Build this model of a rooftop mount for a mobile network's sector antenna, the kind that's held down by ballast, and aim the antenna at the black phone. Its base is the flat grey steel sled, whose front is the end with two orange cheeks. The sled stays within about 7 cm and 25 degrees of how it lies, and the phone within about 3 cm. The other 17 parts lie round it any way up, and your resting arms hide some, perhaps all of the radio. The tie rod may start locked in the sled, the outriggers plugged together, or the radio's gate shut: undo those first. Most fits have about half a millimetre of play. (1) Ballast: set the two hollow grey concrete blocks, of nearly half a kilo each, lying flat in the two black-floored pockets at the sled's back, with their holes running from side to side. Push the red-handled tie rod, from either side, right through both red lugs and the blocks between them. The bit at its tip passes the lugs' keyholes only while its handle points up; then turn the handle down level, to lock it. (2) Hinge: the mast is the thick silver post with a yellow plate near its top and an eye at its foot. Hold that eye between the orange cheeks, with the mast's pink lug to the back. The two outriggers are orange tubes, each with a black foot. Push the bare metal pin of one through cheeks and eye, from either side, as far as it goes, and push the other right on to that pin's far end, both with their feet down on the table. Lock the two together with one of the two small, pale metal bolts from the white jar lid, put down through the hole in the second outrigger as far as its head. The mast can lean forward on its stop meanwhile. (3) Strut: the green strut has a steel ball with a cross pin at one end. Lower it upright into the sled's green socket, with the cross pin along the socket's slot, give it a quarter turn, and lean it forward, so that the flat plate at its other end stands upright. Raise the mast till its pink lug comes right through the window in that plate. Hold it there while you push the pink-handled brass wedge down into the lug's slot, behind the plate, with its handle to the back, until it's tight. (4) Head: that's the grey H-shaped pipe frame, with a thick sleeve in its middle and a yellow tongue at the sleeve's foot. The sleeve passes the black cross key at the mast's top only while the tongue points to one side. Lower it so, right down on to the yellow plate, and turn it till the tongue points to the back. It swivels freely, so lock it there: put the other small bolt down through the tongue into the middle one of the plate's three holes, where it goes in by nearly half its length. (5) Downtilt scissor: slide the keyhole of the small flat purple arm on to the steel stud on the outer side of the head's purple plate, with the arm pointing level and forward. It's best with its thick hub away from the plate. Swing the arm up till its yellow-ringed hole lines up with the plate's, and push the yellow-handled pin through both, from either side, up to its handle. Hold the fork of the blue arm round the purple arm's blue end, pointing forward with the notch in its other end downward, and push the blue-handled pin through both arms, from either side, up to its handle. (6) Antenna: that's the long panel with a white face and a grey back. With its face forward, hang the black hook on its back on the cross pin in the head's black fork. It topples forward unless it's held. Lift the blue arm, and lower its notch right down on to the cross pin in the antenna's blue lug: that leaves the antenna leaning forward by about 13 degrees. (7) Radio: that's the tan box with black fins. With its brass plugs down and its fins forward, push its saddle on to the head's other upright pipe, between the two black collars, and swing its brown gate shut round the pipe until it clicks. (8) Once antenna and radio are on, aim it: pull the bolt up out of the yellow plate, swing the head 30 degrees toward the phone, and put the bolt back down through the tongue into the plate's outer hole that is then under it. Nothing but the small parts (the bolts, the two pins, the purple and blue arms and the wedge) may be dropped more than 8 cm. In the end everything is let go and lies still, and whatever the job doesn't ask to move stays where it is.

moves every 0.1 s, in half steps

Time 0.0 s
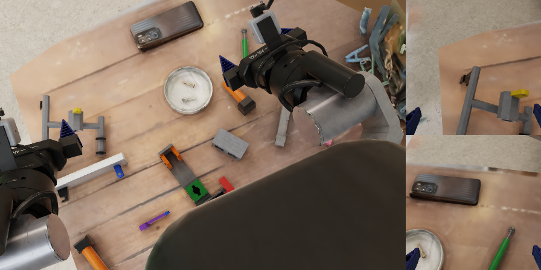C577 R519697342455559567583500555104e579661239 L422696300479558578596499527104e461662187

R509482496490504493500 L524482503488496497500
R517462492477508487500 L549466504478490491500
R514442496477508487500e505496585 L565446514478490489500e492504572
R516444496477508487500e513488599 L561448511476490489500e471498579
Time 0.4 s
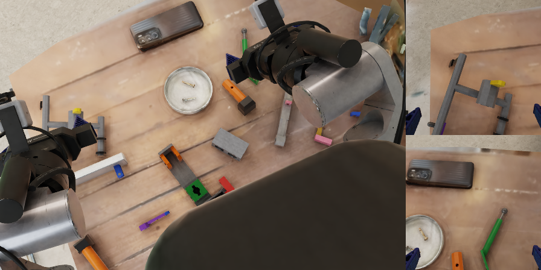C577 R523691340465573558586501550104e577660251 L431691300478572565594498535104e462663198

R516448496477506485500 L557448512475492493500
R516448496477508485500 L561448513478492491500
R516448496477508485500e491466602 L563450514478490491500e485476602
R506468500488504492500e506474566 L537472509485494496500e466480559
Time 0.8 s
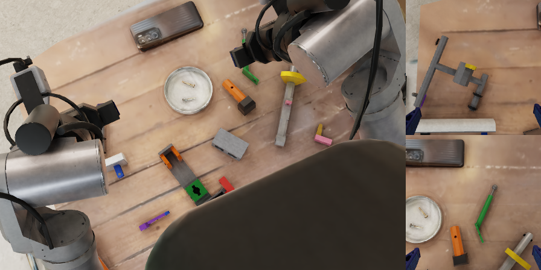C577 R526681338476585546589500545104e575656269 L442681302479584550591498542104e459660216

R503486505e503492520 L508488507e466490517
Re500500500 Le472496496
Re500500500 Le474496497
Re500500500 Le472496496
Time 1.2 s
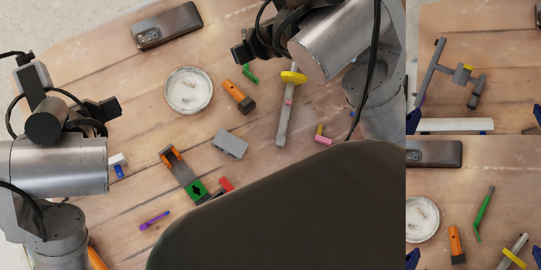C577 R527681339477586546589500545104e577654272 L443681302478584550591499542104e451657219

Re500500500 Le472494496
R507482496490504493500 L523484500489496495500
R507482496490504493500 L523484500489496495500
R513490506498500491500e527468535 L496492491488496505500e375416537
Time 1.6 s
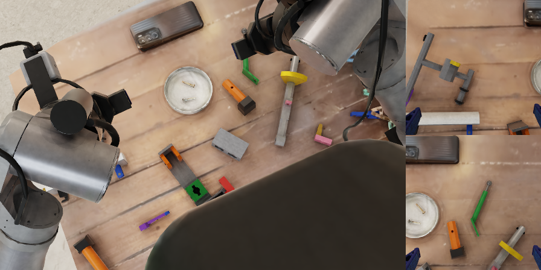C577 R528678338480588543590499544104e584648280 L447678303481586547591497542104e433649223

Re508492507 L482500491494498507500e457466512
L496504493
L493504494
L495504494
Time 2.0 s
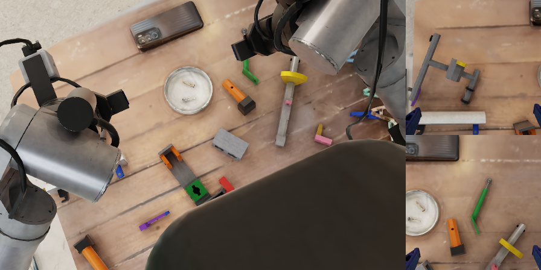C577 R528678338481589542590499544104e584647281 L446678303480587546591499542104e429645225

L496504493
L497502495
hold
hold
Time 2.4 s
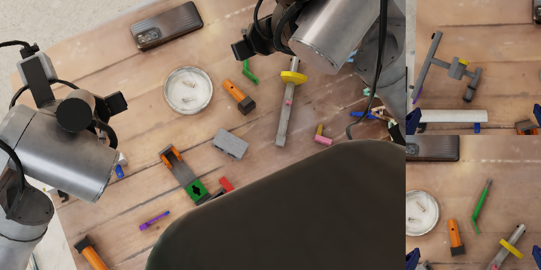C577 R527678338480589542590499544104e585646282 L446679302479587545590499543104e428644225

hold
hold
R514496473490500497500 L512498472490500497500
R526494445481500493500 L526494445481500493500
R528492452484498489500e556432543 L519490449483502495500e442428521
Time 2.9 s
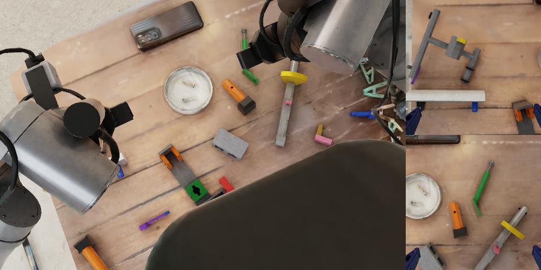C577 R531678331483592534590501543104e592639287 L449678295483591537590499544104e421636227

R525492449484498489500e543434538 L519490449483502495500e458438517
R527490441480500490500 L525490443479500492500
R525492451484498491500 L520492452483500493500
R525492451484498491500e524452519 L519492449483500493500e481462509
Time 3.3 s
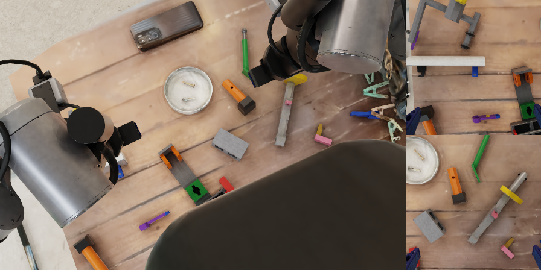C577 R536676319489597521590501543104e598629292 L455677283489597524590499544104e415627229

R527492443482500491500e524450519 L522492444481500493500e481460509
R524492453484498491500 L520492454485502496500
R512496472491498495500 L512496474490502497500
R511496478493500496500e512468510 L511496478493500496500e488472505
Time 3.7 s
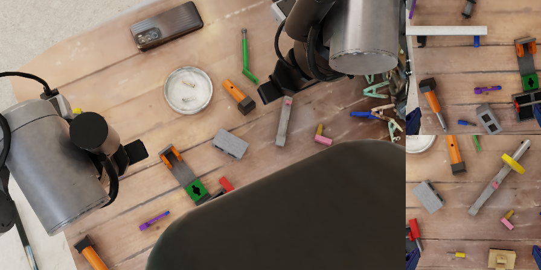C577 R539675311494599512590501544104e601623294 L458676275493599515590500543104e413623230

R514496475491500495500e516458511 L514496475491500495500e486464506
R513496477493500496500 L507496477492500498500
R510498480495500496500 L507498481494500498500
R509498484495498496500e508468507 L506498485494500498500e491470504
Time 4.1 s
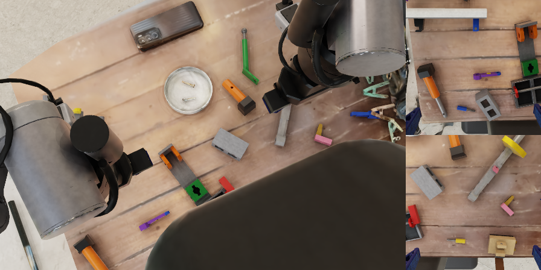C577 R542674306496600506590501543104e603617296 L460675270496600508590500544104e411618231

R508498486e512458510 L506498487e488462505
R507498490497500497500 L503498490496500499500
R506498487 L506498487
R506498487494500498500e507470506 L505498491496500499500e493470504
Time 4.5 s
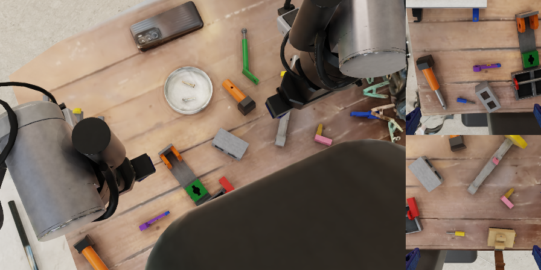C577 R543674304498600503590501544104e604612297 L462675267497600505590500543104e409613231

R506498487e508460509 L505498491e491460504
R503500497
hold
hold
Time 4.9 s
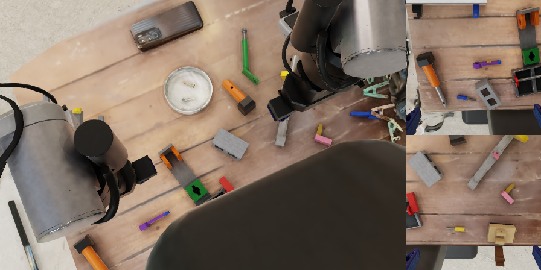C577 R544674303498600502590501543104e605608298 L462675267497600505590501543104e409609232

hold
R483520487500496500460
R468542474502494501460
R466546467502492501460
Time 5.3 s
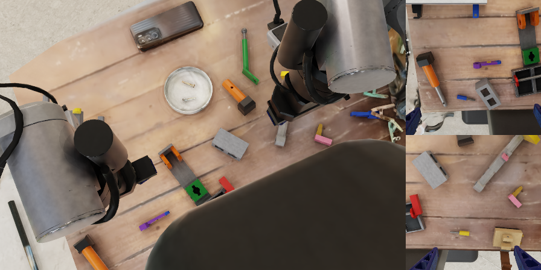C577 R539679300498600503589501546064e602612299 L462675267497600505590501543104e409609232

R466546467502492501460e471512513
R464550467502492501473e466510515
R469548470500492500489
R467548470500492500500
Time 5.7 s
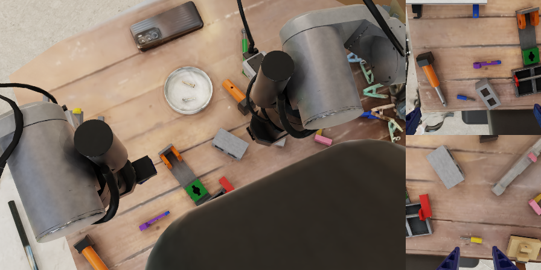C577 R532689294497600504586501550032e595617300 L462675267497600505590501543104e409609232

R463550470502494501500
R468546468502494501500
R470548468502494501500e463522504
R466552467500494500500e460522503
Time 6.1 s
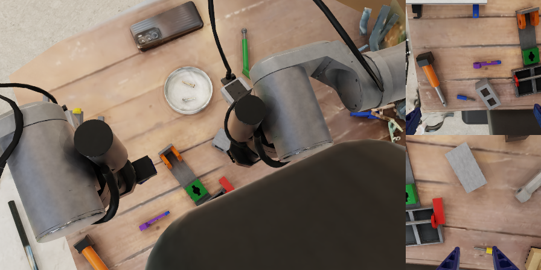C577 R524699288495600506584501554031e587624300 L462675267497600505590501543104e409609232

R468546472502492501500
R467546470502494501500
R466552467500494500500
R469548470500494500500
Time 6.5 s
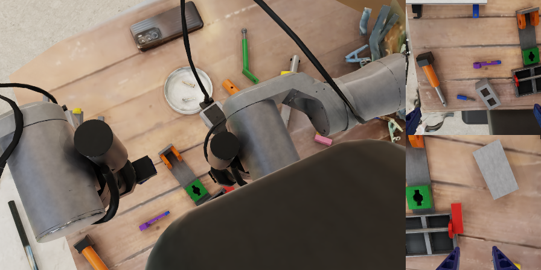C577 R516709282494600507582501558031e579631298 L462675267497600505590501543104e409609232

R476544476502494499500
R479540479
R482534482500498500500
R489524488
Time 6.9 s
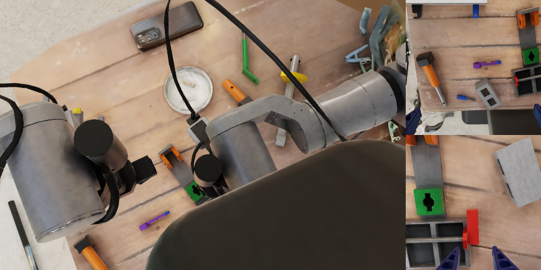C577 R512716278494599508580500560031e574636296 L462675267497600505590501543104e409609232

R497522495
R501522498
R500520500
R499518498
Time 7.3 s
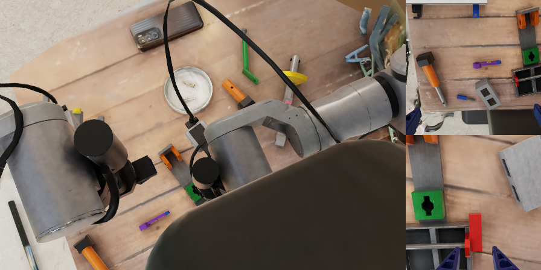C577 R511720278494599508580500560031e573637295 L462675267497600505590501543104e409609232

R500516500
R501514498
R500514500
R501514498
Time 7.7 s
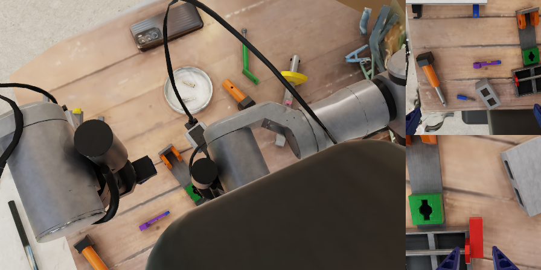C577 R511723278494599508580500560031e573638294 L462675267497600505590501543104e409609232

R501510498
R501504498
hold
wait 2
R500522500500498500500
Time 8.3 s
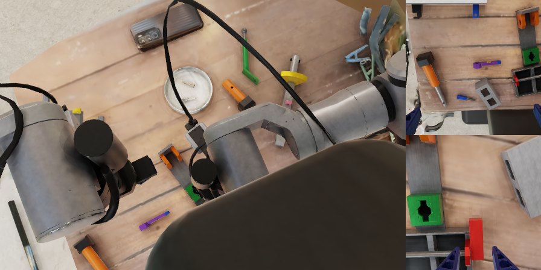C577 R511724278493599508580500560031e573639294 L462675267497600505590501543104e409609232

R500538500
R504532499
R502524501
R500524500502498501500
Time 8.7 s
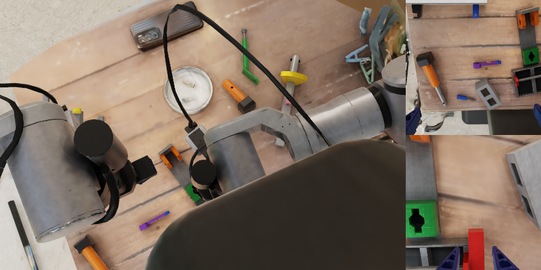C577 R511730279493599509579500561031e572640292 L462675267497600505590501543104e409609232

R502516499
R502514499
R499514502
R500514500
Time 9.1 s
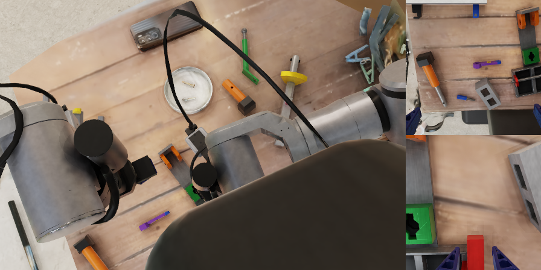C577 R511733279493599509579500561031e572641291 L462675267497600505590501543104e409609232

R500514500
R500514500
R500514500
R501510498
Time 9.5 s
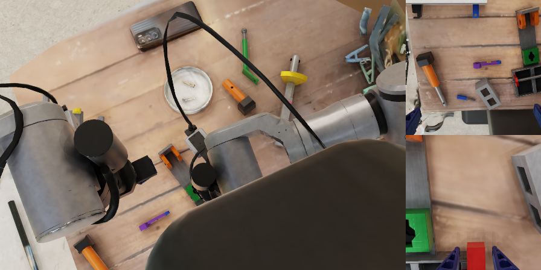C577 R511736279493599509579500561031e572642290 L462675267497600505590501543104e409609232

R501504498498500499469
R501500498498500499469
R498500501500500500484
R498500501500500500486
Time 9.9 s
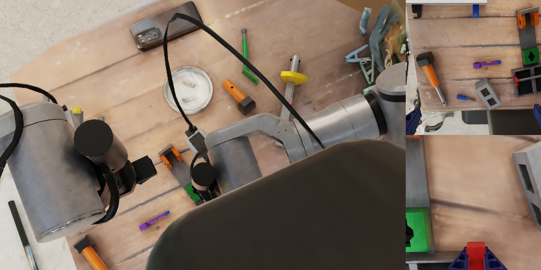C577 R511736279494599508579500561015e572642290 L462675267497600505590501543104e409609232

R498498501500500500486
R499498502500500500486
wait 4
R500484500500500500509
R500468500
R500464494
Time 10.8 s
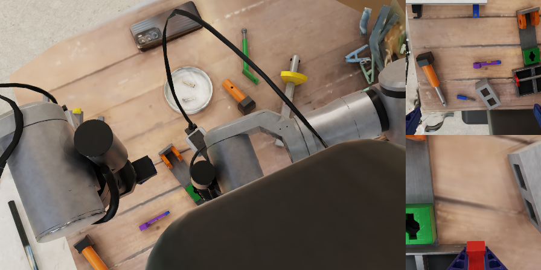C577 R511732279494599508579500561016e572641291 L462675267497600505590501543104e409609232

R505466489
R512470481
R515476475
R514486479
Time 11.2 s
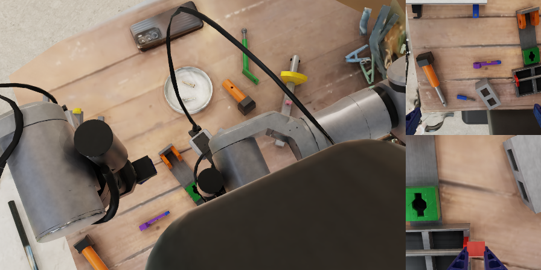C577 R513726276493599509579500561016e574640292 L462675267497600505590501543104e409609232

R511496482
R511500482
R513500483
R513500483
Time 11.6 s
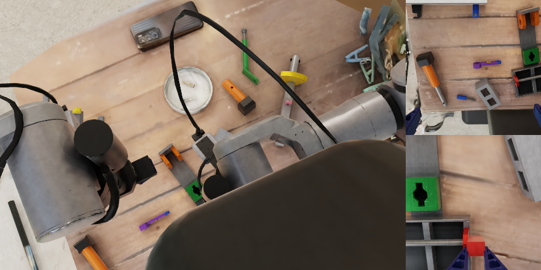C577 R514725274493599509579500561016e575640292 L462675267497600505590501543104e409609232

R511500482
R510502488
R507504492
R506504493
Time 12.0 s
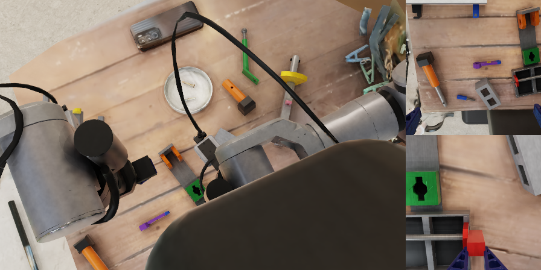C577 R515725273493599509579500561016e576640292 L462675267497600505590501543104e409609232

R506504493
R504504493
R504504493
R504504493
R504502495
R503502497
hold
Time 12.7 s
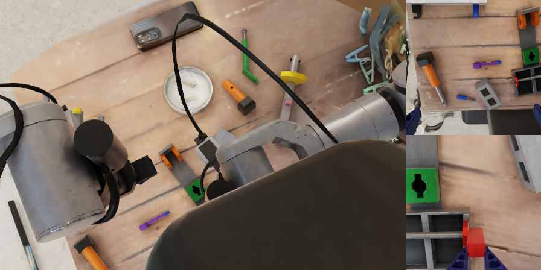C577 R516725272493599508579500561016e576640292 L462675267497600505590501543104e409609232

hold
hold
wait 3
R500500500502500501490
hold
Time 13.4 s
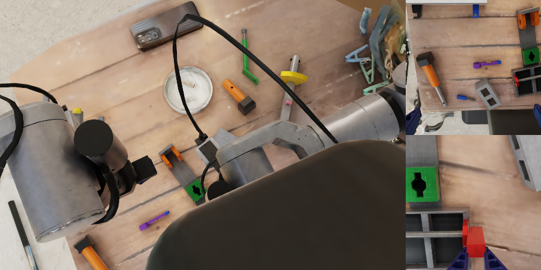C577 R516725272493599509579500561015e576640292 L462675267497600505590501543104e409609232

hold
hold
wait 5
R500500500502500501490
R500500500503500503490
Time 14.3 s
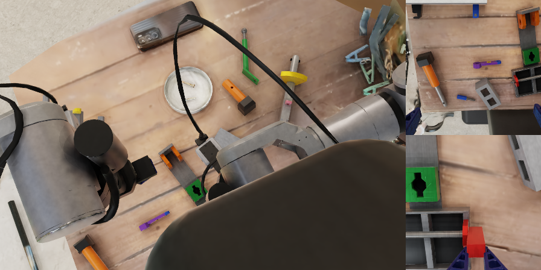C577 R516725272493599509579500561015e577640291 L462675267497600505590501543104e409609232

R501500498505500504490
R502500499507500506490
R502500499507500506490
R501500498505500504490
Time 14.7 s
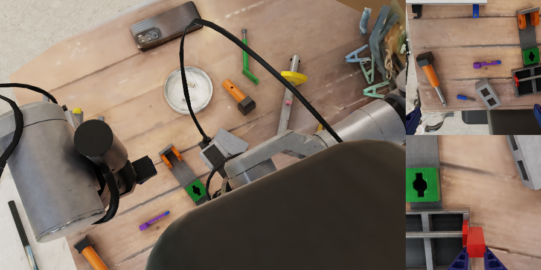C577 R516725272489598514579500561015e579641290 L462675267497600505590501543104e409609232

R501500498505500504490
R502500499505500504490
R502500499505500504490
R502500499505500504490
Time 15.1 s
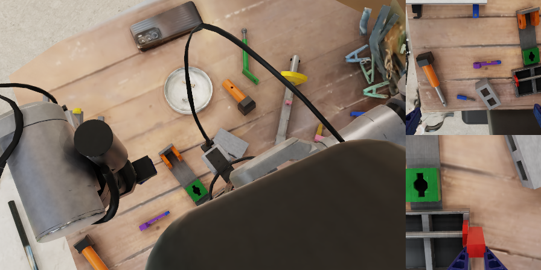C577 R516725271487598517579500561015e580642289 L462675267497600505590501543104e409609232

R502500499505500504490
R502500499505500504490
R502500499505500504490
R502500501505500504490
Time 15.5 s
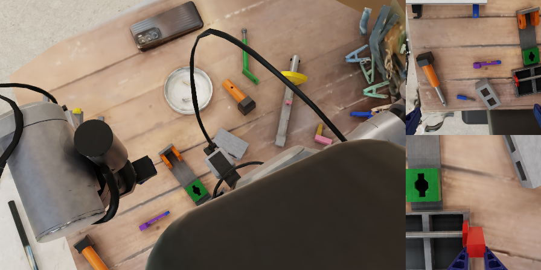C577 R516725271484596521579500561015e581642288 L462675267497600505590501543104e409609232

R505500504
R507500504
R510500507
R510500509
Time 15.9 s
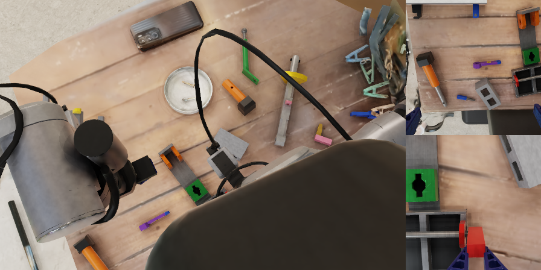C577 R517725272483596522579500561015e583642288 L462675267497600505590501543104e409609232

R507500506
R505500504
R503500503
R503500503
R503500503
R503500503
R503500503
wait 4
R520500516
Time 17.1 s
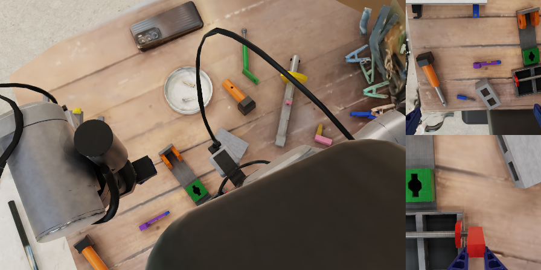C577 R519725273483596522579500561015e584641289 L462675267497600505590501543104e409609232

R541500533
R550500537
R544498534
R524498519
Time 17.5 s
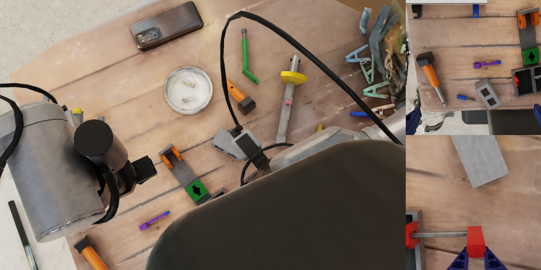C577 R529726280484596522579499561016e594634291 L462675267497600505590501543104e409609232

R516498515
R518498516
R518498518
R511498512
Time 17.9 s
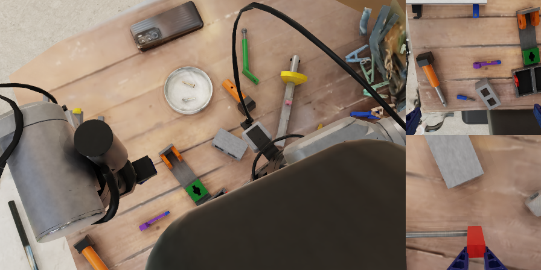C577 R534726284484596522579499561015e598630291 L462675267497600505590501543104e409609232

R509498511e521490493
R504498507e517494492
R501498504
R501498504
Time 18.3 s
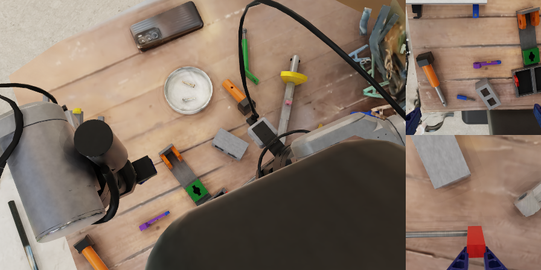C577 R536726285484596522579499561015e601629290 L462675267497600505590501543104e409609232

R503498505
R501498504
R501498504
R501498504
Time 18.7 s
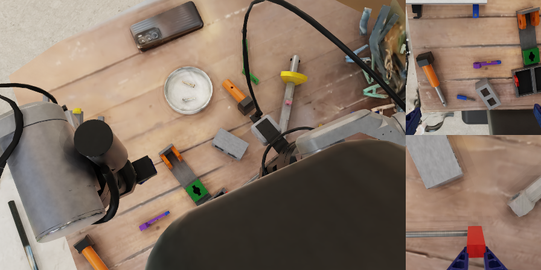C577 R537726287484596522579499561015e602628290 L462675267497600505590501543104e409609232

hold
R496498501
R492498500
R492498500
R492498500
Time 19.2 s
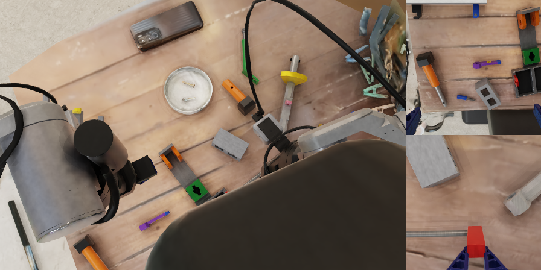C577 R538726287484596522579499561015e602627290 L462675267497600505590501543104e409609232

R492498500
R494498500
R496498501
R496498499
hold
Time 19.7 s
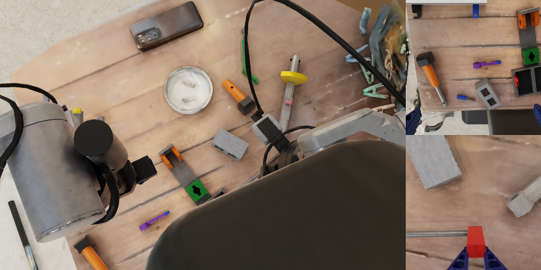C577 R538725287484596522579500561015e603627290 L462675267497600505590501543104e409609232

hold
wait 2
R505500506
R510500509501500502490
R510500507
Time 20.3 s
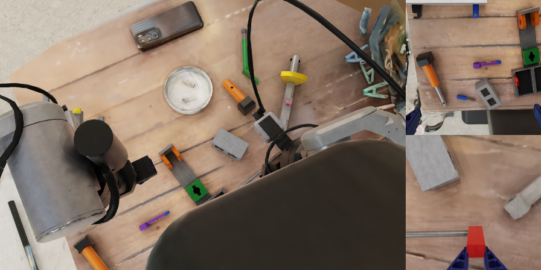C577 R538725288483596522579500561015e604626290 L462675267497600505590501543104e409609232

R509500505
R509500505
R513502506
R515502506
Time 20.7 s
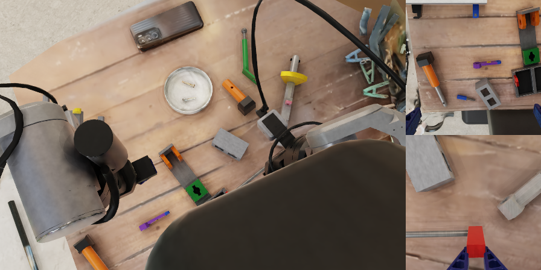C577 R540725289482596522579501561015e605624290 L462675267497600505590501543104e409609232

R513502506
R510502503
R504502501
R504502499
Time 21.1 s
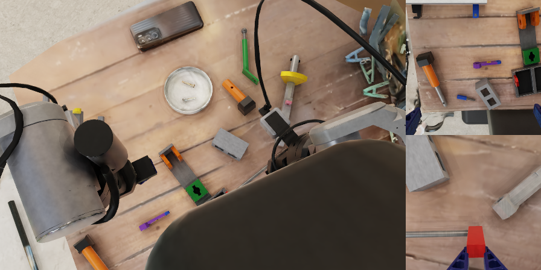C577 R541725290482596522579500561015e606623290 L462675267497600505590501543104e409609232

hold
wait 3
R502476501 L512520489494514498489
R500450500 L523540478490530499489
R495438503 L529552473487534501494
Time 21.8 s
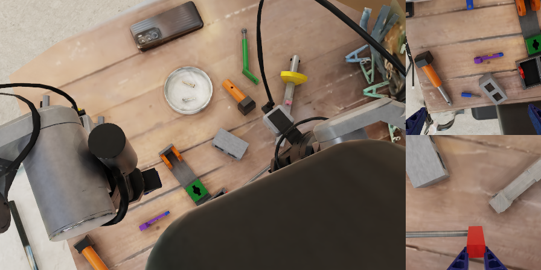C577 R542719289483596522579500561015e607620291 L465680264497600501595502530094e410611234

R496438501 L529552473487534501500e519502528
R498462501 L529550473487534501500e521496529
R495488503 L526548474489534501500
R500498500 L528550475489534501500
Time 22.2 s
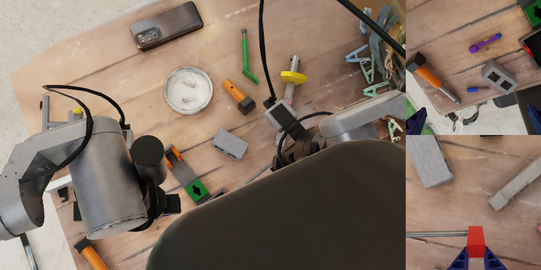C577 R541713289482596522579500561015e608617292 L471690259496600493600504504093e415613239

L529550473489534501500
L529550473489534501500e535516529
L529550473487534501500e537514530
L526548476489534503500
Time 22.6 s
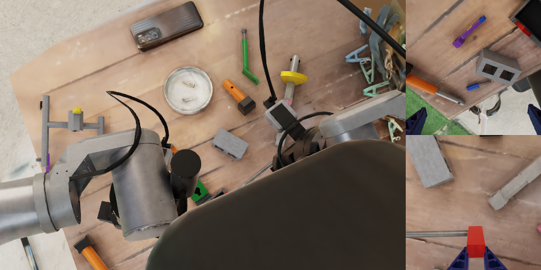C577 R541713289482596522579500561015e608617292 L477700253493599486598504478093e423618245

L526550476489534501500
L528550475489534501500
L526550474489532501500
L524548476489530501500
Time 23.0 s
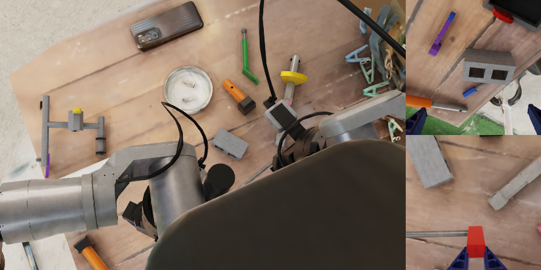C577 R541713289482596522579500561015e608617292 L482710248488597481589502454093e432624249

L519544478491524502500
L518536482494520500500
L509520490496510501500
L502518494
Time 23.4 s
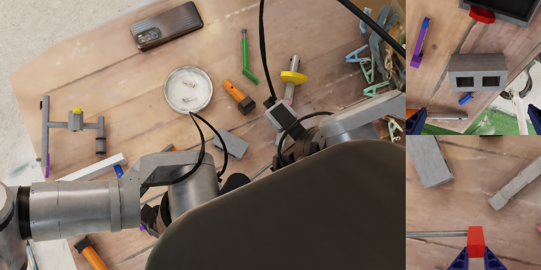C577 R541713289482596522579500561015e608617292 L485716245485597479583500445093e437628250

L499522496
L500522494
L500516494500502500500
L499514496
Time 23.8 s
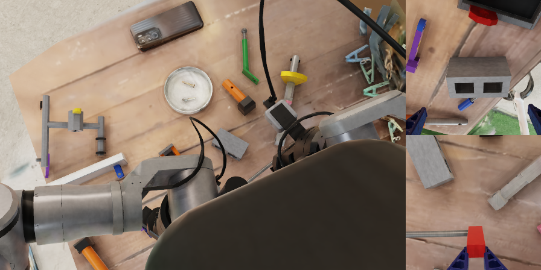C577 R541713289482596522579500561015e608617292 L484720244485597479583501444093e438629249

L501514496
L501514496
L502514494
L501510496
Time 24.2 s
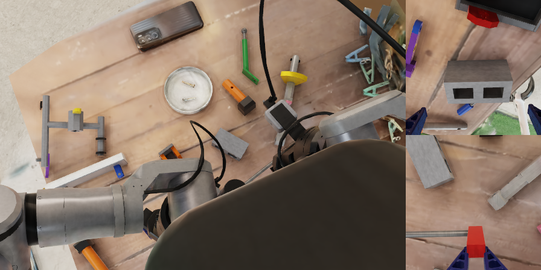C577 R541713289482596522579500561015e608617292 L484723244485597479583501444093e438631248

L502506499
hold
hold
hold
L500522494
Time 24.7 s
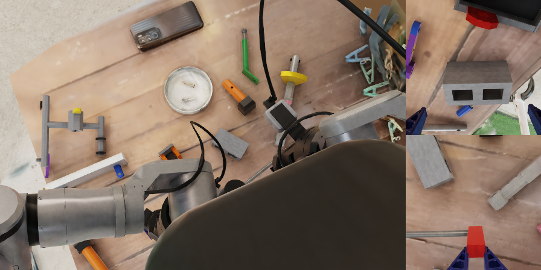C577 R541713289482596522579500561015e608617292 L484724244485597479583501444093e438631248

L497540489
L495532488
L496524493
L497524495
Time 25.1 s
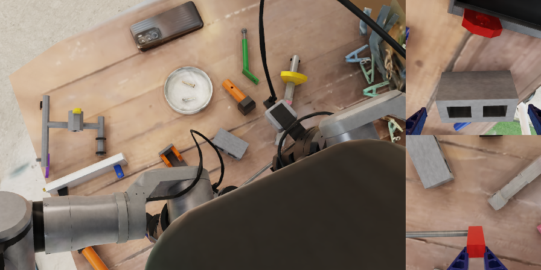C577 R541713289482596522579500561015e608617292 L484730242485597479583500444093e439634246

L497518495
L499514496
L499516496
L497516495
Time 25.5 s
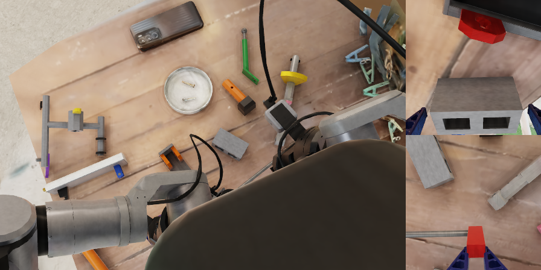C577 R541713289482596522579500561015e608617292 L483733241485597479583500444093e439636245

L499508498e499514487
L501506498e499514487
L499510498
L496512499
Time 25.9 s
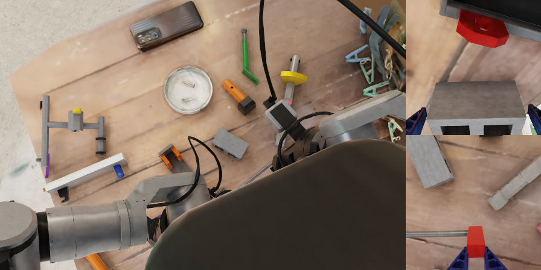C577 R541713289482596522579500561015e608617292 L483735241485597479583500444093e439638243

L499510498
L501506498500502500460
L500502500500502500460
L500500500500500500460
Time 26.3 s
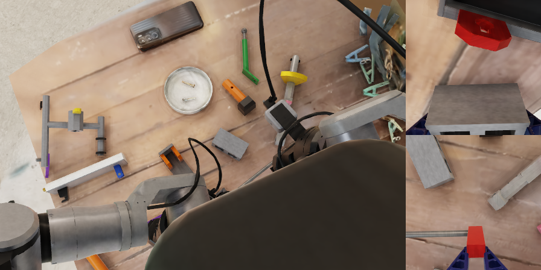C577 R541713289482596522579500561015e608617292 L483736240485597479582501443072e440638243

L500500500500500500460
L500500500500500500460
L500500500500500500460
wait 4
L500486500
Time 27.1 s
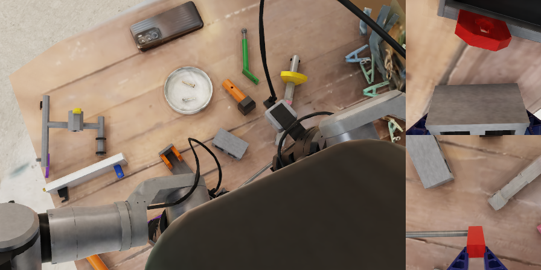C577 R541713290482596522579500561015e608617292 L483736240485597479582500443072e439638243

L500472500
L492454506505498497490
L485444510512496495490
L466454517523492494490
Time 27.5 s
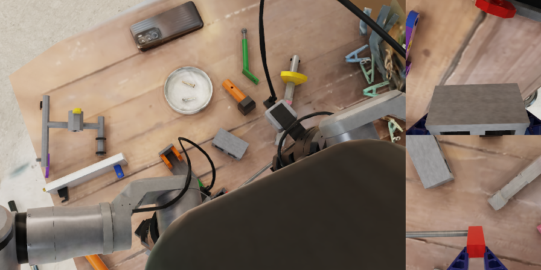C577 R541713290482596522579500561015e608617292 L480728242487598485584503446072e432633242

L456464523530488490490
L450470521530488490490
L454474516530488490490e426476433
L455474518531488488490e429476421
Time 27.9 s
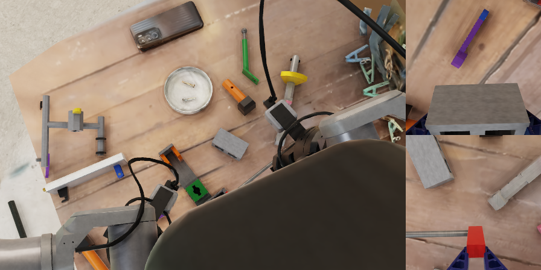C577 R541713290482596522579500561015e608617292 L469722247494600508589508455072e416627231

L455472518531486488490
L461474520532486489490
L468478518532486489490
L484482512531488488490
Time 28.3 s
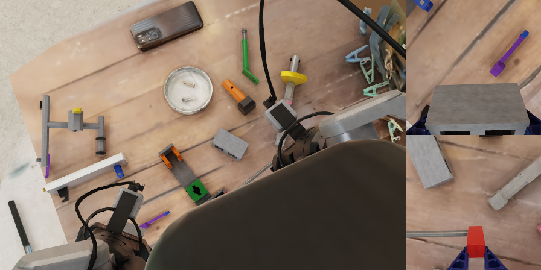C577 R541713290482596522579500561015e608617292 L461717253500595532594511467072e406622215

L498486514531492488490
L524492511530498484490
L538496511528504481490
L556502508525512480490
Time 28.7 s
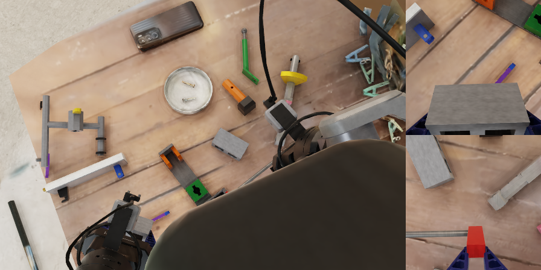C577 R541713290482596522579500561015e608617292 L467715256512584552595506468072e404624203

L558506508524514482490e511528455
L562506508522518481490e512528460
L561504511522520481490
L558502515521522483490
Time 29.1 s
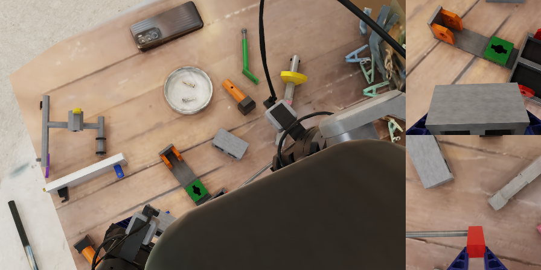C577 R541713290482596522579500561015e608617292 L480716258531572562589500455072e407629196

L559504513521522483490
L558504515522522481490
L557506512522522481490
L556506514521522483490
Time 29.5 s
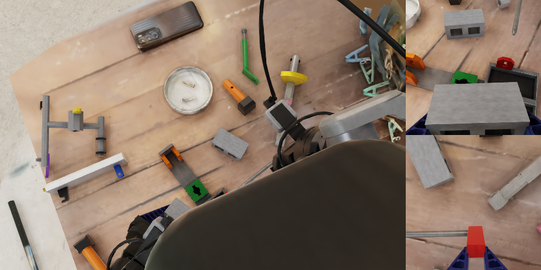C577 R541713290482596522579500561015e608617292 L493716261552555566580497440072e412635190

L554504516521520483490
L530504513513510491490e549538439
L530508511507510496490e572546425
L524504509508508494490
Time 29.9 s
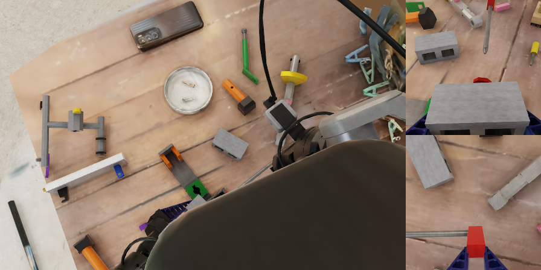C577 R541713290482596522579500561015e608617292 L503717262563545563571498430072e423644178

L502498509506500493490
L507502510510504488490
L518498511511506491490e564528481
L524500511510506488490
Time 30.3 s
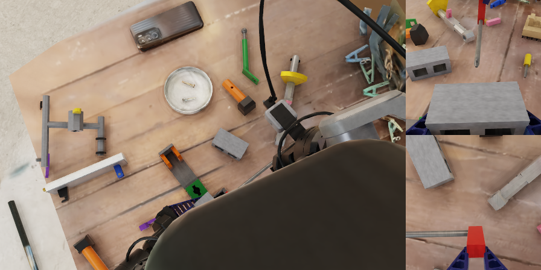C577 R541713290482596522579500561015e608617292 L506718263569536563568499426072e439651169

L528504510512512489490
L534498512512510487490
L516500509508506494490
L508506507
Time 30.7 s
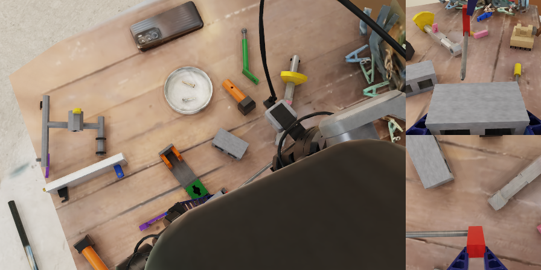C577 R541713290482596522579500561015e608617292 L511719264575528560562500422072e446655172

L504512507503502497490
L505510506
L500510506
L502508507
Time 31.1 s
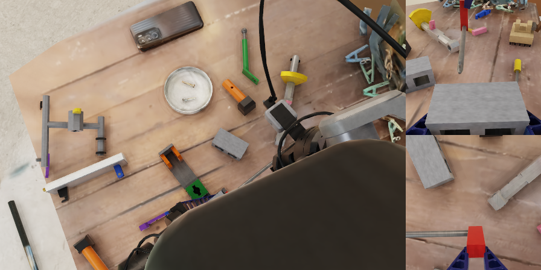C577 R541713290482596522579500561015e608617292 L512722264576527559562500421072e448657174

L504506507503500497490
L503506505
L501504504
L500498506
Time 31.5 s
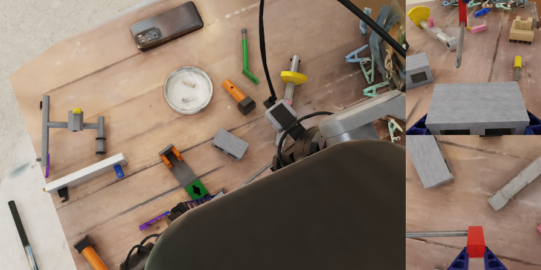C577 R541713290482596522579500561015e608617292 L513724264576526559561500421072e450658175

L500494506
L500494506
L501494504
L500492506
L501494504
L501496502
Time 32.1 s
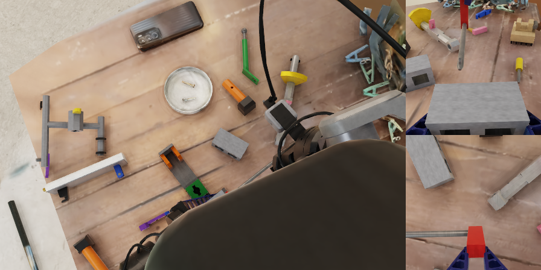C577 R541713290482596522579500561015e608617292 L513724264576526559562500421072e450658176

hold
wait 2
L500510500
L502520501499502502490
L500524500
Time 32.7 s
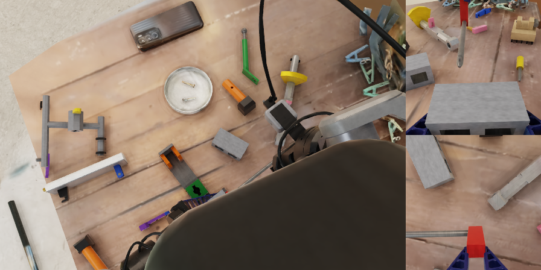C577 R541713290482596522579500561015e608617292 L513725265576526559561500421072e451658177

L498518499
L499516498
L500516500
L500516500498500501490
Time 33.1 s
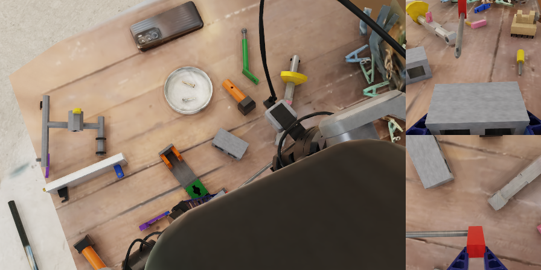C577 R541713290482596522579500561015e608617292 L513728265577526559561500421072e452659179

L500514500
L502514501
L502508501
hold
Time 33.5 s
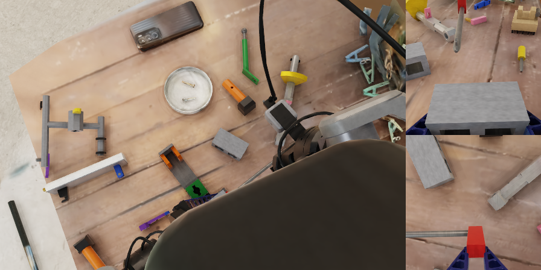C577 R541713290482596522579500561015e608617292 L513730265576527559561500421072e453660180

hold
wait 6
L498506499
L498510499
L502508501
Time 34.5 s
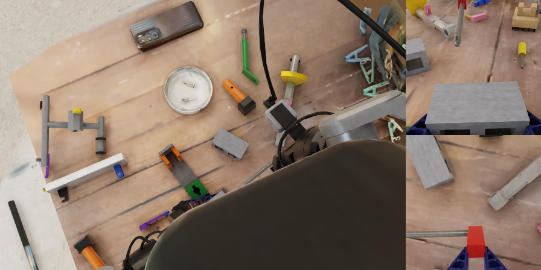C577 R541713290482596522579500561015e608617292 L513731265576527559561500421072e453660181

L502508501
L500510500
L498510499
L498512499
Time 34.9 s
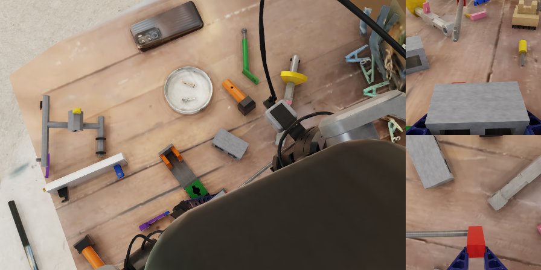C577 R541713290482596522579500561015e608617292 L513733265577527558561500421072e454660182

L500510500
L500508500
L498506499
L499506498
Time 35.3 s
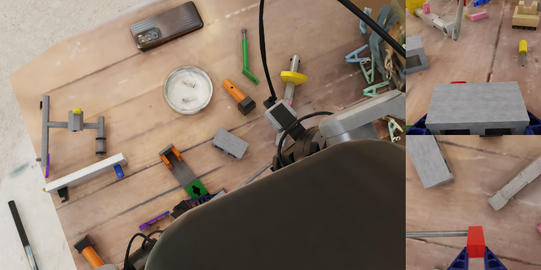C577 R541713290482596522579500561015e609616292 L513733265577526559561500420072e455661183

L499506498
L499506498
L498506499
L498506499
L499506498
L499506498
L499506498
L498506499
L498506499
L499506498
R522500511 L498504499
R546500522 L500502500
R558502523 L500502500499498502514
R556502522 L499502498499500502512
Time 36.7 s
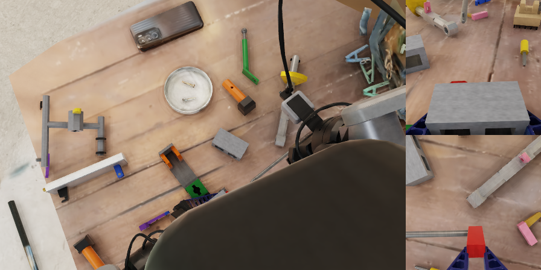C577 R548712293482596523579500561015e613610290 L514733266576527559561500421073e455661183

R534502512 L487498488500500500510
R512502501 L475492478
R502502494 L461488468
R501502496 L454482464e460482466
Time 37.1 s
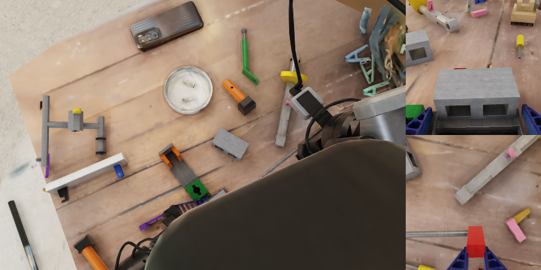C577 R552713295483596522579500561015e616606289 L507731261576527559561500421083e451659179

L449480460e457478462
L451482455
L459482463
L475470499496492505500
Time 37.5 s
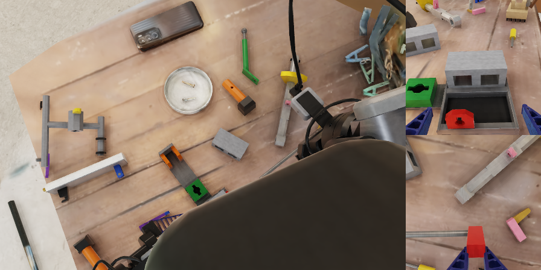C577 R552713295482596522579500561015e616606289 L498728255575528560563500422083e444654172

L489454530491482508500
L511452549492480506500
L523462557493482508500
L526468555494484507500
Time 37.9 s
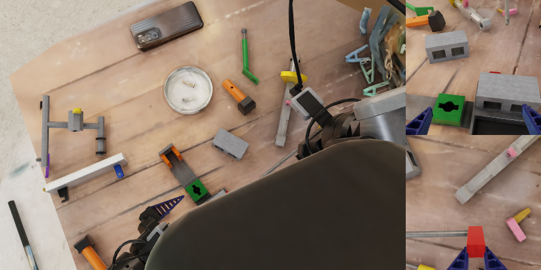C577 R552713295483596522579500561015e616606289 L498721265563537568574498433083e439651170

L525484557494484507500
L528502562491482508500
L528504556493486508500
L526510547495492509500
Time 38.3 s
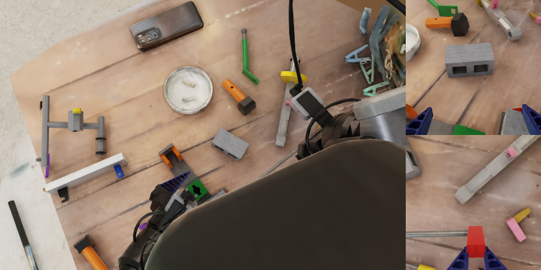C577 R552713295483596522579500561015e616606289 L502721278550545574583499444083e430651186

L522518540494492507500e503512568
L519518535496492505500e519516543
L512514522497494503500
L510512517
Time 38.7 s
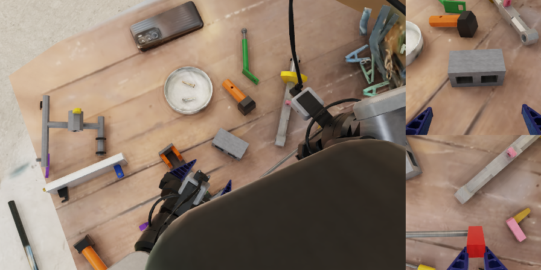C577 R552713295483596522579500561015e616606289 L505724285545548575586500449083e431653196

L510512515
L511512513
L509508511
L505506510498498499500
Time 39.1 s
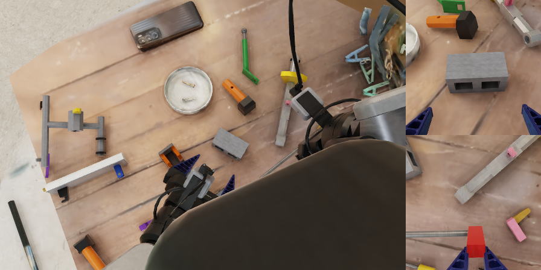C577 R552713295483596522579500561015e616606289 L507726288545549575586500449083e433655199

L505506510
L508508509
L506508508e515508500
L505506506
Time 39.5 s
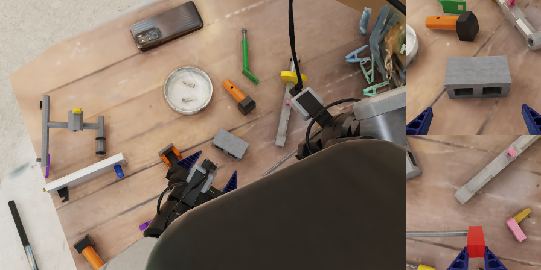C577 R552713295483596522579500561015e616606289 L508727290544549575586500449083e435655201

hold
hold
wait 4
L500484494488500507510
L496468491477500514510
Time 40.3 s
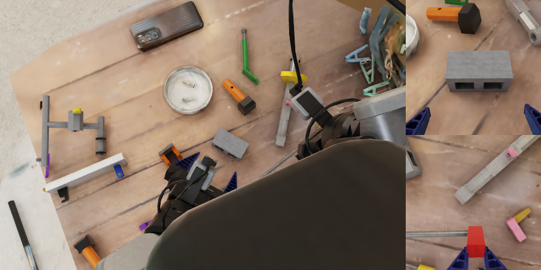C577 R552713295483596522579500561015e616606289 L507727289541556572587499451089e433653206

L502456494476506518506
L506458493474506517500
L507480504485504510500
L511498513
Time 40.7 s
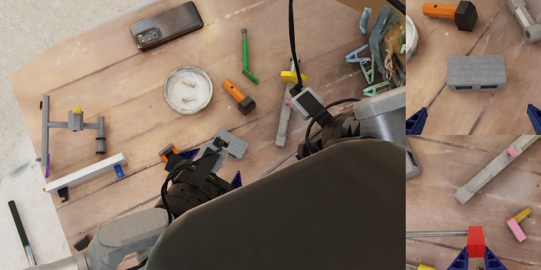C577 R552713295483596522579500561015e616606289 L508721289537569562586499449092e427645222

L506514508
L505512510498500501500
L504510507
L504508509
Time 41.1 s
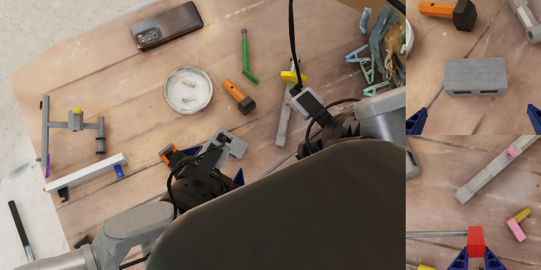C577 R552713295483596522579500561015e616606289 L510723291537570561586499449092e430646224

L504510507
L504508507499500502500
L501504502
hold
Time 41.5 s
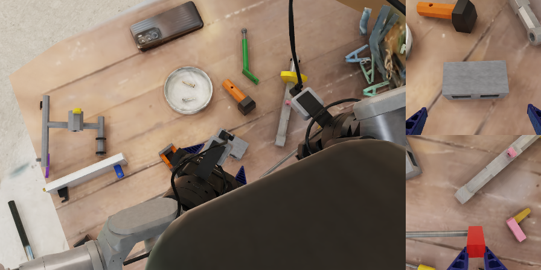C577 R552713295483596522579500561015e616606289 L510724292537570561586499449092e431646225

hold
hold
L507516512
L514528525
L511524520
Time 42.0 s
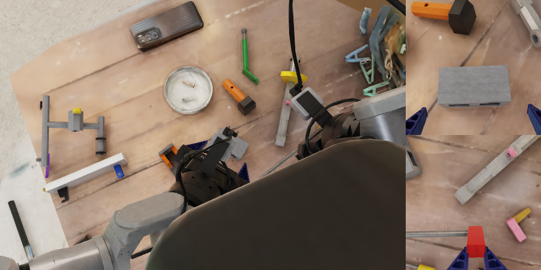C577 R552713295483596522579500561015e616606289 L512728295536570561586500449092e434648226

L506520516
L508518517
L504510514
L503508511
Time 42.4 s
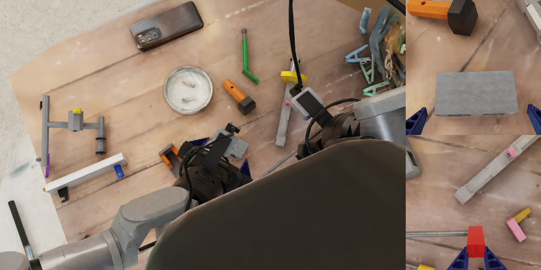C577 R552713295483596522579500561015e616606289 L513731297536571561586500449092e437649228

L507510512
L507510512
L502504507
L502504507
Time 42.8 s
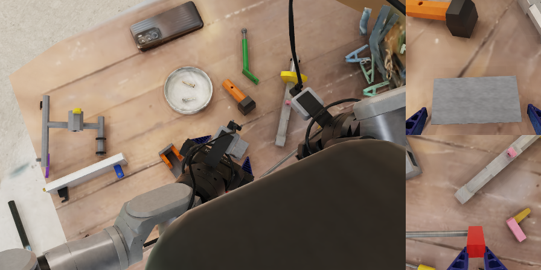C577 R552713295483596522579500561015e616606289 L514733299536571561586500449092e440649229

L504506509
L505508510
L504506509
L503502505498500499460
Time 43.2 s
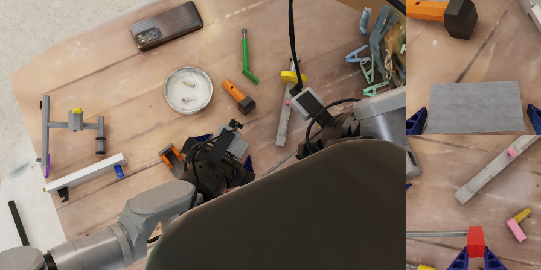C577 R552713295483596522579500561015e616606289 L515734300536571561586500449086e441650229

L499498504500500500460
L501498502500500500460
L500500500500500500460
L500500500500500500460
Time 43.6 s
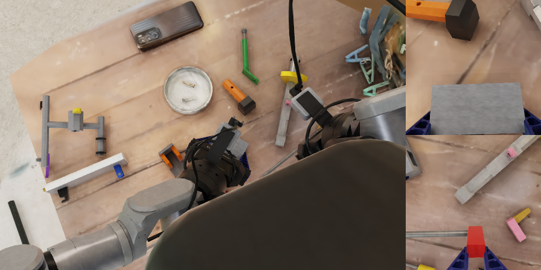C577 R552713295483596522579500561015e616606289 L515734300536571561586499449072e441649230

L502500501500500500460
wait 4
L500484500
L500468500
L498450493502506499490
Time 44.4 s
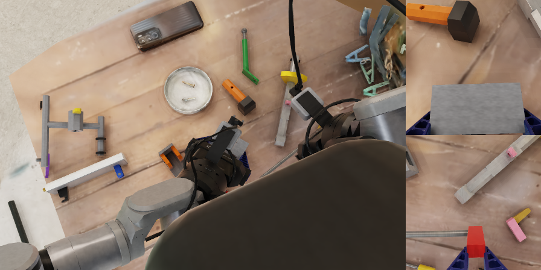C577 R552713295483596522579500561015e616606289 L515731300536571560586500449072e439647230

L497440482502508499490
L490444455500514500490
L488444432501522498490
L484466427501520498490
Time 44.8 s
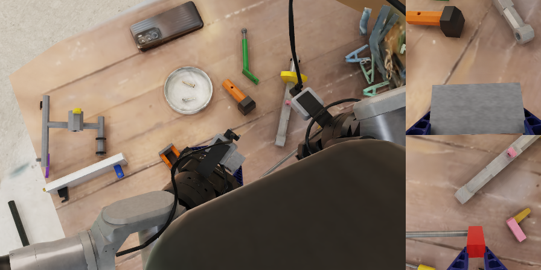C577 R552713295483596522579500561015e616606289 L511721289542571556580500440072e427642228

L485484431501518498490e455488456
L487490430501518498490e459492453
L485492431501516498490
L487492430501518498490
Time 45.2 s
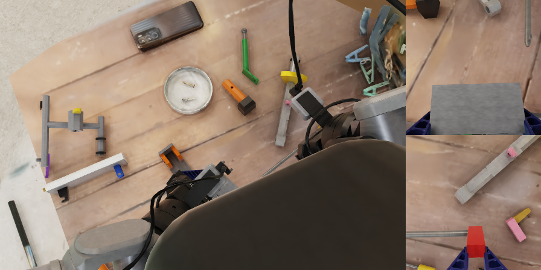C577 R552713295483596522579500561015e616606289 L508720275549571551572500430072e419639220

L486494432501516498490
L493494460501510498490
L495498465501508498490
L494496465501510498490
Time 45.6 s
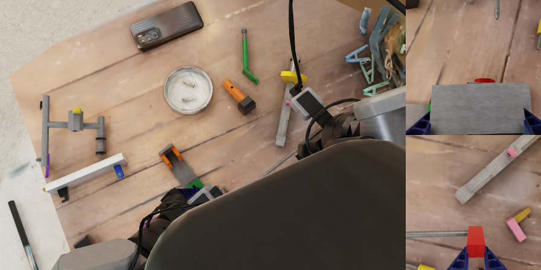C577 R552713295483596522579500561015e616606289 L505720266553571547566500425072e415636215

L491500460498510499490
L494496469501508498490
L497496480e492498479
L500504485501504498490
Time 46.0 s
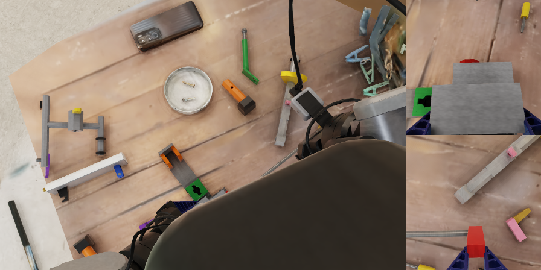C577 R552713295483596522579500561015e616606289 L504720260555571544562500422072e412635211

L502506492
L497508495
L498508493
L499508496500502500490
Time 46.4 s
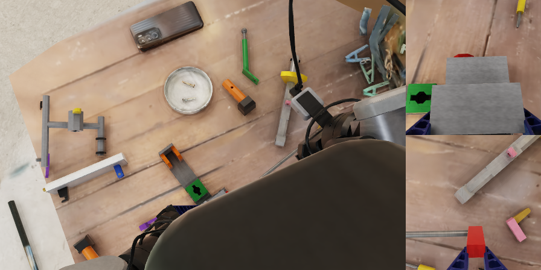C577 R552713295483596522579500561015e616606289 L503722258556571544562500421072e412636210

L499508496
L501506496
L503500497
L502498499
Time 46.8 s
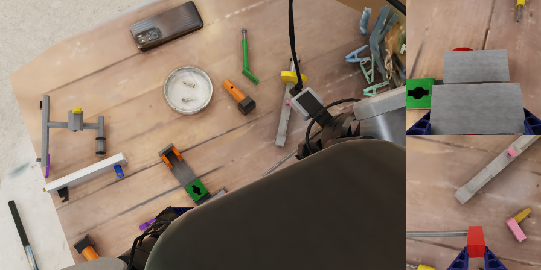C577 R552713295483596522579500561015e616606289 L503724257556571543561500421072e413636209

L504496501
L504496501
L503496503
L503496503
L502496501
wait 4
L501508502
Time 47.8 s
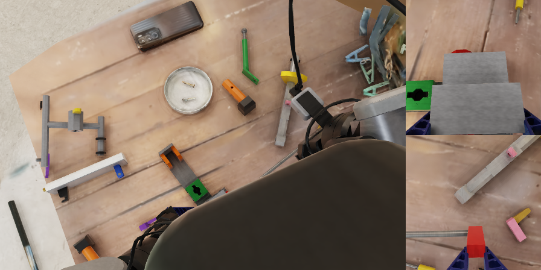C577 R552713295483596522579500561015e616606289 L503724257556571543561500421072e413636209

L501516502499502502490
L499520502
L500520500
L499518498
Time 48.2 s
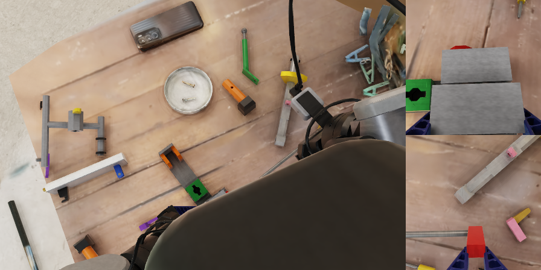C577 R552713295483596522579500561015e616606289 L503727258556571542560500420072e414637210

L499516498
L498510499
L498510499
L498512499
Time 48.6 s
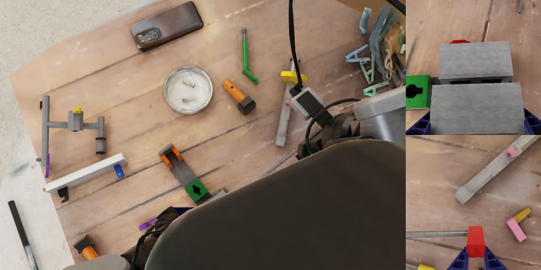C577 R552713295483596522579500561015e616606289 L503729257556571542560500420072e415638209

L499510498
L500504500
hold
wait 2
L500504500
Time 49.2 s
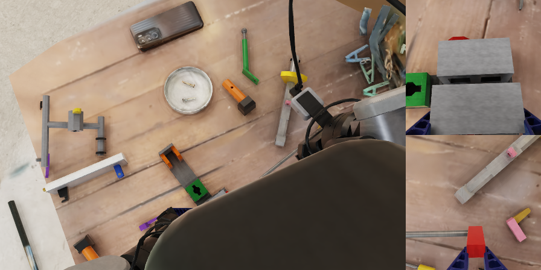C577 R552713295483596522579500561015e616606289 L503730257556571542560500420072e415639208

L500508500
L500510500
L500510500
L500510500
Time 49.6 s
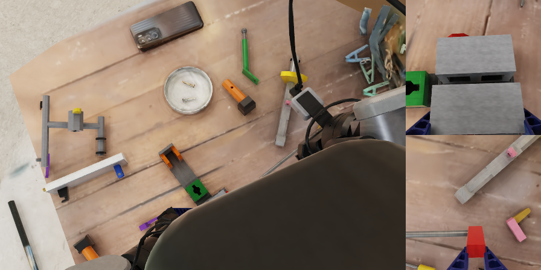C577 R552713295483596522579500561015e616606289 L503732257556571542560500420072e416640208

L500510500
L500512500
L500512500
L498506499
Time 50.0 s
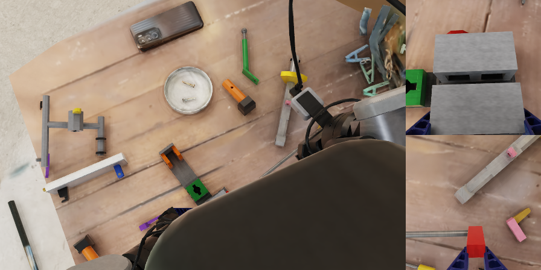C577 R552713295483596522579500561015e615607290 L503733257556571543560500420072e417641208

L498504499
L499504498
L499504498
L499504498
L498504499
L498504499
L499504498
L499504498
L499504498
L499504498
L499504498
L498504499
R472506509501506498490 L498504499
R443510517501512498490
R428510525502512499490 L501502498
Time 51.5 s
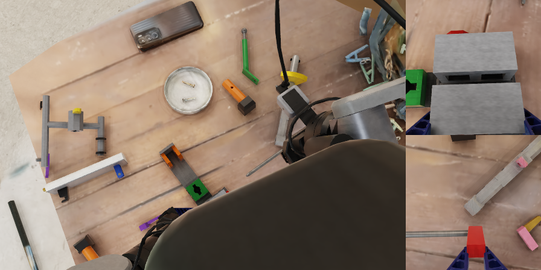C577 R545714297485596523582499557015e610613292 L503733258556571543560500420072e417641208

R460506517502508499490
R458506517502510499490 L498502499498500499514
R446510520501514498490 L498502499498500499512
R428508525502514501490 L499504498500500500510
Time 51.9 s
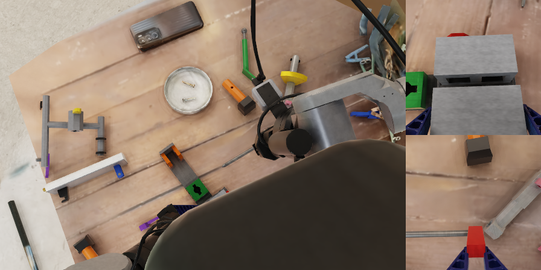C577 R534716300488596525587498550015e600621296 L503733258557571542560500420082e416640208

R461506518502508499490 L497506497
R460508516501508498490e463532500 L490492493
R453514520501512496490e450540500 L484482489
R451512517500510500490 L484484489
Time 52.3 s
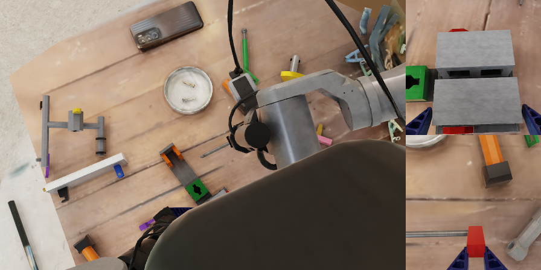C577 R524718303491596526590497544015e590628297 L502731256557571542560499420083e415639207

R478520510500506500490 L481480486
R491528508 L478476483
R498532501 L479478486
R500526500 L485482487
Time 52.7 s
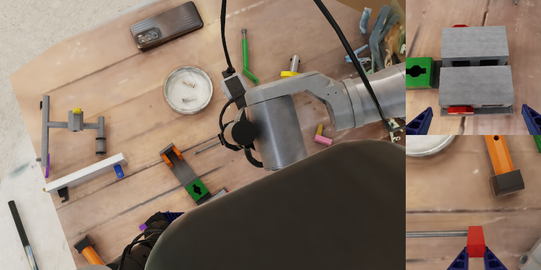C577 R522723304491596526591497542015e586631296 L498727254557571542561499420083e411635204

R502520499 L492490493
R502518501 L497498497
R502516499
R502514499
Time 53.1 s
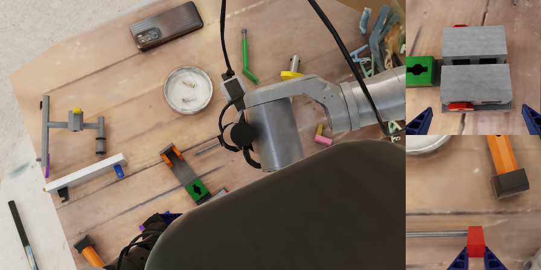C577 R522727305491596526591497542015e586633295 L497726253557571542560499420083e410634204

R502514499
R502514499
R502514499
R501508498
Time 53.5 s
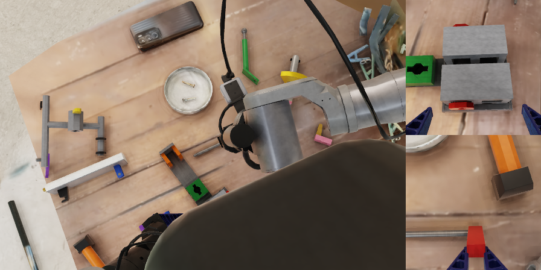C577 R522729304491596526591497542015e585634295 L497726253557571542560499420083e410634204

hold
hold
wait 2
R502502501501502498515
R502502501501502498515
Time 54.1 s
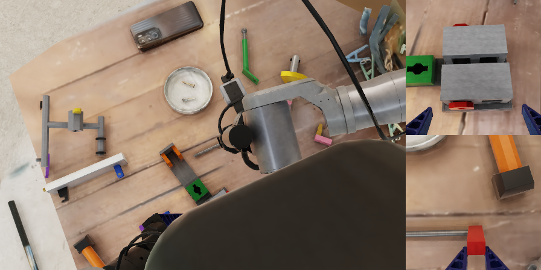C577 R522729304492596526591496542023e585634295 L497726253557571542560500420083e410634204

R502500501500500500511
hold
hold
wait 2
R501488496
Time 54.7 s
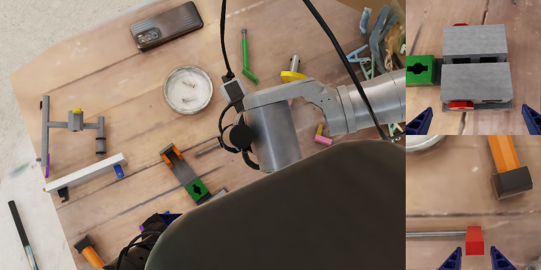C577 R522729304492596526591496542029e585634295 L497726253557571542560499420083e410634204

R502474492
R502458494498500499500
R499448496494500498500
R494442507485502494500
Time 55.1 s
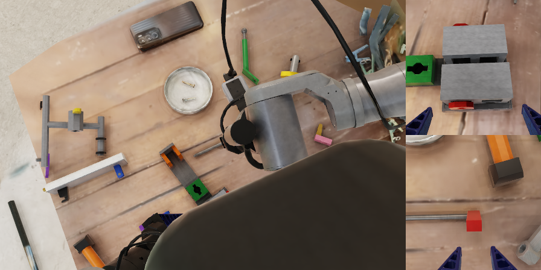C577 R523721301494598521591496542029e586630297 L497726253557571542560499420083e410634204

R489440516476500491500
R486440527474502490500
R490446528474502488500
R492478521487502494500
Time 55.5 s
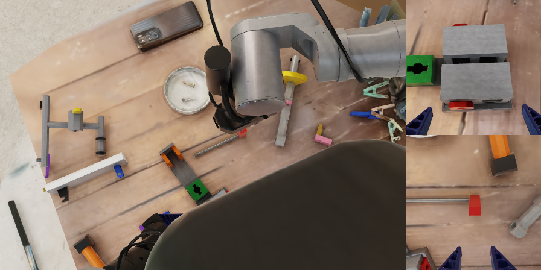C577 R521711304502600502590498543029e581624302 L497726253557571542560499420083e410634204

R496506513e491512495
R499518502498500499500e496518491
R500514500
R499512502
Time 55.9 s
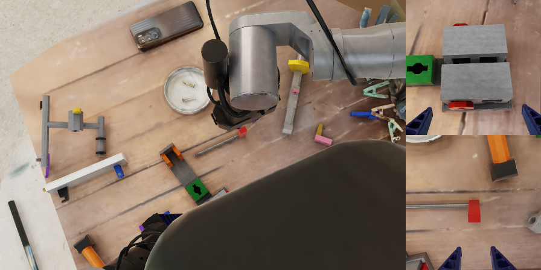C577 R521713305502600501591498542029e579626302 L497726253557571542560499420083e410634204

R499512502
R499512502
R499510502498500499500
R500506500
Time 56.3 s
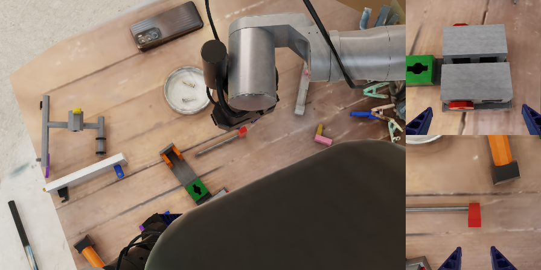C577 R521715306502600501590498543029e579627301 L497726253557571542560499420083e410634204

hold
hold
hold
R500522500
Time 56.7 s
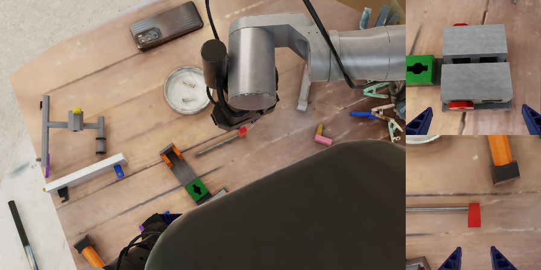C577 R521716306502600501590498543029e579627301 L497726253557571542560499420083e410634204

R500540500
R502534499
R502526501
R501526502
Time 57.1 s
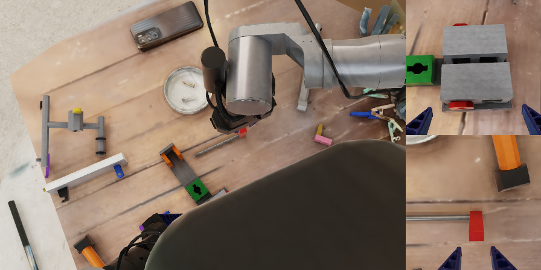C577 R521723305502600500590498543029e577630300 L497726253557571542560499420083e410634204

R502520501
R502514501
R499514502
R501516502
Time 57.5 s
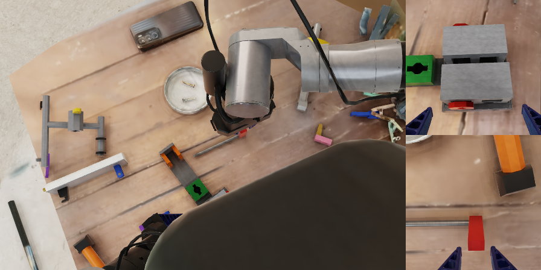C577 R521726305502600500591498542029e577631299 L497726253557571542560499420083e410634204

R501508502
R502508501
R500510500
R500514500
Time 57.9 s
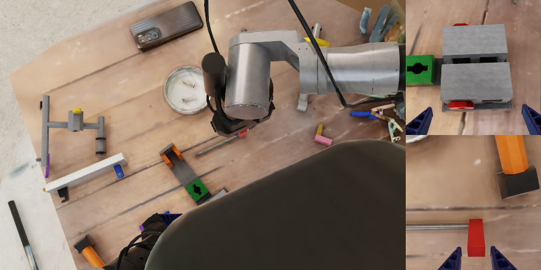C577 R521728305502600500591498542029e576632298 L497726253557571542560499420083e410634204

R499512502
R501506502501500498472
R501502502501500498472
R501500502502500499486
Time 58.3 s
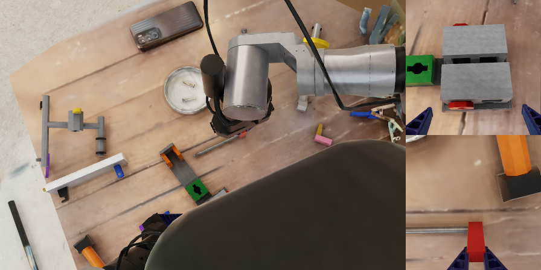C577 R521729305503600500591497542015e575633298 L497726253557571542560499420083e410634204

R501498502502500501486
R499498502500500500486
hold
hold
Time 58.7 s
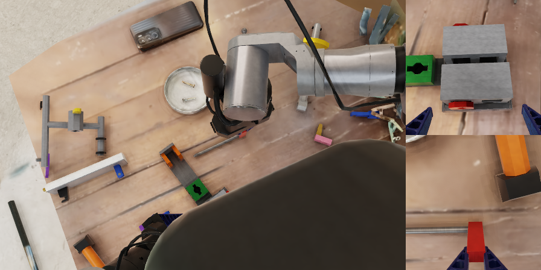C577 R521729305503600500591497542015e576633298 L497726253557571542560499420083e410633203

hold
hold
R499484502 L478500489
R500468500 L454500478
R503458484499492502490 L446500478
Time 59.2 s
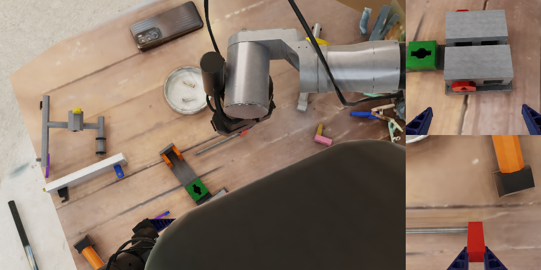C577 R522725305503600501590497543015e577631299 L491726250557571542560500420083e408631200

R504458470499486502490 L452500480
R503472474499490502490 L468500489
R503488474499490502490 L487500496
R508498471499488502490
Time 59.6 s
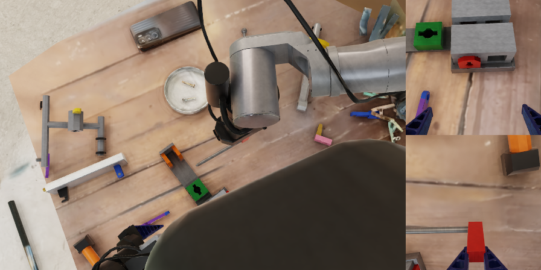C577 R522720300501600501586499551015e580629300 L486726247557571542560500420083e406628196

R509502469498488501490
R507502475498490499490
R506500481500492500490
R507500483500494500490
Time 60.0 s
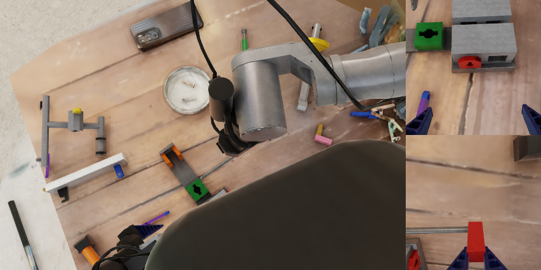C577 R523720295500600501583499556015e581629299 L486726248557571542560500420083e406628196

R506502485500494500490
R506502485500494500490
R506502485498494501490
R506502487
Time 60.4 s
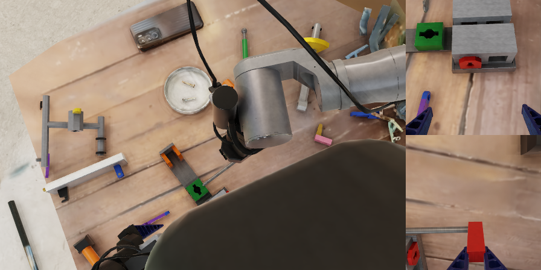C577 R524720293500600500580500560015e583629299 L486726248557571542560500420083e406628196

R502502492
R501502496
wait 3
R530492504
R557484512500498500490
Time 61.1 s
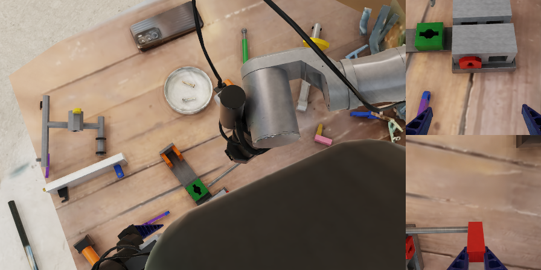C577 R528719293500600500580500560015e586628299 L486726248557571542560500420083e406628196

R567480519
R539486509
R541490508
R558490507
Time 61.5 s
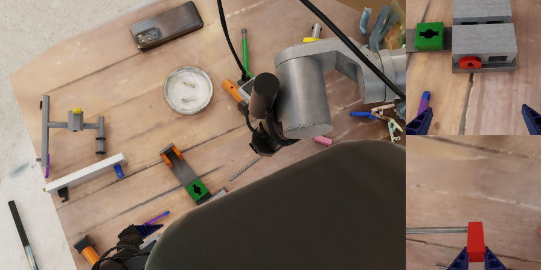C577 R539716296499600500579500561015e596622298 L486726248557571542560500420083e406628196

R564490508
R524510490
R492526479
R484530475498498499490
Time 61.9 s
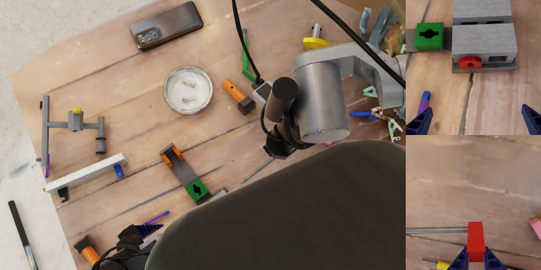C577 R543719294499600500579501561015e600621296 L486726248557571542560500420083e406628196

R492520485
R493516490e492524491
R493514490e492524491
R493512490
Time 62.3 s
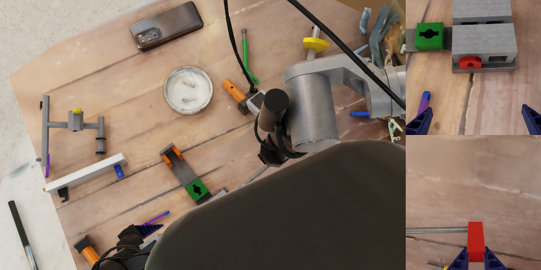C577 R541722291500600499579501561015e598626294 L486726248557571542560500420083e406628196

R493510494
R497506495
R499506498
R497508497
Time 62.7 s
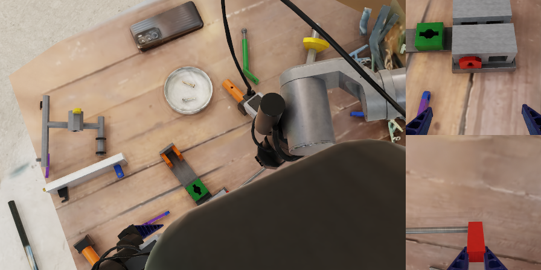C577 R540724290500600500579500561015e597627294 L486726248557571542560500420083e406628196

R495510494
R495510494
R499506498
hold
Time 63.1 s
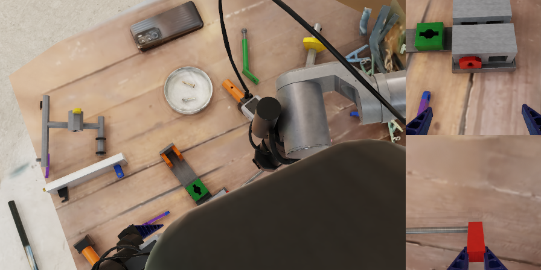C577 R539725290500600500579500561015e596628294 L486726248557571542560500420083e406628196

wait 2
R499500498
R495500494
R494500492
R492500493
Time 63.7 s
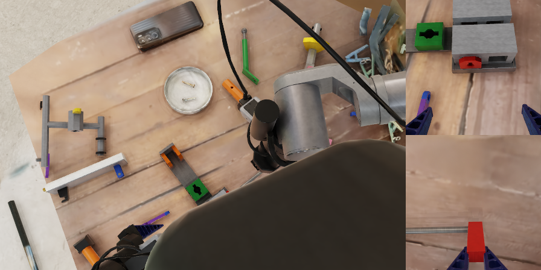C577 R538725289500600499579500561015e595629294 L486726248557571542560500420083e406628196

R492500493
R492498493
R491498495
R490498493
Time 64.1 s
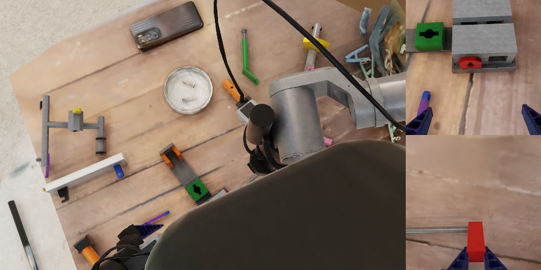C577 R537725287500600499579500561015e594630294 L486726248557571542560500420083e406628196

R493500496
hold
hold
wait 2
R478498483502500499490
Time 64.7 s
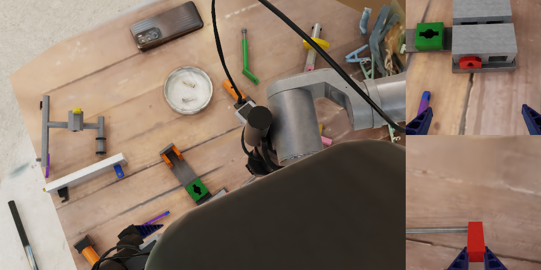C577 R536725287500600500579500561015e592631294 L486726248557571542560500420083e406628196

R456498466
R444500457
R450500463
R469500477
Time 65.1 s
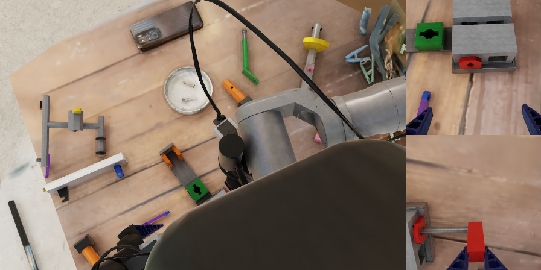C577 R526725279500600500579499561015e583637293 L486726248557571542560500420083e406628196

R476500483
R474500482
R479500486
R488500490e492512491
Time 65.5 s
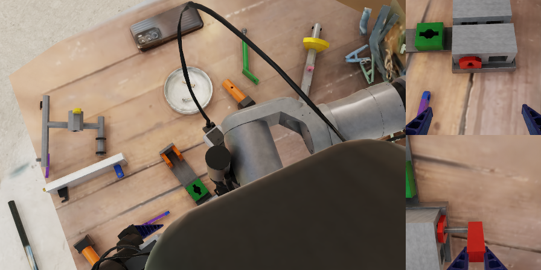C577 R521725276501600501579499561015e579639292 L486726248557571542560500420083e406628196

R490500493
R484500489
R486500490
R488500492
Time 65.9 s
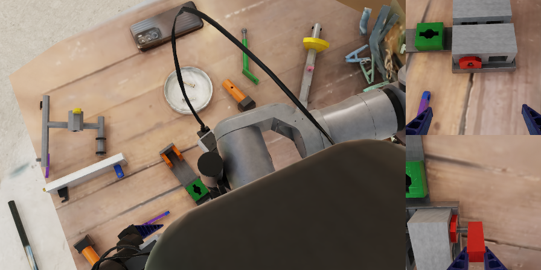C577 R519725274501600501579499561015e577641291 L486726248557571542560500420083e406628196

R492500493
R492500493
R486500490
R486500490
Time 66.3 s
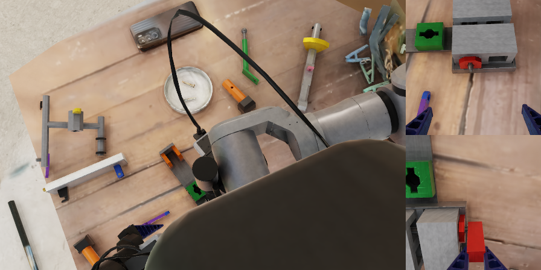C577 R517725272500600500579499561015e575642290 L486726248557571542560500420083e406628196

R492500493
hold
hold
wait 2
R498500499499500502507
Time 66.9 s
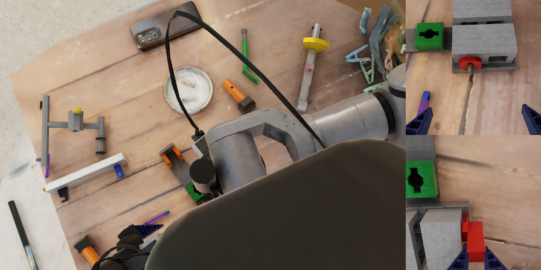C577 R516725272501600501579499561015e574642290 L486726248557571542560500420083e406628196

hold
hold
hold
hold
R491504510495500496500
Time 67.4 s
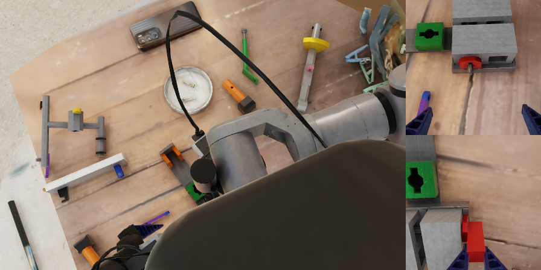C577 R516725272501600500579499561016e573642290 L486726248557571542560500420083e406628196

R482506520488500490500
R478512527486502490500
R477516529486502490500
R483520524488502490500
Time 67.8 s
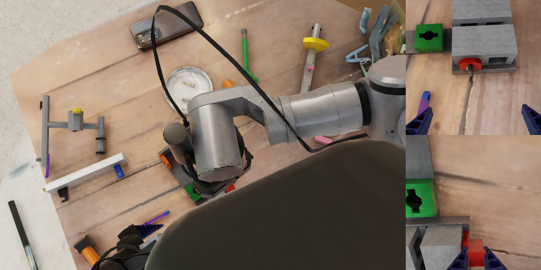C577 R513728276509599489579500562016e566641291 L486726248557571542560500420083e406628196

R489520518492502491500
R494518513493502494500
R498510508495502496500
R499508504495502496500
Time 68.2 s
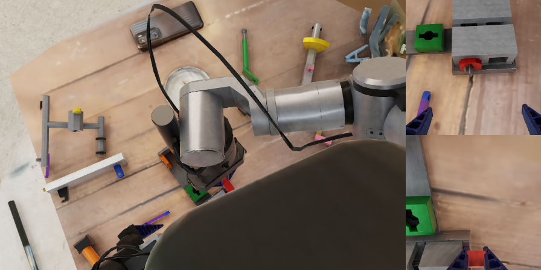C577 R511731278512598485579500561016e560641291 L486726248557571542560500420083e406628196

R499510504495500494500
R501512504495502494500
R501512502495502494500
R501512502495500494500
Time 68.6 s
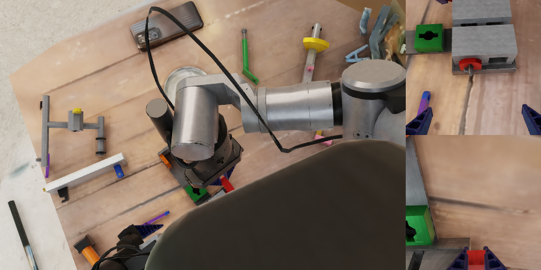C577 R511734279515597481579500561016e557642290 L486726248557571542560500420083e406628196

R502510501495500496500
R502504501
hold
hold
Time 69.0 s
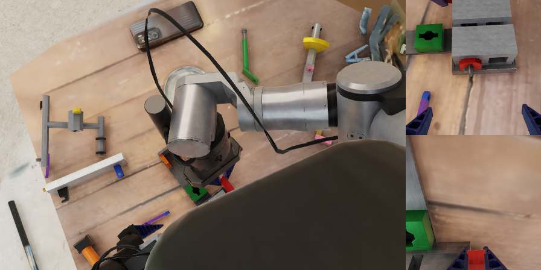C577 R511735279515597480579500561016e555642290 L486726248557571542560500420083e406628196

hold
R502498501501500498514
R502498501501500498506
R501484504
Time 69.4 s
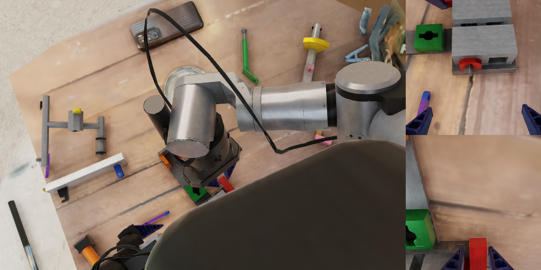C577 R511734278516597480579500561023e556642290 L486726248557571542560500420083e406628196

R500468508
R503462524502508501511
R513462535502514501512
R530472546500520500507
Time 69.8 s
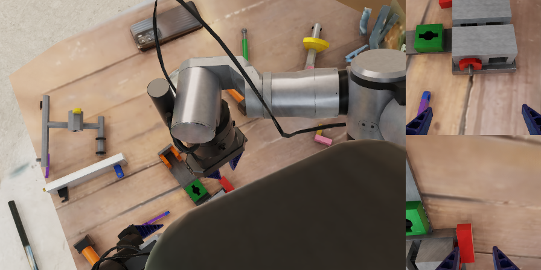C577 R513727283514597479583500556032e560639293 L486726248557571542560500420083e406628196

R539484553500526500500
R539492547501524498500
R535492544500522500500
R541490552502526501500
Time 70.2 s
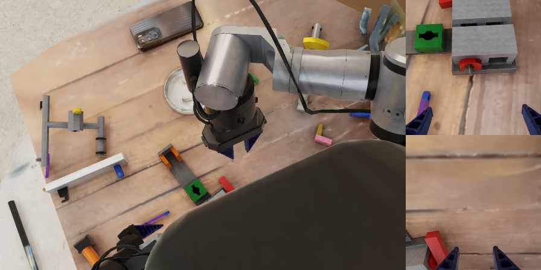C577 R520725293511597476592500540033e568636296 L486726248557571542560500420083e406628196

R540492549502524499500
R537492546500524500500
R541492552500528500500
R542492550502526501500
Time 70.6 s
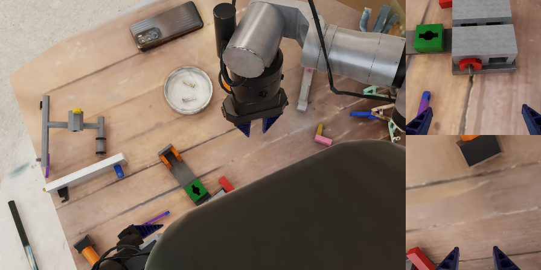C577 R529723304506597475597500523033e576633297 L486726248557571542560500420083e406628196

R539492547500524500500
R543490552500526500500
R540492549502524499500
R541492547501526498500
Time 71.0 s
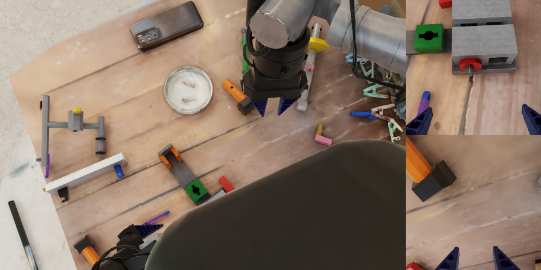C577 R536721313502597475600500505033e582630298 L486726248557571542560500420083e406628196

R542492550500528500500
R542492550501524498500
R537494544500522500500
R533494543500522500500
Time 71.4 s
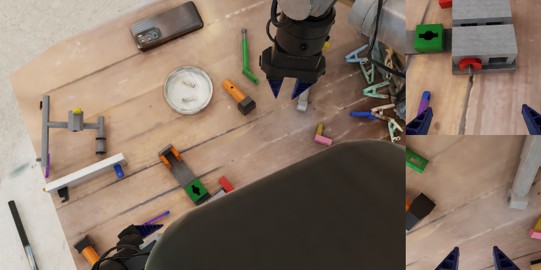C577 R544719323497597475599500488033e584628299 L486726248557571542560500420083e406628196

R533494539502520499500
R523496529502514501500
R513508514500508500500
R505518504
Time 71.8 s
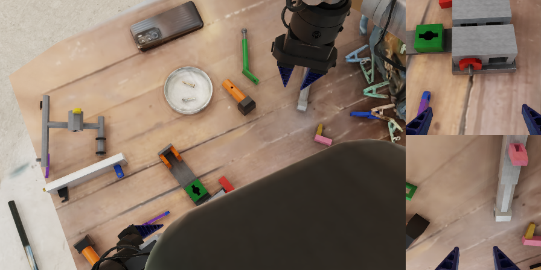C577 R548720327495597475598500479033e584627299 L486726248557571542560500420083e406628196

R501520498
R504516499
R504514499501502498500
R504514499
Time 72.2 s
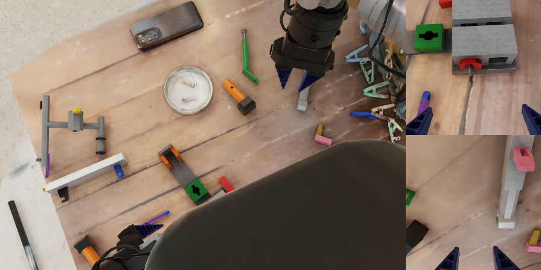C577 R548723327495597476598500479033e583629299 L486726248557571542560500420083e406628196

R505516497
R505516497
R505510497
R504504499
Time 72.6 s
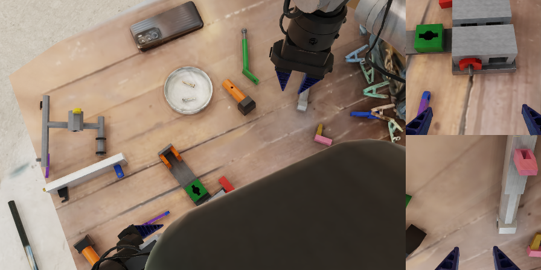C577 R548725327495597475598500478033e583629299 L486726248557571542560500420083e406628196

R504502499
hold
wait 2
R510472503512498503540
R517444505521496508540
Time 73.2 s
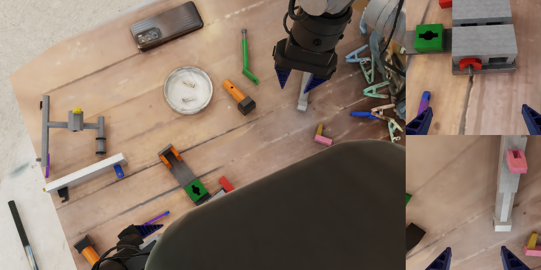C577 R550721327494598481598502479057e589627297 L486726248557571542560500420083e406628196

R518430503524492511540
R515430500524492511538
R515430500524492511525
R516430503524492509510
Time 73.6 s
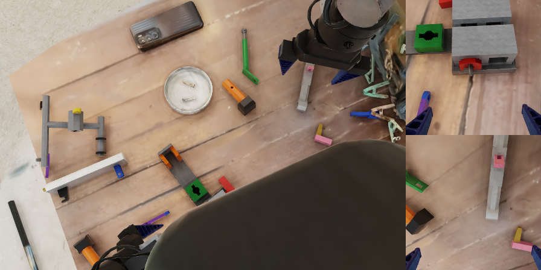C577 R554707328487599498598513485102e607618292 L486726248557571542560500420083e406628196

R508460500513494506500
R501488498
hold
hold
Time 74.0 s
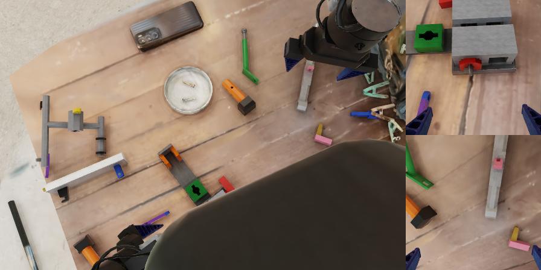C577 R554704328485599501598515487103e611615290 L486726248557571542560500420083e406628196

hold
R508520521510506493460
R519540543519510485460
R510528524512506489460
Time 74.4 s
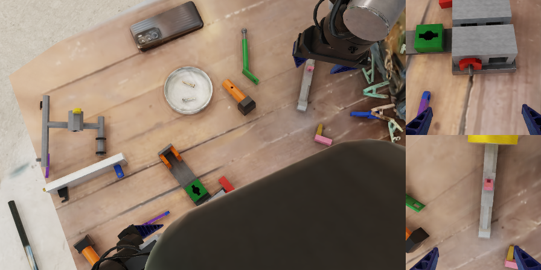C577 R557708333492599510598509484064e609617291 L486726248557571542560500420083e406628196

R511528528513506489464
R518538545521508485476
R511530526513506489490
R508526521509506492500
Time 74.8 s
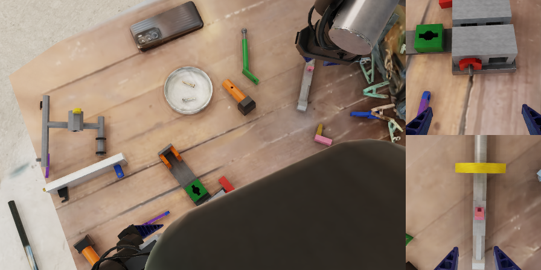C577 R560714340501598521598503480034e607621291 L486726248557571542560500420083e406628196

R509528528511506491500
R510528524510506493500
R506518516506504495500
R504518509
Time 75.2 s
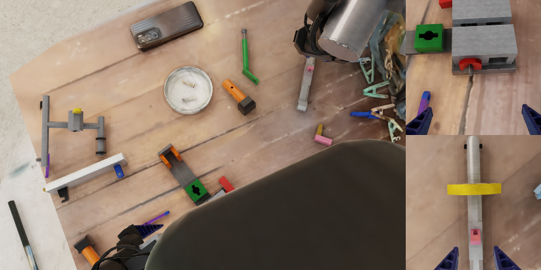C577 R561719344506596526597500476034e604624291 L486726248557571542560500420083e406628196

R500518506
R503518505
R500514506
R500512506
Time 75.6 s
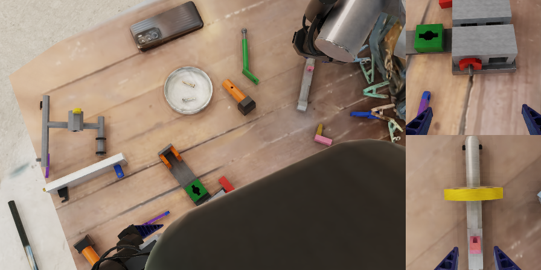C577 R562723345506596526597500476034e602626291 L486726248557571542560500420083e406628196

R500512506
R501512504
R501512504
R499506504
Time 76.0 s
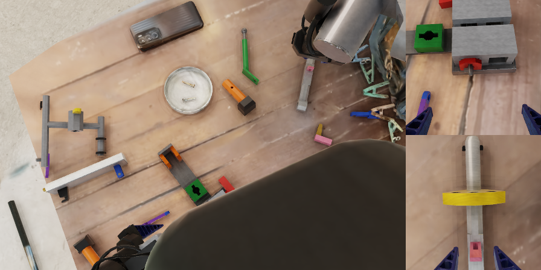C577 R562725346506596526597500476034e601627291 L486726248557571542560500420083e406628196

hold
hold
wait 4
R502522507502500499500
R503538511
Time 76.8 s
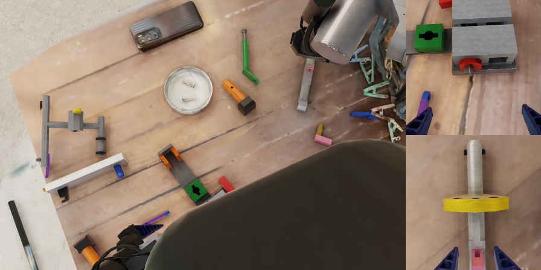C577 R562728347507596527597500476034e599629291 L486726248557571542560500420083e406628196

R503530503
R504522507
R502524509
R503516505
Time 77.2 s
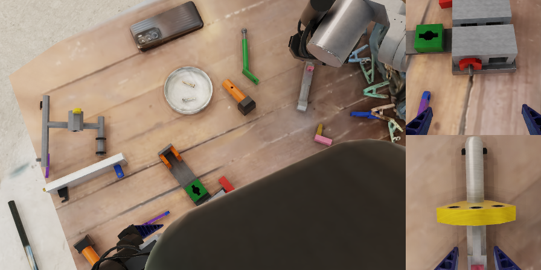C577 R562733348507596527597500476034e596631291 L486726248557571542560500420083e406628196

R503512505
R501514504
R501514502
R503512505
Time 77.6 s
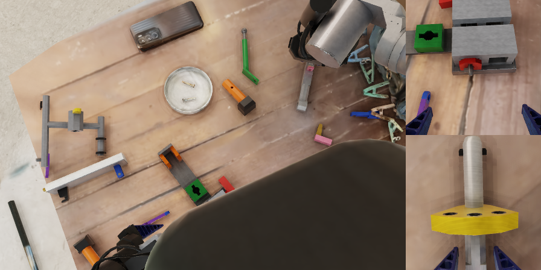C577 R563736349507596527597499476034e595633291 L486726248557571542560500420083e406628196

R501512504
R499510502
R499508502
R501508504
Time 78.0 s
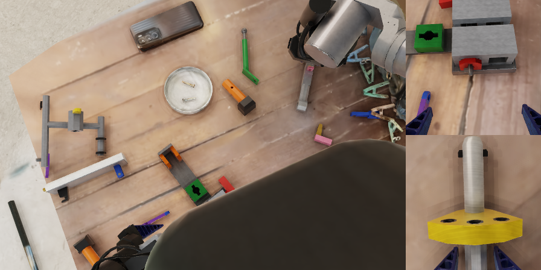C577 R563738349507596527597499476034e593634291 L486726248557571542560500420083e406628196

R499504502502498501467
R500502500502500501467
R501502498500500500481
R502502499500500500484
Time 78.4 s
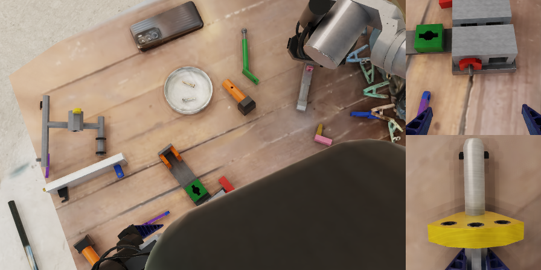C577 R562738350507596528597500477018e594633291 L486726248557571542560500420083e406628196

R502502499500500500484
R502502499500500500484
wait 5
R502486499
R502472499
R496456493500492500490
R488448484499484502490
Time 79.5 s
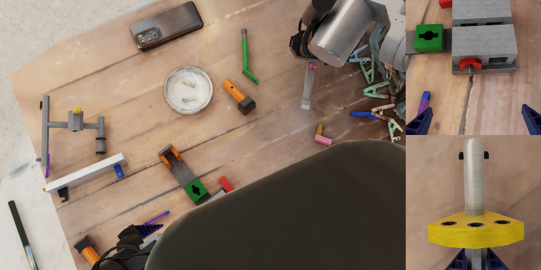C577 R562732348506596528598500481018e597631291 L486726248557571542560500420083e406628196

R482460470499474502490
R478474462500466500490
R478482454500464500490
R479484457500464500490
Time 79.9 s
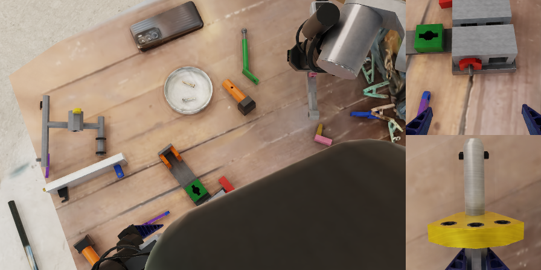C577 R559727342500596528600500501018e604626290 L486726248557571542560500420083e406628196

R479484458500462500490
R477484458500464500490
R479484458500464500490
R477484458500464500490
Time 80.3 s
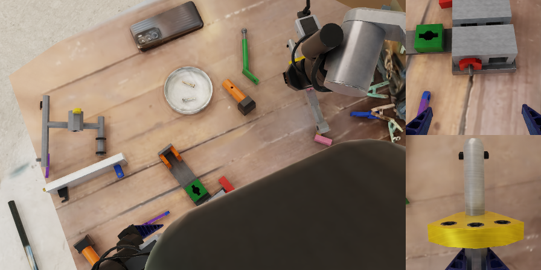C577 R554723332492596527595499531018e608623289 L486726248557571542560500420083e406628196

R479486458500464500490e518494489
R477488456499464502490e516496488
R481490459500466500490
R478492460500464500490
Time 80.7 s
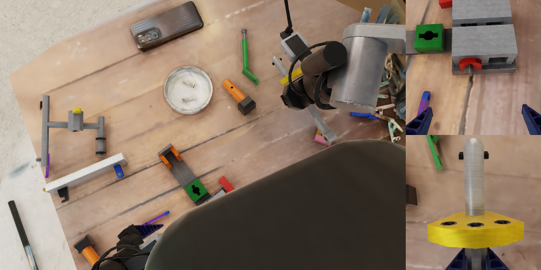C577 R550721323485596524583499555018e611621287 L486726248557571542560500420083e406628196

R477498456500464500490
R479500458500464500490
R477502456499464502490
R479504458499464502490
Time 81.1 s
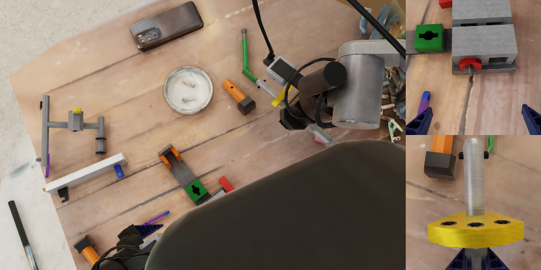C577 R545722314479596518565500576018e611621287 L486726248557571542560500420083e406628196

R479508458500464500490
R479510458500464500490
R473508457499464502490
R475508457502464501490
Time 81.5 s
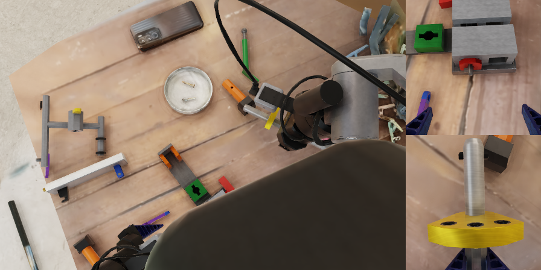C577 R541724305475596512543499590018e611622287 L486726248557571542560500420083e406628196

R475510457502464501490
R477510456499464502490
R477514458499464502490
R476518460500466500490e487524496
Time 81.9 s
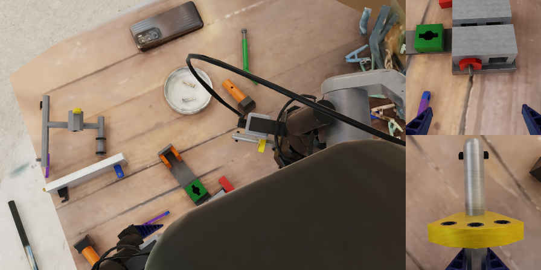C577 R537727296472596505517499599018e609624287 L486726248557571542560500420083e406628196

R484512477500480500490e492518493
R496520493
R500528500500498500490
R499528496
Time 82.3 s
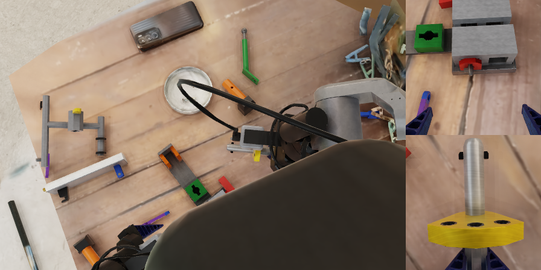C577 R535732294472596504511499599018e607628286 L486726248557571542560500420083e406628196

R501520498
R500516500
R500516500
R500514500
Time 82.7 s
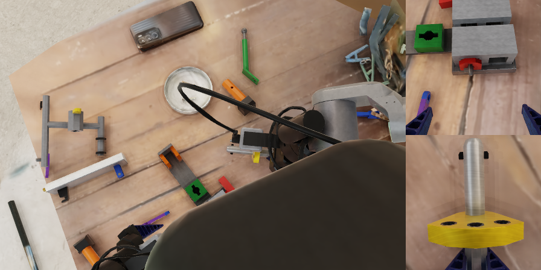C577 R535735294472596503511500599018e606630286 L486726248557571542560500420083e406628196

R500510500
R498510499
R498512499
R500512500
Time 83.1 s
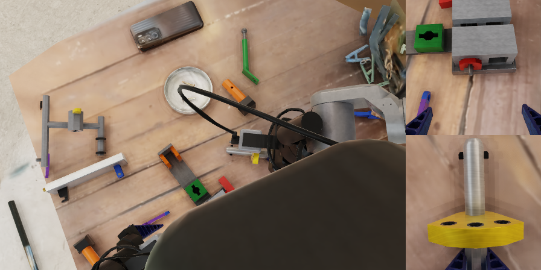C577 R535738294472596503511500599018e605631285 L486726248557571542560500420083e406628196

R500506500
hold
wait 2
R500500500500498500515
R500500500500498500515
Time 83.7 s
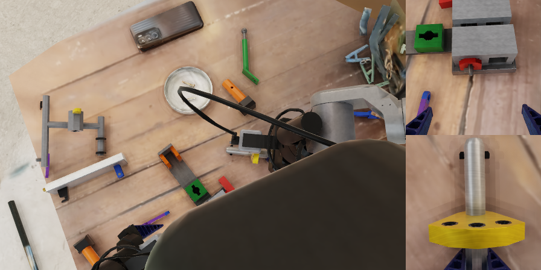C577 R535738294472596503510499599025e605631285 L486726248557571542560500420083e406628196

R500500500500500500512
hold
hold
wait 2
R504484499
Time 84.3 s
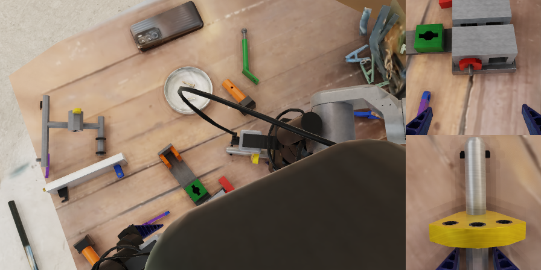C577 R535738293472596503510499600031e605631285 L486726248557571542560500420083e406628196

R509468498
R513456499500500494500
R511450499498500487500
R497462503498500477500
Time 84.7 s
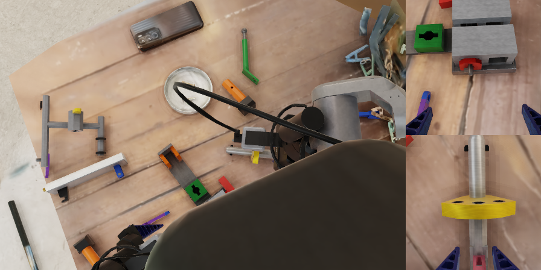C577 R538729293480598502510500599031e604628288 L486726248557571542560500420083e406628196

R488476505497500466500
R483482501496500463500
R488482507498500464500
R490484505498500464500
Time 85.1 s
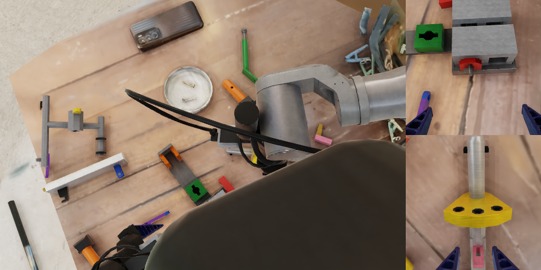C577 R535725293506600499510500599031e587632295 L486726248557571542560500420083e406628196

R490484505496500463500
R490484505497500462500
R490482507498500462500
R493484504497500462500
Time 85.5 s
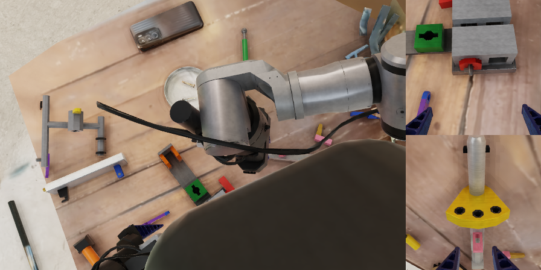C577 R533722293533594497510500599031e567635297 L486726248557571542560500420083e406628196

R494486505497500462500
R503502505498502477500e432482503
R512514503500502492500e471478513
R516516509
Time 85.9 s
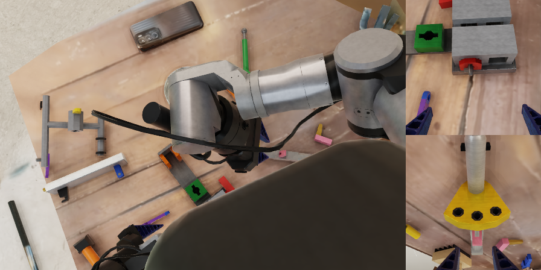C577 R533723294546589495511500599031e554633297 L486726248557571542560500420083e406628196

R510512501501500496500
R508512500
R509512498e488488505
R509512498499500498500e485484508
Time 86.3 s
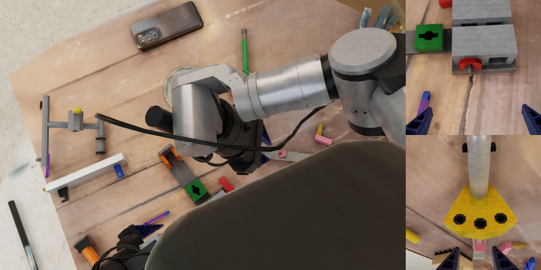C577 R535725293547588495511500599031e553632297 L486726248557571542560500420083e406628196

R510510507
R506506502
R502502499
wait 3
R513520498
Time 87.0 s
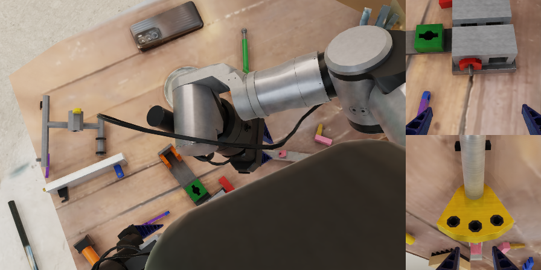C577 R536727294548588495511500599031e552632297 L486726248557571542560500420083e406628196

R521534498
R520526497
R513520498
R513522499
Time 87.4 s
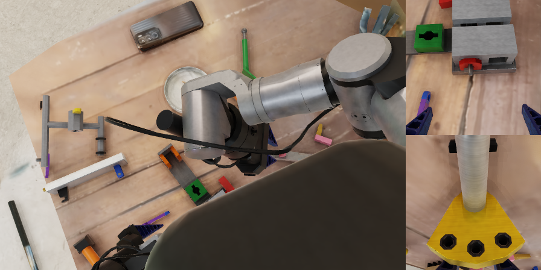C577 R539732293548588495511500599031e553634296 L486726248557571542560500420083e406628196

R511516499499500498500e494500498
R509512498e492498500
R505512504
R508512500
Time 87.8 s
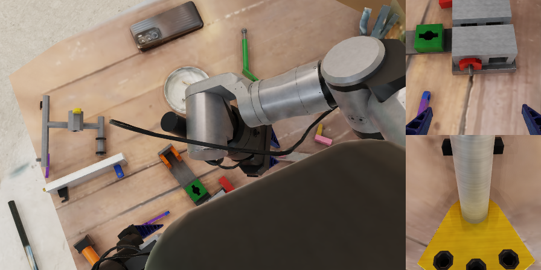C577 R541735293548587495511500599031e553635296 L486726248557571542560500420083e406628196

R507512498
R506512500
R506510500
R506508500
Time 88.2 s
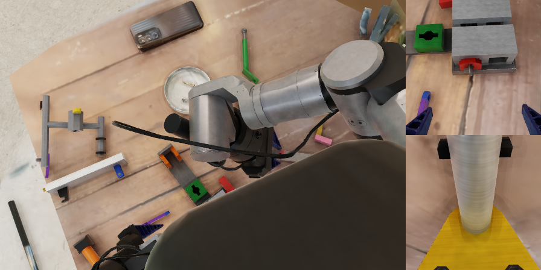C577 R542737293548587495511500599031e553636295 L486726248557571542560500420083e406628196

R504508499
R502504501500500500469
R502500501500498500469
R500500500500498500483
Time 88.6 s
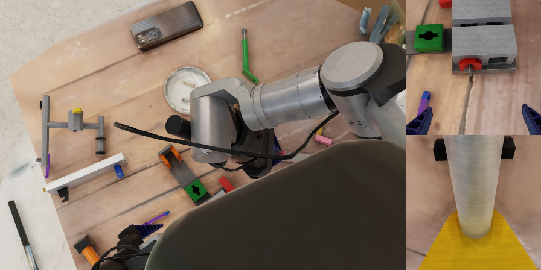C577 R543738293548587495510500599018e553636295 L486726248557571542560500420083e406628196

R499500502500500500483
R501500502500500500483
hold
hold
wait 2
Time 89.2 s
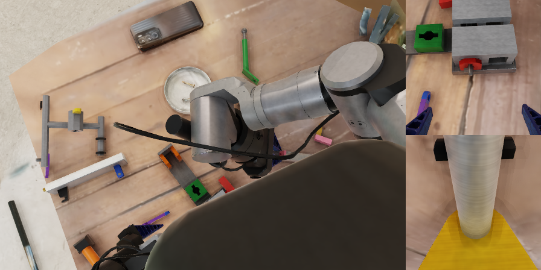C577 R543738293549587495510500599018e553636295 L486726248557571542560500420083e406627196

R500486500 L485498500489488503460
R500474500 L471496500476476503460
R498458499 L469492499474472503467
R496448499 L469492499476474503486
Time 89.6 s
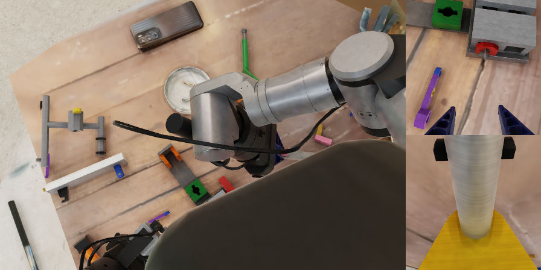C577 R543732293549587495510500599018e555633297 L480726247548579539573489433039e404623200

R496466501 L470492497476474503495
R498488499 L469490499476474503500
R501498498 L469490499476474503500
L468492501476472503500
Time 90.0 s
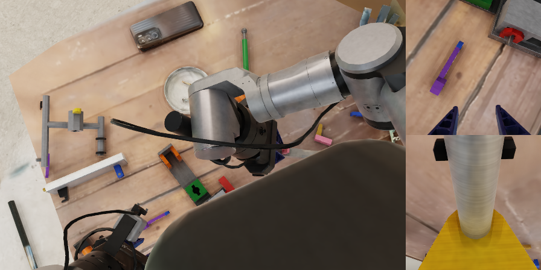C577 R543729293548587495510500600018e556631299 L473724247538587533586480453036e402618205

L467492499474472503500e495482511
Re492488506 L467492499474474503500e495482511
Re492488506 L467490505478474504500
R499498504 L467492505476472503500
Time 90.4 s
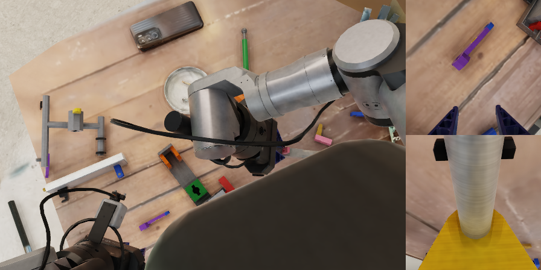C577 R543729293548587495510500600018e555630299 L466723246531593522594475476036e401614208

L466492503476472503500
L462494502476474505500
L463494500476474505500
L463494504476472503500e499488512
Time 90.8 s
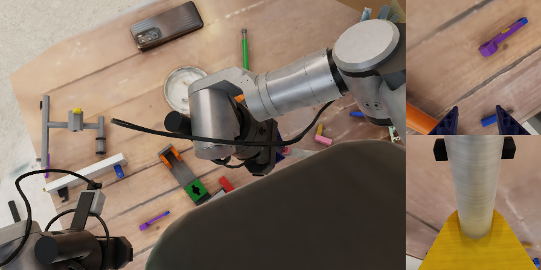C577 R543729293549587495510500599018e555630299 L459722245525596509597475501036e401610213

L464494502476472503500e502492509
L462494503476472505500
L462494503476474505500
L465492505476474503500
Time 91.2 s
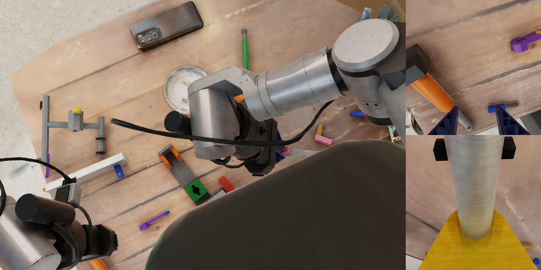C577 R543729293549587495510500599018e555630299 L452720244522597495595480526036e401608216

L465492505476472503500
L465494505476472505500
Re494490505 L465494505476472505500
Re494490505 L465494505476472503500
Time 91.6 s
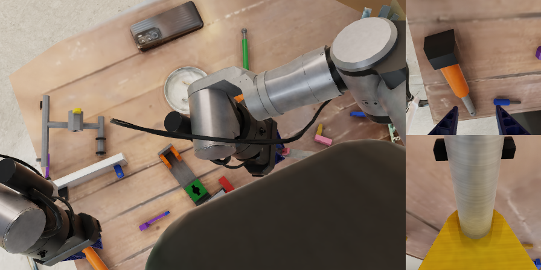C577 R543729293548587495510501599018e555629300 L445719244522596481587489548036e402608219

L466496503476474503500
L466496503476474503500
L481508501485482502500
L494518500495492503500
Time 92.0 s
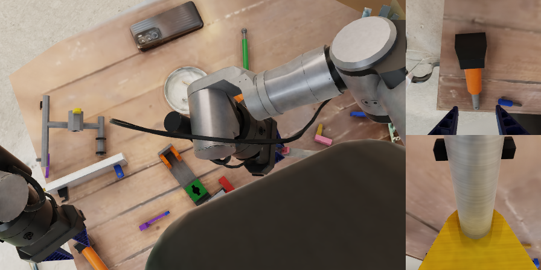C577 R543729293548587495510500600018e554629300 L440719244524593472579498561036e403609222

L504520493
L504518495
L502514494498498499500
L502514494
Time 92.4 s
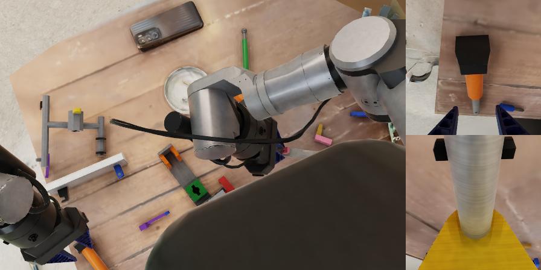C577 R543729293549587495510500600018e554629300 L440722243524593472578499562036e404611222

L504514495
L506514495498500499500
L501510498
L501504498
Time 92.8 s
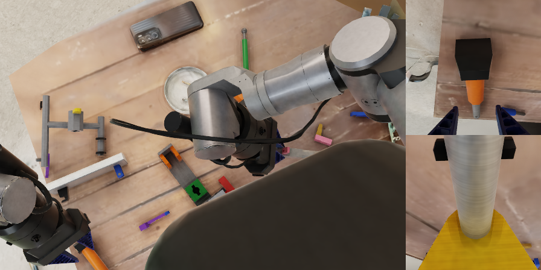C577 R543729293548587495510500599018e554629300 L440725242524593471578499563036e405613222

hold
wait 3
L509520492
L513536485
L508532486
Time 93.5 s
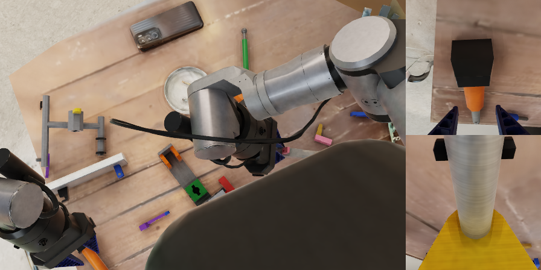C577 R543729293548587495510500599018e554629300 L442729240525592470578499563036e406616223

L505524491
L504524495
L502518494
L501516496
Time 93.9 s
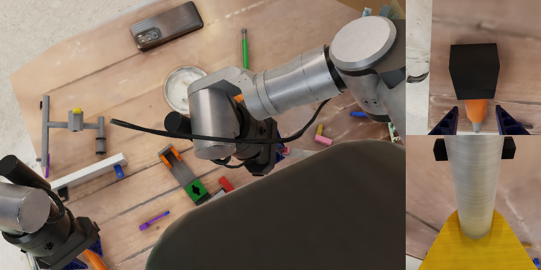C577 R543729293548587495510500599018e554629300 L443733239525592470578499563036e407619223

L501516498
L501514496
L501512498
L502514499
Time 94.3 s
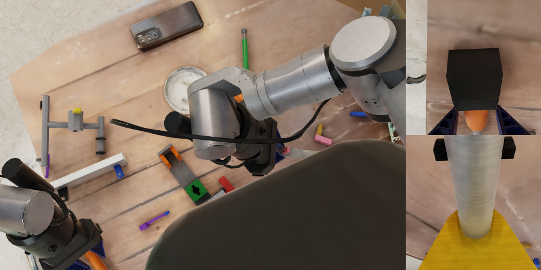C577 R543729293548587495510500599018e554629300 L444735238525592470578499563036e408620223

L501514498
L501512498
L500506500499500502465
L500502500499500502465
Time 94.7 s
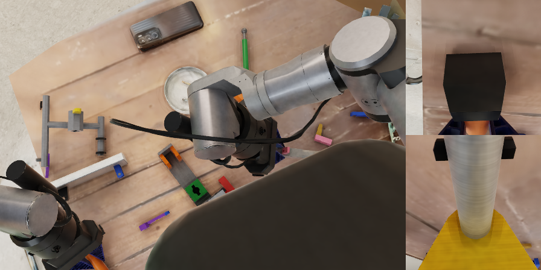C577 R543729293548587495510500599018e554629300 L445737237524592470578500563021e409622223

L498500501500500500480
L498500501500500500482
L498500501500500500482
L498500501500500500482
hold
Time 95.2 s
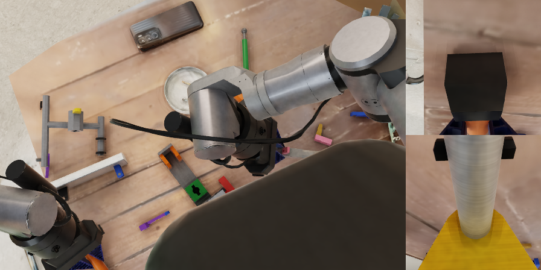C577 R543729293548587495510500599018e555629300 L444737237524592470578500563020e409622223

hold
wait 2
R474490503507508512490 L500488500
R449478504514516525490 L500474500
R438472507516516532490 L499458502
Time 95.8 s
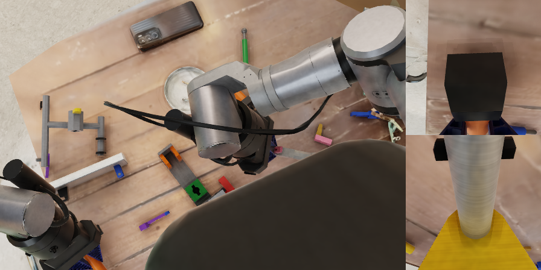C577 R536727293538593498519495598018e557626302 L444734237525592470577500563020e407620223

R439472503516516532490 L499450504
R439472503516516530490 L514458517499486498490
R437472503516516530490 L527470529496472493490
R439470503516516532490 L530476534495468490490
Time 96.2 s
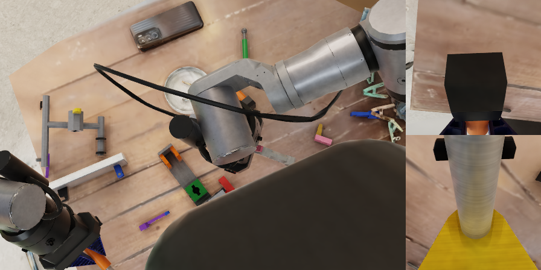C577 R524721295517598507533488593018e563622305 L448726241532590471568499573020e405616222

R438470505516516532490 L526478533492468491490
R439472503514516529490e521508498 L528478533492468491490
R439472501514516529490e519514493 L530478534494468492490
R444472500516518530490 L530478532494468492490
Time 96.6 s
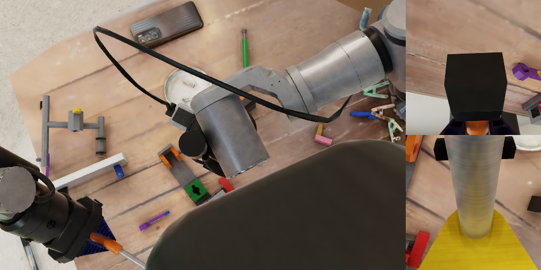C577 R511715296496598518548486586018e566623304 L455721247544586475549500587020e406616222

R443472502516518530490 L530478534492466491490
R443472502514516529490 L527478535492466491490
R441472502514516529490 L527478535494466492490e498510485
R442472500516516530490 L528478533494466492490e497510482
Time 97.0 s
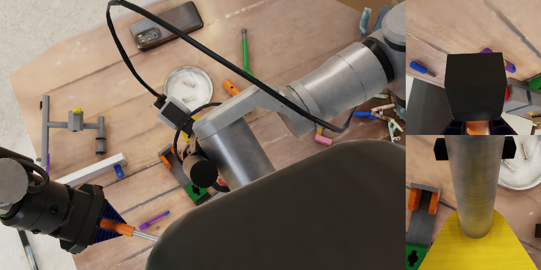C577 R498709297478592532563488577018e566626303 L461717254555582483525503597020e405617220

R442472500516518530490 L530478532495468490490
R442472500515518527490 L532476534495468490490
R444472500515516527490 L530476534494468492490
R443472502516516530490e486540471 L530476532494468492490
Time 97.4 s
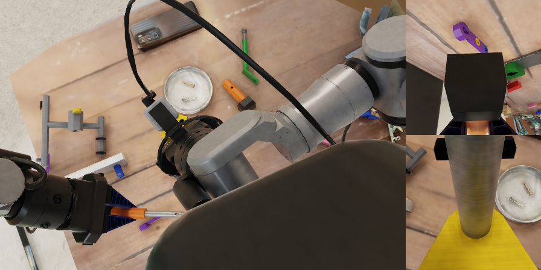C577 R485703299465581547574494567018e563631299 L467712261563578494502507600020e405618218

R446474501516518530490e482544468 L532476532493468490490
R463506500509514519490 L532476532493468490490
R479536500505506510490 L530476534494466492490
R493528502 L527476529494470492490
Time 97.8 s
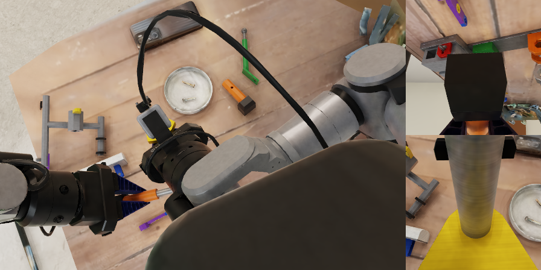C577 R478704299459573555580499561018e560638294 L474708268568573506478513597020e404617216

R500510500 L525480522496476493490
L520484518498480493490
L512490510497490495490
L508492509497492497490
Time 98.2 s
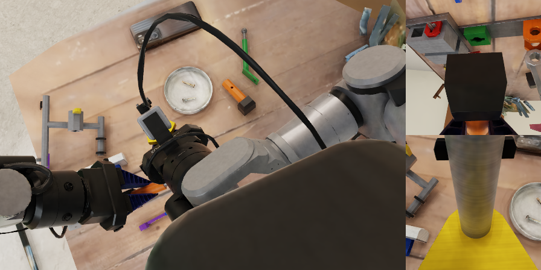C577 R478705299459573555580499560018e560638294 L477705272570571512467517593020e404617215

L509492511499490498490
L512492510499490498490
L508494507499492498490
L508494507499492498490
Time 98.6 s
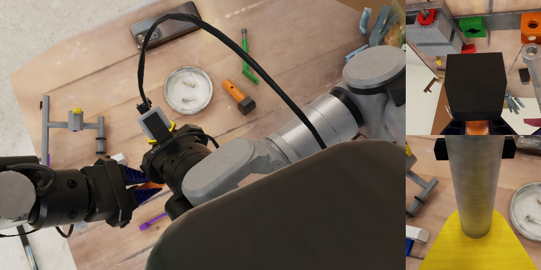C577 R478705299459572555580500561018e560638294 L479704274570570516461518590020e403617215

L508492509499490498490
L508492507499492498490
L503496503
hold
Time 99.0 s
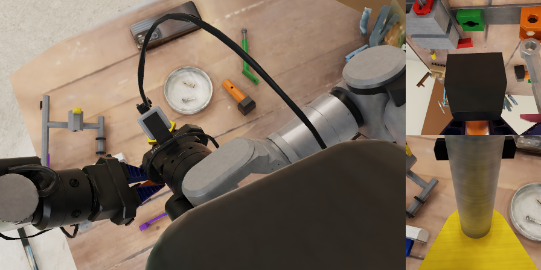C577 R478705299459572555580500560018e560638294 L480703275570569519457520588020e403617214

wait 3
R497502497
R494504492501498502490
R496502493
R502504494
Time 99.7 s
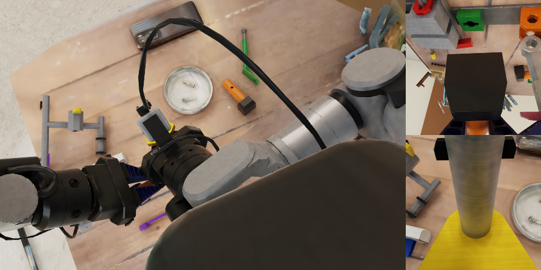C577 R478705298457572555579500561018e560639293 L480703275570569519457520588020e403617214

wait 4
R499502498
R499504498
R501508498
R500510500
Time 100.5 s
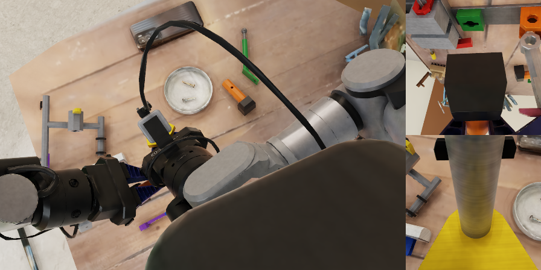C577 R478706298457572555579500561018e560639293 L480703275570569519457520588020e403617214

R500510500
R500510500
R500512500
R500512500
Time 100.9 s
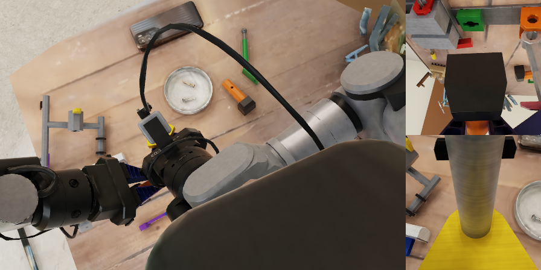C577 R477708298457571555579500561018e560640292 L480703275570569519457520588020e403617214

R502508499
R502504499
R502504499
R502504499
R502502499
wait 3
R501508498
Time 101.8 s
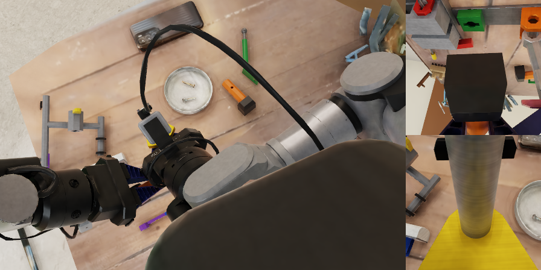C577 R477709298457571555579500561018e560640292 L480703275570569519457520588020e403617214

R501514498
R501514498
R500512500
R502516499
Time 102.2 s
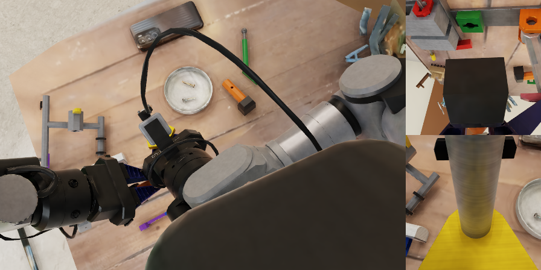C577 R477711298457571555579500561018e560641292 L480703275570569519457519588020e403617214

R502516499 L504498501
R502510499 L504498499
R501506498 L504498501
R502504499 L504496499
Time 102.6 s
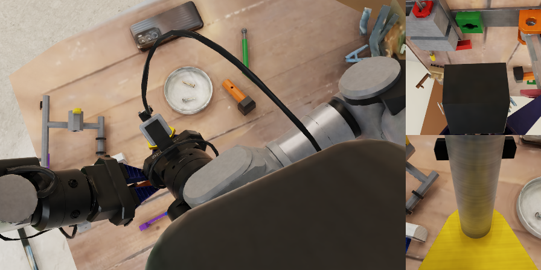C577 R477712298457571555579500561018e560641291 L480703275570569519457520588020e403617214

R502504499 L504496499
R502504499 L504498501
R502504499
R502504499
R502504499
R502504499
R502504499
R502504499
R502504499
R502504499
R502506499499498498490
R503506497
R503504497
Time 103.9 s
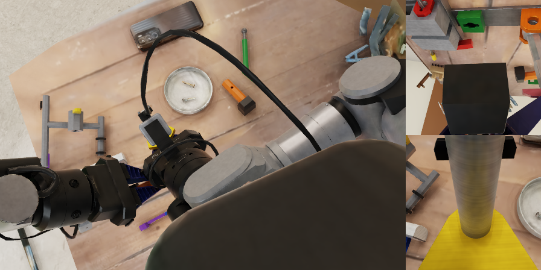C577 R477712298457572555579500561018e560641291 L480703275570569519457520588020e403617214

R502504499
R502504499
R502504499
R502504499
R502504499
R502504499
R502506499
R502506499
R503504497
R503504497
R502504499
R502506499
R503506497 L475514493503494503490
R503504497 L448528485507490504490
R503504497 L429540478507488506490
R502504499 L450536479503492505490
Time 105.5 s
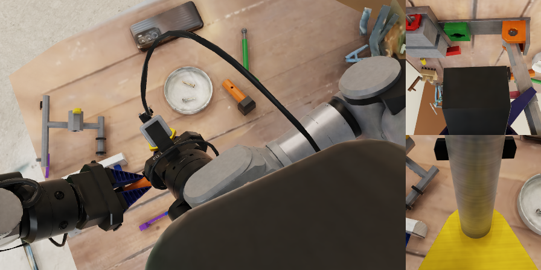C577 R478713297457572554579500562018e560641291 L473706274568568527452513587020e402618207

L452538472501492504490
R497496503 L441544466503490505490
R497496503 L428554462504488507490
R499498504 L454540470501492504490
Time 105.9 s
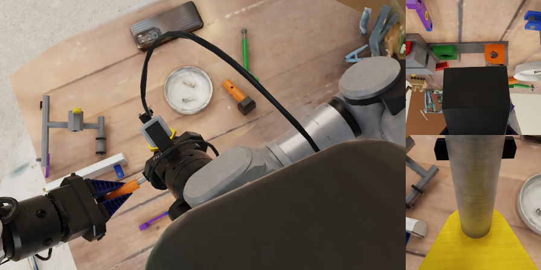C577 R478713297457572554579500562018e560641291 L463711272565568535446507584020e402621199

R499498504 L455540468499492504490
L444544465503492505490
L436552456502490507490
L462538466499494504490
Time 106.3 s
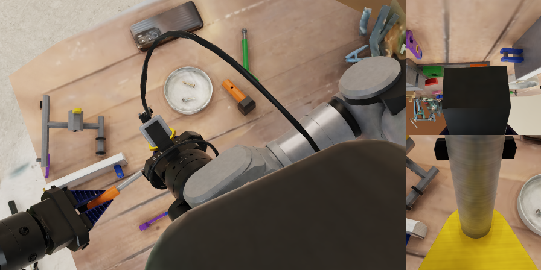C577 R478713297457572554579500562018e560641291 L452717269560568543441502581020e404624193

L492550483498496501490
L507564496499498502490
L505556489
L507544492
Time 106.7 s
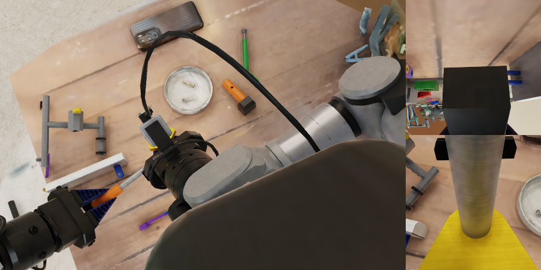C577 R478713297457572554579500562018e560641291 L453724271559567545439500579020e407630194

L514540494e518528503
L517536490e518524503
L510528486
L509528484
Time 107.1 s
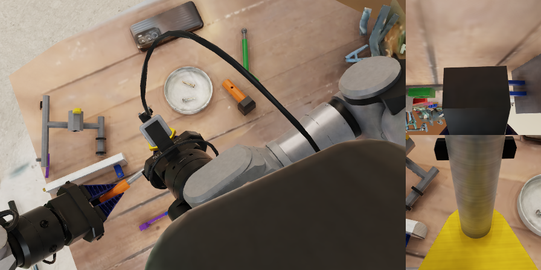C577 R478713297457572554579500562018e560641291 L456728274559567545439500579020e410635196

L509528484
L507526483
L503524482
L505524483
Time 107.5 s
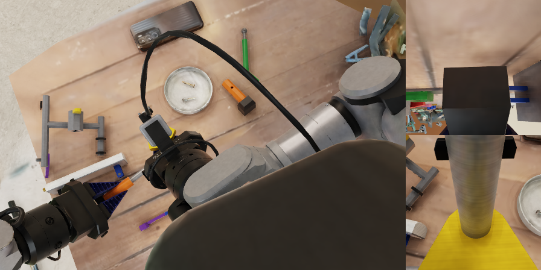C577 R478713298457572554579500562018e560641291 L458730275559567545439500579020e412636197

L507524481
L507524483
L504522480
L502518480
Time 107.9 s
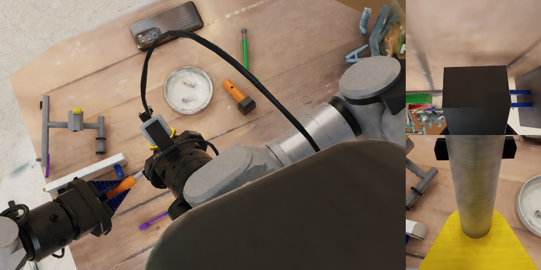C577 R478713298457572555579500562018e560641291 L459731276559567545439500579020e413638198

L500518477
L500518477
L501518475
L501518475
L499514481
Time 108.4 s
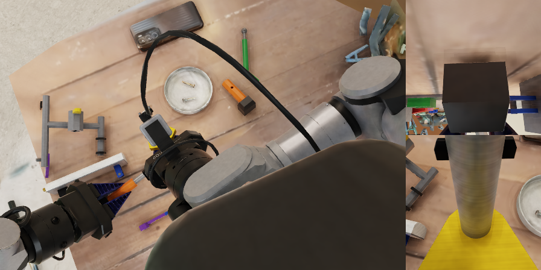C577 R478713298457572555579500562018e560641291 L459732275559568544439501580020e413638198

L499508489
L502502494
hold
hold
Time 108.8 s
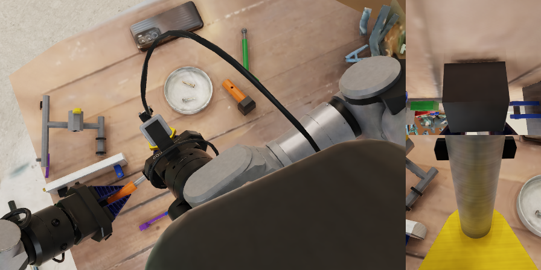C577 R478713298457572555579500562018e560641291 L459733274559568543440501580020e413638198

hold
hold
L500500500499498502490
L499502498
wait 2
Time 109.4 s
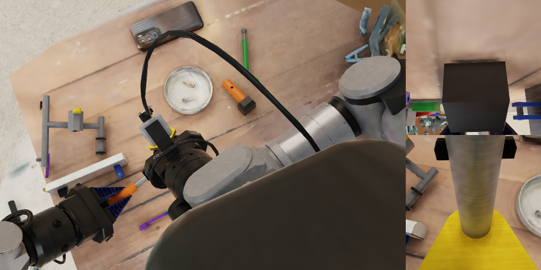C577 R478713298457572555579500562018e560641291 L459733273558569543439501579020e413637197

hold
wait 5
L501500502
L503500505
L507500506
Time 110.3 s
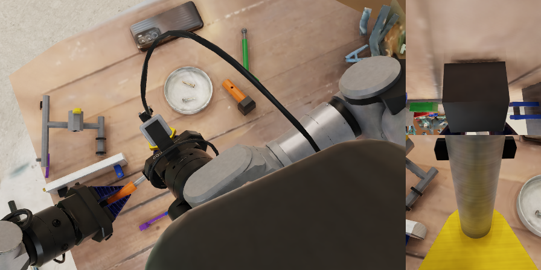C577 R478713298457572555579500562018e560641291 L459733274558569544439501579020e412637198

L510502507
L513500506
L512500508
L514500508
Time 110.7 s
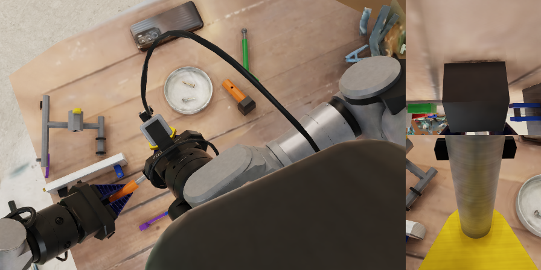C577 R478713298458572555579499561018e560641291 L460734275557569544439501579020e413638199

L516498509
R497500497 L513498506
R495498494 L513496506
R497498495 L513496506
R497500497 L513496506
R497500497 L513496506
R497498497 L513496506
R497500497 L513496506
R497500497 L513496506
R497500497 L513496506
L513496506
L513496506
L513496506
L513496506
L507496504500502500490
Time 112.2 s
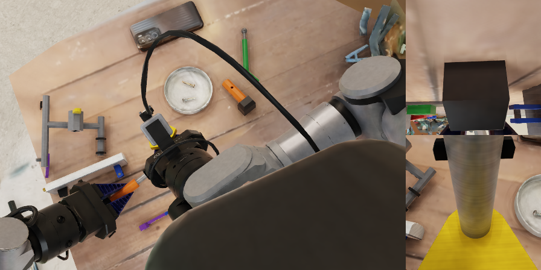C577 R478713298458572555579499561018e560641291 L460734275557570543439501579020e413638199

L501498502
L501498502
L501498502500502500490
L500498500
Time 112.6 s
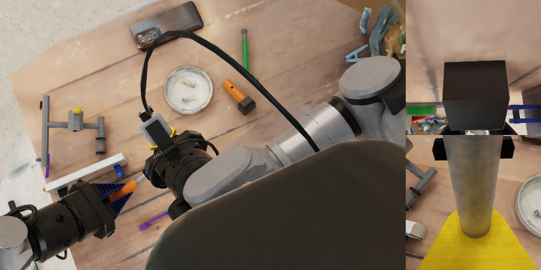C577 R478713298458572555579500562018e560641291 L460734275557570543439500580020e412637199

L501496498
L501494496
L504494499
R503500503 L506496502
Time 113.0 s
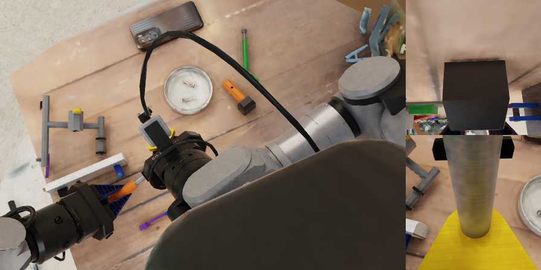C577 R477713297457572554578500562018e560641291 L459734274557571543440500580020e412637199

R503500503 L504498501
R503500503 L504498501
R503500503 L506498502
R503500503 L504498501
L504498501
L504498501
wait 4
L504500501
L506500502498500501490
L509500505
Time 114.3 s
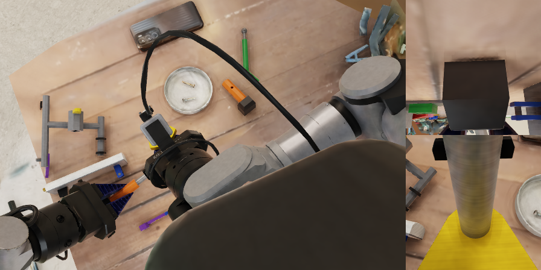C577 R478713298458572555579499561018e560641291 L460733275557571542439501579020e412636200

R497500497 L507500504
R497500497 L510500507
R497500497 L514500508
R497500497 L512498508
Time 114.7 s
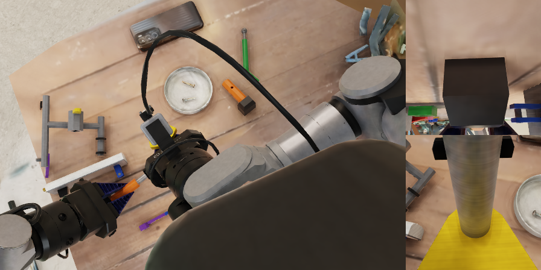C577 R478713298458572555579499561018e560641291 L460734275556572542439501579020e412636201

R495500494 L511498505
R495500494 L511498505
R495500494 L511496505
R495500494 L511496505
R495500494 L511498505
R495500494 L509498505
R495500494 L509498505
R495500494 L511498505
R495500494 L511496505
R495500494 L509496505
R495500494 L509498505
R495500494 L509498505
R495500494 L505498504
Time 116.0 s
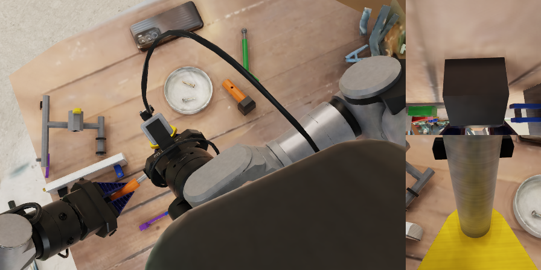C577 R478713299458572555579499561018e560641291 L461734275556572542440501580020e412636201

R495500494 L501498502500502500490
R495500494 L499498502
R495500494 L496498501499504502490
R495500494 L496498499
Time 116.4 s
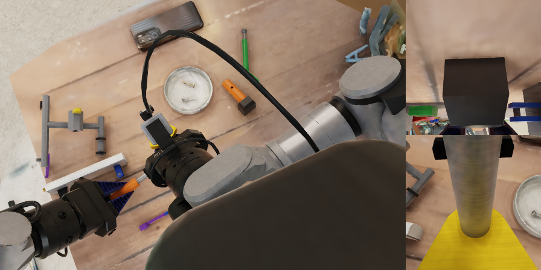C577 R478713299458572555579499561018e560641291 L460734275556572541441501580020e411636202

R495500494 L497498497
R495500494 L497498495
R497500495
R497498495
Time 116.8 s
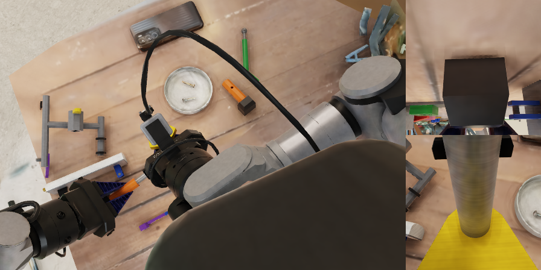C577 R478713298458572555579499561018e560641291 L460733275556572541441501581020e411635202

R497498495
R499500498
R499500498
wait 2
L502502501
L504502501498500501490
L507502504
L510498507
L514498510
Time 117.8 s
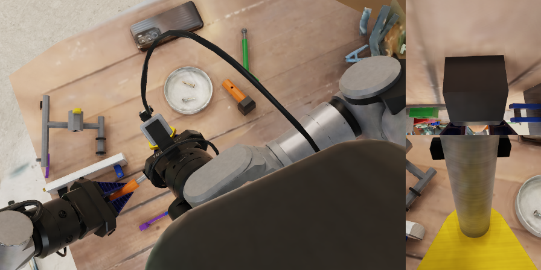C577 R478713298458572555579499561018e560641291 L460734275555574539441501581020e411635203

L516498511
L516498511
L514496510
L500500500500500500490
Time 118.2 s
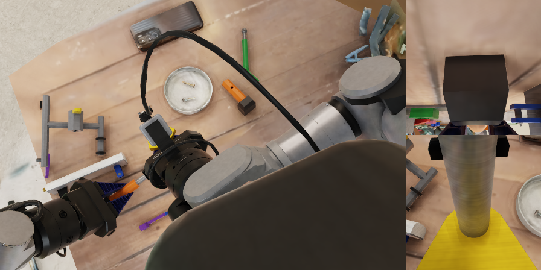C577 R478713298458572555579500562018e560641291 L460734275555574539441501581020e410634203

L500500500
L493500494
L493500496
L494500498
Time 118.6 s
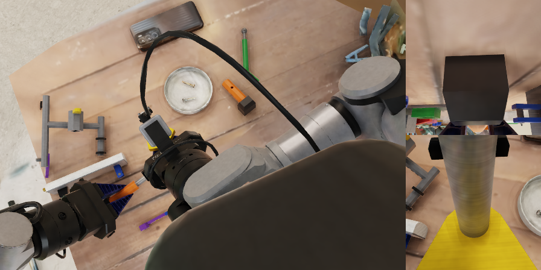C577 R478713297457572554579500562018e560641291 L460734274555574539441501581020e410634202

R503500503 L496500501
L496500501
L494498498
L493498496499496502490
R503500503 L493498496
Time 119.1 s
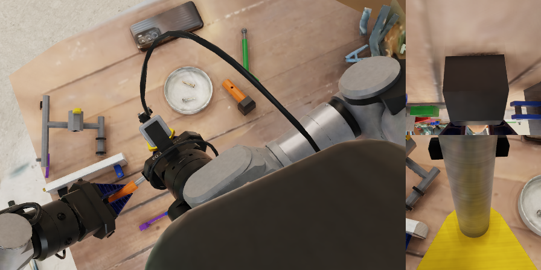C577 R477713297457572554578500562018e560641291 L460733274555574540440501580020e410634202

R503500503 L493502496
R501500502 L492502498
L492502498
L494504498
L494504498
L494502498
L496502499
hold
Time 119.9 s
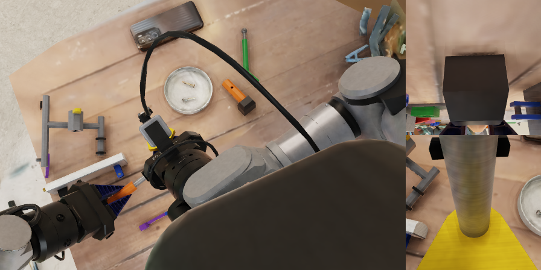C577 R478713297457572554579500562018e560641291 L459733273554574540440501580020e410633201

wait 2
L500502500
L502502501
L506502502
L511502505
L512500508
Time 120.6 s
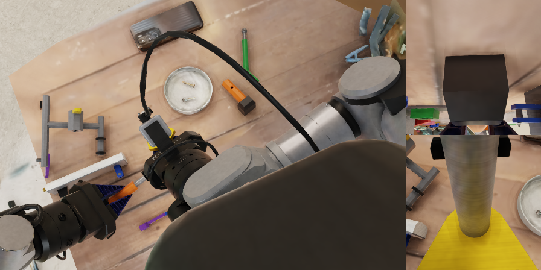C577 R478713297457572554579500562018e560641291 L460734274554574540440501580020e410633202

L512498510
L512498510
L514498510
L512498508
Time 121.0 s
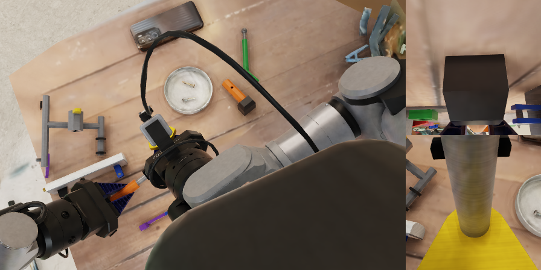C577 R478713298458572555579499561018e560641291 L460734275553575539440501580020e410633203

L511496505
R497500497 L511496505
L511496505
L509496505
L509496505
L509496505
L509496505
L511496505
L511496505
L509496505
L509496505
L509496505
L505498504
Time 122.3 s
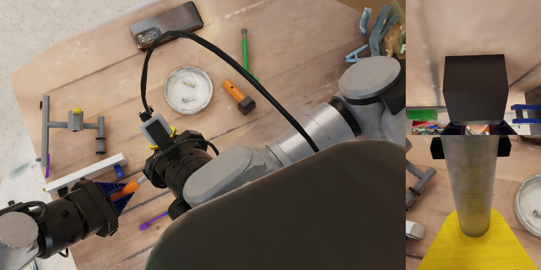C577 R478713298458572555579499561018e560641291 L460734275553575539440501580020e410634203

L499500502
hold
L498498501500500500490
L496500501
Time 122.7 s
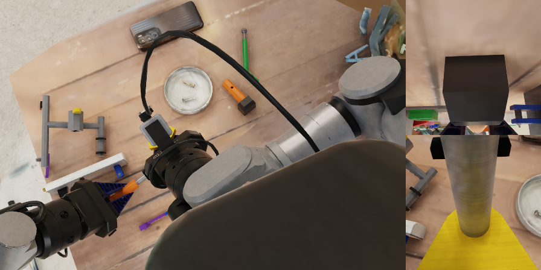C577 R478713298458572555579500562018e560641291 L460734275554575539440501580020e410634203

L494496498
L496494499
L500494500
L501496502
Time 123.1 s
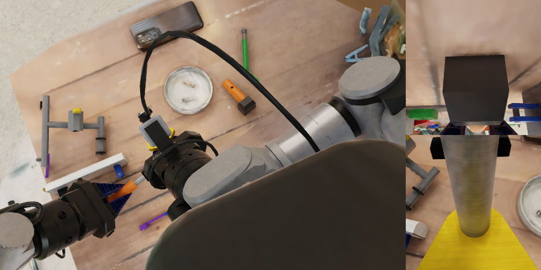C577 R477713297457572554579500562018e560641291 L459734274554575539440501580020e410633203

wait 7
L502502501
L504502499
L510502503
L513502506
L515500506
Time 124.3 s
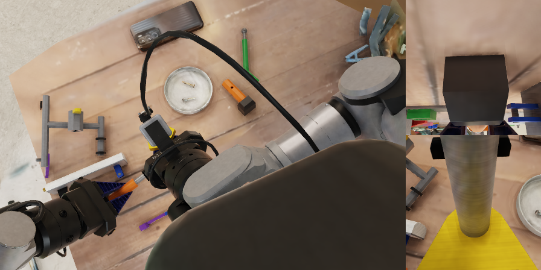C577 R478713298458572555579500562018e560641291 L460734275553575539440501580020e410633203

L517500507
L515498506
L513498504
R497500497 L513498504
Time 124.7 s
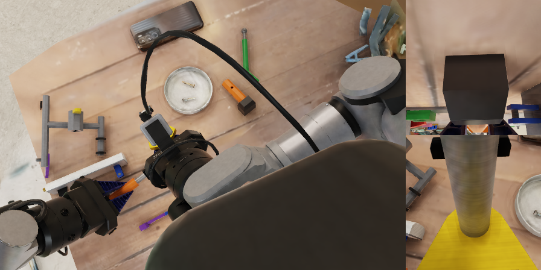C577 R478713298458572555579499561018e560641291 L460734275553575539440501580020e410633204

L513496504
L513496504
L513496504
L513496504
L513498504
L513498504
L513496504
L513496504
L513496504
L513496504
L506498500
L501498498
hold
L499498498
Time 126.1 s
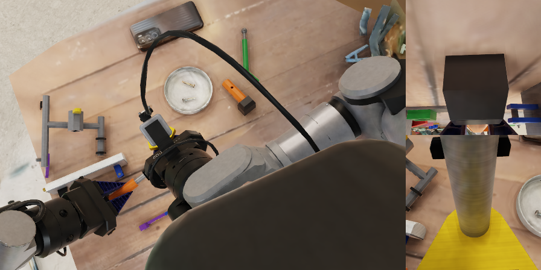C577 R478713298458572555579500562018e560641291 L460734275553575539440501580020e410633203

L493500496498500501490
L491500495
L497502495498500506490
L502504494495500509490
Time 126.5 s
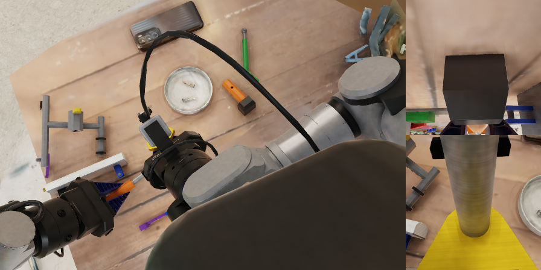C577 R477713297457572554579500562018e560641291 L458734275551577538439501579020e409631205

L506502493495500509490
L504502495495502509490
L504502495496502505490
hold
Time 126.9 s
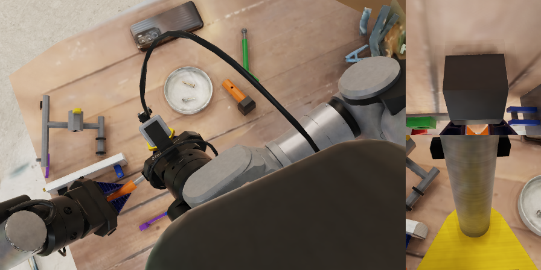C577 R477713297457572554579500562018e560641291 L459734274547580536439500579020e407628209

hold
hold
hold
R501500502 L501502496
R499500504 L503504497499498502490
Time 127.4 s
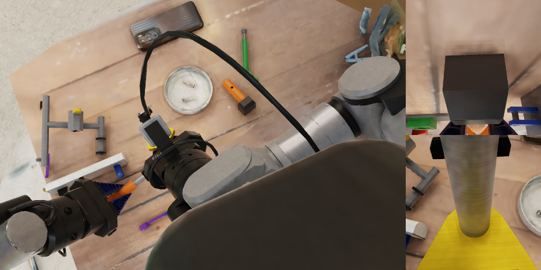C577 R477713297457572554579500562018e560641291 L459735274547581536439500579020e407627209

R499500504 L503504497
hold
hold
hold
L503500503
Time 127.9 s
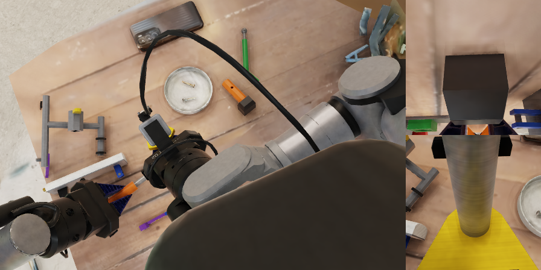C577 R477713298457572554579500562018e560641291 L459735274546581536439500579020e407627210

L507500504
L511500505
L513500506
L512500508
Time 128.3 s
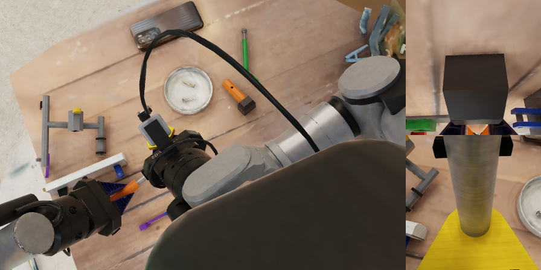C577 R477713298457572555579500562018e560641291 L460735274546581536439500579020e407627212

L512498510
L508498507
L503500503
hold
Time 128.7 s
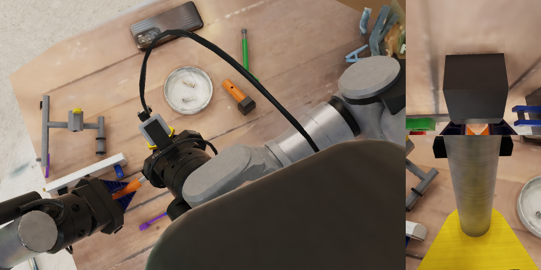C577 R477713298457572555579500562018e560641291 L461735275546581536439500579020e408627213

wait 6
L507500504
L514500510
L515500513502500499490
L515500513
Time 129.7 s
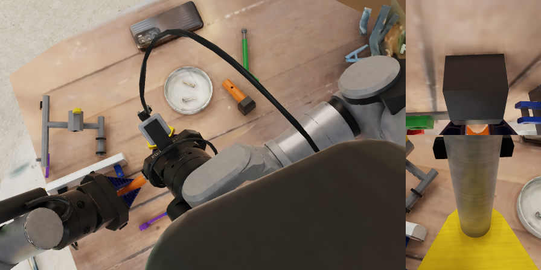C577 R477713298457572555579500562018e560641291 L464735277547580537439500579020e408627215

L512502510
L510502509
L507502506
L507502506
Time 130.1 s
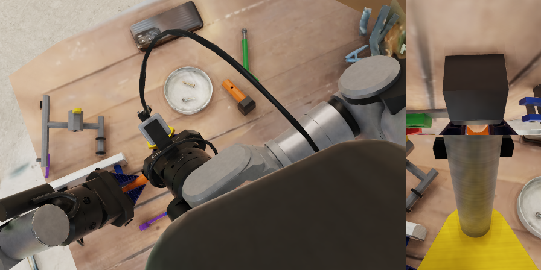C577 R477713298457572555579500562018e560641291 L466735279547580537438500579020e409628217

L508502507
L508502507
hold
hold
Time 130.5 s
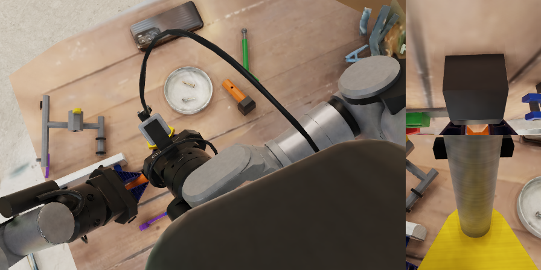C577 R477713298457572555579500562018e560641292 L468735280547580537439500579020e410628219

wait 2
R497502503495500496490
R496504507488500490490
R496504507490500493490
R496502505
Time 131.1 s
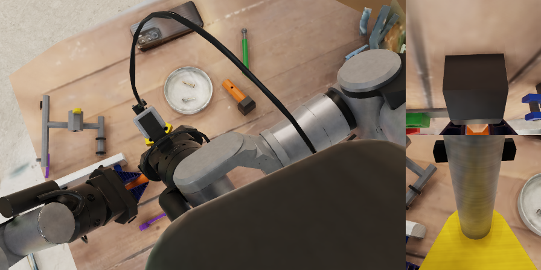C577 R477714299461577550579500562018e559639293 L468735280547580537439500579020e410628219

hold
hold
hold
R499500502500500500514
R500500500500500500510
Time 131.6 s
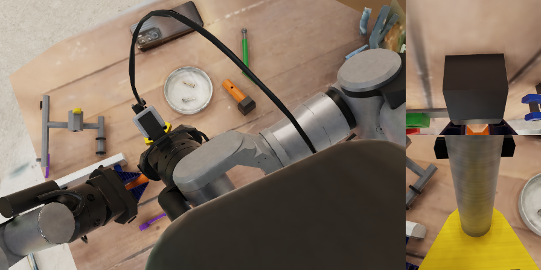C577 R476714299460577550579500562023e558639293 L468735280547580537439500579020e410628219

R500500500501500498507
hold
hold
hold
R508486494
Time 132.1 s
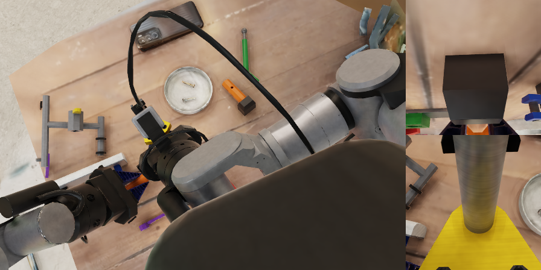C577 R477713299461577550579499562027e558639293 L468735280547580537439500579020e410628219

R515474485
R524466476499500498508
R533462472497500495508
R549470481494498486505
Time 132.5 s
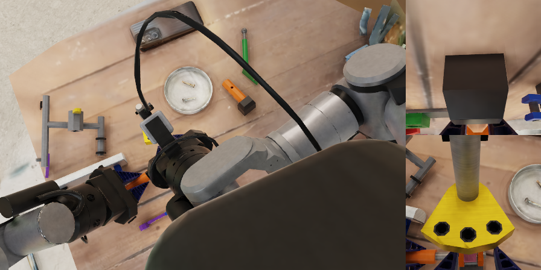C577 R483707294464580549578497562034e560637295 L468735280547580537439500579020e410628219

R563482489493498475500
R551486496495500480500
R551488498493498479500
R566492502492498471500
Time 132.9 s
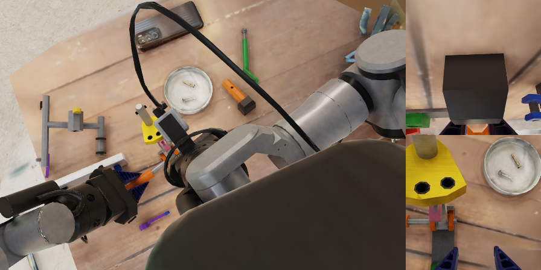C577 R496705293479587544576486563035e562634298 L468735280547580537439500579020e410628219

R544492506495500480500
R536502521495498480500
R546510534492498471500
R540516555492500469500e483460524
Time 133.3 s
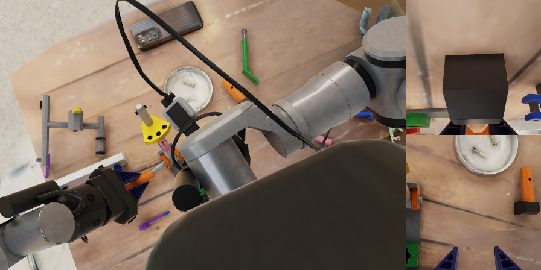C577 R506706298496592539571476566035e562630300 L468735280547580537439500579020e410628219

R527522564494500471500e471460521
R517518555498500479500
R515520548496500478500
R517526555493498473500
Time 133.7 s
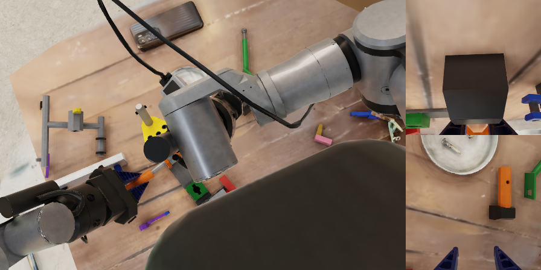C577 R510710309513593535565466568035e556625302 L468735280547580537439500579020e410628219

R516522553496502478500
R516522546495502482500
R517524542495500482500e465488498
R516520540496502484500e464490496
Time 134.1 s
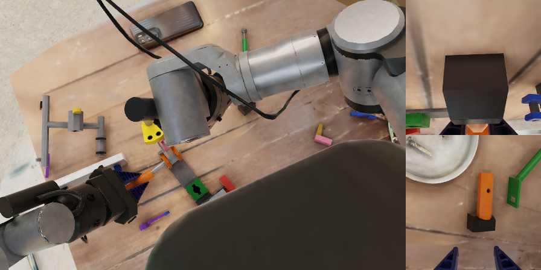C577 R513715318526592531560460569035e550624302 L468735280547580537439500579020e410628219

R510514530499500489500
R508516517
R508520509499500498500
R508520507
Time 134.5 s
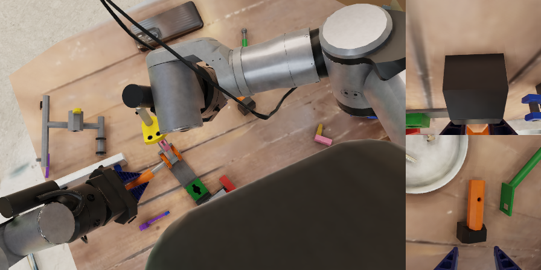C577 R515718322529591530558458570035e548624301 L468735280547580537439500579020e410628219

R507518504
R505516504
R506514502
R505512504
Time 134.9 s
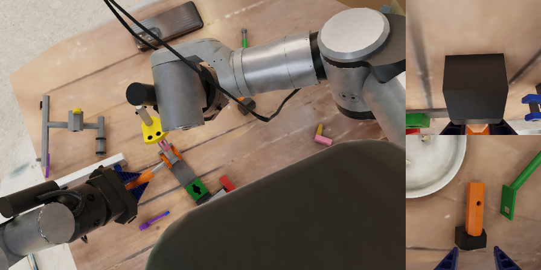C577 R516721323529591530559458569035e548625300 L468735280547580537439500579020e410628219

R503514503
R504512501501498498500
R502506499
hold
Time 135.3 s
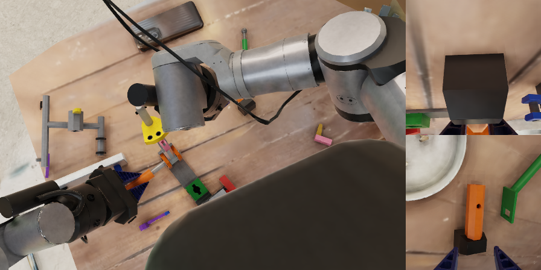C577 R516722324529591531558458570035e547626299 L468735280547580537439500579020e410628219

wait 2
R507522504
R512538508
R515532506
R510524507
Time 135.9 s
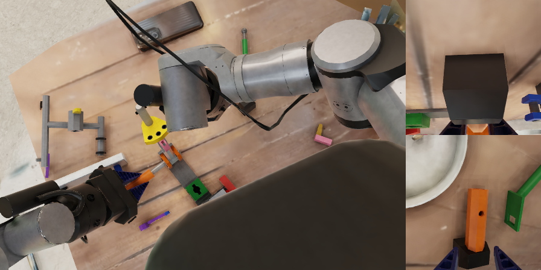C577 R518728325529591531557458570035e547629298 L468735280547580537439500579020e410628219

R508524507
R507518504
R505514504
R505514504
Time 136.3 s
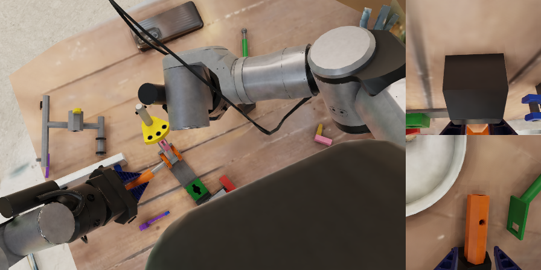C577 R519731327529591531558458570035e546630297 L468735280547580537439500579020e410628219

R506514502
R504508501
R503508503
R503512503
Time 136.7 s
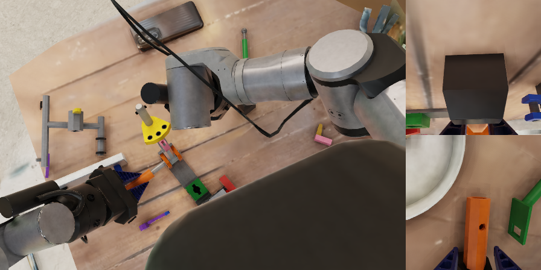C577 R520733327529591531558458570035e546631296 L468735280547580537439500579020e410628219

R504512501
R504510501
R503506503501500498466
R502504501501500498466
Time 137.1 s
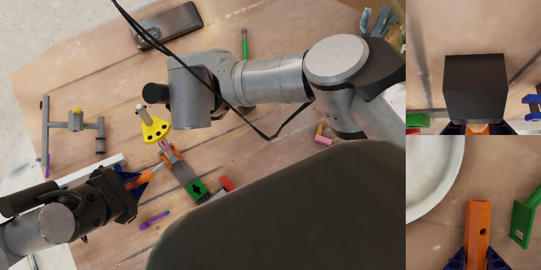C577 R520735328530590531557457570022e546632295 L468735280547580537439500579020e410628219

R501502498500500500480
R501502498500500500480
R501502498500500500480
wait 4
R500486500
R500468500
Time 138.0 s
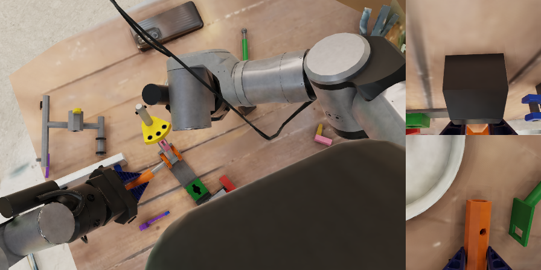C577 R521733327530590531557457570022e547631296 L468735280547580537439500579020e410628219

R510458507506492502490
R518460509510482503490
R531474509515472500490
R533486509518466501490
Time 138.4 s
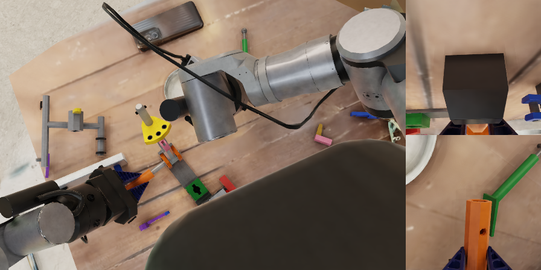C577 R525726331523587544547451573022e556627301 L468735280547580537439500579020e410628219

R531496501516466501490
R524500497516466503490
R513500489516466503490
R511500484516466501490
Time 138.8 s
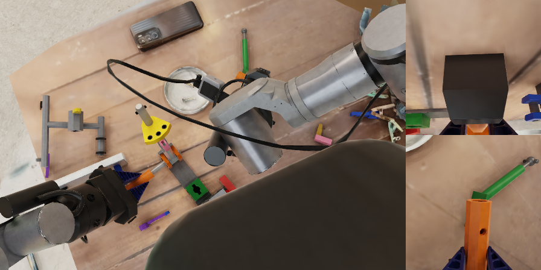C577 R529726331509580559529441575022e565627302 L468735280547580537439500579020e410628219

R498500479516466501490e536528483
R495500476518468501490e538536478
R485502466516470503490
R478502467516468501490
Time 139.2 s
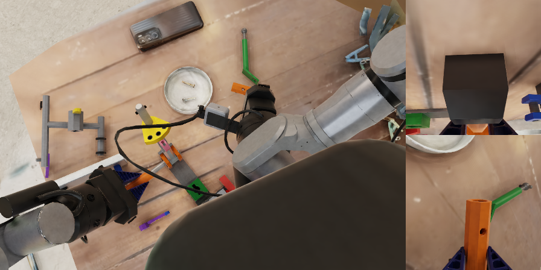C577 R526725326492571570512431572022e571633299 L468735280547580537439500579020e410628219

R473502465518466501490e522538469
R475500464518468501490e530542463
R478504462516470503490
R470500468518468503490
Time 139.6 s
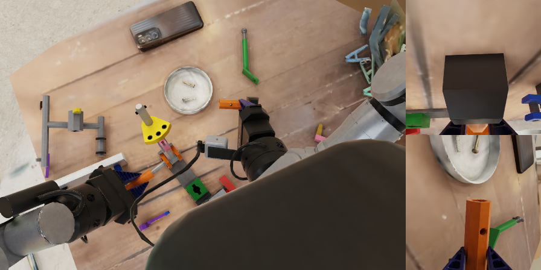C577 R519725319472560574496422562022e574639293 L468735280547580537439500579020e410628219

R471502471518468501490e519528470
R470500473518468501490e526530466
R474504474518470501490
R469502478518468501490
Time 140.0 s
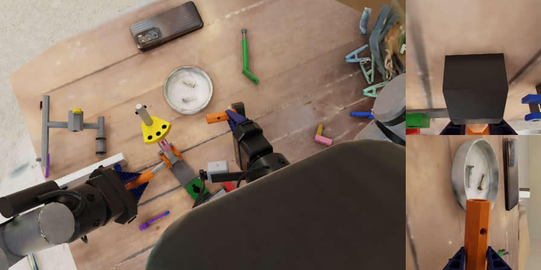C577 R511725313453549573484414548022e576644288 L468735280547580537439500579020e410628219

R465502477518468501490e515518477
R462500481520468502490e520518473
R471502483516472501490
R474500488515476500490
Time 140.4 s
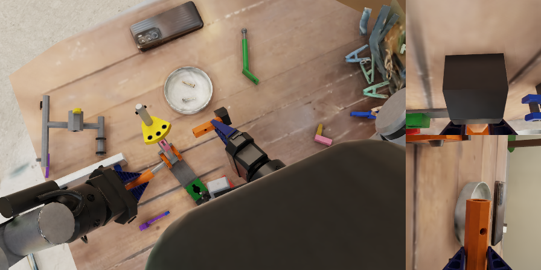C577 R504725308436540566476408532022e578647284 L468735280547580537439500579020e410628219

R476500489512480501490e511510482
R487498496508490502490e523510479
R498500501506494500490
R490498499506490500490
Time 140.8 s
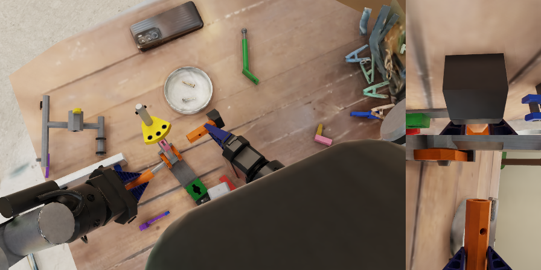C577 R501725306430536561474407524022e580648281 L468735280547580537439500579020e410628219

R487500496506490502490
R487498496506492502490e519510478
R488498497506492500490e526510476
R496500501506494500490
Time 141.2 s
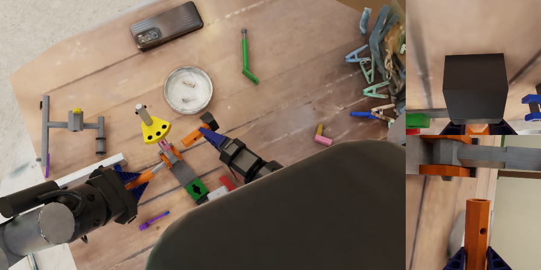C577 R498725305425533557472406518022e582650278 L468735280547580537439500579020e410628219

R493498502506494502490
R496500501
Re511502491
R498496501e512502493
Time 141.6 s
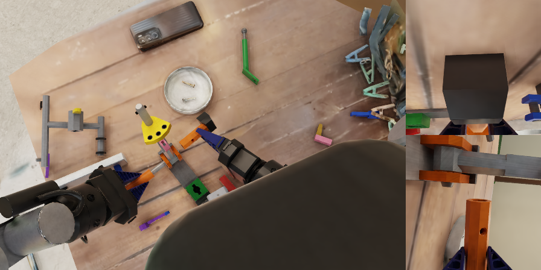C577 R497725304423532556473405516022e583650277 L468735280547580537439500579020e410628219

R505498506
R501498504
hold
hold
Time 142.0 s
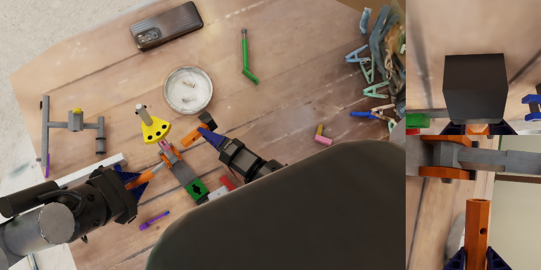C577 R497725305424532556473405516022e583650277 L468735280547580537439500579020e410628219

hold
hold
hold
R523490484
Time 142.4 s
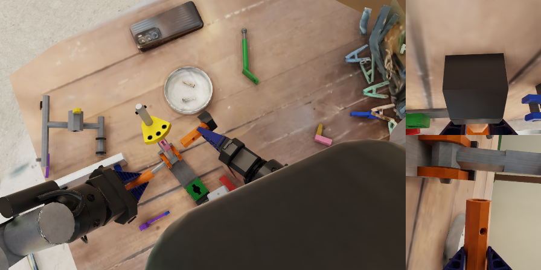C577 R498724304424531557473405516022e584650277 L468735280547580537439500579020e410628219

R547482466
R556482456
R529514473e530506467
R504546493498498499490e500524458
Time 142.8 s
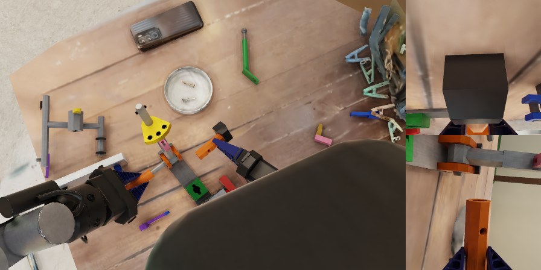C577 R505725298423531556473405516022e590650274 L468735280547580537439500579020e410628219

R501538504
R487518517
R471512521
R468508524
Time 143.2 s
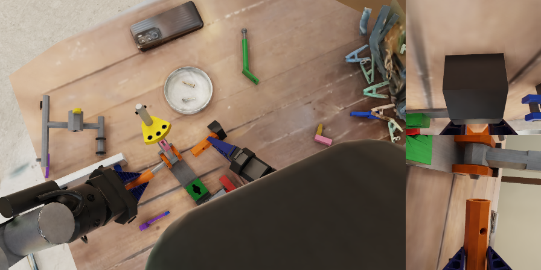C577 R502729301423532555472405516022e587652271 L468735280547580537439500579020e410628219

R479506517
R482506511
R483508510e490508491
R485508508e490508491
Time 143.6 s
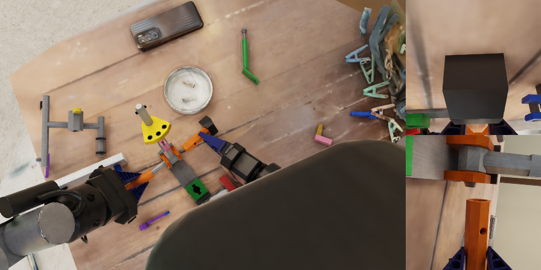C577 R497730304423531556473405515022e584653271 L468735280547580537439500579020e410628219

R494510505
R498512501
R500500500500500500490
R500500500
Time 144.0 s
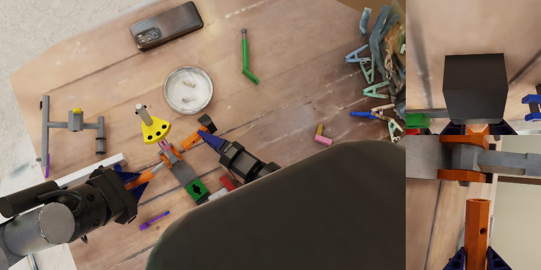C577 R497729304423530556474405515022e584653271 L468735280547580537439500579020e410628219

R500504500
hold
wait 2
R501486498
R502470501
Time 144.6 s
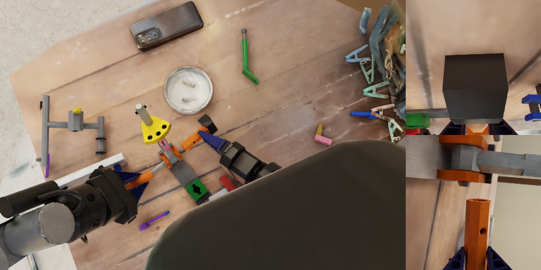C577 R498728304423531556473405515022e585653271 L468735280547580537439500579020e410628219

R503462503
R501460504
R501462504
R501462504
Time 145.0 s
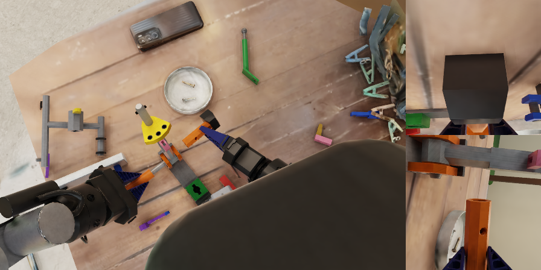C577 R499720304423531556473405515022e590649274 L468735280547580537439500579020e410628219

R499476502
R499490502
hold
hold
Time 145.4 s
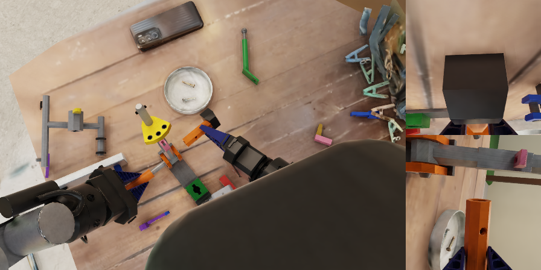C577 R499718304423530556473405515022e592647276 L468735280547580537439500579020e410628219

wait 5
R515504500498492487490
R530508498497484476490
R535508495497480474490
R532508490495480474490
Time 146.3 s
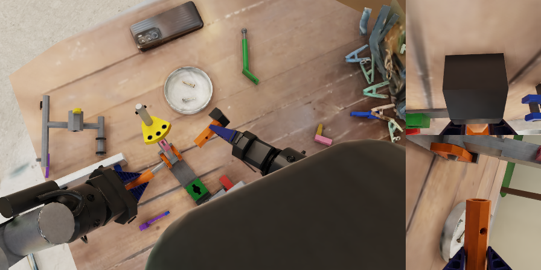C577 R505720304424545547456411513022e598640282 L468735280547580537439500579020e410628219

R533508493496480472490
R531506492496480472490
R531514492495480474490
R529522492497482476490
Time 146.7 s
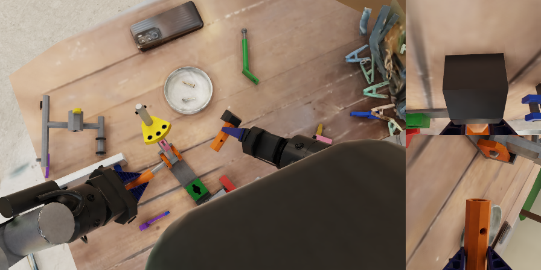C577 R512723304429561535437423508022e601631288 L468735280547580537439500579020e410628219

R520530495498490485490e506496500
R505530497e502516486
R502528499
R501520498
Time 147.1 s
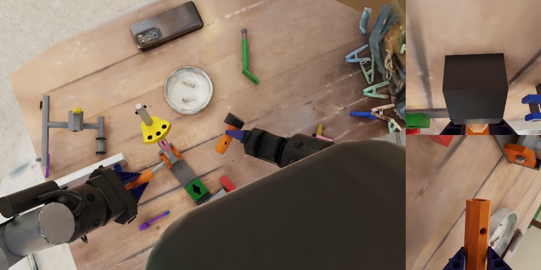C577 R513729303431564533434425506022e601632287 L468735280547580537439500579020e410628219

R501518496
R501516498
R501516498
R501512498
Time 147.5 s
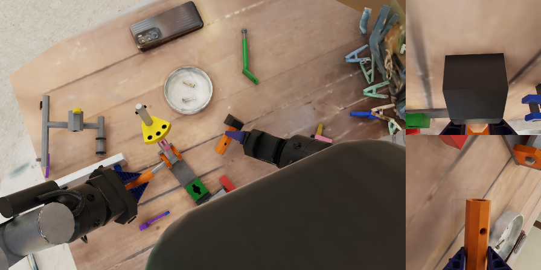C577 R513731304431564533434425506022e600634286 L468735280547580537439500579020e410628219

R501512496
R501514496
R501514496
R501508496
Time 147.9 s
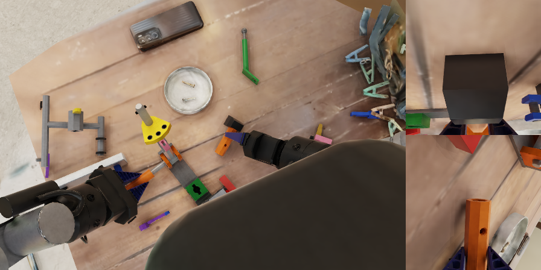C577 R514733303431564533434425506022e600635286 L468735280547580537439500579020e410628219

R501504498
hold
R499502496
R501502496
R501502496
R501502496
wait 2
R501502498500498500515
R501502498500498500515
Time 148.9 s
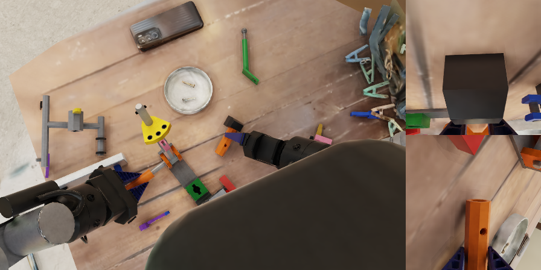C577 R514734303430564532434425506028e600635285 L468735280547580537439500579020e410628219

R501500498500500500512
hold
hold
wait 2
R511490497
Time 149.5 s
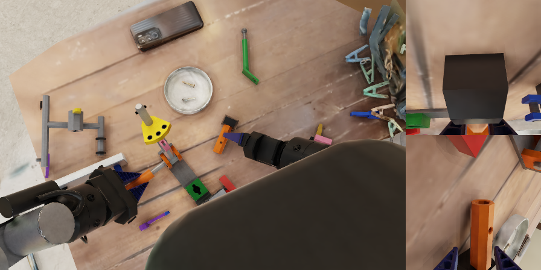C577 R514733303430564532434425506035e600635285 L468735280547580537439500579020e410628219

R521480492
R534470485
R539462480
R536464483490506497540
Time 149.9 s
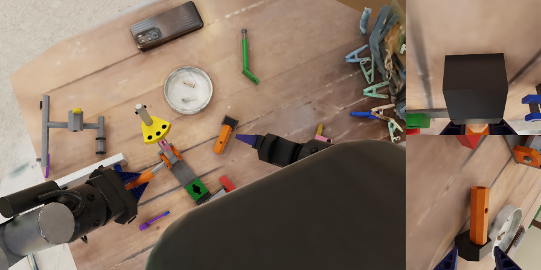C577 R521727300431565532433426508042e606629286 L468735280547580537439500579020e410628219

R529464486482514497540
R512466493478518498540
R504474499474520497535
R499474504474520497523
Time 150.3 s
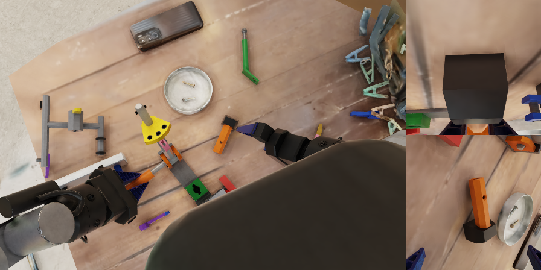C577 R525722299438573530434431530098e609622288 L468735280547580537439500579020e410628219

R499476502474520497509e504472514
R500476500474520497500e502472513
R497474503475522499500
R496474505476520497500
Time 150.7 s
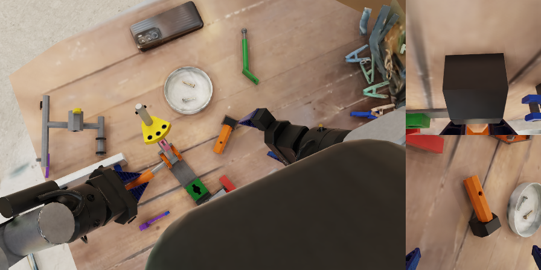C577 R526718299445580524438442553103e609615292 L468735280547580537439500579020e410628219

R500476506474522497500
R500474506476520497500
R499476502474520497500
R499476502474520497500
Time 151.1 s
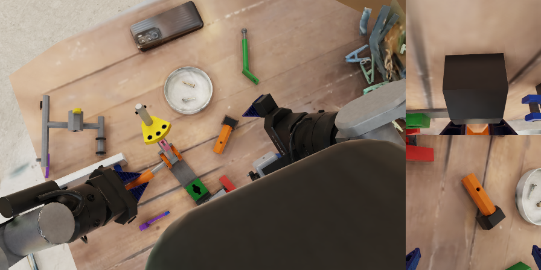C577 R527714299451586515447457573103e607608296 L468735280547580537439500579020e410628219

R499476504476520497500
R501476504476522497500
R501476504476522497500
R500486506486512498500
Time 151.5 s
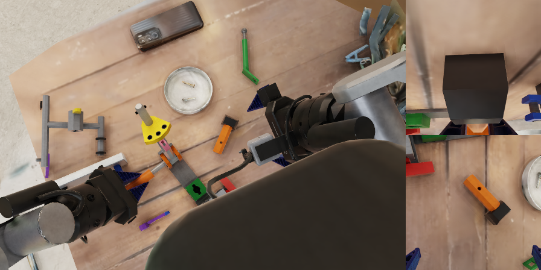C577 R527710299455589507458472586103e605601299 L468735280547580537439500579020e410628219

R498494508
Re508504494
Re508506494
hold
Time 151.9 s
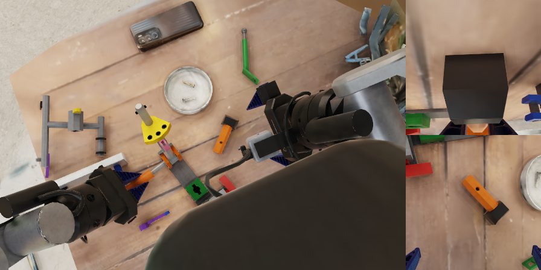C577 R527709299455589506459473587103e605601299 L468735280547580537439500579020e410628219

hold
hold
hold
hold
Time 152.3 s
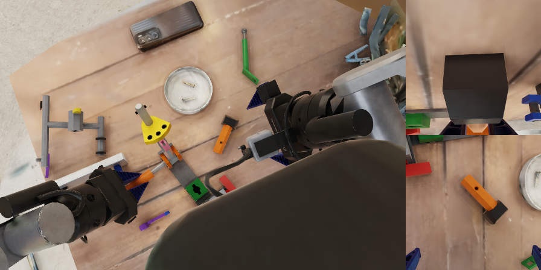C577 R527709300455589506459473587103e605601299 L468735280547580537439500579020e410628219

hold
hold
R500506500510488503460
R498512501519478506460
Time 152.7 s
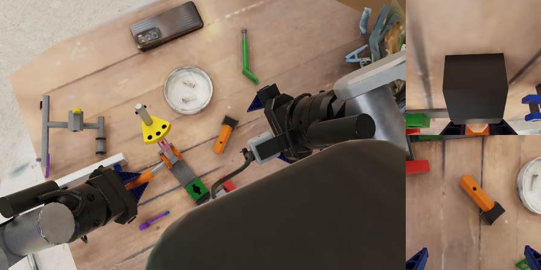C577 R527710300453588509454467583080e606602298 L468735280547580537439500579020e410628219

R499514498522476504460
R497514497522476504466
R498514499521476506478
R498516499521474506491
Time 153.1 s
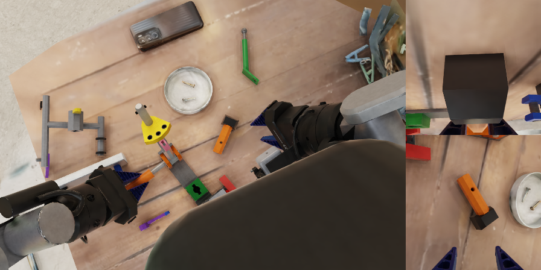C577 R526713301448584514441452566036e609606295 L468735280547580537439500579020e410628219

R499516498522474504500
R497516497520476504500
R496516499519476506500
R498514501521476506500
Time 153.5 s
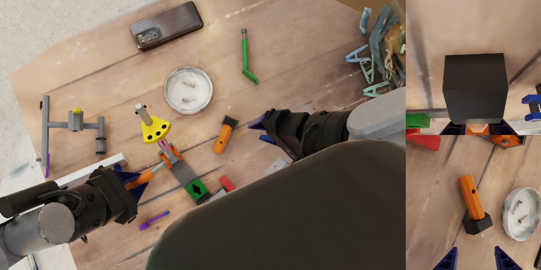C577 R525715301442579517433441545036e611611292 L468735280547580537439500579020e410628219

R500516500522476504500
R499516498522474504500
R496518499521474506500
R493520502521476506500
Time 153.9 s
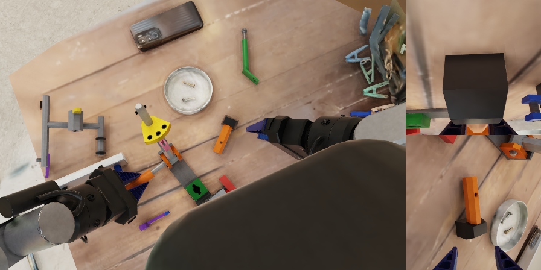C577 R525718301435574518429432520036e613616288 L468735280547580537439500579020e410628219

R491522504512488501500
R489520503
R484514504502498501500e493522494
R487512502e496518493
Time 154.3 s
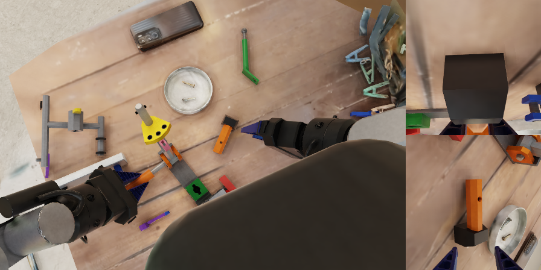C577 R522722302434573518428432515036e613620286 L468735280547580537439500579020e410628219

R489510501
R491510502
R491510502
R489508501
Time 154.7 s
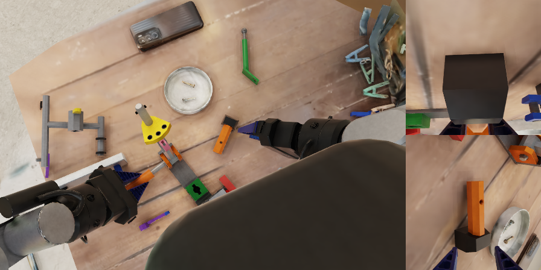C577 R521724302434573519429432515036e611623286 L468735280547580537439500579020e410628219

R491504502
R496502499
R497502497
R497500497
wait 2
R483516501501498502500
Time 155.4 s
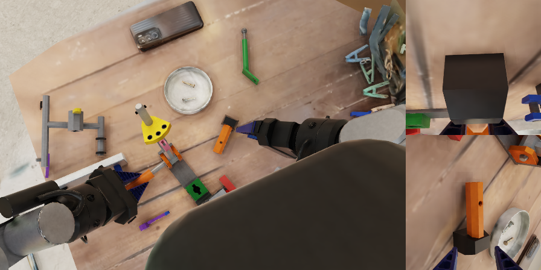C577 R519725303434573518429431514036e610624286 L468735280547580537439500579020e410628219

R472528504
R477526506
R483520508
R484518506
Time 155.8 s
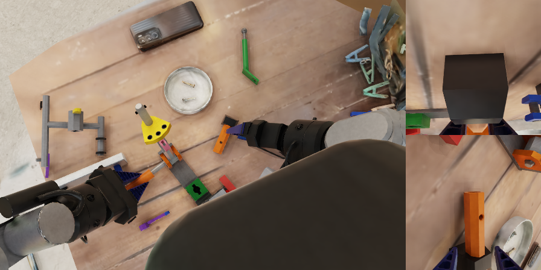C577 R515730303433572518429431514036e606629285 L468735280547580537439500579020e410628219

R486514504
R488510505
R491510504
R491510502
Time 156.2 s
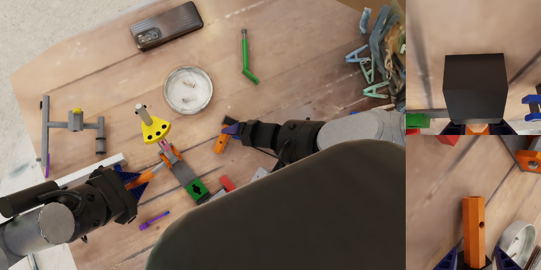C577 R513733304433572518429431514036e604632286 L468735280547580537439500579020e410628219

R493508502
R493506504
R491508504
R493504502500498500465
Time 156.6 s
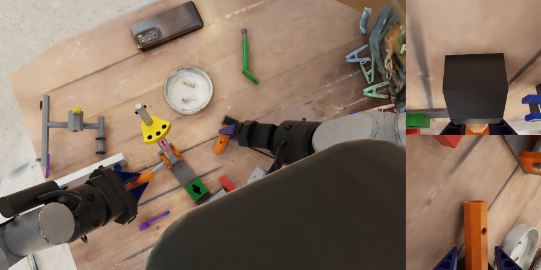C577 R511734304433572518429431514029e602633285 L468735280547580537439500579020e410628219

R497500503500498500465
R501500502500500500480
R502500501500502500482
R502500501500500500482
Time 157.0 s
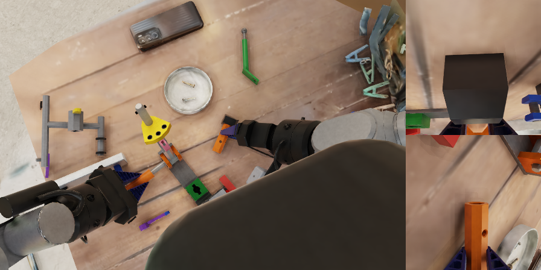C577 R511734304433572518429431514020e602633286 L468735280547580537439500579020e410628219

R499500502500500500482
hold
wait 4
R500484500
R500470500
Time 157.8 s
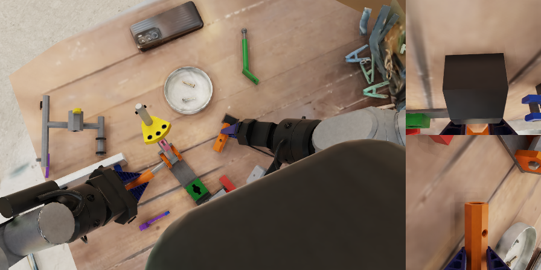C577 R511732305433572518429431514020e602632287 L468735280547580537439500579020e410628219

R490462499497508503490
R480460496494514505490
R469480493492522506490
R462500493490528507490
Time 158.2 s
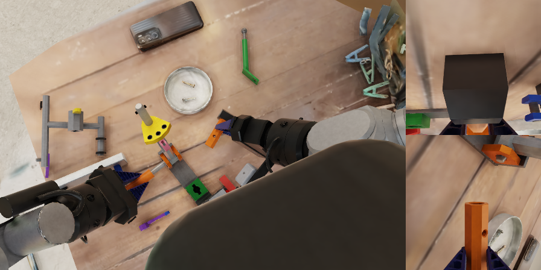C577 R507727305434571524434430527020e601631288 L468735280547580537439500579020e410628219

R463510491487528509490
R472510496491524508490
R480508498494520505490
R488506497495512503490
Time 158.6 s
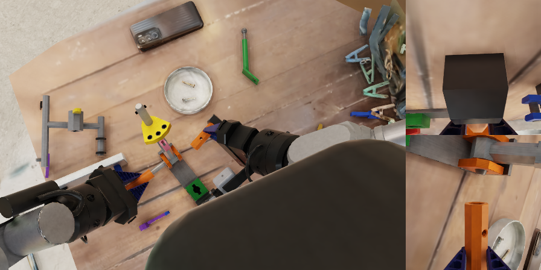C577 R501729304435569530443429541020e597638285 L468735280547580537439500579020e410628219

R490504499495510503490
R490506499495510503490
R488504499497510503490
R490504499498510501490
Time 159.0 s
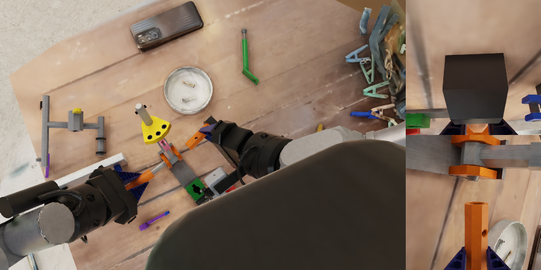C577 R499729304436569533448429547020e595640283 L468735280547580537439500579020e410628219

R488504499498510501490
R488504499495510503490
R494504498498506501490
hold
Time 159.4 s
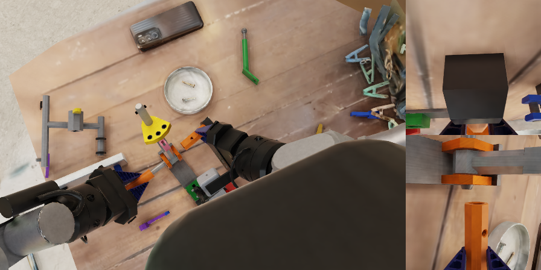C577 R497730304437569535451429551020e593643282 L468735280547580537439500579020e410628219

hold
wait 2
R499506498498500501490
R499510496
R498510493
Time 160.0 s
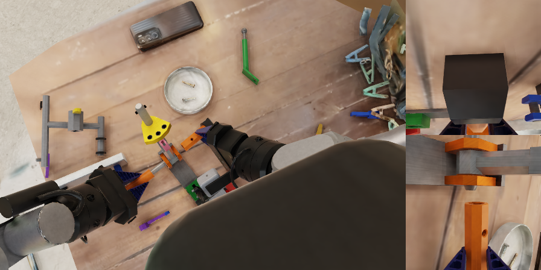C577 R497731303437569535452429552020e593643281 L468735280547580537439500579020e410628219

R494508492
R492508491
R493506494
R497504495
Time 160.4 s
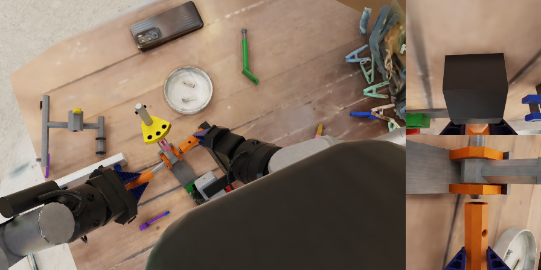C577 R495733302437569535452429552020e592645280 L468735280547580537439500579020e410628219

hold
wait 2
R499502498498502499490
R497502497
R495500496498500501490
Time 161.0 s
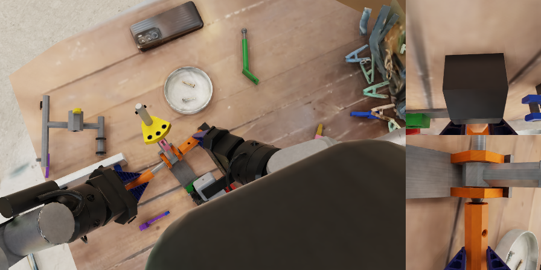C577 R495733302437569535452430553020e591645280 L468735280547580537439500579020e410628219

R495500496
R495500496
R495502496497500503490
R495502496
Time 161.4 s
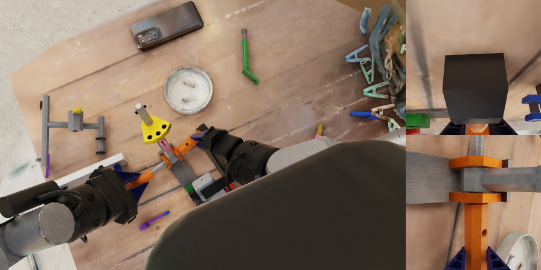C577 R494733301436569534453430553020e591645280 L468735280547580537439500579020e410628219

hold
hold
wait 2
L507500506
L513500512
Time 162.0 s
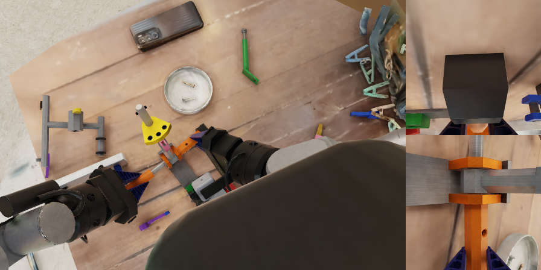C577 R494733301436569534453430554020e591645280 L468735280547581537439500579020e410627220

L520500516
L522500517
L520498516
L519498514501500498490
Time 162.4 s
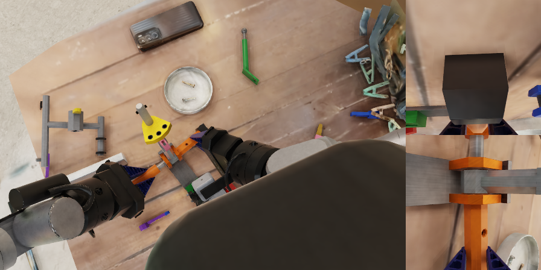C577 R494733301436569534453430554020e591645280 L471735283547581536439500579020e412627225

L515498513e508506507
L515500513
L518498516
R500500500 L500500500500500500490
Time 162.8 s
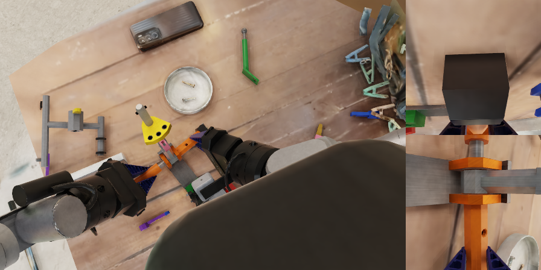C577 R494733301435569533453430554020e591645280 L472736284547581536438500579020e413627226

R500500500 L500500500
L492500493
L493500496
L495500496e499498498
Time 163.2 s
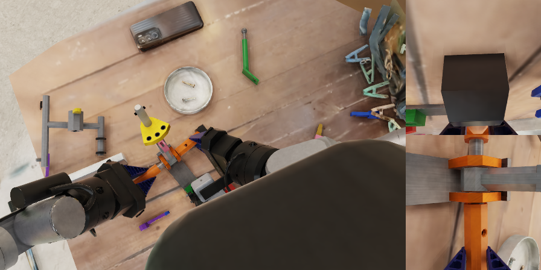C577 R494733301435569533453430554020e591645280 L472735283547580536438501579020e412627224

hold
hold
hold
hold
L505500506
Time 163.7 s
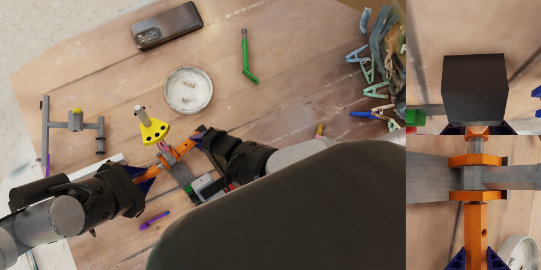C577 R494733301435569533453430554020e591645280 L471735283547581536438501579020e412627225

L510500509502500499490
L511500512
L513500512
L515500513
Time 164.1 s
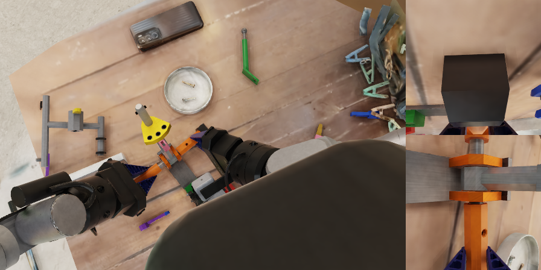C577 R494733301436569534453430554020e591645280 L472736284547580536439500579020e413628225

R497500497 L517498513
R495500494498498501490 L519498514
R500500500500500500490 L500500500500500500490
L500500500
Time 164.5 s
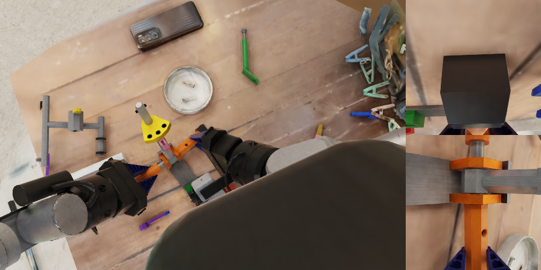C577 R494733301435569533453430554020e591645280 L472736284547581536439500579020e413627226

hold
L505500504
L505500504
L505500504
L510500507
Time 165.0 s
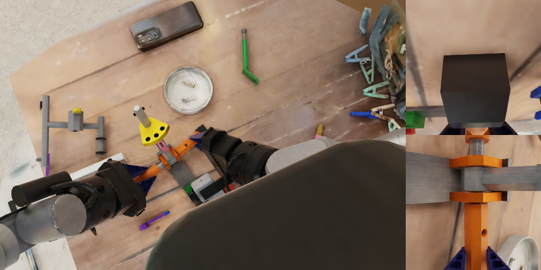C577 R494733301435569533453430554020e591645280 L472736284547581536439500579020e413627226

L517498513501498498490
L519498514
L519498514
L519498514
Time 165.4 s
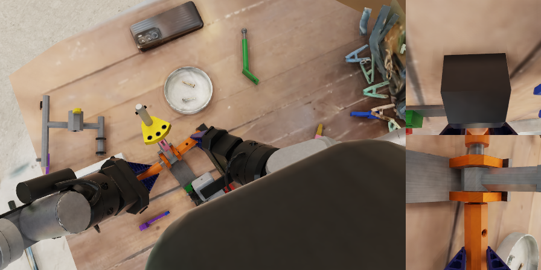C577 R494733301436569534453430554020e591645280 L473736285546581536438500579020e414627228

L519498512
R497500495 L521498514
R495500494496498501490 L523498515
R492500491494498500490 L521498514
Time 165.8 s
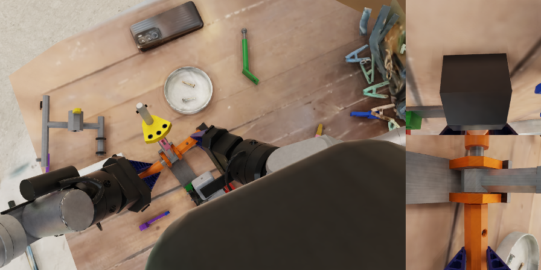C577 R494733302436569533453430554020e591645280 L474736286546581536438500579020e415627230

R491500489 L518496509
R493500490 L516496509
R493500490 L516494509
R493500490 L517494507
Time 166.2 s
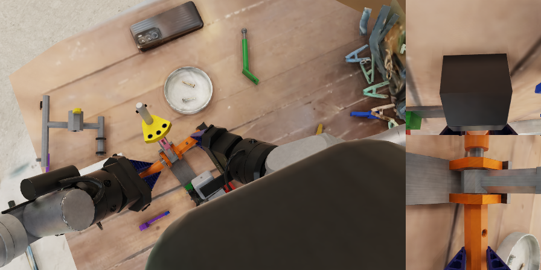C577 R494733302436570533453431555020e591645281 L474737286546581536438500579020e415627230

R493500490 L517496507
R493500490 L516496509
R493500490 L516494509
R493500490 L517494507
R493500490 L517496507
R493500490 L516496509
R493500490 L516494509
R493500490 L517494507
R493500490 L517496507
R493500490 L516496509
R491500489 L518496509
R489500488 L518496511
R489500488 L518496511
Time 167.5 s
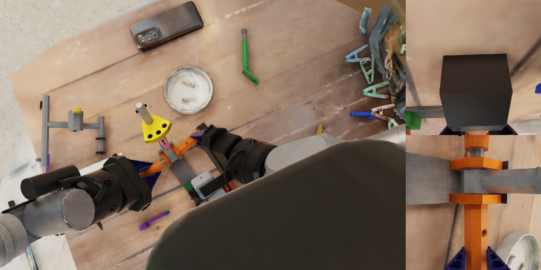C577 R494733302436570533453431555020e591645281 L474737286546581536438500579020e415627230

R491500489 L518496511
R491500489 L518496509
R491500489 L518496509
R491500489 L518496509
R491500489 L516496509
R491500489 L516496509
R491500489 L516496509
R491500489 L516496509
R491500489 L516496509
R491500489 L516496509
R491500489 L516494509
R491500489 L516494509
R491500489 L516496509501500496514
R492500491 L516496509501500496510
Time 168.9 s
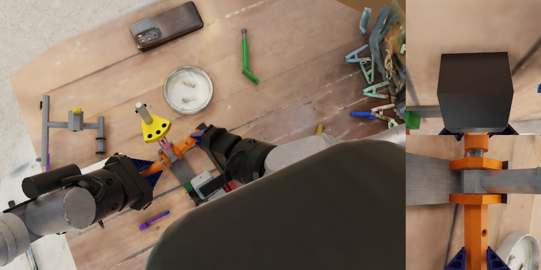C577 R494733302436570533453431555020e591645281 L475737287547581536438501579025e415627230

R492500491497498503514 L506482500501500496507
R496500493498500501510 L491470489
R507492492498500501507 L479452486505502504500
R516482496 L482442482512506508500
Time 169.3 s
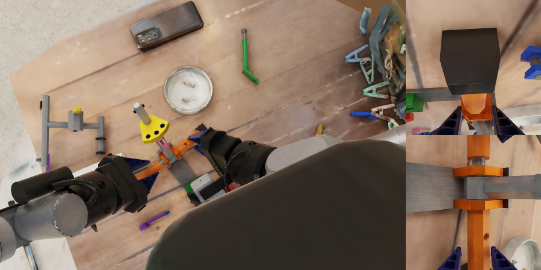C577 R494732299435570531453432556029e592644281 L472729285546580539439497579029e411620230

R524474495 L479442477519514512472
R526468491 L476448474525518515472
R523480494493514502472 L478464475524518517485
R515492498484528506472 L484476477525516515500
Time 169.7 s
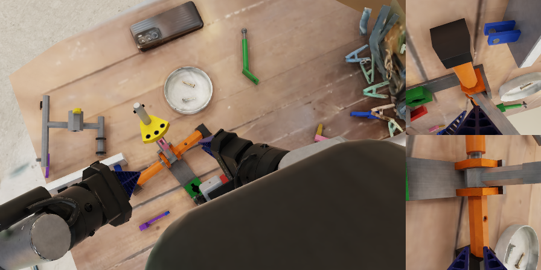C577 R499728297437570532458434562007e596642280 L466720281541578548452474584000e406611227

R512494503479532507486 L483490479525516515500
R513494504479532507500 L479500477526518518500
R513494506479532507500 L481510480526518518500e487534438
R512494503479532507500 L481520480525516515500e490544428
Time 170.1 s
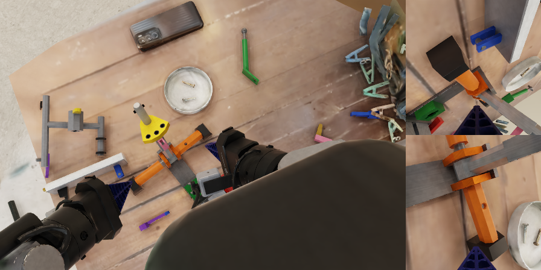C577 R501728297441573535477444579000e598643277 L462720277538573557469452582000e403614217

R511492505481532507500 L481528486525514515500
R512494503481532507500 L482532491526514518500
R513496504481532507500 L492538493528516518500e516558453
R513494504481532507500 L495544496526516518500e524564455
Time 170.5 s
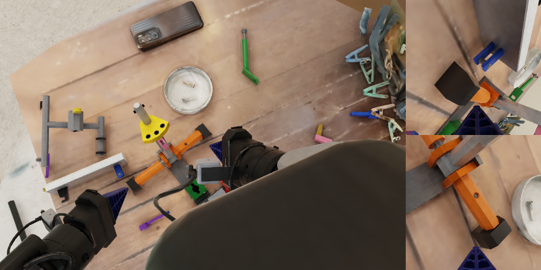C577 R504727297446576537499456590000e599645274 L459727275537565566487433573000e405624208

R513494506481532507500 L501538502518510511500
R511494505481532507500 L511526513512506508500
R513494506481532507500 L509512513507502504500
R513494504481532507500e506512473 L503504505e504512485
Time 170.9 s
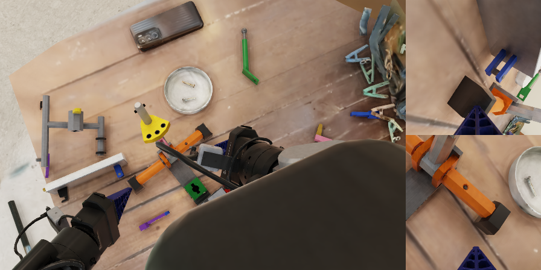C577 R506726297451579537522470593000e599646271 L460732276537562570494427568000e408630206

R513494504481534507500e504512470 L501500502e503508482
R515496504481534507500
R515496506483534508500
R515494506484534506500
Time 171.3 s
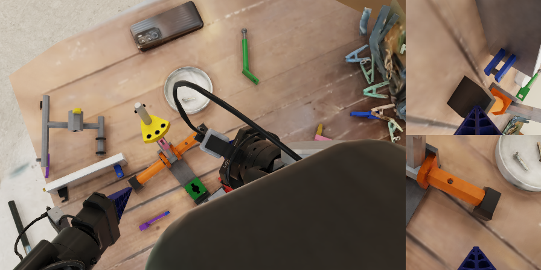C577 R509726296455581537543483589000e600648267 L460732276537561570493427568000e409631205

R513494504482534505500
R513494506483534508500
R515496506483534508500
R515496504481534507500
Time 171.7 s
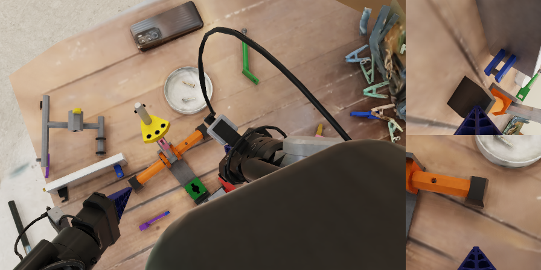C577 R512725296461585536566499575000e600650263 L460732276537561570493427568000e409631204

R513494506483534508500
R515496504484534506500
R516496503484534506500
R515496504484534506500
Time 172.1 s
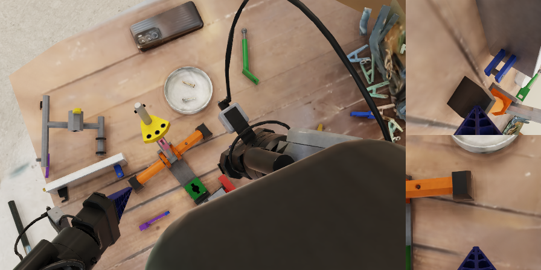C577 R514725296465588533582511556000e599651260 L460732276537561570493427568000e409631204

R515496504484534506500
R515494506484534506500e496510472
R515496504484534506500e496510472
R517496505484536506500
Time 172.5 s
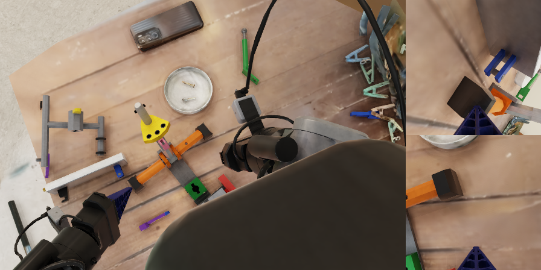C577 R517724295469590530592521532000e598653255 L460732276537561570493427568000e409631204

R517496505484534506500
R517496505486534506500
R517496505484536506500
R516496503484536506500
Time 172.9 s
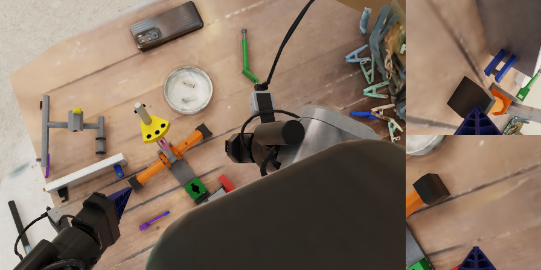C577 R519723295472592526596528506000e597654252 L460732276537561570493427568000e409631204

R517496507484534506500
R518498503484534506500
R513498506491520502500
R512498501491520502500
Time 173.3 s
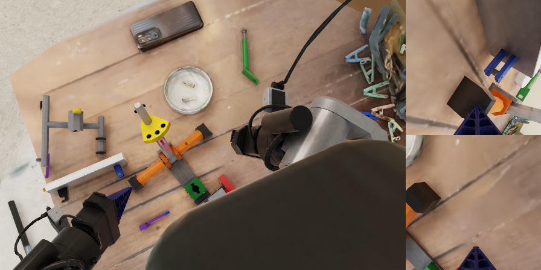C577 R521723295473594522594531484000e596655249 L460732276537561570493427568000e409631204

R513498504486530504500e487508480
R513498504491520502500
R509500505498508499500
R505500506
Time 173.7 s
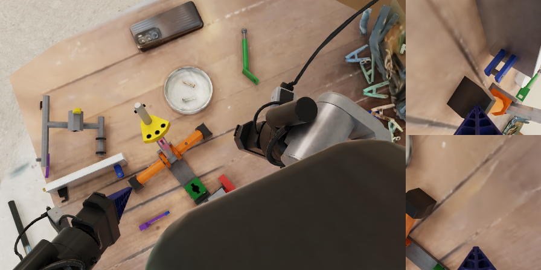C577 R523722295474595520591531473000e594656247 L460732276537561570493427568000e409631204

R505500506
R505500506
R505500506
R503500503
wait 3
R506500502493514502500
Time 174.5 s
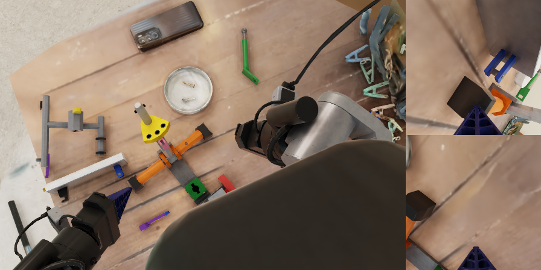C577 R523722295474595520590531470000e594656246 L460732276537561570493427568000e409631204

R510498501486528504500
R509500498482534505500
R507500498482534505500
R504500501482532505500
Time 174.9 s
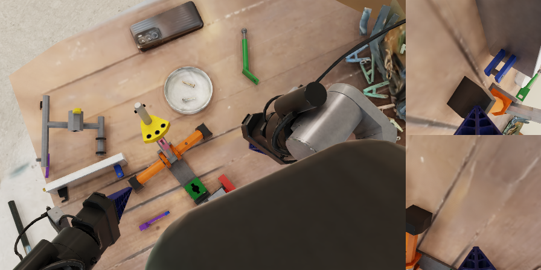C577 R525722295475596514579529446000e591657244 L460732276537561570493427568000e409631204

R501502502482532505500
R498502506482534503500
R494502505482534503500
R490504505482532505500e495500517
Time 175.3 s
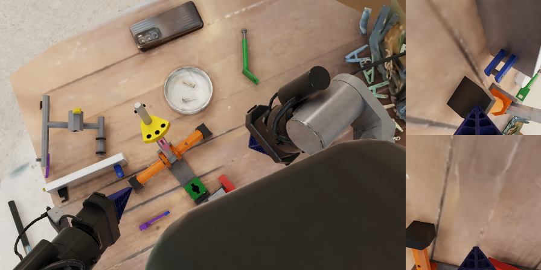C577 R524723296475596507561522424000e586659244 L460732276537561570493427568000e409631204

R490504505482532505500e502498523
R491504508484530504500
R488504507484532506500
R488506507482532505500
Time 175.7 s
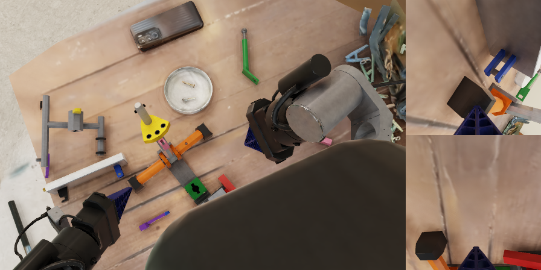C577 R523724297472596502541513410000e585659247 L460732276537561570493427568000e409631204

R490504507480532505500e502498523
R490504507480532505500e509496528
R491506508482530503500
R488504507482530503500
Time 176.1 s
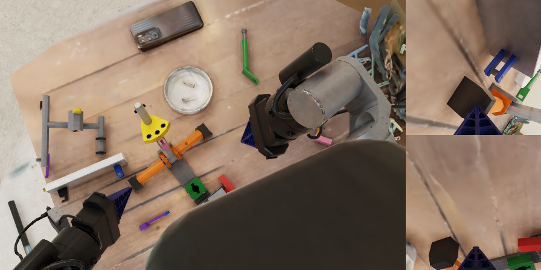C577 R521725299469595495517501401000e584659250 L460732276537561570493427568000e409631204

R488504507482532505500
R488504507482532505500e505496518
R490504505480532505500e512494522
R490506507480528503500
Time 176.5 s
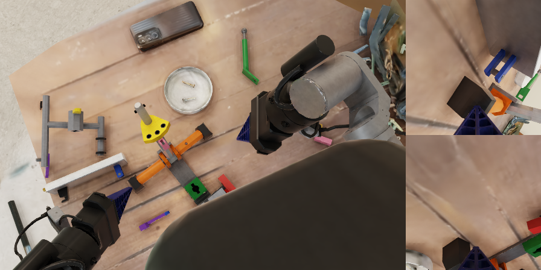C577 R519726300465593490493486401000e583659253 L460732276537561570493427568000e409631204

R488504507480530505500
R488502507480532505500
R490504507480532505500e502496513
R488504507480530505500e508496517
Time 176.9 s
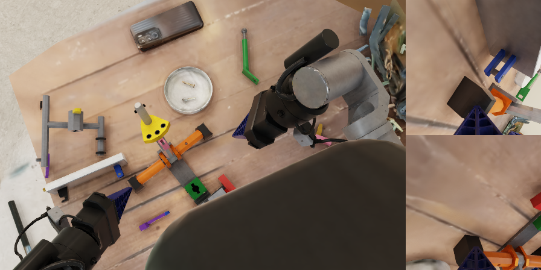C577 R516727301458590485471471409000e581659254 L460732276537561570493427568000e409631204

R492506506480528503500
R488504507480530505500
R485504508477530506500
R487504509477530506500e502496515
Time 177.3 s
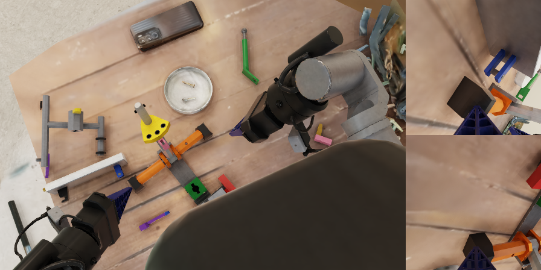C577 R514728303452586481453457423000e579659255 L460732276537561570493427568000e409631204

R488504507478530504500e509496513
R492506506479528502500
R488504507480528505500
R487502509479530507500
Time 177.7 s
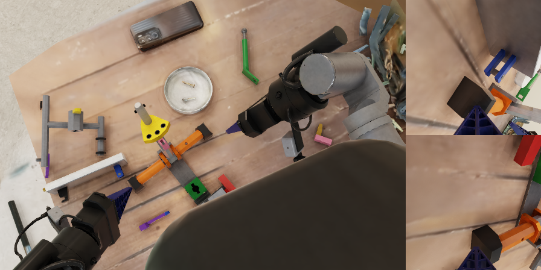C577 R513729304445581479439444444000e579659257 L460732276537561570493427568000e409631204

R486502506477530506500e504498509
R487504509476530505500e507496512
R490506505478526504500
R488504507477528506500
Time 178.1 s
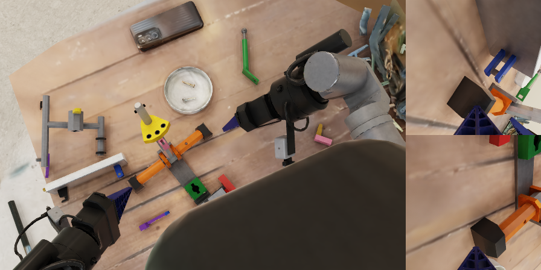C577 R510730305438575479431434469000e579659258 L460732276537561570493427568000e409631204

R485502508475528507500
R489504509475528507500e503496511
R487504509477528508500e508496509
R492508506476526503500
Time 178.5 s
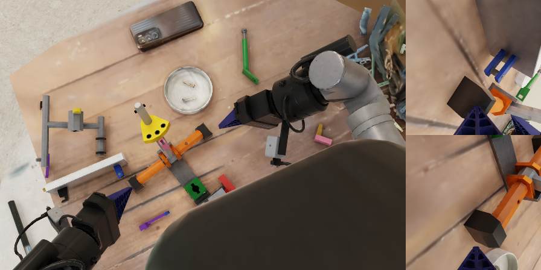C577 R508731307430568480431428496000e579659259 L460732276537561570493427568000e409631204

R488504505476526505500
R485502508477528508500
R487504509475528507500
R487500502484518504500e508498502
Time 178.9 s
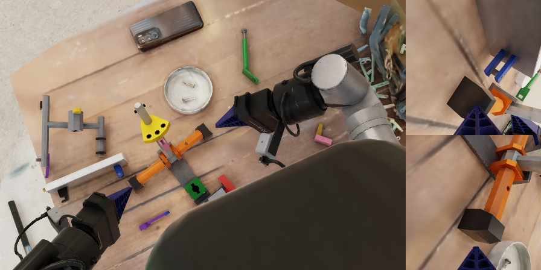C577 R506732309423562483436427522000e577659259 L460732276537561570493427568000e409631204

R486498498495508503500e515498500
R489502488
R488502490498502499500
R488500492
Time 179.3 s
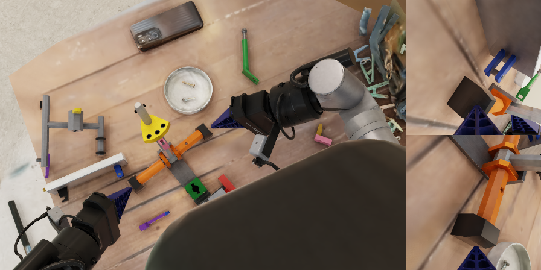C577 R504732308423561484437427525000e578659259 L460732276537561570493427568000e409631204

R492500493
R497500497e508496507
Re508496507
hold
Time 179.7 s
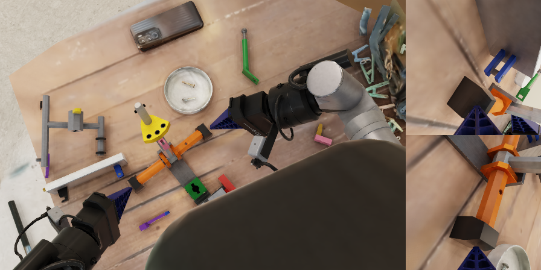C577 R504732307423561484437427525000e579659259 L460732276537561570493427568000e409631204

hold
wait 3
R495498496 L503500503
R493498494 L507500506
R492500493 L508498507
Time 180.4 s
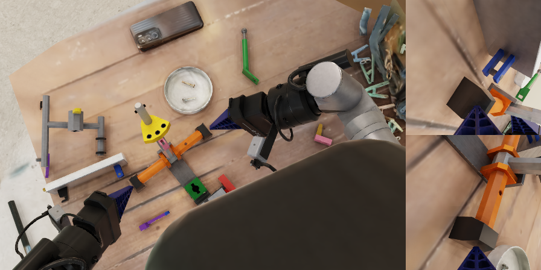C577 R503732307423562485437427525000e580659258 L461732277536561570494427568000e409632205

R488500490 L509500505
R488500490e510496507 L513498506
R490500491e514494510 L516498509
R491500487 L520496510
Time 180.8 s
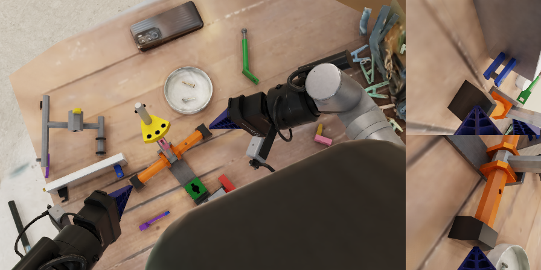C577 R503732308423562486437427525000e581658259 L460732277535562570494427568000e409632205

R491500489 L522494511
R489500487 L524494511
R487500486 L526494510
R486500483 L526492510
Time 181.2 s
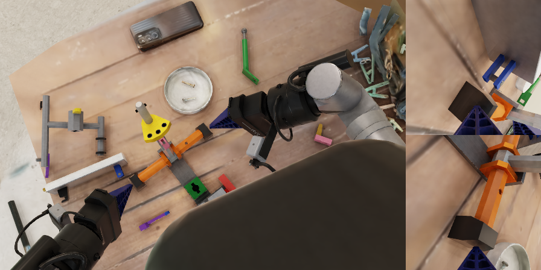C577 R503732308423562486437427525000e582658259 L460733278534563570494427568000e409632205

R484498483 L528492510
R485498481e505498506 L527492508
R485500481497496503500e505498506 L527492508
R483500480495496503500 L527492508
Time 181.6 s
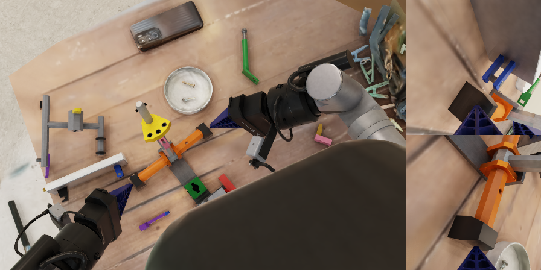C577 R503732308423562486437427526000e583658260 L460733278534563570494427568000e409632205

R485498481495496503500 L527492508
R485498481497496503500 L527492508
R485498481497496503500 L527492508
R485498481 L527492508
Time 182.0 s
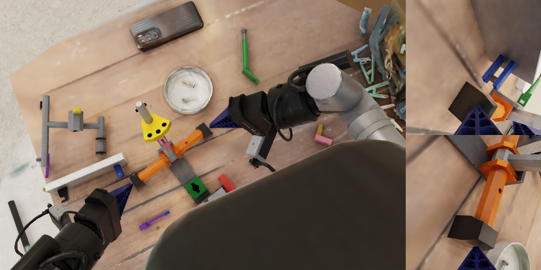C577 R503732308423562486437427526000e583658260 L460733278534563570494427568000e409632205

R485498481 L527492508
R485498481 L527492508
R485498479 L527492508
R485498479 L527492508
R485498481 L527492508
R485498481498496501500 L527492508
R492498485498496501500 L520492502
R500498492497494503500 L513492498502504494500
R507496496497496503500 L506492493503504497500
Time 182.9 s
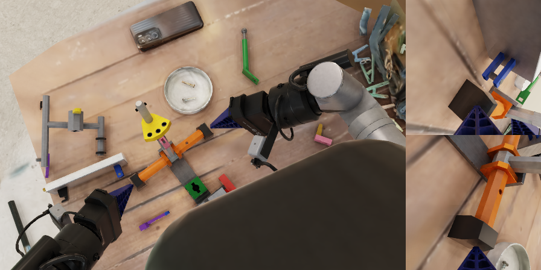C577 R504732308422561485437426525000e583657261 L461732278536562570493427568000e409632205

R512494501 L496494491
R519488506 L489494487
R526484510 L484496485
R522484509 L487496488
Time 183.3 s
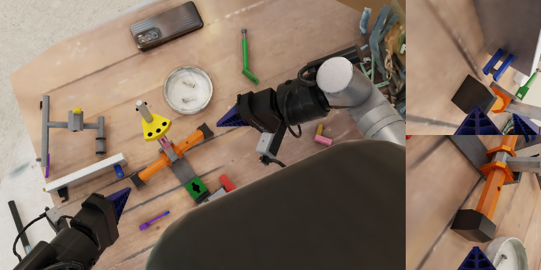C577 R508729308422561484437426526000e585657261 L460731275537561570494426567000e408631204

R513492506 L492498493
R505496504 L494496492
L493492490
L491492487
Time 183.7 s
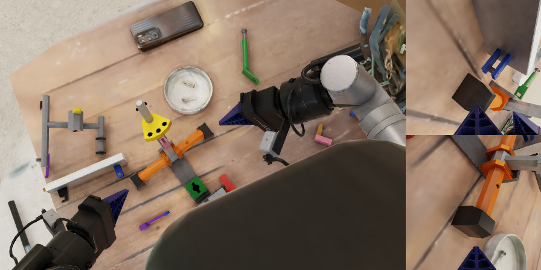C577 R508729309422561484437426525000e586656261 L459730274537561570493426567000e407629203

L494494486e495494480
L494494486e495496480
L491494487
L494496492
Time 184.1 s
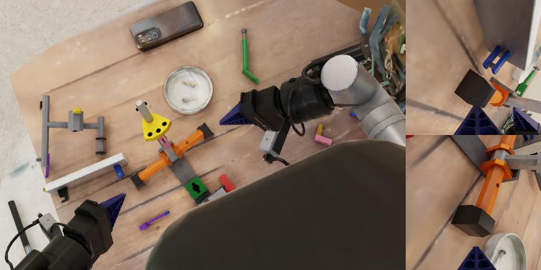C577 R509729309422561484437426526000e586656261 L458728272537561570494426567000e406628200

L497498495
L497500497
L497500497
L497500497
L497500497
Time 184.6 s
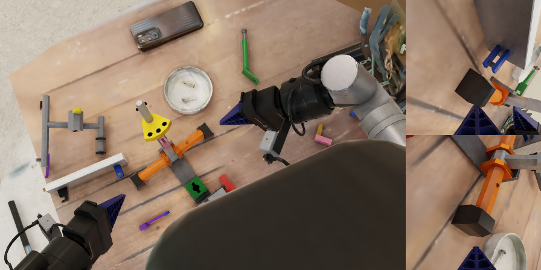C577 R509729309422561484437426526000e586656261 L458728272537561570494426567000e406628200

hold
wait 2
R499500502511486499517
R499500504520474497517
R496498505522470496512
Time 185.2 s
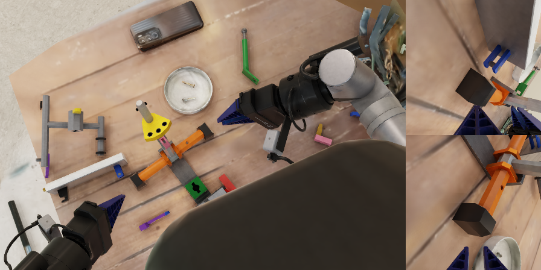C577 R509728309425563481434425511016e586655264 L457728272537561570494426567000e406628200

R499498504522470496500
R498498506523470498500
R498500506523470498500
R498500506522470496500
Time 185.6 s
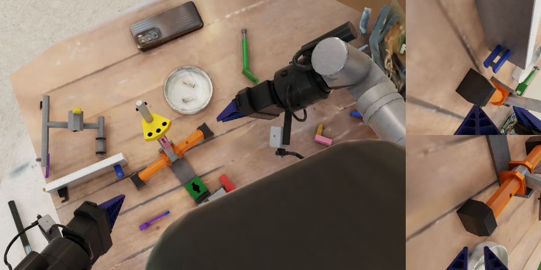C577 R509728310431568476434427484016e585654269 L457728272537561570494426567000e406628200

R498500506522470496500
R498498506521470498500
R499500504522468496500
R498500506524470497500
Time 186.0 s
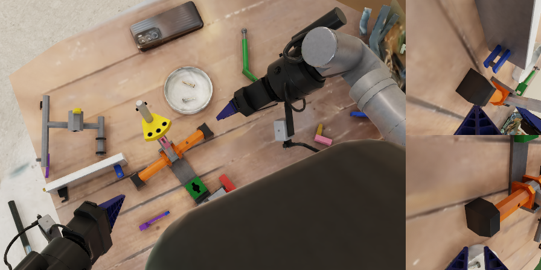C577 R509728312438574473439433458016e584652274 L457728272537561570494426567000e406628200

R498498506523470498500
R498498506523470498500
R498498506524470497500
R498498506522468496500
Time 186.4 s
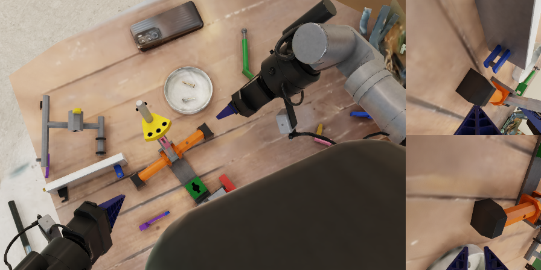C577 R509728313446579473450443435016e583650277 L457728272537561570494426567000e406628200

R496496505521468498500
R498498508523470498500
R498500506524470497500
R498498508524470497500
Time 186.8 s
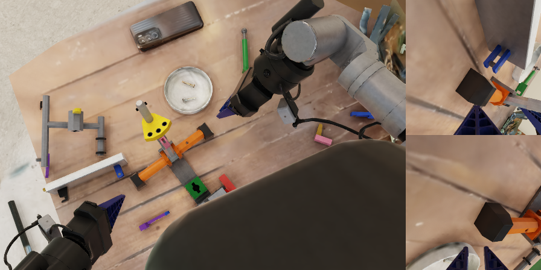C577 R509727314453585475465456417016e582649279 L457728272537561570494426567000e406628200

R496496507523470498500
R498496508523470498500
R496496507523470498500
R496498507524470497500e494500500
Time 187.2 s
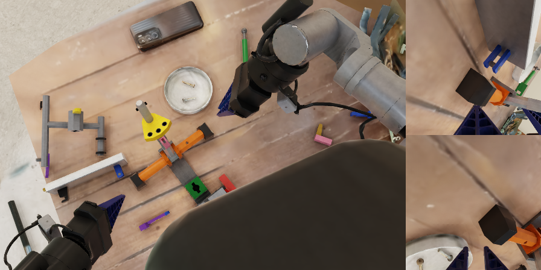C577 R509727315460589480485472405016e583648281 L457728272537561570494426567000e406628200

R496498507524470497500e494502500
R494494507523470500500
R496496507523470498500
R498498508524470497500
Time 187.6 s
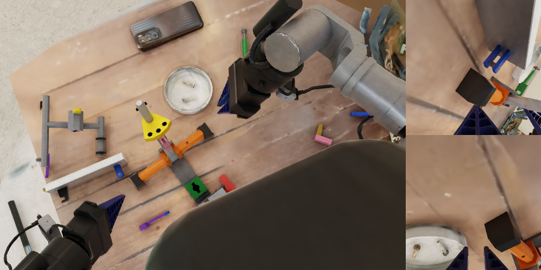C577 R509726316465593487505488401016e583648281 L457728272537561570494426567000e406628200

R496496507523468498500
R496496507523468498500
R496498507523470498500
R496498507523470498500
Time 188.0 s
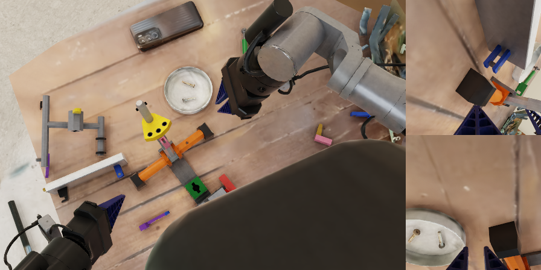C577 R509726318468595495528505404016e584647282 L457728272537561570494426567000e406628200

R498496508523470498500
R496496505521468498500
R496498505521468498500
R496496507521468498500
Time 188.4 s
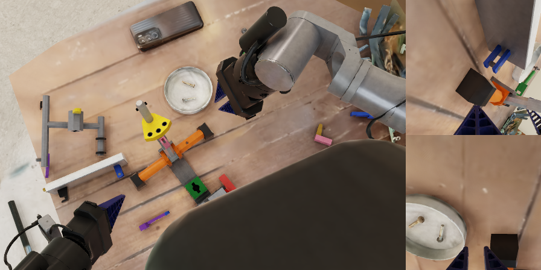C577 R509725319470595503549518415016e585646282 L457728272537561570494426567000e406628200

R496496507521468498500
R496496507521468498500e502500499
R496498507520468497500e503502497
R495498503519470499500
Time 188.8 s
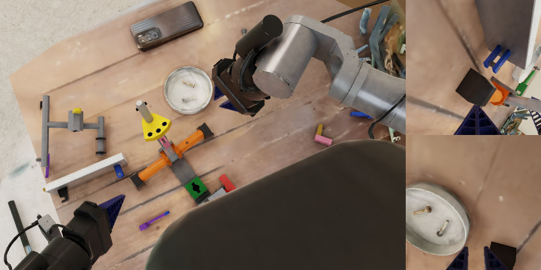C577 R508725321470595511567529432016e586645283 L457728272537561570494426567000e406628200

R494498505519468499500
R499498504520466497500
R498496508520468497500
R494496507519468499500
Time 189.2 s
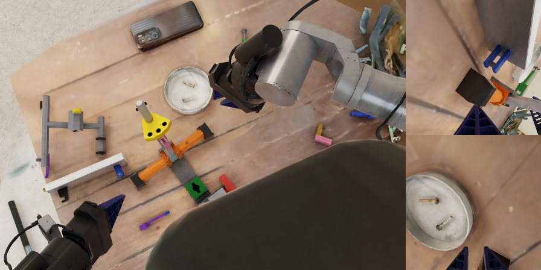C577 R508724322468593516582536454016e588644284 L457728272537561570494426567000e406628200

R494496507519468499500
R496496505520468497500
R496496507521466498500
R496496507521466498500
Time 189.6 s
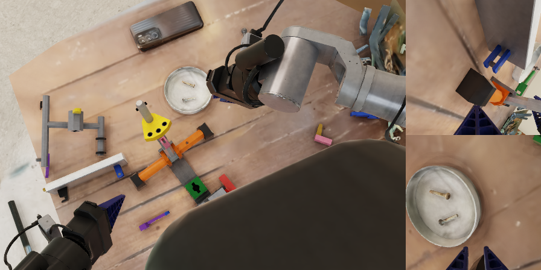C577 R508724323465591522590539481016e590642285 L457728272537561570494426567000e406628200

R496498505520468497500
R494496505519468499500
R496496507519468499500
R498496508520468497500
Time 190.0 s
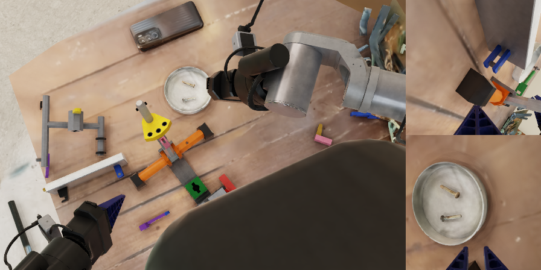C577 R507723324461588525592538508016e593640285 L457728272537561570494426567000e406628200

R496496505520468497500e507498498
R494496505520466497500e509498496
R496498505519468499500
R498498506519468499500
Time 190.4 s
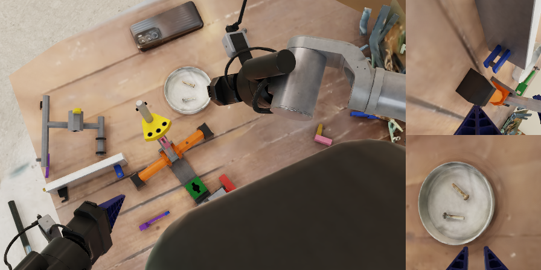C577 R507723325456585528587534535016e595639286 L457728272537561570494426567000e406628200

R498498506520468497500
R496496505520468497500
R494496505519468499500
R496496505519468499500
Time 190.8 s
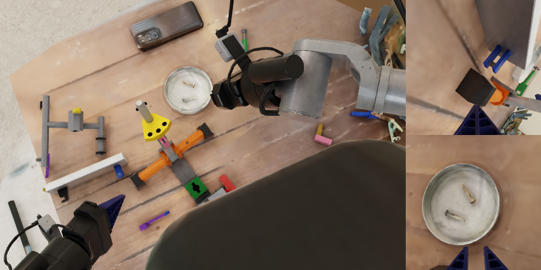C577 R506722326450582528576526559016e597636287 L457728272537561570494426567000e406628200

R498498506520468497500
R498498506520468497500
R496498505520468497500
R498498506520468497500
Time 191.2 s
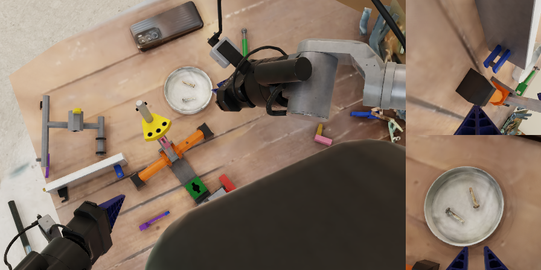C577 R506721327445579527560515579017e598632289 L457728272537561570494426567000e406628200

R498498506520468497500
R498500508520468497500
R494500507519468499500
R491510508511480499500
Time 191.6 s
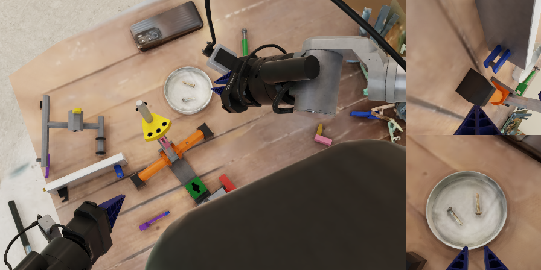C577 R505721329440576525541503591017e598630292 L457728272537561570494426567000e406628200

R490518507504494499500
R486516506e484516497
R488512505502498501500
R490510505
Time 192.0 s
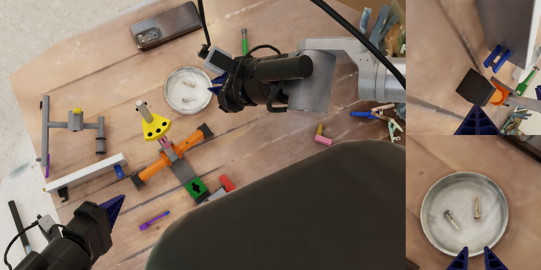C577 R503724330440576525540501592017e595631292 L457728272537561570494426567000e406628200

R489508503502496501500
R489508503
R491510504
R493508502
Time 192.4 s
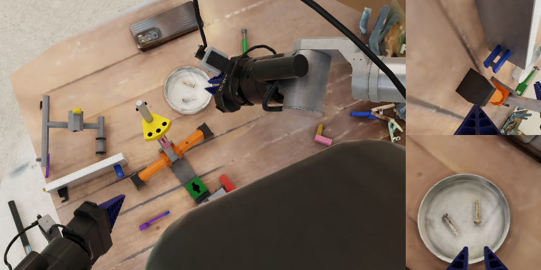C577 R502726330439576524539501592017e592632293 L457728272537561570494426567000e406628200

R496502501
R496500501
R496500499
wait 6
R486516506
R476530510
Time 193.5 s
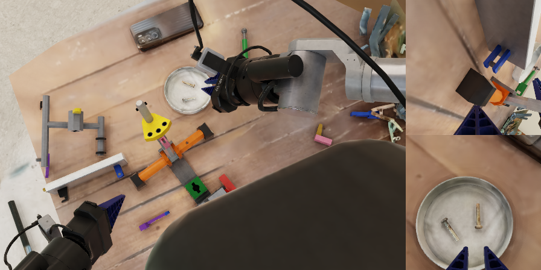C577 R499729331439575524538501593017e590633293 L457728272537561570494426567000e406628200

R483522508
R490518507
R486520506
R491514504
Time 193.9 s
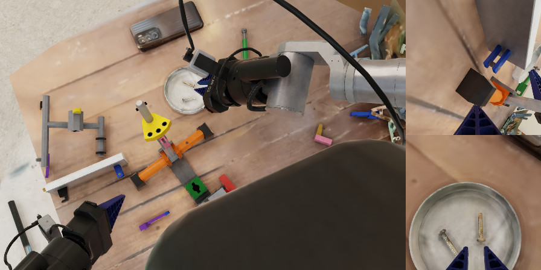C577 R496733332439575524538501593017e584636293 L457728272537561570494426567000e406628200

R494512505
R493512504
R491512504
R494510505
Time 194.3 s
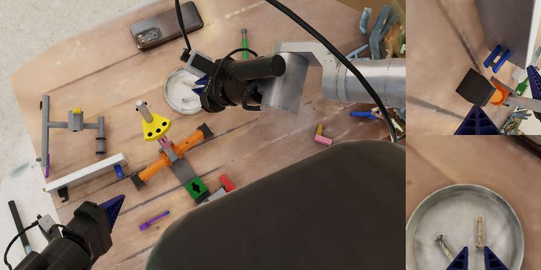C577 R494735333439575524538501593017e581636294 L457728272537561570494426567000e406628200

R493510504
R495508503
R495506503
R495506503
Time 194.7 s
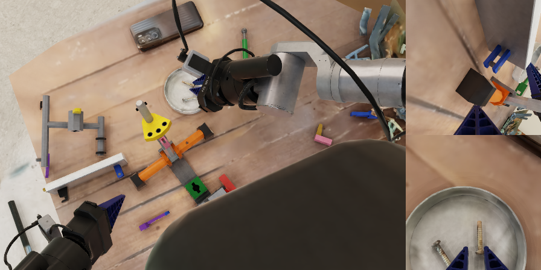C577 R493737334439575524538501593017e579637294 L457728272537561570494426567000e406628200

R498504501500502500484
R500502500500502500484
R502502499498502499495
R503502497
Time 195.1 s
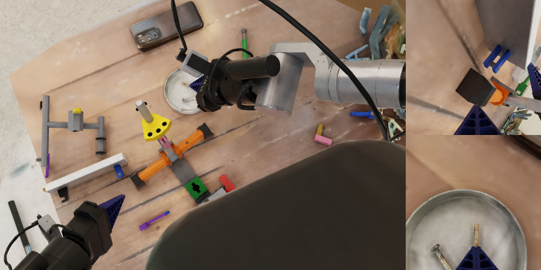C577 R492737334439575525539501592003e578637294 L457728272537561570494426567000e406628200

R503502497
hold
hold
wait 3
R514488496
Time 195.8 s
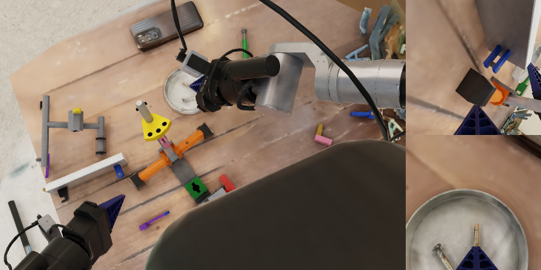C577 R493736333440576525539501592002e580637294 L457728272537561570494426567000e406628200

R524474490
R521462492
R515460490
R520458489501502504540
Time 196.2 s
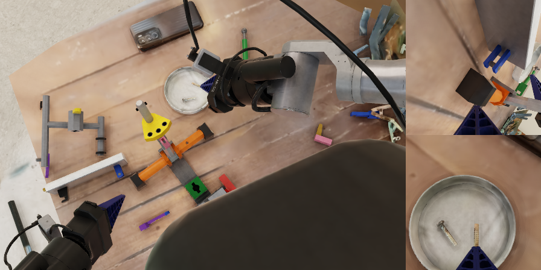C577 R499730331440576525539501592007e589634293 L457728272537561570494426567000e406628200

R522456490500504508540
R529448487497508512540
R534438485494512515540
R541426481493516519540
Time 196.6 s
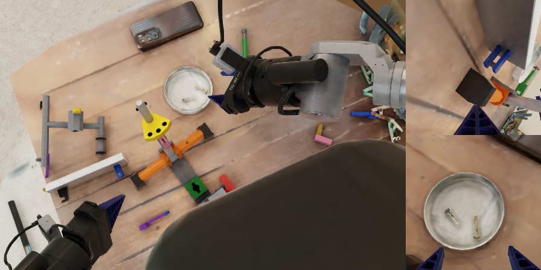C577 R506721329437573527545506589060e600631290 L457728272537561570494426567000e406628200

R547418480492520521540
R527448487496510513527
R502482494501500504513
R492494500
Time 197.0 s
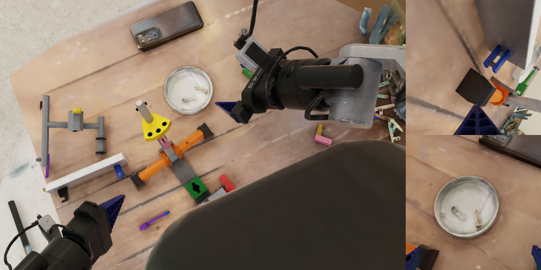C577 R513712326434569530552513585103e610626284 L457728272537561570494426567000e406628200

R493494502
R493494502
R495494503
R495496503
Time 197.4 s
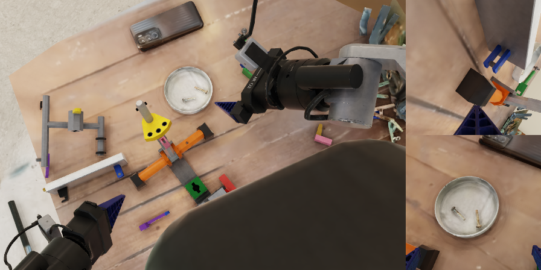C577 R512712326434569530551513585103e610626284 L457728272537561570494426567000e406628200

R496496501
hold
hold
hold
hold
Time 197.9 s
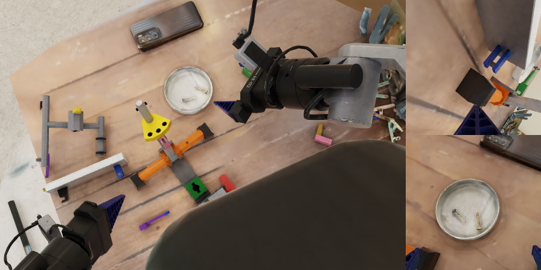C577 R512711326433568530551513585103e609626285 L457728272537561570494426567000e406628200

R489510503498496487460
R477520506496490472460
R468516510497488468460
R470516510497488468460
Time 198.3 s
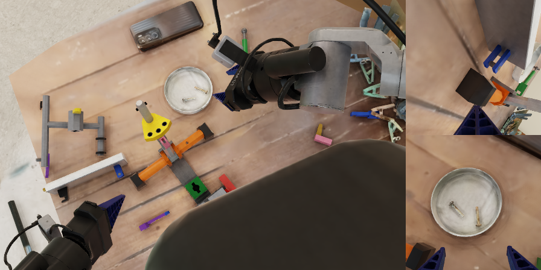C577 R508715327446581523548506588050e600626293 L457728272537561570494426567000e406628200

R470522510495488467460
R471524513496490470472
R483514510499494481488
R490514507500496494500
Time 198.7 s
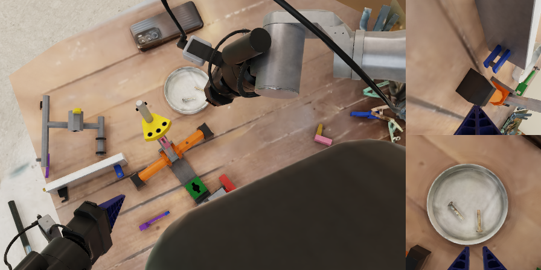C577 R503719329459589519543501590014e586627299 L457728272537561570494426567000e406628200

R494520505
R494520505
R494516505
R495512503501500498500
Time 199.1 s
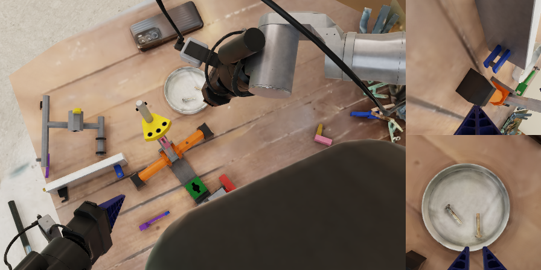C577 R502722329460590518542501591014e583629299 L457728272537561570494426567000e406628200

R495512503
R495512503
R495512503
R495508503
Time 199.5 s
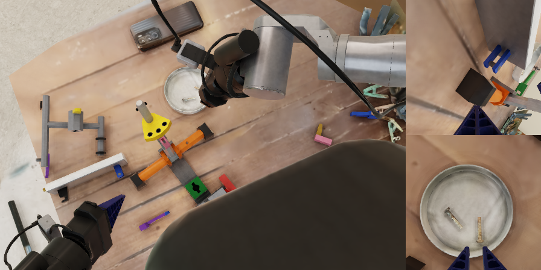C577 R500725330460590518543501590014e581630298 L457728272537561570494426567000e406628200

hold
hold
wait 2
R493518504
R486534506499500498500
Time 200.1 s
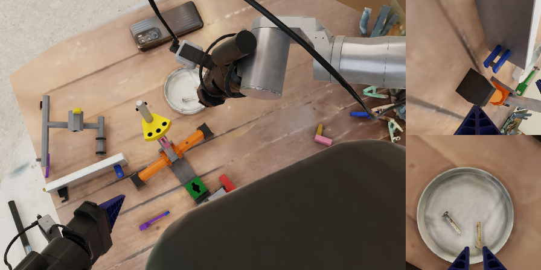C577 R499727330460590518542500591014e579631298 L457728272537561570494426567000e406628200

R491528504
R494522507
R492524506
R495516503
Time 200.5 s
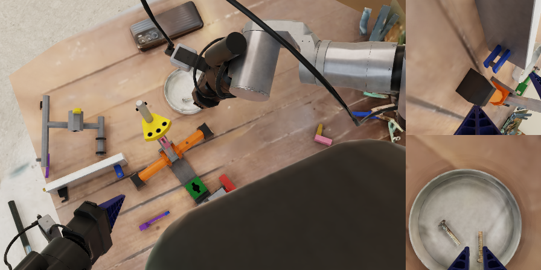C577 R497732331461590518542500591014e574634297 L457728272537561570494426567000e406628200

R497512503
R495514503
R493514502
R497512503
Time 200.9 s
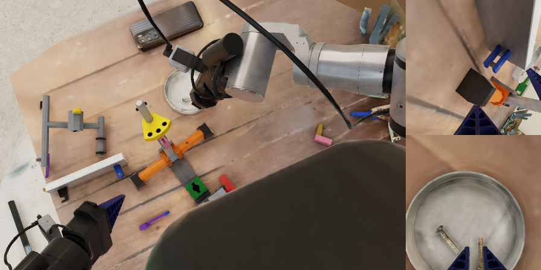C577 R496735332461590518542500591014e572635297 L457728272537561570494426567000e406628200

R497512503
R498510501
R498508501
R498508501
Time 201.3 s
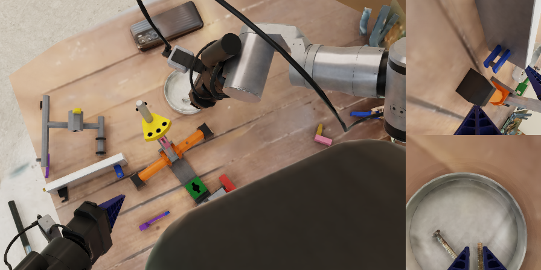C577 R496737332461590518542500591014e570636296 L457728272537561570494426567000e406628200

R498504499500502500486
R498502499500502500486
hold
hold
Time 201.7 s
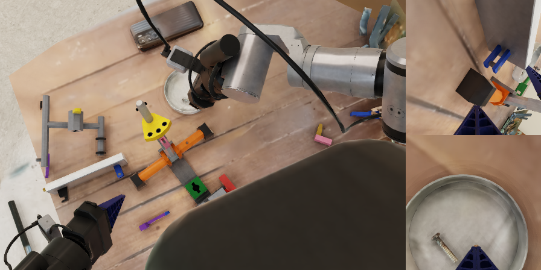C577 R495737333461590518543500590003e570636296 L457728272537561570494426567000e406628200

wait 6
R502500501500500500514
R502500501500500500514
R501500498500500500510
hold
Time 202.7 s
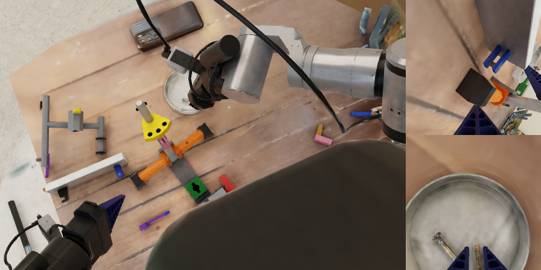C577 R495737332461590518543500590015e570636296 L457728272537561570494426567000e406628200

hold
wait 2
R509484498
R514468496
R512462493
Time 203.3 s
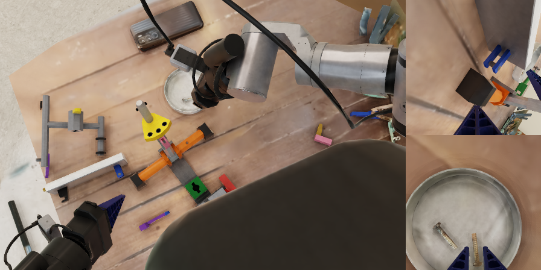C577 R497733332462590519543500590015e574634297 L457728272537561570494426567000e406628200

R511460491
R513460491500500500540
R513458491500504500540
R515448485500510500540
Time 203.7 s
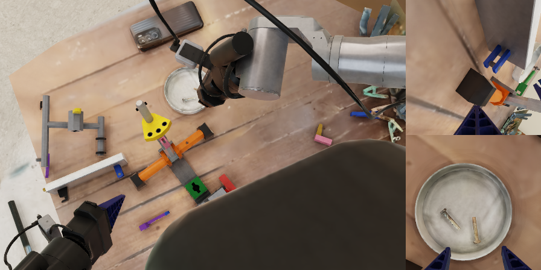C577 R501725330463591520546500589054e580630299 L457728272537561570494426567000e406628200

R520442483499514498540
R523428479499516498540
R525418478499518498527
R510448486498510499511e519490499
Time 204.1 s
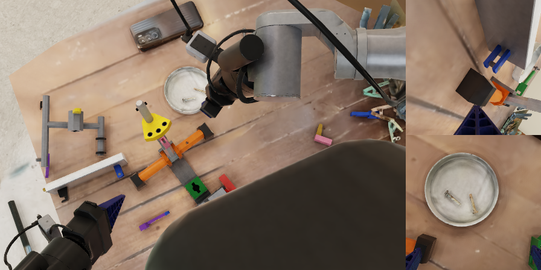C577 R507711326468592523557500582102e587625300 L457728272537561570494426567000e406628200

R497482495e504506495
hold
hold
R496498501
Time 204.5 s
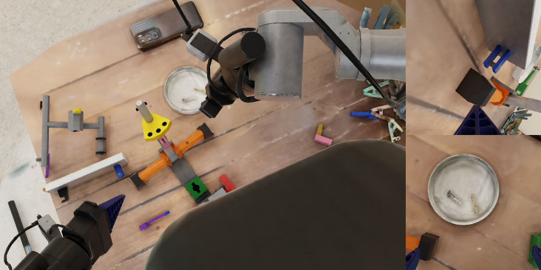C577 R507710326468592522557500582103e588626299 L457728272537561570494426567000e406628200

hold
hold
hold
hold
R492516506501486502460
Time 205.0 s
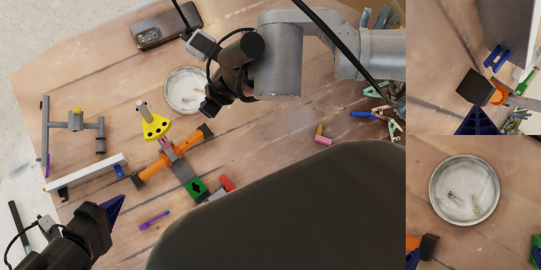C577 R506711326467592522555500584096e587626299 L457728272537561570494426567000e406628200

R486532513503472505460
R488542513501472504460
R488538513501476502460
R488530511501482502460
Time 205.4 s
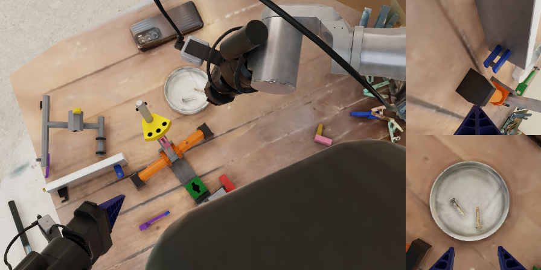C577 R503718328460590516537500593034e585627299 L457728272537561570494426567000e406628200

R492524506499494502472
R493522504500500500488
R493520502
R495516503
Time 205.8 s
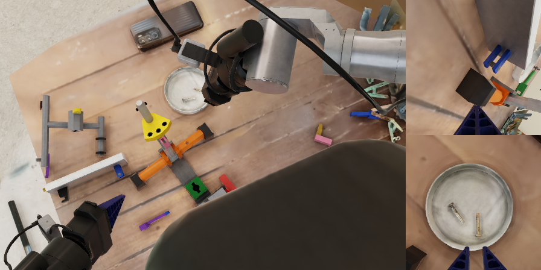C577 R501722329460590515536500593014e583629299 L457728272537561570494426567000e406628200

R495512503
R494512500
R496512501
R496512501500498500500
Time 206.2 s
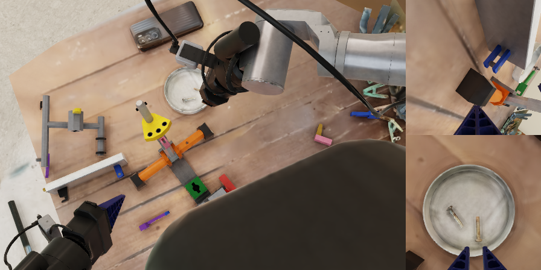C577 R500724330460590515536500593014e581630298 L457728272537561570494426567000e406628200

R498508501
hold
hold
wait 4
R491520502
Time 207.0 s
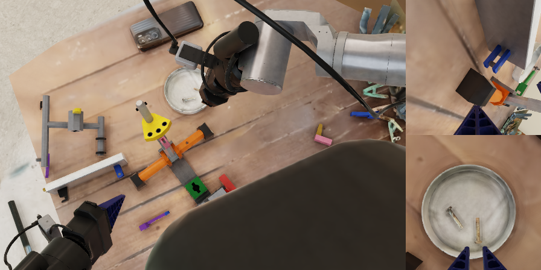C577 R500726330459590515535500594014e580631298 L457728272537561570494426567000e406628200

R484536504
R491528504
R494522507
R492522506
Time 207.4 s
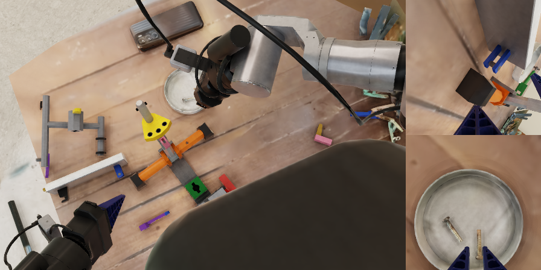C577 R497731331459590515535500594014e575634297 L457728272537561570494426567000e406628200

R496516501
R497514503
R495514503
R495514503
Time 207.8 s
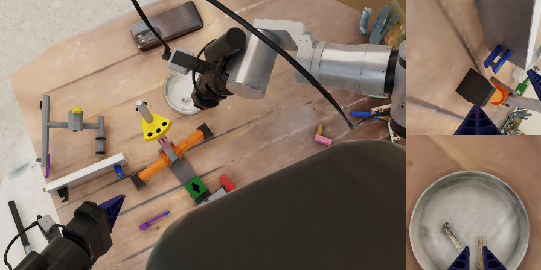C577 R496734331459590515535500594014e573635296 L457728272537561570494426567000e406628200

R495512503
R495512503
R498508501
R499508502
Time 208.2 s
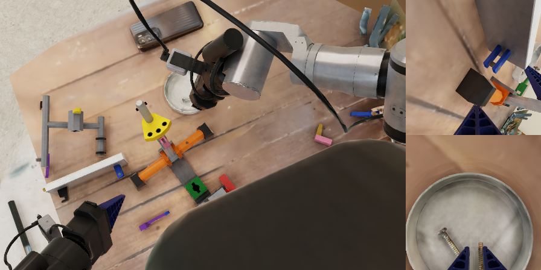C577 R495736331460590515535500594014e570636296 L457728272537561570494426567000e406628200

R498508501
R498504501500502500486
R499500502500502500486
hold
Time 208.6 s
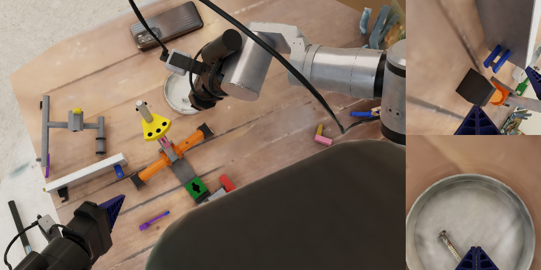C577 R495737331460590515536500593003e570636296 L457728272537561570494426567000e406628200

hold
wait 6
R500484500 L511476497505494483524
R500470500 L523452494507488469524
R498452491498506501498 L526446489508488467517
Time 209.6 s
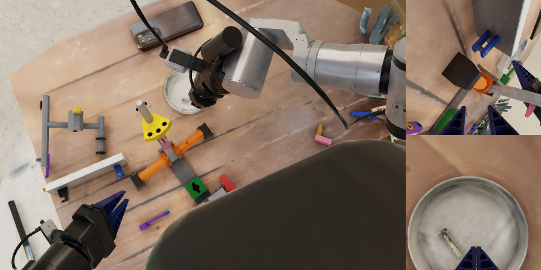C577 R495733331460590515537501593003e572635297 L460722271541552575478426564023e406627199

R499442481493514502498 L530442490510488465500
R497448468490522505498 L529444486508488465500
R498460458488528507498 L529444486508488465500e504508470
R502468451484530506498 L529444487510488465500e508512467
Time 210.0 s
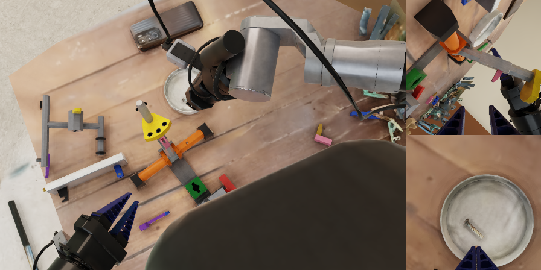C577 R495723325460590516554509584003e578633297 L466710269545536582454431556024e406628195

R501468452484532506498 L528444491510488465500
R501468454486532506498 L529444492508488465500
R503468453486532506498 L532442489508488465500
R503468453486532506498e523518478 L533442487508488465500
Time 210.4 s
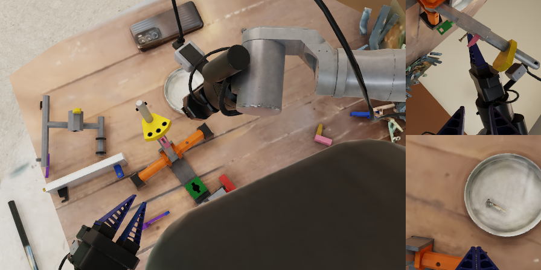C577 R496716316460590516573520566003e583634295 L471698267544519588433442546024e408631191

R501468452486532506498e519522476 L532442489509488463500
R499468452484532506498 L533444495509488463500
R499468454486532506498 L534444499508488465500e524528476
R501468454486532506498 L534464526506492479500e521528492
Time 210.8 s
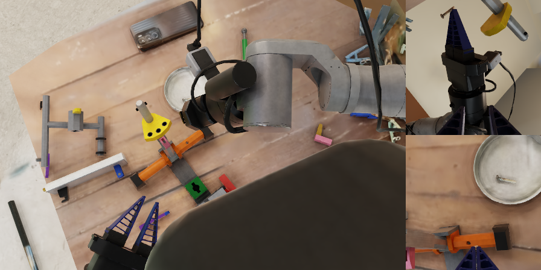C577 R496709307461591517586529542003e586638291 L478687267539503592417458537024e411635188

R502468451486532506498 L530486554502496492500
R498466456486532506498 L517494540
R494466455484532506498 L506494514
R488466461486532506498
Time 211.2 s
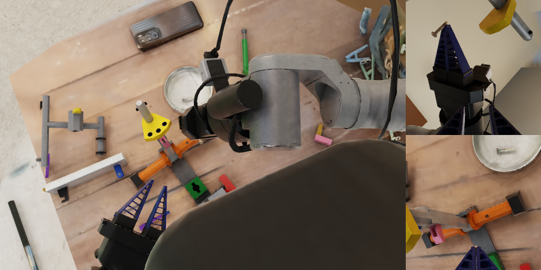C577 R496702299462591517592536516003e586641287 L481686273539502592416459536024e413638190

R486466463486532506498
R480468467486532506498e478530475
R475466472486532506498e471530477
R474468476486530506498
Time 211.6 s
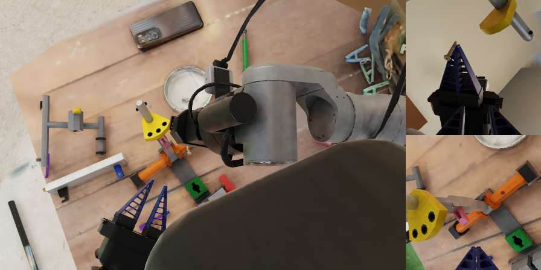C577 R492696293462591516591540489003e581646284 L481686273539502592416459536024e413638190

R474474482490526505498
R477478487493520504498
R486488492495508503498
R489490495497508503499e494492513
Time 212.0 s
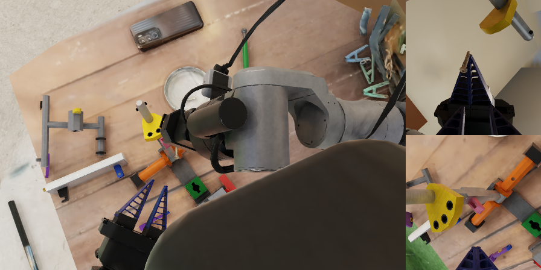C577 R488692291462591517588541475003e576648283 L481686273539502592416459536024e413638190

R490490493495510503499e491490516
R488490492496508501499
R490492493496508501499
R489492495496506501499
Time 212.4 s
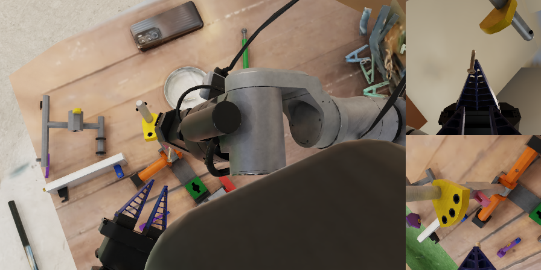C577 R486690289462591516585541468000e574647284 L481686273539502592416459536024e413638190

R491492495498508501500e494490515
R491492495498508501500e494486519
R493494494498502501500
R500500500500500500500
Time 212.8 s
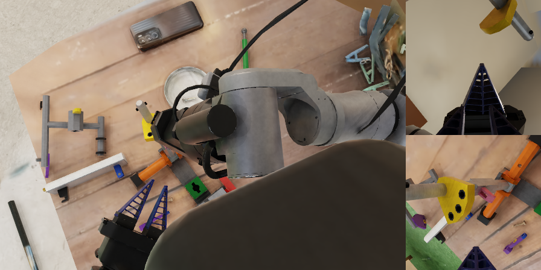C577 R484688289462591517583541463000e573646286 L481686273539502592416459536024e413638190

R500500500
hold
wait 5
L488500478
L478502462
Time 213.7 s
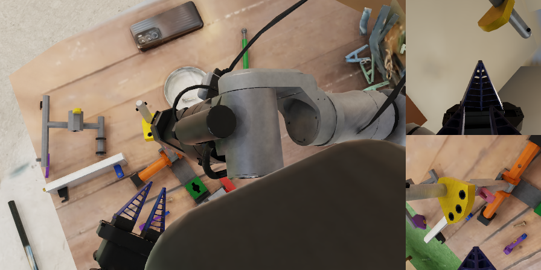C577 R484688289462591517583541464000e573645287 L480685271539501592416459536024e413637189

L477506458498498501500
L484504468
L496502493
L503502511
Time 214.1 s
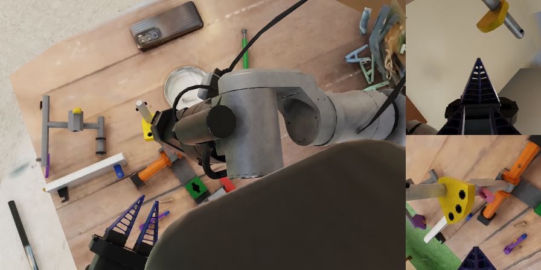C577 R484688289462591517583541464000e573645287 L478686267538502593416459535024e412635187

L507502519
L506502514
L503502511
L501502511
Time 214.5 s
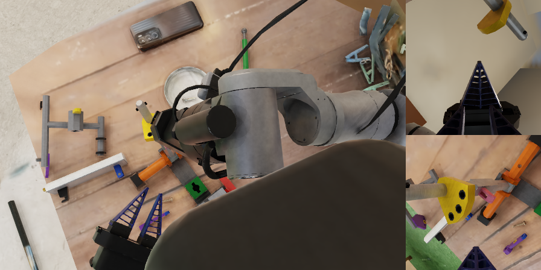C577 R484688289462591517583541464000e573645287 L479686270538502593416459535024e412636188

L502502513
L504502514
L502502507
hold
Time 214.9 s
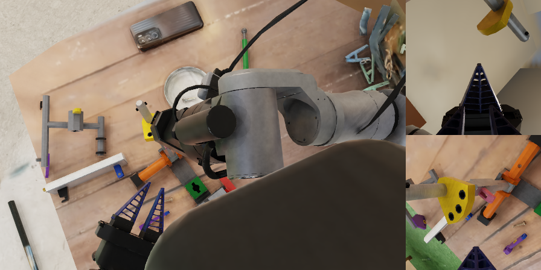C577 R484688289462591517583541464000e573645287 L480686272538502593416459535024e413637189

hold
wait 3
R504502499498498501500
R506506500496498501500
R505504504
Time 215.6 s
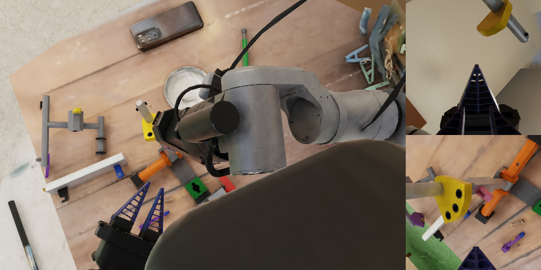C577 R485689289462591515584541464000e574645287 L480686272538502593416459535024e413637189

Re507492506
Re506492508
hold
hold
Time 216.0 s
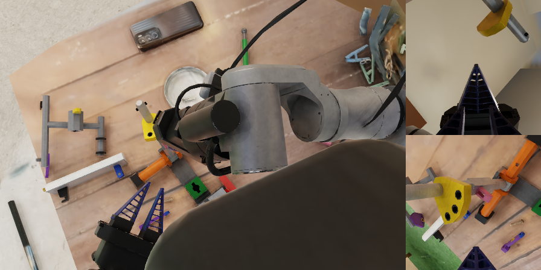C577 R485689289462591515584541464000e574644287 L479686272538502593416459535024e412636189

hold
L496512499491510508500
L494526498481522515500
L490526499479524517500
L494524498480524517500
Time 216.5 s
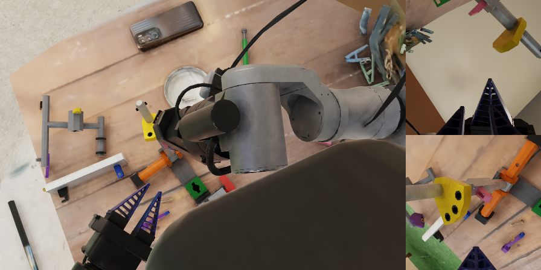C577 R485689289462591515584541464000e574644287 L478692271549519585427456552024e407629192

L494526498480524519500
L492524500480524519500
L492524498480522519500
L492524498479520521500
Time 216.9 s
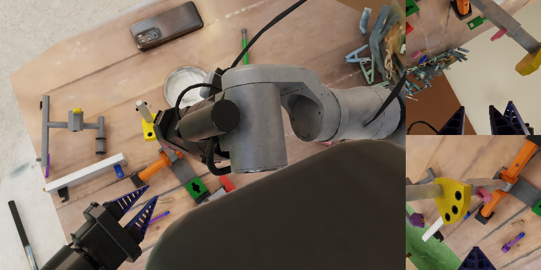C577 R485689289462591515584541464000e574644287 L477698270558539571444456570024e402619197

L494524498477518521500
L492524500477518521500
L492526498477516522500
L492526498477516522500e496482515
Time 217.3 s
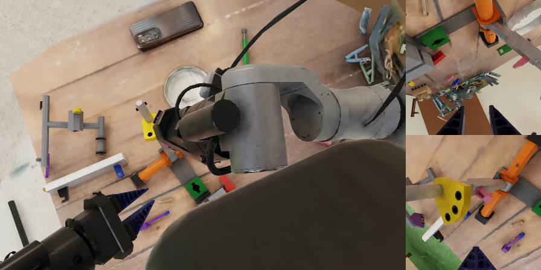C577 R485689289462591515584541464000e574644288 L475705269558561554460463584024e400613202

L494522500475514520500
L491522504477512522500
L496520501475510522500
L496520501474508519500
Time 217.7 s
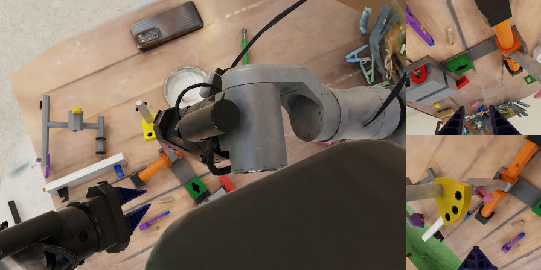C577 R485689289462591515584541464000e574644288 L472711268550579536473475593024e401613207

L496524501472508519500
L493528502471506521500e515516548
L494534500471506521500e522526548
L497532503474504517500
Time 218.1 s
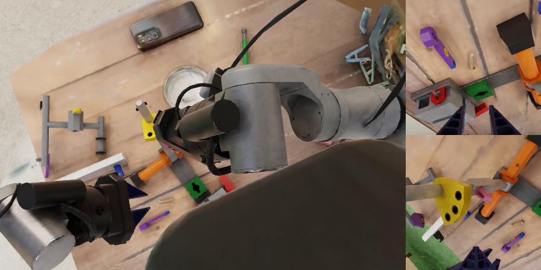C577 R485689289462591515584541464000e574644288 L471717267539591515480493598024e404616216

L496520505485502510500
L499518504493500504500
L502522501494500505500
L504518499
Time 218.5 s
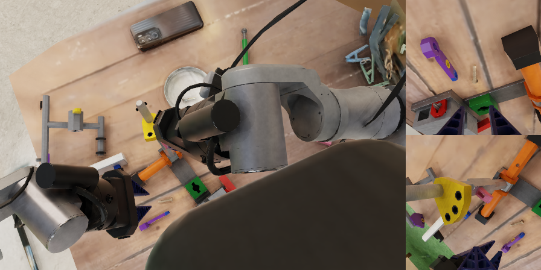C577 R485689289462591515584541464000e574644288 L472721268536593509481498598024e407619221

L502514501498500501500
L502514501
L504514499496500501500
L504514499
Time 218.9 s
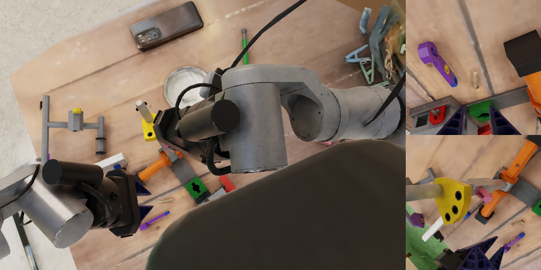C577 R485689289462591515584541464000e574644288 L472724268535593507481499598024e408621223

L502512499497500503500
L501506498
hold
hold
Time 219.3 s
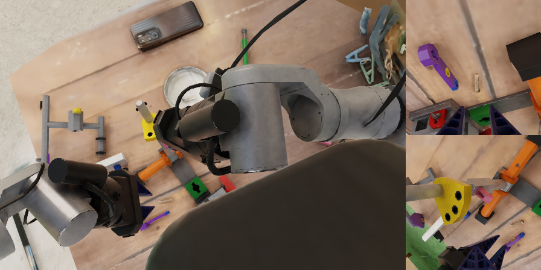C577 R485689289462591515584541464000e574644288 L472725268534594506481500598024e409622224

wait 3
L506520502
L512538503500504500500
L508530500
L506524502
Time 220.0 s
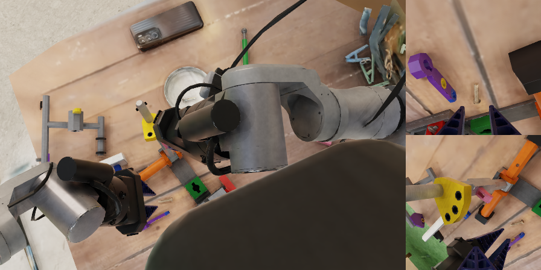C577 R485689289462591515584541464000e574644288 L474731268533594506483500598024e412625226

L508524502
L506516500
L504514501
L506516502
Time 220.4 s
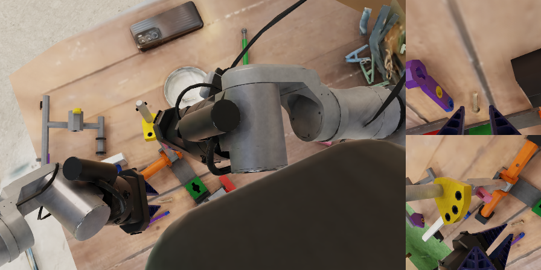C577 R485689289462591515584541464000e574644288 L475734269534594506482500598024e414628226

L504514499
L504512501
L506514502
L504510499
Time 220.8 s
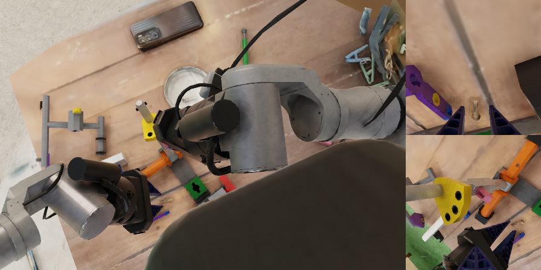C577 R485689289462591515584541464000e574644288 L476737269534594506482500598024e415630227

L502508499
L504508501
L502506501500502500476
L500502500500500500476
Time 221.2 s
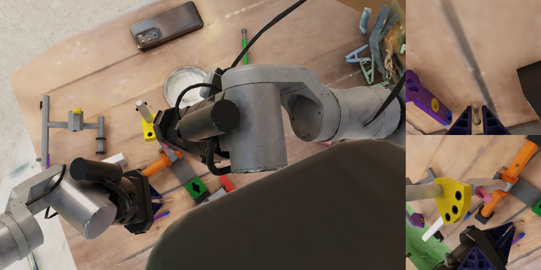C577 R485689289462591515584541464000e574644288 L476738269534594506483500599008e416630227

L501500498500500500489
hold
hold
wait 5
R528500512 L499500502500500500514
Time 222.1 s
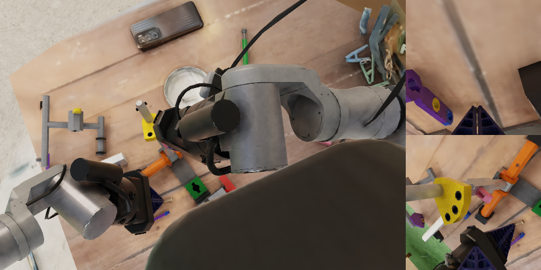C577 R486689289462591515584541464000e576644287 L476738268533594505483500599005e416630227

R555500524 L499500502500500500514
R546500522 L500500500500498500510
R543498519 L494484500
R555498524 L488468499
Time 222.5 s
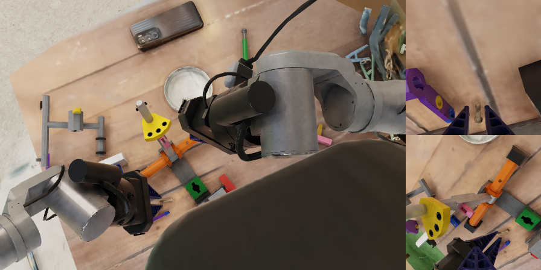C577 R496689294462591515584541464000e587641287 L475736268533594506483500598016e415629227

R546500522 L491472502
R544500521 L494470500
R555500524 L490464499
R546500522 L491470502
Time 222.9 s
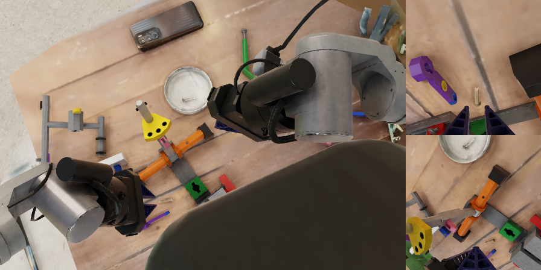C577 R507689299462591515584541464000e597637285 L473730268533594506483500598016e411624226

R519500507 L499464502498494508500
L502452501493488517500
L510440507493486523540
L513440506492482527540e515492534
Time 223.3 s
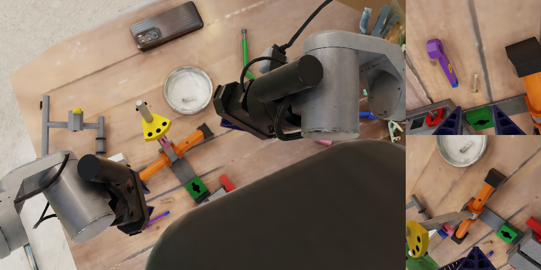C577 R508689299462591515584541463000e599636285 L473721268519598503471503596040e411620230

L519444506495486526540e522498538
L515452506496488520540
L510460507496490515540
L507478504497494510526
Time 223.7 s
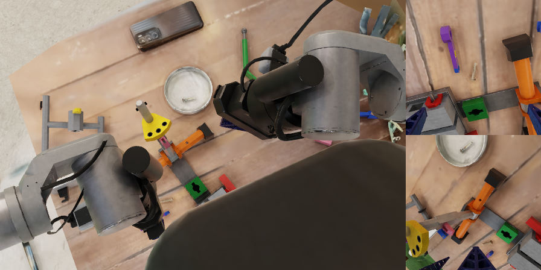C577 R508689299462591515584541464000e599636285 L475712268505600500463502593097e416619237

L507482504498496508510
L504482501497494510500
L507480504500494508500
L506482502498496506500
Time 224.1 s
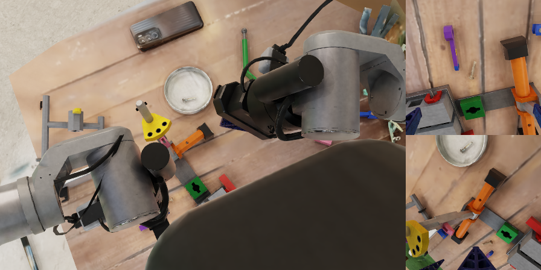C577 R508689299462591515584541464000e599636285 L475709268499600498459501591103e419618241

L506484502498496506500
L505486504498496508500
L506486502498496506500
L503488505498496506500
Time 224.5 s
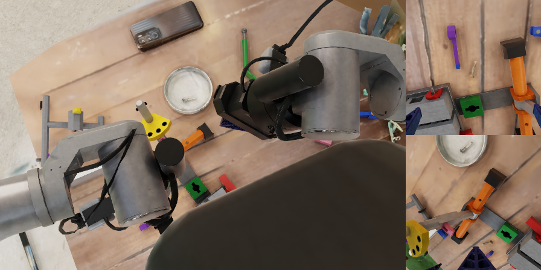C577 R508689299462591515584541464000e599636285 L476706268494600496456501590103e421618243

L501492502
L503496503
hold
hold
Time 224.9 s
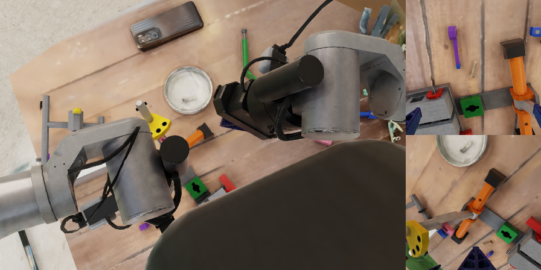C577 R508689299462591515584541464000e599636285 L476705268493600496456501590103e421618244

L498516501504510493460
L496532499506520487460
L492542491504522487460
L495540494504524485460
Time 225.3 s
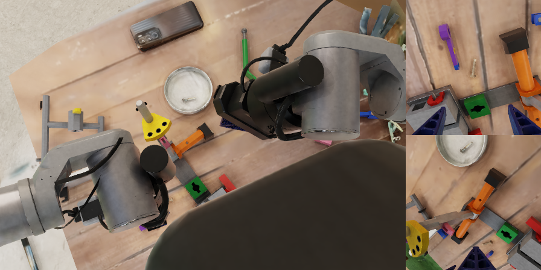C577 R508689299462591515584541464000e599636285 L476711269502600500470500595050e418619239

L493542496503520488460
L492540498502514492472
L494534498502512492487
L494528498501506496500e499520483
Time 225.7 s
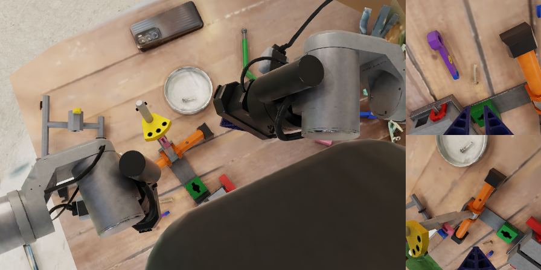C577 R508689299462591515584541464000e599636285 L475719268509600502481500598014e416622235

L496524499e503520488
L502518501
L503514503
L502514501
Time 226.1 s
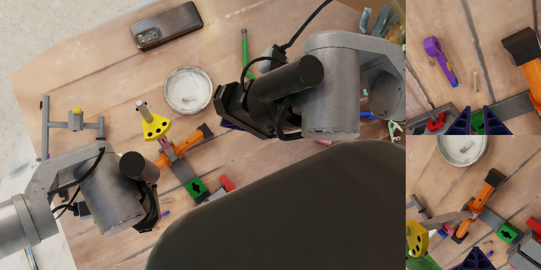C577 R508689299462591515584541464000e599636285 L475722268509600502481500598014e417624234

L502516499
L502516501
L502512501
L500506500
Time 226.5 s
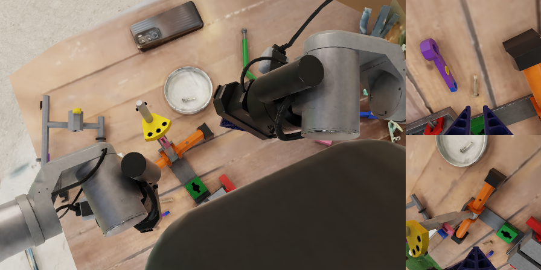C577 R508689299462591515584541464000e599636285 L475725268509600501481500598014e418626234

hold
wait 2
L504522501
L504540501501502498500
L501532496
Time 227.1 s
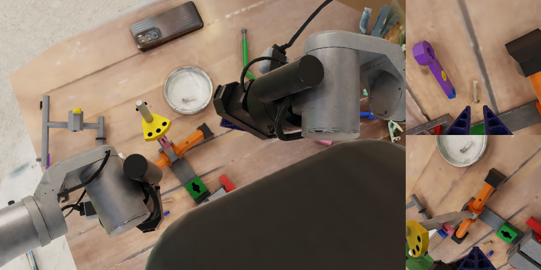C577 R508689299462591515584541464000e599636285 L476729268510600502482500598014e419628234

L499524498
L504524501500502500500
L502518501
L500516500
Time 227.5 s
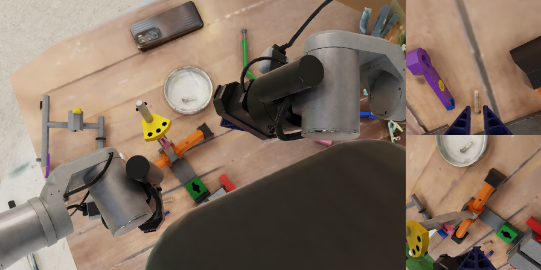C577 R508689299462591515584541464000e599636285 L476733269510600502483500598014e421630234

L500516500
L500516500
L500514500
L500514500
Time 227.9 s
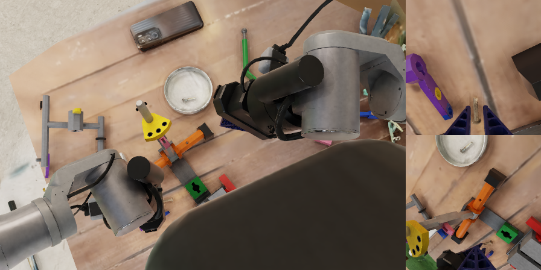C577 R508689299462591515584541464000e599636285 L476736269510600502483500598014e422632234

L502512501
L502508501
L500508500
L500506500500500500487
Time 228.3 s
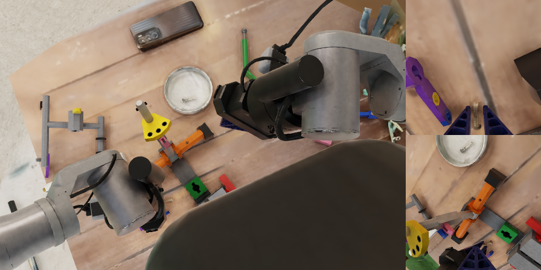C577 R508689299462591515584541464000e599636285 L476738269510600502483500598009e423633234

L500502500500500500487e502508492
hold
hold
hold
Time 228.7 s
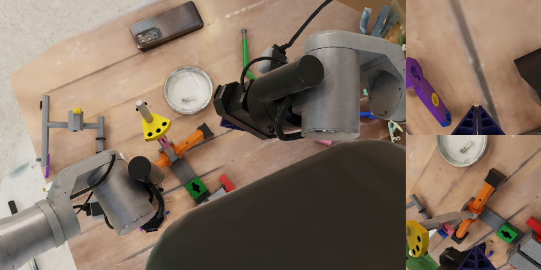C577 R508689299462591515584541464000e599636285 L477738269510600502483500598004e423634233

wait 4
L501500498500500500514
L501500498500500500514
L500502500500500500510
hold
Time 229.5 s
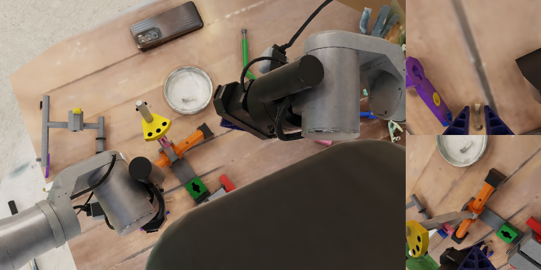C577 R508689299462591515584541464000e599636285 L477738268510600502483500599016e423634233

hold
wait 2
L496482499
L496462499
L495450503
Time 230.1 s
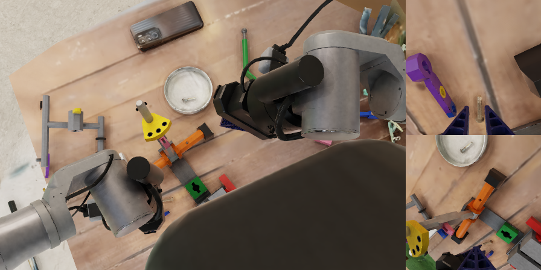C577 R508689299462591515584541464000e599636285 L476734268509600501483501599016e421631233

L497450503
L484454497499496502540
L473458492499494504540
L455454483500488508540
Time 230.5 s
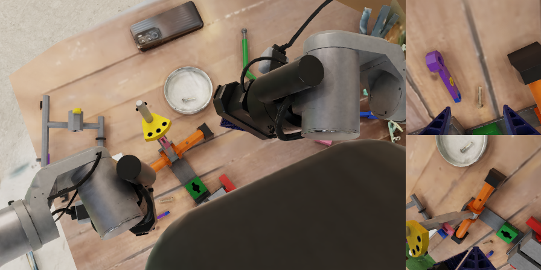C577 R508689299462591515584541464000e599636285 L471725266507600501479501598056e416626232

L443448475499484510540e461472464
L476434491497478512540e484482491
L513424506496472513526
L556426529499478512510
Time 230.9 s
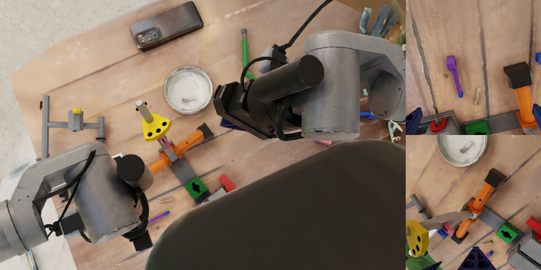C577 R508689299462591515584541464000e599636285 L468712264497600498461501592102e415623233

L577436537497480512500
L552464528499490504500
L513488514
L498500501
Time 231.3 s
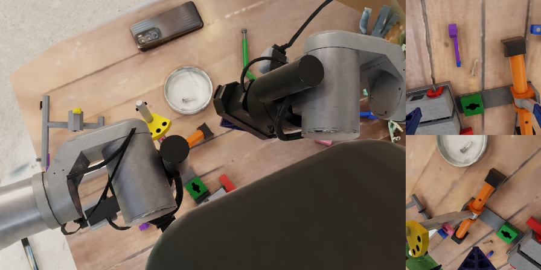C577 R508689299462591515584541464000e599636285 L477705268494600496456500590103e422623241

hold
hold
L496516501502510494460
L494532500505522489460
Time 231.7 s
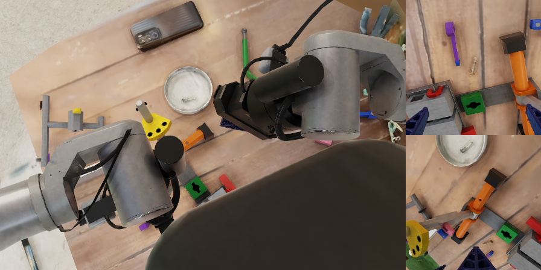C577 R508689299462591515584541464000e599636285 L477707269497600498461500592080e421623240

L490540497504526487460
L493540496504526487460
L492542498503522488463
L495540496503518490478
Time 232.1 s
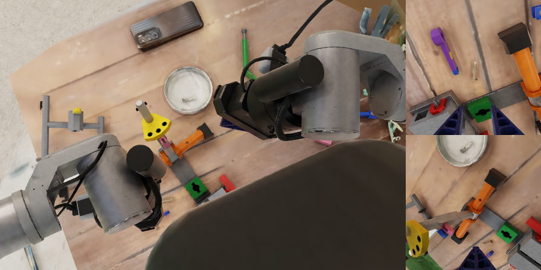C577 R508689299462591515584541464000e599636285 L476716269506600501479500598025e417625234

L494532498502512492493
L497526497501506496500
L499522498
L502518499
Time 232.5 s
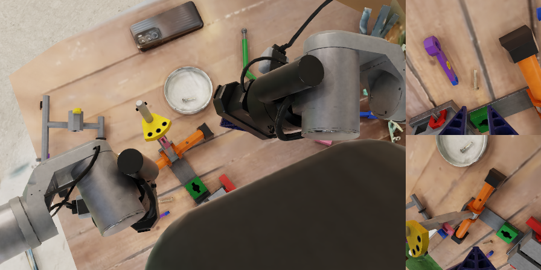C577 R508689299462591515584541464000e599636285 L475721268509600502483500599021e416627232

L502516501
L502514501e506516493
L502514501e506516493
L504514501
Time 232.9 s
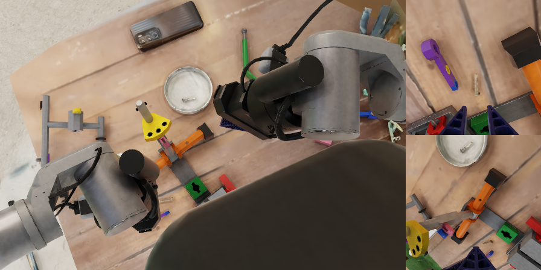C577 R508689299462591515584541464000e599636285 L475724268509600501483500599021e417629231

L502510501
L502506499
hold
hold
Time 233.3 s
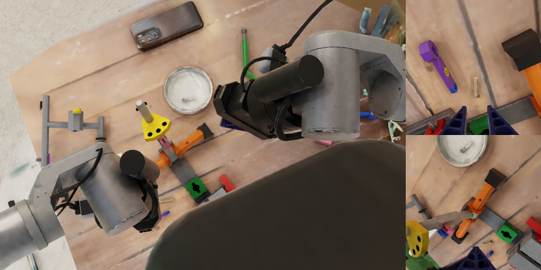C577 R508689299462591515584541464000e599636285 L475725268509600501483500599021e418630231

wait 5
L504522501
L504538501
L501530498
L500524500
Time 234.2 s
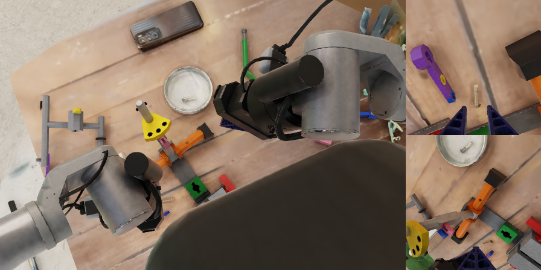C577 R508689299462591515584541464000e599636285 L476730269509600502483500599021e420632231

L502526501
L501518498
L500514500
L502516501
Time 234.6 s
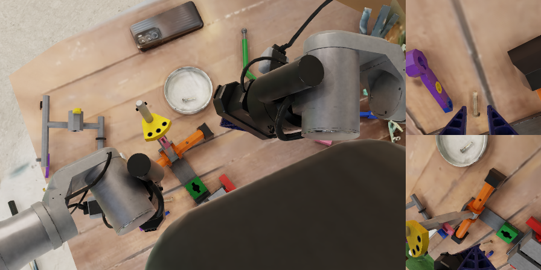C577 R508689299462591515584541464000e599636285 L476734269509600502483500599021e422634231

L501516498
L500514500
L500512500
L500510500
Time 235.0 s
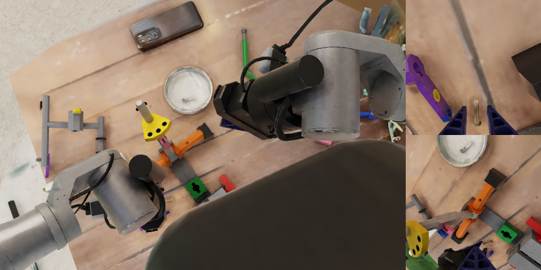C577 R508689299462591515584541464000e599636285 L477737269509600502483500599021e423636231

L500508500
L502508501
L500506500500500500480
L500502500500502500480
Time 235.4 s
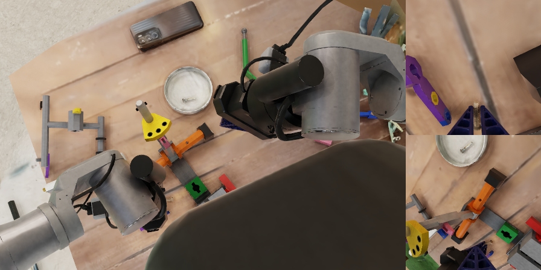C577 R508689299462591515584541464000e599636285 L477738269509600502484500599006e424636231

L498500499500500500492
Le500506492
hold
hold
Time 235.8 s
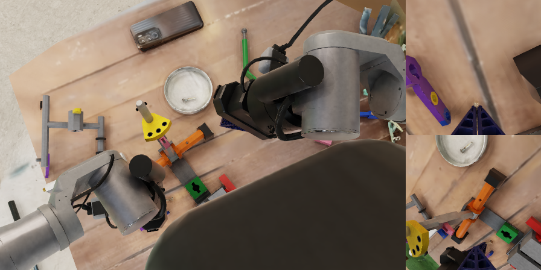C577 R508689299462591515584541464000e599636285 L477738269509600502484500599004e424637230

hold
hold
hold
hold
hold
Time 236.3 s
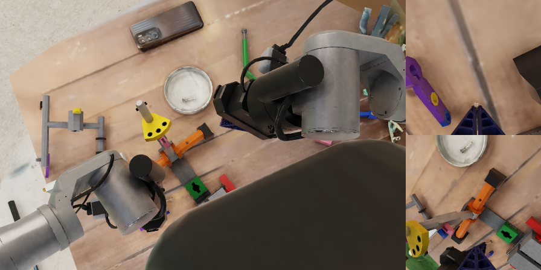C577 R508689299462591515584541464000e599636285 L477738269509600502483500599004e424637230

hold
L500500500500500500514
L500500500500500500514
L500500500500500500510
hold
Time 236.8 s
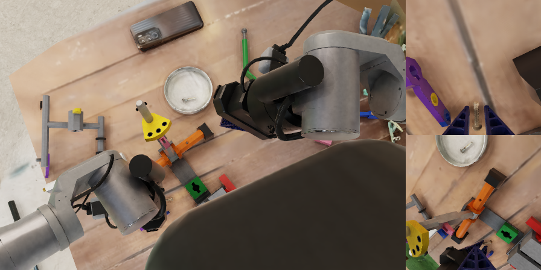C577 R508689299462591515584541464000e599636285 L477738269509600502483500599016e423637230

hold
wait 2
L498482499
L496462499
L499450504
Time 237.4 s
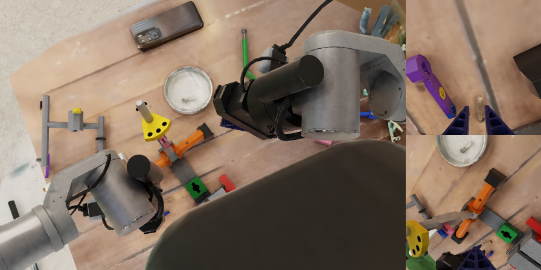C577 R508689299462591515584541464000e599636285 L476734268509600501483500599016e421635230

L500450506
L486454498500498500540
L471456494499494502540
L454452485500486506540
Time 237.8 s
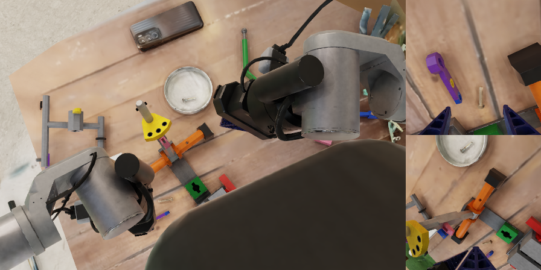C577 R508689299462591515584541464000e599636285 L471725266507600500480501598055e417630229

L446446478499482510540e464474467
L478434491496478513540e489486495
L514422508496472513526
L558424531499476510510
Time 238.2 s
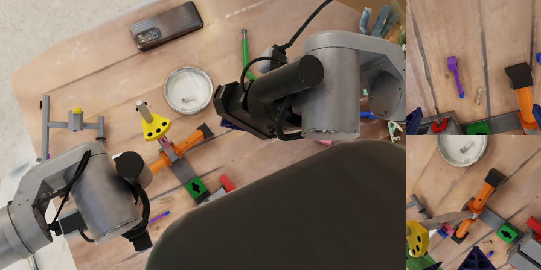C577 R508689299462591515584541464000e599636285 L468712264497600497461501592102e415627230

L580436542499480510500
L554464528500490506500
L513488514
L497500503
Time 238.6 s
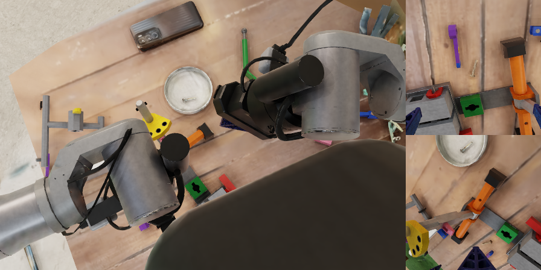C577 R508689299462591515584541464000e599636285 L477705268493600496455500589103e423628239

hold
hold
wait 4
L498516499502512492460
L496532499504522487460
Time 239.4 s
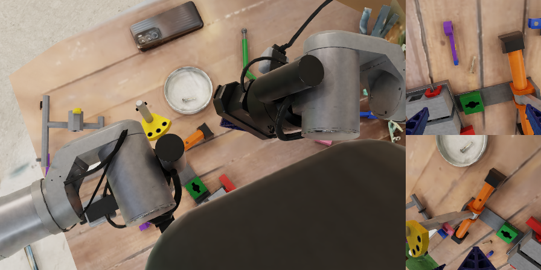C577 R508689299462591515584541464000e599636285 L477707269497600498461500592080e422628237

L489540495504524487460
L491540495504526487460
L489542495503522488463
L491540495503518490479
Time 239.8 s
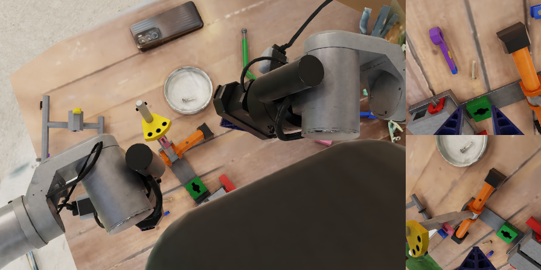C577 R508689299462591515584541464000e599636285 L476716269507600502479500598025e418629231

L493532496500514494493
L495526496499506498500
L499524498
L503520497
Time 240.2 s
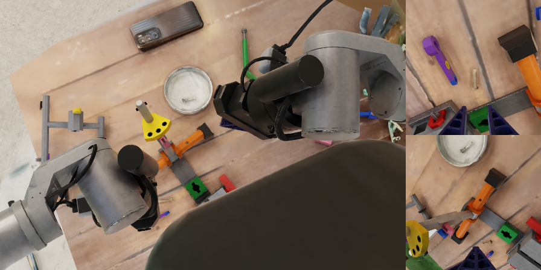C577 R508689299462591515584541464000e599636285 L475721269508600501483500599021e418631229

L502516499e505516491
L501514498e505514489
L501514498
L500514500
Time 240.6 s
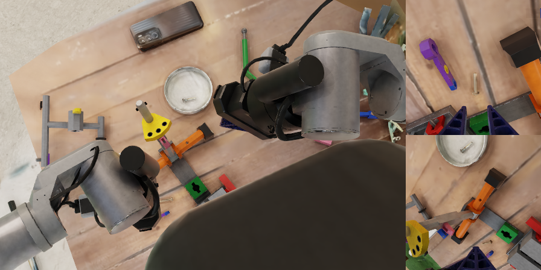C577 R508689299462591515584541464000e599636285 L475724269508600501483500599021e419633229

L502512501
L501506498
hold
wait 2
L502522499
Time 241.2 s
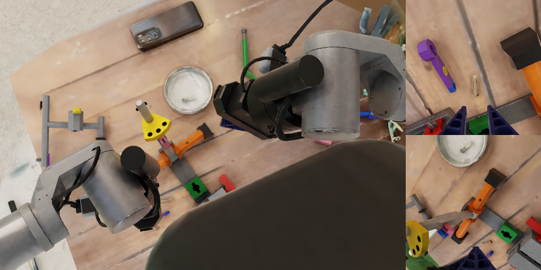C577 R508689299462591515584541464000e599636285 L475725269509600501483500599021e419634228

L502540499501502498500
L501532496
L499526498
L504526501
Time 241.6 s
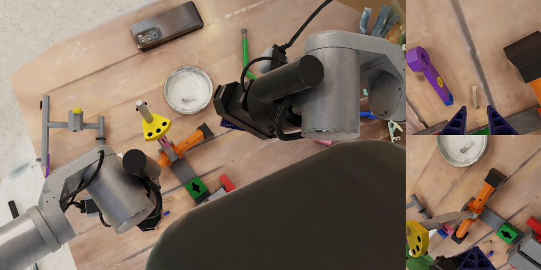C577 R508689299462591515584541464000e599636285 L476732269509600501484500599021e421636228

L501518496
L501514498
L502516501
L502516501
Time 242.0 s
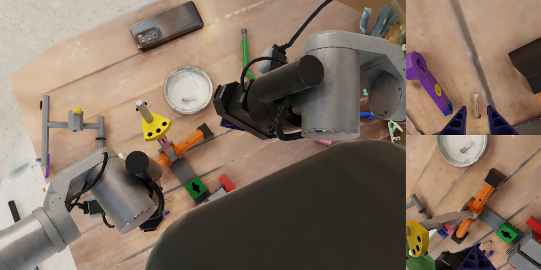C577 R508689299462591515584541464000e599636285 L476735269509600501484500599021e423638228

L500514500
L500514500
L501512498
L501510498
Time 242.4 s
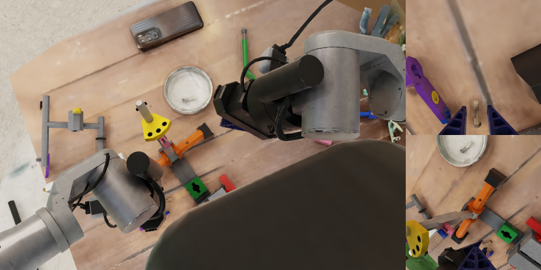C577 R508689299462591515584541464000e599636285 L476737269509600501484500599021e424639228

L501508498
L502506501500500500480
L500502500500500500480e502508492
L501500498500500500492e500506492
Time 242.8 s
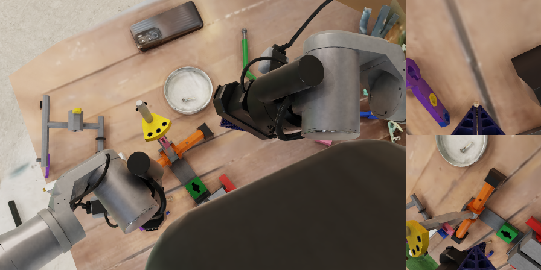C577 R508689299462591515584541464000e599636285 L477738269509600502484500599004e424640227

hold
hold
hold
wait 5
L500500500500500500514
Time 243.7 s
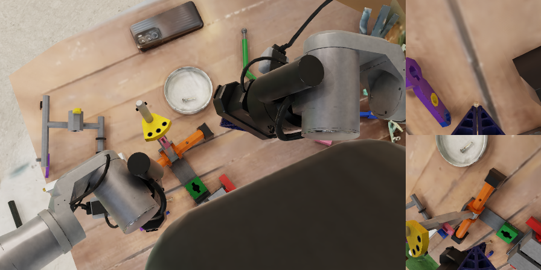C577 R508689299462591515584541464000e599636285 L477738269509600501484500599005e425640227

L500500500500500500514
L499500502500500500510
hold
hold
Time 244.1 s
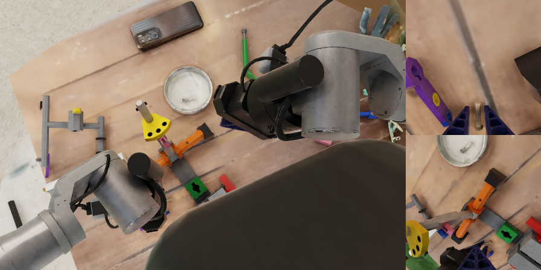C577 R508689299462591515584541464000e599636285 L477738269509600501484500599016e424640227

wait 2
L498482501
L496462501
L496450505
L498450506
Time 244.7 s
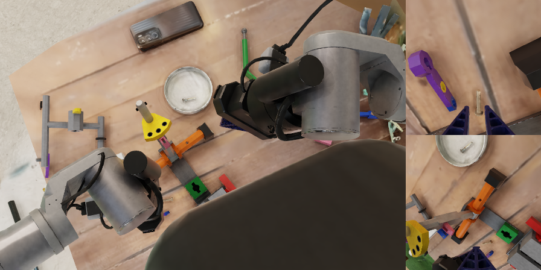C577 R508689299462591515584541464000e599636285 L476732268509600501484501599016e421637226

L486454498502496501540
L474456490501492502540
L456452481498488506540
L445448476497484510540
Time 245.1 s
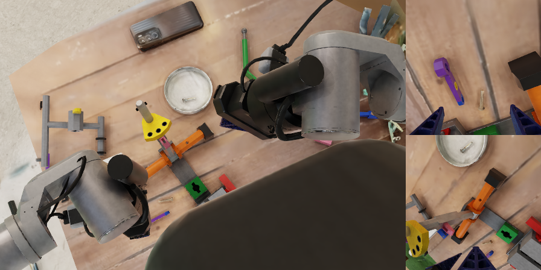C577 R508689299462591515584541464000e599636285 L468722265505600500476501597070e416633225

L475434493496476513540e490488497
L514422508496472513526e517504528
L561426528499476510510
L580436540499480510500
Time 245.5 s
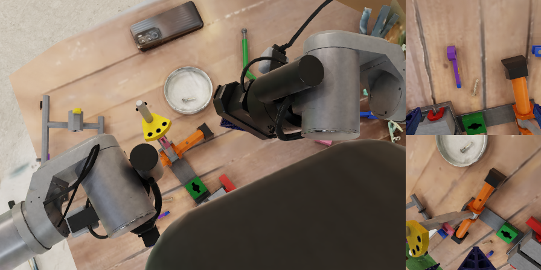C577 R508689299462591515584541464000e599636285 L472708266495600497457501590103e419632230

L554462528499490504500
L513488512
hold
hold
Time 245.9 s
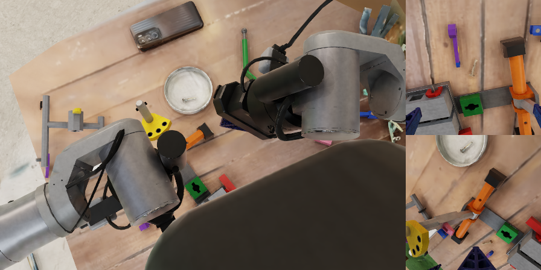C577 R508689299462591515584541464000e599636285 L477705269494600496455500589103e424633235

hold
L494512500505508489460
L486524498509518478460
L481530494507518475460
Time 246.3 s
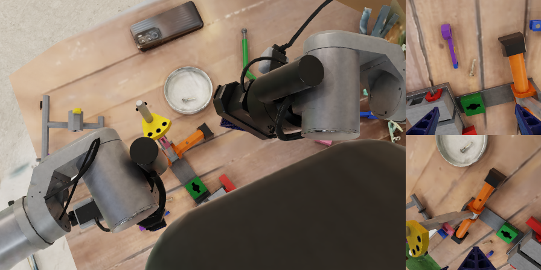C577 R508689299462591515584541464000e599636285 L475709269504600500463501593064e418632229

L485528496508518473460
L485530496508518473463
L481532494508516473479
L482534497508516473493
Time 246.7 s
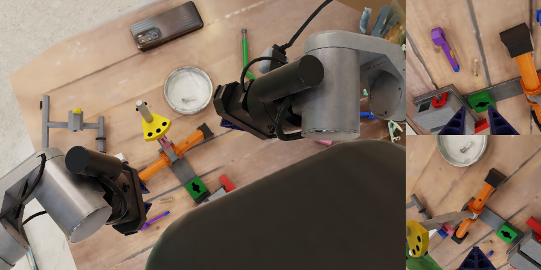C577 R508689299462591515584541464000e599636285 L472715268525597504479501598022e411631217

L482536499507514477500
L487524501504508487500
L498520501
L505518504
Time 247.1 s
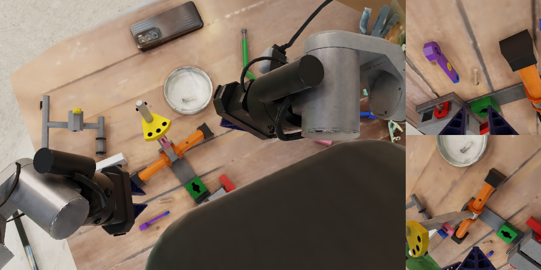C577 R508689299462591515584541464000e599636285 L470720268533594505484501599021e410631213

L508518500
L506516500
L506514502
L506514502
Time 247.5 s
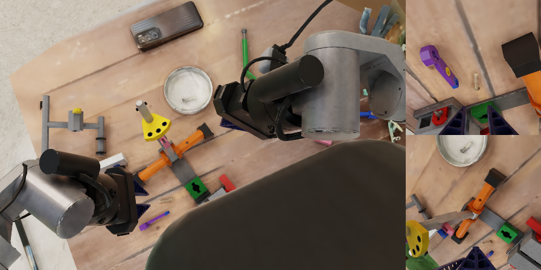C577 R508689299462591515584541464000e599636285 L471723268533594505484501599021e412633213

L506514502501502498500
L508514500
L506508500
L504502499
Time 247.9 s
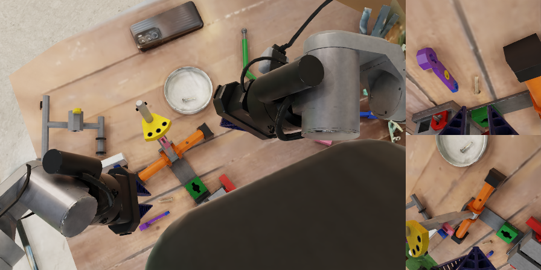C577 R508689299462591515584541464000e599636285 L472725268534594505485501599021e413634214

hold
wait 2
L510520503502498499500
L516538503
L511530497
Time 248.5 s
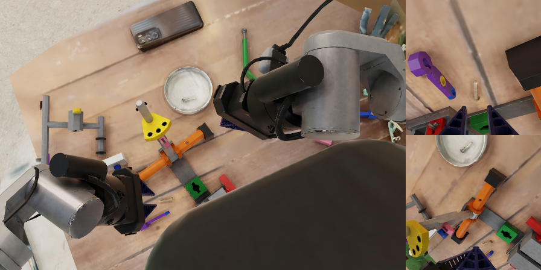C577 R508689299462591515584541464000e599636285 L474730268534594506484500599021e415637214

L508522500
L508524502
L509518498499498502500
L504514499
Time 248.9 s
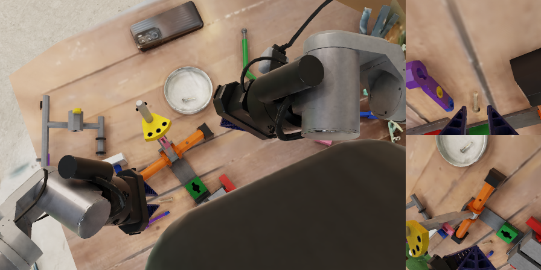C577 R508689299462591515584541464000e599636285 L475734268533594506483500599021e417639214

L508514500
L506514500
L504512501
L504514501
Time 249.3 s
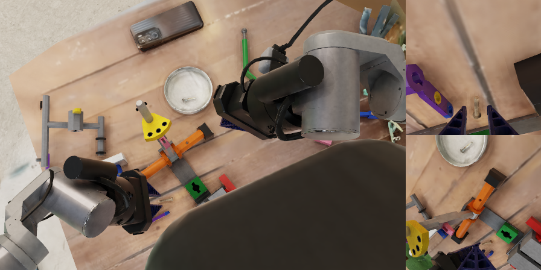C577 R508689299462591515584541464000e599636285 L476736269533594506483500599021e418640215

L504510499
L504508499
L504508501
L504506501500500500480
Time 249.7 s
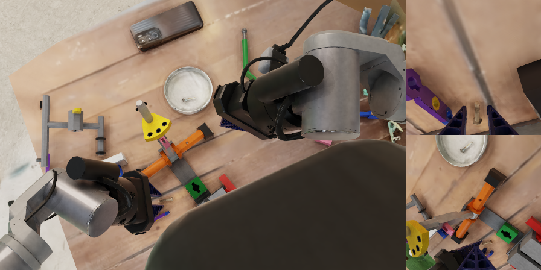C577 R508689299462591515584541464000e599636285 L476738269533594506483500598015e419641215

L502502501500500500480
L502500501501500498492
hold
hold
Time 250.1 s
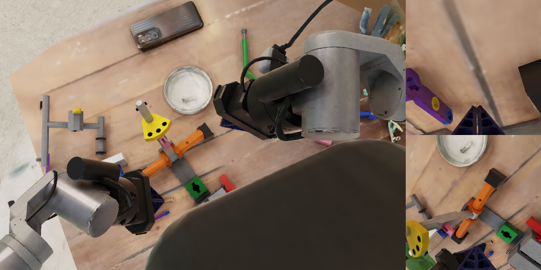C577 R508689299462591515584541464000e599636285 L477738269534594506483500599004e419641215

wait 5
L498500499500500500514
L500500500500500500514
L500500500500500500510
hold
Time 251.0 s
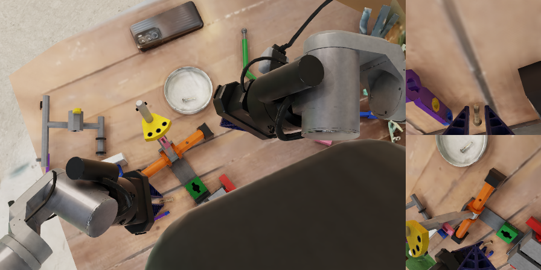C577 R508689299462591515584541464000e599636285 L477738269534594506483500598016e419641215

hold
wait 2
L494482498
L488464499
L486454498
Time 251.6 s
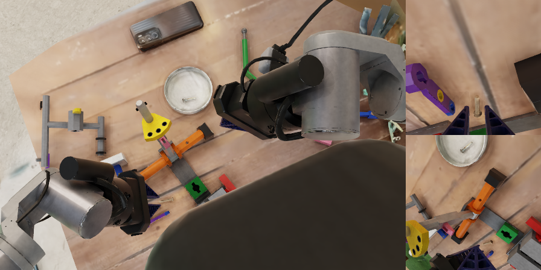C577 R508689299462591515584541464000e599636285 L475734268534594506482500598016e417639214

L488454499
L494450500497496510500
L499446502494490519500
L511440505493486523540
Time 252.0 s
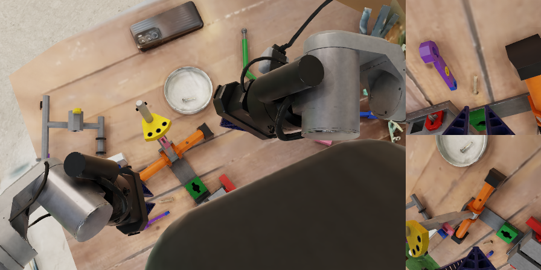C577 R508689299462591515584541464000e599636285 L473724268524597504475502597023e415635217

L512440503492484527540
L517438505494484527540e528508548
L516440503492484529540e538510555
L517438505492482527540
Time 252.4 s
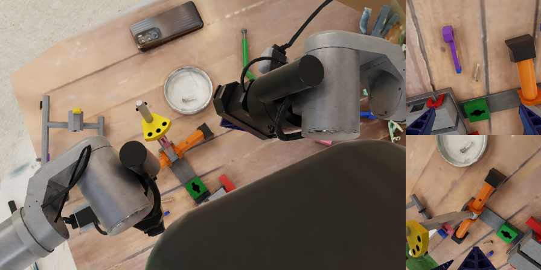C577 R508689299462591515584541464000e599636285 L475711268503600499461502592085e420636226

L514438510494482527526
L508464507497492516510
L505488504e505488520
Le498490508
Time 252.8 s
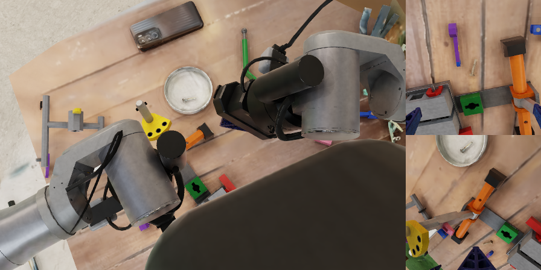C577 R508689299462591515584541464000e599636285 L477705269494600497455500589103e425635234

hold
hold
hold
L496516499502512494460
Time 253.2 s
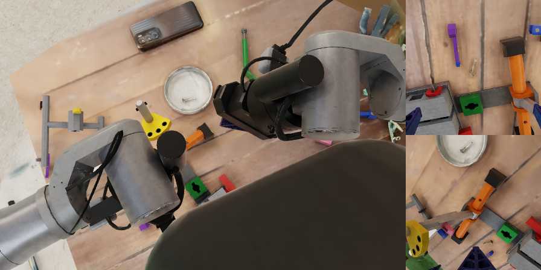C577 R508689299462591515584541464000e599636285 L477706269495600497457500590096e424634234

L494532498503524488460
L493542496504524487460
L493542496504524487460
L493542496503522488463
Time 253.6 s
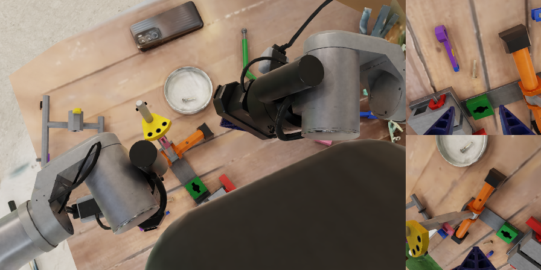C577 R508689299462591515584541464000e599636285 L476712269504600501473500596042e420634229

L495540496503518490479
L495534496502512492493
L494528498
L498522499
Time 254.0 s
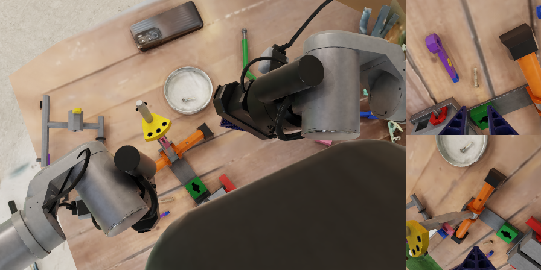C577 R508689299462591515584541464000e599636285 L475720268509600502482500598021e418635225

L502518501
L504516501
L502516501
L502516499
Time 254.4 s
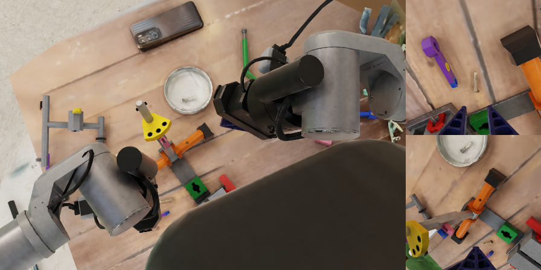C577 R508689299462591515584541464000e599636285 L475723268509600502482500598021e419637225

L502514499
L502512499
L502506501
hold
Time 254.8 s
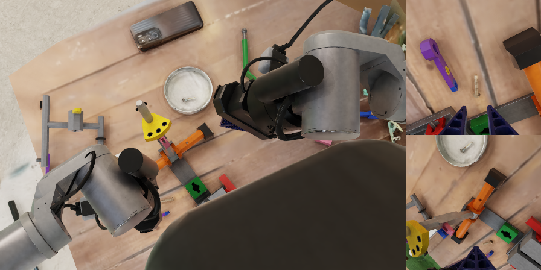C577 R508689299462591515584541464000e599636285 L475725268509600502482500598021e420638224

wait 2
L504522501
L504540501
L501534496
L501526498
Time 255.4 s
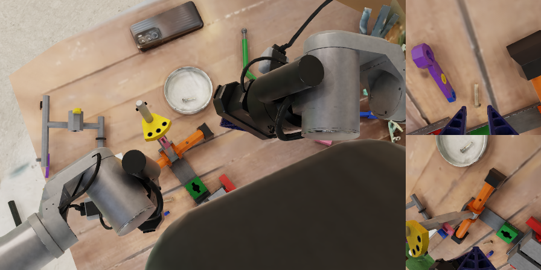C577 R508689299462591515584541464000e599636285 L476730269509600502482500598021e422640224

L502526501
L502518499
L501514498
L502516501
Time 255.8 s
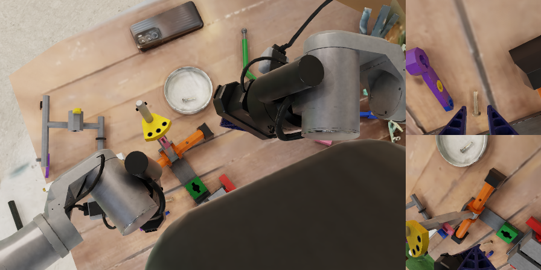C577 R508689299462591515584541464000e599636285 L477734269509600502482500598021e424641224

L501516498
L502514501
L500514500
L501512498
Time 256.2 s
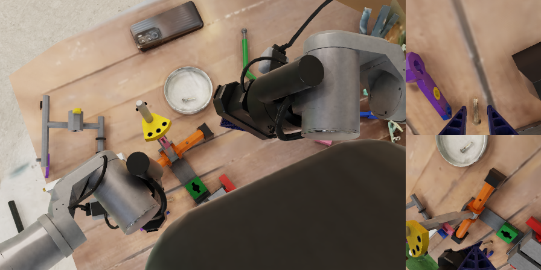C577 R508689299462591515584541464000e599636285 L477737269509600502482500598021e425642224

L501510498
L502510501
L500506500500502500480
L501502498500500500480
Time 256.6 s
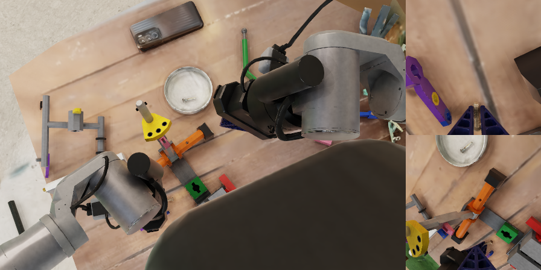C577 R508689299462591515584541464000e599636285 L477738269509600502483500599006e426643224

L500500500500500500492
hold
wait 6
L500500500500500500514
L500500500500500500514
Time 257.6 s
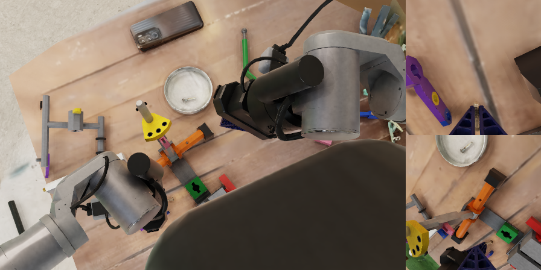C577 R508689299462591515584541464000e599636285 L477738269509600502483500599011e426643224

L500500500500500500510
hold
hold
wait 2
L498482499
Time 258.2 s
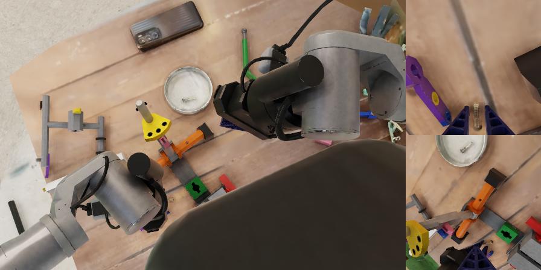C577 R508689299462591515584541464000e599636285 L477738268509600502483500599016e425642224

L496462499
L496452501
L498452501
L485454496499496502540
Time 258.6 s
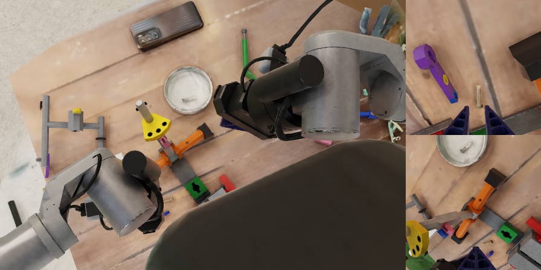C577 R508689299462591515584541464000e599636285 L476729268509600501482500598023e421639224

L471456492499492504540
L453454482498488506540
L442448477498484508540e464478467
L472434488496478513540e491492495
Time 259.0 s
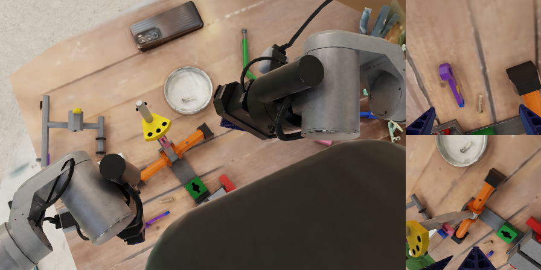C577 R508689299462591515584541464000e599636285 L467721264504600500474501597078e415635220

L512424503496472515526
L556426529499478512510
L578438539499480512500
L553464526500490506500
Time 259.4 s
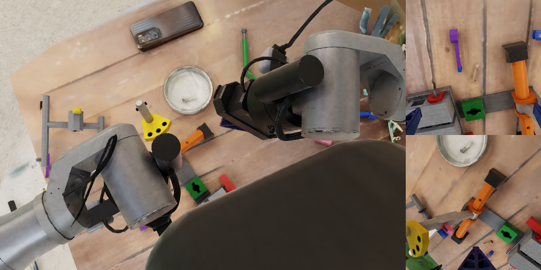C577 R508689299462591515584541464000e599636285 L476706268494600497456500590103e424636232

L512488510e507488521
L494500500e494488507
hold
hold
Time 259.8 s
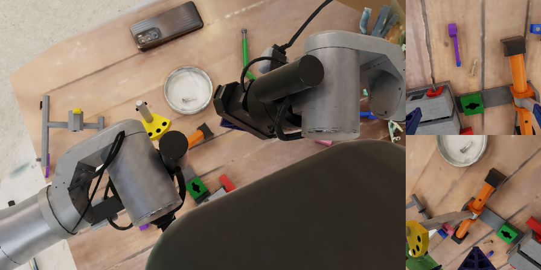C577 R508689299462591515584541464000e599636285 L477705268494600497456500590103e425635234

hold
L498516501502510494460
L494532500503522488460
L489542495504524487460
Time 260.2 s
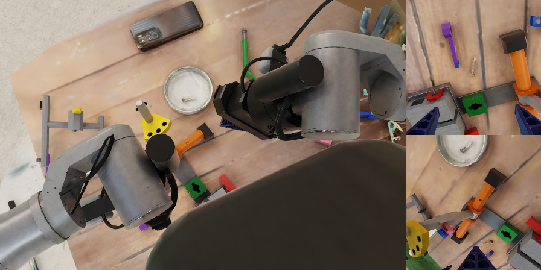C577 R508689299462591515584541464000e599636285 L477709269499600499466501594064e422635231

L491542495504524487460
L493542496503522488463
L495540496503518490479
L495532496502512492493
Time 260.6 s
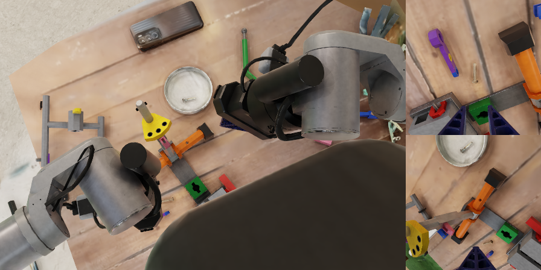C577 R508689299462591515584541464000e599636285 L476717269508600501481500598022e419635226

L497526497501506496500
L499522498
L502520499
L504516499
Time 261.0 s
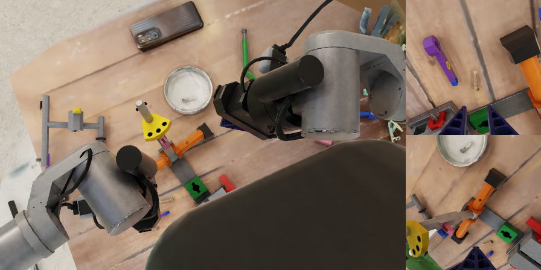C577 R508689299462591515584541464000e599636285 L475722268509600502482500598021e419637225

L502514499
L502514501
L504514499
L504512499
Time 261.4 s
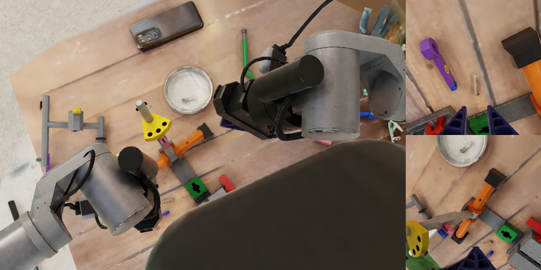C577 R508689299462591515584541464000e599636285 L475724268509600502482500598021e420638224

L502506499
hold
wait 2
L504522501
L506540502
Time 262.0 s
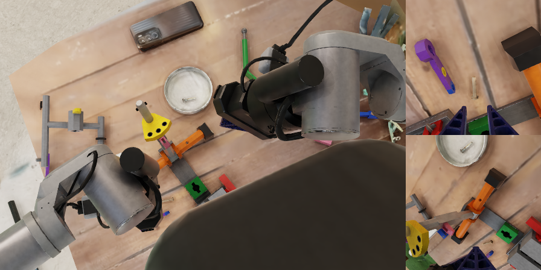C577 R508689299462591515584541464000e599636285 L476727269509600502483500598021e421639224

L503532497
L501524498
L502526501
L502520499
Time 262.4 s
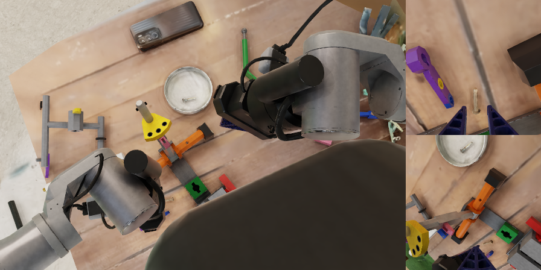C577 R508689299462591515584541464000e599636285 L476732269509600502483500598021e423641224

L502516499
L502514501
L502514499
L502514501
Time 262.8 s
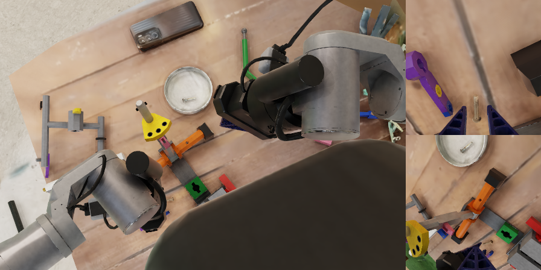C577 R508689299462591515584541464000e599636285 L477736269509600502482500598021e425642224

L502514499
L500510500
L502510501
L502510501
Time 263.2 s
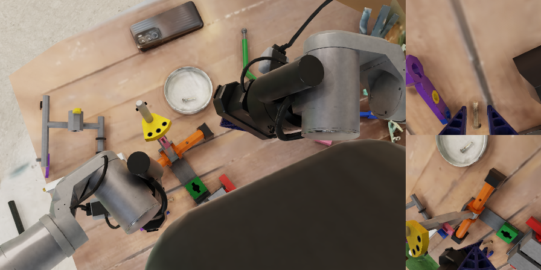C577 R508689299462591515584541464000e599636285 L477738269509600502482500598021e426643224

L502506499500500500480
L501502498500500500480
L500500500500500500492
hold
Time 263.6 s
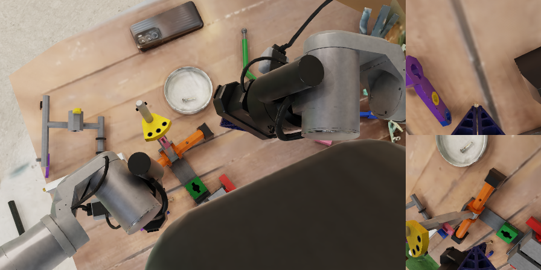C577 R508689299462591515584541464000e599636285 L477738269509600502483500598004e426643224

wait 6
L500500500500500500514
L500500500500500500514
L500500500500500500510
hold
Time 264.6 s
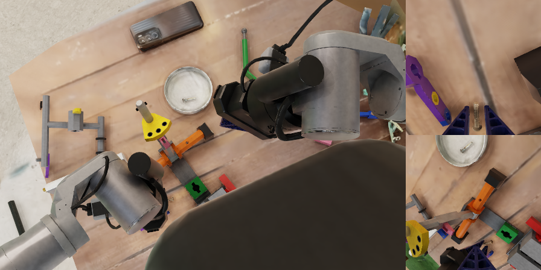C577 R508689299462591515584541464000e599636285 L477738269509600502483500598016e426643224

hold
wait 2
L498482499
L496462499
L497450503
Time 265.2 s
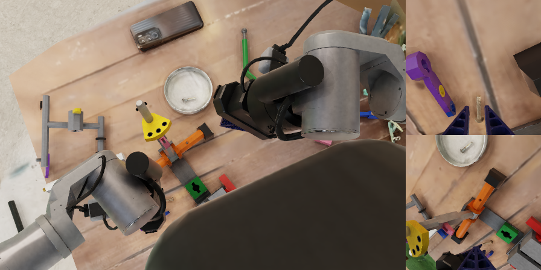C577 R508689299462591515584541464000e599636285 L476734268509600501482500598016e424641224

L499450504
L485454496500498500540
L472458490499494502540
L453454482500488508540
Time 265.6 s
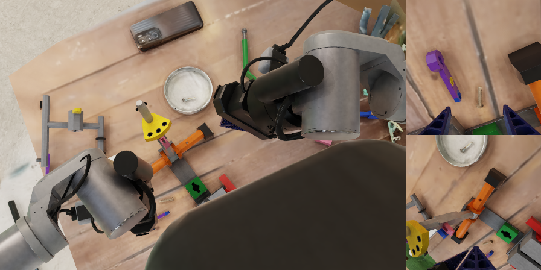C577 R508689299462591515584541464000e599636285 L471725266507600501478501598055e419637223

L444448478499484510540
L476434491497478512540e491492495
L511422505496474513526e518504530
L559426527499478512511
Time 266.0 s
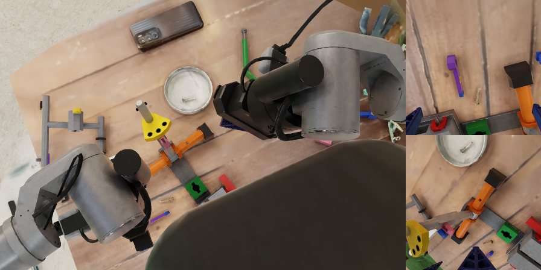C577 R508689299462591515584541464000e599636285 L469712265497600498461501592102e418635224

L578436539499480512500
L553464526498490506500
L511490512e508488521
Le494488507
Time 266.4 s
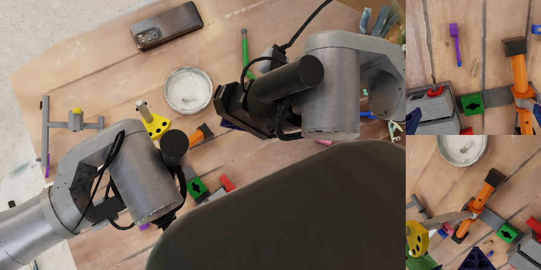C577 R508689299462591515584541464000e599636285 L477705268493600496455500589103e426636234

hold
hold
hold
L498516499504510493460
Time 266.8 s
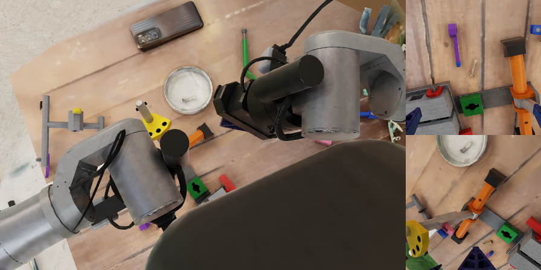C577 R508689299462591515584541464000e599636285 L477706269494600497457500590097e425635234

L494532498506522487460
L492540491504524487460
L495540494504524485460
L493542496504520487460
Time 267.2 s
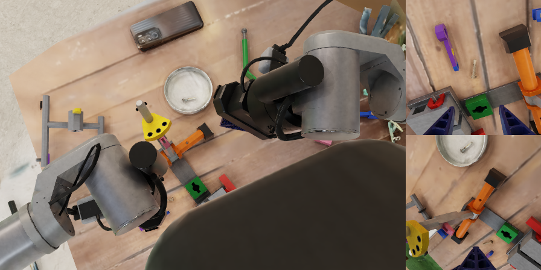C577 R508689299462591515584541464000e599636285 L476714269505600501473500596035e420635227

L493540496503514490471
L497534497502512494487
L499528498501506498500
L500522500
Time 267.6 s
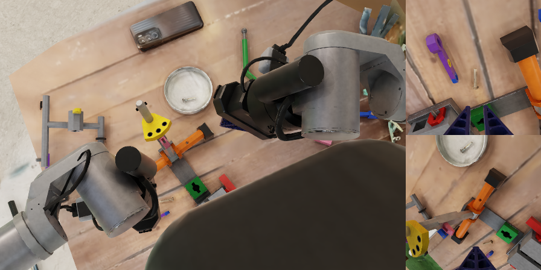C577 R508689299462591515584541464000e599636285 L475720268509600502480500598014e419636224

L502518499
L504514499
L504514499
L504514501
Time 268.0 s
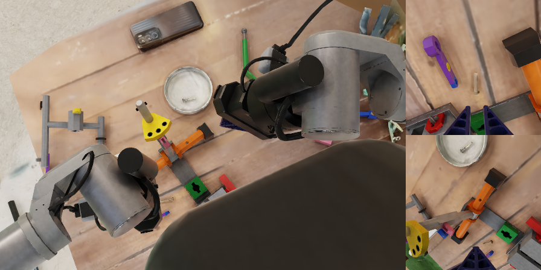C577 R508689299462591515584541464000e599636285 L475723268509600502480500598014e420638224

L502514499
L504510499
L504506499
hold
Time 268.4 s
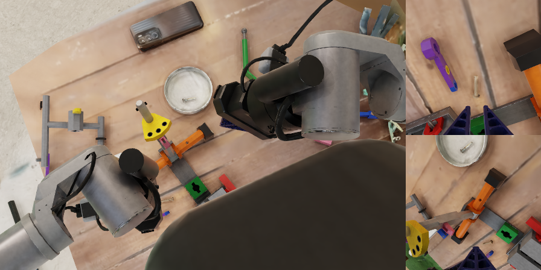C577 R508689299462591515584541464000e599636285 L475725268509600502480500598014e421638224

hold
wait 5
L502520501501502498500
L504538501501504498500
L501532498
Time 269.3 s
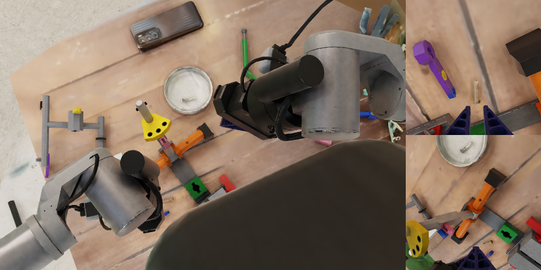C577 R508689299462591515584541464000e599636285 L476729268510600502482500598014e422640223

L500524500
L501524502500502500500
L502518499
L500514500
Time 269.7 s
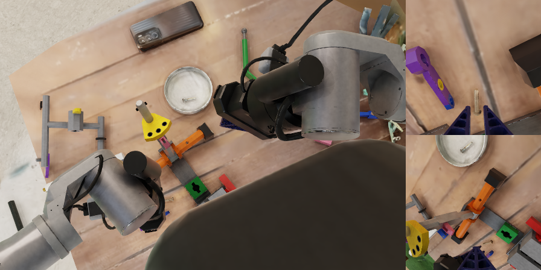C577 R508689299462591515584541464000e599636285 L477733269510599502483500598014e424641224

L500516500
L500516500
L501514498
L500512500
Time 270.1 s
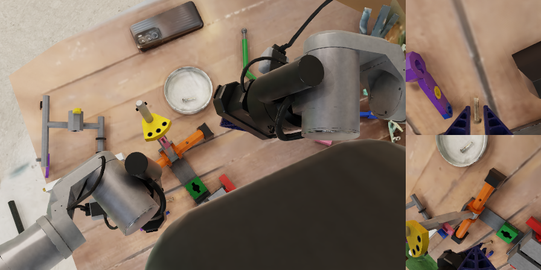C577 R508689299462591515584541464000e599636285 L477736269510599502483500598014e425642223

L500510500
L502508501
L502508499
L500506500500500500487
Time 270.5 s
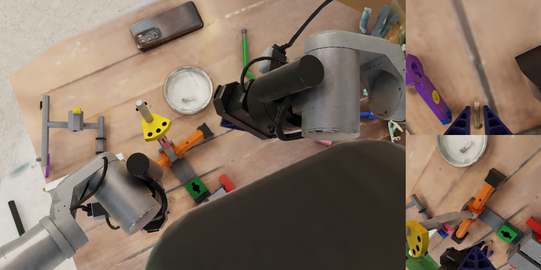C577 R508689299462591515584541464000e599636285 L477738269510599502483500598009e426643224

L498502499500500500487
hold
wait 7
L498500499499500502514
L500500500499500502514
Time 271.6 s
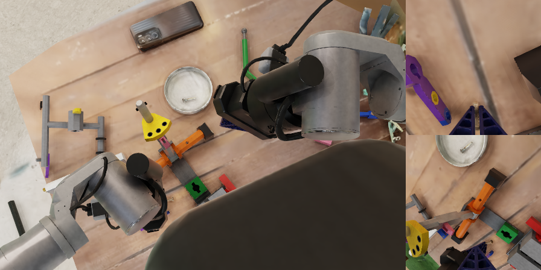C577 R508689299462591515584541464000e599636285 L477738269510600502483499598010e426643223

L500500500500500500510
hold
hold
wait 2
L501482498
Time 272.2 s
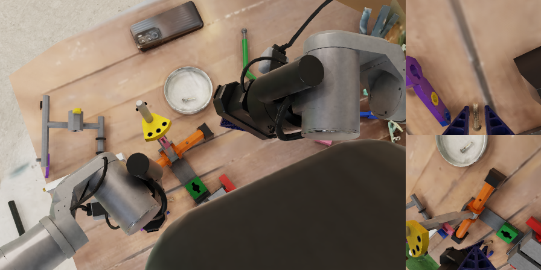C577 R508689299462591515584541464000e599636285 L477738268510600502483500598016e425643224

L499462498
L494450505
L496450507
L484454499499498502540
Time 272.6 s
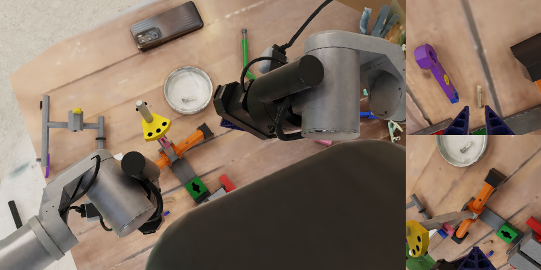C577 R508689299462591515584541464000e599636285 L476729267510600501482501598023e421640223

L471456494499494504540
L451452488500488508540
L443446479499484510540e467478470
L475432493498478514540e490492497
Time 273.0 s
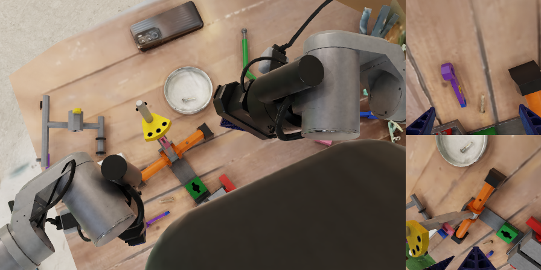C577 R508689299462591515584541464000e599636285 L466719263502600499471502596085e417636221

L510422509497472516526
L555424533499478512510
L578436541499482510500
L551464531500490506500
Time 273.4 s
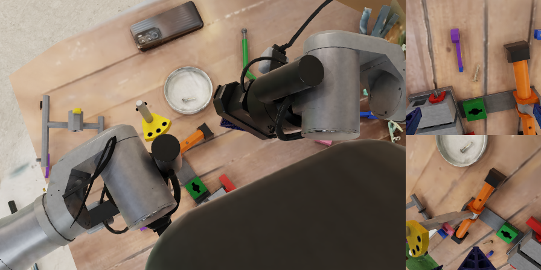C577 R508689299462591515584541464000e599636285 L477706268494600496456501590103e425637232

L511488513e508488523
L495498503e493486508
L496496505
L499496504
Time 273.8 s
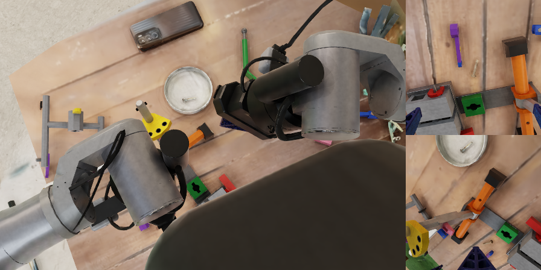C577 R508689299462591515584541464000e599636285 L477706268493600496455501589103e426635234

L499498504
hold
hold
L498516501504510493460
L496532501506522487460
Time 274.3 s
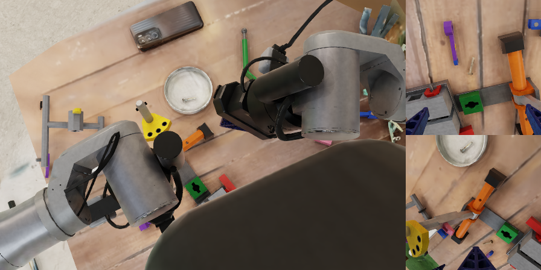C577 R508689299462591515584541464000e599636285 L477707269497600499461500592080e424635233

L492542493504526487460
L493540494504524487460
L493544494501520488463
L495542494501516490479
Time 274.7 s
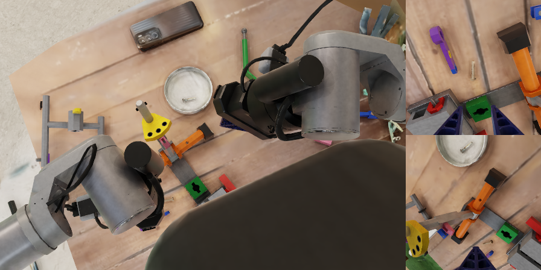C577 R508689299462591515584541464000e599636285 L476716269506600502478500597025e420636226

L495534494500512492493
L497528495501504496500
L499524496
L503520497
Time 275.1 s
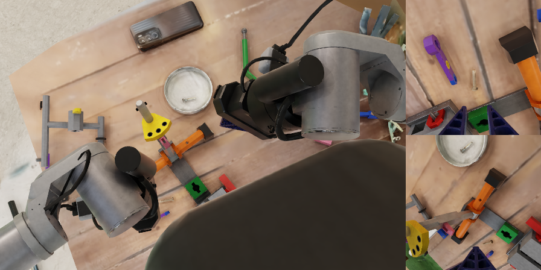C577 R508689299462591515584541464000e599636285 L475721269509600502481499598021e419637224

L504516499
L504514499
L503516497
L505516497
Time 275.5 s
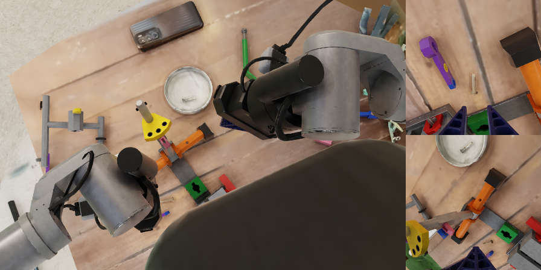C577 R508689299462591515584541464000e599636285 L475724269509600502480499598021e420638224

L503512497
L502506499
L502504499
L504502499
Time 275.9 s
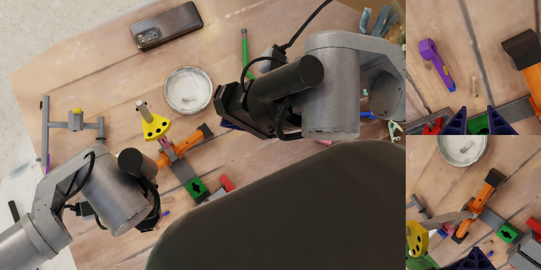C577 R508689299462591515584541464000e599636285 L475724269509600502480499598021e420638224

L505502497
hold
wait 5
L502522501500502500500
L504538501
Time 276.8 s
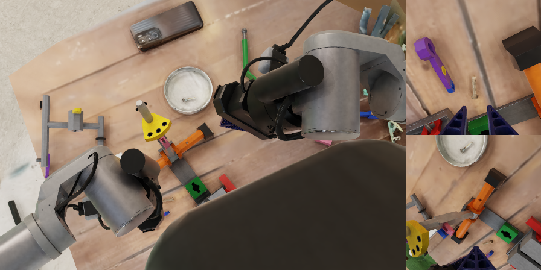C577 R508689299462591515584541464000e599636285 L476727269509600502481499598021e422639224

L501530498
L500524500
L500526500
L501518498
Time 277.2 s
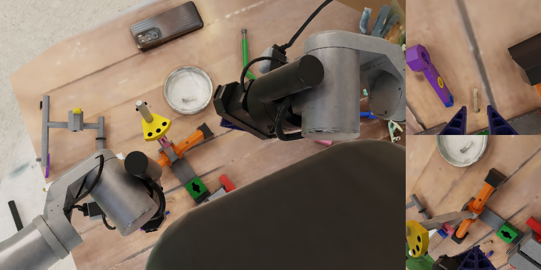C577 R508689299462591515584541464000e599636285 L477733269509600502481500598021e424641224

L501514498
L502516501
L501516498
L500514500
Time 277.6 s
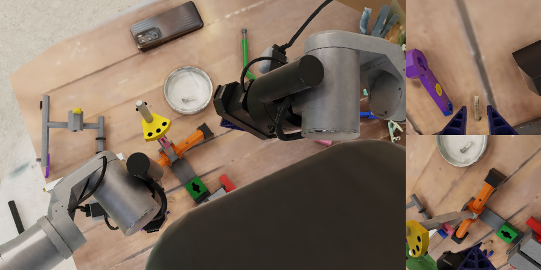C577 R508689299462591515584541464000e599636285 L477736269509600502481500598021e425642223

L500512500
L500510500
L500508500
L500508500
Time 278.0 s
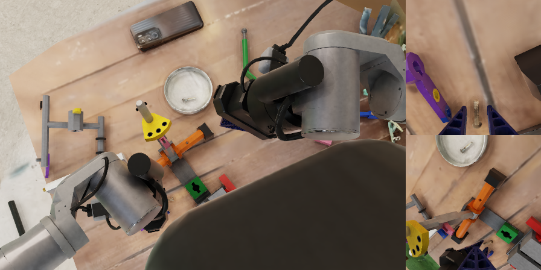C577 R508689299462591515584541464000e599636285 L477738269509600502481500598021e426643223

L500506500498500499480
L498502499498500499480
L498500501500500500492e502506492
Le502506492
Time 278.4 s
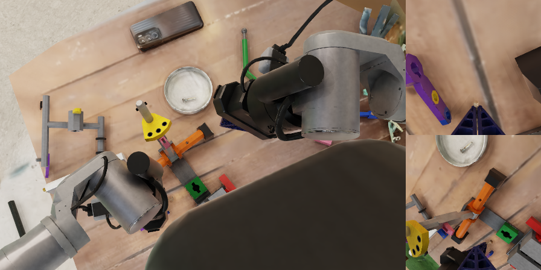C577 R508689299462591515584541464000e599636285 L477738269509600502482500598004e426644223

hold
hold
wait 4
L500500500500500500514
L500500500500500500507
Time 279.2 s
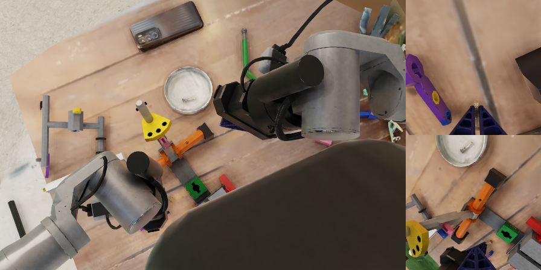C577 R508689299462591515584541464000e599636285 L477738269509600501481500598006e426644223

hold
hold
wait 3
L500502500
L500504500
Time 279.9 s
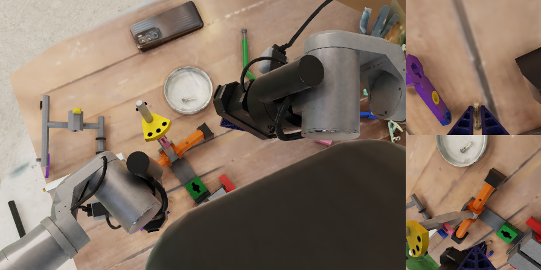C577 R508689299462591515584541464000e599636285 L477738269509600502482500598009e426644223

L500504500500500500491
L501504498500500500492
L499500496
hold
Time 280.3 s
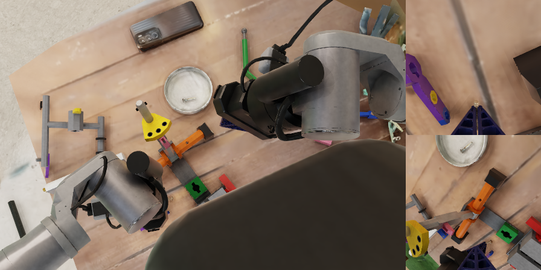C577 R508689299462591515584541464000e600636284 L477738269509600502482500598004e426644223

hold
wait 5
R503496490488506507524 L500484500
R506492479475514514524 L500468500
R510490480473520515517 L508448507505500491498
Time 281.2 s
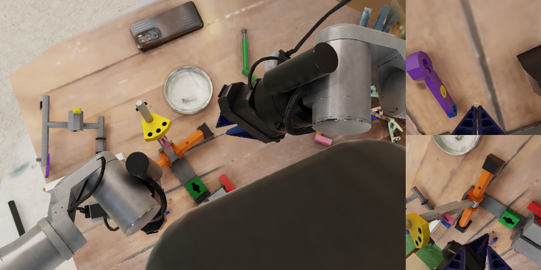C577 R509688296457590507578541454023e603636282 L477734268510599501481501598004e424643222

R509490478475520516500 L514438508507500483498
R509492478475518514500 L521442508508498473498
R509492476473518513500 L527448508510498465498
R509490478473518515500 L523452507511498463498
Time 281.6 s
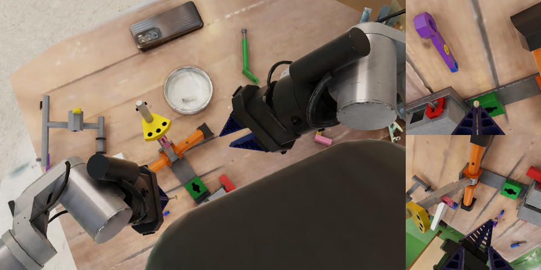C577 R510686290447585496567538436024e610636275 L481723268530595506481499598004e417639215

R511492478473518515500 L523454507511498463498e478494446
R511492478473520515500 L523454507512496464498e484498447
R511492478473520515500 L523454507511496463498
R511492478473518513500 L521454506511496463498
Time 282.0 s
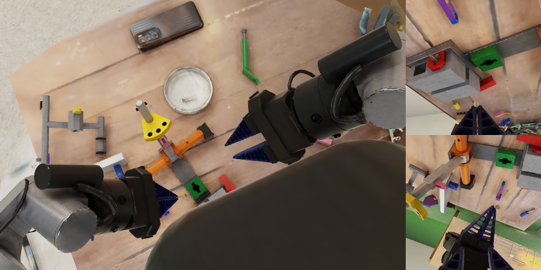C577 R512684285437576487553530421024e615636265 L487713268555583514480497598004e413637205

R509492478473518513500e516510446 L518458509512496466498
R509490478475518516500e512510443 L517460507510496465498
R509492478473520515500 L518456509511496463498
R511492478473520515500 L514458508510494465498
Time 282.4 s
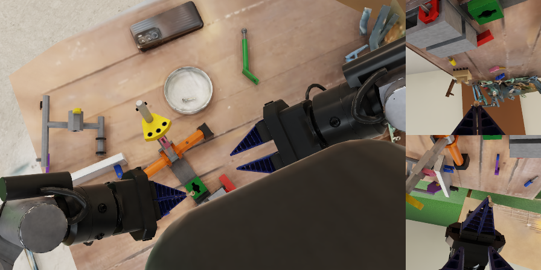C577 R513681280427566482540519410024e618637255 L491704269574564520478496597004e413638198

R509492478473518515500 L518458509508494465498
R504496478473518513500 L519460507508496465498
R498500479476516512500 L516464509509496469498
R498500485485512508500 L508476507506496479498
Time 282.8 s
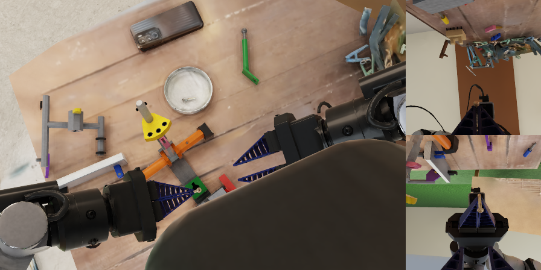C577 R513680275419555480528506404024e619638246 L495696269587544525475496597004e417643194

R490506493493506504500 L503490505502498492498
R483510495 L498498506
R483512495 L498498506
R487508496 L500498506
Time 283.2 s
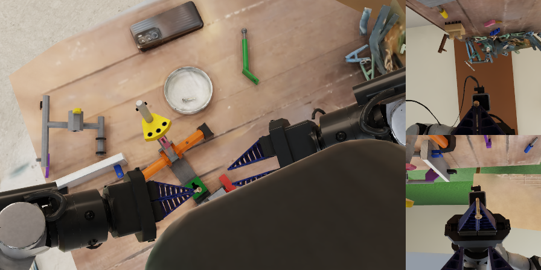C577 R511682274418554480526504404024e618639244 L496696269587542525474496597004e418643193

R486506498 L501498504
R488506499 L499498504
R488506499 L499498504
R488506499
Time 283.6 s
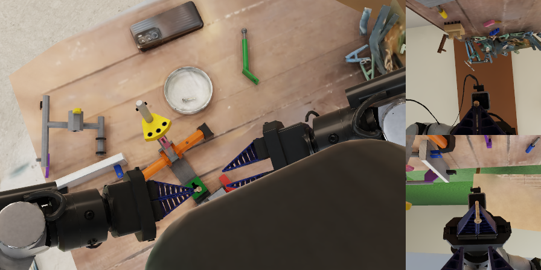C577 R509684273418554480526504404024e616641244 L495696270587542525474496597004e418643193

R490504497
R496502499
hold
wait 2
R487508496
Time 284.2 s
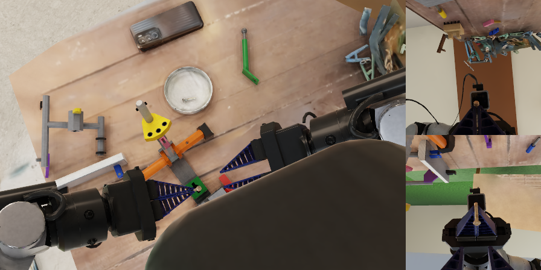C577 R507684273418554480526504404024e615642244 L495695270587542525474496596004e418643193

R477514493499502502500
R478514491
R483512493502502501500
R490506497
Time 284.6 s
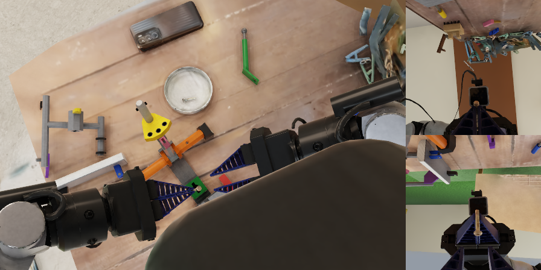C577 R504687272417553481525505403024e613644243 L495695270587542525474496596004e418643193

R491504495
R491506495
R488506497
R488506499
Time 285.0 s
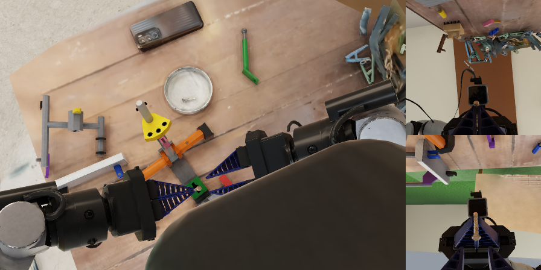C577 R502688271417553482525505403024e612645243 L495695270587542525474496596004e418643193

R488506497
R492506498
R496504499
hold
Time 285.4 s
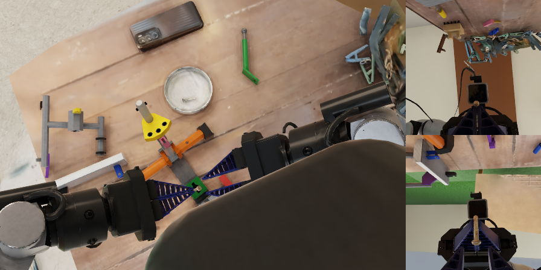C577 R500689271417553481525504403024e611646243 L495695270587542525474496596004e418643193

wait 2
R494502498
R490504497
R490504497
R492504498
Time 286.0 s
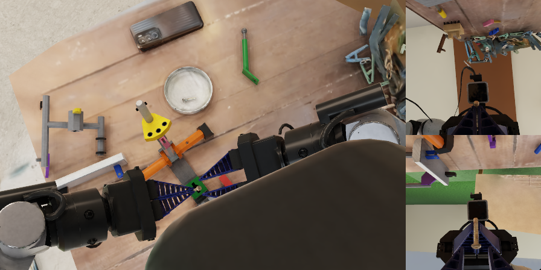C577 R499690270417553482525505403024e610647243 L495695270587542525474496596004e418643193

R490504497
R490504497
R496502499501500498476
R500502500501500498476
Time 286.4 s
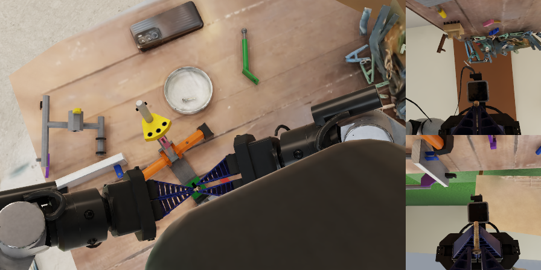C577 R497691270418554482524505403010e609648243 L495695270587542525474495596004e418643193

R500498500500500500490
R500498500500500500494
R500500500500500500494
R500500500500500500494
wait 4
L500500500500500500514
L500500500500500500512
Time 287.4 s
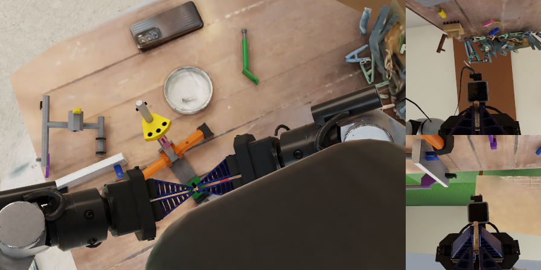C577 R497691270418554482524505403008e609648243 L495695270587542525474495596010e418643193

L500500500500500500508
hold
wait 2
L487494496
L473488492
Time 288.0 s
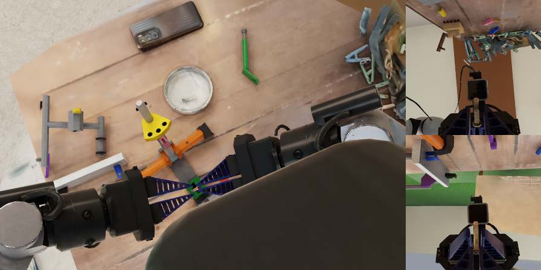C577 R497691270418554482524505403008e609648243 L494694270587542525474495596015e418643193

L477492493
L481492493
L481490493
L479492494
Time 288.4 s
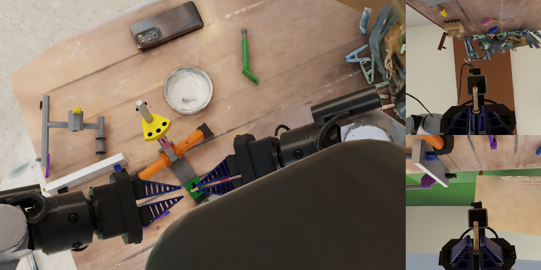C577 R497691270418554482524505403008e609648243 L490693269587542526474495596015e416641191

L483492493
L485494494
L487494494
L487496494
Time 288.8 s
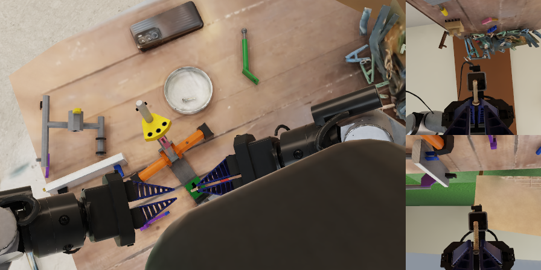C577 R497691270418554482524505403008e609648243 L487691268587542526474495596015e415639190

L487496494
L491496495
L494498498
hold
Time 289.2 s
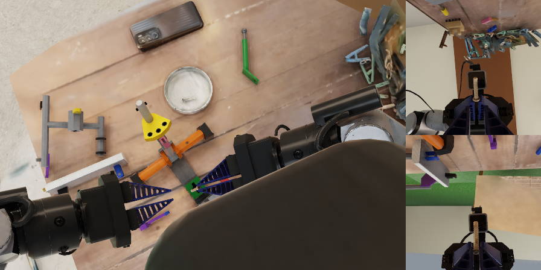C577 R497691270418554482524505403008e608648245 L486691267587542526474495596015e414639189

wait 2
R494518521503490490494
R489538545507482481494
R491528539508488486494
R492530535506486485494
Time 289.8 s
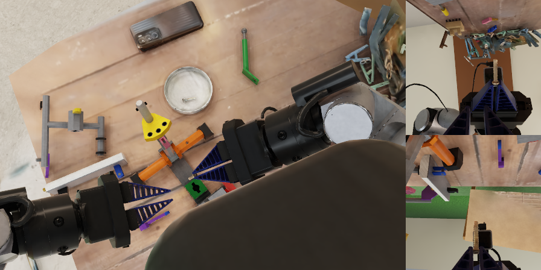C577 R496696277425562477534506406008e603649256 L486691267587542525474495596015e414639189

R490542543508480479494
R490528541506488485494
R490528535506488487494
R489542545507482481494
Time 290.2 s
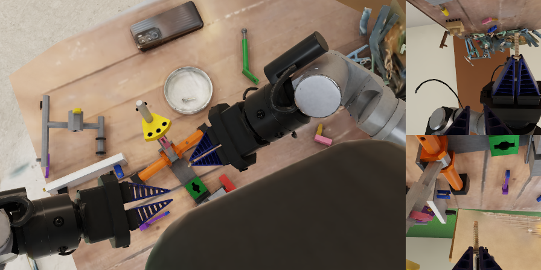C577 R494703285437572472545505411008e595650269 L486691267587542525474495596015e414639189

R489528537506488485494
R491530537506488485494
R492542543508482479494
R489528537506488485494
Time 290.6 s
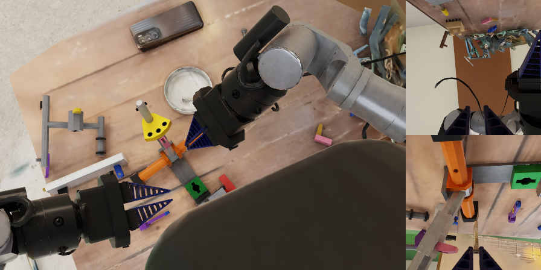C577 R492710293449581470555504416008e584648280 L486691267587542525474495596015e414639189

R491530531504488487494
R494544536505484483494
R492548527505492489494
R500552508
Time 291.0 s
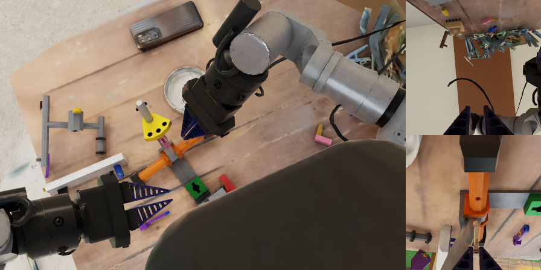C577 R490719299457585470561502421008e574646285 L486691267587542525474495596015e414639189

R502534499 L508516507512502510500
R502512499 L515532515523506521500
L522534517527508522500
L522532519527510522500
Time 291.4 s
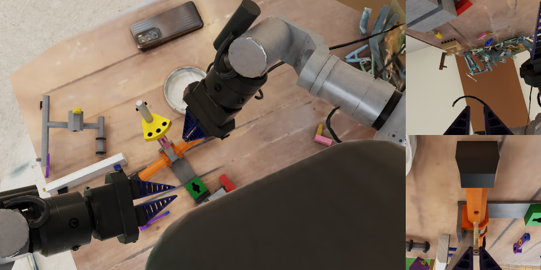C577 R491721299458585470561502421008e573647285 L488697270581550529480477595015e415640190

L520534518526508524500
L519532520529508523500
L522532517527510522500
L522534517526508524500
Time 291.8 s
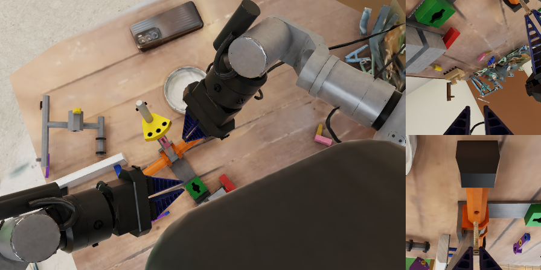C577 R491721299458585470561502421008e573647285 L490705274573558535492456589015e417642192

L524532519529508523500
L524532517527508522500
L522534517527508522500
L522532517527508522500
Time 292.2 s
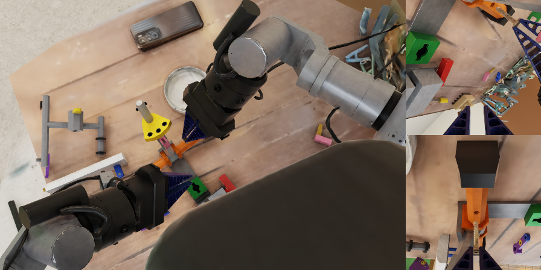C577 R491721299458585470561502421008e573647285 L494712278564563544507438578015e421646192

L522534517527508522500
L522534517527508522500
L520536516526508524500e543530489
L520536516527508522500e547530489
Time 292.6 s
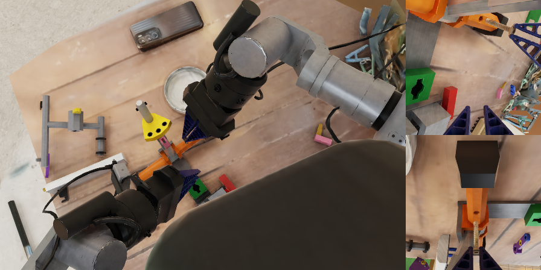C577 R491721299458585470561502421008e573647285 L497719282557564552523427565015e427650192

L518530516524506519500
L515528513518504518500
L514522510515504513500
L509512505508502507500
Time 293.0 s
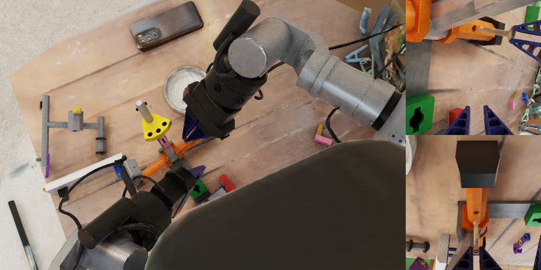C577 R491721299458585470561502421008e573647285 L499725285550563560536422552015e434655190

L508510502507502506500
L508510507508502507500
L508510507510502507500
L509510505508504507500
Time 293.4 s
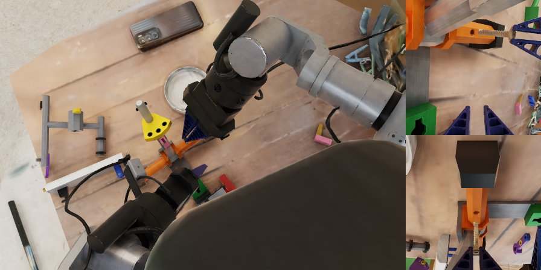C577 R491721299458585470561502421008e573647285 L500727286548562563541421546015e437656190

L509512505507504506500
L508510507508502507500
L509506505507502504500
L506502502
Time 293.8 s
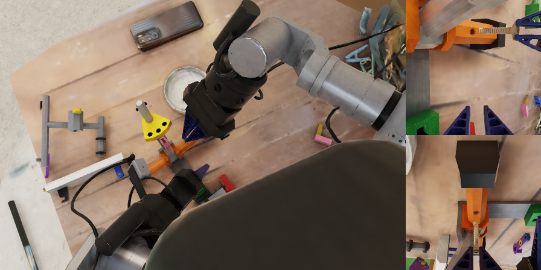C577 R491721299458585470561502421008e573647285 L501729287546561564545421542015e439657190

hold
L504498501
L504498501
L504498501
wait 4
R502504501
R504506501498502499494
R504508501
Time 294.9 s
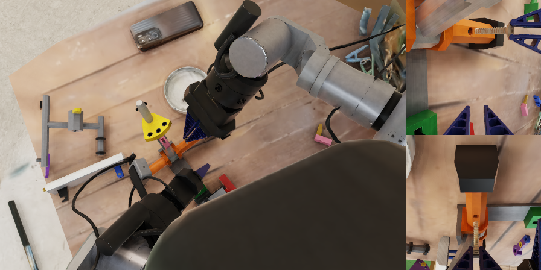C577 R491722299458585470561501420008e573647285 L501729287547560565545421542015e439657190

R502506501499504502494
hold
hold
hold
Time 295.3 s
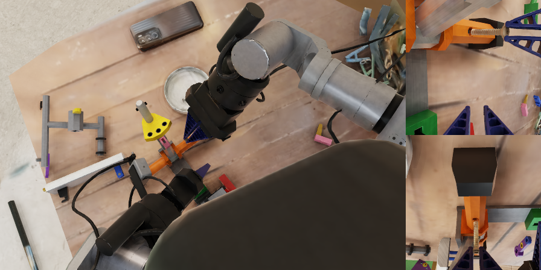C577 R491723299457585470559502419008e574647284 L501729287547560565545421542015e439657190

hold
R501502502
R501504502
R499504502
R496502499
R498502499
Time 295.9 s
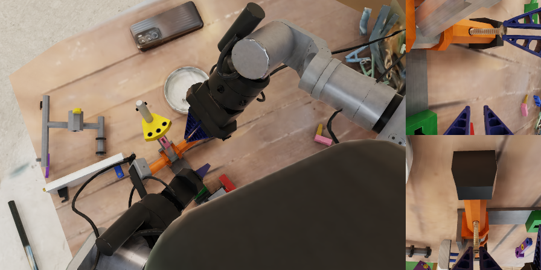C577 R492724299457585470559502419008e574647284 L501729287547560565545421542015e439657190

R500504500
hold
hold
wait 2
R500504500
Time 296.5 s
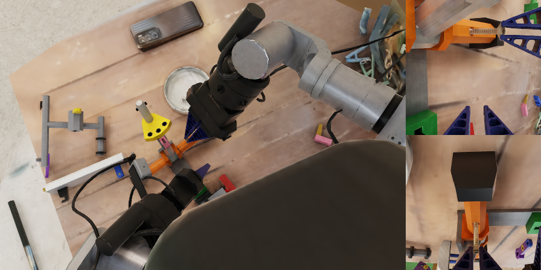C577 R492724299457585470559502419008e573648284 L501729287547560565545421542015e439657190

R500510500500498500494
R500506500
hold
hold
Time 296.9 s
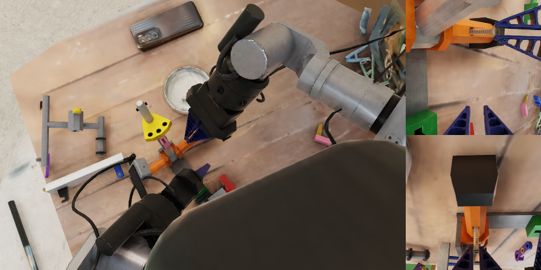C577 R492725299457585470560502420008e573648284 L501729287547560565545421542015e439657190

hold
R499506502
R501510502
R502512501
R502512501
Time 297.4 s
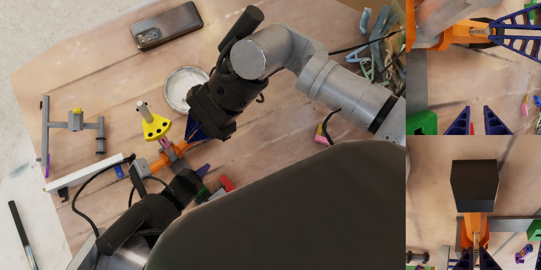C577 R492727299457585469560502420008e572648284 L501729287547560565545421542015e439657190

R501514502
R501514502
R501508502
R501504502
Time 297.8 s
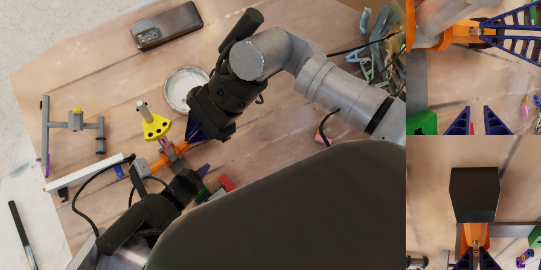C577 R492729299457585469560501420008e571648284 L501729287547560565545421542015e439657190

hold
hold
R501502502501500498514
R501502502501500498508
hold
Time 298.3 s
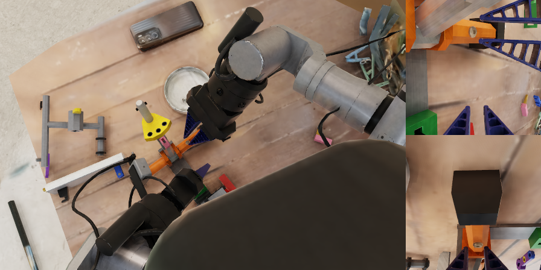C577 R492729300457585470560501420016e570648284 L501729287547560565545421542015e439657190

hold
hold
hold
R506490502
R509478505
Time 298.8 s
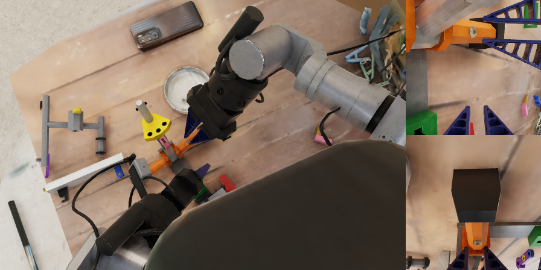C577 R492728300458585470560501420016e571648284 L501729287547560565545421542015e439657190

R516470511
R518464511
R510478507
R502492501
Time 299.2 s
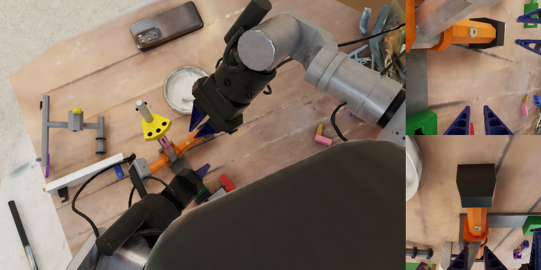C577 R495723302458585470560502420016e575646285 L501729287547560565545421542015e439657190

hold
hold
R515498519509488496512
R529494537517478492512
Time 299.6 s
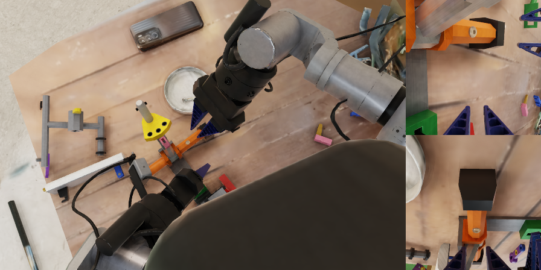C577 R497723304461587471564504424023e574645287 L501729287547560565545421542015e439657190

R531492551522474490507
R530494546522474488500
R530492546522474488500
R532492547524474490500
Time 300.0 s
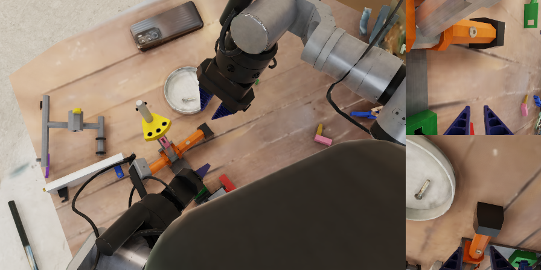C577 R503721314473594480578509438027e573640292 L501729287547560565545421542015e439657190

R532492549524474490500
R530492546522474490500
R528492548522474490500
R532492547522474490500
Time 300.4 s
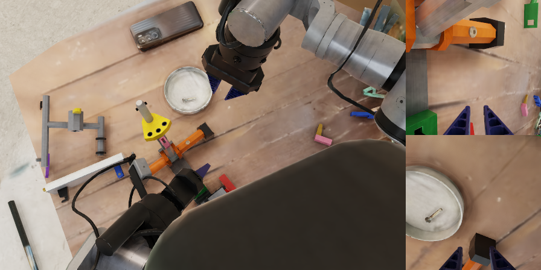C577 R510720324483598491589512456027e573636296 L501729287547560565545421542015e439657190

R530492546522472490500
R532492549522472488500
R530492546522474490500
R530492546522474490500
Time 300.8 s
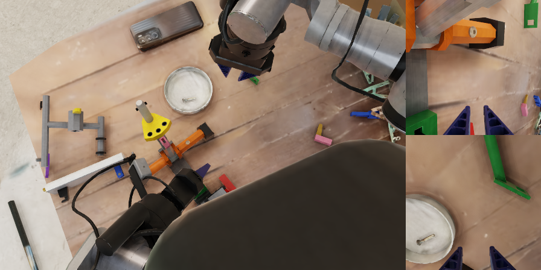C577 R517719334491600505597510476027e575633298 L501729287547560565545421542015e439657190

R530492546524474490500
R528490548524474490500e513496499
R527494543520476489500e509500498
R523498536515480492500
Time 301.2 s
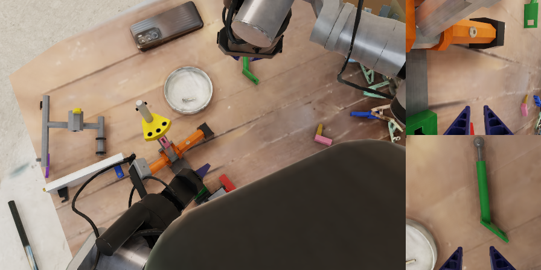C577 R523717343496598519600505495027e577632298 L501729287547560565545421542015e439657190

R519500528512484493500
R510510517507492496500
R502518509
R500520506
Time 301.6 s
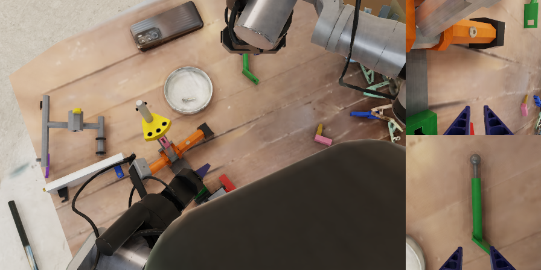C577 R525720347498597523600502501027e577632298 L501729287547560565545421542015e439657190

R500516506502498501500
R500512506
R501514504
R501514504
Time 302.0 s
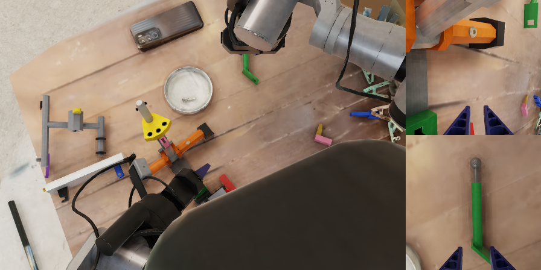C577 R525722348497597524600503501027e576633298 L501729287547560565545421542015e439657190

R501512504
R501508504
hold
hold
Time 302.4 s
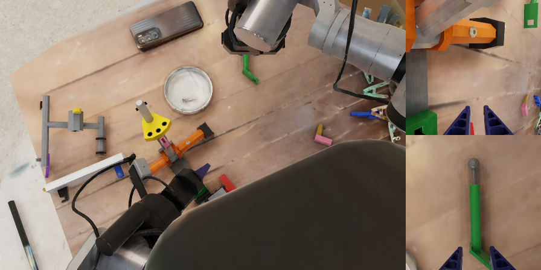C577 R525724348497597524600503501027e575634297 L501729287547560565545421542015e439657190

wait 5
R499520504
R500538508502498499500
R505532506
R503526505
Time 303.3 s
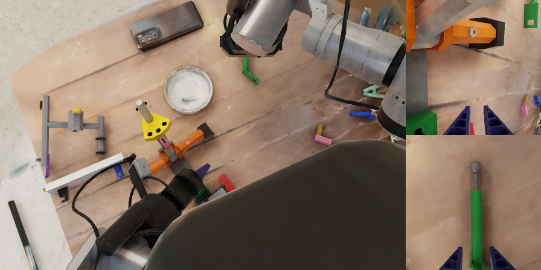C577 R525730350497597525600502503027e572635297 L501729287547560565545421542015e439657190

R500524506
R501516502
R503514503
R501514504
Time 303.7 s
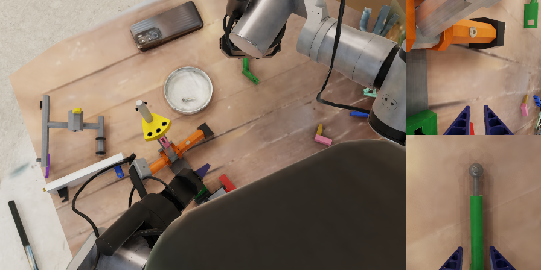C577 R525733351497597525600502503027e569636296 L501729287547560565545421542015e439657190

R501514504
R501508502
R500508500
R499510502
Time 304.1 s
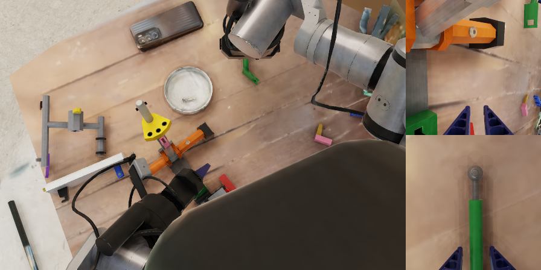C577 R525735351497597525600502503027e567637296 L501729287547560565545421542015e439657190

R499512502
R499510502
R500506500498502499474
R500502500498502499474
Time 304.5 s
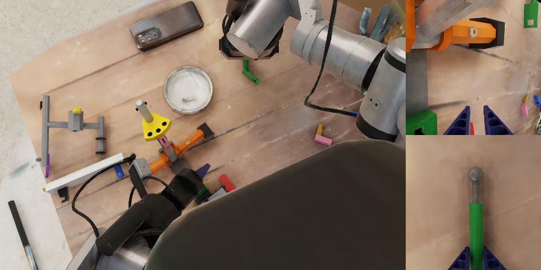C577 R525737352498597525600502502013e565637296 L501729287547560565545421542015e439657190

R500500500500500500487
R501500498500500500490
R502500499500500500490
R504502499500502500490
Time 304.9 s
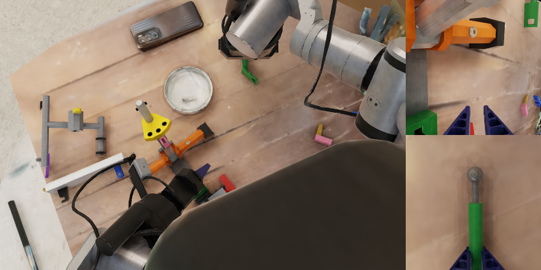C577 R524737352498597525600502503011e565637296 L501729287547560565545421542015e439657190

hold
hold
hold
hold
R500486500 L496474493507492490527
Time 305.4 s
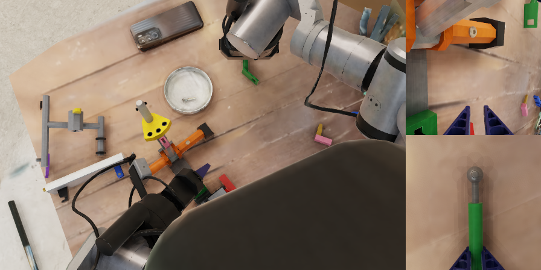C577 R525737351498597525600502502011e566637296 L501727287547559566543420541020e438656189

R500470500 L492446485512486479527
R495454494500502500490 L486438477514486475515
R492448485498504499490 L489436480514486475500
R481448459495508496490 L490438478514486475500
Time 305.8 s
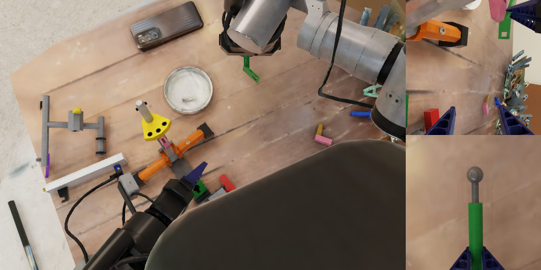C577 R524728349500597523600500498011e570635297 L499714284548542577523409535041e433653181

R472452438493516494490 L492436477514486475500
R469458435493516496490 L492448479511488478500
R472462440493514496490 L495454482510490480500
R474466445495512496490 L494458484509492482500
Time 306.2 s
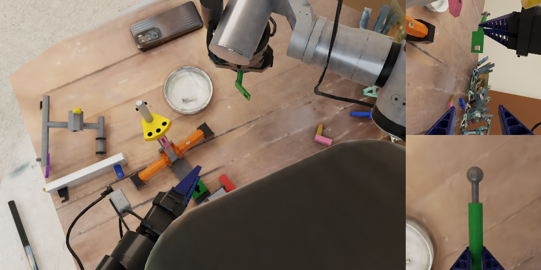C577 R520720336507598518599496485011e570635297 L497703281547528584506404528041e430649177

R471464444495512496490 L497462489509492484500
R473464442493514494490 L499464496509492484500
R472464446495514496490 L501464498507492483500
R474464447495514496490 L506484514504496493500
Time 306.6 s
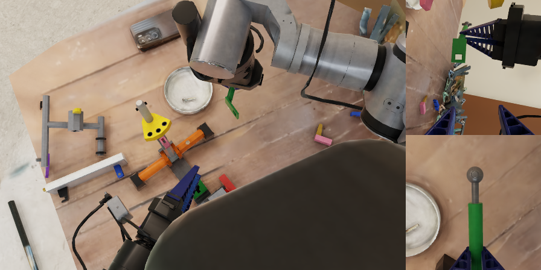C577 R515713324513598513596491474011e566635297 L497696280545517588494403522041e429648176

R475464443493514496490 L514500529
R473468449495512496490 L515506534
R484480470497508497490 L507504521
R486482475497506497490e489476518 L500504508
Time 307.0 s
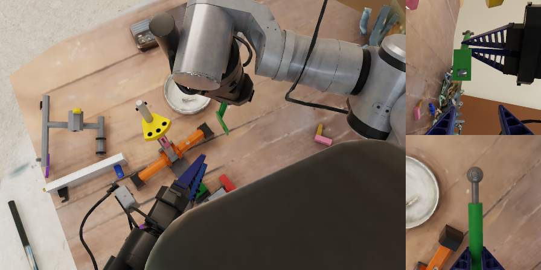C577 R511708314517598507593487466011e562635297 L500696285544517588494403522041e432651178

R489482474497508497490e490470520 L498502501
R489482480499504498490
R491486481499504498490
R490488483498504499490
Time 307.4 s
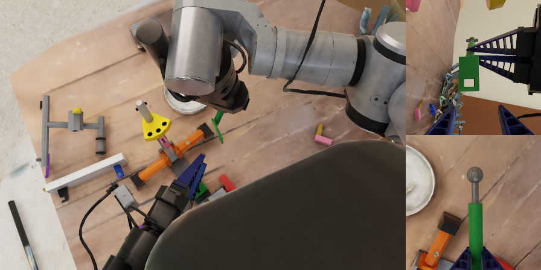C577 R510705310519598505591485462011e560632299 L500696285544517588494403522041e432651179

R492490485e497472518
R495492488498502499490e498466522
R497492495501502496490
R496492493
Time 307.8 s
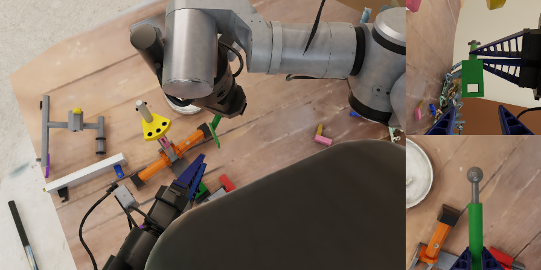C577 R508703307519598504590484461011e559628301 L500696285544517588494403522041e432651178

R495492490498502499490
R496494491e497470516
R497496497e497470516
R502498507
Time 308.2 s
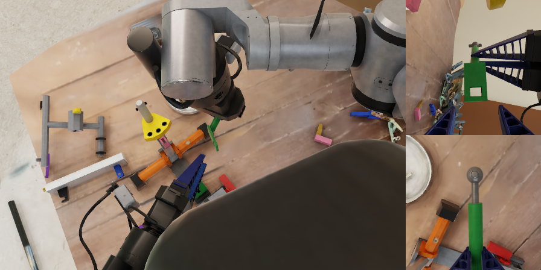C577 R508702306520598503590483460011e559625303 L500696285544517588494403522041e432651179

hold
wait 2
L507504519501498498500
L513508533
L514506531501498496500
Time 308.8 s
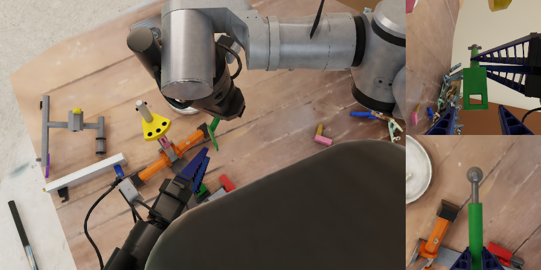C577 R508702306520598503590483460011e558624303 L501697289544516589492403522041e434653181

L509506526
L510506522
L508504515
L507504512
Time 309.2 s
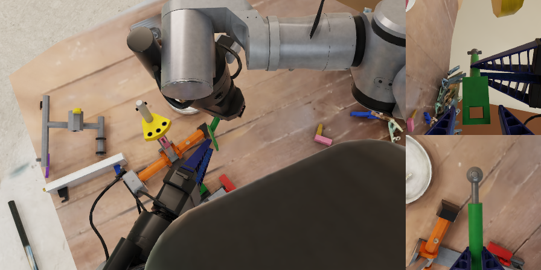C577 R508702306520598503590483460011e558624303 L503698293543516589491403521041e436655184

L507504512
L506502514
L504502514
L506502514
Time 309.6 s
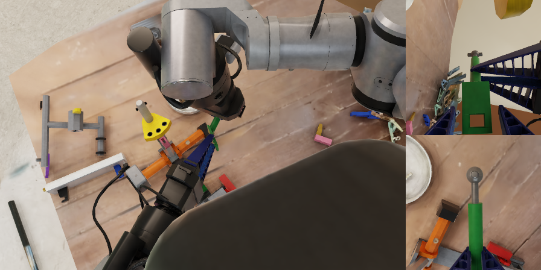C577 R508702306520598503590483460011e558624303 L504698295543516589491403521041e437656186

L507502512
L504502509
L501502504500500500460
L501500502500500500460
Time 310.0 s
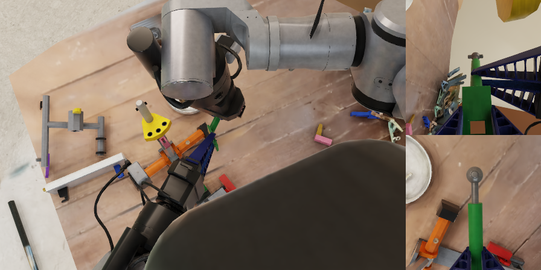C577 R508702306520598503590483460012e558624303 L504699297543516589491403522026e438656187

L502500501500500500474
L502500501500500500476
L502500501500500500476
L502500501500500500476
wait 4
R498500499500500500514
R498500499500500500512
R500500500500500500509
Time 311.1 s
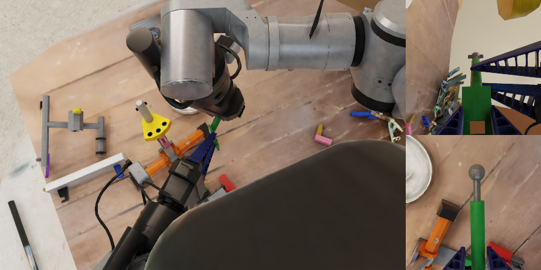C577 R508702306520598503590483460022e558624303 L505699297543516589491403522026e438656187

hold
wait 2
R498484499
R494466498
R487446501
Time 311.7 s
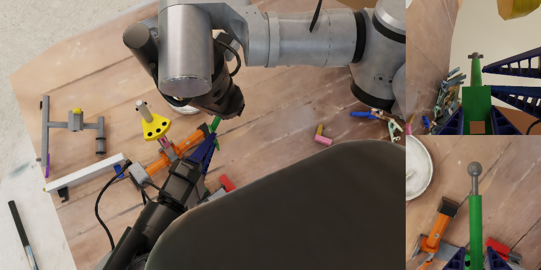C577 R507699306520598502590483460022e558623304 L505699297543516589491403522026e438656187

R485436500e489446522
R489460501e493454519
R498488506
hold
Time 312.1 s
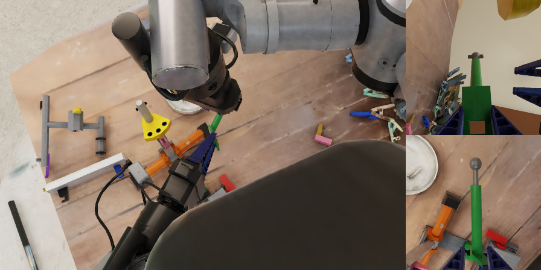C577 R506691306520598503590483460022e558616307 L505699297543516589491403522026e438656187

hold
hold
R515496485501500511500 L487494473
R529492471500500521500 L474490447
R535492464499500525500 L471490435
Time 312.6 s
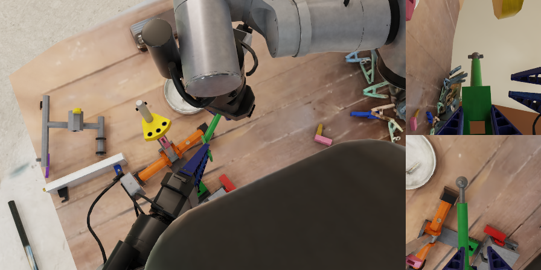C577 R509690302510599503591492459022e568616307 L501698290543516589492403522026e436654181

R538492457499500531500e614482495 L480490448484500499490
R544492448500498535500e632478484 L486492461469500499490
R539500443498496535500 L491486481467498499490
R527508443498498537500 L495490496465498498490
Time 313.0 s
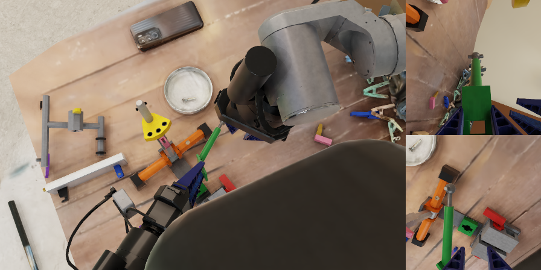C577 R516689293484599503590516459022e592614302 L499698282544536582494410543026e442652168

R511524447500500537500 L493490502465498500490
R501534446498500535500 L491492502466498501490
R491544443496498534500 L494492500468498501490
R484552447498500535500 L496492501468498501490
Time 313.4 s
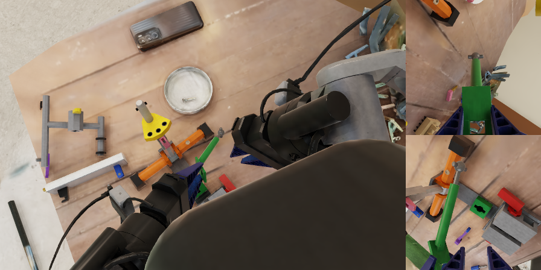C577 R514696283457590503582541460022e609616291 L498698281544557570494425565026e456656167

R492536464496500520500 L499490504481500501490
R494536465497500518500 L499490504483500501490
R479544465500500529500 L500498500471500500490
R494540463496500520500 L500490506481500501490e474512547
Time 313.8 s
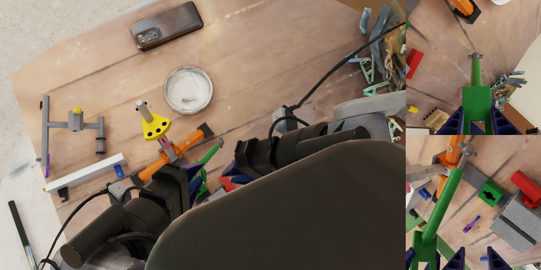C577 R511704276442581502574554460022e615622282 L498698281543569559494437578026e457659176

R492540469498502520500e517534449 L498492506483500501490e465510550
R479546465500500529500 L503498497472502502490
R492538471497502518500 L504494501481502501490
R491538472499502518500 L501494504481502501490
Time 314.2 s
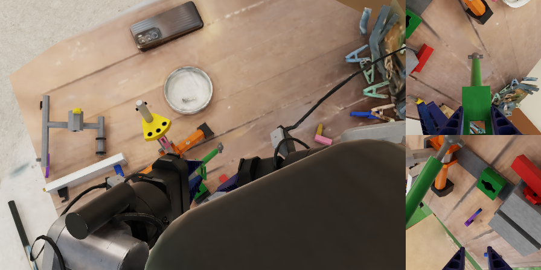C577 R507711270428570502563566460022e617629273 L498697280543578546496450587026e453661187

R478544462499500531500 L499500496468500501490e470500577
R492542469497500518500 L501494504481500501490e462496560
R495540474499500516500 L499500502482500503490
R483534472501500525500 L502502494477496502490
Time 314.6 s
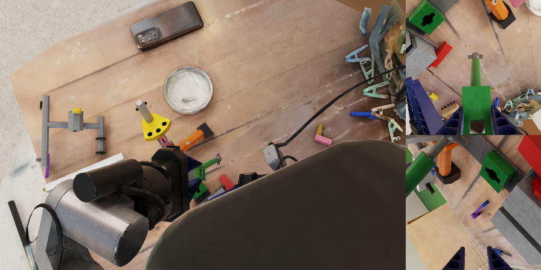C577 R503718264417555502550577460022e615636267 L498698279541585532495466594026e448660199

R493542467498500520500 L504496501480496503490
R499526483500500508500 L502498501489498501490e462486537
R501512496 L502498501484492504490e459482547
L497502495474486509490
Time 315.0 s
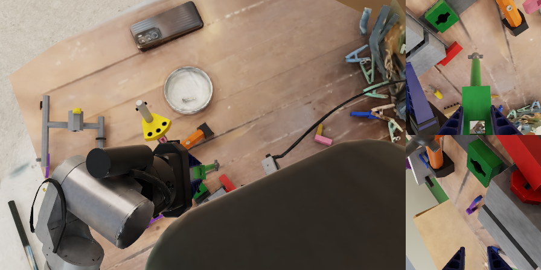C577 R503722261413550502545579459022e612640265 L498697279537590523490479597026e444658208

L503496497476482512490
L502498499478478512490e502486557
L505498497482474513490e495482553
L499498498485474516490
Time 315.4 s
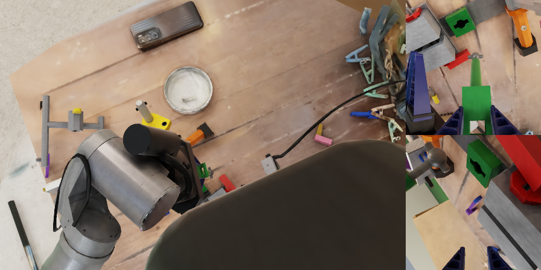C577 R503722261413550502545579459022e612640265 L498697278525596514473493596026e445656219

L501498496485474516490
L503498497485474515490
L501498498487474517490
L497498497486474519490e471446573
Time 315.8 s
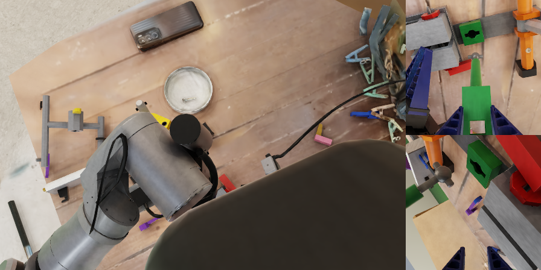C577 R503722261413550502545579459022e612640265 L498697277511599507454500589026e445651230

L497502497487474517490
L496504499487474517490
L501512498491484510490e497466541
L499516502496496505490e489476524
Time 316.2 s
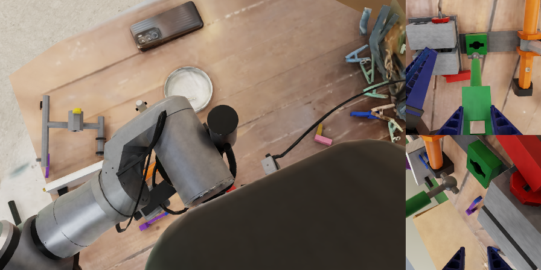C577 R502722261413550502545579459022e612640265 L498698277502600500441501581026e443643240

L496518499
L500514500
L500514500e486480513
L501514498e482474518
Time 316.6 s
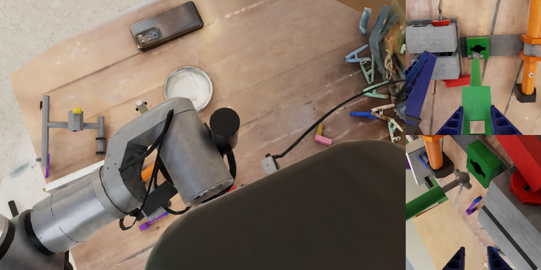C577 R503722261413550502545579459022e612640265 L498701277502600499441501580026e441640242

L496512501
L500510500499498502490
L500506500e495486511
Le493486510
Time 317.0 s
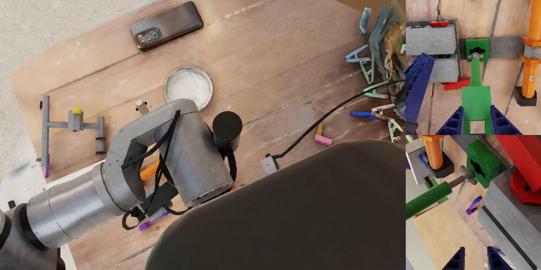C577 R503722261413550502545579459022e612640265 L498703277501600499440501580026e440638243

hold
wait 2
L498504499
L497508497499502502490
L497508497e491486508
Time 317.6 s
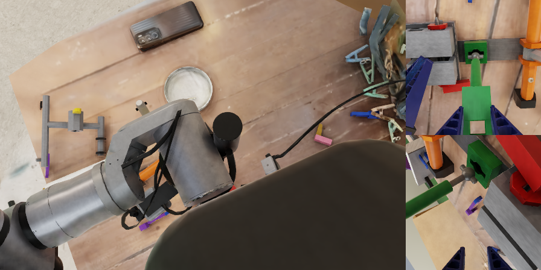C577 R503722261413550502545579459022e612640265 L498704276500600499441501580026e439637244

Le491486508
L497500503
hold
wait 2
L500502500
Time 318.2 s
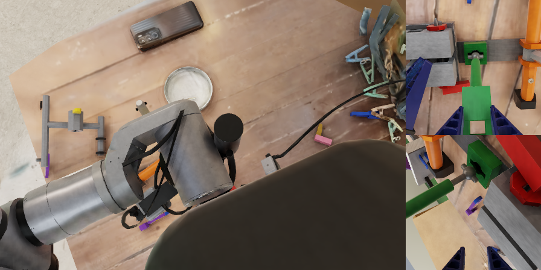C577 R503722261413550502545579459022e612640265 L497704276500600499441500581026e439635245

L498506499
L498510499
L500512500e489482509
L500512500e488480511
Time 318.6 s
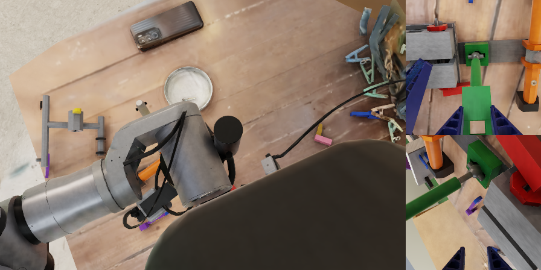C577 R503722261413550502545579459022e612640265 L498706276500600499441501581026e438634245

L498510501
L498510499
L498510499
L498512499
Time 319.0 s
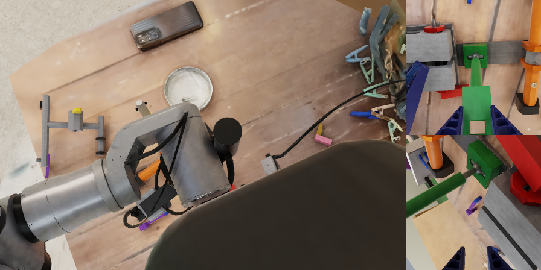C577 R503722261413550502545579459022e612640265 L497708276500600499441501581026e438633246

L500512500e495494503
L500508500e496492505
L497506497
L495504496
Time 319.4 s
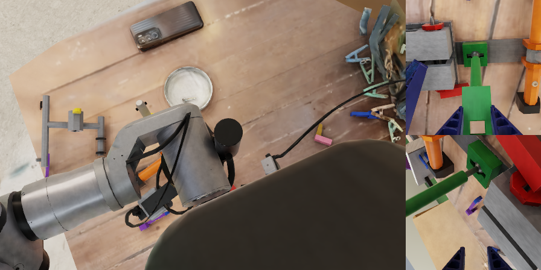C577 R503722261413550502545579459022e612640265 L498708277500600500441500581026e438633246

L495504496
L495504496
L495504496
L495504496
L495504496
L495504496
L495504496
L495504496
L495504496
L495504496
L495502494503504497490
L495500494506508493490
L497502495504516495490
L501502498501522498490
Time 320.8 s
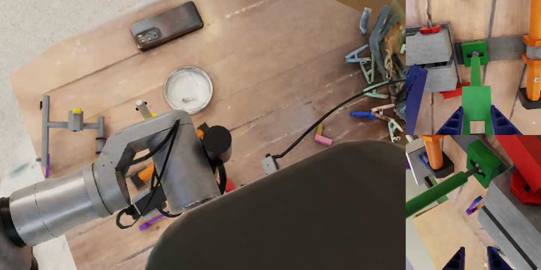C577 R503722261413550502545579459022e612640265 L497708276504600502448500586026e435632245

L501502496500524500490
L499502496500524500490
L499502498500524500490
L499502498499524502490
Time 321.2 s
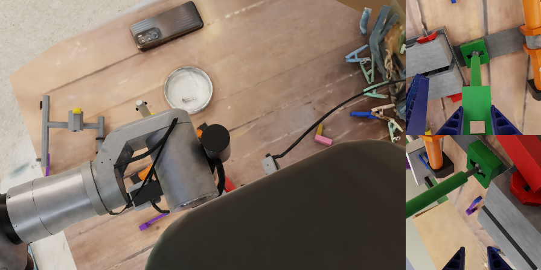C577 R503722261413550502545579459022e612640265 L498708276504600502465500594026e434630246

L499502498499522502490
L499502498499522502490
L501502498498524499490
L501502498498524499490e502504499
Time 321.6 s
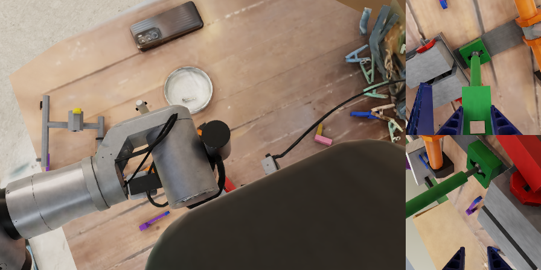C577 R503722261413550502545579459022e612640265 L498708276504600500482501598026e434629247

L499502498500522500490e502504499
L501502496500522500490
L501502496499524502490
L499502498499524502490
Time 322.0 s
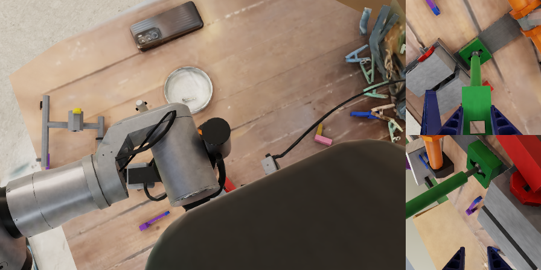C577 R503722261413550502545579459022e612640265 L498708275504600500500500600026e435629248

L499502498500524500490
L499502498500522500490
L499502498500522500490
L499502498499524502490
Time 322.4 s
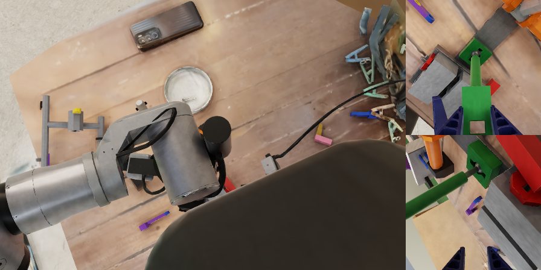C577 R503722261413550502545579459022e612640265 L498708275504600499518500598026e435627249

L499502498498524501490
L499502498498524499490
L499502498500522500490e502504499
L499502498500522500490e502506499
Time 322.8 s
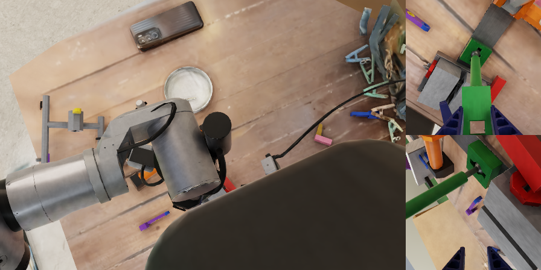C577 R503722261413550502545579459022e612640265 L497708275504600498535501594026e435626249

L499502498499524502490
L499502498499522502490
L499502498500524500490
L497502497500524500490
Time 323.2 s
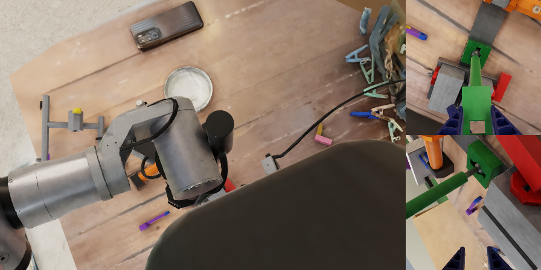C577 R503722261413550502545579459022e612640265 L497708275503600497551501586026e436626250

L499502498500522500490
L499502498499524502490
L499502498499524502490
L496502499499524502490
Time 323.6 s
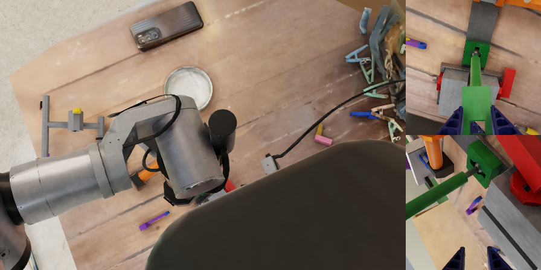C577 R503722261413550502545579459022e612640265 L497708274502600497566501575026e436624251

L496502499498522499490
L497502497500522500490
L499502498499524502490
L499502498499524502490
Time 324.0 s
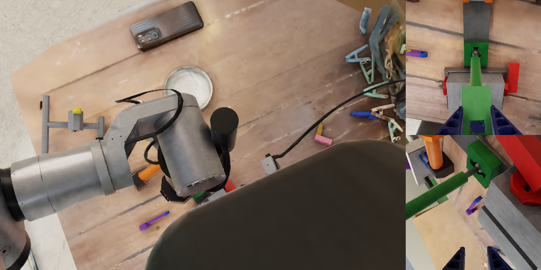C577 R503722261413550502545579459022e612640265 L497708274502600496578501563026e437623252

L498502499500512500490e503508497
Le500510494
hold
hold
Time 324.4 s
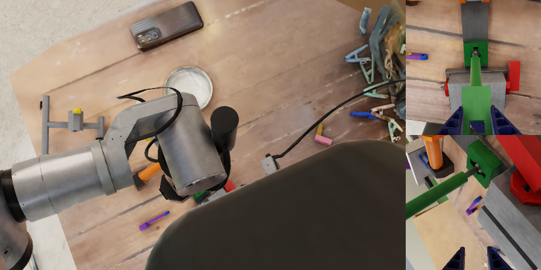C577 R503722261413550502545579459022e612640265 L497708274502600496580501560026e437624252

hold
L499502498499502502507
hold
hold
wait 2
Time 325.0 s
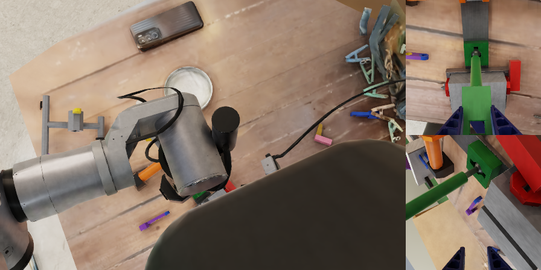C577 R503722261413550502545579459022e612640265 L497708274501600496580502560026e437624252

L490500512508500507500
L480500525515500513500
L478500527517502513500
L479500529519502514500
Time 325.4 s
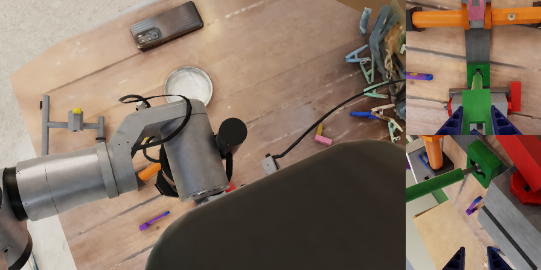C577 R503722261413550502545579459022e612640265 L492709279493600506580502561026e438623253

L482504528519502514500
L483506529519502514500
L482508526519502514500
L482510526519502514500
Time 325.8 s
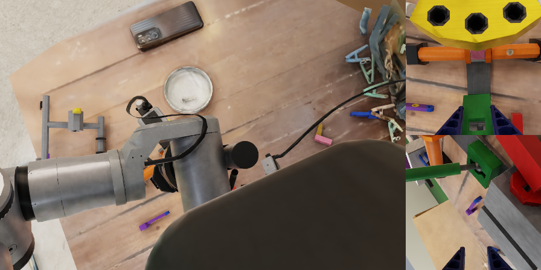C577 R503722261413550502545579459022e612640265 L488710285482596520580502561026e440623254

L485512523517502513500
L489510518514500510500
L490510514510500507500
L495506509505500504500
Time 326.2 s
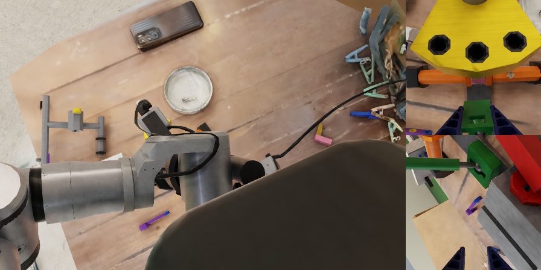C577 R503722261413550502545579459022e612640265 L485713289476593529580502560026e442624254

L498506506505500504500
L498506508507500504500
L496508507505500506500
L496508507505500506500
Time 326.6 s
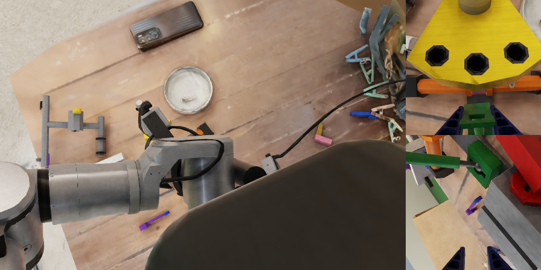C577 R503722261413550502545579459022e612640265 L484714291472590533580502561026e443625254

L496508507507500504500
L498506506505500504500
hold
hold
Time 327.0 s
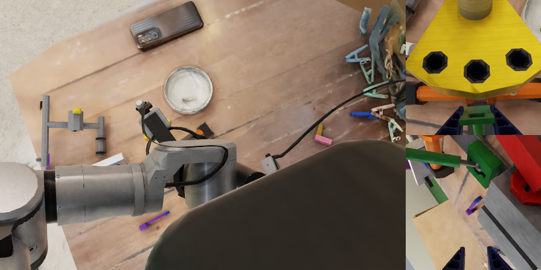C577 R503722261413550502545579459022e612640265 L483715292470589536579502561026e445626254

hold
hold
hold
hold
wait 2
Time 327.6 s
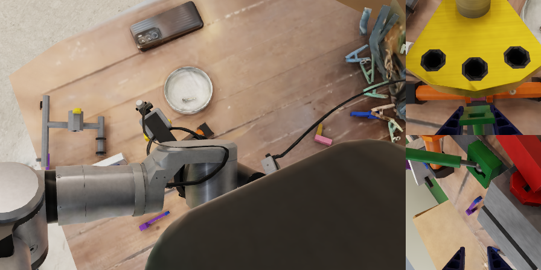C577 R503722261413550502545579459022e612640265 L483715292470589536579502561026e445626254

L501500498500500500514
L501500498500500500514
L506488495500502500509
L509474490
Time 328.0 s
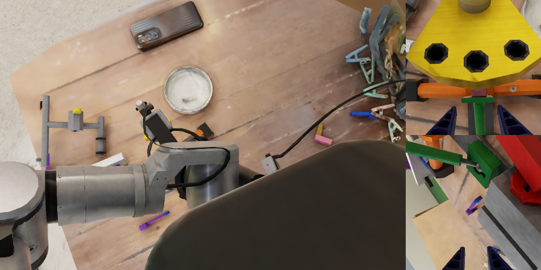C577 R503722261413550502545579459022e612640266 L484713291470589536580502560039e444626254

R496486515485508500509 L512460487
R491472533472516502509 L513454483
R489468538474516503505 L483472479
R489472530475514501500 L449490475
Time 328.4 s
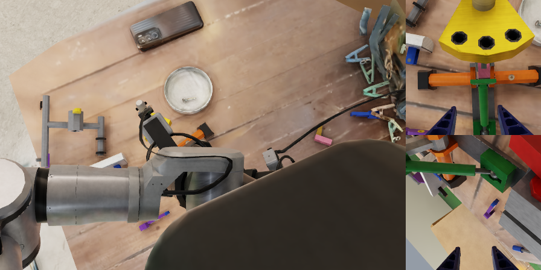C577 R501717267413549502539571441031e612637270 L482707287471589536580502560039e441623254

R491476524479512500500 L441498475
R491476524481510501500 L446500472e449476483
R492474529477512502500 L439500472e445474480
R492478527480512503500 L443498475
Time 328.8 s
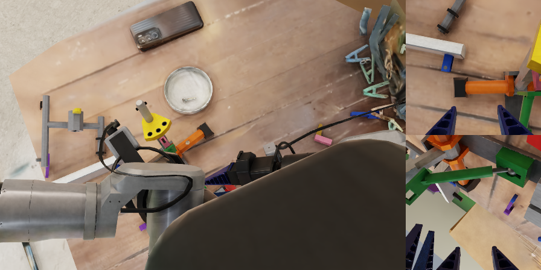C577 R499712273413549502532560427031e611634275 L470707281470588536580502560039e430619250

R493478525480512503500 L445498474
R492474529477514502500 L440500470
R490474526479512500500 L444500471
R491476524479512500500 L446500472
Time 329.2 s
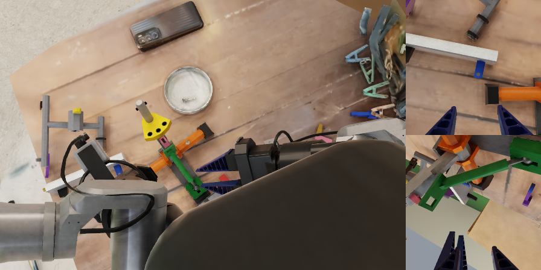C577 R497708278413549502524547415031e611632278 L458706276470588536580502560039e420615243

R489474530479512502500 L440500470
R492476529481510501500 L444500471e450496442
R491472531477514502500 L473500484e472508459
R490468535470518502500 L495500494
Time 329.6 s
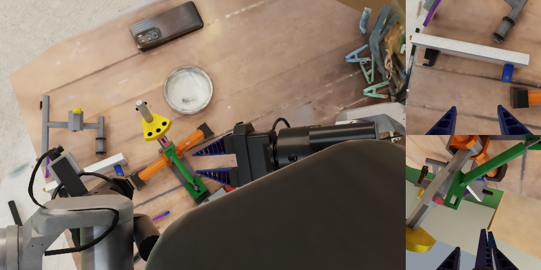C577 R495702284413549503514531406031e611628282 L449707271471589536580502560039e412614235

R486466540468518501500
R486464542468518501500
R487464538468518501500
R489466538468518501500
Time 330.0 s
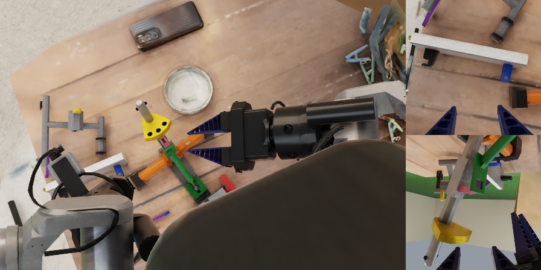C577 R492695293413548503500507400031e609623287 L449707272471589536580502560039e412614235

R488464540470518502500
R488464540470518502500 Le498508491
R485466537470518502500 Le496510491
R486472533475514501500
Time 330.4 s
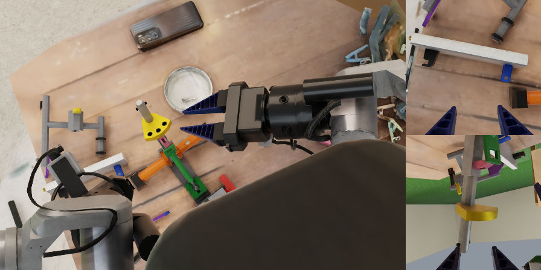C577 R490688301413548504487484402031e608619291 L449706272471589536580502560039e412615234

R488478526481510501500e488480519
R485494515491506502500
R482508505
R482510503
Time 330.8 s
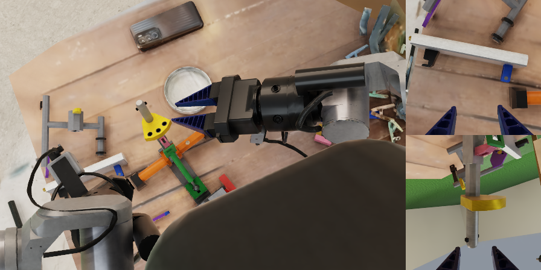C577 R487687303412548504483478404031e606619292 L449706272471589536580502560039e412615234

R486506504498502499500
R488506505
R491506504e491506504
R491506504498500499500
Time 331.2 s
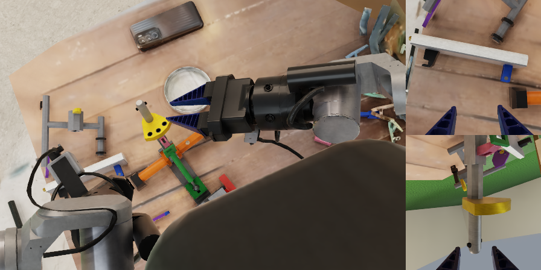C577 R484688304412548504482477404031e604622292 L449706272471589536580502560039e412615234

R489504503
R491502502e497514495
R496502501e502512492
hold
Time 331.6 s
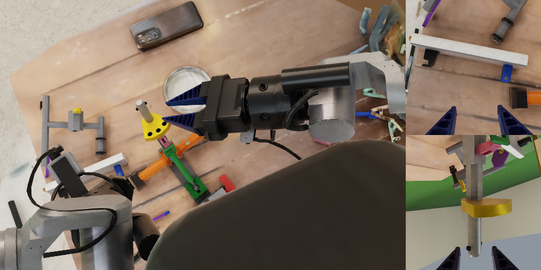C577 R482689304412548504483476404031e603624293 L449706272471589536580502560039e412616234

hold
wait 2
R481510501496500499500
R466520501
R471516500
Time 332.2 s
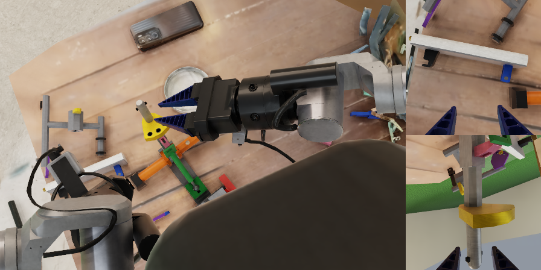C577 R478691304413549503483475405031e599626293 L449706272471589536580502560039e412616234

R478514504499498498500
R480514503e473502513
R485508502
R488510499
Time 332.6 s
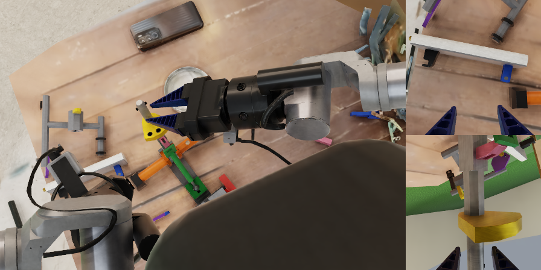C577 R474694305413549502483474405031e595628295 L449706272471589536580502560039e412616234

R487510501
R487506501
R489506503
R489506501
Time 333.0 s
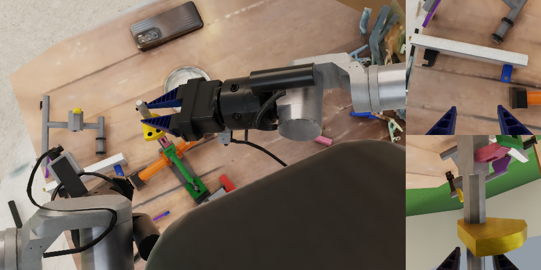C577 R472695305413549502483474405031e593629295 L449706272471589536580502560039e412616234

R489506501
R492504500
R496502501500500500470
R500502500500500500470
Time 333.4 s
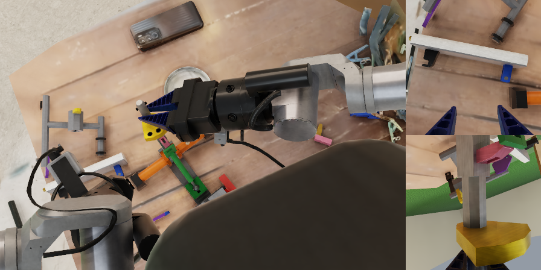C577 R470696305413549502483474405016e592631294 L449706272471589536580502560039e412616234

R500502500500500500484
R500500500500500500486
R500500500500500500486
R500500500500500500486
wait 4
R507496492505500504490
R513492485512500508490
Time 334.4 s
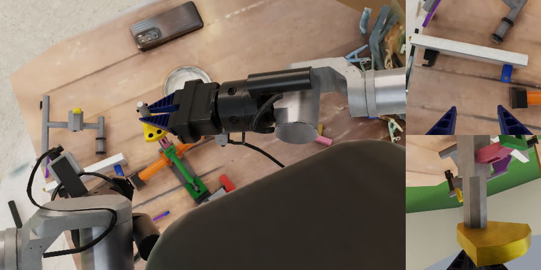C577 R471695304412548503484477404016e593632292 L449706272471589536580502560039e412616234

R516492482514500510490
R516492482511500512490
R516494482512500510490
R514494479514500510490e522518469
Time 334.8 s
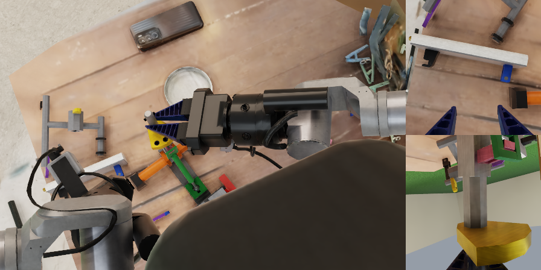C577 R474693300409540507486486402016e598636286 L449706272471589536580502560039e412616234

R514494479514502510490
R516496480512502510490
R516496482512500510490e513504485
R514498481512500510490
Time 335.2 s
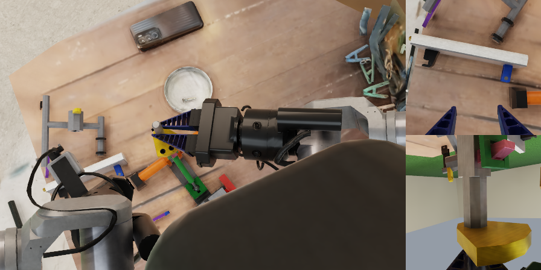C577 R477692296406532511486494401016e601638281 L449706272471589536580502560039e412616234

R508500488507500506490
R507500492505500504490
R507500490505500504490
R508500488505500506490
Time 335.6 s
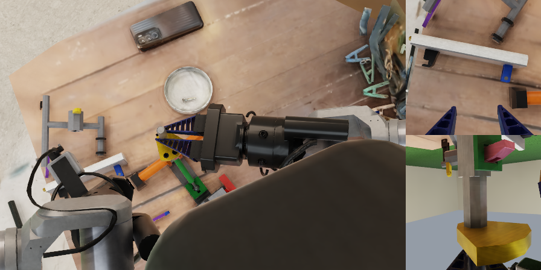C577 R479692294405529513486498401016e603639279 L449706272471589536580502560039e412616234

R508500488507500506490
R505500491
R505500491503500503490
R507500490505500504490
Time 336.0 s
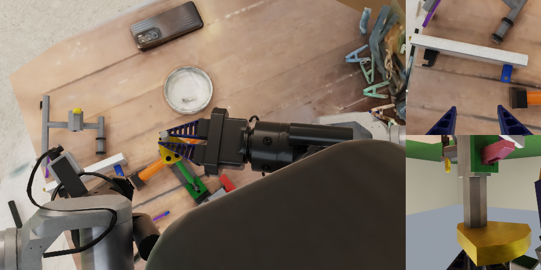C577 R480692293404525514486501401016e603640278 L449706272471589536580502560039e412616234

R504500493
R502502494
R502502494
R501502496
R501502496
R501502496
R501502496
R501502496
R501502496
hold
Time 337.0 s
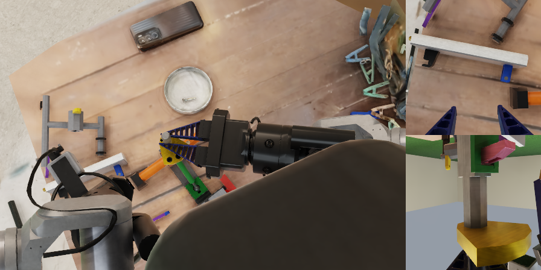C577 R480692292404524515486502401016e603640277 L449706272471589536580502560039e412616234

hold
R501502498500498500514
R501502498500498500512
R516496501500500500509
R530486504
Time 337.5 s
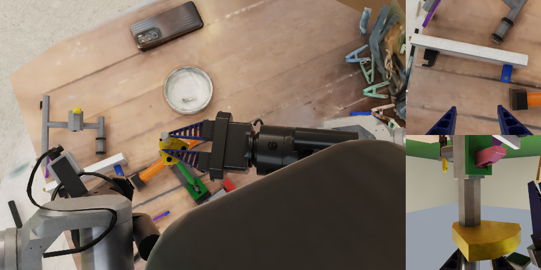C577 R483692291404525514487502401026e605638277 L449706272471589536580502560039e412616234

R550488500501502498500
R563492497499502496500
R567502505496504491500
R565514506496504486500
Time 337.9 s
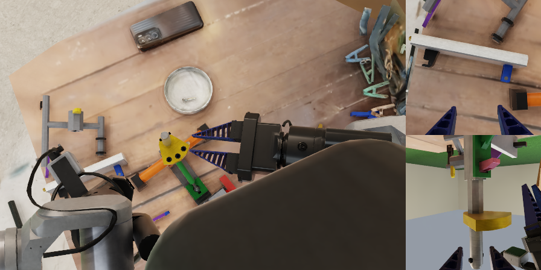C577 R496693290406531515485501401026e613631276 L449706272471589536580502560039e412616234

R560516509496504486500
R562516510496504486500
R566518511496504484500
R566518511496506484500
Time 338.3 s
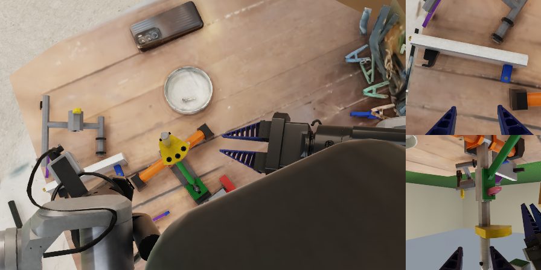C577 R510697292411542516482500402026e620622275 L449706272471589536580502560039e412616234

R539508509498504491500
R540510507498502491500
R557516510498504487500
R568520509496504484500
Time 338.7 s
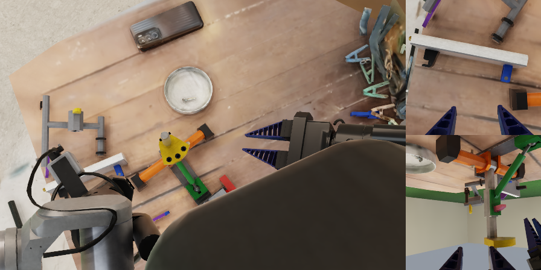C577 R521701293416551517480500402026e623616275 L449706272471589536580502560039e412616234

R540510507496504491500
R541510508496504491500
R558514508498504487500
R568520509496504484500
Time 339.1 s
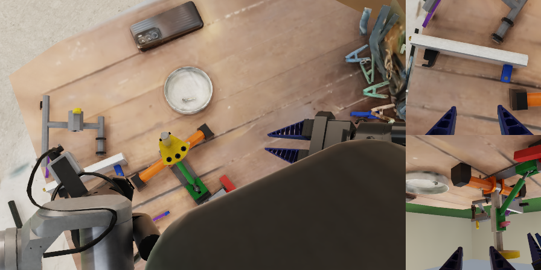C577 R530704293420558518478499403026e625610274 L449706272471589536580502560039e412616234

R540512507496504491500
R541512510498502491500
R557516510498504487500
R571520514497504482500
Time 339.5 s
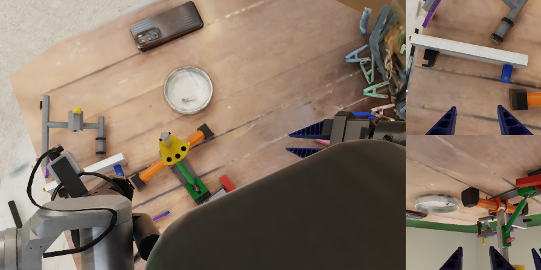C577 R543708294428567518475498403026e627605275 L449706272471589536580502560039e412616234

R543512508498504491500
R541512510498504491500
R555516510496504486500
R571520514497504482500
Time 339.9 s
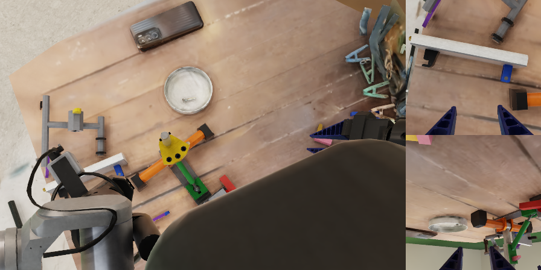C577 R554712295435574517472498404026e627601275 L449706272471589536580502560039e412616234

R542510512500502492500
R541512510498502491500
R555516512498504487500
R569520514497504482500
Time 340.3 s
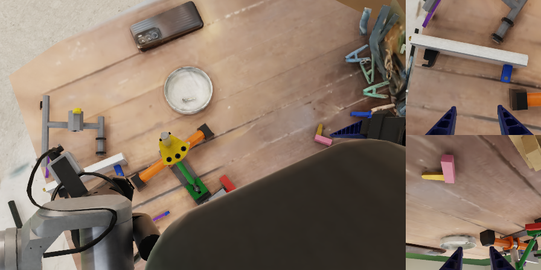C577 R565715296442580517470498405026e627598275 L449706272471589536580502560039e412616234

R543512510499504489500
R538510513500504492500
R545514511496504491500
R547514511497502489500
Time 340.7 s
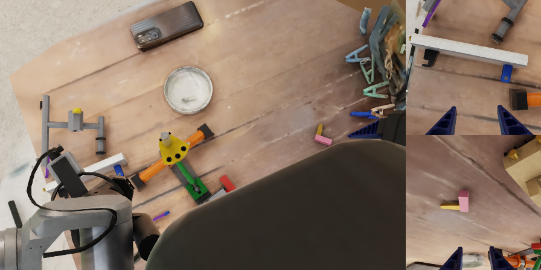C577 R575719296449585516468498405026e627596275 L449706272471589536580502560039e412616234

R533510514500502492500
R513514512
R497518512
R491518510
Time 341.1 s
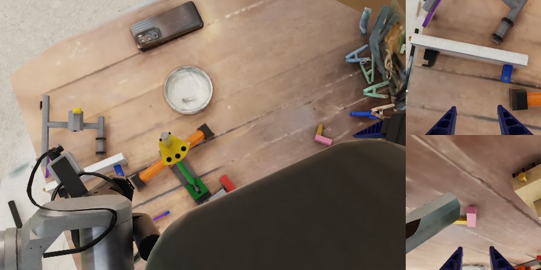C577 R578722297452586516467499406026e627598276 L449706272471589536580502560039e412616234

R492512512501500498500
R495510511
R491508510
R493510510
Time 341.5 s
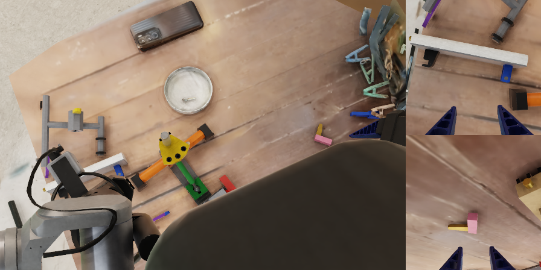C577 R577725298453587516467499406026e626601276 L449706272471589536580502560039e412616234

R493510510
R495506511
R495500509
R496498507
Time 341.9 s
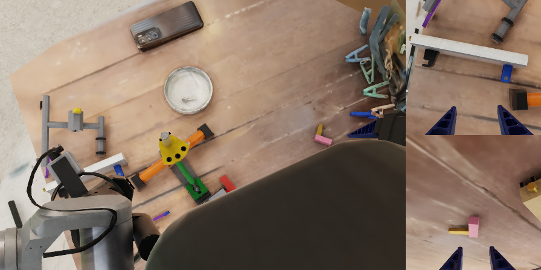C577 R577726298453587516467499405026e626602276 L449706272471589536580502560039e412616234

R496498507
R496498507
R496498507
R496498505
R497498503
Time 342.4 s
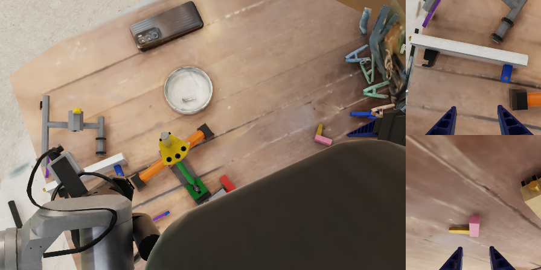C577 R576726298453587516467500406026e626602276 L449706272471589536580502560039e412616234

R499498504
hold
hold
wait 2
R491518502500504500500
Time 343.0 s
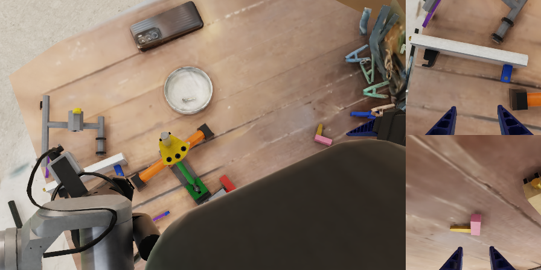C577 R576727299453587517467500406026e626603276 L449706272471589536580502560039e412616234

R484534504
R483534501498504499500
R490526505
R490520507
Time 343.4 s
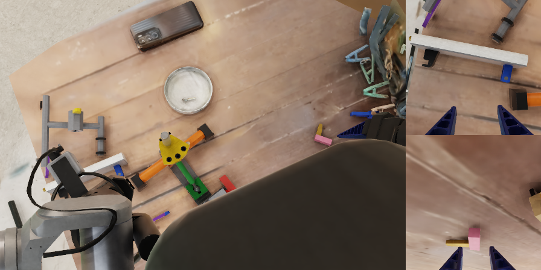C577 R573733300453587517465499406026e625609276 L449706272471589536580502560039e412616234

R492518506
R493516502
R493512502
R496512501
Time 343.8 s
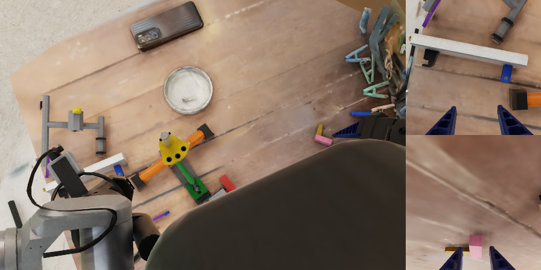C577 R571736300453587517465499407026e624612276 L449706272471589536580502560039e412616234

R496512501
R496510501
R495510503
R498506501498502499474
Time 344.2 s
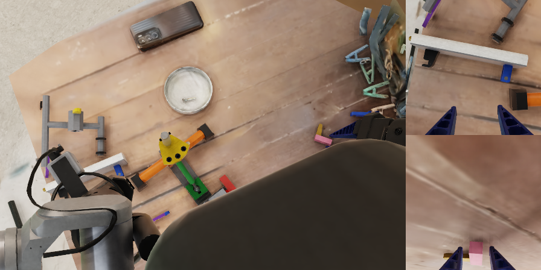C577 R570738301453587517464499407020e623614276 L449706272471589536580502560039e412616234

R500502500500502500474
R501500498500500500488
R501502498500500500489
R498500499500500500489
R498500499500500500490
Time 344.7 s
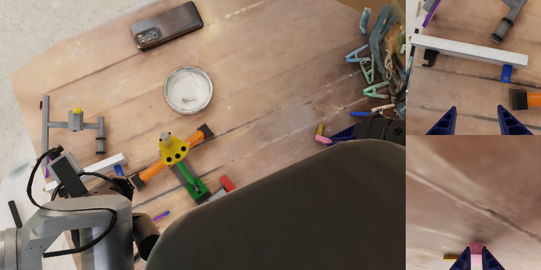C577 R570738301453587517464499407012e623614276 L449706272471589536580502560039e412616234

hold
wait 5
R500484500
R500470500
R494452498495502503490
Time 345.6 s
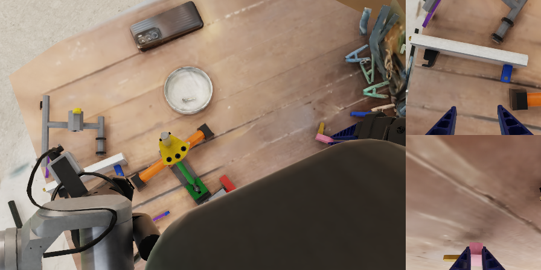C577 R570733300453587517463498407012e624610277 L449706272471589536580502560039e412616234

R485440494490504505490
R467440491483506514490
R455444483477508521490
R472466490486502513490
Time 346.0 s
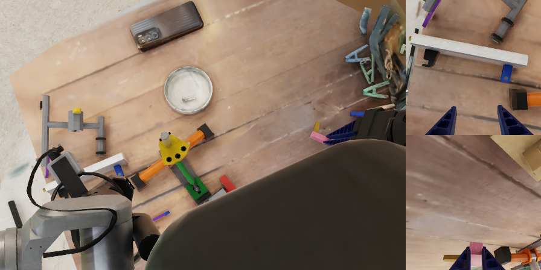C577 R564722298445583509460483410012e623602281 L449706272471589536580502560039e412616234

R474468490484504512490
R460454486476508518490
R473466492486504513490
R472470490486504513490
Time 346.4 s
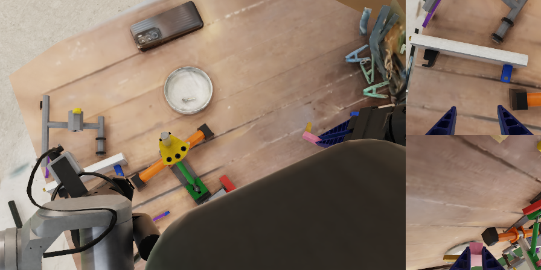C577 R557715296437578501458467415012e621599285 L449706272471589536580502560039e412616234

R459458484475510520490
R445456482472510523490
R446466478473508521490
R440474476473508521490 L502514494505512506500
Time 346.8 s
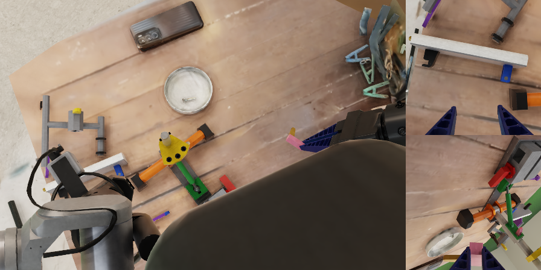C577 R546707291425566491459444428012e619600287 L449707272470588538581502559039e412616233

R438482476473510521490 L501526488509526511500
R437488473473510521490e486544504 L507534475507532512500e499544468
R437492471473510521490 L510532480507532512500e499548460
R463496485483506514490 L507522483505516506500
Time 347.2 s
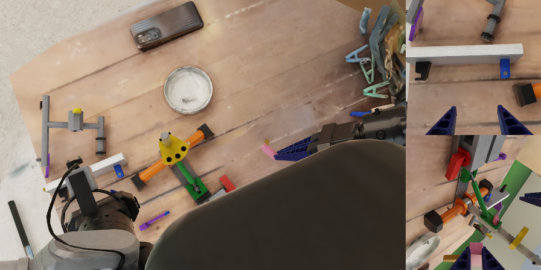C577 R533705286416552485465426443012e615608289 L450712270472582549591506541039e412623228

R463496485483506514490 L507518490504516507500
R445494480476510518490 L514518496509528511500
R461496483484506512490 L511516491504518507500e501534461
R465498484484506512490 L512516493504518507500e501538452
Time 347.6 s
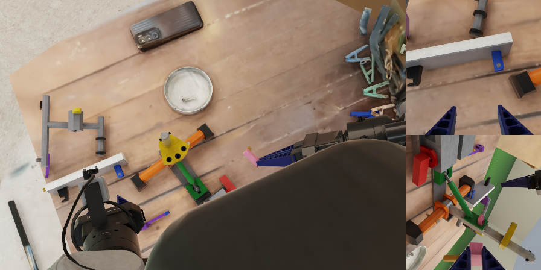C577 R524704283410541484470416455012e612615290 L453715269476578558596510527039e413628224

R448496477476510518490 L518516503509524511500
R460496480484504512490 L514514496504518507500
R463496483484504512490 L519512499506520508500e505524468
R445492480476508518490 L526510505509528511500e506532458
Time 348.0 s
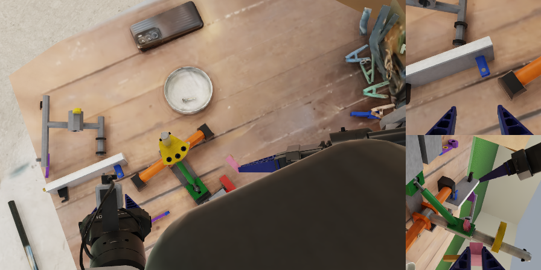C577 R514702279405528485478407470012e605623291 L457717270481573566598516511039e414633219

R462496481484504512490 L516512496505514506500
R465498484484506512490 L517508505506516508500
R447496481476510518490 L530508511509526511500
R460496480483504514490 L522510504504518507500e504520464
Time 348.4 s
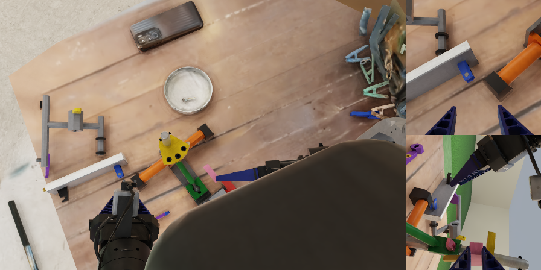C577 R505701274402515487487402484012e595631292 L461718271486568572598522498039e415636216

R463498485488506511490 L522508504506520508500e503522453
R474498495492506506490 L512506501505512504500
R492498493 L502506499
R503500503
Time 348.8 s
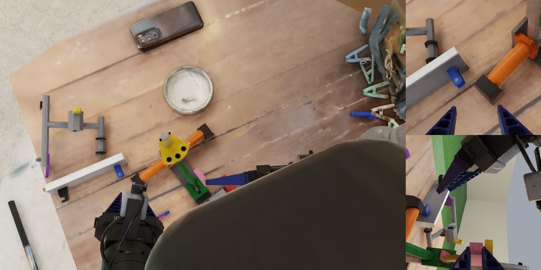C577 R501701273401511489490401489012e592634291 L463719271490566575597524492039e416639211

hold
hold
L513504504505512506500
L527508508509524511500
L535510508509530513500e509516478
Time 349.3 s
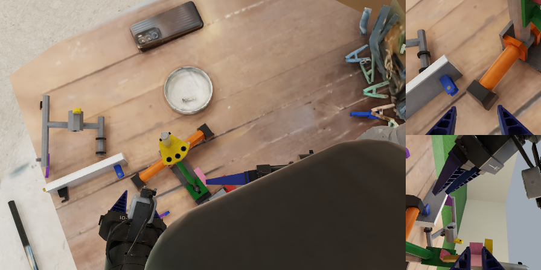C577 R501701273401511489490401489012e592634291 L467720273496562578594530481039e416640211

L533510509509530513500e507516469
L527512506509526511500
L529510508509528513500
L535510508509530513500
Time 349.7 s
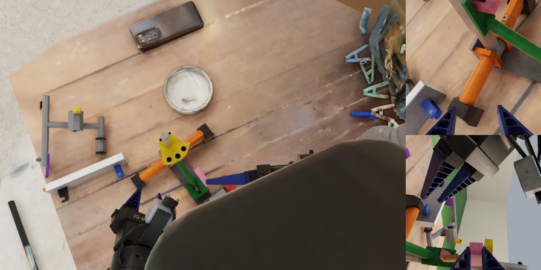C577 R501701273401511489490401489012e592634291 L474722274507557582585540465039e418642208

L535508510511530512500e507512477
L529510506509528511500e506512466
L517512505505520510500
L514506508506516508500
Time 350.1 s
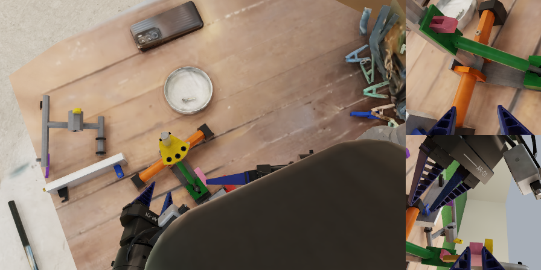C577 R501701273401511489490401489012e592634291 L479723276518553583574549453039e419643205

L513502506505510504500
L512504501503508503500e504508480
L516502503503510503500e504508478
L510504503503510505500
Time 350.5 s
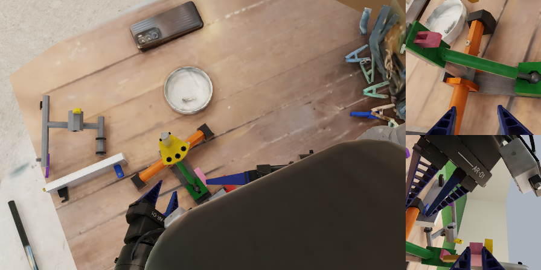C577 R501701273401511489490401489012e592634291 L482724276523551583569552449039e419644203

L508504507505512506500
L513502506505512506500
L510502503503508503500e505506491
L506500502e504504487
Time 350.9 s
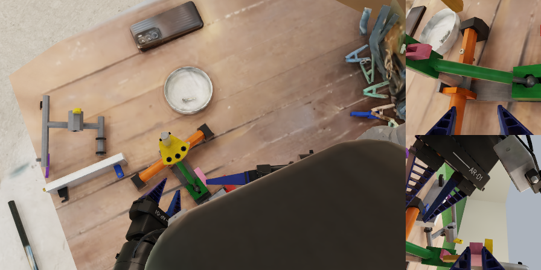C577 R501701273401511489490401489012e592634291 L484724277527550582564555446039e419644203

hold
hold
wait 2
L478474489
L456450479
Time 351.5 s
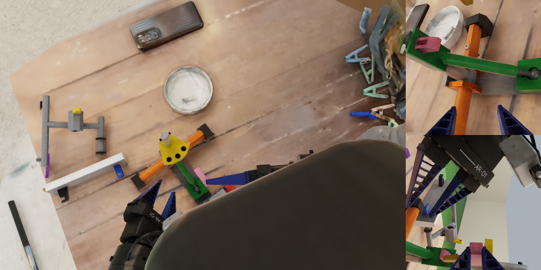C577 R501701273401511489490401489012e592634291 L480721275527550582563555446039e417642201

L448438477
L453436476
L475462486e474466474
L499488496e496494484
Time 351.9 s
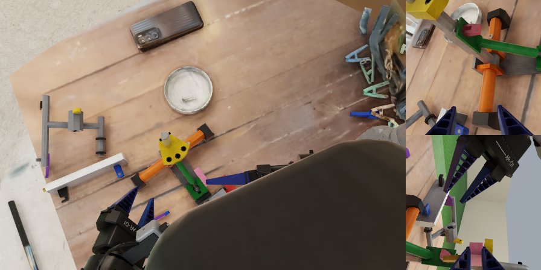C577 R501701273401511489490401489012e592634291 L472712272527550582563555446039e409632196

L504498499
hold
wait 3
R499498498499502502490e501504496
R498494493496506505490e508510486
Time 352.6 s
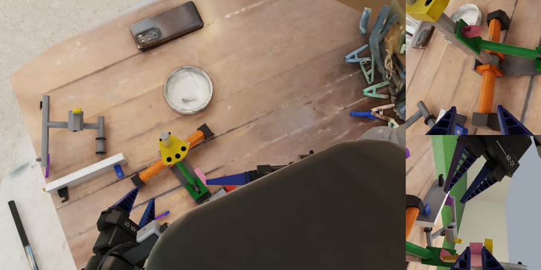C577 R501701273401510490491401489012e593635290 L472712272527550583563555446039e409632195

R495484490491512508490e520516475
R493474490487518511490e530520463
R496468493486522513490e539522451
R502464501485528515490e545522438
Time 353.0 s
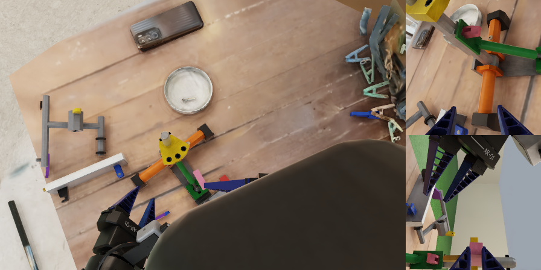C577 R500695271400502503498400499012e599638282 L472712272527550583564555446039e409632195

R509460513485534515490e550520429
R520458525488536513490e554514422
R534460535490538512490e555506418
R547462545493540508490e554498414
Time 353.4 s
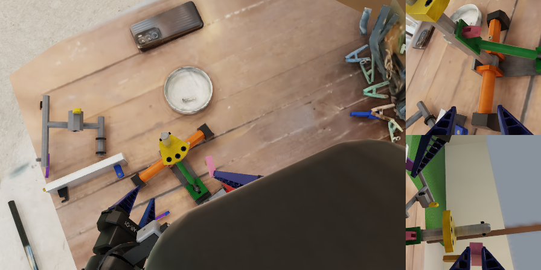C577 R505687277404494529508400506012e610640266 L472712272527550583564555446039e409632195

R558464550496540505490e552488413
R570468554502540501490e550480414
R577472549503536497490e544474419
R581474544504532495490e540468426
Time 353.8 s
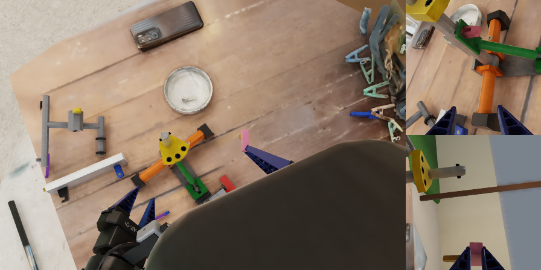C577 R519680287415494553509400503012e620636250 L472712272527550583564555446039e409632195

R578476539506528493490e533466435
R572478531507524492490e527466443
R562482524507520492490e522470454
R546486515506514493490e514476467
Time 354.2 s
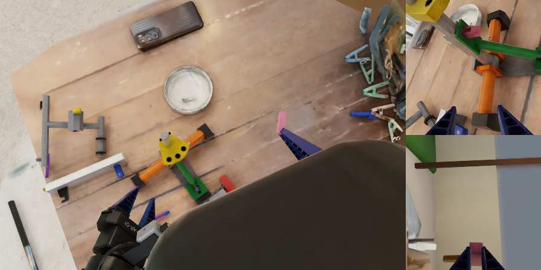C577 R532676293424495565504400497012e625630239 L472712272527550583564555446039e409632195

R526492510504508495490e507484481
R511496505e504492493
R504498501
hold
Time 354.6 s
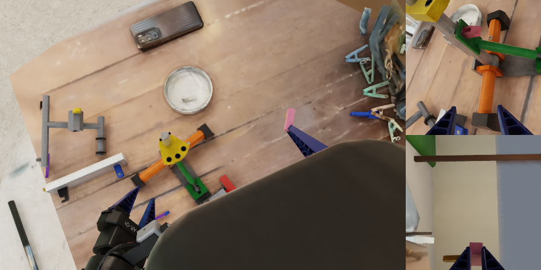C577 R535675294426496567502400496012e625629237 L472712272527550583564555446039e409632195

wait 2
R501504504e500502500
R496516515495504496490e495506496
R488534528490508493490e490514491
R481542536486510492490e484522485
R476550541482508491490e480526482
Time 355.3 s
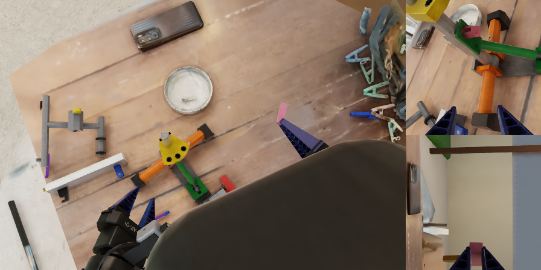C577 R532684299429507570496400506012e623632235 L472712272527550583564555446039e409632195

R471552542478508491490e477528479
R467552536473506492490e472530475
R457544527471502498490e470530475
R453532520472500502490e466532474
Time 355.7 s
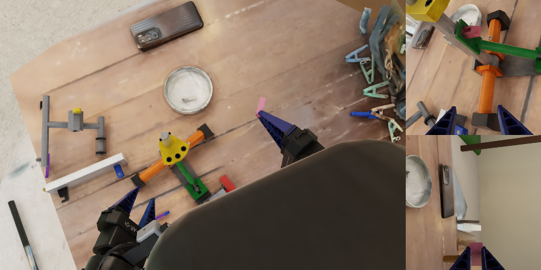C577 R524695306432525569492404526012e617638230 L472712272527550583564555446039e409632195

R447520512475496507490e465530475
R444504507478492510490e465528477
R445494503482490513490e466524480
R450480500485492515490e470520481
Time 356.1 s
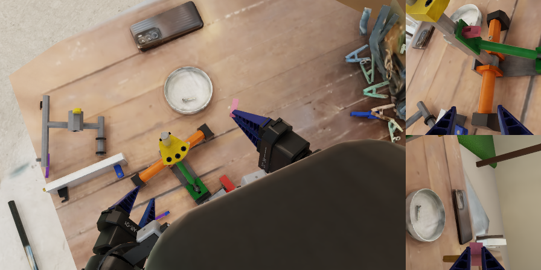C577 R512696306426530560496409541012e611643225 L472712272527550583564555446039e409632195

R461478499490492514490e475516485
R469474499492492512490e482512489
R483486501498496508490e488508492
R495494503e498502501
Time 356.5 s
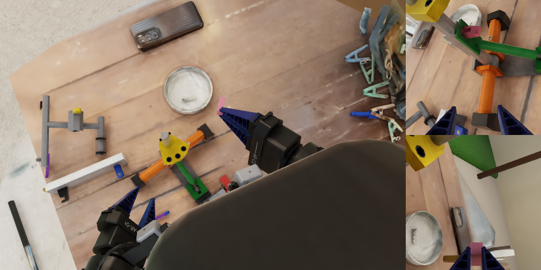C577 R507692306421527555501411545012e608645224 L472712272527550583564555446039e409632195

R496498499e492502491
hold
hold
hold
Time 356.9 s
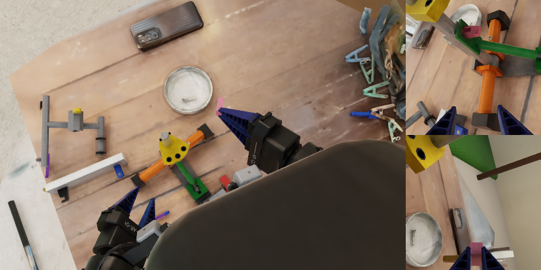C577 R507692306421527555501411545012e607646224 L472712272527550583564555446039e409632195

hold
R501504498499498498490e497500497
R500510494499496496490e499500498
R500518492500494494490e502500501
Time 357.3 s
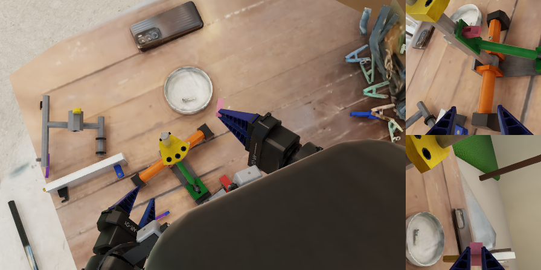C577 R507694305421529554498411545012e607646224 L472712272527550583564555446039e409632195

R501528484497490489490e503500503
R500532477498484487490e501498502
R501532473499482487490e503498503
R503536468498478487490e507498506
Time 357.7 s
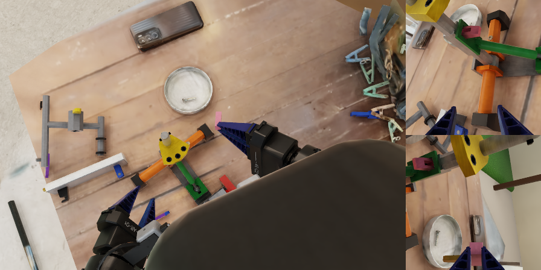C577 R506700299418537543485412546012e608645224 L472712272527550583564555446039e409632195

R500534463498474487490e506498508
R501524461500472492490e508498509
R498514456504470495490e508496509
R499508454505470497490e508496509
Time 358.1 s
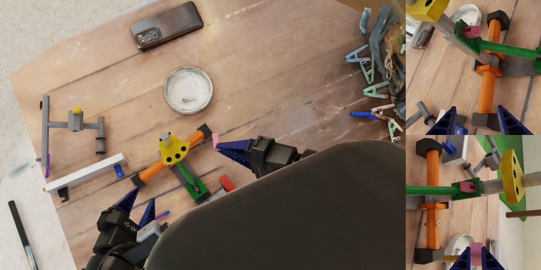C577 R506704289412541525471413539012e609645226 L472712272527550583564555446039e409632195

R496496455506468502490e507498510
R498484458508468507490e507498510
R498472462513470512490e507496510
R500464465515472515490e508496509
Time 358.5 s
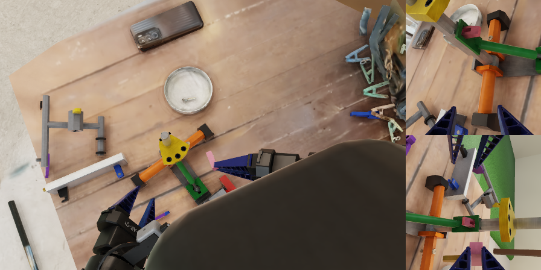C577 R505699280406533506469408525012e611644228 L472712272527550583564555446039e409632195

R503458470516474517490e506496508
R503450474517478520490e506496508
R506448481517482520490e506496508
R508448486517484520490e506496508
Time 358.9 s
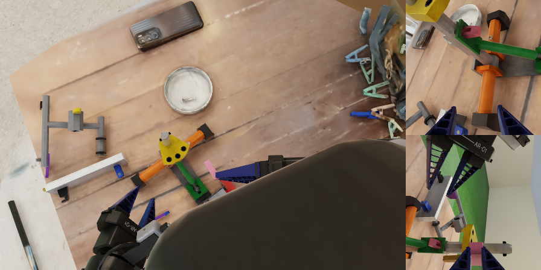C577 R505688274402518494481402508012e612643229 L472712272527550583564555446039e409632195

R509452490517488520490e504498507
R510456493513492518490e505498506
R510464495512494516490e505498506
R507474498509496511490e503498505
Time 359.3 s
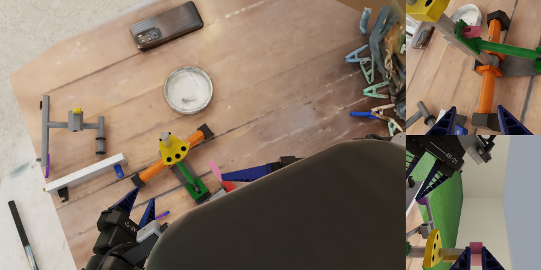C577 R507679273401506490494400497012e613643230 L472712272527550583564555446039e409632195

R504486499505498504490e501500502
R502496501e501500502
hold
hold
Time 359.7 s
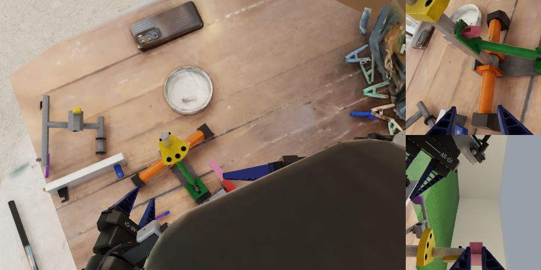C577 R507677273401505490496400495012e612643230 L472712272527550583564555446039e409632195

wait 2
R488530499
R478558498
R474560495
R474560497
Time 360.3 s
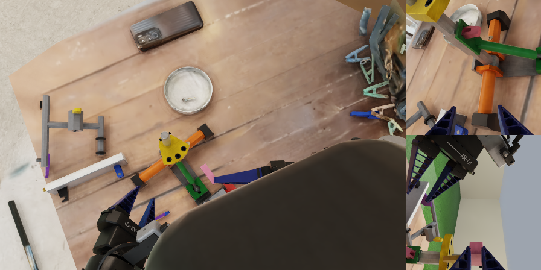C577 R503687272401505490495400495012e607648232 L472712272527550583564555446039e409632195

R474560497498498501490
R478550498
R480542503
R480536505
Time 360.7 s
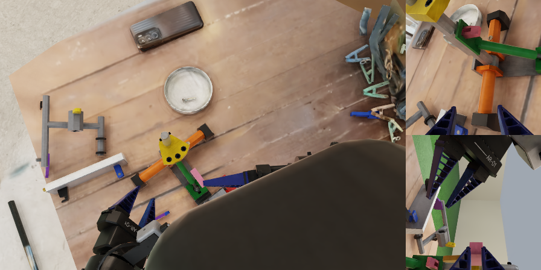C577 R499697272401505489496400496012e600653235 L472712272527550583564555446039e409632195

R482530505
R487520502
R490510507
R489504509
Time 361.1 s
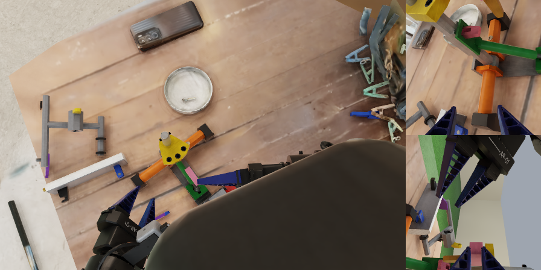C577 R496701274401505489496400496012e596655237 L472712272527550583564555446039e409632195

R488500511
R491502510
R491502510
R491502510
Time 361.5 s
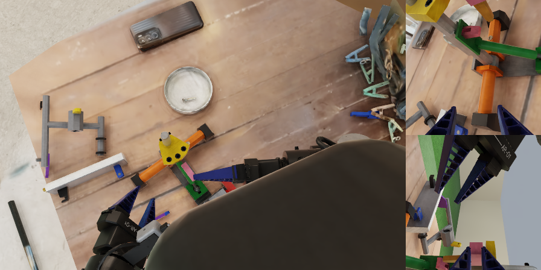C577 R495701276401505489496400496012e595656239 L472712272527550583564555446039e409632195

R491502510
R492502506
R495502503
hold
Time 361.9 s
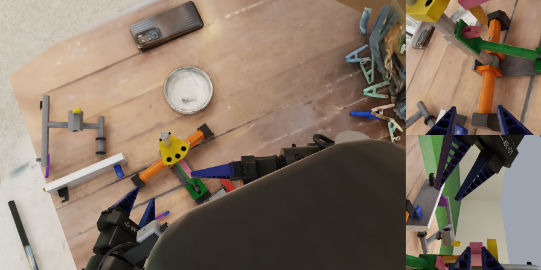C577 R494702277401505489496400496012e594656240 L472712272527550583564555446039e409632195

hold
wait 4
R494498507
R490498514499498502490
R492498512
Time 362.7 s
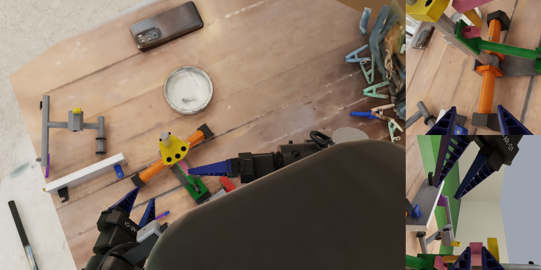C577 R492702278401504488496400496012e592657242 L472712272527550583564555446039e409632195

R495498511
R493498510
R492496512499498502490
R495498511
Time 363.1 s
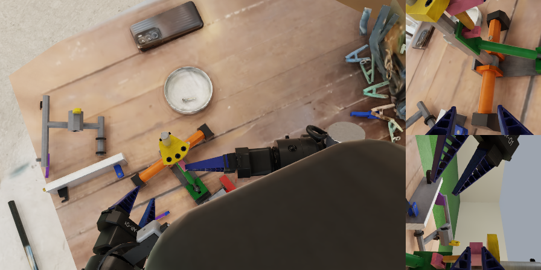C577 R491701281401504487497400496012e591657245 L472712272527550583564555446039e409632195

R495498509
R493498508
R493498508
R496500505
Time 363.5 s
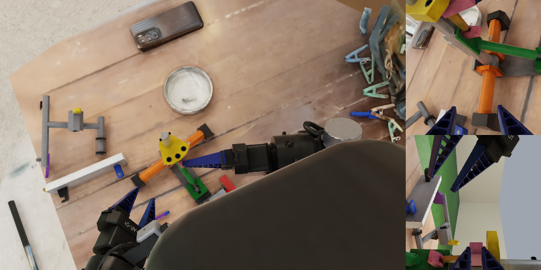C577 R490701282401503487497400496012e590658246 L472712272527550583564555446039e409632195

hold
hold
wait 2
R501500502
R501504502
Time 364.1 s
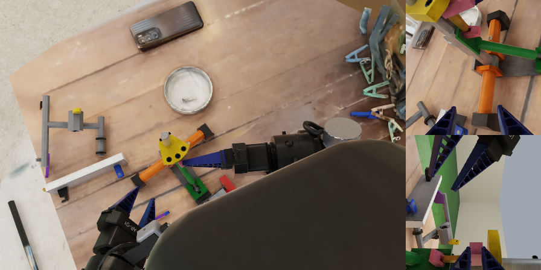C577 R490702282401503487497400496012e590658246 L472712272527550583564555446039e409632195

R499506502
R499508502
R501508502
R501508502
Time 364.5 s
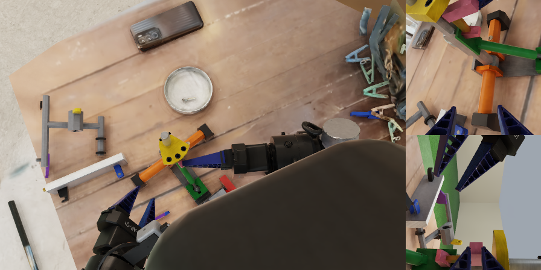C577 R490703282401503487497400496012e588658247 L472712272527550583564555446039e409632195

R499504502
hold
hold
hold
R502502501
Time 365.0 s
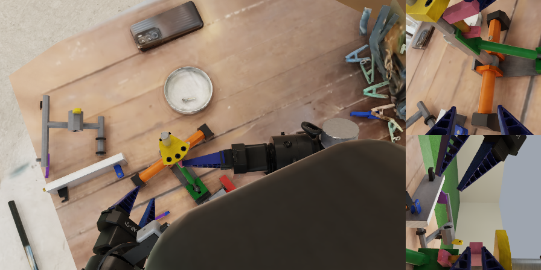C577 R490704282401503487497400496012e588658247 L472712272527550583564555446039e409632195

R502506501
R499508502
R499508502
R499504502
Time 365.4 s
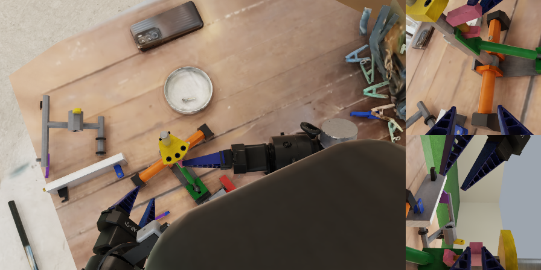C577 R489705283401503487497400496012e587659248 L472712272527550583564555446039e409632195

hold
hold
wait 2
R500500500500500500514
R500500500500500500508
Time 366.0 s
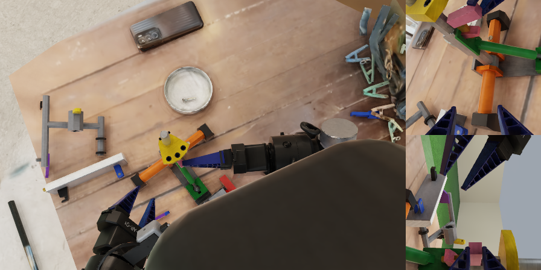C577 R489705283401503487497400496017e587659248 L472712272527550583564555446039e409632195

R500500500500500500505
hold
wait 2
R500504500
R500506500
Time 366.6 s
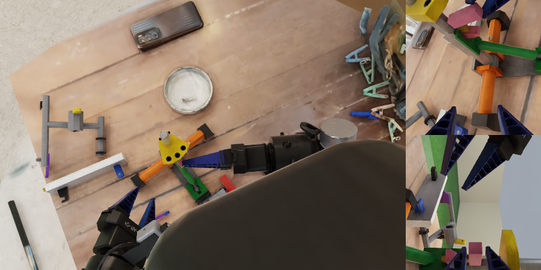C577 R489705283401503487497400496020e586659248 L472712272527550583564555446039e409632195

R500508500
R500508500
R500508500
R500506500
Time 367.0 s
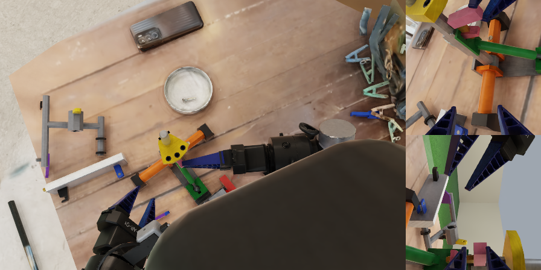C577 R489706283401503487498400496020e585659249 L472712272527550583564555446039e409632195

R502508501
R502512501
R502510501
R502510501
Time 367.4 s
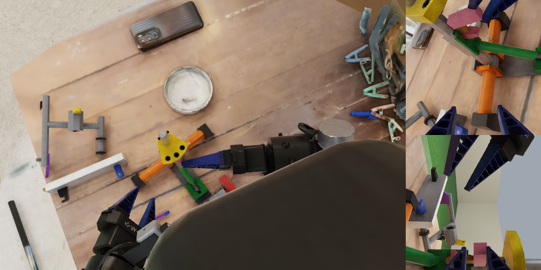C577 R489706283401502486499400496020e584659250 L472712272527550583564555446039e409632195

R502510501
R502510501
R502510501
R502510501
R502510501
R502510501
R502510501
R504510501
R504510501
R502508501
R502508501
R504506501 L477498514488502511490
R504502499 L454498528479506523490
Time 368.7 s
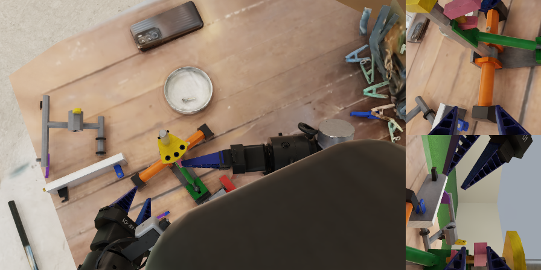C577 R489707283401502487498400496020e585659249 L469713273525557579560555442033e407629198

R502498499 L447488541478508527494
R502494499 L450490537478508527500
R513496499 L447488539478508527500
R525498499 L445490538477508529500
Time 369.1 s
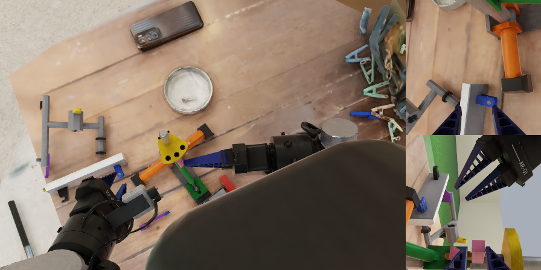C577 R491706283401503487497400496020e587659249 L458713280516575565545553428030e403618212

R537498502 L443488538477508529500e498452556
R543496504 L445490538478508527500e503458549
R526498503 L442490543480506527500
R508500500 L442490543479508529500
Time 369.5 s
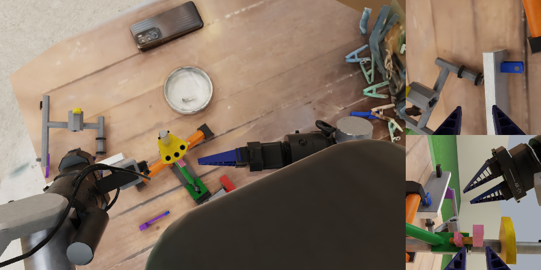C577 R497706284401504487497400496020e590658249 L447712286503587549530546417030e405609224

R501498498 L442492542477508529500
R499496498 L438492540477508529500e523482548
R499496498 L442490542477508531500e525496543
R499496498 L448490541477504529500
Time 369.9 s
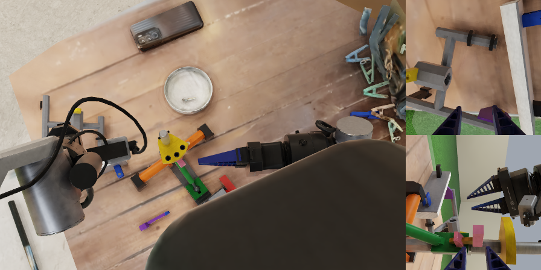C577 R497706284401504487497400496020e590658249 L436711293486594532516534407030e410604236

L459486548478506527500
L463486550477506529500
L473490550480504527500e557520554
L481494544483504522500e553530540
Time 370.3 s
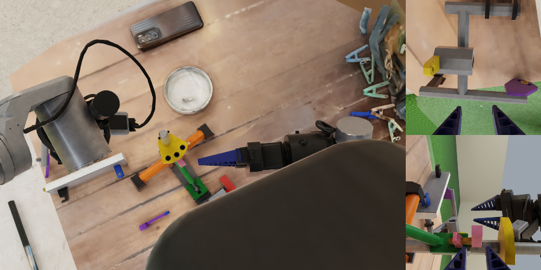C577 R497706284401503487497400496020e590658249 L430709302469594517505520402030e421605248

L489500532487502517500
L491498518493500510500
L490504512496500505500
L489512509496500505500
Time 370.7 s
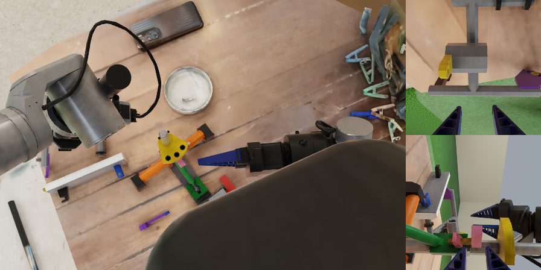C577 R497706284401503487497400496020e590658249 L429710306463592513503515401030e428608253

L491514508
L492512506497500503500
L492510506
L494510505497500503500e512522501
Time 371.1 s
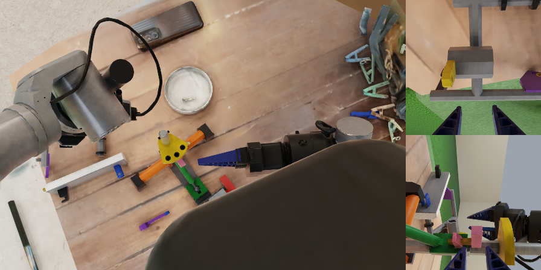C577 R497706284401503487497400496020e590658249 L428712308461592511502513401030e431611254

L492510506e513522499
L497510503498498501500
L497504503
hold
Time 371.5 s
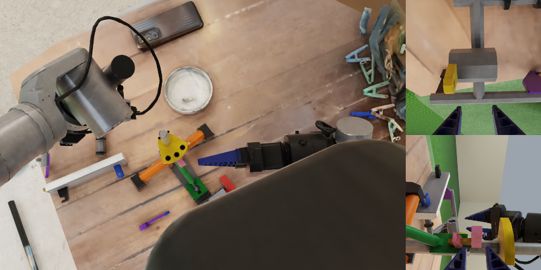C577 R497706284401503487497400496020e590658249 L428714308460591510502512401030e433614254

hold
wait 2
L492520500
L485536500
L487532501
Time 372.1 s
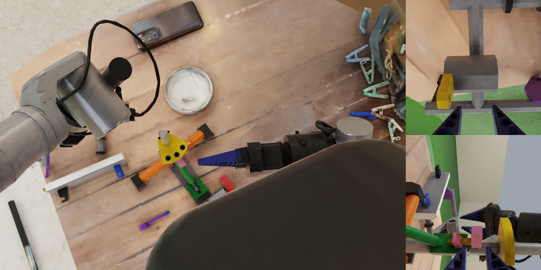C577 R497706284401503487497400496020e590658249 L426718308461591510502511401030e434616254

L487524501
L489522503
L490516499
L493514502
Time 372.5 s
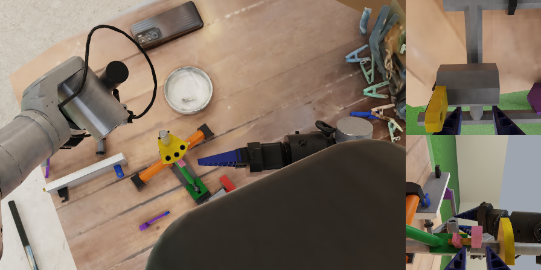C577 R497706284401503487497400496020e590658249 L425722309461591510502511401030e435619253

L493514504
L491514502
L494508500
L496508501
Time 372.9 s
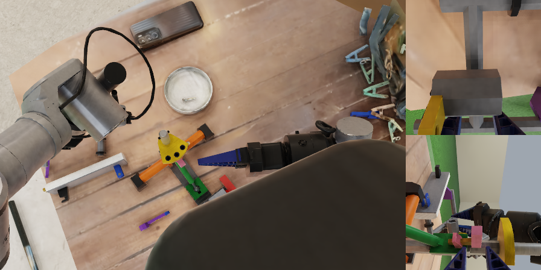C577 R497706284401503487497400496020e590658249 L424724309461591510503511401030e436621253

L495510503
L493512502
L493510502
L496504501499500502471
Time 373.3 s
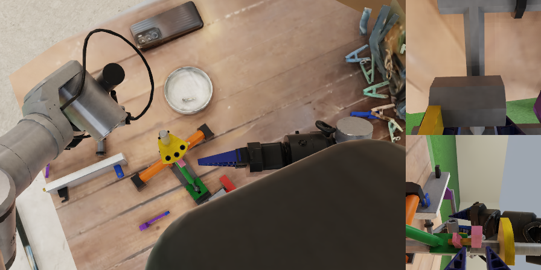C577 R497706284401503487497400496020e590658249 L423726309460591510502512401023e438622253

L498502501499500502471
L498500501500500500485
L498500499500500500488
L498500499500500500488
L498500499500500500488
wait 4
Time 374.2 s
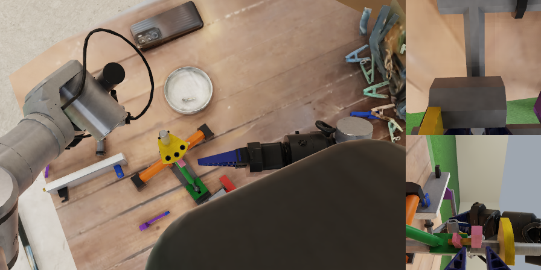C577 R497706284401503487497400496020e590657249 L423726309460591509502511401014e438622253

R501488496512490501510 L500484500
R505478491524480505510 L500468500
R504472493528474504506 L503448503500496494490
R505476491526474503500 L510438503499490487490
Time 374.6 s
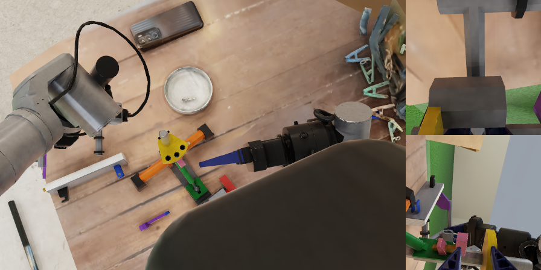C577 R498701281404503473502402481029e591656254 L423719308463593507506510401014e433617253

R505472491528474504500 L512438503499482481490
R505474491528474504500 L518448501500478473490
R505472491530474504500 L516452503500476471490
R505474491528474504500 L514452502500476473490
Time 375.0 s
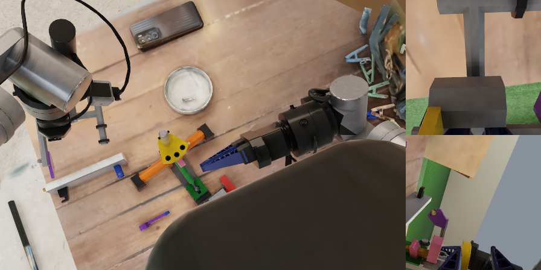C577 R499696279410508457510408463029e591654261 L426709307481598501523506403014e427610251

R505474491528474504500 L515452500500476473490
R505472491528474504500 L513454499500474473490
R505472491528474504500 L513456498500474473490
R505472491530474504500 L514460494500476473490
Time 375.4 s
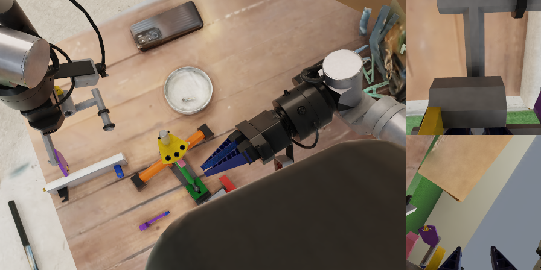C577 R500691277418514444519415450029e592652267 L429701307499600499539499408014e422607249

R505472491529476506500 L514464487500476473490
R505472491529476506500 L518466482500476473490
R505474489530476504500 L521468479498476472490
R505474491530476504500 L522472475498476470490
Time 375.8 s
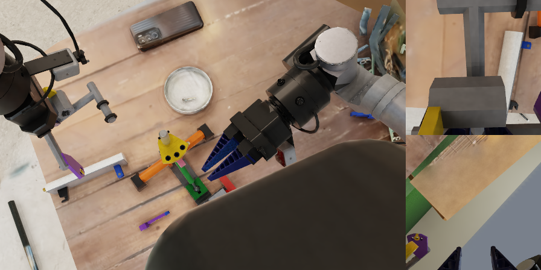C577 R501685274429525434534430437029e593648273 L433693302522597500555487418014e415605242

R502474492530476504500 L522474473498474470490e465510455
R500474494532478503500 L521476471500474473490
R495476496532478505500 L526476468500476473490
R492478498532478505500 L524476467500476471490
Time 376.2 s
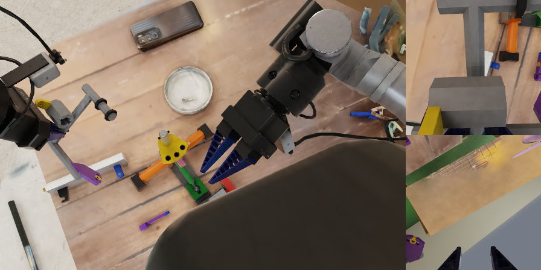C577 R501680273440538430547446430029e593645279 L438688295542591505566473430014e408606231

R490480499532478505500 L525476470498476470490
R487480501532478505500 L522476469498476472490
R482482503532478505500 L523476469500476473490
R477482506532478505500 L522476469500476473490
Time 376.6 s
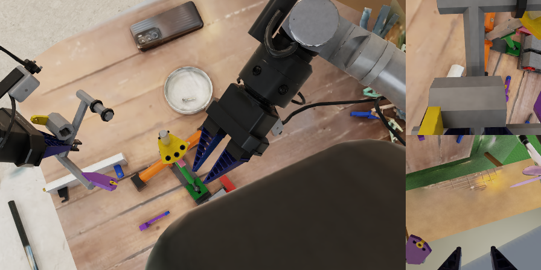C577 R498676273449552432559464428029e589642285 L443684289558580513570458443014e402607219

R476484505532478505500 L523476469498476470490
R476482505534478506500 L523476469498476470490
R476482505534480506500 L522478467500476473490
R476482505531480507500 L522478467500476473490
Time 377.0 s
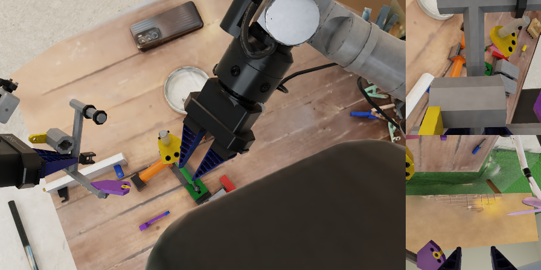C577 R493673274457566439571483431029e583638292 L447679282571567524569442456014e399607206

R476484505531480507500 L522476467498476472490e494508434
R475484507533480508500 L522476469498476472490e498508435
R476482505533480508500 L522476469500476471490
R476482505534480506500 L522478467500476473490
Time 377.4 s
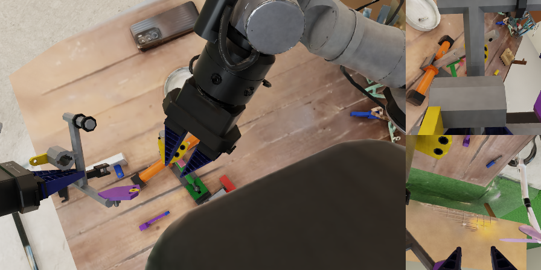C577 R488670275461577450580501440029e577634297 L452674276578551537562428469014e398608194

R474484505534482506500 L512488479498486485490
R474484505533482508500 L504496493
R476482505531480507500e474464526 L501496504
R475482507531480507500e472462525 L501496502
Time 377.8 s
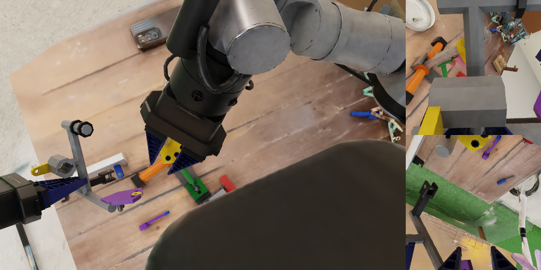C577 R483667275464585462586515452029e571629301 L453673273578548539560425472014e399607190

R474482509533482508500 L499496502
R474482505533482508500
R476482505533482508500
R475482507533482508500
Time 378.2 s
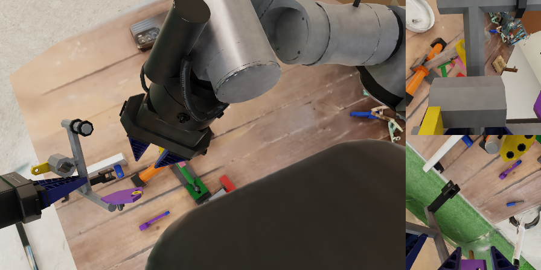C577 R478663278463591480590531471029e564623304 L453673274578548540560425471014e399607190

R473482507533482508500
R474482505533482509500
R476482505533482509500e480464513
R476482505533482509500e478460512
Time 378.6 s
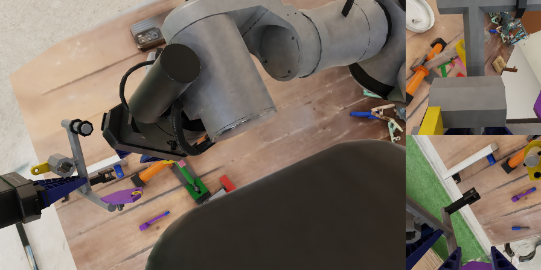C577 R472660279458591497591541491029e558618306 L453673274578548540560425471014e399607190

R475482507535482510500
R474482505535482510500
R474482503533482509500
R476482503533484509500
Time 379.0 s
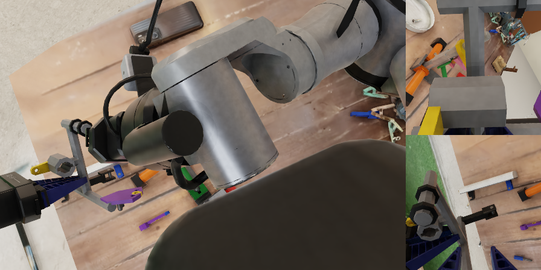C577 R467657280451586513587547513029e553613307 L453673274578548540560425471014e399607190

R476482505533484509500
R474482503533482509500e480470505
R471486506533482509500e480470503
R468490510533482509500
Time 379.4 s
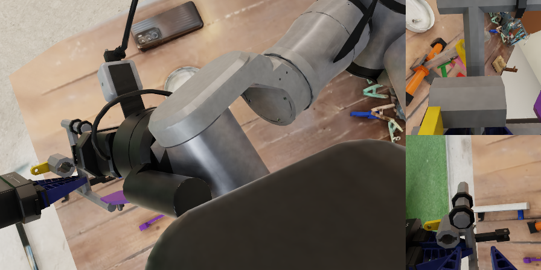C577 R461653282443578527581548535029e549608307 L453673274578548540560425471014e399607190

R480496505517490505500
R487506502
R486512506
R486514506502500501500
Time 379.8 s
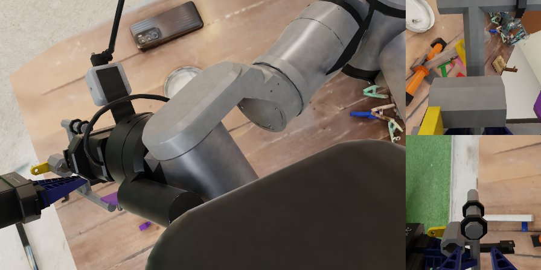C577 R458655283441575529579547539029e548608307 L453673274578548540560425471014e399607190

R488512505
R490510505
R490510505
R490510505502498501500
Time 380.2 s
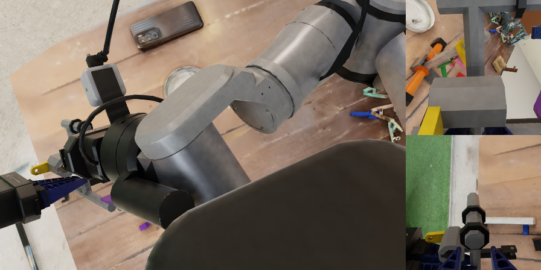C577 R456657284441575529579547540029e547609307 L453673274578548540560425471014e399607190

R490508505
R493506504
R495502503
hold
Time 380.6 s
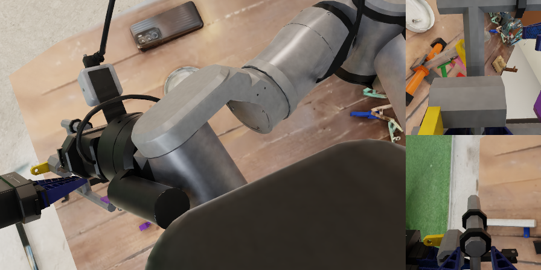C577 R455658284441575529579547540029e547610306 L453673274578548540560425471013e399607190

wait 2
R486514506
R478526510
R486526506499500502500
R488520507
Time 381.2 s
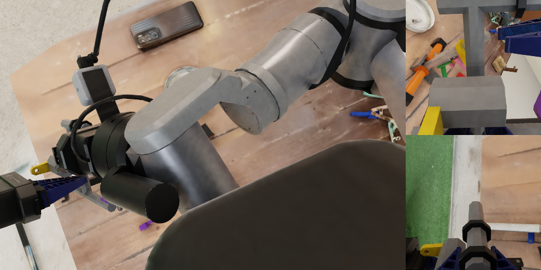C577 R452662285440574529578547540029e546612306 L453673274578548540560425471014e399607190

R488518507
R491510504
R493510502
R491510504
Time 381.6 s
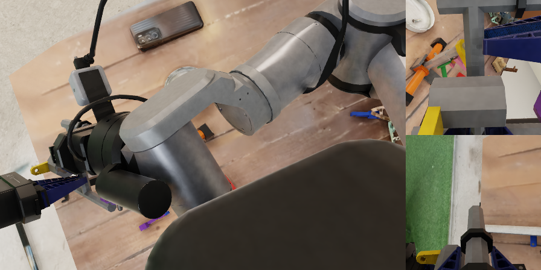C577 R450665286440574529578548540029e546614305 L453673274578548540560425471014e399607190

R492510506
R493508504
R493510504
R493510504
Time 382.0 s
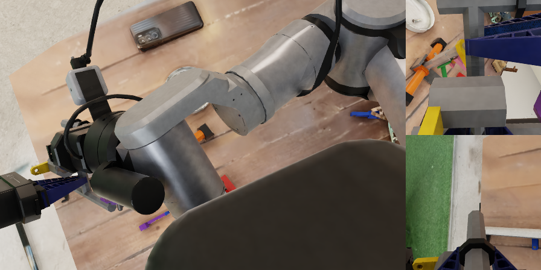C577 R448667287440574529578548540029e545614304 L453673274578548540560425471014e399607190

R495508503
R498504501500500500472
R498500499500500500472
R500500500500500500485
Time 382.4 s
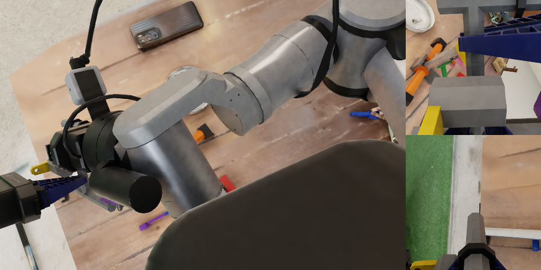C577 R448667287440574529578548540014e545615304 L453673274578548540560425471014e399607190

R500500500500500500488
R500498500500500500488
R500498500500500500488
R500500500
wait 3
L502500501500500500514
L502500501500500500512
L500500500500500500509
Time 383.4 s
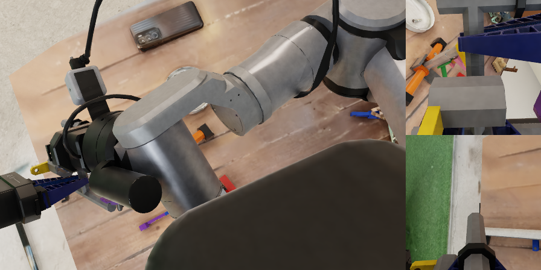C577 R448667287440574529578548540014e545615304 L453673274578548540560425471024e399607190

hold
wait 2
L487492494
L476486489
L478492489
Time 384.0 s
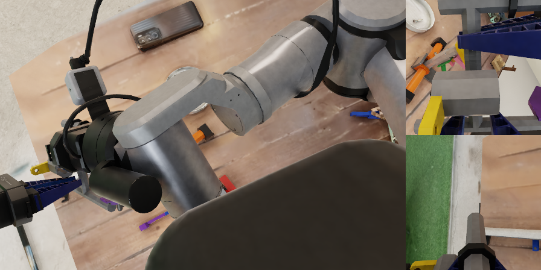C577 R448667287440574529578548540014e545615304 L450671273578548540560425471024e398605189

L482494491
L482492491
L481492493
L484494491
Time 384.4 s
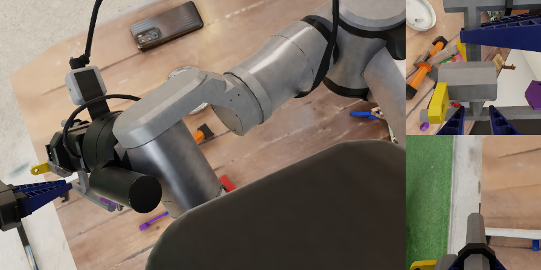C577 R448667287440574529578548540014e545615304 L447669271578548540560425471024e398604188

L486494492
L487494494
L487494494
L487496494e502506492
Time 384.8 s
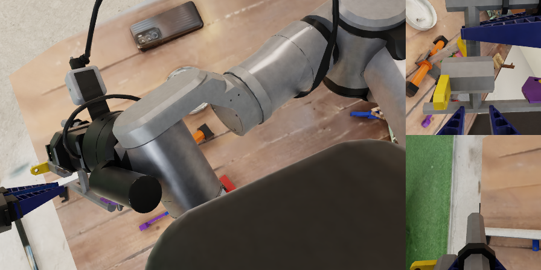C577 R448667287440574529578548540014e545615304 L445667270578548540560425471024e398602187

L491498495e502508492
hold
hold
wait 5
R518478509497496489490 L516520501504490499500
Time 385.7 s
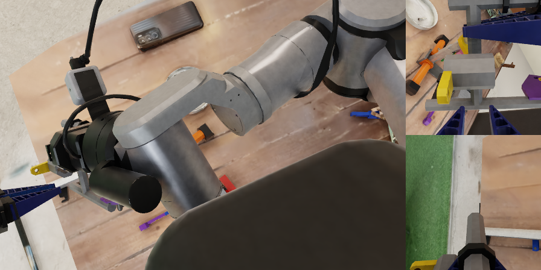C577 R449667287441576528579546541014e545614305 L444668270578548541561426472024e399604185

R539458517494492477490 L533540501509478498500
R530448527497494482490 L539540495505480497500
R533452524495492482490 L538538497505480497500
R541450524494490477490 L541542502509478498500e524548453
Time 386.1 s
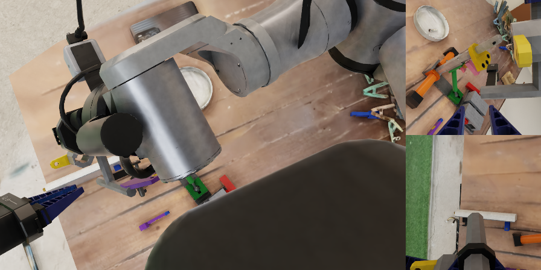C577 R458659290453586520582534545014e547604308 L451677270570545556565427478024e401607178

R530452525497492482490 L538538497507482498500e528552454
R533468524495492482490 L537534500509478496500
R545480525493490475490 L543546504511474497500
R533484524495494482490 L536536498507480498500
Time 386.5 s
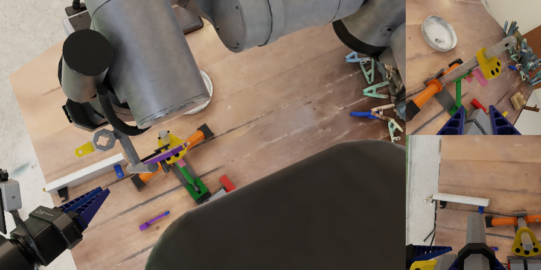C577 R466653295466593513583523550014e547597309 L459686271560540569567427483024e409620169

R531504522495494482490 L537536496505480497500e555560453
R545526524493490475490 L541546502509476498500e581580444
R536524521493494479490 L534534499507480496500
R532532518493496481490 L527532501507480498500
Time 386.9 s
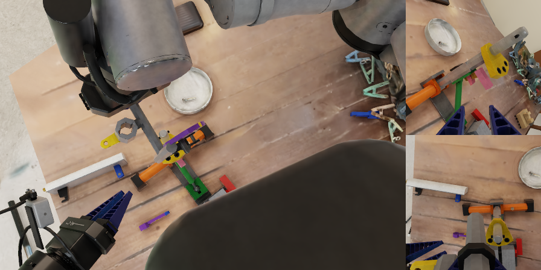C577 R473656298478597508583514554014e547596309 L466693270552535578567427488024e420631161

R539546517492492477490e494494498 L530542503508476500500
R539546517494492477490e494492498 L534540497505478497500
R530536519497494482490 L515522498501488498500e571532477
R525534514496494486490 L502508499e543518488
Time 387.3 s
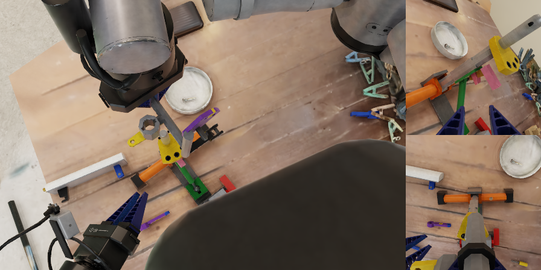C577 R480666302494600502580504559014e545596308 L471699270541532585568427495024e437641155

R524532511495496488490 L493500502
R519526507496498491490 L498500499
R510522503e496492499
R504520501e496490499 Le528510496
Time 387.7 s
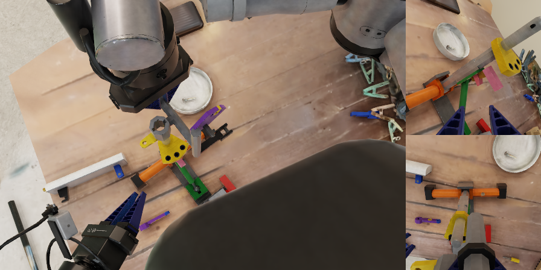C577 R483671303499600500579501561014e545597308 L471700270541532586568427495024e439641154

R503516505 Le533512495
R501514502
R501514502
R500514500
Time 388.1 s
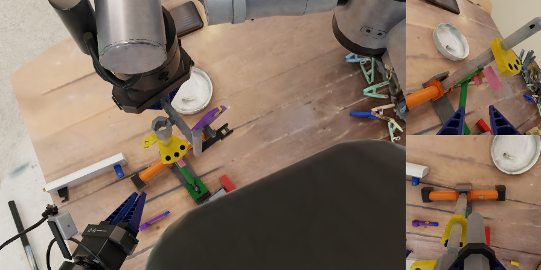C577 R484674303499600500579501561014e545597308 L470699270540532586568427495024e442642154

R500516500501500498490 Le530512498
R500514500 Le532512497
R500508500
hold
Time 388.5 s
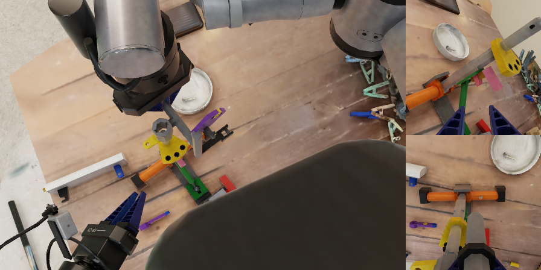C577 R484675303500600500579500561014e544598308 L470699271540532586568427495024e445643153

hold
hold
hold
hold
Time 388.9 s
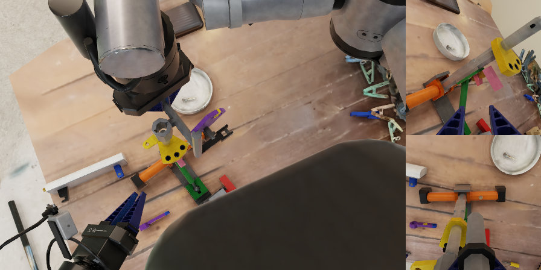C577 R484676303500600500579500561014e544598308 L470700270540532586568427495024e445644153

hold
hold
hold
R499502502
R497506503
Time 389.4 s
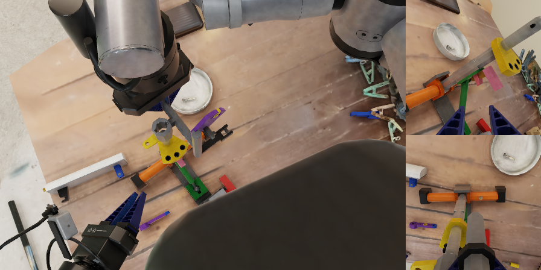C577 R483676303500600500579500561014e544598308 L470700270540532586568427495024e446644153

R497508503498500499490
R497508503
R498504501
hold
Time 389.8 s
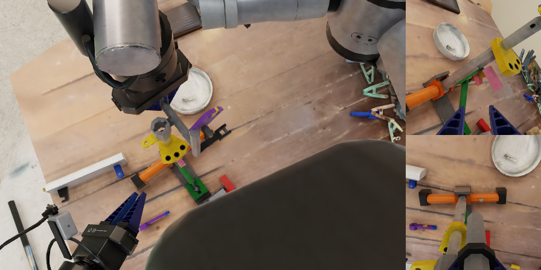C577 R483677304500600500579500561014e543599307 L470700270540532586568427495024e446644153

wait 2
R500502500
R500506500
R500510500
R500514500
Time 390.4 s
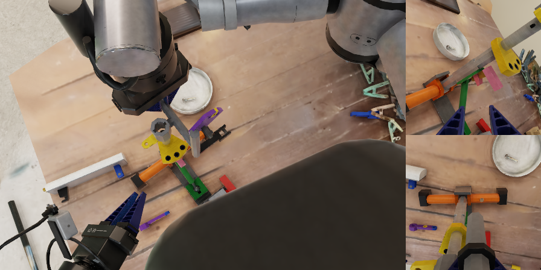C577 R483679304500600499579500561014e543600307 L470700270540532586568427495024e446644153

R500514500
R502514501
R499508502
R500508500
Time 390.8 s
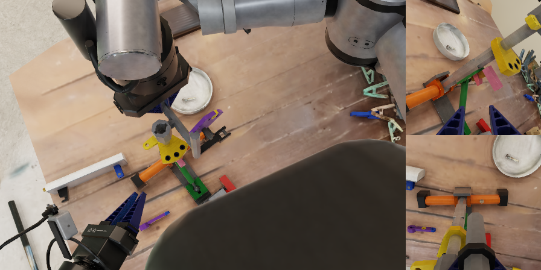C577 R483681304500600499579500561014e543601307 L470700270540532586568427495024e446644153

R500510500
R500508500
hold
hold
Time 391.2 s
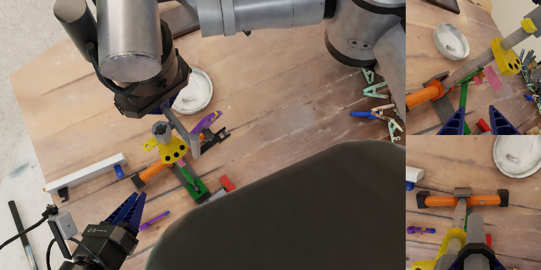C577 R483682304500600499579500561014e543602307 L470700270540532586568427495024e446644153

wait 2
R499518502
R500532500
R502524501499500498490
R500518500
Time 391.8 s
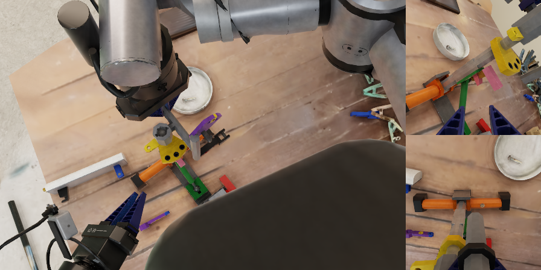C577 R483687304501600499579500561014e542604306 L470700270540532586568427495024e446644153

R500520500
R500522500
R500514500
R500512500
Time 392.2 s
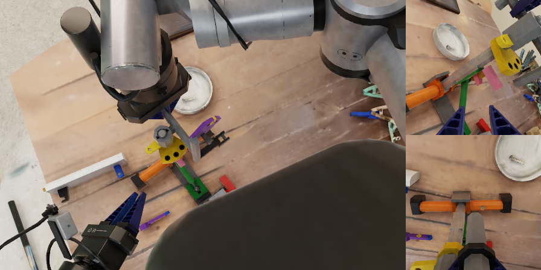C577 R483690304501600499579500561014e542606306 L470700270540532586568427495024e446644153

R499512502
R500510500
R500510500
R500512500
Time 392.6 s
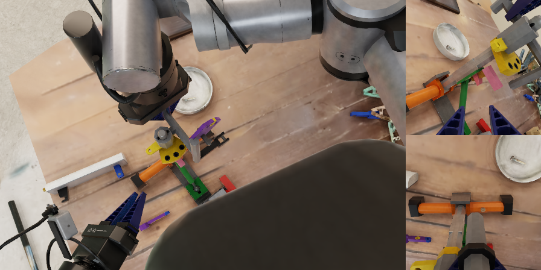C577 R483692304501600499579500561014e542607305 L470700270540532586568427495024e446644153

R500508500
R500504500
R500504500
R500504500
R500504500
R500504500
R500504500
R500504500
R500504500
R500504500
R500504500
R500504500
R500504500
R500504500
R494504500500484500490
R487502501500468500490
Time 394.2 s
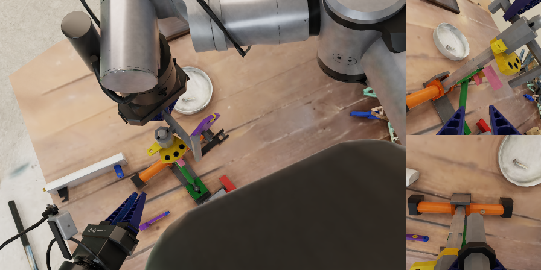C577 R482692304501600499573500568014e540607305 L470700270540532586568427495024e446644153

R485502500500464500490
R485502500500464500490
R486500498500462500490
R487500496500464500490
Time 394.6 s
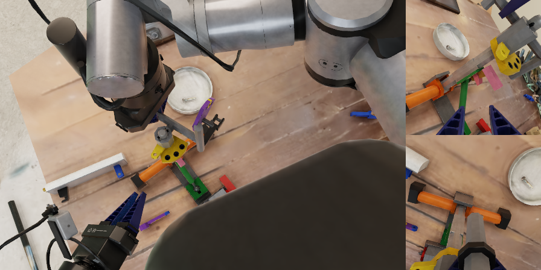C577 R479693303501600499551501586014e537607303 L470700270540532586568427495024e446644153

R487502496500464500490
R487502496500464500490
R489500495499464502490
R489500495501464502490
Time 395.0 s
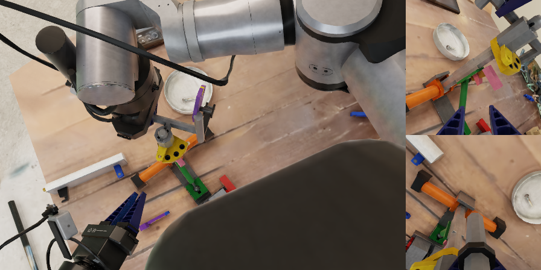C577 R476693302501600498526502597014e534606302 L470700270540532586568427495024e446644153

R490500493502462501490
R490502493500462500490
R490502493500464500490
R490500491500464500490
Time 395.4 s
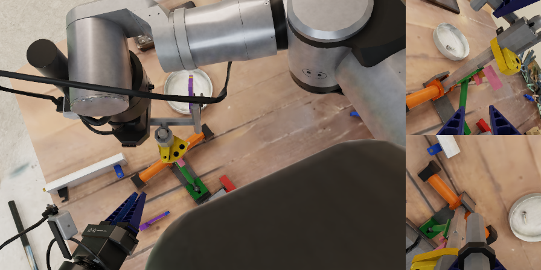C577 R474693300501600498497502600014e532606301 L470700270540532586568427495024e446644153

R492500491502462501490
R492502491502462501490
R495502490500464500490
R495500490500464500490
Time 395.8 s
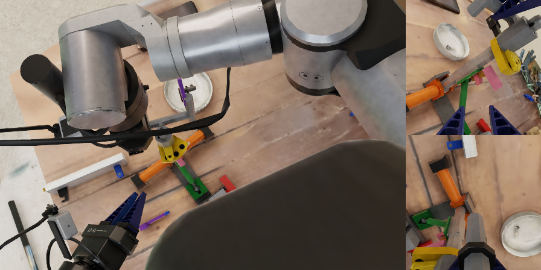C577 R472693297501600498469502595014e530606300 L470700270540532586568427495024e446644153

R496500491502464501490
R496500491502466501490
R497502495502478501490
R499502496500478500490
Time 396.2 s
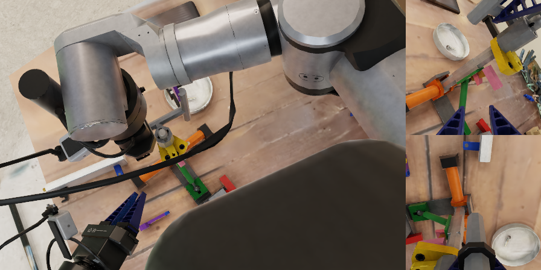C577 R472692295501600498450502586014e530605300 L470700270540532586568427495024e446644153

R498500493499470502490
R499500496502478501490
R500502500502492501490
hold
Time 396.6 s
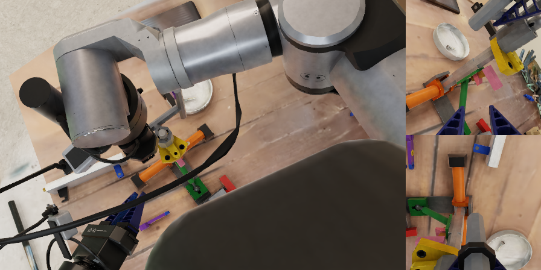C577 R471692293501600498439502580014e530605300 L470700270540532586568427495024e446644153

R501502504
R501502504
R501502504
R499502504
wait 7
R501500504502500501514
R501500504502500501510
R501484502500500500507
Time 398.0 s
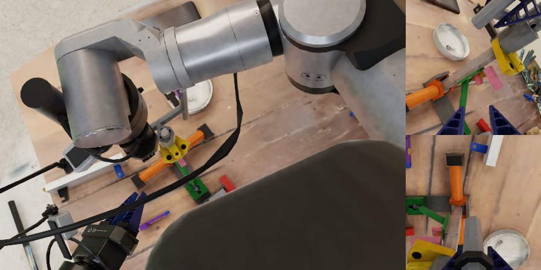C577 R471692294501600499439501579023e530604300 L470700270540532586568427495024e446644153

R501466498
R500444500
R502432501500504500500
R515444498499520502500
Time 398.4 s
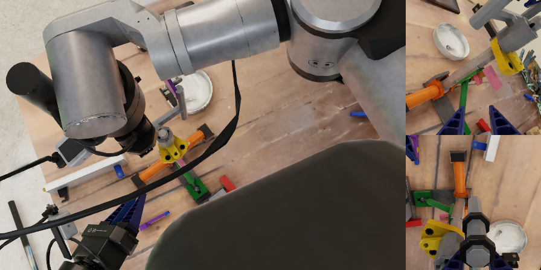C577 R472682294500600498443502582023e532600302 L470700270540532586568427495024e446644153

R529462494499532504500
R538470490499534504500
R539472488499534504500
R539474488497534503500
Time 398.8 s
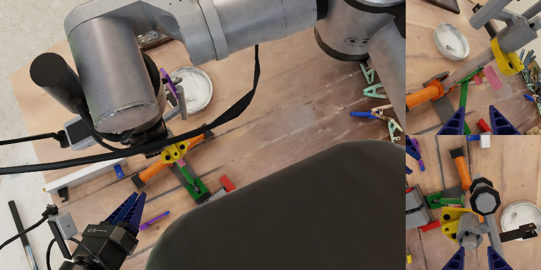C577 R479676293497600498467501594023e540596306 L470700270540532586568427495024e446644153

R539476488497536503500
R540476491497536503500
R540476491497534503500
R538476490497534503500
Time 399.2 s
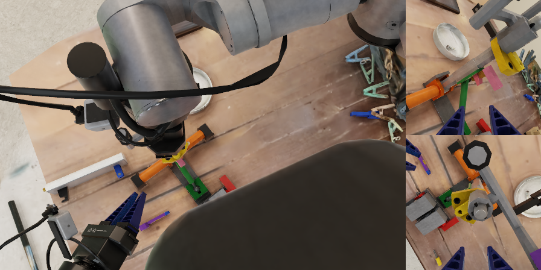C577 R487671292494600498494502600023e549594309 L470700270540532586568427495024e446644153

R538476490497536503500
R537480496497536503500
R535482500497534503500
R534484504497536503500
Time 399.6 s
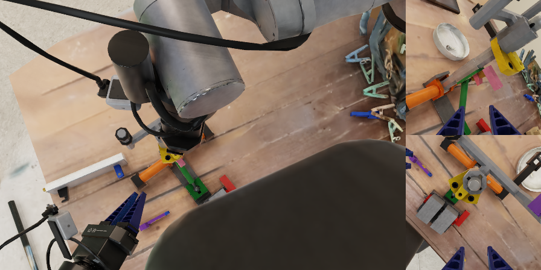C577 R495667292491600498522504597023e559592311 L470700270540532586568427495024e446644153

R533488509495536503500
R531492515496536501500
R529494521496536501500
R528498527495536503500
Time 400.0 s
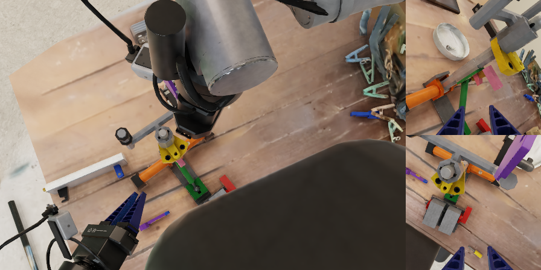C577 R501666296489599498547508588023e568591311 L470700270540532586568427495024e446644153

R527500531495538503500
R527500531496536501500
R526502533496536501500
R527502535496538501500
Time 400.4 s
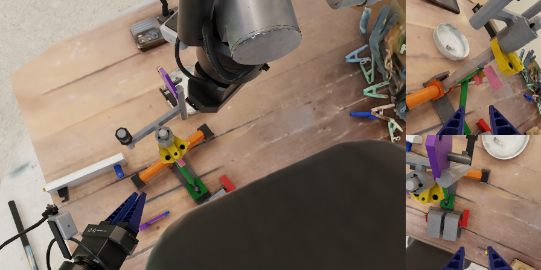C577 R506666302487599498567510574023e575591311 L470700270540532586568427495024e446644153

R527502535496538501500
R524502534496538501500e533512495
R524504532496538501500e529512494
R520508531496538501500
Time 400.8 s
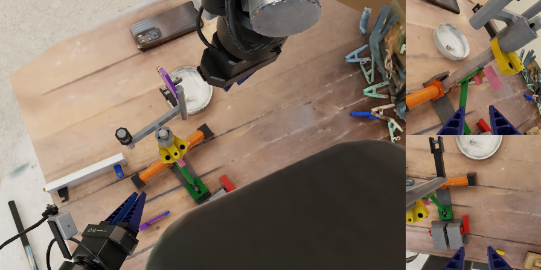C577 R511667309486599498585513552023e582592310 L470700270540532586568427495024e446644153

R516512530496538501500
R509516526494536498500
R506520523494536498500
R499528518496538499500
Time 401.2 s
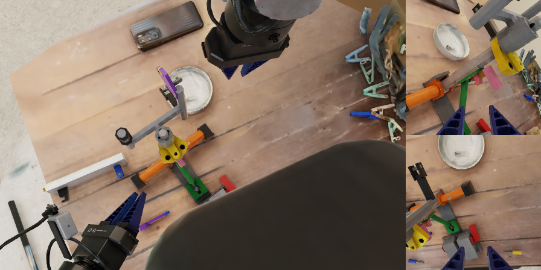C577 R513671315486599499597514522023e584594309 L470700270540532586568427495024e446644153

R497532516496538499500
R491536510494536500500
R487538509494536500500
R486540506494536498500
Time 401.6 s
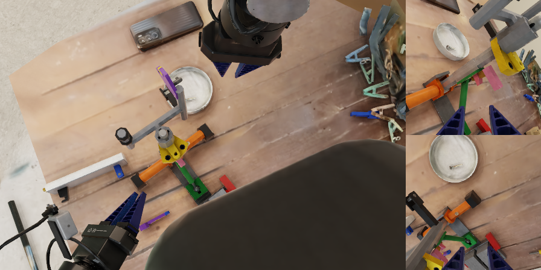C577 R511678318486599499599514494023e583598309 L470700270540532586568427495024e446644153

R485540508494536498500
R485540508494536498500
R485540508494538498500
R485540508494536498500
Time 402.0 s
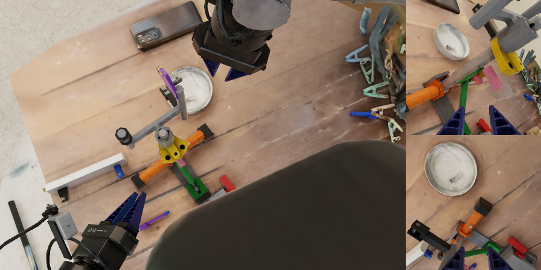C577 R507687320486599499593513466023e579603309 L470700270540532586568427495024e446644153

R487540509494536498500
R485540508494538498500e483536495
R485540508495536496500e481536494
R486540506494536498500
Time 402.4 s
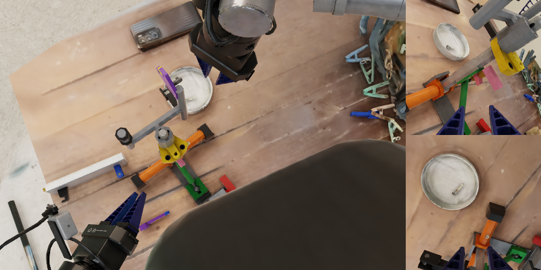C577 R504695322488599499581510442023e575610309 L470700270540532586568427495024e446644153

R485538508494538498500
R485540508495538496500
R483540508495536496500
R485540508494536498500
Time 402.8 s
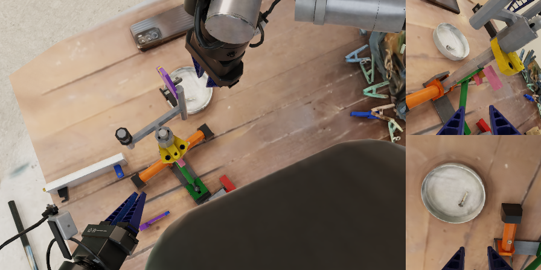C577 R500704324489599499561506421023e570615308 L470700270540532586568427495024e446644153

R487540509496536499500
R487540509497536497500
R485540508495538496500
R485542508494536498500
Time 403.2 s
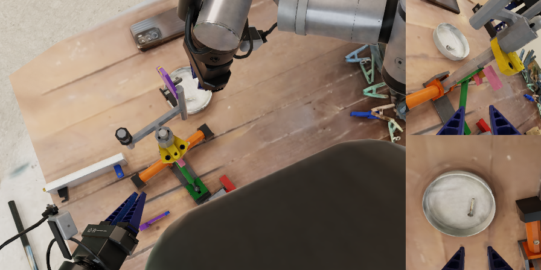C577 R497711326490600499541503409023e565619306 L470700270540532586568427495024e446644153

R487542509494532498500
R493528504497522497500
R495522503501510498500
R496522499
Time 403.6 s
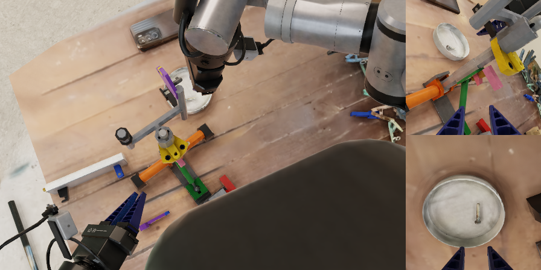C577 R495718328491600499525501403023e561623304 L470700270540532586568427495024e446644153

R499522498498502499500
R499518498
R499514498
R499512498
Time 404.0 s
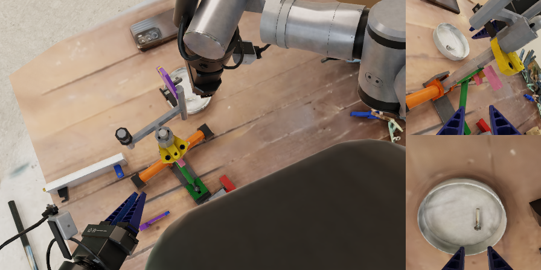C577 R495722328491600498524500403023e559625303 L470700270540532586568427495024e446644153

R498512499500502500500
R497512497
R499510498
R501506498
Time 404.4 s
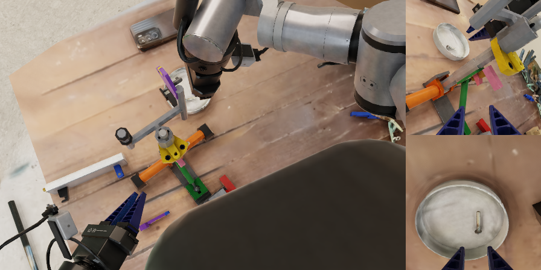C577 R495724328491600498524500403023e558626302 L470700270540532586568427495024e446644153

hold
hold
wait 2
R501522496
R501540496
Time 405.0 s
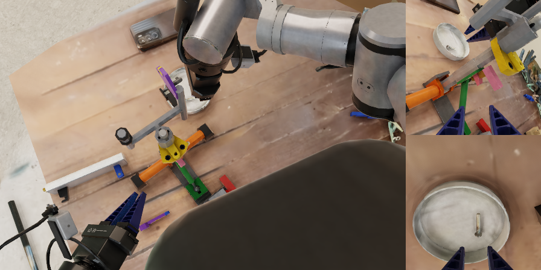C577 R495727327491600498524501403023e557627302 L470700270540532586568427495024e446644153

R505532497
R504524501
R502524501
R503518497
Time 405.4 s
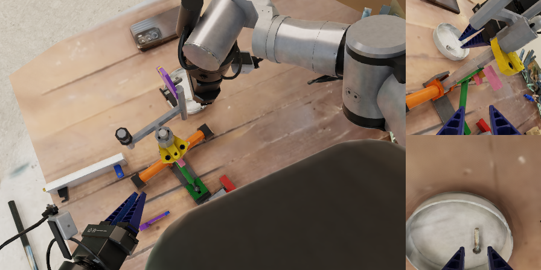C577 R495732327491600498524500403023e554630299 L470700270540532586568427495024e446644153

R501516498
R498516499
R500516500
R500512500
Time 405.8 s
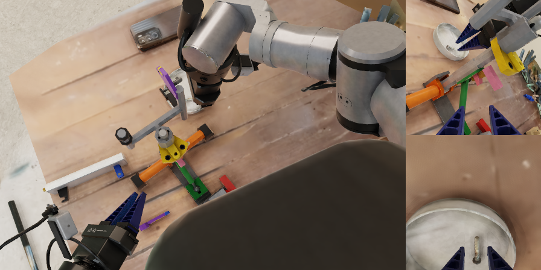C577 R495735327491600498524501403023e552631298 L470700270540532586568427495024e446644153

R498512499
R498510499
R500508500
R498508499
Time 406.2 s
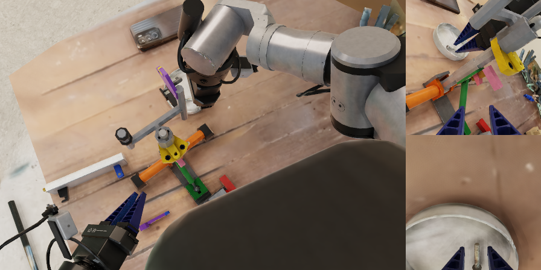C577 R495737327492600498524501403023e551632297 L470700270540532586568427495024e446644153

R498504499498502499478
R498500499498502499477
R500498500500502500490
hold
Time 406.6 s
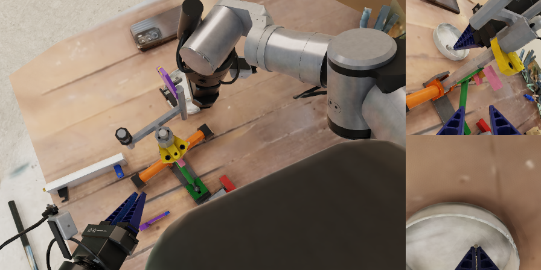C577 R495738327492600498523500403004e550632297 L470700270540532586568427495024e445644153

hold
hold
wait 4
R500484500 L500488500491500487500
R500470500 L501478498481498474500
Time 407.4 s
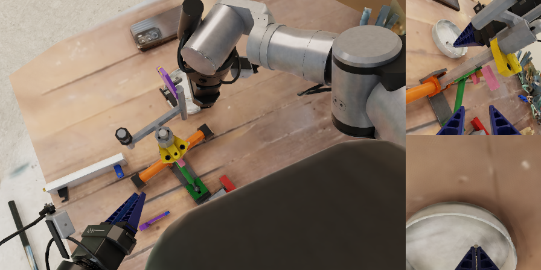C577 R495736327492600498522500403004e553631298 L470698270542533584562422500024e442642154

R502450494496498505498 L501472498479498473500
R503436488495496511498 L505472497479498473500
R511434478489496522498 L502472499478498475500
R514438465485494529498 L502472499478500475500
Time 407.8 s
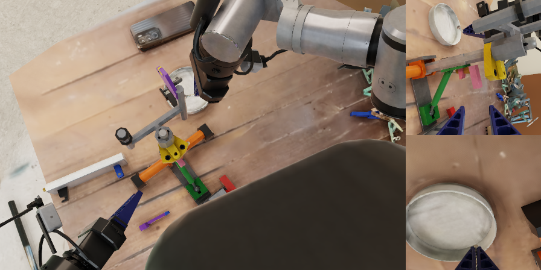C577 R498724324481598492525497403004e566627302 L470693270547538579544412516024e429636156

R511462476490496520498 L502482499488500484500e474486509
R507462475489498522498 L502482499488500484500e483490508
R513446468487496530498 L502478499480498475500
R517464484493498519498 L498482501489500487500
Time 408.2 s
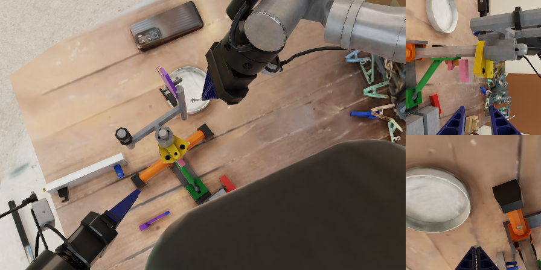C577 R501715319466593484528494404004e582625301 L471689269552540576531409526024e423632159

R510462480490498520498 L502482499488500484500
R513446470485496531498 L501478496480498475500
R515466484490500520498 L501482498488500484500
R512464481490500520498 L501482498488498484500
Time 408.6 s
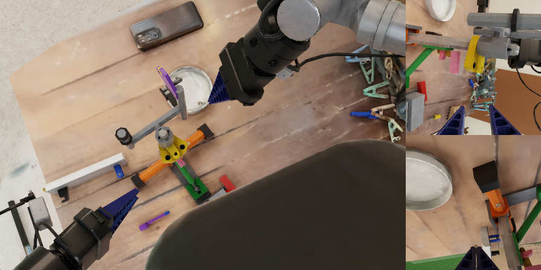C577 R503707314451584475531490405004e592625298 L471686269557540572518409537024e419629160

R511444470487496530498 L501476498480496475500
R515466484491498518498 L500484500487500486500
R505466476490498520498 L500484500488500484500
R497448466485498529498 L501476496479498473500
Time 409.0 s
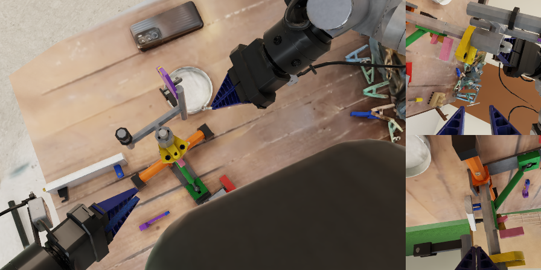C577 R505699309440574469535489407004e598626294 L472682268561539569505411546024e416627162

R495446459482498532498 L496474499477496472500
R486446456484496533498 L496474499479496473500
R478450454484496533498 L497476497479498473500
R474450453484496533498 L496476499476498474500
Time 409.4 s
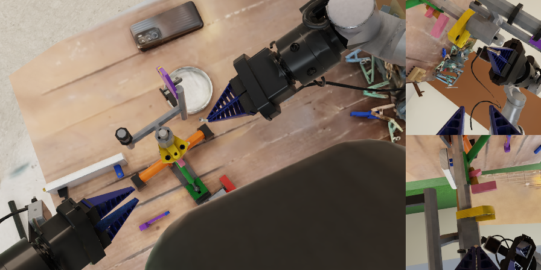C577 R501686298424550458542487410004e602631288 L472676268569536563483424562024e413624165

R483472472490498520498 L496486501485498485500
R483470474490498520498 L499486498488498484500e499500502
R476454462485498529498 L499478496480498475500
R484470470488498519498 L498484499486498483500
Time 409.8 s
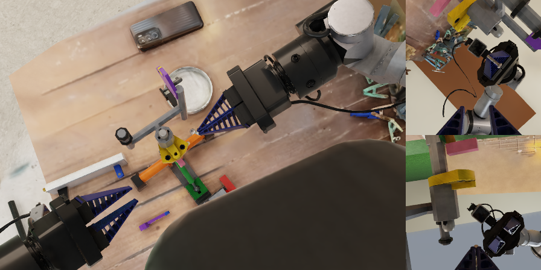C577 R497679291418533453546486412004e601636284 L472672267573533560472435571024e412623166

R485472473490498520498 L496486501487498486500
R475456464487498530498 L498478499480496475500
R483472472489498518498 L498486499488498484500
R485470473490498520498 L499486498488498484500
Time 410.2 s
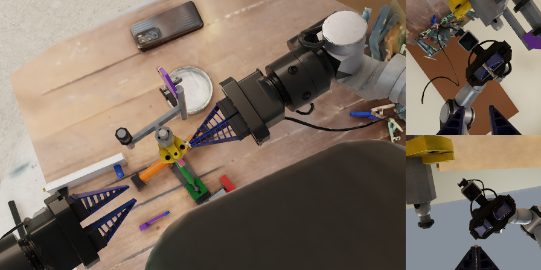C577 R494672285415516449549487414004e598641280 L472668267576529558462447576024e411622167

R478454462487496530498e475538470 L499478498480498475500
R484470470488498519498 L496486499486500483500
R482470476490498520498 L496486499485498485500
R477456464488498528498 L499480498480496475500
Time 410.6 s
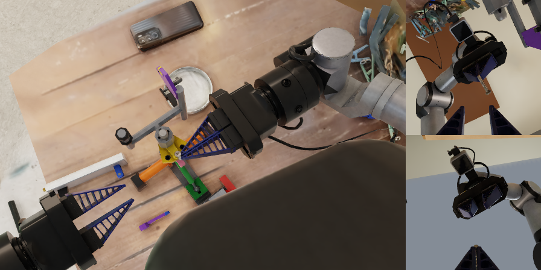C577 R490664277416497447553489416004e594647276 L472664266579524556454464581024e410622168

R483468472490498520498 L501486498486498483500e502504501
R496490491496500507498 L501486498486498483500
L499476498480498475500
L499474498477496471500
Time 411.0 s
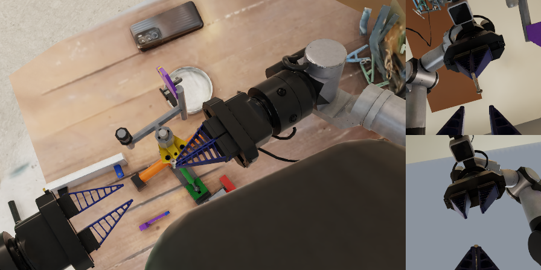C577 R488662275416490446555489417004e592649273 L472659266582518555448483584024e410622168

L499476498477496472500
L504476499475498472500
L508476502475498470500
L514488508486498483500
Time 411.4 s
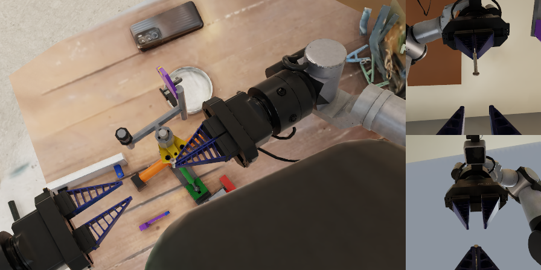C577 R488662275416490446554490417004e592649273 L474655266583510554445508583024e409622169

L518500511
L519500512
L516500509
L514500508501500498500
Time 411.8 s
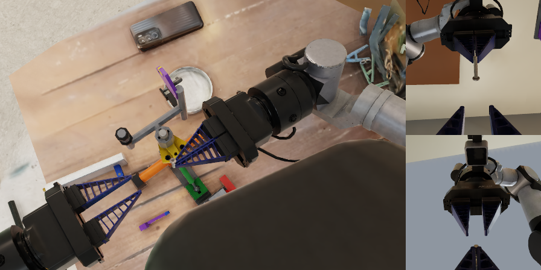C577 R488662275416490447554490417004e592649273 L477655268583510554445510583024e409623170

L512500508
L510500507
L510500507
L511500505498500499500
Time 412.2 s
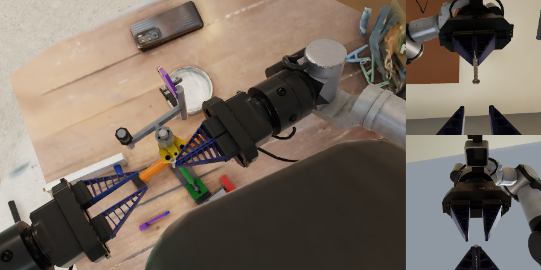C577 R488662275416490447554490417004e592649273 L479655270583510555445510583024e410625171

L508500502
hold
hold
hold
L512502510
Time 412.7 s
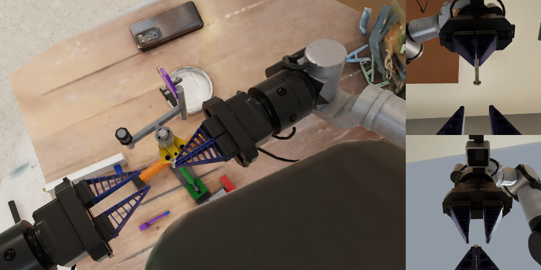C577 R488662275416490447554490417004e592649273 L480655270583510555445511583024e410625172

L522502517500502500500
L524498517
L518500516499502502500
L512500508
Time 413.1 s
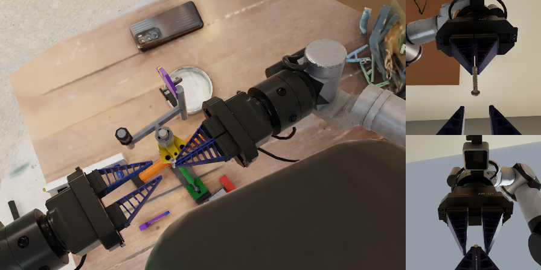C577 R488662275416490447554490417004e592649273 L484655273584511553446511583024e409627176

L509498505
L510502507
L512500508
L510500507
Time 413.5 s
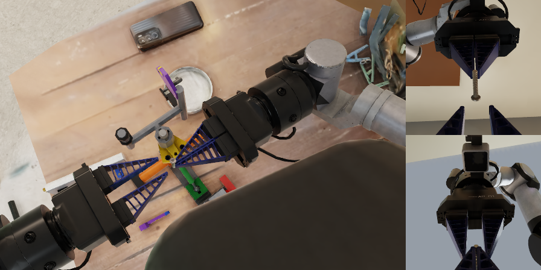C577 R488662275416490447554490417004e592649273 L486655275584511553446511583024e409628177

L510500507
L511500505
L506500502
hold
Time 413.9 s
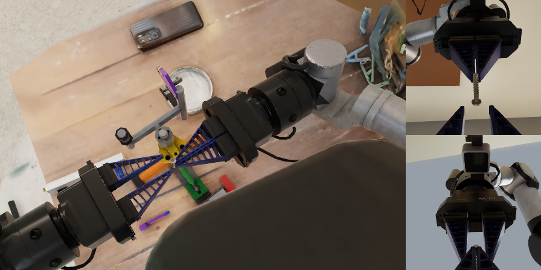C577 R488662275416490447554490417004e592649273 L487655276584511553446511583024e409629178

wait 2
L505500504
L510500507
L507500506
L507500504
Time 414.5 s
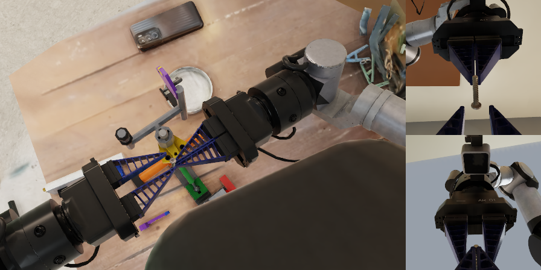C577 R488662275416490447554490417004e592649273 L489655277584511553446511583024e409630179

L511502505
L509500505
L503500503501502498476
L500500500500502500476
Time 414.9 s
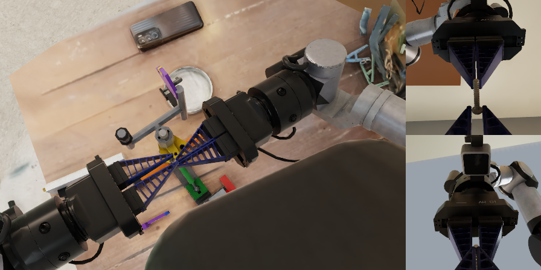C577 R488662275416490447554490417004e592649273 L490655277584510553446511584010e410630181

L498502499500500500489
L498500499500500500493
L498500499500500500493
L500500500500500500493
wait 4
R500500500500500500514
R500500500500500500512
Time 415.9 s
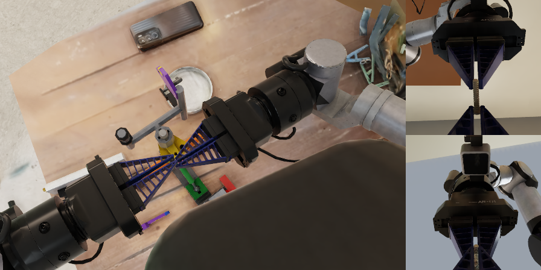C577 R488662275416490447554490417010e592649273 L490655277584510553446511584008e410630181

R500502500500500500508
hold
hold
hold
R514502508
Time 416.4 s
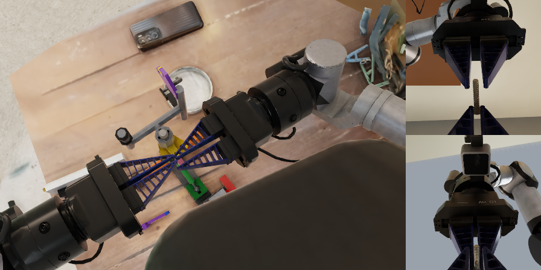C577 R489662275416490446555490417014e592649273 L490655277584510553446511584008e410630181

R526502518
R520504516
R515502513
R517502513
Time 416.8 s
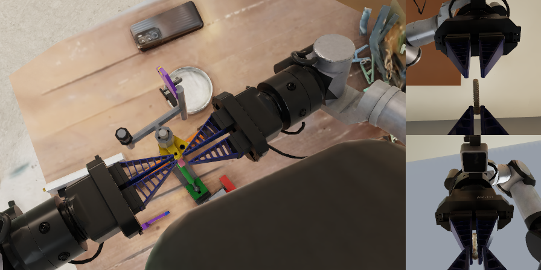C577 R493662278416490446555489417014e593648274 L490655277584510553446511584008e410630181

R518502516
R515502513
R512502510
R510502509
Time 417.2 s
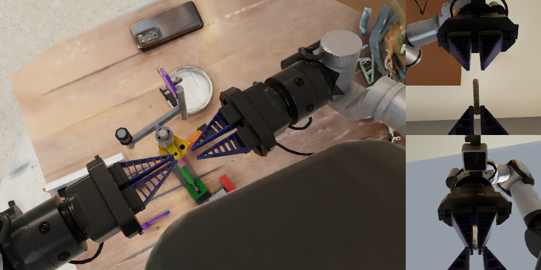C577 R496663280416490446555489417014e594647275 L490655277584510553446511584008e410630181

R512500510
R512500510
R508502507
R503500505
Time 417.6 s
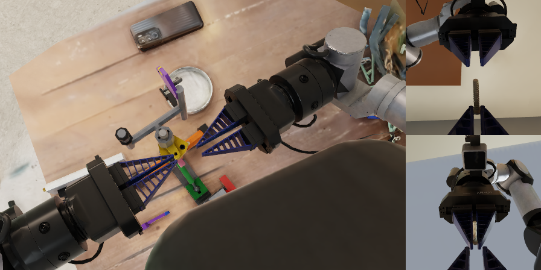C577 R498663281416490446554489417014e594647275 L490655277584510553446511584008e410631180

hold
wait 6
L497518510502486499493
L495536517506472500493
L496544520507466498493
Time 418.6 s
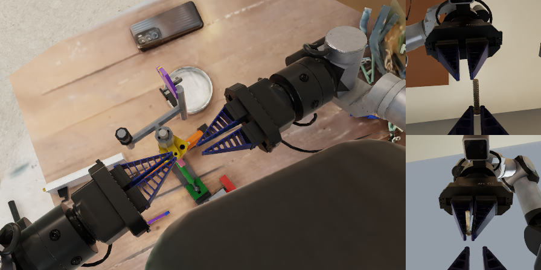C577 R498663281416490446554490417014e595647275 L490660280577508563436508577008e416636176

L496542520509466498493
R491508502495510490500 L492544521507466498493
R480516505489520480500 L492544521507466498493
R479518500489522480500 L492544521507466498493
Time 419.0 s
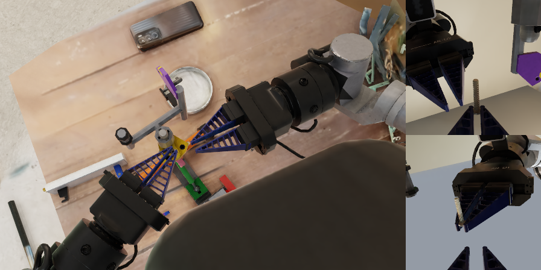C577 R495665283411495455545481413014e599646272 L489668284559502580420504559008e434647167

R480516498489522482500 L492546521507466498493
R479516500487522480500 L491548518507466498493
R477516500487522480500 L493552517505468497493
R478514496490520483500 L495552509502482499493
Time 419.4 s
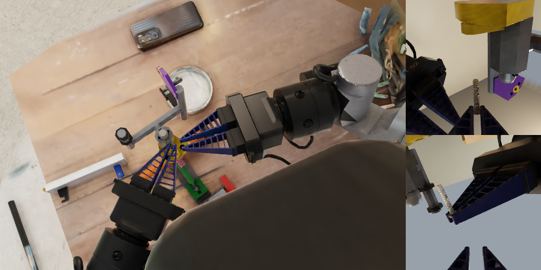C577 R490669284404506471525467409014e606644266 L488678288541497591409502541008e455654164

R483512493492516485500 L498546501500494500493
R487510496493512488500 L496538501
R486512498492514485500 L498518501
R484512497492516485500 L497504503
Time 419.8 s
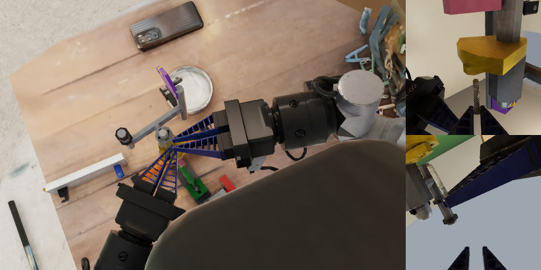C577 R487671285403515482510460409014e610642264 L488684288539497592408502539008e459655166

R487510494493512490500
R493506494495506494500
R493506496498506493500
R490508497496508491500
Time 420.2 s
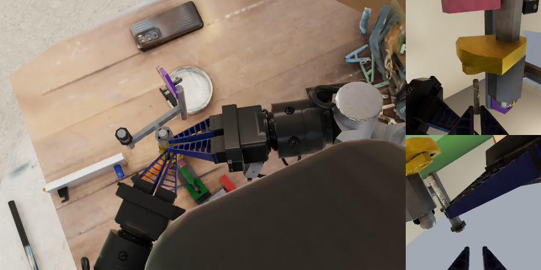C577 R485673285403521488501456410014e611640265 L488684288539497592408502539008e459655166

R489506495494508492500
R488506497494510492500
R491504495496508493500
R495500494
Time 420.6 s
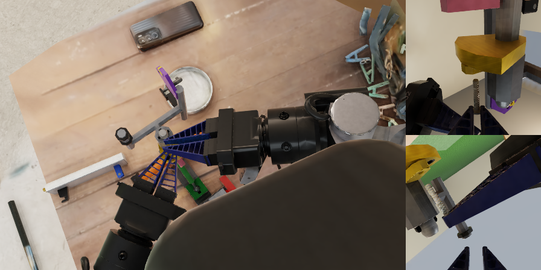C577 R483674285404526494493453412014e612638268 L488684288539497592408502539008e459655166

R499500496
hold
hold
L502504501496502501493
L504508501491502502493
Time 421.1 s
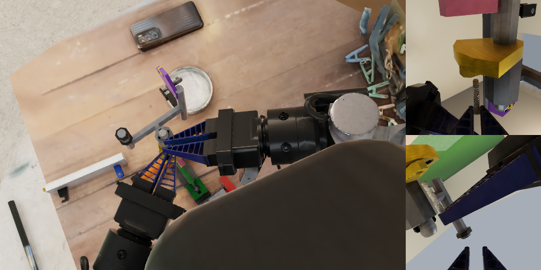C577 R483674285404526494493453412014e612638268 L487685288539499592408503539008e458655166

L506506500491504504493
L509504498493506504493
L506500500497504503493
L504500499
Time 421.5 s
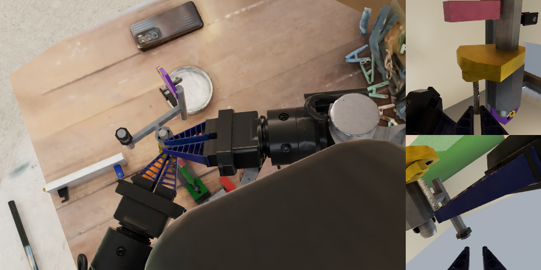C577 R483674285404526494493453412014e612638268 L488685289541504591409503541008e455654166

L505500497
L503500497
L503500497
L502500499
hold
hold
hold
hold
L502500499
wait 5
L500502500
L500504500
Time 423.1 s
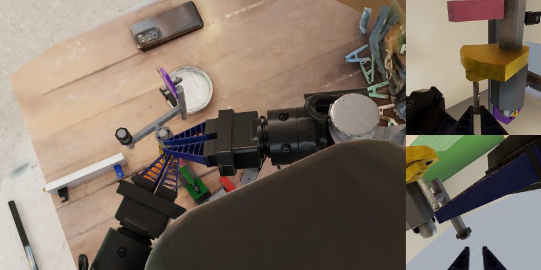C577 R483674285404526494493453412014e612638268 L488685288541504591409503541008e455654166

L498506499
L498506499
L498504501
L498504501
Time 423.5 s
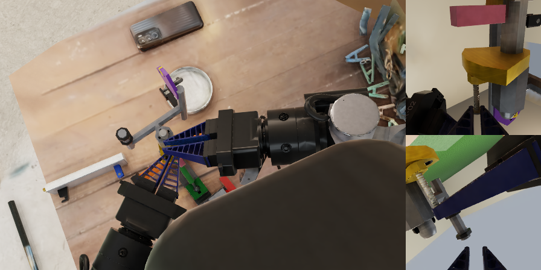C577 R483674285404526494493453412014e612638268 L489686288541504591409503541008e455655166

L498504501
L496504501
L496502501
L496502501
L498502501
L498502501
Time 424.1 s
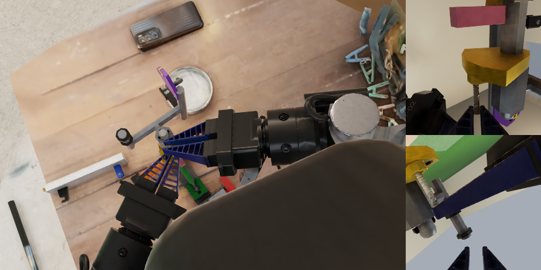C577 R483674285404526494493453412014e612638268 L489686288541504591409503541008e455655166

hold
hold
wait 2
L500502500
L500506500
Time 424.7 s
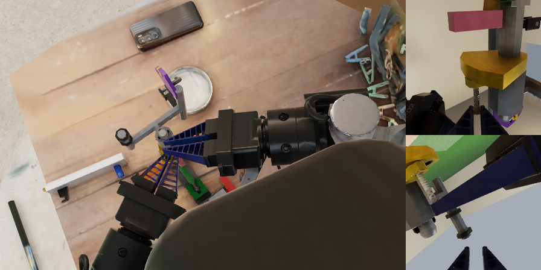C577 R483674285404526494493453412014e612638268 L488687288541504591409503541008e455655166

L500506500
L500506500
L502506501
L502506501
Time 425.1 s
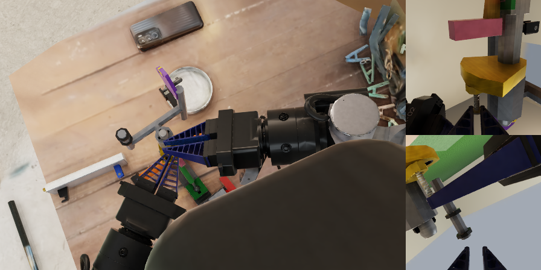C577 R483674285404526494493453412014e612638268 L488688288541504591409503541008e456655166

L500504500
hold
hold
hold
L500502500
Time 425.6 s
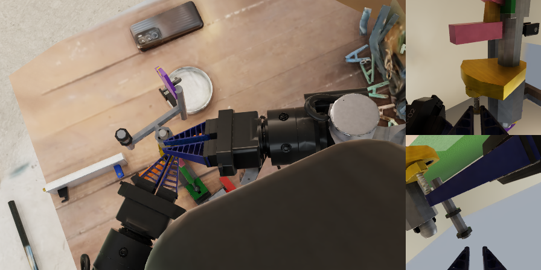C577 R483674285404526494493453412014e612638268 L488689288541504591409503541008e456655167

L500504500
L500506500
L500506500
L500504500
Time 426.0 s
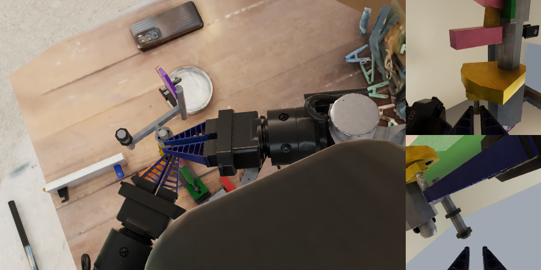C577 R483674285404526494493453412014e612638268 L488690288541504591409503541008e456656167

hold
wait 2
R507506496513488499507
R516512494525478501507 L500500500
R520514502529476500500 L500500500500502500514
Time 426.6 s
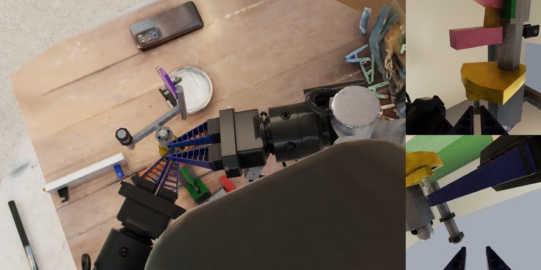C577 R485676283405527486504463407020e612638268 L488690288541504591409503541009e456656167

R520516502527476500500 L500500500500502500508
R520514502529476500500 L495500488
R520514502529478500500 L492498477
R519514499527476500500 L484496468
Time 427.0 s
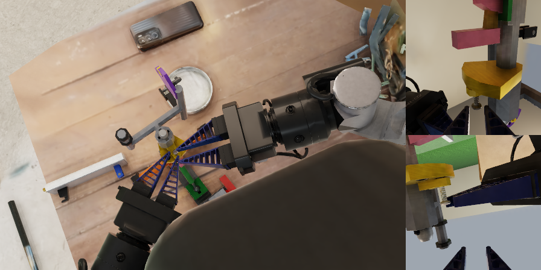C577 R490679281408531474521483404020e611638271 L487690285542504591409503542016e456655165

R521514500528476498500 L483494464
R520514502530476498500 L490496476
R521514498529476500500 L498496493
R521514500529476500500 L500494500
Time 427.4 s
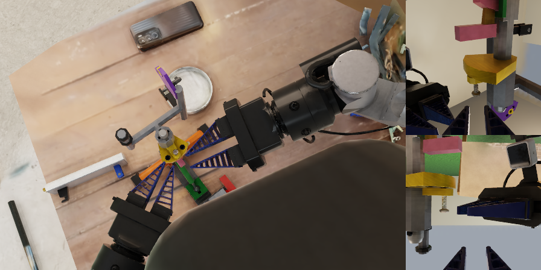C577 R494682280414537465539504408020e609636275 L485690281542504591409503542016e455653162

R521514500529476500500
R519514499527476500500
R521514498528476498500
R521514498530476498500
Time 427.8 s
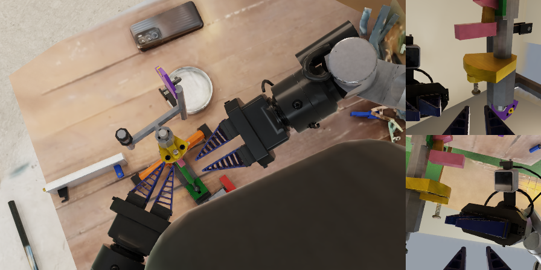C577 R498685279421546459555522419020e608634279 L485690281542504591409503542016e455653162

R520514495529474500500
R520514495527474500500
R520514497527476500500
R520512495529476500500
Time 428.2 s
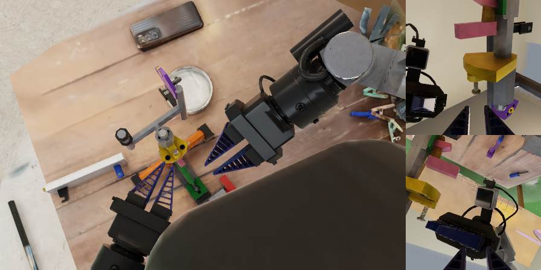C577 R503688278429555456568537437020e607632282 L485689281542504591409503542016e455653162

R521512493529474500500
R520512495527474500500
R520514495528474498500
R520514495530474498500
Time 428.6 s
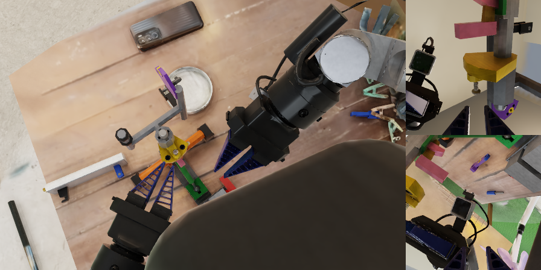C577 R507692277439565456579548461020e607629285 L485689281542504591409503542016e455653162

R520512495529474500500
R520512495527476500500
R521512493527476500500
R521512493527474500500
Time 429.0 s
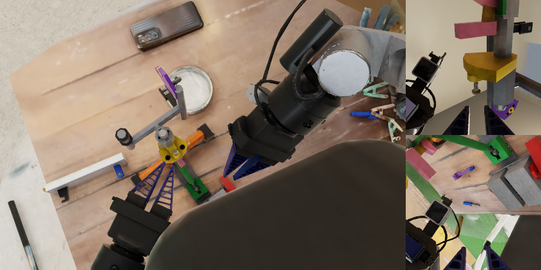C577 R512695275447574460584553486020e608626286 L485689281542504591409503542016e455653162

R521512493527474500500
R520512495529474500500
R521512493529474500500
R521512493527474500500e505498497
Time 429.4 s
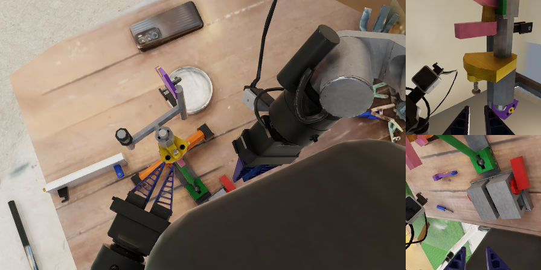C577 R516698275453582466584553511020e609624287 L485689281542504591409503542016e455653162

R519512493525472501500e503500497
R519512493523472500500
R521512493523472500500
R521512493523468500500
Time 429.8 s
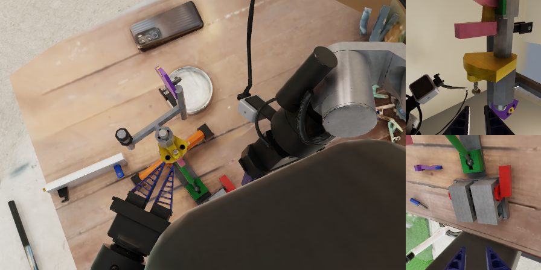C577 R520701273460588473578548541020e609624287 L485689281542504591409503542016e455653162

R523512492521468500500
R521512493516468501500
R521514493515466500500
R522514496515466500500
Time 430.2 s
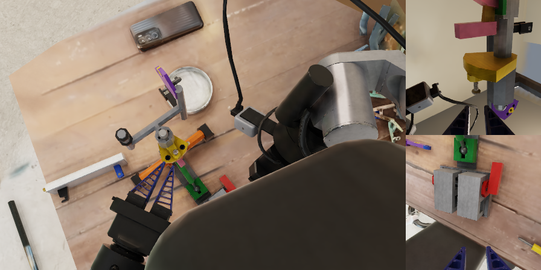C577 R524704272465590475566542562020e609623288 L485689281542504591409503542016e455653162

R521512493513464499500
R520514495513464499500
R520514495515466500500
R521514493515466500500
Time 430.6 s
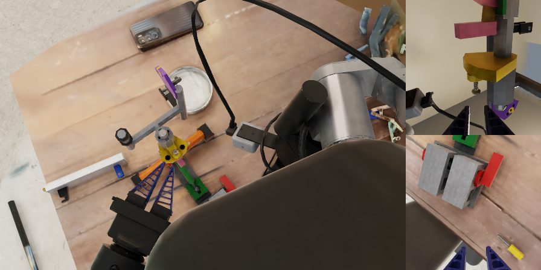C577 R529707271472593476544534583020e608623289 L485689281542504591409503542016e455653162

R521512493513464499500
R520512495513466499500
R518512495513466499500
R521514493513464499500
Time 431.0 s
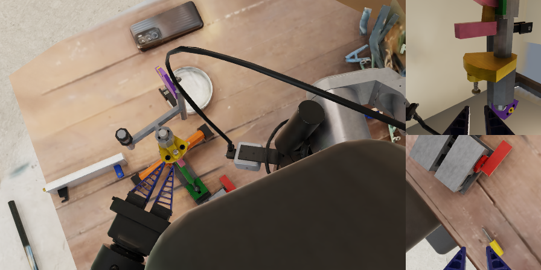C577 R534710270479595479521525595020e607623289 L485689281542504591409503542016e455653162

R521514493515464500500
R521514493515466500500
R519512493513466499500
R521512493513466499500
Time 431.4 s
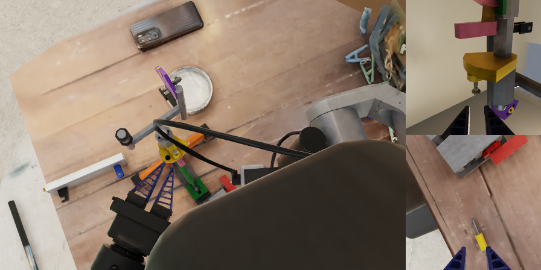C577 R538713269483597485495515599020e607624289 L485689281542504591409503542016e455653162

R521512493513464499500
R521514492513464499500
R521514493513466499500
R521516492513466499500
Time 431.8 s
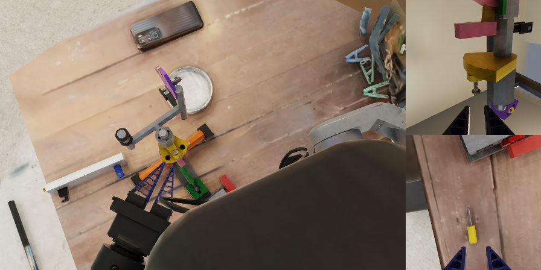C577 R542716268486599491469505595020e607624289 L485689281542504591409503542016e455653162

R522518490513466499500
R513522489507480498500
R504524493501494498500
R502522501
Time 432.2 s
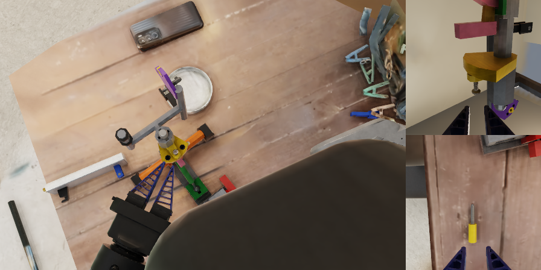C577 R544720266488599493457501590020e607626287 L485689281542504591409503542016e455653162

R502518501500498500500
R501514498
R500514500
R498514499502498501500
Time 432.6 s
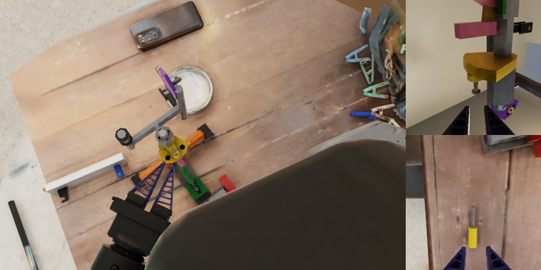C577 R544723266488599494456500590020e606628287 L485689281542504591409503542016e455653162

R500514500
R501510498
R500506500
hold
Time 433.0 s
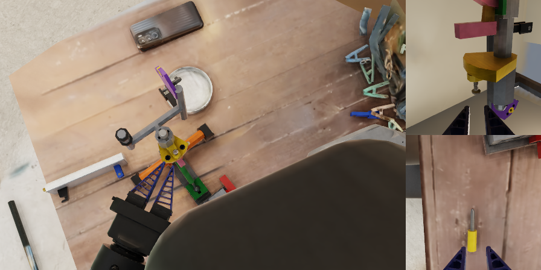C577 R544725266488599494455500590020e606629286 L485689281542504591409503542016e455653162

hold
hold
R499522498500504500500
R497538495502506501500
R502530494
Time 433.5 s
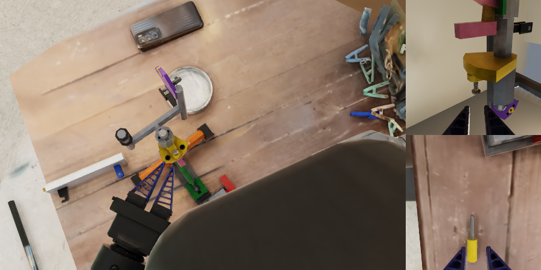C577 R543729266487599495457499590020e605632285 L485689281542504591409503542016e455653162

R501524496501504498500
R499524498
R499518498
R500516500
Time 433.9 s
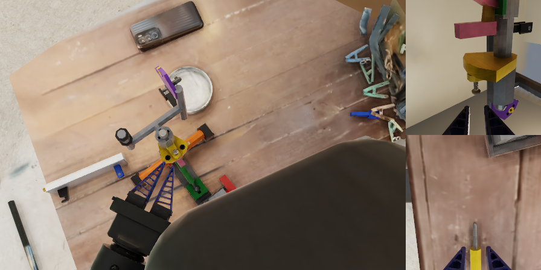C577 R543734265488599496459499591020e604634283 L485689281542504591409503542016e455653162

R498516499
R501514498
R500512500
R498514499
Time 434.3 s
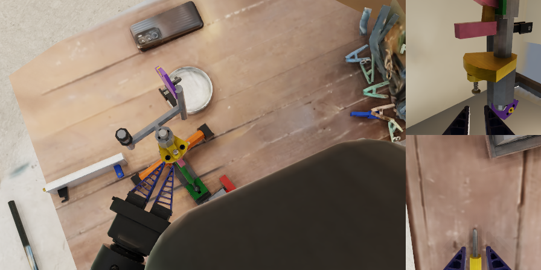C577 R542736265488599496459499591020e603635283 L485689281542504591409503542016e455653162

R498512499
R500508500
R500508500
R500506500500500500480
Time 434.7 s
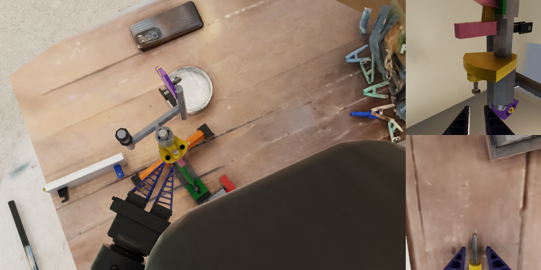C577 R542738265488599496459499591015e603636282 L485689281542504591409503542016e455653162

R500502500500500500480
R501500502502500501492
hold
hold
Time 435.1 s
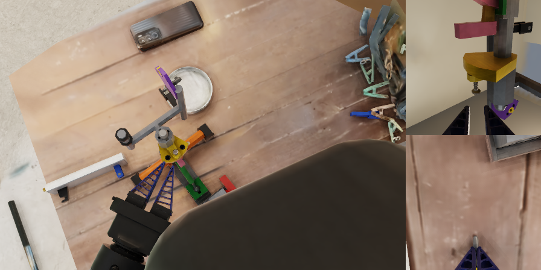C577 R542738265487599496458498591004e603636282 L485689281542504591409503542016e455653162

hold
hold
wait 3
R500486500 L493484504510498515511
R500470500 L486468506519498528511
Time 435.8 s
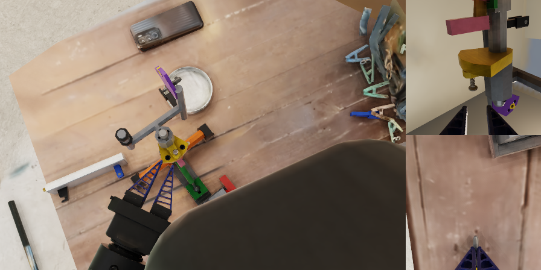C577 R543737264488599496459499591004e604635282 L484687282541503591409494541023e455653162

R495450509501506504498 L483458508520498531506
R493438519502510507498 L483458508520498531500
R492440535504520514498 L483462508522498533500
R491444547507528519498 L483462508522498531500
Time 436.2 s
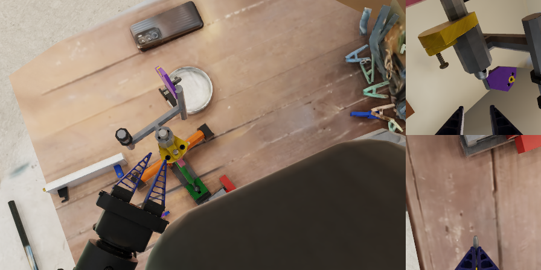C577 R543725270481598500470494595004e609628283 L481679284540498592414466537026e455652161

R496446551507530519498 L483460508520498531500
R492446548507530521498 L483460508520498531500
R494448550506530523498 L483460508522498531500
R494448548504530522498 L483460508522498533500
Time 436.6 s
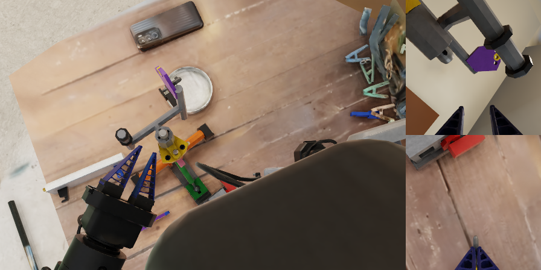C577 R542714280468594510495488599004e618616281 L477671285540493591424442529026e455652161

R496448549502530521498 L483458510522498533500
R494446548502528521498 L483460508520498531500
R496446551502528521498 L481462509520498531500
R494448550500528523498 L481462509522498533500
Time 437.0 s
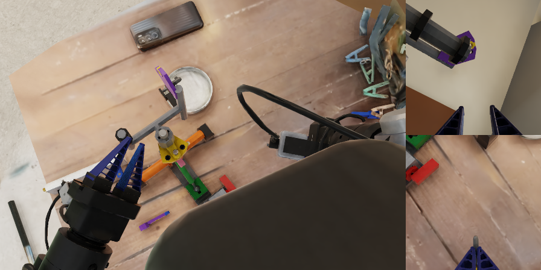C577 R541704290457588518519489598004e624604279 L473662287541489591440422517026e454652162

R496448551497528524498 L478464510522498533500
R496448551499526525498 L476466512522500531500
R496450549499526525498 L474468511522500533500
R495450546495526524498 L471472513520498533500
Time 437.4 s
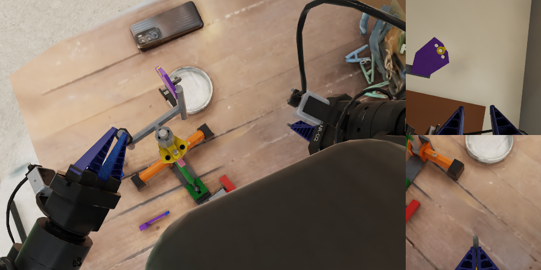C577 R540693300446580526541498591004e626592277 L468655289544485589461408503026e451654166

R486452542495524524498 L471470514520498533500e494510521
R477454537497524526498 L471470514522498533500e493510525
R467456528494522527498 L472468519522498531500
R458458521493522525498 L474470524520498531500
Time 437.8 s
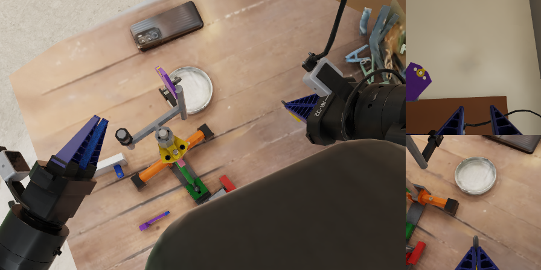C577 R535684307437570534556511582004e627588275 L463648293547482586484402488026e448655171

R447460516492522527498 L498476541513498520500
R441460510492520529498 L521484558504498507500
R439460509491520531498 L519492537
R438458511491520531498 L505498510
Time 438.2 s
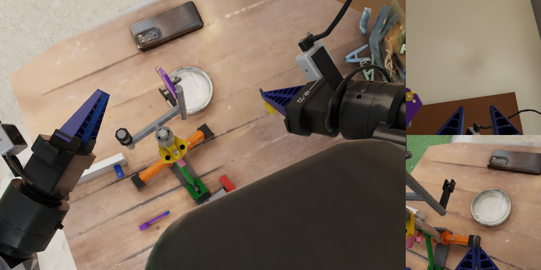C577 R523676309429559540564530571004e628597273 L464645300547481586491402484026e445657177

R438460511489518530498
R438458511489518530498
R438458511489516532498
R439458509487514532498
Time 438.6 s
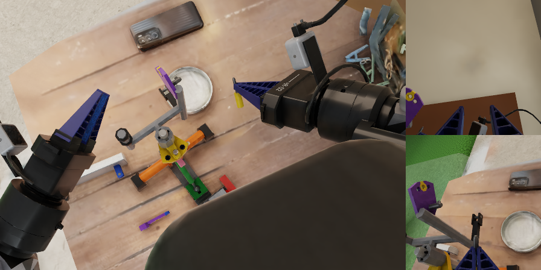C577 R511668311423546544564550559004e627612269 L464645300547481586490402484026e445657177

R440458512487514532498
R438458513487514532498e474580482
R440460512486512533498
R440458512486512533498
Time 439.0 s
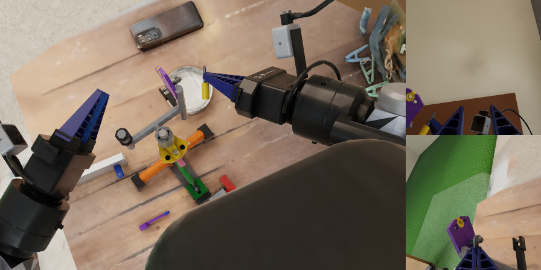C577 R498660312418532547554570546004e621627266 L464645301547481586490402484026e445657177

R442458512484510533498
R440458512484508533498
R440460512482506532498
R439460509482504532498
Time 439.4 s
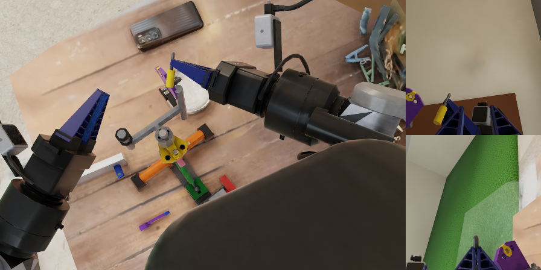C577 R486652315415519549538587533004e612640264 L464645301547481586490402484026e445657177

R465476506491502518498
R470480504491500516498
R463474506490502520498
R463474506490502520498
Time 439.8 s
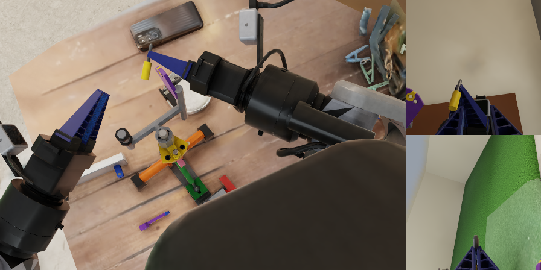C577 R479648316413511549526593525004e605646263 L464645301547481586490402484026e445657177

R480484505495500511498
R482488503495500509498
R480486503495500511498
R480486503495500511498
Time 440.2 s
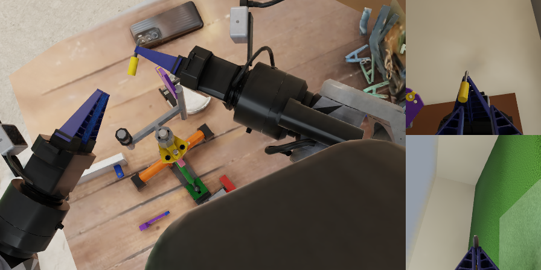C577 R475645316413506549519596521004e601649263 L464645301547481586490402484026e445657177

R484488504495500509498
R487488502496500507498
R487488502496500507498
R487490502498500508498
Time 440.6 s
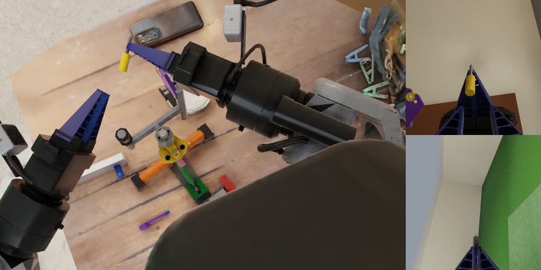C577 R472643317413503548514597518004e598651263 L464645301547481586490402484026e445657177

R487490501498500508498
R491492502
R496494501
R498496501
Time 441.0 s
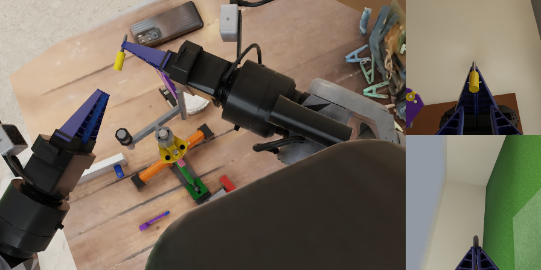C577 R471643317413502548511598517004e597652262 L464645301547481586490402484026e445657177

R498496501
R498496501
R498496499
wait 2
L507496519502502501500
L513494533
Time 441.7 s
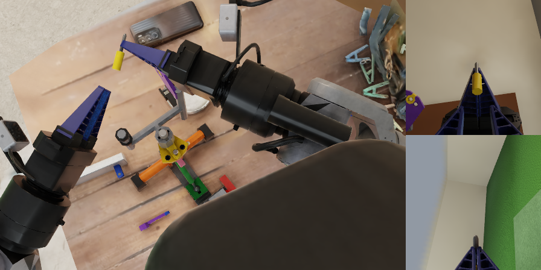C577 R471642317413501548511598517004e596652262 L465645303548481586490402484026e445657179

L513492529502502499500
L510496522
L510496522
L508494515
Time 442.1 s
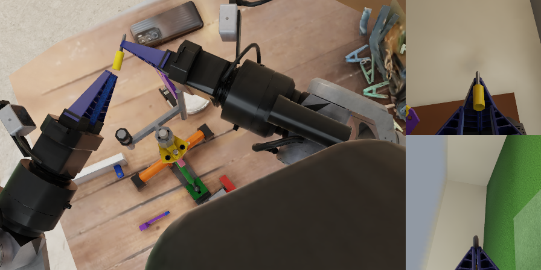C577 R471642317413501548511598517004e596652262 L467645307548480586490402483026e445658184

L507494510
L507496512
L507496512
L507496512
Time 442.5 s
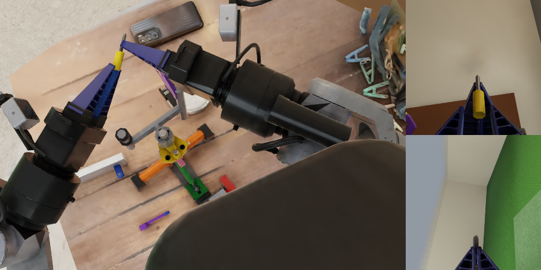C577 R471642317413501548511598517004e596652262 L468644310548480586490402483026e445659186

L507494512
L507494510
L504496507
L501498502502502501475
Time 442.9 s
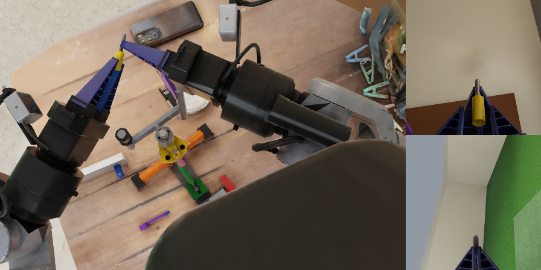C577 R471642317413502548511598517004e596652262 L470644312548480585490402483020e444659187

L499498502502500501475
L500498500502500501488
L500498500500500500491e490496499
L500498500500500500491e490496499
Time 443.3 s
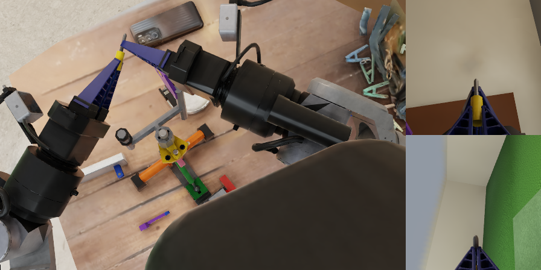C577 R471642317413502549511598517004e596652262 L470643312548480585489402483010e444659188

L500500500502500501491
hold
hold
hold
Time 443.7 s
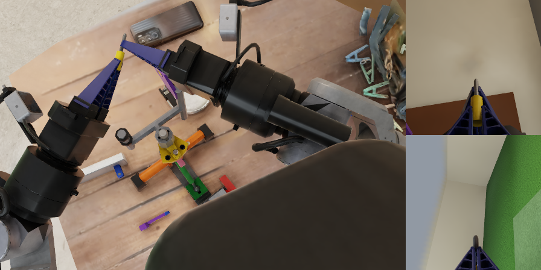C577 R471642317413502549511598517004e596652262 L470643312548479585490402482010e444659188

hold
R500500500498500499514
R500500500498500499512
R502500501500500500508
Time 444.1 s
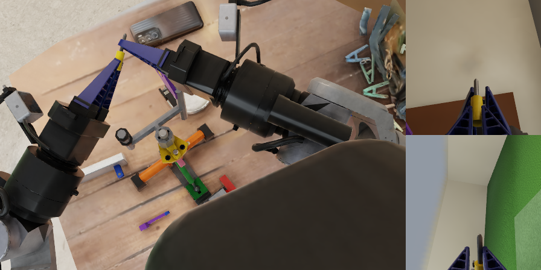C577 R471642316412501548511598517014e596652262 L470644312548479585489402482010e444659188

R501504502
R501506502
R501504502
R517502492
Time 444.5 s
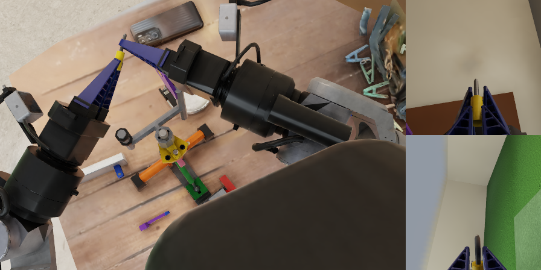C577 R471642316412502548511598517014e597652262 L470643312548479585490402482010e444659188

R529500486
R520498489
R517498490
R519498491
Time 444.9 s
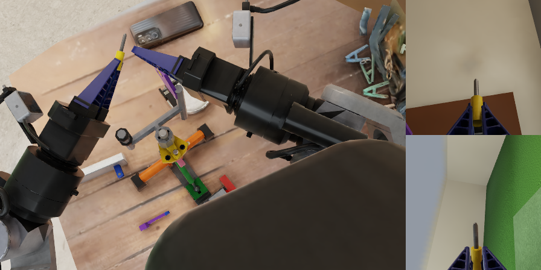C577 R476642314412502548511598517014e601650259 L470643312548479585490402482010e444659188

R519498491
R515498492
R512498493
R512498495
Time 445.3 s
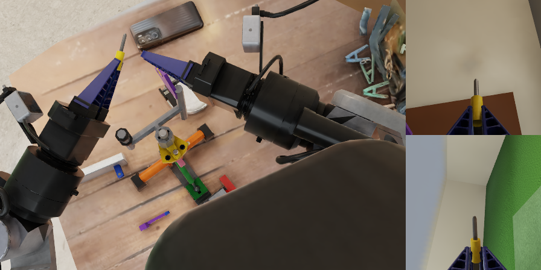C577 R479642312412502548511598517014e604649257 L470643312548479585490402482010e444659188

R512498495
R512498493
R507498496
R502498499
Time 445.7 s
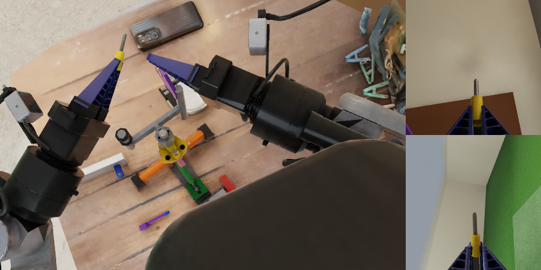C577 R481642311412502548511598517014e606648256 L470643312548479585490402482010e444659188

hold
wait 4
R503516482484496499507 L476500489
R506534464470490497507 L454500480
R506542456464488496500 L442502477
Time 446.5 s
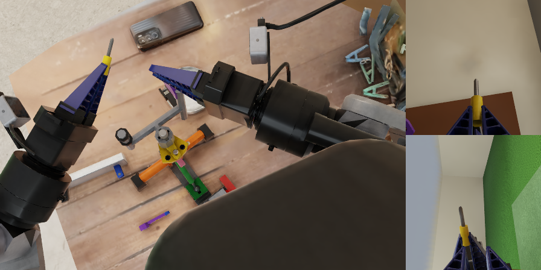C577 R481646307411509544511599503020e609645257 L464643309548479585489402482010e442658186

R506542456463488498500 L445502476
R505540456465488498500 L467502484
R505542456464490496500 L489504495
R505542456464490494500
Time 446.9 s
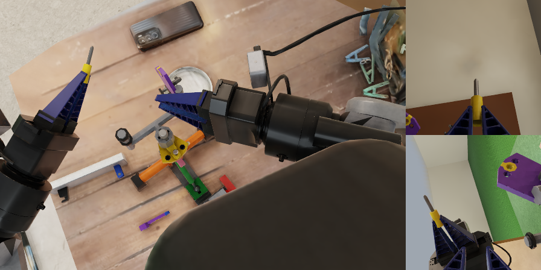C577 R483655298408521532514596477020e614640261 L458643307548479585490402482010e440657185

R505542456465488492500
R506542456465490490500
R506542458466492488500
R505542454467492486500
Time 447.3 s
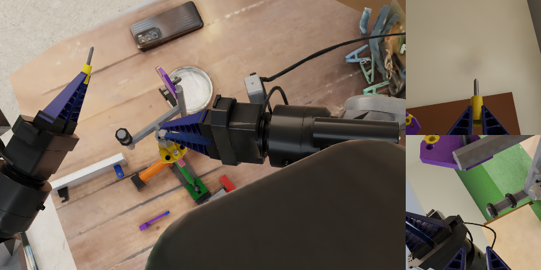C577 R484664288408535519523585453021e616635267 L458643307548479585490402482010e440657185

R506540456468490482500
R506540456468490480500
R506540458471492479500
R506544456471494477500
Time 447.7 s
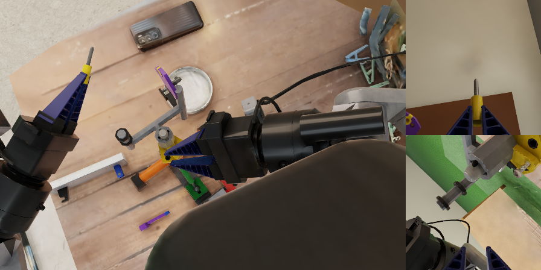C577 R486672279414551503537568437021e614632274 L458644307548479585490402482010e440657185

R506544458474496476500
R500544463475496472500
R499546466477498471500
R495546474482500468500e444536519
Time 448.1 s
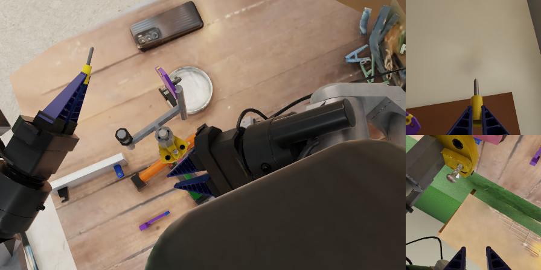C577 R487682272427568492550546427021e606636278 L458644307548479585490402482010e440657185

R495550476483500466500
R489550482487502467500
R490556485490504464500
R487558486494506465500
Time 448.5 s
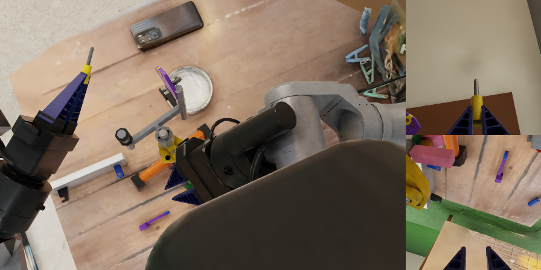C577 R485693268446583486557524421021e591643282 L458643307548479585490402482010e440657185

R487560488496506463500
R489558487498508462500
R489556488502510463500
R489556487506512466500
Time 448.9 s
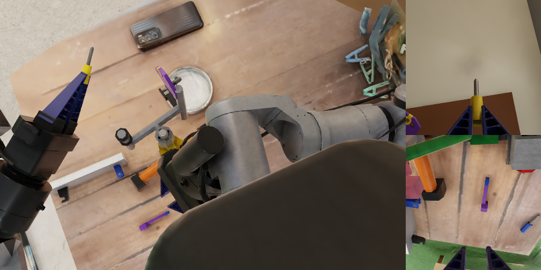C577 R482705266469595490554509417021e572648284 L458643307548479585490402482010e440657185

R491556489508512465500
R493556488508510467500
R492550491506508473500
R495540494504508478500
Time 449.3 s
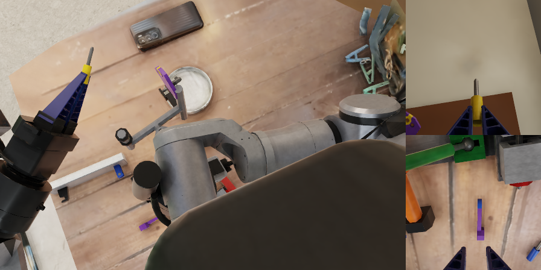C577 R481716263489599495549501413021e556649281 L458643307548479585490402482010e440657185

R498532499504504487500e465488506
R501526498502500494500e483486514
R501522502
R500520500
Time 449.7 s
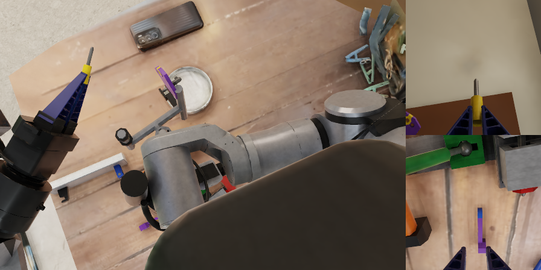C577 R480721264493600497547501412021e552648282 L458643307548479585490402482010e440657185

R501516498
R501514496501500498500
R501514498e490492507
R499514498e490490512
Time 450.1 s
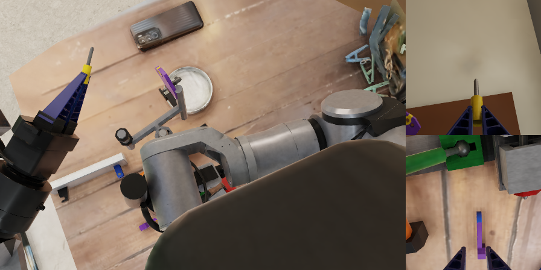C577 R480724263493600497547500412021e552648282 L458643307548479585490402482010e440657185

R501512502
R502506499
hold
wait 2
R501522496
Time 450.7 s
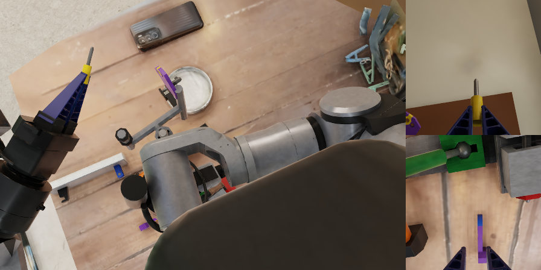C577 R480726263493600497547501412021e551647282 L458643307548479585490402482010e440657185

R500540494
R502532492
R502526494499500498500
R499526496e488496499
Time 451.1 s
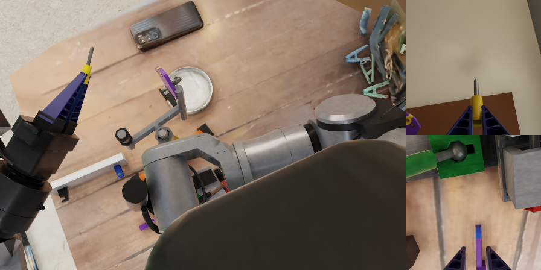C577 R480732262494600497547500412021e550648280 L458643307548479585490402482010e440657185

R501520496e491494504
R500514500
R500516500
R499516498
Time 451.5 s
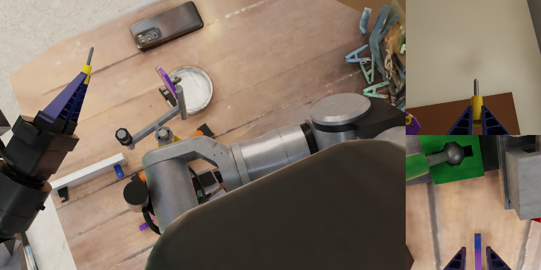C577 R480735262494600497547500412021e549648280 L458643307548479585490402482010e440657185

R501514498
R501512498
R501512498e492494506
R499510498e490492507
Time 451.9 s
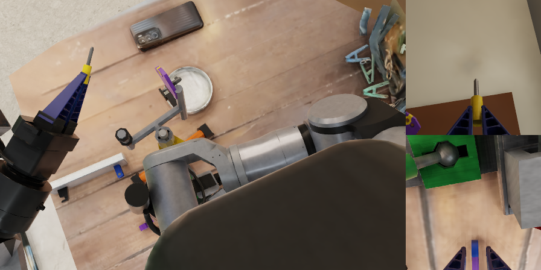C577 R480738261494600496547499412021e549648280 L458643307548479585490402482010e440657185

R499508504
R499506502501500498480
R501502498500500500480
R505502497500498500492
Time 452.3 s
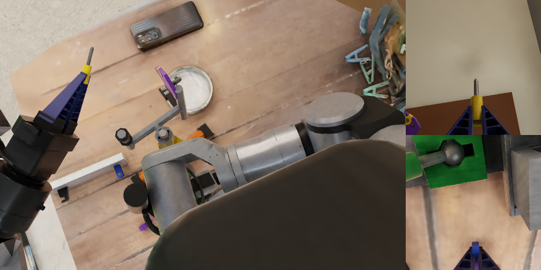C577 R479738262494600497547500412006e548647280 L458643307548479585490402482010e440657185

R504502499
hold
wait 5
R502488501 L504500495504508514491
R502472501 L510502488511514526491
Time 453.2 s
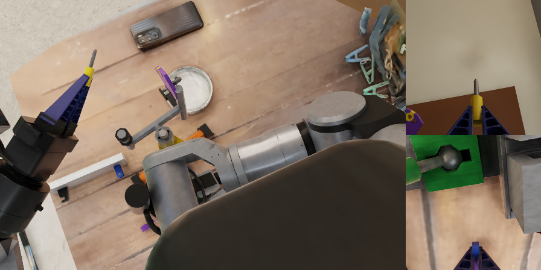C577 R480737262495600497548500412006e548647281 L459644305553480583495402480010e438656186

R500450500500498500496 L507502490514516531491
R502438501500494500496 L507506490512516531491
R513432499502486499496 L505504491511514528491
R521432500503478497496 L505504491511512526491
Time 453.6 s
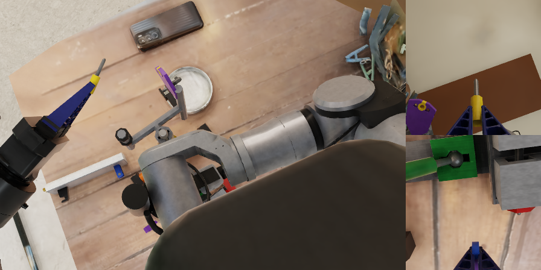C577 R484725261498600497554499416006e550643286 L461644303565485574513405470010e433654190

R517444499502480499496 L504502493508510521491
R520444502502480499496e499468533 L504502493507510519491
R527436500502476494496e498462537 L507502492508512521491
R524438503504476495496 L504504493508510521491
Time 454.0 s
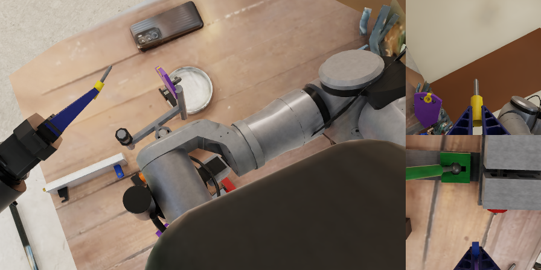C577 R489714261502600498567498426006e550637292 L462645301573491568523410463010e429652192

R522440502503476497496 L504504493508510521491
R527436501503474497496 L507504492508512521491
R525438501502476499496 L506502493508510521491
R525438501501476496496e489442537 L506504493508510521491
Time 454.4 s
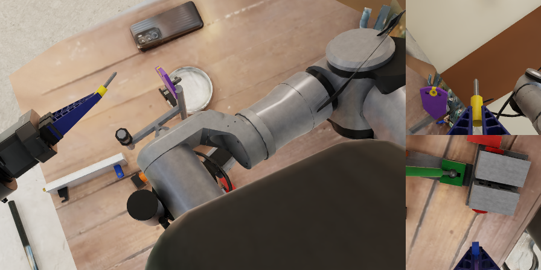C577 R496702261506600500579495438006e550631297 L463645300578498562533417455010e425649195

R527434501502476494496e484430539 L507504490510512522491
R523440507503478497496 L507502492508512521491
R528442510501474496496 L507504492508512523491
R528438518499470496496e499428531 L509504490511514526491e486488519
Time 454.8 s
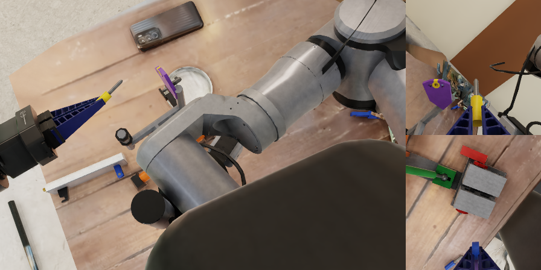C577 R502689262510599501588491454006e549620303 L465646297583507555542426447010e422647197

R516456517501478498496e496426528 L509502492509512519491e494494515
R512470539503478497496 L506498493509510519491
R519474556500470494496 L507502490511512526491
R509480546499480498496 L507502492509510519491
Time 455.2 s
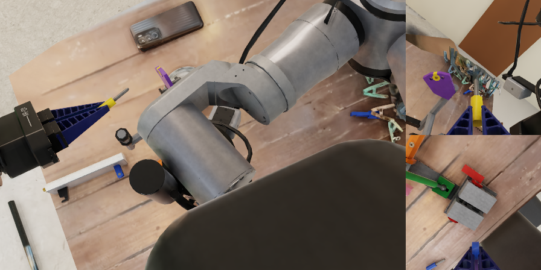C577 R506683270513599503595488471006e551608308 L466646296586516549547437438010e419644200

R505488547498484499496e519458514 L506502493508510517491
R507492562499478498496e523454513 L507506492508512521491
R507494569501480496496 L507502492508512521491
R507494562497478497496 L507502490508512521491
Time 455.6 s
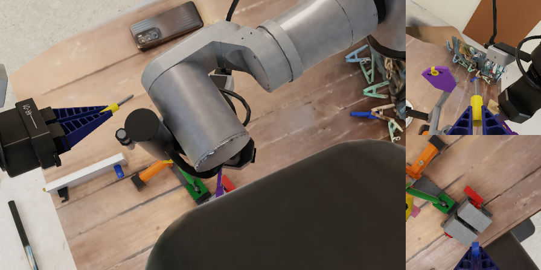C577 R508682282515599503598486487006e555602310 L467647294586525544550447431010e417642202

R508494567496476499496 L507502490510512524491
R506494566498480501496 L507502492510512522491
R506492564496480501496 L507504492510512522491
R506492566496478501496e518476503 L507504490510512522491
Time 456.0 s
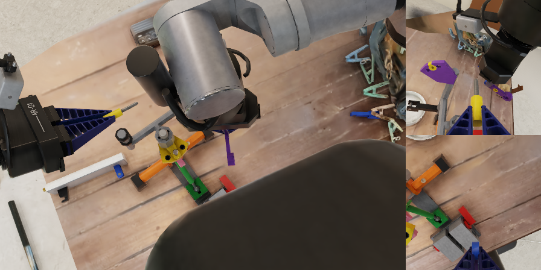C577 R510681295515599502599485506006e560600311 L469648292585535539551461424010e414639204

R504494564498480501496e513478504 L507502490508512521491
R501492567498478501496 L505504489508512523491
R497490568495476503496 L507504490510514524491
R494490557495482503496 L507502492509512519491
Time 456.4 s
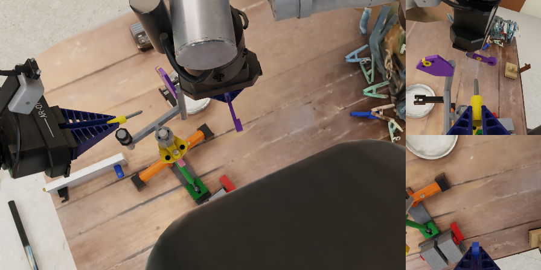C577 R511680309513599502596487524006e562597311 L470648290582546534549473417010e412636206

R477488552496480505496 L505502491508510521491
R462484553496474507496 L505504489511512526491
R462484543496480505496 L507502492509512519491
R458482538496484505496 L507502492509512519491e499494512
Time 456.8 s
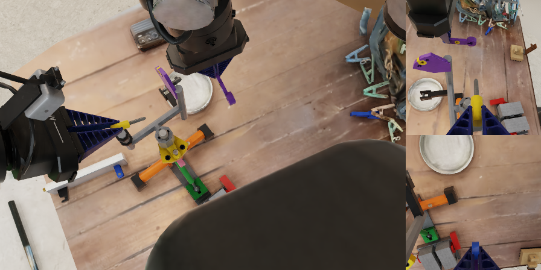C577 R505678319510600500591491540006e557596311 L471649288577555531546486412010e410633208

R447480539496478507496 L505504491510512524491
R447480539498480508496 L509500492509512519491
R453482534496484507496 L505504491508512521491
R456484529496484507496 L505504491510510522491
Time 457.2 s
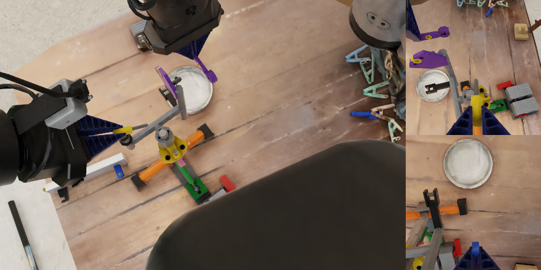C577 R495675326505600499585497553006e548596309 L472650287571565529540498408010e410631211

R462486524498486506496 L505502491509510519491
R475490514499492504496 L504502495505506512491
R477492500 L501502496505506512491
R476496489 L502502494506508514491
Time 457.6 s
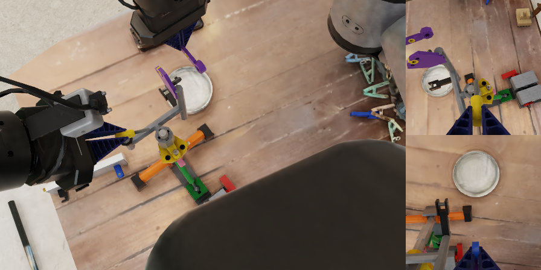C577 R490674328503600498582498557006e543595307 L473650286566570529535506406010e409629212

R477496487 L504500495506508514491
R482496491e485486496 L502502494505506510491
R484496491499498502496e487486496 L501502496504504509491
R487496496 L501502496504504509491
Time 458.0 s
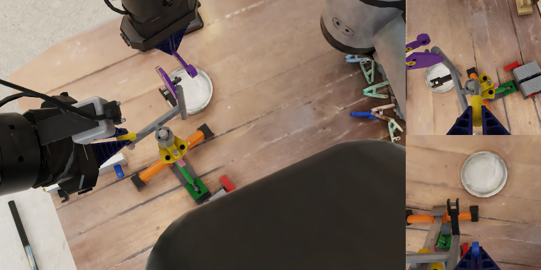C577 R486673327503600498582499558006e540594306 L474650285562573529530511405010e408628213

R491498495 L501500498503502505491
R495498496 L502502494505506512491
R496498499 L502504492510512524491
R496498499 L505502491508512521491
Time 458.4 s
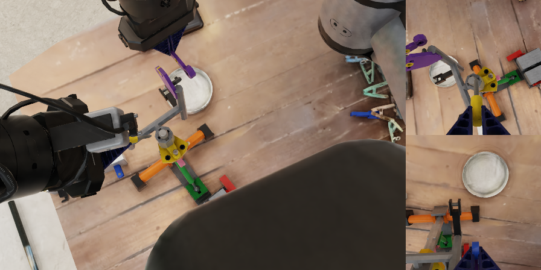C577 R486673326503600498582499558006e539594306 L474651283556578529523518405010e408626215

R496498499 L502502494504506509491
R497498497
R497498497
hold
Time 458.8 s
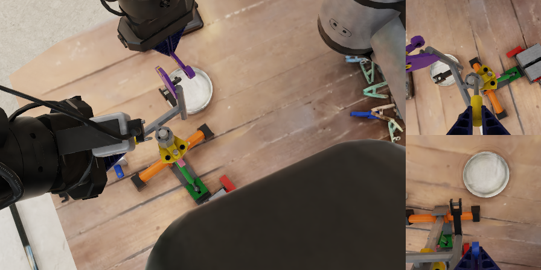C577 R486673326502600498581499558006e539594306 L474651283554579528521520404010e408625216

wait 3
R496500499
R495500496499502502496
R493502496499504504496
R495502496499504502496
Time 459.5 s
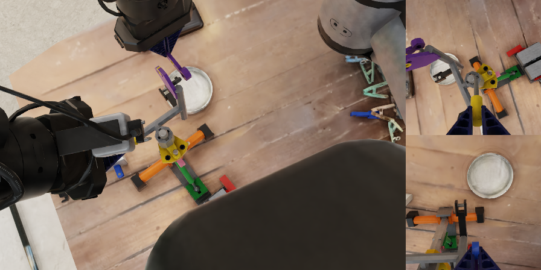C577 R484673326501600498582501557006e539594306 L474651283554579528521520404010e407625216

R499502498
hold
hold
hold
R499502498
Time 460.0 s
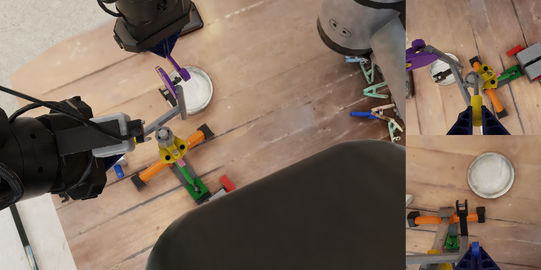C577 R484673325501600498583501556006e539594306 L474651283554579528521520404010e407625216

R497502495498502499496
R495500494
R495500496
R493500496
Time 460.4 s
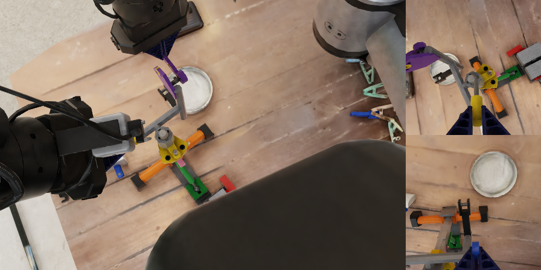C577 R483673324501600497583501555006e538594305 L474651283554579528521520404010e407625216

R493500494
R493500494
R493502494
R497502495
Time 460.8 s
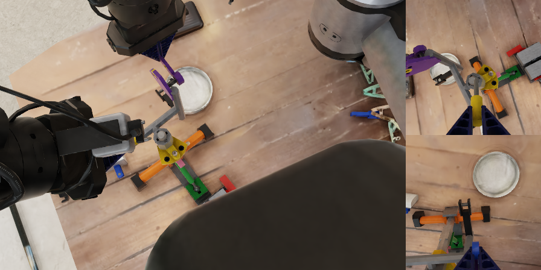C577 R481673324501600497583501555006e537594305 L474651283554579528521520404010e407625216

hold
hold
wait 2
R500500500502496499496
R498500499502494499496
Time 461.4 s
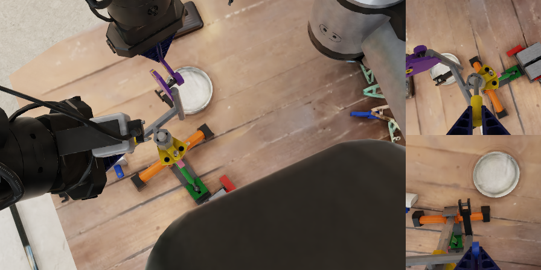C577 R481673323501600497583501556006e537594305 L474651283554579528521520404010e407625216

R498500499502492499496
R499498502504492499496
hold
R503496503
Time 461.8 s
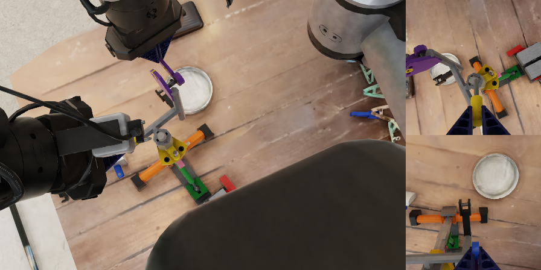C577 R481673323502600499580499560006e536594305 L474651283554579528521520404010e407625216

R503498505
R501498504
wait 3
R498500499
R496502499499502502496
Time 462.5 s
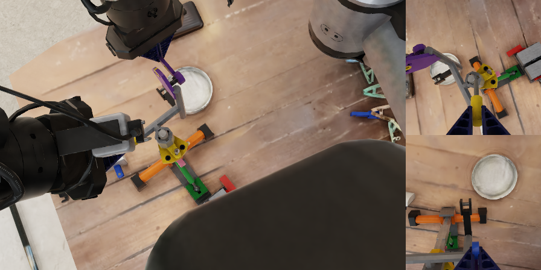C577 R481673323501600499580499560006e537594305 L474651283554579528521520404010e407625216

R495500496
R493500494
R495500494
R497500497
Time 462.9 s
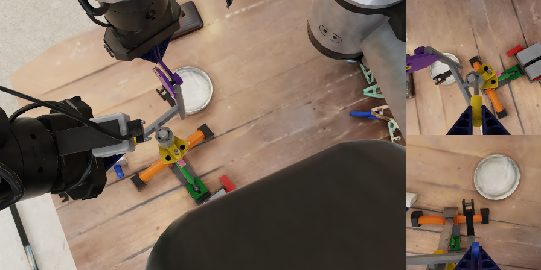C577 R480673323501600499581500559006e536594305 L474651283554579528521520404010e407625216

hold
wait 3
R495500496
R493500494
R493500494
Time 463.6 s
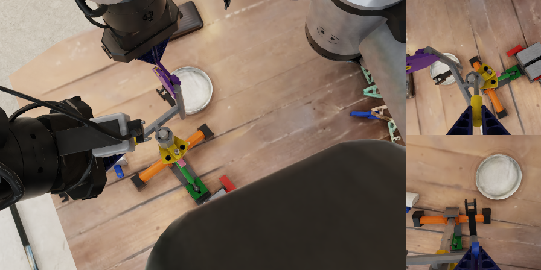C577 R480673322501600499581500559006e536594304 L474651283554579528521520404010e407625216

R493500496498500501496
R491500495
R493500496
R497500497
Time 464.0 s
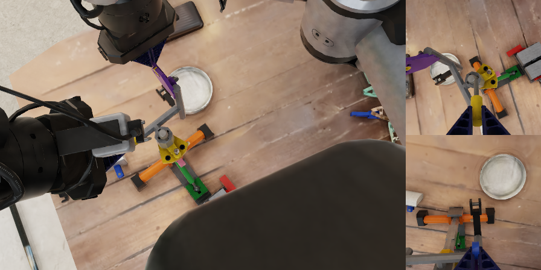C577 R478673321500600498581501559006e535594304 L474651283554579528521520404010e407625216

hold
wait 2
R500496500507498506496
R500494500514498510496
R501494498516498511496
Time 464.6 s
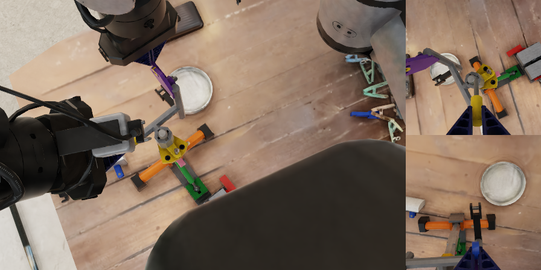C577 R478672321495600504581501559006e540593306 L474651283554579528521520404010e407625216

R501494496516498511496
R503494497515498513496
R503494497515496513496
R503494497516496511496
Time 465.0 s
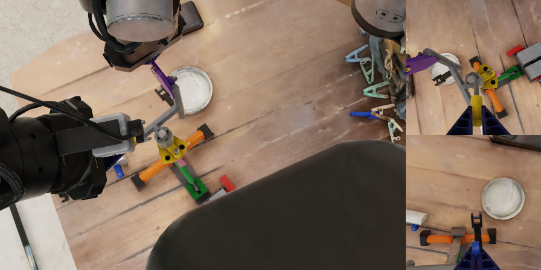C577 R477670321486598516580502560006e548590309 L474651283554579528521520404010e407625216

R503494497516498511496
R503494497515500513496
R504494495513498512496
R504494495514498510496
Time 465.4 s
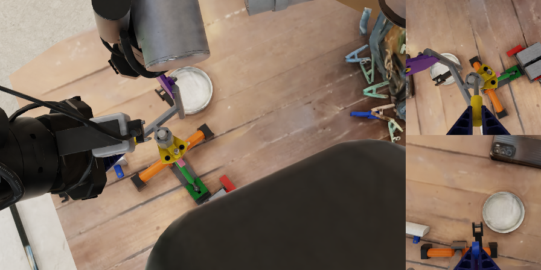C577 R478668321477594527580503560006e555589310 L474651283554579528521520404010e407625216

R503494497516498511496
R503494497515498513496
R506494495515498513496
R506494495516498511496
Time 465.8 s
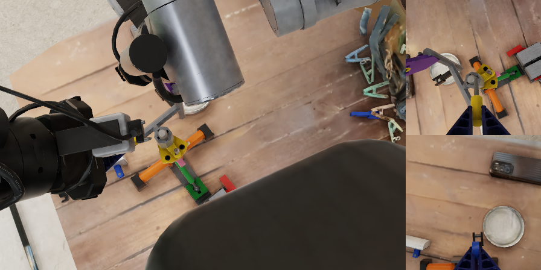C577 R478666321469587537580503560006e559588311 L474651283554579528521520404010e407625216

R504494495516500511496
R506496495515500513496
R506496493515498513496
R508496494516498511496
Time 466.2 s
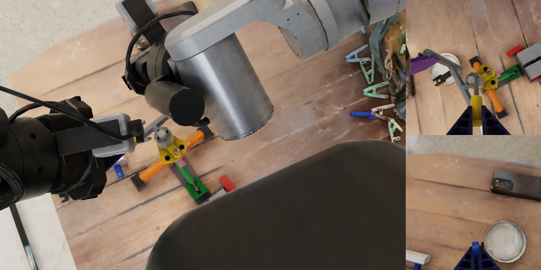C577 R478664320460579547579504561006e563589311 L474651283554579528521520404010e407625216

R506496493516500511496
R506496493516500511496
R506496493514498510496
R506500495507498506496
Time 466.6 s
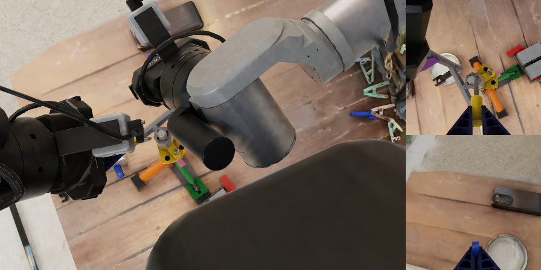C577 R479663319454570554579504561006e564592311 L474651283554579528521520404010e408625216

R505502497
R504504499
R502504499
R502502501
R502502499
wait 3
L500504508491492487491
L498510514484486477491
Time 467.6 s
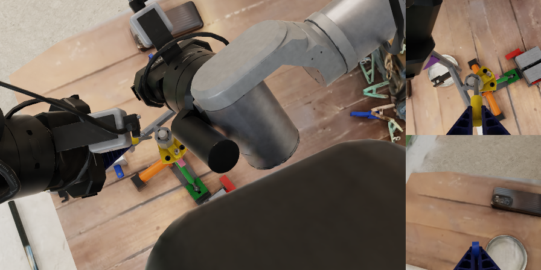C577 R479663319454570555579504562006e565592312 L474652284557577527525515404010e408626215

L495512517481482472491
L495512517479482471491
L494512519479482471491
L496512520479482471491
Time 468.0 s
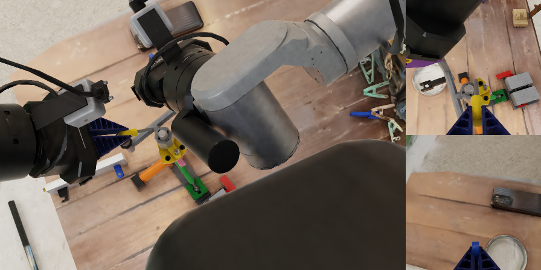C577 R479663319454570555579504561006e565592312 L473654287569568525538495408010e410630214

L496512520479482471491
L494512519479482471491
L495512517479482471491
L495512517479482471491
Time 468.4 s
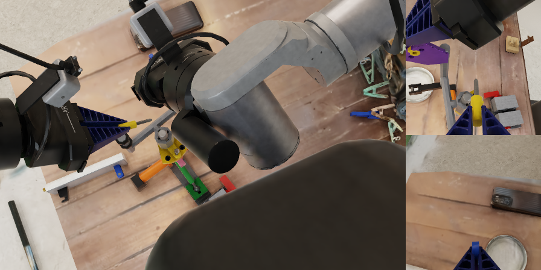C577 R479663319454570555579504561006e565592312 L472657291579557524546473415010e413634214

L494512519481482472491
L494512519481482472491
L494512519479482471491
L494512519479482471491
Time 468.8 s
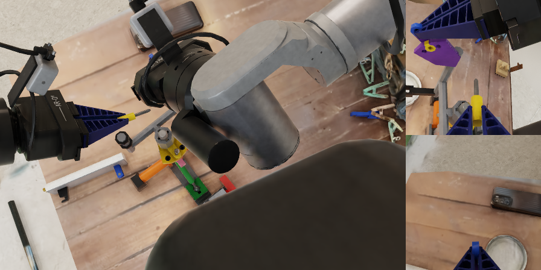C577 R479663319454570555579504561006e565592312 L471659295586544528548452427010e416638213

L494512519479482471491
L494512519479482471491
L494512519479482471491
L494512519479482471491
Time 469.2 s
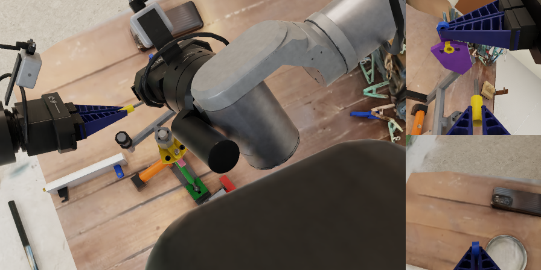C577 R479663319454570555579504561006e565592312 L470661299589530533545433441010e419642214

L495512517479482471491
L495512517479482471491
L494514519481484472491
L494512519481484472491
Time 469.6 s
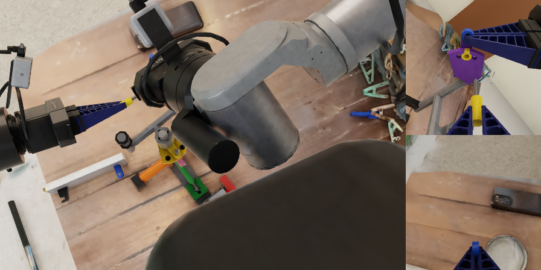C577 R479663319454570555579504561006e565592312 L469664302590517541535417457010e423645214

L501508517487488482491
L508504515494494492491
L511500512
L512500510497498497491
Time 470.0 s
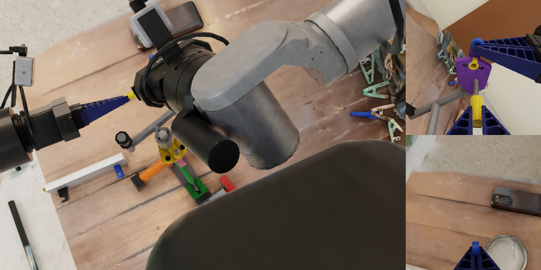C577 R479663319454570555579504561006e565592312 L470665305589514544532413462010e425647215

L511502512e514508508
L512502510499500496491e516508511
L510498509
L507498506
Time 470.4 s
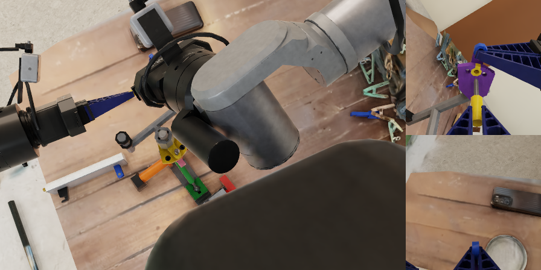C577 R479663319454570555579504561006e565592312 L472665307589513544531412463010e427648216

L503498503
hold
hold
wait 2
L505498504
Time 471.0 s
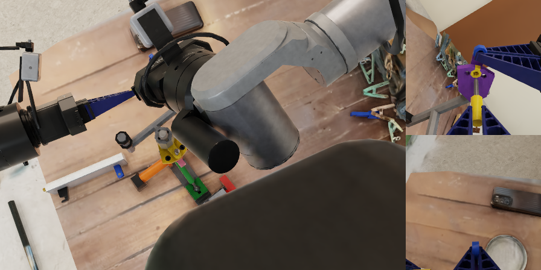C577 R479663319454570555579504561006e565592312 L472665307589512544530412463010e427647217

L508498509
L504500507
hold
hold
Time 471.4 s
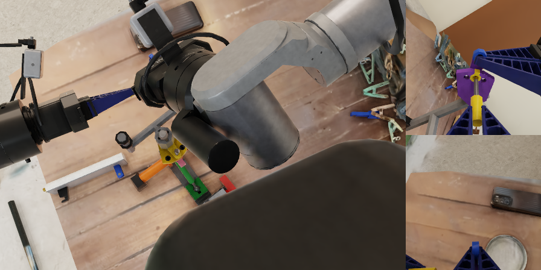C577 R479663319454570555579504561006e565592312 L473665308589512544530412463010e428647218

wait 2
L501500502
L505500506
L507500506
L505500504
L505500504
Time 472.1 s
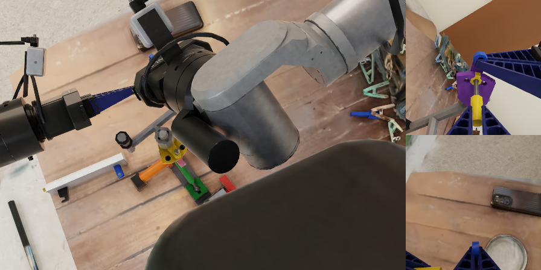C577 R479663319454570555579504561006e565592312 L474665309589512544530412463010e428647218

L507500506
L507500506
L507500506
L503500503
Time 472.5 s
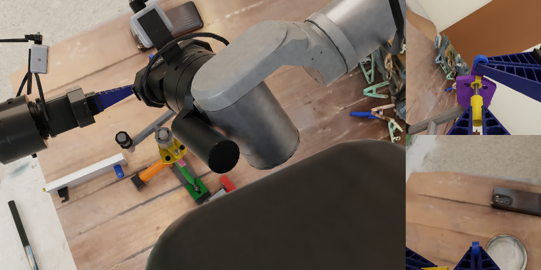C577 R479663319454570555579504561006e565592312 L475665310589512544530412463010e429647219

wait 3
L503500503
L508500507
L510500509
L512498510
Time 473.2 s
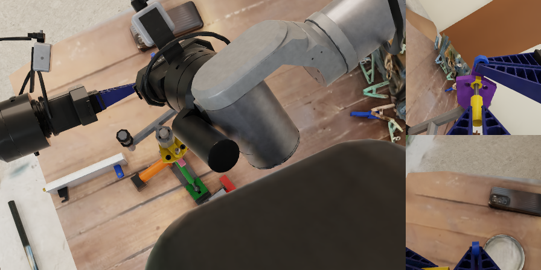C577 R480663320455570555579503561006e565592312 L476665311589512544530412463010e429647220

R495500496 L513498512
R493498494 L513498512
R492498493 L515496513
R488498490 L517496513500500500491
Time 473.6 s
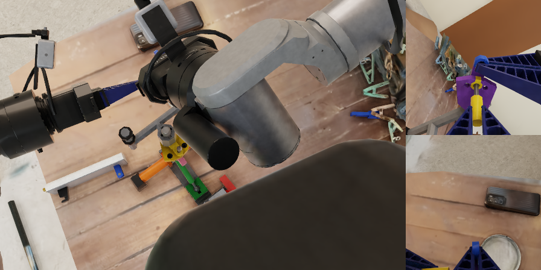C577 R481664321456570556580502560006e566592312 L477666312589513544531412464010e430647221

R487498488 L514496510
R484496485 L510496507
R482496484499494504496 L510496507
R482496484499494504496 L510496507
R482496482499494504496 L509496505
R482496482499494504496 L509496505
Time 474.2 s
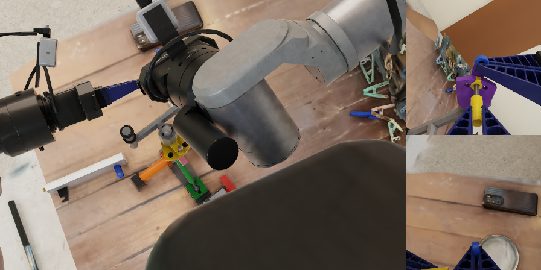C577 R482664322457570557581501559006e565592312 L478666313589513544531412464010e430647221

R482496482497494503496 L509496505
R482496482497494503496 L509496505
R482496484499494504496 L509496505
R490498491 L503496503
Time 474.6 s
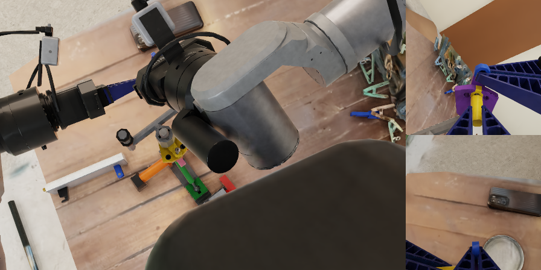C577 R480663320455570556579503561006e565592312 L479665314589513544531412464010e430647222

R493498494
R497500497
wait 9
L500500500500500500514
L500500500500500500508
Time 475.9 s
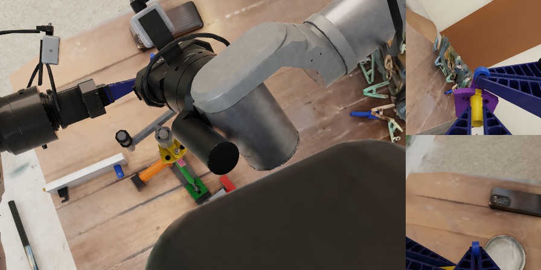C577 R480663320454570555579503561006e565592312 L479665314589513544531412464016e430647222

hold
hold
hold
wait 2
L489500495
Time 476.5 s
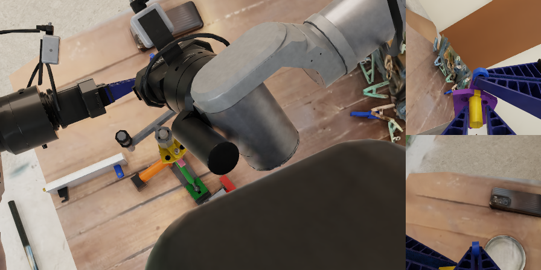C577 R480663320454570555579503561006e565592312 L479665314589513544530412464018e430647222

L480498490
L482500491
L488500492
L488498492
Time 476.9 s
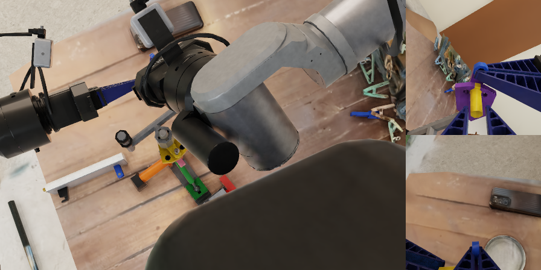C577 R480663320454570555579503561006e565592312 L476665312589513544530412464018e429647221

L485498494
L486498492
L486500492
L486500492
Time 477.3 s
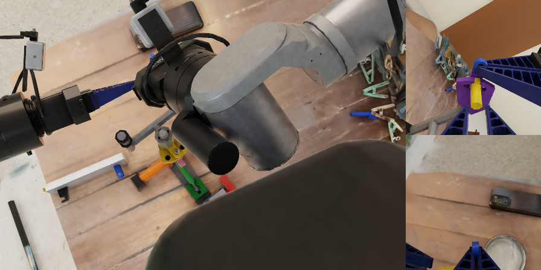C577 R480663320454570555579503561006e565592312 L473664311589513544530412464018e428647220

L491500495
L495500496
hold
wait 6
R498500499500500500514
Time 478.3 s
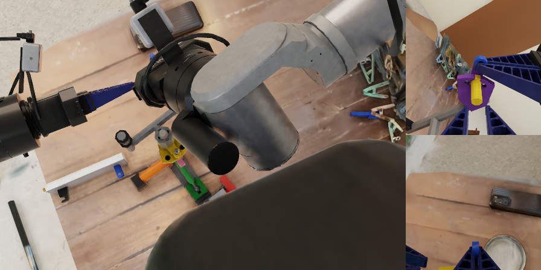C577 R479663319454570555579503561007e565592311 L472664310589513544531412464018e427646220

R499500498500500500508
R507486492
R514470487
R533464487499498498509
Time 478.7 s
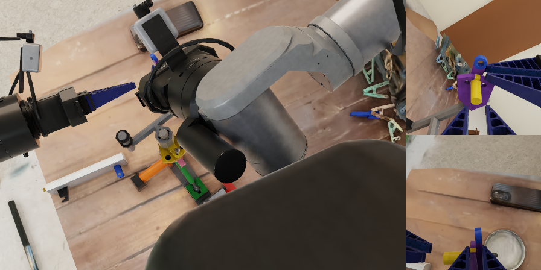C577 R483661316455571554579503561015e567590311 L472664310589513544531412464018e427646220

R549466489497494495509
R559472498496492491505
R564480502495492488500
R562482508495492490500
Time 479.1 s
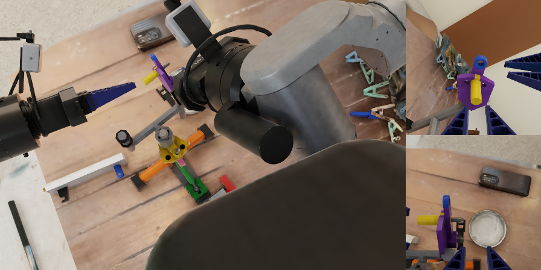C577 R496658315458577548575500566021e580583309 L472664310589513544531412464018e427646220

R563486506495490490500
R566484509495492488500
R568484509493492488500
R539486509498496493500
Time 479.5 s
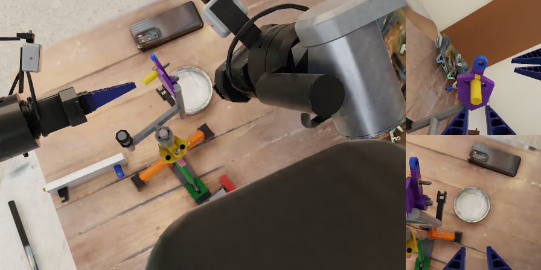C577 R509656315463584540571498571021e594577304 L472664310589513544531412464018e427646220

R541488510498496493500
R561488505495490488500
R569484512495492488500
R541488510498496493500
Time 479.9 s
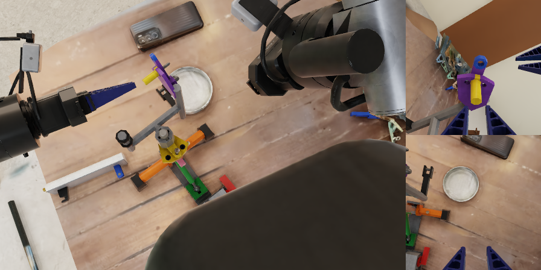C577 R521655315467588534566496575021e604573297 L472664310589513544531412464018e427646220

R541494510498496493500
R558502507495490488500
R572506510494492486500
R545502509495496490500
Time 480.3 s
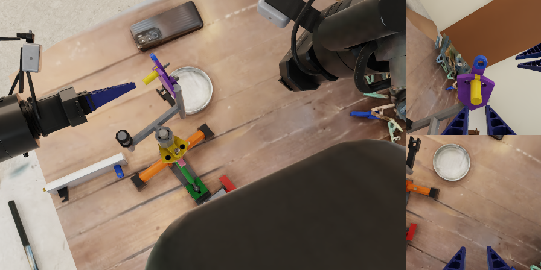C577 R532656315473592528560494579021e611572292 L472664310589513544531412464018e427646220

R537518509495496490500
R548538508496492486500
R559548505492492485500
R536528506495496490500
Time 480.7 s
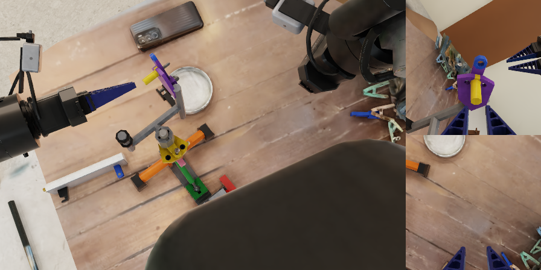C577 R541663316479595521555493583021e613573290 L472664310589513544531412464018e427646220

R533532508496496491500
R540546505495490488500
R549556504494492486500
R530534504496496491500
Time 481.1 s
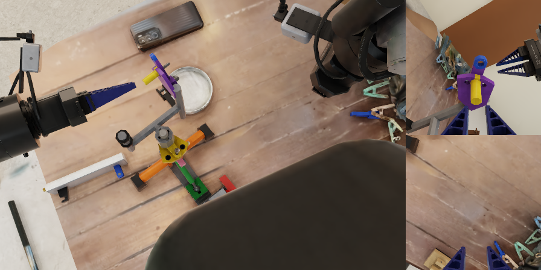C577 R549672316486598517550493586021e613576291 L472664310589513544531412464018e427646220

R530536504496492493500
R540548507496486493500e509522498
R551556504495486490500e509526498
R530534504497492495500
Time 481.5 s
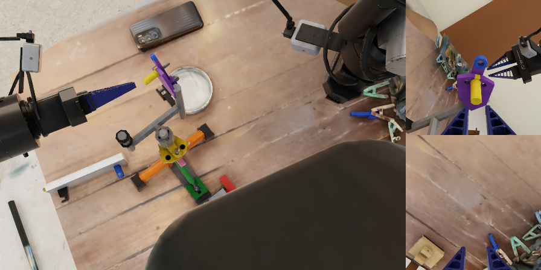C577 R556681316489599512542494591021e614579291 L472664310589513544531412464018e427646220

R529534506499492496500
R540546507498486493500
R549556504496484493500
R532534505497490495500
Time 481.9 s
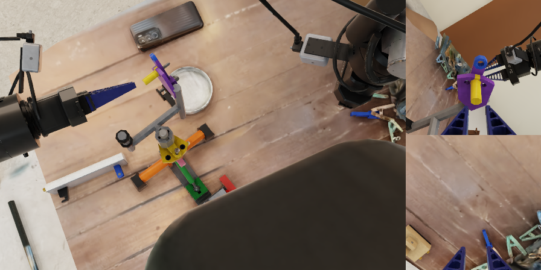C577 R562690316491599509533494594021e615582291 L472664310589513544531412464018e427646220

R534536504498490493500
R540548507498486493500
R549556504496484493500
R532534505497490495500
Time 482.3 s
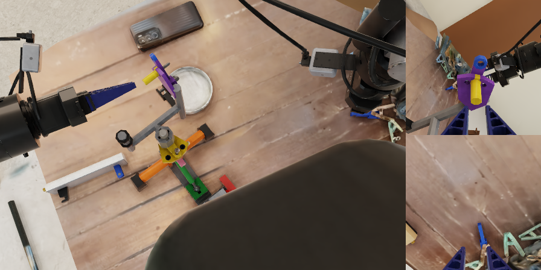C577 R571700316495600505522496597021e614585292 L472664310589513544531412464018e427646220

R534534506497490495500
R540546507497484495500
R551556504496486491500
R532536505500492494500
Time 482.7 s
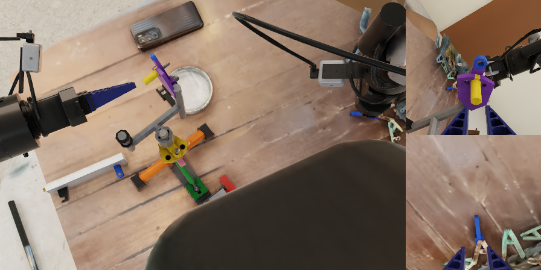C577 R578709317498600502513498599021e613589293 L472664310589513544531412464018e427646220

R530534504499490496500
R532540505497488495500
R536540504497490495500
R525526507499492496500
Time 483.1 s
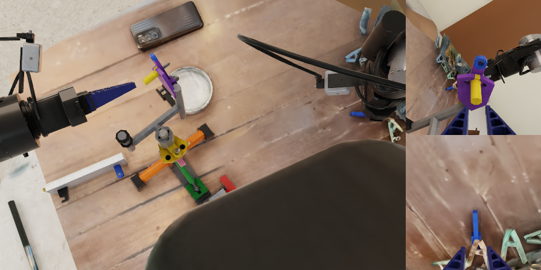C577 R583717317501600500505500600021e612593294 L472664310589513544531412464018e427646220

R515524504
R505524504
R505520504
R505516506
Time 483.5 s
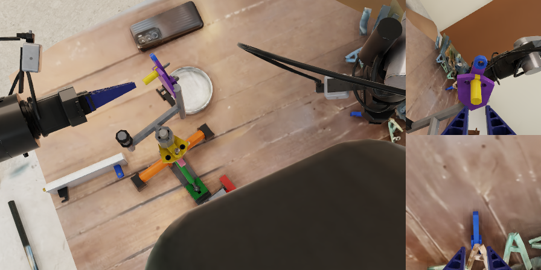C577 R584721317501600500504500600021e611596295 L472664310589513544531412464018e427646220

R505514506
R505512506
R505510506
R505512506e503514497
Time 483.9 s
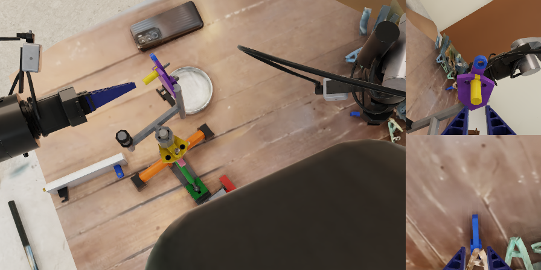C577 R585724317501600500505500600021e610598296 L472664310589513544531412464018e427646220

R505510506e503514497
R503504505
R502498507
R500498506
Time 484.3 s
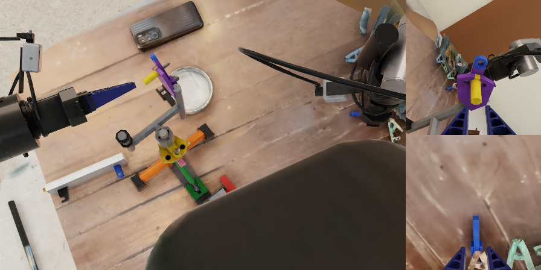C577 R585725317502600500504500600021e611600295 L472664310589513544531412464018e427646220

R500498506
R500498506
R501498504
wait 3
R502520501
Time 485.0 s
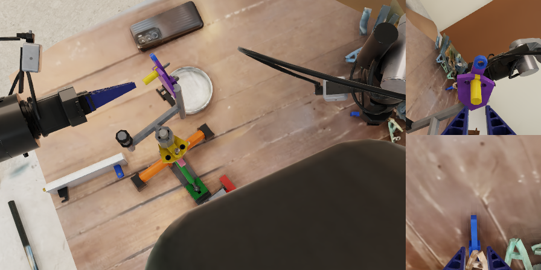C577 R585726318502600500504499600021e611600295 L472664310589513544531412464018e427646220

R502538499
R504532493
R506526495
R503526497
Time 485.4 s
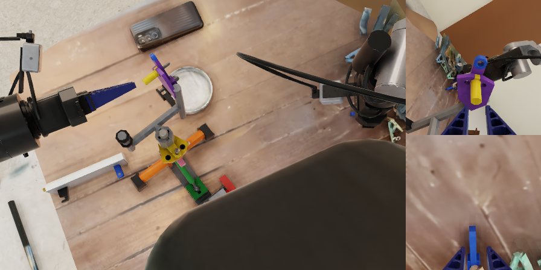C577 R585732317502600501504499600021e609605296 L472664310589513544531412464018e427646220

R504520495
R503516497
R503518497
R503518497
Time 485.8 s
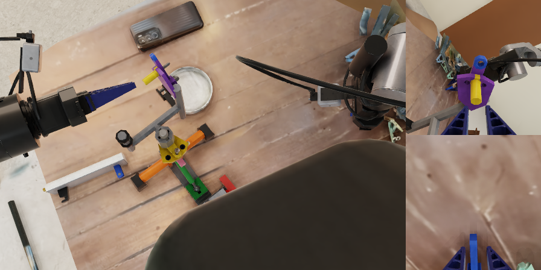C577 R585735317502600501504499600021e608607296 L472664310589513544531412464018e427646220

R503516497
R503514497
R504512495
R503510497
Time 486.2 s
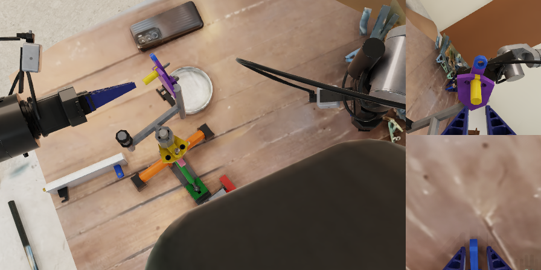C577 R585737317502600501504499600021e607609296 L472664310589513544531412464018e427646220

R501510496
R503508497498498499479
R503504497498498499479
R503502497500500500492
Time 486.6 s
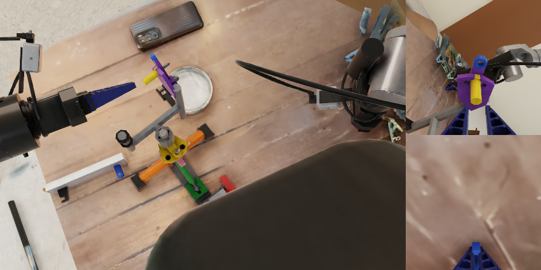C577 R585738317502600500504500600006e606610296 L472664310589513544531412464018e427646220

R501502496500500500495
R501502496500500500495
R501502496500500500495
R501502496
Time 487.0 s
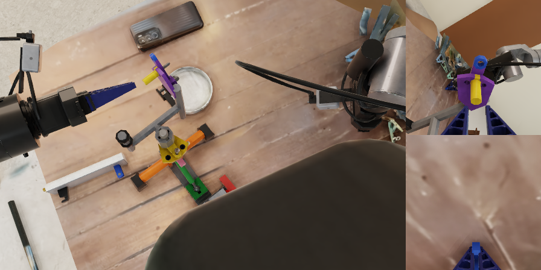C577 R585738317502600501504499600006e606610296 L472664310589513544531412464018e427646219

hold
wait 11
R490500497 L492508493486492498509
R480500496 L483514487473484494509
R463500498 L482520482471480494505
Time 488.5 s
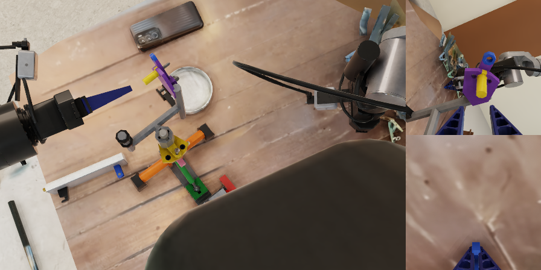C577 R584738317503600500504499600006e605610297 L470666309586516549530407478026e426647214

R452500501 L482518482470480496500
R447492503 L482518482468480495500
R449486502 L482518482469480493500
R458462507 L485520481471482494500
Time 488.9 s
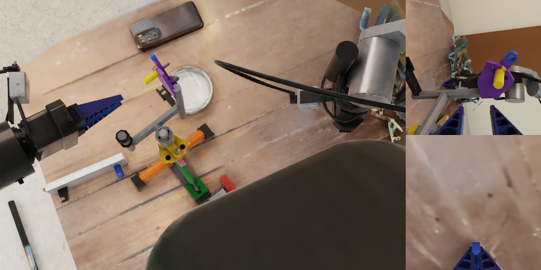C577 R575736317502600500504500600006e602611299 L466670305579525557526404506026e424648204

R461442505 L485518481470482496500
R475458507 L491510487482490497500
R486486504 L491510487482490497500
L485516485473482494500
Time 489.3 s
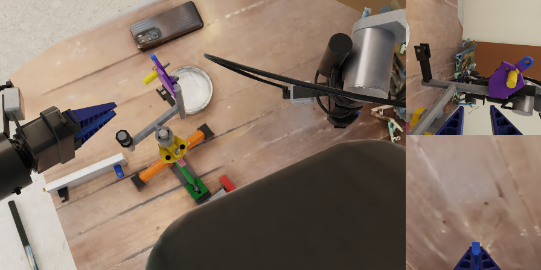C577 R571730317502600500503500600006e603607300 L463673302573532560521406525026e422647198

L482520482470480496500
L483520480471482494500
L483518480471482494500
L483518480468480495500
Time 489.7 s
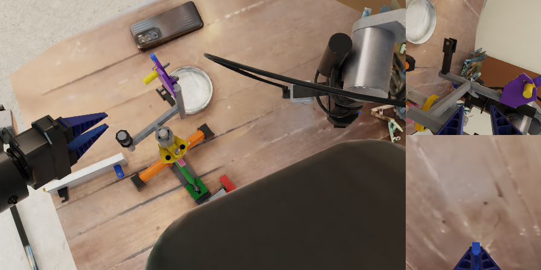C577 R571730317502600500504500600006e602607300 L458677298566543561511414549026e419644192

L485518481468480495500
L485518481471482494500e492490485
L485518481471482494500e493492490
L482516482469482493500
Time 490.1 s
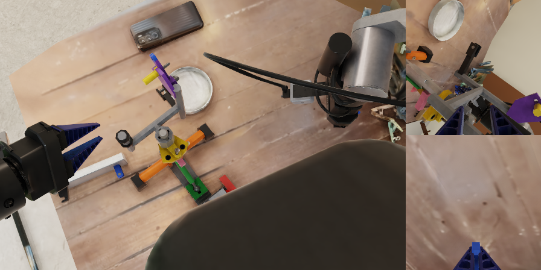C577 R571730318502600500504500600006e602607300 L455680294560554559497428569026e416641188

L482516482468482495500
L482518482470482496500
L485516481471482494500
L483518480469482493500
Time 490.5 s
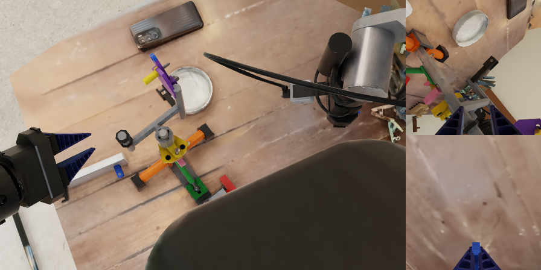C577 R571730318502600500504500600006e602607300 L451684290555565553483447583026e413637188

L482518482468482495500
L482518482468482495500
L483518480470482496500
L480518482470480496500
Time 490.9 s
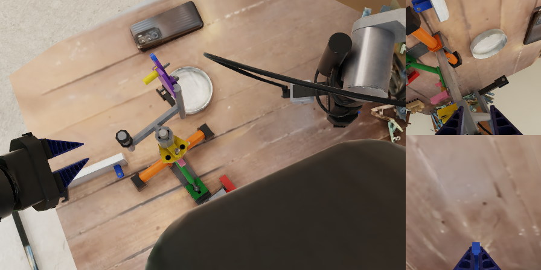C577 R570730318502600500504500600006e602607300 L447688286551574544468468589026e410633189

L480518482469480493500
L480518482469482493500
L480518482469482493500
L480518482468480495500
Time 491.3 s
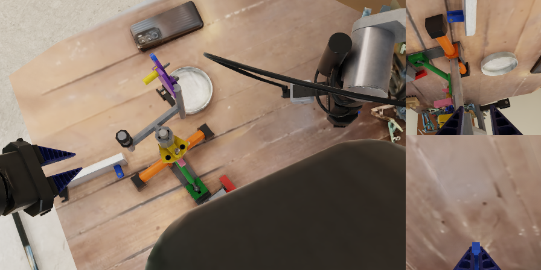C577 R570730318502600500504500600006e602607300 L443691282549580533454492588026e408631192

L482518482468480495500
L482518482469482493500
L485518479469480493500
L489518480469478493500
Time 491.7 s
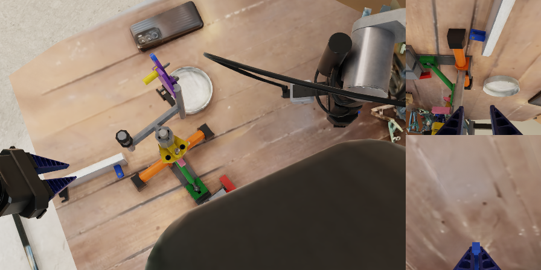C577 R570730318502600500504500600006e602607300 L440695277549584521441514580026e407630196

L494518477471478494500
L496516478473476494500
L503516476473476492500e507510504
L505516476473476492500e508512502
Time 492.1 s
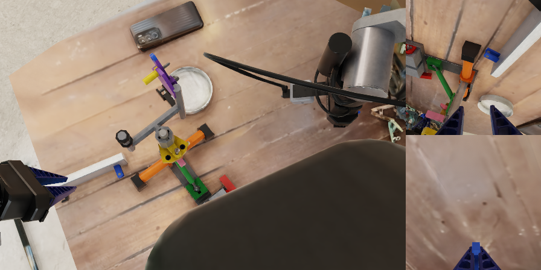C577 R570730318502600500504500600006e602607300 L440698272551585512429533563026e407630197

L507518475473474492500
L506518473475472493500
L508518471475472493500
L510516474475474493500
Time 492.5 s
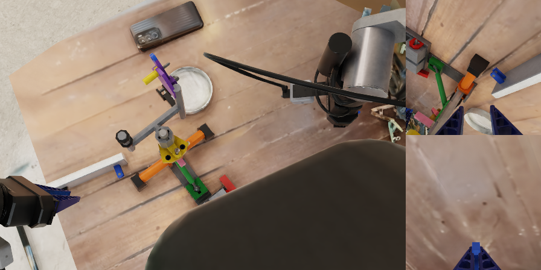C577 R570730318502600500504500600006e602607300 L441701267553584507421547539026e408631196

L510516474475474493500
L508518471473472492500
L508518471473472492500
L510516474475472493500
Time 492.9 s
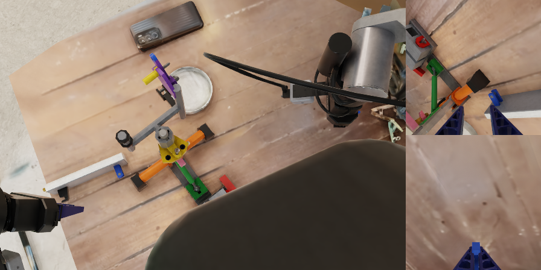C577 R570730318502600500504500600006e602607300 L442704261556583503418556512026e409632194

L510516472475474493500
L510518472475474493500
L510518472475472493500
L510518472476472491500
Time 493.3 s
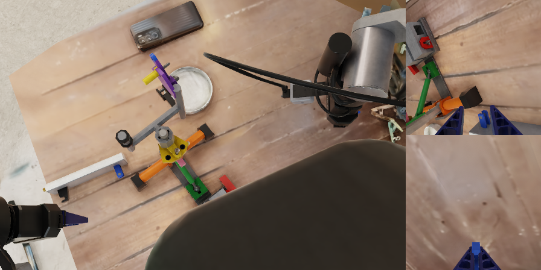C577 R570730318502600500504500600006e602607300 L444707256560580499421560485026e409633192

L510518474476472491500
L509518476475472493500
L511516476475472493500
L512516474475472493500
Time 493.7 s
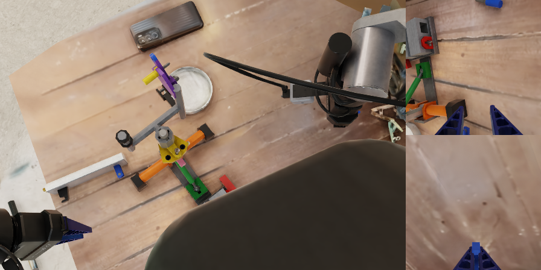C577 R570730318502600500504500600006e602607300 L446710251564577498429559462026e410634190

L510518474475472493500
L510518474475472493500
L509518476475472493500e515514485
L509518476475472493500e515516485
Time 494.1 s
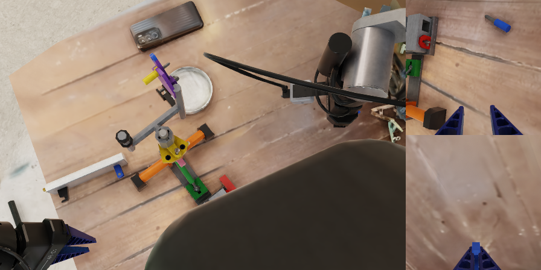C577 R570730318502600500504500600006e602607300 L448714245569572498444551435026e412636186

L507516475475472493500
L508516473475472493500
L510516474475470493500
L509516476475470493500
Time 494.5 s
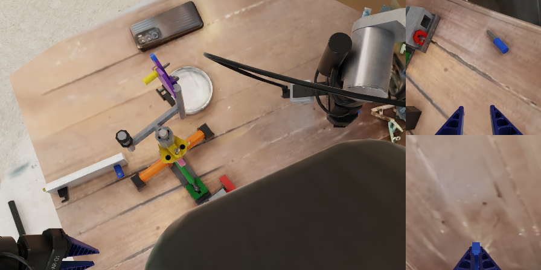C577 R570730318502600500504500600006e602607300 L449717239573569499462539416026e414637183

L507516477476472491500
L507516477475472493500
L507518475475472493500
L509518476475472493500
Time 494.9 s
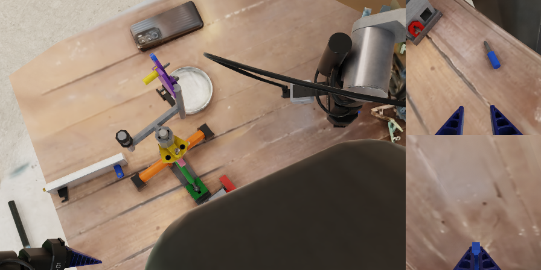C577 R570730318502600500504500600006e602607300 L450720234576565502482524405026e416638180

L509518476475470493500
L509516476477472493500
L510518474475472493500
L511520478475470493500
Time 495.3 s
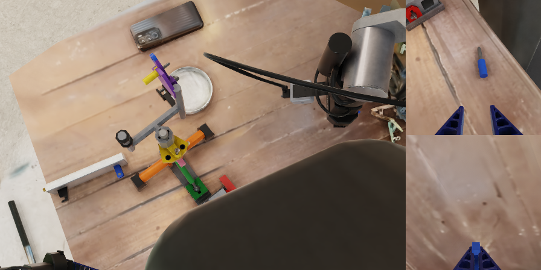C577 R570730318502600500504500600006e602607300 L452723229578562507504506400026e418639176

L517520486485482496500
L520518495494494498500
L518516501
L515512500
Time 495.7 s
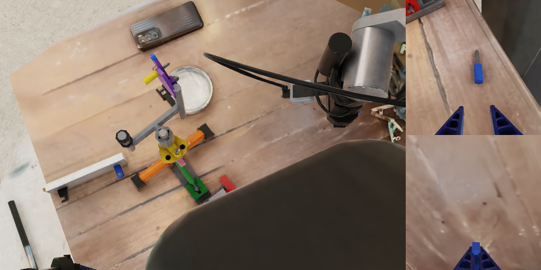C577 R570730318502600500504500600006e602607300 L455726228579561508509501400026e420640175

L513510499498498499500
L513510499
L513512499
L511512499498498499500e494496505
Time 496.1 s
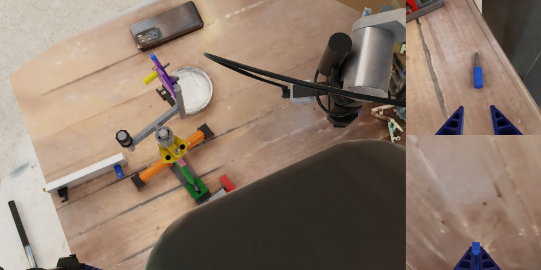C577 R570730318502600500504500600006e602607300 L458728228579560509510501401026e420641175

L510508501e493494504
L502504499
hold
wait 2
L518514501
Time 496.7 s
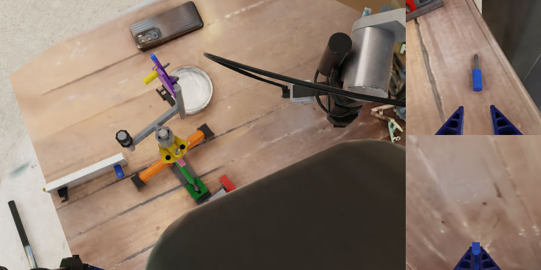C577 R570730318502600500504500600006e602607300 L459729228579561509511500401026e420641176

L533522501501498498500
L529516500
L520516497
L521518500
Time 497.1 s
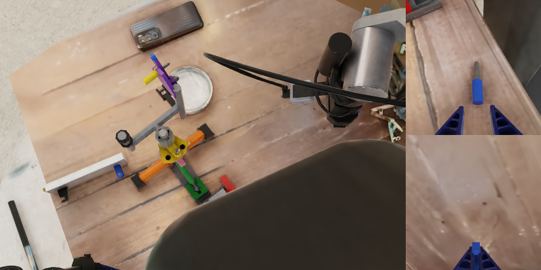C577 R570730318502600500504500600006e602607300 L464733228580560510512500401026e422643176

L519512499
L515510500
L515510500
L515510500e497502510
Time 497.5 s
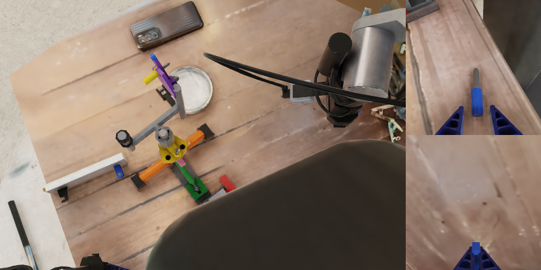C577 R570730318502600500504500600006e602607300 L467735229580560510512500401026e424644177

L513510499e495500511
L508510500
L506506500
L508506502
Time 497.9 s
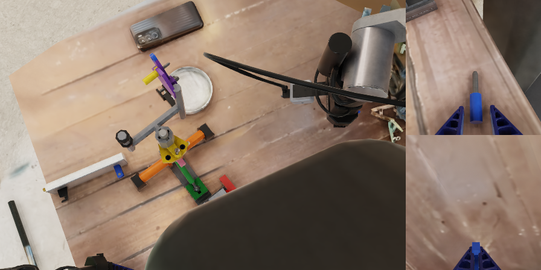C577 R570730318502600500504500600006e602607300 L469736228580560509512500401026e423644178

L510506503
L506504502501502498474
L502502501501500498474
L502502501500500500488
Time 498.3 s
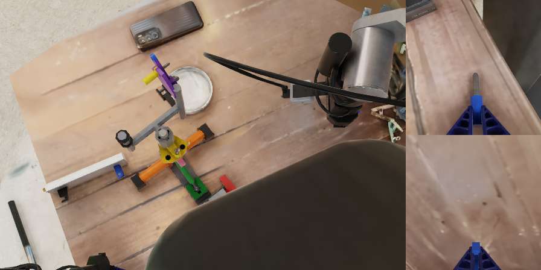C577 R570730318502600500504500600006e602607300 L470737229580559509511500401010e424645178

L502502501500500500492
L502500501500500500492
L502500501500500500492
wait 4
R481480509499506502495 L500492500
R461460518501512504495 L500484500
R449450527503512505495 L499478498
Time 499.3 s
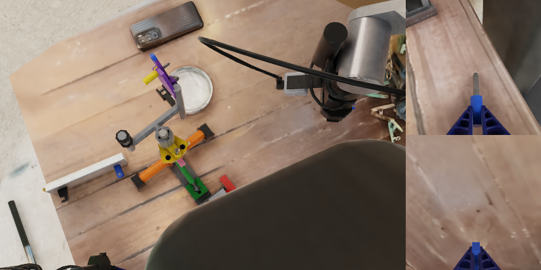C577 R565725320501600500509500600006e601605301 L470735229580559509511500401010e423644177

R452452523503512503495 L498472499
R451450525503512505495 L498466499
R450452523503512505495 L498464501
R453452526503512503495 L494474505508508502492e476478503
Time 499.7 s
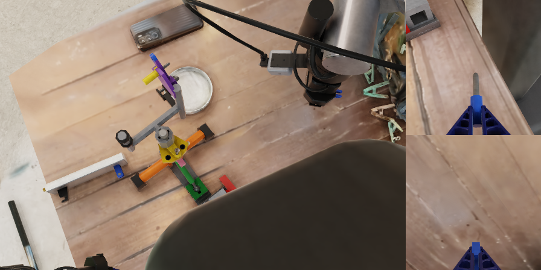C577 R556715325498600502518498598006e599601303 L470729229580560509510501401010e420641175

R450452523503512505495 L493482510513518504492e476484518
R449450525503512505495 L493488510513522504492
R450450523501512504495 L495488511513522504492
R451452525503512505495 L493488510513522504492
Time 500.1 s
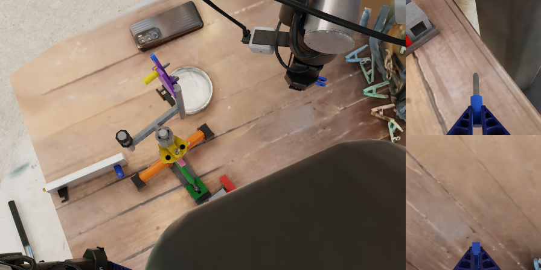C577 R545704329495600504527498596006e595599305 L469726231579561503495511401010e417639178

R452452528503512505495 L493488510515522504491
R450454523503512505495 L491488510515520504491
R446454522503514503495 L493488508513522504491
R445454517501514502495 L493488510513522504491e484488520
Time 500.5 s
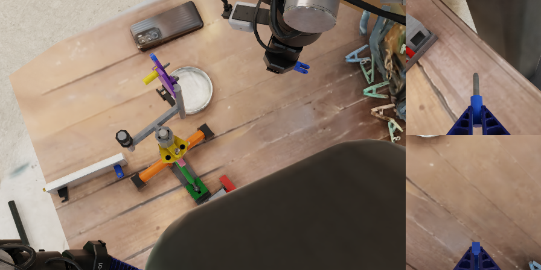C577 R535695333493600506537497593006e590596307 L468724233577564498480522404010e415638181

R442456514503512505495e472502509 L493488510513520504491e484488520
R440460512503512505495e471504508 L491488510513520504491
R440464507503512505495 L493488510515522504491
R440464507503514505495 L493488510515522504491
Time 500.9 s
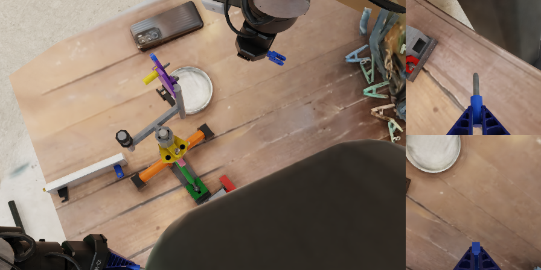C577 R522687335491599509545496589006e583596309 L466722236574567494465531412010e413636185

R438464505501514504495 L493488510513522504491
R436466504501512504495 L491488510513522504491
R436466506503512505495 L491488510513520504491
R438464505503512505495 L491488508513520504491
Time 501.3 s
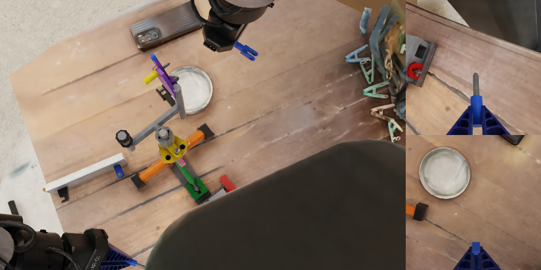C577 R509680336489599511554497584006e573595311 L465720238571569490452539421010e412635188

R438464505503512503495 L493488508515522504491
R438466505501514502495 L493488510515522504491
R436466504501514504495 L493488510513522504491
R438464505503512505495 L491488510513522506491
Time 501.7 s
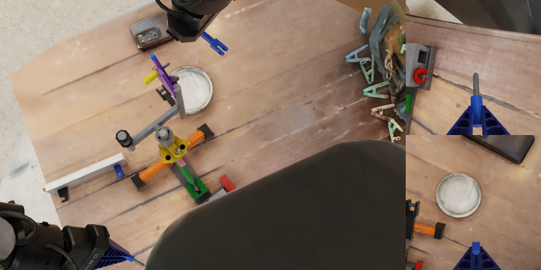C577 R496673337487598513562497579006e562593311 L464718240567573487439545435010e411634190

R438464505503512505495 L491488510513520506491
R438464505503514505495 L491488510513520504491
R438466505501514504495 L491488508513522504491
R438466505501512504495 L491488508513522504491
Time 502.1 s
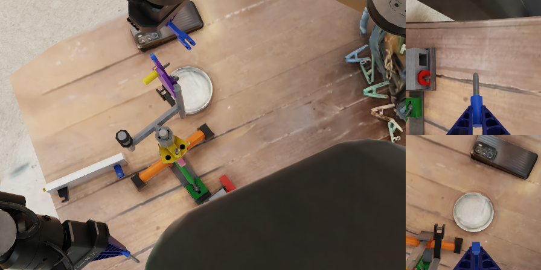C577 R483666337486598516568498573006e551591310 L462716243563577485429549450010e409633192

R438464505503514503495 L493488510515522504491
R441466504503514503495 L491490510515520504491
R440466506501512504495 L491488510515524504491
R440466506501514504495 L490486514517528507491
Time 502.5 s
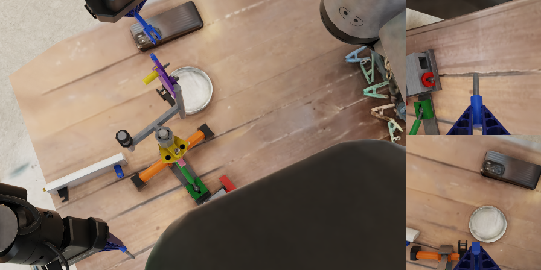C577 R470659338485597519575499566006e539588306 L461714245557580485420551469010e408632194

R459476505501510502495 L493488510513520506491
R491492487 L491488508513520504491
R513502470499504502495 L488486511517528505491
R511506478e523510513 L489484518521530508491
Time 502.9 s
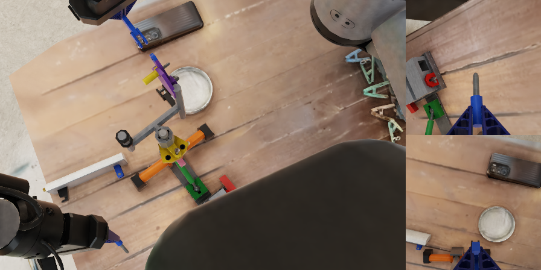C577 R468657335484597520578500563006e537587305 L459711248551585485414550490010e407630196

R504504493e507512504 L489482518521530508491
L489482516521532506491
L487484515521532506491e499498502
L489484516521530506491e499498502
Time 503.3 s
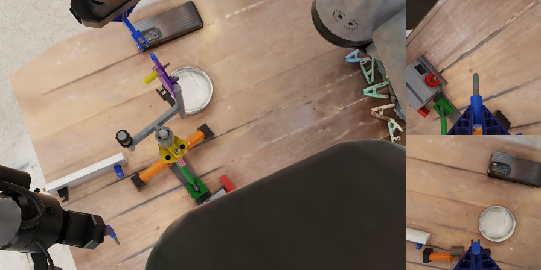C577 R468657334484597520578500563006e538588305 L457708252544589488413545518010e406629198

L493482517521530506491
L489482518521530508491
L488482519521530506491
L489484518521532506491
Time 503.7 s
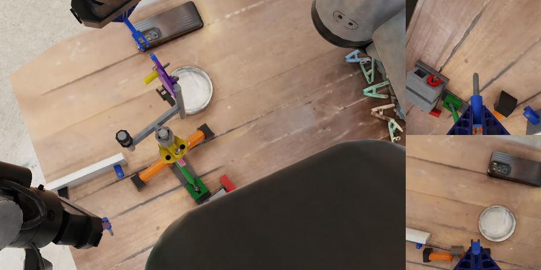C577 R468657334484597520578500563006e538588305 L455705255539592493417538541010e406627198

L488484519523530507491
L488482519523530507491
L489482518521530508491
L488482519521530508491
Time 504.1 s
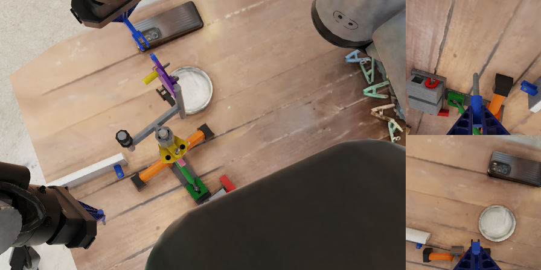C577 R468657334484597520578500563006e538588305 L453702259532595500429524567010e404624198

L490482520521530506491
L488482519521530506491
L488482519521530506491
L489484518521528506491
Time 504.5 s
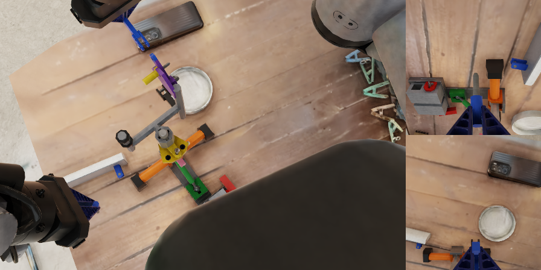C577 R468657334484597520578500563006e538588305 L451698264529595509446509584010e403622197

L490486514517522507491e499498489
L491490510513518506491e500500492
L496494505506510502491
L496494505506508502491
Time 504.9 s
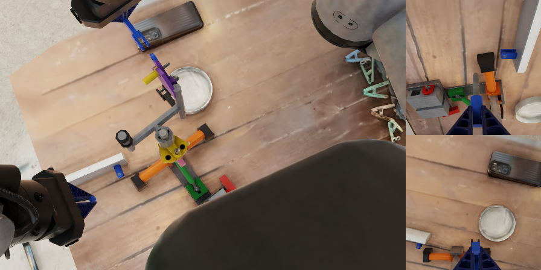C577 R468657334484597520578500563006e538588305 L450697266528595513456500590010e403621196

L494492507509514505491
L493490508511516505491
L493490508509514505491
L494494505505508504491
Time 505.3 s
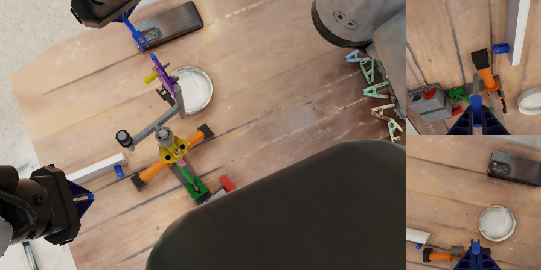C577 R468657334484597520578500563007e538588305 L449695267527595517465493593010e402620195

L495498503
L496498501
hold
hold
hold
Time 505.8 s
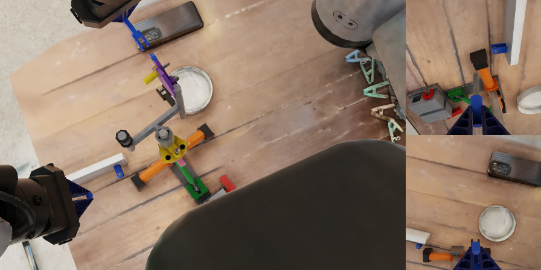C577 R468657334484597520578500563007e538588305 L449695267526595517466493594010e402620195

hold
hold
L496494507508512507491
L491488516516526511491
L493484519519530514491
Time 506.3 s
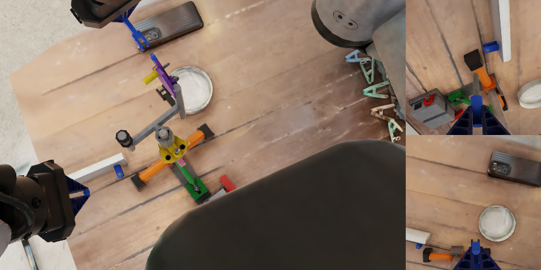C577 R468657334484597520578500563007e538588305 L447693270523595521478484596010e402618195

L493484519518530516491
L495484517516530515491
L493484519516528517491
L493484517517528520491
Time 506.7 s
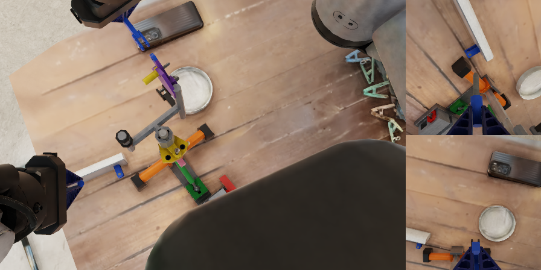C577 R468657334484597520578500563007e538588305 L445690274516594529502470595010e401616196

L495486517517528520491
L499486516516528517491
L501486517516530517491
L503486518518530518491
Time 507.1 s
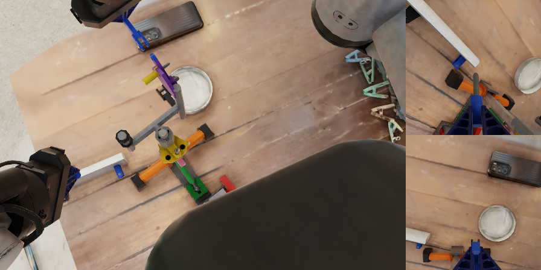C577 R468657334484597520578500563007e538588305 L444687278511592538527460588010e400615196

L508486517518528518491
L510486515515528519491e504510501
L512486516515530519491e504510501
L516486515516528517491
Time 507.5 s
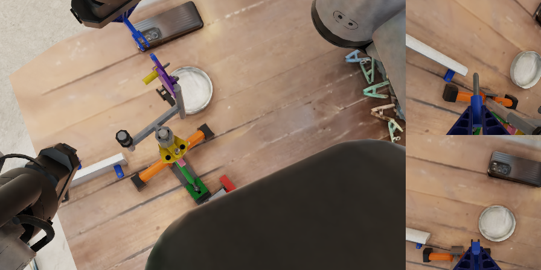C577 R468657334484597520578500563007e538588305 L445684282507588547550456574010e400616197

L518488516516528517491
L520486516518530518491
L518486516518530518491
L516488515516528517491
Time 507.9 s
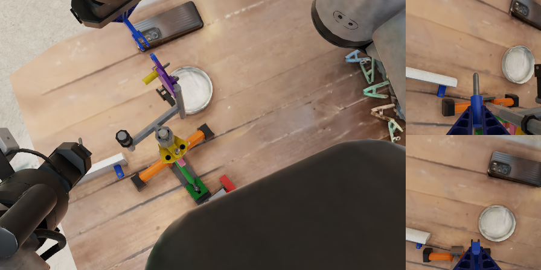C577 R468657334484597520578500563007e538588305 L448681286506582557570456556010e401616197

L515488515516528517491
L516486515516530517491
L516488515516528517491
L516486517518528518491
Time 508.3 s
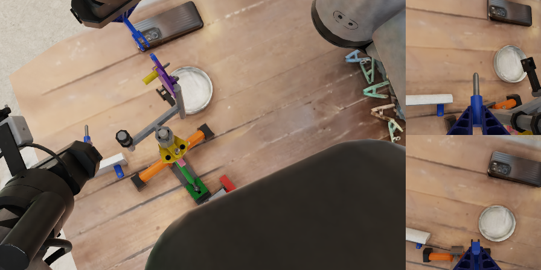C577 R468657334484597520578500563007e538588305 L451677290509575565586461533010e400615197

L516486515515528519491
L515488515515528519491
L516486517518530518491
L515488515516528517491
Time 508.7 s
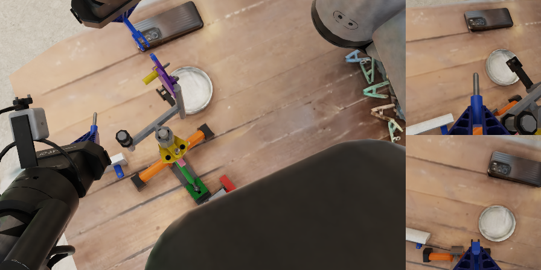C577 R468657334484597520578500563007e538588305 L455674293514568572595471509010e400614196

L512490516515526519491e502502494
L512488516515528519491e501502496
L514488517516528517491
L510488517518528518491
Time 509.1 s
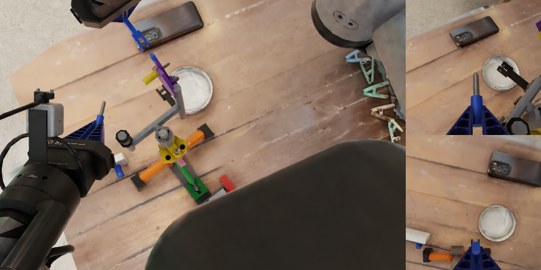C577 R468657334484597520578500563007e538588305 L458671297521561576598485485010e400614196

L510490515516528517491
L510490515515526519491
L511488518517526520491
L511488518516528517491
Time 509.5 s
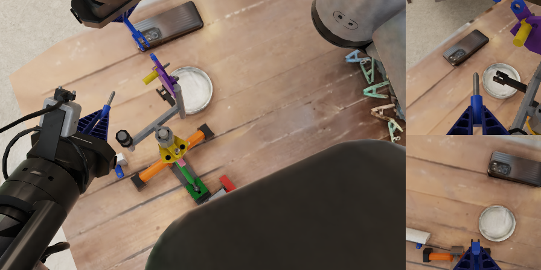C577 R468657334484597520578500563007e538588305 L461668300529555579593501464010e399611197

L510488517516528517491
L510488517515528519491
L512488516517528520491
L510488517517526520491
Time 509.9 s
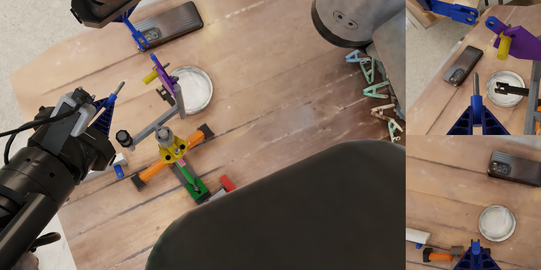C577 R468657334484597520578500563007e538588305 L464665304539549578582520447010e398607200

L510490517515526519491
L510490515514526517491
L507492512513522514491
L504494509509516511491
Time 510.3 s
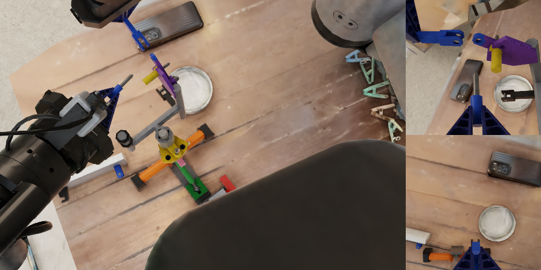C577 R468657334484597520578500563007e538588305 L466663307547546575569535436010e398604204

L502498507505508506491
L502498507505508506491
L507498506506512508491
L506496508508514509491
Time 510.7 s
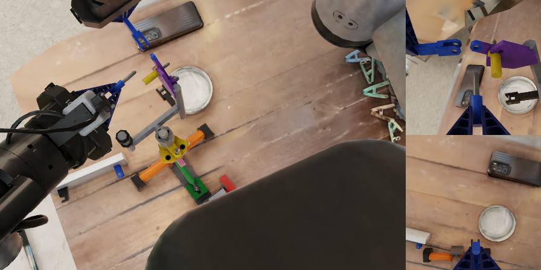C577 R468657334484597520578500563007e538588305 L467662308551545574561541433010e398601206

L506496508508514509491
L503498505505508506491
hold
hold
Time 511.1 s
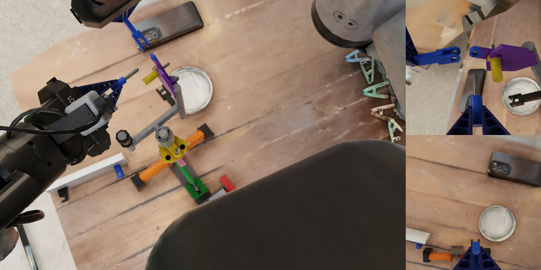C577 R468657334484597520578500563007e538588305 L467661309553545572557545431010e398600208

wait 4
R503502497
R504502493502500501495
R504502493501502502495
R505502491
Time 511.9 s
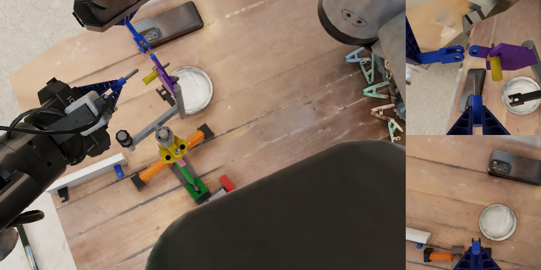C577 R469658333484597520578500562007e540588306 L467661309553545572557545431010e398600208

R504502495
hold
hold
hold
R501500498
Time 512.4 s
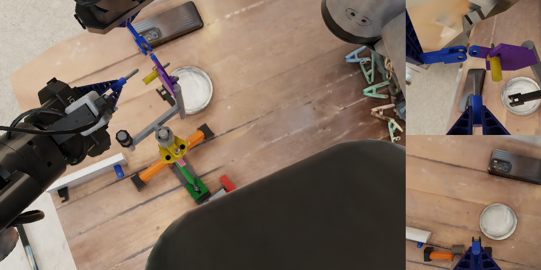C577 R469658332483596520578500562007e541589307 L467661309553545572557545431010e398600208

R503502497502500501495
R504502495
R506504493
R506504493
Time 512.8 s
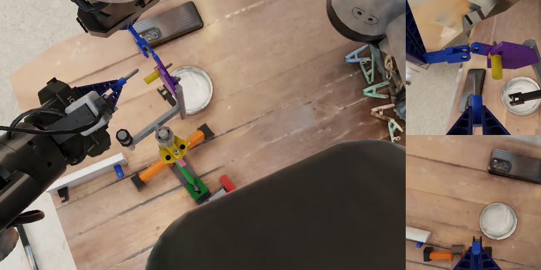C577 R470658331483596521578500562007e542589307 L467661309553545572557545431010e398600208

R506504493
R506502493
R506502493
R506504493
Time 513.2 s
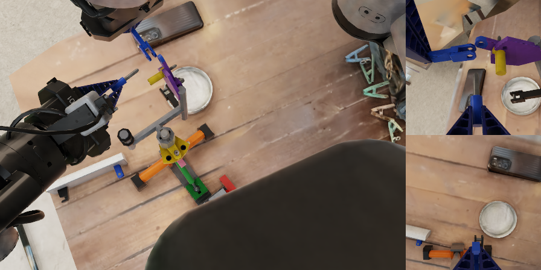C577 R471658330483596521578500562007e544589308 L467661309553545572557545431010e398600208

R506504493
R503502497
hold
hold
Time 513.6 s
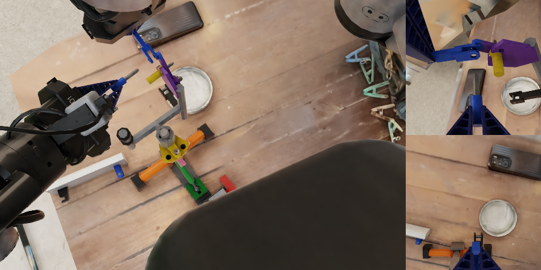C577 R472659329483596521578500562007e544589308 L467661309553545572557545431010e398600208

hold
R501500502499504502495
R501498504501508504495
R503498505501506504495
R503496505499504504495
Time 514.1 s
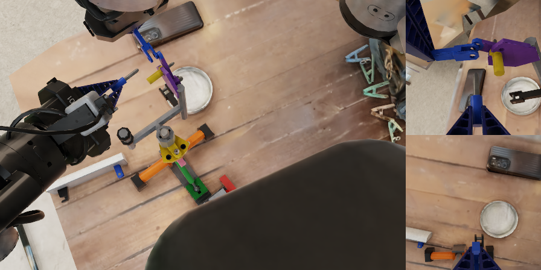C577 R472659330482596522580502559007e546589308 L467661309553545572557545431010e398600208

R503496505
R503496503
R503496503
R503496503
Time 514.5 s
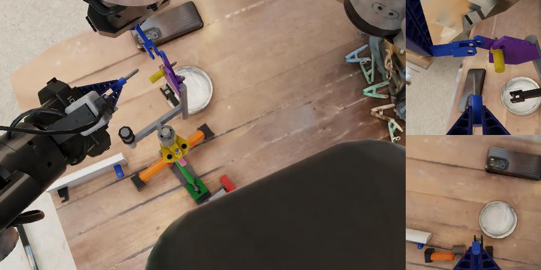C577 R473658331481596522581502559007e547589309 L467661309553545572557545431010e398600208

hold
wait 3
R502500501
R504500501
R506498502499502502495
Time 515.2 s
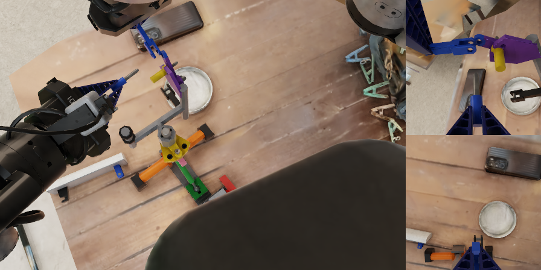C577 R473658331481596522581503558007e548589309 L467661309553545572557545431010e398600208

R505498504
R505498504501502502495
R507500504
R508500502
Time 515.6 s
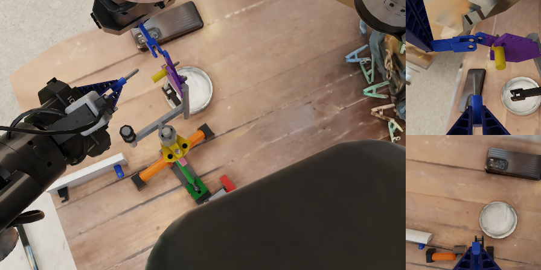C577 R474657332480595522582504558007e550589309 L467661309553545572557545431010e398600208

R506502500499502502495
R507504498
R507504496
R507504496
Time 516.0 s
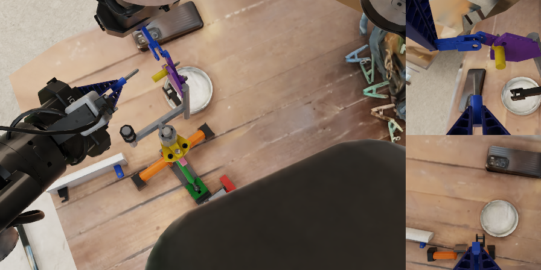C577 R475658331479595522582505557007e551589310 L467661309553545572557545431010e398600208

R506504495
R504502499
R504502501
R503502503
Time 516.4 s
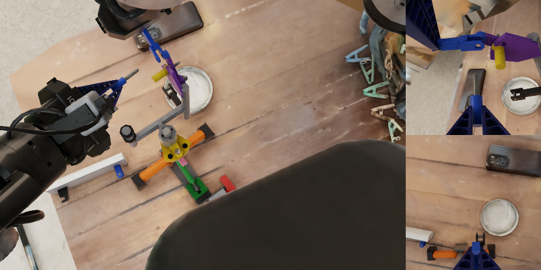C577 R476658330479595522582505557007e552589310 L467661309553545572557545431010e398600208

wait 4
R503500503
R506500502
R506500502502502501495
R504500501
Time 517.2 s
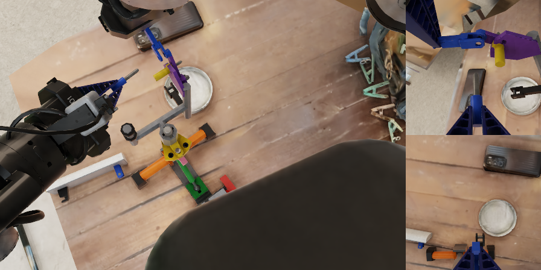C577 R476658331479595523582505556006e553589310 L467661309553545572557545431010e398600208

R502500499
R504498499500502500495
R504498501
R504500501
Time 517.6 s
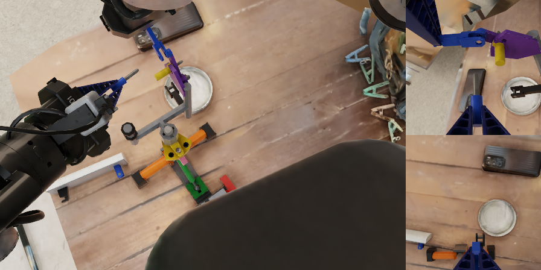C577 R477658331479595523583505555006e553589310 L467661309553545572557545431010e398600208

hold
hold
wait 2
R502498499500502500495
R504498501
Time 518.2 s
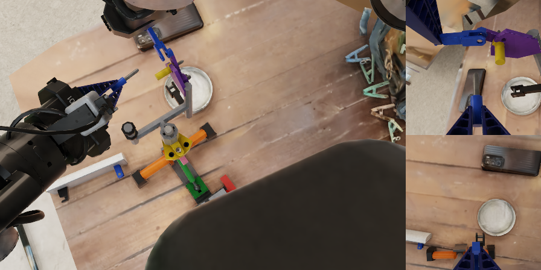C577 R478658331479595523583505555006e554589310 L467661309553545572557545431010e398600208

R504500501
R504500501500502500495
R504500501
R503500503
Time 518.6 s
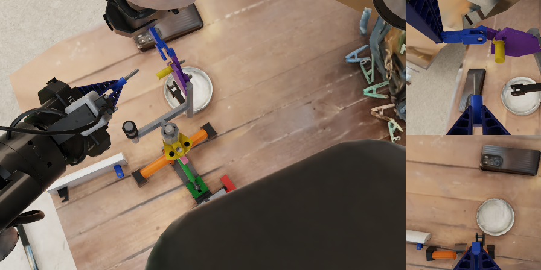C577 R478658331479595523584505554006e554589310 L467661309553545572557545431010e398600208

R503500503500504500495
R503500503
R505500504
R505500504
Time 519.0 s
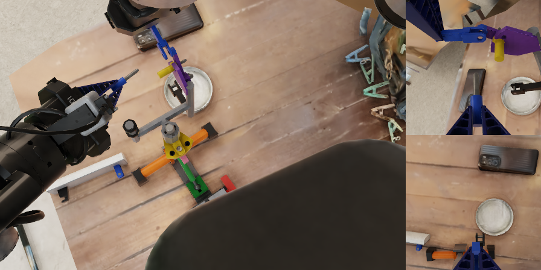C577 R479658332480595524585505553006e555589310 L467661309553545572557545431010e398600208

hold
hold
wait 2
L516498511501508502491
L527496520505516506491
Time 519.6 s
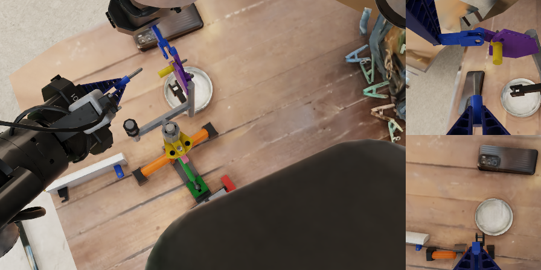C577 R479658332480595524585505553006e555589310 L469661310554545571555546430010e398599210

L527494522505516506491
L513496512503510505491
L512498510501506502491
L514502510
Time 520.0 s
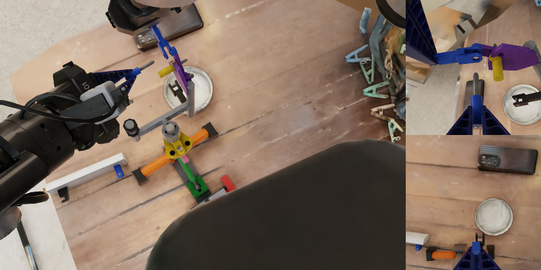C577 R479658332480595524585505553006e555589310 L474660313559545567547549426010e400596217

L514500510
L508500509502502501491
L508500509
L510500507
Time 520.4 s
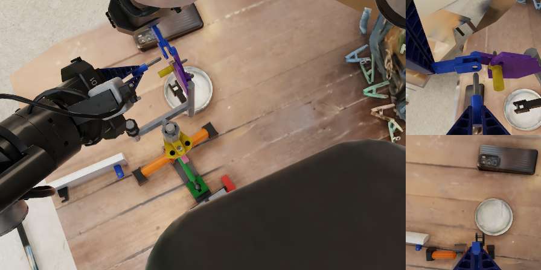C577 R479658332480595524585505553006e555589310 L476660315560544567546550426010e401597219

L510500507499502502491
L507500506
hold
hold
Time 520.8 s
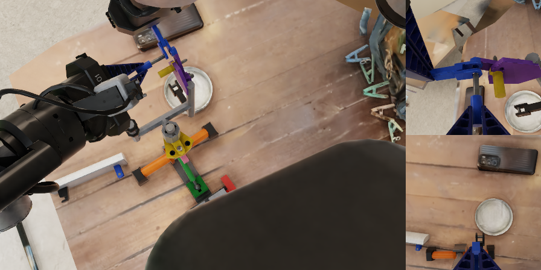C577 R479658332480595524585505553006e555589310 L477660315560545566544550426010e401597221

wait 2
L503500503
L509500505499500502491
L507500504
hold
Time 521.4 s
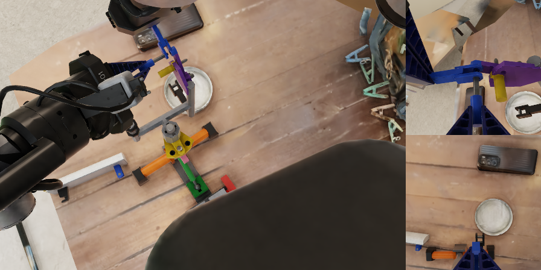C577 R479658332480595524585505553006e555589310 L478660316560545566544550426010e402597222

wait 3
L502502501
L504502501
L506502502
L507502504
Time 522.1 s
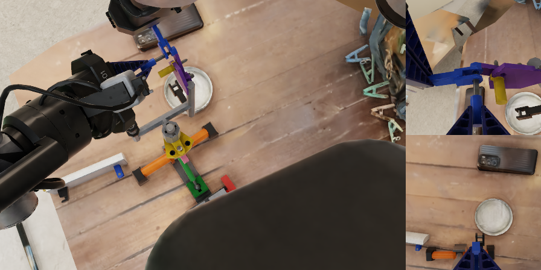C577 R479658332480595524585505553006e555589310 L479660317560545566544550426010e402597223

L507502504
L507502504
L507502504
L507502504
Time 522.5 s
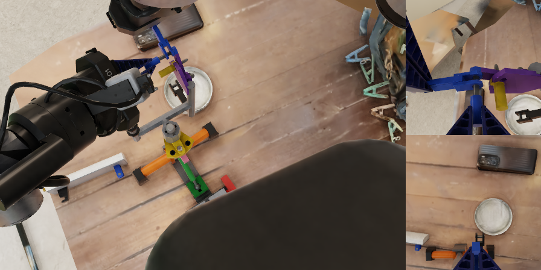C577 R479658332480595524585505553006e555589310 L481660317560545566544550426010e403598224

L506500502
hold
hold
hold
L505500504502502501491
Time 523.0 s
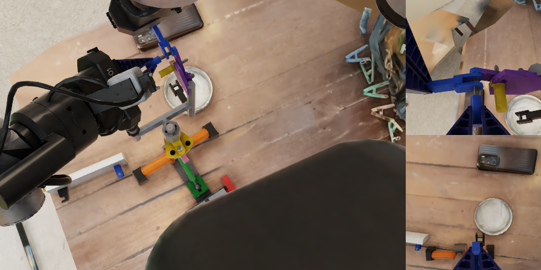C577 R479658332480595524585505553006e555589310 L481661318560546566544550426010e403598224

L511500505
L513500506
L513500506
L513500506
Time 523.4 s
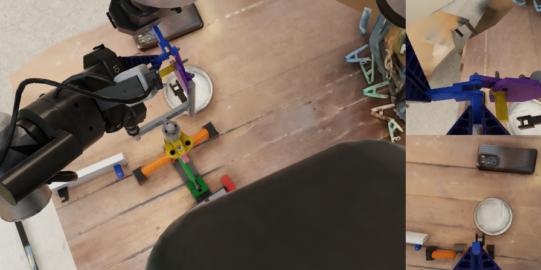C577 R480658332480595524585504553007e555589310 L483661319560545566544551426010e404599226

L513500506
L515500506
R497498497 L517498505502502501491
R495498494 L516496503
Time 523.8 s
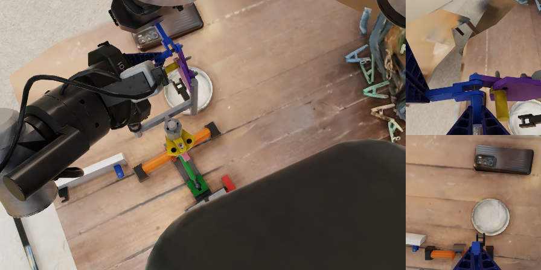C577 R480658333481595524585504552006e555589311 L484661320559546567544551426010e404600228

R493500494 L513496499
R492500493 L511496499
R492500491 L511496499
R492500491 L511496499
R492500491 L509496498
R492500491 L509496498
R492500491 L509496498
R492500493 L509496498
R492500493 L509496498
R492500491 L509496498
R492500491 L509496498
R492500493 L509496498
R492500493 L506496500501506498492
R492500491 L502498501499508498492
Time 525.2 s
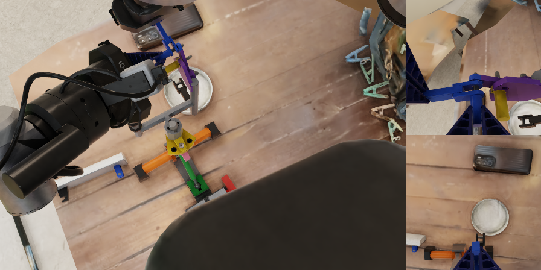C577 R481658333481595525585503552006e555589311 L485661321560546565543551425010e405599228

R492500491 L498498499501508498492
R490500491 L496498499500506500492
R492500491 L499496498
R492500491 L499496496
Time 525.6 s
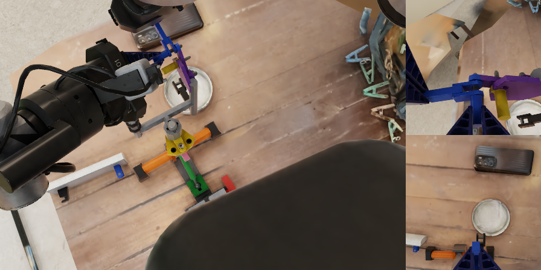C577 R480658333480595525585504552006e555589311 L484661320562546563541550424010e405596229

R494500492 L501496496
R495500494 L502496499
R497500495 L504496499
R497500495 L504496499
R497500495 L504496499
R497500495 L504496499
R497500495 L504496499
R497500495 L504496499
R497500495 L504496499
R497500495 L504496499
R497500495 L504496499
R497500495 L504496499
R497500495 L504496499
R497500495 L504498499501500496492
R497500495 L504498499502498494492
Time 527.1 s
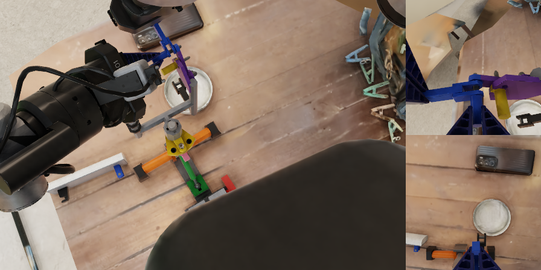C577 R480658333480595524585504552006e555589311 L484661320562545564542550424010e405597229

R497500495 L510498503
R497500495 L513498506
R497500495 L513496504
R495500494 L515496504
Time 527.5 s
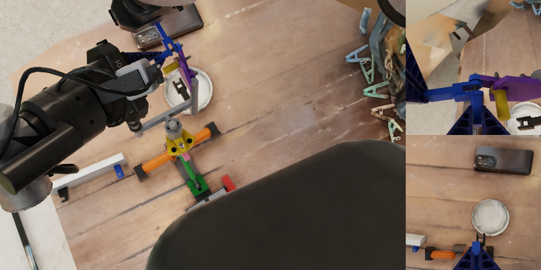C577 R480658333481595525585504552006e555589311 L484662321562545565543549424010e405599229

R493500494 L517496505
R492500491 L517496505
R490500491 L514494502
R490500491 L512494501
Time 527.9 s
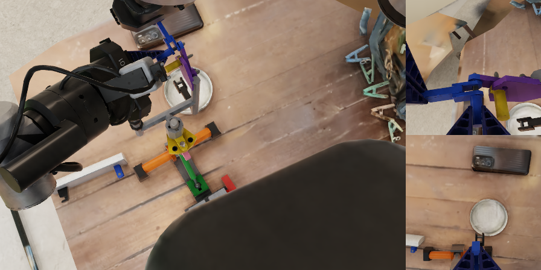C577 R481658333482595525585503552007e555589311 L485662321561545565543549425010e405599229

R488500490 L512494501
R489500488 L512494501
R489500488 L510492501
R489498488 L511492499
R489498488 L511494499
R489500488 L510494501
R489500488 L510492501
R489500488 L511492499
R489500488 L511492499
R489498488 L510494501
R489498488 L510494501
R489500488 L506494500500504500491
R489500488 L502496499499504502491
R489500488 L500496500499504502491
R490500491 L498496499499504502491
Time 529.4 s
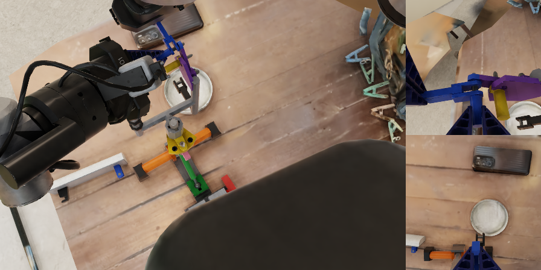C577 R481658333481595525585503552007e555589311 L485662321562547563541549423010e406597230

R490500491 L499494498
R492500491 L501494498
R494500492 L502494499
R494500492 L502494499
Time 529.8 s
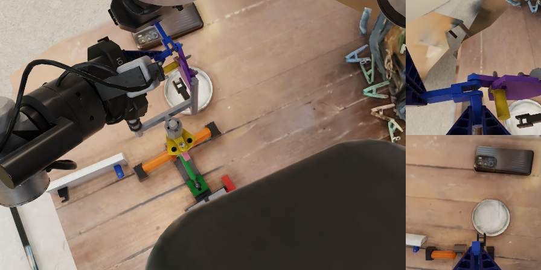C577 R480658333481595525585504552007e555589311 L484662321562547563541549423010e406595230

R496500493 L504494501
R495502494 L504494501
R495502494 L504496501
R495502494 L504496501
R495502494 L504494501
R495502494 L504494501
R495502494 L504496501
R495502494 L504496501
R495502494 L504494501
R495502494 L504494501
R495502494 L504496501
R495502494 L506494502
R495502494 L508494502503500497491
R495502494 L512494503
R495500494 L515494506
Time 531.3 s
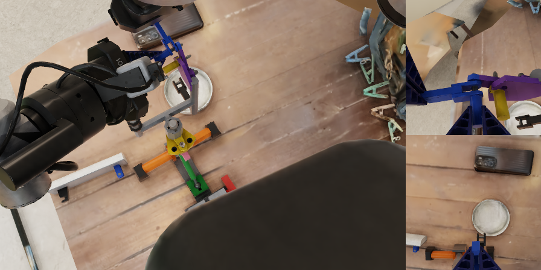C577 R480658333481595525585504552007e555589311 L484662321562546564542549423011e405597230

R496500493 L519494507
R494500492 L521494508
R490500491 L517492505
R489500488 L514492502
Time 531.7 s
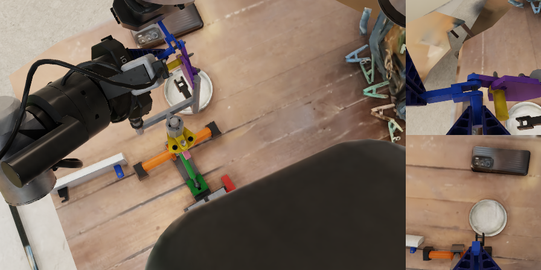C577 R481658334482595525586503552007e555588311 L485662322561547564542549424011e406597231

R487500488 L512492501
R487500488 L512492501
R487500488 L512492501
R489500487 L512492501
R489500487 L512492501
R487500488 L514492502
R487500488 L512492501
R487500486 L512492501
R487500486 L512492501
R487500486 L512492501
R487500486 L513492499
R487500486 L508494500502504501491
R487500486 L502496501499506502491
R487500486 L500496500500506500491
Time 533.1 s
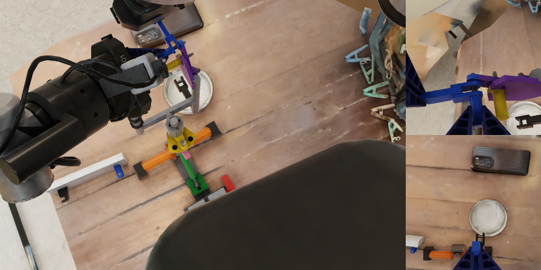C577 R481658334482595525586503552007e555588311 L485662322562547562540549423011e406596232

R489500488 L498496499
R489500488 L499494498
R491500489 L501492498
R493502490 L502494499
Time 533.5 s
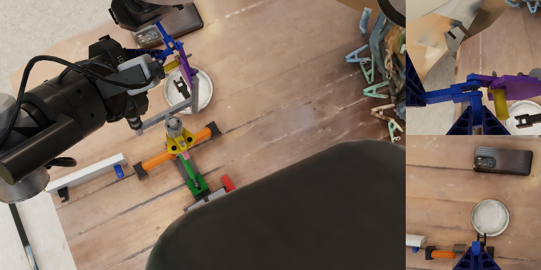C577 R480658333481595525585504552007e555588311 L485662322563547562540548422011e406595232

R495502490 L504494499
R494502492 L504494501
R494502492 L504494501
R494502492 L504494501
R494502492 L504494501
R494502492 L504494501
R494502492 L504494501
R494502492 L504494501
R494502492 L504494501
R494502492 L504494501
R494502492 L504494501
R494502492 L504494501
R494502492 L506494502
R494502492 L508494500
R494502492 L512494503
R494502492 L515494506
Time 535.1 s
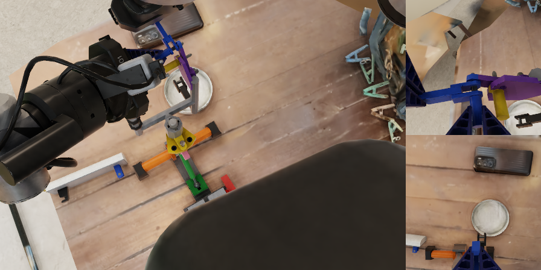C577 R480658333481595525585503552007e555588311 L485662322562547562540549422011e406595232

R494502492 L519494507
R493502490 L521494508
R491500489 L519492506
R487500486 L516492503
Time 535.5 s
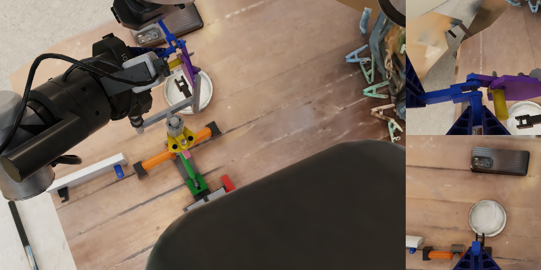C577 R481658334482595526586503552007e556589311 L486662323562548562540549423011e407595233

R487500486 L514492502
R487500486 L514492502
R487500486 L514492502
R487500486 L514492502
R487500486 L514492502
R487500486 L514492502
R487500486 L514492502
R487500486 L514492502
R487500486 L514492502
R485500485 L514492502
R485500485 L515492500
R488500484 L515492500
R486500483 L515492500
R486500483 L510494501
R486500483 L504496501501506498491
R485500485 L502496501500506500491
R487500486 L499498502
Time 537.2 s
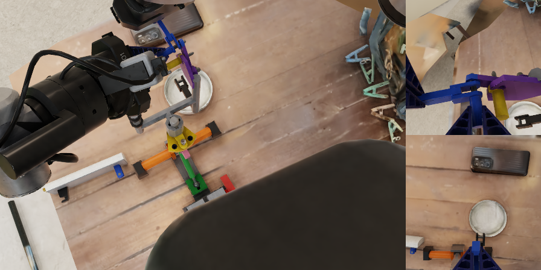C577 R481658334482595526586503552007e555588311 L486662322563548561539548422011e407594233

R487500486 L499496502
R487500486 L500494500
R489500487 L499492502
R489500487 L499490502
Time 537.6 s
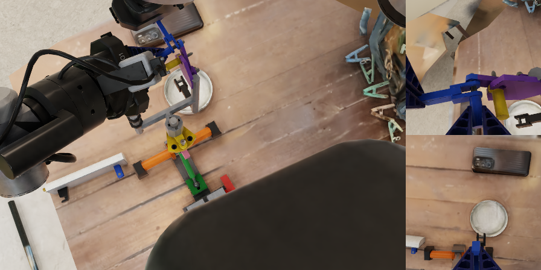C577 R481658334481595525586503552007e555588311 L485662322563548561539548421011e407593233

R491502487 L501490502
R493502488 L503490503
R493502488 L503490503
R493502488 L503492503
R493502488 L503492503
R493502488 L503492503
R493502490 L503492503
R493502490 L503492503
R493502488 L503492503
R493502488 L503492503
R493502490 L503492503
R493502490 L503492503
R493502488 L503492503
R493502488 L505490506
R493502490 L505490506503500497490
R493502490 L510492507
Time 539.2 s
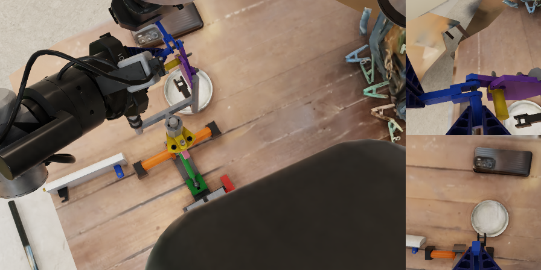C577 R480658334481595525585503552007e555588311 L485662322563548561540548421011e407593233

R493502488 L514492508
R493502488 L518492511
R491502487 L519490512
R490502485 L516490509
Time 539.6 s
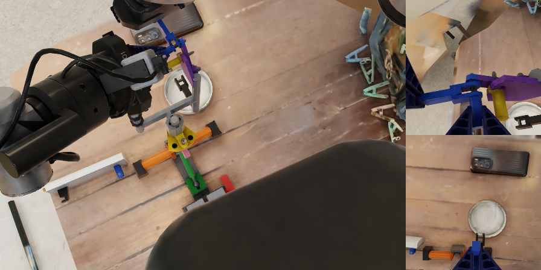C577 R481658334482595526586502552007e555588311 L486663323563548561540548422011e408594234

R488500484 L515490506
R486500483 L513490506
R486502483 L513488506
R487502482 L513488504
R487500482 L513490504
R487500482 L513490504
R487502482 L513488504
R487502482 L513488504
R487500482 L512488503
R487500482 L512488503
R487502482 L513488504
R487502482 L512488503
R487500482 L508492502
R487500482 L504494501
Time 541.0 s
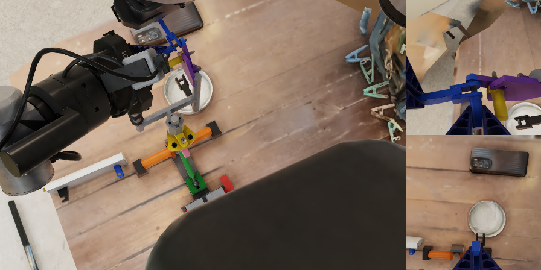C577 R481658334482595526586502551007e556588311 L486663323563548561540548422011e408595234

R487502482 L502496499
R487502482 L499498498
R488502484
R488502484
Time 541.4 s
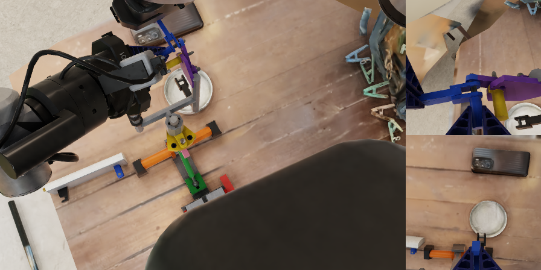C577 R481658334481595526586503552007e556588311 L486663323564547561540548422011e407595233

R490502485
R490502485
R490502485
R490502485
R490502485
R490502485
R490502485
R490502485
R490502485
R490502485
R490502485
R490502485 L499498498
R490502485 L493498496
R491502487 L489498495
R493502488 L489498495
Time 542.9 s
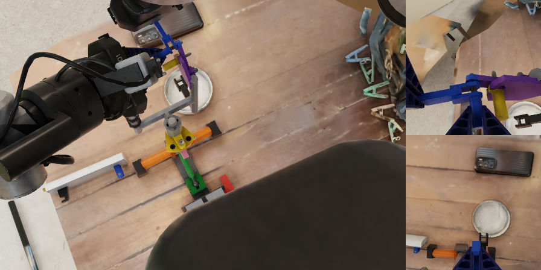C577 R480657333480595525585504552007e555588310 L484662322564546561540548422011e407594232

R496504491 L486500492
R500504492 L482500491
R504506495 L481500493
R507506498 L487502496
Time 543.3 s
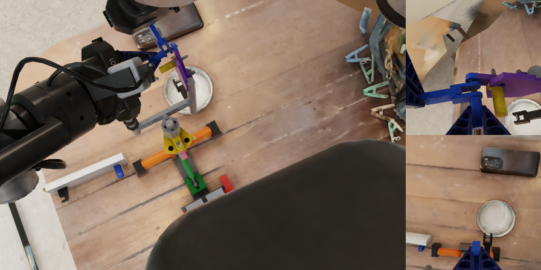C577 R478657332478595524584506553007e555588310 L482662320565546561540548422011e406593230

R510506501 L487502496
R510506503 L483502495
R508506502 L479502494
R508504502 L478504496
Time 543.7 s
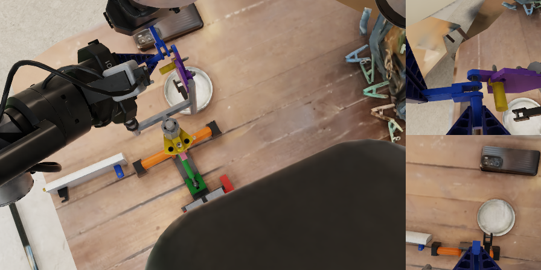C577 R478657331479595524584506553007e555588310 L481661319565546561539548422010e405593229

R507504504 L482506499
R507504504 L484506499
R507504504 L483506501
R507504504 L485508502
R507504506 L485508502
R507504506 L485508502
R507504504 L485508502
R507502504 L485508502
R507502504 L485508502
R507504504 L485508502
R507504504 L485508502
R507502504 L485508502
R507502504 L485508500
R505502504501506496495 L489506501
R505502504501508496495 L494504500
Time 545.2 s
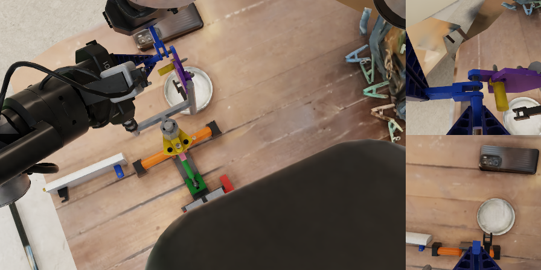C577 R478657331480595524586505551007e554588310 L481661319565546561539548422010e405592229

R503502503504508495495 L498502499500500500491
R501500502504508495495 L500500500
R499498502503508497495
R498496501503508497495
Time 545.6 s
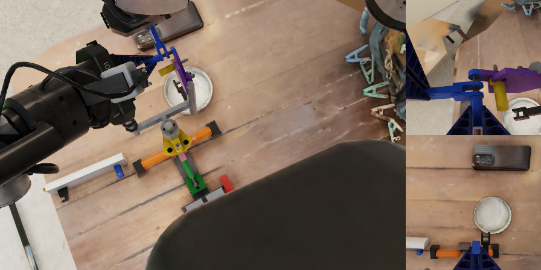C577 R479658331485595527589502546006e552588310 L481661319566545560539548422010e405592229

R498496501
hold
hold
hold
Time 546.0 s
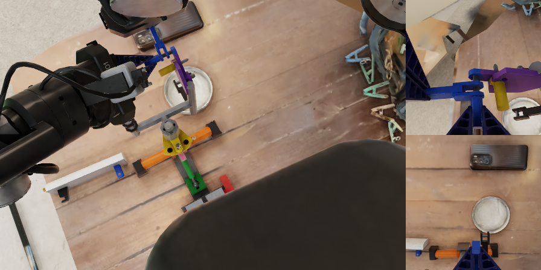C577 R479658331486595527589501545006e551588310 L481661319565545560539548421010e405592229

hold
hold
hold
hold
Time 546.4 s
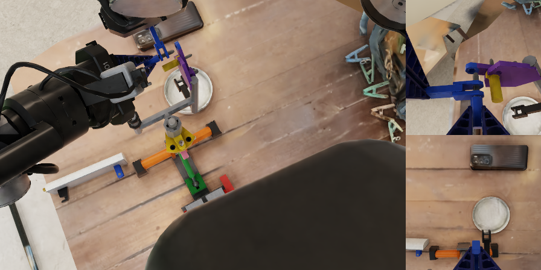C577 R479658331486595527589501545006e551588310 L481661319565546560539548422010e405592229

hold
L496500499
L493500496
L489500495
L490500493
R504502501 L492502493
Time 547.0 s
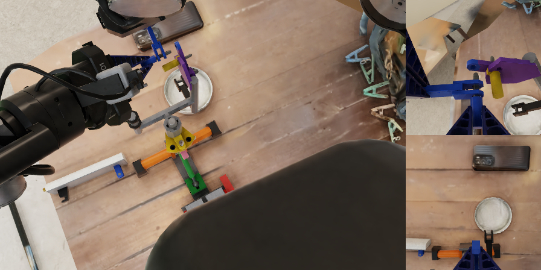C577 R478657331485595527589502545006e550588309 L479661318565545561539549422010e404592228

R505502504 L495502496
R505502504 L497502497
R505502504 L497502497
R505502504 L497502497
R505502504 L497502497
R505502504 L497502497
R505502504 L497502497
R505502504 L497502497
R505502504 L497502497
R505502504 L497502497
R505502504 L497502497
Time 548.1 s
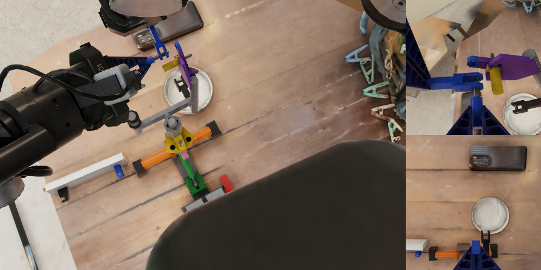C577 R479657332486595528589500545006e551588310 L478661318565546561539549422010e404592227

hold
R495500496 L504498499
R495500496 L504498499
R495500496 L497498495
R497500497 L492498493
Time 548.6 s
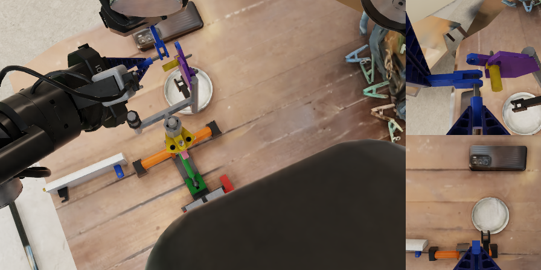C577 R479658332486595528589500545006e551588310 L478661318565546561539548422010e404592227

L488500492
L490498493
L489498495
L491498495
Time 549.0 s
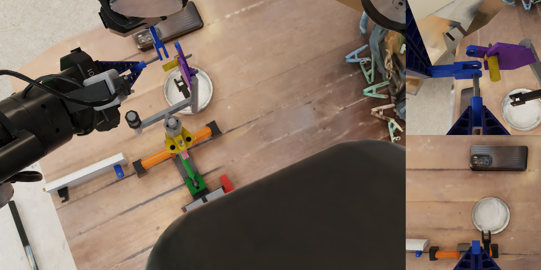C577 R479657331485595528589501545006e551588310 L475661316565546561539548422010e403591225

L493498496
L496498499
hold
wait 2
R497494512
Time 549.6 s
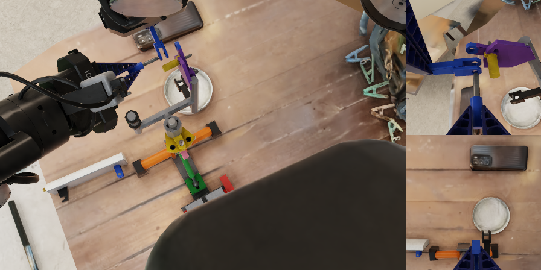C577 R479657332485595527589501545006e550588309 L474661316565546561539548422010e403590225

R493490525
R496498522489500495495
R503510511479500488495
R507514510475502485495
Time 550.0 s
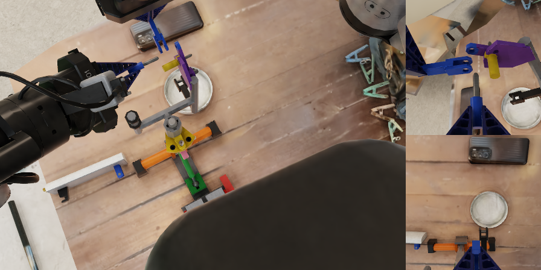C577 R478659334491598517588500547006e543588307 L475661316565546561539548422010e403590225

R505514510475502486495
R505514510475504486495
R508514509475504486495
R512514503481504493495
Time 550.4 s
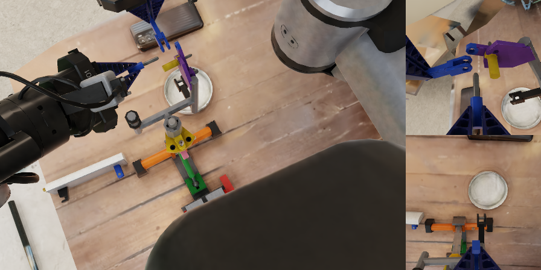C577 R479662335499600500588501548006e527590299 L475661316565546561539548422010e403590225

R515510500490506497495e439504453
R508502502499506498495e476500481
Re485498487
Re487498488
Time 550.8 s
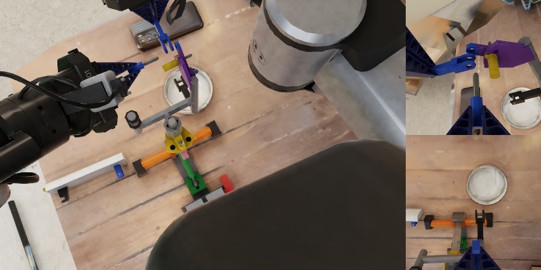C577 R480663335501600497589501545006e522591295 L475661316565546561539548422010e403590225

Re490500491
Re490500491
Re490500491
Re492500491
Re492500491
Re492500491
R498492506507498504495
R497484512516498509495
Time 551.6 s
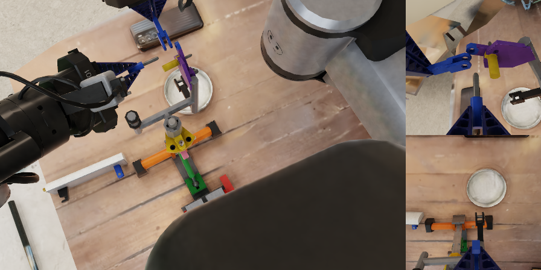C577 R480661337499600501590500544006e527590299 L475661316565546561539548422010e403590225

R502484509520494510495e601486560
R504486499518492509495
R510488501519494507495
R512488503519496507495
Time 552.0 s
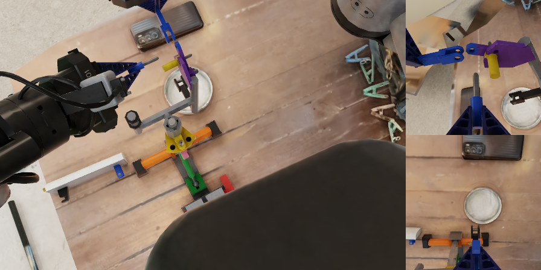C577 R481658338492599515588500547006e543587307 L475661316565546561539548422010e403590225

R506494500509496505495
hold
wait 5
R500502500
R502504501500502500495
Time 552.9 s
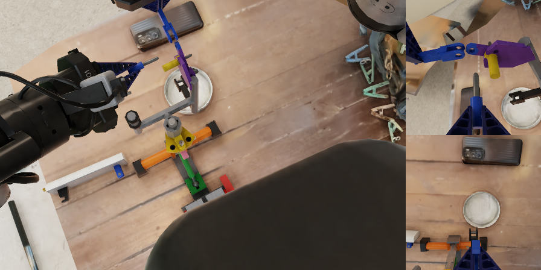C577 R482658338491598517588500548006e547587308 L475661316565546561539548422010e403590225

hold
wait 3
R502502501
R502502499
R503502497
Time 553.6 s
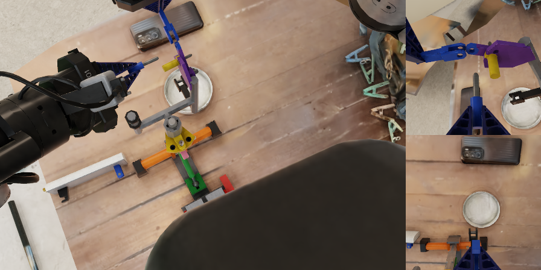C577 R482658338491598517588500547006e547587309 L475661316565546561539548422010e403590225

R504502495
R504502495
R504502495
hold
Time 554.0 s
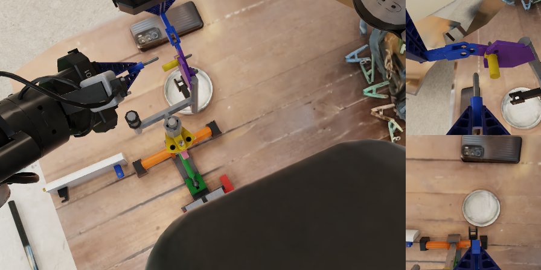C577 R483658337491598517588500547006e548587309 L475661316565546561539548422010e403590225

hold
hold
hold
R501502498
R502502494
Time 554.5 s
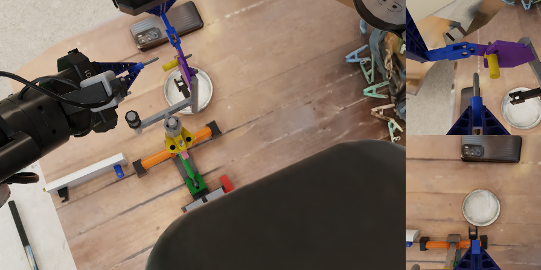C577 R483658337491598518588500547006e548587309 L475661316565546561539548422010e403590225

R504502493
R504504495
R502504494
R502502492
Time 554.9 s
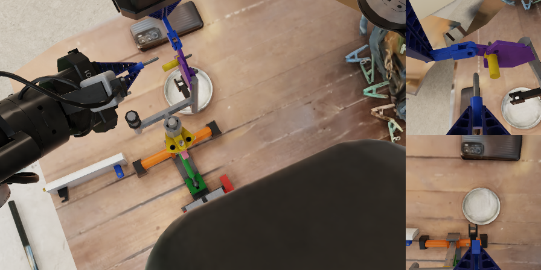C577 R484659336491598518588500547006e549587309 L475661316565546561539548422010e403590225

R501502496
hold
hold
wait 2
L509502505504498501491
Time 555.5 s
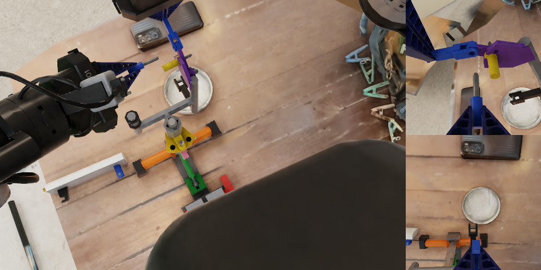C577 R484659335491598518588500547006e550587309 L474661316565546561539549422010e403591225

L516502511505496504491
L519502506
L518500503504498501491
L515504504504496501491
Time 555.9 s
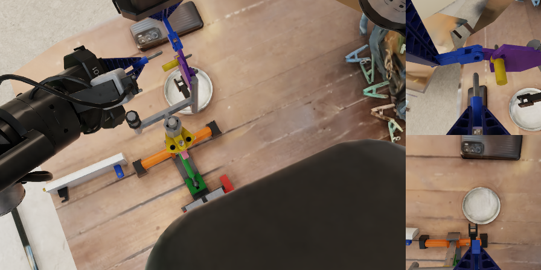C577 R484659335491598518588500547006e550587309 L477661318562545565540552425010e403595224

L518504503504498501491
L513500504
L514500502
L515502504
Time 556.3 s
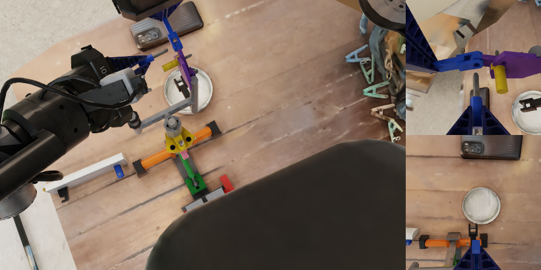C577 R484659335491598518588500547006e550587309 L479662319561544566540554426010e403598224

L514502502
L506502500
hold
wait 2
L504500499500498500491
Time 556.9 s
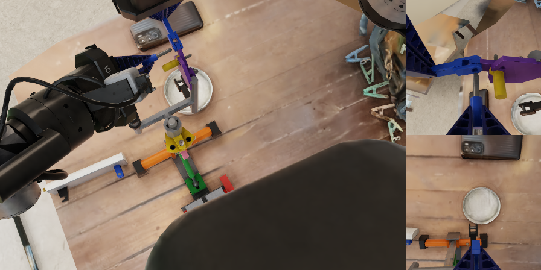C577 R484659335491598518588500547006e550587309 L480662320561544566541554426010e403599225

L506500502
L510500501
L507500504
L507500504
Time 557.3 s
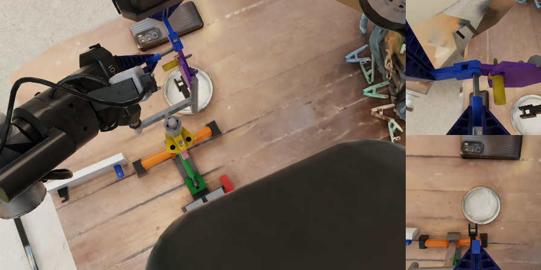C577 R484659335491598517588500547006e550587309 L481662320561544566541554426010e404600226

L507500504
L507500504
L507500504
L504500501
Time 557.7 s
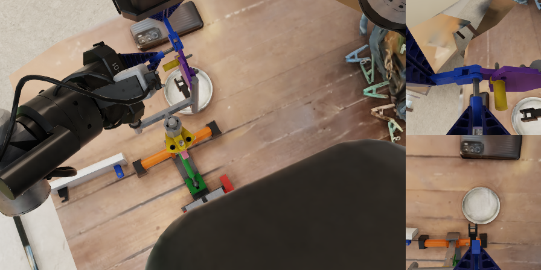C577 R484659335491598518588500547006e550587309 L483662321561544566541554426010e404600227

hold
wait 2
L506500502
L511500505
L513500506
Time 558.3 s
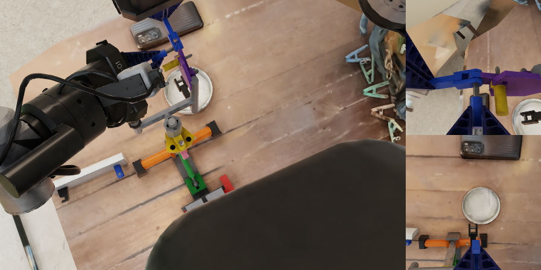C577 R484659335491598518588500547006e550587309 L484662321561544566541554426010e405601228

L511500505
L511500505
L513500506
L513500506
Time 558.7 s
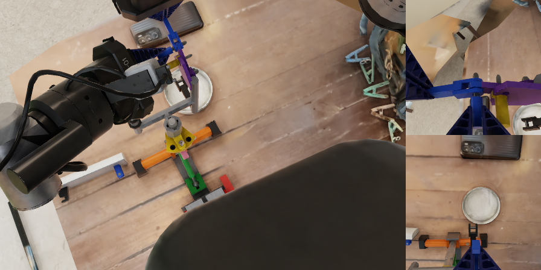C577 R484659335491598517588500547006e550587309 L486662323561544566541554426010e405602229

L511500505
L507502504
L504500501
hold
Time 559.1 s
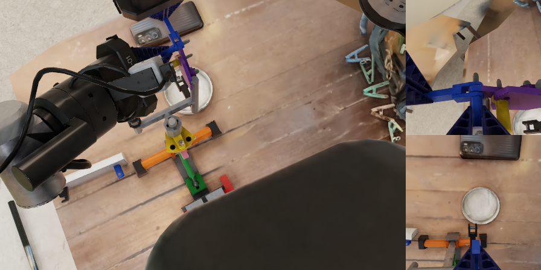C577 R484659336491598518588500547006e550587309 L487662323560544566541554426010e406602230

hold
L502500501502502501514
L502500501502502501508
hold
hold
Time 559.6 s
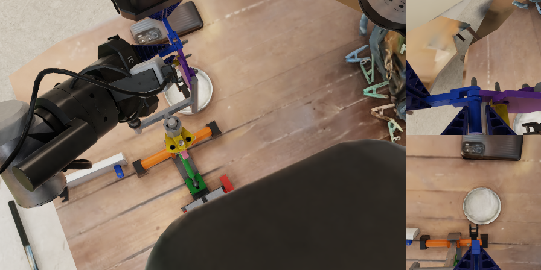C577 R483659335490598518588500547006e550587309 L488662323561544566540554426018e406602230

hold
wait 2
L492496491
L485490485
L489492487
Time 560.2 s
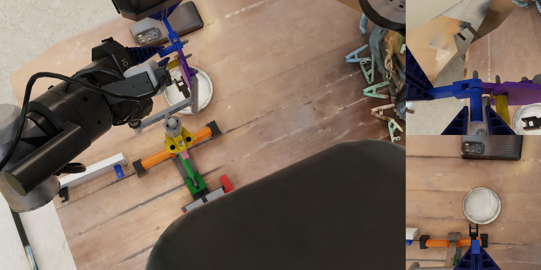C577 R484659335491598518588500547006e550587309 L485661322561544566540555427018e405601228

L493494488
L493494488
L493494490
L495494490
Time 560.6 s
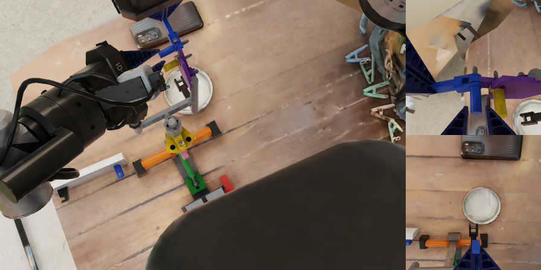C577 R484659335491598518588500547006e550587309 L484660320561544566540555427018e404600226

L495494490
L493492490
L496494493
L499498496
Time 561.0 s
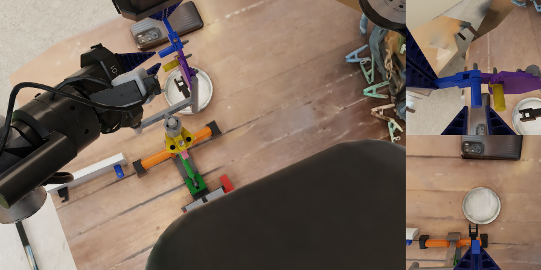C577 R484659335491598518588500547006e550587309 L483659318561544566540555427018e403598225

hold
hold
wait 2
R500500500502500501514 L475510485490498505519
R500500500502500501508 L452522472482496511519
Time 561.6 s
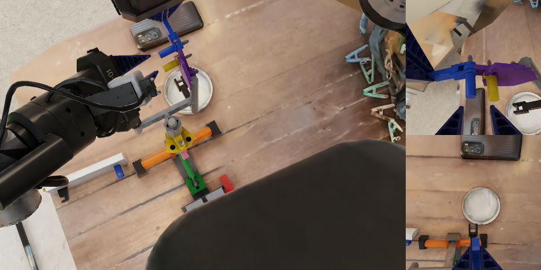C577 R484659335491598518588499547012e550587309 L479660316559549564540552424030e403594224

L448522472483496514511
R501490498 L451522469482496513500
R501482496 L445524465481496515500
R501478496 L448522470483496516500
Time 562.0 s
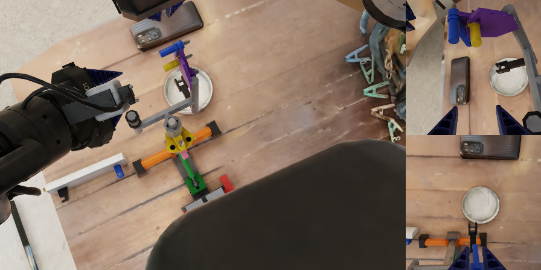C577 R484658335491598518588499547014e550586309 L468665309551563559538545419037e404580224

R501472496 L448522470483496514500
R502468494 L445524467481496515500
R500468494 L447524468479496515500
R499482496 L442526462475498516500
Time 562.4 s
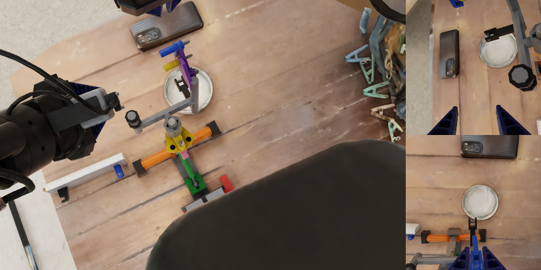C577 R485652334491598518588500547014e551584309 L459670304543573553536540416037e405575223

R498492499 L430530455472496517500e484512468
L436526456475496516500e482518468
L449528469480494513500
L452536472479496515500
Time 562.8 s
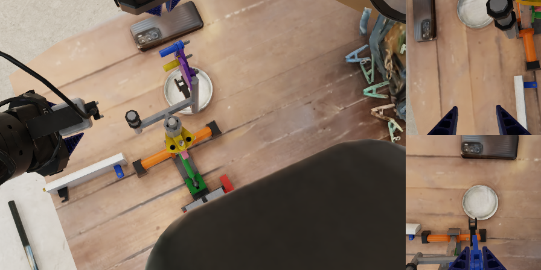C577 R485652334491598518588500547014e551584309 L447676296533585540535529411037e403577219

L459534476482496513500
L467540478483496514500e496530507
L467554476481496515500e496542515
L479548479482496511500
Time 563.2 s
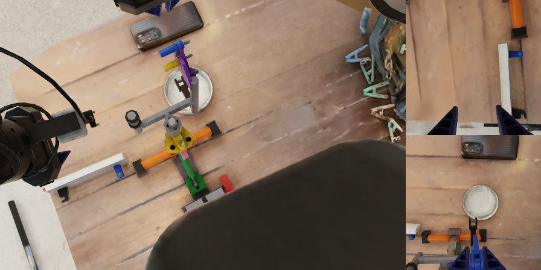C577 R484652334491598518588500547014e551583309 L440686290523593529536520409037e403582222

L482550484484496512500
L480562482481496515500e507546533
Re499488498 L481562480481496515500e506554529
Re497488497 L487560486482496511500
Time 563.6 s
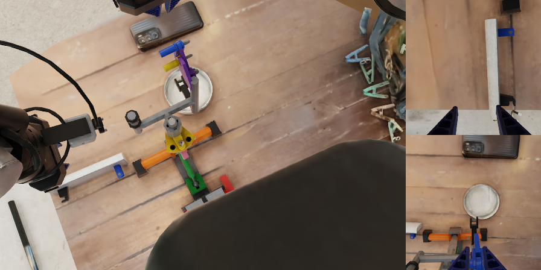C577 R484652334491598518588500547014e551582309 L436698287513598517537511408037e405590228

L484564483480496513500
L483560480482496513500
L484554483484496512500e517552521
L485550487487496511500e515554515
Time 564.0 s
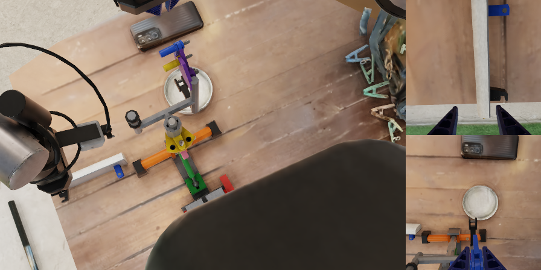C577 R484652334491598518588500547014e551582309 L433708284504600506538504408037e408597235

L492542491490496507500
L493528494494498507500
L495524496
L497524497
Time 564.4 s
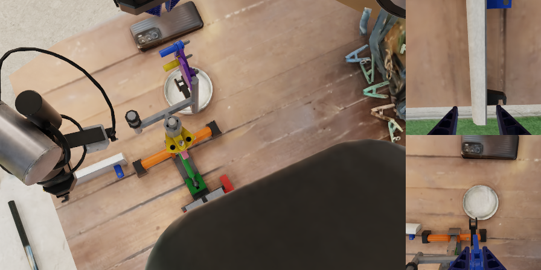C577 R484652334491598518588500547014e551582309 L432716282500600501540501408037e411604237

L498522499
L498518499e503524497
L498514499e501524496
L500514500
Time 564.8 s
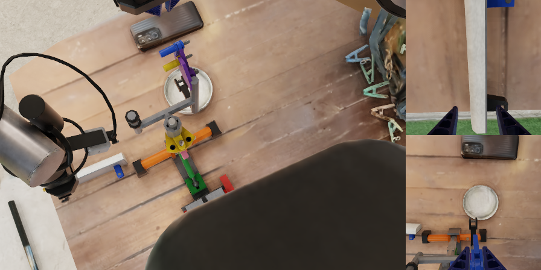C577 R484652334491598518588500547014e551582309 L432719282500600501540501408037e411607237

L499512502
L501512502
L501510502498500501500
L500506500
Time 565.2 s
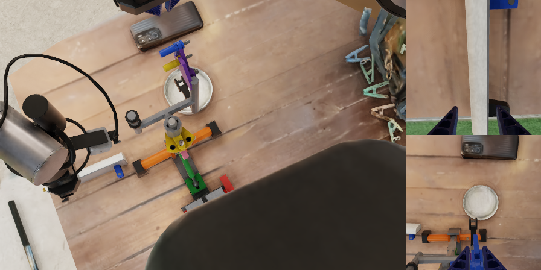C577 R484652334491598518588500547014e551582309 L432721282500600500540500408037e412609237

hold
hold
hold
L499522498502502501500
L501538498
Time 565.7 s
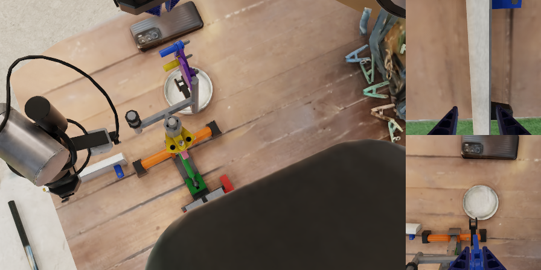C577 R484652334491598518588500547014e551582309 L432724282500600501540501408037e413610238

L502534494
L500526500
L500526500
L500518500
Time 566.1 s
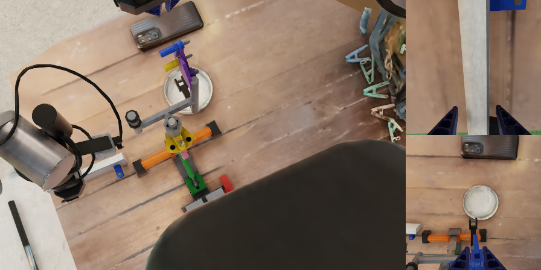C577 R484652334491598518588500547014e551582309 L432730281500600501540501408037e415614238

L500514500
L501516502e504518493
L502516501e504520493
L502514501
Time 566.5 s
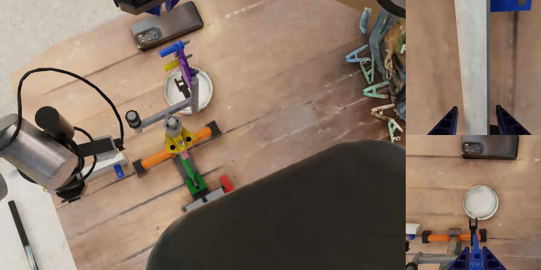C577 R484652334491598518588500547014e551582309 L432733281500600501540501408037e415617238

L499514502
L501514504
L501510502
L501504502502500501464
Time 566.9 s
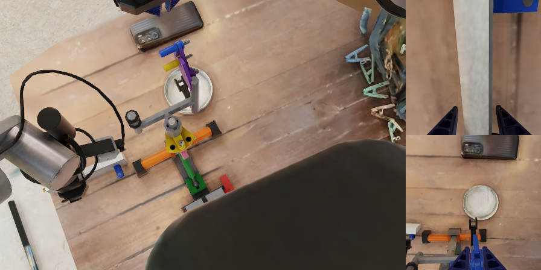C577 R484652334491598518588500547014e551582309 L432735282499600501540501408030e416619238

L499502502502500501464
L502502501501500498478
L502500501501500498482
L502500501500498500482
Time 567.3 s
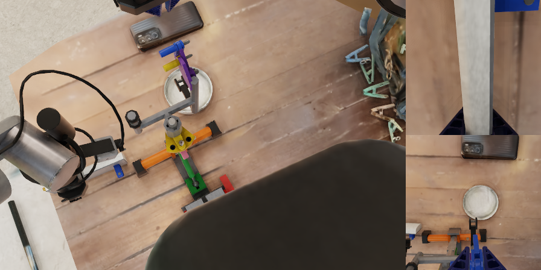C577 R484652334491598518588500547014e551582309 L432735282499600501540501408020e416619238

L502502501500500500482
hold
hold
hold
hold
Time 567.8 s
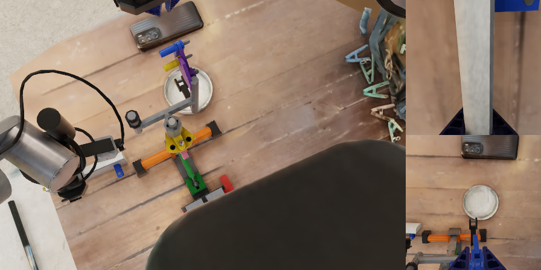C577 R484652334491598518588500547014e552582309 L432735282499600501540501408020e416619238

R522510481490498505540 L502488499
R545518465480496513540 L502474499
R542518470482496511540 L498474501
R539516466482496513527 L499466498
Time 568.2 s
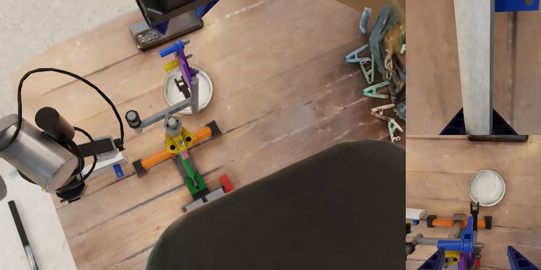C577 R492654328483598507587512548064e564584311 L433731281500600501540501408020e414616237

R548518458477494516514 L501452490502502499490
R544518471482496511500 L500458494
R538518469482496511500 L502460478503508497490
R542518462479496515500 L505454460506514495490
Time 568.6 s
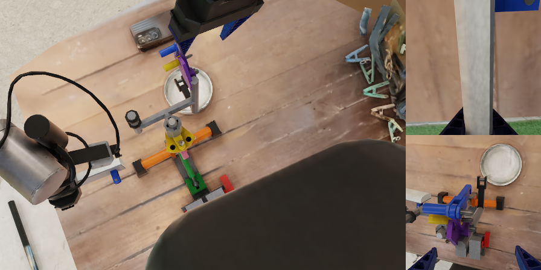C577 R501658321473596491583528548073e578588310 L433722277501600503536502407020e409609232

R542518469482498511500 L503456459506512495490
R537518471482496511500 L511458455504512493490
R538522469480496513500 L509454453506514493490
R544526471480498513500 L511452449506516493490e471466435
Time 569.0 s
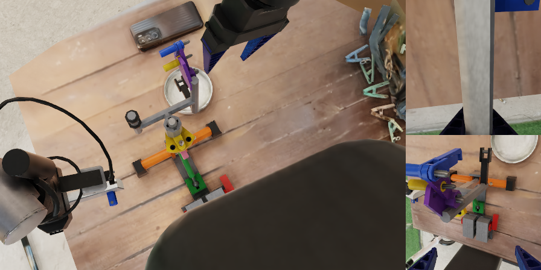C577 R509662315464591477578542545073e590592307 L434713267506600507527505404020e402602222

R540528470480496513500 L533458458507518492490e480476448
R540532470480496513500 L552464465509518490490
R539532474482498513500e539536480 L556470472509518490490
R538532476482500513500e535536479 L560482486506516493490
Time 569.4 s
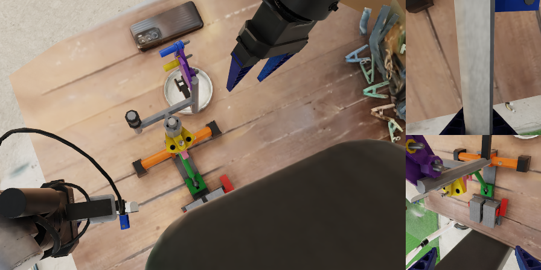C577 R517668309456582464572556541073e598598303 L444707260513598511515509402020e399599215

R537534473480498513500 L569492499506516493490
R536536475480498511500 L574494503506516493490
R537538473478498510500 L572496502506514493490
R537538473478496512500 L574496505506516493490
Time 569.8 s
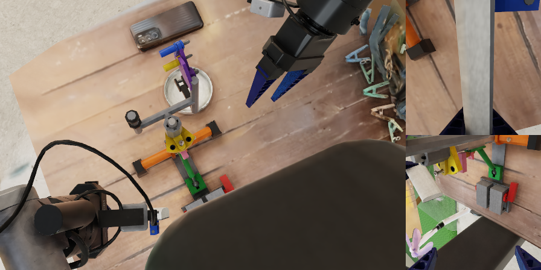C577 R524675303450571451565568534073e603604300 L459706260520597514504513401020e401603219

R537538473480498513500 L572496504504516493490
R536536475480498513500 L572496504506514493490e515538521
R537536473480496513500 L571498506506514493490e517540521
R534536475480498513500 L574498503504514493490
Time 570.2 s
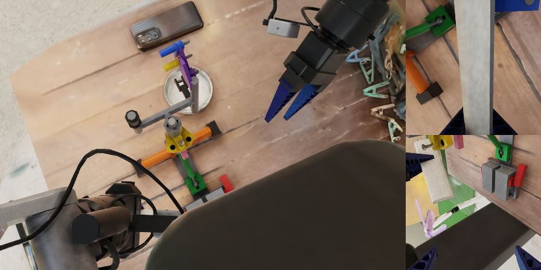C577 R531682297445558440556579525073e603613298 L474706260526595515494517402020e405610224

R531536472480498511500 L571496506506514493490
R527538470483498510500 L572496504506514493490
R523536469483498510500 L572496504506514493490
R503530470488500505500 L571496508508514494490
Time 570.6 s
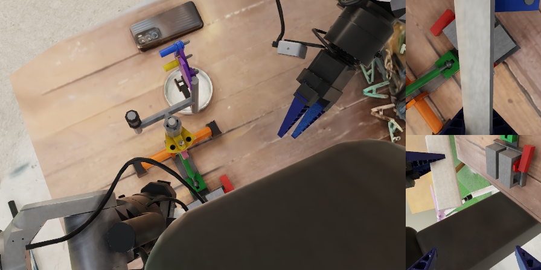C577 R536689292442546433550585516073e600621296 L489705261532593516485521403020e410616231

R484526468 L570496510508514494490
R476522466 L568496511506514495490
R488514476 L564496525506514495490
R496504491 L559494540508516494490e535520529
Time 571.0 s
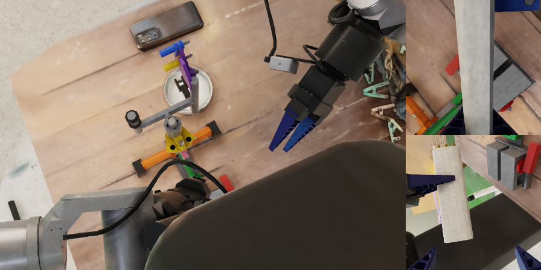C577 R533692287442545433549586515073e600623294 L503705264538591516475526407020e417621238

L558494544509516492490e534516526
L553494549506512493490
L546492557506512495490
L539490559508512494490
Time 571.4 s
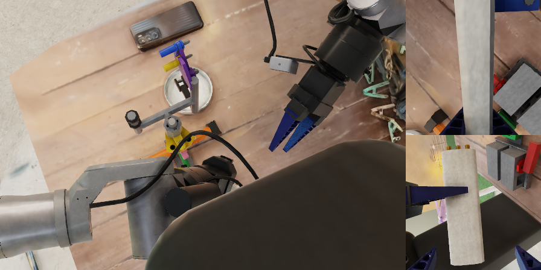C577 R533692287442545433549586515073e600623294 L514703273545588515467532411020e424622244

L524494540506508495490
L518496532502504499490
L522494531502506499490
L522494531503506497490
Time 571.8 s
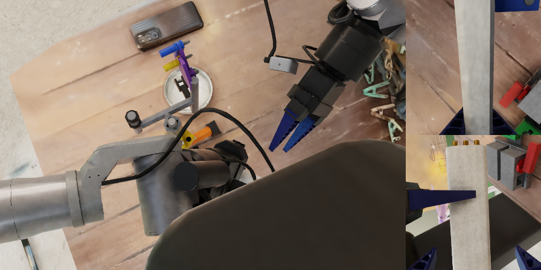C577 R533692287442545433550586515073e600623294 L519703279547587514463534414020e428621248

L515496527503504497490e512504508
L512496522502504499490
L512496516
L510496515502502499490
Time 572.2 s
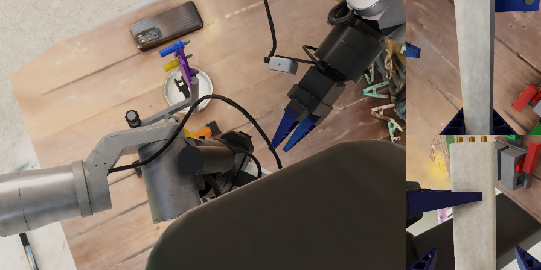C577 R533692287442545433550586515073e600623294 L522702283549586514461536415020e430621249

L508496515
L508496515502502499490
L510494515
L507496512
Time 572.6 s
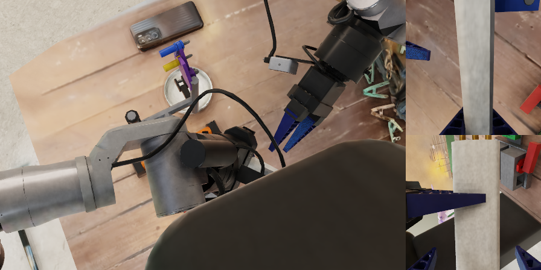C577 R533692287442545433550586515073e600623294 L523702285549586514460537416020e431621250

L504496507
L501498504
L501496504
L501496504
L501498504
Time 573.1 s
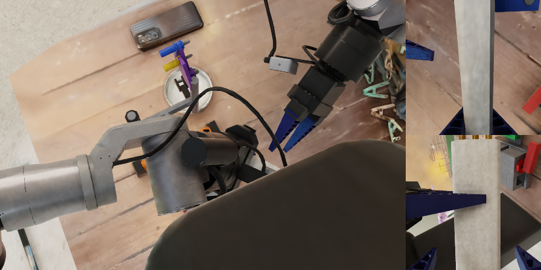C577 R533692287442545433550586515073e600623294 L523702285550586515460537416020e432621250

hold
hold
hold
R489510487
R479520477
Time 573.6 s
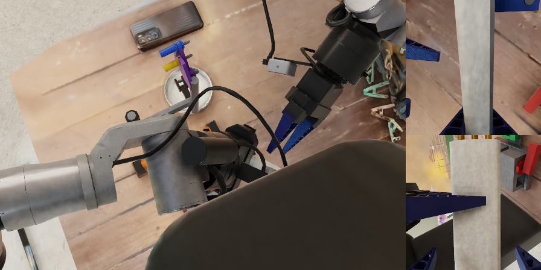C577 R531694285442545433550586515073e600624294 L523702285549586515460537416020e432621250

R481516478
R485512481
R486512483
R491510487
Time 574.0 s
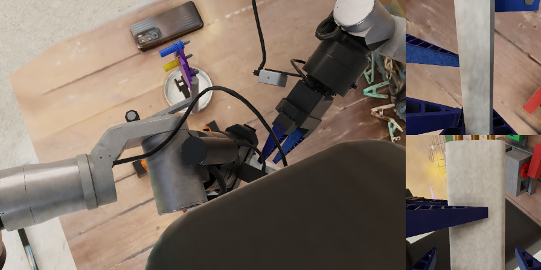C577 R528696282442545433549586515073e600626293 L523702285550586515460537416020e432621250

R493508490
R491508489
R491506489
R493506490
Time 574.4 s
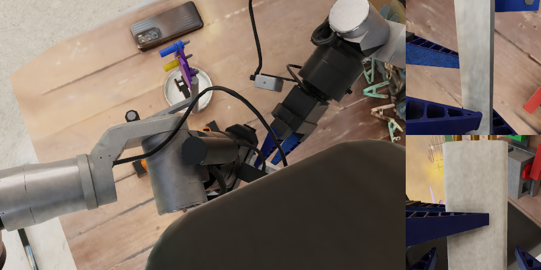C577 R526697280442545433549586515073e599627293 L523702285550586515460537416020e432621250

R493508490
R493508490
R496504493
R499502498500500500460
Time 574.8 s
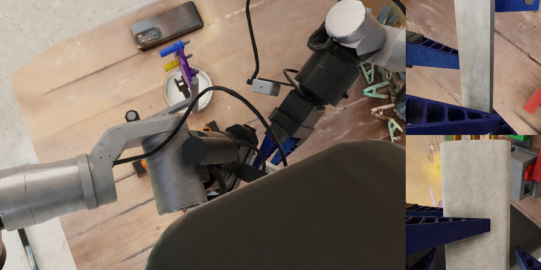C577 R525698279442545433549586515066e599628292 L523702285550586515460537416020e432621250

R498502499500500500460
R500502500500500500460
R499500498500500500460
R498500499500500500460
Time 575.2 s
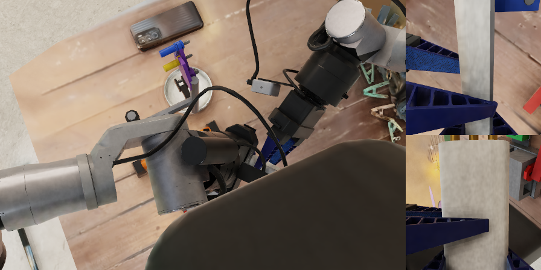C577 R525699279442545433550586515052e599628292 L523702285550586515460537416020e432621250

R498500499500500500460
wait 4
L500498500501502498514
L500498500501502498512
L500500500500500500509
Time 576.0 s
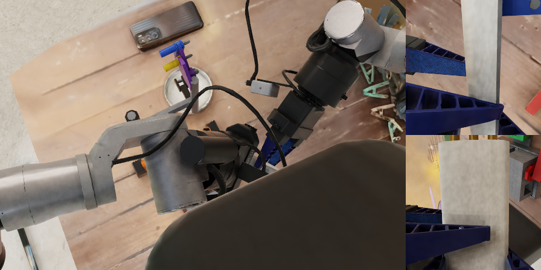C577 R525699278442545432550586515052e599628292 L524702286550585515460538416030e432621250

L496502499
hold
hold
L491488495
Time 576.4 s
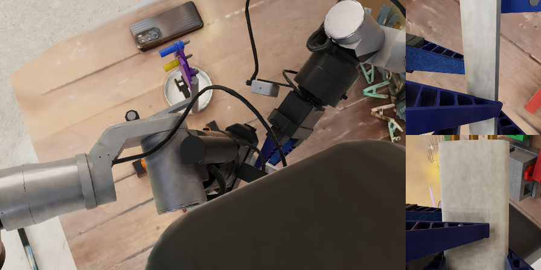C577 R525699278442545433550586515052e599628292 L523701285550585514460538416030e431620250

L483472493
L473454494
L469444493
L480466496
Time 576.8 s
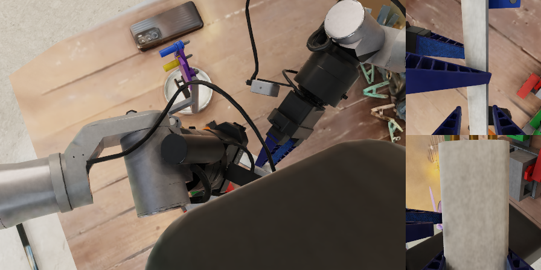C577 R525699278442545433550586515052e599628292 L518693284550585514460537416030e426615249

L496490499
hold
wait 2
R499502502494510492490 L472500488
R497502503486520483490 L445500476
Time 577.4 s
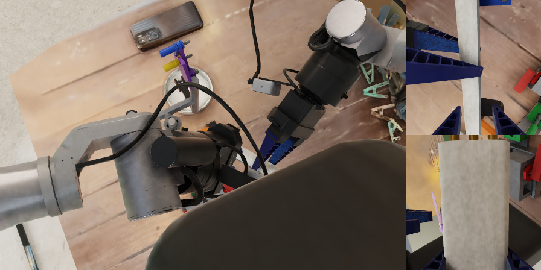C577 R525699279440546434554584509052e600627292 L514692283550586515460538417030e422614247

R498502501489516487490 L456502479
R498504499489516487490 L459500476
R498504501486520483490 L446498470
R501504498489514487490 L455502476
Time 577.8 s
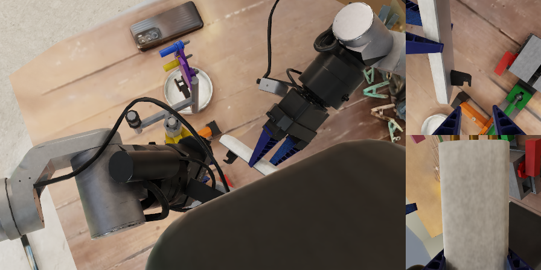C577 R524699280437547438563577495052e602626291 L504692278549586515460538417030e414610239

R498502499489516487490 L459502476
R496502501486520483490 L446500472e463464462
R498504499489514487490 L457502477e474464474
R496504499487516486490 L482494505504486499540
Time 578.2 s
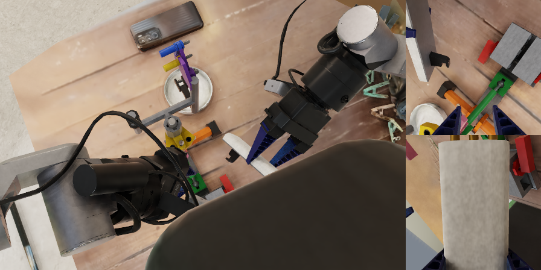C577 R523699281435549442570569480052e604625291 L495692274549585516462538416037e408606233

R495504503485524481490 L493486523509470498540
R498504501483526479490 L493484525511466497529
R498502501481524478490 L497484524512468493510
R496504501481524478490 L496486522511468491500
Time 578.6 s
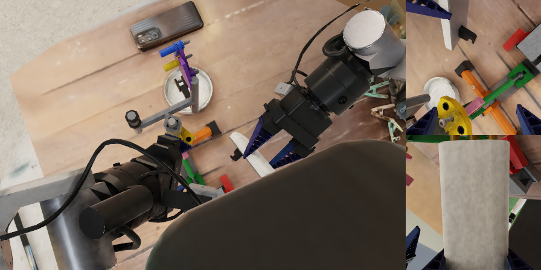C577 R523700282433553448574553458052e607622290 L493689280546582535485546413073e407611227

R495504503483524479490 L496486520512466489500
R496502501483524479490 L498486514512468487500
R496502501483524479490 L504486507511470484500
R494502500483524479490 L508488500510472480500
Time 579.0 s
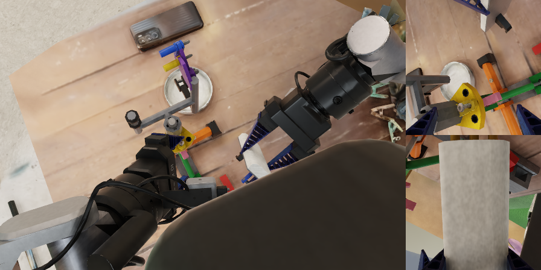C577 R522701283433558454571534439052e609619290 L493686284543573553511555417073e406621218

R495502503483526479490 L510490493511474476500
R495502503483524479490e509490496 L513492483510478472500
R496502501483524479490e507490498 L517492478511480470500
R496500501491514489490 L514492473507482469500
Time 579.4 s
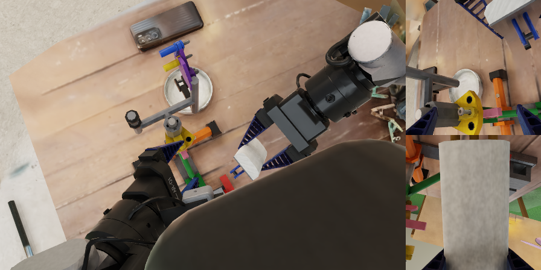C577 R521701285434563458563516424052e610616290 L495683281546559566535557426073e408630202

L517494470506484466500
L515494471504488466500
L513498468502492465500
L510496472500496465500
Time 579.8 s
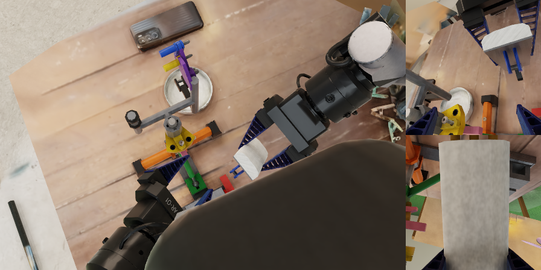C577 R521701284434563458563515424052e610616290 L499681276555543572554547430073e411634186

L510498472496498463500
L509498476495502465500
L512498474493504467500
L516500480490506468500
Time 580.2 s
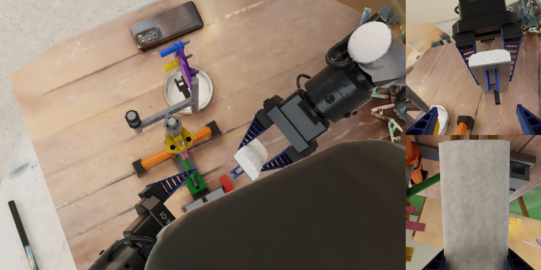C577 R521701284434563458563515424052e610616290 L503679270567529569563528427073e413634177

L523500486490508468500
L514500494495504482500
L512504503498502493500
L516504509
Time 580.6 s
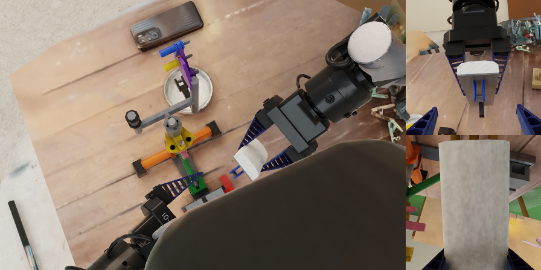C577 R521701284434563458563515424052e610616290 L506679269572523566563518425073e414635178

L516504509499502496500
L512506508
L512504508
L512504508499500498500
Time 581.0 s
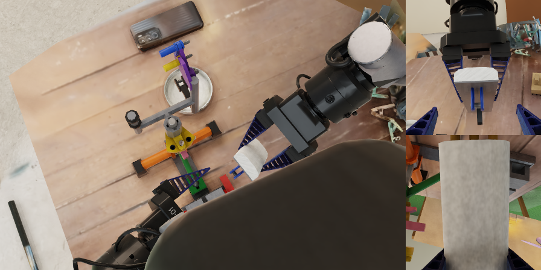C577 R521701284434563458563515424052e610616290 L509679271572522565563517424073e415638180

L511504505
L509504505499500498500
L505502504
hold
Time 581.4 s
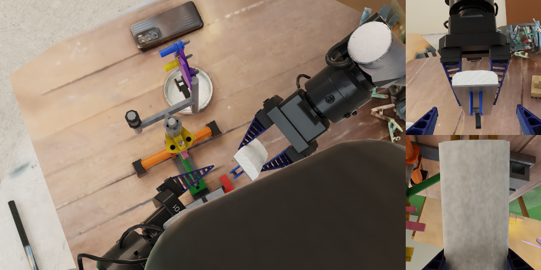C577 R521701284434563458563515424052e610616290 L510680272573522565563516424073e416639182

hold
hold
L517504513499502498500
L526506524
L521506523
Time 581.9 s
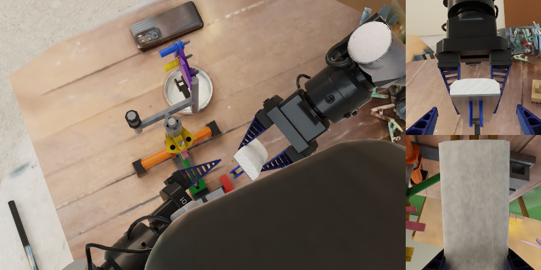C577 R521701284434563458563515424052e610616290 L514680275574521564563515424073e417641186

L516506517
L516506515
L512504510
L508504509
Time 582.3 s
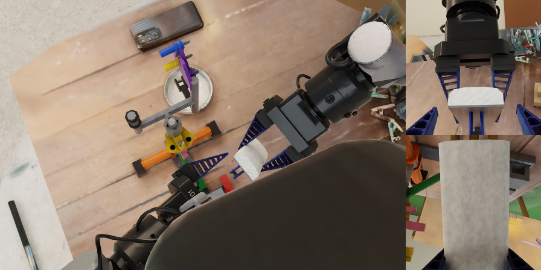C577 R521701284434563458563515424052e610616290 L516681278574521564563514424073e419644189

L510504509
L510504509
L508504509
L508504509
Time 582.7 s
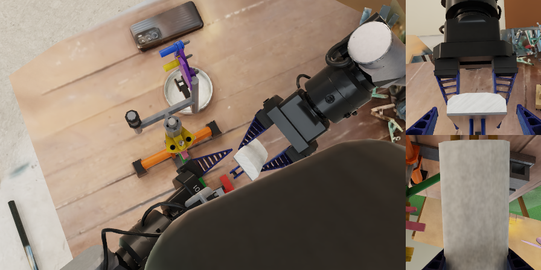C577 R521701284434563458563515424052e610616290 L518682279574521564563514424073e420645191

L510504509
L507504506
L501502502500502500460
L500502500500502500460
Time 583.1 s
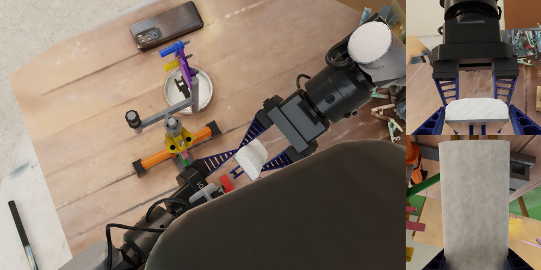C577 R521701284434563458563515424052e610616290 L520682280574521564562514423056e421646192

L500502500500500500460
L499502498500500500460
L498502499500500500460
L498502499500500500460
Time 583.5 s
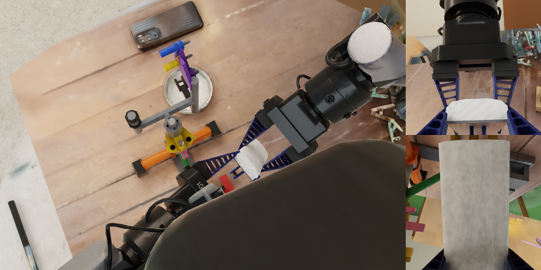C577 R521701284435563458563515424052e610616290 L520682280574521564562514423052e421646192

hold
hold
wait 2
R500500500500500500514
R500500500500500500512
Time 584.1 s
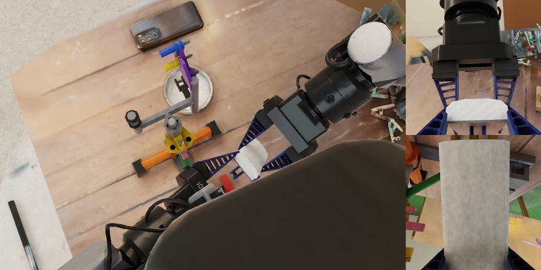C577 R521701284434563458563515424053e610616290 L520682280574521564562514423052e421646192

R500500500500500500509
L504496501
L504496501
L502496501
R510490507 L502496501
R523480515 L502496501
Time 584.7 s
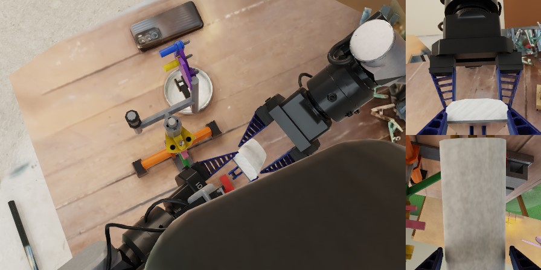C577 R522700285435563458563515424062e611615290 L519683280574521564562514423052e421646192

R533468522
R541460524
R527476516
R507494504
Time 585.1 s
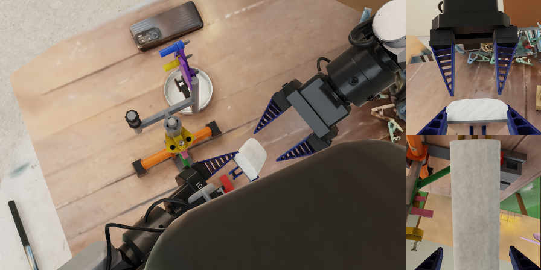C577 R528694289435563458563515424062e614610290 L519682280574521564562514423052e420645192

hold
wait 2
R494500507491508502500 L472496490490494499490
R487498517482514503500 L443490479481486501490
R488500519480514503500 L437490480481484501490
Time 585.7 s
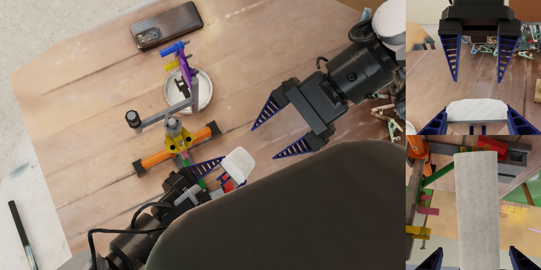C577 R526693291431558457558509419062e613612290 L512681278570527566567508426052e417641188

R488500521480516503500 L439490482481484501490
R485500523478518504500 L430496484479480502490
R488500519480514503500 L440496485482482503490
R489500522480516503500 L441502487484482504490
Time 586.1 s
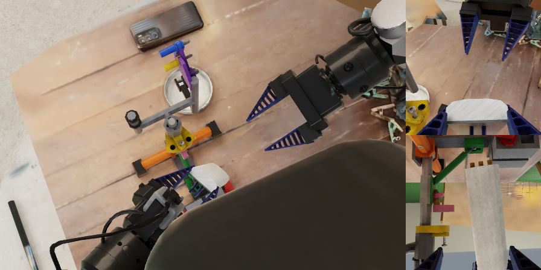C577 R524693294426551457550499413062e610617290 L501680275562536570575500434052e413635181

R485498525478518504500 L430506490481480507490
R488500519483514501500 L440508493484482506490
R488500519481514501500 L443506494486482506490
R485498523476518503500 L431512493481478509490
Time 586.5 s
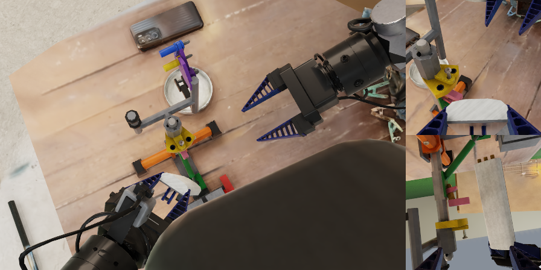C577 R520692299419542459538485409062e607622290 L487682273548549573585495447052e410628176

R488500521482514503500 L443508494485484508490
R489500522480516503500 L445504503486480506490
R484496527474520505500 L431504509483472508490
R489500518482512503500 L452500507490482505490
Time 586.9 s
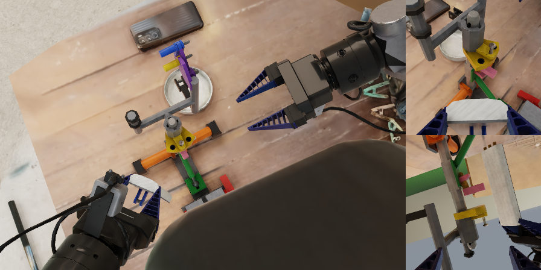C577 R517692303413533463528471408062e604627289 L475683274535559573592494461052e408626176

R488502519483514501500e492528485 L460492517491480504490
R482498526474520503500e489536480 L446490530487468502490
R481496530471524506500 L447476547491464502490
R482496532472524504500 L451474553492464500490
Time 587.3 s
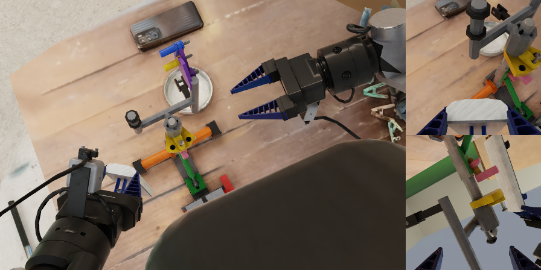C577 R514691309408525471516455412062e601633286 L465681280517566573598492484052e409630181

R481498530472522504500 L453470555494464500490
R481500530472522504500e487532480 L453472555494464500490
R491502518483514501500e492526479 L472484533496480501490
R493500519485514502500 L476484539496482501490
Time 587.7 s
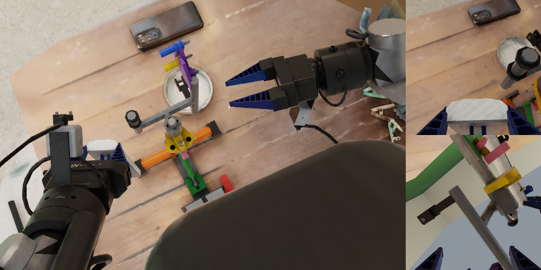C577 R510691314404518479506441420062e600638283 L458677289503570572600491505052e412636193

R485496523478516504500 L468482553489472501490
R487500517482514503500 L474478553493478502490
R491502518485512502500 L486482554493484502490
R489498518482514503500e494522477 L494486563487484502490
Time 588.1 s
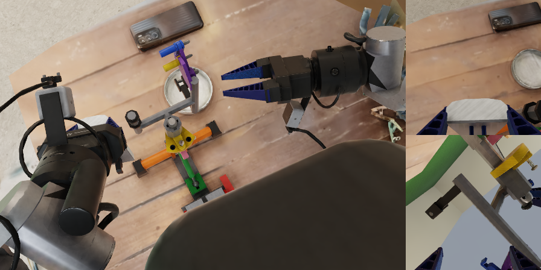C577 R508690317402514487500430428062e599640281 L454674299492575566598493520052e417640210

R486498521480516503500e495524474 L497480574487484502490
R494498515489510503500 L495486546493490502490
R492498512489508503500 L497490545493492502490
R489500518482512503500 L504492557487492502490
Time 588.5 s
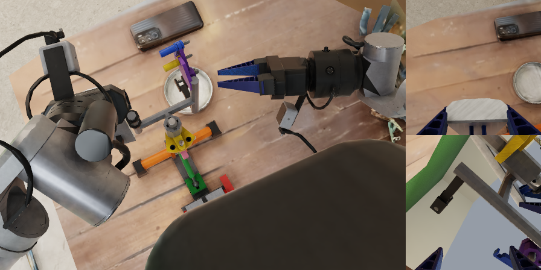C577 R506690321401510494496423437062e598643278 L455671310487580559596496527052e422638227

R486498519480516503500 L509484571487492502490e528454591
R493500510489510501500e502512480 L500492544491492502490e509458557
R493498508489508503500e497514480 L499490546491492504490
R488496519482514503500 L508492559487492502490
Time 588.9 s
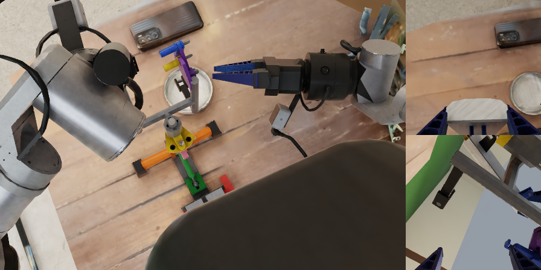C577 R504690324400509501492416446062e598645275 L457669322484584552595499531052e428630241

R486498521480514503500 L510486572487490502490
R491498510489508503500 L500494544491492502490e523456544
R492498512487510502500 L509496540494488500490e528456541
R488498519480516503500 L516498553493484502490
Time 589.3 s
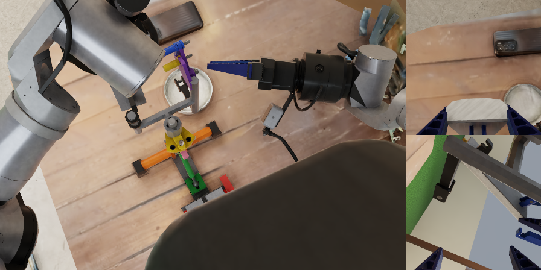C577 R502689328401508509489410458062e598646273 L461668333480587545593502537052e437622253

R487498517482514503500e495516474 L527496551494486500490
R484498518480514505500e493518473 L525502536498488501490
R486496525478518504500 L527504529499488502490
R489496518482514503500 L527506520500490500490e529470521
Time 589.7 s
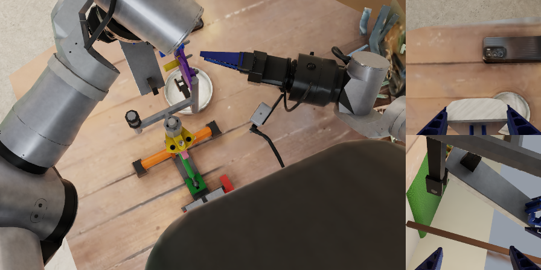C577 R499689332402507519487405473062e598648269 L468668340477588542590502544052e448616260

R487496517482514503500 L509502511e505470512
R486498521480516503500 L490500505
R487496515482514503500 L489500503
R494498507489508503500e494510484 L494500500
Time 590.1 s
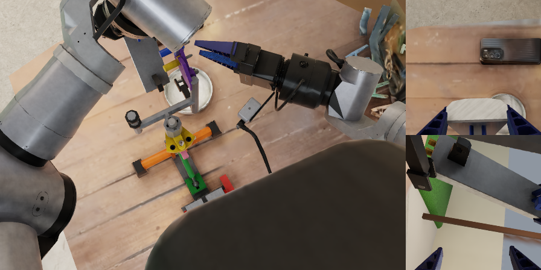C577 R496689335404509528487402486062e598649267 L469668341476588541589503546052e449613261

R494500507491506502500e492510485 L494500500
R495498511491508502500 L494500500e489480503
R493498510489508501500 L496500501e487478502
R493500510489508503500 L493496502
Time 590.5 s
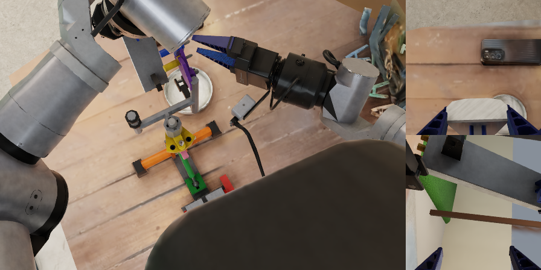C577 R495688337406510532488401494062e597651265 L468668341476588542589503546052e448611261

R491500508489508503500
R494500507491506502500
R496500501
Le493486502
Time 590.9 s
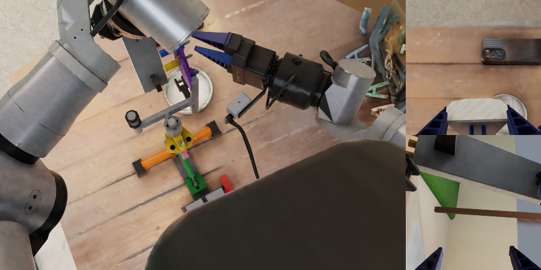C577 R494688339407510535489401499062e597651264 L468668341476588541589503546052e447611261

Le494488500
hold
hold
hold
hold
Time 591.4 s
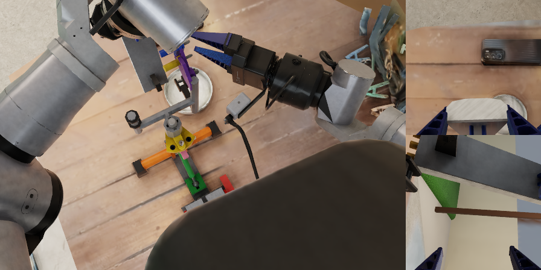C577 R494689339407510535489401499062e597651264 L468668341476588541589503546052e447609262

L516500511
L527500520501502498490
L526502518
L517502513501500498490
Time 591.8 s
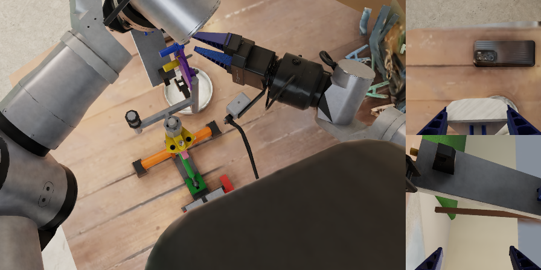C577 R494688339407510535489401499062e597651264 L472668344477588542589502545052e452608263

L518500511
L516500511
L514500510501502498490e513482506
L508500507e503482503
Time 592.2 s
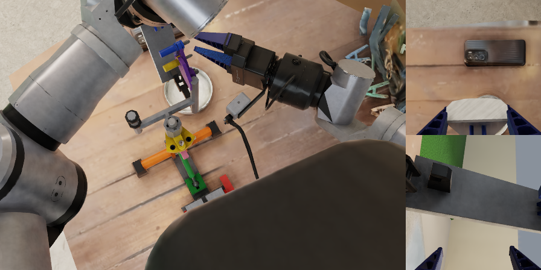C577 R494688339407510535489401499062e597651264 L476668346479588543590500544052e455607264

L500500506
L505504506
L512506503
L510506503
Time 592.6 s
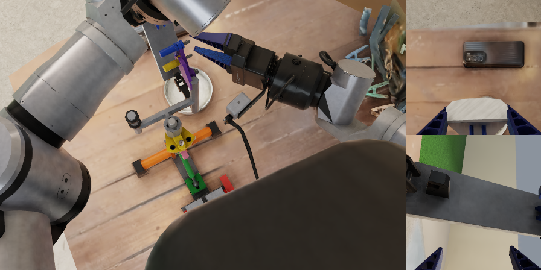C577 R494688339407510535489401499062e597651264 L477669347479588543590500545052e456606264

L503504503
hold
hold
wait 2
L502502501
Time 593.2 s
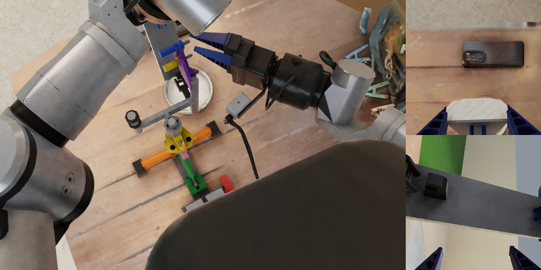C577 R494688339407510535489401499062e597651264 L478669347479588543590500545052e457606265

L500504500498498499490
L500506500
L500506500
L502508499
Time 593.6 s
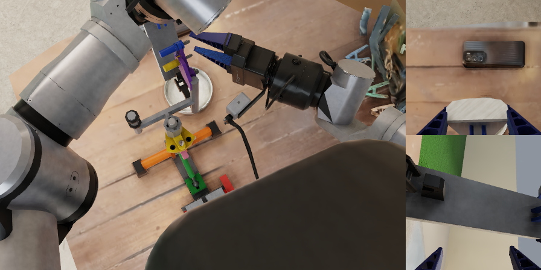C577 R494688339407510535489401499062e597651264 L477670347478588542589500545052e458606265

L501510496
L501510496
L502508499e498490501
L500506500e498488501
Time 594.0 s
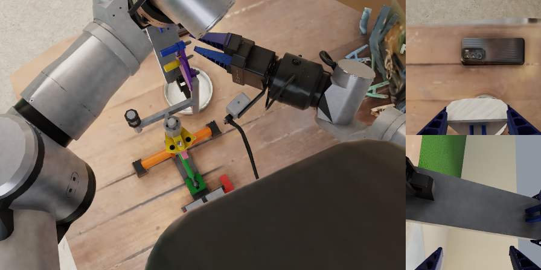C577 R494688339407510535489401499062e597651264 L478672347479588542589500545052e458606265

L496500501
hold
hold
hold
L501502498
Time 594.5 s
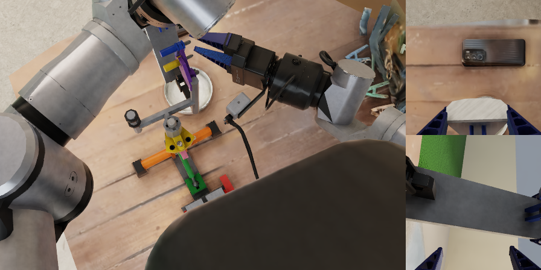C577 R494688339407510535489401499062e597651264 L478672347478588542589500545052e458605265

L502506499
L503508497
L505510497500502500490
L505508497
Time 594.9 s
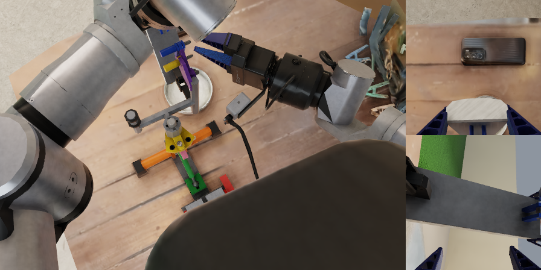C577 R494688339407510535489401499062e597651264 L478673347479588542589500545052e458605265

L505508497
L505508497500502500490
L505508497e498492501
L504506499e498490501
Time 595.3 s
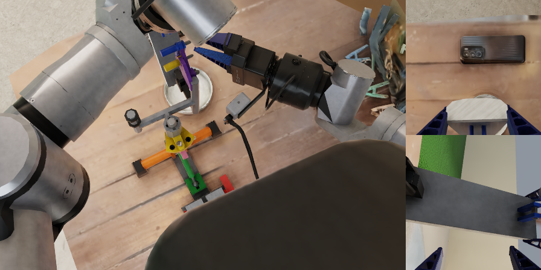C577 R494688339407510535489401499062e597651264 L479674346479588542590501544052e457605265

hold
hold
hold
R502490492510490501460
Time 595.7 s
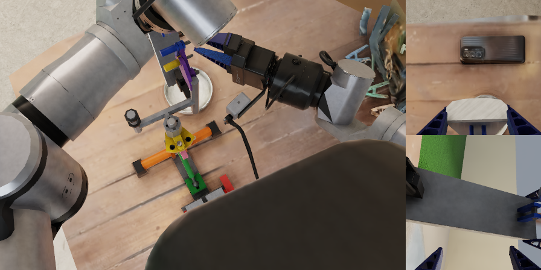C577 R494688338406509534489401498055e597651265 L479674346479588542590501544052e457605265

R503478482518478501460
R509478484523476500460
R507478483523476500471
R507480483523476500485
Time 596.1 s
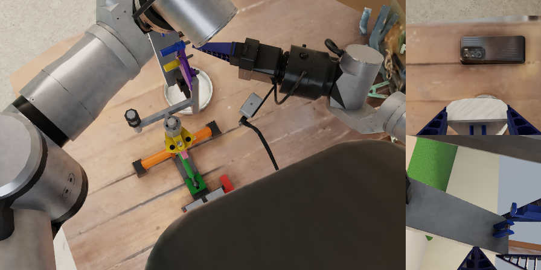C577 R495683334402504518493402480000e596648270 L479674346479588542590501544052e457605265

R507478483523476500500
R507480481523474500500
R507480481523474500500
R509480484520476502500
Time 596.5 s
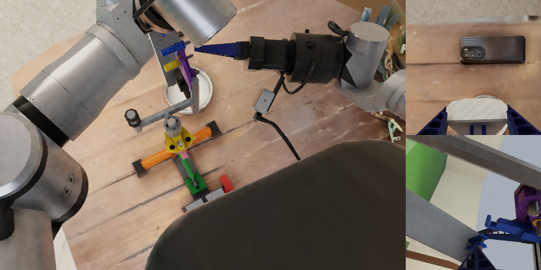C577 R496678329400501499500407464000e594646277 L479674346479588542590501544052e457605265

R507480481522476502500
R507480483523476500500
R507478483523476500500
R507488492513486499500
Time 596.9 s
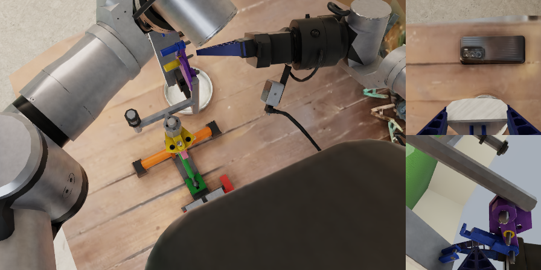C577 R497673326401501483508413451000e591643283 L479674346479588542590501544052e457605265

hold
R502504499
hold
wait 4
R499502496
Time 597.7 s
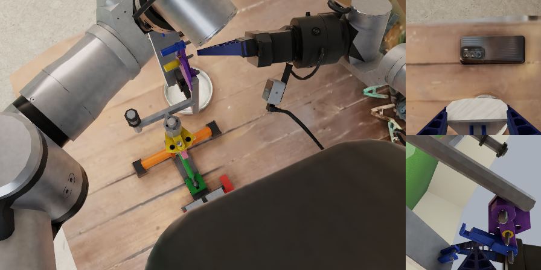C577 R497673325402501482508414450000e591642284 L479675346479588542590501544052e457605265

R498506491
R491506489
R482504489
R479500488
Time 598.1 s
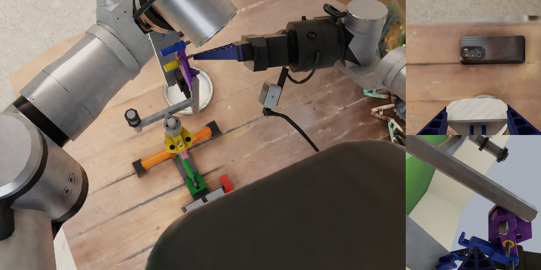C577 R495674323402502482508414450000e591643283 L479675346479588542590501544052e457605265

R479500488
R478498491
R479498494
R484496506
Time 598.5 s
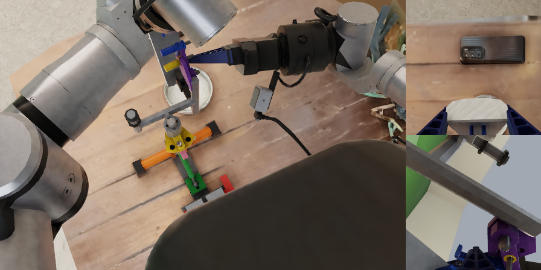C577 R491674322402502482508413451000e590644283 L479675346479588542590501544052e457605265

R487494515
R490492520
R489490518
R491486516
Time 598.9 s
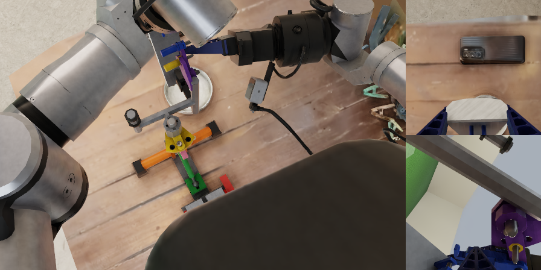C577 R489672326402502482508413450000e587643285 L479675346479588542590501544052e457605265

R492484514
R494484515
R494482515
R495488509
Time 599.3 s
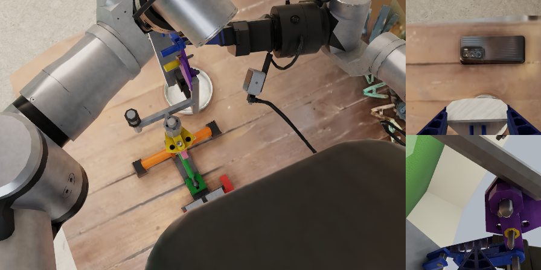C577 R488669328402502482508413451000e586641287 L479675346479588542590501544052e457605265

R499496504
hold
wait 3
R499494502
R500490500
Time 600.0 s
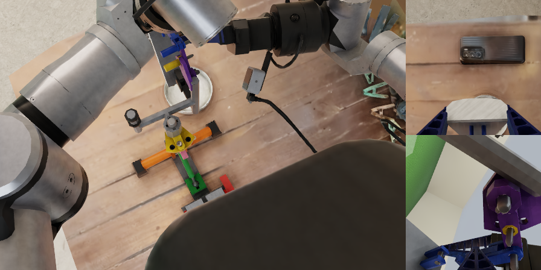C577 R487668329402502482508414450000e587641287 L479675346479588542590501544052e457605265

R500494500 L504496495505502504490
L507492490508502507490
L508490488510502507490
L506490487510502507490
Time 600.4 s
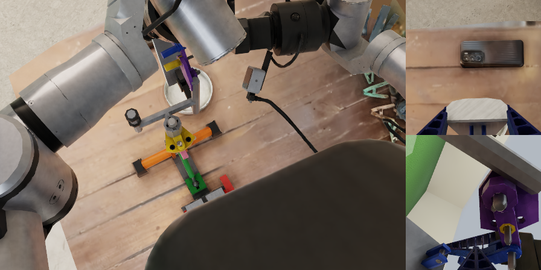C577 R487667329402502482508414450000e587641287 L481673344476584548590501544052e455605264

L508492488510502507490
L505494489510502507490
L504496493507502504490e494488500
L502496494505500504490e496486501
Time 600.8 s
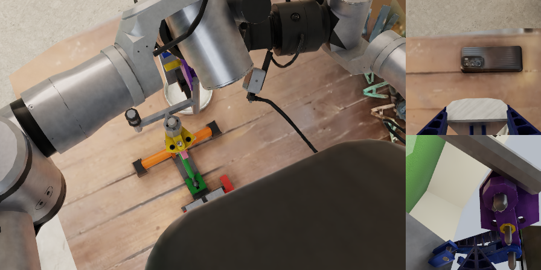C577 R487667329402502482508414450000e587641287 L482671343473580553590502544052e453604264

L502496492505500506490
L504496493505502506490
L504494493507502504490
L502496494
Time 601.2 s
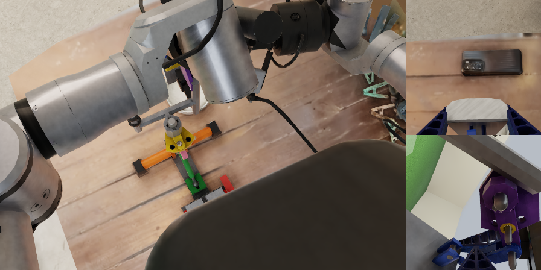C577 R487667329402502482508414450000e587641287 L483670341471577556590502544052e452604264

hold
hold
hold
L498500499
L499500498502500499490
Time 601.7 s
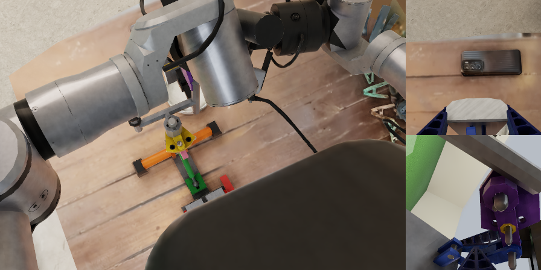C577 R487667329402502482508413450000e587641287 L483670341471577557590502543052e452604264

R501502498
R502506494
R505508491
R505508491
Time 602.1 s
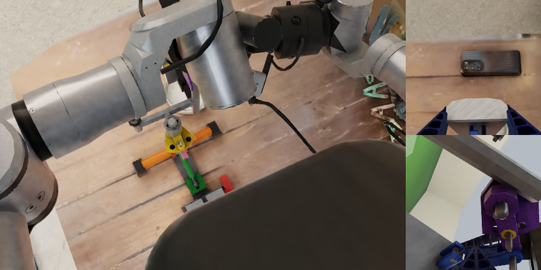C577 R488669327402501482508413451000e588642286 L483670341471577557590501543052e451604264

R504506493
R504506493
R505504491
R507504492
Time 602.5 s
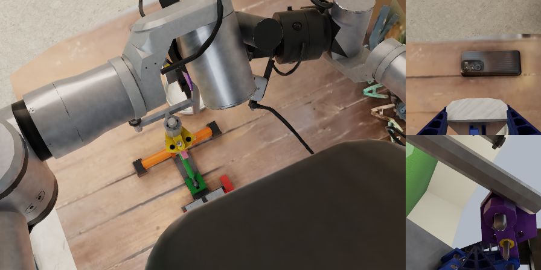C577 R489669326402501482508413451000e589642285 L483670341471577558590501543052e451604264

R516504501
R524502511 Le499488502
R521502512 Le499488502
R518500509
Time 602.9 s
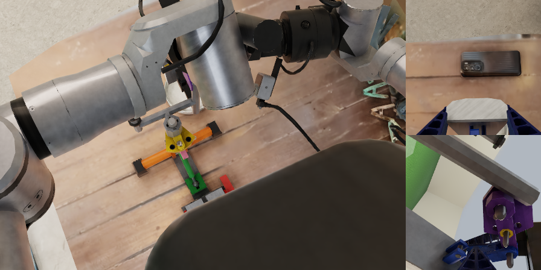C577 R492670327402501482508413451000e590642285 L483670341471576558590501543052e451602264

R516500509
R514500508
R512498508
R512498508
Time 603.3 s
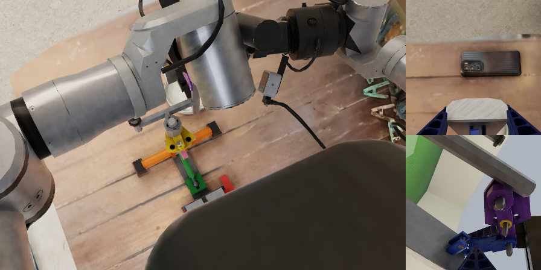C577 R495670328402501482508413451000e590641286 L483670341471576558590501543052e451602264

R512500508
R511500505
R505498504
hold
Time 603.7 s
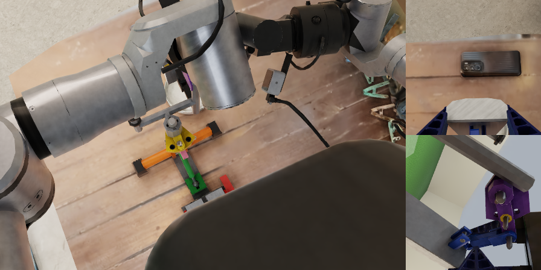C577 R497670329402501482508413451000e590641286 L483670341471576558590501543052e451602264

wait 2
L498500499
L496500499501500496490
hold
L500502500
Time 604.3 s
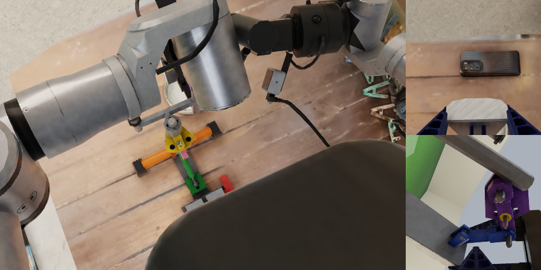C577 R497670329402502482508413451000e590641286 L482670341472577558590500543052e450602264

L504500501499500502490
L506500502497500503490
L504500501
hold
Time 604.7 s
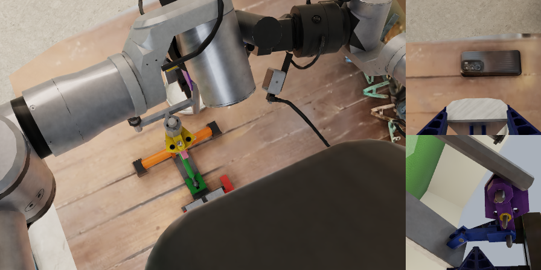C577 R497670329402502482508413451000e590641286 L483670341471577557590502543052e452602264

hold
hold
L501500498500500500514
L501500498500500500514
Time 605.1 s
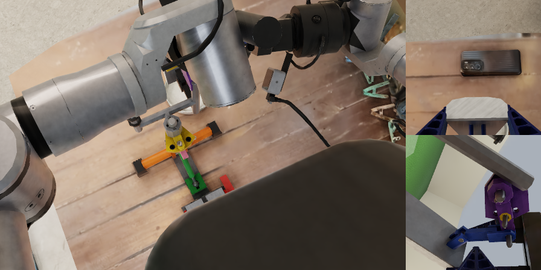C577 R497670329402502482508413451000e590641286 L483671341472577557590502543058e452602264

L500500500500500500511
L496494505
L496494505
L497496503
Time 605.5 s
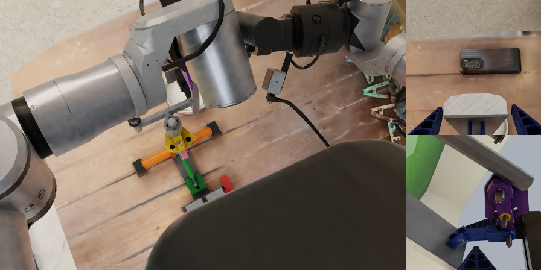C577 R497670329402502482508413451000e590641286 L483671341472577557590502543064e452602264

L497496503
L502488494
L506480487
L512472481
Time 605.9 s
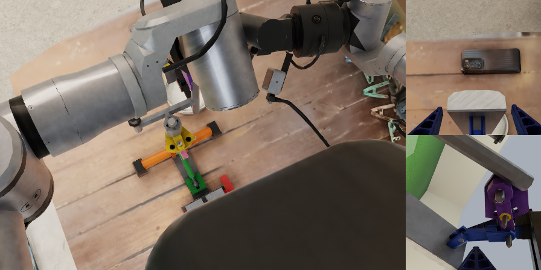C577 R497670329402502482508413451000e590641286 L484668339471577557590502543064e451601264

L513468477
L510480486
L506494495
hold
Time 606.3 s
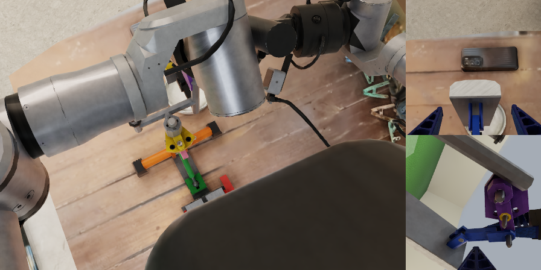C577 R497670329402502482508413451000e591640286 L485665337471577557590502543064e451599264

hold
R523516486501502488540
R546530470501504473540
R540528470498504479540
R535524466498502479540
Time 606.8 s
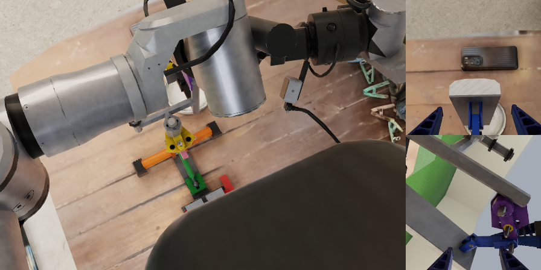C577 R504674325402516485494414450052e603636282 L485665337471577557590502543064e451599264

R544532463500504473540
R538524469500504479531
R535524466498502479515
R546532463500504473505
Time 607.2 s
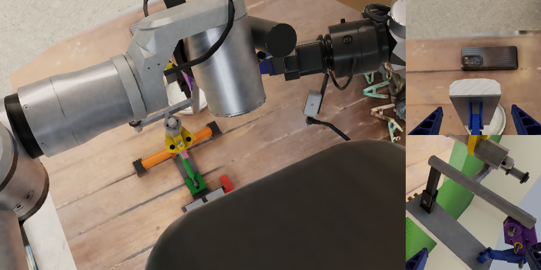C577 R512680319406533488477416450090e614628277 L485665337471577557590502543064e451599264

R538526469500504479500
R537526467498504479500
R547532466498506470500
R536526469498502479500
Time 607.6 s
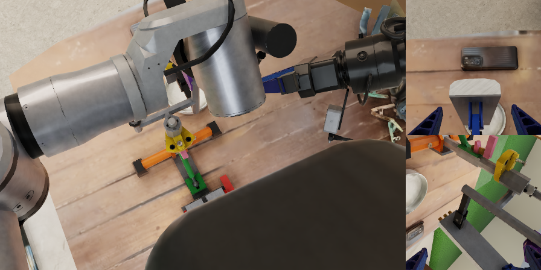C577 R521685314413549491461422452090e622617275 L485665337471577557590502543064e451599264

R535524466500502479500
R550532464500506473500
R539524467498504479500
R536526469498504479500
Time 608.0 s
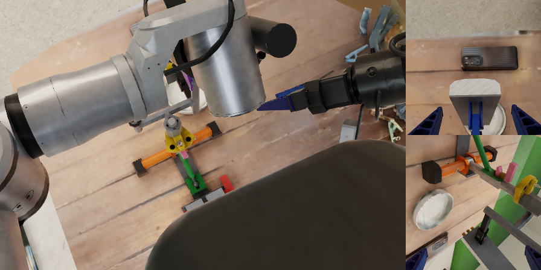C577 R529690308422563493447429453090e626607275 L485665337471577557590502543064e451599264

R548532464500504473500
R538524469498502479500
R536522469498504479500
R547528468501506473500
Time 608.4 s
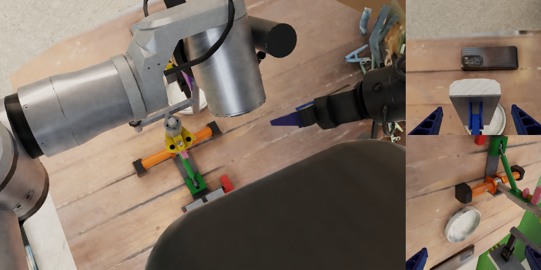C577 R539696302435576496433441455090e626596277 L485665337471577557590502543064e451599264

R534522468499502481500
R529520471499502483500
R524514482500502485500
R523512478499500487500
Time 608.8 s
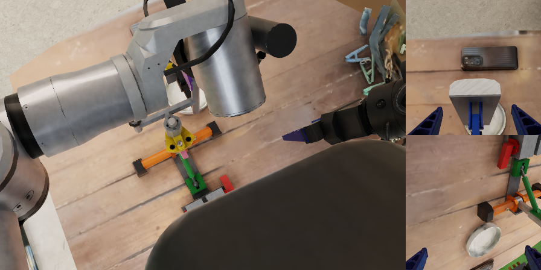C577 R545700297445584497425449457090e625590280 L485665337471577557590502543064e451599264

R523514484500504485500
R517512484499502489500
R530518475499502481500
R549528466500506473500
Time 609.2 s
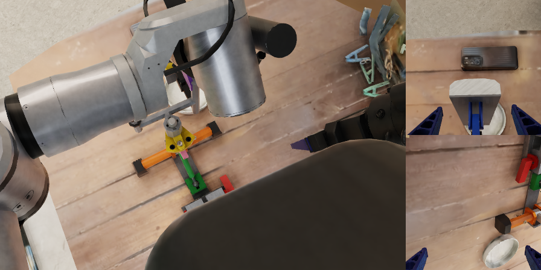C577 R552704294456590498418460459090e625589279 L485665337471577557590502543064e451599264

R537522471500504479500e514514479
R536522469500504479500e515522477
R545528465500506473500
R534520470497504480500
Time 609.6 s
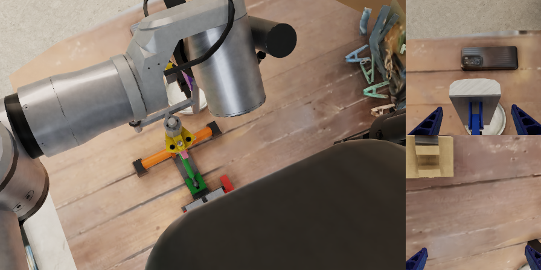C577 R561709287473596499411475461090e628594274 L485665337471577557590502543064e451599264

R533520472499504481500
R547528468501506473500e519560447
R534520468499506481500
R528520475498504485500
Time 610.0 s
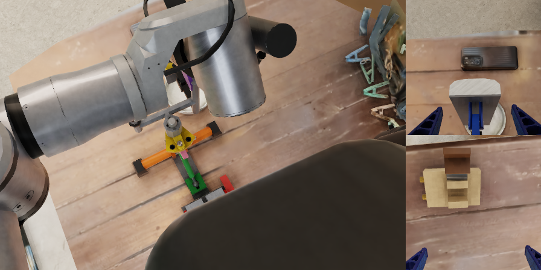C577 R569714282489599500407490464090e630603267 L485665337471577557590502543064e451599264

R531524478499504481500e503552459
R528524475499506483500e503556453
R517514484499504489500
R509518492
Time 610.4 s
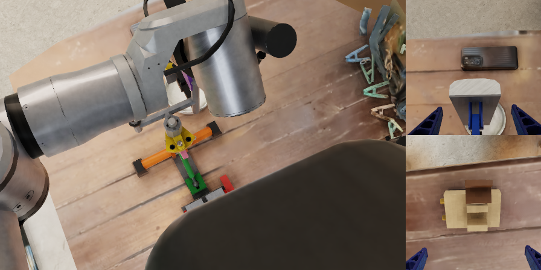C577 R574718279499600500406499466090e631611260 L485665337471577557590502543064e451599264

R503522497e498534464
R501522496e498538456
R503516497
R502514499
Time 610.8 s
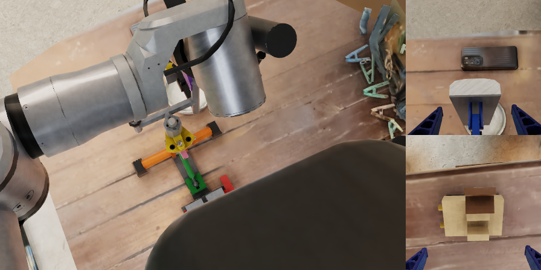C577 R574722278500600499406499466090e630617254 L485665337471577557590502543064e451599264

R502514499e495528465
R501514498e492534456
R504514499
R502510499
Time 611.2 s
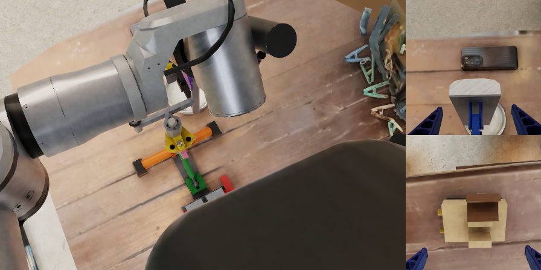C577 R575724278500600499406499466090e629621249 L485665337471577557590502543064e451599264

R501504498
Re496512484
Re496512484
hold
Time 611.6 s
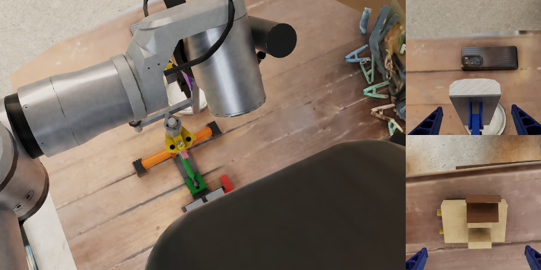C577 R575724278500600500406499466090e629623247 L485665337471577557590502543064e451599264

hold
hold
hold
hold
hold
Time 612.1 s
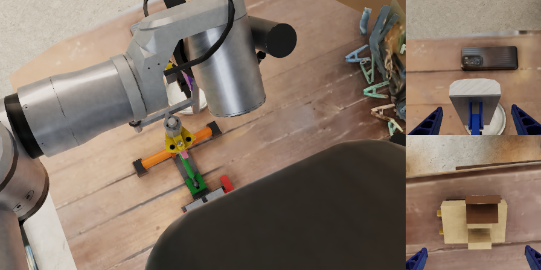C577 R574724278499600499406499466090e629623247 L485665337471577557590502543064e451599264

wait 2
R503522497501500498500
R503540497
R499530496
R500524500e487524480
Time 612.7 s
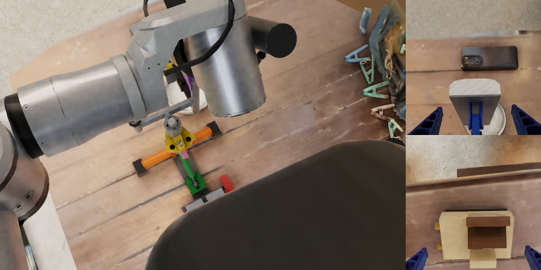C577 R575730277500600500406500466090e627626245 L485665337471577557590502543064e451599264

R498526499e485526479
R502518499
R500514500
R498516501
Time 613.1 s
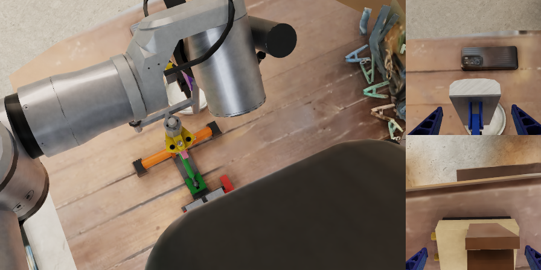C577 R575734277500600499406500466090e625629243 L485665337471577557590502543064e451599264

R498514501
R498512501
R498512501
R498510499
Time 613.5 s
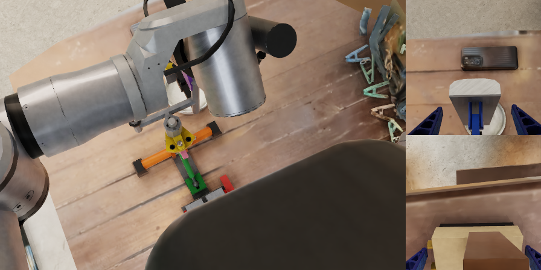C577 R575737277500600499406500466090e624631242 L485665337471577557590502543064e451599264

R498510501
R498510501
R498504501500500500460
R498500501500500500460
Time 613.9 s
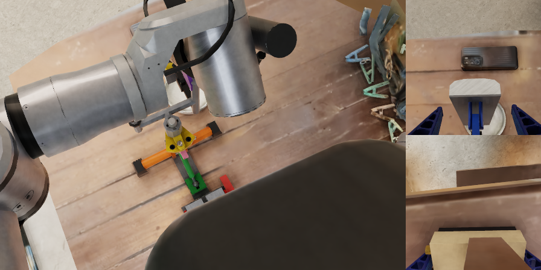C577 R575738277501600499406500466073e624632242 L485665337471577557590502543064e451599264

R498500501500500500460
R498500501500500500460
R498500501500500500460
R500500500500500500460
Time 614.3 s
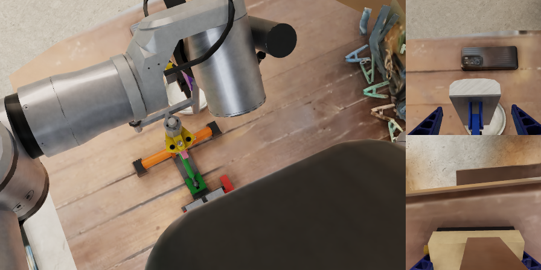C577 R575738277501600499406500466070e624632243 L485665337471577557590502543064e451599264

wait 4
R500486500 L514476496496492491500
R500472500 L530450490492486479500
R499476502 L528454496495490482500
R491462508502502507490 L529464486493486481500
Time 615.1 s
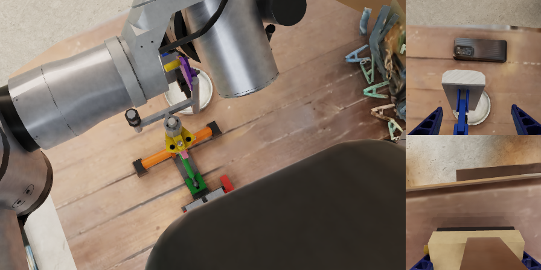C577 R575733277500600499406499467070e625629243 L490657334476583551586494550064e452596265

R483444514502504513490 L536464471490482476500
R469442528507506525490 L546466463491482472500
R458450536510508532490e520462481 L547480453489482472500
R479472523505506518490e509482484 L527492470492490483500e494478498
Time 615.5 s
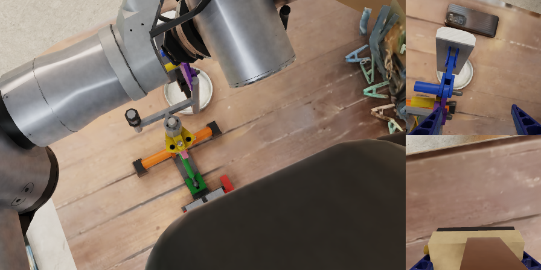C577 R568723282483598504406485471070e630621242 L498652326486590542577483562064e452594265

R479474523505506518490 L525500465494490486500e488480497
R464464529508508529490 L530502453493484481500
R478472525507506521490 L528504460492492483500
R479474523507506521490 L526506460492490483500
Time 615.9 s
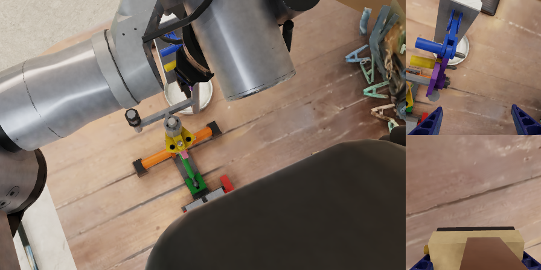C577 R562717287467594509408470474070e631617240 L504653318494593537568477570064e449593264

R466464532509508528490 L535508445490484476500e481502494
R478472525505506518490 L529506456492492483500e485494496
R478472525505504520490 L526504462494490486500
R466464530508506529490 L536506446492484479500
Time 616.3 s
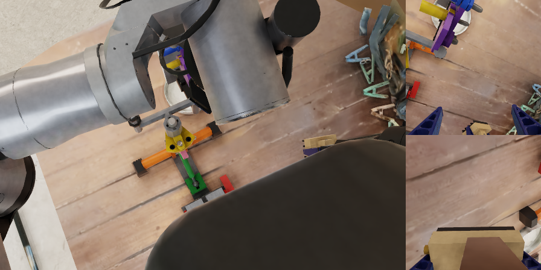C577 R555710292450585515414454477070e633613241 L510654308504595531556473578064e446594263

R478474525507506521490e504490501 L529506458493490481500
R477474522507508521490 L530512461493492481500
R463460535508510531490 L539518451492486477500
R479476521505506520490e506478537 L526514466494492486500
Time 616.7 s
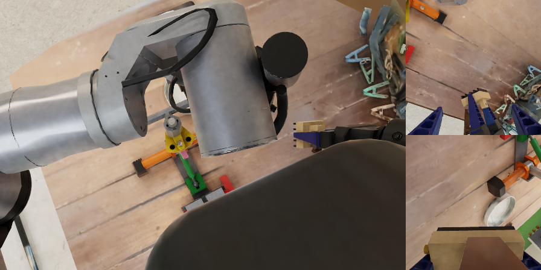C577 R549703298436574522423440479070e634610244 L516656299514595526545470584064e444599262

R485484516504504514490 L514530496
R480482513504504514490 L508526507
R473472528506506523490e484554441 L509542505
R479478521505504518490e486550442 L508530507
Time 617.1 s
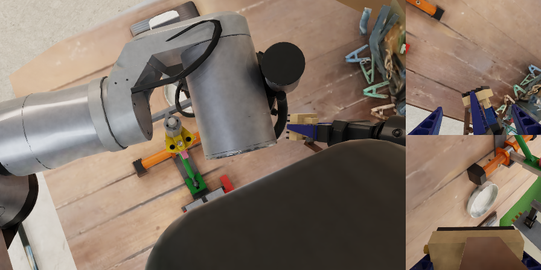C577 R544699301428565525431431479070e632615240 L518662300515595526545470584064e444602262

R478468527506508523490 L502516499
R463458527508510529490
R455452525508512536490
R453450518508510536490
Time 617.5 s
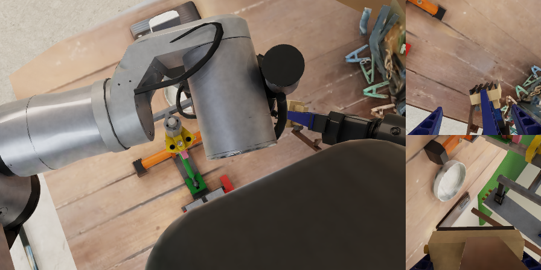C577 R536691305418546533446418479070e624628228 L518663300515595526545470584064e444602262

R451450511508512536490
R451448505510512536490
R454454499509510534490
R463462500507508527490
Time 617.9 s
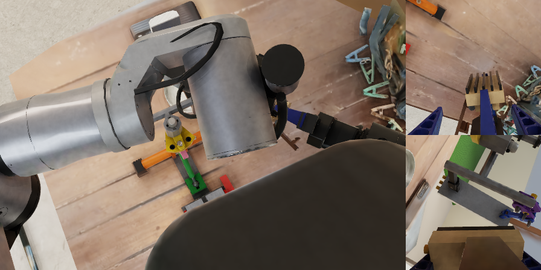C577 R526681305412522542466409477070e612639217 L518663300515595526545470584064e444602262

R469468499506506523490
R482482499502502513490
R484486499502502509490
R482482499503504511490 Le498490501
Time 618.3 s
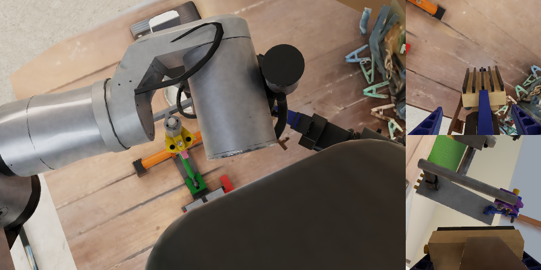C577 R522677305412512545475406475070e606642214 L519663300516595526545470584064e444602262

R482480497504502514490 Le498488501
R486486498504502509490
R489490501502502507490
R490488499502502507490
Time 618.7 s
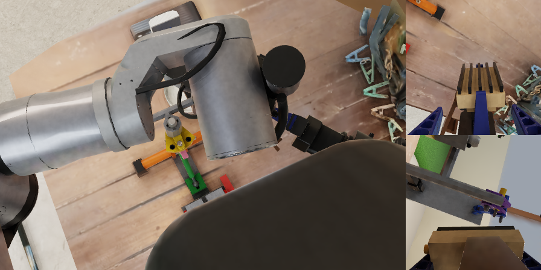C577 R519674305412506547480405474070e601644212 L518663300516595526545470584064e444601262

R490488499502502507490
R490490499502502507490e499502502
R490492497502500507490e505500506
R494496498
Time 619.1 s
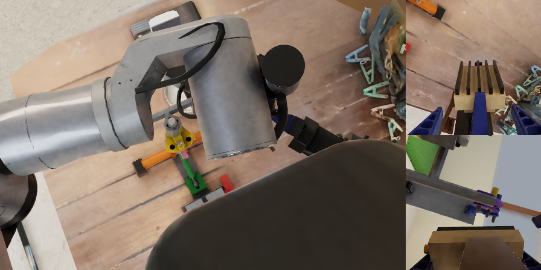C577 R517673305412501547484405473070e601645212 L518663300516595526545470584064e444601262

hold
hold
hold
L502520507
L504536514
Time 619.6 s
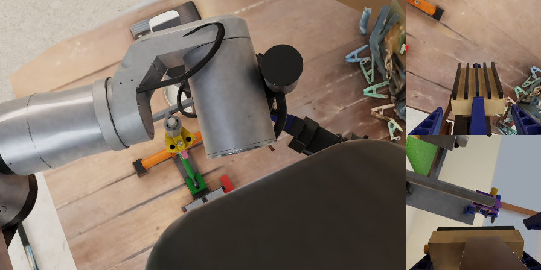C577 R517672305412501547485405473070e601645212 L519665302516595526545470584064e445602262

L505534510
L506526508
L506524508502502501500
L503518503
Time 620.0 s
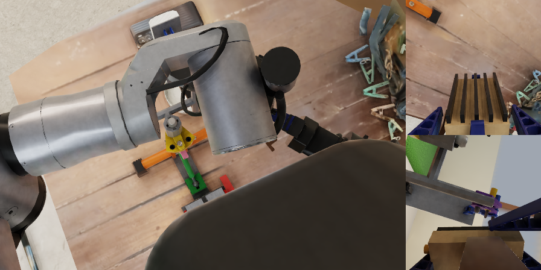C577 R517672305412501547485405473070e601645212 L519671303515595527545469584064e446605262

L504514501
L503514503
L503514503
L503514503
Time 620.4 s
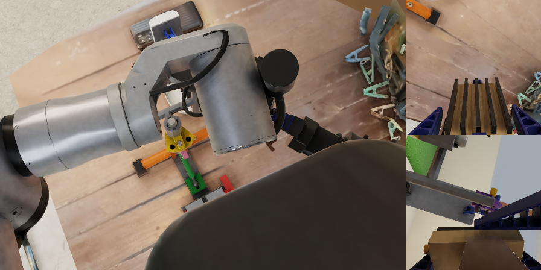C577 R517672304412501547485405473070e601645212 L520673304515595527545469584064e446606262

L505514504
L503514503
L504510501
L502506501500500500460
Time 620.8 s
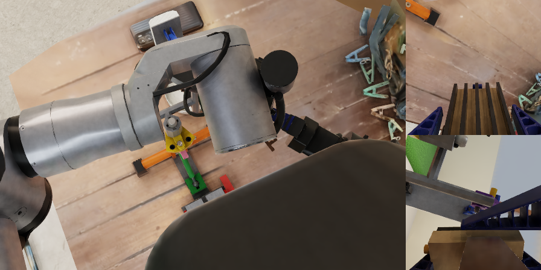C577 R517672305412501547485405473070e601645212 L520675305515595527545469584058e447607262

L502502501500500500460e503492503
L502502501500500500460e503492503
L501502498500500500460
L501502498500500500460
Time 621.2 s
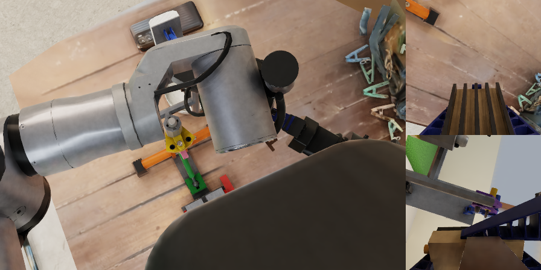C577 R517672305412501547484405473070e601645212 L520675305515595527545469584048e447606262

L501500498500500500460
hold
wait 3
R500500500500500500514
R500500500500500500512
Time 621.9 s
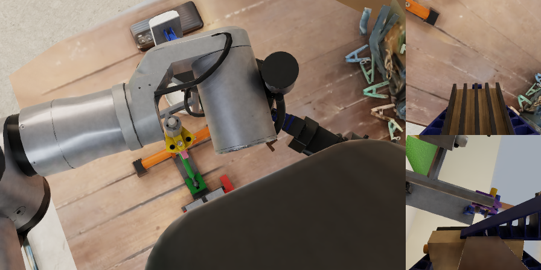C577 R517672305412501547485405473075e601645212 L520676305515595527545469584048e447606262

R500500500500500500510
R500504500
R500504500
R501504498
R515502490
R527502485
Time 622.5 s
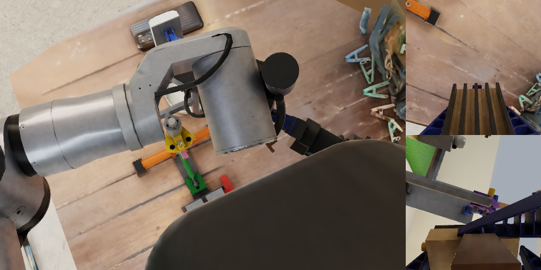C577 R519672303412500547485405473081e601644211 L520676304515595527545469584048e447606262

R524502490
R521502492
R522500490
R521502492
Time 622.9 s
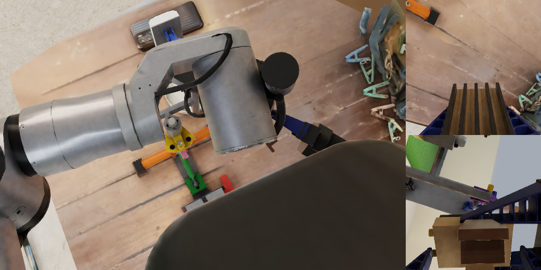C577 R523672301412500547485405473081e602642209 L520675304515595527545469584048e447606262

R517502492e517486499
R516502494e519486499
R513504491
R513502491
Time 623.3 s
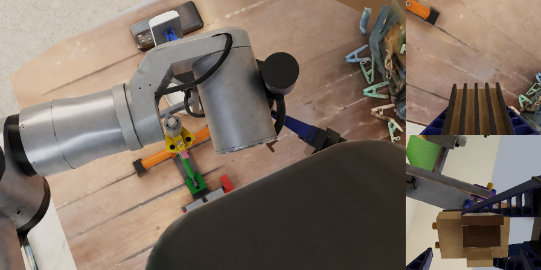C577 R525672300412500547485405473081e604640209 L520675304515595527545469584048e447606262

R514502494
R511502497
R506502500
hold
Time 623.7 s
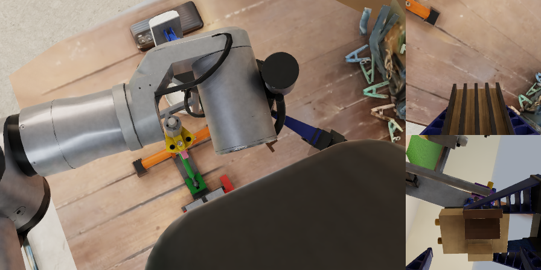C577 R527672299412500547485405473081e605640208 L520675304515595527545469584048e446606262

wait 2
L479482494497506503490
L455464489496512505490
L445454490496512505490
L446456484494512505490
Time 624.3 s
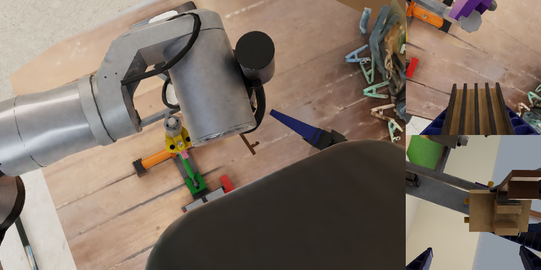C577 R527672299412501547485405473081e605640208 L512668302515596522552473581048e440601261

L446454486496512505490
L446456486496512505490
R474500503490500499500 L442462492494512505490
R446502505480500498500 L435470496494512505490
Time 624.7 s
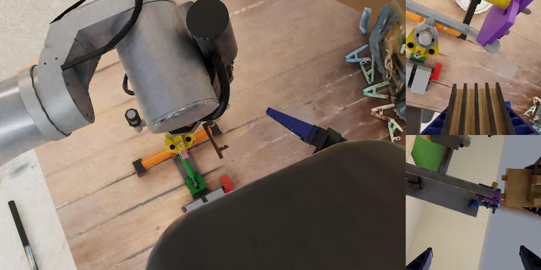C577 R524673300412504548484404478081e606639210 L500660300513598517561478576048e433596257

R432496505477498500500 L432472499496510505490e464492479
R431496507479496500500 L430482503496510505490
R432496505480496498500 L431494507494512505490
R432496505480498498500 L429498509493510504490
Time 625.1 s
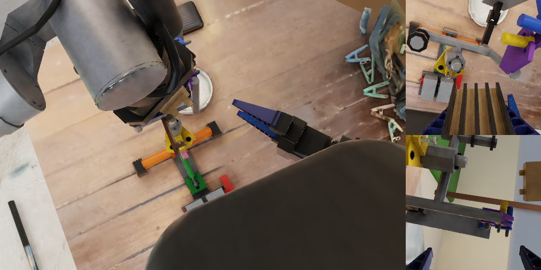C577 R511674302412514545482402495081e611640219 L486657301512598513569483571048e426595253

R430494505479498500500 L428500510493510504490
R430494503479496500500 L426502512494510505490
R430494503481494501500 L426504512494510505490
R456494500489496501500 L428504512494510505490
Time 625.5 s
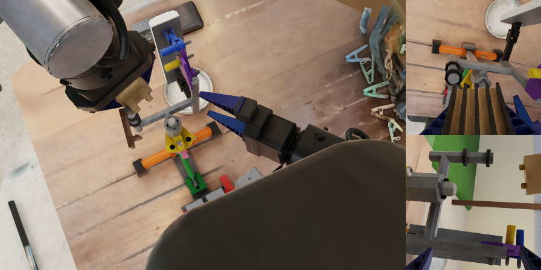C577 R499674303411520542482402509081e616641238 L471657304510599509575487564048e422594251

R482496497 L428504512494510505490
R497500497 L428506510493510504490
L444530515492512506490e507494506
L458552521491514508490e524504519
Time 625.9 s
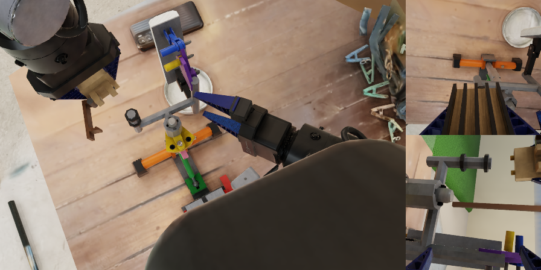C577 R497674303411521541482402510081e616641241 L459660307507600503582492557048e423594251

L473552521491514508490
L494556519492512506490
L513562520494512505490
L518562518494510505490
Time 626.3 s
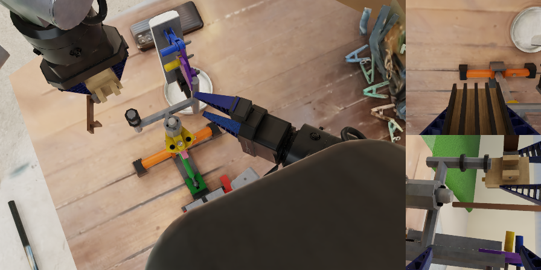C577 R497674303411521541482402510081e616641241 L459672312503600499588498548048e430598256

L513556512494508505490
L512548510495506503490
L508538507497506503490
L505530506497504503490
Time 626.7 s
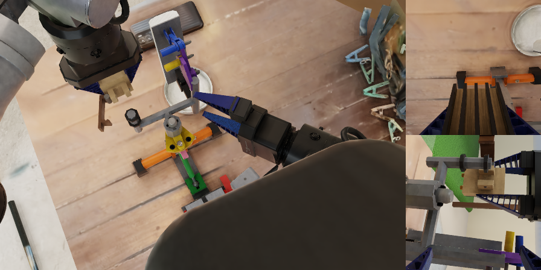C577 R497674303411521541482402510081e616641241 L462680314501600496590501544048e437602259

L506518493
L506510485
L505506483
L503504484
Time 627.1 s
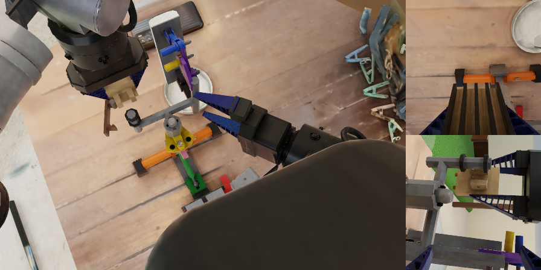C577 R497674303411521541482402510081e616641241 L464682312501600495590501544048e437603259

L502504486
L504504487499502502490
L504504487
L501504490
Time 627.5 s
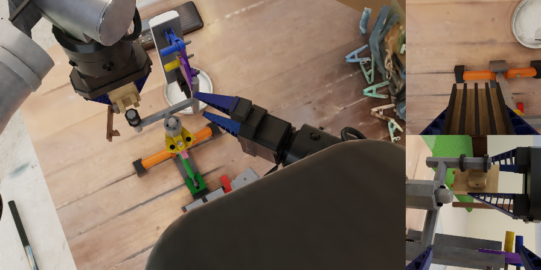C577 R497674303411521541482402510081e616641241 L465682310501600495590501543048e436603258

L497504495
L497504497
L497504497
L497502497
L496502499
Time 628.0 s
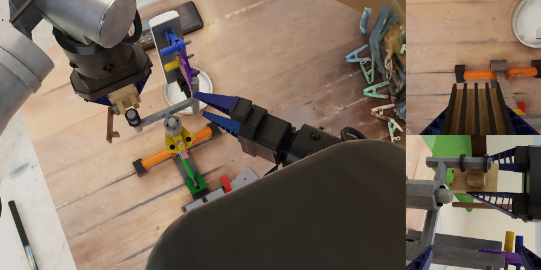C577 R497674303411521541482402510081e616641241 L465683310500600495590502543048e435603258

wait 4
L501500496
L502500494
L501500496
hold
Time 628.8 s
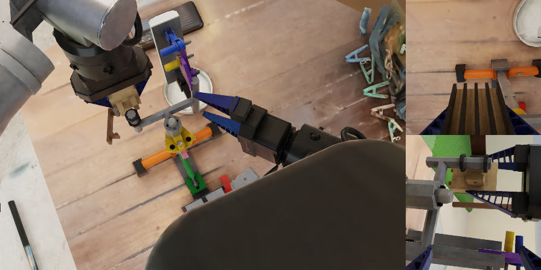C577 R497674303411521541482402510081e616641241 L465683309500600495590502543048e435603258

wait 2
L501500496
L502500492
L503500490
L505500491
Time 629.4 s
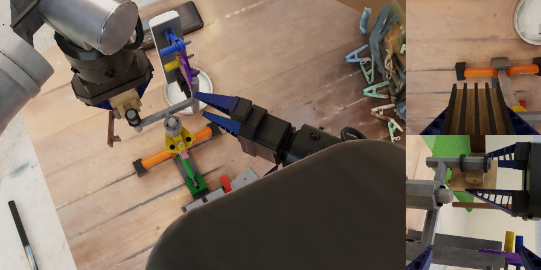C577 R497674303411521541482402510081e616641241 L466683308500600495590502543048e434603257

L505498491
L504498493
L501500496
hold
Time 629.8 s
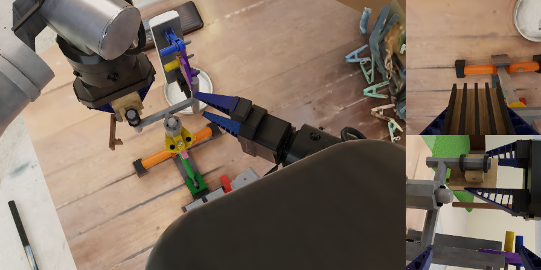C577 R497674303411521541482402510081e616641241 L466683307500600495590502543048e433603257

hold
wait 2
L501500496
L504500493502502501490
L505500491
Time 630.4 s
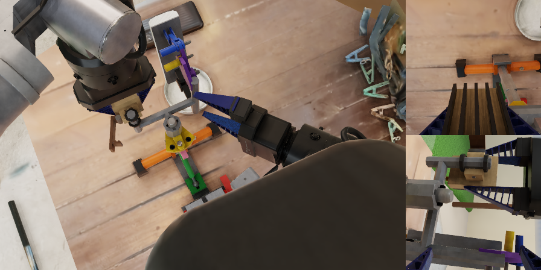C577 R497674303411521541482402510081e616641241 L467683306500600496590502543048e432603257

L505500491
L504500493
L506500493
L503500497
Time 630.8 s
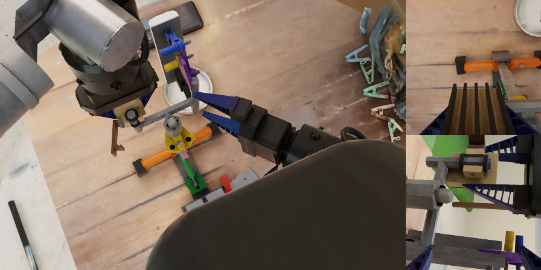C577 R497674303411521541482402510081e616641241 L467682304500600496591502542048e431603256

hold
hold
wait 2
R502498501502500499500e502498501
R508496502512498493500e505496497
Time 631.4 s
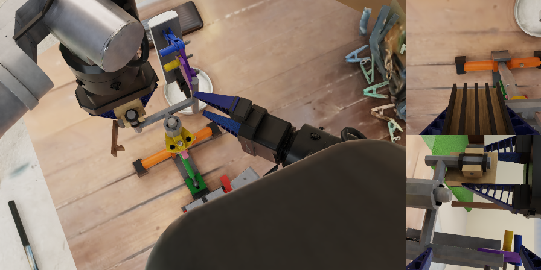C577 R497673303411521541481402507081e616641241 L467682304500600496591502542048e431603256

R515496504527494487500e508492494
R521496506539492480500e512488489
R527498506548492472500e514484487
R532498503556488466500e518478487
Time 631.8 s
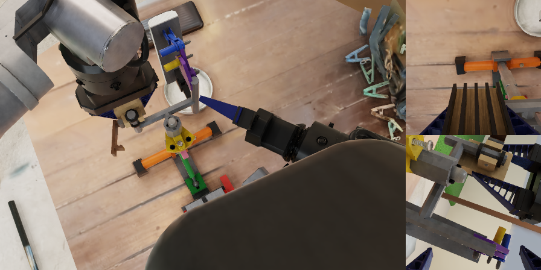C577 R502672304412522542465410475081e618638238 L467682304500600496591502542048e431603256

R537498500564484460500e520476483
R541504502569482455500e520474483
R544510498571480450500e521472483
R549518497574476444500e521468483
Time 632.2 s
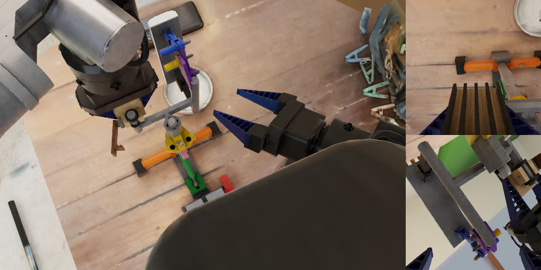C577 R510673304415530543447450431081e622633235 L467682304500600496591502542048e431603256

R554524495578472439500e520466481
R557528496572472440500e520466481
R557532496567472440500e518466482
R561534499563470439500e515468484
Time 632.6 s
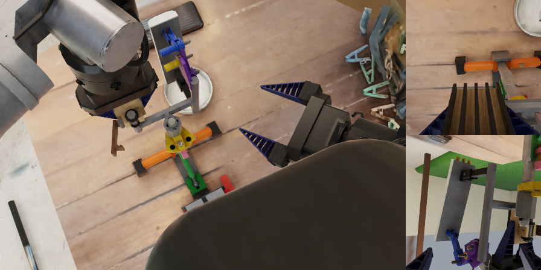C577 R521680303422543545458518411081e626627231 L467682304500600496591502542048e431603256

R562534501559470440500e515468485
R561530505553472445500e514470487
R560530503546474449500e512472489
R555524503538476455500e509476490
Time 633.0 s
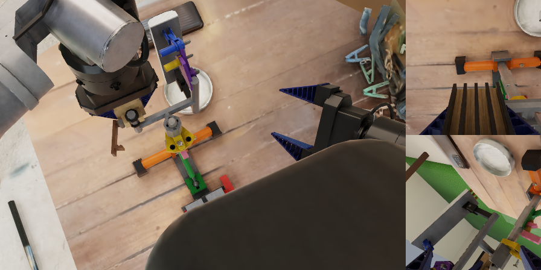C577 R534686304432555549492561421081e628621229 L467682304500600496591502542048e431603256

R546518505530480463500e506480493
R534512506522486473500e506486495
R520508502511492484500e502492499
R510504501504496493500e502496501
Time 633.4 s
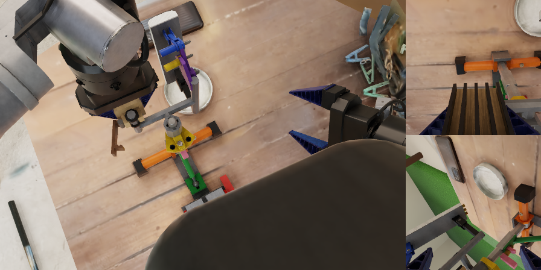C577 R539688304437559551510571430081e629619228 L467682304500600496591502542048e431603256

R504502501
hold
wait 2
Re500500500
R500502506506496495500e498506499
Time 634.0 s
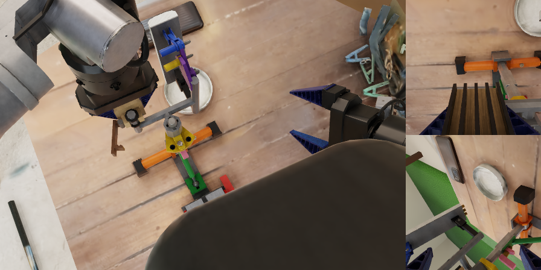C577 R539688305437559551512572431081e629619228 L467682304500600496591502542048e431603256

R499504512513492491500e494514498
R496504520518490487500e488524499
R495508524521486483500e484530497
R492508529526484481500e482536499
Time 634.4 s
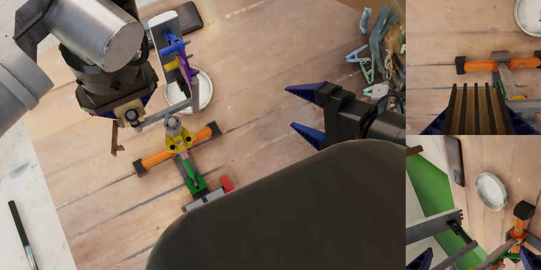C577 R539690309439558554526579444081e626624227 L467682304500600496591502542048e431603256

R492508535531482478500e477542500
R488510536533480474500e471546500
R488510540533480472500e468550503
R485508544536478471500e463552504
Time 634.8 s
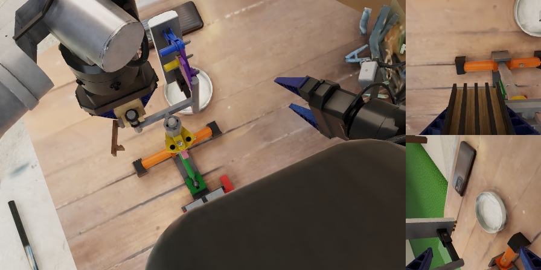C577 R537692316442556559550582471081e620634227 L467682304500600496591502542048e431603256

R485510546537478467500e458552507
R482510547537478465500e454552509
R478508546535476464500e451552513
R476508545533476464500e446550515
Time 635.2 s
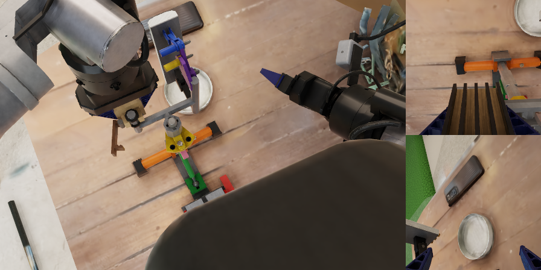C577 R533695326446555564573568503081e610645229 L467682304500600496591502542048e431603256

R476506545531478465500e443548517
R473504542529478465500e441544518
R472502540527478464500e440540520
R469502537525478465500e439536522
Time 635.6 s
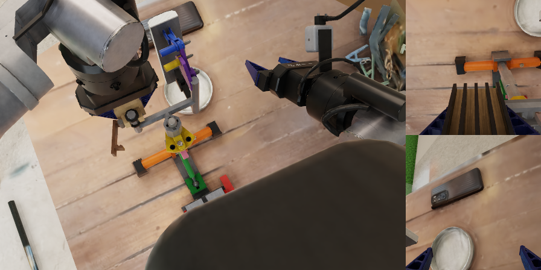C577 R528696334450555567586542530081e598654233 L467682304500600496591502542048e431603256

R470500533522480469500e440530520
R469498528519480470500e443526519
R470498525517482471500e446522520
R471496521514484475500e449518519
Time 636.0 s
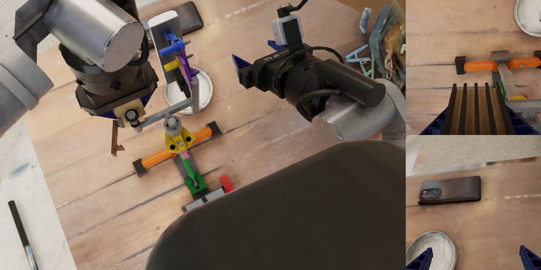C577 R522696339453557567587516547081e586659236 L467682304500600496591502542048e431603256

R471496514511484478500e456514516
R473496513509486482500e463510512
R480498511508490486500e470506510
R486498506505492489500e477504506
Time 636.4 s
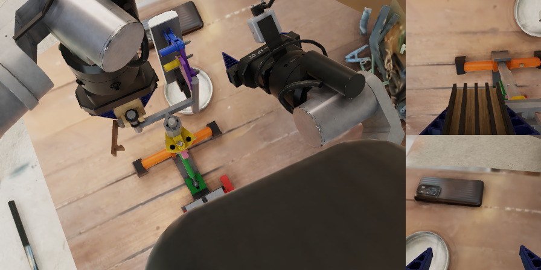C577 R517696342454559567583502555081e579661239 L467682304500600496591502542048e431603256

R489498501502494494500e486502504
R495498503e495500503
hold
hold
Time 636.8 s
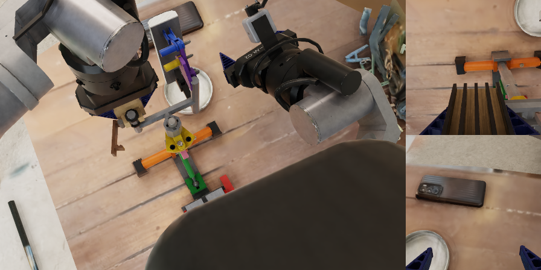C577 R516696342454559566582500557081e577661239 L467682304500600496591502542048e431603256

hold
hold
R501470475487508502460
R501442452473516507460
R498418449472518511460e494502536
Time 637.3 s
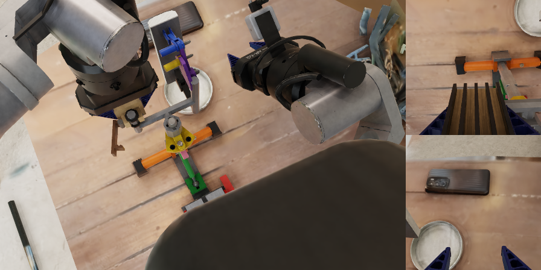C577 R517689335457567561587511549042e573661241 L467682304500600496591502542048e431603256

R502420451472516509460e502498557
R499422448473514507465
R499422448472516509483
R488430447472516509500e544470621
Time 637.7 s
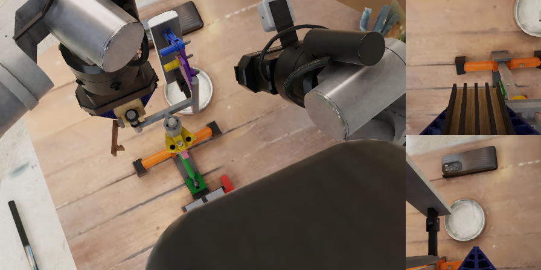C577 R517674323460577549590526534000e572660254 L467682304500600496591502542048e431603256

R482440447471516508500e631420680
R478460439470514504500e626392682
R472470432466518503500e573390657
R478482448475514499500e533418603
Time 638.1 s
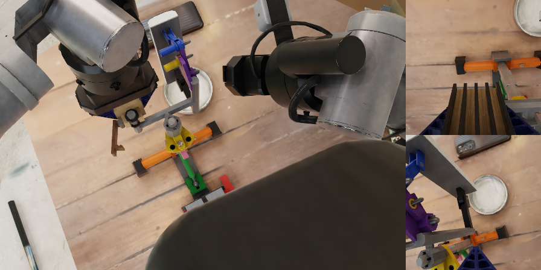C577 R511667312460584538592536518000e587647280 L467682304500600496591502542048e431603256

R470490454479510500500e497448568
R458496450478510504500
R462500458482508505500
R461500455482510505500e472486523
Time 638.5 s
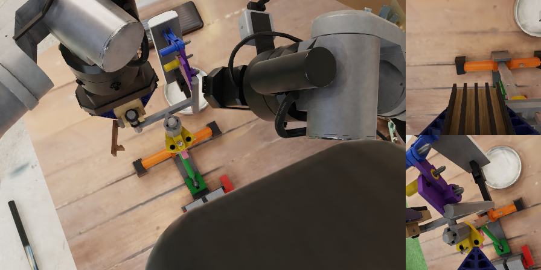C577 R504666303460587528591540504000e583641289 L467682304500600496591502542048e431603256

R456500450479514507500e467484526
R458498457484512506500
R458498452485514508500
R454498449487518511500e465500506
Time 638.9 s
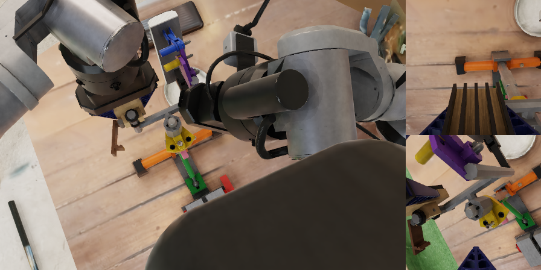C577 R496666294458588522589545490000e576640292 L467682304500600496591502542048e431603256

R459500453489514509500e474494509
R458498452491516510500
R452498449490520514500
R461500453491516510500e468500501
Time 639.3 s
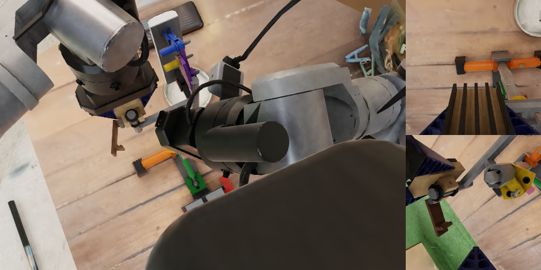C577 R486665283453586521581551472000e567642291 L467682304500600496591502542048e431603256

R461502455491518510500e467494507
R450500456492522514500
R461502462493516510500
R458510480491518510500e475496501
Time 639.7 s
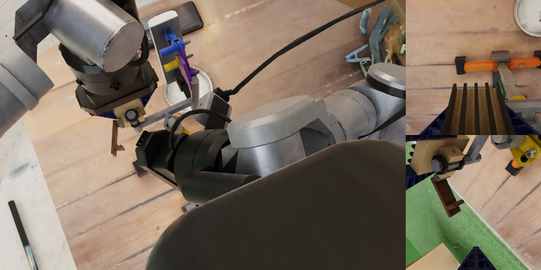C577 R477665276449583523571555457000e560643289 L467683304500600496591502542048e431603256

R442514492488526513500e477494502
R439522509490524514500
R447524518490520512500
R465522519492516506500
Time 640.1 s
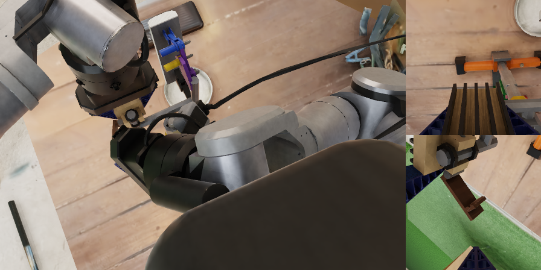C577 R465669279446580526558558442000e557643288 L467682304500600496591502542048e431603256

R471520514494510505500e497492510
R475520514494508505500e500488515
R482518513497506503500
R488512507
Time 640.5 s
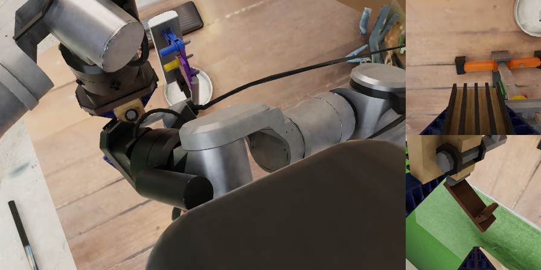C577 R460672281445579526553557437000e557643289 L467683304500600496591502542048e431603256

R491512504
R491512504
R493514502e497492510
R494512500e499490510
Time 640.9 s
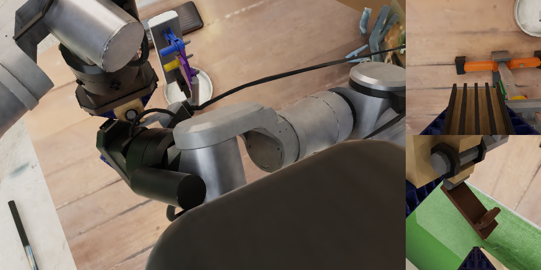C577 R459675282445579526552557437000e557642290 L467682304500600496591502542048e431603256

R493510504
R493512504
R493510502
R496506499
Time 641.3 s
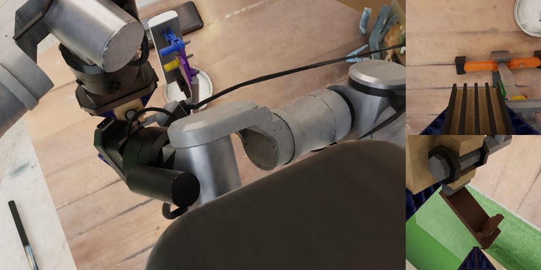C577 R457676283445579526552557437000e557642290 L467682304500600496591502542048e431603256

hold
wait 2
R508504502
R517506507
R526506503
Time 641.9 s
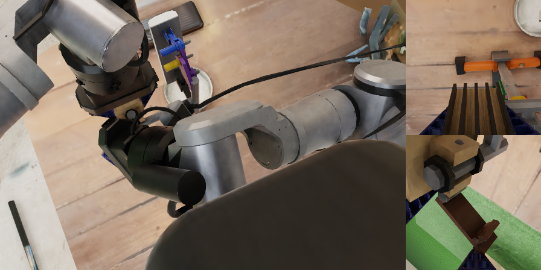C577 R460677283445579526552557437000e559642290 L467683304500600496591502542048e431603256

R530504498
R533504501
R532506503
R531504507
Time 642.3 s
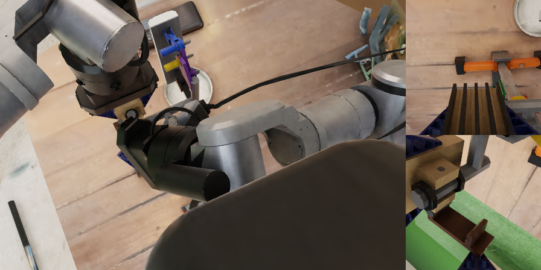C577 R466678284445579526552557437000e566642290 L467683304500600496591502542048e431603256

R528500510
R525496515499502502500
R522496519498500506500
R515498515494496515500
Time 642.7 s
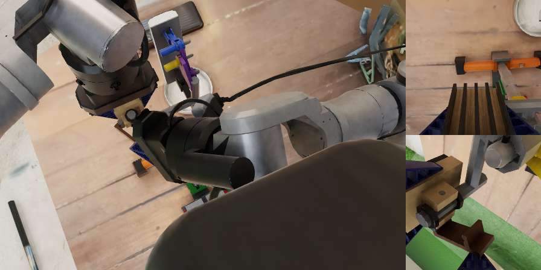C577 R470678286441577525551559437000e574641290 L467683304500600496591502542048e431603256

R510500509490494520500
R511502505488494521500e574504474
R509500505487494523500e571502471
R510502507487496523500
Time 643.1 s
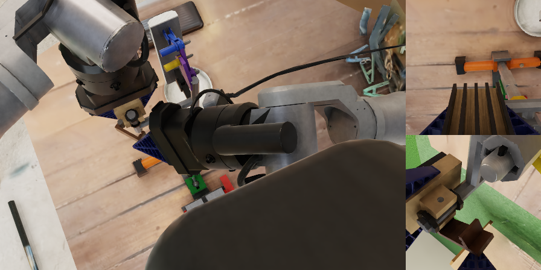C577 R471677287428568515544561434000e590641286 L467683304500600496591502542048e431603256

R512502510488496521500
R513504512489496522500
R514504517493498523500
R519506520498500522500
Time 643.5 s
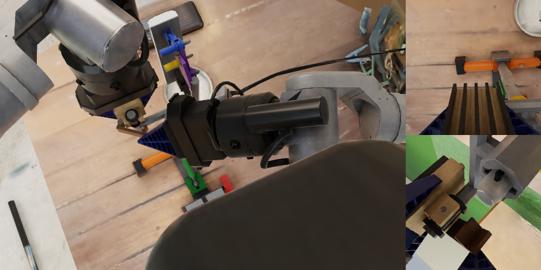C577 R473677289416554508535565432000e600637283 L467683304500600496591502542048e431603256

R522506523500500521500
R519508522501500513500
R511508518
R504502514
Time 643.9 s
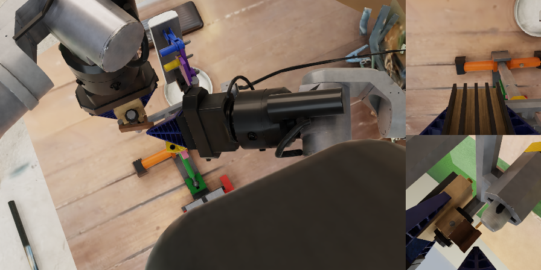C577 R476678293412547508530567432000e605633283 L467683304500600496591502542048e431603256

R502500515
R502502515
R502502515
R503500511
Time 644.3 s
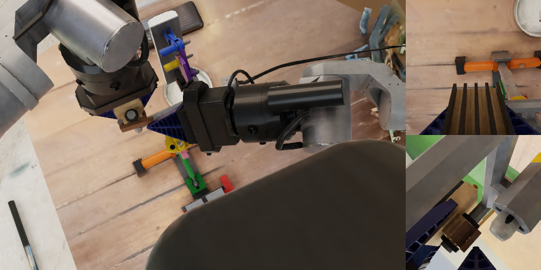C577 R476678295412547508530567432000e605631285 L467683304500600496591502542048e431603256

R501500511e500502500
R498500508e498504499
R497500510
R497500510
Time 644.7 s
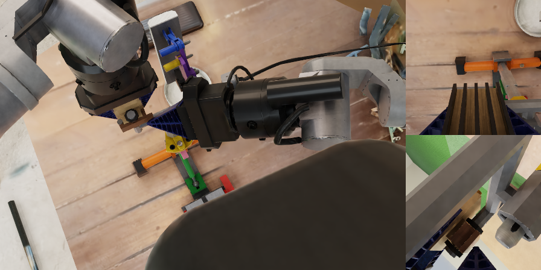C577 R476678297412548508530567432000e604631286 L467682304500600496591502542048e431603256

R498500508
R498498506
R500498506
R500498506
R500498506
R500498506
R500498506
R499498504
R499498504
R501498504
R501498504
R499498504
R501498504
R511494499
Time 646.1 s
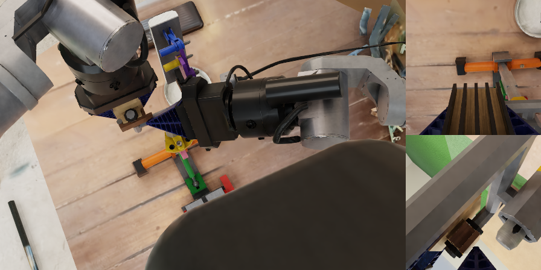C577 R476678297412548508530567432000e605631286 L467682304500600496590502543048e431603256

R519490491
R520490487
R519492485
R517494486
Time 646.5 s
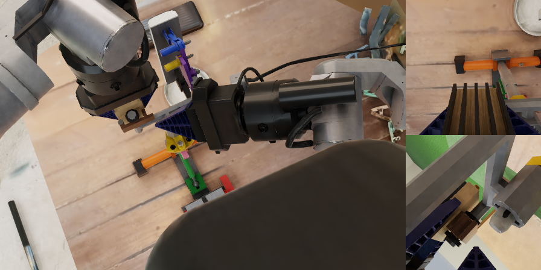C577 R480676295412548509530568433000e608629284 L468682304500600496591502542048e431603256

R507496490
R507496492
R509496492
R511496491
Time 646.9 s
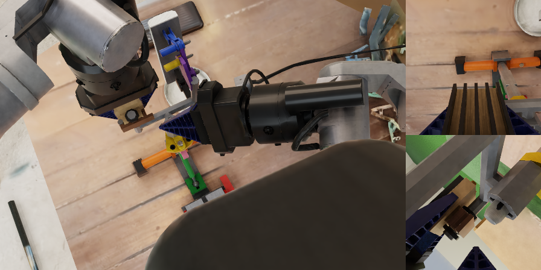C577 R482675294412548509530568433000e610628283 L468682304500600496591502542048e431603256

R510496488
R509496490
R506498493
R501498496
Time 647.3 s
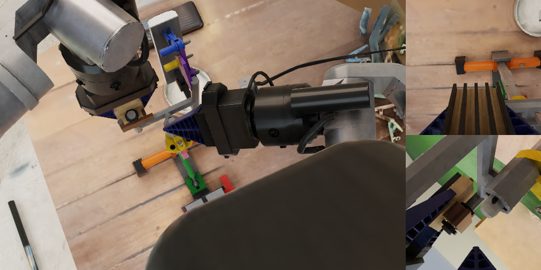C577 R483675293412547509530568433000e611627282 L467682304500600496591502542048e431603256

R499500496
R499500496
R499500496
R501500496
R501500496
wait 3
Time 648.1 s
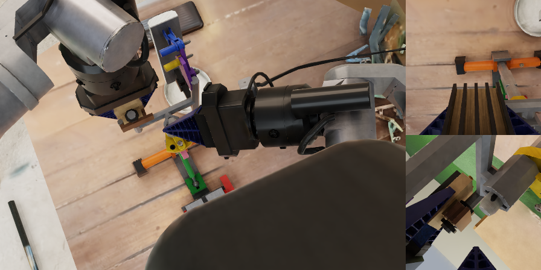C577 R483675293412547508530567432000e612626282 L467682304500600496591502542048e431603256

R529490502 L500500500500500500514
R555478503 L500500500500500500514
R566474502 L500500500500500500511
R538486498
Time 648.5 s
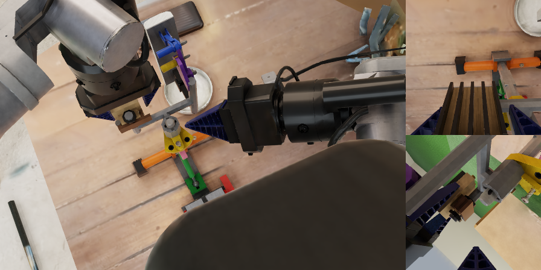C577 R493671294412547509530567432000e619613283 L467682304500600496591502542060e431603256

R540492499 L500488500
R558486500 L500478500
R569486505 L503470503
R568498503 L503462503
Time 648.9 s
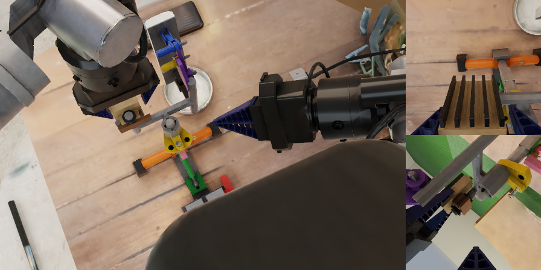C577 R505668294412547508529567432000e622597284 L467678304499600496591502542060e431601256

R568512503 L501456502
R572520504 L501452504
R569524505 L519456493504498501500
R567528507 L533458480507498504500
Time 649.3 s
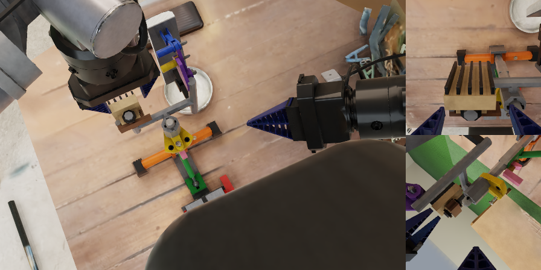C577 R519672295412547508530567432000e623588282 L469669303498600498590503544060e430596256

R569530507 L541458474509502505500e496458499
R543520504 L525474486506502502500e498464499
R516508503 L531492480509500505464
L547502466514498508464
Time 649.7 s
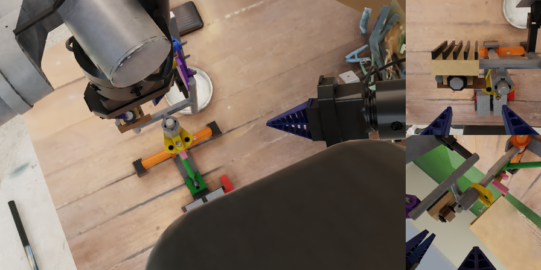C577 R526675296412547508530567432000e624587281 L476665299495600504589503546038e430591256

L560500459516502509478
L555518460514502508495
L552534463513502506500
L543534467511502505500
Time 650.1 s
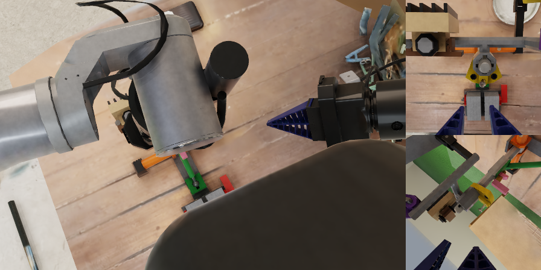C577 R526675296412547508530567432000e624587281 L486669291489598515588503547025e434592258

L533534474507502504500
L524534482505500504500
L518532487505500504500
L513522491
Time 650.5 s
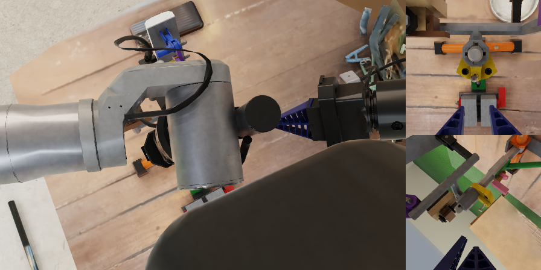C577 R526675296412547508530567432000e624587281 L491675288486597520588503547025e438595260

L506518495
L502518501
L501520502
L501516502
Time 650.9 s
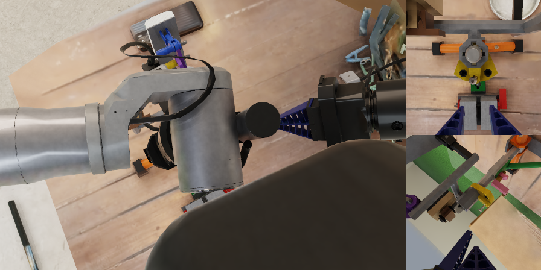C577 R526675296412547508530567432000e624587281 L491679289486597520588503547025e439597260

L500514500
L501514502
L501514502
L502512501
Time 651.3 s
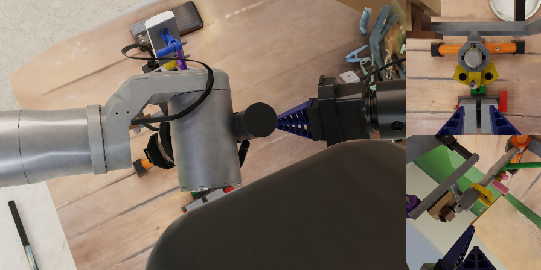C577 R526675296412547508530567432000e624587281 L490681289486597520588503547025e439598260

L502508501
hold
hold
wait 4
L496510501
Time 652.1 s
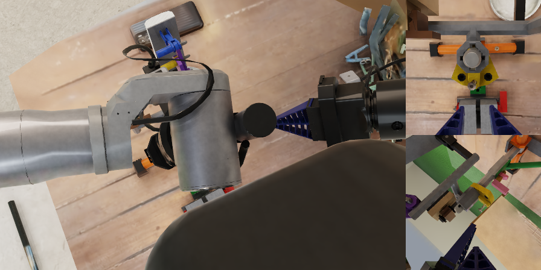C577 R526675296412547508530567432000e624587281 L491682289486597520588503547025e439599260

L493522504
L490524505
L490520505
L493516504
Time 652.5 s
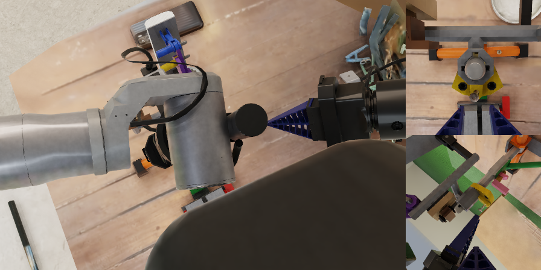C577 R526675296412547508530567432000e624587281 L489687290486597520588503547025e438601260

L495512503
L495512503
L498512501
L498510501
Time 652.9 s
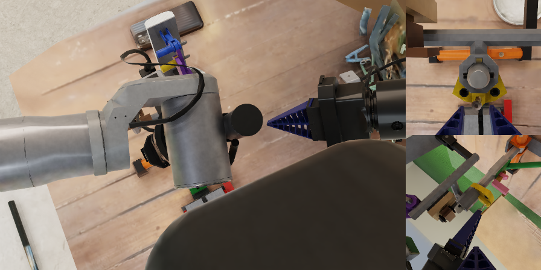C577 R526675296412547508530567432000e624587281 L488689291486597520588503547025e438602260

L499508502
L499510502
L500506500502500499476
L500502500502500499476
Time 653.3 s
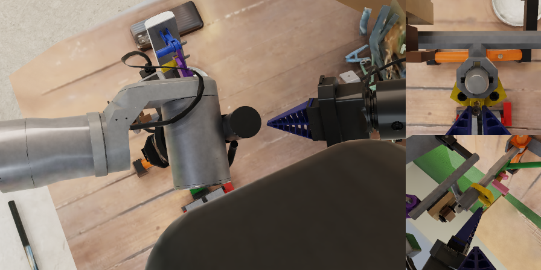C577 R526675296412547508530567432000e624587281 L488690291486597521588502547010e438603259

L498500499500500500490
L498500499500500500494
L498500499500500500494
L498500499500500500494
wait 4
L500494500
L500490500
L500486500
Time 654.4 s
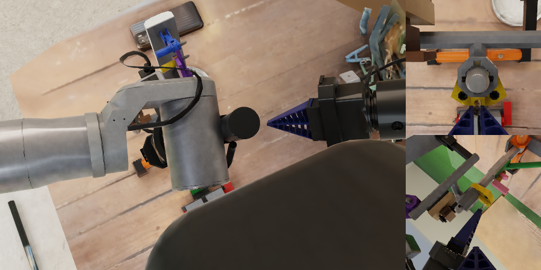C577 R526675296412547508530567432000e624587281 L488690291487597521588502547008e437602259

L500486500
L502490501
L502494501
hold
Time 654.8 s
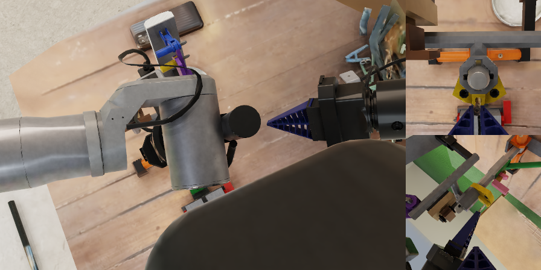C577 R526675296412547508530567432000e624587281 L488688291487597521588502547008e437602259

hold
hold
L502496501
L500496500
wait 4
L496500499
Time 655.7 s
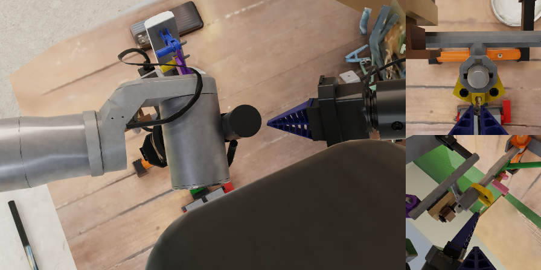C577 R526675296412547508530567432000e624587281 L488688291487597521588502547008e437601259

L493500496
L488500497
L488500497
L488502499
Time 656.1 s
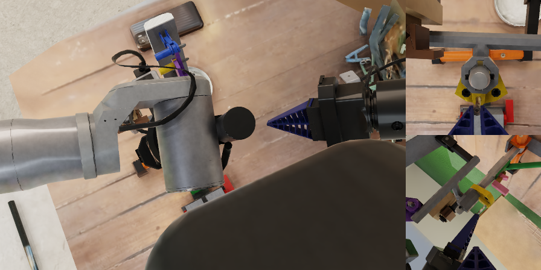C577 R526675296412547508530567432000e624587281 L486687290487597521588502547008e435601258

L485502500
L485502500
L485502500
L491502502
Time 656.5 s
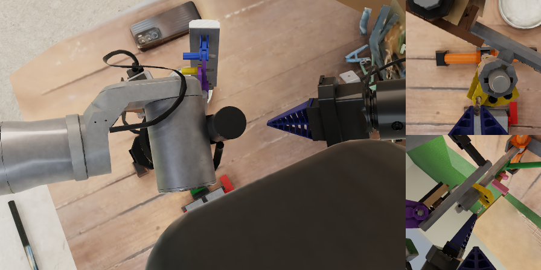C577 R526675296412547508530567432000e624587281 L484687290487597521588502547008e434601258

L496504499
hold
hold
hold
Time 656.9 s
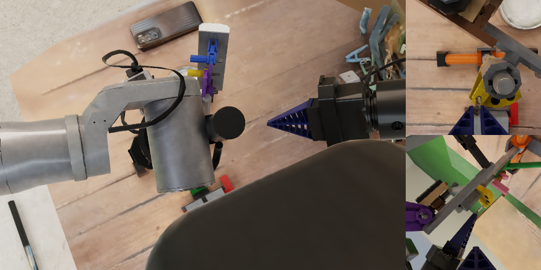C577 R526675296412547508530567432000e624587281 L484687290487597521588502547008e433601257

hold
hold
hold
hold
hold
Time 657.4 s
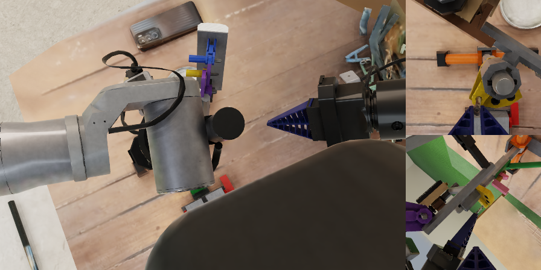C577 R526675296412547508530567432000e624587281 L484688290487597521588502547008e433601257

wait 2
L504500501
L508500500
L508500500
hold
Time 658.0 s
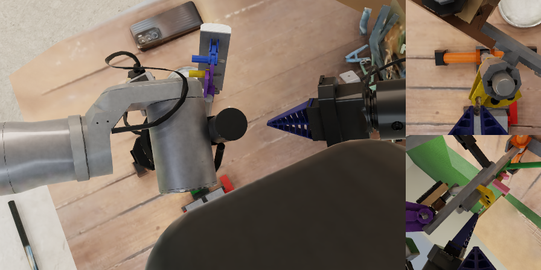C577 R526675296412547508530567432000e624587281 L485688290487597521589502546008e434601258

hold
hold
hold
hold
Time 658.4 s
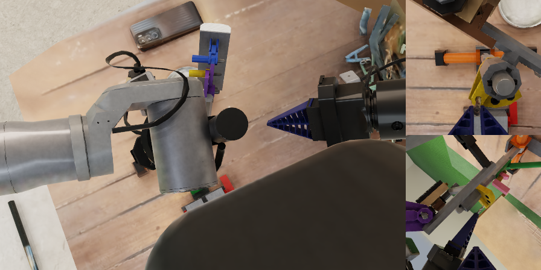C577 R526675296412547508530567432000e624587281 L485688290487597521588502547008e434601258

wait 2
L504498499
L508500500
L506500500
hold
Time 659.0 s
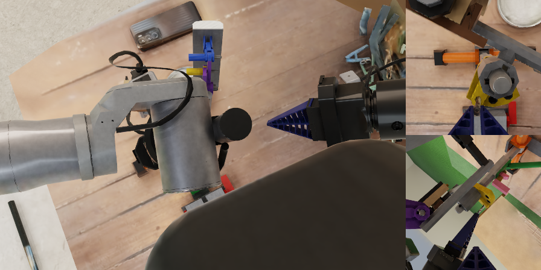C577 R526675296412547508530567432000e624587281 L485688290486597521588503547008e435601258

hold
hold
hold
hold
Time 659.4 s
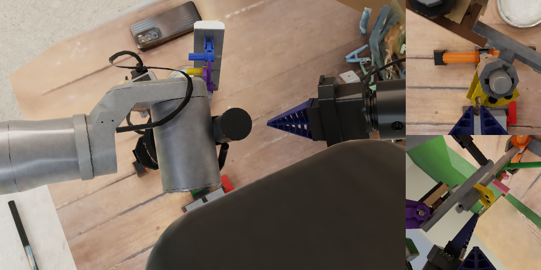C577 R526675296412547508530567432000e624587281 L485688290486597521588503547008e435601258

hold
hold
L502504501
L502506501
L500510500
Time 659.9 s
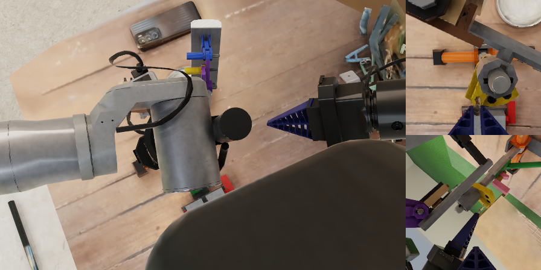C577 R526675296412547508530567432000e624587281 L486688290487597521588502547008e435601258

L500512500
L500508500
L498506499
L498506499
L498506499
L499506498
L499506498
L498506499
L498506499
L499506498
L499506498
L498506499
L498506499
L499506498
L498502499
L498500499
L496500499
L494500500
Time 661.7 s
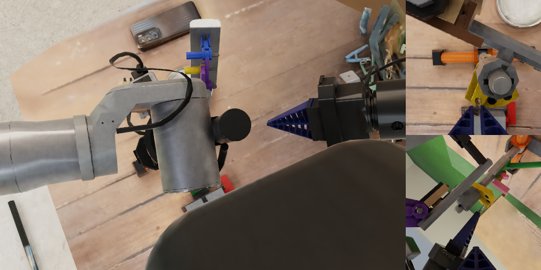C577 R526675296412547508530567432000e624587281 L486689290487597521588502547008e435602258

L494504500
L498508499
L498506499
L498506499
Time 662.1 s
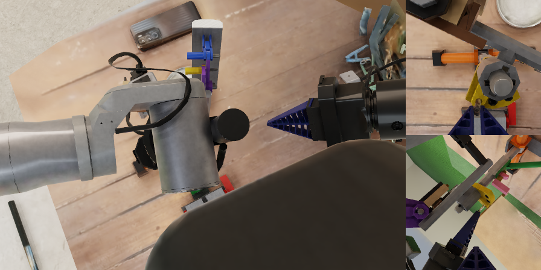C577 R526675296412547508530567432000e624587281 L485689290487597521588502547008e435602258

L498504499
L498504499
L499504498
L499504498
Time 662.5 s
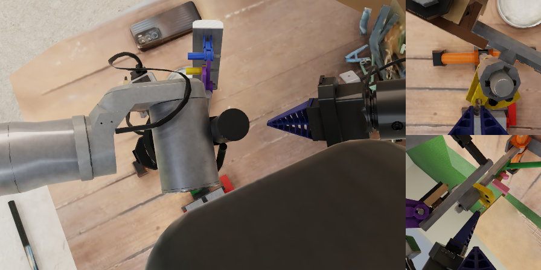C577 R526675296412547508530567432000e624587281 L485689290487597521588502547008e435602258

L498504499
hold
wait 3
L500502500
L500504500
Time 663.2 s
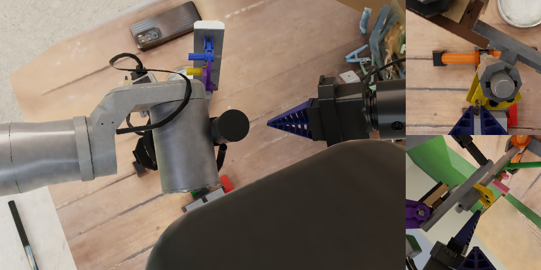C577 R526675296412547508530567432000e624587281 L485690290487597521588502547008e435602258

L500506500
L500506500
L500504500
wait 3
L500502500500500500514
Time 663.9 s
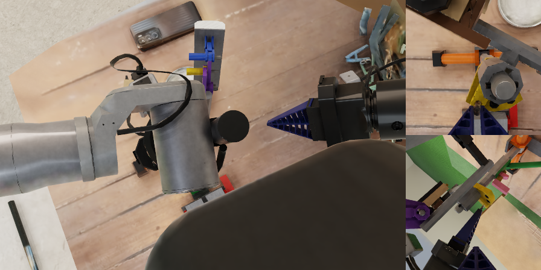C577 R526675296412547508530567432000e624587281 L485691290487597521588502547009e435603258

L500502500500500500510
L500500500500500500506
hold
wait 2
L502486499
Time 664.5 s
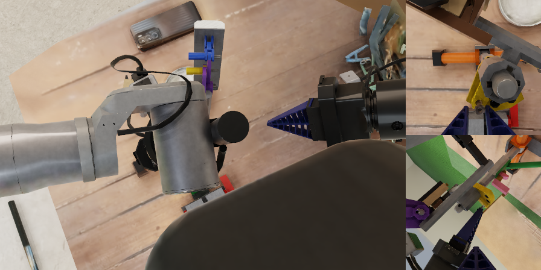C577 R526675296412547508530567432000e624587281 L485691290487597521588502547017e435603258

L504474495
L503462490
L503456490
L505446489
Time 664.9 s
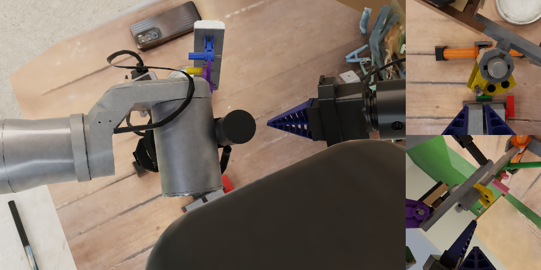C577 R526675296412547508530567432000e624587281 L486683288487597520588502547017e435599258

L508438488
L504460493
L501488498
L497500497
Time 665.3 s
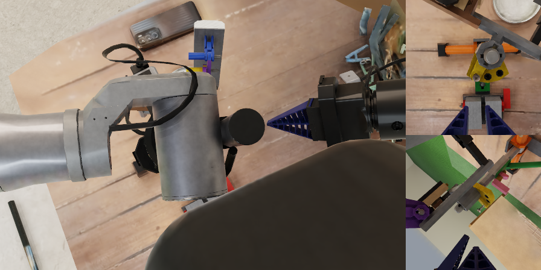C577 R526675296412547508530567432000e624587281 L487676287487597521589502546017e434595258

hold
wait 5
R500500500500500500540 L476494483500500500540
R500500500500500500540 L451490467500500500540
R500500500500500500540 L455490468500500500540
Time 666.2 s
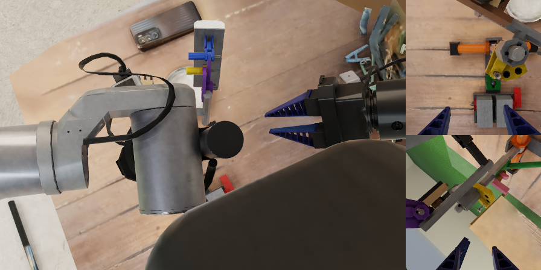C577 R526675296412547508530567432038e624587281 L481675283486597521588502547056e428593255

R500500500500500500540 L456490466500500500540
R500500500500500500540 L454490464500500500540
R500500500500500500540 L458492467498500499525
R500500500500500500528 L478494481499502498509
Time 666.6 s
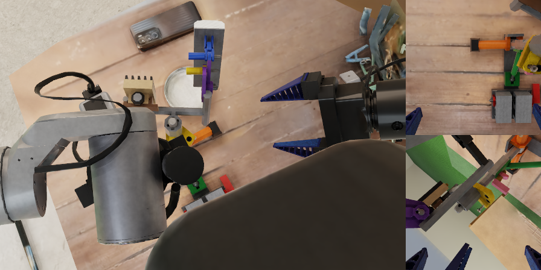C577 R526675296412547508530567432095e624587281 L472673277486597520588503547102e420591248

R500500500500500500514 L485496487
L482496484
L482496484
L487496488
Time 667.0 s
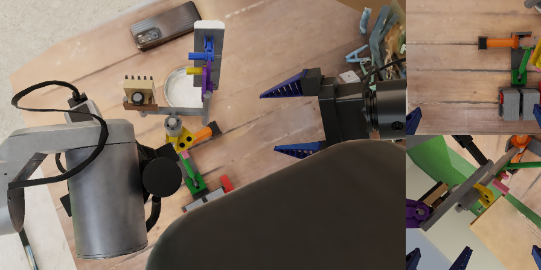C577 R526675296412547508530567432103e624587281 L468672274486597520588503547103e416590244

L488496490
L492498493
L493498494
L493498494
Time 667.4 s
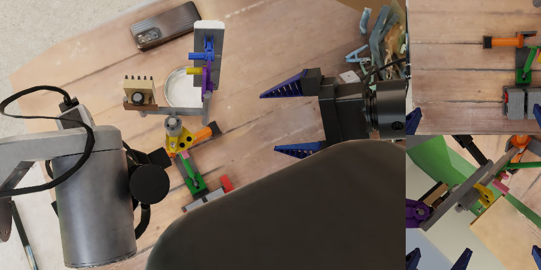C577 R526675296412547508530567432103e624587281 L465672272486597520588502547103e413589241

L492498493
L493498494
L499498496
hold
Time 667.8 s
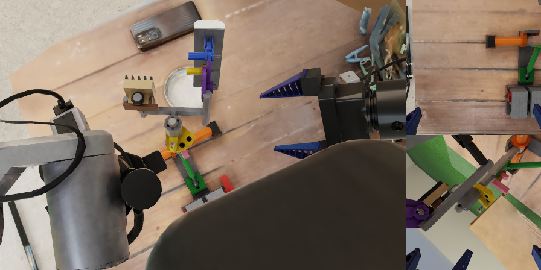C577 R526675296412547508530567432103e624587281 L464671271487597520588502547103e412589240

hold
hold
hold
hold
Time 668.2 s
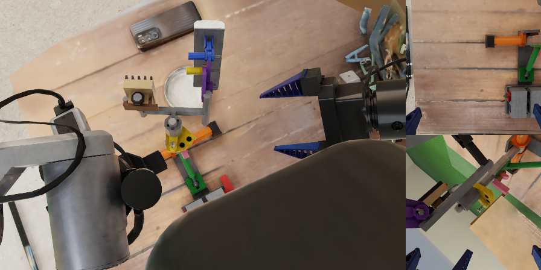C577 R526675296412547508530567432103e624587281 L464671271487597520589502546103e412589240

hold
hold
hold
hold
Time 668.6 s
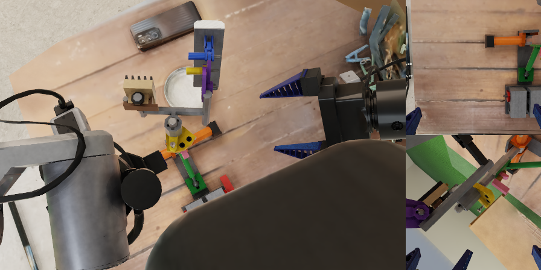C577 R526675296412547508530567432103e624587281 L464671271487597520589502546103e412589240

hold
hold
hold
hold
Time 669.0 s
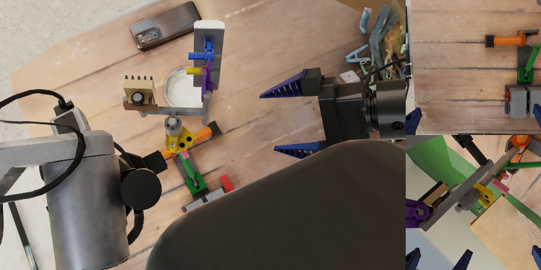C577 R526675296412547508530567432103e624587281 L464671271487597520589502546103e412589240

done
